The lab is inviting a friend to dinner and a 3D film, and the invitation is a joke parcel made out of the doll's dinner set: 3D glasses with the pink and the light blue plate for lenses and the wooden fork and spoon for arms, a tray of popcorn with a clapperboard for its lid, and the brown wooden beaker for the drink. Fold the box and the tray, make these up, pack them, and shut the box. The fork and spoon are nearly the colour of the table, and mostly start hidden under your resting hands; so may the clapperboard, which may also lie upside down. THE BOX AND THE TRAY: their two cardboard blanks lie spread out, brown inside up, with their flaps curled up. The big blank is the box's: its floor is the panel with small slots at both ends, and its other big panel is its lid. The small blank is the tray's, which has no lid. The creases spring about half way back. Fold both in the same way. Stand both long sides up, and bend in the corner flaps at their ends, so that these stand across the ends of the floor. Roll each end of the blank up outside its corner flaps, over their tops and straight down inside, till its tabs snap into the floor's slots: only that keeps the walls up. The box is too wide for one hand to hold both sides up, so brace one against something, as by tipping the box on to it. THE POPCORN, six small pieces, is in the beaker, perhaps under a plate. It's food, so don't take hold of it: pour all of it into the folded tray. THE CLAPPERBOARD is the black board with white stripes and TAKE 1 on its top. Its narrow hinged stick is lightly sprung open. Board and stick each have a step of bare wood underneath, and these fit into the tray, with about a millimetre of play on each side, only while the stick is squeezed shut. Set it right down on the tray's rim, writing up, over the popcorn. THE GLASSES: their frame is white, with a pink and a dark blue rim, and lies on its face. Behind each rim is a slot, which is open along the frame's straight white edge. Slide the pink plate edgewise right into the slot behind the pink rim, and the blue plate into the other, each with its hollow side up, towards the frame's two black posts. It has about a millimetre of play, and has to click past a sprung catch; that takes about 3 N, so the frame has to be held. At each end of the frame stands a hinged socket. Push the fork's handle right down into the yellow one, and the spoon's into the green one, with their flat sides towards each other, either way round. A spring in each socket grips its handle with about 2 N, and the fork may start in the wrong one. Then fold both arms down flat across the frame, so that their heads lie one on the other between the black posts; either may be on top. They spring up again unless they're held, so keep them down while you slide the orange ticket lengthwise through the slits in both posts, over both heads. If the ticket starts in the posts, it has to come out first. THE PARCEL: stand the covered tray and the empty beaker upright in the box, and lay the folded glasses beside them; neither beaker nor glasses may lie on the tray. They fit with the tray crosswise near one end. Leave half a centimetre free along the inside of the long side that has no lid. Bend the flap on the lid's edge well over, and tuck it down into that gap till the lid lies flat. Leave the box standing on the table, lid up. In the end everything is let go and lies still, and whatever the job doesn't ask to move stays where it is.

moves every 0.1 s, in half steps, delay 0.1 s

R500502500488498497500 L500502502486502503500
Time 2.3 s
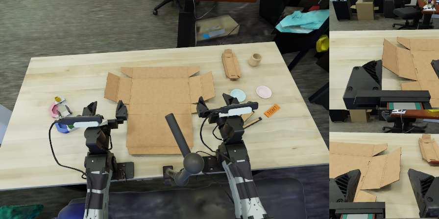C561 R550682373487512598599499513094 L434676365495506600600501505093

R498504502474494494500 L500504506471506506500
R496500502465490491500 L500498506459508509500
R492484501465488491500 L502484506459512509500
R486482499464484493493 L508486507461516507494
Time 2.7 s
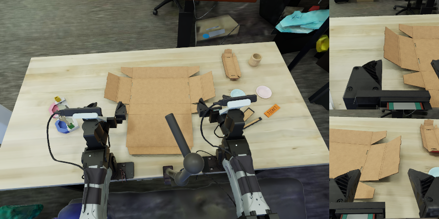C561 R551686374488529595599498514094 L432679366496523597600503504093

R484492497460482495493 L508500505458518505494
R486504495456482499494 L508514503454518505495
R485512491454480501500 L510516501452520502500
R481514489454480505500 L510516501454520499500
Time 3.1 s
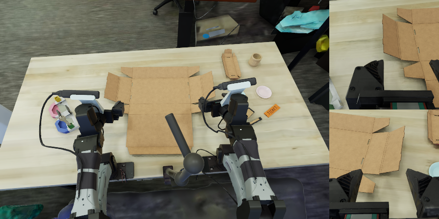C561 R550685375484550585598499519086 L432679368501546589600505497087

R479514486453480509500 L508516501454520495500
R479516486455480513495 L508520499455520491495
R481518485455480515495 L510520499455520489495
R479518482454480519495 L512524497455520485495
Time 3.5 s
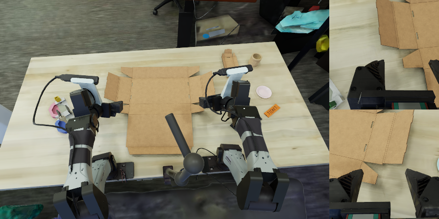C561 R550690375477571567597508524082 L432684370508568573599500489083

R477514482456482521500 L512522497457520481500
R475514482456482525500 L510524497458520477500
R473518480456484527500 L512526495458518475500
R473518480456486531494 L517526493458518471495
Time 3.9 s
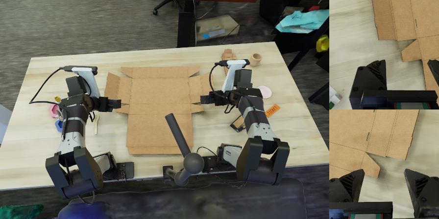C561 R549695375468582547594521526079 L431690372519582553598488483080

R474516478457488535494 L519526491460516467495
R474514478457492539495 L517524491461514463495
R474512478459494541500 L519524489461512461500
R470510478459496543500 L521524488461512457500
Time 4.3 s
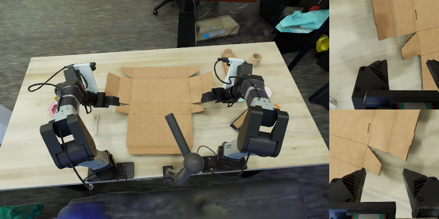C561 R549700374457586526590539522072 L431696373533588533594471482074

R470506478461498545500 L523522488463510455500
R471494480473498536500 L521510484474506466500
R473492482475500536495 L521504484476504466495
R473488484477500534495 L523498486478502466495
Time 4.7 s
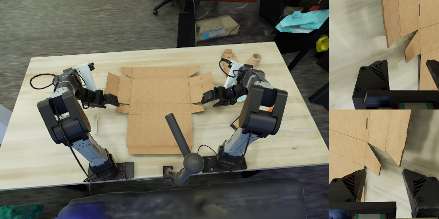C561 R548705374444582512583554514071 L431702374547586518588455485072

R475490488475502536500 L519500491479500464500
R477488486480502529500 L519500487482500471500
R477480486486502523500 L519496483482498471500
R479474488493502518500 L519492487482498471500
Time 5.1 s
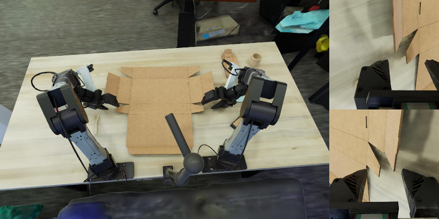C561 R547707373437578505578563508067 L432705374556582511583445489069

R481474491493502516500 L517496491480498466500
R483476491493502516500 L517500489478496466500
R483476491493502514500 L519494485482498471500
R483478491493502514500 L519484485488498477500
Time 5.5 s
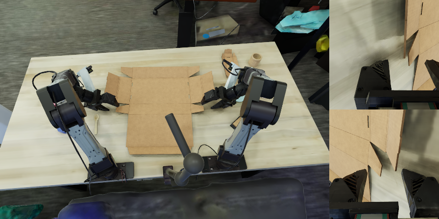C561 R547707373436577505577564508067 L432708374563577506577437493069

R485478491493502514500 L519478487491498483500
R485478491493502514500 L517478489493498485500
R485478491493502514500 L515480487493496485500
R485478491493502514500 L515480487493496485500
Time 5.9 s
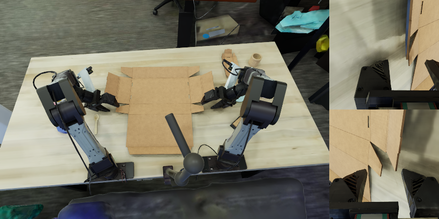C561 R547707373436577505577564508067 L432708374565576504576435494069

R485478491493502514500 L515480487493496485500
R487482491493500512500 L515480487493498485500
R489488489495500510500 L515480487493498485500
R493494491496500506500 L513482489493498487500
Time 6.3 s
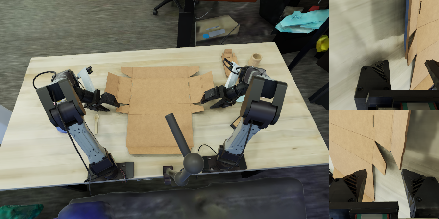C561 R546704373433574504574567507067 L433707374566575505575434494069

R495498492 L513486491493498489500
R496500494 L511486491493498491500
R496500494 L511488491493498491500
R496500494 L511488491493498491500
R496500494 L511488493495498492500
R496500494 L511488493495498492500
R496500494 L511488491493498491500
R496500494 L511488491493498491500
R498500496 L511488491495498492500
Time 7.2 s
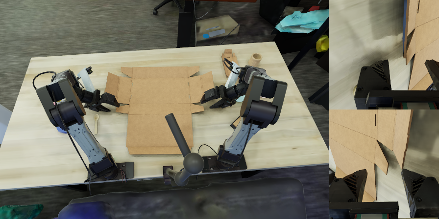C561 R545704372432573504573568506067 L433707374567574504574433494069

R498502496 L511488491495498492500
L511488491493498491500
L511488491493498491500
L511488491495498492500
L511488491495498492500
L511488491493498491500
L511488491493498491500
L511488491495498492500
L511488491495498492500
R479506492 L531492488495498492500
R457512487 L551496484493498491500
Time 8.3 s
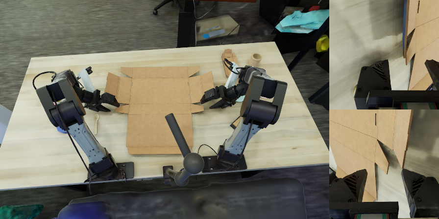C561 R545704372432573503573568506067 L433707374567574505574433494069

R442502492 L570496481493498491500
R435484507506502498500 L581490484496498494500
R438466525512504497500 L579476496500498494500
R440460530512508499500 L574468502500494494500
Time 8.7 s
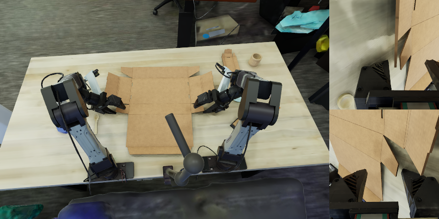C561 R536706368431572498572569504067 L442708371568573502573432495069

R440460526510508499500 L570464505498494494500
R438458523508508501500 L572464501496494494500
R486458521506508500500 L566464499497494492500
R534460523506508502500 L560464496495494492500
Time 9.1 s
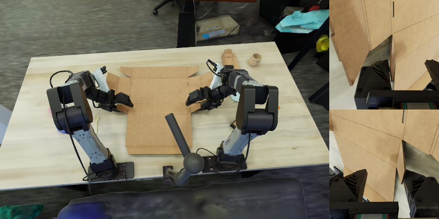C561 R527702368432573499573568505067 L451705372567574503574433493069

R572458523508506501500 L555464494495494492500
R579450522510502501500 L512462495495494492500
R570450509506496498500 L470460494497494492500
R562448501504492498500 L436458495494496494500
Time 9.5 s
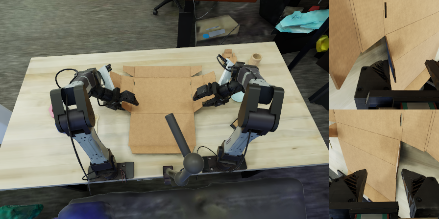C561 R537696372431572505573569502067 L456702373568574503574432494069

R542460495502492498500 L446464496496498494500
R536444505504492496500 L442456492494504494500
R533424511506492496500 L437446481490506493500
R528404534513494493500 L442418496498506498500
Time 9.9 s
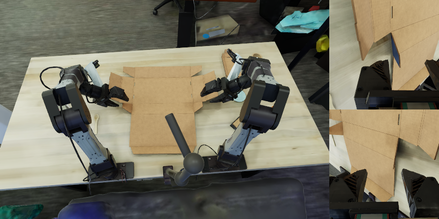C561 R544688374430571505572570504067 L444696376568573508573432495069

R521396542515496493500 L452400504508504503500
R506404555519498491500 L487390517518506505500
R503414568523498492500 L506386531525506508500
R499438572518500495500 L513402543528504506500
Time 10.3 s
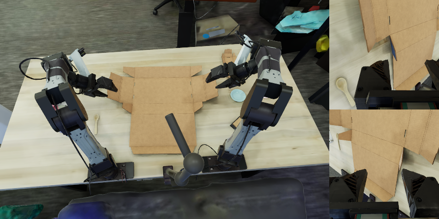C561 R548672383432573513574566513067 L434682382565574516576436489069

R497458572514500499500 L518414551530504504500
R497474570510502501500 L520426558528502502500
R496488576510502501500 L517446571522500498500
R498494586514502501500 L514464585520500496500
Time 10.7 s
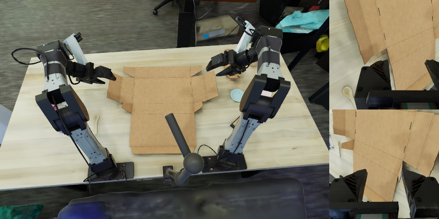C561 R548667395433572518574564518067 L435670391561574526579443477069

R497498592516502501500 L513484593517500491500
R499514596518502499500 L514510587507500488500
R499524596522502500500 L514518581501500488500
R499530594524500500500 L512518575501502488500
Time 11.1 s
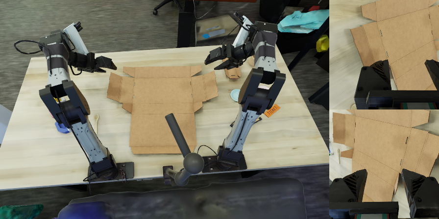C561 R548670406432571520574565519067 L435668404562572532579445472069

R499536594526500500500 L513520565497502486500
R501542594528500498500 L514522553495502486500
R499546592528500498500 L517524541491500485500
R498554584528500498500 L521536540491502485500
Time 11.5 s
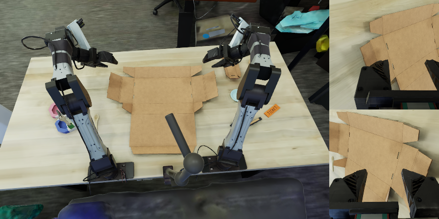C561 R548678416432569524573564524067 L434673416564570533577443471069

R498566578524500500500 L521546542493502487500
R499570572524500500500 L521552548497502488500
R499570572524500500500 L519564548501502488500
R499568568524500500500 L516568553507502490500
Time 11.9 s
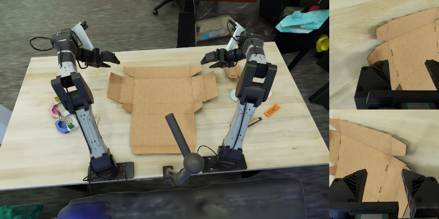C561 R548690424431567528573563528067 L434681422566569530575440473069

R497562566526500498500 L514566553509502491500
R498542556522500498500 L515556541507502492500
R497518546520500497500 L516556533505502492500
R497496538518500499500 L516552525505502492500
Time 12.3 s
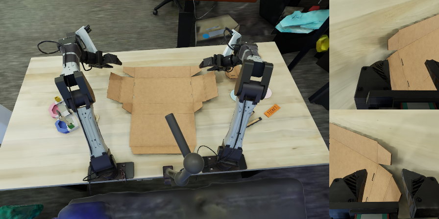C561 R548702429431566531573561531067 L434690429567567533574440470069

R496488530514500499500 L518548523505502492500
R496490524512500499500 L516546521503502492500
R497492520510500499500 L517542519503504492500
R497492520510500499500 L517536515501504492500
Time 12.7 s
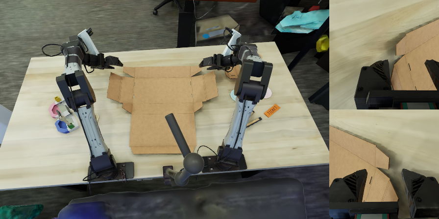C561 R549702431431565533573560533067 L434695432567565535574441468069

R495492520508500499500 L517532511501504492500
R495492518508500499500 L519528509503502492500
R495492518508500499500 L519524509503502492500
R495492518508500499500 L519526509501502492500
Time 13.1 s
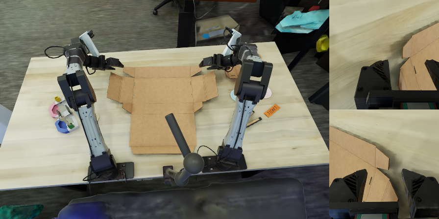C561 R549702431432565534573560533067 L434700433568565535574441468069

R495492518508500499500 L517512509502504494500
R495492518508500499500 L518510507500504494500
R497494516508500501500 L518510503500504494500
R499494514 L518508503500502494500
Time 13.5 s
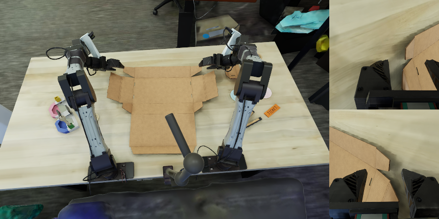C561 R548701432432564534573559534067 L434701434568564536574441467069

R501496508 L518504503500504494500
R502498506 L518506501500504494500
R502498504 L518504501498504494500
R502498504 L518504501498504494500
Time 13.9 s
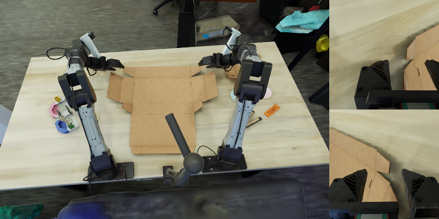C561 R548701433431564535573559535067 L434701434568564536574441467069

L518504501498502494500
L518506499498504494500
L518506499498504494500
L518506499498504494500
L518506499498504494500
L518506499498502494500
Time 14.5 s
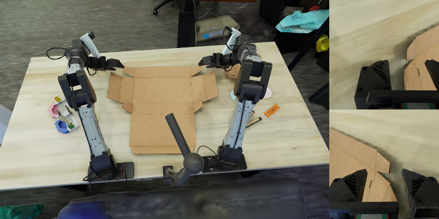C561 R548701433431563536573559535067 L434701435568564536574441466069

L516506499498502494500
L512504499
L506506498
L504506498
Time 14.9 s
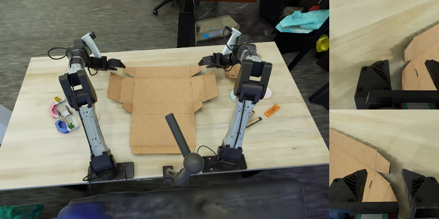C561 R548701433431563536573559535067 L436701435569563536572440466069

L504506498
L504506498
L504508498
L504506498
L504508498
L504508498
L504508498
L504508498
L504508498
R479500506 L524490504500500498500
R457500513 L546474507504500498500
R439494510 L564472509
R430490503 L572462509508498501500
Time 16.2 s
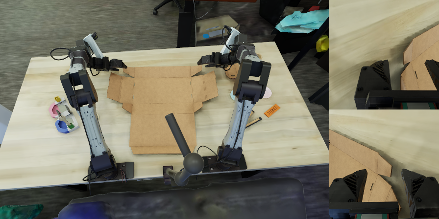C561 R545700434431563536572559536067 L440703435570563534571438466069

R432486493 L565442511512496503500
R443478488 L553428512516494503500
R449458490502504494500 L545422513516494505500
R450442492507504492500 L543428511516494505500
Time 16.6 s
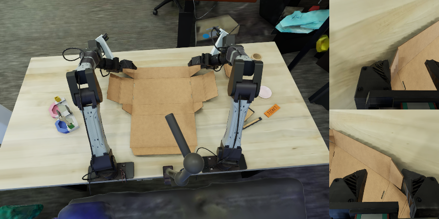C561 R532702433429562532570562535067 L452702433572561532569436466069

R468446498509504493500 L548432506512494505500
R486462497509506493500 L550436502512494505500
R504480498503510480493 L536442503510496505500
R508494497498516468493 L524446504510498503500
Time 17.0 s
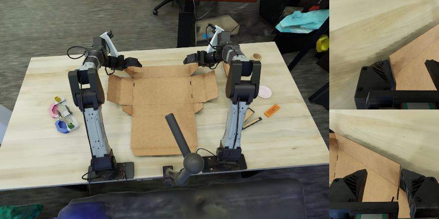C561 R528698433430563533572561535066 L459698433571562534571438467069

R508494497495518460490 L484442501510498503500
R510492495493518455493 L448432494510498503500
R514484497495516462500 L440428492512498503500
R524484498497518460493 L438408477514498503500
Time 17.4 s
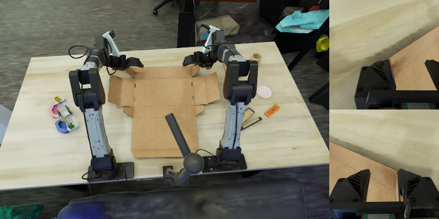C561 R527701433443575534582550528055 L460697432571562533571437468069

R532488498495522458494 L445398462514500505500
R532486496497520462500 L463402459512502505500
R530484498497520462493 L475404452512502503500
R530486498497518462493 L480418448508502503500
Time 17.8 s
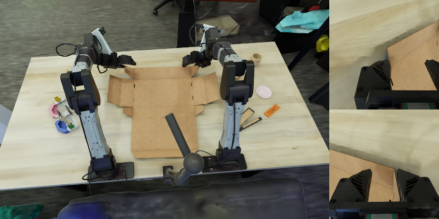C561 R527703433457584534590538521047 L452688428570562536572439467069

R532486500497518464500 L482430447
R528490498498516470500 L481440454
R532504496493518463494 L484454469
R537516493489522455494 L488466479
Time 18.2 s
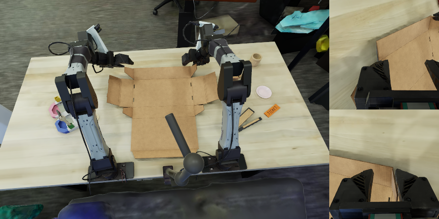C561 R528701434470589535595526516041 L451681422570562536571439466069

R537520493486524447490 L489472485
R539528487484526443493 L491472487506500502500
R541526483485522455500 L489478489
R548520479488518467500 L489484491504498502500
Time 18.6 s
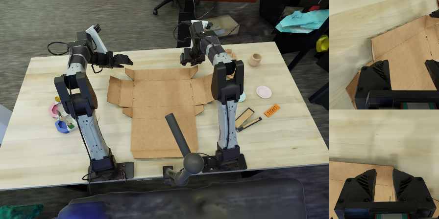C561 R527702435488594533599510508030 L451681421570562535571439466069

R548510481494512477500 L489488491502498500500
R543500491497510482500 L488488495
R536500495499508484500 L488492497502498500500
R535498495499508486500 L488492497
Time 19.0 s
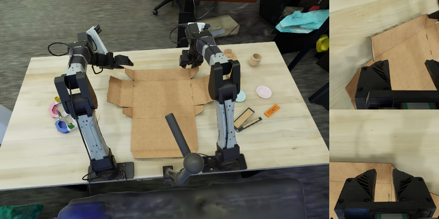C561 R528704433495595530600504505030 L451682421570562534571438466069

R532498496499506486500 L488490499
R532498496499506486500 L488490499
R530498496499506486500 L488490499
R530498498501506488500 L488490499
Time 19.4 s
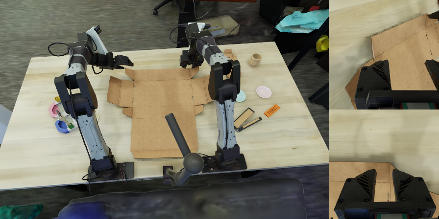C561 R529704433496595530600503504030 L451682421571562534571438466069

R530500498501506488500 L486490499
R530500498501506488500 L488490499
R530500498501506488500 L492492497
R530500498501506488500 L496492498
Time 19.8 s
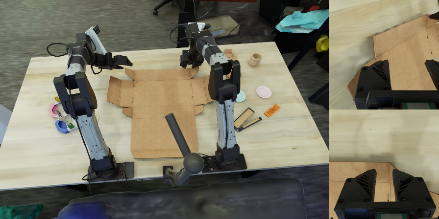C561 R529704433496595530600503504030 L450682421570562535571438467069

R530500498501506488500 L498492498
R526500496499504488500 L498490498
R520500496499504492500 L498490498
R512500495498502494500 L498490498
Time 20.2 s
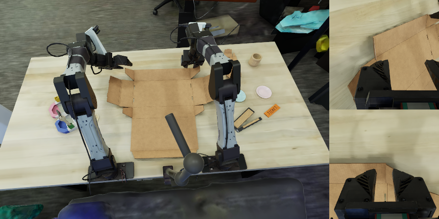C561 R531704434500595530600500503030 L449682421570562535571438467069

R508500495 L498490498
R507500492 L498490498
R507500492 L498490498
R505500492 L498492498
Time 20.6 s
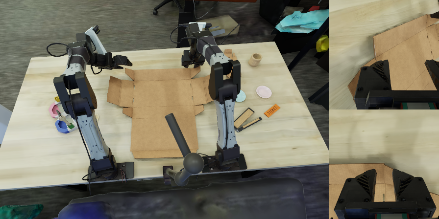C561 R532704434501595531600498502030 L449682421570562535571438467069

R505500492 L498492498
R505500492 L500492498
R505500492 L500492498
R505500492 L500492498
R505500492 L500490498
R502500494 L500490498
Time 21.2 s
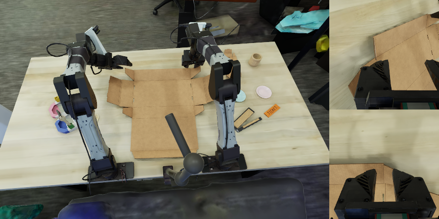C561 R532704434501595530600498502030 L449682421570562535571438467069

R502498496 L500490498
L500490498
L500490498
R498496500 L500490498
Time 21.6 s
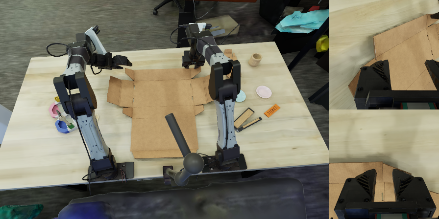C561 R533705433502596529600497502030 L449682421570562535571438467069

R498496502 L500490498
R498496502 L500490498
R498496502 L500492498
R498496502 L500490498
R498496502 L500490498
R498496502 L500490498
R498494502502500500485 L514486497510512503500
R498494502502500500485 L528480498516524505500
R498492502502500500477 L540476497523536508500
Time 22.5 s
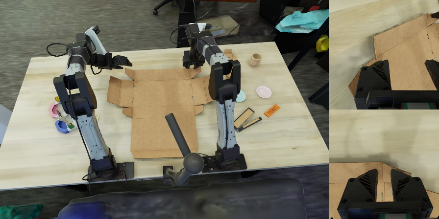C561 R533705433502596529600497502020 L449682420570562534571439465069

R498490502502500502484 L548476502527542508500
R498490502 L562496501526546506500
R498490502 L566520497520546503500
R498490502 L569532495518544503500
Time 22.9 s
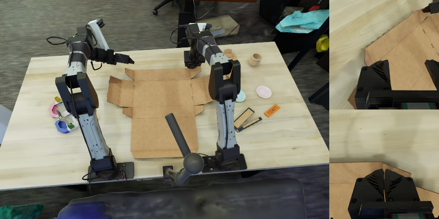C561 R533705433502596529600497502000 L455675421574560531565450442069

R498490502 L569530495520544503500
R498490498508500501500 L568528497522544502500
R496488496514498501500 L570526499524544502500
R496480496524498502500 L570534499524544500500
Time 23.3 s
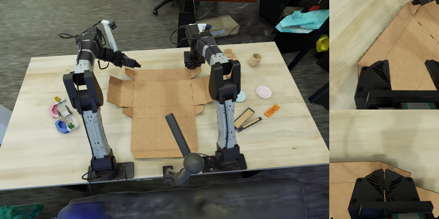C561 R533707431503596528600496502000 L464677420578559522552460425069

R491462511534498503500 L570542497524542500500
R490452523544498503500 L568546497524542498500
R486450531548498506500 L566548497526542498500
R482456529548498506500 L564550501528542496500
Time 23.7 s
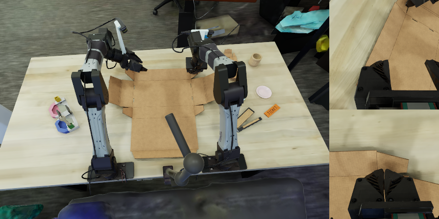C561 R535708426504594534600496501000 L474681420581557514535472411069

R480458529550496504500 L560554498528542496500
R482456529552496504500 L558556498527542494500
R482454529554496504500 L556558496527542494500
R482448531556498504500 L543546493516530495500
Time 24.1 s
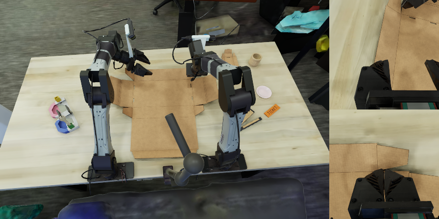C561 R535708422503588547600496501000 L481688421583555506516487402069

R482446533558498504500 L529532488506520496500
R482444531560496504500 L519518489500510496500
R482444529562496505500 L515512493496506496500
R484442529564496505500 L512516495494504498500
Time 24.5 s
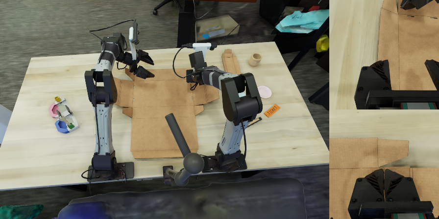C561 R535709419503578562600495501000 L484690421584554503506495400069

R482438529564496507500 L512516495492504497500
R482434529564496507500 L512518495492502497500
R482430531564496507500 L513522493490502497500
R481426535554496506500 L513524491490502497500
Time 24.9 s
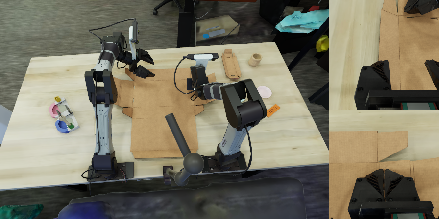C561 R535711416502566575600495501000 L484689421584554503506497400069

R482424533552498506500 L513524489488502497500
R482426531552498506500 L513524489488502497500
R484438521544498505500 L513524489488502497500
R487448515544496505500 L513524491488502499500
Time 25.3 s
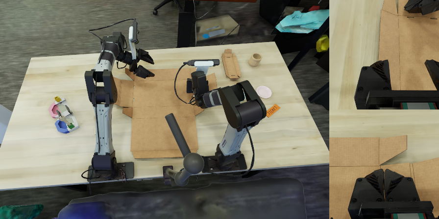C561 R535709416501553585600496501000 L484689421584553503506497400069

R487452515544496505500 L513526491488502499500
R487460513538498503500 L511524493490502499500
R485462515528498502500 L513518493492502499500
R484452521526498504500 L513514493494502500500
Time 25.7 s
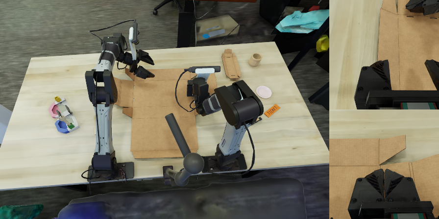C561 R535708415500543590600496501000 L484691421585553502506495400069

R489454519522498504500 L511514493494502500500
R489466513516498503500 L510514495494502500500
R491474511514498501500 L511514493492502499500
R491476509512498501500 L510514495494502498500
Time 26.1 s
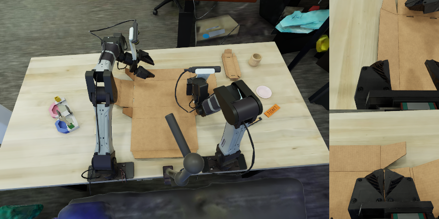C561 R534706417500538592600497501000 L485691421585553502506495400069

R491476509512498501500 L510514495494502498500
R489478509510498501500 L510514495494502498500
R489478509510498501500 L510514495494502500500
R489478509510496501500 L510516495494502500500
R489478509510496503500 L510514495494502500500
R489478509510496503500 L508514495
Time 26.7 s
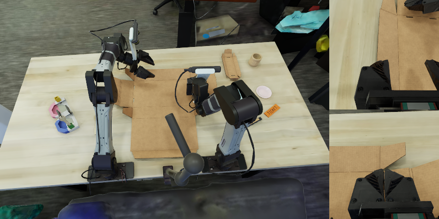C561 R534705417500538593600497501000 L485691421585553502505495400069

R489478509510496503500 L508512497
R487478509510496503500 L508512497
R487478507510496503500 L508512497
R487480507510496503500 L508510497
R489480507510496503500 L508508497
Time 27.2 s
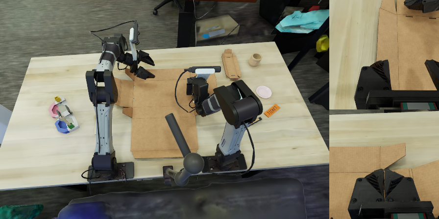C561 R534705417500538593600497501000 L485691421585553501505494400069

R489482507510496501500 L508508497
R490484505508496501500 L508508497
R490486505508496501500 L508508497
R490488505506498500500 L506508496
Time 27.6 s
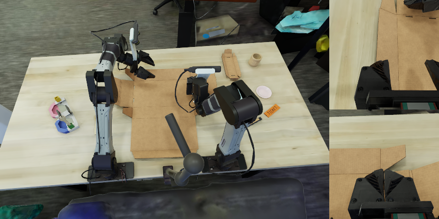C561 R534704417500536593600497501000 L485692421585553501505494400069

R490488505506498502500 L504506498
R490488505506498502500 L504506498
R492488505506498502500 L504506498
R492488505506498500500 L504504498
R492488505506498500500 L504504498
R492488505506498500500 L504504498
R492488505506498502500 L504504498
R492488505506498502500 L504504498
R492488505506498502500 L504504498
R492488505506498500500 L504504498
R492490503506498500500 L504504500
R494490504 L504502500
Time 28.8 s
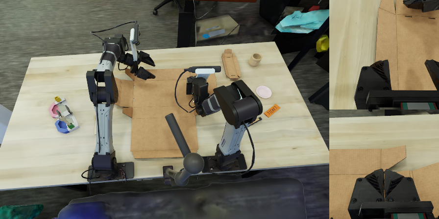C561 R534703417500536593600497501000 L486692420585553500505493400069

R496494504
R496496502
R496496502
R496496502
R498498502
R498496502
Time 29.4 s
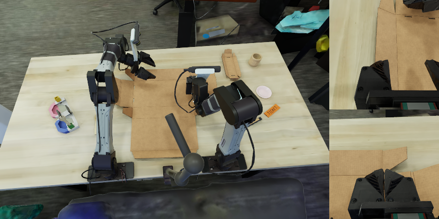C561 R533703417499535594600498502000 L486692420585553500505492400069

hold
hold
hold
R504462502
R508426503
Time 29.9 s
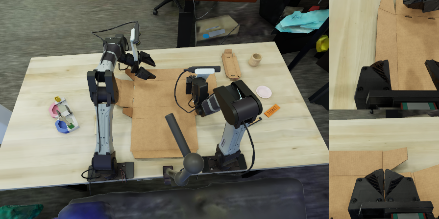C561 R533703418499534594600498502000 L486692420585553500504492400069

R512418507494494500514
R511420515488488499507
R515460515474482496507
R514504503458476493500
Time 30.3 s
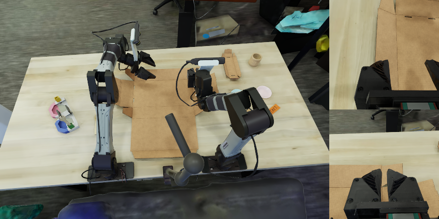C561 R535689420498532595600498503008 L486692420585553500504492400069

R508522497451472490509
R503520492450468492507
R502512494452466498511
R506516494449466506508
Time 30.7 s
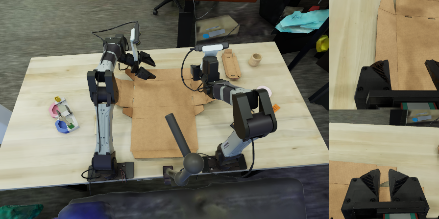C561 R539687424491549587599495513017 L486692420585553500505492400069

R508528495447466510511
R507542488443466512507
R501548482445464518511
R500542478448466522508
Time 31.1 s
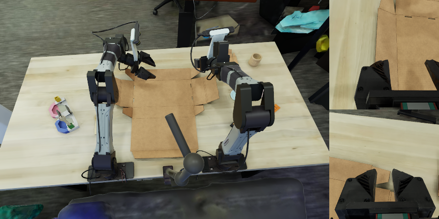C561 R543687429481564575597501525031 L486692420585553500505492400069

R500536478452468528511
R500532478453470533507
R496528478457472537510
R494524473459474539507
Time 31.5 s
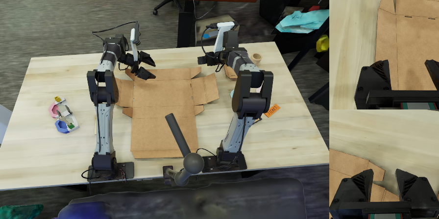C561 R548691433467574559593515534044 L486692420585553500505492400069

R490524471461476545511
R490520473464480551508
R488518473466482556512
R486516471468484556508
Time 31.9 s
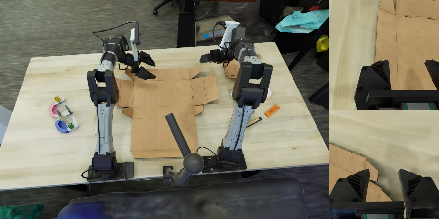C561 R551696435451574545586535537058 L486692420585553500505492400069

R480504470474488546500
R470496468481490537500
R466490467486492529500
R470490476490494523500
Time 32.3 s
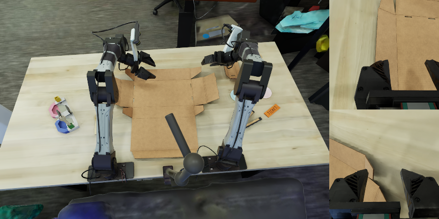C561 R552701435439570536579550536064 L486692420585553500505492400069

R473498480490494521500
R475506480489496519500
R477508482489496519500
R479502482491496517500
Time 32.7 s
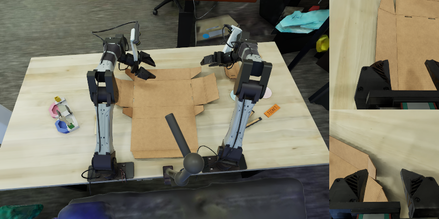C561 R551701434436568535577553536064 L486692420585553500505492400069

R481496483491496515500
R481492483493496516500
R481492483493496516500
R481492485493496516500
R483492483493498516500
R483492483493498516500
R483494483493498516500
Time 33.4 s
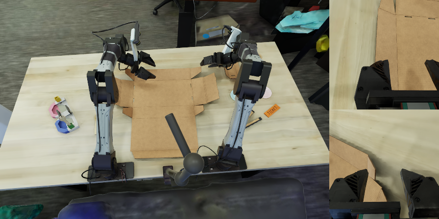C561 R551702434435568535576554536064 L486692420585553500505492400069

R481494483491498515500
R481494481491498515500
R482494479491498515500
R482494479491498515500
R482494479491498515500
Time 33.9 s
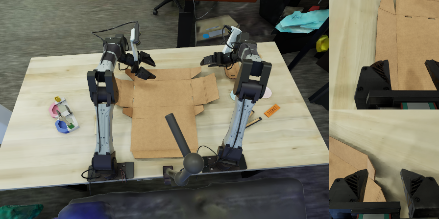C561 R551702435435568535576554537064 L486692420585553500505492400069

R482494479491498515500
R482494479491498515500
R485494481491498513500
R485494483491498511500
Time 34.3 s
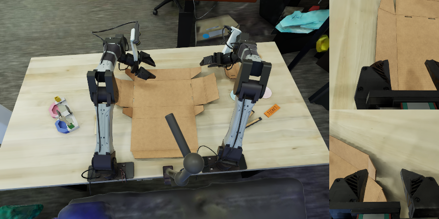C561 R550702434434567535575555537064 L486692420585553500505492400069

R487494483491498511500
R487494483491498511500
R480484476495498510496
R470474470499498510500
R458476469497498510492
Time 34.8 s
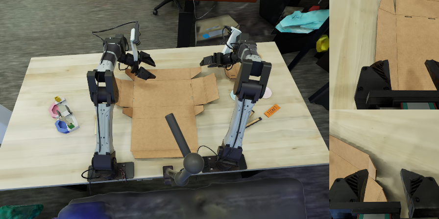C561 R550703433434567534575556536062 L486692420585553500505492400069

R447462482499498508494
R448450498504500506492
R452452500502500506495
R464460497500502506500
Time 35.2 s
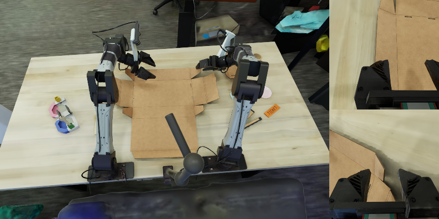C561 R543704431432567531573558536052 L486692420585553500505492400069

R480466497498502506500
R490466495
R497474492
R497480492498502504500
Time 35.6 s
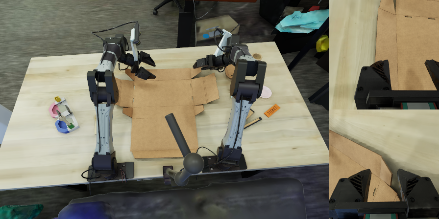C561 R540704431432566531573559535051 L486692420585553500505492400069

R497486492496502504500
R497490490494502504500
R497496490494502504500
R497498488494500504500
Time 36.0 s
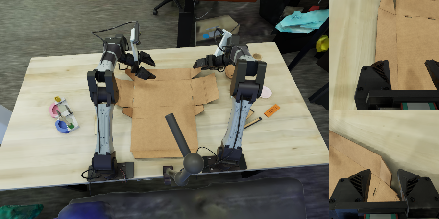C561 R540704431432566531573559535051 L486692420585553500505492400069

R497498488494500504500
R497498488494500504500
R497498488494500504500
R497498488494500504500
R495498488494500504500
R495498488494500504500
R497498488494500504500
R497498488494500504500
R497498488494500504500
R495498488494500504500
R497498488494500504500
R497498490494500504500
R497498490494500504500
R497498490494500504500
R497498492496500504500
R497498492496500504500
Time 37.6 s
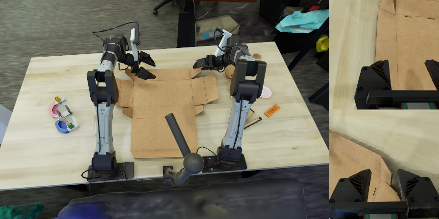C561 R540704431432566531573559534051 L486692420585553500505492400069

R497498492496500504500
R493498491494500504492
R491500491494500504492
R487502491494500504484
R485502491494500504484
R485504491494500504484
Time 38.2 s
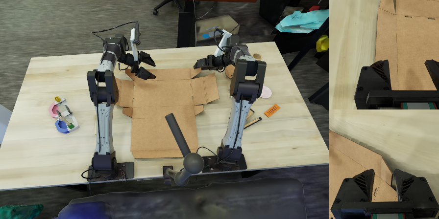C561 R539704431432566530573560534034 L486692420585553500505492400069

R485504491494500504484
R486502493494500504484
R490502495496500502488
R490502495496500502491
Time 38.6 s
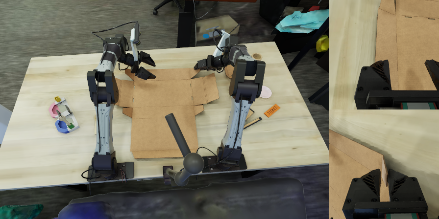C561 R538705430431566529573561533010 L486692420585553500505492400069

R492502495496500502494
R492502495495508486500
R490500495494512471500
R488498495495518456500
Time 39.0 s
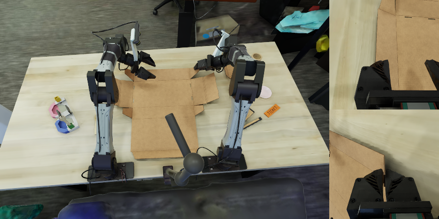C561 R537704430432567529573561530003 L486692420585553500505492400069

R488498495494520447498
R494500496492524445498
R506500496492526443498
R514500495490528443498
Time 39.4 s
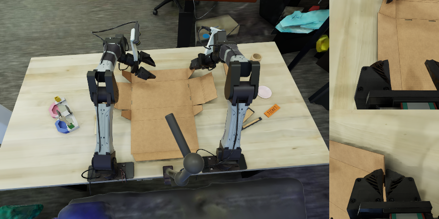C561 R532703430450580532586544525003 L486692420585553500505492400069

R516500495490530441498
R516502495490530441498
R517502493490530441498
R519502493488528443498
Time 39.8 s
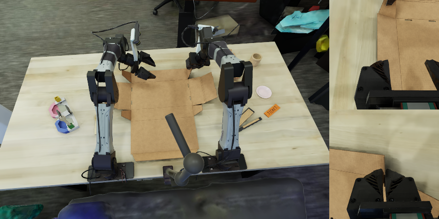C561 R529703430476591534597520515003 L486692420585553500505492400069

R522504496488530443498
R531506494489526457498
R537504491492520469498
R537500489495516482498
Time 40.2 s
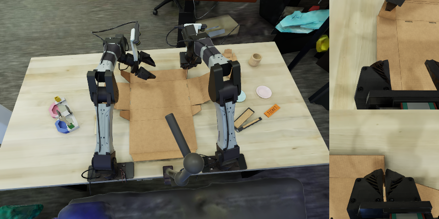C561 R526703430498595532600499508003 L486692420585553500505492400069

R535500493497512488498
R528498498499508490498
R528498498499508490498
R528498498499508490498
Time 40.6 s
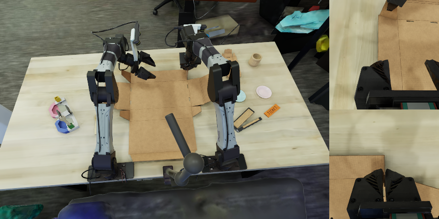C561 R527703429501595531600497506003 L486692420585553500505492400069

R528498498499508490498
R528498498499508490498
R528498498499508490498
R526498498499506490498
R520498499499504492498
R512498501
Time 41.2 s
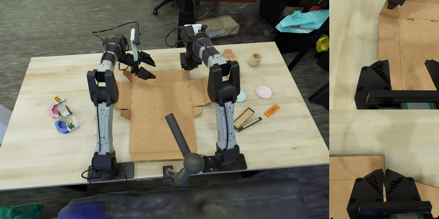C561 R529703429505595530600494503003 L486692420585553500505492400069

R504498504
R500498506
R500498506
R497498508
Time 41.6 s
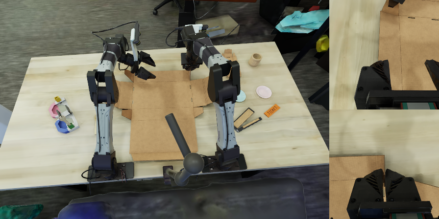C561 R530703428507595529600492502003 L486692420585553500505492400069

R497498508
R497498508
R497498508
R497500508
R497500508
R497500508
R498498504510498501498
R498496500518498501498
R498492496526498502498
R496490494530498500498
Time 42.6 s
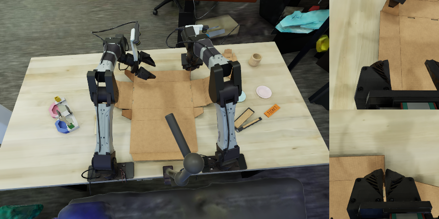C561 R531703428506594533600493501002 L486692420585553500505492400069

R496490494532500498498
R498490494532500498498
R500490494534500499498
R500492494536500499498
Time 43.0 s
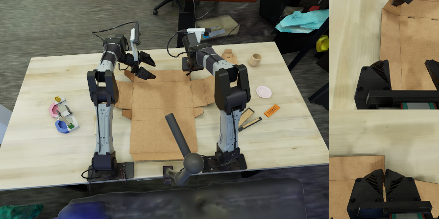C561 R531702426506588547600493500003 L486692420585553500505492400069

R501492492540500499498
R500492494540500499498
R500494494542500499498
R498494494544500499498
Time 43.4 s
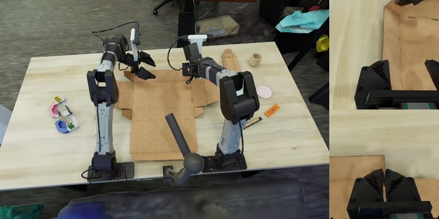C561 R531701423506578563600493499003 L486692420585553500505492400069

R496496494544500499498
R496498494544498501498
R496500496544498501498
R494500494544496501498
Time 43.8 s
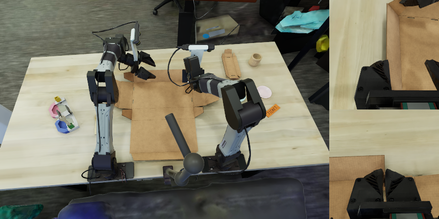C561 R531700421506563578600494497003 L486692420585553500505492400069

R495502492540496501498
R495504488538496501498
R493504485534496501498
R495506488534496501498
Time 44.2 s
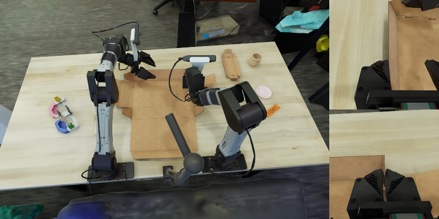C561 R531700419506546589600495496003 L486692420585553500505492400069

R495506488532496500498
R495506486532496500498
R493506485522496502498
R495504488512496501498
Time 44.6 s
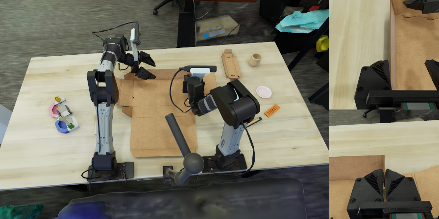C561 R531700418506530595600496495003 L486692420585553500505492400069

R495504490
R495506492
R495506492
R493506491
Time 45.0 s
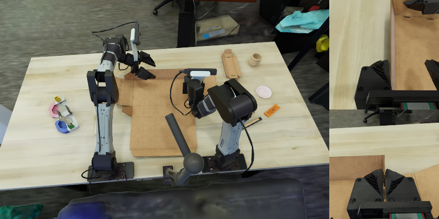C561 R531700418506527596600496495003 L486692420585553500505492400069

R493506489
R493506489
R493504489
R493504489
R493506489
R495506490
R493506489
R496496480504496500504
R498488470506496502500
R500488472504496502500 L506516500498500500494
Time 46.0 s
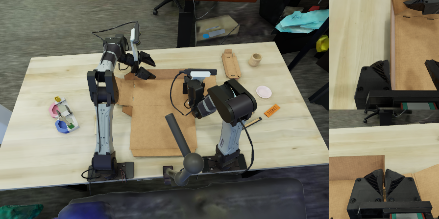C561 R532700418506527596600496495003 L486692420585553500505492400069

R498488478 L512530501496502500494
R493488485 L518544499492504499488
R491488489 L522558500490504499489
R491488489 L522556502490504499488
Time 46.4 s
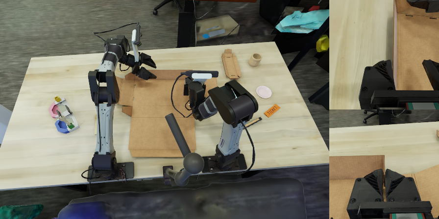C561 R533700416506527596600497494003 L487696420585553498504490401057

R491488489 L520544501494502500489
R491488489 L518528503498500500488
R491488489 L516520503500500498488
R491488491 L514504503506500498488
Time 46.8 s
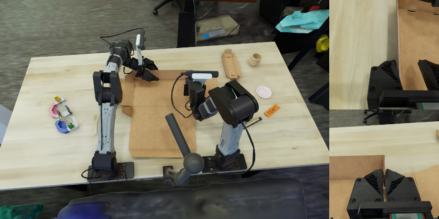C561 R533700415506527596600497494003 L490703420585553495502488401039

R490488497 L512482505514500499488
R492490499504496500528 L510478501520500497488
R492490501504496500528 L508476497524500500488
R492488501504496500518 L508476499520500499488
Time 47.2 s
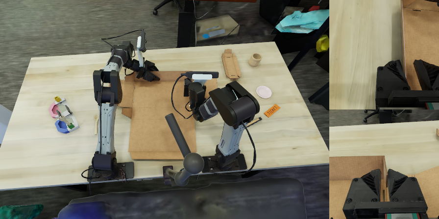C561 R533700414506527596600497495020 L491704420585553497502491400021

R492486503506498502500 L508472507518500499490
R492476499506498502500 L505474510514500501492
R492466495506498502500 L501474508512500501493
R494458494506498502500 L501478508512500501495
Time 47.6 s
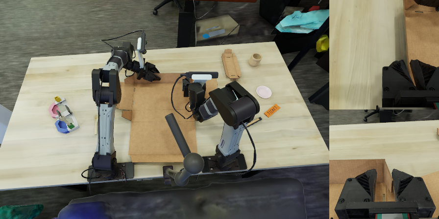C561 R532700414506528596600496495029 L492704419585552498502493400008

R496454494506498502500 L501482510516502501495
R497460492 L501486510516502501500
R497468488 L501486510516502501500
R499480492 L501488510516502501500
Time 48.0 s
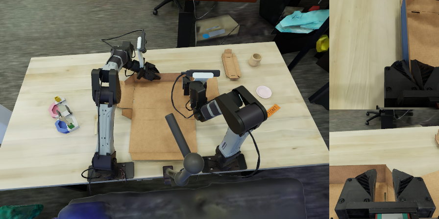C561 R532694412504526597600497496029 L492703419585552498503492400003

R500492496 L501494510514502501504
R502502498 L501500508512502501500
R502504500 L501506508512502503500
R500504502500500500500 L501512508510502503500
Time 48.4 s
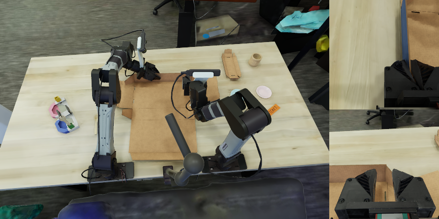C561 R532693411504527596600496497029 L492703419585552498503492400003

R500502504 L502518506508502503500
R500504504 L502524506508502503500
R500502504 L502524506508502503500
R500502504 L502524506508502503500
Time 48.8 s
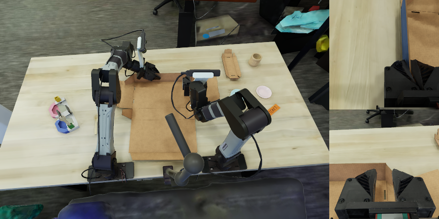C561 R532693411504527596600496497029 L492703419585552498503492400003

R500502504 L502524506508502503500
R500502504 L502524506508502503500
R500502504 L502524506508502503500
R500500504 L502524506506502502500
R498496504 L502524506508502503500
R498492504 L502524506508502503500
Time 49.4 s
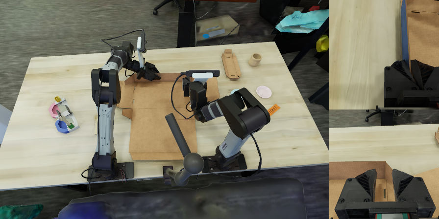C561 R532695411504528596600496497029 L492703419585552499503492400003

R498492504 L502524506506502502500
R500494504 L502524506506502502500
R500496502 L502524506506502502500
R498496502 L502524506506502502500
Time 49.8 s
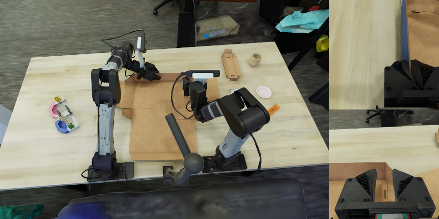C561 R532694411504527596600496497029 L492703419585552499503492400003

R498496502 L502524506506502502500
R498496502 L502524506506502502500
R510474495 L500512502504502500500
R519452487 L500500500500500500500
R528430480
R530420478
R532434474
R530452472490498495500
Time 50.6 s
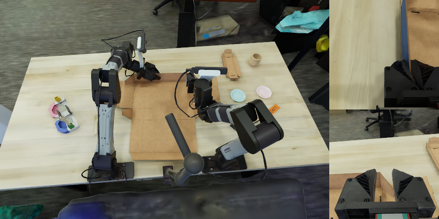C561 R536682409506522597600499495029 L492703419585552499503492400003

R537456467488496493500
R541450463488496495500
R534454470492494495500
R534452470494494498500
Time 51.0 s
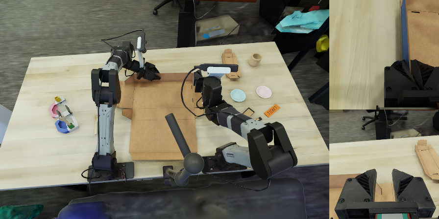C561 R544673403507524597600497493029 L492703419585552499503492400003

R535458466492492497500
R539454463492492497500
R539440459496492498500
R537438457496490498500
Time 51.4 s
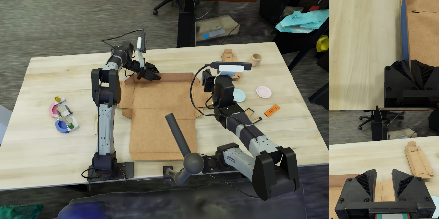C561 R552667398509525596600496492029 L492703419585552499503492400003

R525456464494490498500
R513466459492488501500 L500474502516500501500
R502472452488484503500 L498448502532500500500
R492474439483484507500 L498424504546500501500
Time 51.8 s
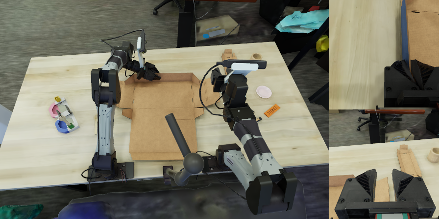C561 R559660393508526596600496492029 L492703418585552500503494400003

R483472431483484509500 L498398506554500502500
R462488423481482511494 L497378512562500501500
R452510416475482512494 L497368514568500499500
R448524418473484512493 L500376504568500499500
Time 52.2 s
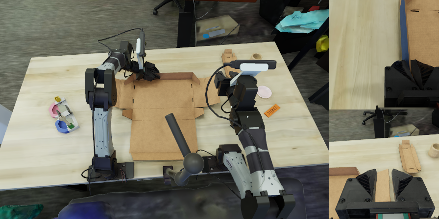C561 R559655384503531595600499497026 L492696416585552509503512401003

R444528422473486510500 L500388494566500499500
R451528428475490508495 L501402484564500501500
R463526433479496506500 L499408482562498501500
R478520442484502505500 L500412478564498501500
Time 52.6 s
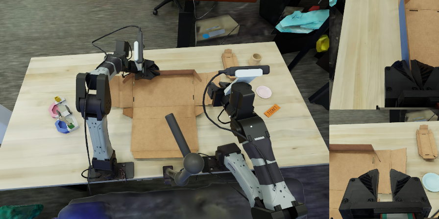C561 R548659373490541591600503509019 L492686412585548521502536407002

R484520451486504505500 L498412474564498501500
R489514459490508503500 L498416470564498501500
R493512463492508503500 L498418468564496499500
R492512467494508502495 L497422462566496499500
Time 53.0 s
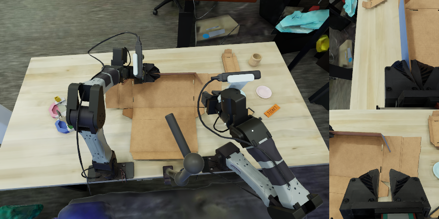C561 R541665366485548586599505514019 L492681404585543531501558418002

R496514472494510502495 L497426460566496499500
R492518473494510502495 L497430456566496499500
R490526475494510500500 L497432456568496499500
R488536477494510498500 L498440452566494499500
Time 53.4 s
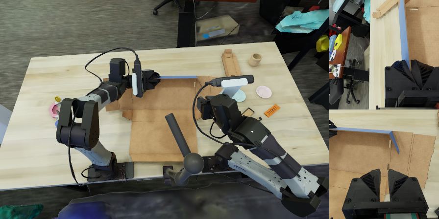C561 R535667361482551584598506517013 L493677394585533541500577437002

R486544477492508495500 L496444450566494499500
R481554483494508494500 L496450450566494499500
R475558486497508492500 L494456449566492499500
R488540493498508494500 L494460469550492498500
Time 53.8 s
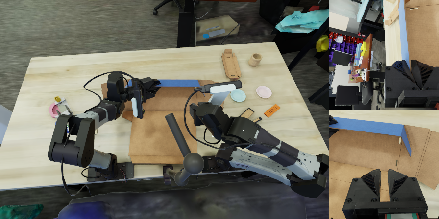C561 R528675357481555581598504520012 L493674383586521548500592460002

R480534503502506498495 L494468467548494498500
R471532508506506502495 L495476464548494498500
R475526508506504502500 L494476469540494499500
R467530512506500500495 L495474486526492498500
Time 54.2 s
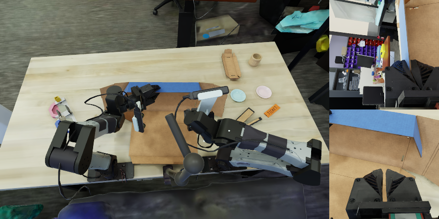C561 R522684356483558579598499521005 L493674376586509551500598481002

R462530519508500501495 L496476502514494499500
R471538536510500503500 L494476506510492499500
R482538555510500505500 L491478507510492499500
R489536565510500507500 L491478507510492499500
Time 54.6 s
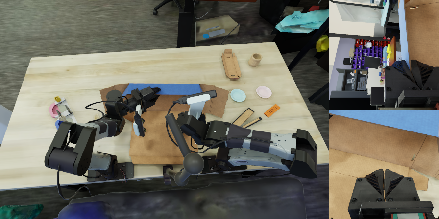C561 R518694358485559579597495522000 L494673374586507551500599486002

R483530569507496509504 L491478507508492499500
R471522566507492509500 L491478507508492499500
R469512568507490511500 L491478507508492499500
R467494568509488511500 L491478507508492499500
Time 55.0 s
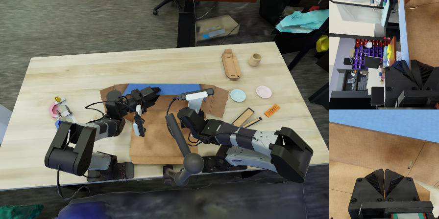C561 R520703368489559580598494518000 L494673374586507551500599486002

R469484566509488511500 L491478507508492499500
R469478564507488511500 L491478507508492499500
R473478564507490509500 L496480504506496498500
R473474568508492507500 L498486502
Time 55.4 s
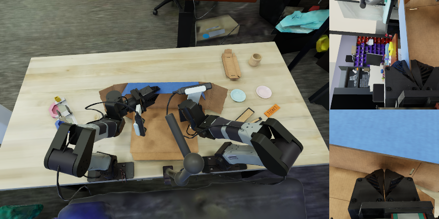C561 R519706377487559580598495520000 L493672375584506554501599488002

R473470572510494507500 L500492500
R474468554509494509500 L500494500
R477464538509494509500 L502496498
R478464522509494509500 L502502498
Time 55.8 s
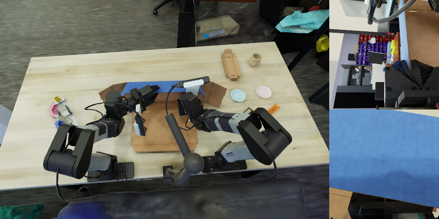C561 R519707385486559579598495521000 L492671375583505555501599490002

R478464520509496509500 L502508498
R480466521507496509500 L502514496
R483466519507498509500 L502520498
R483468519508498507500 L502520498
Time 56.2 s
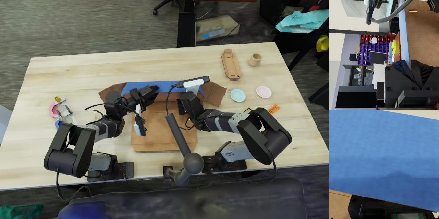C561 R518707385485559580597495522000 L492671375583504555501600492002

R483468519508498507500 L502518498
R485468519508498507500 L502516496494502500500
R485468519508498507500 L502514496492502499500
R485466489508498507500 L502514498492502499500
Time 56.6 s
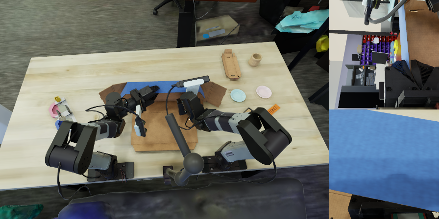C561 R518707385485559580597495522000 L492672375583503555501600494002

R485464459508498507500 L502514498492502499500
R490466439506500506500 L502514498492502499500
R508480422 L502514498492502499500
R528498420496508498500 L502514498492502499500
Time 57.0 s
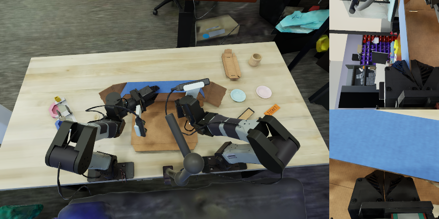C561 R514701379479554582597499526000 L492672375583503555501600494002

R535508430494510496500 L502514498492502499500
R548508445489506485500 L502514498492502499500
R555508460484504477500 L502514498492502499500
R551506468484500475500 L502514496492502499500
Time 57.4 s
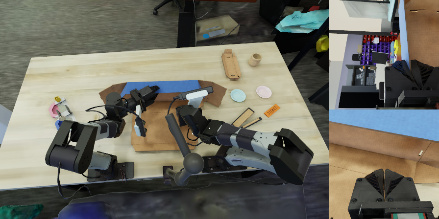C561 R516700369478555581596499527000 L492672375583503555501600494002

R544498475486498477500 L502512496492502499500
R537490483487496481500 L502512496492502499500
R533488484489496483500 L502512496492502499500
R523488484489494485500 L502514496492502499500
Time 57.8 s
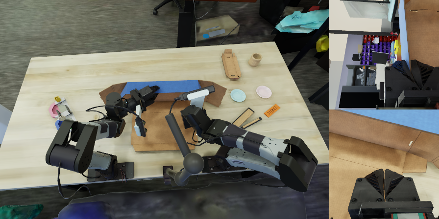C561 R522701366484561577596491527000 L492672375583502555501600494002

R519490483489492487500 L502512496492502499500
R519488485491492489500 L502512496492502499500
R519486487491492489500 L502512496492502499500
R513484489493492491500 L502512496492502499500
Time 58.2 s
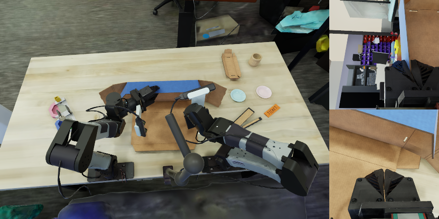C561 R526701364487566574595486529000 L492672375583502555501600494002

R507484490494494494500 L502512496492502499500
R503486492496496498500 L502512496492502499500
R500486494 L502512496492502499500
R498484498 L502512496492502499500
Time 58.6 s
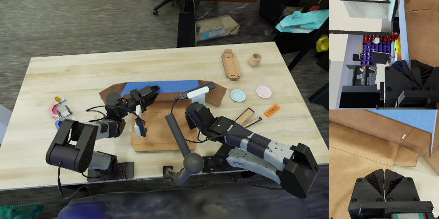C561 R527701363488568572593483531000 L492672375583502555501600494002

R496482498 L502512496492502499500
R496482500 L502512496492502499500
R496482500 L502512496492502499500
R496482500 L500512496492502499500
R496482500 L500512496492502499500
R496482500 L500512496492502499500
R498484500 L500512496492502499500
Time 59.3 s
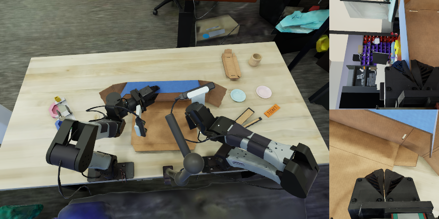C561 R527700363487568572593483532000 L492672375584502555501600494002

R500490498 L500512498492502499500
L500512498492500499500
L500510498492500499500
L500512498492500501500
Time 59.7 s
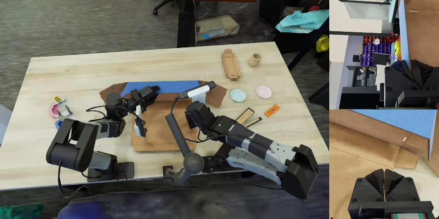C561 R527699363486568572593484532000 L493672375584502554501600494002

L500512498492500501500
L498512498492500501500
R527492492491494487500 L500512498492500501500
R551486482484488475500 L500510498492500499500
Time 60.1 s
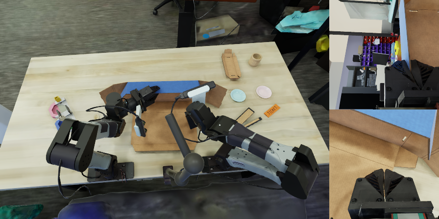C561 R527699363487569572593484533000 L493672375584502554501600494002

R568484477478482472500 L500510498492500499500
R568496469474474472500 L500512498492500501500
R565512465472470476500 L500512498492500501500
R553520464469466482500 L500512498492500501500
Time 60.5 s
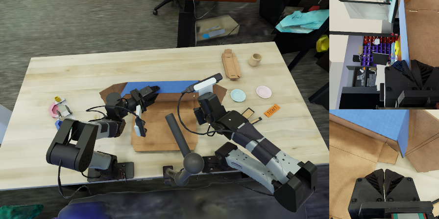C561 R538693363492574567591477535000 L493672375584502554501600494002

R543518467471464488500 L498510498492500499500
R534512472475464492500 L500510498492500499500
R530510476474462494500 L500508498492500499500
R530508478474460496500 L498510498492500499500
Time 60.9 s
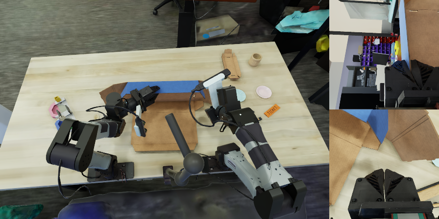C561 R551693361494581558586475544000 L493672375584502554501600494002

R536510481472458496500 L500510498492500499500
R539510483470456498500 L500510498492500499500
R543508491472454502514 L500510498492500499500
R544508499473452506506 L500510498492500499500
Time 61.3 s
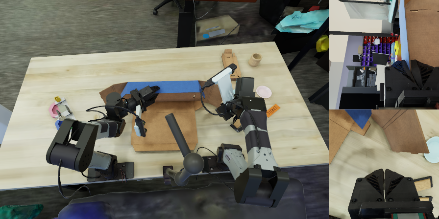C561 R562693360493589545580479556002 L493672375584502554501600494002

R537508513481454515500 L500510498492500499500
R530510524488456521500 L500510498492500499500
R522510534492460527509 L498508498492500499500
R515510541494462530509 L500508498494500500500
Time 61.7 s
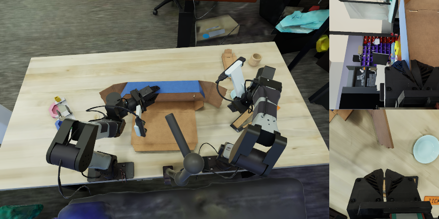C561 R574693365485593534572487568004 L493672375584502554501600494002

R506508555496466532513 L500508500494500500500
R497508562497470534508 L500510500
R483508539498478528500 L500508500
R473508540500484528515 L500510500
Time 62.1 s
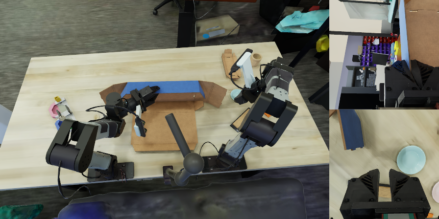C561 R582694377472591530562493578018 L493672375584502554501600494002

R464506547500488528515 L500510500
R465508566502490528508 L500508500
R466512552500494526500 L500508500
R461512541498494526515 L500508500
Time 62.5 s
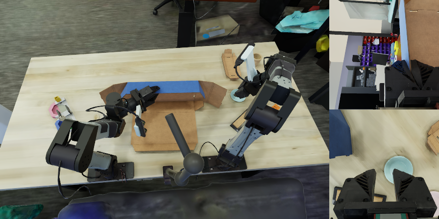C561 R583695387465589531559495581032 L493672375584502554501600494002

R463508537498496524515 L500508500
R463508537498496524508 L500508500
R462512527496496522500 L500508500
R462512519494498522500 L500508500
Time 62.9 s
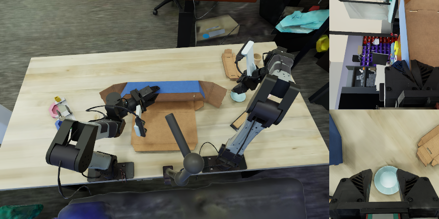C561 R582695395461586533557494582047 L493672375584502554501600494002

R465510513494498522500 L500508500
R465510511495500520500 L500508500
R465512509495500520500 L500508500
R463514509493498519500 L500508500
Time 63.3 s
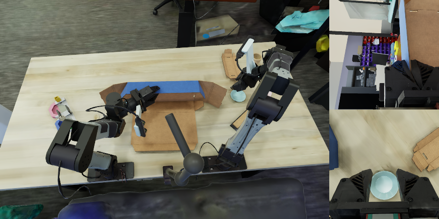C561 R582695398459585533556495583047 L493672375584502554501600494002

R467512512495498520500 L500508500
R467512508493498519500 L500508500
R468512498493500518500 L500508500
R466512493491500517500 L500508500
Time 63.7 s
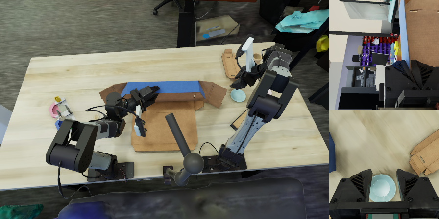C561 R582695401457584534556495583047 L493672375584502554501600494002

R467512491491500517500 L500508500
R467512491491500517500 L500508500
R467512489491500517500 L500508500
R467512489491500517500 L500508500
R467512489491498517500 L500508500
R469512490491498517500 L500508500
R469512490491498515500 L500508500
R469514490491498515500 L500508500
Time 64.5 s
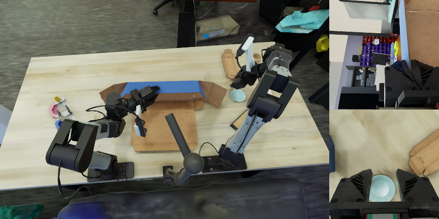C561 R582695401457584534556495583047 L493672375584502554501600494002

R469514490491498515500 L500508500
R469514490491500515500 L500508500
R469514490491500515500 L500508500
R439512485493500516500 L500506500
R407512481495500516500 L500504500
R409510479495500516500 L500504500
R405496481501502514500 L500504500
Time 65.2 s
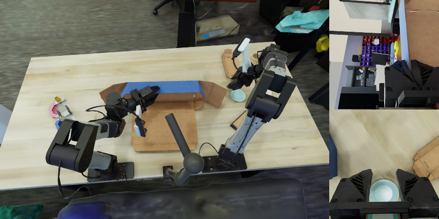C561 R576697400456584532555497583047 L493672375584502554502600494002

R409488487505504512500 L500504500
R425494484501504514500 L500504500
R420496476501504514500 L500504500
R416500468499504514500 L500504500
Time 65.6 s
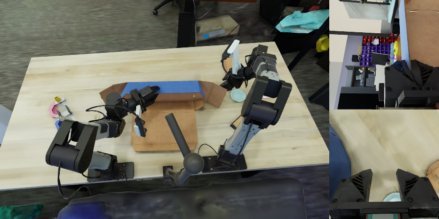C561 R565696399455582535555494583047 L493672375584502554502600493002

R414504437497504514500 L500504502
R417498428497502512500 L500504502
R444500442497504510500 L500504500
R444504440493502510500 L500504502
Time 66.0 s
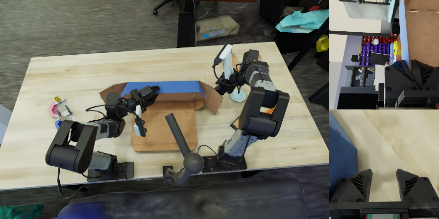C561 R555695392454581538556493583047 L493672375584503554502600493002

R439512433491502509500 L500506502
R443516436489500509500 L500504502
R439516427489502511500 L500504502
R441516425491504513500 L500506502
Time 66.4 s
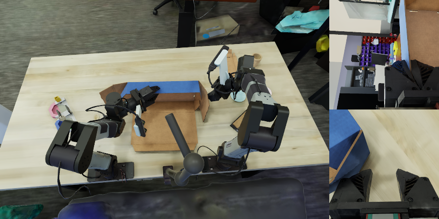C561 R549693385454579540556491582047 L493672375584503554502600493002

R442518417498508524500 L500506502
R448514424506512533500 L500506502
R440508445508520533500 L500506502
R422502464506524531500 L500506502
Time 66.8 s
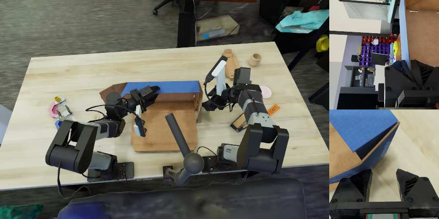C561 R543695374452576545560492579047 L493672375584503554502600493002

R425494488504532524500 L500504502
R438494501503540520500 L500504502
R463496515501552518500 L500506502
R482494527503560516500 L500506500
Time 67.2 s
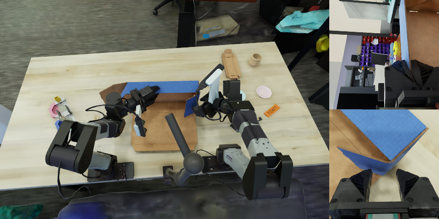C561 R532694369452570553570494572047 L493672375584503554502600493002

R497494536505566514500 L500506500
R499492540507566515500 L500506500
R503488546509566513500 L500506500
R504482552509566511500 L500506500
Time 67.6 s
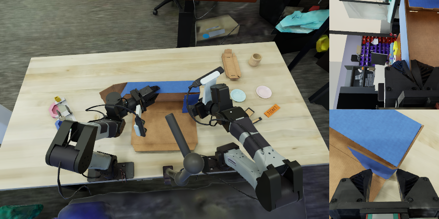C561 R530694371466569564586495551047 L493672375584503554502600492002

R508480561513568511494 L500506500
R511474565515568511494 L500504500
R515466569517566511489 L500504500
R515462571519562511492 L500504500
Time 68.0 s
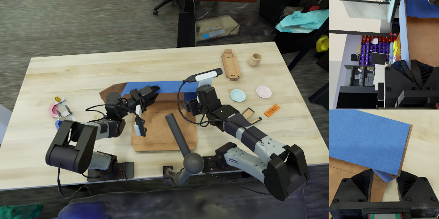C561 R530696375485570570596494526041 L493672375584503555502600492003

R513460567521552510495 L500506498
R510460555523538510500 L502506496
R509460543523526510500 L502506494
R508468533521520508500 L502504494
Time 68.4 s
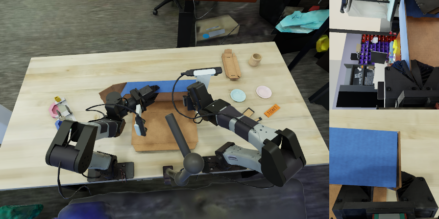C561 R530696380497570571600495509035 L492672376583503555502600492003

R504476526520516505500 L502506494
R504482522520514505500 L502506494
R506490521518512503500 L502506494
R507496517518512503500 L502506494
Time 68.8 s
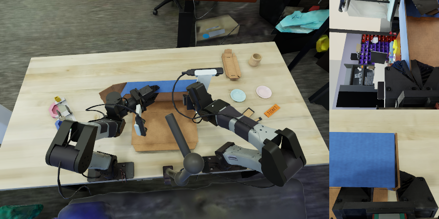C561 R530695380499568573600497505035 L492672376583503555502600492003

R507502513516510503500 L502506494
R507502509514510503500 L502506494
R507502509510508503500 L502504494
R508502507508508501500 L502504496
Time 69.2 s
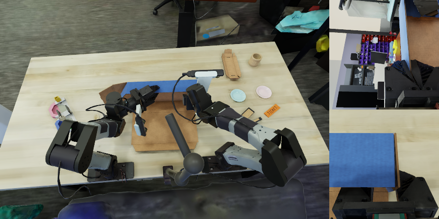C561 R530695381499566575600497504035 L492672376583503555502600492003

R508502507508508501500 L502504496
R508502507508508501500 L502504496
R508502507508508501500 L502504496
R508502507508508501500 L502504496
R508502507508508501500 L502504496
R508500507506506500500 L500504496
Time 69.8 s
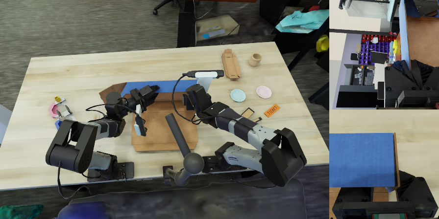C561 R530695381500565576600498503035 L492672376583503555502600492003

R506500504 L500504496
R506500502 L500504496
R506500502 L500504496
R506500502 L500504496
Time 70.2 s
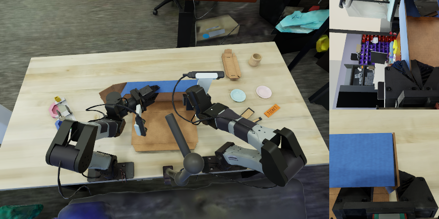C561 R530695381500564577600499501035 L492672376583503555502600492003

R506500502 L500504496
R506500502 L500504496
R506500502 L502504496
R506500502 L500504496
R506500502 L500504496
R506500502 L500504496
R506500502 L500504496
R510500501502502498494 L500504496
R514500501500502498494 L502504496
R516500499500500498488 L502504496
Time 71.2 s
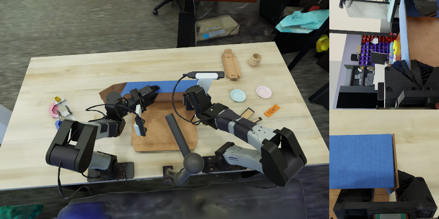C561 R530695382500563578600499501031 L492672375584503555502600492003

R518500499500500498488 L502504498
R514500497500498498488
R508502497498496498489
R504502498498496498490
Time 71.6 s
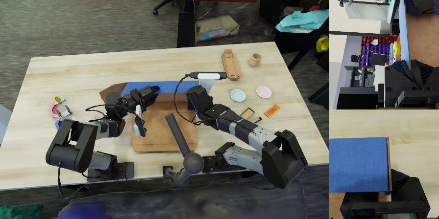C561 R533695382501562578600499499016 L493672375584503554502600493003

R502502498498496498492
R500502498498496496493
R496502498498494498495
R496502498498494498495
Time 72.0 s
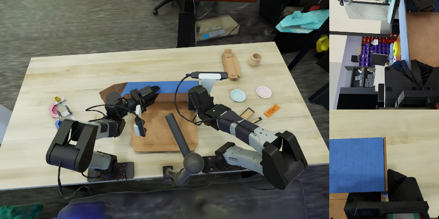C561 R533695382502562578600499498009 L493672375584503554502600493003

R498502498498494498495
R496502498498494498504
R496502498498494498500
R496502498498494498500
R496502498498494498500
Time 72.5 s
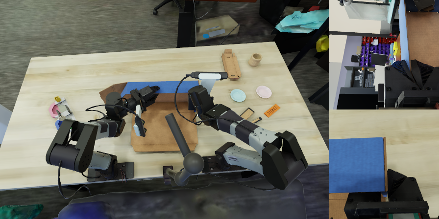C561 R533695382502562578600499498009 L493672375584503554502600493003

R496502498498494498500
R496502498498494498500
R498502498498494498500
R496502498498496498500
R496502498
hold
hold
R498502500
R502500500500500500500
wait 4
L500502502498498502534
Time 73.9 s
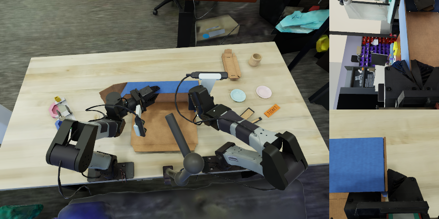C561 R533695382501562578600499499009 L493672375584503554502600493003

L500502500498498502534
L498490506508496503519
L497470514520494501500
L497470514522494504500
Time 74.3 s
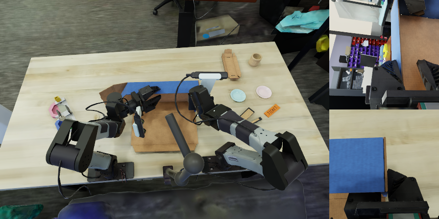C561 R533695382501562578600499499009 L493676373585508551502598482036

L497470514522494504500
L497470514524494504500
L495470516524494504500
L474466502524494504500
L453462488524494504500
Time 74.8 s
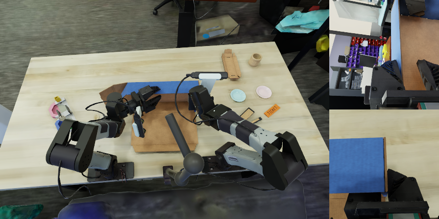C561 R533695382501562578600499500009 L493676373586508551503598481036

L436460475524494506505
L425456480528488506505
L423452490530486506506
R504500502 L422444494535486509500
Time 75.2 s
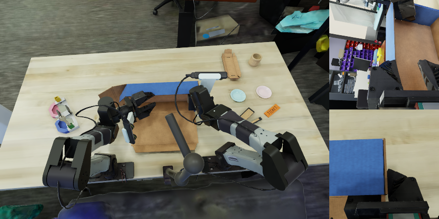C561 R533695382500562578600499501009 L486678364588510547504596472041

R504500502 L435412513541484509500
R504500502 L450394526543482513500
R504500500 L455390537537480515500
R504500500 L450380548535476517500
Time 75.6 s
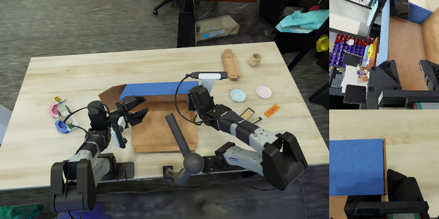C561 R533695382500562578600499501009 L478677359587513548507593463043

L444378554533472518500
R504500500 L442382550531472518500
R504500500 L436386551527472520500
R504500500 L432388551524470522500
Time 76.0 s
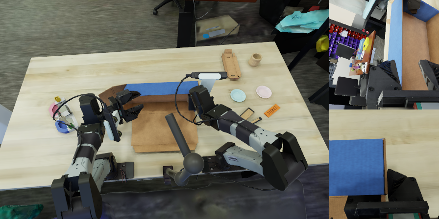C561 R533695382500562578600499501009 L473669361584517551511588454043

L428388553520470524500
L426392553518472527500
L419402558514472527500
L415408560510472529500
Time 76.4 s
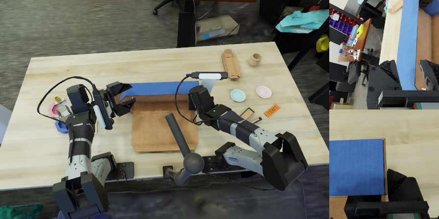C561 R533695382501562578600499500009 L465660365579523556517580442043

L409422561506472531500
L405426561503472534500
L401440565503470538500
L399454567499472540500
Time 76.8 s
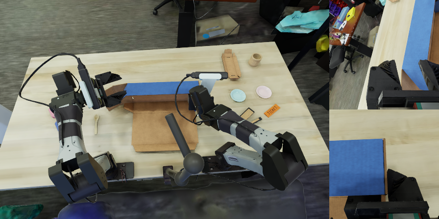C561 R533695382501562578600499499009 L455654371575533558527565429043

L395472568497472542500
L390480572495474542500
L390492572495474544500
L388500574493476544500
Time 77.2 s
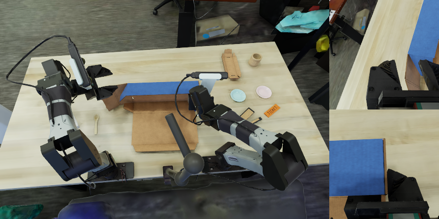C561 R533695382501562578600499499009 L445654378570545556536546419043

L388510574495478544500
L386518576495478542500
L401510563505484542500
L403514563507486545500
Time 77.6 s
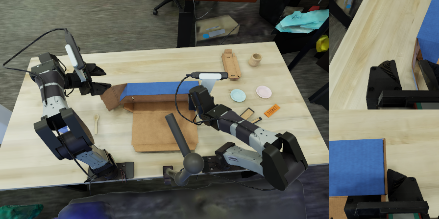C561 R533695382501562578600499499009 L437662384566556550544525414043

L401518567507488545500
L403514569511490545500
L399526569509490543500
L399534567507490543500
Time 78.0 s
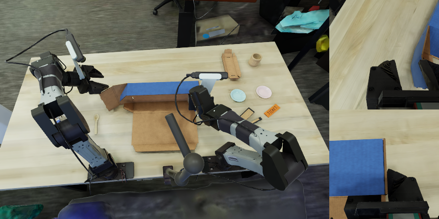C561 R533695382501562578600499499009 L431670388564563543549510413043

L399536569509492543500
L399544569509492543500
L401550569509494543500
L401548569511496543500
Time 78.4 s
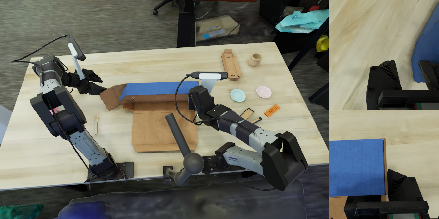C561 R533695382501562578600499499009 L427681390564568536554494416043

L407528567519500546500
L409520565523500546500
L409512563527502546500
L409512565529504544500
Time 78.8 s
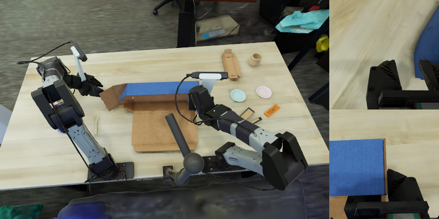C561 R533695382501562578600499499009 L424690392563571530557483419043

L411514566529504544500
L413512564531506544500
L415504564533506547500
L415500566533506547500
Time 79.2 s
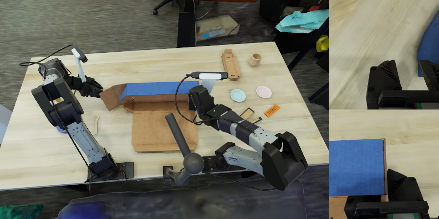C561 R533695382501562578600499499009 L422695392564572527558478422043

L415500566533508545500
L415500566533508545500
L417502562533508545500
L419498558533508545500
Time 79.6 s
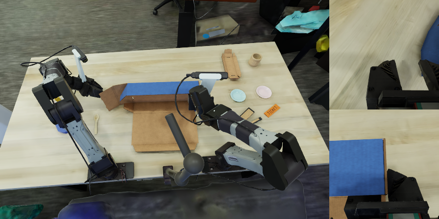C561 R533695382501562578600499499009 L421697393563573526559476423043

L419492558535508545500
L421488558537510545500
L421488558537510545500
L421488558537510545500
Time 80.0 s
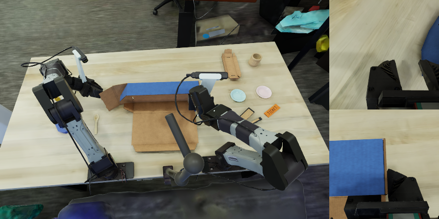C561 R533695382501562578600499499009 L421698393563573525559475424043

L421488558537510545500
L421488558537510545500
L421488558537510545500
L421488558537510545500
L428488555535510543500
L445494544530510534500
L461498533522508528500
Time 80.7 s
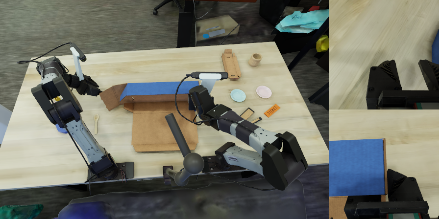C561 R533695382501562578600499499009 L416697397557577530560486421043

L470498528518506521500
L472496526519506519500
L474496526517506519500
L474496524517506519500
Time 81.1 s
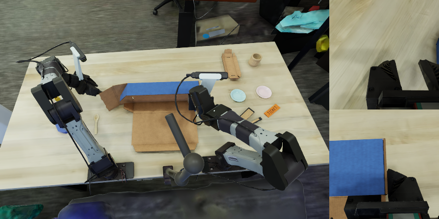C561 R533695382501562578600499499009 L414697398555578531560489421043

L474496524517504519500
L474496526517504517500
L476496524517504517500
L476494524515504517500
L476494524515504517500
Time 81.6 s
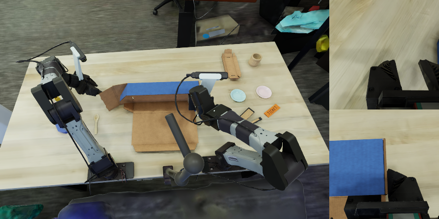C561 R533695382501562578600499499009 L414697398555578531560489420043

L476494524515504517500
L476494524515504517500
L476494524515504517500
L478494522515504515500
L485494519513504513500
L491492511509504509500
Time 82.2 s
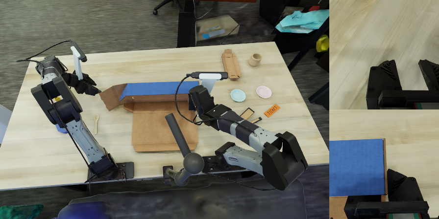C561 R533695382501562578600499499009 L412698400552579533559495420043

L495492508508502505500
L498492506506502504500
L498492506506502504500
L498492506
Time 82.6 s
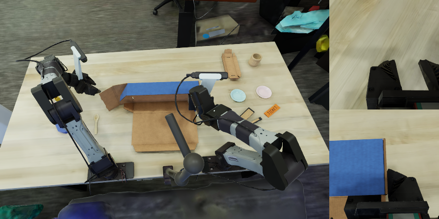C561 R533695382501562578600499499009 L412698400551580533559497419043

L498490506
L498490506
L498490506
L498492506
L498492506
L498492504
L500492504
L528492498
L559492490506498500500
L557492488
L573488489
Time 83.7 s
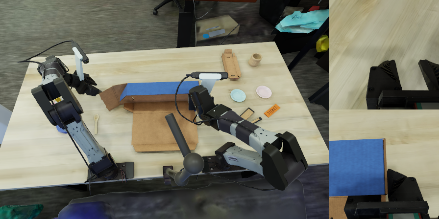C561 R533695382501562578600499499009 L415698399550580534558498419043

L574490498508496501500
L561496494504496500500
L567496485
L565496485506494500500
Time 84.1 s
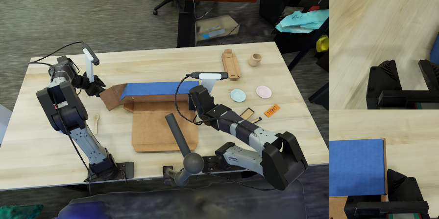C561 R533695382501562578600499499009 L426697396550579535558499418043

L552500480504494500500
L549498468
L541496459504496500500
L535502458
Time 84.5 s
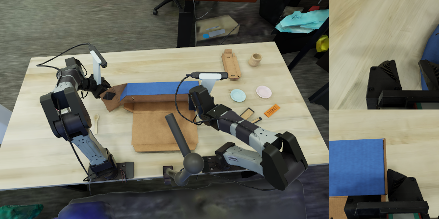C561 R533695382501562578600499499009 L434696392550579537559501419043

L546502451
L554502448
L548506451
L552504448500498496500
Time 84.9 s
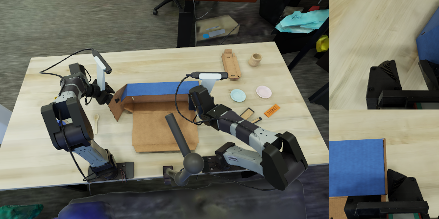C561 R534695382501562578600499499009 L439696384548579538559502420043

L561506440499498492500
L559510430505494482500
L553506432514490471500
L558502454516480471500
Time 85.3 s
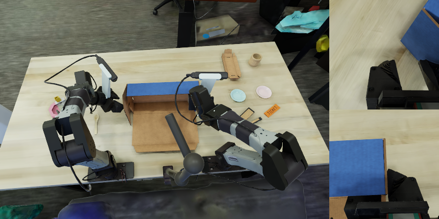C561 R533695382501562578600499499009 L446697375549577541561503421043

L570492479516476473500
L568482505518468479500
L559478518515460483500
L536480529513450485500
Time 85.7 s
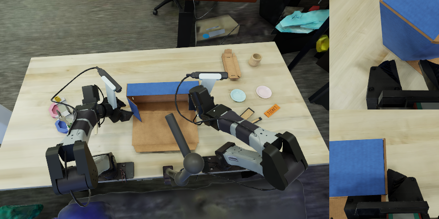C561 R534695382501562578600499499009 L455698368550571550569502428043

L515480539513442487500
L501478546513436489500
L499476546515434489500
L496472552515434489500
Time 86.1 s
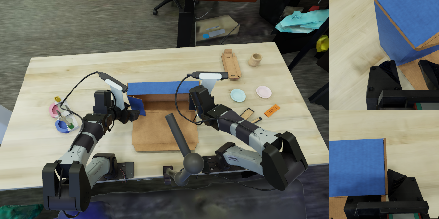C561 R534695382502562578600499498009 L460697369538569561584501446044

R496500500 L492468558517434489500
R496500500 L489466563519432489500
R494500500 L485462569521432490500
R494500500 L480456575523432492494
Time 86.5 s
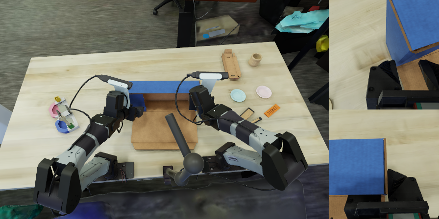C561 R534695382503562579600498498009 L460698373521569569595502470044

R494500500 L476448576527436492494
R494500500 L477444570527446492492
R492500499 L480444559529460492495
R492500499 L482446549527472492500
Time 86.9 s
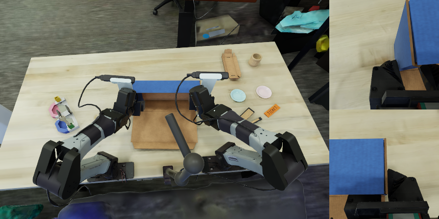C561 R535695382503562579600498497009 L459698378504570572600503492035

R492502499 L487456537527480494500
R494502498 L489462533526482496500
R494504498 L492468529524484496500
R494504498 L490476525524486498500
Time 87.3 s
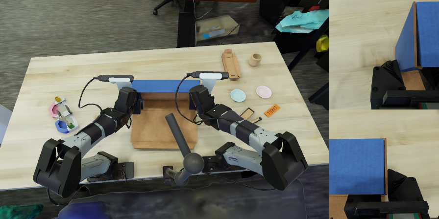C561 R535694382503561579600498497009 L458697379502568573600501497034

R494504498 L490486521522486498500
R494504498 L489492515520488497500
R494502498 L489490515518488497500
R494502498 L489488515516488499500
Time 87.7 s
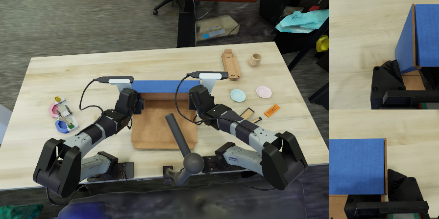C561 R535695382503562579600498498009 L459698379501566575600500498034

R494502498 L489488515514490499500
R494502498 L489488515514490499500
R494502498 L489488515514490499500
R496502498 L489488513514490499500
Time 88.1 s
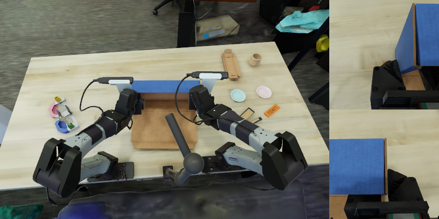C561 R535695382503562579600498498009 L459698379501565576600500498034

L489488513514490499500
L489488513514490501500
L489488513512490501500
L487488513512490501500
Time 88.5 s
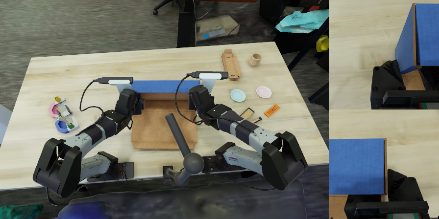C561 R535695382503562579600498498009 L459698380501565576600500498034

L489488513512490499500
L489486513512490499500
L489488513512490501500
L489488513512490501500
L485490511512490499494
L479492506512490499494
L481494507512490499488
L482496503512492499488
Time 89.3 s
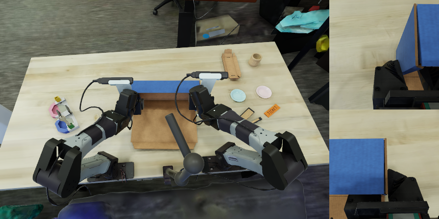C561 R534695382503562578600498498009 L458698379500564576600501499027

L482498503512494499488
L484498503510494499489
L488498503508496499491
L492498503508496499492
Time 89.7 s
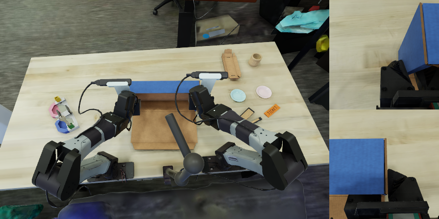C561 R534695382502562578600498499009 L456698379499563578600500501013

L492498503508496499493
L492498505508496499494
L494498506508496499495
L494498506508496499495
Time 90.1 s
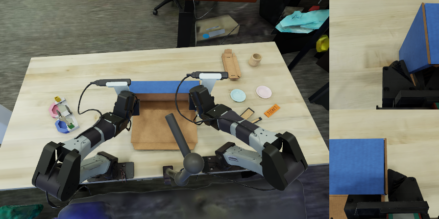C561 R534695382502562578600498499009 L456698379499563578600500501008

L494498506508496499495
L494498506508496499504
L494498506508496499500
L494498506506496500500
L496498506506496500500
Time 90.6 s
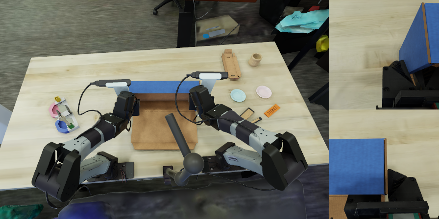C561 R534695382502562578600498499009 L456698379500562579600500501008

L494498504
L494498504
L494498504
L494498504
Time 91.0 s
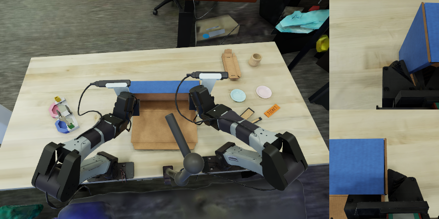C561 R534695382502562578600498498009 L456698379500561579600500501008

L494498504
L494498502
L494498502
L494498502
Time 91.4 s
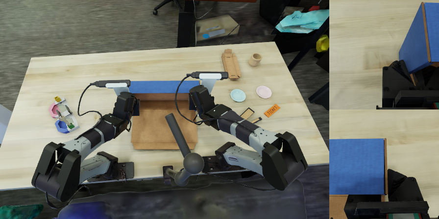C561 R534695382503562578600498498009 L456698379500561579600500501008

L498500502
L500500502500498500500
hold
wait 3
L500500500500500500532
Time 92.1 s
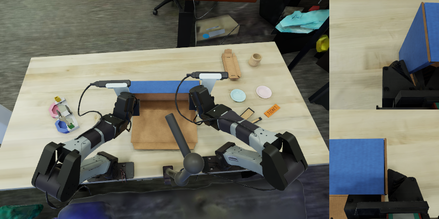C561 R534695382503562579600498498009 L456698379500561580600500501008

L500500500500500500532
L502498500500502500519
R506496502 L506498498
R506496502 L506500498
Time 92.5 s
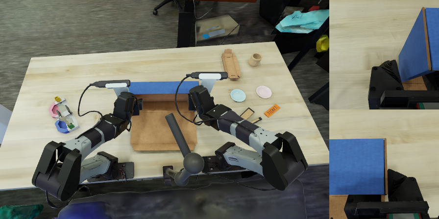C561 R533695382500563578600499500009 L455698380497560580600500503039

R506496502 L508500497
R506496502 L508500497
R506498502 L508502497
R506496502 L510484479
R506498502 L509468461
R506496502 L506452444
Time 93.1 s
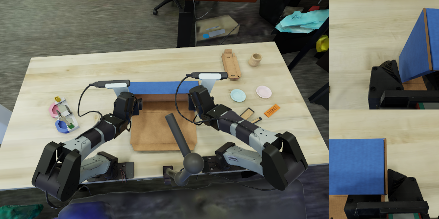C561 R533695382500563578600499500009 L455697379497559580600500504039

R506496502 L509446434496504500500
R506498502 L505450430492504501500
R506496502 L503450430490504501500
R506496502 L498468448490502501500
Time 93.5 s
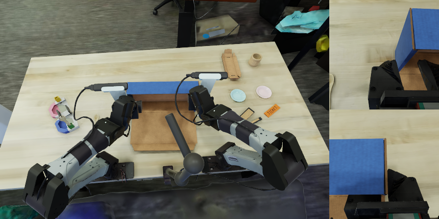C561 R533695382500563578600499500009 L456687371499557582600498502039

R506496502 L495486464490502503500
R506498502 L496504478490502505500
R506496502 L501502484492504503500
R506498502 L507494488494506502500
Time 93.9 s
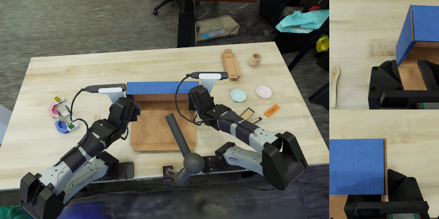C561 R533695382500563578600499500009 L455685367497559581600499504039

R506496502 L509492491496506500500
R506496502 L509490493496506500500
R506498502 L511488493498506500500
R506498502 L511488493498506500500
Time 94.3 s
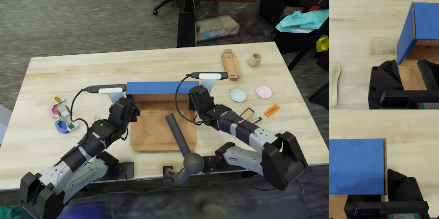C561 R533695382500563578600499500009 L454686366496560580600500505039

R506498502 L511486493498506500500
R506498502 L510488495498506498500
R506496502 L510488495498506498500
R506498502 L510486495498508498500
R506496502 L490476475496506498500
R506498502 L469468456494506498500
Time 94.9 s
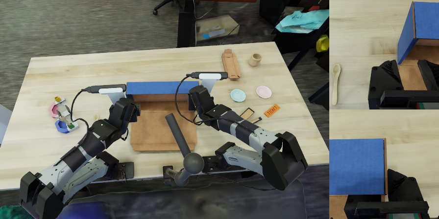C561 R533695382500563578600499500009 L454686366496560580600500505039

R506496502 L460462445492506497500
R506496502 L452460442490506499508
R504496502 L450470440486510501508
R504496502 L466486447484512503500
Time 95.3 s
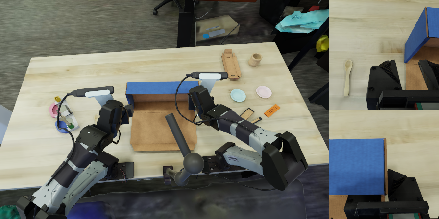C561 R533695382500563578600499500009 L445679361494558581599497510045

R506496502 L475490454486516503500
R506498502 L485488463488520501500
R500492498488508499500 L478482470492518499505
R495486492476514500500 L484474479496520498505
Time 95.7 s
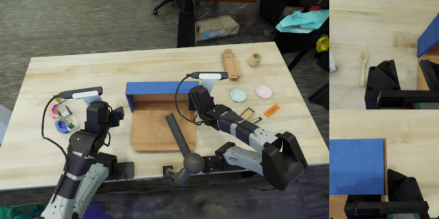C561 R533695382501563578600500500009 L435677356489562578599499515048

R491484487464522501500 L495474490498524498505
R489486481460526503500 L500474498502526498500
R496500474458530505500 L493474514506526500505
R501510466454532505500 L488474527508526501500
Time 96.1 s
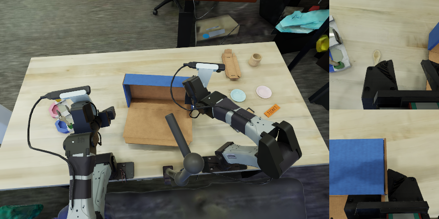C561 R530691382506574567600501491009 L426676355486563576598500518054

R499516462456530505500 L484476551516526503507
R495516464457528507500 L487474571522526506505
R494512467464524505500 L495474574526526506500
R490512467463524507500 L506478553522524506500
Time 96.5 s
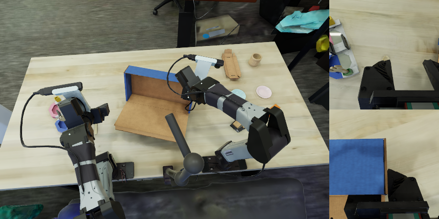C561 R529692380512585551597501476009 L419678360486563576598500517061

R488510469461526511500 L516474531518520503500
R484512469457530513500 L521472518514518503500
R482512467455530515500 L521472512512516501500
R483516465455532517500 L523478508510516501500
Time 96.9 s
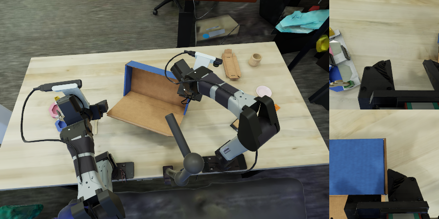C561 R525693378512593535593502464009 L417678365488560579599501514061

R483516461454532519500 L524480506508514499500
R472514466456534523500 L526484504506516498500
R462510473460536527500 L528488500504516496500
R454510476462536531500 L530490500504516496500
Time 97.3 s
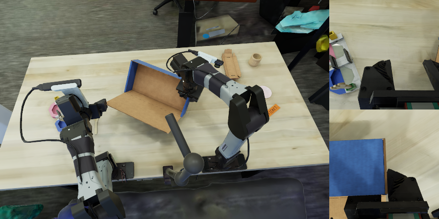C561 R524696376510598515586498450009 L416676366486558580599502515061

R454512473460534531500 L530490500504516496500
R460514471458532529500 L528492498504514496500
R464516469458532529500 L528492498504514496500
R462516471460532531500 L528492498504514496500
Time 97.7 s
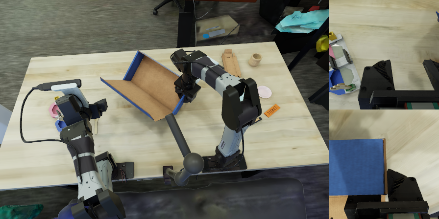C561 R517698376496600499576503435009 L417676366487558581599502514061

R460514471461530533500 L528494500502514496500
R456514477463530535500 L528494500502514496500
R451514480465530538500 L524496498502514496500
R449516486467530538500 L520496497502512496500
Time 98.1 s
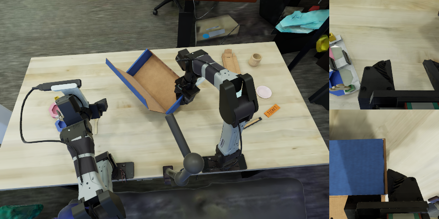C561 R513701375481597487563502422009 L417676366488557581599502513061

R449520484467530540500 L522496498500512498500
R449528484469530542500 L518498497500510498500
R449532484469530544500 L518498497500510498500
R447534490473530544500 L518498497500510498500
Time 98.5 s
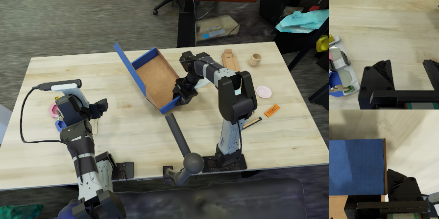C561 R507705375462591482548502413009 L418676366489557582599501512061

R442534498476530546500 L518496497500510498500
R454522499483520537500 L518496497500510498500
R468512500488510525500 L518498497500510498500
R480504501493502516500 L518498497500510498500
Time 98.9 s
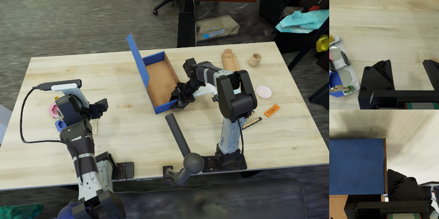C561 R502710375445581481534501406009 L418676366489557582599501512061

R488502495495498510500 L518496497500510498500
R493500487493498510536 L518498497500510498500
R493500485491496507536 L518496497500510498500
R497502482489496507522 L518496497500510498500
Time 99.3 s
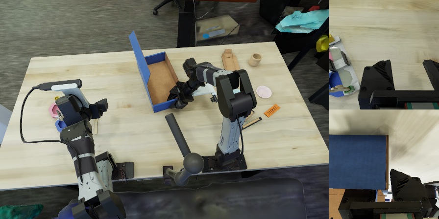C561 R500710377442580483533504406032 L418676366489557582599502512061

R500504478488496505500 L518496497500510496500
R500504478488496503500 L518496497500508496500
R502506478490496503500 L518496497500508498500
R502506478490496503500 L516496497500508498500
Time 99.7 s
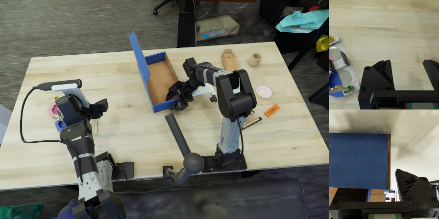C561 R500709377441579483533504406043 L418676366490557582599502512061

R502506478490496503500 L516496497500508498500
R502476476488496503500 L514496497500508498500
R502446474488496503500 L516496497500508498500
R504418478490496503500 L516496497500508498500
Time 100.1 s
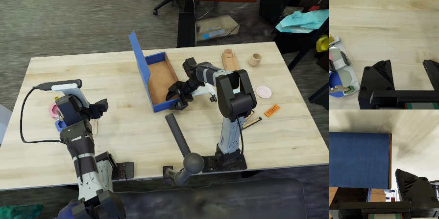C561 R499709377441579483533504406043 L418676366490557582599502512061

R503424482492498503500 L516496497500508498500
R504414478498490504500 L516496497500508498500
R506412474502484504500 L516496497500508498500
R506432474502486504500 L516496499502508498500
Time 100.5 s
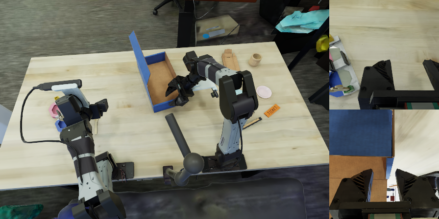C561 R499699378441579482534505406043 L418676366490557581599501511061

R508444473510476505500 L512494499502506498500
R508456471514468505500 L508494501
R508458477521460508500 L506498500
R507456482527454508500 L504498500
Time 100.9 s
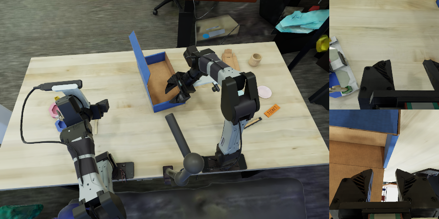C561 R499692377441579482543512411043 L419676365492557582600501510061

R507460481529452508500 L504496500
R507462482529452508500 L504498500
R509466481529450508500 L504496502
R509468481532450506500 L504496502
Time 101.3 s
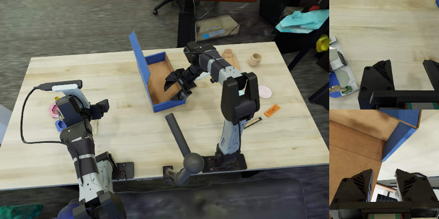C561 R499687377442579482560527424043 L419676365492557582600500510061

R509470483532450506500 L504496502
R511474483532450506500 L502496502
R511474485532450506500 L502496502
R511478485532450504500 L502496502
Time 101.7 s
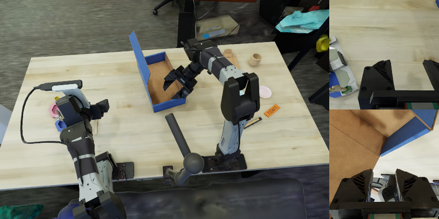C561 R500683376442580482573540444043 L419676365492557582600500510061

R511480485532450504500 L502496502
R511482485532450504500 L502496502
R511484487530450504500 L502496502
R511484487532448504500 L502496500
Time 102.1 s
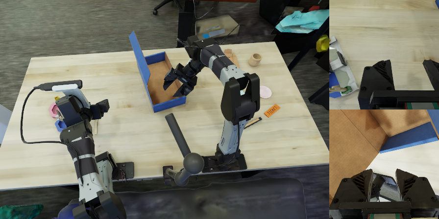C561 R500680376443581483581550469043 L420676365492557582600500509061

R511488489532448504500 L502496500
R511494487530448504500
R511496487528448504500
R509496487530448504500
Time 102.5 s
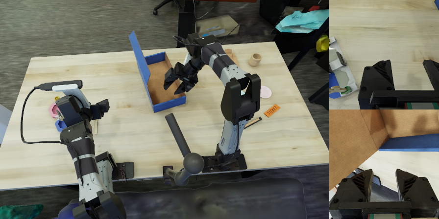C561 R501678377444582484583556496043 L420676366493557582600500509061

R507500486520460501500
R507504486510474501500
R505502486502484498500
R503502488498490498500
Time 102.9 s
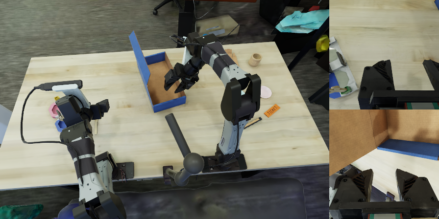C561 R502678376445582485581557516043 L420676366493557582600500509061

R503502488496492498500
R503502488496494498500
R503504488496494498500
R503504488496494498500
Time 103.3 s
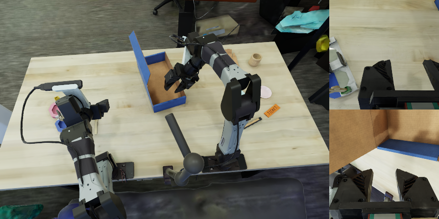C561 R502677376445582485581557518043 L420675365493557582600500509061

R503504488496494498500
R503504488496494498500
R503504488496494498500
R503504488494494498500
R503504488494494498500
R503504488504482500500
R505504488514470501500
R505504490522458504500
R505504490526452504500
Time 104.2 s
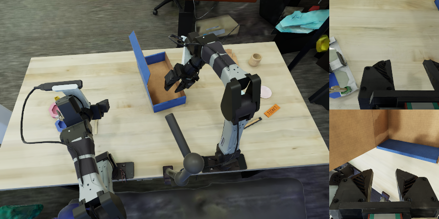C561 R502678376446583485579556525043 L420676365493557582600500509061

R505504490528450504500
R505504488528448504500
R505508488528448504500
R505508488528446504500
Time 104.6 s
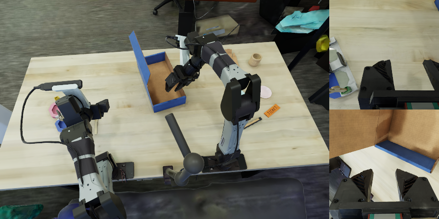C561 R503678377446583486569553549043 L420675365493557582600500509061

R505510490528446504500
R505512490528446504500
R507514490528446506500
R505516490528446506500
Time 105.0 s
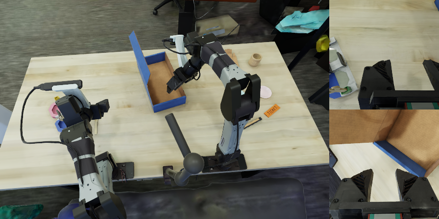C561 R503679377447584487554545571043 L420675365493557582600500509061

R505522488528446504500
R505526488528446504500
R507528486526446504500
R505526488528446506500
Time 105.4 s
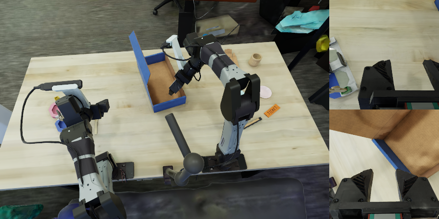C561 R504681377448584487534534588043 L420675365493557582600500509061

R505526488528446506500
R505530486528446504500
R505528488528446504500
R505526488528446506500
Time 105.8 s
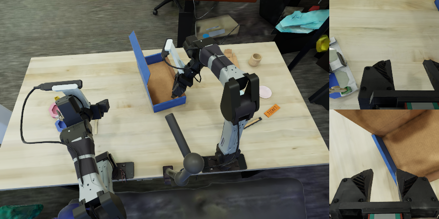C561 R504684377448585487511521597043 L420675365493557582600500509061

R505524488526450506500
R505524486524454506500
R505522486520460503500
R503518486518462503500
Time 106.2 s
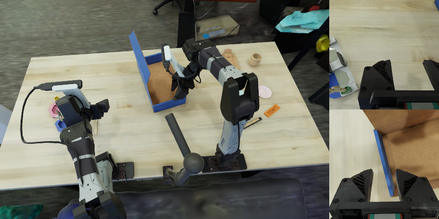C561 R505688377449585487489508599043 L420675365493557582600500509061

R503516486518462503500
R503518484518462503500
R503514482512470501500
R503508482506480500500
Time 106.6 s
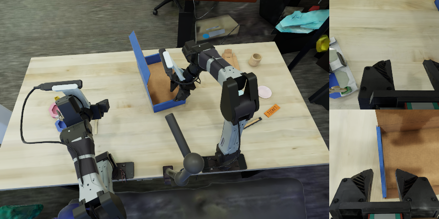C561 R505691378449585488474498597043 L420675366493557582600500509061

R503502482502488500500
R503502480498492500500
R504500478496494500500
R504498478496494500500
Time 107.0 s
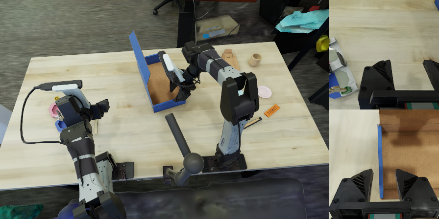C561 R505692378449585489469494595043 L420675366493557582600500509061

R504498478496494500500
R504498478496494500500
R504498478494496498500
R504498478494496498500
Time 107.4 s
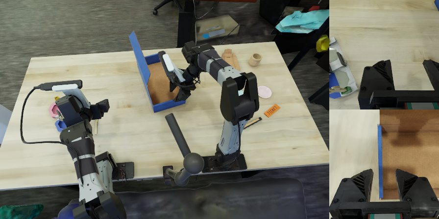C561 R505692378449585489469494595043 L420675366493557582600500509061

R504498478494496500500
R503498480496496500500
R503498480496496500500
R511522483494496500500
R517540487494498498500
R521552488494498498500
R519546493
R511542493
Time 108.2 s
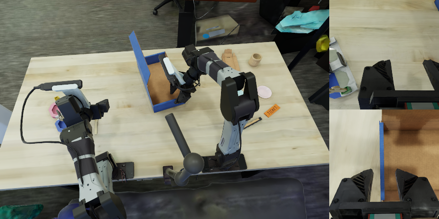C561 R506697378449585488469494595043 L420675366493557582600500509061

R501538490
R495538484492496499500
R495536482492496497500
R496534480492498497500
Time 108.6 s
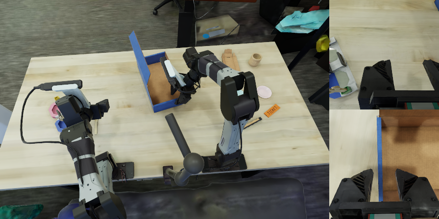C561 R506700379449585490469492595043 L420675366493557582600500509061

R494532477490498497500
R492532475490498497500
R494528477490498497500
R498526478488498497500
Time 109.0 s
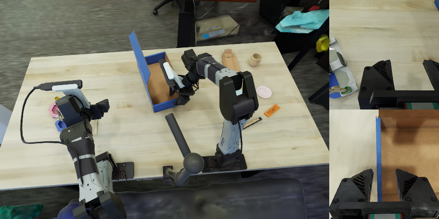C561 R505703379448585491468491594043 L420675366493557582600500509061

R502522478488498497500
R504518478488498497500
R504516478488498497500
R504516476488498497500
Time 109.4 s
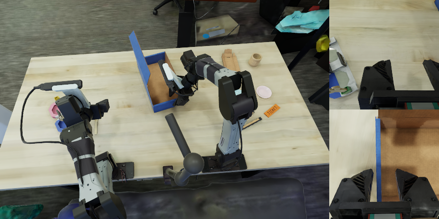C561 R504704379448585490468491594043 L420675365493557582600500509061

R504516476488498497500
R504514476488498497500
R504514476488498497500
R504514476488498497500
R504514476488498497500
R504514476488498497500
R504512478490498497500
R501510482492498497500
R501504484
R501504488
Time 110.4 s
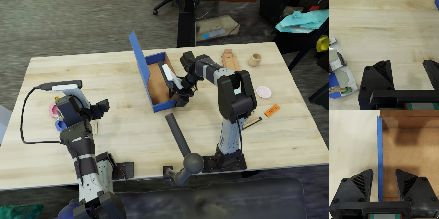C561 R504705378449585489468493594043 L420675365493557582600500509061

R503502488
R503502490
R503504490
R503502490
R503502490
R503502490
R503502490
R503502490
R503502490
R503502492
R502502494
R500502496
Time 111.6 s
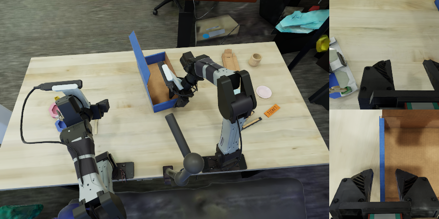C561 R504705377449585487468495595043 L420675365493557582600500509061

R500502496
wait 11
R500500500500500502494
R500500500500500502494
R498500500500500502488
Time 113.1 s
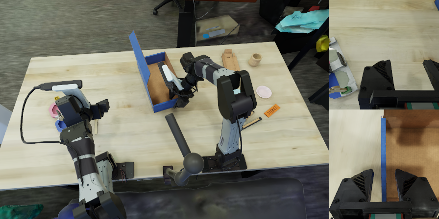C561 R505706377450585486468496595040 L420675365493557582600500509061

R498498502500500502488
R498498504502502502488
R498498504502502502488
R498496504502500502488
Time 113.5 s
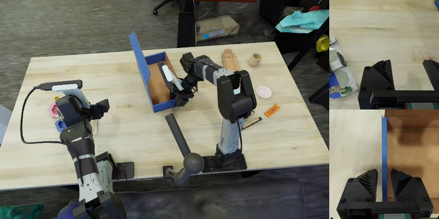C561 R505706376450585486467497595023 L420675365493557582600500509061

R497494508502500502489
R495494508502500502491
R495494508502502502493
R495492508502502502495
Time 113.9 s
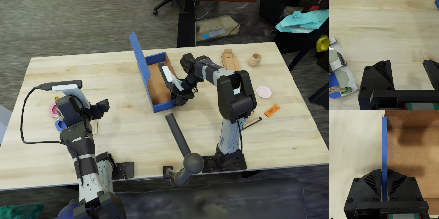C561 R505707376450585486467497595009 L420675365493557582600500509061

R495494508502500502495
R495494508504500502495
R495494508504500502504
R495494508
R495494508
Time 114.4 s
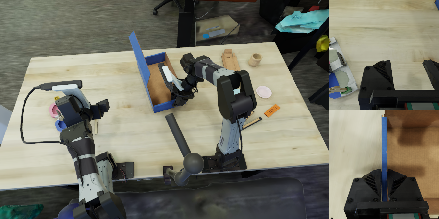C561 R505707376450585486468497595009 L420675365493557582600500509061

R495494508
R489480509508508505500
R481466509512514505500
R463466511512528505500
R446466520510540505500
R437470537512550505500
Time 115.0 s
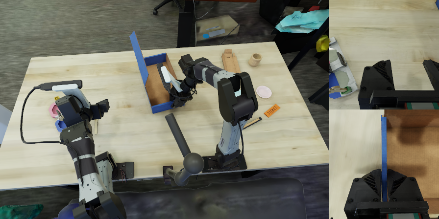C561 R502706373450586488473498596009 L420675365493557582600500509061

R434472553514558505500
R435474565514562505500
R437472571514564503500
R438472580514566503500
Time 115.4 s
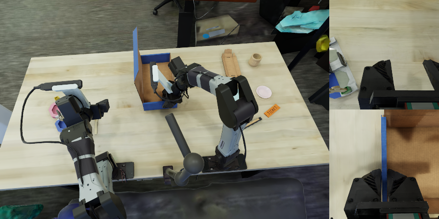C561 R492705374449586499494498600009 L420675365493557582600500509061

R438472584514566505500
R437470594514568505500
R434470603514568507500
R434472609514568507500
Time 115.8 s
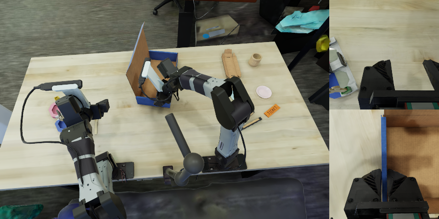C561 R482705379452587512520497598009 L420675365493557582600500509061

R436472610516568507500
R439470614516568507500
R443468616516568507500
R447466620516568507500
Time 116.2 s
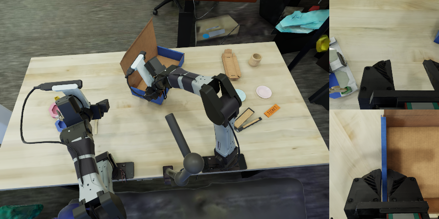C561 R472706389458587525545497589009 L420675365493557582600500509061

R453466619516566505500
R460466611514562505500
R468466606514560503500
R477468599514554503500
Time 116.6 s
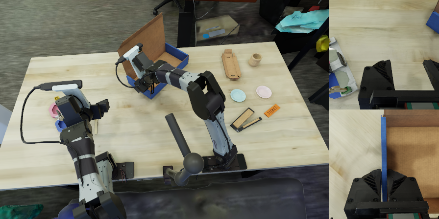C561 R463705401465587535567497574009 L420675365493557582600500509061

R483468593514550501500
R490470585514546501500
R492474582514544499500
R499492568512534503500
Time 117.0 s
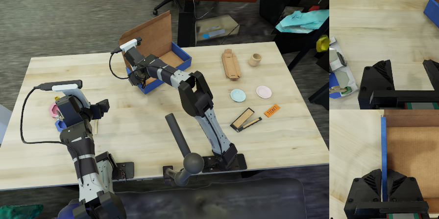C561 R458705411473587541581497559009 L420675365493557582600500509061

R506510555510526507500
R511508541510518505500
R507500537510516505500
R505496535510514505532
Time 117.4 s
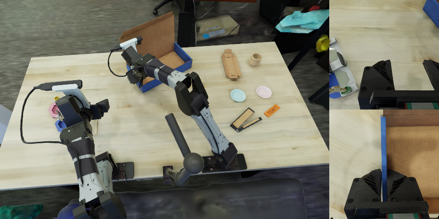C561 R457706415475587543585498553009 L420675365493557582600500509061

R508496533510514503532
R508496533510512503519
R508496533512510503500
R508496533512510503500
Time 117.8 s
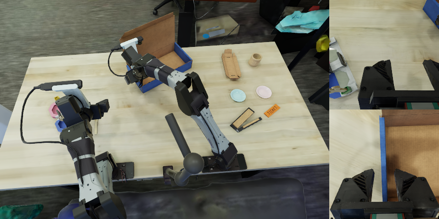C561 R457706415475587543586499552039 L420675365493557582600500509061

R505492535512510503500
R503482538514510503500
R501478538514510505500
R508432525521510510500
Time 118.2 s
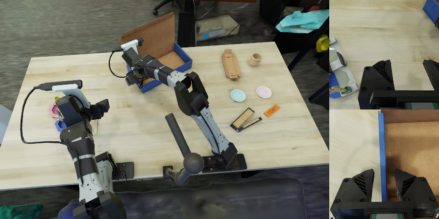C561 R457708414476587542586499552039 L420675365493557582600500509061

R515384509527510514500
R529344488533510518500
R515336509537510521500
R496360528537508521500
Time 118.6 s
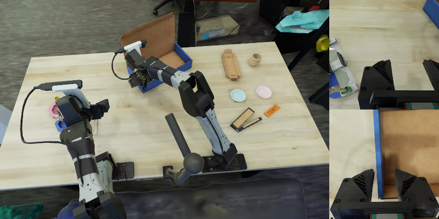C561 R463704408477588543586498551039 L420675365493557582600500509061

R497370520535508521500
R507428513523510512500
R511450513518510507500
R500452528519510507500
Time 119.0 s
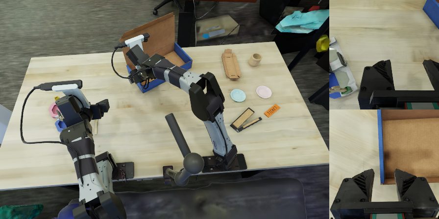C561 R463693406472583549586499551039 L420675365493557582600500509061

R498460532518510507500
R498466532518510507500
R498472530516508505500
R498472530516508505500
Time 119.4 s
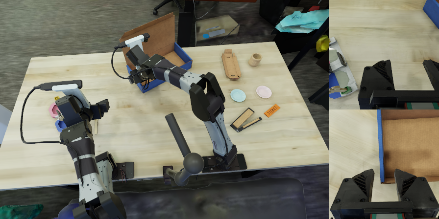C561 R464692406473583549586499550039 L420675365493557582600500509061

R498470530516508505500
R498470530516508505500
R498470530516508505500
R496470530516508507500
R496472528514508507500
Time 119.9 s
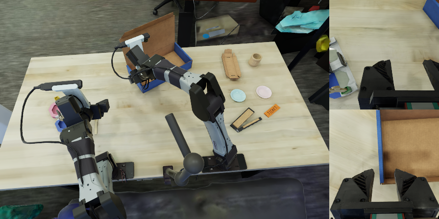C561 R464692407473582551587498550039 L420675365493557582600500509061

R497476520510506505500
R499480514508504505500
R499480512508504505500
R499480512508504505500
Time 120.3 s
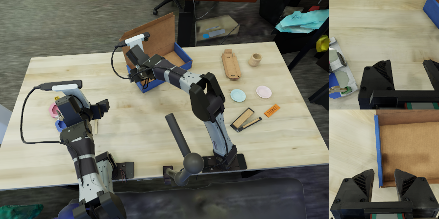C561 R463691409473580553587497548039 L420675365493557582600500509061

R499482512506504504500
R497480512506502504500
R497480512506502504500
R497480512506502504500
R497480512506502504500
R497480510506502504500
R497480510506502504500
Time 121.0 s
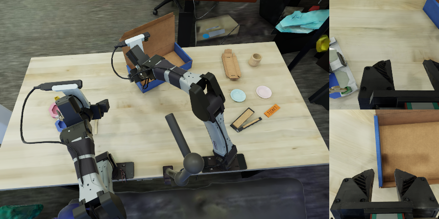C561 R463691409473580553588497548039 L420675365493557582600500509061

R499480510506502502500
R499482508506502502500
R499482508
R499482508
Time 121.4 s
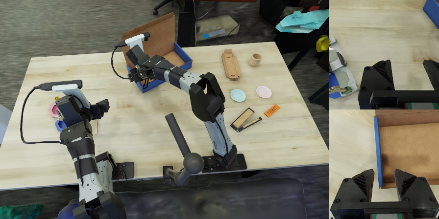C561 R463691409473580554588497548039 L420675365493557582600500509061

R500482506
R500484506
R500484506
R500484506
R500484506
R500484506
R500484504
R500486504
R500486504
R500486504
R500486504
R500486504
R500486502
R500486502
R500488502
R500488502
R500488502
R500486502
R500488502
R500488502
R529482508502504502506
R557476514502508502506
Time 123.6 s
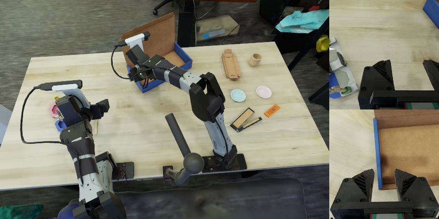C561 R463691410473579555588497548040 L420675365493557582600500509061

R579472518502512504500
R592472527502512504506
R592478529502512504506
R587488522500508502500
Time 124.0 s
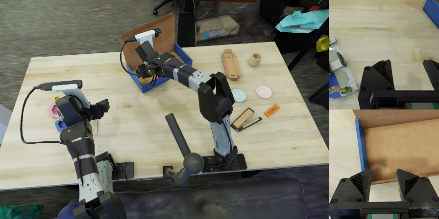C561 R476686413477578558591497541048 L420675365493557582600500509061

R579496518498504502505
R579500516498502502505
R579500516500502504500
R581500516500502504500
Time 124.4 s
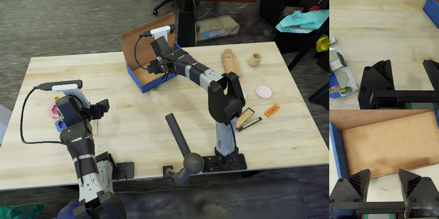C561 R491685417481578560594497534054 L420675366493557582600500509061

R577498518
R575496520502500504500
R575500520502500504508
R573502515502500504508
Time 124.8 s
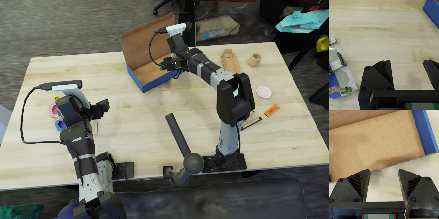C561 R506685421484577561596497529056 L420675366493557582600500509061

R573504517
R573504517502498504500
R575504518502498504500
R573506517502498504500
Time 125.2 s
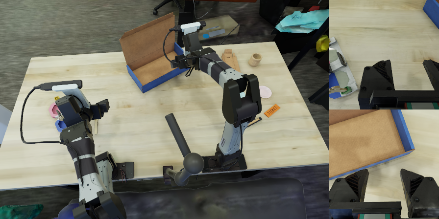C561 R521686425487577562597497524062 L420675366493557582600500509061

R543502509502496504500
R541504511502496504508
R549504512502496504508
R563506515504496504505
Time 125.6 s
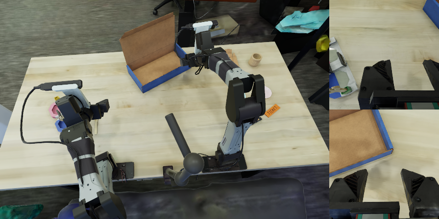C561 R532687427489576563598497521067 L420675366493557582600500509061

R579510518504500504505
R579514518504500502500
R571512519504498504500
R539510513502494504500
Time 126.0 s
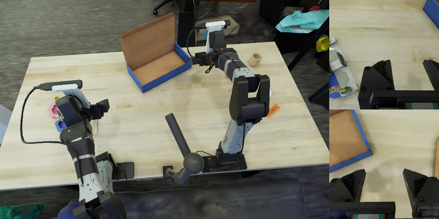C561 R546688430492575565599497516074 L420675366493557582600500509061

R539518513500494504500
R547526516500494504500
R561532521500496504500
R574540526500500504508
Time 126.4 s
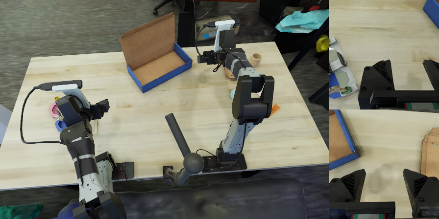C561 R556687432493573567599496514074 L420675366493557582600500509061

R576544526500500504508
R570540529502498504505
R568534533504498504506
R570530535506500502505
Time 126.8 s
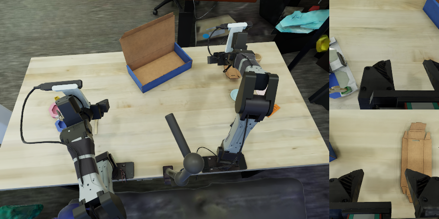C561 R571692435497574567600496509083 L420675366493557582600500509061

R563526537506500502500
R542522529506496504500
R532522528506496504506
R526522524504496504506
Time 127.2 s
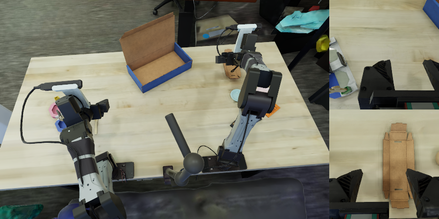C561 R583695438501572569600495504087 L420675366493557582600500509061

R526524526504496504500
R524524522504496504500
R521524520504496504500
R515522517502496504500
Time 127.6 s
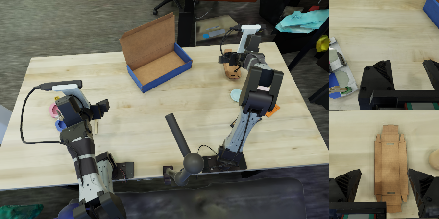C561 R588696439502571570600495502091 L420675366493557582600500509061

R511522519502494504500
R511524517502494504500
R511522517502496504500
R511522515502496504500
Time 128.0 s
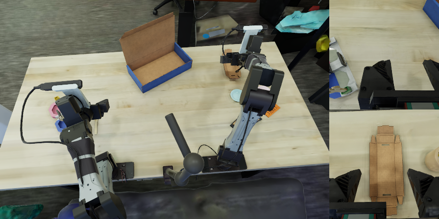C561 R591697440503571571600494501091 L420675366493557582600500509061

R505520514502496504500
R501518514500494504500
R499518512500494506500
R497518512500494506500
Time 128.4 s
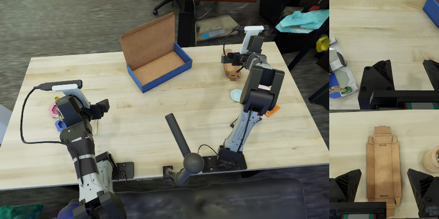C561 R592698441504570571600494501092 L420675366493557582600500509061

R497520508500494506500
R495522508500494506500
R495522508498494506500
R495522508498494506500
R495522508498494506500
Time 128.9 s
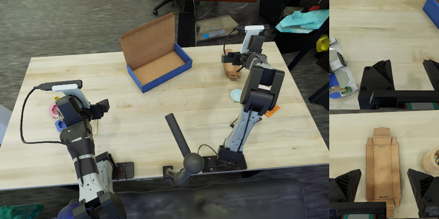C561 R592697441504569572600494500092 L420675366493557582600500509061

R495522508498494506500
R496522506498494506500
R496522506498494506500
R496520504498496504500
R496514504500496504500
R494514504500496504500
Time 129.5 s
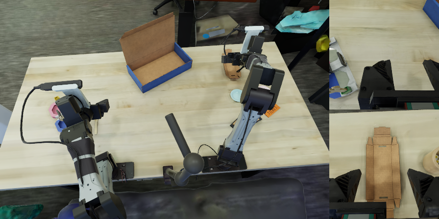C561 R592698442503570572600495501092 L420675366493557582600500509061

R494514504500496504500
R494514504500496504500
R494514504498496504500
R494514504498496504500
R496514502
R496510502
R498508502
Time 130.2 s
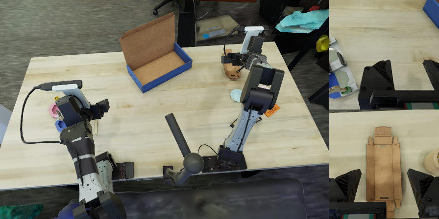C561 R592699442502570571600495502092 L420675366493557582600500509061

R498508502
R498508502
R498508502
R498508502
R498508502
R498504502
R498502500
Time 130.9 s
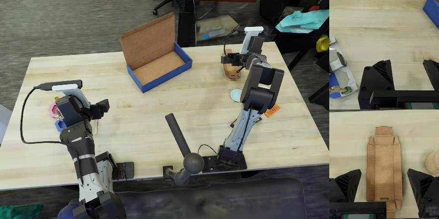C561 R592700442501570571600496503092 L420675366493557582600500509061

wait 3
R500518496
R500530494
R501542492
R499548488
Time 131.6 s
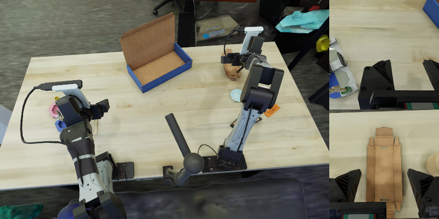C561 R592701443501570572600496503092 L420675366493557582600500509061

R499544486
R499536490
R498528494
R498530494
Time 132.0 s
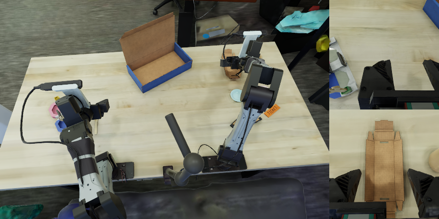C561 R592705442501570571600496503092 L420675366493557582600500509061

R499534492
R499538490
R499532490
R497524492
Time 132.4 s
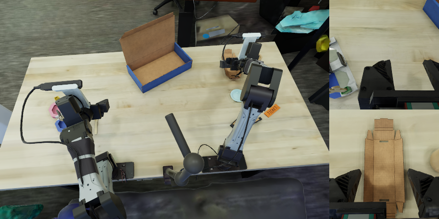C561 R592708442501570572600496503092 L420675366493557582600500509061

R497516492
R497514492
R497516492
R497518490
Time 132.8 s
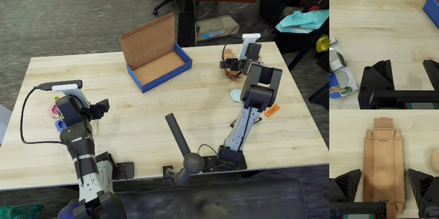C561 R592709442501570572600496503092 L420675366493557582600500509061

R497516490
R497518490
R497518490
R497518490
R497518490
R495518490
R497516492
R498510494
R498504498
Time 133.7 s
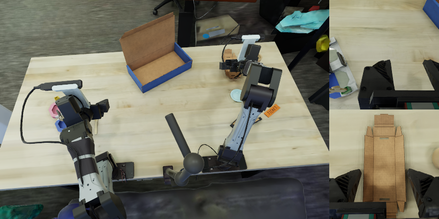C561 R592710441501570571600496503092 L420675366493557582600500509061

R498504498
R498504498
R498504498
R498504498
R498504498
R498504498
R498504498
R498504498
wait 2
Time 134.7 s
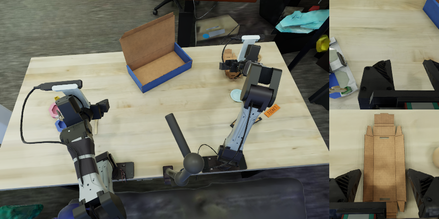C561 R592711441501570571600496503092 L420675366493557582600500509061

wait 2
R500508500
R500514500
R500520500
R500524500
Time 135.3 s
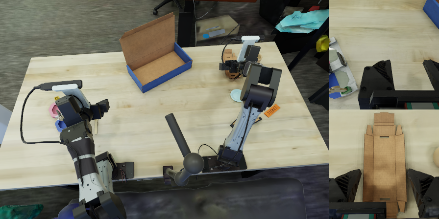C561 R592712441501570571600496503092 L420675366493557582600500509061

R500516500
R500506502
R500500502502502500495
R500500502502502500495
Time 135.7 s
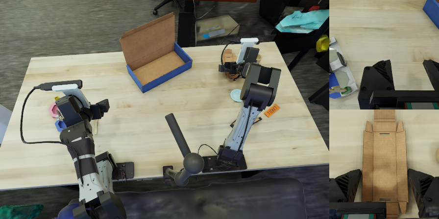C561 R592714441501570571600496503091 L420675366493557582600500509061

R500500500500502500494
R502500500500502500494
R502500500500502500495
R500504496498502502494
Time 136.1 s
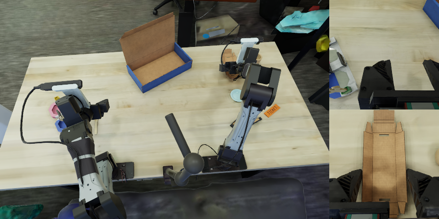C561 R592714441501569572600495503085 L420675366493557582600500509061

R498506494496502502494
R499506492496502502494
R499508490494502502494
R499510490494502502494
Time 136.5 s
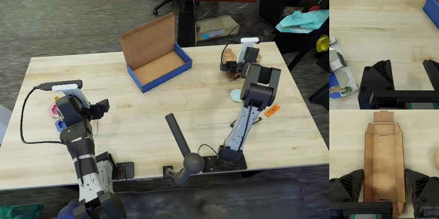C561 R592713442501568573600495503078 L420675366493557582600500509061

R499512488492502503494
R499512488492502503494
R497514486492502503494
R497512488492502503494
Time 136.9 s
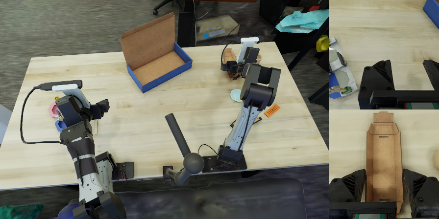C561 R592713443501567574600495503070 L420675366493557582600500509061

R497512488492502503494
R497514486492502503494
R497514486492502503495
R497514486492502503500
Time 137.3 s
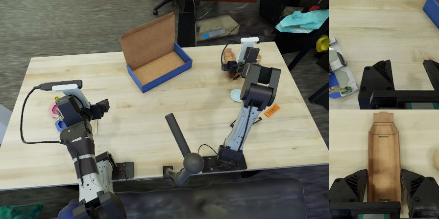C561 R592713443501567574600495503063 L420675366493557582600500509061

R497514486492502503500
R497514486492502503500
R497514486492502503500
R497512488492502503500
R497512488492502503500
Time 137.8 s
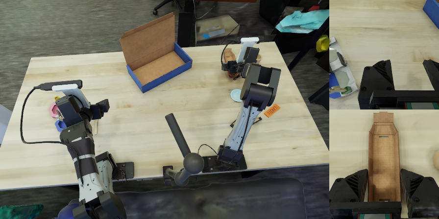C561 R592713442501568574600495503061 L420675366493557582600500509061

R499508490494502502500
R500504496
R500504496496500500495
R500504496496500500495
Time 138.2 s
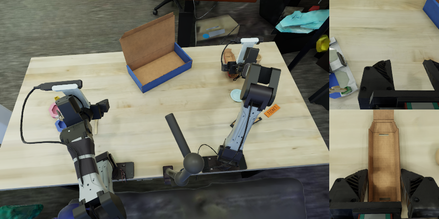C561 R592714441501569572600496503060 L420675366493557582600500509061

R500502496498500500494
R500502498498500500494
R500502498498500500494
R500502498498500500494
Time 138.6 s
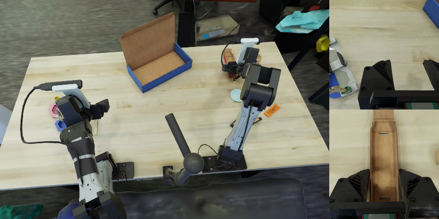C561 R592714441501569572600496503053 L420675366493557582600500509061

R500502498498500500494
R500502498498500500494
R500500498498500500495
R500502498498500500495
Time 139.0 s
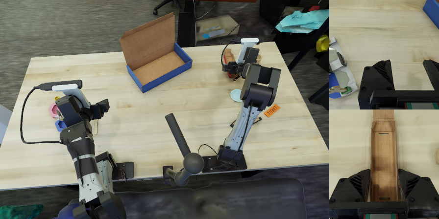C561 R592714441501569572600496503051 L420675366493557582600500509061

R500502498498500500507 L516498503494514504500
L530496506485528509500
R494472494498496498500 L542492507483536511500
R487442489496492498500 L548494508483540513500
R483424485496488498500 L546500499485536511500
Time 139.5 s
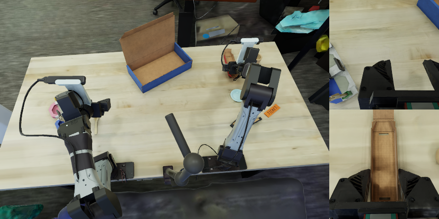C561 R592714441500570571600497503051 L423675367499561579600504498061

R468406478496476496500 L548504496485538511500
R454392476502466494500 L552504500485538511500
R453390486509464493500 L548504500485534509500
R447390486513460493500 L550508500485536509505
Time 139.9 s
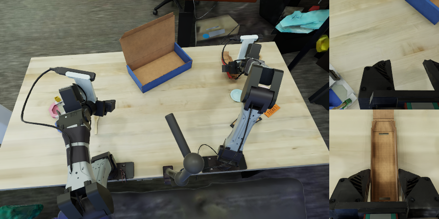C561 R588709434494577563599498511051 L430676368509567573598508480061

R437394483513456493500 L548510500485534509505
R435402483512458495500 L546510499487532507500
R427404481514456495500 L548512500487534507500
R423406478516454495500 L546512499487534509500
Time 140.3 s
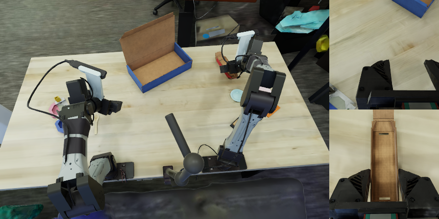C561 R580702428484580559596499528051 L437678369518573566592510463065

R424408476516456495500 L548512500489534509500
R420414472516456495500 L550514500489534509500
R416420470516456497500 L548518500489534507500
R416428466516456499500 L546520501489532507500
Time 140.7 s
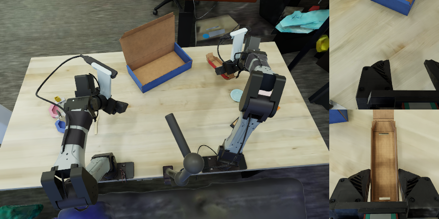C561 R570696421474580554589498546051 L445681370526577558584512447065

R415438462514456499500 L546520501489532507500
R413446455514456501500 L548520500489534507500
R409454451512456501500 L548518502489534507500
R432460465512468503500 L532512498494524506500
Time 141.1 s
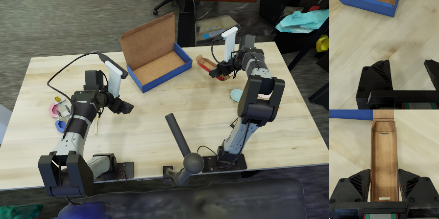C561 R558691414465580548579498562051 L453685371532581549574511433065

R434462467514468503500 L532514496494524506500
R430464465514468505500 L534516497492526505500
R419466456514462505500 L542524501490532505500
R430462469516468505500 L532518500492526503505
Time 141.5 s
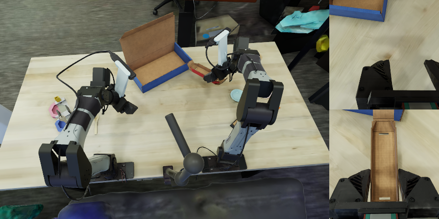C561 R549691407458581541569499572051 L458688372535584542564511424065

R430466467516468505500 L532518496492526503505
R428470465516468507500 L538518497494528504500
R419476456514464507500 L546522499492534503500
R430472469516470507500 L536518497492526501500
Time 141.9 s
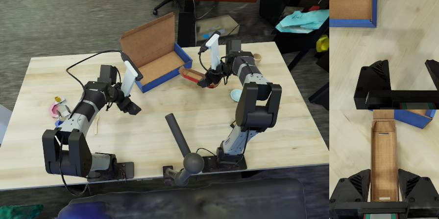C561 R539691400452581534558500582051 L463692373537586535554511416070

R432476469515468509500 L532518496492528501500
R430480467515468509500 L536518497492530499500
R419486458515462511500 L544524497490534501500
R432480469515470509500 L537520491490528499500
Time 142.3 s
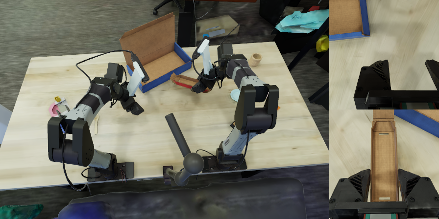C561 R530693394447581526545501589051 L467695374539588528542510410070

R434482473517470511500 L533522488490528499500
R432486475519468513500 L533522490490530499500
R420494466519464515500 L539528491488536499500
R414502464519460515500 L539534487486538501500
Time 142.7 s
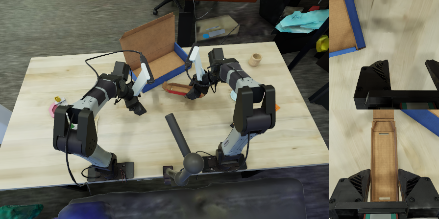C561 R521697386442580517532503595051 L472700375540589521530508405070

R416504468519458517500 L535536483484538501500
R420506474519460519500 L532536480484536499500
R423520478517460519500 L524540480486526497500
R430532477515462519500 L516542475488516497500
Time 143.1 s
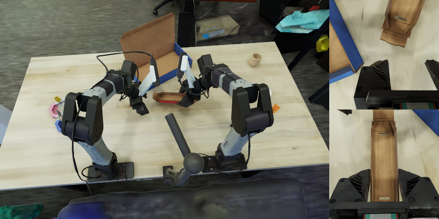C561 R511701379437578507513502599051 L476706377540591511514505401070

R439532481513464519500 L512538477490510497500
R449520488513472519500 L512536477490508495500
R460512501515480517500 L508532475488506497500
R468510504513486517500 L506524472488504497500
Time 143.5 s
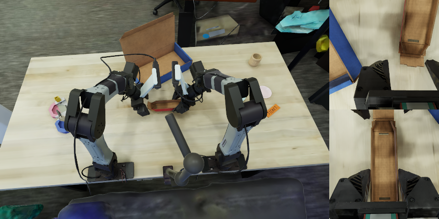C561 R505709374435576498499502600051 L477709377541591509510506401070

R473510506513490515500 L506518472488504497500
R476510504511492513500 L506516472488504497500
R478506504509492513500 L506514472488504497500
R478504504509492513500 L506516470488504497500
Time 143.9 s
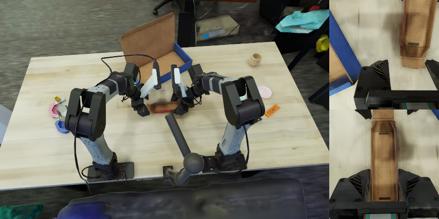C561 R503713374433574498496500600051 L477710377541591510510506401070

R480502503507494511500 L504516470488504497500
R484498501505494508500 L504516468486504497500
R486496501506496506514 L504514468486504497500
R488496499504496506500 L504514468486504497500
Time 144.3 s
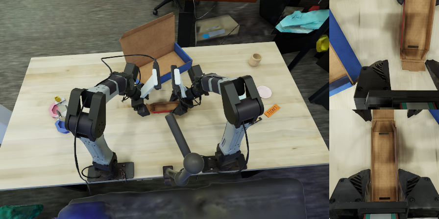C561 R502713375432573498495498600053 L478710378541591510510507401070

R488496499504496506496 L504514468486504497500
R488494501506496506494 L504514468486504497500
R488494501506496506494 L504514468486504497500
R488494501506496506500 L504514470486502497500
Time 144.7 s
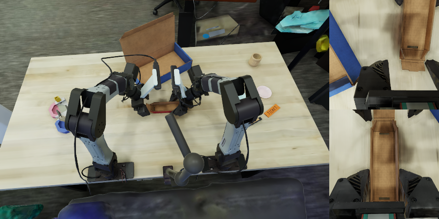C561 R502714374432573498495499600055 L478710377541591509509506401070

R488494501506496506500 L502512474488502499500
R488494501506496506500 L501508484492500499500
R490494501504496506500 L501502490
R492494501504496504500 L501502492
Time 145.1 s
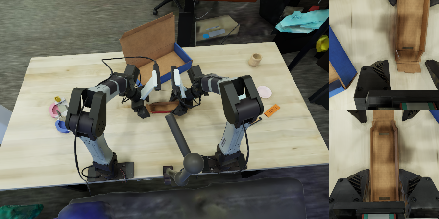C561 R502714374431572498495498600054 L478712375542591506508502400070

R494498502 L501502492
R494502502 L501502492
R494506502 L501502492
R496510502 L501504492
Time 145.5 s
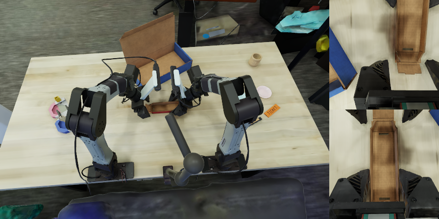C561 R501714375431572498494497600054 L478712374542590505508502400070

R498508500 L500502494
R498508500 L500502496
R500506498500500500495
R500506498500500500495
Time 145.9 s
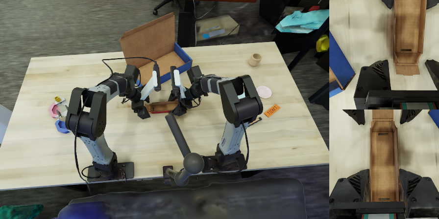C561 R500714375430571498494496600054 L478712374542591504508501400070

R500506498500500500494
R502506500500500500494
R502506500500500498495
R502506498500500498495
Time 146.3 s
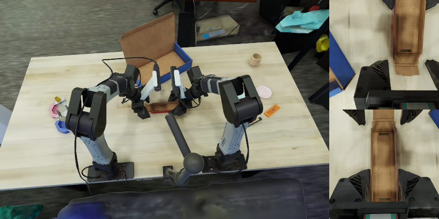C561 R500714375429571498493496600051 L478712374542591504508501400070

R502506500500500498507
R502506498
R502506500
R502506500
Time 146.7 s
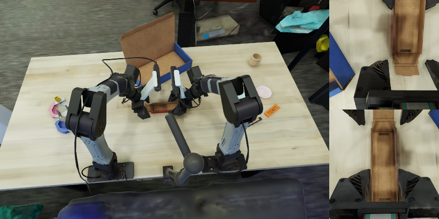C561 R500714375429571498493496600051 L478712374542591504508501400070

R502506498
R502506500
R502506500
R502506500
R502506500
R502506498
R502506498
R502506500
R502506500
R502506500
R502506498
R500502500
R500500500
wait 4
L500500500500500500495
L500500500500500500495
L500500500500500500494
L500500500500500500494
L500500500500500500494
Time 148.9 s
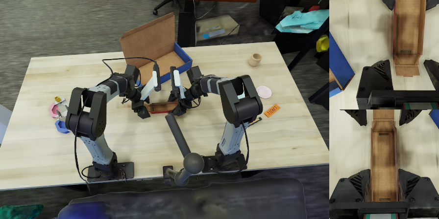C561 R500714375429571498493496600051 L478712374542591504508501400063

L500500500500500500494
L500500500500500500494
L500500500500500500494
L500500500500500500494
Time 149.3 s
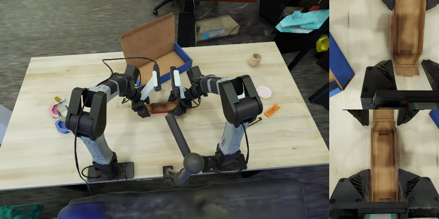C561 R500714375429571498493496600051 L478712374542591504508501400054

L500500500500500500494
L500500500500500500494
L500500500500500500494
L500500500500500500494
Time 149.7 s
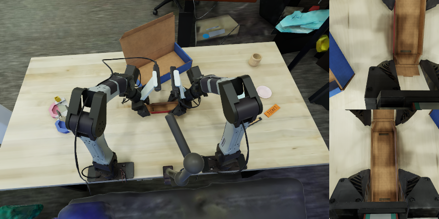C561 R500714375429571498493496600051 L478712374542591504508501400046

L500500502500500500494
L500500502502500500494
L500500502502500500494
L500500504502500500494
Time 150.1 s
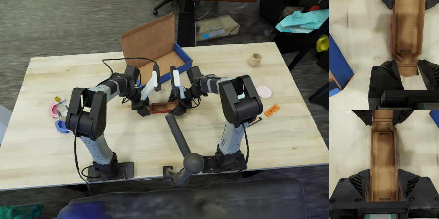C561 R500714375430571498493496600051 L478712373542591504508500400038

L500498504502500500494
L500498506502500500494
L502496506502500500494
L502496506504500500494
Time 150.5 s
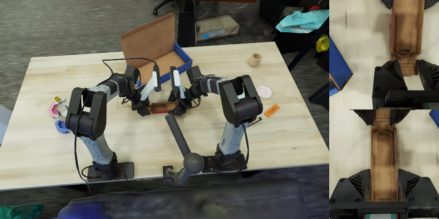C561 R500714375430571498493496600051 L478712373542591503508499400029

L501496508504500500494
L501496508504500500494
L501496508504500500494
L501496510
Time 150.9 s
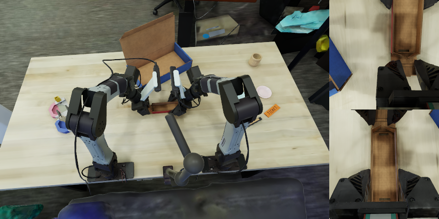C561 R500714375430571498493496600051 L478712372542591503508499400021

L501496510
L501496510
L499496510
L499496510
L499496510
L501496510
L501496510
L499496508
L499496510
L501496508
L501496510
L499496510
L499496508
L501496508
L501496510
L499496508
L499496510
L499496510
L499496508
L499496510
L501496510
L501496508
L499496508
L499494510504500500517
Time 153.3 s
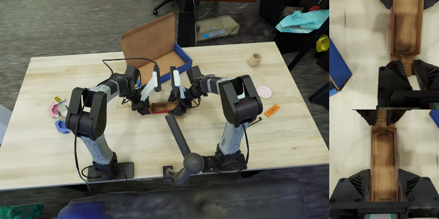C561 R500714375430571498493496600051 L478712372542591503508499400019

L501492508504500500517
L499460508502500498513
L500426506502500498505
L497420508494488496500
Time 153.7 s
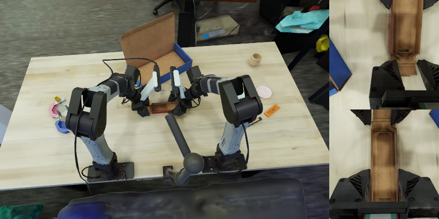C561 R500714375430571498493496600051 L478711372542591502508498400038

L494424506486474493500
L486440495477462490500
L481452491473456490500
L476456494471454490495
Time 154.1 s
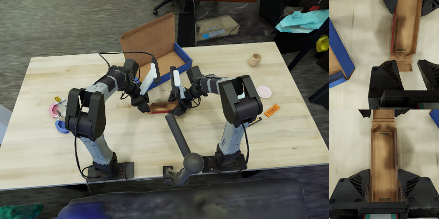C561 R500714375430571498493496600051 L478704373544590500518491402039

L478458498473454488495
L480460501473454488495
L480466499471452488500
L482472499471454488500
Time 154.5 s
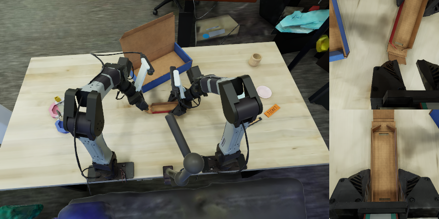C561 R500714375430571498493496600051 L475701373547588497539477411034

L482476501471454488500
L480482503471454488500
L480488503469454488500
L480494503467454488495
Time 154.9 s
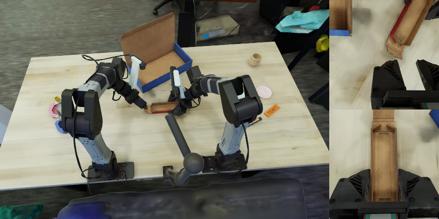C561 R500714375430571498493496600051 L472699372552585496556463426033

L480502501467454488495
L480506499467454488495
L480510497465454487500
L479518492463456487500
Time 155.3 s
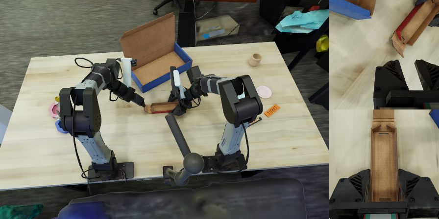C561 R500714375430571498493496600051 L469700373557582497568450446027

L479524492463456487500
L480528495463456487500
L482528497465456487500
L484528501467458488495
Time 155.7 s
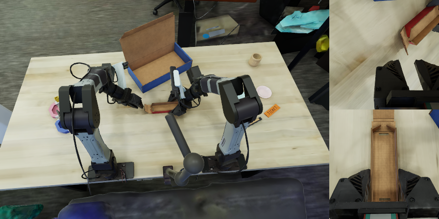C561 R500714375430571498493496600051 L466704372562578495574439471027

L486526501471464490495
L488522501475468490500
L492514499484478493500
L492510499486480493500
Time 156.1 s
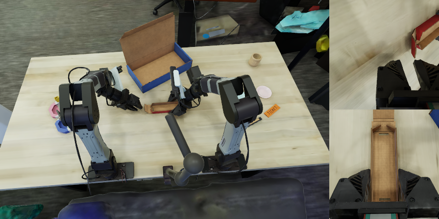C561 R500714375430571498493496600051 L464708372566575495574434492022

L492510501486482493500
L490514501484480493500
L488518497482480493500
L490518495484482495500
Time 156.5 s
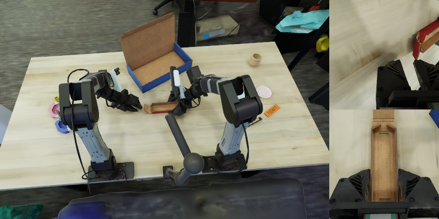C561 R500714375430571498493496600051 L464710373568573497573432502022

L492510497488486495500
L494504500492490497500
L494500500496494498500
L492500497496496498500
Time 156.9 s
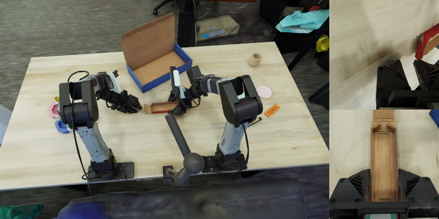C561 R500714375430571498493496600051 L463712373569572497572431509022

L492500495
L492500495
L494500496
L494500496
L494500496
L494500496
L494500496
L494500496
L496500494
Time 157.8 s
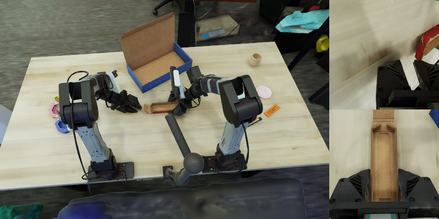C561 R500714375430571498493496600051 L463712373570572498572431510022

L498500494
L500500494
L500500494
L522490496500498500500
L546478497504496500500
L558474500504496500500
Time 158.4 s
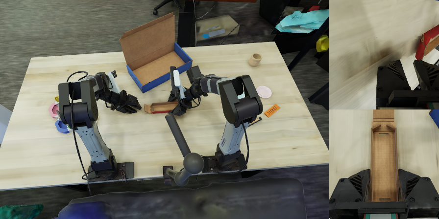C561 R500714375430571498493496600051 L463712373570571498571431512022

L566464509508498499500
L559466520510496499500
L555472518508496499500
L553478514508496499500
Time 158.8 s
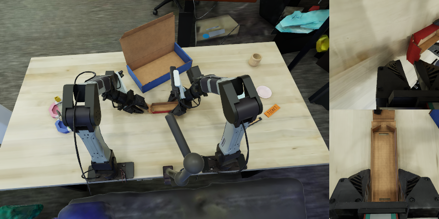C561 R500714375430571498493496600051 L472710372570572497571431513022

L549480514508498499500
L535480515508498499500
L531480514508498499500
L527482514510498499500
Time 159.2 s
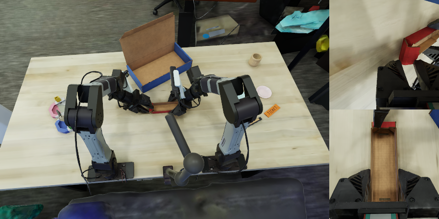C561 R500714375430571498493496600051 L478710372570571497571431514022

L529482514510500499500
L529482512510500499500
L523486510510502499500
L519492507508502499500
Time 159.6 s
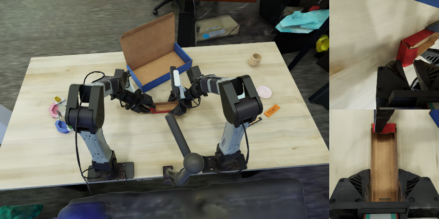C561 R500714375430571498493496600051 L481710373570571498571431516022

L516496507506502498500
L514494507506504498500
L514494507508504499500
L514494507508504499500
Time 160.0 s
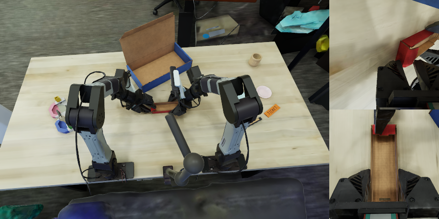C561 R500714375430571498493496600051 L481710373570571498571431517022

L514494507508504499500
L514494507508504499500
L514494507508504499500
L512494507506504498500
L510494505506502498500
L506496504
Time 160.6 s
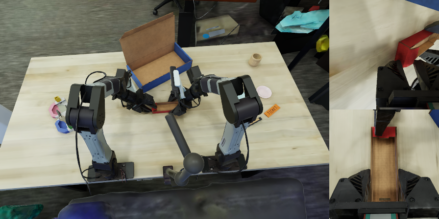C561 R500714375430571498493496600051 L482710373570571498571431515022

L506496504
L506494504
L506496504
L506496504
L506496504
L506496504
L506494504
L506496504
L506496504
L506498504503502514500
L506502504502504528500
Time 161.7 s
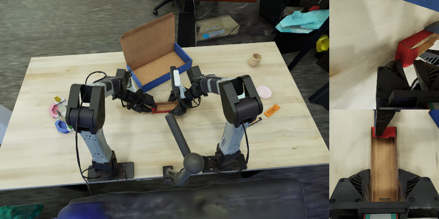C561 R500714375430571498493496600051 L482710373570572498571431515022

L504506504501506540500
L502508504499506546500
R496500498 L498508502496504548500
R496500498 L498510502496504550500
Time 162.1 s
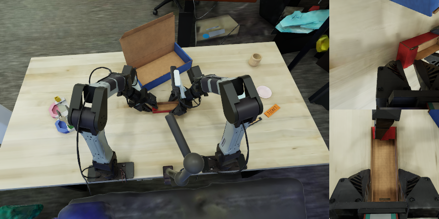C561 R501714375430572499494496600051 L483711373555583497583445512022

R496500498 L496512504494502550495
R496500498 L494514504492502550495
R496500498 L494514504492500548500
R496500498 L496514504494502548500
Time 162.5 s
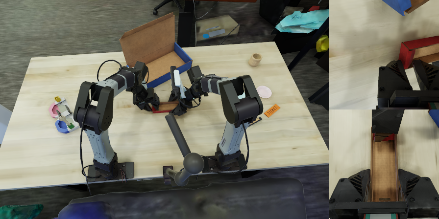C561 R501714375430572499494496600051 L483712373533594494594468510019

R496500498 L496516504496502548500
R496500498 L494516504496502548500
R496500498 L494514504495500534500
R496500498 L494510504497498520500
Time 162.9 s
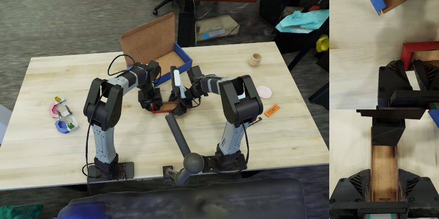C561 R501714375430572499494496600051 L483713373509599492599491507018

R496500498 L494506504497496510500
R496500498 L494504504498496506500
R496500498 L496504504498498506500
R496500498 L496504504
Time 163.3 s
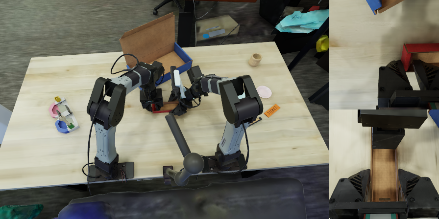C561 R501714375430572499494496600051 L483714373505599491600495508018

R496500498 L496504504
L494504504
R496500498 L496504504
L496504504
L496502504
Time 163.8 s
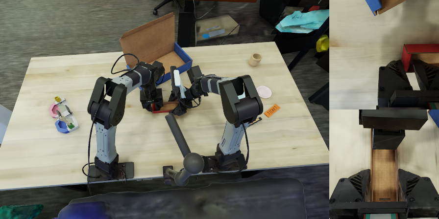C561 R501714375430572499494496600051 L482714373504599491600496508018

L496502504
L496502504
L496502504
L496500504
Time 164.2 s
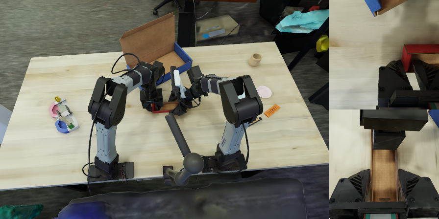C561 R501714375430572499494496600051 L482714373504599490600497508018

L496500504
L492498501502500500495
L486498499502500500495
L488498499502500500493
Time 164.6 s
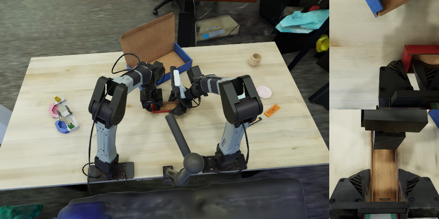C561 R501714375430572499494496600051 L482715373503599490600498508016

L492498499502500498494
L494498500502500498495
L496498500502498496495
L498498500502498496495
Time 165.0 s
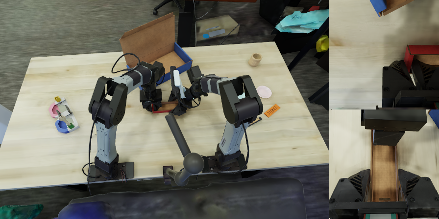C561 R500714375430572499494496600051 L481715373501599490600500508008

L498498500502498496495
L498498500502498496495
L498496500502498496506
hold
hold
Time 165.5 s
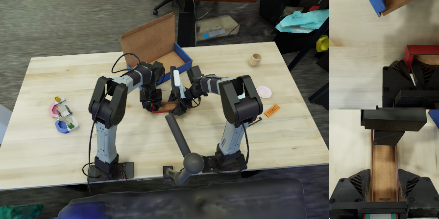C561 R500714375430572499494496600051 L481715373501599490600500508008

hold
hold
hold
hold
hold
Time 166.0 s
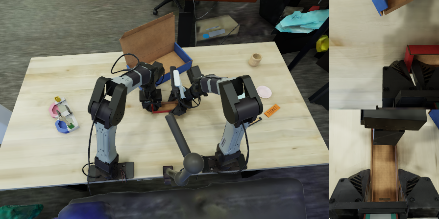C561 R500714375430572499493495600051 L481715373502600490600499508008

L500498500
L500500500
hold
hold
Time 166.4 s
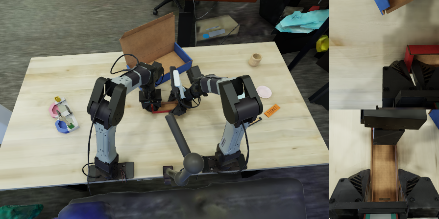C561 R500714375430571499493495600051 L481715373502600491600499508008

hold
hold
R502500498498500502517 L502500502500500506500
R502500498498500502517 L502500502499500510500
R502498500498502502511 L500500502499500510500
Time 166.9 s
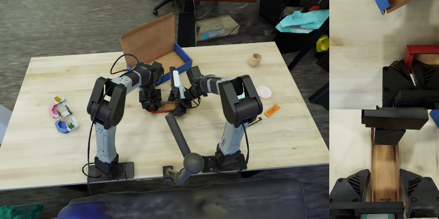C561 R500714374430571498492495600061 L481715373503600491600498509008

R506498506 L498500500497502512500
R531486510503504488500 L488502499495502512500
R557476514506504474500 L484502497495502512500
R579472518507504462500 L482502495495502512500
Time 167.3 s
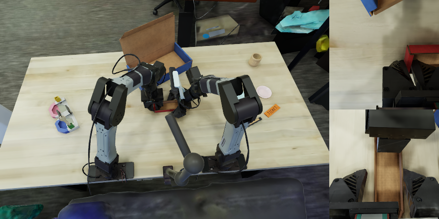C561 R500714374430572497491495600067 L483714374504600493600496509008

R589470519507504458500 L482502495495502514500
R581470516507504464500 L480502497495502514500
R575472514508504469500 L480502497495502514500
R565472515508502471500 L480502497497502514500
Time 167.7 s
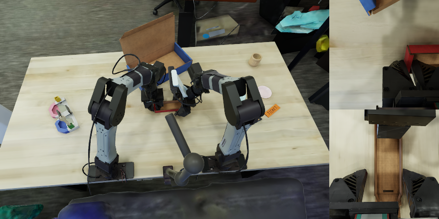C561 R508713374443582497491497600067 L484714374505600492600496509008

R559468518510502475500 L480502497497500514500
R555468518508504479500 L478502498497500514500
R551468518509504481500 L478502498497500514500
R549468518509504483500 L478502498497502516500
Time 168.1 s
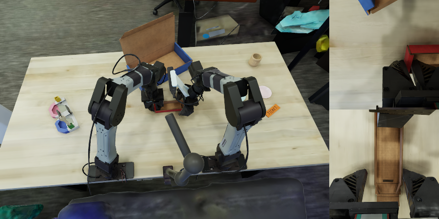C561 R513713374452588498490497599067 L484714373505600492600496509008

R541474517507504486500 L478502498497500516500
R533480514503504490500 L478502498497500516500
R529482514503504492500 L476502500497500516500
R525482514502504494500 L476502500497500516500
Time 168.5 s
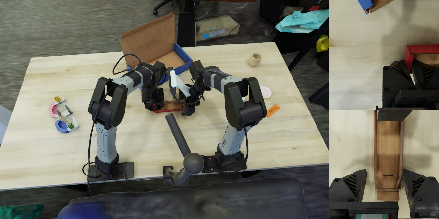C561 R515713374456590498489497599067 L484714373505600492600496508008

R525482514504504494500 L476502500497500516500
R525482516504504494500 L476502500497500516500
R525482514504504494500 L476502500497502516500
R523482514504504494500 L476502500497500516500
R523482514502504494500 L476504500497500514500
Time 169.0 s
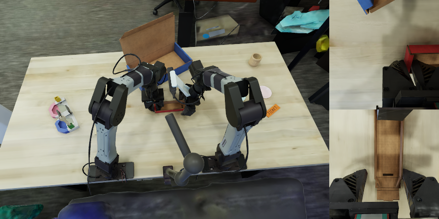C561 R516713374456590498489497599067 L484714373505600491600496508008

R523482514502504496500 L476504500499500514500
R523482514502504496500 L478502500499502514500
R523482514504504496500 L478502500499502514500
R521482514504504496500 L478502500499500512500
R521482514502504496500 L478502500497500512500
R521482514502504496500 L478502500497500512500
R521482514504504496500 L478502498497502512500
R521482514504504496500 L480502499499502512500
R521482514502504496500 L480502499499502512500
R521482514502504496500 L480502499499502512500
R521482514502504496500 L478502500499500512500
R531480516504502496500 L478502500499500512500
R541480519 L480502501497500512500
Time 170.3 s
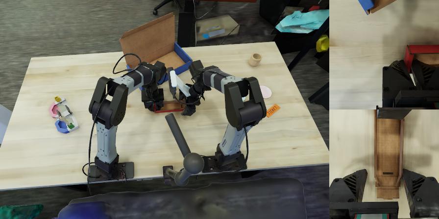C561 R516713374456590498490497599067 L484714373503600491600498508008

R541482519 L484502499497500510500
R535482517504498496500 L486502497497500508500
R529482516504496496500 L486502495495500508500
R523484516504498498500 L486502495495500508500
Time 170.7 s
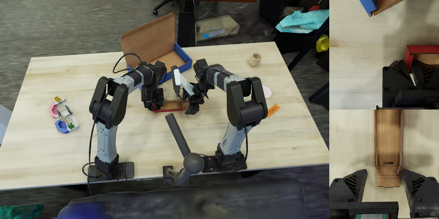C561 R521712375457590498490498599067 L483714374502600492600499508008

R519488513 L486502493495500508500
R515492511 L486502493495500508500
R507494509 L486502493495500508500
R501496508 L486502493495500508500
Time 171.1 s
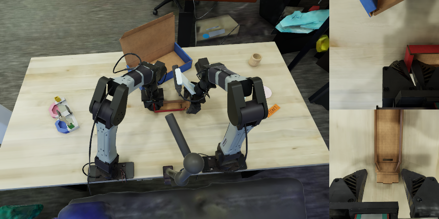C561 R522711376457590498489497599067 L483714374502600492600499508008

R499496508 L486502493495500508500
R501496510 L488502495498500506500
R503496510 L490502495
R503496508 L494502496
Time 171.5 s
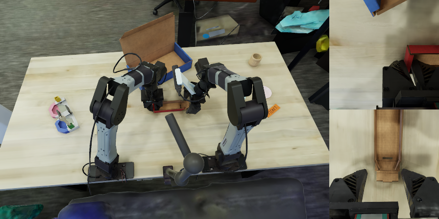C561 R522711376457590498489497599067 L482714374500600491600501508008

R505496508 L496500496
R505496508 L496502496
R505496508 L496502496
R505496508 L496500496
R505496508 L496502496
R505496508 L496502496
R505496508 L496502496
R505496508 L496500496
R505496508 L496500496
R504496506 L496502496
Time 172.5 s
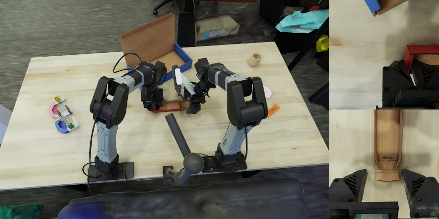C561 R522712376458591498489498599067 L482714374499600491600502508008

R502494506 L496500498
R500494506 L496502496
R500494506 L496500496
R500494506 L496500496
R500494506 L496500496
R500494506 L496502496
R500494506 L496500496
R500494506 L496500496
R498496504 L498502496
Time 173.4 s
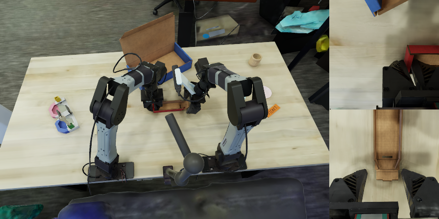C561 R522711376458591498490497599067 L482714374499600491600502508008

R498496502 L498500496
R500498502 L498502496
L496502496
R500498500502500500495 L496500496
R500498500502498500495 L496500496
R500498500502498500494 L498502496
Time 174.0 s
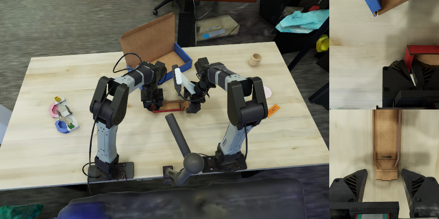C561 R522711376458591498490497599065 L482714374499600491600502508008

R500498500502500500494 L498502496
R500498500502500500494 L498500496
R500498500502500500494 L496500496
R500498500502500500494 L498502496
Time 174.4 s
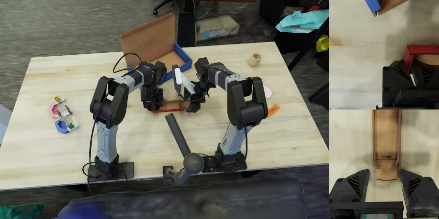C561 R522711376458591498490497599057 L482714374499600491600502508008

R500498500502500500494 L498500496
R500498500500500500494 L498500496
R500498498500500500494 L496502496
R500498498500500500494 L498502496
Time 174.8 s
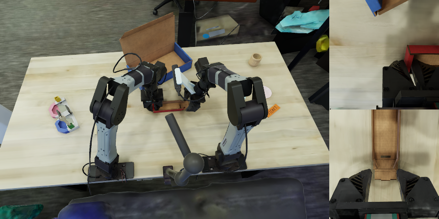C561 R522711377458591499490496599048 L482714374499600491600502508008

R500498498500500500494 L498502496
R500498496500500500494
R502498496500500500494
R502498496498500500495
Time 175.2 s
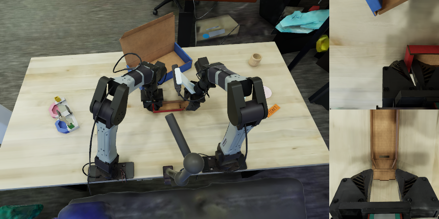C561 R522711377458591500490496599043 L482714374499600491600502508008

R502498494498500500495
R500498494498500500507
R500498496
R500498496
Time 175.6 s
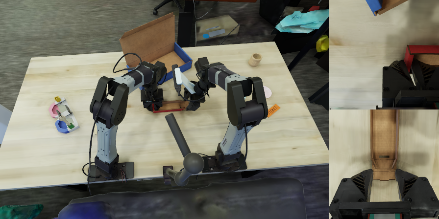C561 R522711377458591500490496599043 L482714374499600491600502508008

R500498496
R500498496
R500498496
R500498496
R500498496
R500498496
R500498496
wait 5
R500500498500500500527
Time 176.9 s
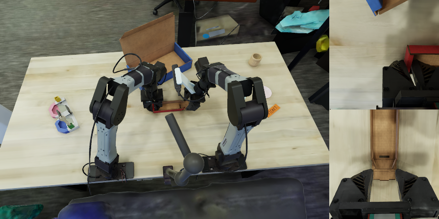C561 R522711377458591500490495599043 L482715374499600491600502508008

R500500498500500500527
R500500500500498500516
hold
hold
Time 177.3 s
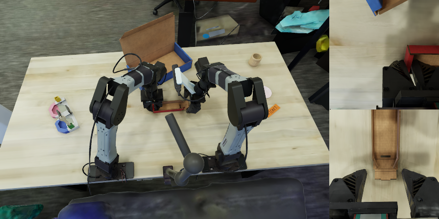C561 R522711376458591499490497599069 L482715374499600491600502508008

R500500504
R500500506
R498500506
R498500506
R498500506
R500500506
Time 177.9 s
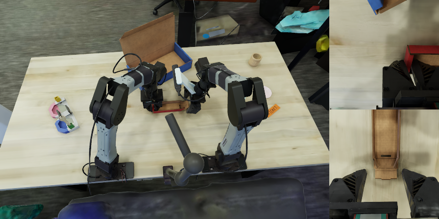C561 R522711376458591498490497599069 L481715373499600491600502508008

R498500506
R498500506
R498502506
R500500506
R500500506
R500500506
R498500506
R498502506
R498500506
R498500506
R498500506
R498500506
R490498505
R480496504
R480496504
R477494506
R479492508
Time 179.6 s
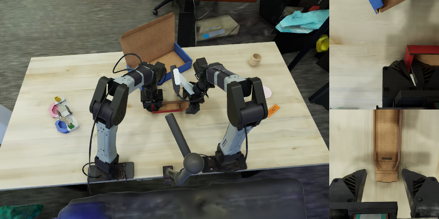C561 R520711375458591497489498599069 L481715373499600491600502508008

R479492510
R481492511
R487494511
R493496512
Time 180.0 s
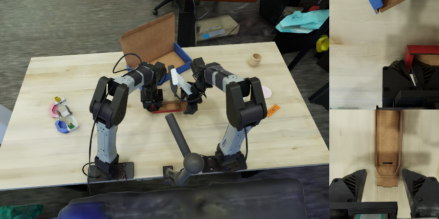C561 R518710375458591497488498599069 L481715373499600491600502508008

R501498510
R507500511
R509500509
R505500508
R506500506
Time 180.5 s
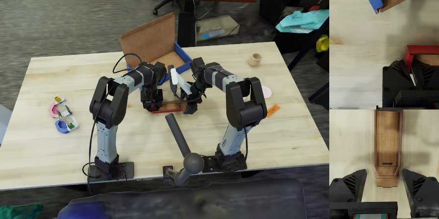C561 R518710375458591497489498599069 L481715373499600491600502508008

R504500506
R504500506
R504500506
R504500506
R504500506
R502500504
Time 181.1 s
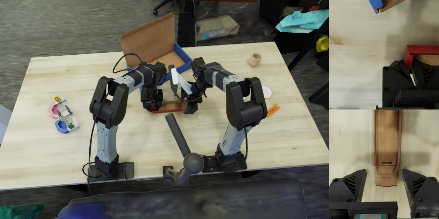C561 R518710375458591497489498599069 L481715373499600491600502508008

R500500504
hold
hold
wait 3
R500500502502500500495
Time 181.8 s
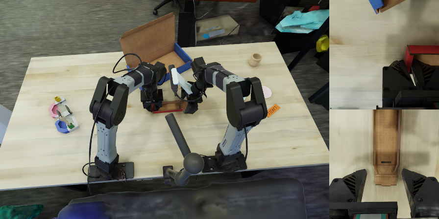C561 R519710375458591498489497599069 L481715373499600491600502508008

R500500500500500500495
R500502498500500500494
R500502498500500500494
R500502498500498500494
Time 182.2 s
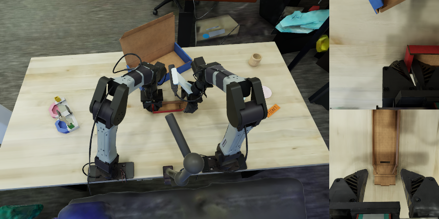C561 R518710376458591499489496599063 L481715373499600491600502508008

R500502496498500500494
R500504496498500500494
R500504496498500500494
R500504496498500500494
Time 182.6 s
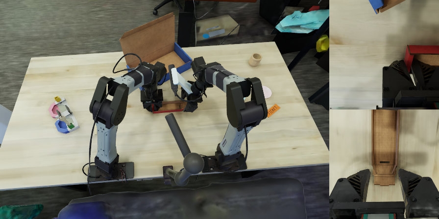C561 R518710376458591499489496599054 L481715373499600491600502508008

R500504496498500500494
R500504496498500500494
R500504496498500500494
R500502496498500500494
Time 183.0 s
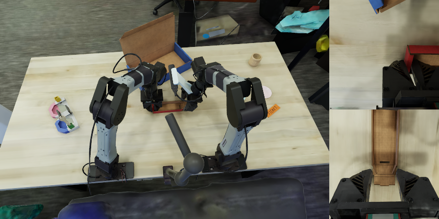C561 R518710376458591499489496599045 L481715373499600491600502508008

R500502496498500500494
R500504496498500500494
R500504494498500500494
R503504492496500500494
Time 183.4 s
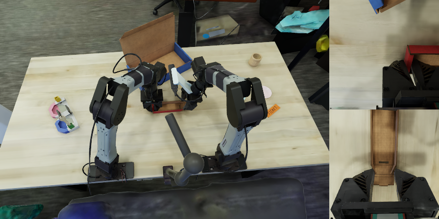C561 R518710377458591500489495599037 L481715373499600491600502508008

R503504490496500500494
R503504490496500500494
R503504490496500500494
R503504490496500500494
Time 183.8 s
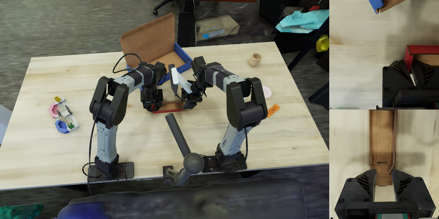C561 R518710377458591501488494599028 L481715373499600491600502508008

R503504488494500500494
R503504488494500500494
R503504488494500500495
R501504488
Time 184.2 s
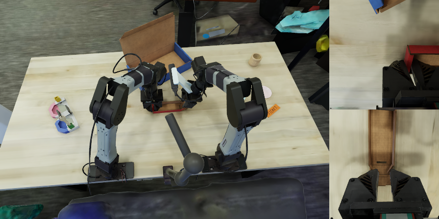C561 R518710378458591501488493599020 L481715373499600491600502508008

R501504488
R501504488
R501504488
R501504488
R501504488
R501504488
R501504488
R501504490
R501504490
R501504490
R501504490
R501504490
R501504490
R501504492
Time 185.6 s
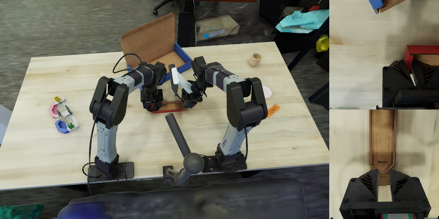C561 R518710377458591500488494599019 L481715373499600491600502508008

R500502494
R500502496
hold
hold
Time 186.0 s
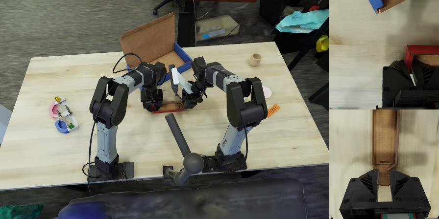C561 R519710376458591499488496599019 L481715373499600491600502508008

R498502504
R498502504
R498502504
R498502506
R498502506
R498502506
R498500506502500500518
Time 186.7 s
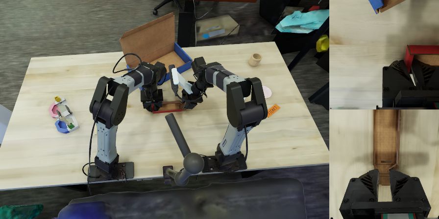C561 R519710376458591498488496599019 L481715373499600491600502508008

R498496506502500500518
R499466510502504500513
R501436518504508502500
R504428522500522506500
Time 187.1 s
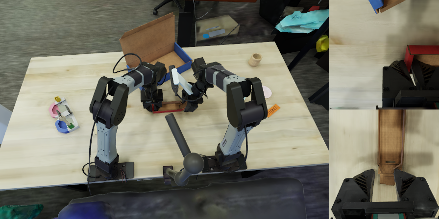C561 R519709373458591495488501599037 L481715373499600491600502508008

R506428527495534510500
R510438523489544513500
R506444521487548515500
R504450522487550517495
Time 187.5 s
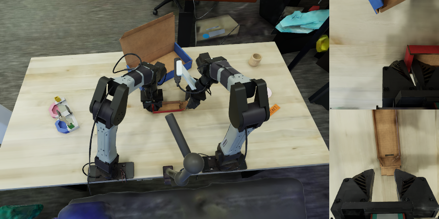C561 R522703374456590495504508600038 L481715373499600491600502508008

R504452524489550517495
R504458526489550519495
R506464527487550519500
R506472523487550519500
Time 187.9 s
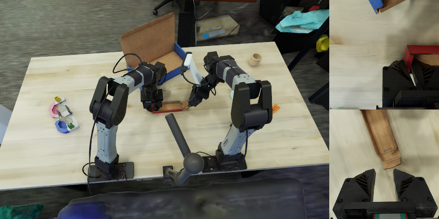C561 R525700374451587496528520594033 L481715373499600491600502508008

R506480521485548519500
R509488519484548521495
R508490525486548521495
R510496527486548521495
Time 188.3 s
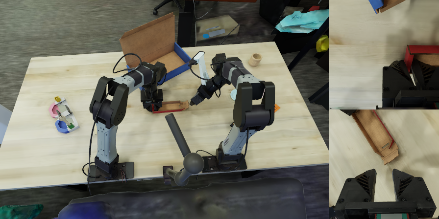C561 R529700374445583497548535580030 L481715373499600491600502508008

R508500531486546521500
R507506535488546521500
R507512535488546521500
R507520535487544519500
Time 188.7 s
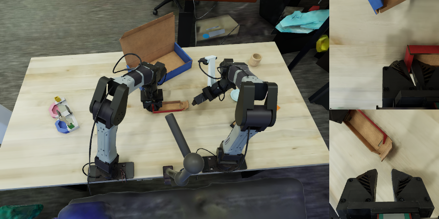C561 R532702373438579500563549561026 L481715373499600491600502508008

R505520536489538517500
R503520538493532516500
R499510536499522512500
R499506534503518512495
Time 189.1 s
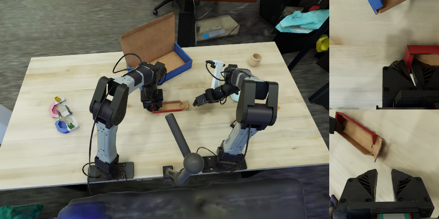C561 R534707374434575504569559542026 L481715373499600491600502508008

R501506534503518510495
R502510530501518510500
R504512530501518510500
R504512530501518510500
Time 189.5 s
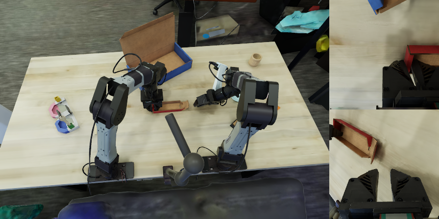C561 R534709374432573506570562534022 L481715373499600491600502508008

R504508532503516508500
R500502530506510506500
R498496530510506505500
R498496530510504505500
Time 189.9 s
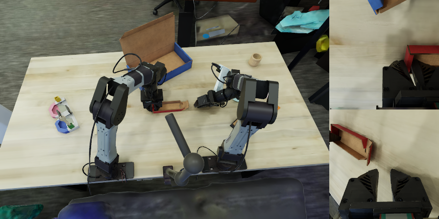C561 R535711375431572508571565527022 L481715373499600491600502508008

R498496528510502505500
R498494526510502505500
R500494526510502503500
R500494526510502503500
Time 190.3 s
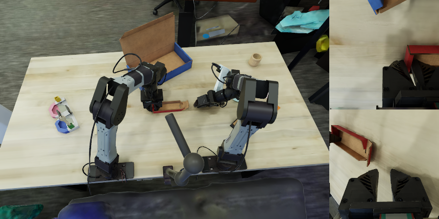C561 R534711375430571508571566526022 L481715373499600491600502508008

R500494526510502503500
R500494526510502503500
R500494526510502503500
R500494526510502503500
R500494524510502503500
R501496520508500501500
R501496514
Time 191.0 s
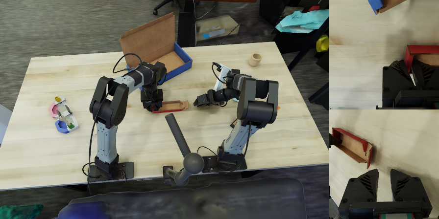C561 R534711376430570511570566527022 L481715373499600491600502508008

R501496510
R501496510
R501496510
R501496510
R501496510
R501496510
R501496510
R501496508
R500498506
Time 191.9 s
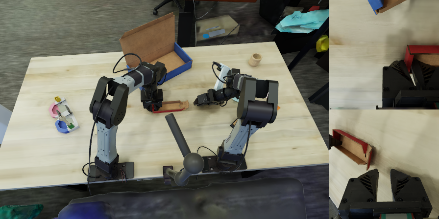C561 R535711378430570512570565528022 L481715373499600491600502508008

hold
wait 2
R478494502500502500500
R456490505500506502500
R444486504500506502500
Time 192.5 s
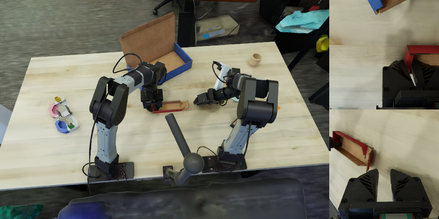C561 R534711379430570513570565528022 L481715373499600491600502508008

R438482497
R446480498502506500500
R452484498502506500500
R468490498502506500500
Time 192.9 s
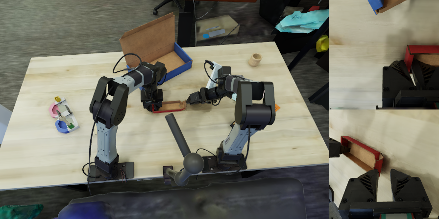C561 R524709379429570512570566528022 L481715373499600491600502508008

R474496498502506498500
R478498498502506498500
R474498496
R482498497
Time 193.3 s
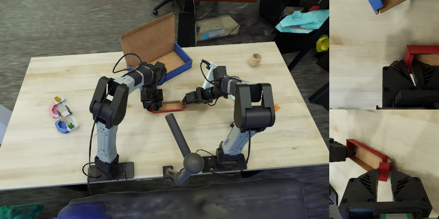C561 R520708379428569513569567526022 L481715373498600491600503508008

R486500495
R484502495502502494500 L506500502
R482504493502500494500 L508500503
R479506492502500494500 L508500503
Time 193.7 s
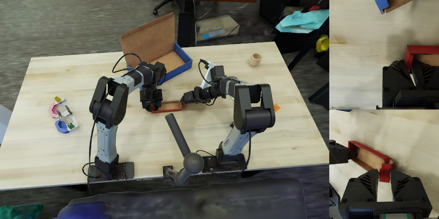C561 R517707379428568514569567525022 L480715373496599491599505509008

R483506491 L510498501
R487506491 L514498501
R493508491 L516498503500504494500
R495508490 L518498503500504494500
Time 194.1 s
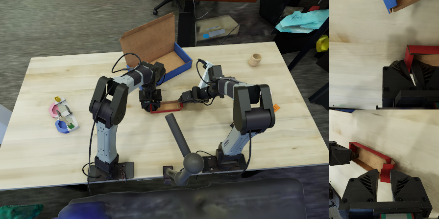C561 R515707379429568514570567525022 L479715373495599490599506510008

R495510490 L518498503500504494500
R495510490 L518498503500504494500
R495510490502498494500 L518498503500504494500
R497510490502498494500 L518500501501504492500
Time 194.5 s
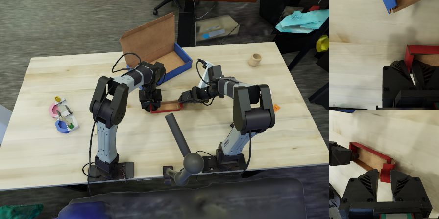C561 R515707379429568514570567525022 L479715373495599490599506510008

R497510490502498494500 L518500501503504492500
R497510490502498494500 L518500501503504492500
R497510490502498494500 L518500501503504492500
R497510490502498494500 L518500501503504492500
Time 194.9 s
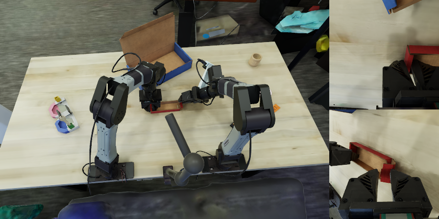C561 R515707379429568515570567525022 L479715373495599489599506510008

R499510490 L518500501503504492500
R501508492 L518500501501504492500
R503508492 L516500501500502494500
R503508492 L516500501500502494500
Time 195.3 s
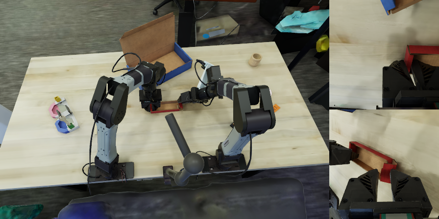C561 R514707379429569516570566528022 L479715373495599490599506509008

R503506492 L516500501500502494500
R503506492 L516500501500502494500
R503506492 L516500501500502494500
R503506492 L516500501500502494500
R503506492 L516500501500502494500
R503506492 L516500499500502494500
R502506494 L514500499500502494500
R502506494 L514500499
R500506494 L514500499
R500506494 L514500499
R502506494 L514500499
R500506494 L514500499
R500506494 L512500499
R500506494 L512500499
R500506494 L512500499
R500504494 L512500499
R500506494 L512500499
R500508494499506486500 L514494501503500492500
R500512494500510474500 L514488503505500488500
R500516494501512462500 L514484503505500486500
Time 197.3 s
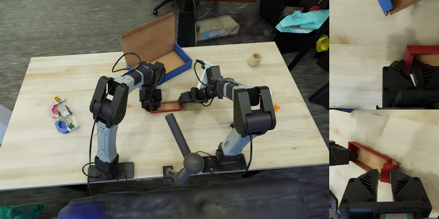C561 R514707379432572517573563527022 L479715373496599490599505508008

R502518494499514458500 L512482505505500484500
R506524496495518456500 L512482505505500482500
R514528497493520453500 L512482505505500480500
R524534498494524449500 L506482506505500486500
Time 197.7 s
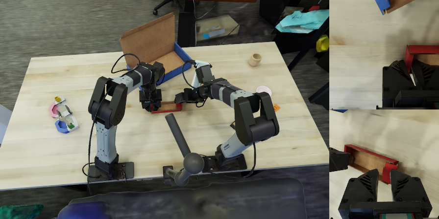C561 R511707378446581522583547528021 L482715373502600491600498508008

R536528507496528446500 L482484505
R539524513500530446500 L471484506504494504500
R541522515500530444500 L465484505503492508500
R541518519502530444500 L450484502501492514500
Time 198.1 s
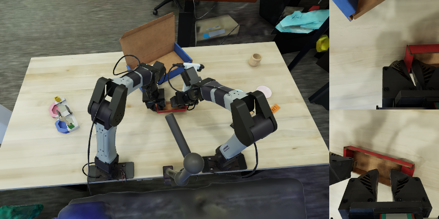C561 R509711375467591523593528523021 L488715374513599492599488504008

R540514523506530444500 L442484502501490518500
R543512521505524458500 L440490500499490520500
R543510521504520472500 L440496498497490520500
R543510513502512478500 L442500494496492522500
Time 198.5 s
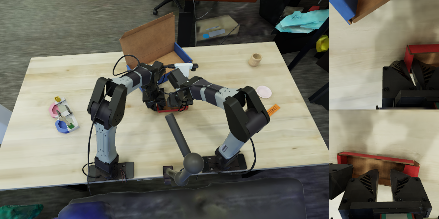C561 R509711376486595527599510514021 L488715374514599492599486505008

R539512511499508482500 L440500492496492524500
R537512509497508482500 L439500489494492524500
R537512509497506484500 L439500489494492524500
R535512509497506484500 L439500489494492526500
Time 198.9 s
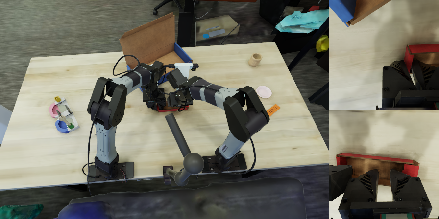C561 R510711376489595528599508512021 L489715375515599493599485505008

R535512509497504484500 L437500489494492526500
R533512509497504484500 L437500489494492526500
R535512509497504484500 L437500489494492526500
R533512509497504484500 L437500489494492526500
R533512509497504484500 L437500489494492526500
R533512509497504484500 L438500491496492524500
R533512509499504484500 L445500490496494524500
R535512509499504484500 L447500490496494522500
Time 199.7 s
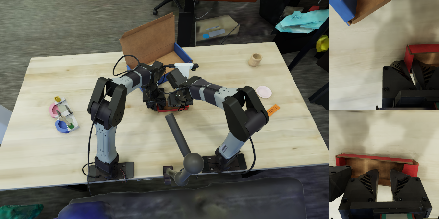C561 R510711376489595528599508511021 L488715374515599492599486506008

R535512509499504484500 L449500490496496522500
R535512509499504484500 L449500490496496522500
R535512509499504484500 L448500492496496522500
R535512509499504484500 L448500492496496522500
R535512509499504484500 L448500492496496522500
R531510508499502486500 L450500492496496522500
R529508508499502486500 L450500492496496522500
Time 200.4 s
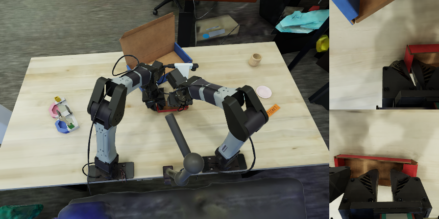C561 R510712377490595528599507511021 L488715374514599492599486507008

R528508506499502488500 L455500491499498520500
R530506504499502488500 L457500491499498520500
R530506502499502488500 L457500489497500520500
R530506502499502488500 L457500489499500520500
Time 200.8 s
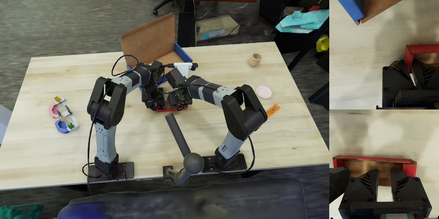C561 R509712377490595528599507511021 L487715374514599492599486507008

R530506502499502488500 L457500489497500520500
R530506502499502488500 L457500489497500520500
R530506502499502488500 L457500489499500520500
R528506502499502490500 L457500489499500520500
R526506500501502490500 L457500489497500520500
R524506500501502490500 L457500489497500520500
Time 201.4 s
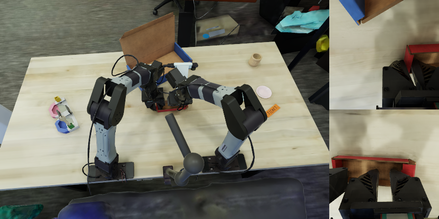C561 R510712378491596528599506511020 L487715375514599492599486508008

R524506500501502490500 L457500489497500520500
R524506500501502492500 L457500489497500520500
R522506500499502492500 L457500489497500520500
R516506497 L457500489499500520500
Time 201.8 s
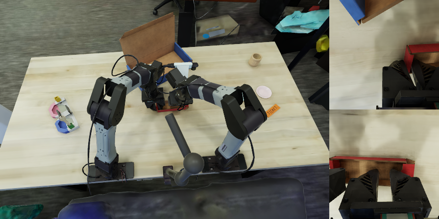C561 R511712378493596529599504511020 L487715375514599492599486508009

R510504497 L459500489497500520500
R510504499 L459500489497500520500
R510504499 L459500489497500520500
R510504497 L459500489497500520500
R510504497 L459500489497500520500
R510504497 L459500489497500520500
R510504497 L461500489497500518500
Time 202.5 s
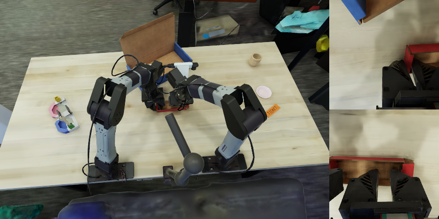C561 R512712378494596529599503511020 L487715375514599492599487508009

R510504497 L461500489497500518500
R514502499500502498495 L461500489497502518500
R520500501500502498495 L461500489497502518500
R518500501500502498492 L463500489499502518500
R514498501500502500493 L463500489497500518500
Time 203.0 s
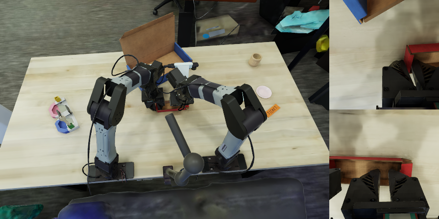C561 R513713378494596528599502512014 L487715375513599492599488508009

R510498501500502500494 L463500489497500516500
R506498502502504500495 L463500489497500516500
R502498502502504502495 L463500489497500516500
R498496502 L463500489497500516500
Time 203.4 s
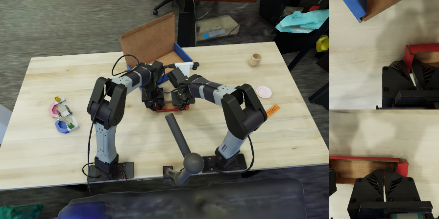C561 R515713378496596527599500512001 L486715374512599492599489508009

R498496502502504504500 L465500491497500514500
R498496504502504504500 L465500491497500514500
R498496504502504504500 L465500491497500514500
R496496504504504504506 L465500491497500514500
R496496504504504504500 L465500491497500514500
R496496504502504504500 L467500491497500514500
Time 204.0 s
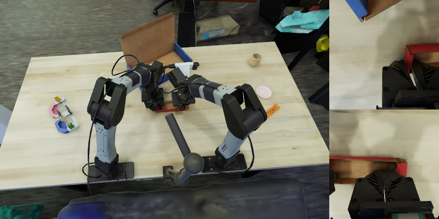C561 R515713378497596527599500512000 L486715374511599492599489508009

R496496504504504506500 L469500492497500512500
R496496504504504506500 L469500492497500512500
R496496504504504506500 L469500492497500512500
R496496504504504506500 L469500492497500512500
R496496504502504506500 L471500492497500512500
R496496504504504506500 L471500492497500512500
R496496504504504506500 L471500492497500512500
R496496504502504506500 L471500492497500512500
R496496504504504506500 L471500492497500512500
R496496504504504506500 L471500492497500512500
R496496504504504506500 L471500492497500512500
R496496504502504506500 L473500492497500512500
R490494503503504508500 L482500495498500506500
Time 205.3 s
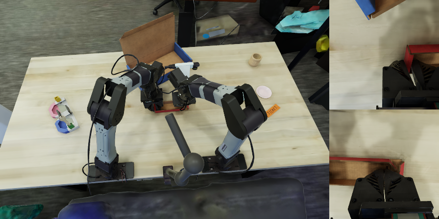C561 R518714377500596526599497511000 L483715373506599491600495507008

R463486509505500514500 L508500505
R459486507505498516500 L512500505502498494500
R455486509505498518500 L516500505502498494500
R455486509505498518500 L516500505503498492500
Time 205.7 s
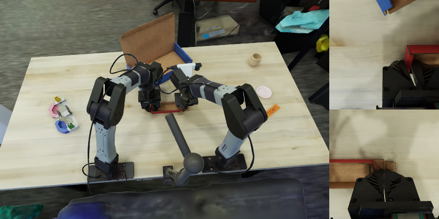C561 R520714377504597526599493510000 L480715372503599489600498507008

R455486509505498518500 L516500507505498492500
R455486509505498518500 L518500505503498492500
R455486509505498518500 L518500505503498492500
R455486509505498518500 L518500505505498492500
R459488509505498518500 L518500505503498492500
R461488509505498516500 L520500505503496492500
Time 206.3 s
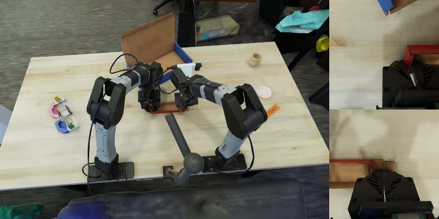C561 R520714377503597526599494509000 L479715372502599489600499506008

R463488509505498516500 L522500506503496490500
R465488509505498514500 L524500506503496490500
R467488510505498514500 L526500506503496490500
R467488510505498514500 L526500506503498488500
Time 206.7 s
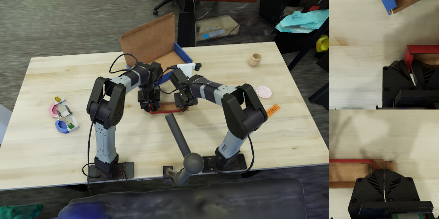C561 R519714377502597526599495509000 L479715372501599489600500506008

R469488510505498514500 L525500508503498488500
R469488510505498514500 L525500508503498488500
R469488510505498514500 L528500506503498488500
R469488510505498514500 L528500506505498488500
R469488510505498514500 L528500506505496488500
R471488510505500512500 L529500508505496488500
R477488508505500510500 L533500511505496486500
R483488507506500506500 L537500513507498484500
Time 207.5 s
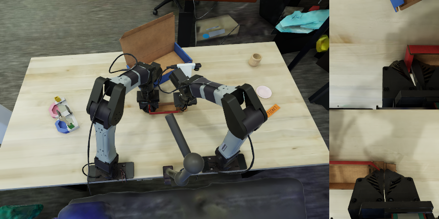C561 R517714377499597526600499510000 L477714371498599488600503506008

R487490507504500504500 L541500515507496482500
R491490507 L541500517507496482500
R491490507 L543500517507496481500
R491490507 L543500519507496481500
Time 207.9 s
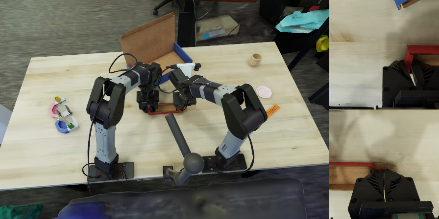C561 R517714377498597526600500509000 L476714371497599487600504506008

R491490507 L545502519509496481500
R491490507 L545502519509498481500
R491490507 L545502519509498481500
R491490507 L547502520509498481500
R498484506 L545502519509498481500
R504476504 L545502519509498481500
R508470503 L545502519509498481500
R514466501 L547502520509498481500
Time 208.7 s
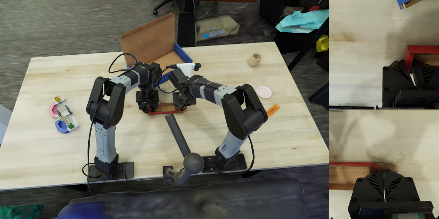C561 R516713377497596526600500509000 L476714371497599487600504506008

R522466502501494514514 L547502520509496481500
R532466502498490526509 L545502519509498481500
R540468503497486536511 L545502519509498481500
R536474495495480542506 L545500519509498481500
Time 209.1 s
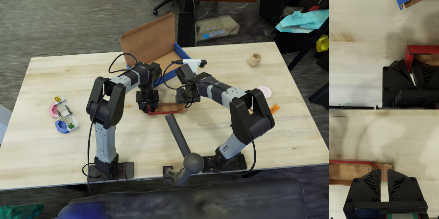C561 R520707379489595528599509509011 L476714371497599487600504506008

R525486492495474544508 L545502519509498481500
R515490491497472546505 L545502519509498481500
R511496489498470548500 L545500519509498481500
R509498489500470550500 L545502519509498483500
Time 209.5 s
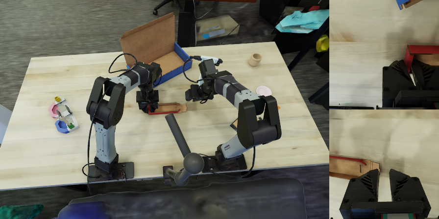C561 R528705380469592525595529512019 L476714371497599487600504506008

R509500489500470552500 L545502519509498483500
R507506488498470554500 L545502519509498483500
R505510482496470554500 L545502519509498483500
R499504482498472550500 L543502519509498483500
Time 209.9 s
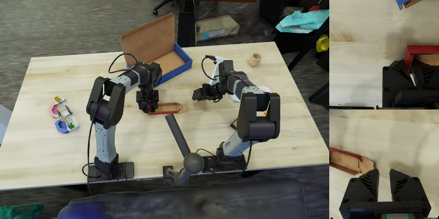C561 R535706381448583521585549518019 L476714371498599487600503506008

R493492485501476542500 L539500519509496483500
R487488491504482530500 L535500517507496484500
R487492491504488522500 L533500516507496484500
R489498489501492516500 L533500514507498486500
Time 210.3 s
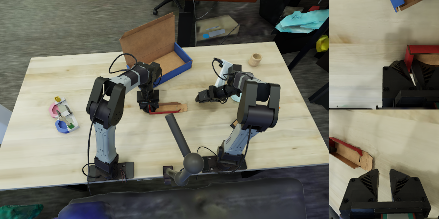C561 R537708381435574516575561525019 L477714371499599488600501507008

R495506490499494514500 L533500514507498486500
R499512490495496512500 L533500514507498486500
R497510490495498510500 L531500516507498486500
R495504490497498510500 L531500514507498486500
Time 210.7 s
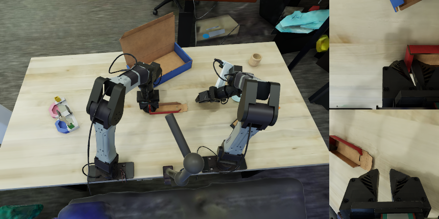C561 R537709380433573516574562527019 L477714371500599488600501507008

R493500491497498510500 L533500514507498486500
R493500489497498510500 L533500514507498486500
R493500489497498510500 L533500516507498486500
R493500489497498510500 L531500516507498486500
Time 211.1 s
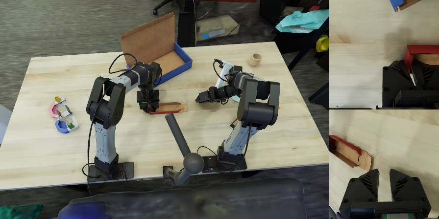C561 R537709380433573516574562528019 L477714371500599488600501507008

R493500489495500510500 L531500516507498486500
R493500489495500510500 L533500516507498486500
R493500489495500510500 L533500514507498486500
R493500489495500510500 L533500514507498486500
R493500489495500510500 L533500516507498486500
R493500489495500510500 L531500516507498486500
R493500489495500510500 L531500516507498486500
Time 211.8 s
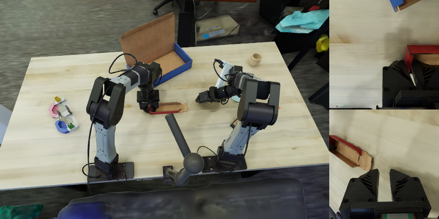C561 R537709381433572516573562528019 L478714371500599487600501507008

R493502489495498508500 L533500516507498486500
R495502490496498506500 L533500514507498486500
R495502490 L533500514507498486500
R497500490 L533500516509498487500
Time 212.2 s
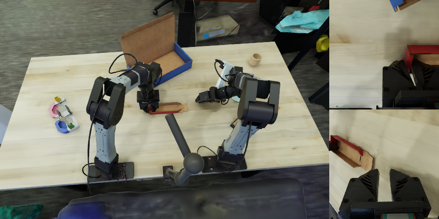C561 R537709380431570515571564528019 L478714371500599487600501507008

R497500490 L531500516509498489500
R497500492 L531500516507498488500
R497500492 L531500516507498488500
R497500492 L529500516507496488500
R499500492 L529500516507496488500
R499500492 L529500516507498488500
R499500492 L531500516507498488500
R498500494 L531500516507498488500
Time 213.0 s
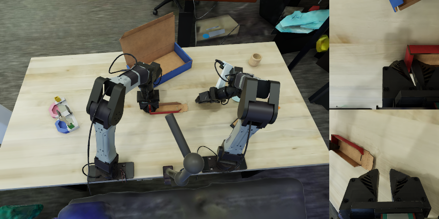C561 R536709380430570515571565528019 L478714371500599487600501507008

R498500494 L529500516507498488500
R498500494 L529500516507498488500
R498500494 L529500516507498488500
R498500496 L531500516507498488500
L531500516507498488500
L527500516507498488500
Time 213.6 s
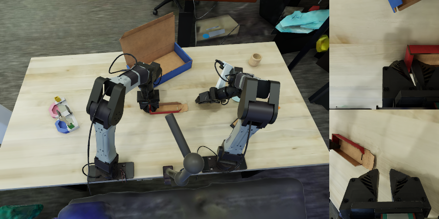C561 R536709379430570514571565527019 L478715372500599488600500507008

L527500514507498488500
L525500514507498490500
L525500512507498490500
L523500512505498490500
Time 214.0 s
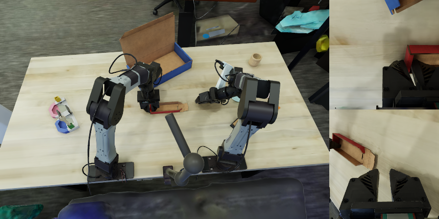C561 R536709379430570514571566527019 L478715372501599488600500507008

L523500510505498490500
L523500510505498490500
L523500510505498490500
L523500510505498490500
L521500510505498490500
L519500509505498492500
L514500505504498496500
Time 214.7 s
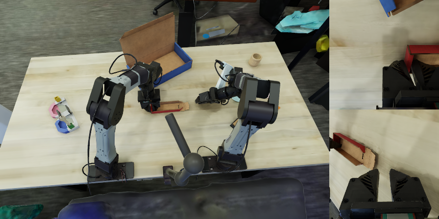C561 R536709379430570514570566527019 L480715373504599489600497508008

L510500503
L510500501
L508498501
L508498501
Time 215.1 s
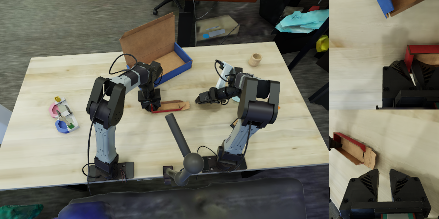C561 R536709379430570514570566527019 L480715373504599490600497509008

L508500501
L508500501
L508498501
L508498501
L508498503
L508498503
L506498502
L506498502
L506498502
L506498502
L506498502
L506498500
L506498500
L504500500
hold
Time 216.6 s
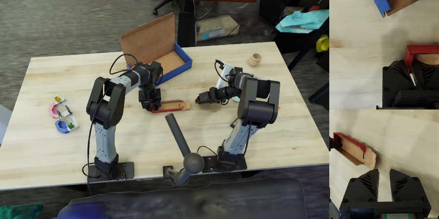C561 R536709379430570514570566527019 L481714373505599491600496508008

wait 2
R496478498506492496500
R492454497511484491500
R488442501519472485508
R486438503528464480508
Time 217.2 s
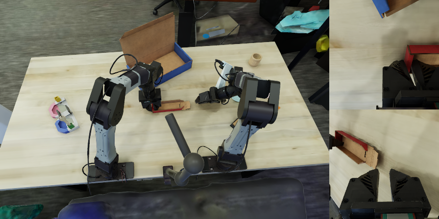C561 R536707379429570512570565530021 L481714374505600491600496508008

R486450497530460476509
R489462491528458474505
R489472487528458474508
R491474491530456474506
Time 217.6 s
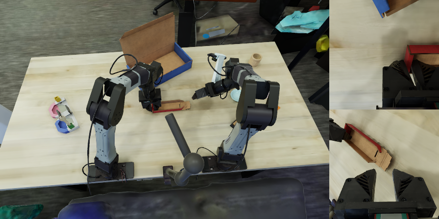C561 R532700380432573508566555551032 L481715374505599491600496508008

R488478493532456474508
R490478497532456474505
R490484497534456474508
R490486499534456474505
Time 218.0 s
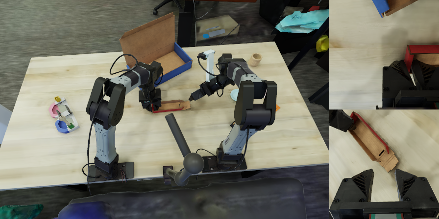C561 R528697378437577503556543571042 L481715373505599491600496508008

R490492499534456474508
R492492503534456476505
R492498505536456477508
R493502508536456479505
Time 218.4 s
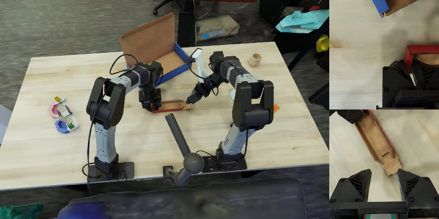C561 R524698377442582499541529587052 L481715373505599491600496508008

R493508510536454479508
R493510510536454479505
R493518514536454479508
R493526518536454479505
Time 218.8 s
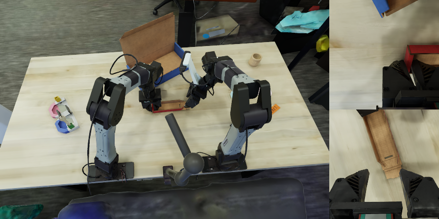C561 R521700375448586497521516597061 L481715373505599491600496508008

R497532518534456480507
R501538514529462482505
R507538511523470484500
R509536509515482485500
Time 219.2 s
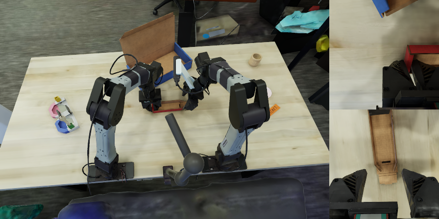C561 R518703376453588498500502600069 L481715373505599491600496508008

R509532511511490489500
R509530511509496491500
R509530509507498490500
R509530509505498490500
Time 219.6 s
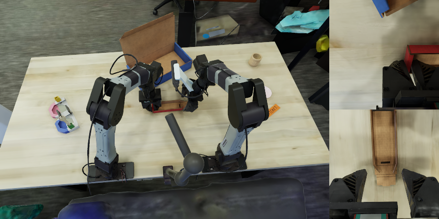C561 R518706376455589499494498600069 L481715373505599491600496508008

R507528509505498492500
R508522505505498492500
R510516503505500492500
R508510505505500492500
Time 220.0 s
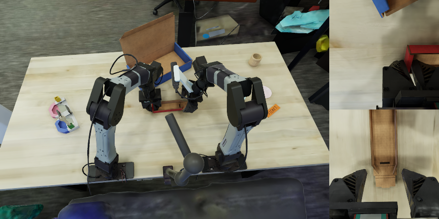C561 R518709376455589499494498600069 L481715373505599491600496508008

R508510505505500492500
R508508505505500492500
R508508505505500492500
R508508503505500492500
R510508503505500492500
R510508503505500492500
R508508503505500492500
R508508503505500492500
R510508503503500492500
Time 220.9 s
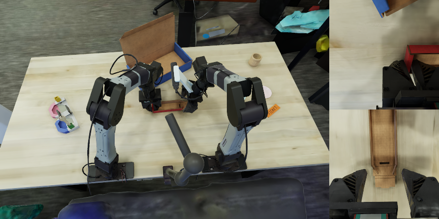C561 R518709377455589499494498600069 L481715373505599491600496508008

R510508503503500492500
R510508503505500492500
R508508503503500492500
R510508503503500492500
R510508503503500492500
R510508503503500492500
R508508503503500492500
R508508503503500492500
R508506503503500492500
R506506502503500492500
R506506502502500494500
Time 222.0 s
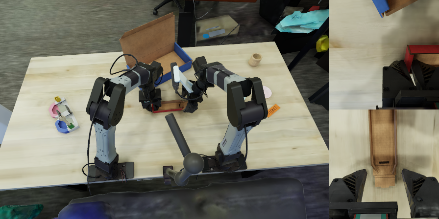C561 R519709377456590499493497600069 L481715373505599491600496508008

R502508502503498488500
R498508502503496482500
R498508502501496484500
R502504506503500488500
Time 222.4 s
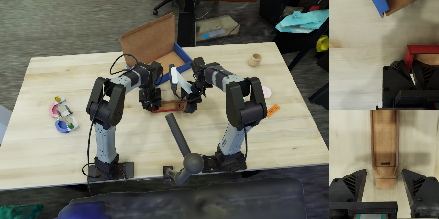C561 R517710376459591498490497600069 L481715373505599491600496508008

R507498513503504490495
R507498511503504492495
R509496513502504494494
R509498511502504494494
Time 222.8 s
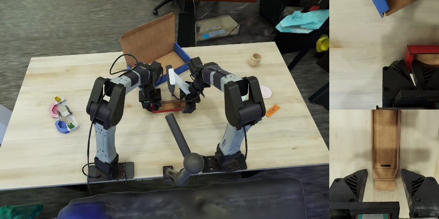C561 R517711376461592498489497599065 L481715373505599491600496508008

R507498511502504494494
R505498508502502494494
R507496511502504494494
R507496511502504494494
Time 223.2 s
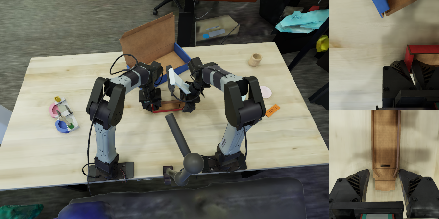C561 R517711376461592498489497599056 L481715373505599491600496508008

R507496509502504494494
R506498506502504494494
R506498506502504496494
R508498507502504496494
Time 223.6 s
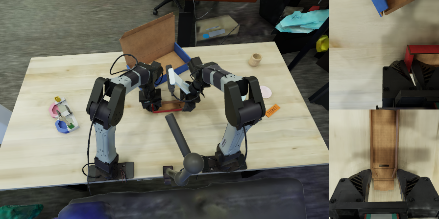C561 R517711377461592499489497599049 L481715373505599491600496508008

R506498506502504496494
R504498504500504496494
R504498504500502496494
R504496504500504496494
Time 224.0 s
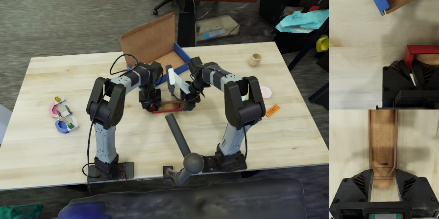C561 R517711377462592499489496599041 L481715373505599490600496508008

R504496504500504496494
R504496502500504496494
R504496502500504498494
R504496502500504498494
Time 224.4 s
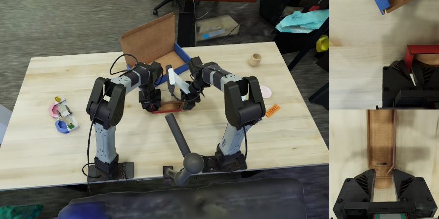C561 R518711377462592500490496599032 L481715373504599490600496508008

R504496502500502498494
R502496500498502498494
R502496500498502498494
R502496500498502498494
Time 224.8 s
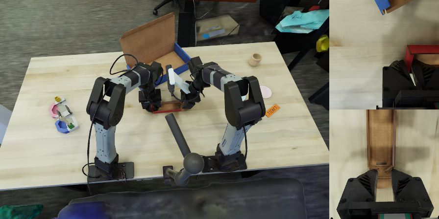C561 R518711377462592500490496599024 L481715373505599490600496508008

R502496500500502498494
R500496502500502498494
R500496502
R502496504
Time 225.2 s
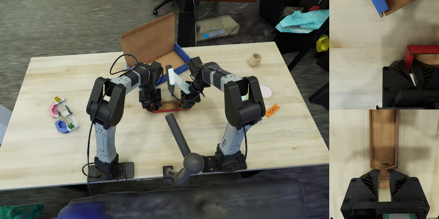C561 R518711377462593499490497599016 L481715373505599491600496508008

R502496506 L498500496
R502496506 L498500496
R502496506 L498500496
R502496506 L498500496
R502496506 L498500496
R500496506
R500496506
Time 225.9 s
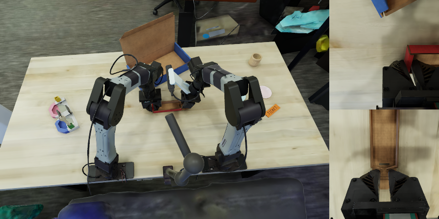C561 R518711377462593499490497599015 L481715373505599491600496508008

R502498504
R502498504
R502498504
hold
R502498504
R500498504
R500500504
hold
R502498502502500500513
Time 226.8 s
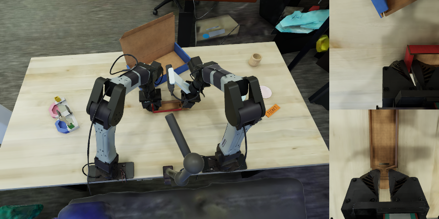C561 R518711377463593499491497600015 L481715374505599491600496508008

R502496502500500498513
R502490500500500498519
R500486500502500500513
R500460498500500500507
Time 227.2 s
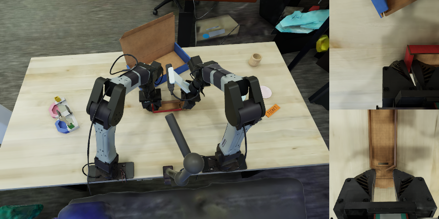C561 R518710378463593500491497600036 L481715374505599491600496508008

R500432498
R500430498
R506448494496514504500 L500500498498502496500
R515472483487528507500
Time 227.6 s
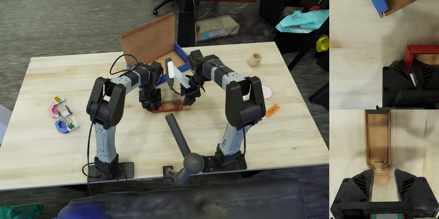C561 R517703380462593501491496600039 L481715373505599491600496508008

R517484483481538511500 L502500498501502492500
R515486489479544514500 L502498502501500492500
R513488489479544518495 L500500502501500490500
R509490485476544520495 L502498506501500490500
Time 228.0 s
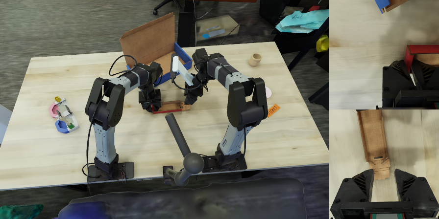C561 R521701379461592500509504600039 L482715372507599491599493508008

R509492483476544520495 L502498506503502492500
R509492485478546522500 L502498506502502494500
R509494487478546522500 L502498506
R507494492480546523500 L502498506
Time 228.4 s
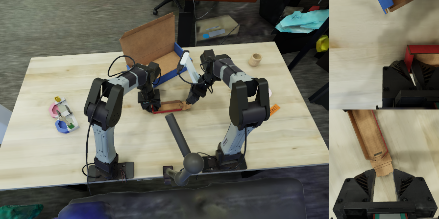C561 R524702378455589499531517593033 L482715372510599491599491508008

R506496498482544523500 L501498508
R506496500482544525500 L501498508
R508498501482544525495 L501498508
R508500503482544525495 L501498508
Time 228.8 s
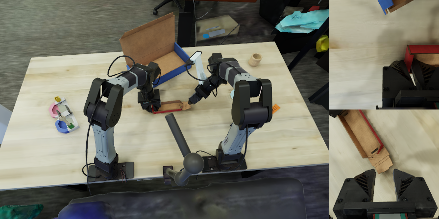C561 R528703378448586500551530581032 L482715372511599491599490508008

R506502500482542525494 L501498508
R506504502482542525500 L501498508
R506506502482542527500 L502498506
R506508504482542527500 L502498504
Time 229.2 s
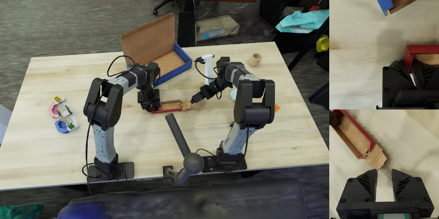C561 R531705378442581504564543564026 L482715373511599491599490508008

R498504502488530521500
R496506502488528521500
R494506502489526519500
R498508502488526521500
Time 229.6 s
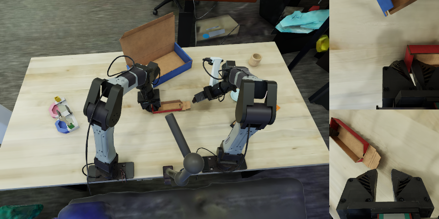C561 R533707379437577508571552548026 L482715373511599491599490508008

R500510502486526521495
R498512502486526521495
R498514500486526521500
R494510498491520517500
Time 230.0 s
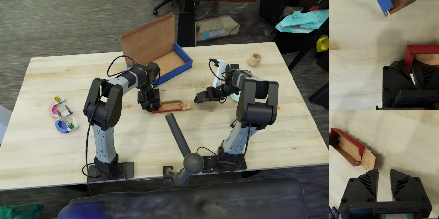C561 R535708379434574512573560534021 L482715373511599491599490508008

R492504499495512514500
R490500501499506510500
R490500499499502510500
R492500497499500508500
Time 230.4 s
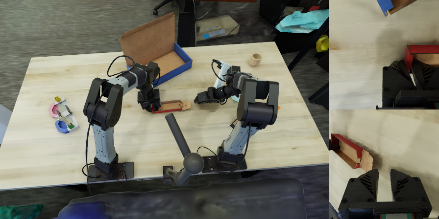C561 R535709380432572514573563527021 L482715373511599491599490508008

R492500497501500508500
R492500497501500508500
R492498497501500508500
R492498497501500508500
R492498497502500506500
R492498497502500506500
R492498497502500506500
R492498497502500506500
R492498497502500506500
R494500498502500506500
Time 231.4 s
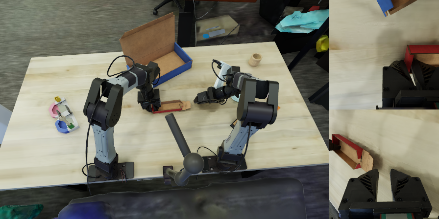C561 R535709380432572513572564527021 L482715373511599491599489508008

R494500498
hold
hold
hold
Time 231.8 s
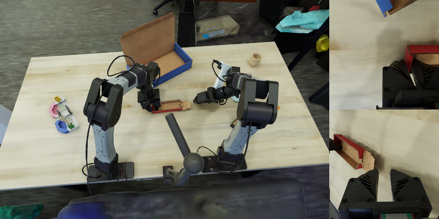C561 R534709380430571514571565527021 L482714373511599491599489508008

hold
hold
hold
hold
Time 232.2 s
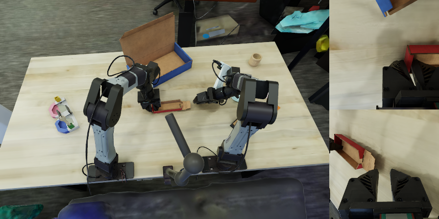C561 R534709379430570514571565527021 L482714373511599491599489508008

hold
R486494499500502494511
R470488498501502488511
R460482499503504484516
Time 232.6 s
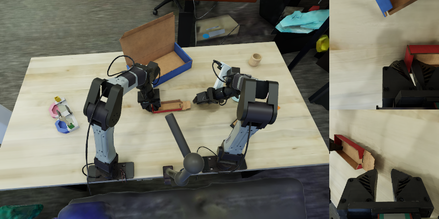C561 R533710379430570514571566526028 L482714373511599491599489508008

R458474505508504479511
R467482512507506481507
R473492512505508484500
R475500512503508488500
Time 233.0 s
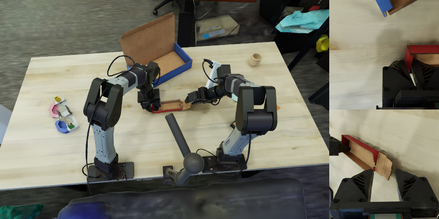C561 R524706378433573514573562528042 L482714373511599491599489508008

R473500510503506490500
R471492512505506492500
R469486514509504493500
R471482514509504493500
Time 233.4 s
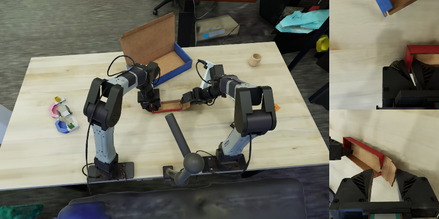C561 R519707377434575512575562525042 L482714373511599491599489508008

R473480516511504493500
R477476516511506493500
R477470518510506495500
R483462519510504495500
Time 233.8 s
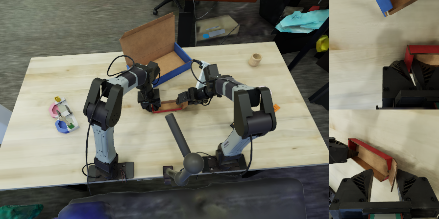C561 R514706376435575512575561524042 L482714373511599491599489508008

R485458519510504495500
R478456520512502495500
R470454520512502497500
R473458518512500499500
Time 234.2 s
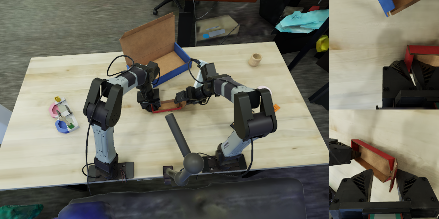C561 R512705376437577512577560523042 L481714373511599491599490508008

R479460518512500501500 L504500500
R499454520514500503500 L506500504
R514450521514498503500 L506500504
R530446522514498503500 L506500504502500500500
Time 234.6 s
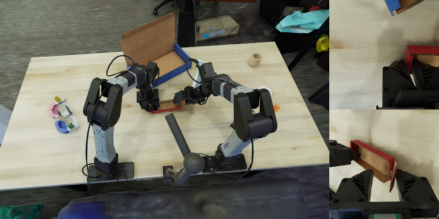C561 R511704376439578512578558521043 L480714373511599490599490508008

R541448521514496503500 L504502504502500504500
R549460518514496501500 L500502500499500508500
R553474510512494501500 L498504496499500510500
R556484506512492499500 L497508492497500514500
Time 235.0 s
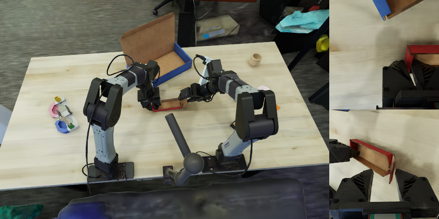C561 R519701378437577514578560521043 L482713375512599493599488508008

R554488508512492499500 L491512487495500516500
R535488509510492499500 L489512487493500514500
R521502508508490501495 L489516487493500512500
R512512507506490500495 L487520485491500511500
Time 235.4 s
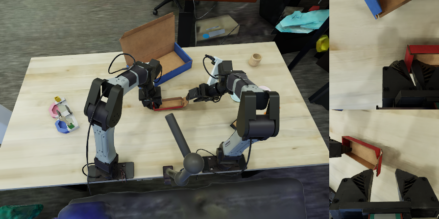C561 R527701378437576516577560522042 L483712375510599495599490508008

R512518507506492502494 L487520485491500511500
R510512507506494500494 L489520485491500509500
R508512507506494500494 L489520485491500509500
R506512506506494500494 L489522485491500509500
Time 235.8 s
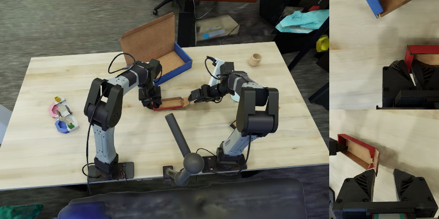C561 R529704378435575514576561524034 L483712375510599495599491508008

R508516507504496500494 L489522485491500509500
R508518505504496500494 L489522485491500509500
R508518505504496500494 L489522485491500509500
R508518505504496500494 L489522485491500509500
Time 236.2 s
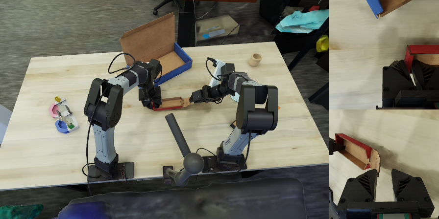C561 R529706378434574514575562525025 L483712375509599495599491508008

R506512504 L491520487493500510500
R504506504 L493512489496500506500
R502502504 L496506494
R502500504 L496502496
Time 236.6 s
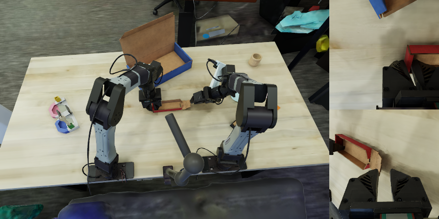C561 R530708379434574513574562525021 L482714374506599492600494508008

L496502496
L496502496
L496502496
L496502496
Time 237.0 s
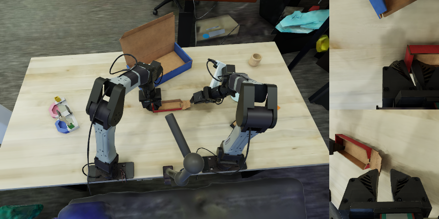C561 R530708379434574514574562526021 L482714374506599492600494508008

L496502496
L496502496
L498502496
L498502496
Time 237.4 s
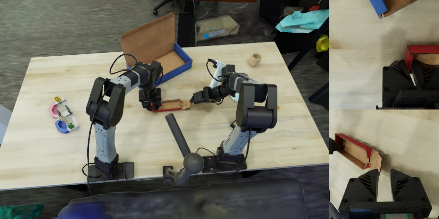C561 R530708379434574514574562527021 L482714374506599492600495508008

L498502496
L498502496
L498502496
L498502496
L498502496
L498502496
L498502496
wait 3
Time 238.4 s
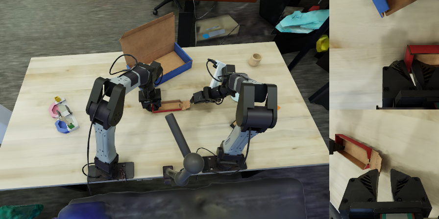C561 R530708379434574514574562527021 L481715373506599491600495508008

hold
R496490504502500498513
R491482507506500496513 L500500500500500496500
R487478509506502494522
R485474511507502492515 L500498500501500492500
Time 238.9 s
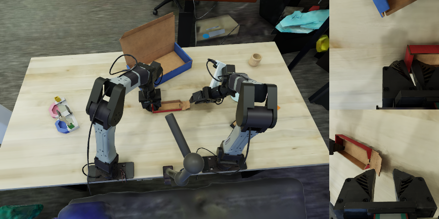C561 R530708379434574514574562526036 L481715373506599491600495508008

R483472511507502490522 L502498500501500490500
R485472511507502490515 L504498500501502488500
R493478512507504492508 L502500500499502490500
R499482510506504494500 L504498502501502492500
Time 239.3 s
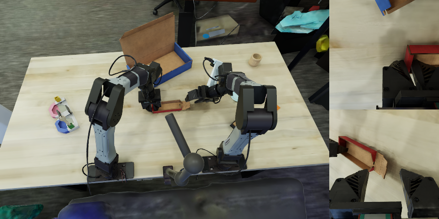C561 R527706379435575514575560527061 L481715373507599492599493508008

R489486509506504494500 L504498502500502494500
R475488506506502494500
R462488505506500496500
R458490503506502496500
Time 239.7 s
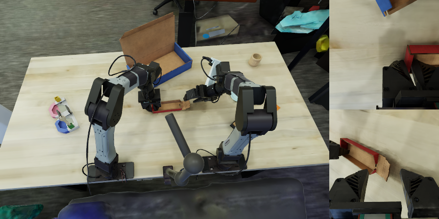C561 R524705380436575515576559527061 L481715373508599491599493508008

R464494501504504496500
R468496500504506496500
R470494502504506496500
R470492502504506498500
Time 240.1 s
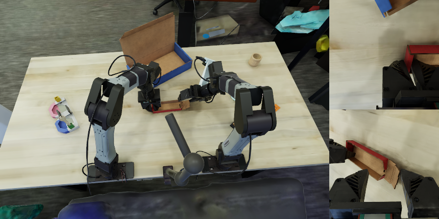C561 R518705379436575514576559528061 L481715373509599491599492508008

R472490502504504498500
R476488500504504498500
R482488501506504498500
R484486501506504498500
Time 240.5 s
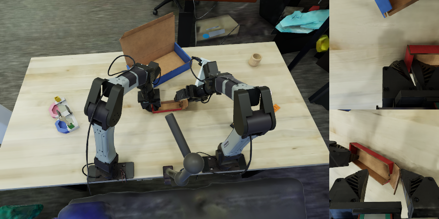C561 R514705379436576514576559527061 L481715373510599491599491507008

R484486501506504498500
R484486501506502498500
R488488501506502498500
R492488501506502498500
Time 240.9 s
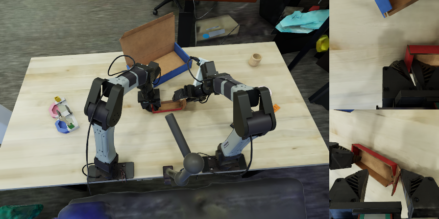C561 R512704379437576515577559526061 L481715373510599491599491507008

R494494502504502498500
R494498500
R496500500502500498500
R496500500
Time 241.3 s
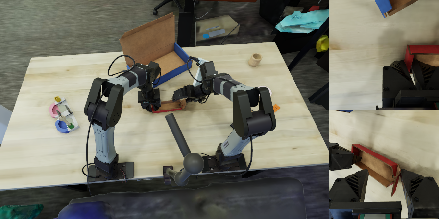C561 R512704379437576515577559526061 L481715373510599491599491507008

R496500500
R496498500
R496500500
R496498500
R496498500
R496498500
R496498500
R496498500
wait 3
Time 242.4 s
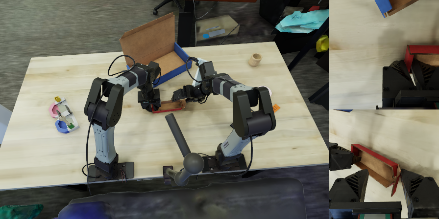C561 R511705379438577515577558526061 L481715373510599491599491507008

hold
hold
R506488498502500502508
R514480497502500502508
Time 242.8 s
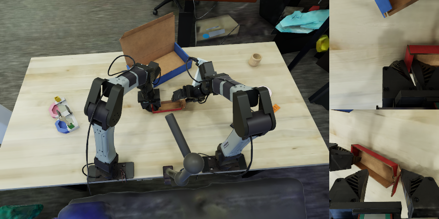C561 R511705379438577515578558526063 L481715373510599491599491507008

R532476496502500502507
R545478493
R561482494
R565484495 L498500500500500504500
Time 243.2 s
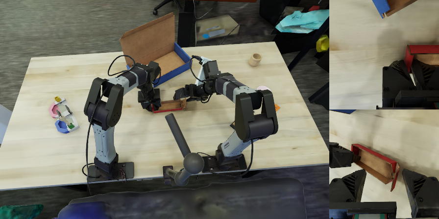C561 R516702379438577517578557526071 L482714373511599491599490507008

R567480495 L498500500500500506500
R561480494498494502500 L498500500499500508500
R541484489496492502500 L498500500499498508500
R521502484493490508495 L498500502499498508500
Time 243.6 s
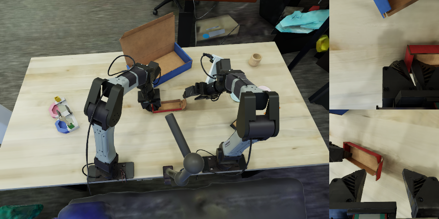C561 R527700381439577520579556525071 L481715373510599491599491508008

R509516481493490516495 L500500502499500510500
R507526482491492519494 L502500502499500508500
R505530482491494519494 L502500502499500508500
R499528480491494517494 L500504502498500506500
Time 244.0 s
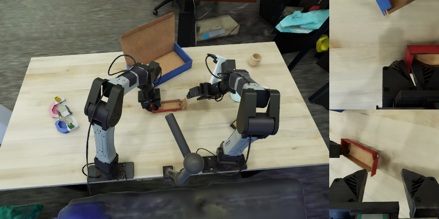C561 R530702380436575518576559528065 L481714373508599492599493508008

R497518484493494514494 L500504502498500506500
R499514488495494514494 L500504502
R501516490495496514494 L500506502
R503520488493496516494 L500506502
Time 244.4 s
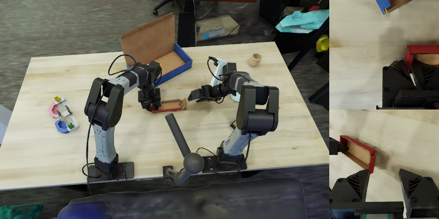C561 R530704379433572516573562529056 L481714373508599492599493508008

R501522486493496516494 L500506502
R499516486493498514494 L500506502
R497510488493498512494 L500506502
R497504490493498510494 L500506502
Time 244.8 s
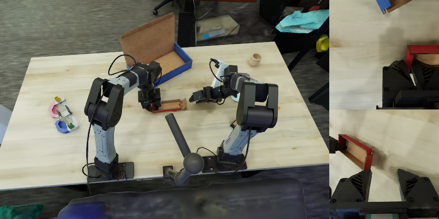C561 R531706379430570515571564529048 L481714373508599492599493508008

R497504490493498510494 L500508502
R499504490491500507494 L500510498
R499504490491500507494 L498510496
R499504490491500507494 L498504496
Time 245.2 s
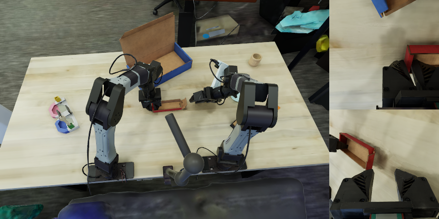C561 R530706379430570515570565530039 L481714374506599491600495508008

R499504490491500507494
R499504490491500507494
R499504490491500507494
R499504490491500507495
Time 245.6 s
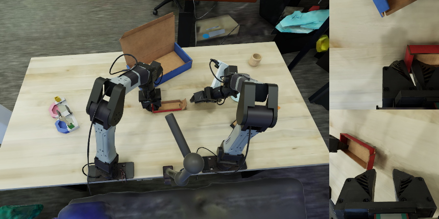C561 R530707379429569514570565530030 L481714373506599491600495508008

R499502490491500507500
R499500492494500506500
R498496496
R498496498
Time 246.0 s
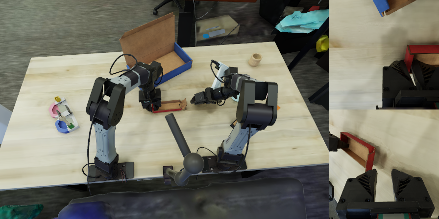C561 R530708378428568512568567528027 L481714373506599491600495508008

R498496500
hold
hold
hold
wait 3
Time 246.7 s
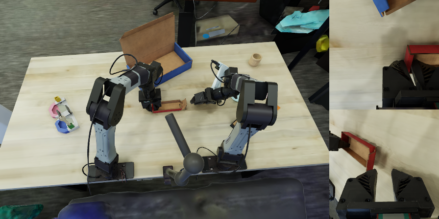C561 R530707377427568512568568528027 L481714373506599491600495508008

R502496502
R502498502
hold
hold
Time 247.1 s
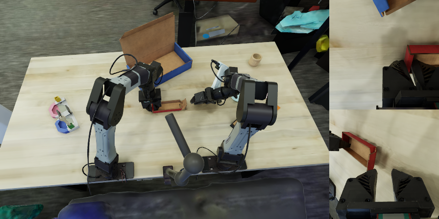C561 R530707378427567512568568528027 L481714373506599491600495508008

hold
R486500501
R472498500
R460498501
R454498501
R456498499
R462496501504504498500
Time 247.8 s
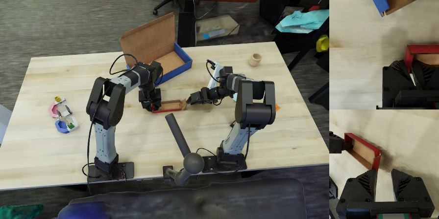C561 R525708377427567510567569527027 L481714373505599491600495508008

R464494503506504498500
R468496504506504498500
R478498504506504496500
R484498505506506496500
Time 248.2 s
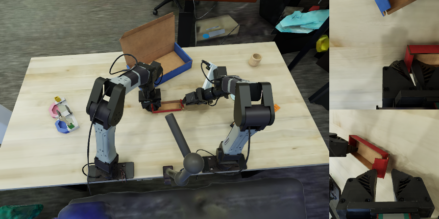C561 R519707377426567510566570527027 L481714373505599491600496508008

R486498505506506494500
R486500503507504492500
R486500505507504490500
R484502503507504488500
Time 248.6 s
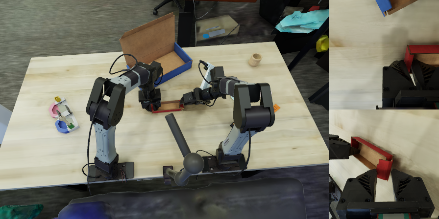C561 R516707377426567510567570526027 L481714373504600491600497508008

R486500503507504490500 L504500502
R490498503509504493500 L504500502
R496496506508504495500 L504500502
R496496506508502497500 L506500502
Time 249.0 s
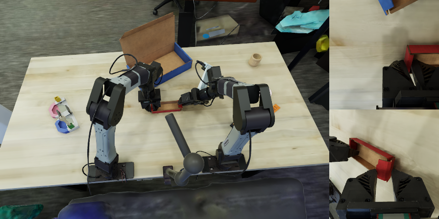C561 R515708377429569511569568525027 L480714373503599490600497508008

R496496506508502497500 L506500502
R496496506508502497500 L504500502
R496496504508500497500 L504500502
R498496504508500497500 L506500502
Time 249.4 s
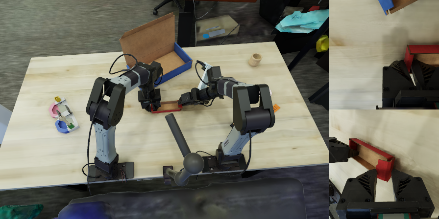C561 R515708377429569511569568524027 L480714373503599490600497508008

R498496504508500497500 L506500502
R496496504508500497500 L506500502
R496496504508500497500 L504500502
R498496506510500497500 L504500502
R498496504508500497500 L504500502
R496496504508500497500 L504500502
R496496504508500497500 L506500502
R496496504508500497500 L504500502
R498496506508500497500 L504500502
R496496506510500497500 L504500502
R498496504508500497500 L504500502
R498496504508500499500 L504500502
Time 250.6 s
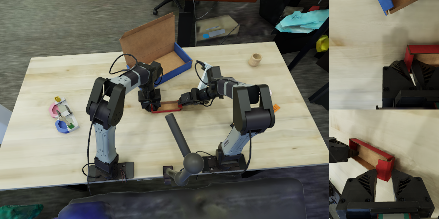C561 R515708377429570511570567525027 L480714373504599491600497508008

R498496504508500499500 L504500502
R496496504506500498500 L504500500
R496496504506500498500
R496496504506500498500
R496496504506500498500
R496496504506500498500
R496496504506500498500
R496496504506500500500
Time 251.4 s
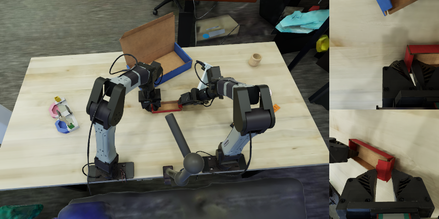C561 R515708377430570512571566525027 L481714373504599490600497509008

R498496504
R498496504
R498496502
hold
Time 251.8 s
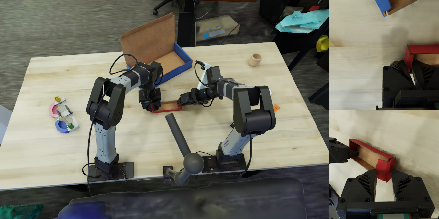C561 R515708377430570513571566526027 L481714373505599491600496509008

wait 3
R498500502503504486500
R498504504504508470500
R498508504505512458495
R502512506504518452495
R507514509502520450494
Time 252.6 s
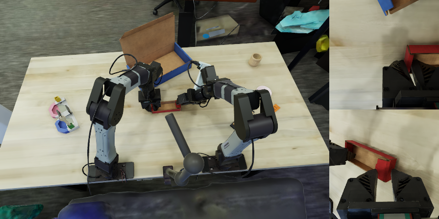C561 R513708377441578518580554527024 L480714373504599490600497509008

R509512511500522450500 L504500504
R511508513502522452500 L506500506
R511506513502522452500 L508500507
R511510511504522452500 L508500507
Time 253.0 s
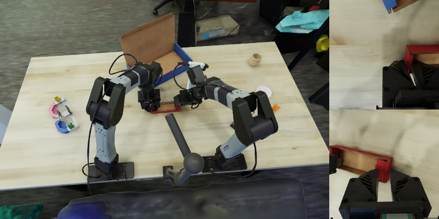C561 R512710377463590523592532522020 L480714372503599489600498509008

R513514511502522450500 L508500507
R513518511502522450500 L508500507
R513516509501518464500 L508500507
R513512509500514478500 L508500507
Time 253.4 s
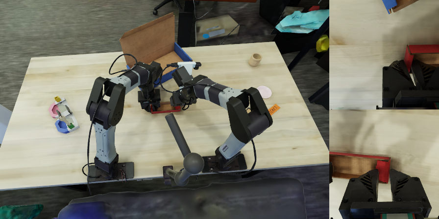C561 R512711377487595527598509516020 L480714372503599489600498509008

R513510509499510488500 L508500507
R512510507499508492500 L506500504
R510510505496504494500
R508510503496504494500
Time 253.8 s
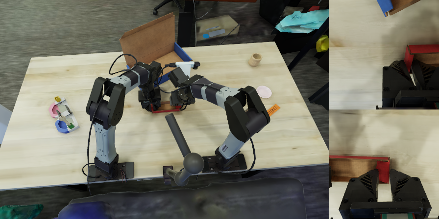C561 R513711378492595529599504512020 L481714373505599491600496509008

R506510502496502494500
R506510502496502494500
R506510502496502494500
R506510502496502494500
R506510502496502494500
R506508500496502494500
R504506500
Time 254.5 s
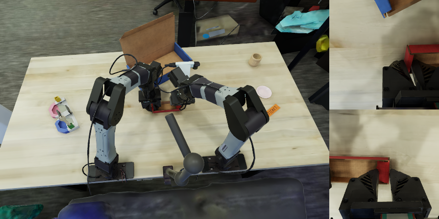C561 R513711378494596528599503512020 L481715373505599491600496509008

R504504500
R504502500
R504502500
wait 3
L496500498
L496500498
L496500498
R500500500
L496500498
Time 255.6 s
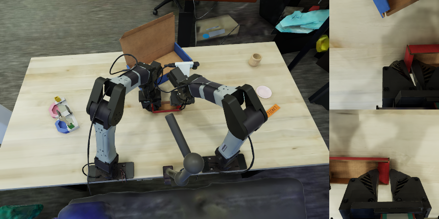C561 R514712378495596527599502511020 L481715373505599491600496509008

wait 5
R506500500500500502495
R512502501500500504495
R512502503502500504492
R508500501502498504493
R504500500502498504494
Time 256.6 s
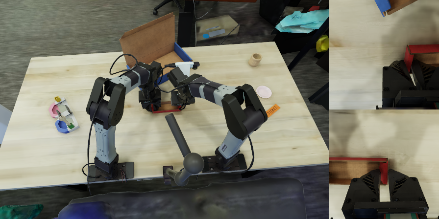C561 R514712378496596527599501511012 L481715373505599490600496509008

R502500500502498504495
R500498500502498504495
R502498500502498504495
R502498500502498504495
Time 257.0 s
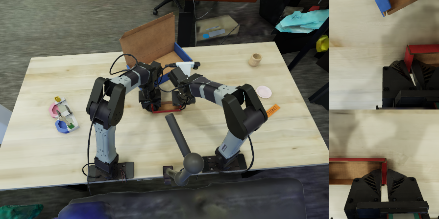C561 R515712378496596527599501510008 L481715373505599490600496509008

R502498500502498504506
hold
hold
hold
hold
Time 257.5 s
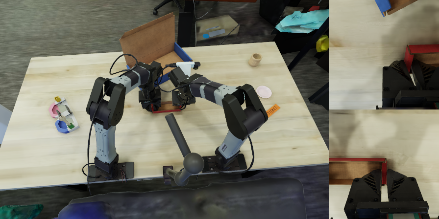C561 R515712378495596527599502510009 L481715373505599490600496509008

hold
hold
hold
hold
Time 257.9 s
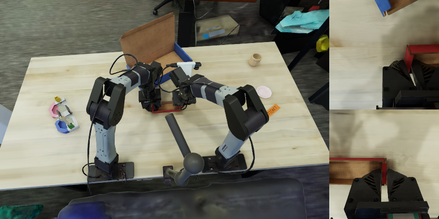C561 R515712378494596527599503510009 L481715373505599490600496509008

hold
L500500500500500500518
L500500500500500500518
L496500500502500502511
R504500502 L492500499
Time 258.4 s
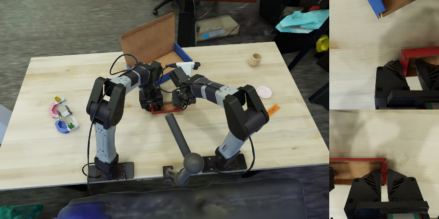C561 R514712377492596527599504513009 L482714373507599491599494508025

R504500502 L492500497
R504500502 L490500497
R504500502 L490500495
R504500502 L490500495
R504500502 L488470497
R504500502 L484440497502500502500
R504500502 L482412501506500502500
R504500502 L482420499506500502500
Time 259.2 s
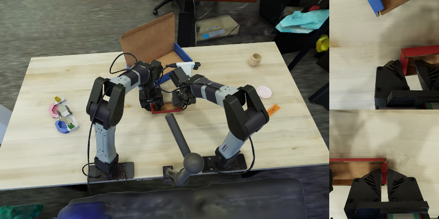C561 R514712377493596527599504513009 L482712374507599491599493508025

R504500502 L462426493504500494500
L439436487501498486500
L433452483497498488500
R517492509502490496500 L425458478495500484500
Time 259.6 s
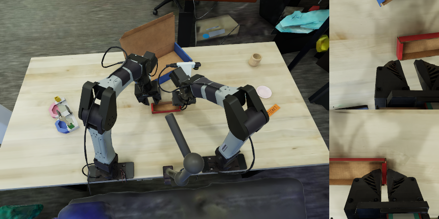C561 R514712378493596527599504512009 L479699376514599497599486507025

R533486516502480494500 L428462473496504480500
R533484518503478492500 L440472469493506481500
R544486523503468492500 L458482473495504490500
R546490527501458490500 L484494475494506496500
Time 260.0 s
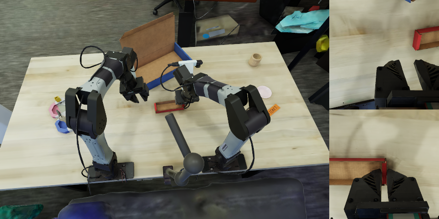C561 R519712380495596528599501517009 L468693375524597498597476509025

R542502527501460492500 L498502476492506499500
R528514522500464494500 L496504478492504501500
R505514512500472498500 L496504480494502502500
R494514506500480500500 L493506483494500504500
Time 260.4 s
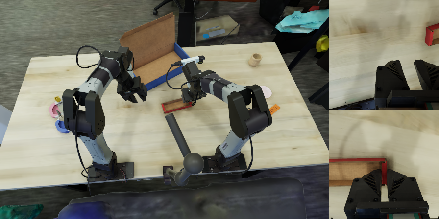C561 R527712384496596528595495530009 L467692374527596497596473507025

R492514499498486502518 L493506483494500504500
R494516498496490502518 L493506483494498504500
R494516496494492502512 L493506483494498504500
R492514495496494502500 L493506483494498504500
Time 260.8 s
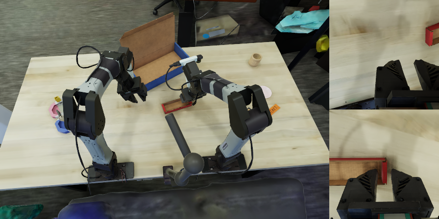C561 R527712385495595530594494535025 L468692374527596497596473506025

R492514495496496504500 L493506483494498504500
R492514495496496504500 L493506483494498504500
R494514496494496504500 L493504485496498504500
R492514497496496504500 L495502492
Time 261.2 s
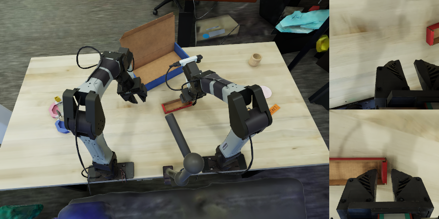C561 R527712385495595530593494535025 L467693374527596496596473507025

R492486497498496504500 L494498494
R492466499498496504500 L496498498
R492450499500496504500 L496498498
R490450503502496506500 L496498498
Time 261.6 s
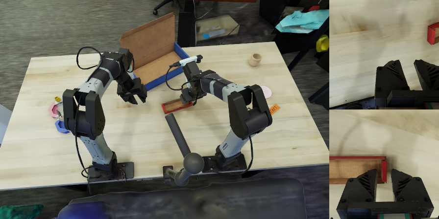C561 R528711384496596529593494535025 L467693373527596495596473507025

R490452501502496506500 L494498498
R492460495498496504500 L496498498
R494462496498496504500 L496498498
R492462497498496504500 L496498498
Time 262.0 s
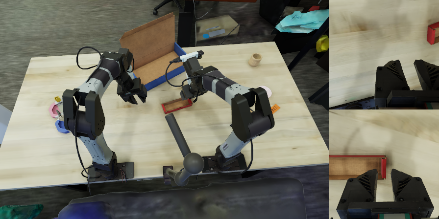C561 R527705385495595530593494535025 L467693373527596495596473507025

R492464497498496504500 L496500498
R492468497498496504500 L496500498
R492482495498496504500 L496506498498500502500
R494494496496496504500 L496512498496500504500
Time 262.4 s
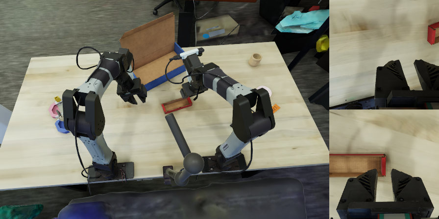C561 R527701385495595530593494535025 L467693373527596495596474507025

R492498495496496504500 L496514498494500504500
R492498497496496504500 L496514498494500504500
R492498497496496504500 L498514498494500502500
R492498499496496504500 L498514500
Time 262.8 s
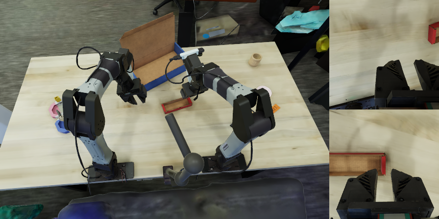C561 R528701384496596529593494535025 L467693372526596495596474507025

R492498499496496504500 L498514500
R492496499496496504500 L498514502
R492496499496496504500 L498514502
R492496501498496504500 L498514500
R490496501498496504500 L498514500
R490496503498496504500 L498514502
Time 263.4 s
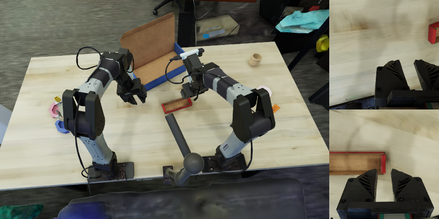C561 R528701384496596528593494535025 L467693372526596495596474507025

R490496503498496504500 L498514500
R490496503498496504500 L498514500
R490496503498496504500 L498514502
R490496503498496504500 L498514500
R492498501 L498514500
R494502500 L498514500
R498506496 L498514502
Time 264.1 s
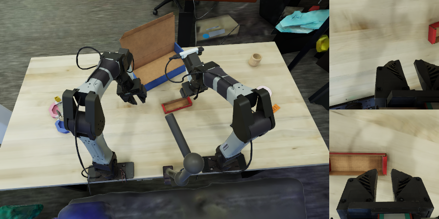C561 R527700384494596529593495536025 L467693372526596495596474507025

R500506498 L498514502
R500506498 L498512502
R500506498 L498510502
R500506498 L498510502
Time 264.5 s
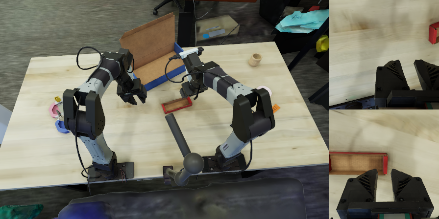C561 R526700384494596528593495537025 L467693372526596494596474508025

R500504500 L500510502
R500506500 L500510502
R500504500 L500508502
L498506502
L500504502
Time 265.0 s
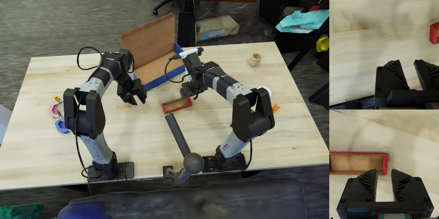C561 R526701384494596528593495537025 L467694372526596493596475508025

L500504502
L500504502
L500504502
L500504502
L500504502
L498504502
L498504502
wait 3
R525490514510508505506 L484482501514498499509
R550478528521516508506 L468462498530496498509
R548478530523516508500 L466458497532496498505
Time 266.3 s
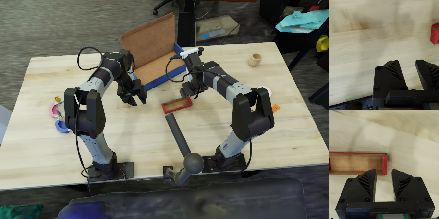C561 R528701385494596528594496535029 L466695371526596493596475508031

R552470534529516508507 L460442505540496499509
R553468544533514509507 L459442515544496499509
R553474542531514508500 L459454509540498499505
R563474547532516506507 L453456507542498501510
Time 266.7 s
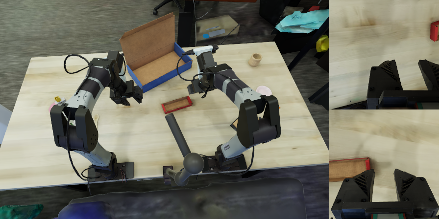C561 R538698389494592539597496524037 L460688369527596509596472507042

R560474553534514507507 L451454510544498503509
R562474555536514507500 L449454512546498505505
R566474557536514505506 L447456514546498507509
R566472559538512505506 L447458514545498509509
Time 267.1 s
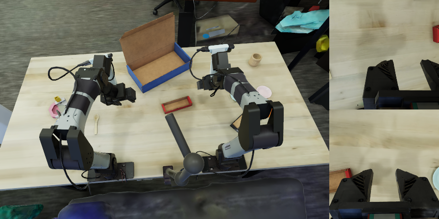C561 R551696396497587549599496513045 L452683368525593526596473505053

R566470561538512503500 L445460514545496509505
R568470561540512503507 L445462514545496511509
R567470563540512501506 L443462516547496514509
R567472563538510501500 L445462516547498516505
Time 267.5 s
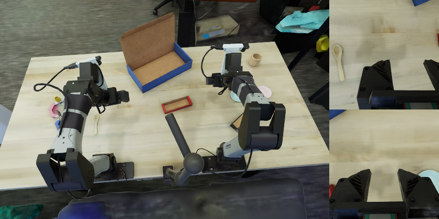C561 R563695402501580560600497503053 L444679366521589542597475505065

R569476565538510499506 L445464518547498518509
R569484565536512499506 L447466518547498520509
R570492561534512499500 L449466518547498520505
R570490561536512497507 L450470520547498522509
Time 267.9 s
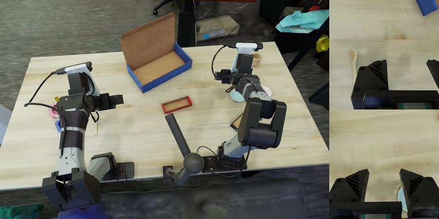C561 R576694410507571570600497493060 L436678364513582556598481505076

R571484563536512495506 L452470523546498524509
R571482563538512495500 L456470523546498524500
R573480564539512493506 L456470523548496526508
R576480562541514493506 L454470523550496528508
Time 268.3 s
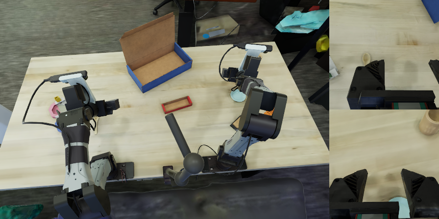C561 R588696418514563577599497485067 L429679363504574567599489507086

R570480557539514491500 L456468523548496528505
R570480557541516491506 L466462528538498523500
R572480558541518491506 L480454531531500516500
R568476551539518491500 L488452529525502512500
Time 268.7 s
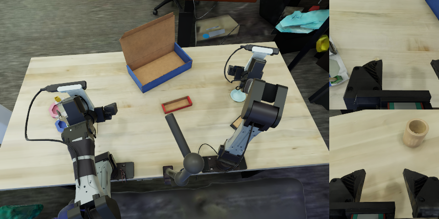C561 R600699425521553582597497477076 L424680362496565576600496509092

R571472547541520489507 L490460525521502510500
R569460549543520487507 L490464521519502509500
R567454549543520485500 L493466519517500509500
R553450540537516487500 L493468518518500507500
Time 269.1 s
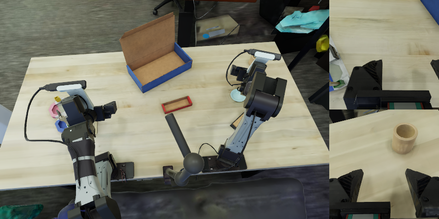C561 R608704430528544585595497470083 L424679363495562578600498508092

R548446534535516487506 L493468518518500507500
R542446529533514488506 L491468517518500507500
R540454525531514488500 L493470518516502507500
R535462521527514490500 L495470518516502507500
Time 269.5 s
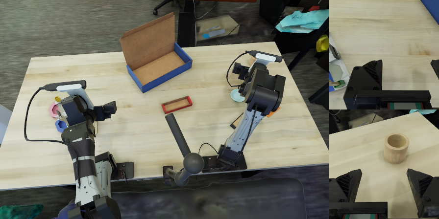C561 R614703434534535588594497465089 L423679363494562578600498509092

R531466516525514492500 L495468518516502507500
R529464516525512492500 L495468518518500507500
R529462516525512492500 L495468518518500507500
R529464514525512492500 L493468518518500507500
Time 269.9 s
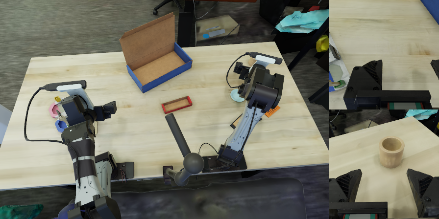C561 R617704436538530588592496462089 L423679364494562578600498509092

R523464510521510494500 L493470518516500505500
R520462505518508495500 L493470518516500505500
R516460505516508495500 L495468518516500505500
R514462505516506495500 L495468518518502507500
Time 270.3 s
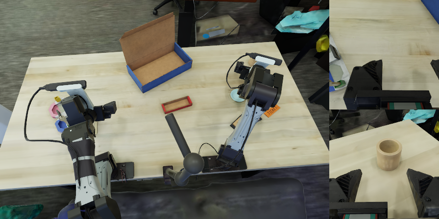C561 R618705437540527588592496460089 L423679364494562578600498509092

R512464505516506497500 L495468518518502507500
R510466503514506497500 L495468518518502507500
R510468503514506497500 L495468518516502505500
R510470503514506497500 L495470518516502505500
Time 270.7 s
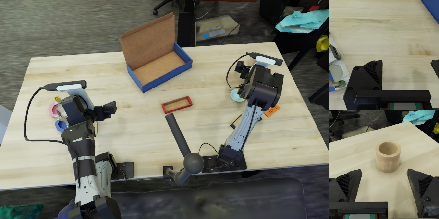C561 R619704438540526588591496459089 L423678364494562578600499509092

R510470503514506497500 L495472516514502505500
R510470503514506497500 L495472514514500505500
R508470503512506497500 L495474514514500505500
R510472503512506497500 L495474514514500505500
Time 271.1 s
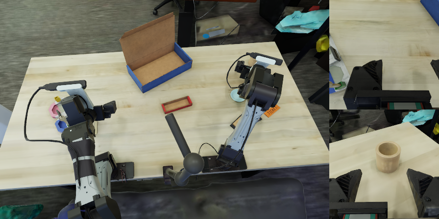C561 R619703438540525588591496459089 L423678364494561579600499508092

R508474503512504497500 L495476514512500505500
R506476502510504497500 L495476514512500505500
R504478502510502497500 L495478514512500505500
R504480502510502499500 L495476514512500505500
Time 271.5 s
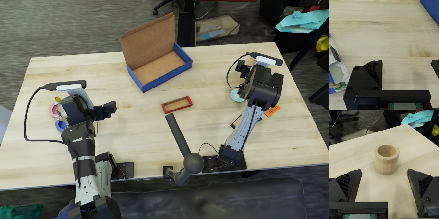C561 R619702438541524588591497458089 L423678364494561579600499508092

R504480502508502499500 L495476514512500505500
R504482502508502499500 L495476514512500505500
R504482502508502499500 L495476514514500505500
R504482500508502499500 L495476512514500505500
R504482502508502499500 L495480512510500503500
R504482502508502499500 L497484508508500503500
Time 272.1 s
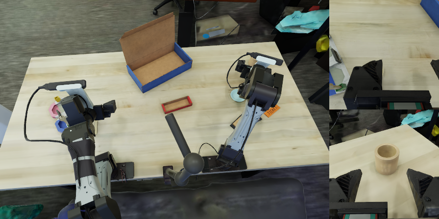C561 R619702438541524588591497458089 L423677365494560580600499508092

R504482502508502499500 L497484508508500503500
R504482502508502499500 L497482508508500503500
R504482502508502499500 L497484508508500503500
R504482500508502499500 L497484508508500503500
R504486500506502498500 L497482508508500503500
R502492500 L497484508508500503500
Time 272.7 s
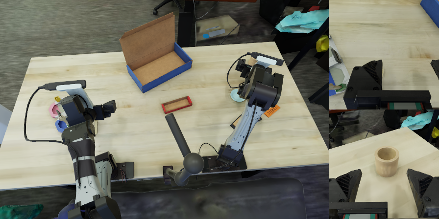C561 R620701438542521588591498458089 L423677365494560580600499508092

L497484508508500503500
L497484508508500503500
L497484508508500503500
L497484508508500503500
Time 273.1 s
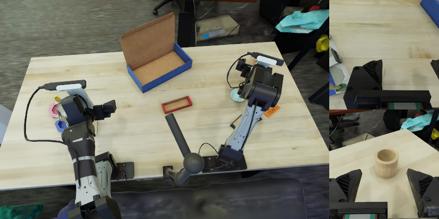C561 R620700438542520589591498458089 L423677365494560580600500508092

L497486508508500503500
L498488506
L500494504
hold
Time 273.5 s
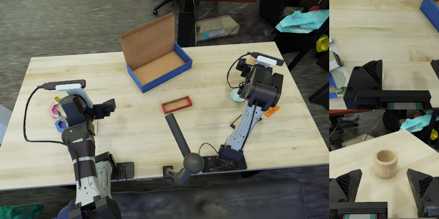C561 R620700438542520588590498457089 L422675366493557582600500508092

R498504498
R498504498
R511516517
R520526532
R525530542
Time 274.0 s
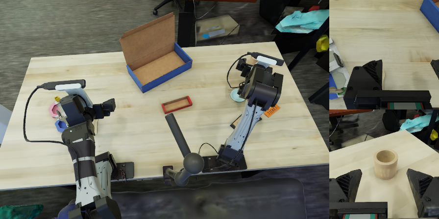C561 R621700439543519588590498457089 L422675366493556582600501508092

R525524536
R516512521
R513510519
R509512519
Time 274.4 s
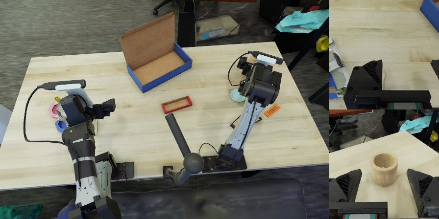C561 R624703445543518588590498456089 L422675366493556582600501508092

R508516521
R509522517494498502500
R507524515494498504500
R507524515494498504500
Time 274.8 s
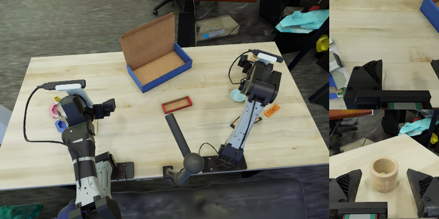C561 R626703448543517589590498456089 L422675366493556582600501508092

R507520515494498504500
R505518512494498502500
R504516506494500502500
R502516502494500502500
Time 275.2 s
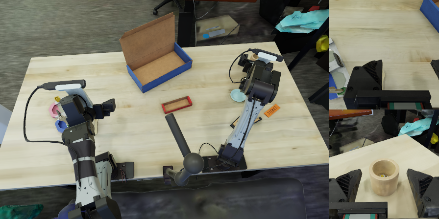C561 R627704450543517589590498456089 L422675366493556582600501508092

R500516500492498503500
R500516500494498504500
R500514502494498502500
R500512502
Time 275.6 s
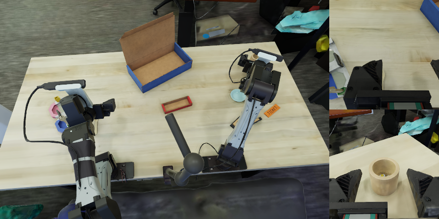C561 R627705450543517588590498456089 L422675366493556582600501508092

R500512502
R500512502494498502500
R500512502
R500510502
R500510502
R500510502
R500510502
R500510502
R500508500
R500508498
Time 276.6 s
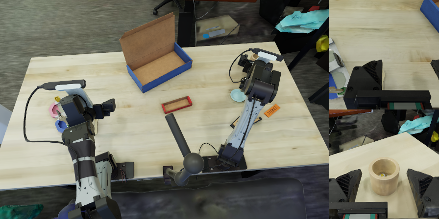C561 R627705451543519588590498456089 L422675366493557582600501508092

R500506498
hold
hold
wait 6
R498500500500500500495
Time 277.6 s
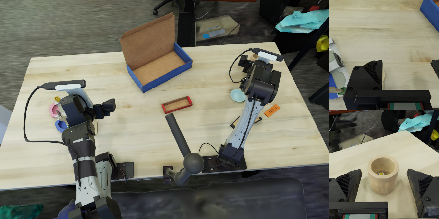C561 R627706450543520588590497456089 L422675366493557582600501508092

R498500500500500500495
R498500500500500500490
R498500500500500500490
R498500500500500500490
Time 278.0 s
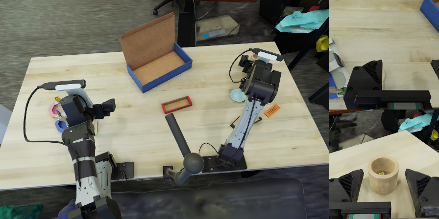C561 R627706450543520588590497456080 L422675366493557582600501508092

R500500500500500500490
R500500500500500500490
R498500500500500500490
R500500500500500500490
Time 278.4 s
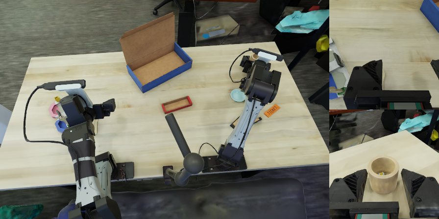C561 R627706450543520588590497456065 L422675366493557582600501508092

R500500500500500500490
R498500500500500500490
R500500500500500500490
R500500500500500500495
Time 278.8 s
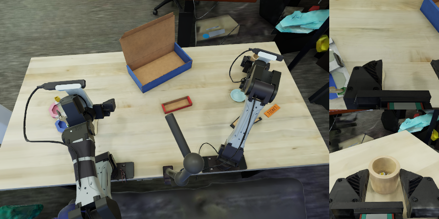C561 R627706450543520588590497456058 L422675366493557582600501508092

R500500500500500500495
R500500500500500500495
R500500500500500500505
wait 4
R494456498
R490410493500498500500
R465402479496486496500
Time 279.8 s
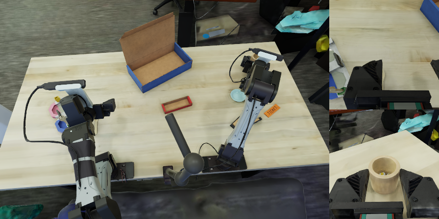C561 R627706450543521588590497456058 L422675366493557582600501508092

R442398466497474492500
R434414465499470490500
R429442461497468490500
R423460456495468490500
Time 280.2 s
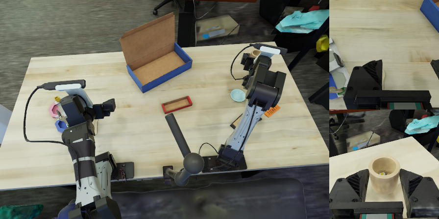C561 R620695445535523591594494466058 L422675366493557582600501508092

R415462452495466488500
R436454467501474490500
R434446469505474488500
R426448466505474488500
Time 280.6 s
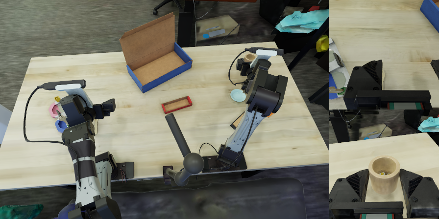C561 R610694438523528593597489480058 L422675366493557582600501508092

R413456453503472488500
R432454467505476490500
R426456468505474490500
R422460464505474490500
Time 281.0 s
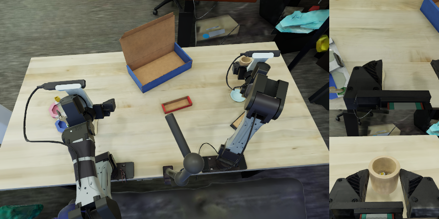C561 R602692432514529595598486490058 L422675366493557582600501508092

R409468453503472490500
R424468464503476492500
R424468466505476492500
R423472460505476492500
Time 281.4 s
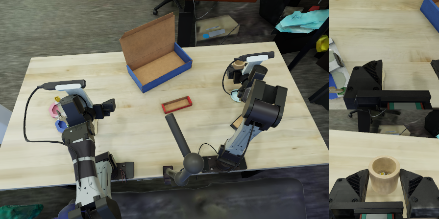C561 R591690426504530595598482501058 L422675366493557582600501508092

R412478449503472492500
R427476462503476492500
R426474464505476492500
R423480458505476492500
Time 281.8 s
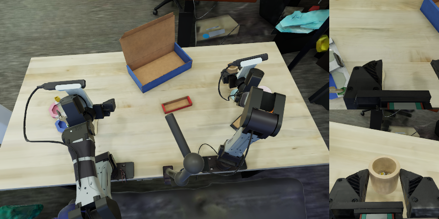C561 R581689419495531595597479512058 L422675366493557582600501508092

R410488447502474494500
R427486458502478494500
R429484461504476494500
R427488456504476494500
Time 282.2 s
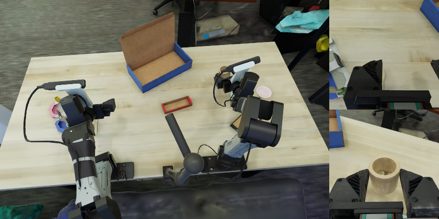C561 R570689413486532594595477522058 L422675366493557582600501508092

R414496445502472494500
R427494456502476494500
R429492459504476494500
R427498454504476494500
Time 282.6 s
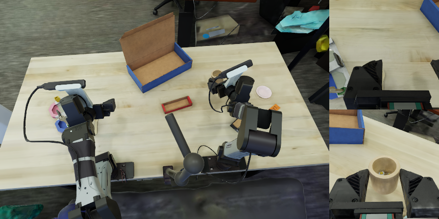C561 R560689407476532592591474533058 L422675366493557582600501508092

R414504445502472494500
R429498455502476496500
R433498457504474496500
R431504455504474496500
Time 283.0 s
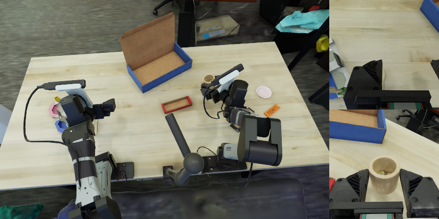C561 R550691400467533588586471543058 L422675366493557582600501508092

R422512448504470496500
R431506455504474496500
R445502462506476496500
R454498469508478497500
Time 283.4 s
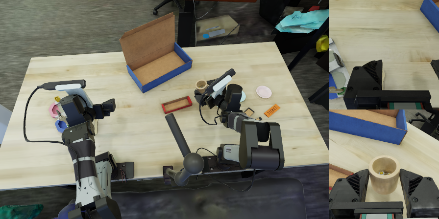C561 R540694394457534583579470553058 L422675366493557582600501508092

R456500471506480496500
R460498473508480499500
R463492479508482499500
R469492480508486501500
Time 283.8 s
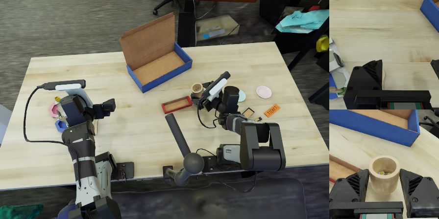C561 R535696391451536579574469560058 L422675366493557582600501508092

R471490484508486501500
R473492482508486501500
R473490484510486501500
R473490484508488501500
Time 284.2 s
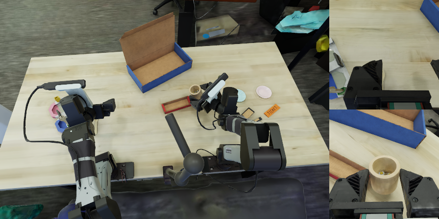C561 R533697389448536577571468563058 L422675366493557582600501508092

R477490486508490501500
R483488491508492501500
R488488493508494501500
R488488493506494502500
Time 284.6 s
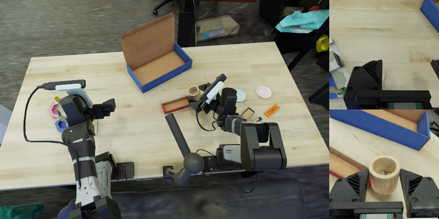C561 R531697388446536576569467564058 L422675366493557582600501508092

R488488493506494502500
R488488493506494502500
R488488493506496502500
R490488493506496502500
R490488493506496502500
R490488493506496502500
R490488493506496502500
R490488493506496502500
R490488495506496502500
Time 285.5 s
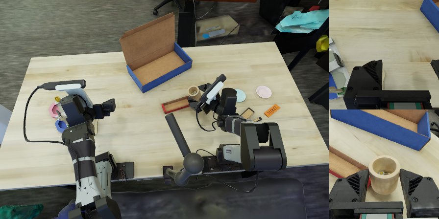C561 R531697387445535576569467565058 L422675366493557582600501508092

R492486497506496502500
R496488500
R498492500
R498494500
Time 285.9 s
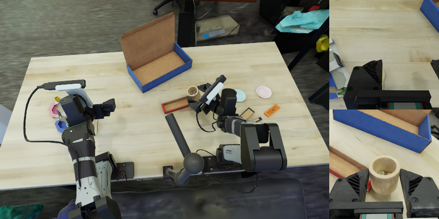C561 R530696387444534576568466565058 L422675366493557582600501508092

R500494500
R500496500
R500496500
R500496500
R500496500
hold
R500496500
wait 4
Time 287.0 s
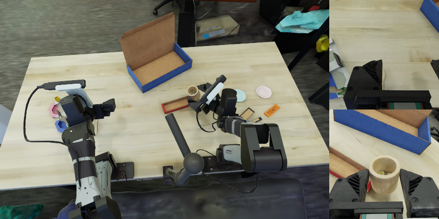C561 R529696387444533576568466565058 L422675366493557582600501508092

hold
R500502500499494486500
R500502500500488472500
R500504502499484460500
R500504504500480452500
R502518498496480448500
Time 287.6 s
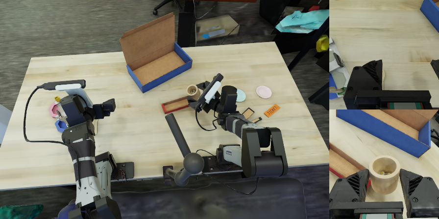C561 R529694387443537573560457568058 L422675366493557582600501508092

R506528494494482445500
R511532491492482443500
R513528493492482441500
R515526493494484441500
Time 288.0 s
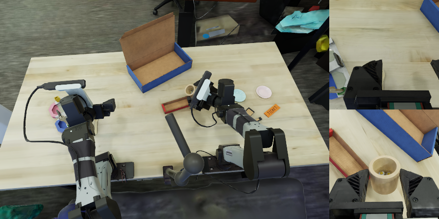C561 R528694388445549568541445573058 L422675366493557582600501508092

R515528493492486439500
R515536489490490439500
R519536491489494437500
R523536494491496437500
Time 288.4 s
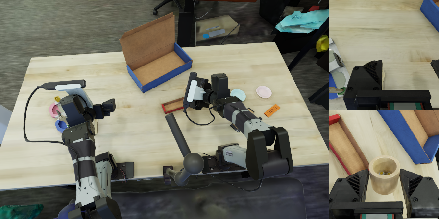C561 R526695387453561563519437575058 L422675366493557582600501508092

R526534496491498435500
R528530496491500435500
R528526496493500435500
R530522496495502435500
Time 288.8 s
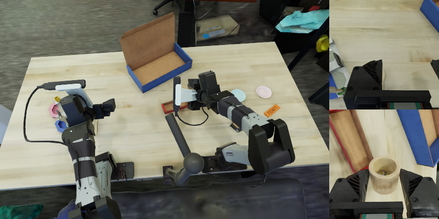C561 R524698386467573560498436577058 L422675366493557582600501508092

R530520496497504434500
R531518494499506432500
R530514496503508432500
R532508496505510432500
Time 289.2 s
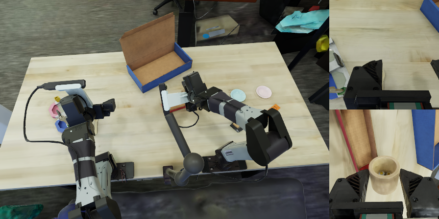C561 R522700385485579560480438576058 L422675366493557582600501508092

R534504499507510432500
R532496500511512435500
R530492498515512435500
R526488496517514433500
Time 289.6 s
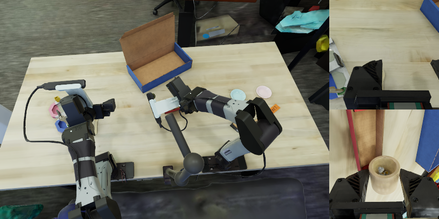C561 R520702384504578562464443574058 L422675366493557582600501508092

R524484496519514433500
R522478498523512434500
R524474496525510434500
R524470496529508432500
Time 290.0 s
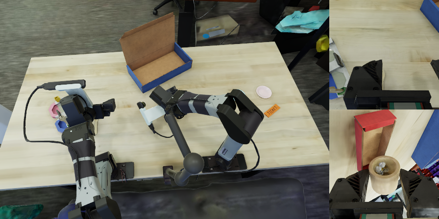C561 R516703383523570568452448570058 L422675366493557582600501508092

R520468496529506432500
R528468498524506444500
R534466501517506457500
R538466503512504467500
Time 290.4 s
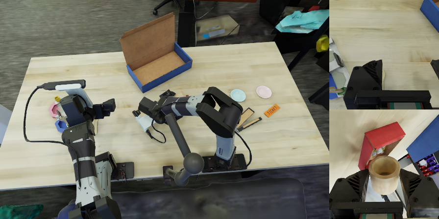C561 R514704381536558573442452566058 L422675366493557582600501508092

R532466506510502473500
R528470506508502473500
R528472506506500474500
R533472509501500488500
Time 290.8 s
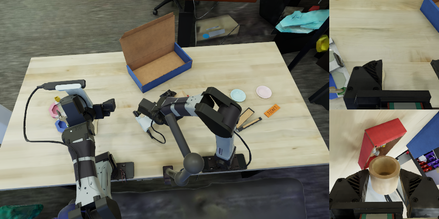C561 R514703381538555574443451566058 L422675366493557582600501508092

R543472511494500504500
R551470512487500515500
R549470510484498525500
R538480507480496529500
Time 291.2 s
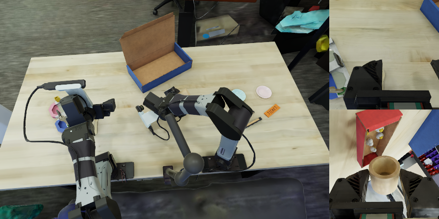C561 R519700383533561572450447568058 L422675366493557582600501508092

R534494503476494528500
R532500502478494526500
R530502502480496529500
R528498504490506527500
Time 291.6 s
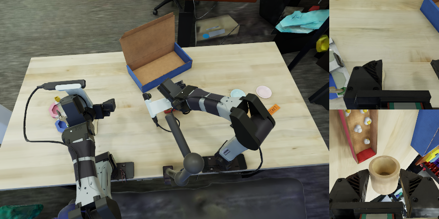C561 R524696386519572567464442573058 L422675366493557582600501508092

R523494508498514528500
R523492510504522528500
R527490514506528531500
R533488518510530533500
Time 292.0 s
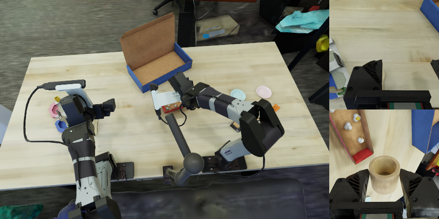C561 R526695388509575566480437575058 L422675366493557582600501508092

R534486525512532533500
R536486525512532533500
R532486528513534535500
R534486531513534535500
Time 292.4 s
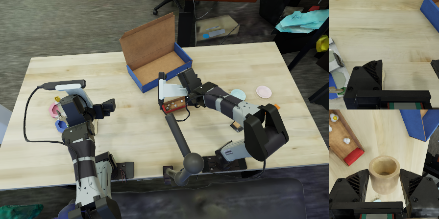C561 R531693392506573568504431573058 L422675366493557582600501508092

R536488533515532537500
R535488537515532537500
R535488539517532539500
R533486543519530540500
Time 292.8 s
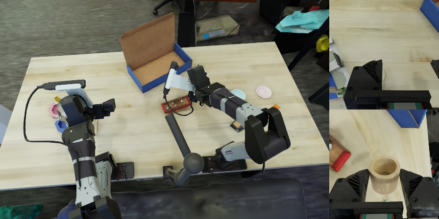C561 R536692397504569572529430565058 L422675366493557582600501508092

R533486543519530540500
R533486545521530540500
R533486547521530542500
R532490549523528542500
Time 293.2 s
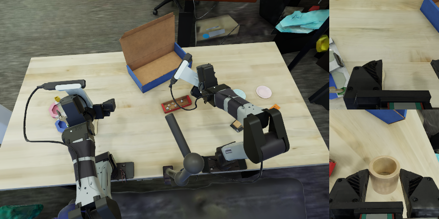C561 R542692402502564577552433553058 L422675366493557582600501508092

R534494551523528542500
R534502551521526542500
R534504551521526542500
R532502551521524540500
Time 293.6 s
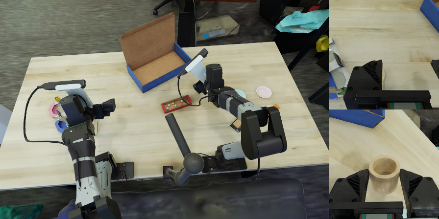C561 R548692409501556583572442538058 L422675366493557582600501508092

R527500546521520536500
R521496542520518530500
R514494529516512521500
R512494525515510517500
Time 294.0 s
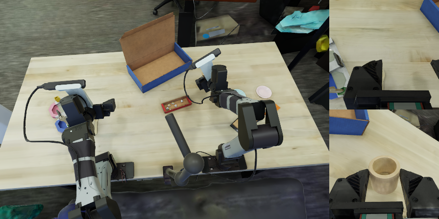C561 R552693414501549587584453526058 L422675366493557582600501508092

R514498523513510515500
R518506523509510515500
R520510522509512515500
R521508520509512515500
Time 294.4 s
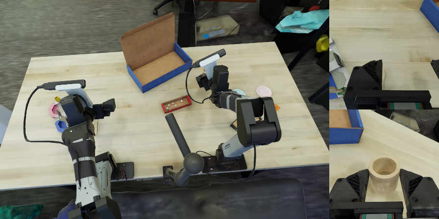C561 R553693417500544590589459520058 L422675366493557582600501508092

R519506517509510513500
R515502515505508508500
R513500511504506504500
R509502509
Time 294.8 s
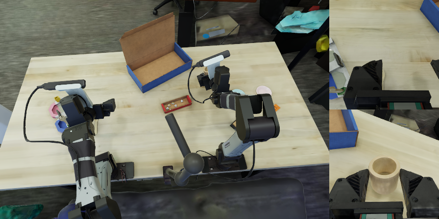C561 R554694418500541591592464516058 L422675366493557582600501508092

R510504507
R512506507
R512506505
R512508505
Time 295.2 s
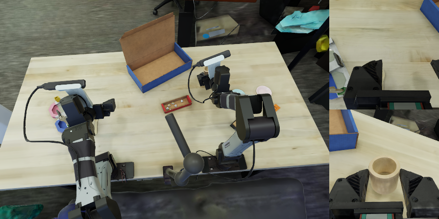C561 R554693419500541591592465516058 L422675366493557582600501508092

R512508505
R512508505
R512508505
R512508505
R510508505
R508502505
R506498504
R506494504
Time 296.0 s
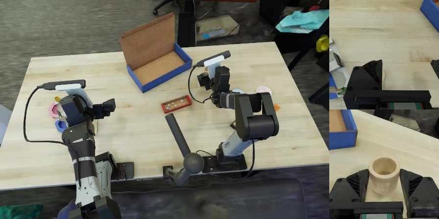C561 R554695419500542591592465516058 L422675366493557582600501508092

R506494504
R506496502
R506496502
R506496502
R506496502
R506496502
R506496502
R504496502
R515502515509508511500
R526510526516514523500
R534518533522518534500
R532518532525518540500
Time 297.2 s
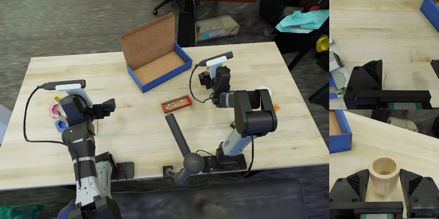C561 R558697421503538592595469510058 L422675366493557582600501508092

R523504536533516541500
R515488535537512539500
R510478529534508533500
R504476520526504522500
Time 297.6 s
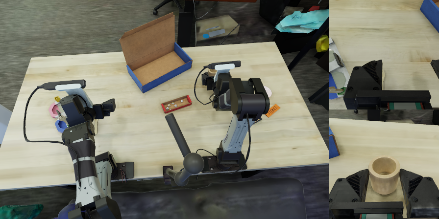C561 R563704425506531595599487498058 L422675366493557582600501508092

R499478514521502514500
R497490510515500509500
R498502506510500507500
R498508504508500505500
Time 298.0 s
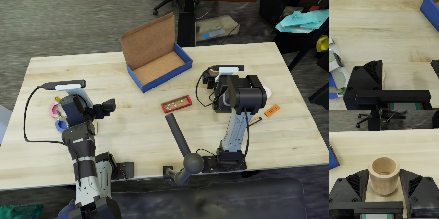C561 R563703427506523597600495495058 L422675366493557582600501508092

R498508504506500504500
R500506504506500502500
hold
R500496502
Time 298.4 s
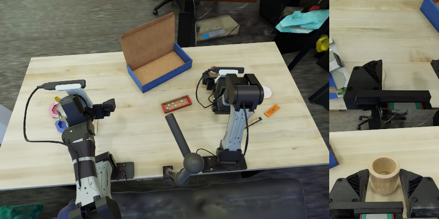C561 R563705428506522597600497494058 L422675366493557582600501508092

R500494502
hold
hold
hold
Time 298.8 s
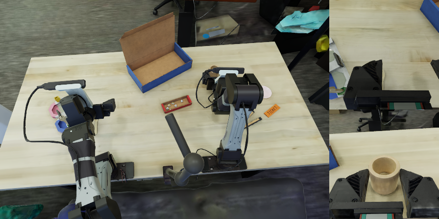C561 R563704428506520598600497494058 L422675366493557582600501508092

hold
hold
hold
hold
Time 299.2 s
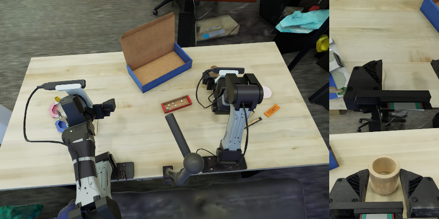C561 R563704428506520598600497494058 L422675366493557582600501508092

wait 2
R500512500
R502524500
R502522500
R502512502
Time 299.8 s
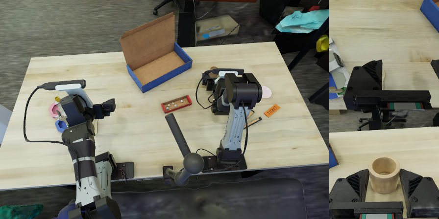C561 R563706428506519598600497495058 L422675366493557582600501508092

R500514500
R500514500494502502522
R500514500494502502522
R500514500494502502514
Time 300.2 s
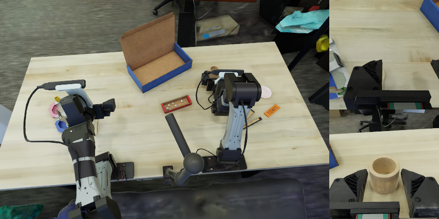C561 R563706428506518598600497495072 L422675366493557582600501508092

R500514500
R500514500494500500500
R500514500494502500500
R500514500
R500514500
R502512500486500499500
R502510500476500500500
R500504500470500500500
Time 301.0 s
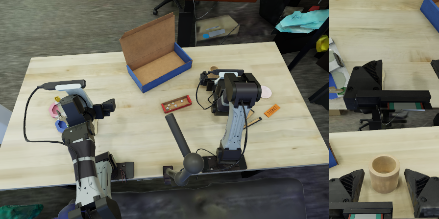C561 R563708428506521598600498495079 L422675366493557582600501508092

R500486502470500500500
R500490500468500500500
R500506494462500501500
R501518488458502501500
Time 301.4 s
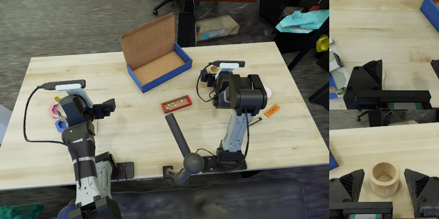C561 R563704430506531595600498495079 L422675366493557582600501508092

R501518484458500501500
R499514484458500501500
R499508482458500501500
R499504482458500501500
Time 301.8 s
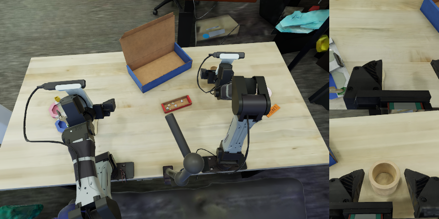C561 R563705431505547588600497495079 L422675366493557582600501508092

R499502480456500501500
R500502476456500501500
R500500472454500501500
R500502468452500500500
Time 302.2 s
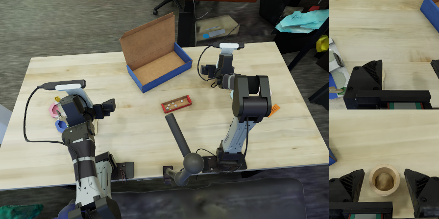C561 R564704432505562578600497496079 L422675366493557582600501508092

R499506466450500500500
R499516464448500502500
R499530458444500502500
R500540452452500500500
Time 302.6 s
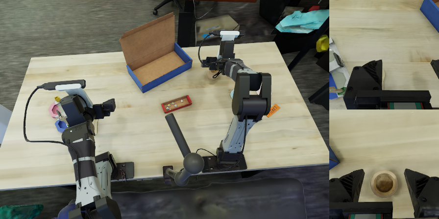C561 R564699434505573568600497496079 L422675366493557582600501508092

R498538450464500501500
R500532452474500500500
R499520466484500501500
R500512478488500499500
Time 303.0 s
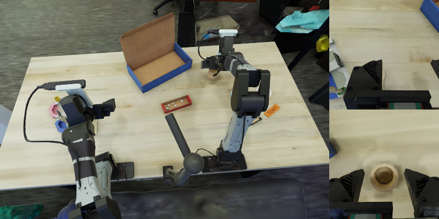C561 R563702430504582557600497497079 L422675366493557582600501508092

R499510482490500499500
R499508482492500499500
R499508486492500499500
R499506486492500499500
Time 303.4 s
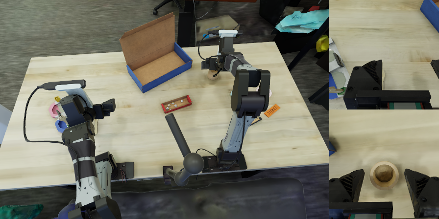C561 R563703429504583556600497497079 L422675366493557582600501508092

R501506486492500499500
R501506486492500499500
R501506486494500500500
R501506488494500500500
R499506488494500500500
R501506488494500500500
R501506488494500500500
R501506488494500500500
R501506488494500500500
R501510492494500500500
R500514496494500500500
R500512498
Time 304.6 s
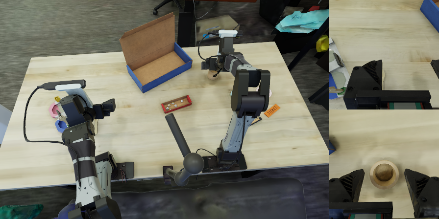C561 R563703429504583555600497497079 L422675366493557582600501508092

R500506498
R500500498498500500495
R500496500498500500495
R500496500498500500490
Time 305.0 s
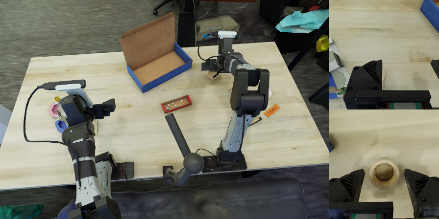C561 R563705429504584554600497497076 L422675366493557582600501508092

R500496500498500500490
R500498498498500500490
R500500496498500500490
R500500498498500500490
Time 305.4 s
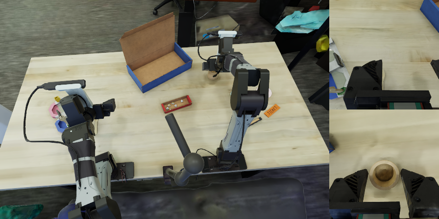C561 R563704429504584554600497497062 L422675366493557582600501508092

R500500498498500500490
R500500498500500500490
R500500498500500500495
R500500498500500500495
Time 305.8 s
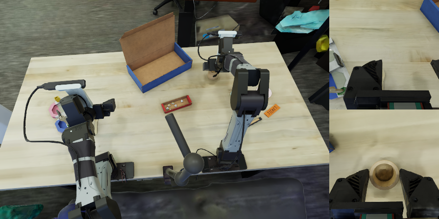C561 R563704429504584554600497497058 L422675366493557582600501508092

R500500498500500500495
R500500498500500500505
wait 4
R500458498
R500414496
R494376498
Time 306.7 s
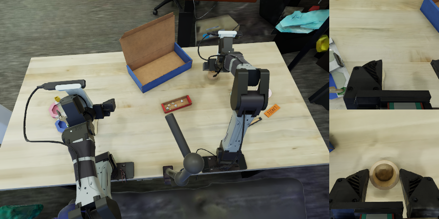C561 R563704428504585553600497497058 L422675366493557582600501508092

R488348501504496498500
R459356491502482498500
R431374479500470498500
R408410471496462498500
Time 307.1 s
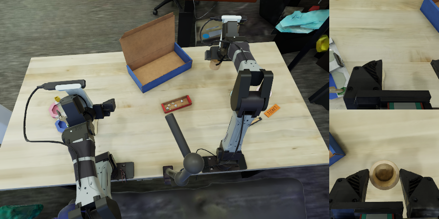C561 R562685432504584555600496499058 L422675366493557582600501508092

R396436468494458500500
R404448471496460500500
R409460477498464500500
R407468483498464500500
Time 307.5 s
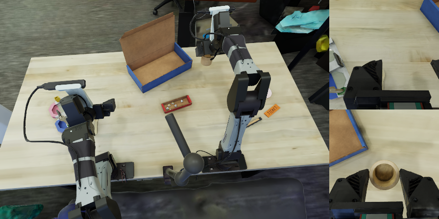C561 R548676429494585553598496517058 L422675366493557582600501508092

R407476487500464502500
R402492491500462502500
R402508491498460502500
R414514492498464500500
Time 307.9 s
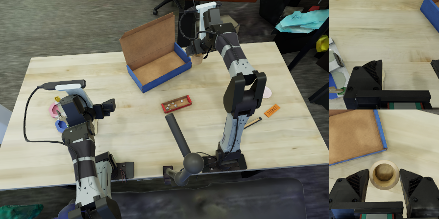C561 R534672427486584552594496533058 L422675366493557582600501508092

R422520498500466500500
R434522503502470502500
R443522508504474502500
R453518511504478502500
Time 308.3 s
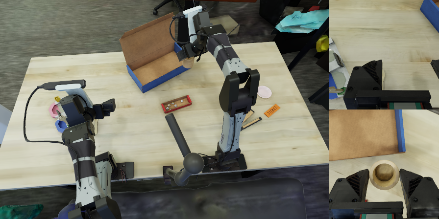C561 R524677426479586547589496546058 L422675366493557582600501508092

R463518515504484502500
R469520516504488504500
R473520518504492504500
R475516516504492504500
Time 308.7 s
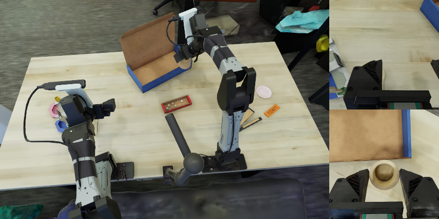C561 R521680428477585546586496551058 L422675366493557582600501508092

R475518514504492502500
R475520512502492502500
R475522512502492502500
R477520510502494502500
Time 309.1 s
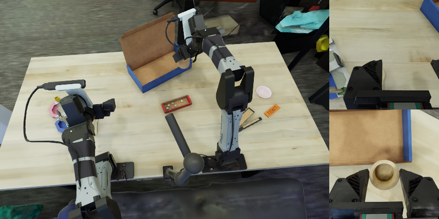C561 R520682430476585547586496551058 L422675366493557582600501508092

R479514508502494502500
R482508505502494502500
R484506503502494502500
R484506503502494502500
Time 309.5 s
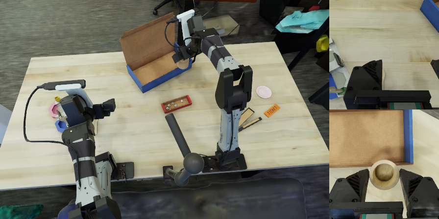C561 R519683430476585547586496551058 L422675366493557582600501508092

R484506503502494502500
R484506503502494502500
R484506501
R486506501
R484508501
R484506501
R486506501
R484506501
R484506501
R470506522500494502500
R455508541500494502500
R444518554500494502500
R446530546500494502500
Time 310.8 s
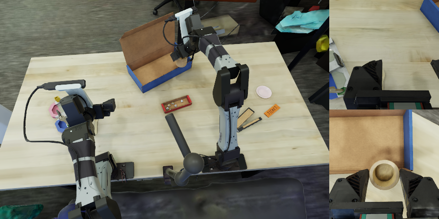C561 R516684435475584548585495552058 L422675366493557582600501508092

R464546521
R481550511
R487546509
R487540511
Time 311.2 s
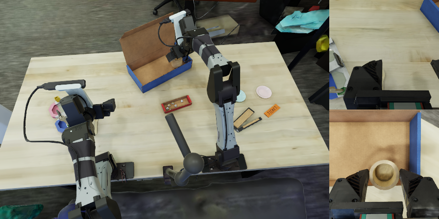C561 R511691439475585546584496554058 L422675366493557582600501508092

R489536511
R489532511
R489528511
R489524509
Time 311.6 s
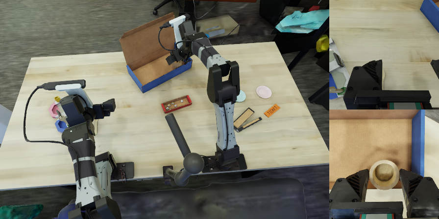C561 R511696439475585546584496554058 L422675366493557582600501508092

R489524509
R489526507
R490526505
R489520507
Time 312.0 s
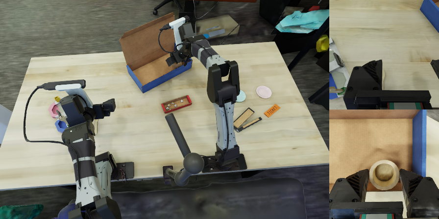C561 R511699439474585546584496554058 L422675366493557582600501508092

R490516505
R490512505
R492510503
R492510503
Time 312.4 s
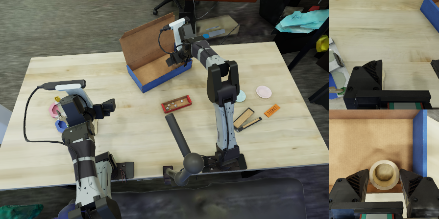C561 R511700440474585547584496554058 L422675366493557582600501508092

R492512501
R492512501
R492512501
R492510501
R492510501
R492510501
R492510499
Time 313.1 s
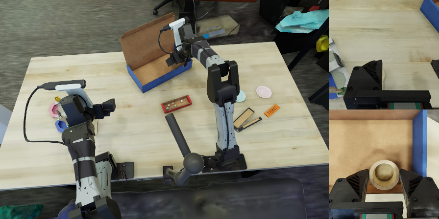C561 R511700440474584547584496554058 L422675366493557582600501508092

R492510499
R492510499
R492510499
R492510499
R492510499
R492508499
R494506500
hold
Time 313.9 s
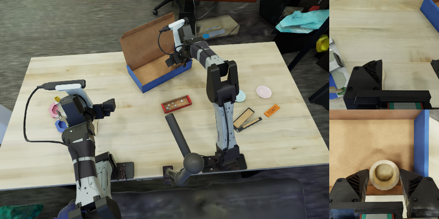C561 R510701440474585547584496554058 L422675366493557582600501508092

hold
hold
R500504500
R500512500
R500518500
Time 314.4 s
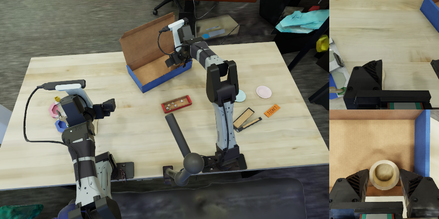C561 R510702440474584547584496554058 L422675366493557582600501508092

R500520502
R498512504
R498508502
R500508498498500500514
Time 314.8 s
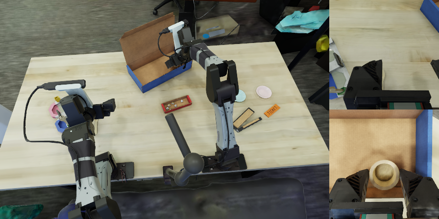C561 R510704441474584547584496554058 L422675366493557582600501508092

R500508498498500500511
R500508496498500500507
R500506496
R500506496
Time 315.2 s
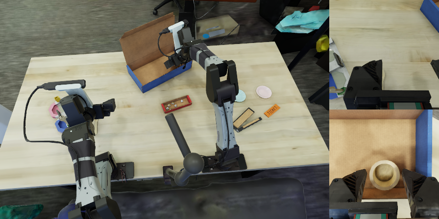C561 R510704441474584548584496554069 L422675366493557582600501508092

R500504496
R500504496
R502504496
R500460494
R500414494
R509386483498504500500
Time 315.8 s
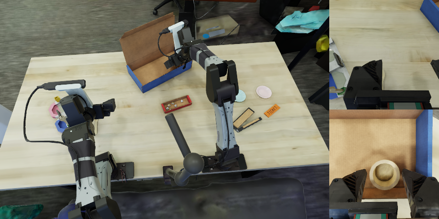C561 R510703441474584547584496554069 L422675366493557582600501508092

R516376471498510500500
R537424435490520499500
R550444416488530497500
R561452408490536497500
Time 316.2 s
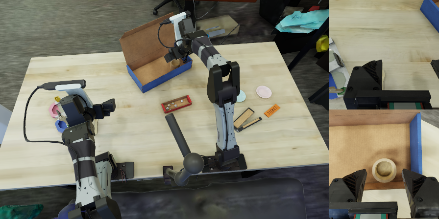C561 R511692438475585547587498550069 L422675366493557582600501508092

R565456413494538498500
R553462438498532500500
R554466442500532500506
R558468444502532500506
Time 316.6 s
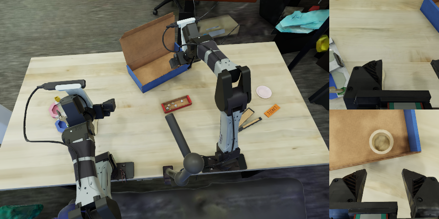C561 R518690425483588545593500536070 L422675366493557582600501508092

R563470440502532498500
R565464441504532498500
R568460443506534498500
R575466437506536498500
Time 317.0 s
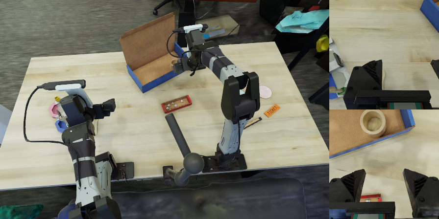C561 R525690414489589543597501524074 L422675366493557582600501508092

R561468456506530498500
R561472456506530498505
R566478453504530498505
R577484434502534498500
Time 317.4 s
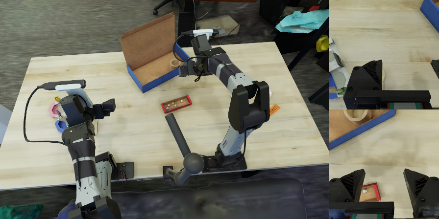C561 R532689406494589545599501510077 L422675366493557582600501508092

R566478449504528496500
R564478449504528496500
R566484443502528496500
R577494430498532496500
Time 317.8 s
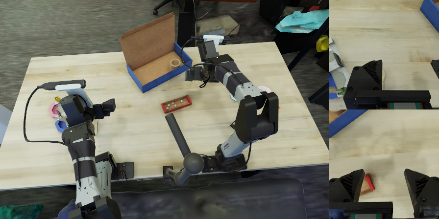C561 R540689398500589545600502498078 L422675366493557582600501508092

R566488443500528496500
R565488441498528496505
R567494435498528496505
R578500422496532494500
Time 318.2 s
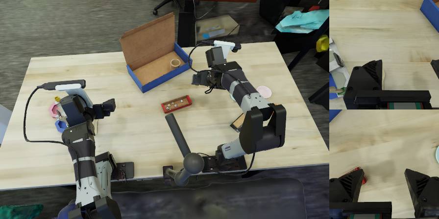C561 R548689391505589545599503485082 L422675366493557582600501508092

R565498433496526494500
R563498435496528494500
R567502431496528494500
R578508418494534494500
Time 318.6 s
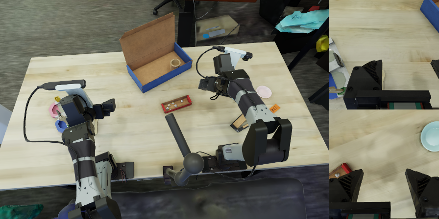C561 R556691382510590543596503473083 L422675366493557582600501508092

R565502431494528494500
R561504432496528494505
R563510429494528494505
R573516415494534494500
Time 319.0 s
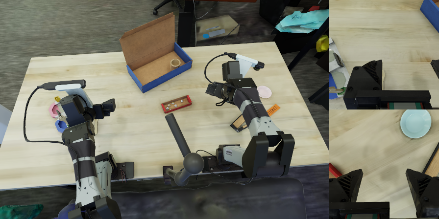C561 R565692374516590540591502459086 L422675366493557582600501508092

R559508434494526494500
R555510434494528494500
R555514434494528494500
R560520426494532494500
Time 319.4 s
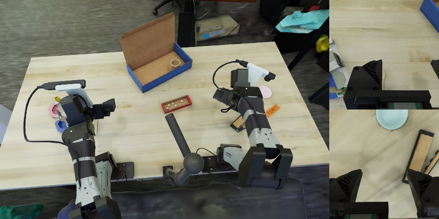C561 R573695366521590537585502447087 L422675366493557582600501508092

R549512437494526494500
R540510447494522494505
R534510452494520494505
R533512454494520494500
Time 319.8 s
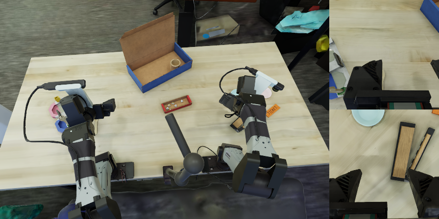C561 R579698359526591533577501436091 L422675366493557582600501508092

R529506458496518494500
R527504464496516494500
R524502468496514494500
R524502468496512494500
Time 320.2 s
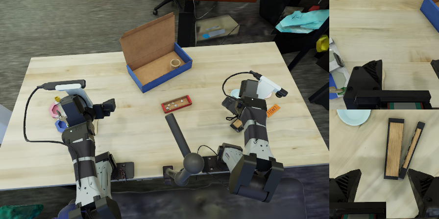C561 R582700355528591530572501431092 L422675366493557582600501508092

R524504468496512494500
R522502470496512494500
R518498475496508494500
R515496481498506494500
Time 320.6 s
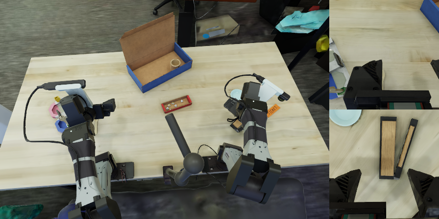C561 R584702353530591528569500428092 L422675366493557582600501508092

R513496481498506494500
R513496483498504494500
R511494485498504494500
R511494485498504494500
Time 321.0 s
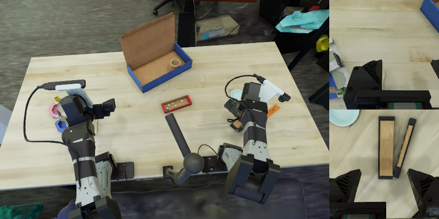C561 R584702353530591528568500427092 L422675366493557582600501508092

R511494485498504494500
R511494485498504494500
R511494485498504494500
R511494485498504494500
R509496485498504494500
R507500486496502496500
R503502488
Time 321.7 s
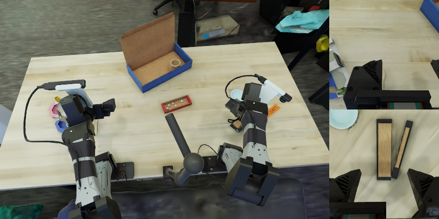C561 R585701352533590529567499426092 L422675366493557582600501508092

R501502490
R499502490
R499502492
R499502492
R499502492
R499502492
R499502492
R499502492
R499502492
R499502492
R498502494
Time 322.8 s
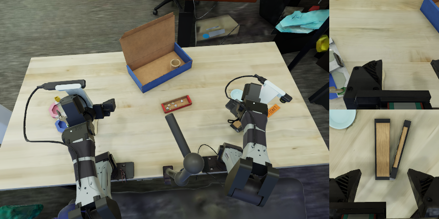C561 R586701351533590528567498426092 L422675366493557582600501508092

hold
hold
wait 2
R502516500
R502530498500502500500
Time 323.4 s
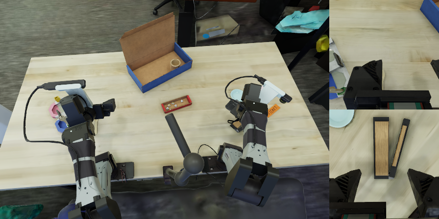C561 R586701351533590527567497426092 L422675366493557582600501508092

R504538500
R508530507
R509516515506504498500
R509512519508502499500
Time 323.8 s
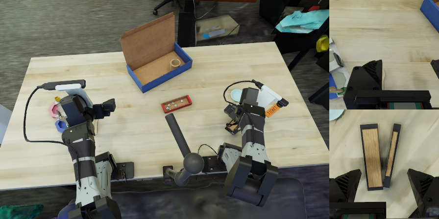C561 R585707348532592524566496425092 L422675366493557582600501508092

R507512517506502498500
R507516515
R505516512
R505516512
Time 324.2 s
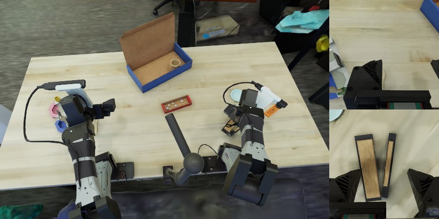C561 R586710349533591524566496425092 L422675366493557582600501508092

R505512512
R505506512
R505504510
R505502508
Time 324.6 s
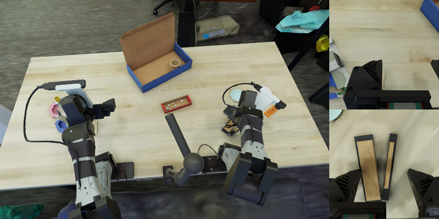C561 R586711349533591525566497425092 L422675366493557582600501508092

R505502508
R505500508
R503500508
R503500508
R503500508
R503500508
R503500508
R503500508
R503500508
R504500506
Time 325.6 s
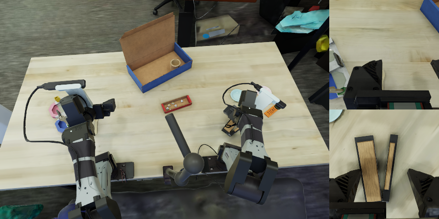C561 R586712350533591525566497425092 L422675366493557582600501508092

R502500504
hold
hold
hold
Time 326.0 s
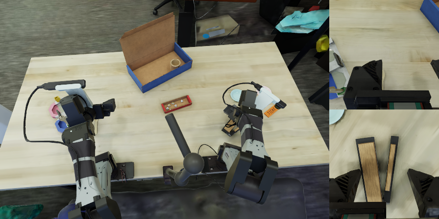C561 R586712350533591526566497425092 L422675366493557582600501508092

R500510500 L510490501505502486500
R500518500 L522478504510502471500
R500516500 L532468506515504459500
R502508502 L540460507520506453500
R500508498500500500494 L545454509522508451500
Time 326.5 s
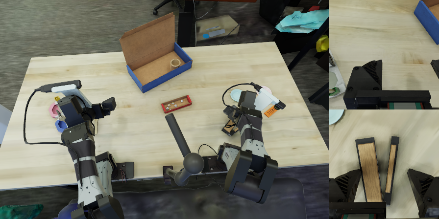C561 R586713351534590527566498425092 L425674366499554584599488509092

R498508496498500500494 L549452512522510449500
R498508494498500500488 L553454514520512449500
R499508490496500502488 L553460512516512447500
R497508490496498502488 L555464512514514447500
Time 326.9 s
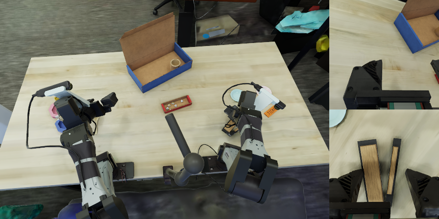C561 R587713352534590528566499424080 L431668367514545588593464504092

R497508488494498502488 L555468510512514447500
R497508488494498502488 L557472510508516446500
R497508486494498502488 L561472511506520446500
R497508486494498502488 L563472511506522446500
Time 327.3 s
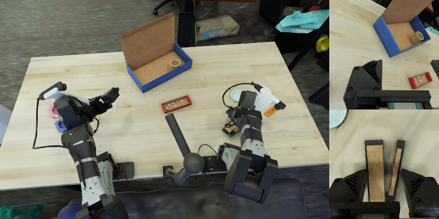C561 R587713352534590529565499424063 L438663369528535590581442497092

R495508486494498502488 L565474511506522448500
R491478487494498502488 L560480508502522452495
R489448487496498502488 L556480508499522458495
R487426487498498502488 L546480507499520464500
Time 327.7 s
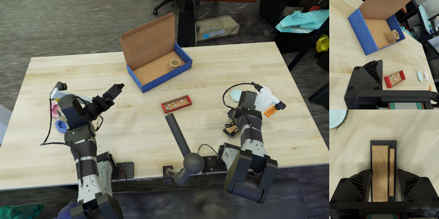C561 R587712351534590528565499424048 L446660371543525587564424490090

R472414502516496507494 L550484508499522462500
R451422506529492514494 L556486506497524460500
R427434507534490523494 L558490504493528457500
R413440512538486531504 L558486504493528459500
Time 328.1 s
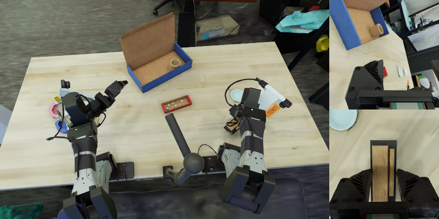C561 R584701351532587536566507425047 L453659372556518581547413487088

R427454513528488526500 L540486503496522472500
R425452516528488528500 L540488499496522474500
R416446522530486530500 L540486499496524472500
R424448520528488526500 L538494499494522475500
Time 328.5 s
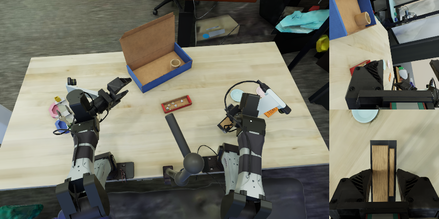C561 R574695352521583551568525431047 L459659374566512574530405488088

R422442522530488528500 L536500497492524475500
R418438522530488530500 L536498497492526477500
R424440522528488530500 L534500497494524479500
R420436522528488532500 L535504495490526479500
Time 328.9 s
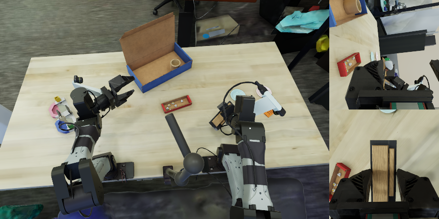C561 R563690354508578562568541439047 L464660375575507566517402492088

R416432524530488534500 L535502491490528479500
R418430526530488530500 L531502492489526481500
R420424530532488532500 L527514490491522485500
R423420534534492535500 L525522490495520488500
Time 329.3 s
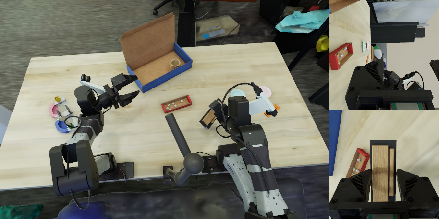C561 R551686355492574567567554449047 L468661376582504557506400499088

R431422535534494533500 L521528490497516490500
R423420534534490535500 L515520489498512494500
R421424534531490536500 L511504489504508498500
R427432533528490534500 L509492489508504501500
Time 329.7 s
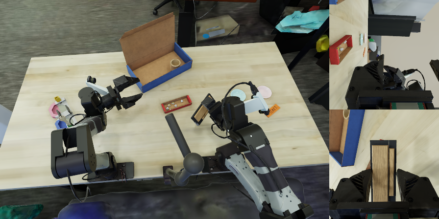C561 R539679357477564573562568460047 L471666376586502551500400503088

R421434532525488536500 L507496490
R417432532525484538500 L507500492
R420436530524484534500 L505502492
R412434528523478536500 L505502492
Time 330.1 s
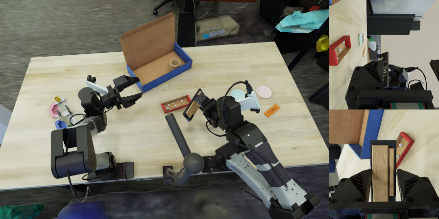C561 R529675360464555576554578469047 L471665376586501551500400501088

R402428525525474540500 L505504492
R410430521523476538500 L505504492
R404426519523470540500 L505504492
R398420518525466544500 L505504492
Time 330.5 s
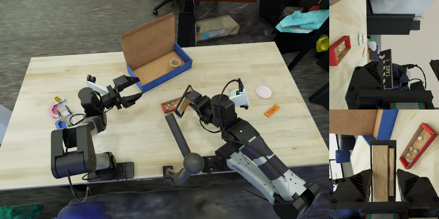C561 R519673364452547574546585476047 L471664376586501551501400500088

R413424514523470538500 L505504492
R409424509523466540500 L505504492
R405416509523462544500 L505502492
R399416507525458546500 L505504492
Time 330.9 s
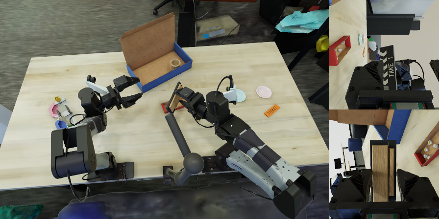C561 R508671367439539569538591482047 L471665376586501551500400500088

R397412504525454548500 L504502494
R406414501525454546500 L504502494
R416410498525456546500 L504502494
R436406491527464540500 L504502494
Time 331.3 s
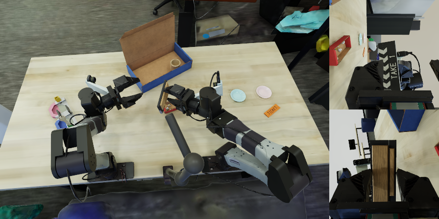C561 R495671370424529558526596486047 L471665376586501551500400500088

R443412488527464536500 L504502494
R451422486526466534500 L504502494
R453434488522466530500 L502502496
R463444485520470526500
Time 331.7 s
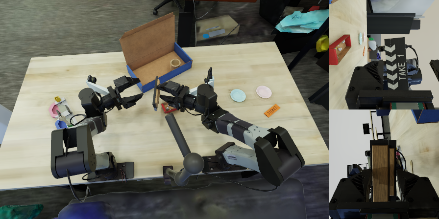C561 R488668371414517548515599492047 L471665375586501550500400501088

R471446482520476522500
R477448482523480520500
R481458485521482518500
R483470485517482515500
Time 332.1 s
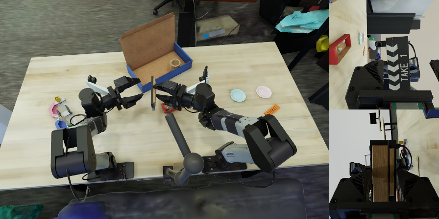C561 R485667371410510542509599494047 L471665375587501550500400500088

R485474485515484513500
R489466485515486511500
R491460485517488511500
R493460485515490509500
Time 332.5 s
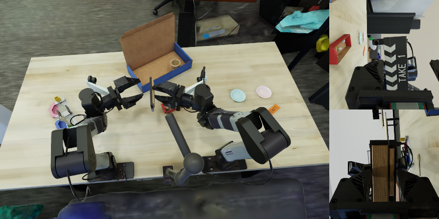C561 R483669371408508539506600495047 L471665375587501550500400500088

R493466487513490509500
R495470488514492507500
R495470488514492507500
R495472488512492507500
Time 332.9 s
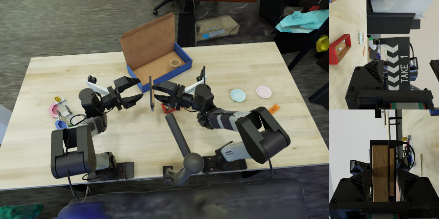C561 R483667371408506538505600496047 L471665375587501550500400500088

R495472488512492505500
R495474488512492505500
R495474488512492505500
R495474490512492505500
R495474488512492505500
R495474488512492505500
R495474490512492505500
R495474488512492505500
R495474488512492505500
R495474488512492505500
R495474490512492505500
R495474490512492505500
R495474490512494505500
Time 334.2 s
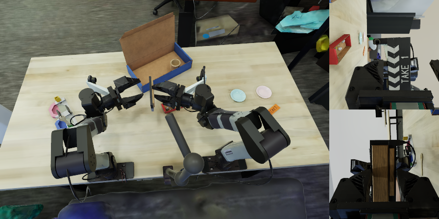C561 R483667370408506538505600497047 L471665375587501550500400500088

R497476492510494505500
R496476494510494505500
R496476494510494505500
R496476494510496505500
R496478494510496505500
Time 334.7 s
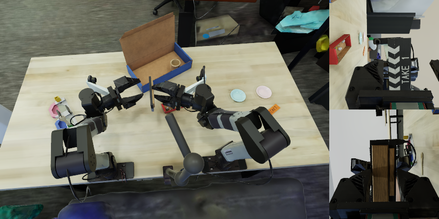C561 R483667370407505537504600497047 L471665375587501550500400500088

R496476494510496505500
R496478494510496505500
R496478494510496505500
R496478494510496505500
R496480494510496505500
R496480494508496505500
R496482494508496505500
R496482494508496503500
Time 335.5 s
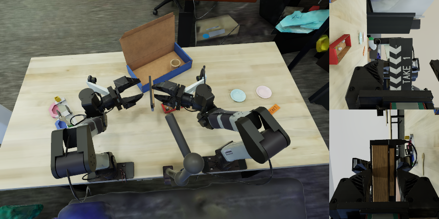C561 R483666370407504537504600498047 L471665375587501550500400500088

R496482494508496503500
R496484494508496503500
R496484494508496503500
R496484494508496503500
R496482494508496503500
R496482494508496503500
R496484494508496503500
R496484494508496503500
R496484494508496503500
R496484494508496503500
R496484494508496503500
R496484494508496503500
R496486496506498502500
R498490498
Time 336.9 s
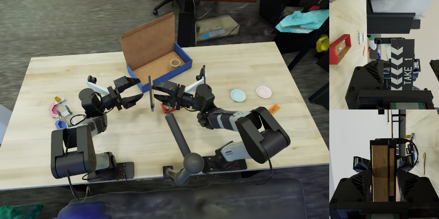C561 R483665370407503536503600500047 L471665375587501550501400500088

R498492500
R500494500
R498494500
R498494500
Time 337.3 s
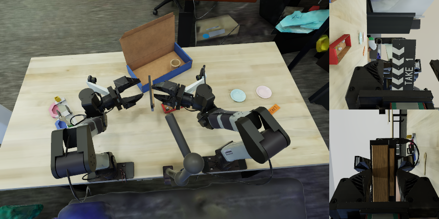C561 R483665370407502536503600501047 L471665375587501550501400500088

R498496500
R500496502 L511498481
R500496502 L525498462500498504500
R500496500 L532498450
R498496500 L529502456496496506500
R498496500 L516516479490492503500
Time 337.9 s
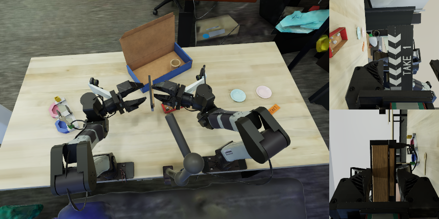C561 R483664370407502536503600501047 L476662367588500548502400495088

R498496500 L511526487484490503500
L511528491484490503500
R500496502 L511524489486492503500
L509518493488492503500
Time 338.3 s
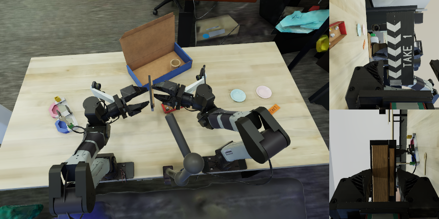C561 R483664370407502536503600501047 L480662362587501548504400496088

R500496502 L502520500488492501500
L505522508488492501500
L507522515490494501500
L511518517492496501500
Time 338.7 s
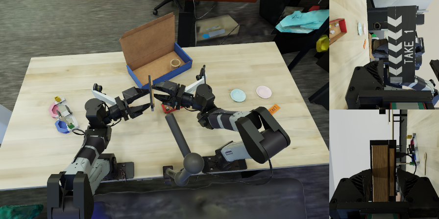C561 R483664370407502536503600501047 L481663360587503549505400497088

L511514519492494499500
L509506519496494500500
L503500516
L499498514
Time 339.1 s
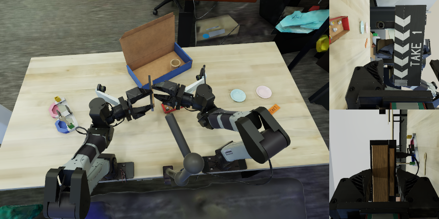C561 R483664370407502536503600501047 L484665361587505549505400501088

L497496514
L497496510
L497496510
L497496510
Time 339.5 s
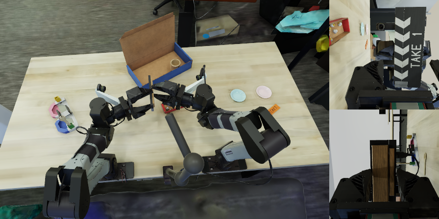C561 R483664370407502536503600501047 L484665362586505550505400501088

L497498510
L497498510
L497498510
L497498508
L497498508
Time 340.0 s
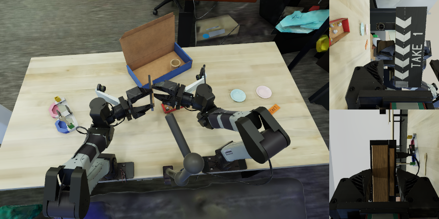C561 R483664370407502536502600501047 L484665362586505550505400500088

L497498508
L497498508
L499498508
L498496506
L498496506
L500496506
L500496506
L500496506
L500496506
L500496506
L500496504500498500494
L500494504500500500494
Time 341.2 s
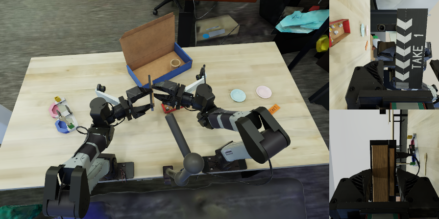C561 R483664370407502536502600501047 L484665363586505551505400501087

L500494502502500500488
L500494502502500500488
L500494502502500500488
L500494502502500500488
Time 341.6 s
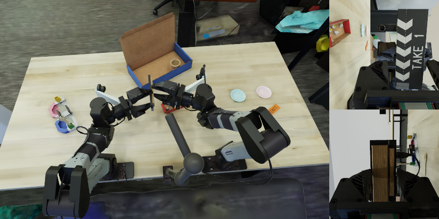C561 R483664370407502536502600501047 L484665363586505551505400501071

L500494502502500500488
L500494502502500500488
L500496502500500500488
L500500502498500500488
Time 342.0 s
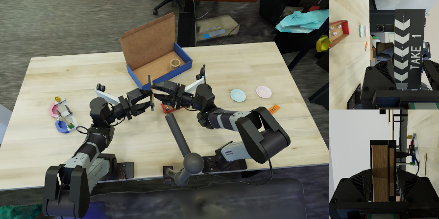C561 R483664370407502536503600502047 L484664363586504551505400500054

L500504502496500500488
L500504502496500500494
L500504502496500500494
L500504500496500500494
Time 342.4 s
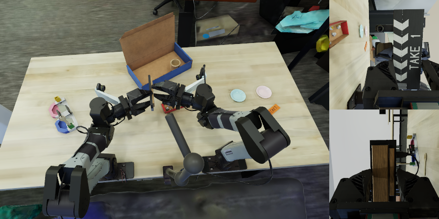C561 R483664370407502536503600502047 L484664363586504551505400499051

L500504500496500500504
hold
hold
hold
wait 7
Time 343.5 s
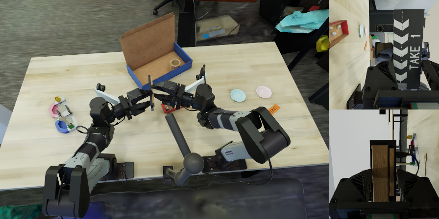C561 R483664370407502536503600501047 L484664363586504551505400500051

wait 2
R500500498500498500529
R500498498500498500529
R500500498500498500519
R500508498 L498490502508500501500
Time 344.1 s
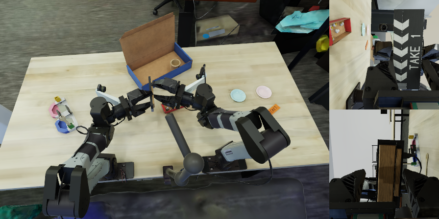C561 R482663370407501536502600503074 L484666363586506551505400504051

R500508498 L500488502508500501500
R500508498 L500488502508500501500
R500510498 L498490502508500501500
R500510500 L500490502508500501500
R500510500 L500490502508500501500
R527510488 L500490502508500501500
R554512478 L498490502508500501500
R576514472496502496500 L498490502508500501500
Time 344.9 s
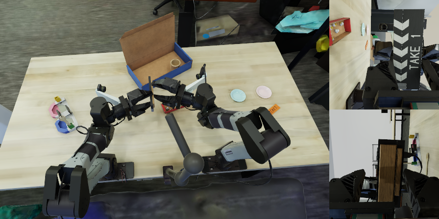C561 R484662369407499536501600504076 L484666363586506551505400504051

R581524464494500494500 L498490502508500501500
R567542467493504485500 L500492502508500501500
R556558474494510477500 L500490502508500501500
R552562480498516470500 L506490502511500513500
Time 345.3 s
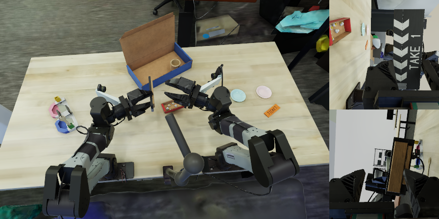C561 R497656367409495540500599513076 L484666363586506551505400504051

R557566490501522466500 L512488503516500523500
R562576499497526464500 L520486501523502536500
R564584505493528461500 L524486504529504544500
R568584507493530459500 L526502506528506548500
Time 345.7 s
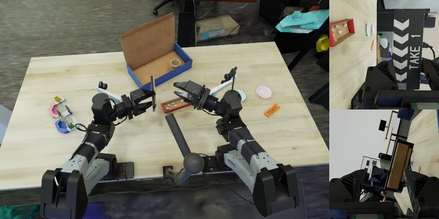C561 R506653364414497550512596526076 L486665363586513550515401501051

R572576509493530457500 L524516506526508552500
R575564512497530456500 L524528506524510554500
R577554514497530454500 L523532508524512554500
R577556510495528454500 L523532508526516554500
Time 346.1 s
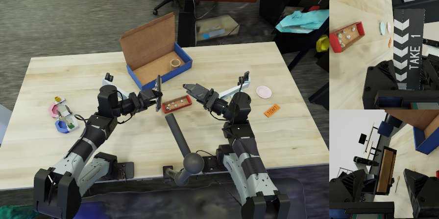C561 R518655366424507565534589531076 L491667363584528547537408490051

R576556508495526454500 L521532508526518552500
R576558506493524453500 L521530508528522550500
R576558504492522451500 L523528508528524548500
R576552504492520451500 L523528508528526548500
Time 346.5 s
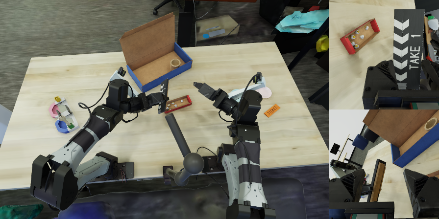C561 R531655368439516578557576530076 L496673363579546541557421479051

R572550501492518451500 L523526508529528546500
R570554501488516451500 L521526508527530544500
R570556501486516451500 L521528510527532542500
R570554501484514451500 L521530508525534542500
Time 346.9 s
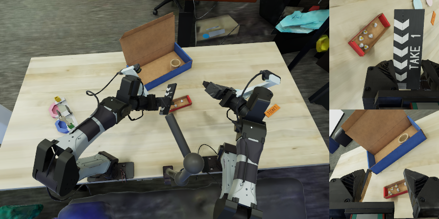C561 R543655371454525585578558524076 L500679363572560535570438464051

R570554501484514451500 L521530508525536542500
R568556499482514450500 L522528506523538540500
R568558499480512450500 L519528507523540538500
R568558497478512450500 L520530505521540538500
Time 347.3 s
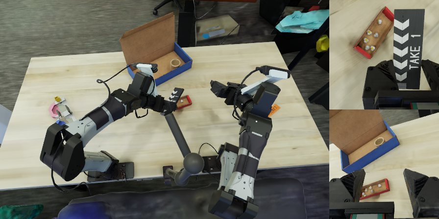C561 R553657373470535589592536517076 L504685363563572528573456447051

R568560497476512450500 L518532505521542538500
R565566493474510450500 L518534503519544538500
R561568490472510450500 L516534503519544536500
R547580487473508460500 L512530503516542531500
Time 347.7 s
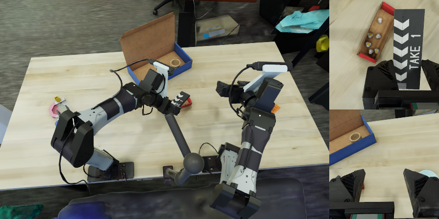C561 R563660376486544589599512510076 L507690363554582522567474431051

R535586487474506472500 L510526503514538527500
R523590484477504482500 L508520505510532523500
R517590485479504490500 L506514502509524517500
R509570487482502495500 L506516500509528519500
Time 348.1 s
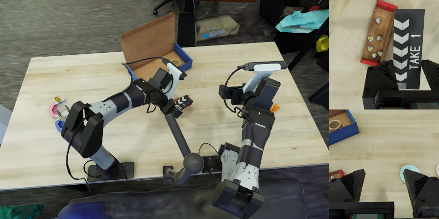C561 R569667376496551586600498506076 L509695363545588517557486419051

R503550488486500497500 L508518501509530519500
R499540490488500499500 L510520503507530519500
R497542488486500501500 L508514501505524514500
R497544486486500503500 L504514500505522514500
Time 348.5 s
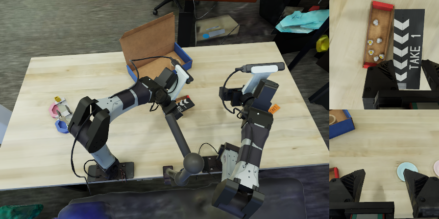C561 R570669376498552585600495505076 L510698363539591515548493413051

R497544486486500503500 L506514498505522514500
R497544486486500503500 L508516501505524514500
R495544486486500503500 L508520499505524516500
R495544486486500503500 L504514500503520512500
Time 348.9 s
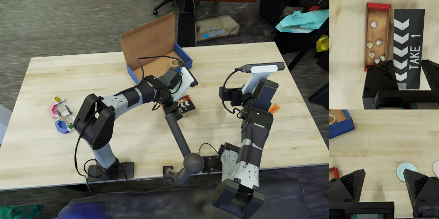C561 R570669376498552586600495506076 L511700363534593513540498408051

R497544486486500503500 L502508500501514508500
R495544486486500505500 L500504500502508504500
R495544486486500505500 L502502500500506502500
R495544486486500505500
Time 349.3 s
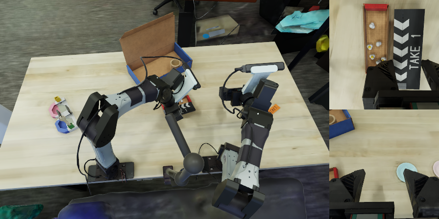C561 R570669376498552586600494505076 L511701363531594512535501407051

R495544486486500505500
R495544486486500505500
R495540486486500503500 L504502500
R497532488488500503500
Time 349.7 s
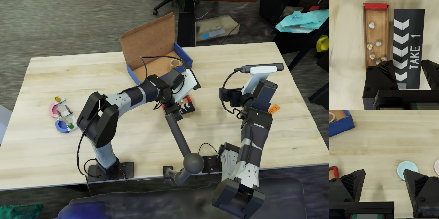C561 R570671376498553585600495506076 L511701363531594512535501406051

R497522490492500501500
R497516492494500502500
R497516492494500502500
R499512492494500502500
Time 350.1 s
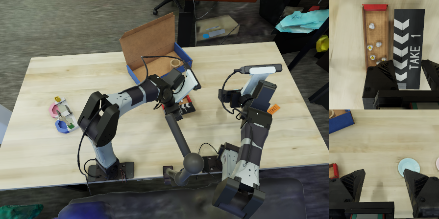C561 R570673375498555584600496506076 L511701363530595512533501406051

R497512492494500502500
R497512492494500502500
R497512492
R498512494
R498512494
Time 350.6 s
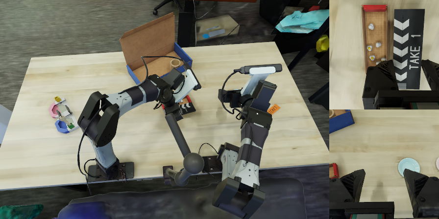C561 R570673375498555583600496506076 L511701363531594511533500406051

R498512494
R498510494
R497510492
R498510494
R498508494
R498506494
R498508494
R498506494
R498506496
R498506496
R498506496
R498506496
R498506496
R498506496
R498506496
R498506496
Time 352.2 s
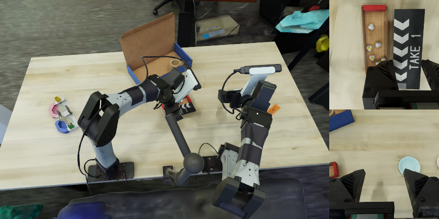C561 R570674375497556583600496506076 L511701363531594511533500406051

R498504496
R498504496
R498504496
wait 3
L494500526
L491502545502498500500
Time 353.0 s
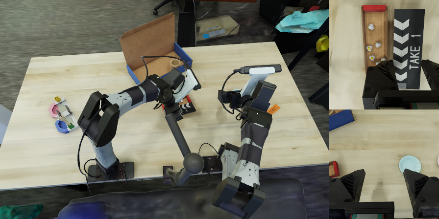C561 R570674375497557582600497506076 L511701363531594511533500406051

L491502545
L485504545
L487502539
L489500535
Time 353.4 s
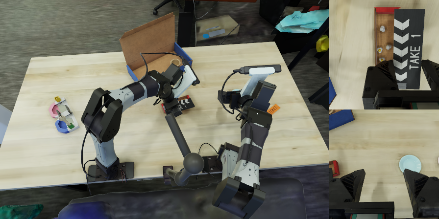C561 R570675374497557582600497506076 L510702370531594512535501406051

L490500531500500498500
L490502523
L491506517
L493508516
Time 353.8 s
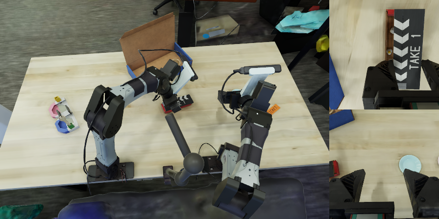C561 R570675374497557582600497506076 L509702375531594513536501407051

L493510516
L495510518
L497508516
L497504512
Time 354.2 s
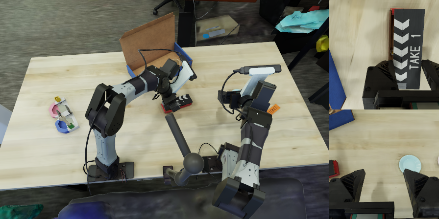C561 R570675374497557582600497506076 L509704377531594512535500407051

L499500508
L501496508
L499496508
L499496508
L499496508
L499498508
L499496508
L499496508
L499498508
L499498508
L499498508
L499496508
L499498508
L499498508
L502498506
L502498506
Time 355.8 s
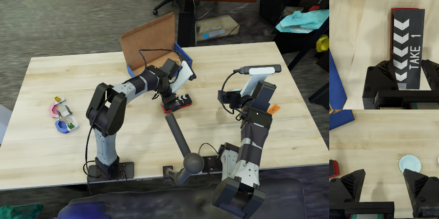C561 R570675374497557582600497506076 L508704377531594511535500406051

L502498506
L502498506
L502498506
L500498506
L500498504
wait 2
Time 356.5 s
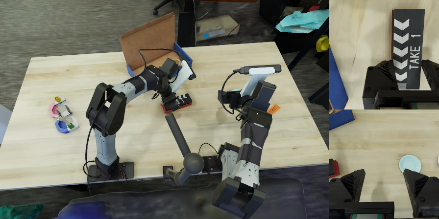C561 R570675374497557582600497506076 L508704378531594512535500406051

hold
L500508500
L500518500
L500518500
L496518496
L497520492
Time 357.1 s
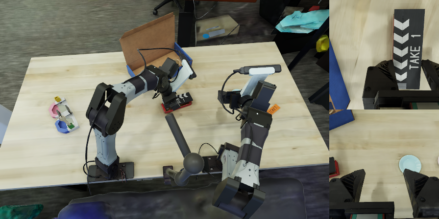C561 R570675374497557582600497506076 L509704379533593514535502406051

L499520492496500504500
L499524492496500500500
L499526492498500496500
L497526492501500492500
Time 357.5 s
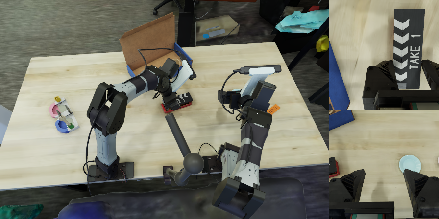C561 R570675374497557582600497506076 L510705379533593514535502406051

L493528489501500490500
L489522489503500490500
L485522487503500492500
L487518485
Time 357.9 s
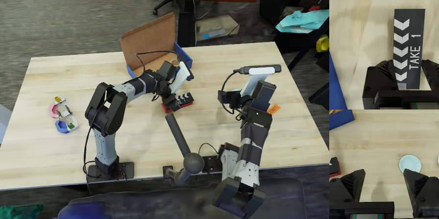C561 R570675374497557582600497506076 L511708380540590515535501406052

L487514485
L487512485
L485512485
L485514485498498504514
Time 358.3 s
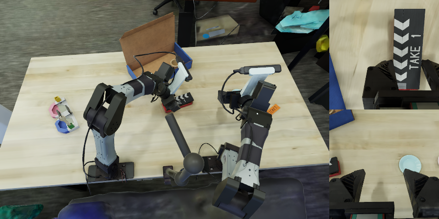C561 R570675374497557582600497506076 L511708380542589516534501406052

L485516485
L485518485
L489514489498498504494
L489514489
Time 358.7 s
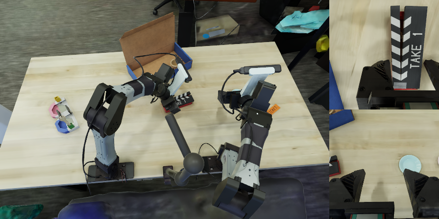C561 R570675374497557582600497506076 L510709379542589516534500406063

L489516489
L498508494505500492505
L506498496511500481505
L512496499512500473505
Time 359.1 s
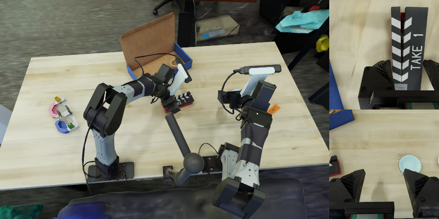C561 R570675374497557582600497506076 L511711380543589517534501406062

L518484505516500469500
L523476512516498471500
L518482507511498481500
L510490503505498488500
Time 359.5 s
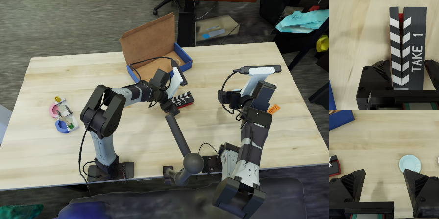C561 R570675374497557582600497506076 L512712380553583521534502406065

L504498498500498494500
L499504492
L495508490
L493508489
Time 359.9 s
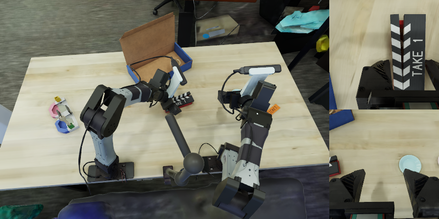C561 R570675374497557582600497506076 L514711381556580522534503406065

L493508489
L493510489
L493510489
L493510489
L493510489
L491510489
L493508489
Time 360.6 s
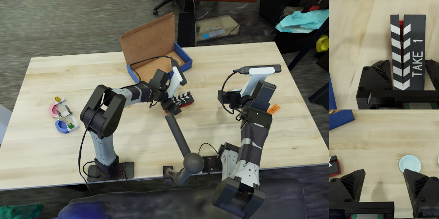C561 R570675374497557582600497506076 L514711381556580522534502406065

L494502494
L498498496
L498498496
L498498498
L498498498
L498498496
L498498496
L498498498
L498498496
L498498496
L498498496
L498488498497500508500
L500478500495500516500
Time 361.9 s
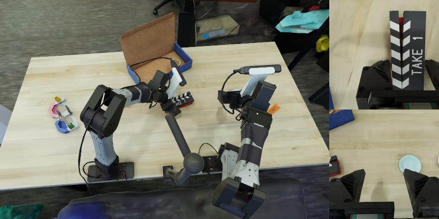C561 R570675374497557582600497506076 L513712380555581521535501406065

L500468502494502524500
L499462508496502528500
L496488494494502526500
L487514481490502521500
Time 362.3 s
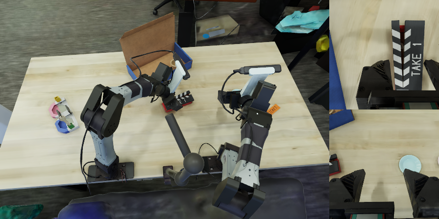C561 R570675374497557582600497506076 L514704383551583522535503407065

L482532477491502519500
L485530483493502516500
L491522489495502512500
L495518492497502510500
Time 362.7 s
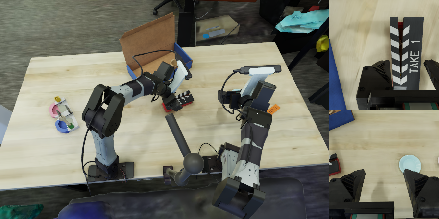C561 R570675374497557582600497506076 L513706382547586520535502406065

L497516492497502508500
L497514492499502508500
L497514492499502508500
L497514492499502508500
L497514492497504508500
L497514492497504508500
L497514492497502508500
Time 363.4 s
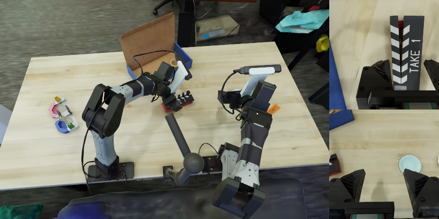C561 R570675374497557582600497506076 L513706382546586520535502406065

L498512494500502506500
L500510494500502506500
L500510494500502506500
L500510494500502506500
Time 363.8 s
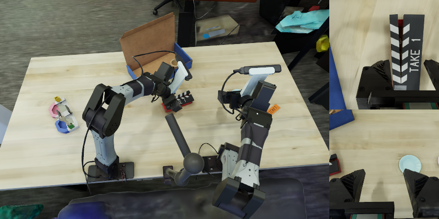C561 R570675374497557582600497506076 L513706381546587519535502406065

L498510494
L498510496
L498510496
L498508496
L498508496
L500510494
L498510494
L499512492
L499516490
L499516490
L499516492
L500510496
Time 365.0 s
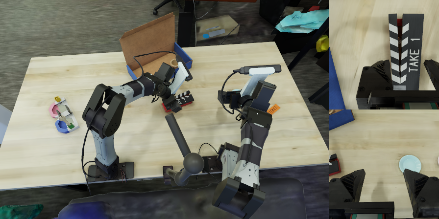C561 R570675374497557582600497506076 L513707381545587519535502406065

L500504500
L500504498
L500504498
L500504498
L500504500
L500504498
L500504498
L500504498
L500504498
L500504498
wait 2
L504496502
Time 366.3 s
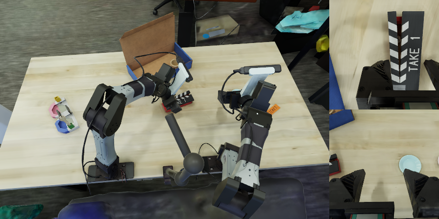C561 R570675374497557582600497506076 L512708380544588518535503406065

L504496502
hold
hold
hold
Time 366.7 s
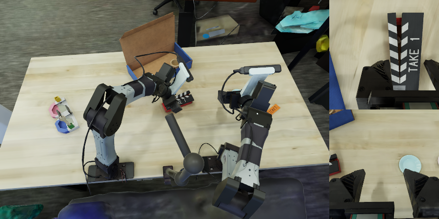C561 R570675374497557582600497506076 L513708380543588519534503406065

hold
L500500502500500500494
L500500502500500500494
L500500500500500500488
L500500500498500498488
L500498500498500498488
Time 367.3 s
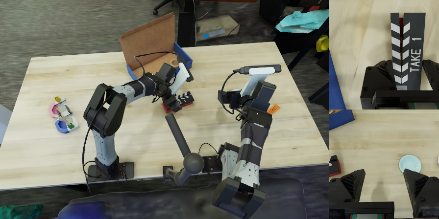C561 R570675374497557582600497506076 L512708381543588519534503406054

L500498500498500498488
L500500500500500498494
L500500500500500498494
L500500500498500498494
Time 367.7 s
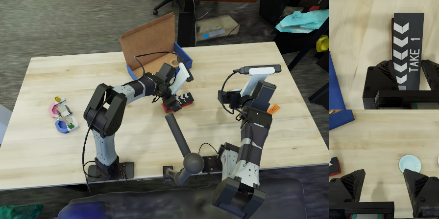C561 R570675374497557582600497506076 L512708381543588519534503406051

L500500500498500498504
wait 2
L500486500
L500472500
L502460494498500500500
L505452492
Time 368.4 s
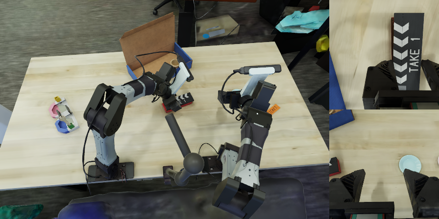C561 R570675374497557582600497506076 L512707380543589518534502406051

L502458476498500506500
L503464462495498512500
L503468464497498512500
L500468468497496512500
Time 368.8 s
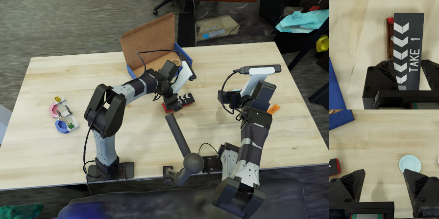C561 R570675374497557582600497506076 L513704377539591514533501405051

L494472475499494510500
L492472479499492510500
L494474479499494508500
L495472486502494506500
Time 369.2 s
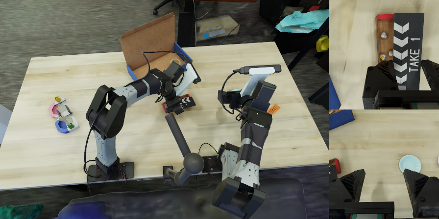C561 R570675374497557582600497506076 L514703372533594512532500405051

L497478490502494504500
L499484492502494502500
L499488490
L501488492
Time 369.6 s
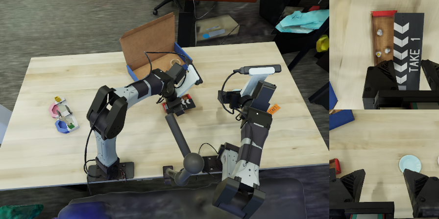C561 R570675374497557582600497506076 L513703370530595511533500406051

L498488494
L496488498
L496488498
L496488498
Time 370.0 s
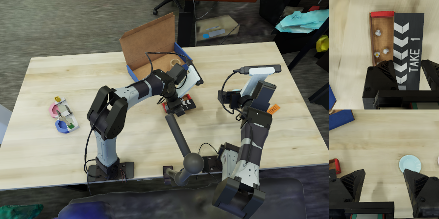C561 R570675374497557582600497506076 L514703370530595511533500406051

L496488498
L496488498
L496488498
L496488498
L498488500
L502490502
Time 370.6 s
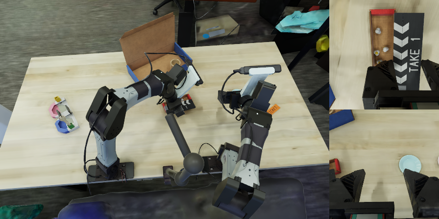C561 R570675374497557582600497506076 L513703369529595511535500406051

L502494502
L502496502
L502496502
L502496502
L502496502
L500496500
hold
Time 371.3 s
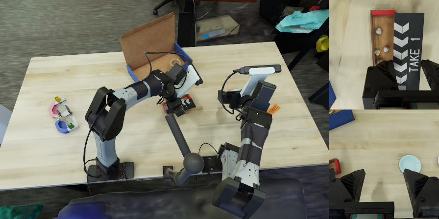C561 R570675374497557582600497506076 L513702370530595512535501406051

hold
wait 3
L495500520
L491500533498498500500
L491500537
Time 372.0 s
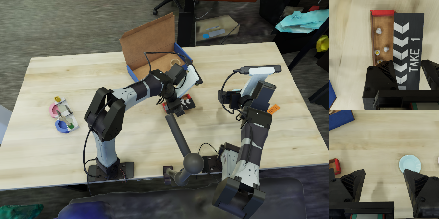C561 R570675374497557582600497506076 L513702370530595513535501406051

L493502544496496498500
L491512539494498500500
L492518531492500501500
L492518525490500501500
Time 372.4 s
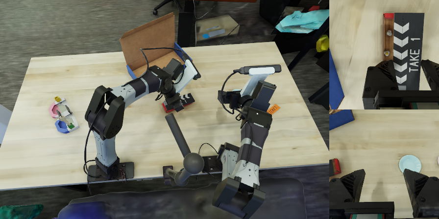C561 R570675374497557582600497506076 L512700376531594515538502407051

L494516522490502501500
L497514516492502499500
L497520514492502499500
L497526510492502501500
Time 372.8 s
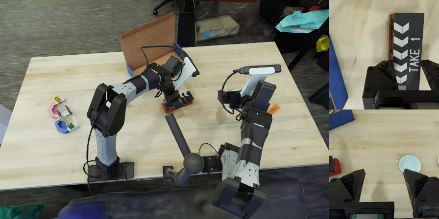C561 R570675374497557582600497506076 L511700378531594515538502408051

L497530512492502501500
L497528510492502501500
L499522510494502500500
L499516510
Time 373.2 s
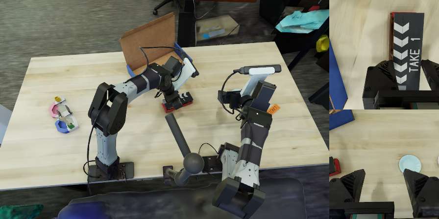C561 R570675374497557582600497506076 L511702379531594513538501408051

L501516510
L501516510
L501516510
L501516510
L501516510
L501512510
L502506506
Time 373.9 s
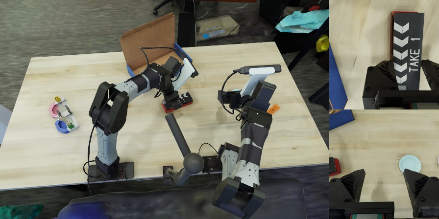C561 R570675374497557582600497506076 L511704379531594512538499408051

L504498504
L504496502
L504496502
L504496502
L504496502
L504496502
L502496502
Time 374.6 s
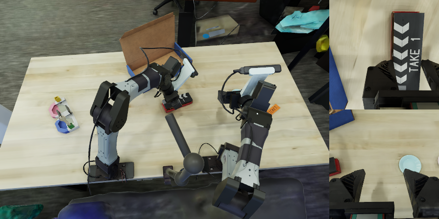C561 R570675374497557582600497506076 L511704380531594511538498407051

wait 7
L500500502
L498502504
L498502504
L498504502
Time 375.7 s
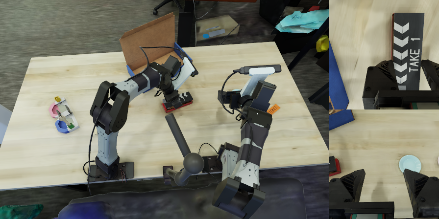C561 R570675374497557582600497506076 L511703380532594512537499407051

L498506500
L498504498
L498504498
L498504496
L498504498
L498504498
L498504498
L498504498
L498504498
L498504498
L498504498
L498504498
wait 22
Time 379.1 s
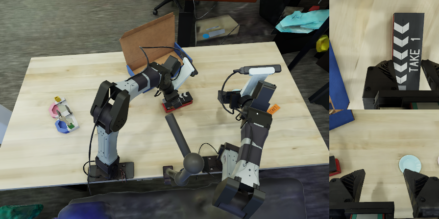C561 R570675374497557582600497506076 L511704380531594511537498407051

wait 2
L500504500
L500508500
L500512500
L502512502
L504508504
L506502506
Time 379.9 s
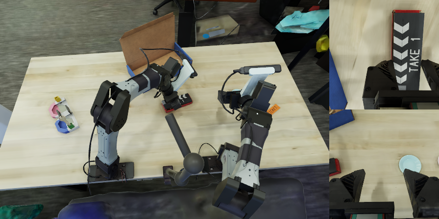C561 R570675374497557582600497506076 L510706380531595510537498407051

L504502504
L504502504
L504500504
L504500502
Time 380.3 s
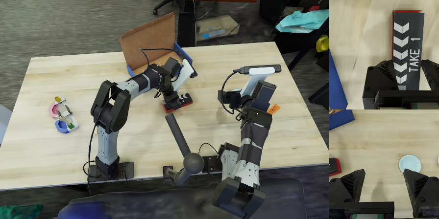C561 R570675374497557582600497506076 L510706380531594511537498407051

L502500502
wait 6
L504492504504500494500
L506482506509500489500
L504486504509500487500
L500486502509500485500
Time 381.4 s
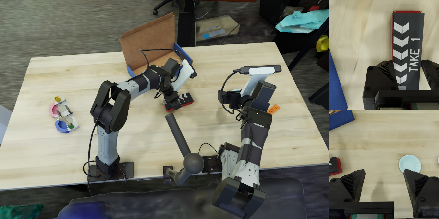C561 R570675374497557582600497506076 L511707381534593512537498407051

L502488502509500485500
L502488504509500485500
L502484504509500489500
L502482502507500492500
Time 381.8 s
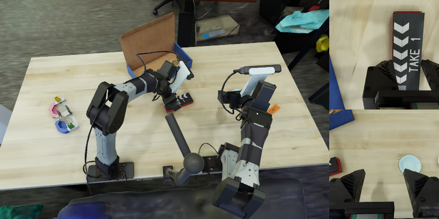C561 R570675374497557582600497506076 L511708381540591515538499407051

L502488502504500496500
L500494500500500498500
L500500500
L498506498498500500500
L498506498
L498506498
L498506498
L498506498
L498506498
L498506498
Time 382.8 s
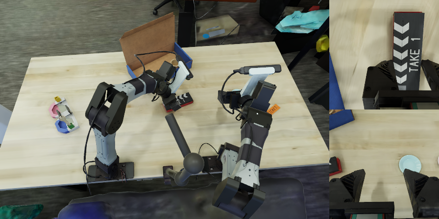C561 R570675374497557582600497506076 L511708381541590516538499407051

L498506498
L498506496
L500506496
L498506498
L498506496
L500506496
L498506496
L498506496
L500504498498500502514
L500502500
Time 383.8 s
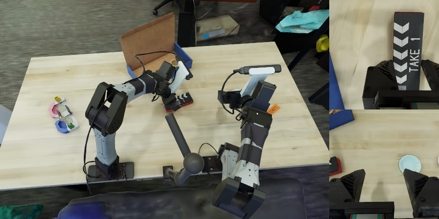C561 R570675374497557582600497506076 L511708381541590515538499407053

L500502500
L500496502502500500495
L502492502
L502492504502500500504
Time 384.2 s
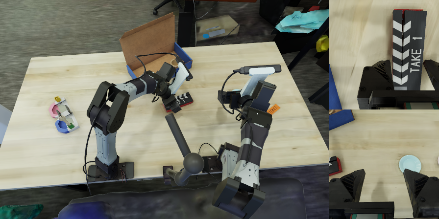C561 R570675374497557582600497506076 L511711380540591514538497407061

L509482511511500487505
L517474515520500475500
L521476516524500468500
L528460524531500462500
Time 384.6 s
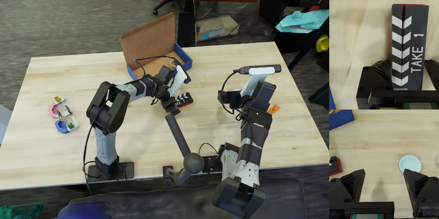C561 R570675374497557582600497506076 L510714379543589514538497407065

L532456526526500470500
L528462524520500479500
L522468522511498487500
L517474515507498490500
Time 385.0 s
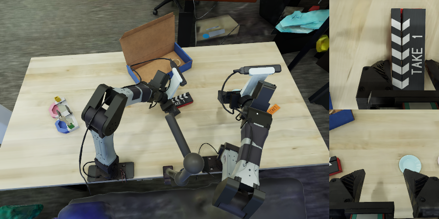C561 R570675374497557582600497506076 L512714380552583521537500407065

L513484511504498494500
L511484509504498494500
L509486509
L509486509
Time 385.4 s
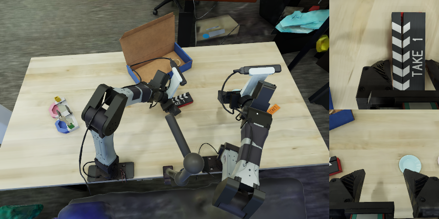C561 R570675374497557582600497506076 L512714381553582522537500407065

L509484509
L509482509
L509484509
L509482509
L509482509
L509484509
L509484509
L509482509
L509484509
L509484509
L509484509
L509484509
L509484509
L507484509
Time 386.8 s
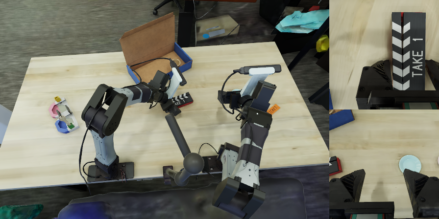C561 R570675374497557582600497506076 L513714381554581522537500407065

L508484507
L508486507
L508486507
L506486506
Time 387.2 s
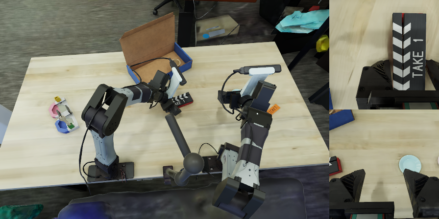C561 R570675374497557582600497506076 L513714381554581522538500408065

L506486506
L506486504
L506486506
L506486506
L506486506
L506486506
L506486506
L506486506
L506486506
L506486506
L506486506
L506488504
L504490502
L504490502
L504490502502500500495
L504490502502500500495
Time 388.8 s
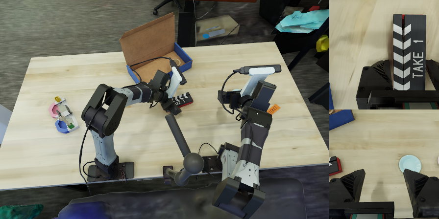C561 R570675374497557582600497506076 L513713381554581523538500408064

L504490502502500500490
L502492502502500500490
L502492502502500500490
L500494502500500500490
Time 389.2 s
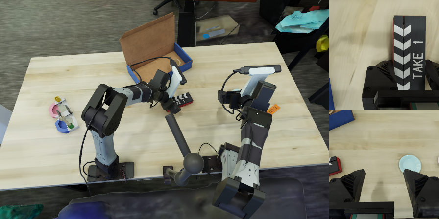C561 R570675374497557582600497506076 L513713382554581523538501408052

L500494502500500500490
L500494502500500500495
L502494500502500500495
L502494500502500500495
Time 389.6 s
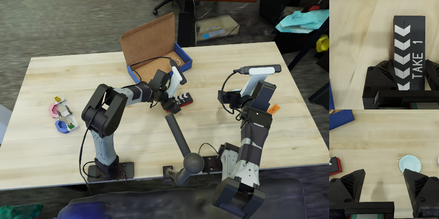C561 R570675374497557582600497506076 L513713382554581523538501408051

L502494500502500500505
L500494502
L500494502
L500448502
L500400502
L496362506502498500500
L493346508502494498500
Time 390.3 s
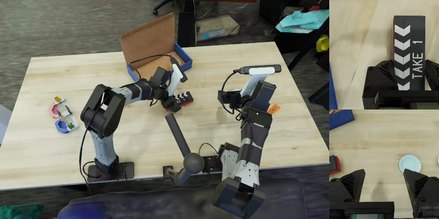C561 R570675374497557582600497506076 L514706382554581522538500408051

L482382503494480504500
L472432496483466511500
L460470497475454518500
L456480503472448520500
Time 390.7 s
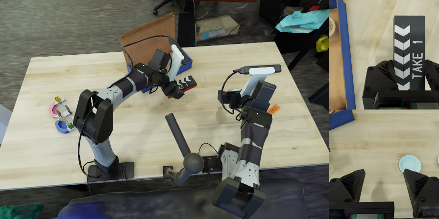C561 R570675374497557582600497506076 L514684386554579529546501411051

L459478511477446518500
L460484519479446516500
L458498521479444516500
L454504523479444516500
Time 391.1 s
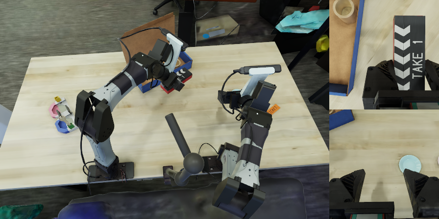C561 R570675374497557582600497506076 L510676390543583535567497426051

L454506525483442517500
L452502527485442515500
L452504530487442515500
L449506532489440515500
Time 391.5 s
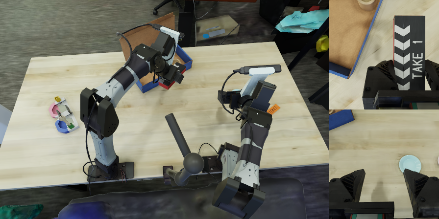C561 R570675374497557582600497506076 L506673394531587538584494446051

L447512536491440515500
L443516534493440516500
L443520536495440516500
L443522536499438516500
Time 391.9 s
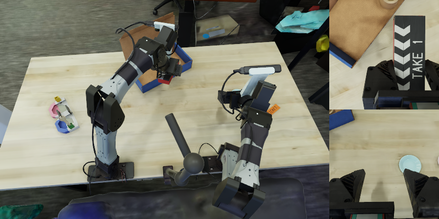C561 R570675374497557582600497506076 L501671400518589542595495470051

L441524540501438514500
L439528540503438514500
L439530540505438514500
L439532542507438515500
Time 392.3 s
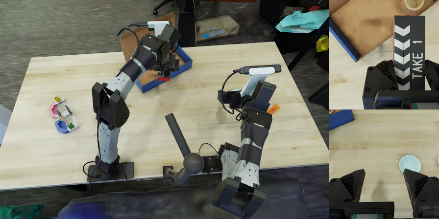C561 R570675374497557582600497506076 L497672405505589545600497496051

L437536541509438515500
L437538541511438515500
L437544539515438515500
L439546538519438515500
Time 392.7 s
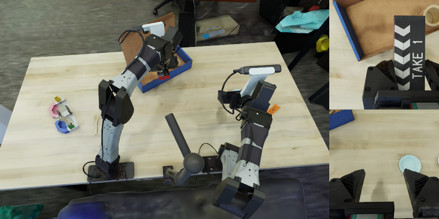C561 R570675374497557582600497506076 L492676410491588547597498522052

L441550538519442515500
L445554538519448515500
L454552529513460515500
L456552523509472515500
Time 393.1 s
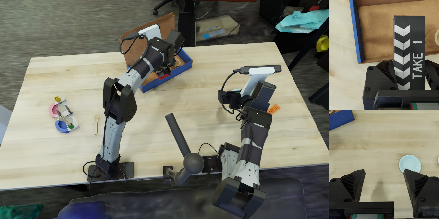C561 R570675374497557582600497506076 L488681415479584550589495545052

L456544521505482516500
L456542521503488516500
L456538519503490516500
L459540515501492516500
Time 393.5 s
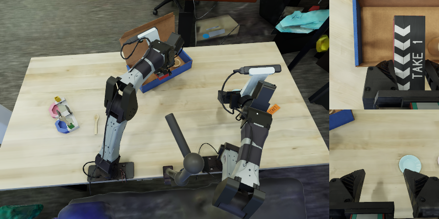C561 R570675374497557582600497506076 L487685418476582551586493551052

L461540513499492518500
L465536513499494518500
L465538513499494518500
L465534509499494518500
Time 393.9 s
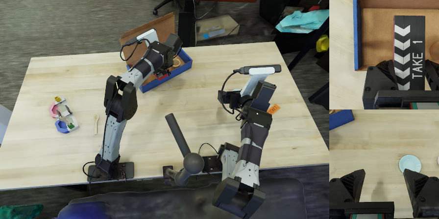C561 R570675374497557582600497506076 L486687419475582551585493552052

L465528507499496518500
L466526503499496518500
L466526501497496518500
L464526499497496518500
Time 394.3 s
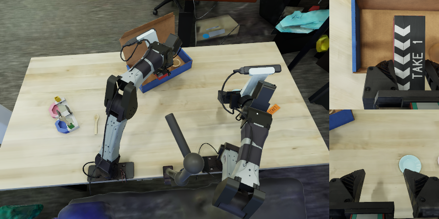C561 R570675374497557582600497506076 L486688420476582552585492552052

L466524499497496518500
L466524499497496518500
L466524499497496518500
L466524499497496518500
L466524497497496518500
L466524497497496518500
L466524497497496518500
L466522497497496518500
L466522499497496518500
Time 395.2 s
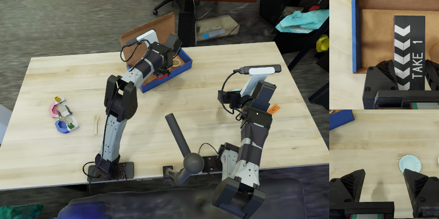C561 R570675374497557582600497506076 L485689420475582552585493553052

L470518500497496516500
L474516500497498516500
L474516498497498516500
L476516498497498516500
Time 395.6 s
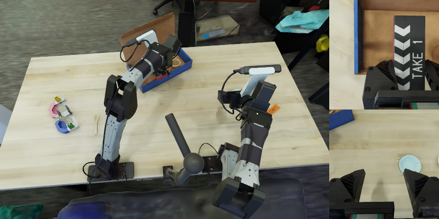C561 R570675374497557582600497506076 L484689420474582551585494553052

L476518498497498514500
L476518498497498514500
L476518498497498514500
L476518498497498514500
L476516498497498514500
L476516498497498514500
L480516499497498512500
L482514499497498512500
L482516499497498510500
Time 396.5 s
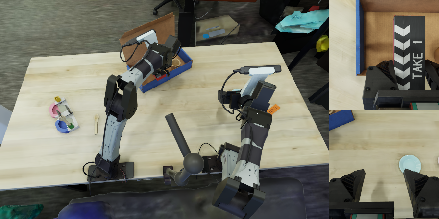C561 R570675374497557582600497506076 L483689421472581551585495553052

L484516499497498510500
L484514499497498510500
L484512499497498510500
L484514499497498510500
L484512499497498510500
L486512499497498510500
L484512499497498510500
L484512499497498508500
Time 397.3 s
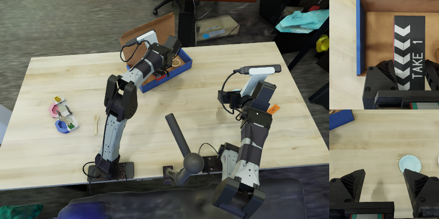C561 R570675374497557582600497506076 L483690421472581551585496553052

L486508499497498508500
L486508499497498508500
L486508499497498508500
L486508499497498508500
L486508499497498508500
L486506499499498508500
L490502499500498506500
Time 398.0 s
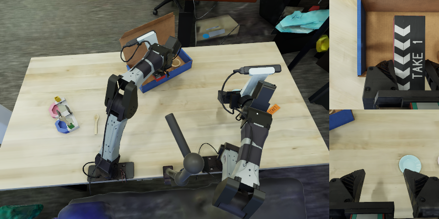C561 R570675374497557582600497506076 L482691421470581550584498553052

L494498500
L496498498
hold
hold
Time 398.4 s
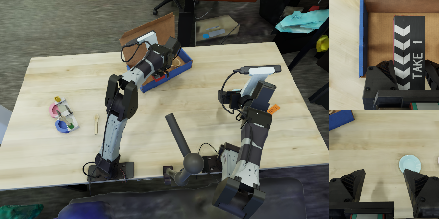C561 R570675374497557582600497506076 L481691420469581550584499554052

hold
L480500523
L462502547
L458502557
L467526546
L488544529
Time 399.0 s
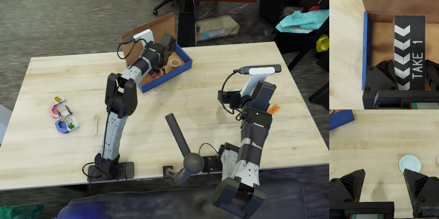C561 R570675374497557582600497506076 L474693426466580549583501556052

L509542517500504496500
L519550509500506496500
L519550507500504494500
L518548505502504494500
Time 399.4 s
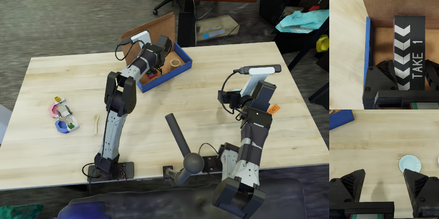C561 R570675374497557582600497506076 L472698429465580548582502557052

L518538507502504494500
L519532507502504494500
L519528507502504494500
L520528503502504494500
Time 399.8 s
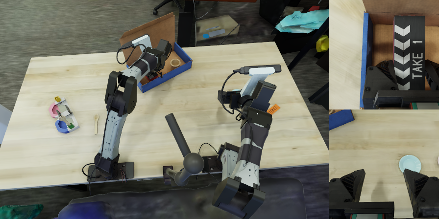C561 R570675374497557582600497506076 L472703429465580549582502556052

L518532501500504494500
L518532501500504496500
L518530501500504496500
L516524501500504496500
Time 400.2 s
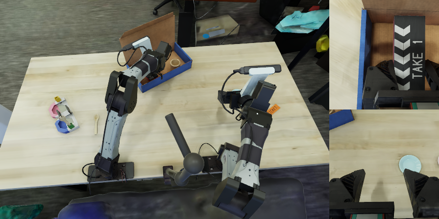C561 R570675374497557582600497506076 L472706430465580549582501556052

L514518501500504496500
L514514499500504496500
L516512499500504496500
L516512499500504496500
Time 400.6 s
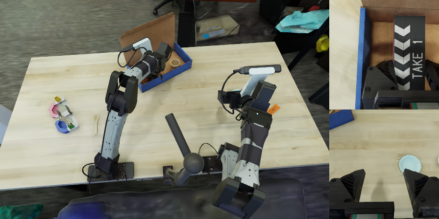C561 R570675374497557582600497506076 L472707430465580549583501556052

L514510499500504496500
L514510499
L514510499
L514510499
L514510499
L514510499498504496500
L512508499
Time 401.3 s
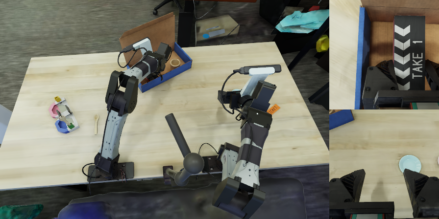C561 R570675374497557582600497506076 L472708430465579550583501556052

L512506499
L512506499
L512504499
L510504499
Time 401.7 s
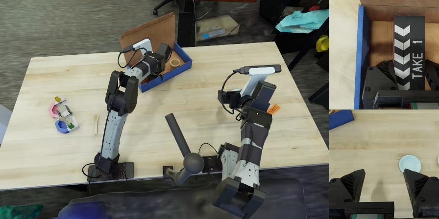C561 R570675374497557582600497506076 L472708430466580549583501556052

L508500499
L508498501
L506498500
L506498500
L506498500
L506498500
L506498500
L506498500
L506498500
L506498500
L506498500
L506504500
L504510500
L504514500
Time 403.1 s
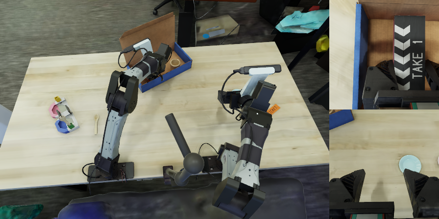C561 R570675374497557582600497506076 L473709430467580549583500555052

L500520498
L498524496
L498526496
L498520496
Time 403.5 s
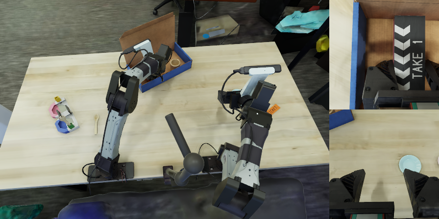C561 R570675374497557582600497506076 L474711430467580550583500555052

L500514496
L500510496
L498510496
L498510496
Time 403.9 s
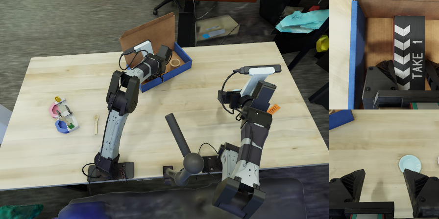C561 R570675374497557582600497506076 L474712430468580550583499555052

L498510494
L498510494
L498510494
L498510494
L498510494
L498510494
L498508494
L498508494
L498510494
L498508494
L498508494
L498508494
L498510494498500500514
L498508494
L498504496498500500496
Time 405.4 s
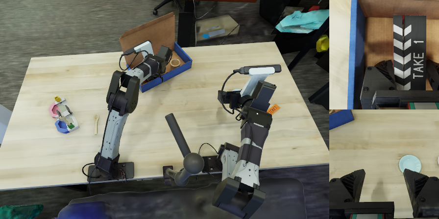C561 R570675374497557582600497506076 L474713430467580550583500555060

L500500498500500500490
hold
L498500496
L498500496
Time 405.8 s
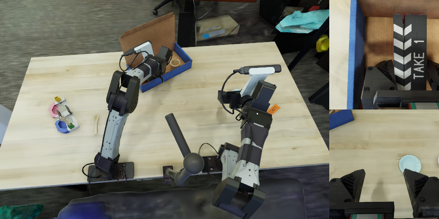C561 R570675374497557582600497506076 L474713430467580550584499555054

L498500496
L498500496498500500506
L498500496498500500506
hold
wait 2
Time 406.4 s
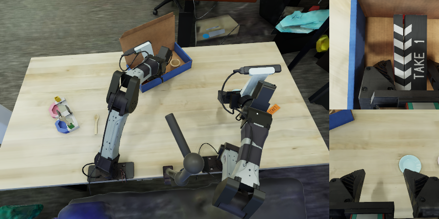C561 R570675374497557582600497506076 L474713430467580550584500555059

hold
L498500496498500500509
L500500496498500500509
L500500496498500500505
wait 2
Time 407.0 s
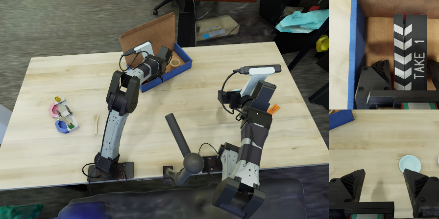C561 R570675374497557582600497506076 L474713430467580550584500555067

hold
L500500498498500500510
L500500498498500500510
L500500498500500500506
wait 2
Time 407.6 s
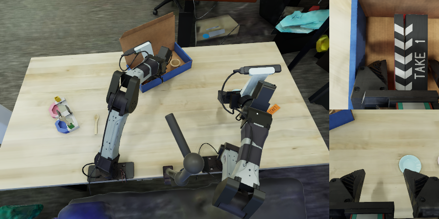C561 R570675374497557582600497506076 L474713430467580550584500555077

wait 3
L500486502
L502474504
L504438502504500496500
L508402503506500494500
L514366497508500495500
L519332489512500495500
L515352493514498495500
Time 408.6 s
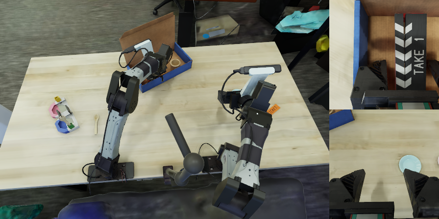C561 R570675374497557582600497506076 L474708428467582548584502554077

L509354485512498495500
L502364478508496499500
L495400482504496500500
L493432487
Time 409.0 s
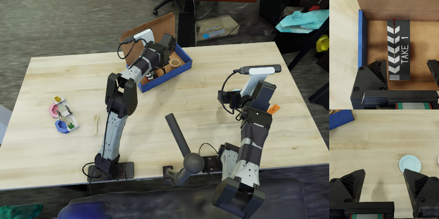C561 R570675374497557582600497506076 L478691426470581550584498554077

L489468491502496504500
L488480497
L490484501504496504500
L492488505
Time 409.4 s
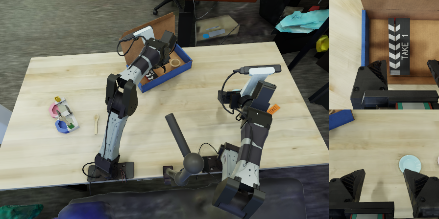C561 R570675374497557582600497506076 L478689424469582549584500554077

L491488507
L491486507
L493482510506498502500
L493482510506498502500
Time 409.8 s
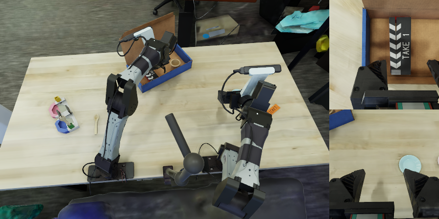C561 R570675374497557582600497506076 L478689424469582548584500554077

L493482510506498502500
L493482510506498502500
L493482510506498502500
L493482510506496502500
L493482510506498502500
L493486508
L494496504
L496496504
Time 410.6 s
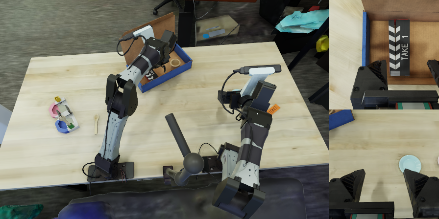C561 R570675374497557582600497506076 L478687425468581549584500554077

L496496504
L496496504
L496496504
L496496504
L496498504
L498498504
L498498504
L498498504
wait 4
R477494518496494502494 L479480490496488494500
R453488537494488502494 L457462479491478489500
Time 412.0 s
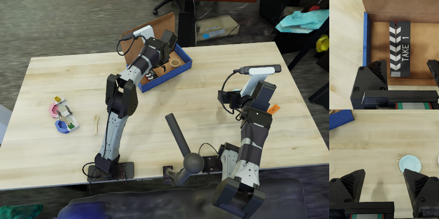C561 R569675374497557582600497506075 L477687425467580550584500555077

R451480540494488502493 L454460474489476489500
R456480549496494502488 L439470463483474487500
R458480551496498502490 L432488449477472486500
R452474557498498502495 L434498441473472484500
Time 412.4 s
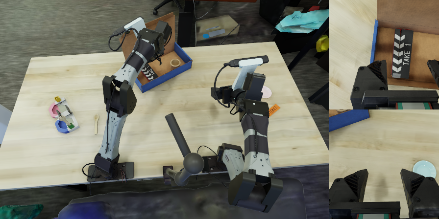C561 R559675380487563577598499518062 L470677424466582547577495564077

R447474562500496500492 L442496446479476482500
R451478565500498500494 L450494450485478483500
R447482566500498500495 L456492451489480481500
R470480550 L473480458495486484500
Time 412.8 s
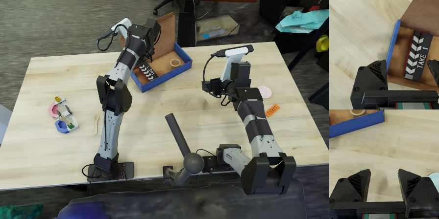C561 R548675388480566572597501526053 L460678419465587535568498573077

R468482552504502500494 L465466457501484482495
R460484555504502500493 L455464457503482480495
R443486568502498500495 L441466452502478478500
R458488551 L458470469505482480500
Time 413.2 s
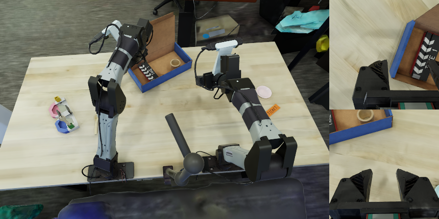C561 R540675394478568570596501529046 L453675413466589531561496579073

R464488551502500502492 L456474469503480480500
R458488555502500502494 L453480460502480478500
R441490568500496500500 L441484452500476476500
R454494551 L453482458499482480500
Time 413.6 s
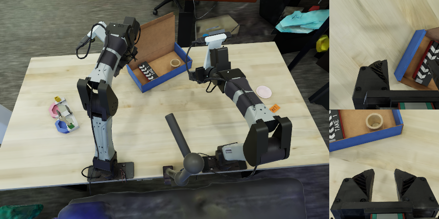C561 R531676401475570567594502533039 L444673409468591528552492585073

R456496547502498500494 L453478460501480480500
R456496551502498500494 L453484456500482478500
R441498564500496500494 L444492446496478476500
R452500549 L455490455497482480500
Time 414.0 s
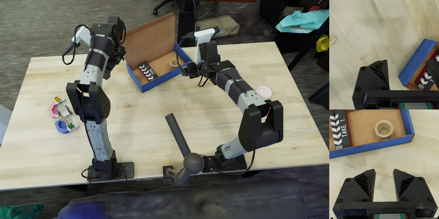C561 R523677408472571564593502537033 L433671405471593524541489590073

R454504547500498500492 L455490455497482480500
R454506549500496500493 L458496449496482478500
R439508562498494498500 L448500442492480475500
R457510543 L460498451494484479500
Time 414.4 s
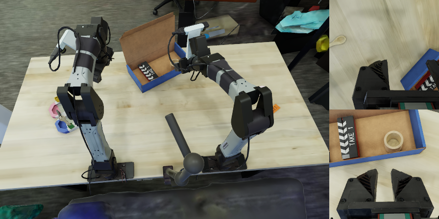C561 R514678415469572562591503541025 L423671400475595520529487595073

R459514537496496498494 L460498449496484480495
R461516535494496498494 L462500447496484478495
R448520546494494496495 L452502440496480474500
R462524531494494496500 L463498453498486478500
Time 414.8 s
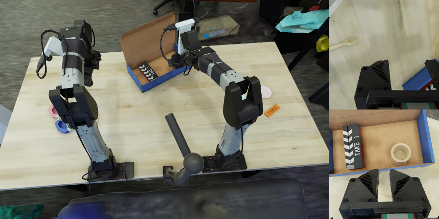C561 R506679423467572561589503545019 L412672395480597515517488598069

R464532521492494495493 L466502451496486478500
R466530524490494493494 L468506451496486476500
R455528537492492495500 L460510447496482474500
R449534534492488493495 L446516442496476472500
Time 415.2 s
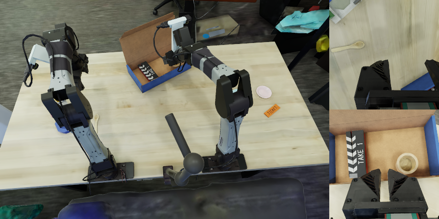C561 R499682428466574559588503547012 L402673389485598512504488599069

R452544525490488493495 L448524442496476472500
R458544521488488493500 L458528449496480472500
R458542521488488493495 L461534453496480470495
R460542519488486493495 L461540455496478468495
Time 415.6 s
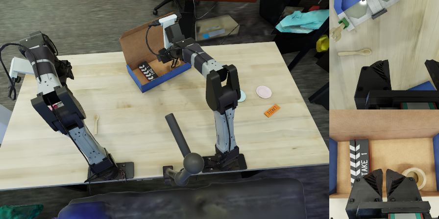C561 R491686435465575556586502552003 L388674382491599511487488598068

R465542513488486493500 L467544461496480468500
R478538500490490493500 L467546463497478466500
R489532491490494495500 L466546465499476466500
R495524486492496495504 L476538472500480468500
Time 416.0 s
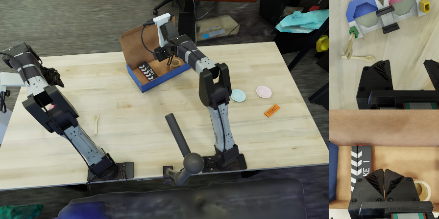C561 R487689439464577553583501555000 L378681375500600508472492596064

R497520490494496498500 L474536474502478470500
R497518492494496498500 L480530478504478470500
R497518492494496498500 L481530481504478472500
R496518494494498498500 L495520486504484476500
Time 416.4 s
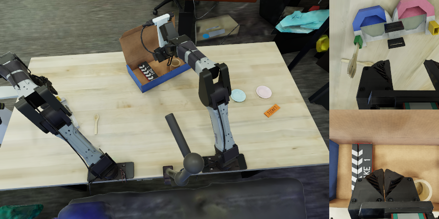C561 R487689438464577552583501556000 L370688370509599508460496591064

R496518494494498498500 L503518490506486478495
R496516494494498498500 L506514494507486481495
R496516494 L504516494507484481500
R496516496 L500520494505484482500
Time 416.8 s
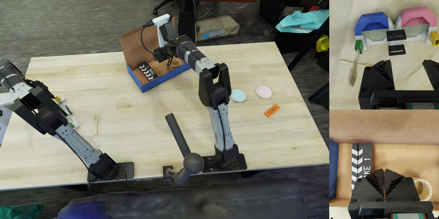C561 R487689438464578552583501556000 L366690368514599510454497589060

R496518496 L504522494505486482500
R496518496 L508522497503488482500
R496518496 L510520497503488482500
R496518496 L510522495503488482500
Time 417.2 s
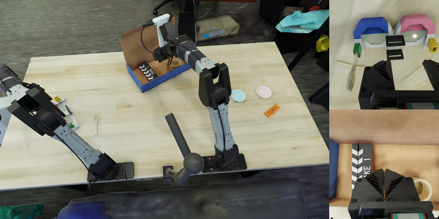C561 R487689438464578552583501556000 L363692367515598512449497586060

R496518496 L510520495505488482500
R496520496 L514516497503492484500
R496520496 L518512497503494484500
R496518494 L522512500503496484500
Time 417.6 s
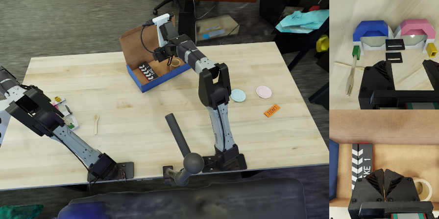C561 R487689438464578551583501556000 L362694367516598514446497584060

R496516494 L522510500503496486500
R496512496 L520508499503496486500
R496512496 L522508498501496486500
R496512496 L522508498501496486500
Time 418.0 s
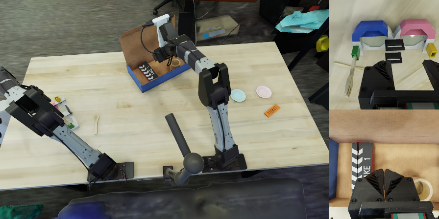C561 R487690438464578551583502556000 L362694367517598514446497584060

R496512496 L522508498501496486500
R496512496 L522508498501496486500
R496512496 L522508498501496486500
R498508496 L522508498501496486500
R498504498 L520508496501496486500
L516508495499498488500
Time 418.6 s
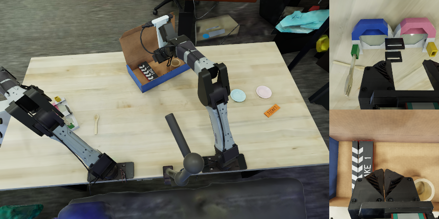C561 R486691437464579550582502557000 L363694367518597515445497584060

L512504495499498492500
L508502497
L506498496
L506498496
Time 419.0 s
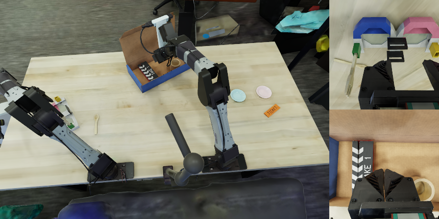C561 R486691437464579549582502557000 L364695367521597515444499583060

L506498496
L506498496
L506498496
L506498496
L504498496
L504498496
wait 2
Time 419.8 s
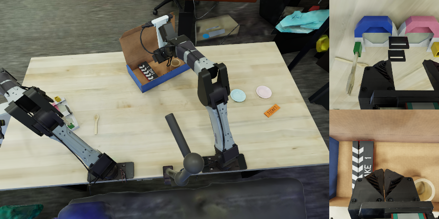C561 R486691437464579549582502557000 L365696367523596515444500583060

L500496500
L498496500
R498530504498500498500 L498496500
R493554508496502498500 L498496500
R491568509494502498500 L498496500
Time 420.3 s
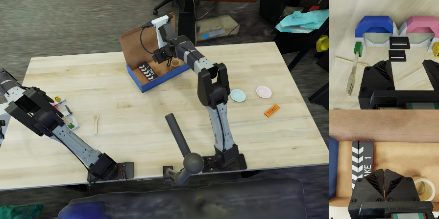C561 R486693437464580549582502557000 L365696366523596514444501583060

R491564509 L498496500
R495548512498504498500 L498496500
R495532516 L498496500
R497528516 L500496502
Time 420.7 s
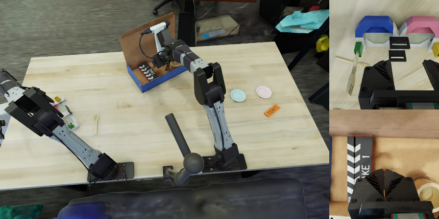C561 R485703437466582545582503557000 L365696366523596514444501583060

R497524516 L500496502
R499520516502504500500 L500496502
R499518514 L500496502
R499520514 L500496502
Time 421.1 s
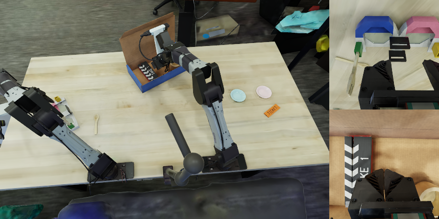C561 R484707438466583545582503557000 L365696366523596514444501583060

R499516514 L500496502
R499508516 L500496502
R499500516504504500500
R499496514504504500500 L500496502
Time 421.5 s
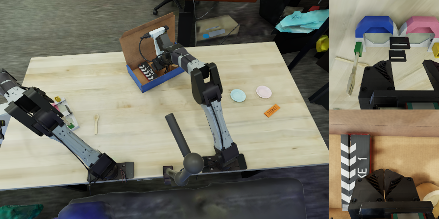C561 R484710438466584543582503557000 L365696366523596514444501583060

R501496512504504500500
R503498508 L500496502
R504500506 L500496502
R504500506
R504500506
R504500506
R504500506
R504500506
R504500506
R504500506
R504500506
R501508508
R501516510
R499526512500504498500
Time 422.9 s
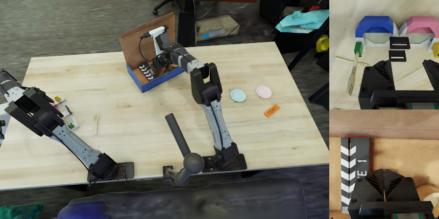C561 R483710439466583544582503557000 L365696366523596514444501583060

R499530512
R499522510
R501508508
R496498504502504500514
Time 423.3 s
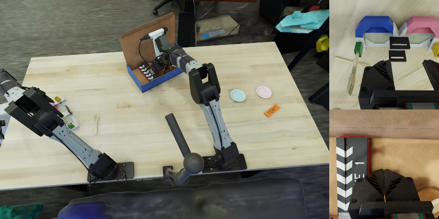C561 R483714440467584544582503557000 L365696366523596514444501583060

R488492501502504500514
R482488497504502500525
R480486495504502500515
R481488491502502500522
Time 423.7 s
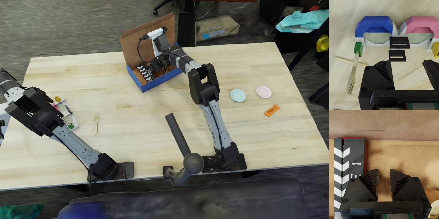C561 R481713440467583544582502557024 L365695366523596515444500583060

R481484491502502502515
R483482491502502502523
R481480491504502502515
R481478491504502502522
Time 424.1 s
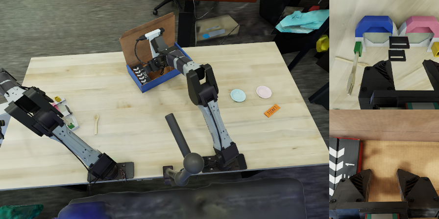C561 R478713438467583544582503557052 L365695366523596515444500583060

R481476491504504502515
R486476493504504502508
R490476495
R492478495
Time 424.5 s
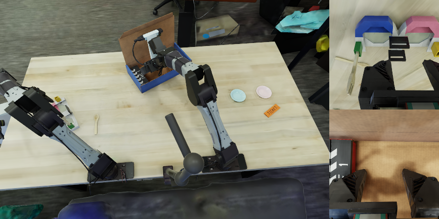C561 R476713438467583545583502556070 L365695366523596515444500583060

R492478495
R498444494506500502495
R505412492510500503495
R509376483516504505493
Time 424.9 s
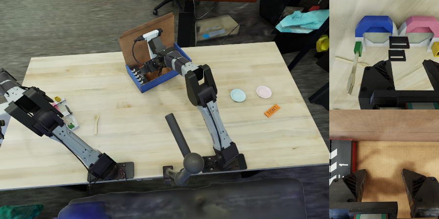C561 R476713437468583545583502556068 L365695366523596515444500583060

R514342473524506506495
R518326467528508506500
R518326469532510506500
R515386485522508506500
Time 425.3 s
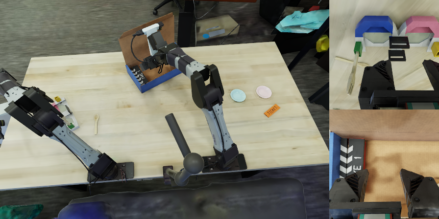C561 R477695432466579551583500555062 L365695366523596515444500583060

R516448495512508501500
R518494503504508498500
R518514501500506496500
R516516501498506498500
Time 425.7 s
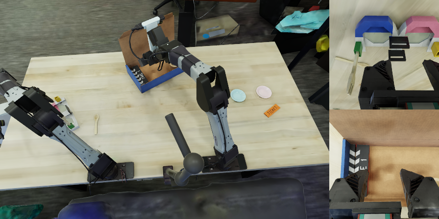C561 R477686431465575556584498554062 L365695366523596515444500583060

R514516503
R512516503
R512516503
R512512505
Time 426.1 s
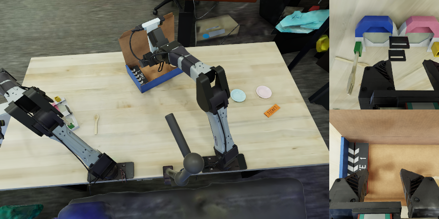C561 R477687430466576556584498554062 L365695366523596515444500583060

R512506507
R512506507
R510506505
R510506505
R510506505
R512506505
R512508505
R512508505
R512506505
R512506505
R512506505
R540502495500514498500 L502518494
R569500487502522498500 L507534490
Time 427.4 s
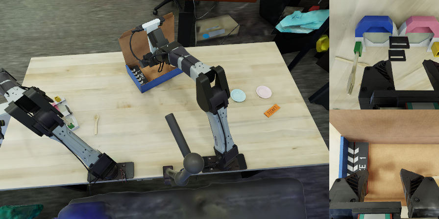C561 R477688430466576556584498554062 L365695366523596515444500583060

R569492483502522498500 L507538490
R579458488508526503504 L503544492
R584432500516528507500 L496546498
R590434497518530507500 L496546496
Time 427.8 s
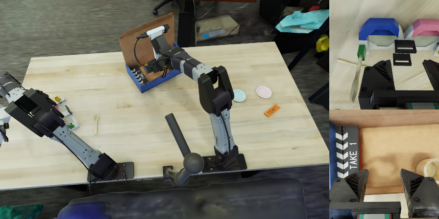C561 R485695425473580554588497548064 L367700365524596514444502583060

R597446495516530507500 L494544498
R597456495514530505500 L490540501504500504500
R601464491512528505500 L490540501
R576464498512522503500 L490530499
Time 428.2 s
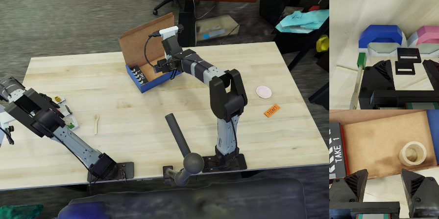C561 R499691422479578558593498536065 L367706364524596514444502583060

R577464496512522503506 L492522499
R581464496514522503506 L494514500
R597470487512524503500 L496512496
R581468494512520503500 L498512494
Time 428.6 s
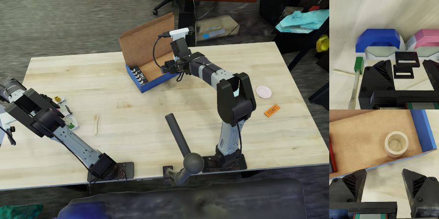C561 R509691420484578560596498528070 L367707365522596515444500583060

R579466496514520503500 L498512494
R579468494514520501500 L498512494
R595476485510522501500 L498512494
R577472492510520501500 L498512494
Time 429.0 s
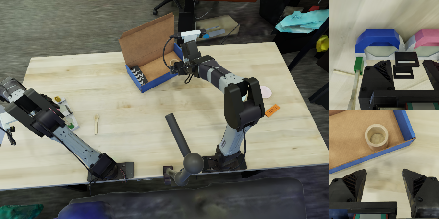C561 R521691418489577563598498520070 L367707365522596515444500583060

R581474494512520501500 L498512494500500500494
R581478490512520501500 L498510494500500500494
R596482481510520501500 L498506498500500500488
R575478490510516501500 L498504498500500500488
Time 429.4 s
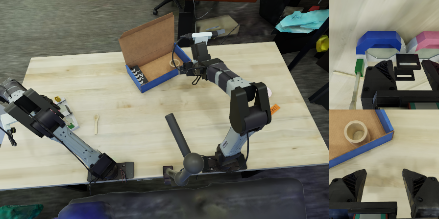C561 R532691416495577564599498511070 L367708364523596515444501583053

R573476491512516501506 L500504500500500500488
R573480487512514499506 L500504500500500500488
R588486480510516499500 L500504498500500500488
R571482487508512499500 L500504498500500500494
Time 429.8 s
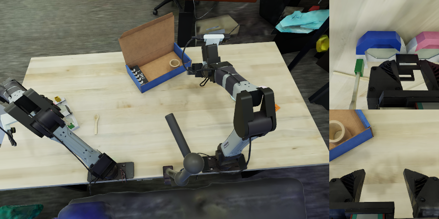C561 R544691414501576565600497502075 L366708364523596515444500583042

R569480489510512499500 L500504498500500500494
R571484487510512499500 L500504498500500500494
R584490480510514499500 L500504498500500500504
R569486485510512499500 L500504498
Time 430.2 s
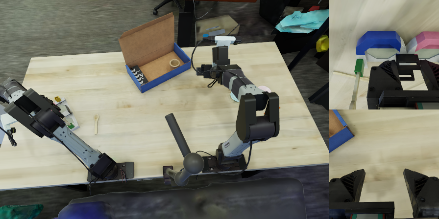C561 R556692413506576565600497494075 L366708364523596515444500583042

R567486487510512499505 L504474498
R567486487510510499505 L508444497500502500500
R580490482510512499500 L512416495
R565488485510510499500 L510418497
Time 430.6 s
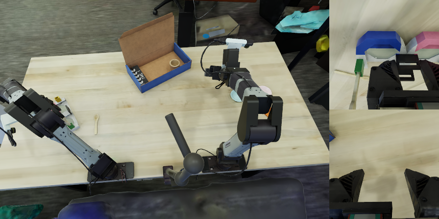C561 R567693411512575565599497486080 L367707364523596514444502583042

R563486487510510499500 L537426489502512502500
R563486487510510499500 L568444479500520500500
R575490484510512497500 L592454473498526498500
R565490485510510497500 L578466478496524498500
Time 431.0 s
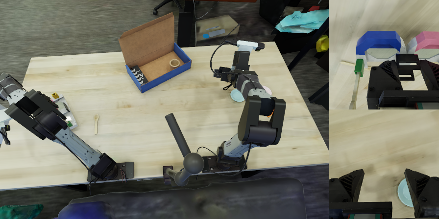C561 R579694409517575564598497478080 L371698362521596515446499584042

R563490485510510497505 L579472488498524498500
R565492487510510497505 L579478492498524498500
R577494486510512497500 L593482487498524498500
R563496487508512497500 L573480493500520500500
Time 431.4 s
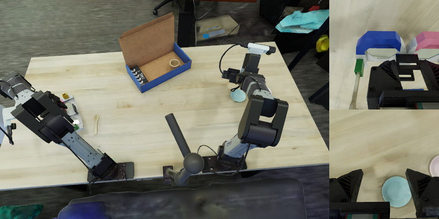C561 R590695406522574564595497470084 L383695359524596511456501590042

R561502487506510496500 L573480495500520502500
R563512487504512498500 L574482498500520502500
R576520482504514498500 L590486497500522500500
R563518483502512498500 L572486499500516500500
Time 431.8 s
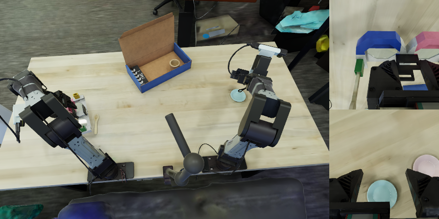C561 R601695405528573563593497463084 L395693357525597508466501594042

R561514485504512498505 L570486501502514500500
R563514487506514496505 L574488504500514500500
R575518486506518496500 L588490503500516498500
R565514487506516496500 L574490505500512498500
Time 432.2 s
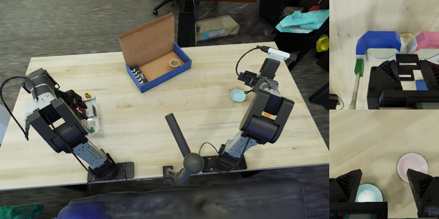C561 R612698402533573560589497455089 L407692357524597506476500597042

R565514487504516496500 L572490505500510498500
R569514487506520496500 L576492508500510498500
R583516484506524494500 L588494507500512498500
R571508487506522494500 L574492507500510498500
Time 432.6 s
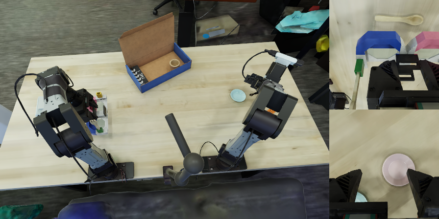C561 R621703400538573557585497447089 L419692357525597504485500599042

R548492498508514495500 L572492509500508498500
R530476504511508493500 L575494512500508498500
R521472508511506493500 L589498511500512498500
R520474505509506493500 L573496509500508498500
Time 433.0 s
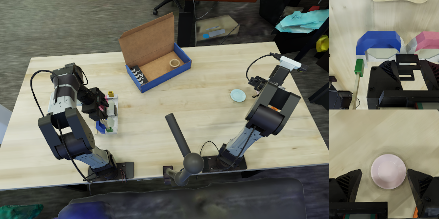C561 R626706398540573555582497443089 L431691358525597501493500600042

R518478503506506494500 L571496511500506498500
R518478501506506494500 L575496516500506498500
R518478501506506494500 L587498517500510498500
R518478501506504494500 L571498513500508498500
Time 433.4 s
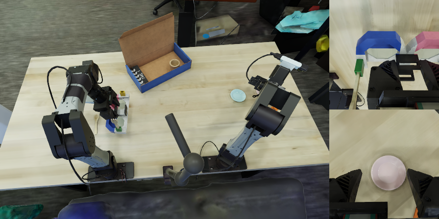C561 R626706399541573555582498443089 L443692359525597500501500600042

R518480501506504494500 L569502517500508496500
R518480501506504494500 L575504522498508496500
R518480501506506494500 L588506525498512498500
R518480501506506494500 L576504526498510498500
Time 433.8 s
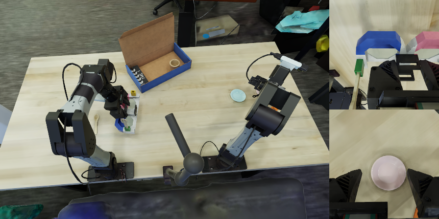C561 R626706399541573555582498443089 L454693360525597497508500600042

R518480501506506494500 L576498534502508496500
R516480501506504494500 L579498538504510496500
R516480501504504494500 L589500541502512496500
R516482499504504494500 L578500534502512496500
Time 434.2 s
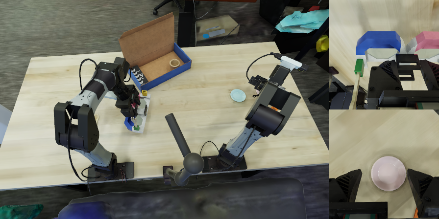C561 R626706399541572556582498443089 L465694362525597495516501599042

R514482499504504494500 L576502536502512496500
R514482499504504494500 L579504538502512496500
R514484499504504496500 L591508543502516498500
R514484497504504496500 L580506534502514496500
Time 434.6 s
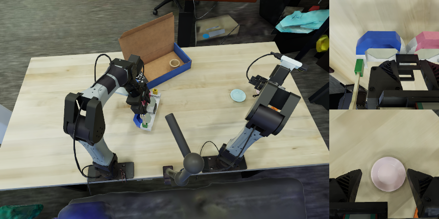C561 R627705399541572556582498442089 L476696366524597493524501597042

R512484499504504496500 L574508536502516496500
R512484499504504496500 L565510537500514498500
R512484499504504496500 L567512539500516498500
R512484499504504496500 L564512529500518498500
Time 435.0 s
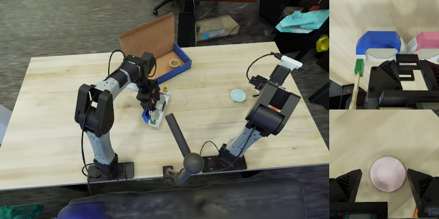C561 R627705399542572556582498442089 L486698372524597492532500595042

R512484499504504496500 L551508518498516498500
R510484499502504496500 L537512513500512498500
R508486501 L525516508498508498500
R506486500 L522520502498506498500
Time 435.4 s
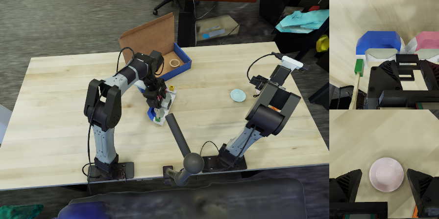C561 R628705399543572555581497441089 L492700375524597491537500593042

R504488500 L522522504498506498500
R502490500 L522526502498506498500
R502490500 L522530500496506500500
R502490500 L520532497496506500500
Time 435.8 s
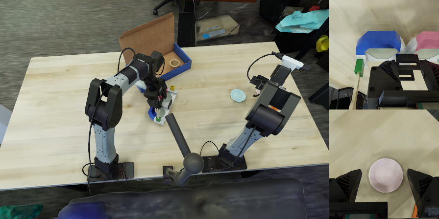C561 R628705399543571555581497441089 L493702376524597491538499593042

R502490500 L520528497496506500500
R502490500 L516522497498506498500
R502490500 L516516495
R500490500 L514512495
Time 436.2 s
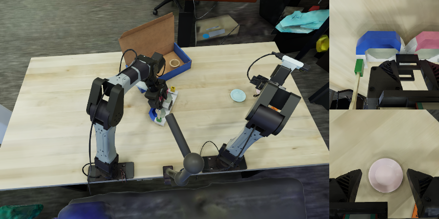C561 R628705399543571555580497441089 L493705376524597491538499592042

R500490502 L516508495
R500490502 L516506497
R500492502 L516508495
R500492502 L516508495
R500492502 L516508495
R500492502 L514508495
R500492502 L514508495
R500492500 L514508495
R500494500 L514508495
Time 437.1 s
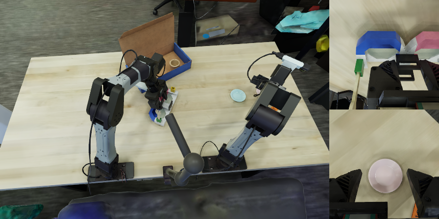C561 R629704399544571555580497441089 L493705376524597491539499592042

R498496500 L514508495
L514508495
L514506495
L512504497
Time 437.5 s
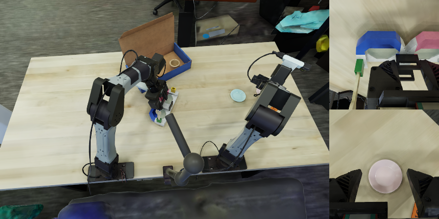C561 R629703399544570556580497441089 L494706376524597490540499592042

L508500501
L506504504
L506510504
L506516504
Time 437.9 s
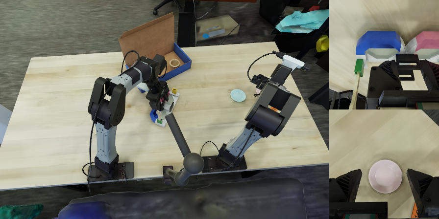C561 R629703399544570556580497441089 L495706376524596490540500591042

L504520500
L502524498
L502524498
L502518498
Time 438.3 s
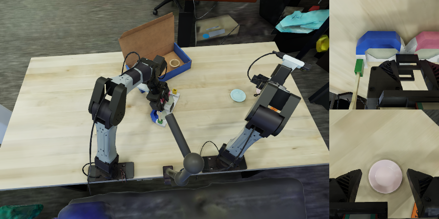C561 R629703399544570556580497440089 L495708376525596490540499591042

L500518500
L500518498
L500518498
L500518498
L500518498
L500518498
L500518498
L500518498
L500518498
L500518498
L500518498
L500518498
L500518498
L500518498
L500518498
L500510500
L500500500
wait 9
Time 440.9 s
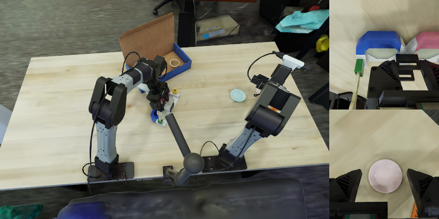C561 R629703399544571556580497441089 L495708376525596489540500591042

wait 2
R500530496
R502560494
R500558494
R504564498
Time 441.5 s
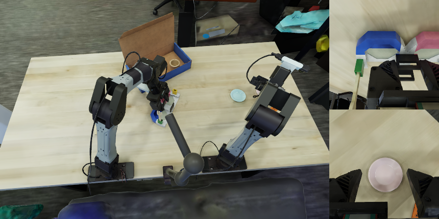C561 R628706398544571556580497441089 L495708376525596489540500591042

R508556505
R510542507
R508532505
R508518505
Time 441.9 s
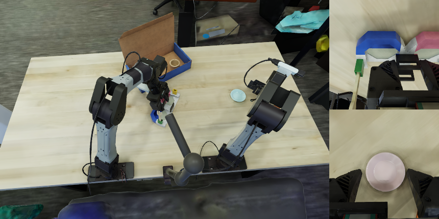C561 R628713398544571555580497440089 L495708376524596489540500591042

R508514505
R504518500500498500495
R504520500500498500495
R504520498500498500492
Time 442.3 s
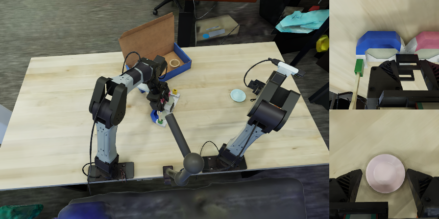C561 R628712398544570556580497440086 L495708376524596489540500591042

R502522498500498500492
R502522498498498500492
R500522498498498502492
R500522498498498502495
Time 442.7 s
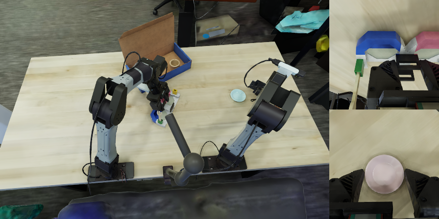C561 R629712398545569556580497440078 L495708376524596489541500591042

R500522498498498502495
R500522498498500502506
R500522498
R500522498
R500522498
R494482498498496502500
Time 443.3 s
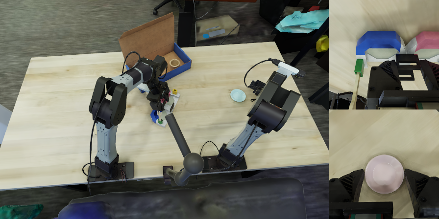C561 R629712398545569556580497440078 L495708376524596489541500591042

R488442495496494502500
R469434492494478502500
R454430495494464500500
R432450495492452499500
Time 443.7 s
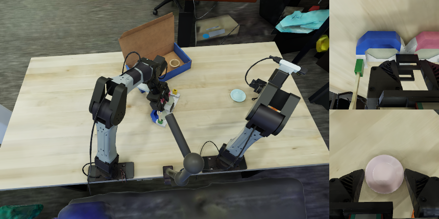C561 R627706397543570557582496443078 L495708376524596489541500591042

R415474488488446503500
R401486485488442505500
R393486486490442505500
R413494487494454504500
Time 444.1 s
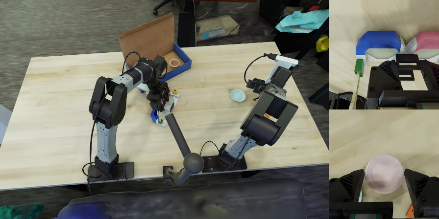C561 R618700395531572562592493462078 L495708376524596489541500591042

R407502485492456505500
R397508482492454505500
R407506485492458505500
R403502483494456506500
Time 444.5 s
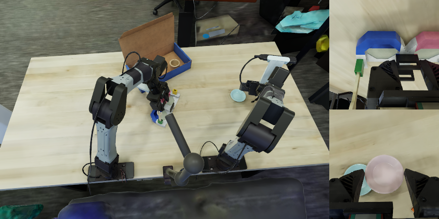C561 R606698393519574564598492481078 L495708376524596489541500591042

R401500483496456506500
R405502481496458506500
R397504478495456508500
R393504478495456508500
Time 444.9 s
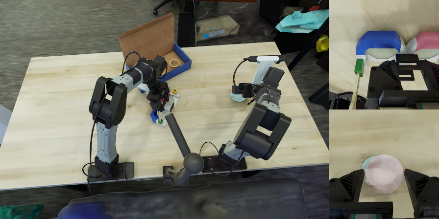C561 R595697391507575565600491499078 L495708376524596489541500591042

R399508478495458508500
R395508476495458508500
R394508474495458508500
R398508474497460508500
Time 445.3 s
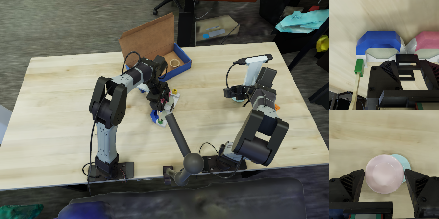C561 R582697389495576564598491518078 L495708376524596489541500591042

R396508474497458508500
R396508472497458508500
R402510475497460508500
R398510472497458510500
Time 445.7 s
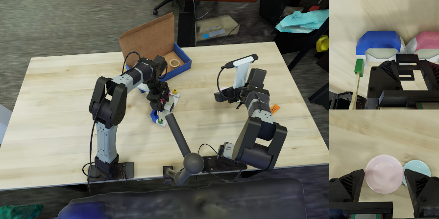C561 R569698387483577562593491536078 L495708376524596489541500591042

R398512470497458510500
R404510471497460510500
R402512469497460510500
R400512470499458510500
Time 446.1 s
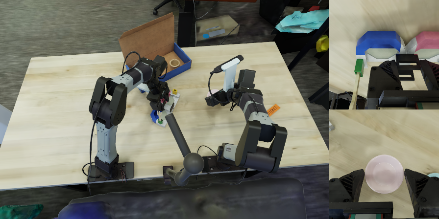C561 R556699384471577558585492552078 L495708376524596489541500591042

R410512471499462510500
R408512473501458510500
R407512477503456510500
R417510482503462510500
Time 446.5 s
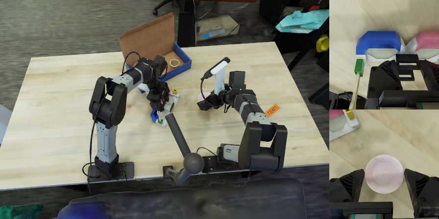C561 R544701381461576551574494567078 L495708376524596489541500591042

R423516480501462512500
R431518481499464512500
R431518481499464512500
R441514482499470510500
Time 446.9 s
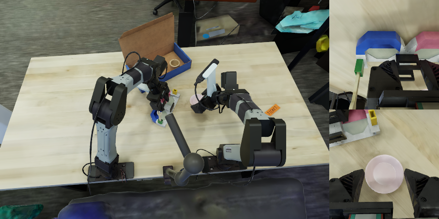C561 R534703379451575544562494578078 L495708376524596489541500591042

R449508484501472510500
R455508485501476510500
R457510483499476512500
R459510483499478512500
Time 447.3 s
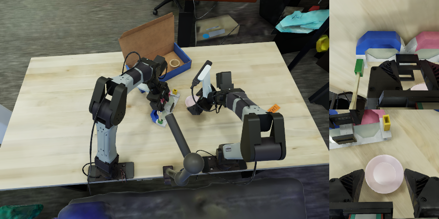C561 R529705379446574540554493584078 L495708376524596489541500591042

R461510483499478512500
R461510481497478510500
R461510481497478510500
R465508481497482510500
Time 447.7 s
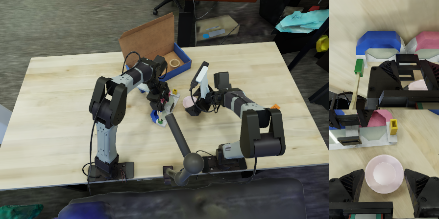C561 R526706378443573537548493588078 L495708376524596489541500591042

R471502486497486510500
R477500486497488510500
R479502486497490510500
R481502485495490510500
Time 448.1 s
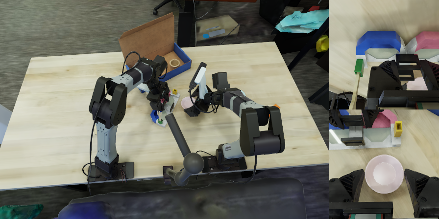C561 R524707378441573535545493589078 L495708376524596489541500591042

R481502485495492510500
R481502485495492508500
R483502485495492508500
R483504485493492508500
R483504485493492508500
R483504485493492508500
R483502485495492508500
R483502485495492508500
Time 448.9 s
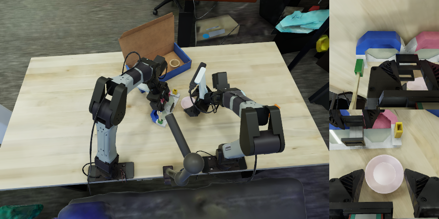C561 R524707378441572535544493590078 L495708376524596489541500591042

R485500485495494508500
R485502487495494508500
R487502487496496506500
R487502487496496506500
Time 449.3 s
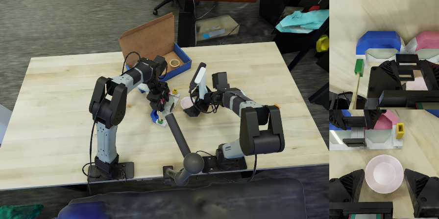C561 R524707378440572535543493590078 L495708376524596489541500591042

R487502487496496506500
R489502487496496506500
R489502487496496506500
R489502487496496506500
R489502487496496506500
R489502487496496506500
R491502489496496506500
R493504489496496504500
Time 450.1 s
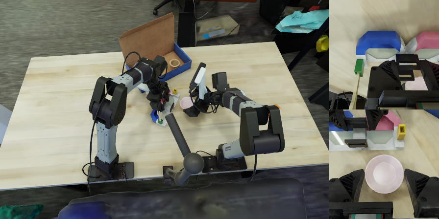C561 R523706377438571534542494590078 L495708376524596489541500591042

R497504492
R498504494
R498504494
R498504494
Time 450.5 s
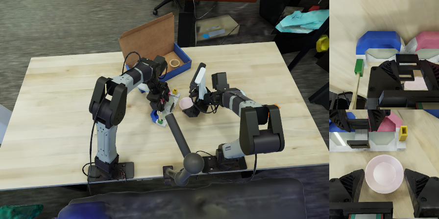C561 R522707377437571533542495591078 L495708376524596489541500591042

R500504494
R500504496
R498504494
R498504496
R500504496
R500504496
R500502496
R500502496
R496508498
R492512497
R490518499
R490518501
R492518505
R493514508
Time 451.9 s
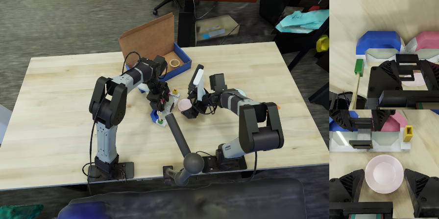C561 R520709376436571531540496592078 L495708376524596489541500591042

R497510508
R501506508
R504504506
R504504504
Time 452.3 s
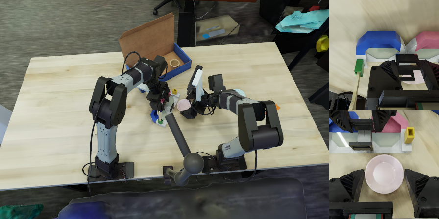C561 R519710376436570531540496592078 L495708376524596489541500591042

R504504502
R504506502
R504506502
R504506502
R504504502
R504504502
R504504502
R506504502
R506504502
R508504503
R510506503
R510506503
R508506503
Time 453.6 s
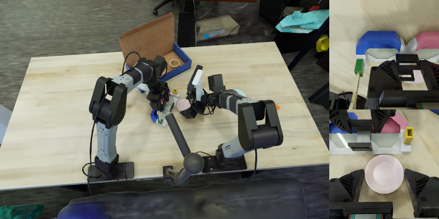C561 R519710376436570531540497591078 L495709376524596489541500591042

R504502502
R502500502
hold
R506500502
R506500502
R506500502
R506500502
R504500502
R504500502
R504500502
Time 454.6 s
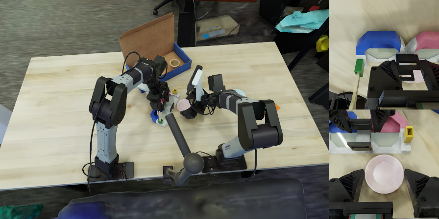C561 R519711376436571531541497591078 L495709376524596489541500591042

hold
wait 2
R496508504500502500490
R489516507
R485524509
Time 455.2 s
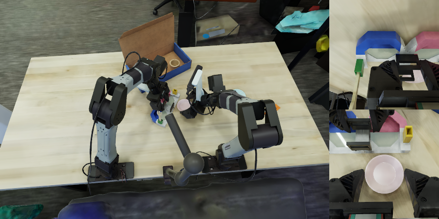C561 R519711377437571531541496591078 L495709376524596489541500591042

R485528509
R491520509
R498520502
R502520496496502496516
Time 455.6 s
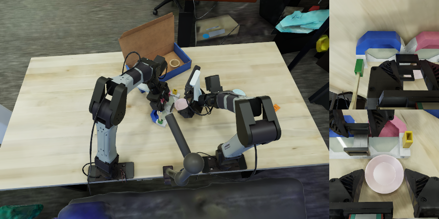C561 R517712379435569532541496591078 L495709376524596489541500591042

R505520492496502496516
R505518492496502496511
R502510496
R500506502
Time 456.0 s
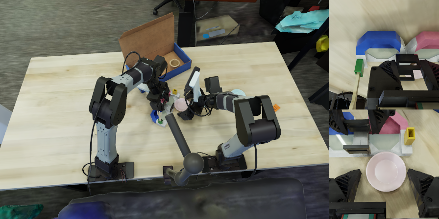C561 R517714378437570532542496591092 L495709376524596489541500591042

R500504502
R500504500
R498504500
R510476495498502500500
R521446490496502500500
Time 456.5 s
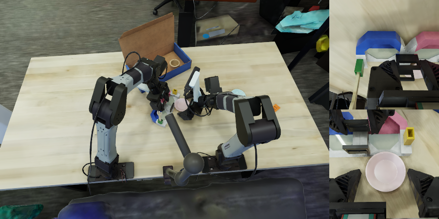C561 R517714378437571532542496591092 L495709376524596489541500591042

R523446490486514503491
R518452497479524506491
R515478491469530510487
R515496485461536511492
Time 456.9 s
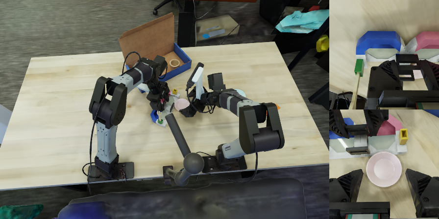C561 R519708377438571533548501588082 L495709376524596489541500591042

R519494489461540511488
R518490495463540511491
R520488499465542511487
R520486501467542512491
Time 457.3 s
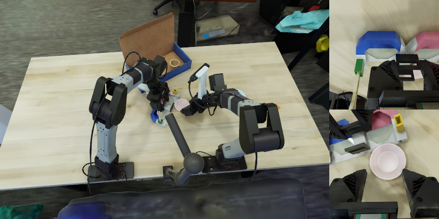C561 R521709374440574529562520576067 L495709376524596489541500591042

R520486501467542512487
R520486501467542512492
R520486501467542512488
R520486501467542512491
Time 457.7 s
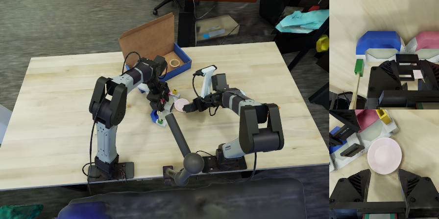C561 R524710373441576528574536557051 L495709376524596489541500591042

R520486501467540512487
R520486501467540512491
R520486501467540512487
R518490497465540511492
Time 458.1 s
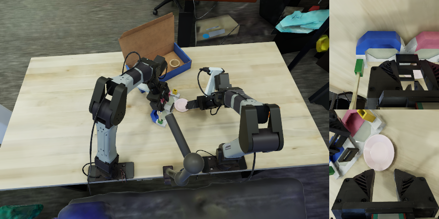C561 R527709373443578527581548535034 L495709376524596489541500591042

R518492495463540511488
R518494495463540511491
R516494495463540513487
R516498495461540513491
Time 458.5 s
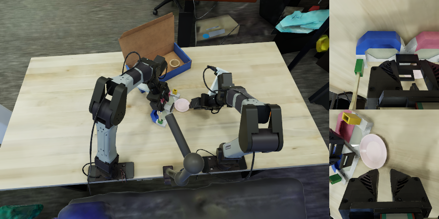C561 R530709372444579525583555510019 L495709376524596489541500591042

R512498495461540513490
R510498497461540513495
R508508497467536512492
R508520499473530512495
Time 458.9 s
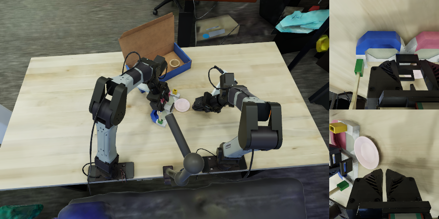C561 R532710371445580522579559484002 L495709376524596489541500591042

R492528505481520509500
R473534512489512507500
R456522519496506506500
R448512524
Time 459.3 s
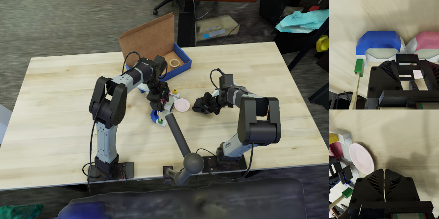C561 R530714372444580520574560471000 L495709376524596489541500591042

R450510522
R454510523494504498500
R454508527494506496500
R456508529494506496500
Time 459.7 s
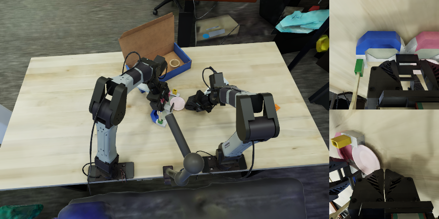C561 R521714376441579520573562472000 L495709376524596489540500592042

R462506527496506496500
R468504528498506496500
R468502528498506496500
R466500528
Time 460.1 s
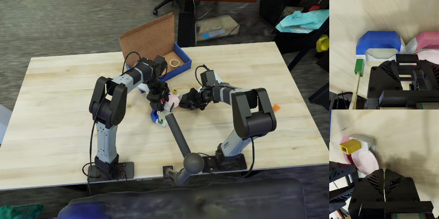C561 R514714378442579520573561470000 L495709376524596489540500592042

R464498529
R464498529
R476498524
R488498521
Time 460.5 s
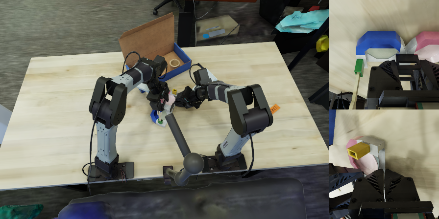C561 R509714380443580519574560468000 L495709376524597489540500592042

R491498519 L504502498
R491498519 L504500498
R515490509 L504500498
R534484501506498498500 L504500498
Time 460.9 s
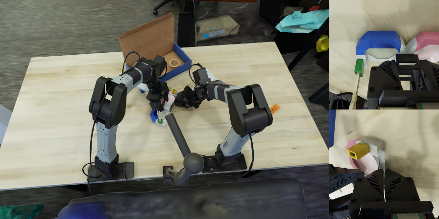C561 R509714380443580519573559467000 L495709376524597489539500592042

R547480491506498498500 L504500498
R539480489
R530482480502494500500
R524486476500492502500
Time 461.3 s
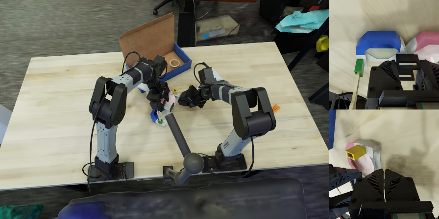C561 R515712381445581522574559467000 L495708376524596489541500591042

R526486474500494502500
R524486476
R518484479500494502500
R513486481500494502500
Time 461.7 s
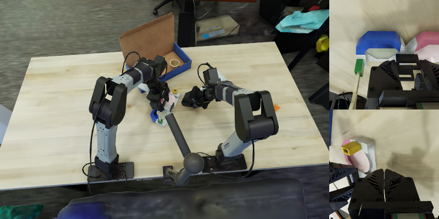C561 R519711379445581521574559467000 L495708376524596489541500591042

R515488483500494502500
R515486483502494502500
R513486485502494502500
R507488484500494502500
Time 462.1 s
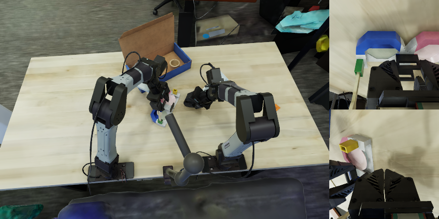C561 R521710378445581521574559468000 L495708376524596489541500591042

R501490486500494504500
R499490490
R499490492
R498490494
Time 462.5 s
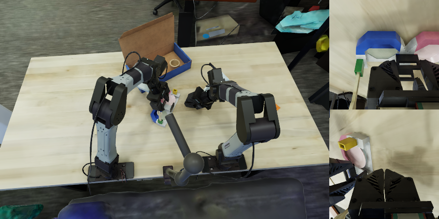C561 R522710377445581520575559468000 L495708376524596489541500591042

R498492494
R500492494
R500492494
R500492494
R499492492
R499492492
R498492494
R498492494
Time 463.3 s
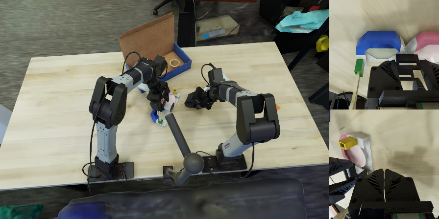C561 R522710376444581520574559469000 L495708376524596489541500591042

R500492496
R500492496
R500492496
R498492496
R498492496
R498492496
R498492496
R498492496
R498494496
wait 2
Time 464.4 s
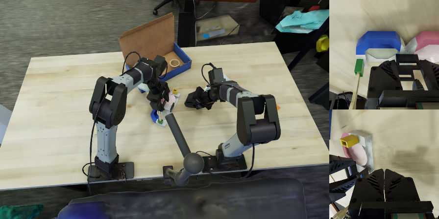C561 R522709376443580520574560470000 L495708376524596489541500591042

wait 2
R497488492510490497514
R489474487521480494506
R483462483531470492500
R481458481535466491500
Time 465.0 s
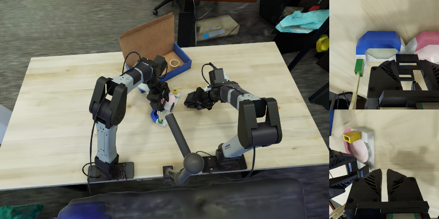C561 R521706375443579522576561477005 L495708376524596489541500591042

R480464476535464489506
R480470472535464487506
R480472472535464487506
R482474475535466485500
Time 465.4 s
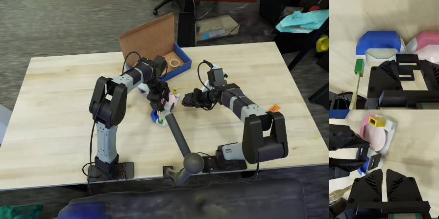C561 R517698371440576526579561503007 L495708376524596489541500591042

R482476475537468485500
R480476474537468485500
R480478474539468487505
R480478478539468487505
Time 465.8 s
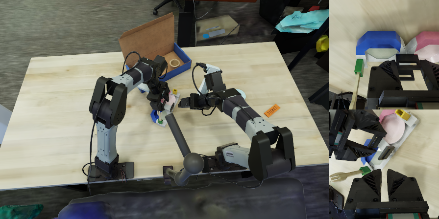C561 R513693365438573529579555529010 L495708376524596489541500591042

R480482478539470487505
R479480480541470489500
R477482482543472489500
R477482486545472491500
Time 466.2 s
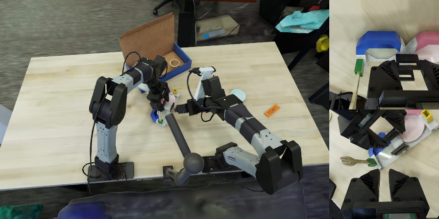C561 R509689358435570530573545552016 L495708376524596489541500591042

R475482490547472491506
R474480496549474494506
R474482498550474496506
R474482502548476496500
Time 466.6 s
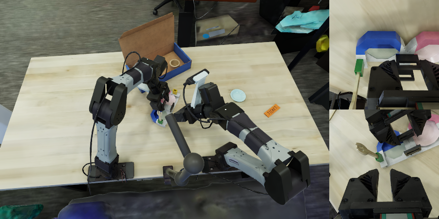C561 R505688352432566531563532571022 L495708376524596489541500591042

R481484511540484497500
R481484515538486499500
R483486515538488501500
R481486511538486501500
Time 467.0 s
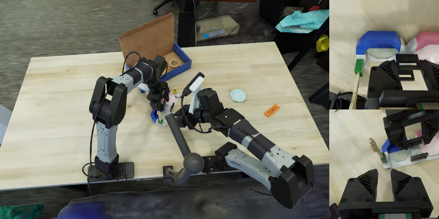C561 R503688348429562533554519582024 L495708376524596489541500591042

R481484513538486503506
R481484515538488503506
R481484515536488503500
R481482515532490502500
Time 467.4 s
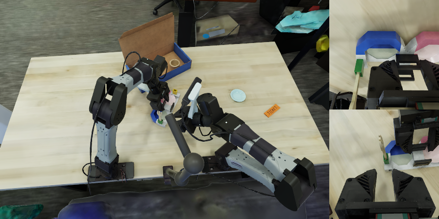C561 R501690346426558534546507589029 L495708376524596489541500591042

R484478521526496504500
R488478523520500503500
R490480521516502505500
R492482521512504505500
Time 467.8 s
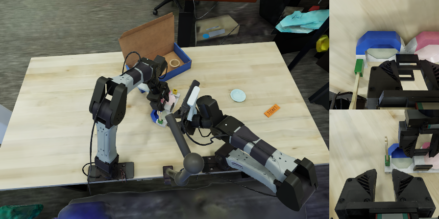C561 R500690346424556534541501591029 L495708376524596489541500591042

R493482519512504505500
R493482519510504505500
R493482519510504503500
R493484519510504503500
R493484519510504503500
R493482519510504505500
R493482519510504505500
R493482519510504505500
R493484519510504505500
R493484519510504505500
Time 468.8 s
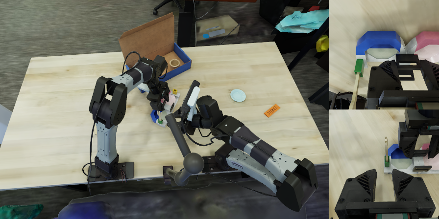C561 R500689346424555535541499591029 L495708376524596489541500591042

R493486518508504503500
R495488516506504502500
R495490514506504502500
R495490514506504502500
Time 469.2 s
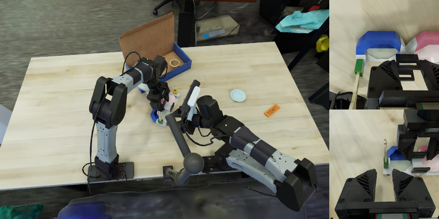C561 R500689347424554536542498591029 L495708376524596489541500591042

R495490514506504502500
R495490514506504502500
R495490512504504502500
R495490512
R495490512
R495490512
R495490512
R495492512
R497492508
R498492506
R498494504
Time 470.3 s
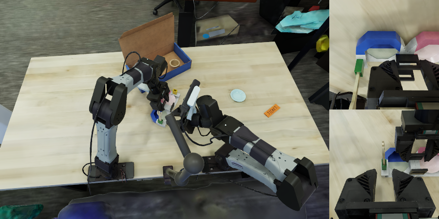C561 R499688348424553537543497590029 L495708376524596489541500591042

R498494504
R498494502
R498494502
R498494502
R498494502
R498494502
R498494502
R498494502
R498494502
R485504509
R471514514
R462520519
R464522519
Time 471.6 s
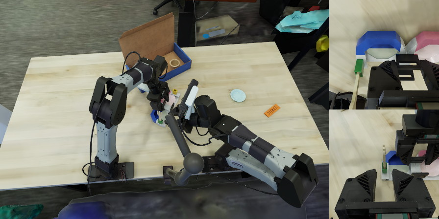C561 R496689348424553537542497591029 L495708376524596489541500591042

R472516520
R481498517506502504500
R483496517506502504500
R485502513
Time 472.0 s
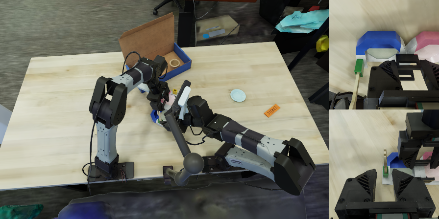C561 R492693350424554536542497591029 L495708376524596489541500591042

R485506511
R485508509
R485508509
R485508509
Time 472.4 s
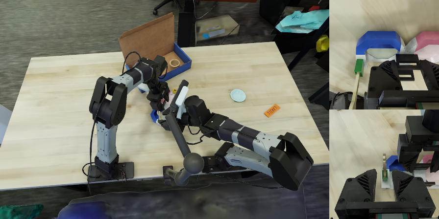C561 R490694352424554537542497591029 L495708376524596489541500591042

R491506507
R496502506
hold
hold
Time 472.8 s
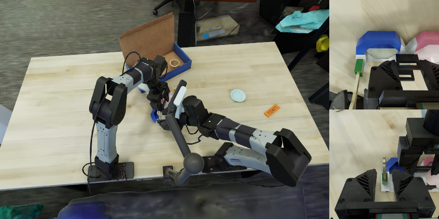C561 R489694352424553537542496591029 L495708376524596489541500591042

hold
R500504500
R500504500
R502506500
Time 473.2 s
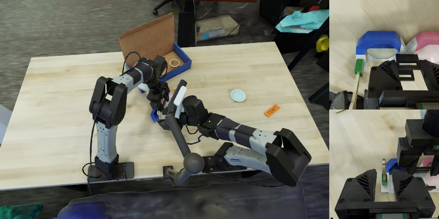C561 R488694353424553538542496591029 L495708376524596489541500591042

R502506498
R502506498
R502506498
R502504498
hold
R502504500
R502504500500500500492
R502504498500500500492
R502504498500500500484
R502504498500500500486
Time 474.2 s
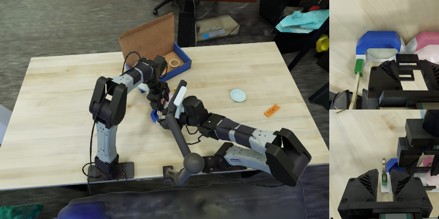C561 R488694353424553538542496591020 L495708376524596489541500591042

R500502500500500500489
R500502500500500500492
R502502500500500500495
R502502500500500500495
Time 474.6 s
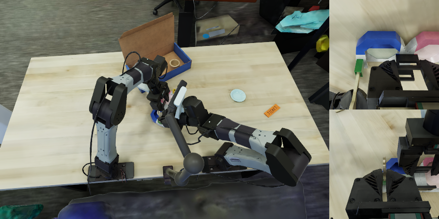C561 R488694353424553538542496591005 L495708376524596489541500591042

hold
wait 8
R500486498
R500470498
R500456500
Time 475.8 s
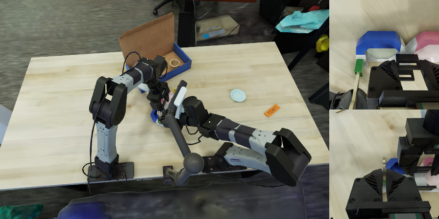C561 R489694352424552538542496591005 L496708376525596489541500591042

R498442502
R496432502
R494424504 L496500502
R518416501504500504496 L496500502
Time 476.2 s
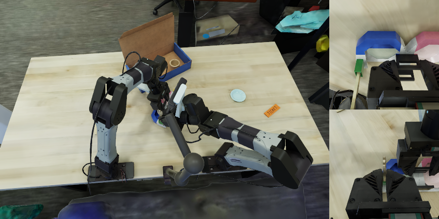C561 R489690352425555537542496590005 L496708375526596488540500592042

R542414499 L496500502
R570444499 L496500502
R582478498496494498496 L496500502
R557504488494490496496 L496500502
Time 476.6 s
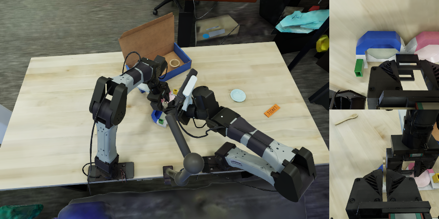C561 R497678356425550543547494588005 L496708375526596488540500592042

R549510488492486495496 L496502502
R545506489494482498496 L496500502
R555500514496486500496 L496500502
R552496530498486500496 L496500502
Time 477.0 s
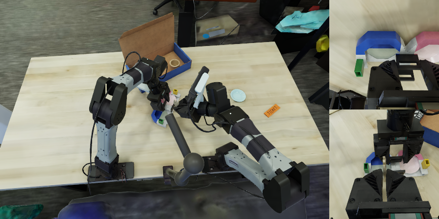C561 R508681359427553543548495587005 L496708375526596488540500592042

R525486516500482502496
R516482525504480504496
R513480537504482504496
R513480539504486506496
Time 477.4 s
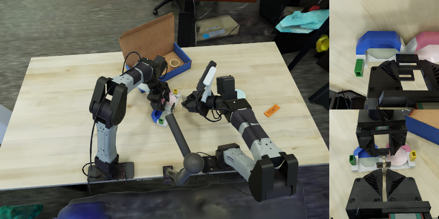C561 R516683366428555541547496588005 L496708375526596488540500592042

R512482551504488506496
R506480557504488506496
R502478556504488506496
R494480558506490506496
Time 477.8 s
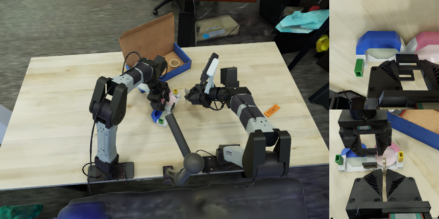C561 R520684376427556539545497589005 L496708376526596489540500592042

R486480551506492506496
R482480553506492506496
R482480547506494506496
R485480539504496506496
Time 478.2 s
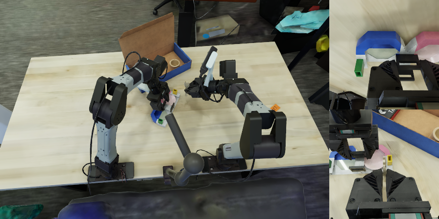C561 R520685385427556539544496590005 L496709376525596489540500591042

R480482529504494506496
R476484520502494506496
R475486516500496506496
R475486512500496506496
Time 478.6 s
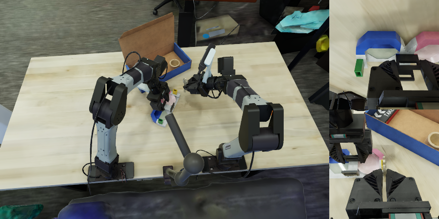C561 R518685389426555539543494590005 L496709376525596489540500591042

R477486514
R479488516
R483488515
R487488513
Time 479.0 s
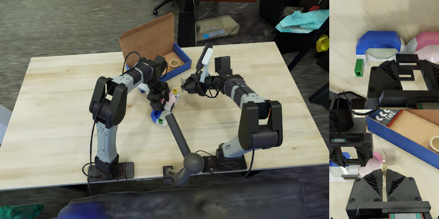C561 R516686390425554538542495591005 L496709376525596489540500591042

R491486511
R493486510
R495488508
R495488508
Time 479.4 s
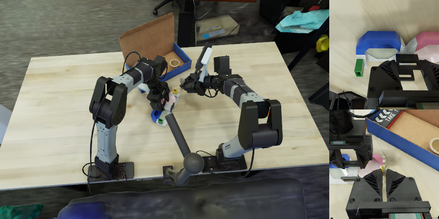C561 R515685391424553538542495591005 L496709376525596489540500591042

R495490508
R495490508
R496490506
R496488506
R496490506
R496488506
R496488506
R496488506
R496488506
R481490513
R471496514
R473504510
R477506510
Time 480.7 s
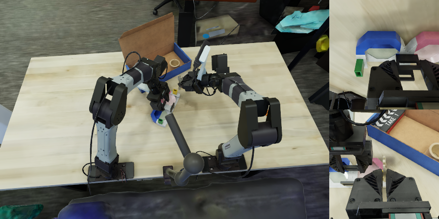C561 R512684392424553537541495591005 L496709376525596489541500591042

R483502515
R483500517
R483500517500500500496
R489498515
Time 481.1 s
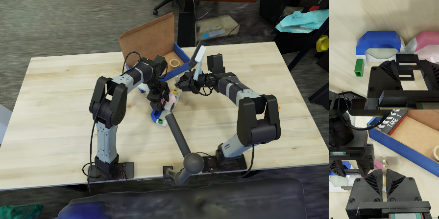C561 R509686393424553537541496591005 L496709376525596489541500591042

R493504512
R497510508
R498516506
R498516504
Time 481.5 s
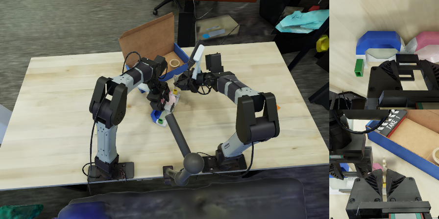C561 R508686395423553537541496591005 L496709376525596489541500591042

R498514500
R500514496
R500514496
R500514494
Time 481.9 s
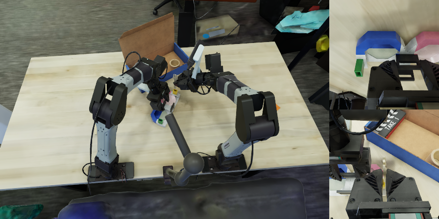C561 R507686395423552537541495591005 L496709376525596489541500591042

R500514494
R500514494
R500516494
R500516494
R500514494
R500514494
R500514494
R500514494
R500514494
R500514494
R502510496
R502506496
R502504498
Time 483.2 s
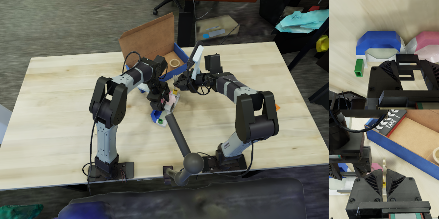C561 R507687395424553537541496591005 L496709376525596489541500591042

R502504498
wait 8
R500504500
R498510500
R498512500
R500514500
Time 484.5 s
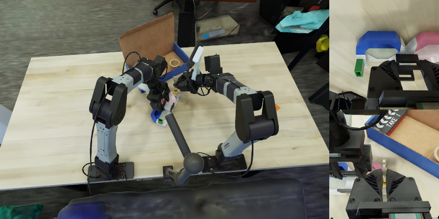C561 R507688394424553537541496591005 L496708376525596489541500591042

R500512502
R500512502
R500510502
R500506502
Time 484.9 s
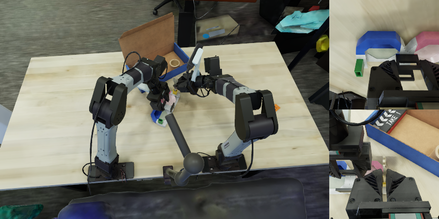C561 R507690395424553537541496591005 L496709376525596489540500591042

R500506500
R500506500
R500506500
R500504500
R500506500
R500506500
R498506500
R498506500
R500506500
R500506500
R500506500
R500520500
R500534500
R504544498498500496496
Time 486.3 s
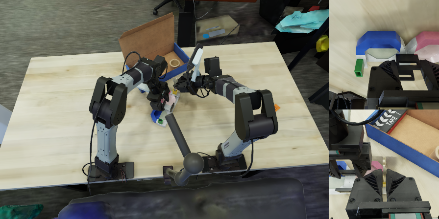C561 R507691395423552537541495591005 L495709376525596489540500592042

R508548499495502492496
R510544497495502490496
R512538497495502488496
R512540497495502488496
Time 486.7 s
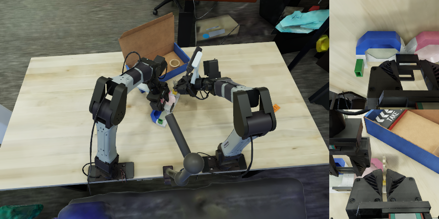C561 R507695395423553536540496591005 L495709376525596489540500591042

R512540497495502488496
R512538497495502488496
R512538495493502489496
R512538495493502489496
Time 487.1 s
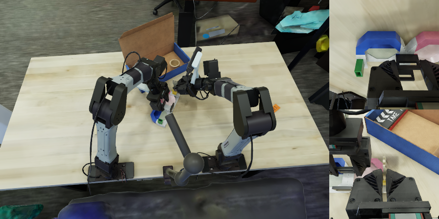C561 R507695395423553536540496592005 L495709376525596489540500592042

R510528497495502492496
R508518499496504494496
R508514501496504496496
R506508500
R506510500
R506510500
R506510500
R506510500
R506510500
R506510500
R506508500
R504508498
R504508498
R504508498
R504508498
R504508498
R504508498
R504508498
R504508498
R504508498
R502504500498502498532
R500500500498502498532
R496496500500500500522
R488482499504494506500
R501458492505492510500
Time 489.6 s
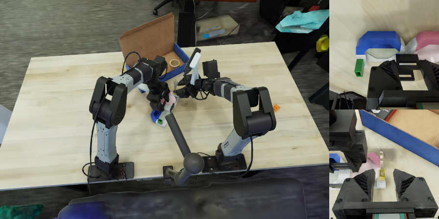C561 R509698395428559538544495590035 L495709375525596488542500591042

R515438485505492512500
R525420482507492513500
R529398482513490515500
R529396490511502513506
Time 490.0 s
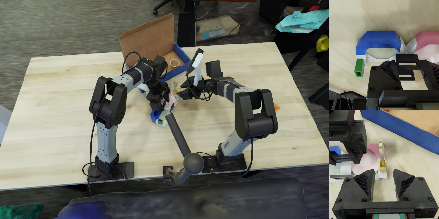C561 R515698392431562537546498589035 L495709375525596488542500591042

R533408492507514511506
R542426495501526508509
R556440502500536504506
R570454507496544504508
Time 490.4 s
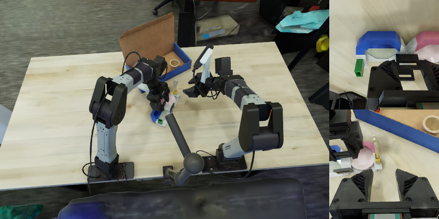C561 R523689391437563544555497583044 L495709375525596489541500591042

R576466506496546504506
R580476504494546504509
R582482502496546504506
R554478504500532506500
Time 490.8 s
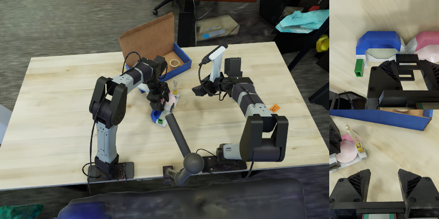C561 R537688392453569555575498566055 L495709375525596489541500591042

R554480506504530506506
R560482508506532506506
R551480510508526507500
R555480512510530507505
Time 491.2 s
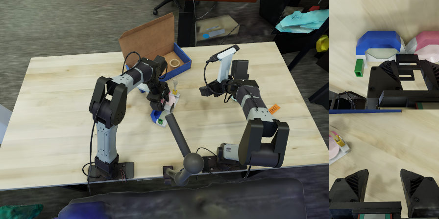C561 R549690391467573560587499550062 L495709375525596489541500591042

R559480514510532505505
R551478516512526505500
R558476522516530505506
R564478525518532503506
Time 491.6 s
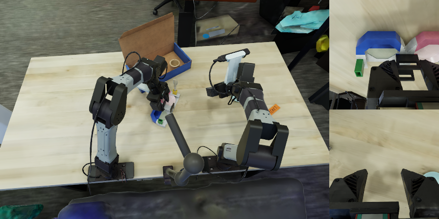C561 R559693390479576561594499533067 L495709375525596489541500591042

R552476524518528503500
R558476528520530503506
R564478533522534502506
R556476534522528502500
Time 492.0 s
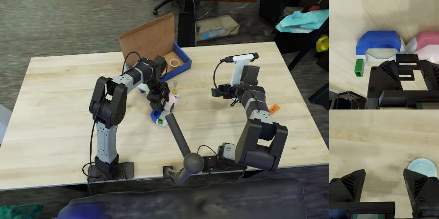C561 R569697389492578562599498516076 L495709376525596489541500591042

R560482535522532502505
R563486537522534502505
R549488536522528502500
R548490534522528502506
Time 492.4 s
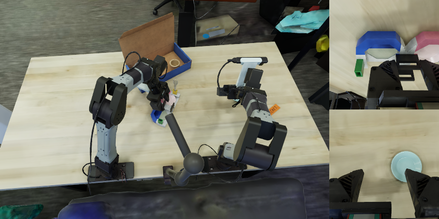C561 R579700389505578563600496497081 L496709376525596489541500591042

R543486537524526500506
R545484539524528500500
R535480539524520502500
R531476538524518502506
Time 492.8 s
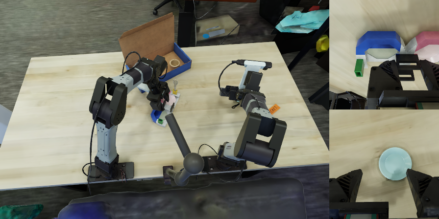C561 R585704389516578561598494482087 L496709376525596489541500591042

R527474538524516502506
R523476536524514502500
R520478534522512502500
R518478533522512502500
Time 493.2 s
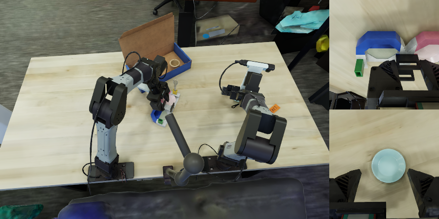C561 R589705390522577560596494473092 L496709376525596489541500591042

R517478535522510502500
R517478535522510502500
R511476535522506502500
R507472535522502502500
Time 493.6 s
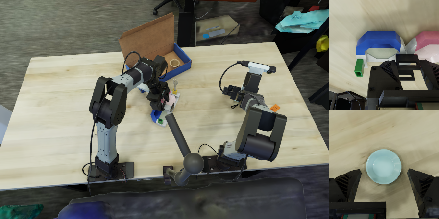C561 R592707390527576559594493466092 L496709376525596489541500591042

R503470534522500502500
R499468534522498502500
R499470534520496501500
R497470534520496501500
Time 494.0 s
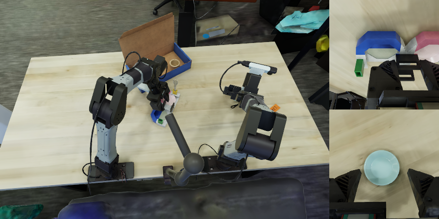C561 R593707390529576559593493464092 L496709376525596489541500591042

R497470534520496501500
R497468534520496501500
R497470534520494503500
R495470534520494503500
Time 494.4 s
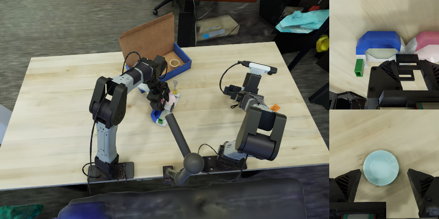C561 R593707390529575559593493463092 L496709376525596489541500591042

R493470534520494503500
R495470536520494503500
R495470536520494503500
R493470534520494503500
R500500500500500500500
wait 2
R497492512506498502500
R495486520510496503500
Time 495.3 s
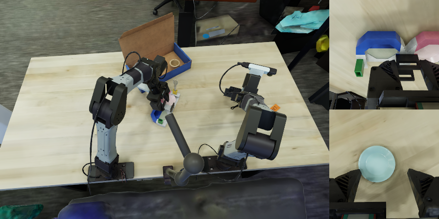C561 R594709387532578554592490461092 L496709376525596489541500591042

R494478530516494503500
R491462545526492506500
R490454555532490506500
R488454553530490504500
R488460547526490504500
R489466537522492504500
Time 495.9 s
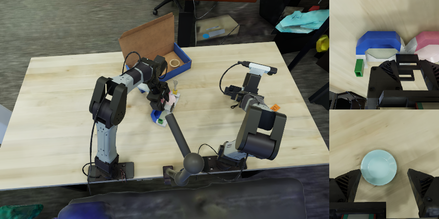C561 R594708390531575558592491462092 L496709376525596489541500591042

R489468535520492505500
R489468533520492503500
R489468533520492503500
R492470531520492503500
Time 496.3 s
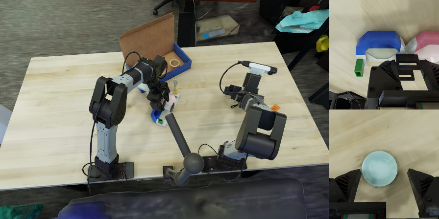C561 R594707390531575559592492462092 L496709376525596489541500591042

R492470531520492503500
R492470531520494503500
R492470531518494503500
R492470531518494503500
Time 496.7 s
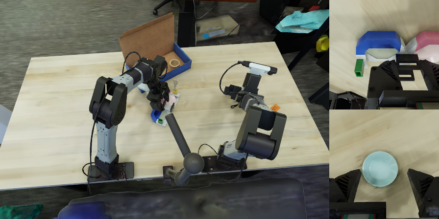C561 R594707390530575559592492463092 L496708376525596489541500591042

R492470529518494503500
R494470530518494503500
R494470530518494503500
R492470531518494503500
R500500500500500500500
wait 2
R497494508
R495490514508496503500
R495490514508496503500
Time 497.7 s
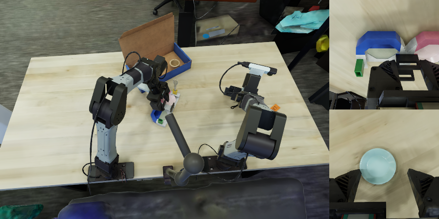C561 R594709389532576556592490462092 L496708376525596489541500591042

R495490516508496503500
R493490516508496503500
R493490516508496503500
R495490516508496503500
R495490514508496503500
R495490514508496503500
R493490516508496503500
R493490516508496503500
R495488516508496503500
R495490514508496503500
R495490514508496503500
R493490516508496503500
R493490516508496503500
R495488516508496503500
R494482522512494503500
R489466537522492506500
R487458545526490506500
R489460543526490504500
R491462539522492504500
R493466534520494503500
R494468530518494503500
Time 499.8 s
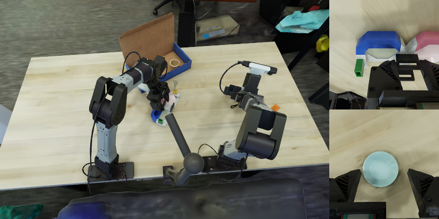C561 R594707390530575559593492463092 L496708376525596489541500591042

R494468530518494503500
R494468530518494503500
R496468528518494501500
R496468528518494501500
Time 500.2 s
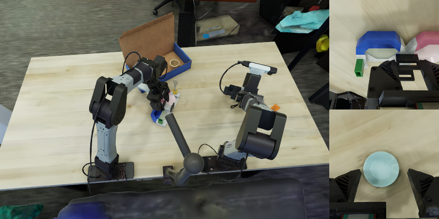C561 R593707391529575560593493463092 L496708376525596489541500591042

R496468528518496501500
R496468528518496501500
R496470526516496501500
R496470526516496501500
R496470526516496501500
R496470526516496501500
R496470526516494501500
R496472524516496503500
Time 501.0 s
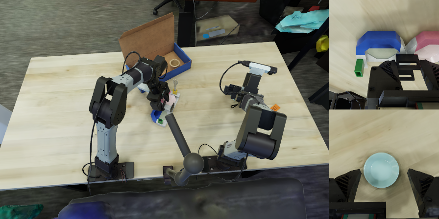C561 R593707391529574561593493463092 L496708376525596489541500591042

R497476520512496503500
R499478514510498501500
R499480514510498501500
R499480512510498501500
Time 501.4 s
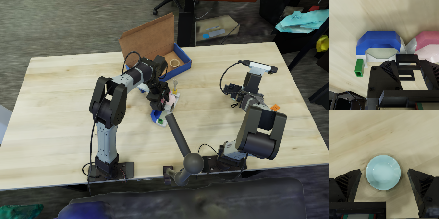C561 R593706392528573562593495464092 L496708376525596489541500591042

R499480512510498501500
R499482512508498501500
R499484510508498501500
R499484510508498501500
R499484510508498501500
R499484510508498501500
R499484508506498500500
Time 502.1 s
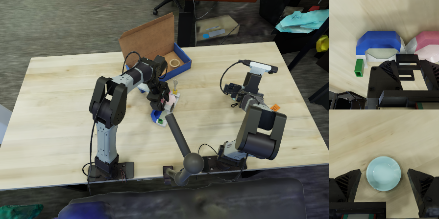C561 R593705393528572563593495464092 L496708376525596489541500591042

R499486508506498500500
R500490506
R500494504
R500494504
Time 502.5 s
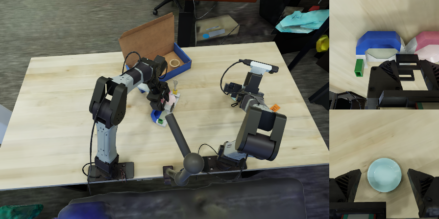C561 R593704394528571565593496465092 L496708376525596489541500591042

R500494504
R500494502
R500494502
R500494502
R500496502
R500496502
R500496502
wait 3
R500526500
R502556496
R500572496
R500574498
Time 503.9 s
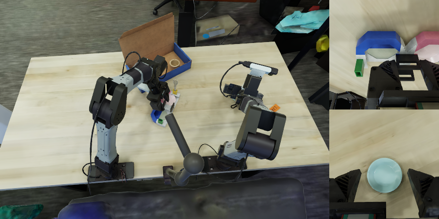C561 R593708393527570566593497464092 L496708376525596489541500591042

R501540508
R505510514
R501506508
R500510502
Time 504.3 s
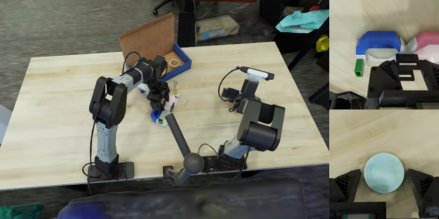C561 R593714393528570566593497464092 L496708376525596489541500591042

R498514500496500502495
R498516498496500502495
R498516496496500502492
R498516496496500502492
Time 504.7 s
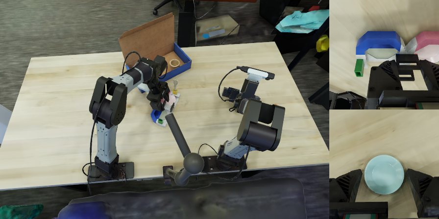C561 R593713394528569567593497464087 L496708376525596489541500591042

R498516496496500502492
R498516496496500502492
R498516496496500502492
R498516496496500502492
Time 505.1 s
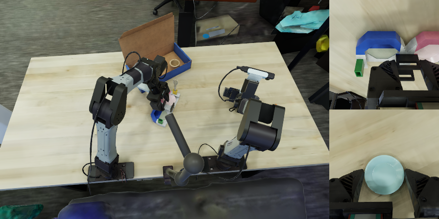C561 R593713394528569567593497464079 L496708376525596489541500591042

R496516494494500502495
R497516492494500502506
R495518490494500502500
R495516490494500502500
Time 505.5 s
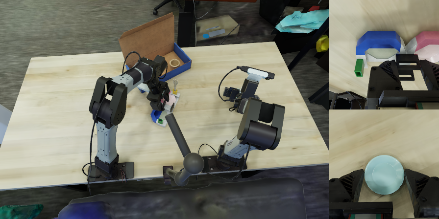C561 R593713395528568568593497464079 L496708376525596489541500591042

R495516490492500501500
R495518490492500501500
R493478487492500501500
R489440485492498501500
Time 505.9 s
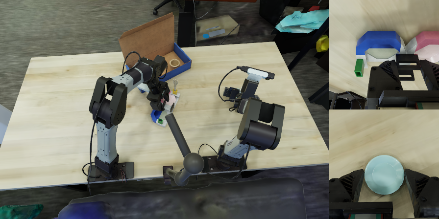C561 R593713395528568568593497464079 L496708376525596489541500591042

R472430478492484501500
R457424481494468500500
R434452471492454499500
R417476460486446501500
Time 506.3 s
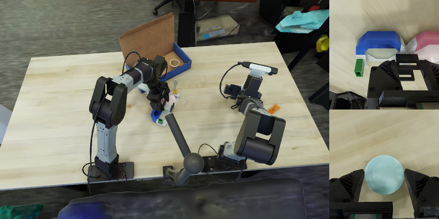C561 R590703393523568569596497471079 L496708376525596489541500591042

R407482453486444499500
R403480453490444499500
R422484464492456499500
R417492462492456499500
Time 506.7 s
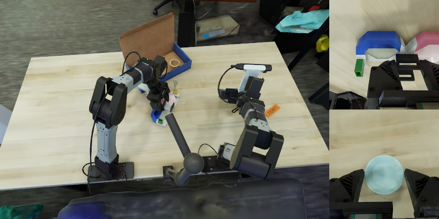C561 R580699387508571570600495494079 L496708376525596489541500591042

R409498457492454501500
R417496460494460502500
R415498456494460502500
R409504451492458501500
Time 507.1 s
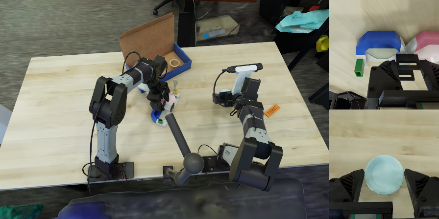C561 R569697383495571570599494513079 L496708376525596489541500591042

R415506452492460501500
R414506449494460502500
R412506447494458502500
R416508450494460502500
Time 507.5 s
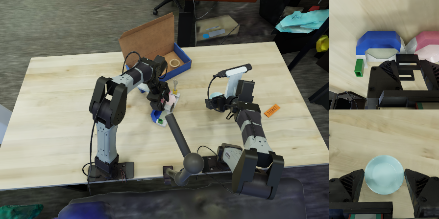C561 R557697378482572567595494531079 L496708376525596489541500591042

R414508447494460502500
R414512445494460502500
R420510448494462502500
R421512450496462502500
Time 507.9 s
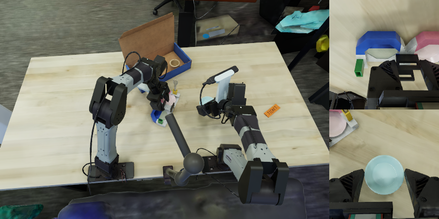C561 R545698372469572562587494549079 L496708376525596489541500591042

R420514450496460502500
R427514452496464502500
R425512454498462502500
R423512454500460504500
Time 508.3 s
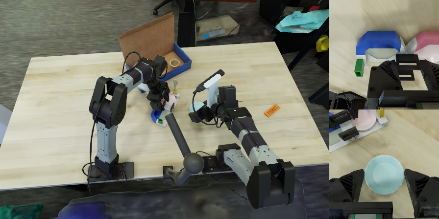C561 R533700366459573554576496565079 L496708376525596489541500591042

R435510461502464504500
R438510467504466504500
R444508474504466504500
R442508474504466504500
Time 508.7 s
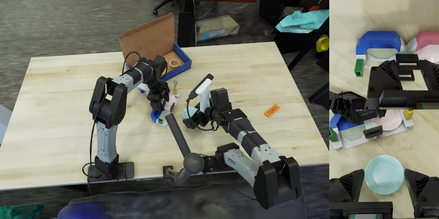C561 R524703360450573546564496577079 L496708376525596489541500591042

R455504479504472504500
R461502483504476504500
R467502486504476504500
R467504484504478504500
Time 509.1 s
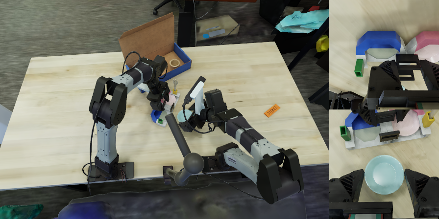C561 R518705358444573540555496584079 L496708376525596489541500591042

R469504482504478504500
R471502482504480504500
R473502484502480504500
R473502484502480504500
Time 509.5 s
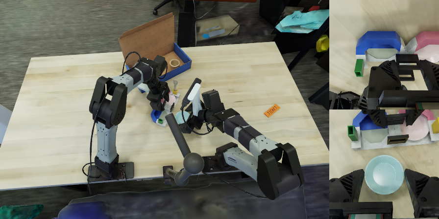C561 R515706357441572536548496588079 L496708376525596489541500591042

R475502484502482504500
R481498485502486504500
R485496487502490504500
R489496487500492504500
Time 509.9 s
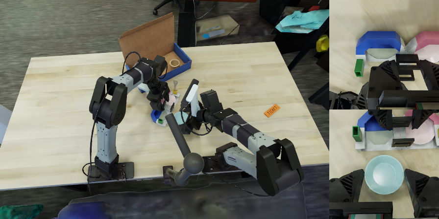C561 R513707356439572534544496590079 L496708376525596489541500591042

R489496487500492502500
R489496487500492502500
R491496487500492502500
R491496489500492502500
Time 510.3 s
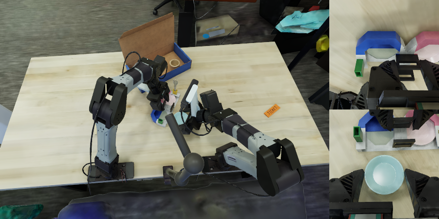C561 R513707356438571533543496590079 L496708376525596489541500591042

R491496489500492502500
R491496489500494502500
R491496489500494502500
R493496489498494502500
R493496489500494502500
R493496489498494502500
R493496489498494502500
R493496489498494502500
R493496489498494502500
R491502491498494502500
R488508493
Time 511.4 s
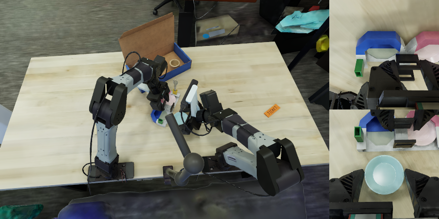C561 R512707356438571533543496590079 L496708376525596489541500591042

R488512495
R488514499502498502500
R490514501
R492510501
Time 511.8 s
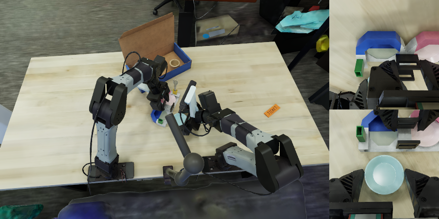C561 R511709355437572531541496591079 L496708376525596489541500591042

R494504504
R496500504
hold
hold
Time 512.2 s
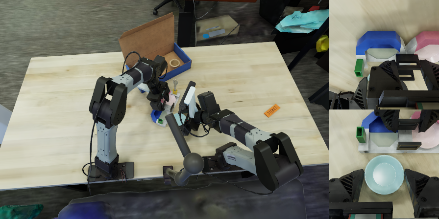C561 R510710356436571531540496591079 L496708376525596489541500591042

R500504498
R502504498
hold
hold
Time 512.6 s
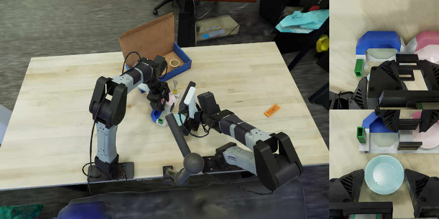C561 R510710355436571531540496591079 L496708376525596489541500591042

hold
R496510504500502500490
R487520507
R485526509
R485524513
R493514514
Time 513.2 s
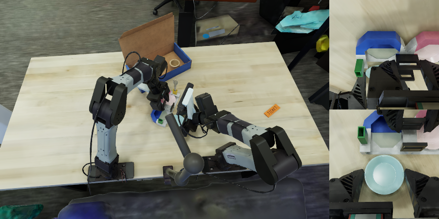C561 R508713355435570530540497592078 L496708376525596489541500591042

R502512506
R508512501498504494515
R510514499498504494515
R510512499498504494511
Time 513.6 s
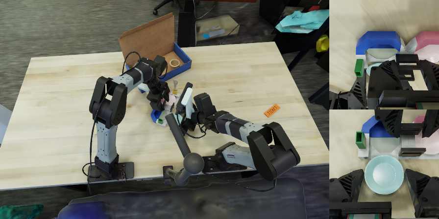C561 R506713357435569531540496592086 L496708376525596489541500591042

R508510499498504496500
R506506502
R506506500
R506504502
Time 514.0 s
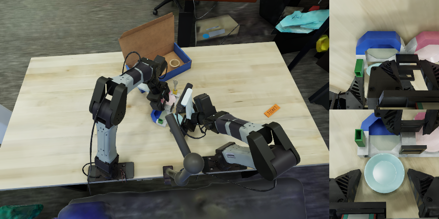C561 R507714356435570531541497591092 L496708376525596489541500591042

R504504502
R514476499
R523446494
R525446492490512499493
R520454496482522505493
R521486488469530506488
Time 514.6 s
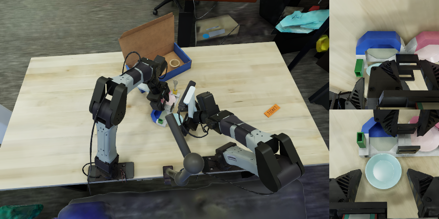C561 R509708356436569534543496590088 L496708376525596489541500591042

R523502482461536507491
R521498488463540511487
R521496492463542511491
R523498494463544511487
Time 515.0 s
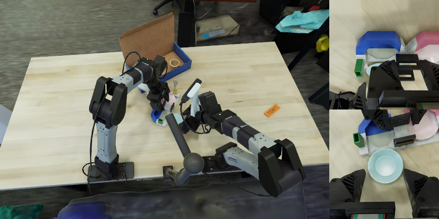C561 R511707354438571533557512581072 L496708376525596489541500591042

R523500492463544511491
R523500492465544511487
R523500492465544511491
R525504490463546511487
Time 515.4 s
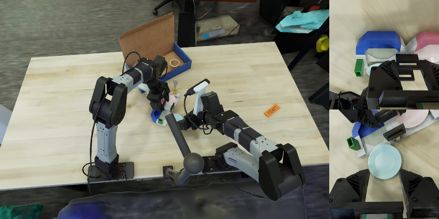C561 R513707354439572533570529565055 L496708376525596489541500591042

R527508488461546511492
R527508486461546509488
R527510486461544509491
R527510486463544509487
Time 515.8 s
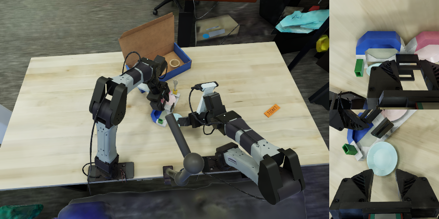C561 R516707353441574533579543543040 L496708376525596489541500591042

R529510486463544509491
R527508486463544511487
R525510484463544511491
R523510482461544511487
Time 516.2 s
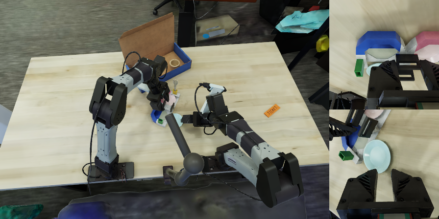C561 R519707352444576534583553518023 L496708376525596489541500591042

R522510480461542511492
R519510481461542511490
R517510483461542513494
R513518485467538512491
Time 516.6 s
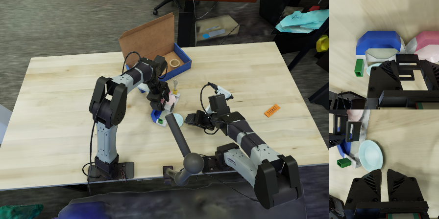C561 R522708351446578532581559491007 L496708376525596489541500591042

R511528487471532510495
R494538494479522506500
R479540506488514505500
R462522523498508502500
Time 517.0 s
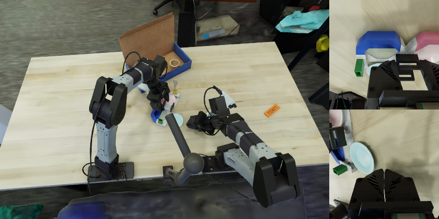C561 R522713349447580528575560471000 L496708376525596489541500591042

R456508531
R500500500500500500500
R500500500500500500500
R520502496
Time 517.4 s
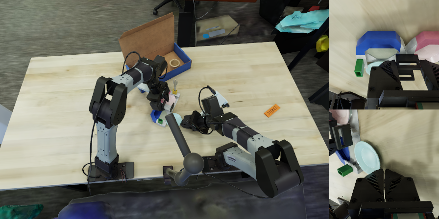C561 R517714351444578527573562472000 L495709376524596489540500591042

R509504489
R505506486
R503504492
R500500498500500500500
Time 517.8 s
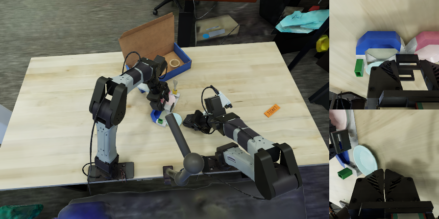C561 R518714352445578528573562470000 L495709376524596489540500591042

R500498502
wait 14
R485498509
R473498514
R462498521
R462498529504506498500
R457496533506508498500 L504500496
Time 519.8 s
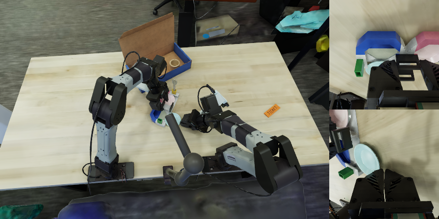C561 R514714352444579525574561471000 L495709376524596489540500592042

R463498535506510496500 L504500496
R467496540504512496500 L504500496
R467496542504512496500 L504500496
R467496540506512498500 L504502496
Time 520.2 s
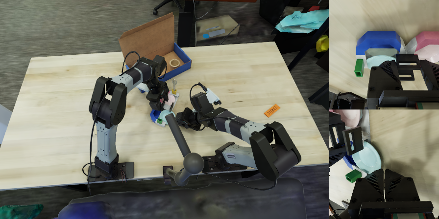C561 R506714354444579524574561472000 L495709376524596489540500592042

R465496538506512498500 L504502496
R463496541508512499500 L504502496
R463496545508512499500 L504502496
R477496538508512499500 L504502496
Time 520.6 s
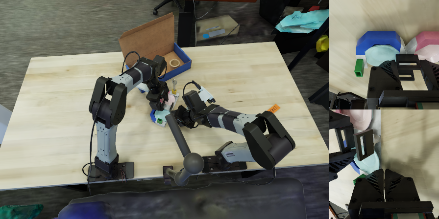C561 R500714357445580524575560471000 L495709376524596489540500592042

R492496531508512499500 L504500496
R500496528508510499500 L504502496
R500496528508510499500 L504500496
R525488518510510499500 L504500496
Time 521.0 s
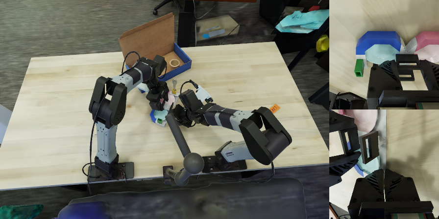C561 R498714357445580524574560470000 L495709376524597489540500592042

R543482509510508499500 L504500496
R554480498510508499500 L504500496
R549494490504504494500
R546512475497502492500
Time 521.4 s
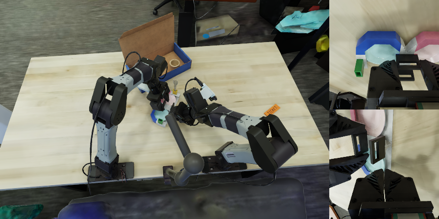C561 R501708360444577531572564471000 L496709376524596489541500591042

R546522471493500489500
R546516471495500492500
R540512471496500494500
R534514470494498496500
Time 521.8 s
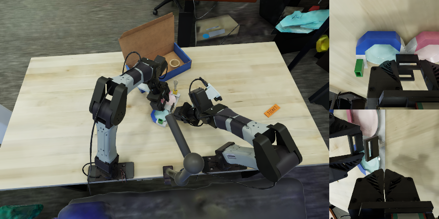C561 R506707359446578532572562470000 L496709376524596489541500591042

R532518470494498496500
R530518472494498496500
R528516472494498496500
R526516476494500496500
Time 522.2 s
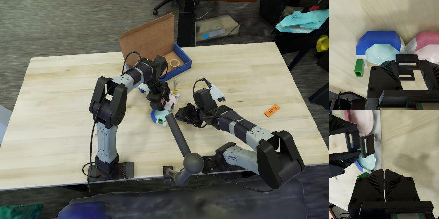C561 R510707357446578531573562471000 L496709376524596489541500591042

R522518478494500496500
R516520479494500496500
R513520481494500496500
R511520483494500496500
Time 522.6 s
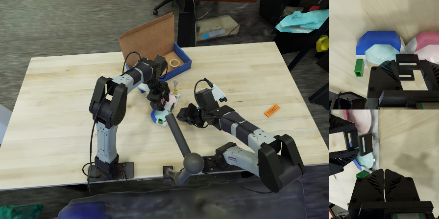C561 R511706356446578531573562471000 L496709376524596489541500591042

R511518485
R511518485
R511518485
R511516487
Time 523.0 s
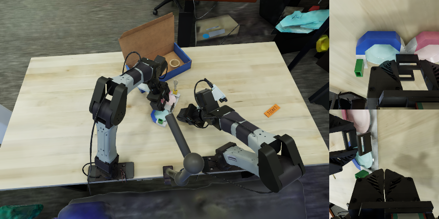C561 R511707356447579530573561470000 L496709376524596489541500591042

R511516487
R511516487
R511516487
R509516487
R509514489
R507510492
R504506496
R504506496
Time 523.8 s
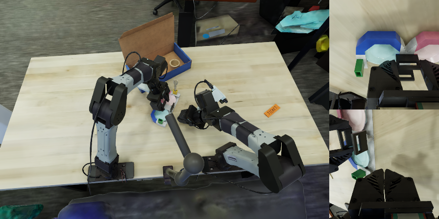C561 R512708355447580529574560470000 L496708376525596489541500591042

R504506496
R504506496
R504504498
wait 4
R502494500508486499514 L500502500500500500523
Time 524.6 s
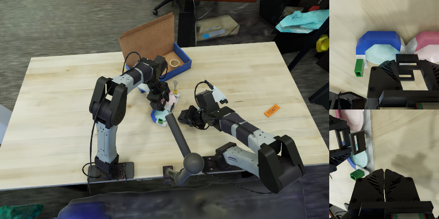C561 R512709354447580529574560469000 L496708376525596489541500591042

R502486498514472495507 L500502500500500500523
R502480498521462494506 L500498500500500500514
R498472498525454494500 L500496500
R494462504528450496500 L498466498
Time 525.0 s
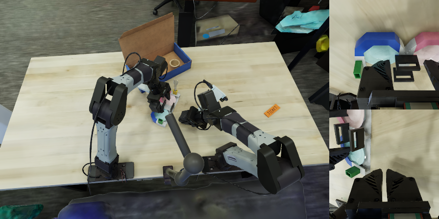C561 R514709353447580527579558480006 L496709376525596490541499591064

R492458505532450498500 L498436496
R490466503524460500500 L498436496
R492468499524460500507 L500416498
R492466501526458500507 L495408492
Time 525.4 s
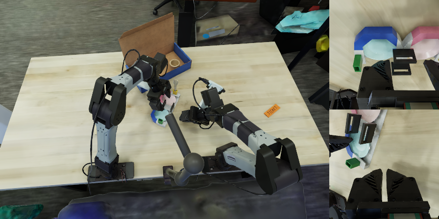C561 R515706354444579525582557504008 L496704377525596491541498591064

R494462504530456502507 L465418481500512506500
R492460503530456502500 L436432473501524510500
R492466501524464502500 L428456467499524512500
R490466501524464502500 L412470471499528514495
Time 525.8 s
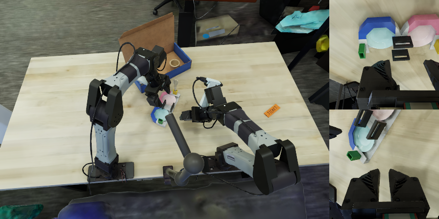C561 R516703354441577524580554525016 L494694376525596491546496589064

R492468501524466504500 L406482471499530516495
R492468501524468504500 L402488467497532516500
R492470501524468504507 L398490464497534516500
R490468499526466506507 L398490466495536514500
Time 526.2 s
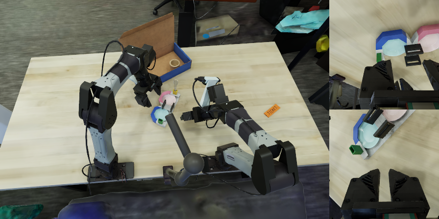C561 R517701353438575523576550541018 L481692374519598489557498582059

R490466501526466506500 L398492466495536514500
R490466501528466506500 L396494466493536512495
R490466501528466506500 L397498462493536512495
R490468501528468506500 L399498462491536509500
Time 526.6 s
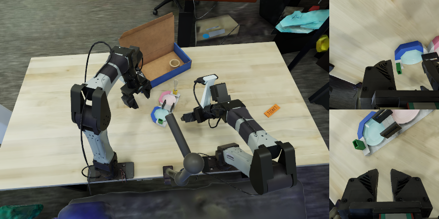C561 R517700353435572523569544557023 L467692371514598486568501573056

R490468501527468508508 L401500463491536509500
R490468501527468508508 L400502465489536507500
R490468501527470508500 L402502465490536505500
R490468501527470508500 L402504465488538505495
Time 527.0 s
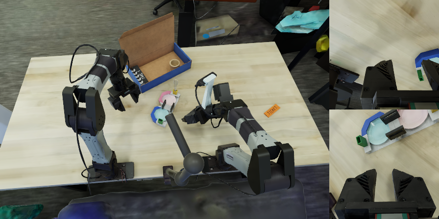C561 R518698353432569523561537571030 L452694367510598482577504563055

R490470499529470508500 L403506463488538503495
R490470499529470508500 L407508461488538503500
R488470499529470508507 L407510461486540501500
R488472497529470508507 L406512463484540499500
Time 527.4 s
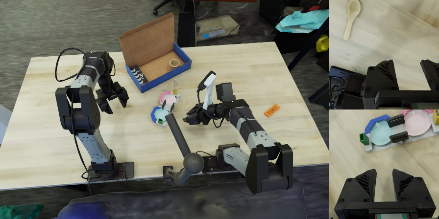C561 R519697354428566523551526582032 L438697364507597477585506552051

R488474497529472508500 L408514465484540497500
R490476495529472510500 L411524461480542495495
R490478493531472510500 L413534459475542492495
R489482491527474510500 L427534462475540492500
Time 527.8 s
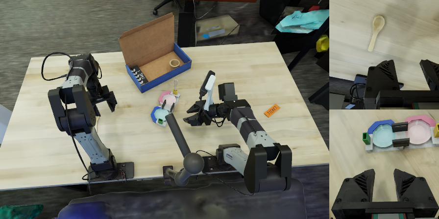C561 R519695354425562525541513590036 L424699361505596474592505538047

R487488487523474510507 L434532469477538490500
R487492487521478510507 L446526474481536491500
R489494489517480509500 L451522478483532491500
R489496489515484509500 L457520483485526491500
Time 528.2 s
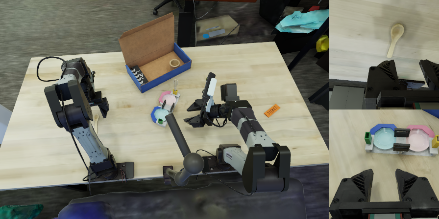C561 R519695354423558525531501595043 L415704357505593465597503523046

R488492493511486509500 L467512488488520493500
R488500493505490508500 L479506492490514497500
R488504495501492508500 L486498495494510500500
R488510493499496510500 L490498497494506500500
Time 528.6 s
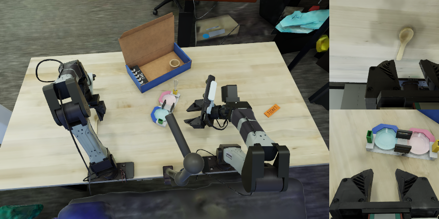C561 R519695354421557525526495596043 L411707356505592461599501514046

R488512495497496510500 L492498497494504500500
R488510495497496510500 L492496495494502500500
R490506499499496510500 L492496495494502500500
R490502497499498508500 L492496495494502500500
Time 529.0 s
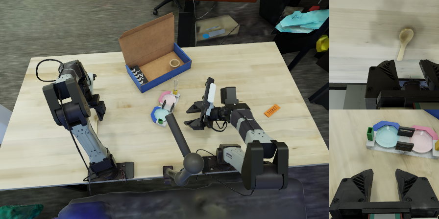C561 R519699353421556524526495596043 L411707356505592462599500513046

R490498497497498508500 L492496495494502500500
R488494497497498508500 L492496495494500502500
R488492495497498508500 L492496495494500502500
R488492493495498508500 L492496495492500501500
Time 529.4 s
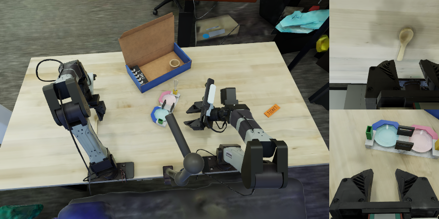C561 R519700354421556525526494596043 L411707356505592462599500512046

R490494493495498508500 L492496495492500499500
R490494493495498508500 L492496495492500499500
R488494493495498508500 L492496495492500499500
R488494493495498508500 L492496495492500499500
R489494491495498508500 L492496495494500502500
R491494491493498508500 L494496494494500502500
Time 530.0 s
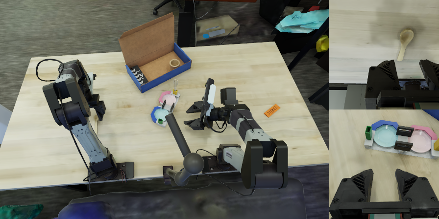C561 R519700354421556525526493596043 L411707356504592461599500512046

R491492491493498508500 L499494490494500500500
R489492491493498508500 L499494490494500500500
R489492491493498508500 L501496490
R489492491493498508500 L499496492
R490492493493498508500 L499496492
R490492493493498508500 L501524488
R490492493495498508500 L501552486494502500500
R490494493495498508500 L501568486494502500500
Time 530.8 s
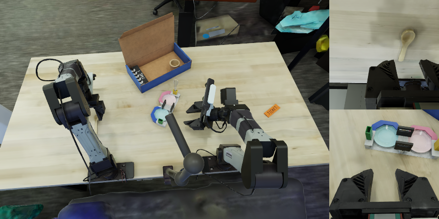C561 R519700354421556525526493596043 L410708356504592461599501512046

R490494493495498508500 L501570488
R490494493495498508500 L498546498
R490494493495498508500 L498526502
R490494493493498508500 L498520502
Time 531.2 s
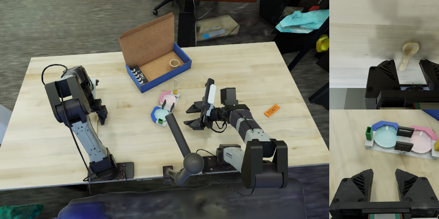C561 R519699354421555525526493596043 L411715354505591458599500512046

R490494493496498506500 L498520502
R490494493496498506500 L498520502502502502492
R492496493496498506500 L498520502502502502492
R494494496496498506500 L500520502502502500484
R492496493496498506500 L500520504502502500484
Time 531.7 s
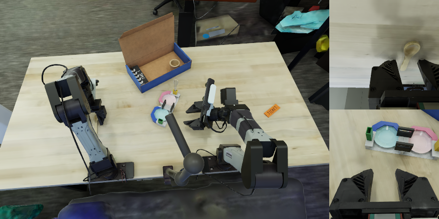C561 R519699354420555525526494596043 L410715354504590458599501512036

R492494493496498506500 L500520504504502500484
R492494493496498506500 L500520504504500500484
R492496493496498506500 L502520504504500500486
R492496493496498506500 L502520506504500500490
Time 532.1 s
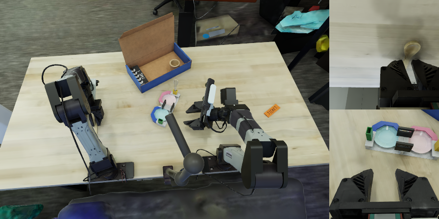C561 R519699354420555525526494596043 L410715353504590457599501511012

R492494493496498506500 L502520506504500500492
R492496493496498506500 L502520506504500500495
R492496493496498506500 L502520506504500500495
R490494493496498506500 L502520506
R490496493496498506500 L502520506
R492496493496498506500 L502520504
R494494496496498506500 L502520504
R492494493496498506500 L502518504
R492494493496498506500 L502518504
R492494493496498506500 L506474502
R492496493496498506500 L508432501
R490494493496498506500 L518420501511510511490
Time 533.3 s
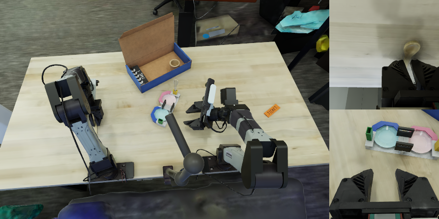C561 R519699354420555525526494596043 L410715354504590457599501511010

R492494493496498506500 L530410496519518519490
R492496493496498506500 L547416483522526528490
R492496493496498506500 L554430472520528530490
R492494493496498506500 L552446472522524532490
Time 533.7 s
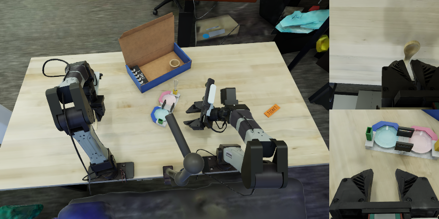C561 R519699354420555525526494596043 L415704355492595468600509501010

R492494493496498506500 L548452477526522532490
R492496493496498506500 L551452482534520529490
R492496493496498506500 L555450484538518525490
R492494493496498506500 L557452486543516521490
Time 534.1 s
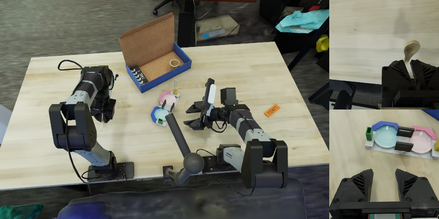C561 R519699354420555525526494596043 L426697351475596484596523486010

R492496493496498506500 L559454486545514519490
R492496493496498506500 L561458485545512515490
R490496493496498506500 L561460485545512511490
R490494493496498506500 L559462486546508505490
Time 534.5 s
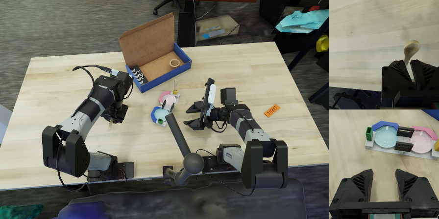C561 R519699354420555525526494596043 L439691348468594509592533478010

R492494493496498506500 L559464486546508501490
R494494496496498506500 L557464486546506497490
R492496493496498506500 L557466488546506495490
R492494493496498506500 L559466490547504489490
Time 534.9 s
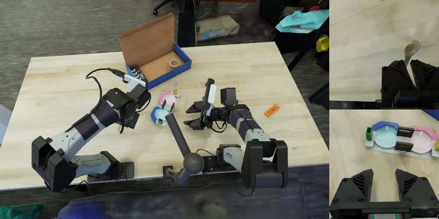C561 R519699354420555525526494596043 L452686345472591531589537474010

R492496493496498506500 L561468490547504485490
R492494493496498506500 L563468495548504477490
R492494493496496506500 L564468497548506473490
R490494493496498506500 L564470499547506467490
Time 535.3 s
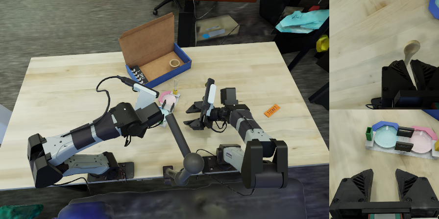C561 R519699354420555525526494596043 L464683341482585550589536471010

R490496493496498506500 L568470501547506463490
R492494493496498506500 L566474503543506459490
R494494496496498506500 L564474507539506457490
R492494493496498506500 L545474511531502462490
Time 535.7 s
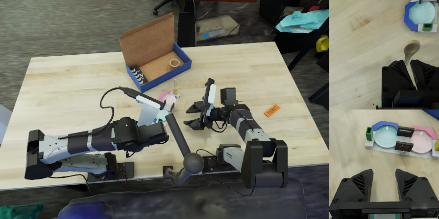C561 R519699354420555525526494596043 L474682338500577564590528467010

R492494493496498506500 L543472511527502462490
R492494493496498506500 L541474509523504464490
R492494493496498506500 L542478505521506465490
R492494493496496506500 L534478507518504471490
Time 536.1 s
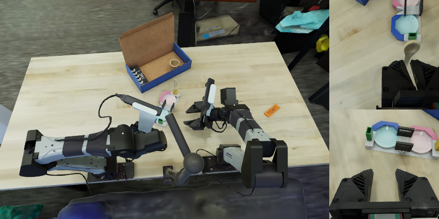C561 R519699354420555525526494596043 L480682337513570570592517465010

R492494493496496506500 L529478508516504473490
R492494493498498506500 L527478508516504475490
R494494496 L528480506516504475490
R494494496 L528478504516506475490
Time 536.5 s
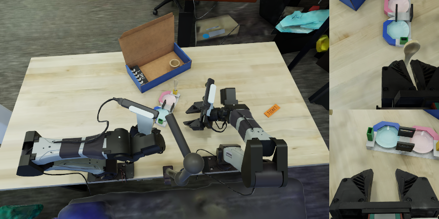C561 R519700354420555524526495597043 L484682337522566572593509463010

R494494496 L530480502514506475490
R494494496 L524478504514504477491
R494494496 L520476505511502483491
R494494496 L514476507511500487490
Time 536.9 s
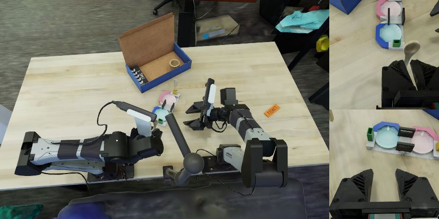C561 R519699354420555524526495597043 L486683336530562573592503460010

R494496496 L509476509509500489490
R494496496 L505478508509498491490
R496496498 L504480506509498493490
R496498498 L504482506509498493491
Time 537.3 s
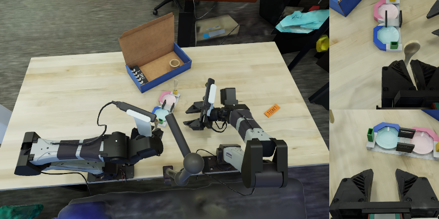C561 R518699353419554524525495597043 L487682336532560573591501459010

R496498498 L504482506509498493491
R496498498 L504482506509498493491
R496498498 L504482506509498493491
R496498498 L504482506507498492491
L504482506507498492491
L504484506506498494490
L504486506506498494491
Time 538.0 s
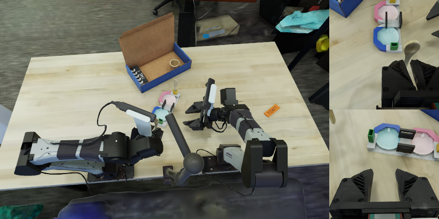C561 R518699353419553524525496597043 L488681336532560574592501460010

L504486504506498494491
L502486504504500494491
L502488504504500494491
L502488504504500494491
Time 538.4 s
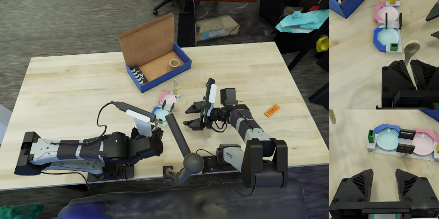C561 R518699353419553524525496597043 L488681337532559574592501460010

L502490504504498496491
L502490504
L502490504
L502490504504498494491
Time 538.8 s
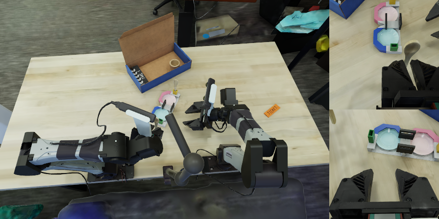C561 R518699353419553524525496597043 L488681337532559574591501460010

L502488504504498494491
L502488504504498494491
L502488504504498494491
L506486525511498491491
L511484547515498487491
L513482563519498487491
L521476568521502486491
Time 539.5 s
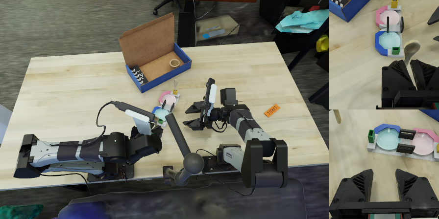C561 R518699353419553524525496597043 L487681341531555577592501462010

L534474561521508484491
L538474555521510482491
L537472537517512483491
L536484523513512485491
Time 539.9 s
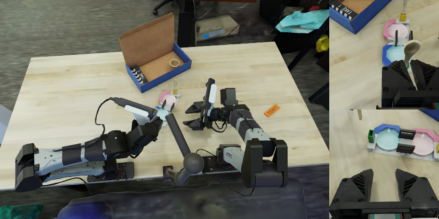C561 R518699353419553524525496597043 L487682350531548582593502464010

L531496512509510487491
L525508510505508490491
L519508507503506490491
L518500505503504488491
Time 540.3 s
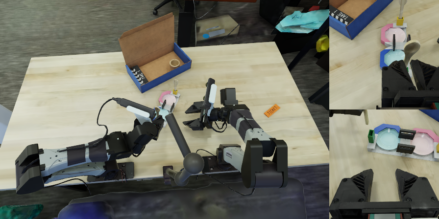C561 R518699353419553524525496597043 L489684352534544583592502461010

L518500503503504488491
L516502503503504490491
L514504503503504492491
L514500503503504492491
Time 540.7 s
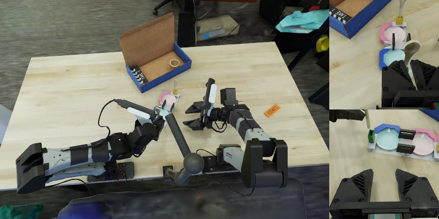C561 R518699353419553524525496597043 L490687353534544583592502461010

L514494503503504490491
L514490503501504490491
L514488503501504492491
L512488503501502492491
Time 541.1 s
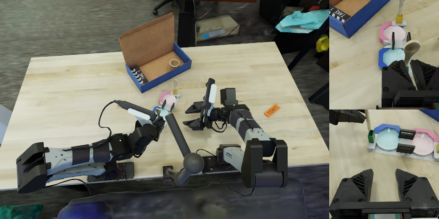C561 R518699353419553524525496597043 L490688353535543583592501461010

L512488503501502492491
L512486503501502492491
L512486503503502492491
L512486503503502492491
L512486503503502492491
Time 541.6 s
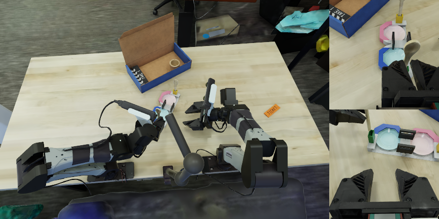C561 R518699353419553524525496597043 L490688353535543583592501461010

L510486501501502492491
L510488501501502492491
L510488501500502494491
L510488501500502494491
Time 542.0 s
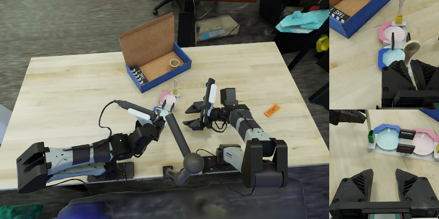C561 R518699353419553524525496597043 L490688353535543583592501461010

L510488501501502492491
L510488501501502492490
L510488501500502494491
L510490501500502494491
L508490501500502494491
L508490501500502494491
L508490501500502494491
L508490501500502494491
L508490501500502494491
L508490501500502494491
L506492500
L504492500
L504494502
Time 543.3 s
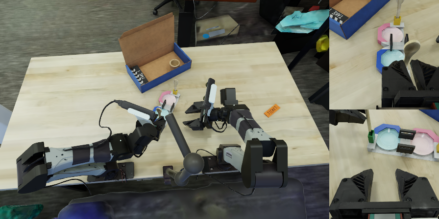C561 R518699353419553524525496597043 L491687353537542583592499460010

L502494502
L502494502
L502496502
L502496502
L502496502
L500496502
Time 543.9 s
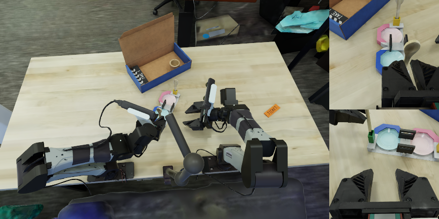C561 R518699353419553524525496597043 L491687353537542583592499460010

L500496500
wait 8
L500504500
L500508500
L500514500
L500518500
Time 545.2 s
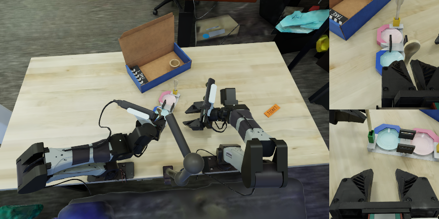C561 R518699353419553524525496597043 L491686353537541583592498460010

L500524500
L500526500
L500520500
L500514500
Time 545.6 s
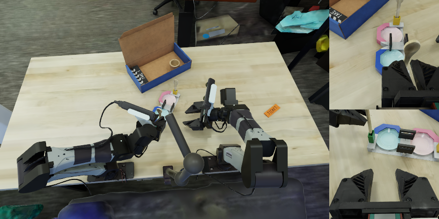C561 R518699353419553524525496597043 L491689353537542583592498460010

L500510500
L498510500
L498512500
L498512500
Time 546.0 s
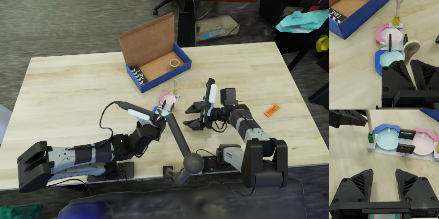C561 R518699353419553524525496597043 L492688353538541583592498460010

L498512500
L496514500
L496514500
L498514500
L498512500
L498512500
L496512500
L496512500
L496512500
L496512500
L496512500
L498510500
L500506500
hold
L500518500
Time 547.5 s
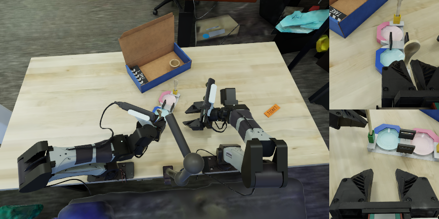C561 R518699353419553524525496597043 L491690353537542583592498460010

L500534500
L498542496496500502491
L500538496494500502491
L498534494492500503491
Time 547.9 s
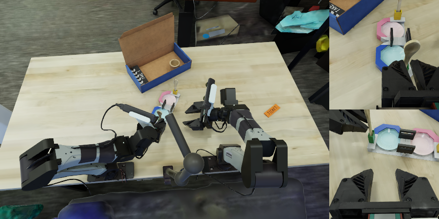C561 R518699353419553524525496597043 L491694353537542583592499460010

L497538492490502505491
L495534490490502505491
L495532490490502505491
L493532489492502505491
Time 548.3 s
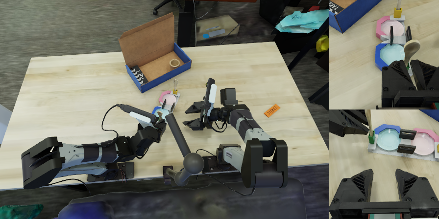C561 R518699353419553524525496597043 L492695353537542583592498460010

L493530489491502507491
L493532489491502507491
L495522492493502508491
L494512494496502506491
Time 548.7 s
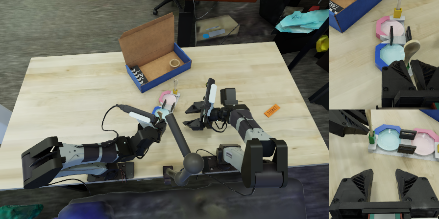C561 R518699353419553524525496597043 L492695353537542583592497461010

L494506494498502506491
L496500496500502504491
L496500496
L496502496
L498502498
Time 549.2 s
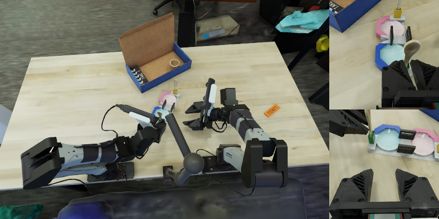C561 R518699353419553524525496597043 L491695353537542583592497460010

L498500498
hold
hold
hold
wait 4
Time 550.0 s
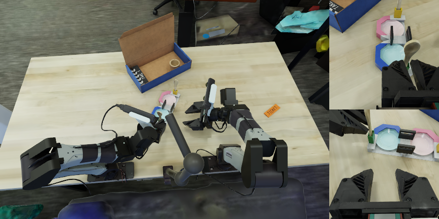C561 R518699353419553524525496597043 L491695353537543582592497460010

hold
hold
R511476509497502492492 L500500500500500502527
R521452520493506485492 L500500500500500502527
R523440548492508479487 L500500500500500502520
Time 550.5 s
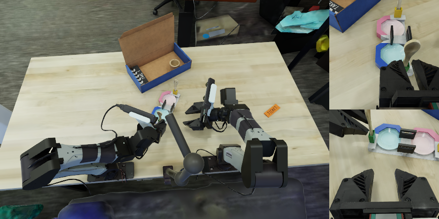C561 R518698353419554523526497597039 L491696353537543582592498460025

R521444566492510477491 L502496502
R516472549487508481495 L502494502
R510488553487510483491 L499482492
R505492565489510483492 L494472479
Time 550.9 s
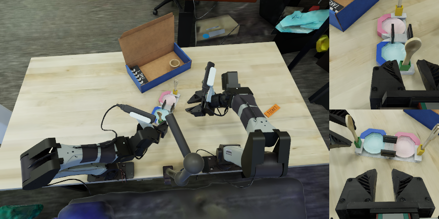C561 R521689363425561524528497596026 L490696353536544582591500460036

R502488578493512483495 L490464473
R499488592497512484492 L486460471
R497492596499512484493 L480464472498494498500
R494494602501512484500 L476468472498492500500
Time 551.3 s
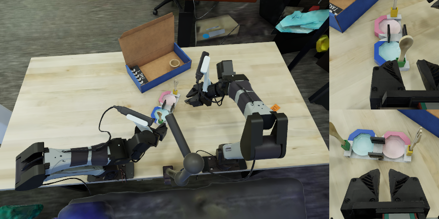C561 R520688374430568523531501595015 L490691348540543581590499456036

R490498606503514484495 L479486484492490505492
R488500603505514486495 L482502495485490509492
R489502599505512486500 L486512501481492511488
R494500580505512490500 L490514501483494509492
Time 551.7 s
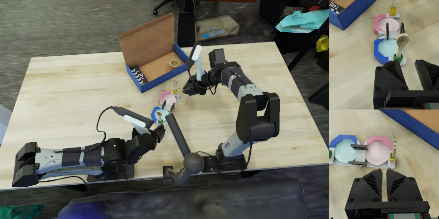C561 R517689387435573523535501594007 L488688344538546580590499457026

R495500570507510490495 L496512500484496505485
R493498562507510492495 L502508498486498503487
R491498562509508493500 L504502500486498501492
R492498558508506495500 L506500500488498499500
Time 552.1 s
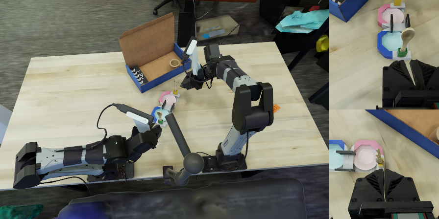C561 R516691395439575524538501593000 L487692344534554577591502458007

R494498552508506495500 L506498500490498499500
R494494548508506495500 L506498500492498497500
R495494544508506495500 L506496500492496497500
R495492542508506497500 L504494502492496495500
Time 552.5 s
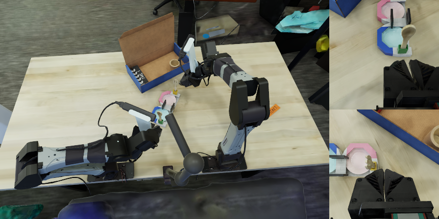C561 R515693399441576525539500592000 L487693344533558574591503458005

R495494542508506497500 L506494502492496497500
R495494542508504497500 L504494502494496496500
R495492538508504497500 L506492502496496496500
R498490532508504497500 L506492502496496496500
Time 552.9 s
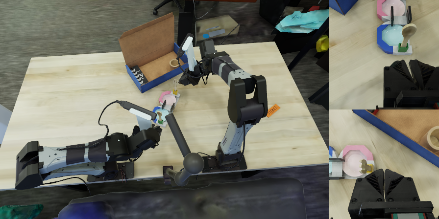C561 R514694402442577526540500592000 L486694344532561573591503458005

R500488526508504497500 L506490504496496496500
R498488526508502499500 L506490504498496494500
R498488526508502499500 L506490504498496494500
R498488524508502499500 L506490504498496494500
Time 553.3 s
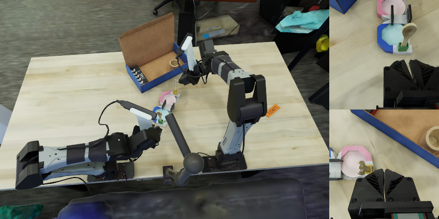C561 R514694403442577526540499592000 L486694343531561572591503458005

R498488524508502499500 L506490504498496494500
R498490522508502499500 L506490504498496494500
R498490522508502499500 L506490504498496494500
R498490522508502499500 L506490504498496494500
R498490524508502499500 L506490504
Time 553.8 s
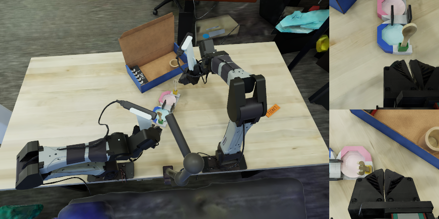C561 R514694403442577526540499592000 L487694344532561572591502459005

R498490522508502499500 L504492502
R498490522506502498500 L502496502
R499490520506502498500
R499492518
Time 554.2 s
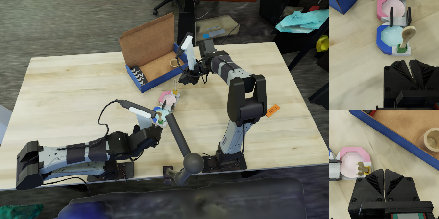C561 R514693404442577527540498591000 L487693344532561572591500460005

R499494516
R499494514
R499494514
R499494514
R499494514
R499494514
R499494514
R499494512
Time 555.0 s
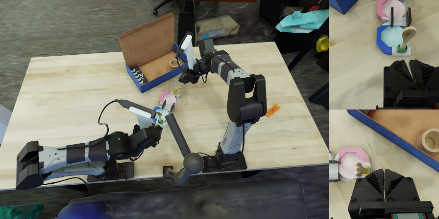C561 R514693404443577528541497591000 L487693344532561572592500460005

R499496508
hold
hold
hold
hold
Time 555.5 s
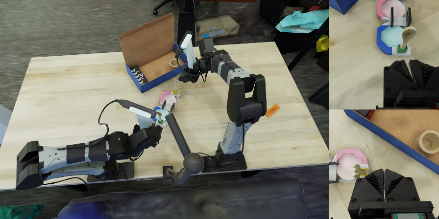C561 R514692406443577529541496591000 L487693344532561572592500460005

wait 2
R488504475 L505506508
R476508448 L509512519
R468516423 L514516525
R468510415 L518516527
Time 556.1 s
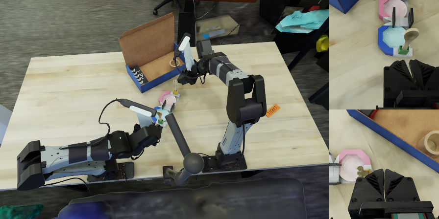C561 R511695402443577528540497591000 L487694346530562573592500462005

R473506434 L517512515502506498500
R478512446506504502500 L512510507502506500500
R487530463504504502500 L508510499502506500500
R494544475 L502512496
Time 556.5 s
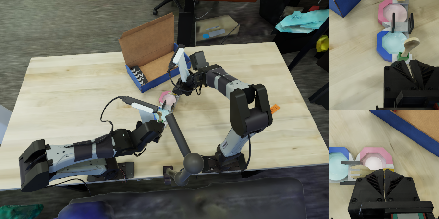C561 R506698390443578527539497592000 L489694349531561573592499462005

R501550492504504502500 L505514508
R504552502506504502500 L508514521
R504538504 L514514533
R504528502 L519508536502506502500
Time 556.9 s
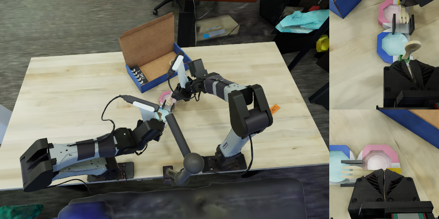C561 R505705388442577528540497591000 L489696351530562573593499463005

R506514500 L529504536504508498500
R506510498 L535502539506508496500
R506512494 L535508537506508494500
R509514491 L533512537506508494500
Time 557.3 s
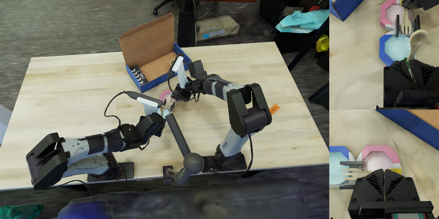C561 R504706389442576530541495591000 L491699357528564572593501463005

R509514491 L528522524507506492500
R509514491 L521532512506506494500
R509516491 L514542499506506494500
R509516489 L503556490504506498500
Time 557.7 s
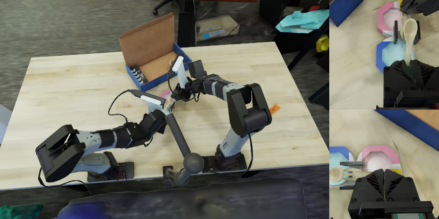C561 R504706389442576530541495591000 L494703361530562573593500462005

R509516489 L499544488
R509516489 L495532488
R509516489 L493524485498504504500
R509516489 L489528483496506506500
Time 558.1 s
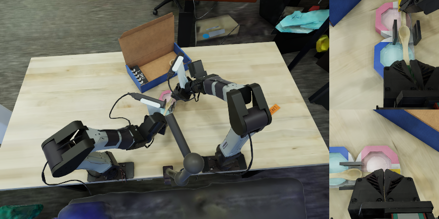C561 R504706390442576530541495591000 L496706362532558575593498462005

R512484497 L489530481495506508500
R518454503 L489530481495506508500
R519426509 L489530481495506508500
R517428509 L489530481495506508500
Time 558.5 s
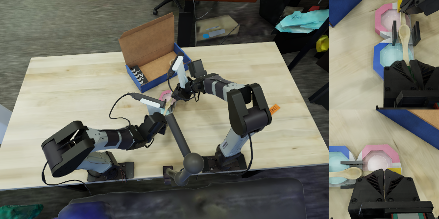C561 R505704390443577529541496591000 L496706362532558575592497462005

R535440495500514498507 L489530481495506508500
R550456478498528498507 L489530481495506508500
R572466471500542496508 L489530481495506508500
R588474472500552496506 L489530481493504510500
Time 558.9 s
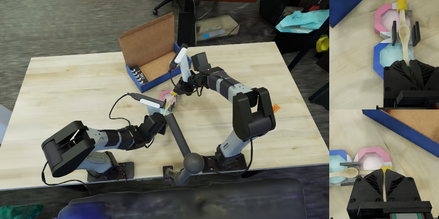C561 R509695391445576535548494588003 L496706362533557575592497462005

R600484473498556496507 L489528483493504510500
R604488480500558496500 L489524487493502510500
R577494486500542496500 L489524487493502510500
R578496482500540496500 L489524487493502510500
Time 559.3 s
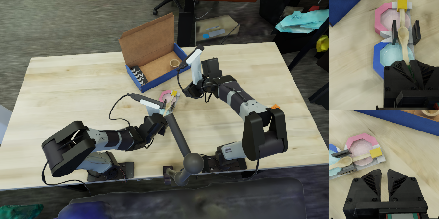C561 R522692388457576549568492573011 L495706362533557575592497461005

R582498480500542498500 L489524487493502510500
R576500480500538498500 L489524487493502508500
R582498478502540498508 L489522487493502508500
R584498478502540498508 L489522487493502508500
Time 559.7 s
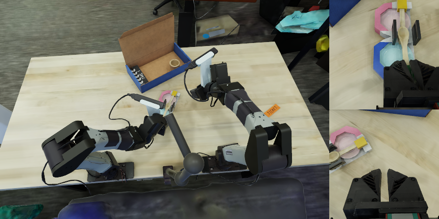C561 R532691386467576557581491558012 L495706362533558575592498461005

R580504478500536498500 L489522487493502508500
R582502478502538498500 L489522487493502508500
R586504474502538498500 L489522487493502508500
R580506474502536498500 L489522487493502508500
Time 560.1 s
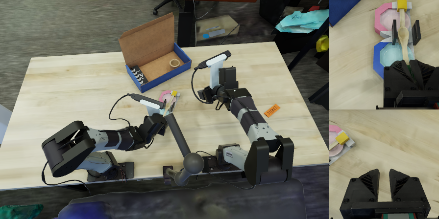C561 R544691384479575563590490542018 L495706362533557575592498461005

R584504474504538498508 L489522489493500508500
R586506474504538498508 L489522489493500508500
R582508474504536498500 L487520489493500508500
R584508474504536498500 L487520489493500508500
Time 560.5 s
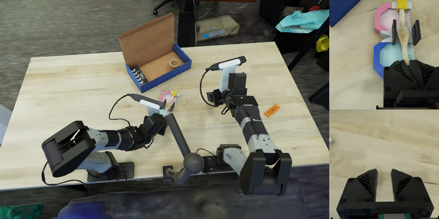C561 R557691381492573568597489524026 L495706362533557575592498461005

R584508474506536498500 L487522489493500508500
R580508478506534498500 L489520489495500508500
R582506478508534497508 L489520489495500508500
R584502482510536497508 L489520489493500508500
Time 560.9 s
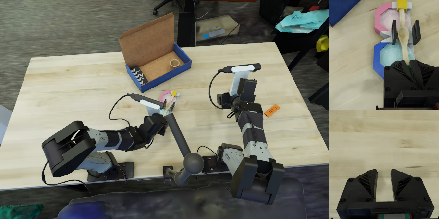C561 R570693377505573568599489505027 L495706362533557575592498461005

R577500486510534497500 L489520489493500508500
R579498486512534495500 L489520489493500508500
R585500486514536495500 L489520489493500508500
R577498488514534495500 L489520489493500508500
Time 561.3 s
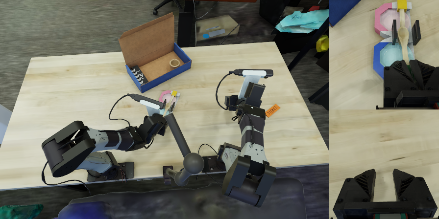C561 R581695374517572568599489487033 L495706362533557575592498461005

R581498488514536495508 L489520489493500508500
R585496490517538493508 L489520489493500508500
R577498490515534493500 L489520489493500508500
R579504488515536493500 L489518489495500508500
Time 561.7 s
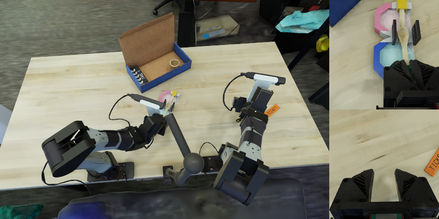C561 R593697372530569566594490468040 L495706362533557575592498461005

R585504488517540493500 L489518491495500508500
R573500491517534493500 L491518491495500508500
R579500490517538491508 L491518491494500506500
R581496490519540489508 L491518491494500506500
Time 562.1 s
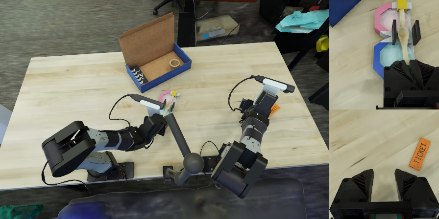C561 R603700369541567562587491452042 L495706362533557575592498461005

R569494491517534491500 L491518491494500506500
R567494489517536491500 L491518491494500506500
R565490491519534489500 L491518491494500506500
R563494489519536489500 L491518491494500506500
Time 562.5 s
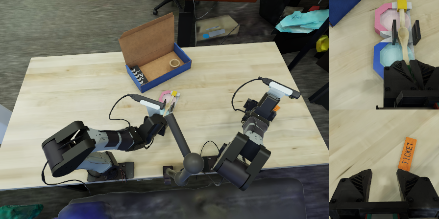C561 R612702368551563558578493438048 L495706362533557575592498461005

R553494488515530491500 L491518491494500506500
R547488491515526489507 L491518491494500506500
R545484493515524489507 L491518491494500506500
R539488491513524489500 L491518491494500506500
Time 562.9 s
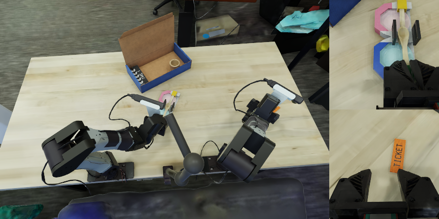C561 R617704367559561554570495429053 L495706362533557575592498461005

R535492489511522491500 L491518491494500506500
R535492489511520491500 L491518491494500506500
R533492488511520491500 L491518491494500506500
R533492488511520493500 L491518491494500506500
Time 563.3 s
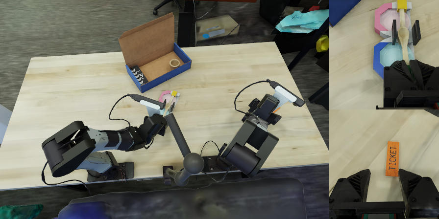C561 R621705367564558551564496423054 L495706362533557575592498461005

R527488488509516493500 L491518491494500506500
R521486490507512492500 L491518491494500506500
R517484491507510492500 L491518491494500506500
R515486491505508492500 L491518491494500506500
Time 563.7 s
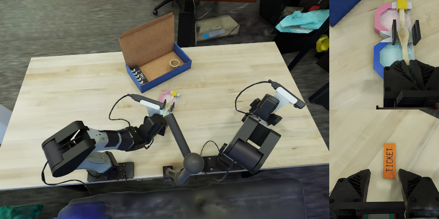C561 R623706367566557549560498420054 L495706362533557575592498461005

R513488491505506492500 L491518491494500506500
R511490491502506494500 L491518491496500506500
R511492491502506494500 L491518491494500506500
R511492491502506494500 L491518491494500506500
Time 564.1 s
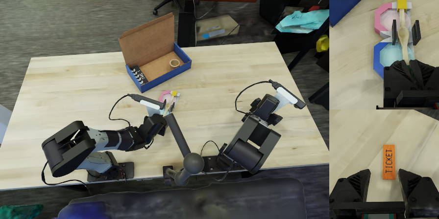C561 R623705367567556548560498420054 L495706362533557575592498461005

R511492491502506494500 L491518491494500506500
R511492491502506494500 L491518491494500506500
R511492491502506494500 L491518491494500506500
R509492493502506494500 L491518491494500506500
R509492493502504496500 L491518491494500506500
R506494494 L491518491494500506500
R504494496 L491518491494500506500
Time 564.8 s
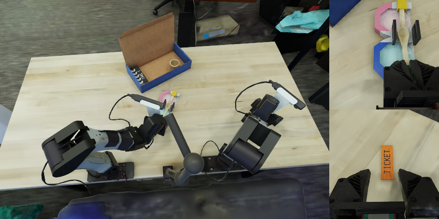C561 R624705366568555547558497419054 L495706362533557575592498461005

R504492498 L491518491494500506500
R502494498 L491518491494500506500
R502494498 L491518491494500506500
R502494498 L491518491494500506500
R502494498 L491518491494500506500
R502494498 L491518491494500506500
R502494498 L491518491494500506500
R502492500 L491518491494500506500
R502492502 L491518491494500506500
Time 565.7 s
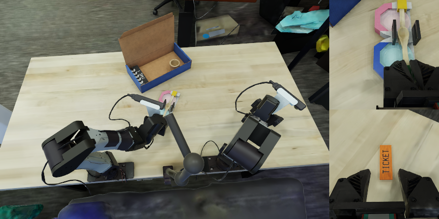C561 R624705365569555547558497418054 L495706362533557575592498461005

R502494502 L491518491494500506500
R500496502 L491518491494500506500
L491518491494500506500
L491518491494500506500
L491518491494500506500
L491518491494500506500
L494510496496500506500
L500502500496500506500
L500502500494500506500
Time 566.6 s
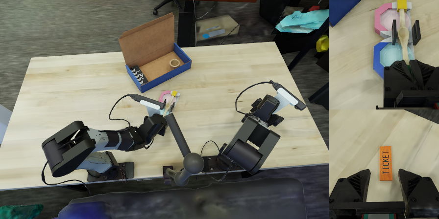C561 R625704365569554547558498418054 L495706362533557575592498461005

L500502500496500506500
hold
hold
hold
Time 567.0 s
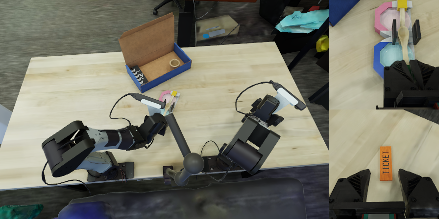C561 R625704365569554547558498418054 L495706362532559574592500461005

R502520496
R502538494
R501552492
R500540494
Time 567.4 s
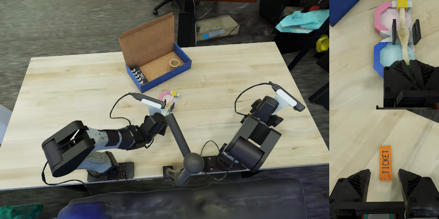C561 R625707365569555547558498418054 L495706362531560574592500461005

R504522502
R507512509504498494500
R504520506
R500524502
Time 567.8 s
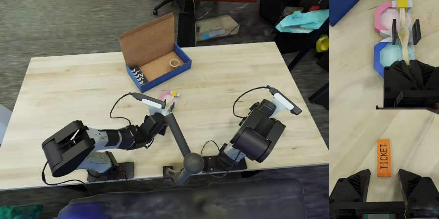C561 R625712364570555547557497418054 L495706362531560574592500461005

R502518504
R502516504
R498516502
R496516498
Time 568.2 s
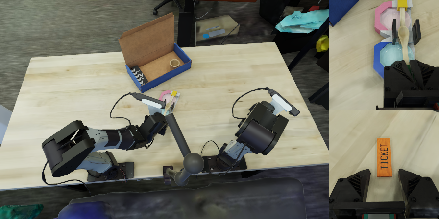C561 R625714365570553547557498418054 L495706362531560574592500461005

R494516496
R494516496
R494516496496498504492
R494516496496498504492
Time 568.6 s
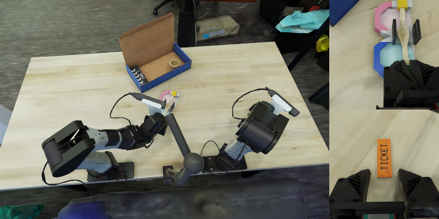C561 R626714365571552548557498418053 L495706362531560574592500461005

R494516496496498504484
R494516496496498504484
R494516496496498504484
R494516496496498504484
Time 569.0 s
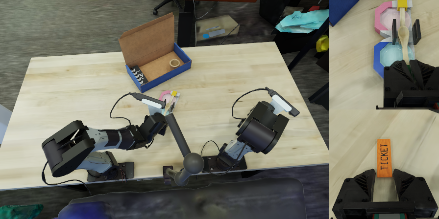C561 R626714365571552548557498418032 L495706362531560574592500461005

R492516497496498504484
R492514495496498504484
R492514495496498504492
R492514495496498506492
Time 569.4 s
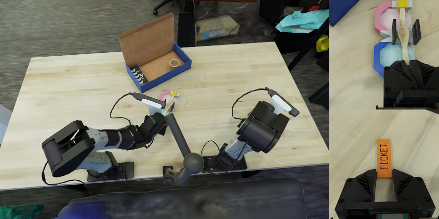C561 R626714365571552548557498418029 L495706362531560574592500461005

R492514493496498504492
R492514493496500504490
R492514493496500504490
R492516493496500506490
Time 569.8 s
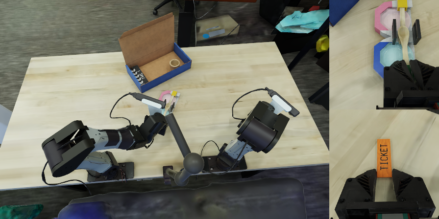C561 R626714365571552548557498418029 L495706362531560574592500461005

R492514495496498506490
R492516495496498506490
R492508495496500506490
R492502493496500504490
R492502493496500504490
R492504495496500504490
R494504500
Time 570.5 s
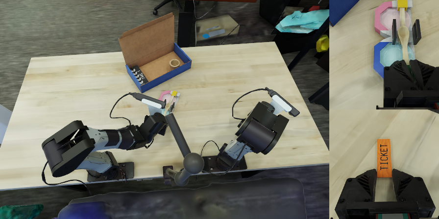C561 R626714365571552548557498418029 L495706362531560574592500461005

R494504500
R496504498
R496504498
R496504498
R494504500
R494504500
R496504498
R496504498
R496504498
R494504500
R496478498
R496452498
R490434499496494504490
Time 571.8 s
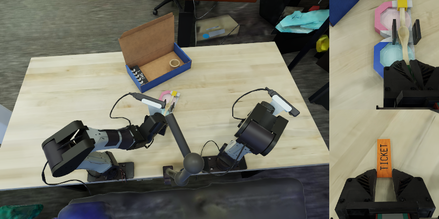C561 R625713364570553547557497418029 L495706362531560574592500461005

R488424505494490504490
R474450502483476507490
R460478497475466510490
R446494494469456512490
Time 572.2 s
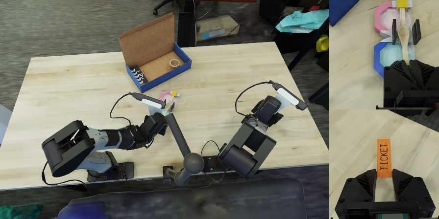C561 R624700365569552550561495421029 L495706362531560574592500461005

R436496499469450512490
R431486505473446510490
R427480507477444508490
R423480504479444508490
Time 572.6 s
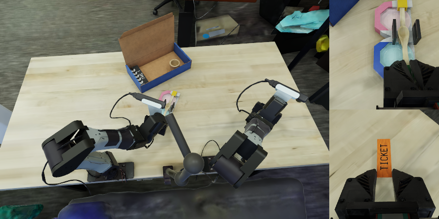C561 R617700363555562555576488437029 L495706362531560574592500461005

R417480504481442509490
R415480504481442509490
R412480501483442507490
R408480501485440507490
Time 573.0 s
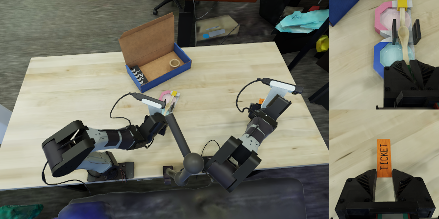C561 R608698363539570560590485459029 L495706362531560574592500461005

R404480499489440507490
R400480501491440509490
R398478500493440510490
R394478500495440510490
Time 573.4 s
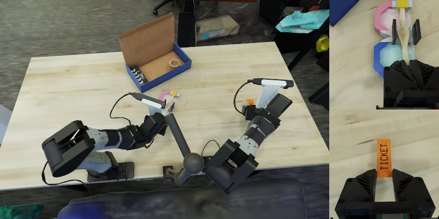C561 R597698362521575562598486485029 L495706362531560574592500461005

R390478500497438510490
R388478498499440512490
R390478496499440514490
R388478496503440514490
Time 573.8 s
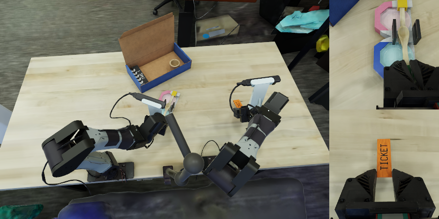C561 R584697362501578562599489512029 L495706362531560574592500461005

R388480496503440514490
R384484493505442516490
R386484494507442519490
R388484492508444521490
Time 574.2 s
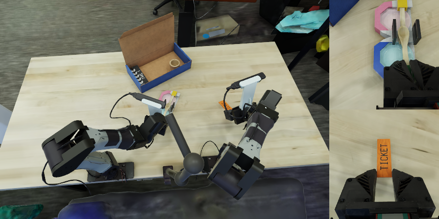C561 R570697361482578559592492539029 L495706362531560574592500461005

R388488490508444523490
R389492488510444525490
R387496486510446527490
R389502482510448529490
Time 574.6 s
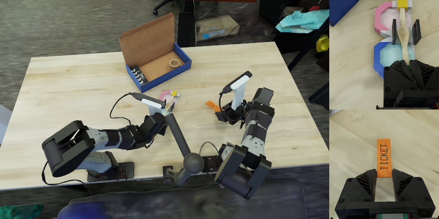C561 R558697361462575555578495562029 L495706362531560574592500461005

R393500484514448529490
R403498489518450529490
R406498491522450530490
R412498493524454532490
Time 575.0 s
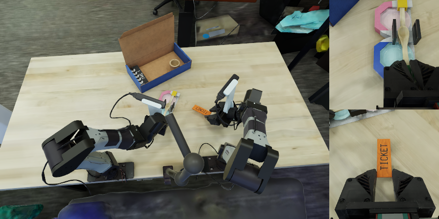C561 R545701360443568545561499579029 L495706362531560574592500461005

R418496496524458530490
R436488497520468528490
R446482504514480521490
R453482507511488517490
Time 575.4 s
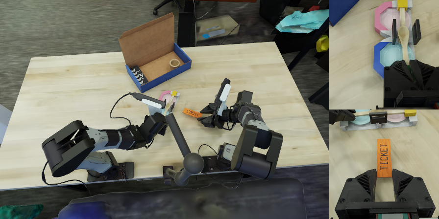C561 R536705359429560538545497589029 L495706362531560574592500461005

R454484503505492514490
R460486501501498514490
R470484500499500514490
R474482500497500514490
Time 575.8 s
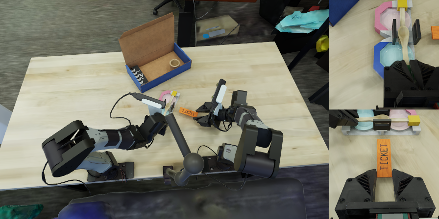C561 R531706361427557538541493591029 L495706362531560574592500461005

R474482500497500512490
R468484498495498512490
R468488496495498512490
R476488496495500510490
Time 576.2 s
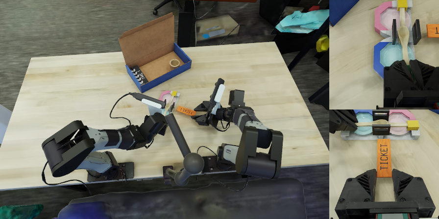C561 R529705362426555538541493591029 L495706362531560574592500461005

R484488495495500508490
R488488493495500508490
R489490491496500506490
R489490489496498506490
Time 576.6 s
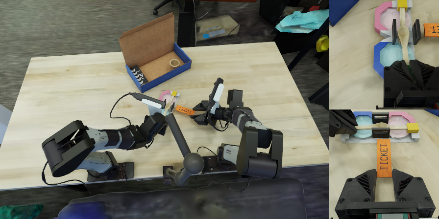C561 R528705363426554539542493590029 L495706362531560574592500461005

R489490489496498506490
R489492487494498506490
R489492487494498506490
R489492487494498506490
R489492487496498506490
R489492487496498506490
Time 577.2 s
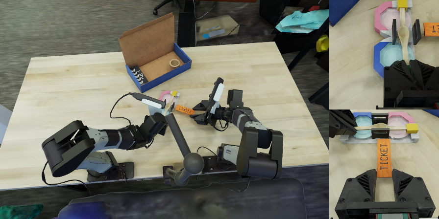C561 R528705363426554539542493590029 L495706362531560574592500461005

R491492487496498506490
R491494487494498506490
R491494487494498506490
R491494487494498506490
R491494487494498506490
R491494487494498506490
R491494487494498506490
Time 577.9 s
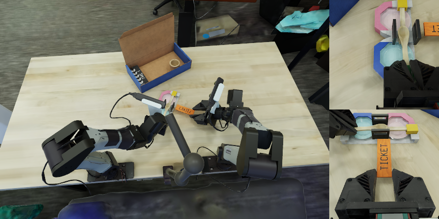C561 R527705363425554539543493590029 L495706362531560574592500461005

R491494489496498506490
R492492493
R494492498
R494492498
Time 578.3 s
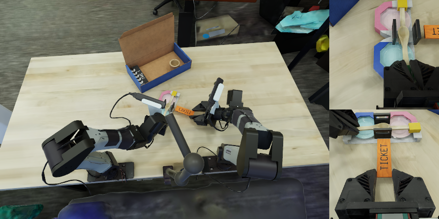C561 R527705362425555538543496590029 L495706362531560574592500461005

R494492500
R494492500
R494492500
R494492500
R494492500
R496492500
R496494500
R498496500
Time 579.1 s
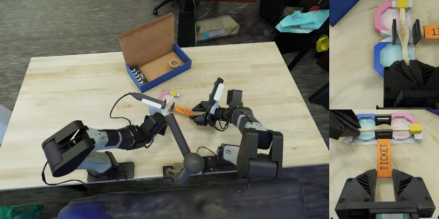C561 R526704362424554537542497591029 L495706362531560574592500461005

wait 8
R498500504
R494498506500498498490
R489498509
R491498513502498498490
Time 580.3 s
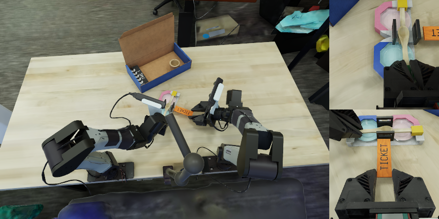C561 R525704361423553536541498591029 L495706362531560574592500461005

R497498518
R503500518
R505500516
R507500517
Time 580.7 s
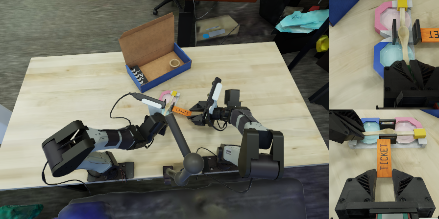C561 R524704361422553535540498592029 L495706362531560574592500461005

R505500514
R505502514
R505500514
R505500514
R505502514
R507500515
R507502515
R505502514
R505502514
R505500514
R507500513
R505500512
R505500512
R505500512
R505502512
R507500513
R505500512
R505502512
R505502512
R505502512
R505502510
R505502510
R505502510
R505502510
R505502510
R505502510
R505502508
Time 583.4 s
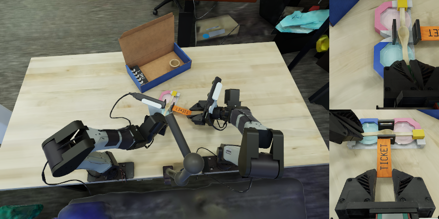C561 R524703362422552535540497592029 L495706362531560574592500461005

R506502506
R504504504
R504504504
R504504502
R504504502
R504506502
R504506502
R504506502
R504506502
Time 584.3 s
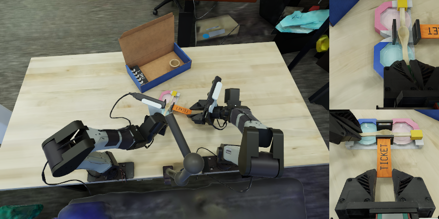C561 R524703363423552536540496592029 L495706362531560574592500461005

R504506502
R504504500
R502504500
R502504500
R502504500
R502504500
R502504500
R502504498
hold
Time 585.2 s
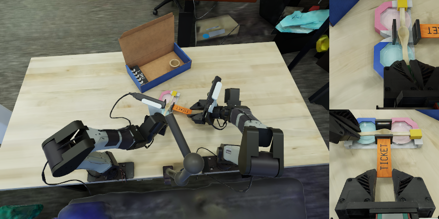C561 R524704363423553536540496591029 L495706362531560574592500461005

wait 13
R496502500
R492502501
R490502503
R490502505
R494500506
R496500504
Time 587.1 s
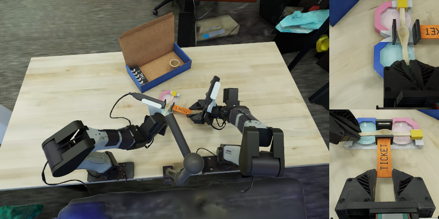C561 R523704363424554536540496592029 L495706362531560574592500461005

R496500504
R496500504
R496500504
R496500504
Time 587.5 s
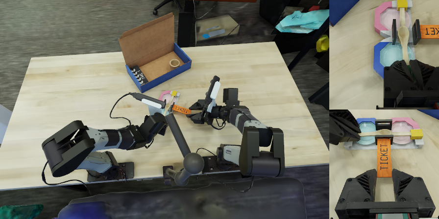C561 R523704363424554536541497591029 L495706362531560574592500461005

R496500504
hold
hold
hold
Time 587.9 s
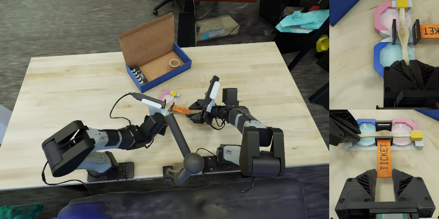C561 R523704364423553536540496591029 L495706362531560574592500461005

hold
hold
R492502503 L500504500
R483500507 L500508500
R477500510 L500508500
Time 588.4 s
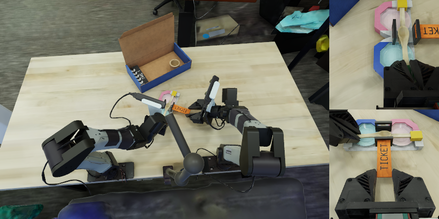C561 R522704364423553536540496591029 L495707362531560574592500461005

R475498512 L500508500
R483500509 L498506498
R483500509 L498506498
R485500507 L498506498
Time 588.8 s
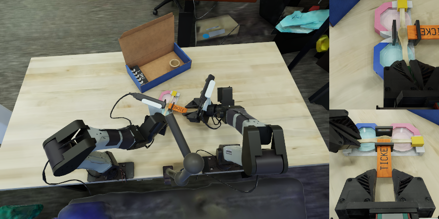C561 R518704366424554536540495592029 L496707362531559574592500461005

R483498509 L498506498
R485498509 L498506498
R483498509 L498506498
R483498509 L498506498
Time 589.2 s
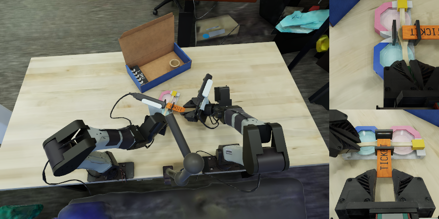C561 R516704367424554536540496591029 L496707362531559574592500461005

R487498507 L498506498
R494496506 L498506498
R498498504 L498506498
R498496504 L498506498
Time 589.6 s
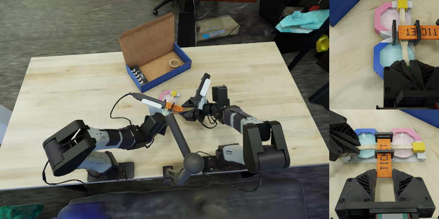C561 R514704367424554536541496591029 L496707362531559574592500461005

R498496502 L498506498
R498496502 L498506498
R498496504 L498506498
R498496502 L498506498
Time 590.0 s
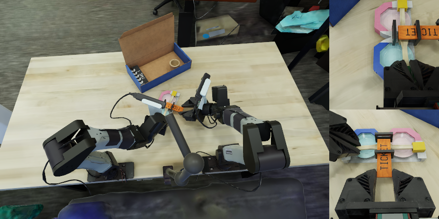C561 R514704367424554536541497591029 L496707362531559574592500461005

R498496502 L498506498
R500496502 L498506498
R500496502 L498506498
R500496502 L498506498
R498496502 L498506498
R500498502 L498506498
R500496502 L498506498
R500496502 L498506498
R500496502 L498506498
R500496502 L498506498
R498496502 L498506498
R498496502 L498506498
R500496502 L498506498
R500496502 L498506498
R500496502 L498506498
R498496502 L498506498
R500496502 L498506498
R500496502 L498506498
R500496502 L498506498
R498496502 L498506498
R498498502 L498506498
R500498502 L498506498
R500498502 L498506498
L498506498
L498506498
R500498502 L498506498
R496498504 L500504498
R492498505 L500502500
R487498507
R485500507
R490498505
R494498504
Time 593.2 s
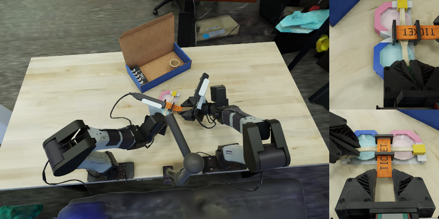C561 R513704368424553536540495591029 L496707362531559574592500461005

R496500504
R496498504
R496500504
R496500504
R496498504
R496498504
R496498504
R496498504
R496498504
R496498504
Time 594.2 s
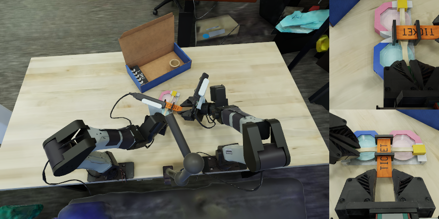C561 R513704368424553536540496591029 L496707362531559574592500461005

R498498504
hold
hold
hold
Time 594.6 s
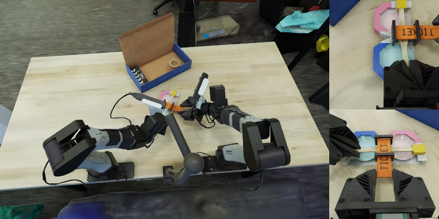C561 R512704368423553536540496591029 L495707362531559574592500462005

R498500502502498500490
R496500504
R498500504
hold
hold
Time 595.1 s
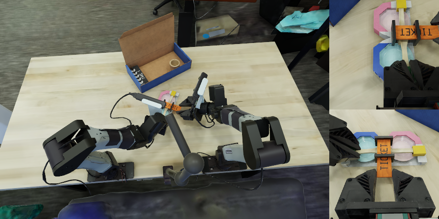C561 R511704368423553536540496592029 L495707362531559574592500462005

hold
R496500504
R490498505500498498490
R485498507
R483498507
R483500507
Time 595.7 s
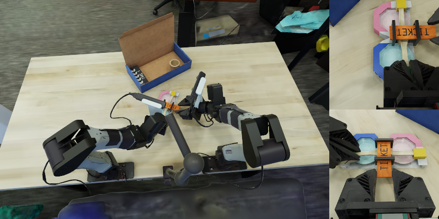C561 R510704369423553535538495592029 L495707362531560574592500462005

R483500509
R487500507
R494500504
hold
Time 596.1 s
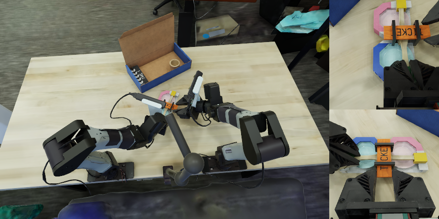C561 R507704370423553535538495592029 L495707362531560574592500462005

hold
hold
R500500500500500500522 L502482500
R500500500502500500522 L500464500
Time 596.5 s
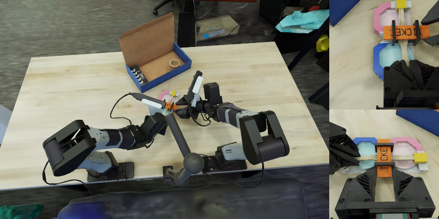C561 R507704370423554535538496592032 L495707362531560574592500462005

R500500500502500500527 L500446500
R502500500502500500513 L504430504
R502500500500500500507 L509406513507500492500
L516378523513498487500
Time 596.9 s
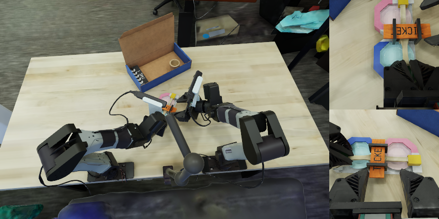C561 R507704370423553534538496592061 L493706358529567568591503459005

R500472502 L514358529517496483500
R496444502 L515338539522496478500
R496446502 L519356544526494476506
R486460505498502494500 L497368546521496482506
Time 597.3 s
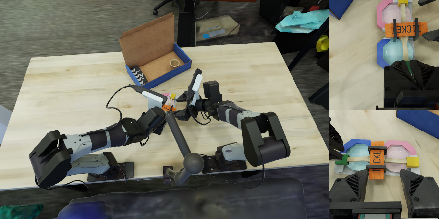C561 R506700371423553535538495592061 L491698356526572564590505457006

R478492502489502485500 L474380546515498487500
R478504502485502481500 L470378550515498487500
R477508512486506479500 L470372552519500483506
R479514514486508475500 L466376550519506483506
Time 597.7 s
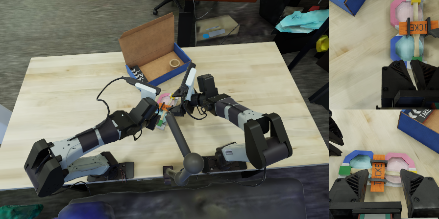C561 R501695372424557532535494593061 L482692357522578559591506459012

R481516511486506477500 L468386552521506486500
R495516508489506483500 L466382556523506484505
R512514503493508489500 L466382558527510484505
R514514499494506494500 L478388558531508482500
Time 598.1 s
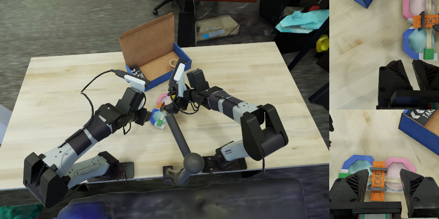C561 R496695374430564530535495593061 L471688358520583552591503459019

R512508499496504496500 L473386562535510483500
R510506499496504496500 L469384566535512485500
R508506499 L452380575537510485508
R508504501 L446378578541512487508
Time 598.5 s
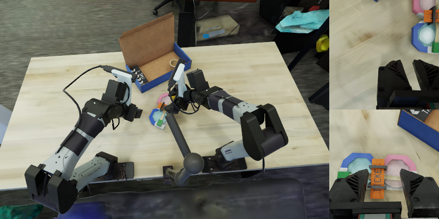C561 R497696374431566530537496593061 L462684359523585547591497460022

R506502500 L444388576543514489508
R506502500 L440394576543516491500
R504500500 L436396577547516493507
R504500500 L430396579550516496505
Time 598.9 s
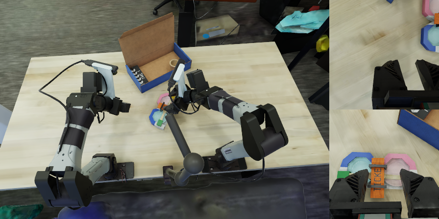C561 R497697374432566530537496593061 L450679362529584546592489462032

R504500500 L450404573550516500500
R504500500 L446408572552516502506
R504500500 L436410575554516504506
L430412577554510506500
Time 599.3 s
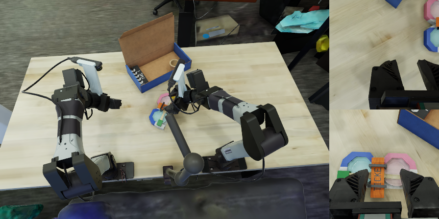C561 R497697374432567530537496593061 L442676365537580547590482460039

L418416578559508510507
L416418576563508511507
L406420575565506513500
L400428579569504517508
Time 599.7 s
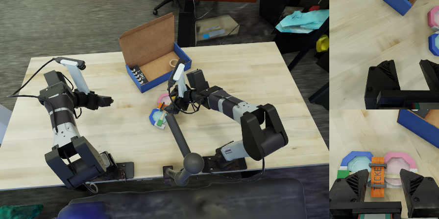C561 R498697374432567530538496593061 L432675368542573554589477460047

L406430577575504522507
L412434574574502526500
L433440563562502527500
L451454561552504528500
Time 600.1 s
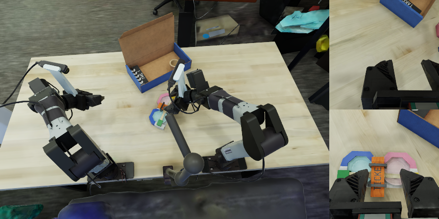C561 R498697374432567530538496593061 L422674373543562566590480461054

L459460559546504529500
L462468555542504529500
L460468553540502529500
L462464551538500529500
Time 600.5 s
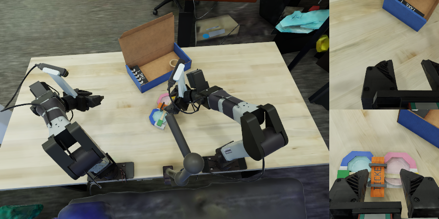C561 R498697374432567530538496593061 L420677375544557569589482459054

L462462551538500529500
L462460551536500527500
L462460551536500527500
L464458549534500527500
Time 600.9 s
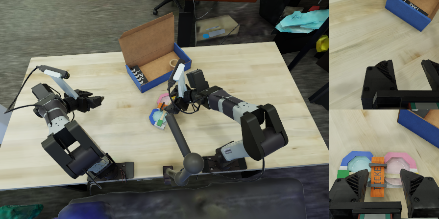C561 R498697374432567530538496593061 L419679376543556571590483459054

L467454546534500527500
L467448544534502527500
L469446542534502527500
L469446542532502526500
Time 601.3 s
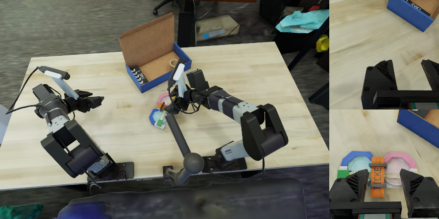C561 R498697374432567530538496593061 L419681377542556571590484459054

L469446542532502526500
L469446542532502526500
L469446540532502526500
L469446540532502526500
L469446542532502526500
L469446540532502526500
L469446540532502526500
L469444540534502527500
L469446540532502526500
L500500500500500500500
hold
L496496504
L482476521515500513500
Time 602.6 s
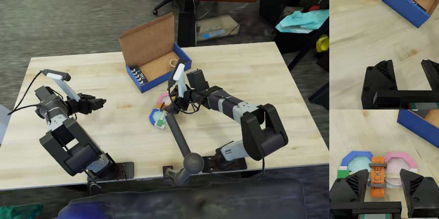C561 R498697374432567530538496593061 L422684374547558566588474461054

L465452542532500528500
L447424566549500544500
L438408576558500550500
L443410570555502548500
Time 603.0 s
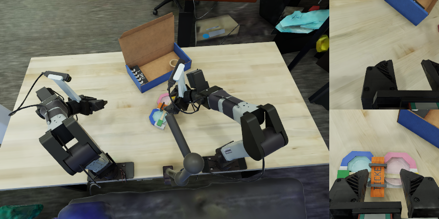C561 R498697374432567530538496593061 L422685374547558567588473461054

L451418561549502542500
L458426551542502535500
L460426547540502535500
L463428545538502533500
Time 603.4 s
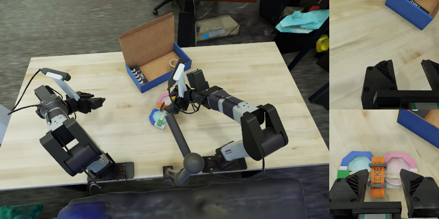C561 R498697374432567530538496593061 L420683377544556570589480460054

L463428545538502533500
L463428545538502533500
L463428545538502533500
L463428545538502533500
L465432543536502531500
L471444538532500526500
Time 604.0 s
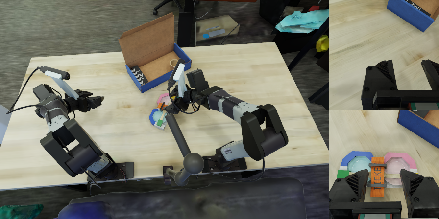C561 R498697374432567530538496593061 L419680378542555572590486459054

L478464530523500520500
L482478525517500515500
L484484521515500511500
L482484521513500511500
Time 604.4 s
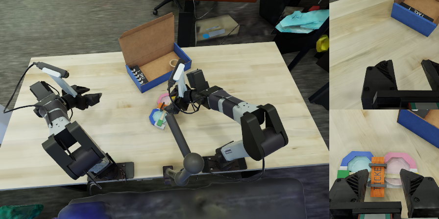C561 R498697374432567530538496593061 L417676380539553575590493458054

L482484521513500511500
L482484521513500511500
L484484521513500511500
L482484521513500511500
L482484521513500511500
L482484521513500511500
L482484521513500511500
L482486521513500511500
L485486519513500511500
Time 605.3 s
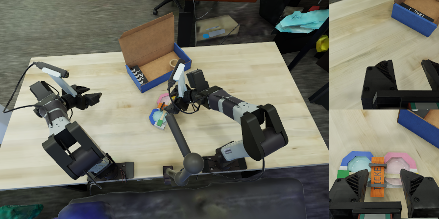C561 R498697374432567530538496593061 L417676380539552576590494457054

L487488515511500509500
L489490513510500507500
L491492511508500507500
L491492511508500507500
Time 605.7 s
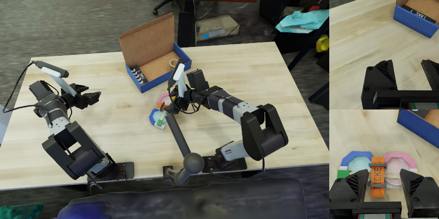C561 R498697374432567530538496593061 L416675381538551577590496457054

L491492511508500507500
L491492511508500507500
L491492511508500507500
L491492511508500507500
L491494509506500504500
L496496506
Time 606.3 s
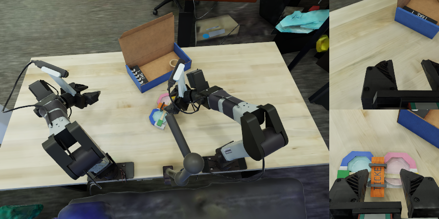C561 R498697374432567530538496593061 L416674382538550578590499457054

L498500504
hold
hold
hold
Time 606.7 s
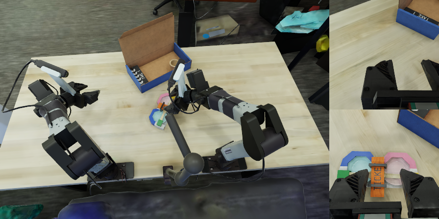C561 R498697374432567530538496593061 L415674382537550579590500457054

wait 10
R484512497500502500500
R472522496500506500500
R466530493500508500500
R475542492496510500500
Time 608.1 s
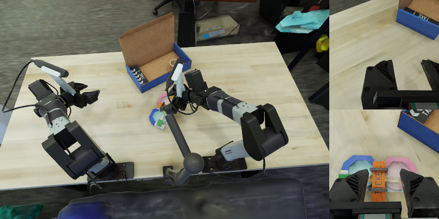C561 R494695374431565532537494593061 L415674383537550579590500457054

R488548495492512497500
R498550498492512495500
R502550498492508495500
R506550496492506495500
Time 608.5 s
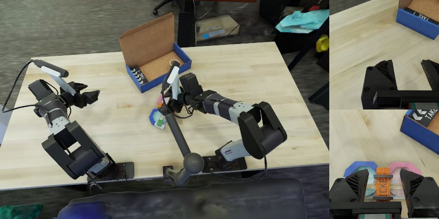C561 R490698373431564534540494592061 L415674383537550579590500457054

R508554495492506495500
R509552493492504495500
R509548493492504495500
R507540492494504496500
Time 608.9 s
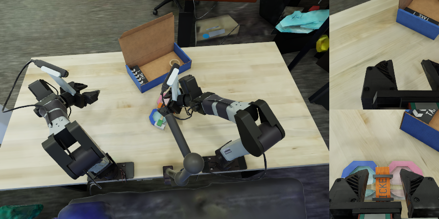C561 R490701374431564534541495591061 L415674383537550579590500457054

R509536491494504496500
R509536491492502493500
R509534489492502493500
R509534489492502493500
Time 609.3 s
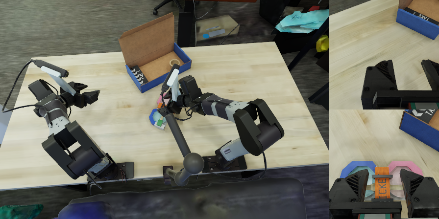C561 R490701374431564535541494591061 L415674383537550579590500457054

R509534491492502493500
R509534489492502493500
R509534489492502493500
R509534489492502493500
R509534489492502493500
R509534489492502493500
R509530491492502495500
R507522492494502496500
R502510496
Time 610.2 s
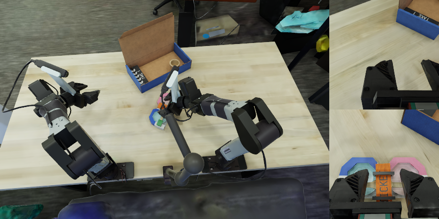C561 R491705373433566534541496591061 L415674383537550579590500457054

hold
hold
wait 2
R500502498498500500495
R500502498498500500495
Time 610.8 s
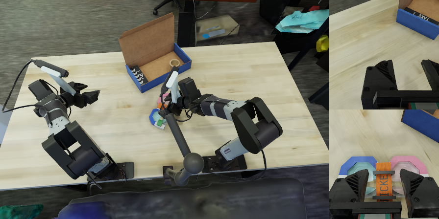C561 R491705373434567534542496591061 L415674383537550579590500457054

R500502498500500500490
R500502498500500500490
R500502500500500500490
R500500500500500500490
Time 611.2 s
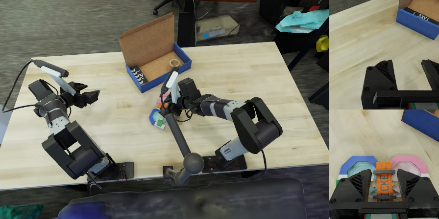C561 R491706373434567534542496591048 L415674383537550579590500457054

R500498502500500502490
R500498502500500502490
R500498502500500502495
R500500500500500500495
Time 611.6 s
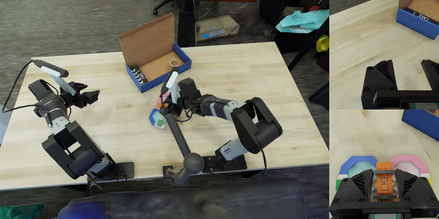C561 R491706373434567534542496591042 L415674383537550579590500457054

R500498502500500502495
R500498500500500502505
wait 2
R500452500
R500406500
R498360498
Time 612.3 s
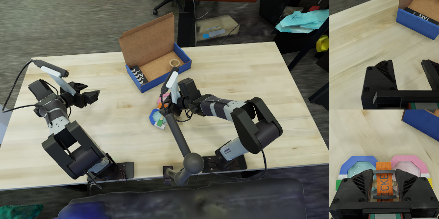C561 R492705372434568533542497591042 L415674383537550579590500457054

R494320506506498504500
R491354509508498507500
R500376524504508502500
R507398535498516498500
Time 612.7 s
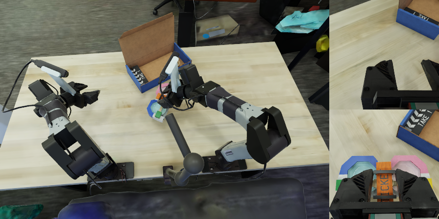C561 R491684374434566534542496590042 L415674383537550578590500457054

R510412561498522498500
R506418585502524502500
R509436593504528502500
R511454571502522500500
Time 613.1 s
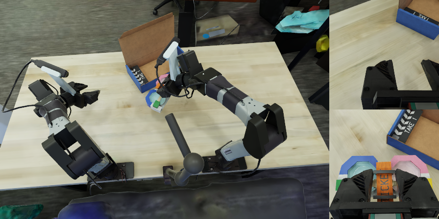C561 R491675382438569538551497586042 L415674383537550578590500457054

R507452573506520502500
R504446583508520505500
R504442603510524505500
R504444587512520505500
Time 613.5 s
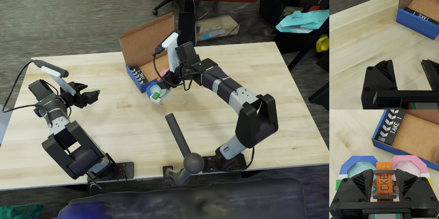C561 R492674392444571542559499580042 L415674383537550578590500457054

R504448585512520505500
R505452589512520507500
R504450605514522507500
R505452589514520507500
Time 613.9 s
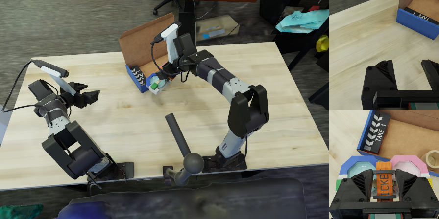C561 R493674404449572547567499574042 L415674383537550578590500457054

R503454590516520507500
R501454596516522507500
R500454612518526507500
R503454596518522507500
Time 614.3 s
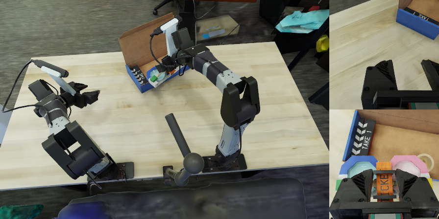C561 R493676415454573551574499567042 L415674383537550578590500457054

R505464593519524507500
R501466588519524507500
R497466596521524510500
R497462592523522510500
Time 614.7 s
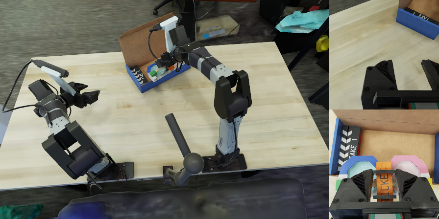C561 R494681424461574555581498559042 L415674383537550578590500457054

R498450574523516510500
R495446564523512510500
R492442560523508510500
R488446559523506510500
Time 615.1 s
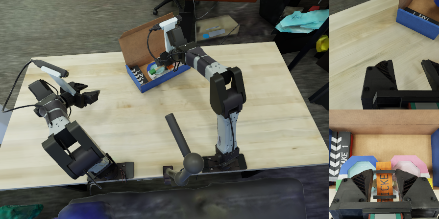C561 R494685430465574557584498554042 L415674383537550578590500457054

R488450555521504508500
R488452551521504508500
R488450551521502508500
R488446549521502508500
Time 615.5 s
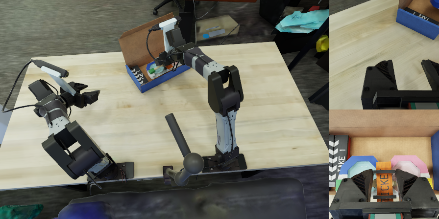C561 R493688432465574558585498553042 L415674383537550578590500457054

R486446551521502508500
R488442547521502508500
R491440543521502508500
R491436541521502508500
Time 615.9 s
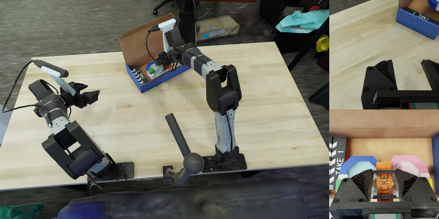C561 R492689434465574558585498553042 L415674383537550578590500457054

R491434539521502508500
R493436540521502508500
R493436540521502508500
R493436540521502508500
R493436538521502508500
R493438538521502508500
R493442536519502507500
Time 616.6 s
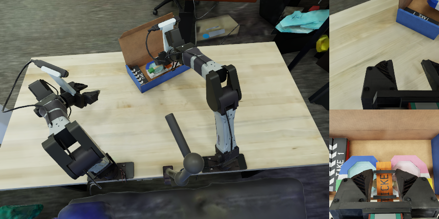C561 R492688435465572559585498553042 L415674383537550578590500457054

R496446530516502507500
R498450528516502505500
R498452526514502505500
R498454524514502505500
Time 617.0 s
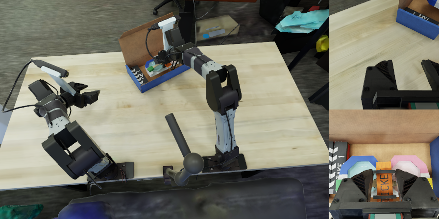C561 R492687436464571561585498553042 L415674383537550578590500457054

R498454524514502505500
R498454524514502505500
R498454524514502505500
R498454524514502505500
R498458522512502505500
R499466518510502503500
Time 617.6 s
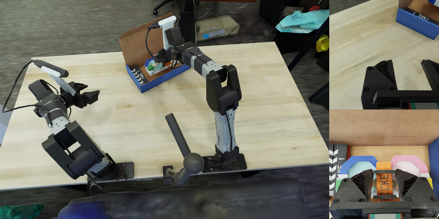C561 R491685437464569562585497552042 L415674383537550578590500457054

R499480510506500502500
R500490504
R500494500
R500494500
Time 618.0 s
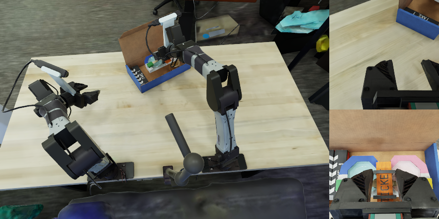C561 R491682439464567565586497552042 L415674383537550578590500457054

R498496500
R498494500
R498494500
R498496500
R498496500
R498494500
R498494500
R498496500
R491496519
R481496541
R476504554
R478522551
R488566525490498495500
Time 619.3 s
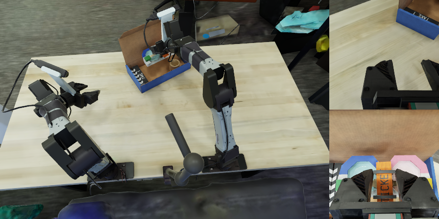C561 R488678448462562568586496551042 L415674383537550578590500457054

R496590506488498495500
R501584492488498495500
R499578492492498495500
R498570496
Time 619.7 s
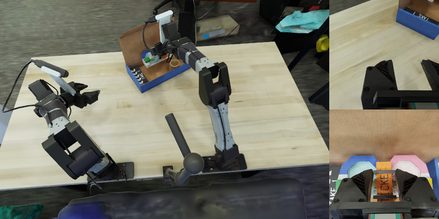C561 R487686450463565566586496551042 L415674383537550578590500457054

R496566498
R496560498
R498556498
R498550496
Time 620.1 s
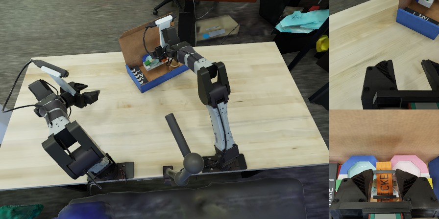C561 R487692450463566566586496551042 L415674383537550578590500457054

R498548494
R498548494
R499550492
R501552492
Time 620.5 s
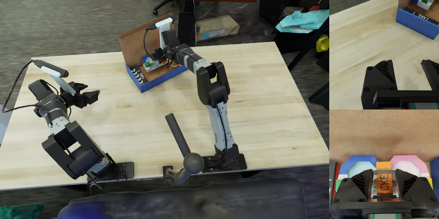C561 R487695451463565566586496551042 L415674383537550578590500457054

R501548492
R501542492
R501536492
R501532492
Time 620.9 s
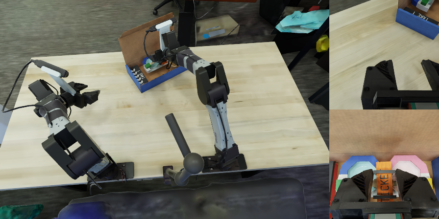C561 R487697451463565566586496551042 L415674383537550578590500457054

R501532492
R501530490
R501524490
R501522492
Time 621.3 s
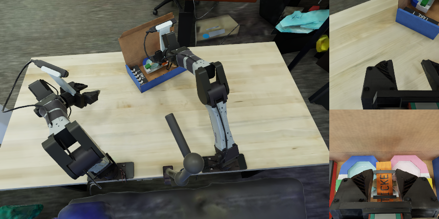C561 R487699451463565566586496551042 L415674383537550578590500457054

R501520492
R501520492
R501520492
R501520492
R501520492
R501520492
R501516492
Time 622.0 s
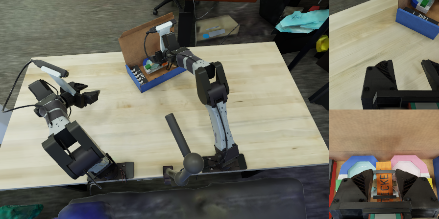C561 R487700451463565566586496551042 L415674383537550578590500457054

R500512494
R498510496
R498508496
R498508496
R498508496
R498508496
R498508496
R498506496
R498506496
R498506496
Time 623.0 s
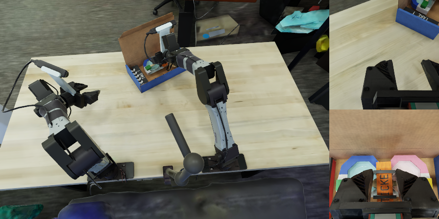C561 R487701450464566566586496551042 L415674383537550578590500457054

R498504498
R498502498
hold
hold
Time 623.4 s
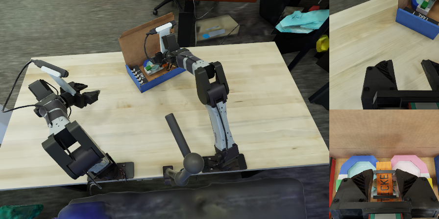C561 R487701450464566565586496551042 L415674383537550578590500457054

hold
R498514498
R498528500
R500528500
R500520500
R498506500500500502518
R500498500502500502518
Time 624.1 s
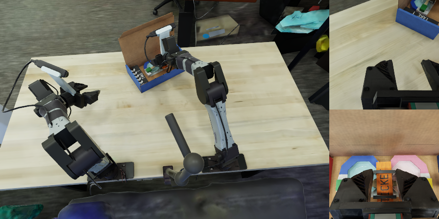C561 R487705450464567565586496552045 L415674383537550578590500457054

R500502498500500502512
R505514488494500498500
R507520482490500497500
R507524481488500497500
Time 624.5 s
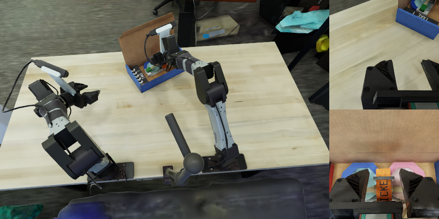C561 R486702452462562568586496551059 L415674383537550578590500457054

R507524481488500495500
R507524481488500495500
R514476471492500497500
R519428461494500500500
R533394438
R544364423
R551370412
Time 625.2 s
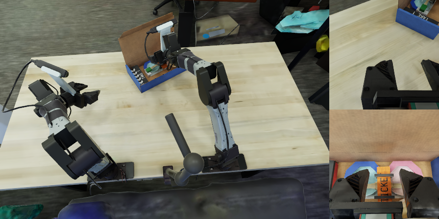C561 R487693449462562569586495551059 L415674383537550578590500457054

R553398408490500497500
R542470425484500493500
R528528444477500490500
R519562459475500490500
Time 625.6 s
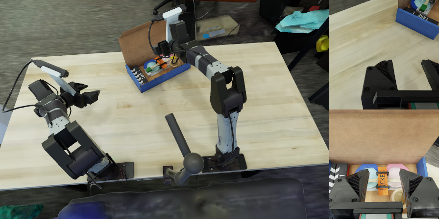C561 R492671442460555573586495551059 L415674383537550578590500457054

R517572463473500490500
R516570467475500490500
R514570471477500490500
R514568473477500490500
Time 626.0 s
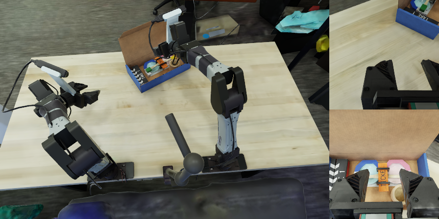C561 R493673441461558572586495551059 L415674383537550578590500457054

R514566473477500490500
R512562473479500492500
R514556473481500493500
R512554473481500493500
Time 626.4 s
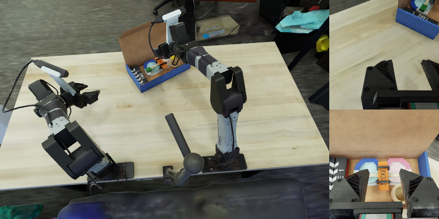C561 R493675440462559571586495551059 L415674383537550578590500457054

R512552475481500493500
R512548477482500493500
R512548477482500493500
R512548477482500493500
R512548477482500493500
R512548477482500493500
R512546477482500493500
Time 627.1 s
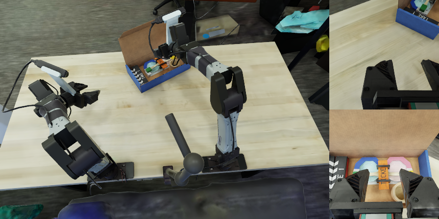C561 R493676440462560570586495551059 L415674383537550578590500457054

R509540481484500495500
R507528484488500497500
R505516490492500497500
R505510492
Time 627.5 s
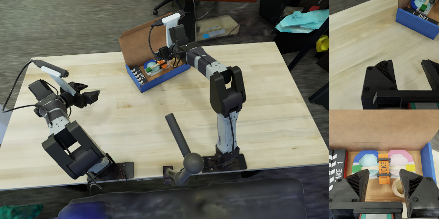C561 R494680438463565567586496551059 L415674383537550578590500457054

R503508492
R502506494
R502506496
R502506496
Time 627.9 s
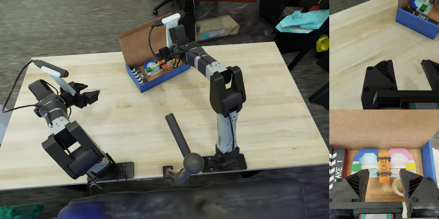C561 R494681437464566566586496551059 L415674383537550578590500457054

R502506496
R502504496
R502504496
R502504496
R502504496
R502504496
R502504496
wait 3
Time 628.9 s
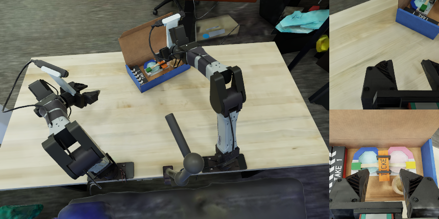C561 R495681437464566565586496551059 L415674383537550578590500457054

hold
R516486479500500502495 L504490506499496490500
R531474458502502502495 L505482512497492480500
R544460441502504502493 L509474519498490474500
R548420441510504505490 L508466525500490470500
R546394447516504507490 L508460531502490468500
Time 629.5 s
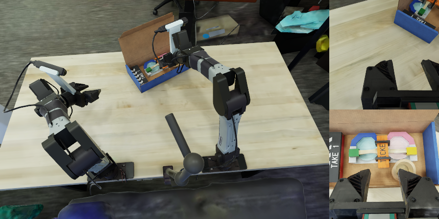C561 R500686430466571562586497550051 L416673383539548578592490461054

R548400445514504507493 L506456533502490468500
R553420440510504505490 L505452535502490468500
R555438436506504502490 L505448536502490468500
R555446434504504500493 L505448538504492468500
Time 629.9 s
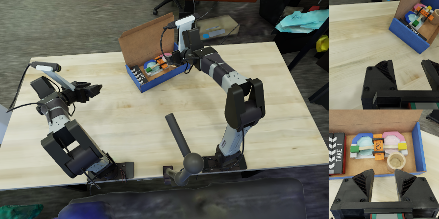C561 R508673422466566567588497548037 L418671386542544579590473467054

R557450434504504500490 L505448540502492468500
R559452432506504500490 L505450542503494466500
R559456432504504500492 L505448542502494468500
R561472430504504500490 L507448543502494468500
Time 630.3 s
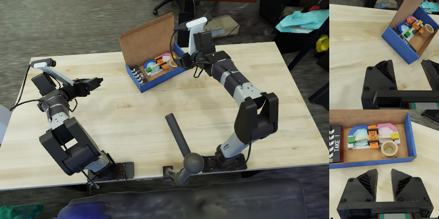C561 R518668413468566568590497544024 L420667391546538580585456472054

R559488432506504502490 L509446545500496468500
R555502434504502500491 L507446543502496470500
R548518441504502500493 L507446547500496468500
R540526451508502501494 L509446547499496464500
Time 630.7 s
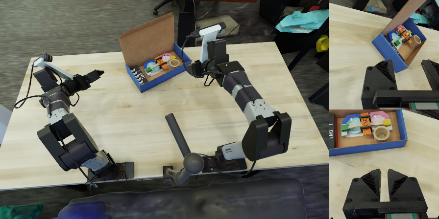C561 R529669403471567569591497541010 L423663396551532580577441476054

R529524464508500503495 L505450542500498470500
R513500485512498503500 L507448547498498468500
R500472506516498503500 L508446551497500464500
R493462512518496503500 L514444559493502459500
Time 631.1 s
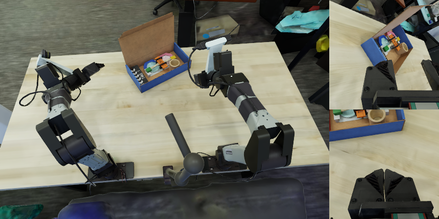C561 R534677396473569567592498539000 L425660401555527579564426480054

R493464508516498503500 L515444561491504457500
R494468506514498503500 L516446559489504457500
R496470504512498501500 L516446557489504457500
R496472504512498501500 L516450555487506457500
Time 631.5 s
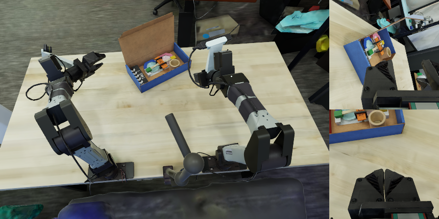C561 R534676397472568568592498540000 L428656409562520576544411487054

R496472504512498501500 L516452555485506457500
R496472504512498503500 L514454555485508459500
R496472504512498503500 L514456553483510459500
R496472504512498503500 L514460551483512461500
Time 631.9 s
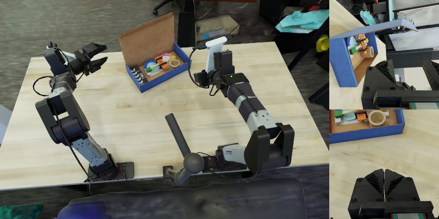C561 R534676397472568568592498540000 L432654417569513571522402498054

R496472504512498501500 L514462549481512462500
R496472504512500501500 L515468547479514464500
R496474504510500501500 L515470543478514466500
R498480504508500501500 L510472531486510477500
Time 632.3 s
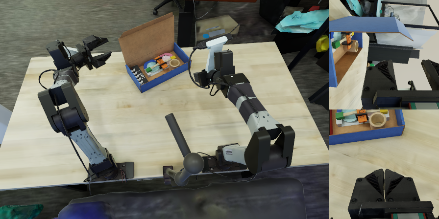C561 R534674397472567569592498540000 L434652424576508564501401511054

R500484504508500501500 L508478525486508479500
R500482504508500501500 L506478525487508481500
R496484504508500501500 L504482528487508483500
R496484502508500501500 L502486524493506487500
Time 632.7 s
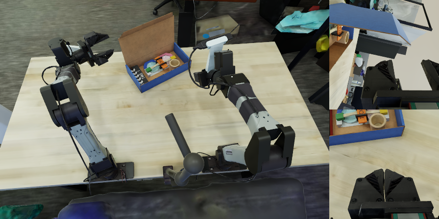C561 R534674397472566569592497540000 L436651427581505559489403523054

R498484502508500501500 L503488520491506489500
R500484502506500500500 L503488520491506489500
R500482502506500500500 L504486524491508487500
R498482502506500500500 L504490524491506487500
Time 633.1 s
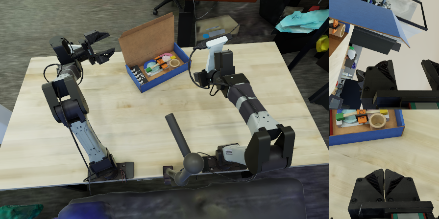C561 R534674397472566569592497540000 L437652429583503555483407531054

R498482502506500500500 L503492518495504492500
R498482502506500500500 L499488514
R498482502506500500500 L497482512
R498482502506500500500 L495482512510496503500
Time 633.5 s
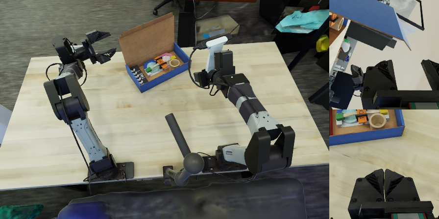C561 R534674397472566569592497540000 L438653430586502552478410539054

R498484502506500500500 L495486512510496503500
R500484502506500500500 L495488512508496503500
R500490504 L495490512508496503500
R500494504 L495490514508496503500
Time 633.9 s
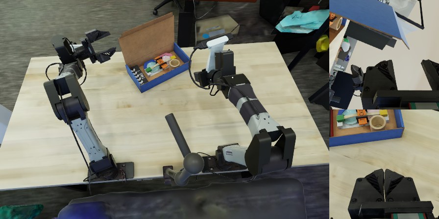C561 R534673397471565570592497540000 L438652430586501551478410538054

R500494504 L495492514508496503500
R500494504 L495492514508496503500
R500496504 L495492514508496503500
R500494504 L495492514506496502500
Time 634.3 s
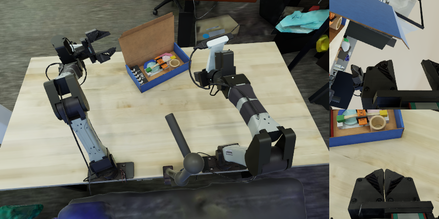C561 R534673397471565570592497540000 L438651430586501551478410538054

R500494504 L495494514506496502500
R500494504 L495494514506496502500
R500496504 L495494514506496502500
R502494504 L495494514506496502500
R502496504 L495494514506494502500
R500496504 L495494514506494502500
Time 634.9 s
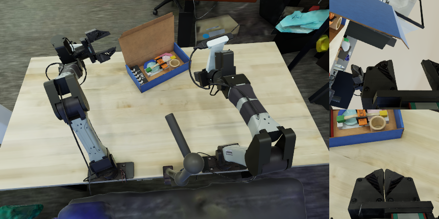C561 R534673397471565571592497540000 L438651431586501551479410538054

R500496504 L495496510506496502500
R500496504 L497496510506496502500
R502496504 L497496510506496502500
R500496504 L497496510506496502500
R500496504 L497496510506496502500
R500496502 L497496510506496502500
R502496504 L497496508504496502500
R502496504 L498496504
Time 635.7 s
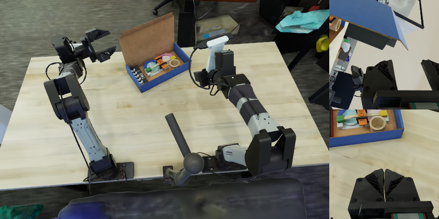C561 R534673397471565571592497540000 L438651431586501552479409536054

R500496504 L498498502
R500496502
R500496502
R500496504 L519498513
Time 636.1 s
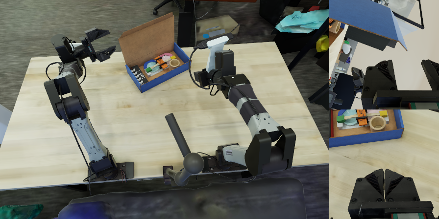C561 R534673397471565571592497540000 L438651432585501552479409535054

R500496504 L538498527
R500496504 L550498534
R500496504 L552502534
R500496504 L542508531
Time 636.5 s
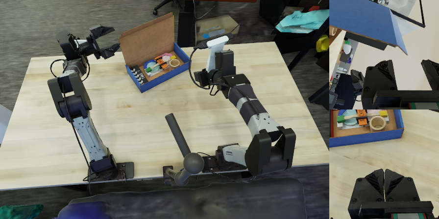C561 R534673397471565571592497540000 L444649435586500551480408533054

R502496502 L532508530
L516508523
L505506514
L495506508
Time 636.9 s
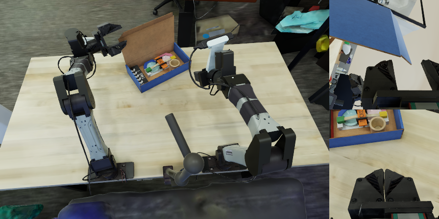C561 R534672397471564571592497540000 L451650439586500551480408534054

L494506504
L501492488502498500495
L508480473506500500495
L515486463504500500492
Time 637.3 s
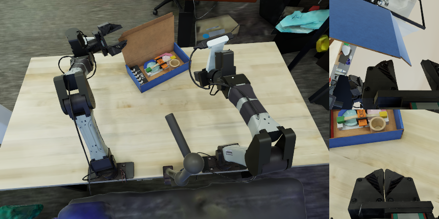C561 R534672397471564571592497540000 L451650439585501552480408534051

L519486455504500500492
L524478454506500500492
L524474454510500501492
L524478454508500501492
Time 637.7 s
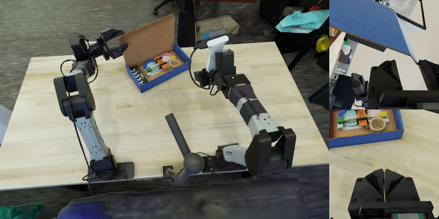C561 R534672397471564571592497540000 L453653435585501552479409535040

L521482457506500500492
L517484465504500500492
L510484473504500500492
L505484480502500500492
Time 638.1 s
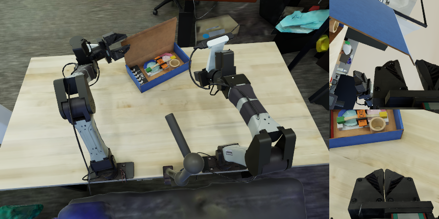C561 R534672397471564571592497540000 L455653431585500552480408533028

L503488484500500500492
L503494486500500500492
L503500488498500500492
L503506488496500500492
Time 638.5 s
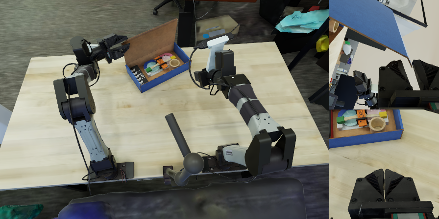C561 R534672397471564571592497540000 L456653431585500552480408533017

L503510490496500498493
L503512490494500498495
L503510490496500498495
L501506492498500500495
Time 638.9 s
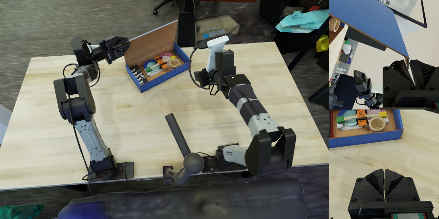C561 R534672397471564571592497540000 L456654431585501552479408535006

L501502492500500500495
L500498494
L498498494
L498498494
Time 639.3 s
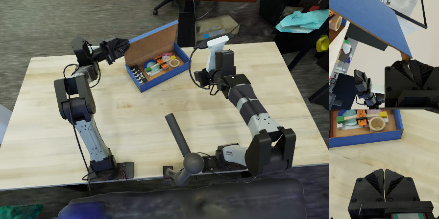C561 R534672397471564571592497540000 L456654431585501552479409536002

L498498494502500500506
L498498494
L498498494
L500498494
L498498494
L498498494
L498498494
L505506484515500509500
L512512473529500516500
L517520463538500523500
L521524459542498525500
L519526463544498527500
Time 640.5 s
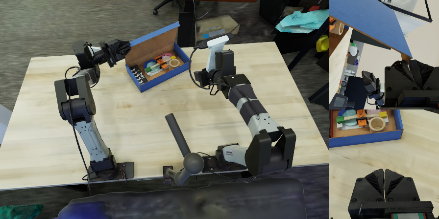C561 R534672397471564571592497540000 L458656427586500552486404523002

L519528465544498529500
L516528467544498529500
L519530465544496529500
L518532467546496529500
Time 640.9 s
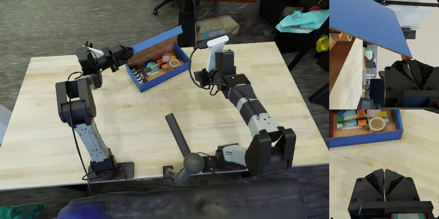C561 R534672397471564571592497540000 L461659422586500551499400501002

L516532469546496529500
L512532475546496529500
L510532479546496529500
L509530483546496529500
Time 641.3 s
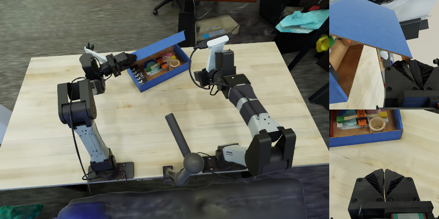C561 R534672397471564571592497540000 L464664417586500551513403479002

L507530482548494530500
L507530482548494530500
L507532482550494530500
L507530484550494530500
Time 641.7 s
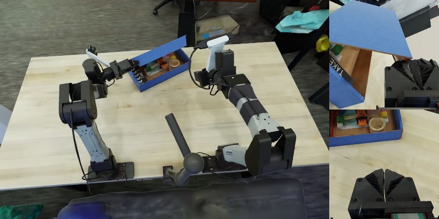C561 R534672397471564571592497540000 L466669414586501551525412459002

L507530486552496530500
L507532486554496532500
L507534486554498532500
L507536488554498532500
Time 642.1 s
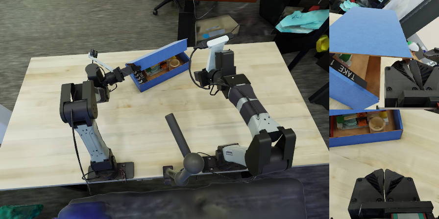C561 R534672397471564571592497540000 L467673411586501551536428441002

L505538490552498532500
L505540488552498532500
L507542488550498532500
L507542490550498532500
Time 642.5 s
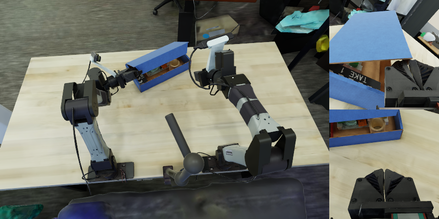C561 R534672397471564571592497540000 L468678410586501551545450426002

L505540490550496532500
L505542490546496527500
L505544490542496525500
L505544492536498523500
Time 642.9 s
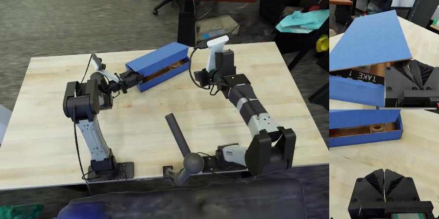C561 R534672397471564571592497540000 L469684408586501551550473417002

L505542492534496523500
L504542494531496520500
L505546492527496518500
L502546494525496516500
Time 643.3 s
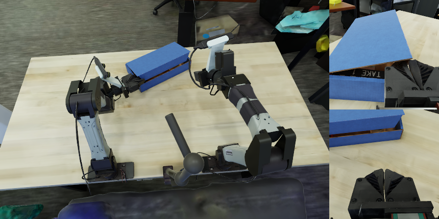C561 R534672397471564571592497540000 L470690407586501551551491415002

L502546494523496516500
L502534494515496511500
L502524496508496507500
L500524498506496506500
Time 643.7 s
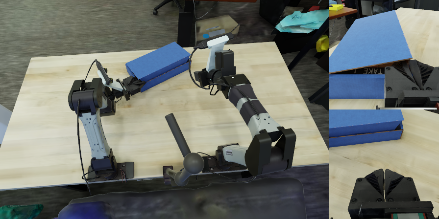C561 R534672397471564571592497540000 L471694406586500551551502414002

L500524498504496506500
L500524498504496506500
L500524498502496506500
L500508498506496506516
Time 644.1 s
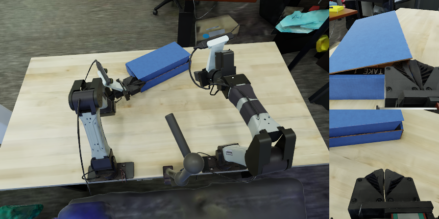C561 R534672397471564571592497540000 L471694406586500551551503414002

L500492500508496507516
L502494498504498504510
L502496494
L481496483
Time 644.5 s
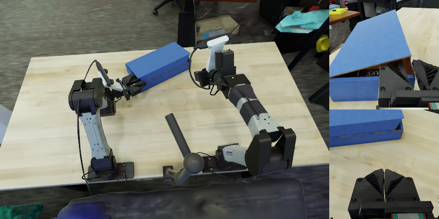C561 R534672397471564571592497540000 L470693406585500552552507415017

L464494471
L462494469
L458490471
L466486471500502502500
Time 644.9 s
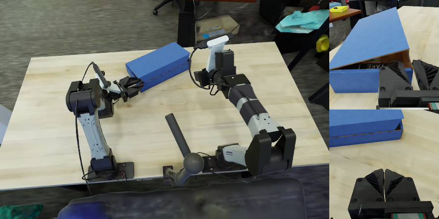C561 R534672397471564571592497540000 L466694404584501554554506416017

L472486470
L476488472
L480494476
L484498477
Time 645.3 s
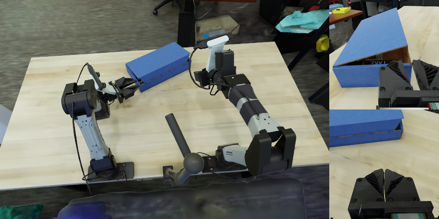C561 R534672397471564571592497540000 L462693402584500554554509416017

L490504479494502500500
L493508483492502499500
L495512486490502497500
L495508488490502497500
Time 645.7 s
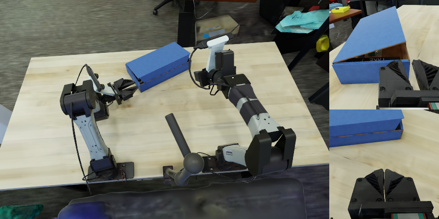C561 R534672397471564571592497540000 L461693400584501553553509416017

L495508490492502497500
L495508490492502497500
L495508490492500497500
L495508490492500497500
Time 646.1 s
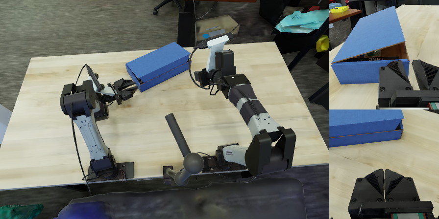C561 R534672397471564571592497540000 L461694400585501553553509415017

L495508492492500497500
L495508492492500497500
L495508490492500497500
L495508492492500497500
L495508492492500497500
L495508492492500497500
L495508492492500497500
L495508492492500497500
L495506492492500497500
L499506492492500497500
L500502496
hold
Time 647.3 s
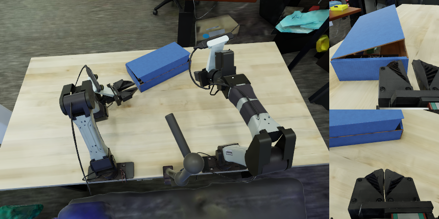C561 R534672397471564571592497540000 L460694399585502553553506416017

hold
hold
R479488518500498500500 L491488487494492500500
R455476535500494500500 L482478477490484499500
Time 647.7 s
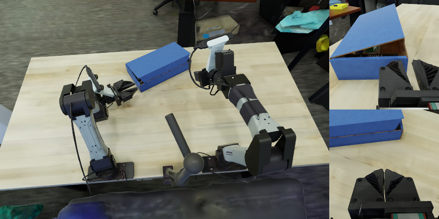C561 R534672397471564572592496540000 L460695399585502553553505416017

R447474542498494500500 L476470474492478499500
R443498544494496500500 L471464482494476502508
R443520544490498499500 L471472484492474501508
R447528542490498499500 L473478484490474501500
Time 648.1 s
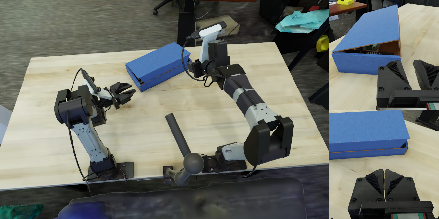C561 R525664405467561572589495544000 L457690394580504560560500420023

R444532548492498499500 L473480486490476503500
R442530552 L471482488490476503500
R442526552496500502500 L471486490490478503500
R440536552498498502500 L473490486488478503506
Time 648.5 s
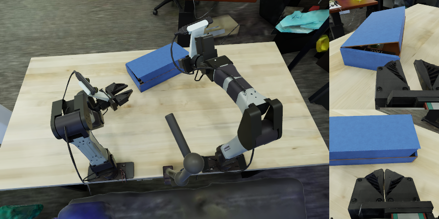C561 R515667412466563569588496548000 L454685390572507569569498428025

R442544554 L473492486488478503505
R446546550498500500500 L475492486488480501500
R446556550498498500500 L475492486488480503500
R448562548498498502500 L473494486486480503500
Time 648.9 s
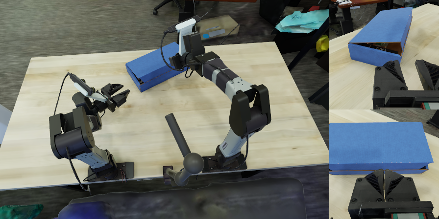C561 R505672419463563568586496550000 L450682387565511575575496435030

R453562545498498502500 L475494484488480503500
R468570530 L471492482486478503506
R483574519 L470494478482476503506
R493580510 L464490473480472503506
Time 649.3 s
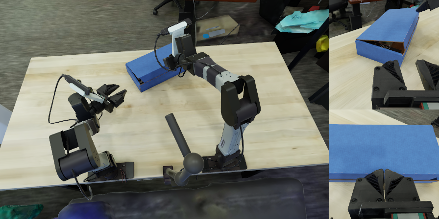C561 R499680425462563567585496552000 L446678385558515580581494442033

R498596502 L462488473480472504500
R500604498494502498500 L460490473478470504505
R500598498494502498500 L458488475476470504500
R500586498 L454480474475466506506
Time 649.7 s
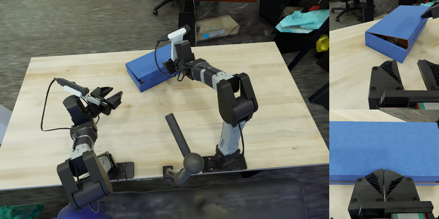C561 R498687426461562568585496552000 L442674379546522586589492455040

R500588494492502497500 L450476472475464508500
R505584488490502497500 L448478468473462510507
R505576484488502495500 L444482466469460510505
R507566482486502495500 L443490464467458512507
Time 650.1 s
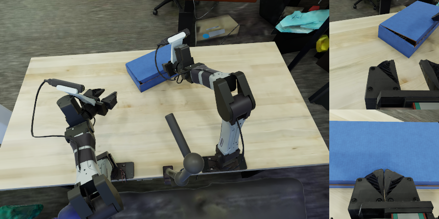C561 R497691428460559570585496552000 L435669375530532590595491471048

R507562484486502495500 L443494460467456514505
R505562484486502495500 L447504460467456516507
R505562482486502495500 L451508462467456516505
R507532482486502495500 L460522471473464512505
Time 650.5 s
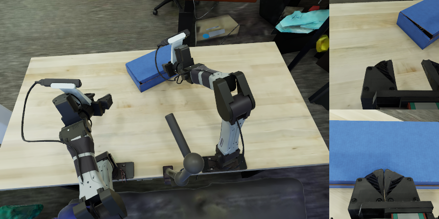C561 R497692428460559570585496552000 L428668370510547588600494492056

R507502482486502495500 L465532479481472511500
R507472482486502495500 L469540484487478509500
R507470482488502495500 L479530490493484508500
R518452475492504497507 L488518495498490506500
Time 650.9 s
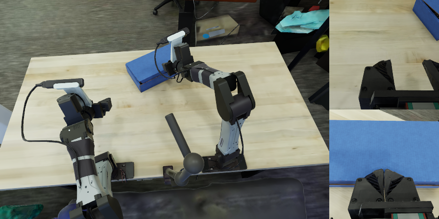C561 R497689428461561569585496552000 L423674366497557582600498505059

R531446464492508497507 L492500501502494504500
R539444459492510497507 L494492506
R554450454492514499510 L496492506
R564462447492516499509 L498492506
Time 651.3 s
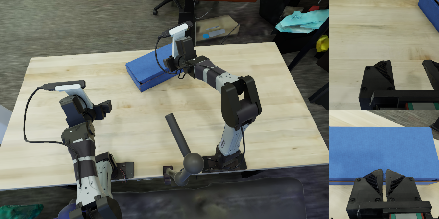C561 R500678424462560570586496551006 L423676365494558581600499508059

R577480442490518499500 L498490506
R566510449488516497500 L498492506
R568526447484516497508 L498492506
R570532443484516497508 L498492506
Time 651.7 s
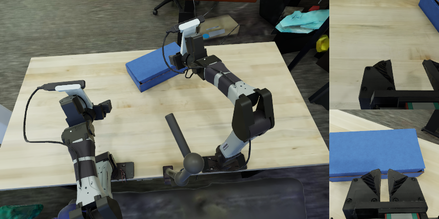C561 R508667418465557574589496545014 L422676365494558581600499508059

R581526434484516497500 L498492506
R566520447488514497500 L498492506
R564514449490514497507 L498492506
R566524445490514497507 L500492506
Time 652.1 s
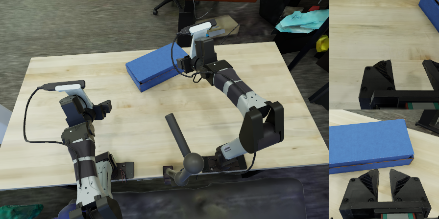C561 R518665412469557576592497539021 L422676365493558581600499509059

R579532436486516497500 L500492506
R564532447486512497500 L500492506
R560526448488512499507 L498492504
R562532444488510499507 L500492504
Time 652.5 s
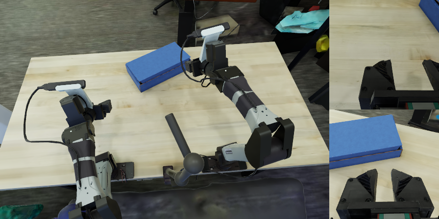C561 R528662405475556579594497533027 L422676365493558581600500509059

R575538433486512497500 L500492504
R556536444486508497500 L500492504
R550536444488506499508 L500492504
R550542442486504499508 L500492504
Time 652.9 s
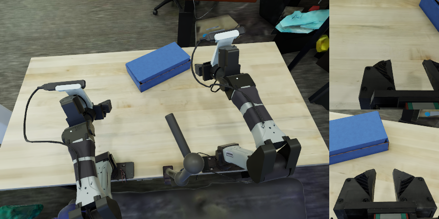C561 R539659399481555581597496525034 L422676365493558581600500509059

R565548433486508499500 L500494504
R546540443486504499500 L500494504
R542542443488502501508 L500496504
R544548443486502501508 L500496502
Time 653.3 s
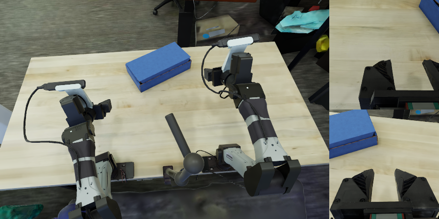C561 R549659392487554583598495519041 L422676365493557582600500509059

R559554434486506501500
R536548447486502501500
R532550446488502503508
R532556448488502503508
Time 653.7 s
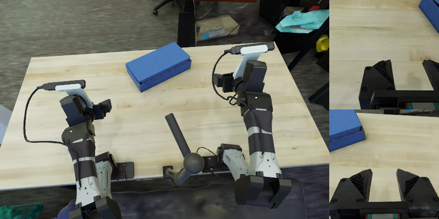C561 R560659385493553584599494512049 L422676365493557582600500509059

R538562447486504505500
R523554458488500505500
R504558470488496505505
R494568475487494507505
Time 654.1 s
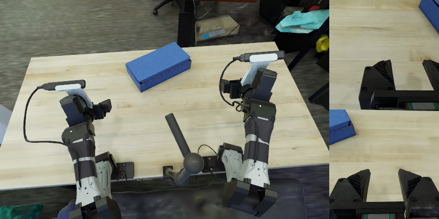C561 R568661379499553585600493505056 L422675366493557582600500509059

R496570478487494507500
R497562482489496507500
R497550488492496505500
R495546490494496506500
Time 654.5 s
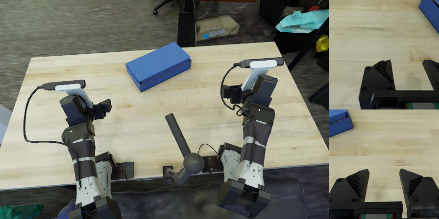C561 R569668376499555583600494505059 L422675366493557582600500509059

R497542492496496504500
R499542492496498504500
R496540494496498504500
R494534496496496506500
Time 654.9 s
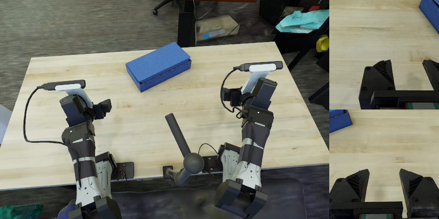C561 R570671375499556583600494505059 L422675366493557582600500509059

R494530498496496506500
R494526498496496506500
R490526497496496506500
R490528497496496506500
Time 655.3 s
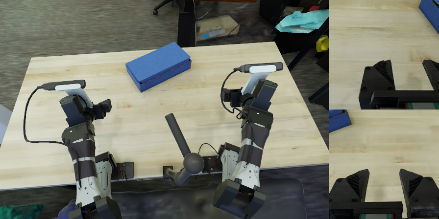C561 R571671375500555583600494505059 L422675366493557582600500509059

R490528497496496506500
R490528497494496506500
R490528497494496506500
R490528497494496506500
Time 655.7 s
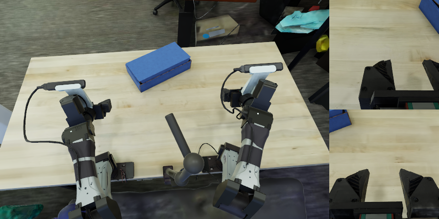C561 R571671375500555583600494505059 L422675366493557582600500509059

R490528497494496506500
R490528497494496506500
R490528497494496506500
R492524497496496506500
R494516498
R496506500
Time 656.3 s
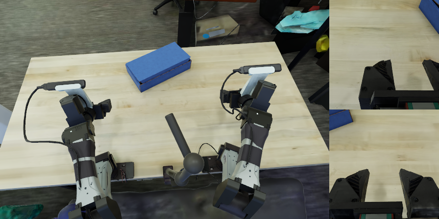C561 R570674374497557582600496506059 L422675366493557582600500509059

hold
hold
hold
R477494516498494502492
R453484533496488502492
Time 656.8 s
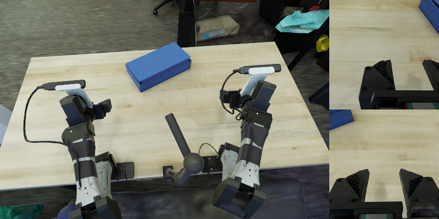C561 R569674375497557582600496507058 L422675366493557582600500509059

R449476538498488500500
R454468547500494498492
R458464553502500498492
R456458557504500498500
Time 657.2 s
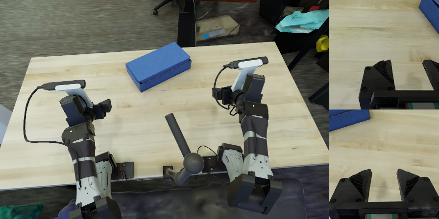C561 R558675379486561578598499519047 L422675366493557582600500509059

R453460563504500498492
R455466563504502498493
R451470565506502498500
R470470550506506498500
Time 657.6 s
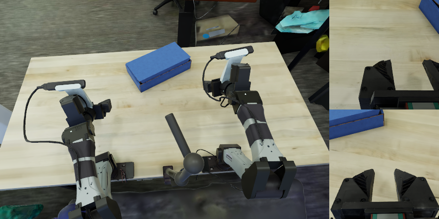C561 R547674387480563575596499527038 L422675366493557582600500509059

R470470552508506499493
R462470557508504499493
R445472568508500499500
R460476555506502498500
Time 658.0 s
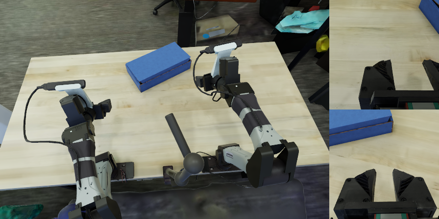C561 R538674394477563574595499531032 L422675366493557582600500509059

R464476555508502501492
R460476557508502501492
R443478566508498501500
R456480555508500501500
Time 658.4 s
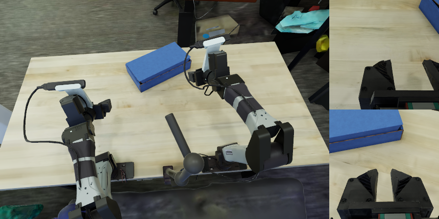C561 R529675400474564572594499535024 L422675366493557582600500509059

R458482555508500501493
R454482559508500501493
R439486568508496499500
R452488553506498498500
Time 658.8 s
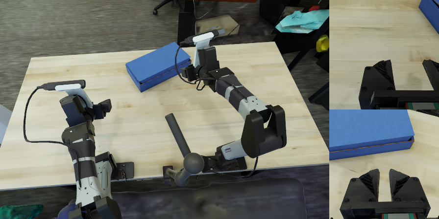C561 R520676407471564571592499539018 L422675366493557582600500509059

R456492551506498500492
R452492557506498500492
R437498565506494500500
R452496553506496498500
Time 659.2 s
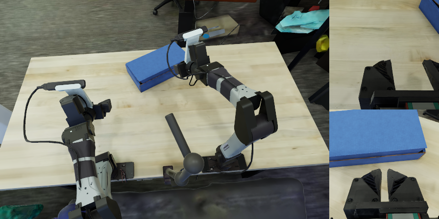C561 R512678414467565569590499544010 L422675366493557582600500509059

R454504549506494498495
R452508551506492498495
R437514562508488499495
R446510546506490498500
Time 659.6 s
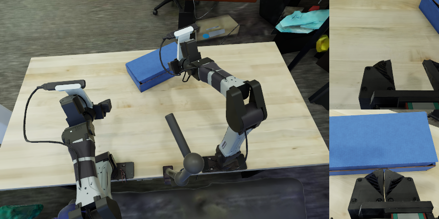C561 R504682421465565567588498548000 L422675366493557582600500509059

R466522528506494500500
R485526517506498500500
R491518515506500502500
R495538510
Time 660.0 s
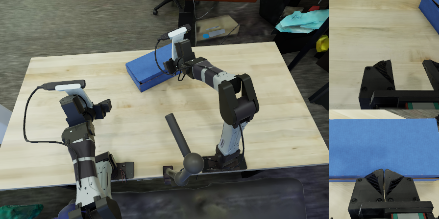C561 R499686425462564567586497551000 L422675366493557582600500509059

R498546506
R500540506
R500538506
R497530508
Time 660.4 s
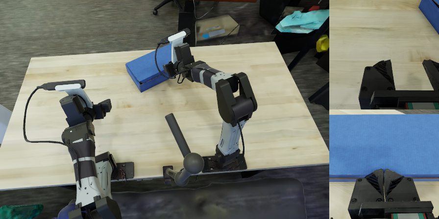C561 R499691425462564567586498551000 L422675366493557582600500509059

R498532506
R500532502
R502536500
R504538498
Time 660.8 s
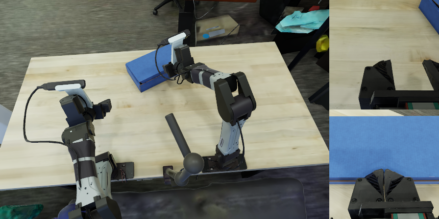C561 R498692426461562568586497551000 L422675366493557582600500509059

R504544498496502496500
R504548496494502496500
R504544496494502496500
R504536496494502496500
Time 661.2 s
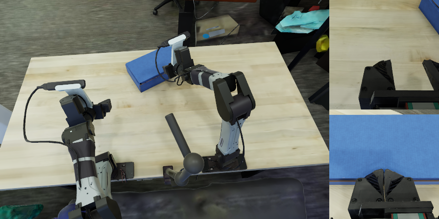C561 R498695426461561569586497551000 L422675366493557582600500509059

R504528496494502496500
R504526496494502496500
R504526496494502496500
R504526496494502496500
R504526496494502496500
R504524496496502496500
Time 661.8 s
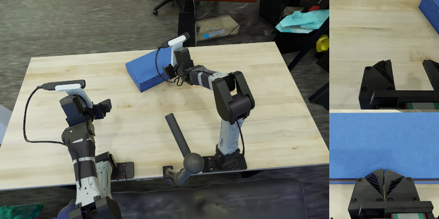C561 R498696426461562568586497551000 L422675366493557582600500509059

R504518496
R504516496
R504516494
R504516494
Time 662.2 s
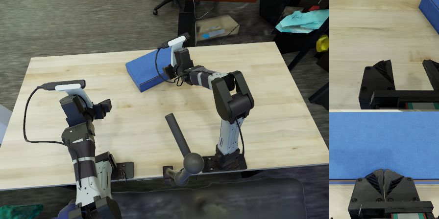C561 R498696426461562569586497551000 L422675366493557582600500509059

R504516494
R504516494
R504516494
R504516494
R504516494
R504516494
R502516494
R504478494
R505438492498500498500
R507412488
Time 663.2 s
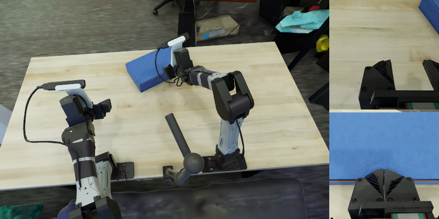C561 R498696426462562568586497551000 L422675366493557582600500509059

R509386485
R518370469508500503516
R525358460514500507516
R536368447514500507530
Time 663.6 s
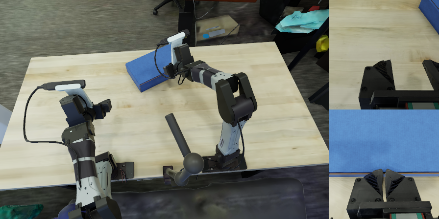C561 R500691422464567565586497551009 L422675366493557582600500509059

R543392435512500505519
R538426443508500503510
R541438441506500502519
R540438445508500503518
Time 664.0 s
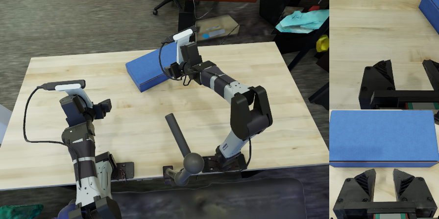C561 R505680412463565566586497551037 L422675366493557582600500509059

R542434447508500505510
R535438457512500507509
R527450466512500507509
R520466469510498507500
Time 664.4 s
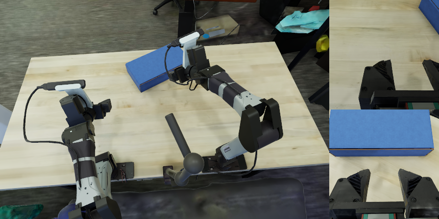C561 R511677404464566566586496550057 L422675366493557582600500509059

R514468475508498507500
R511460483510498507500
R509454487511498509500
R507452488513498509500
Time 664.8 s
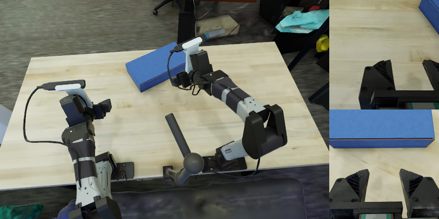C561 R513680399465568565586496550059 L422675366493557582600500509059

R504458494512498507500
R500462500510498507500
R498462504510498507500
R498462504510498507500
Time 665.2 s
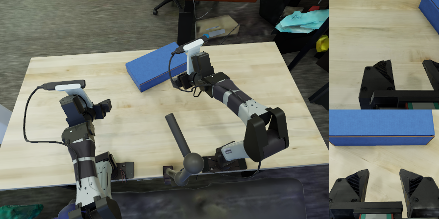C561 R514680398465568565586496551059 L422675366493557582600500509059

R498462504510498507500
R498462504510498507500
R498462504510498507500
R498462504510498507500
R500466506510498507500
R498472506508498505500
R498480506506500504500
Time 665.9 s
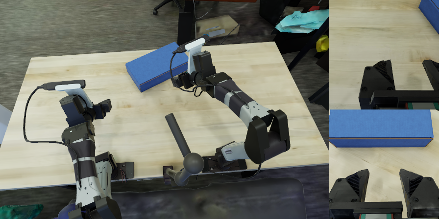C561 R515678398464566566586497551059 L422675366493557582600500509059

R496482506506500502500
R496482506506500502500
R496482506506500502500
R496482506506500502500
R496482506506500502500
R498482506506500502500
R498484506
R498486506
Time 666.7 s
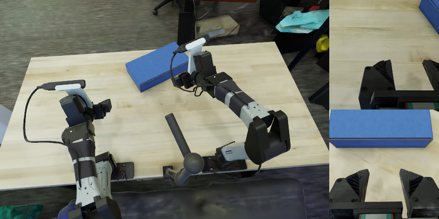C561 R515677398463565566586497551059 L422675366493557582600500509059

R498488506
R498490506
R498490506
R498490506
R498490506
R498490506
R498490504
R498490504
R498490504
R498490504
R498490504
R498490504
R498490504
R500492504
R500492504
R500494504
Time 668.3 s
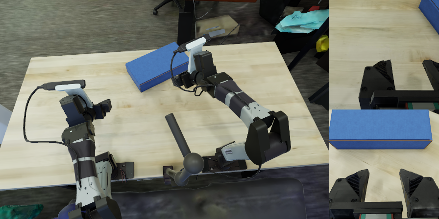C561 R515676398463564567586496551059 L422675366493557582600500509059

R500494504
R500494504
R498494504
R498494502
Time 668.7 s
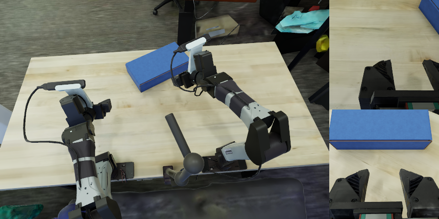C561 R515676398463564567586496551059 L422675366493557582600500509059

R498494502
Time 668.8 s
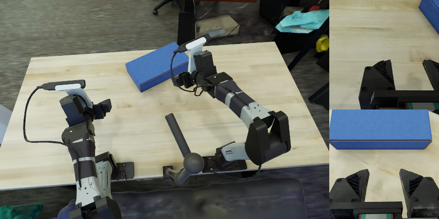C561 R515676398463564567586496551059 L422675366493557582600500509059

done
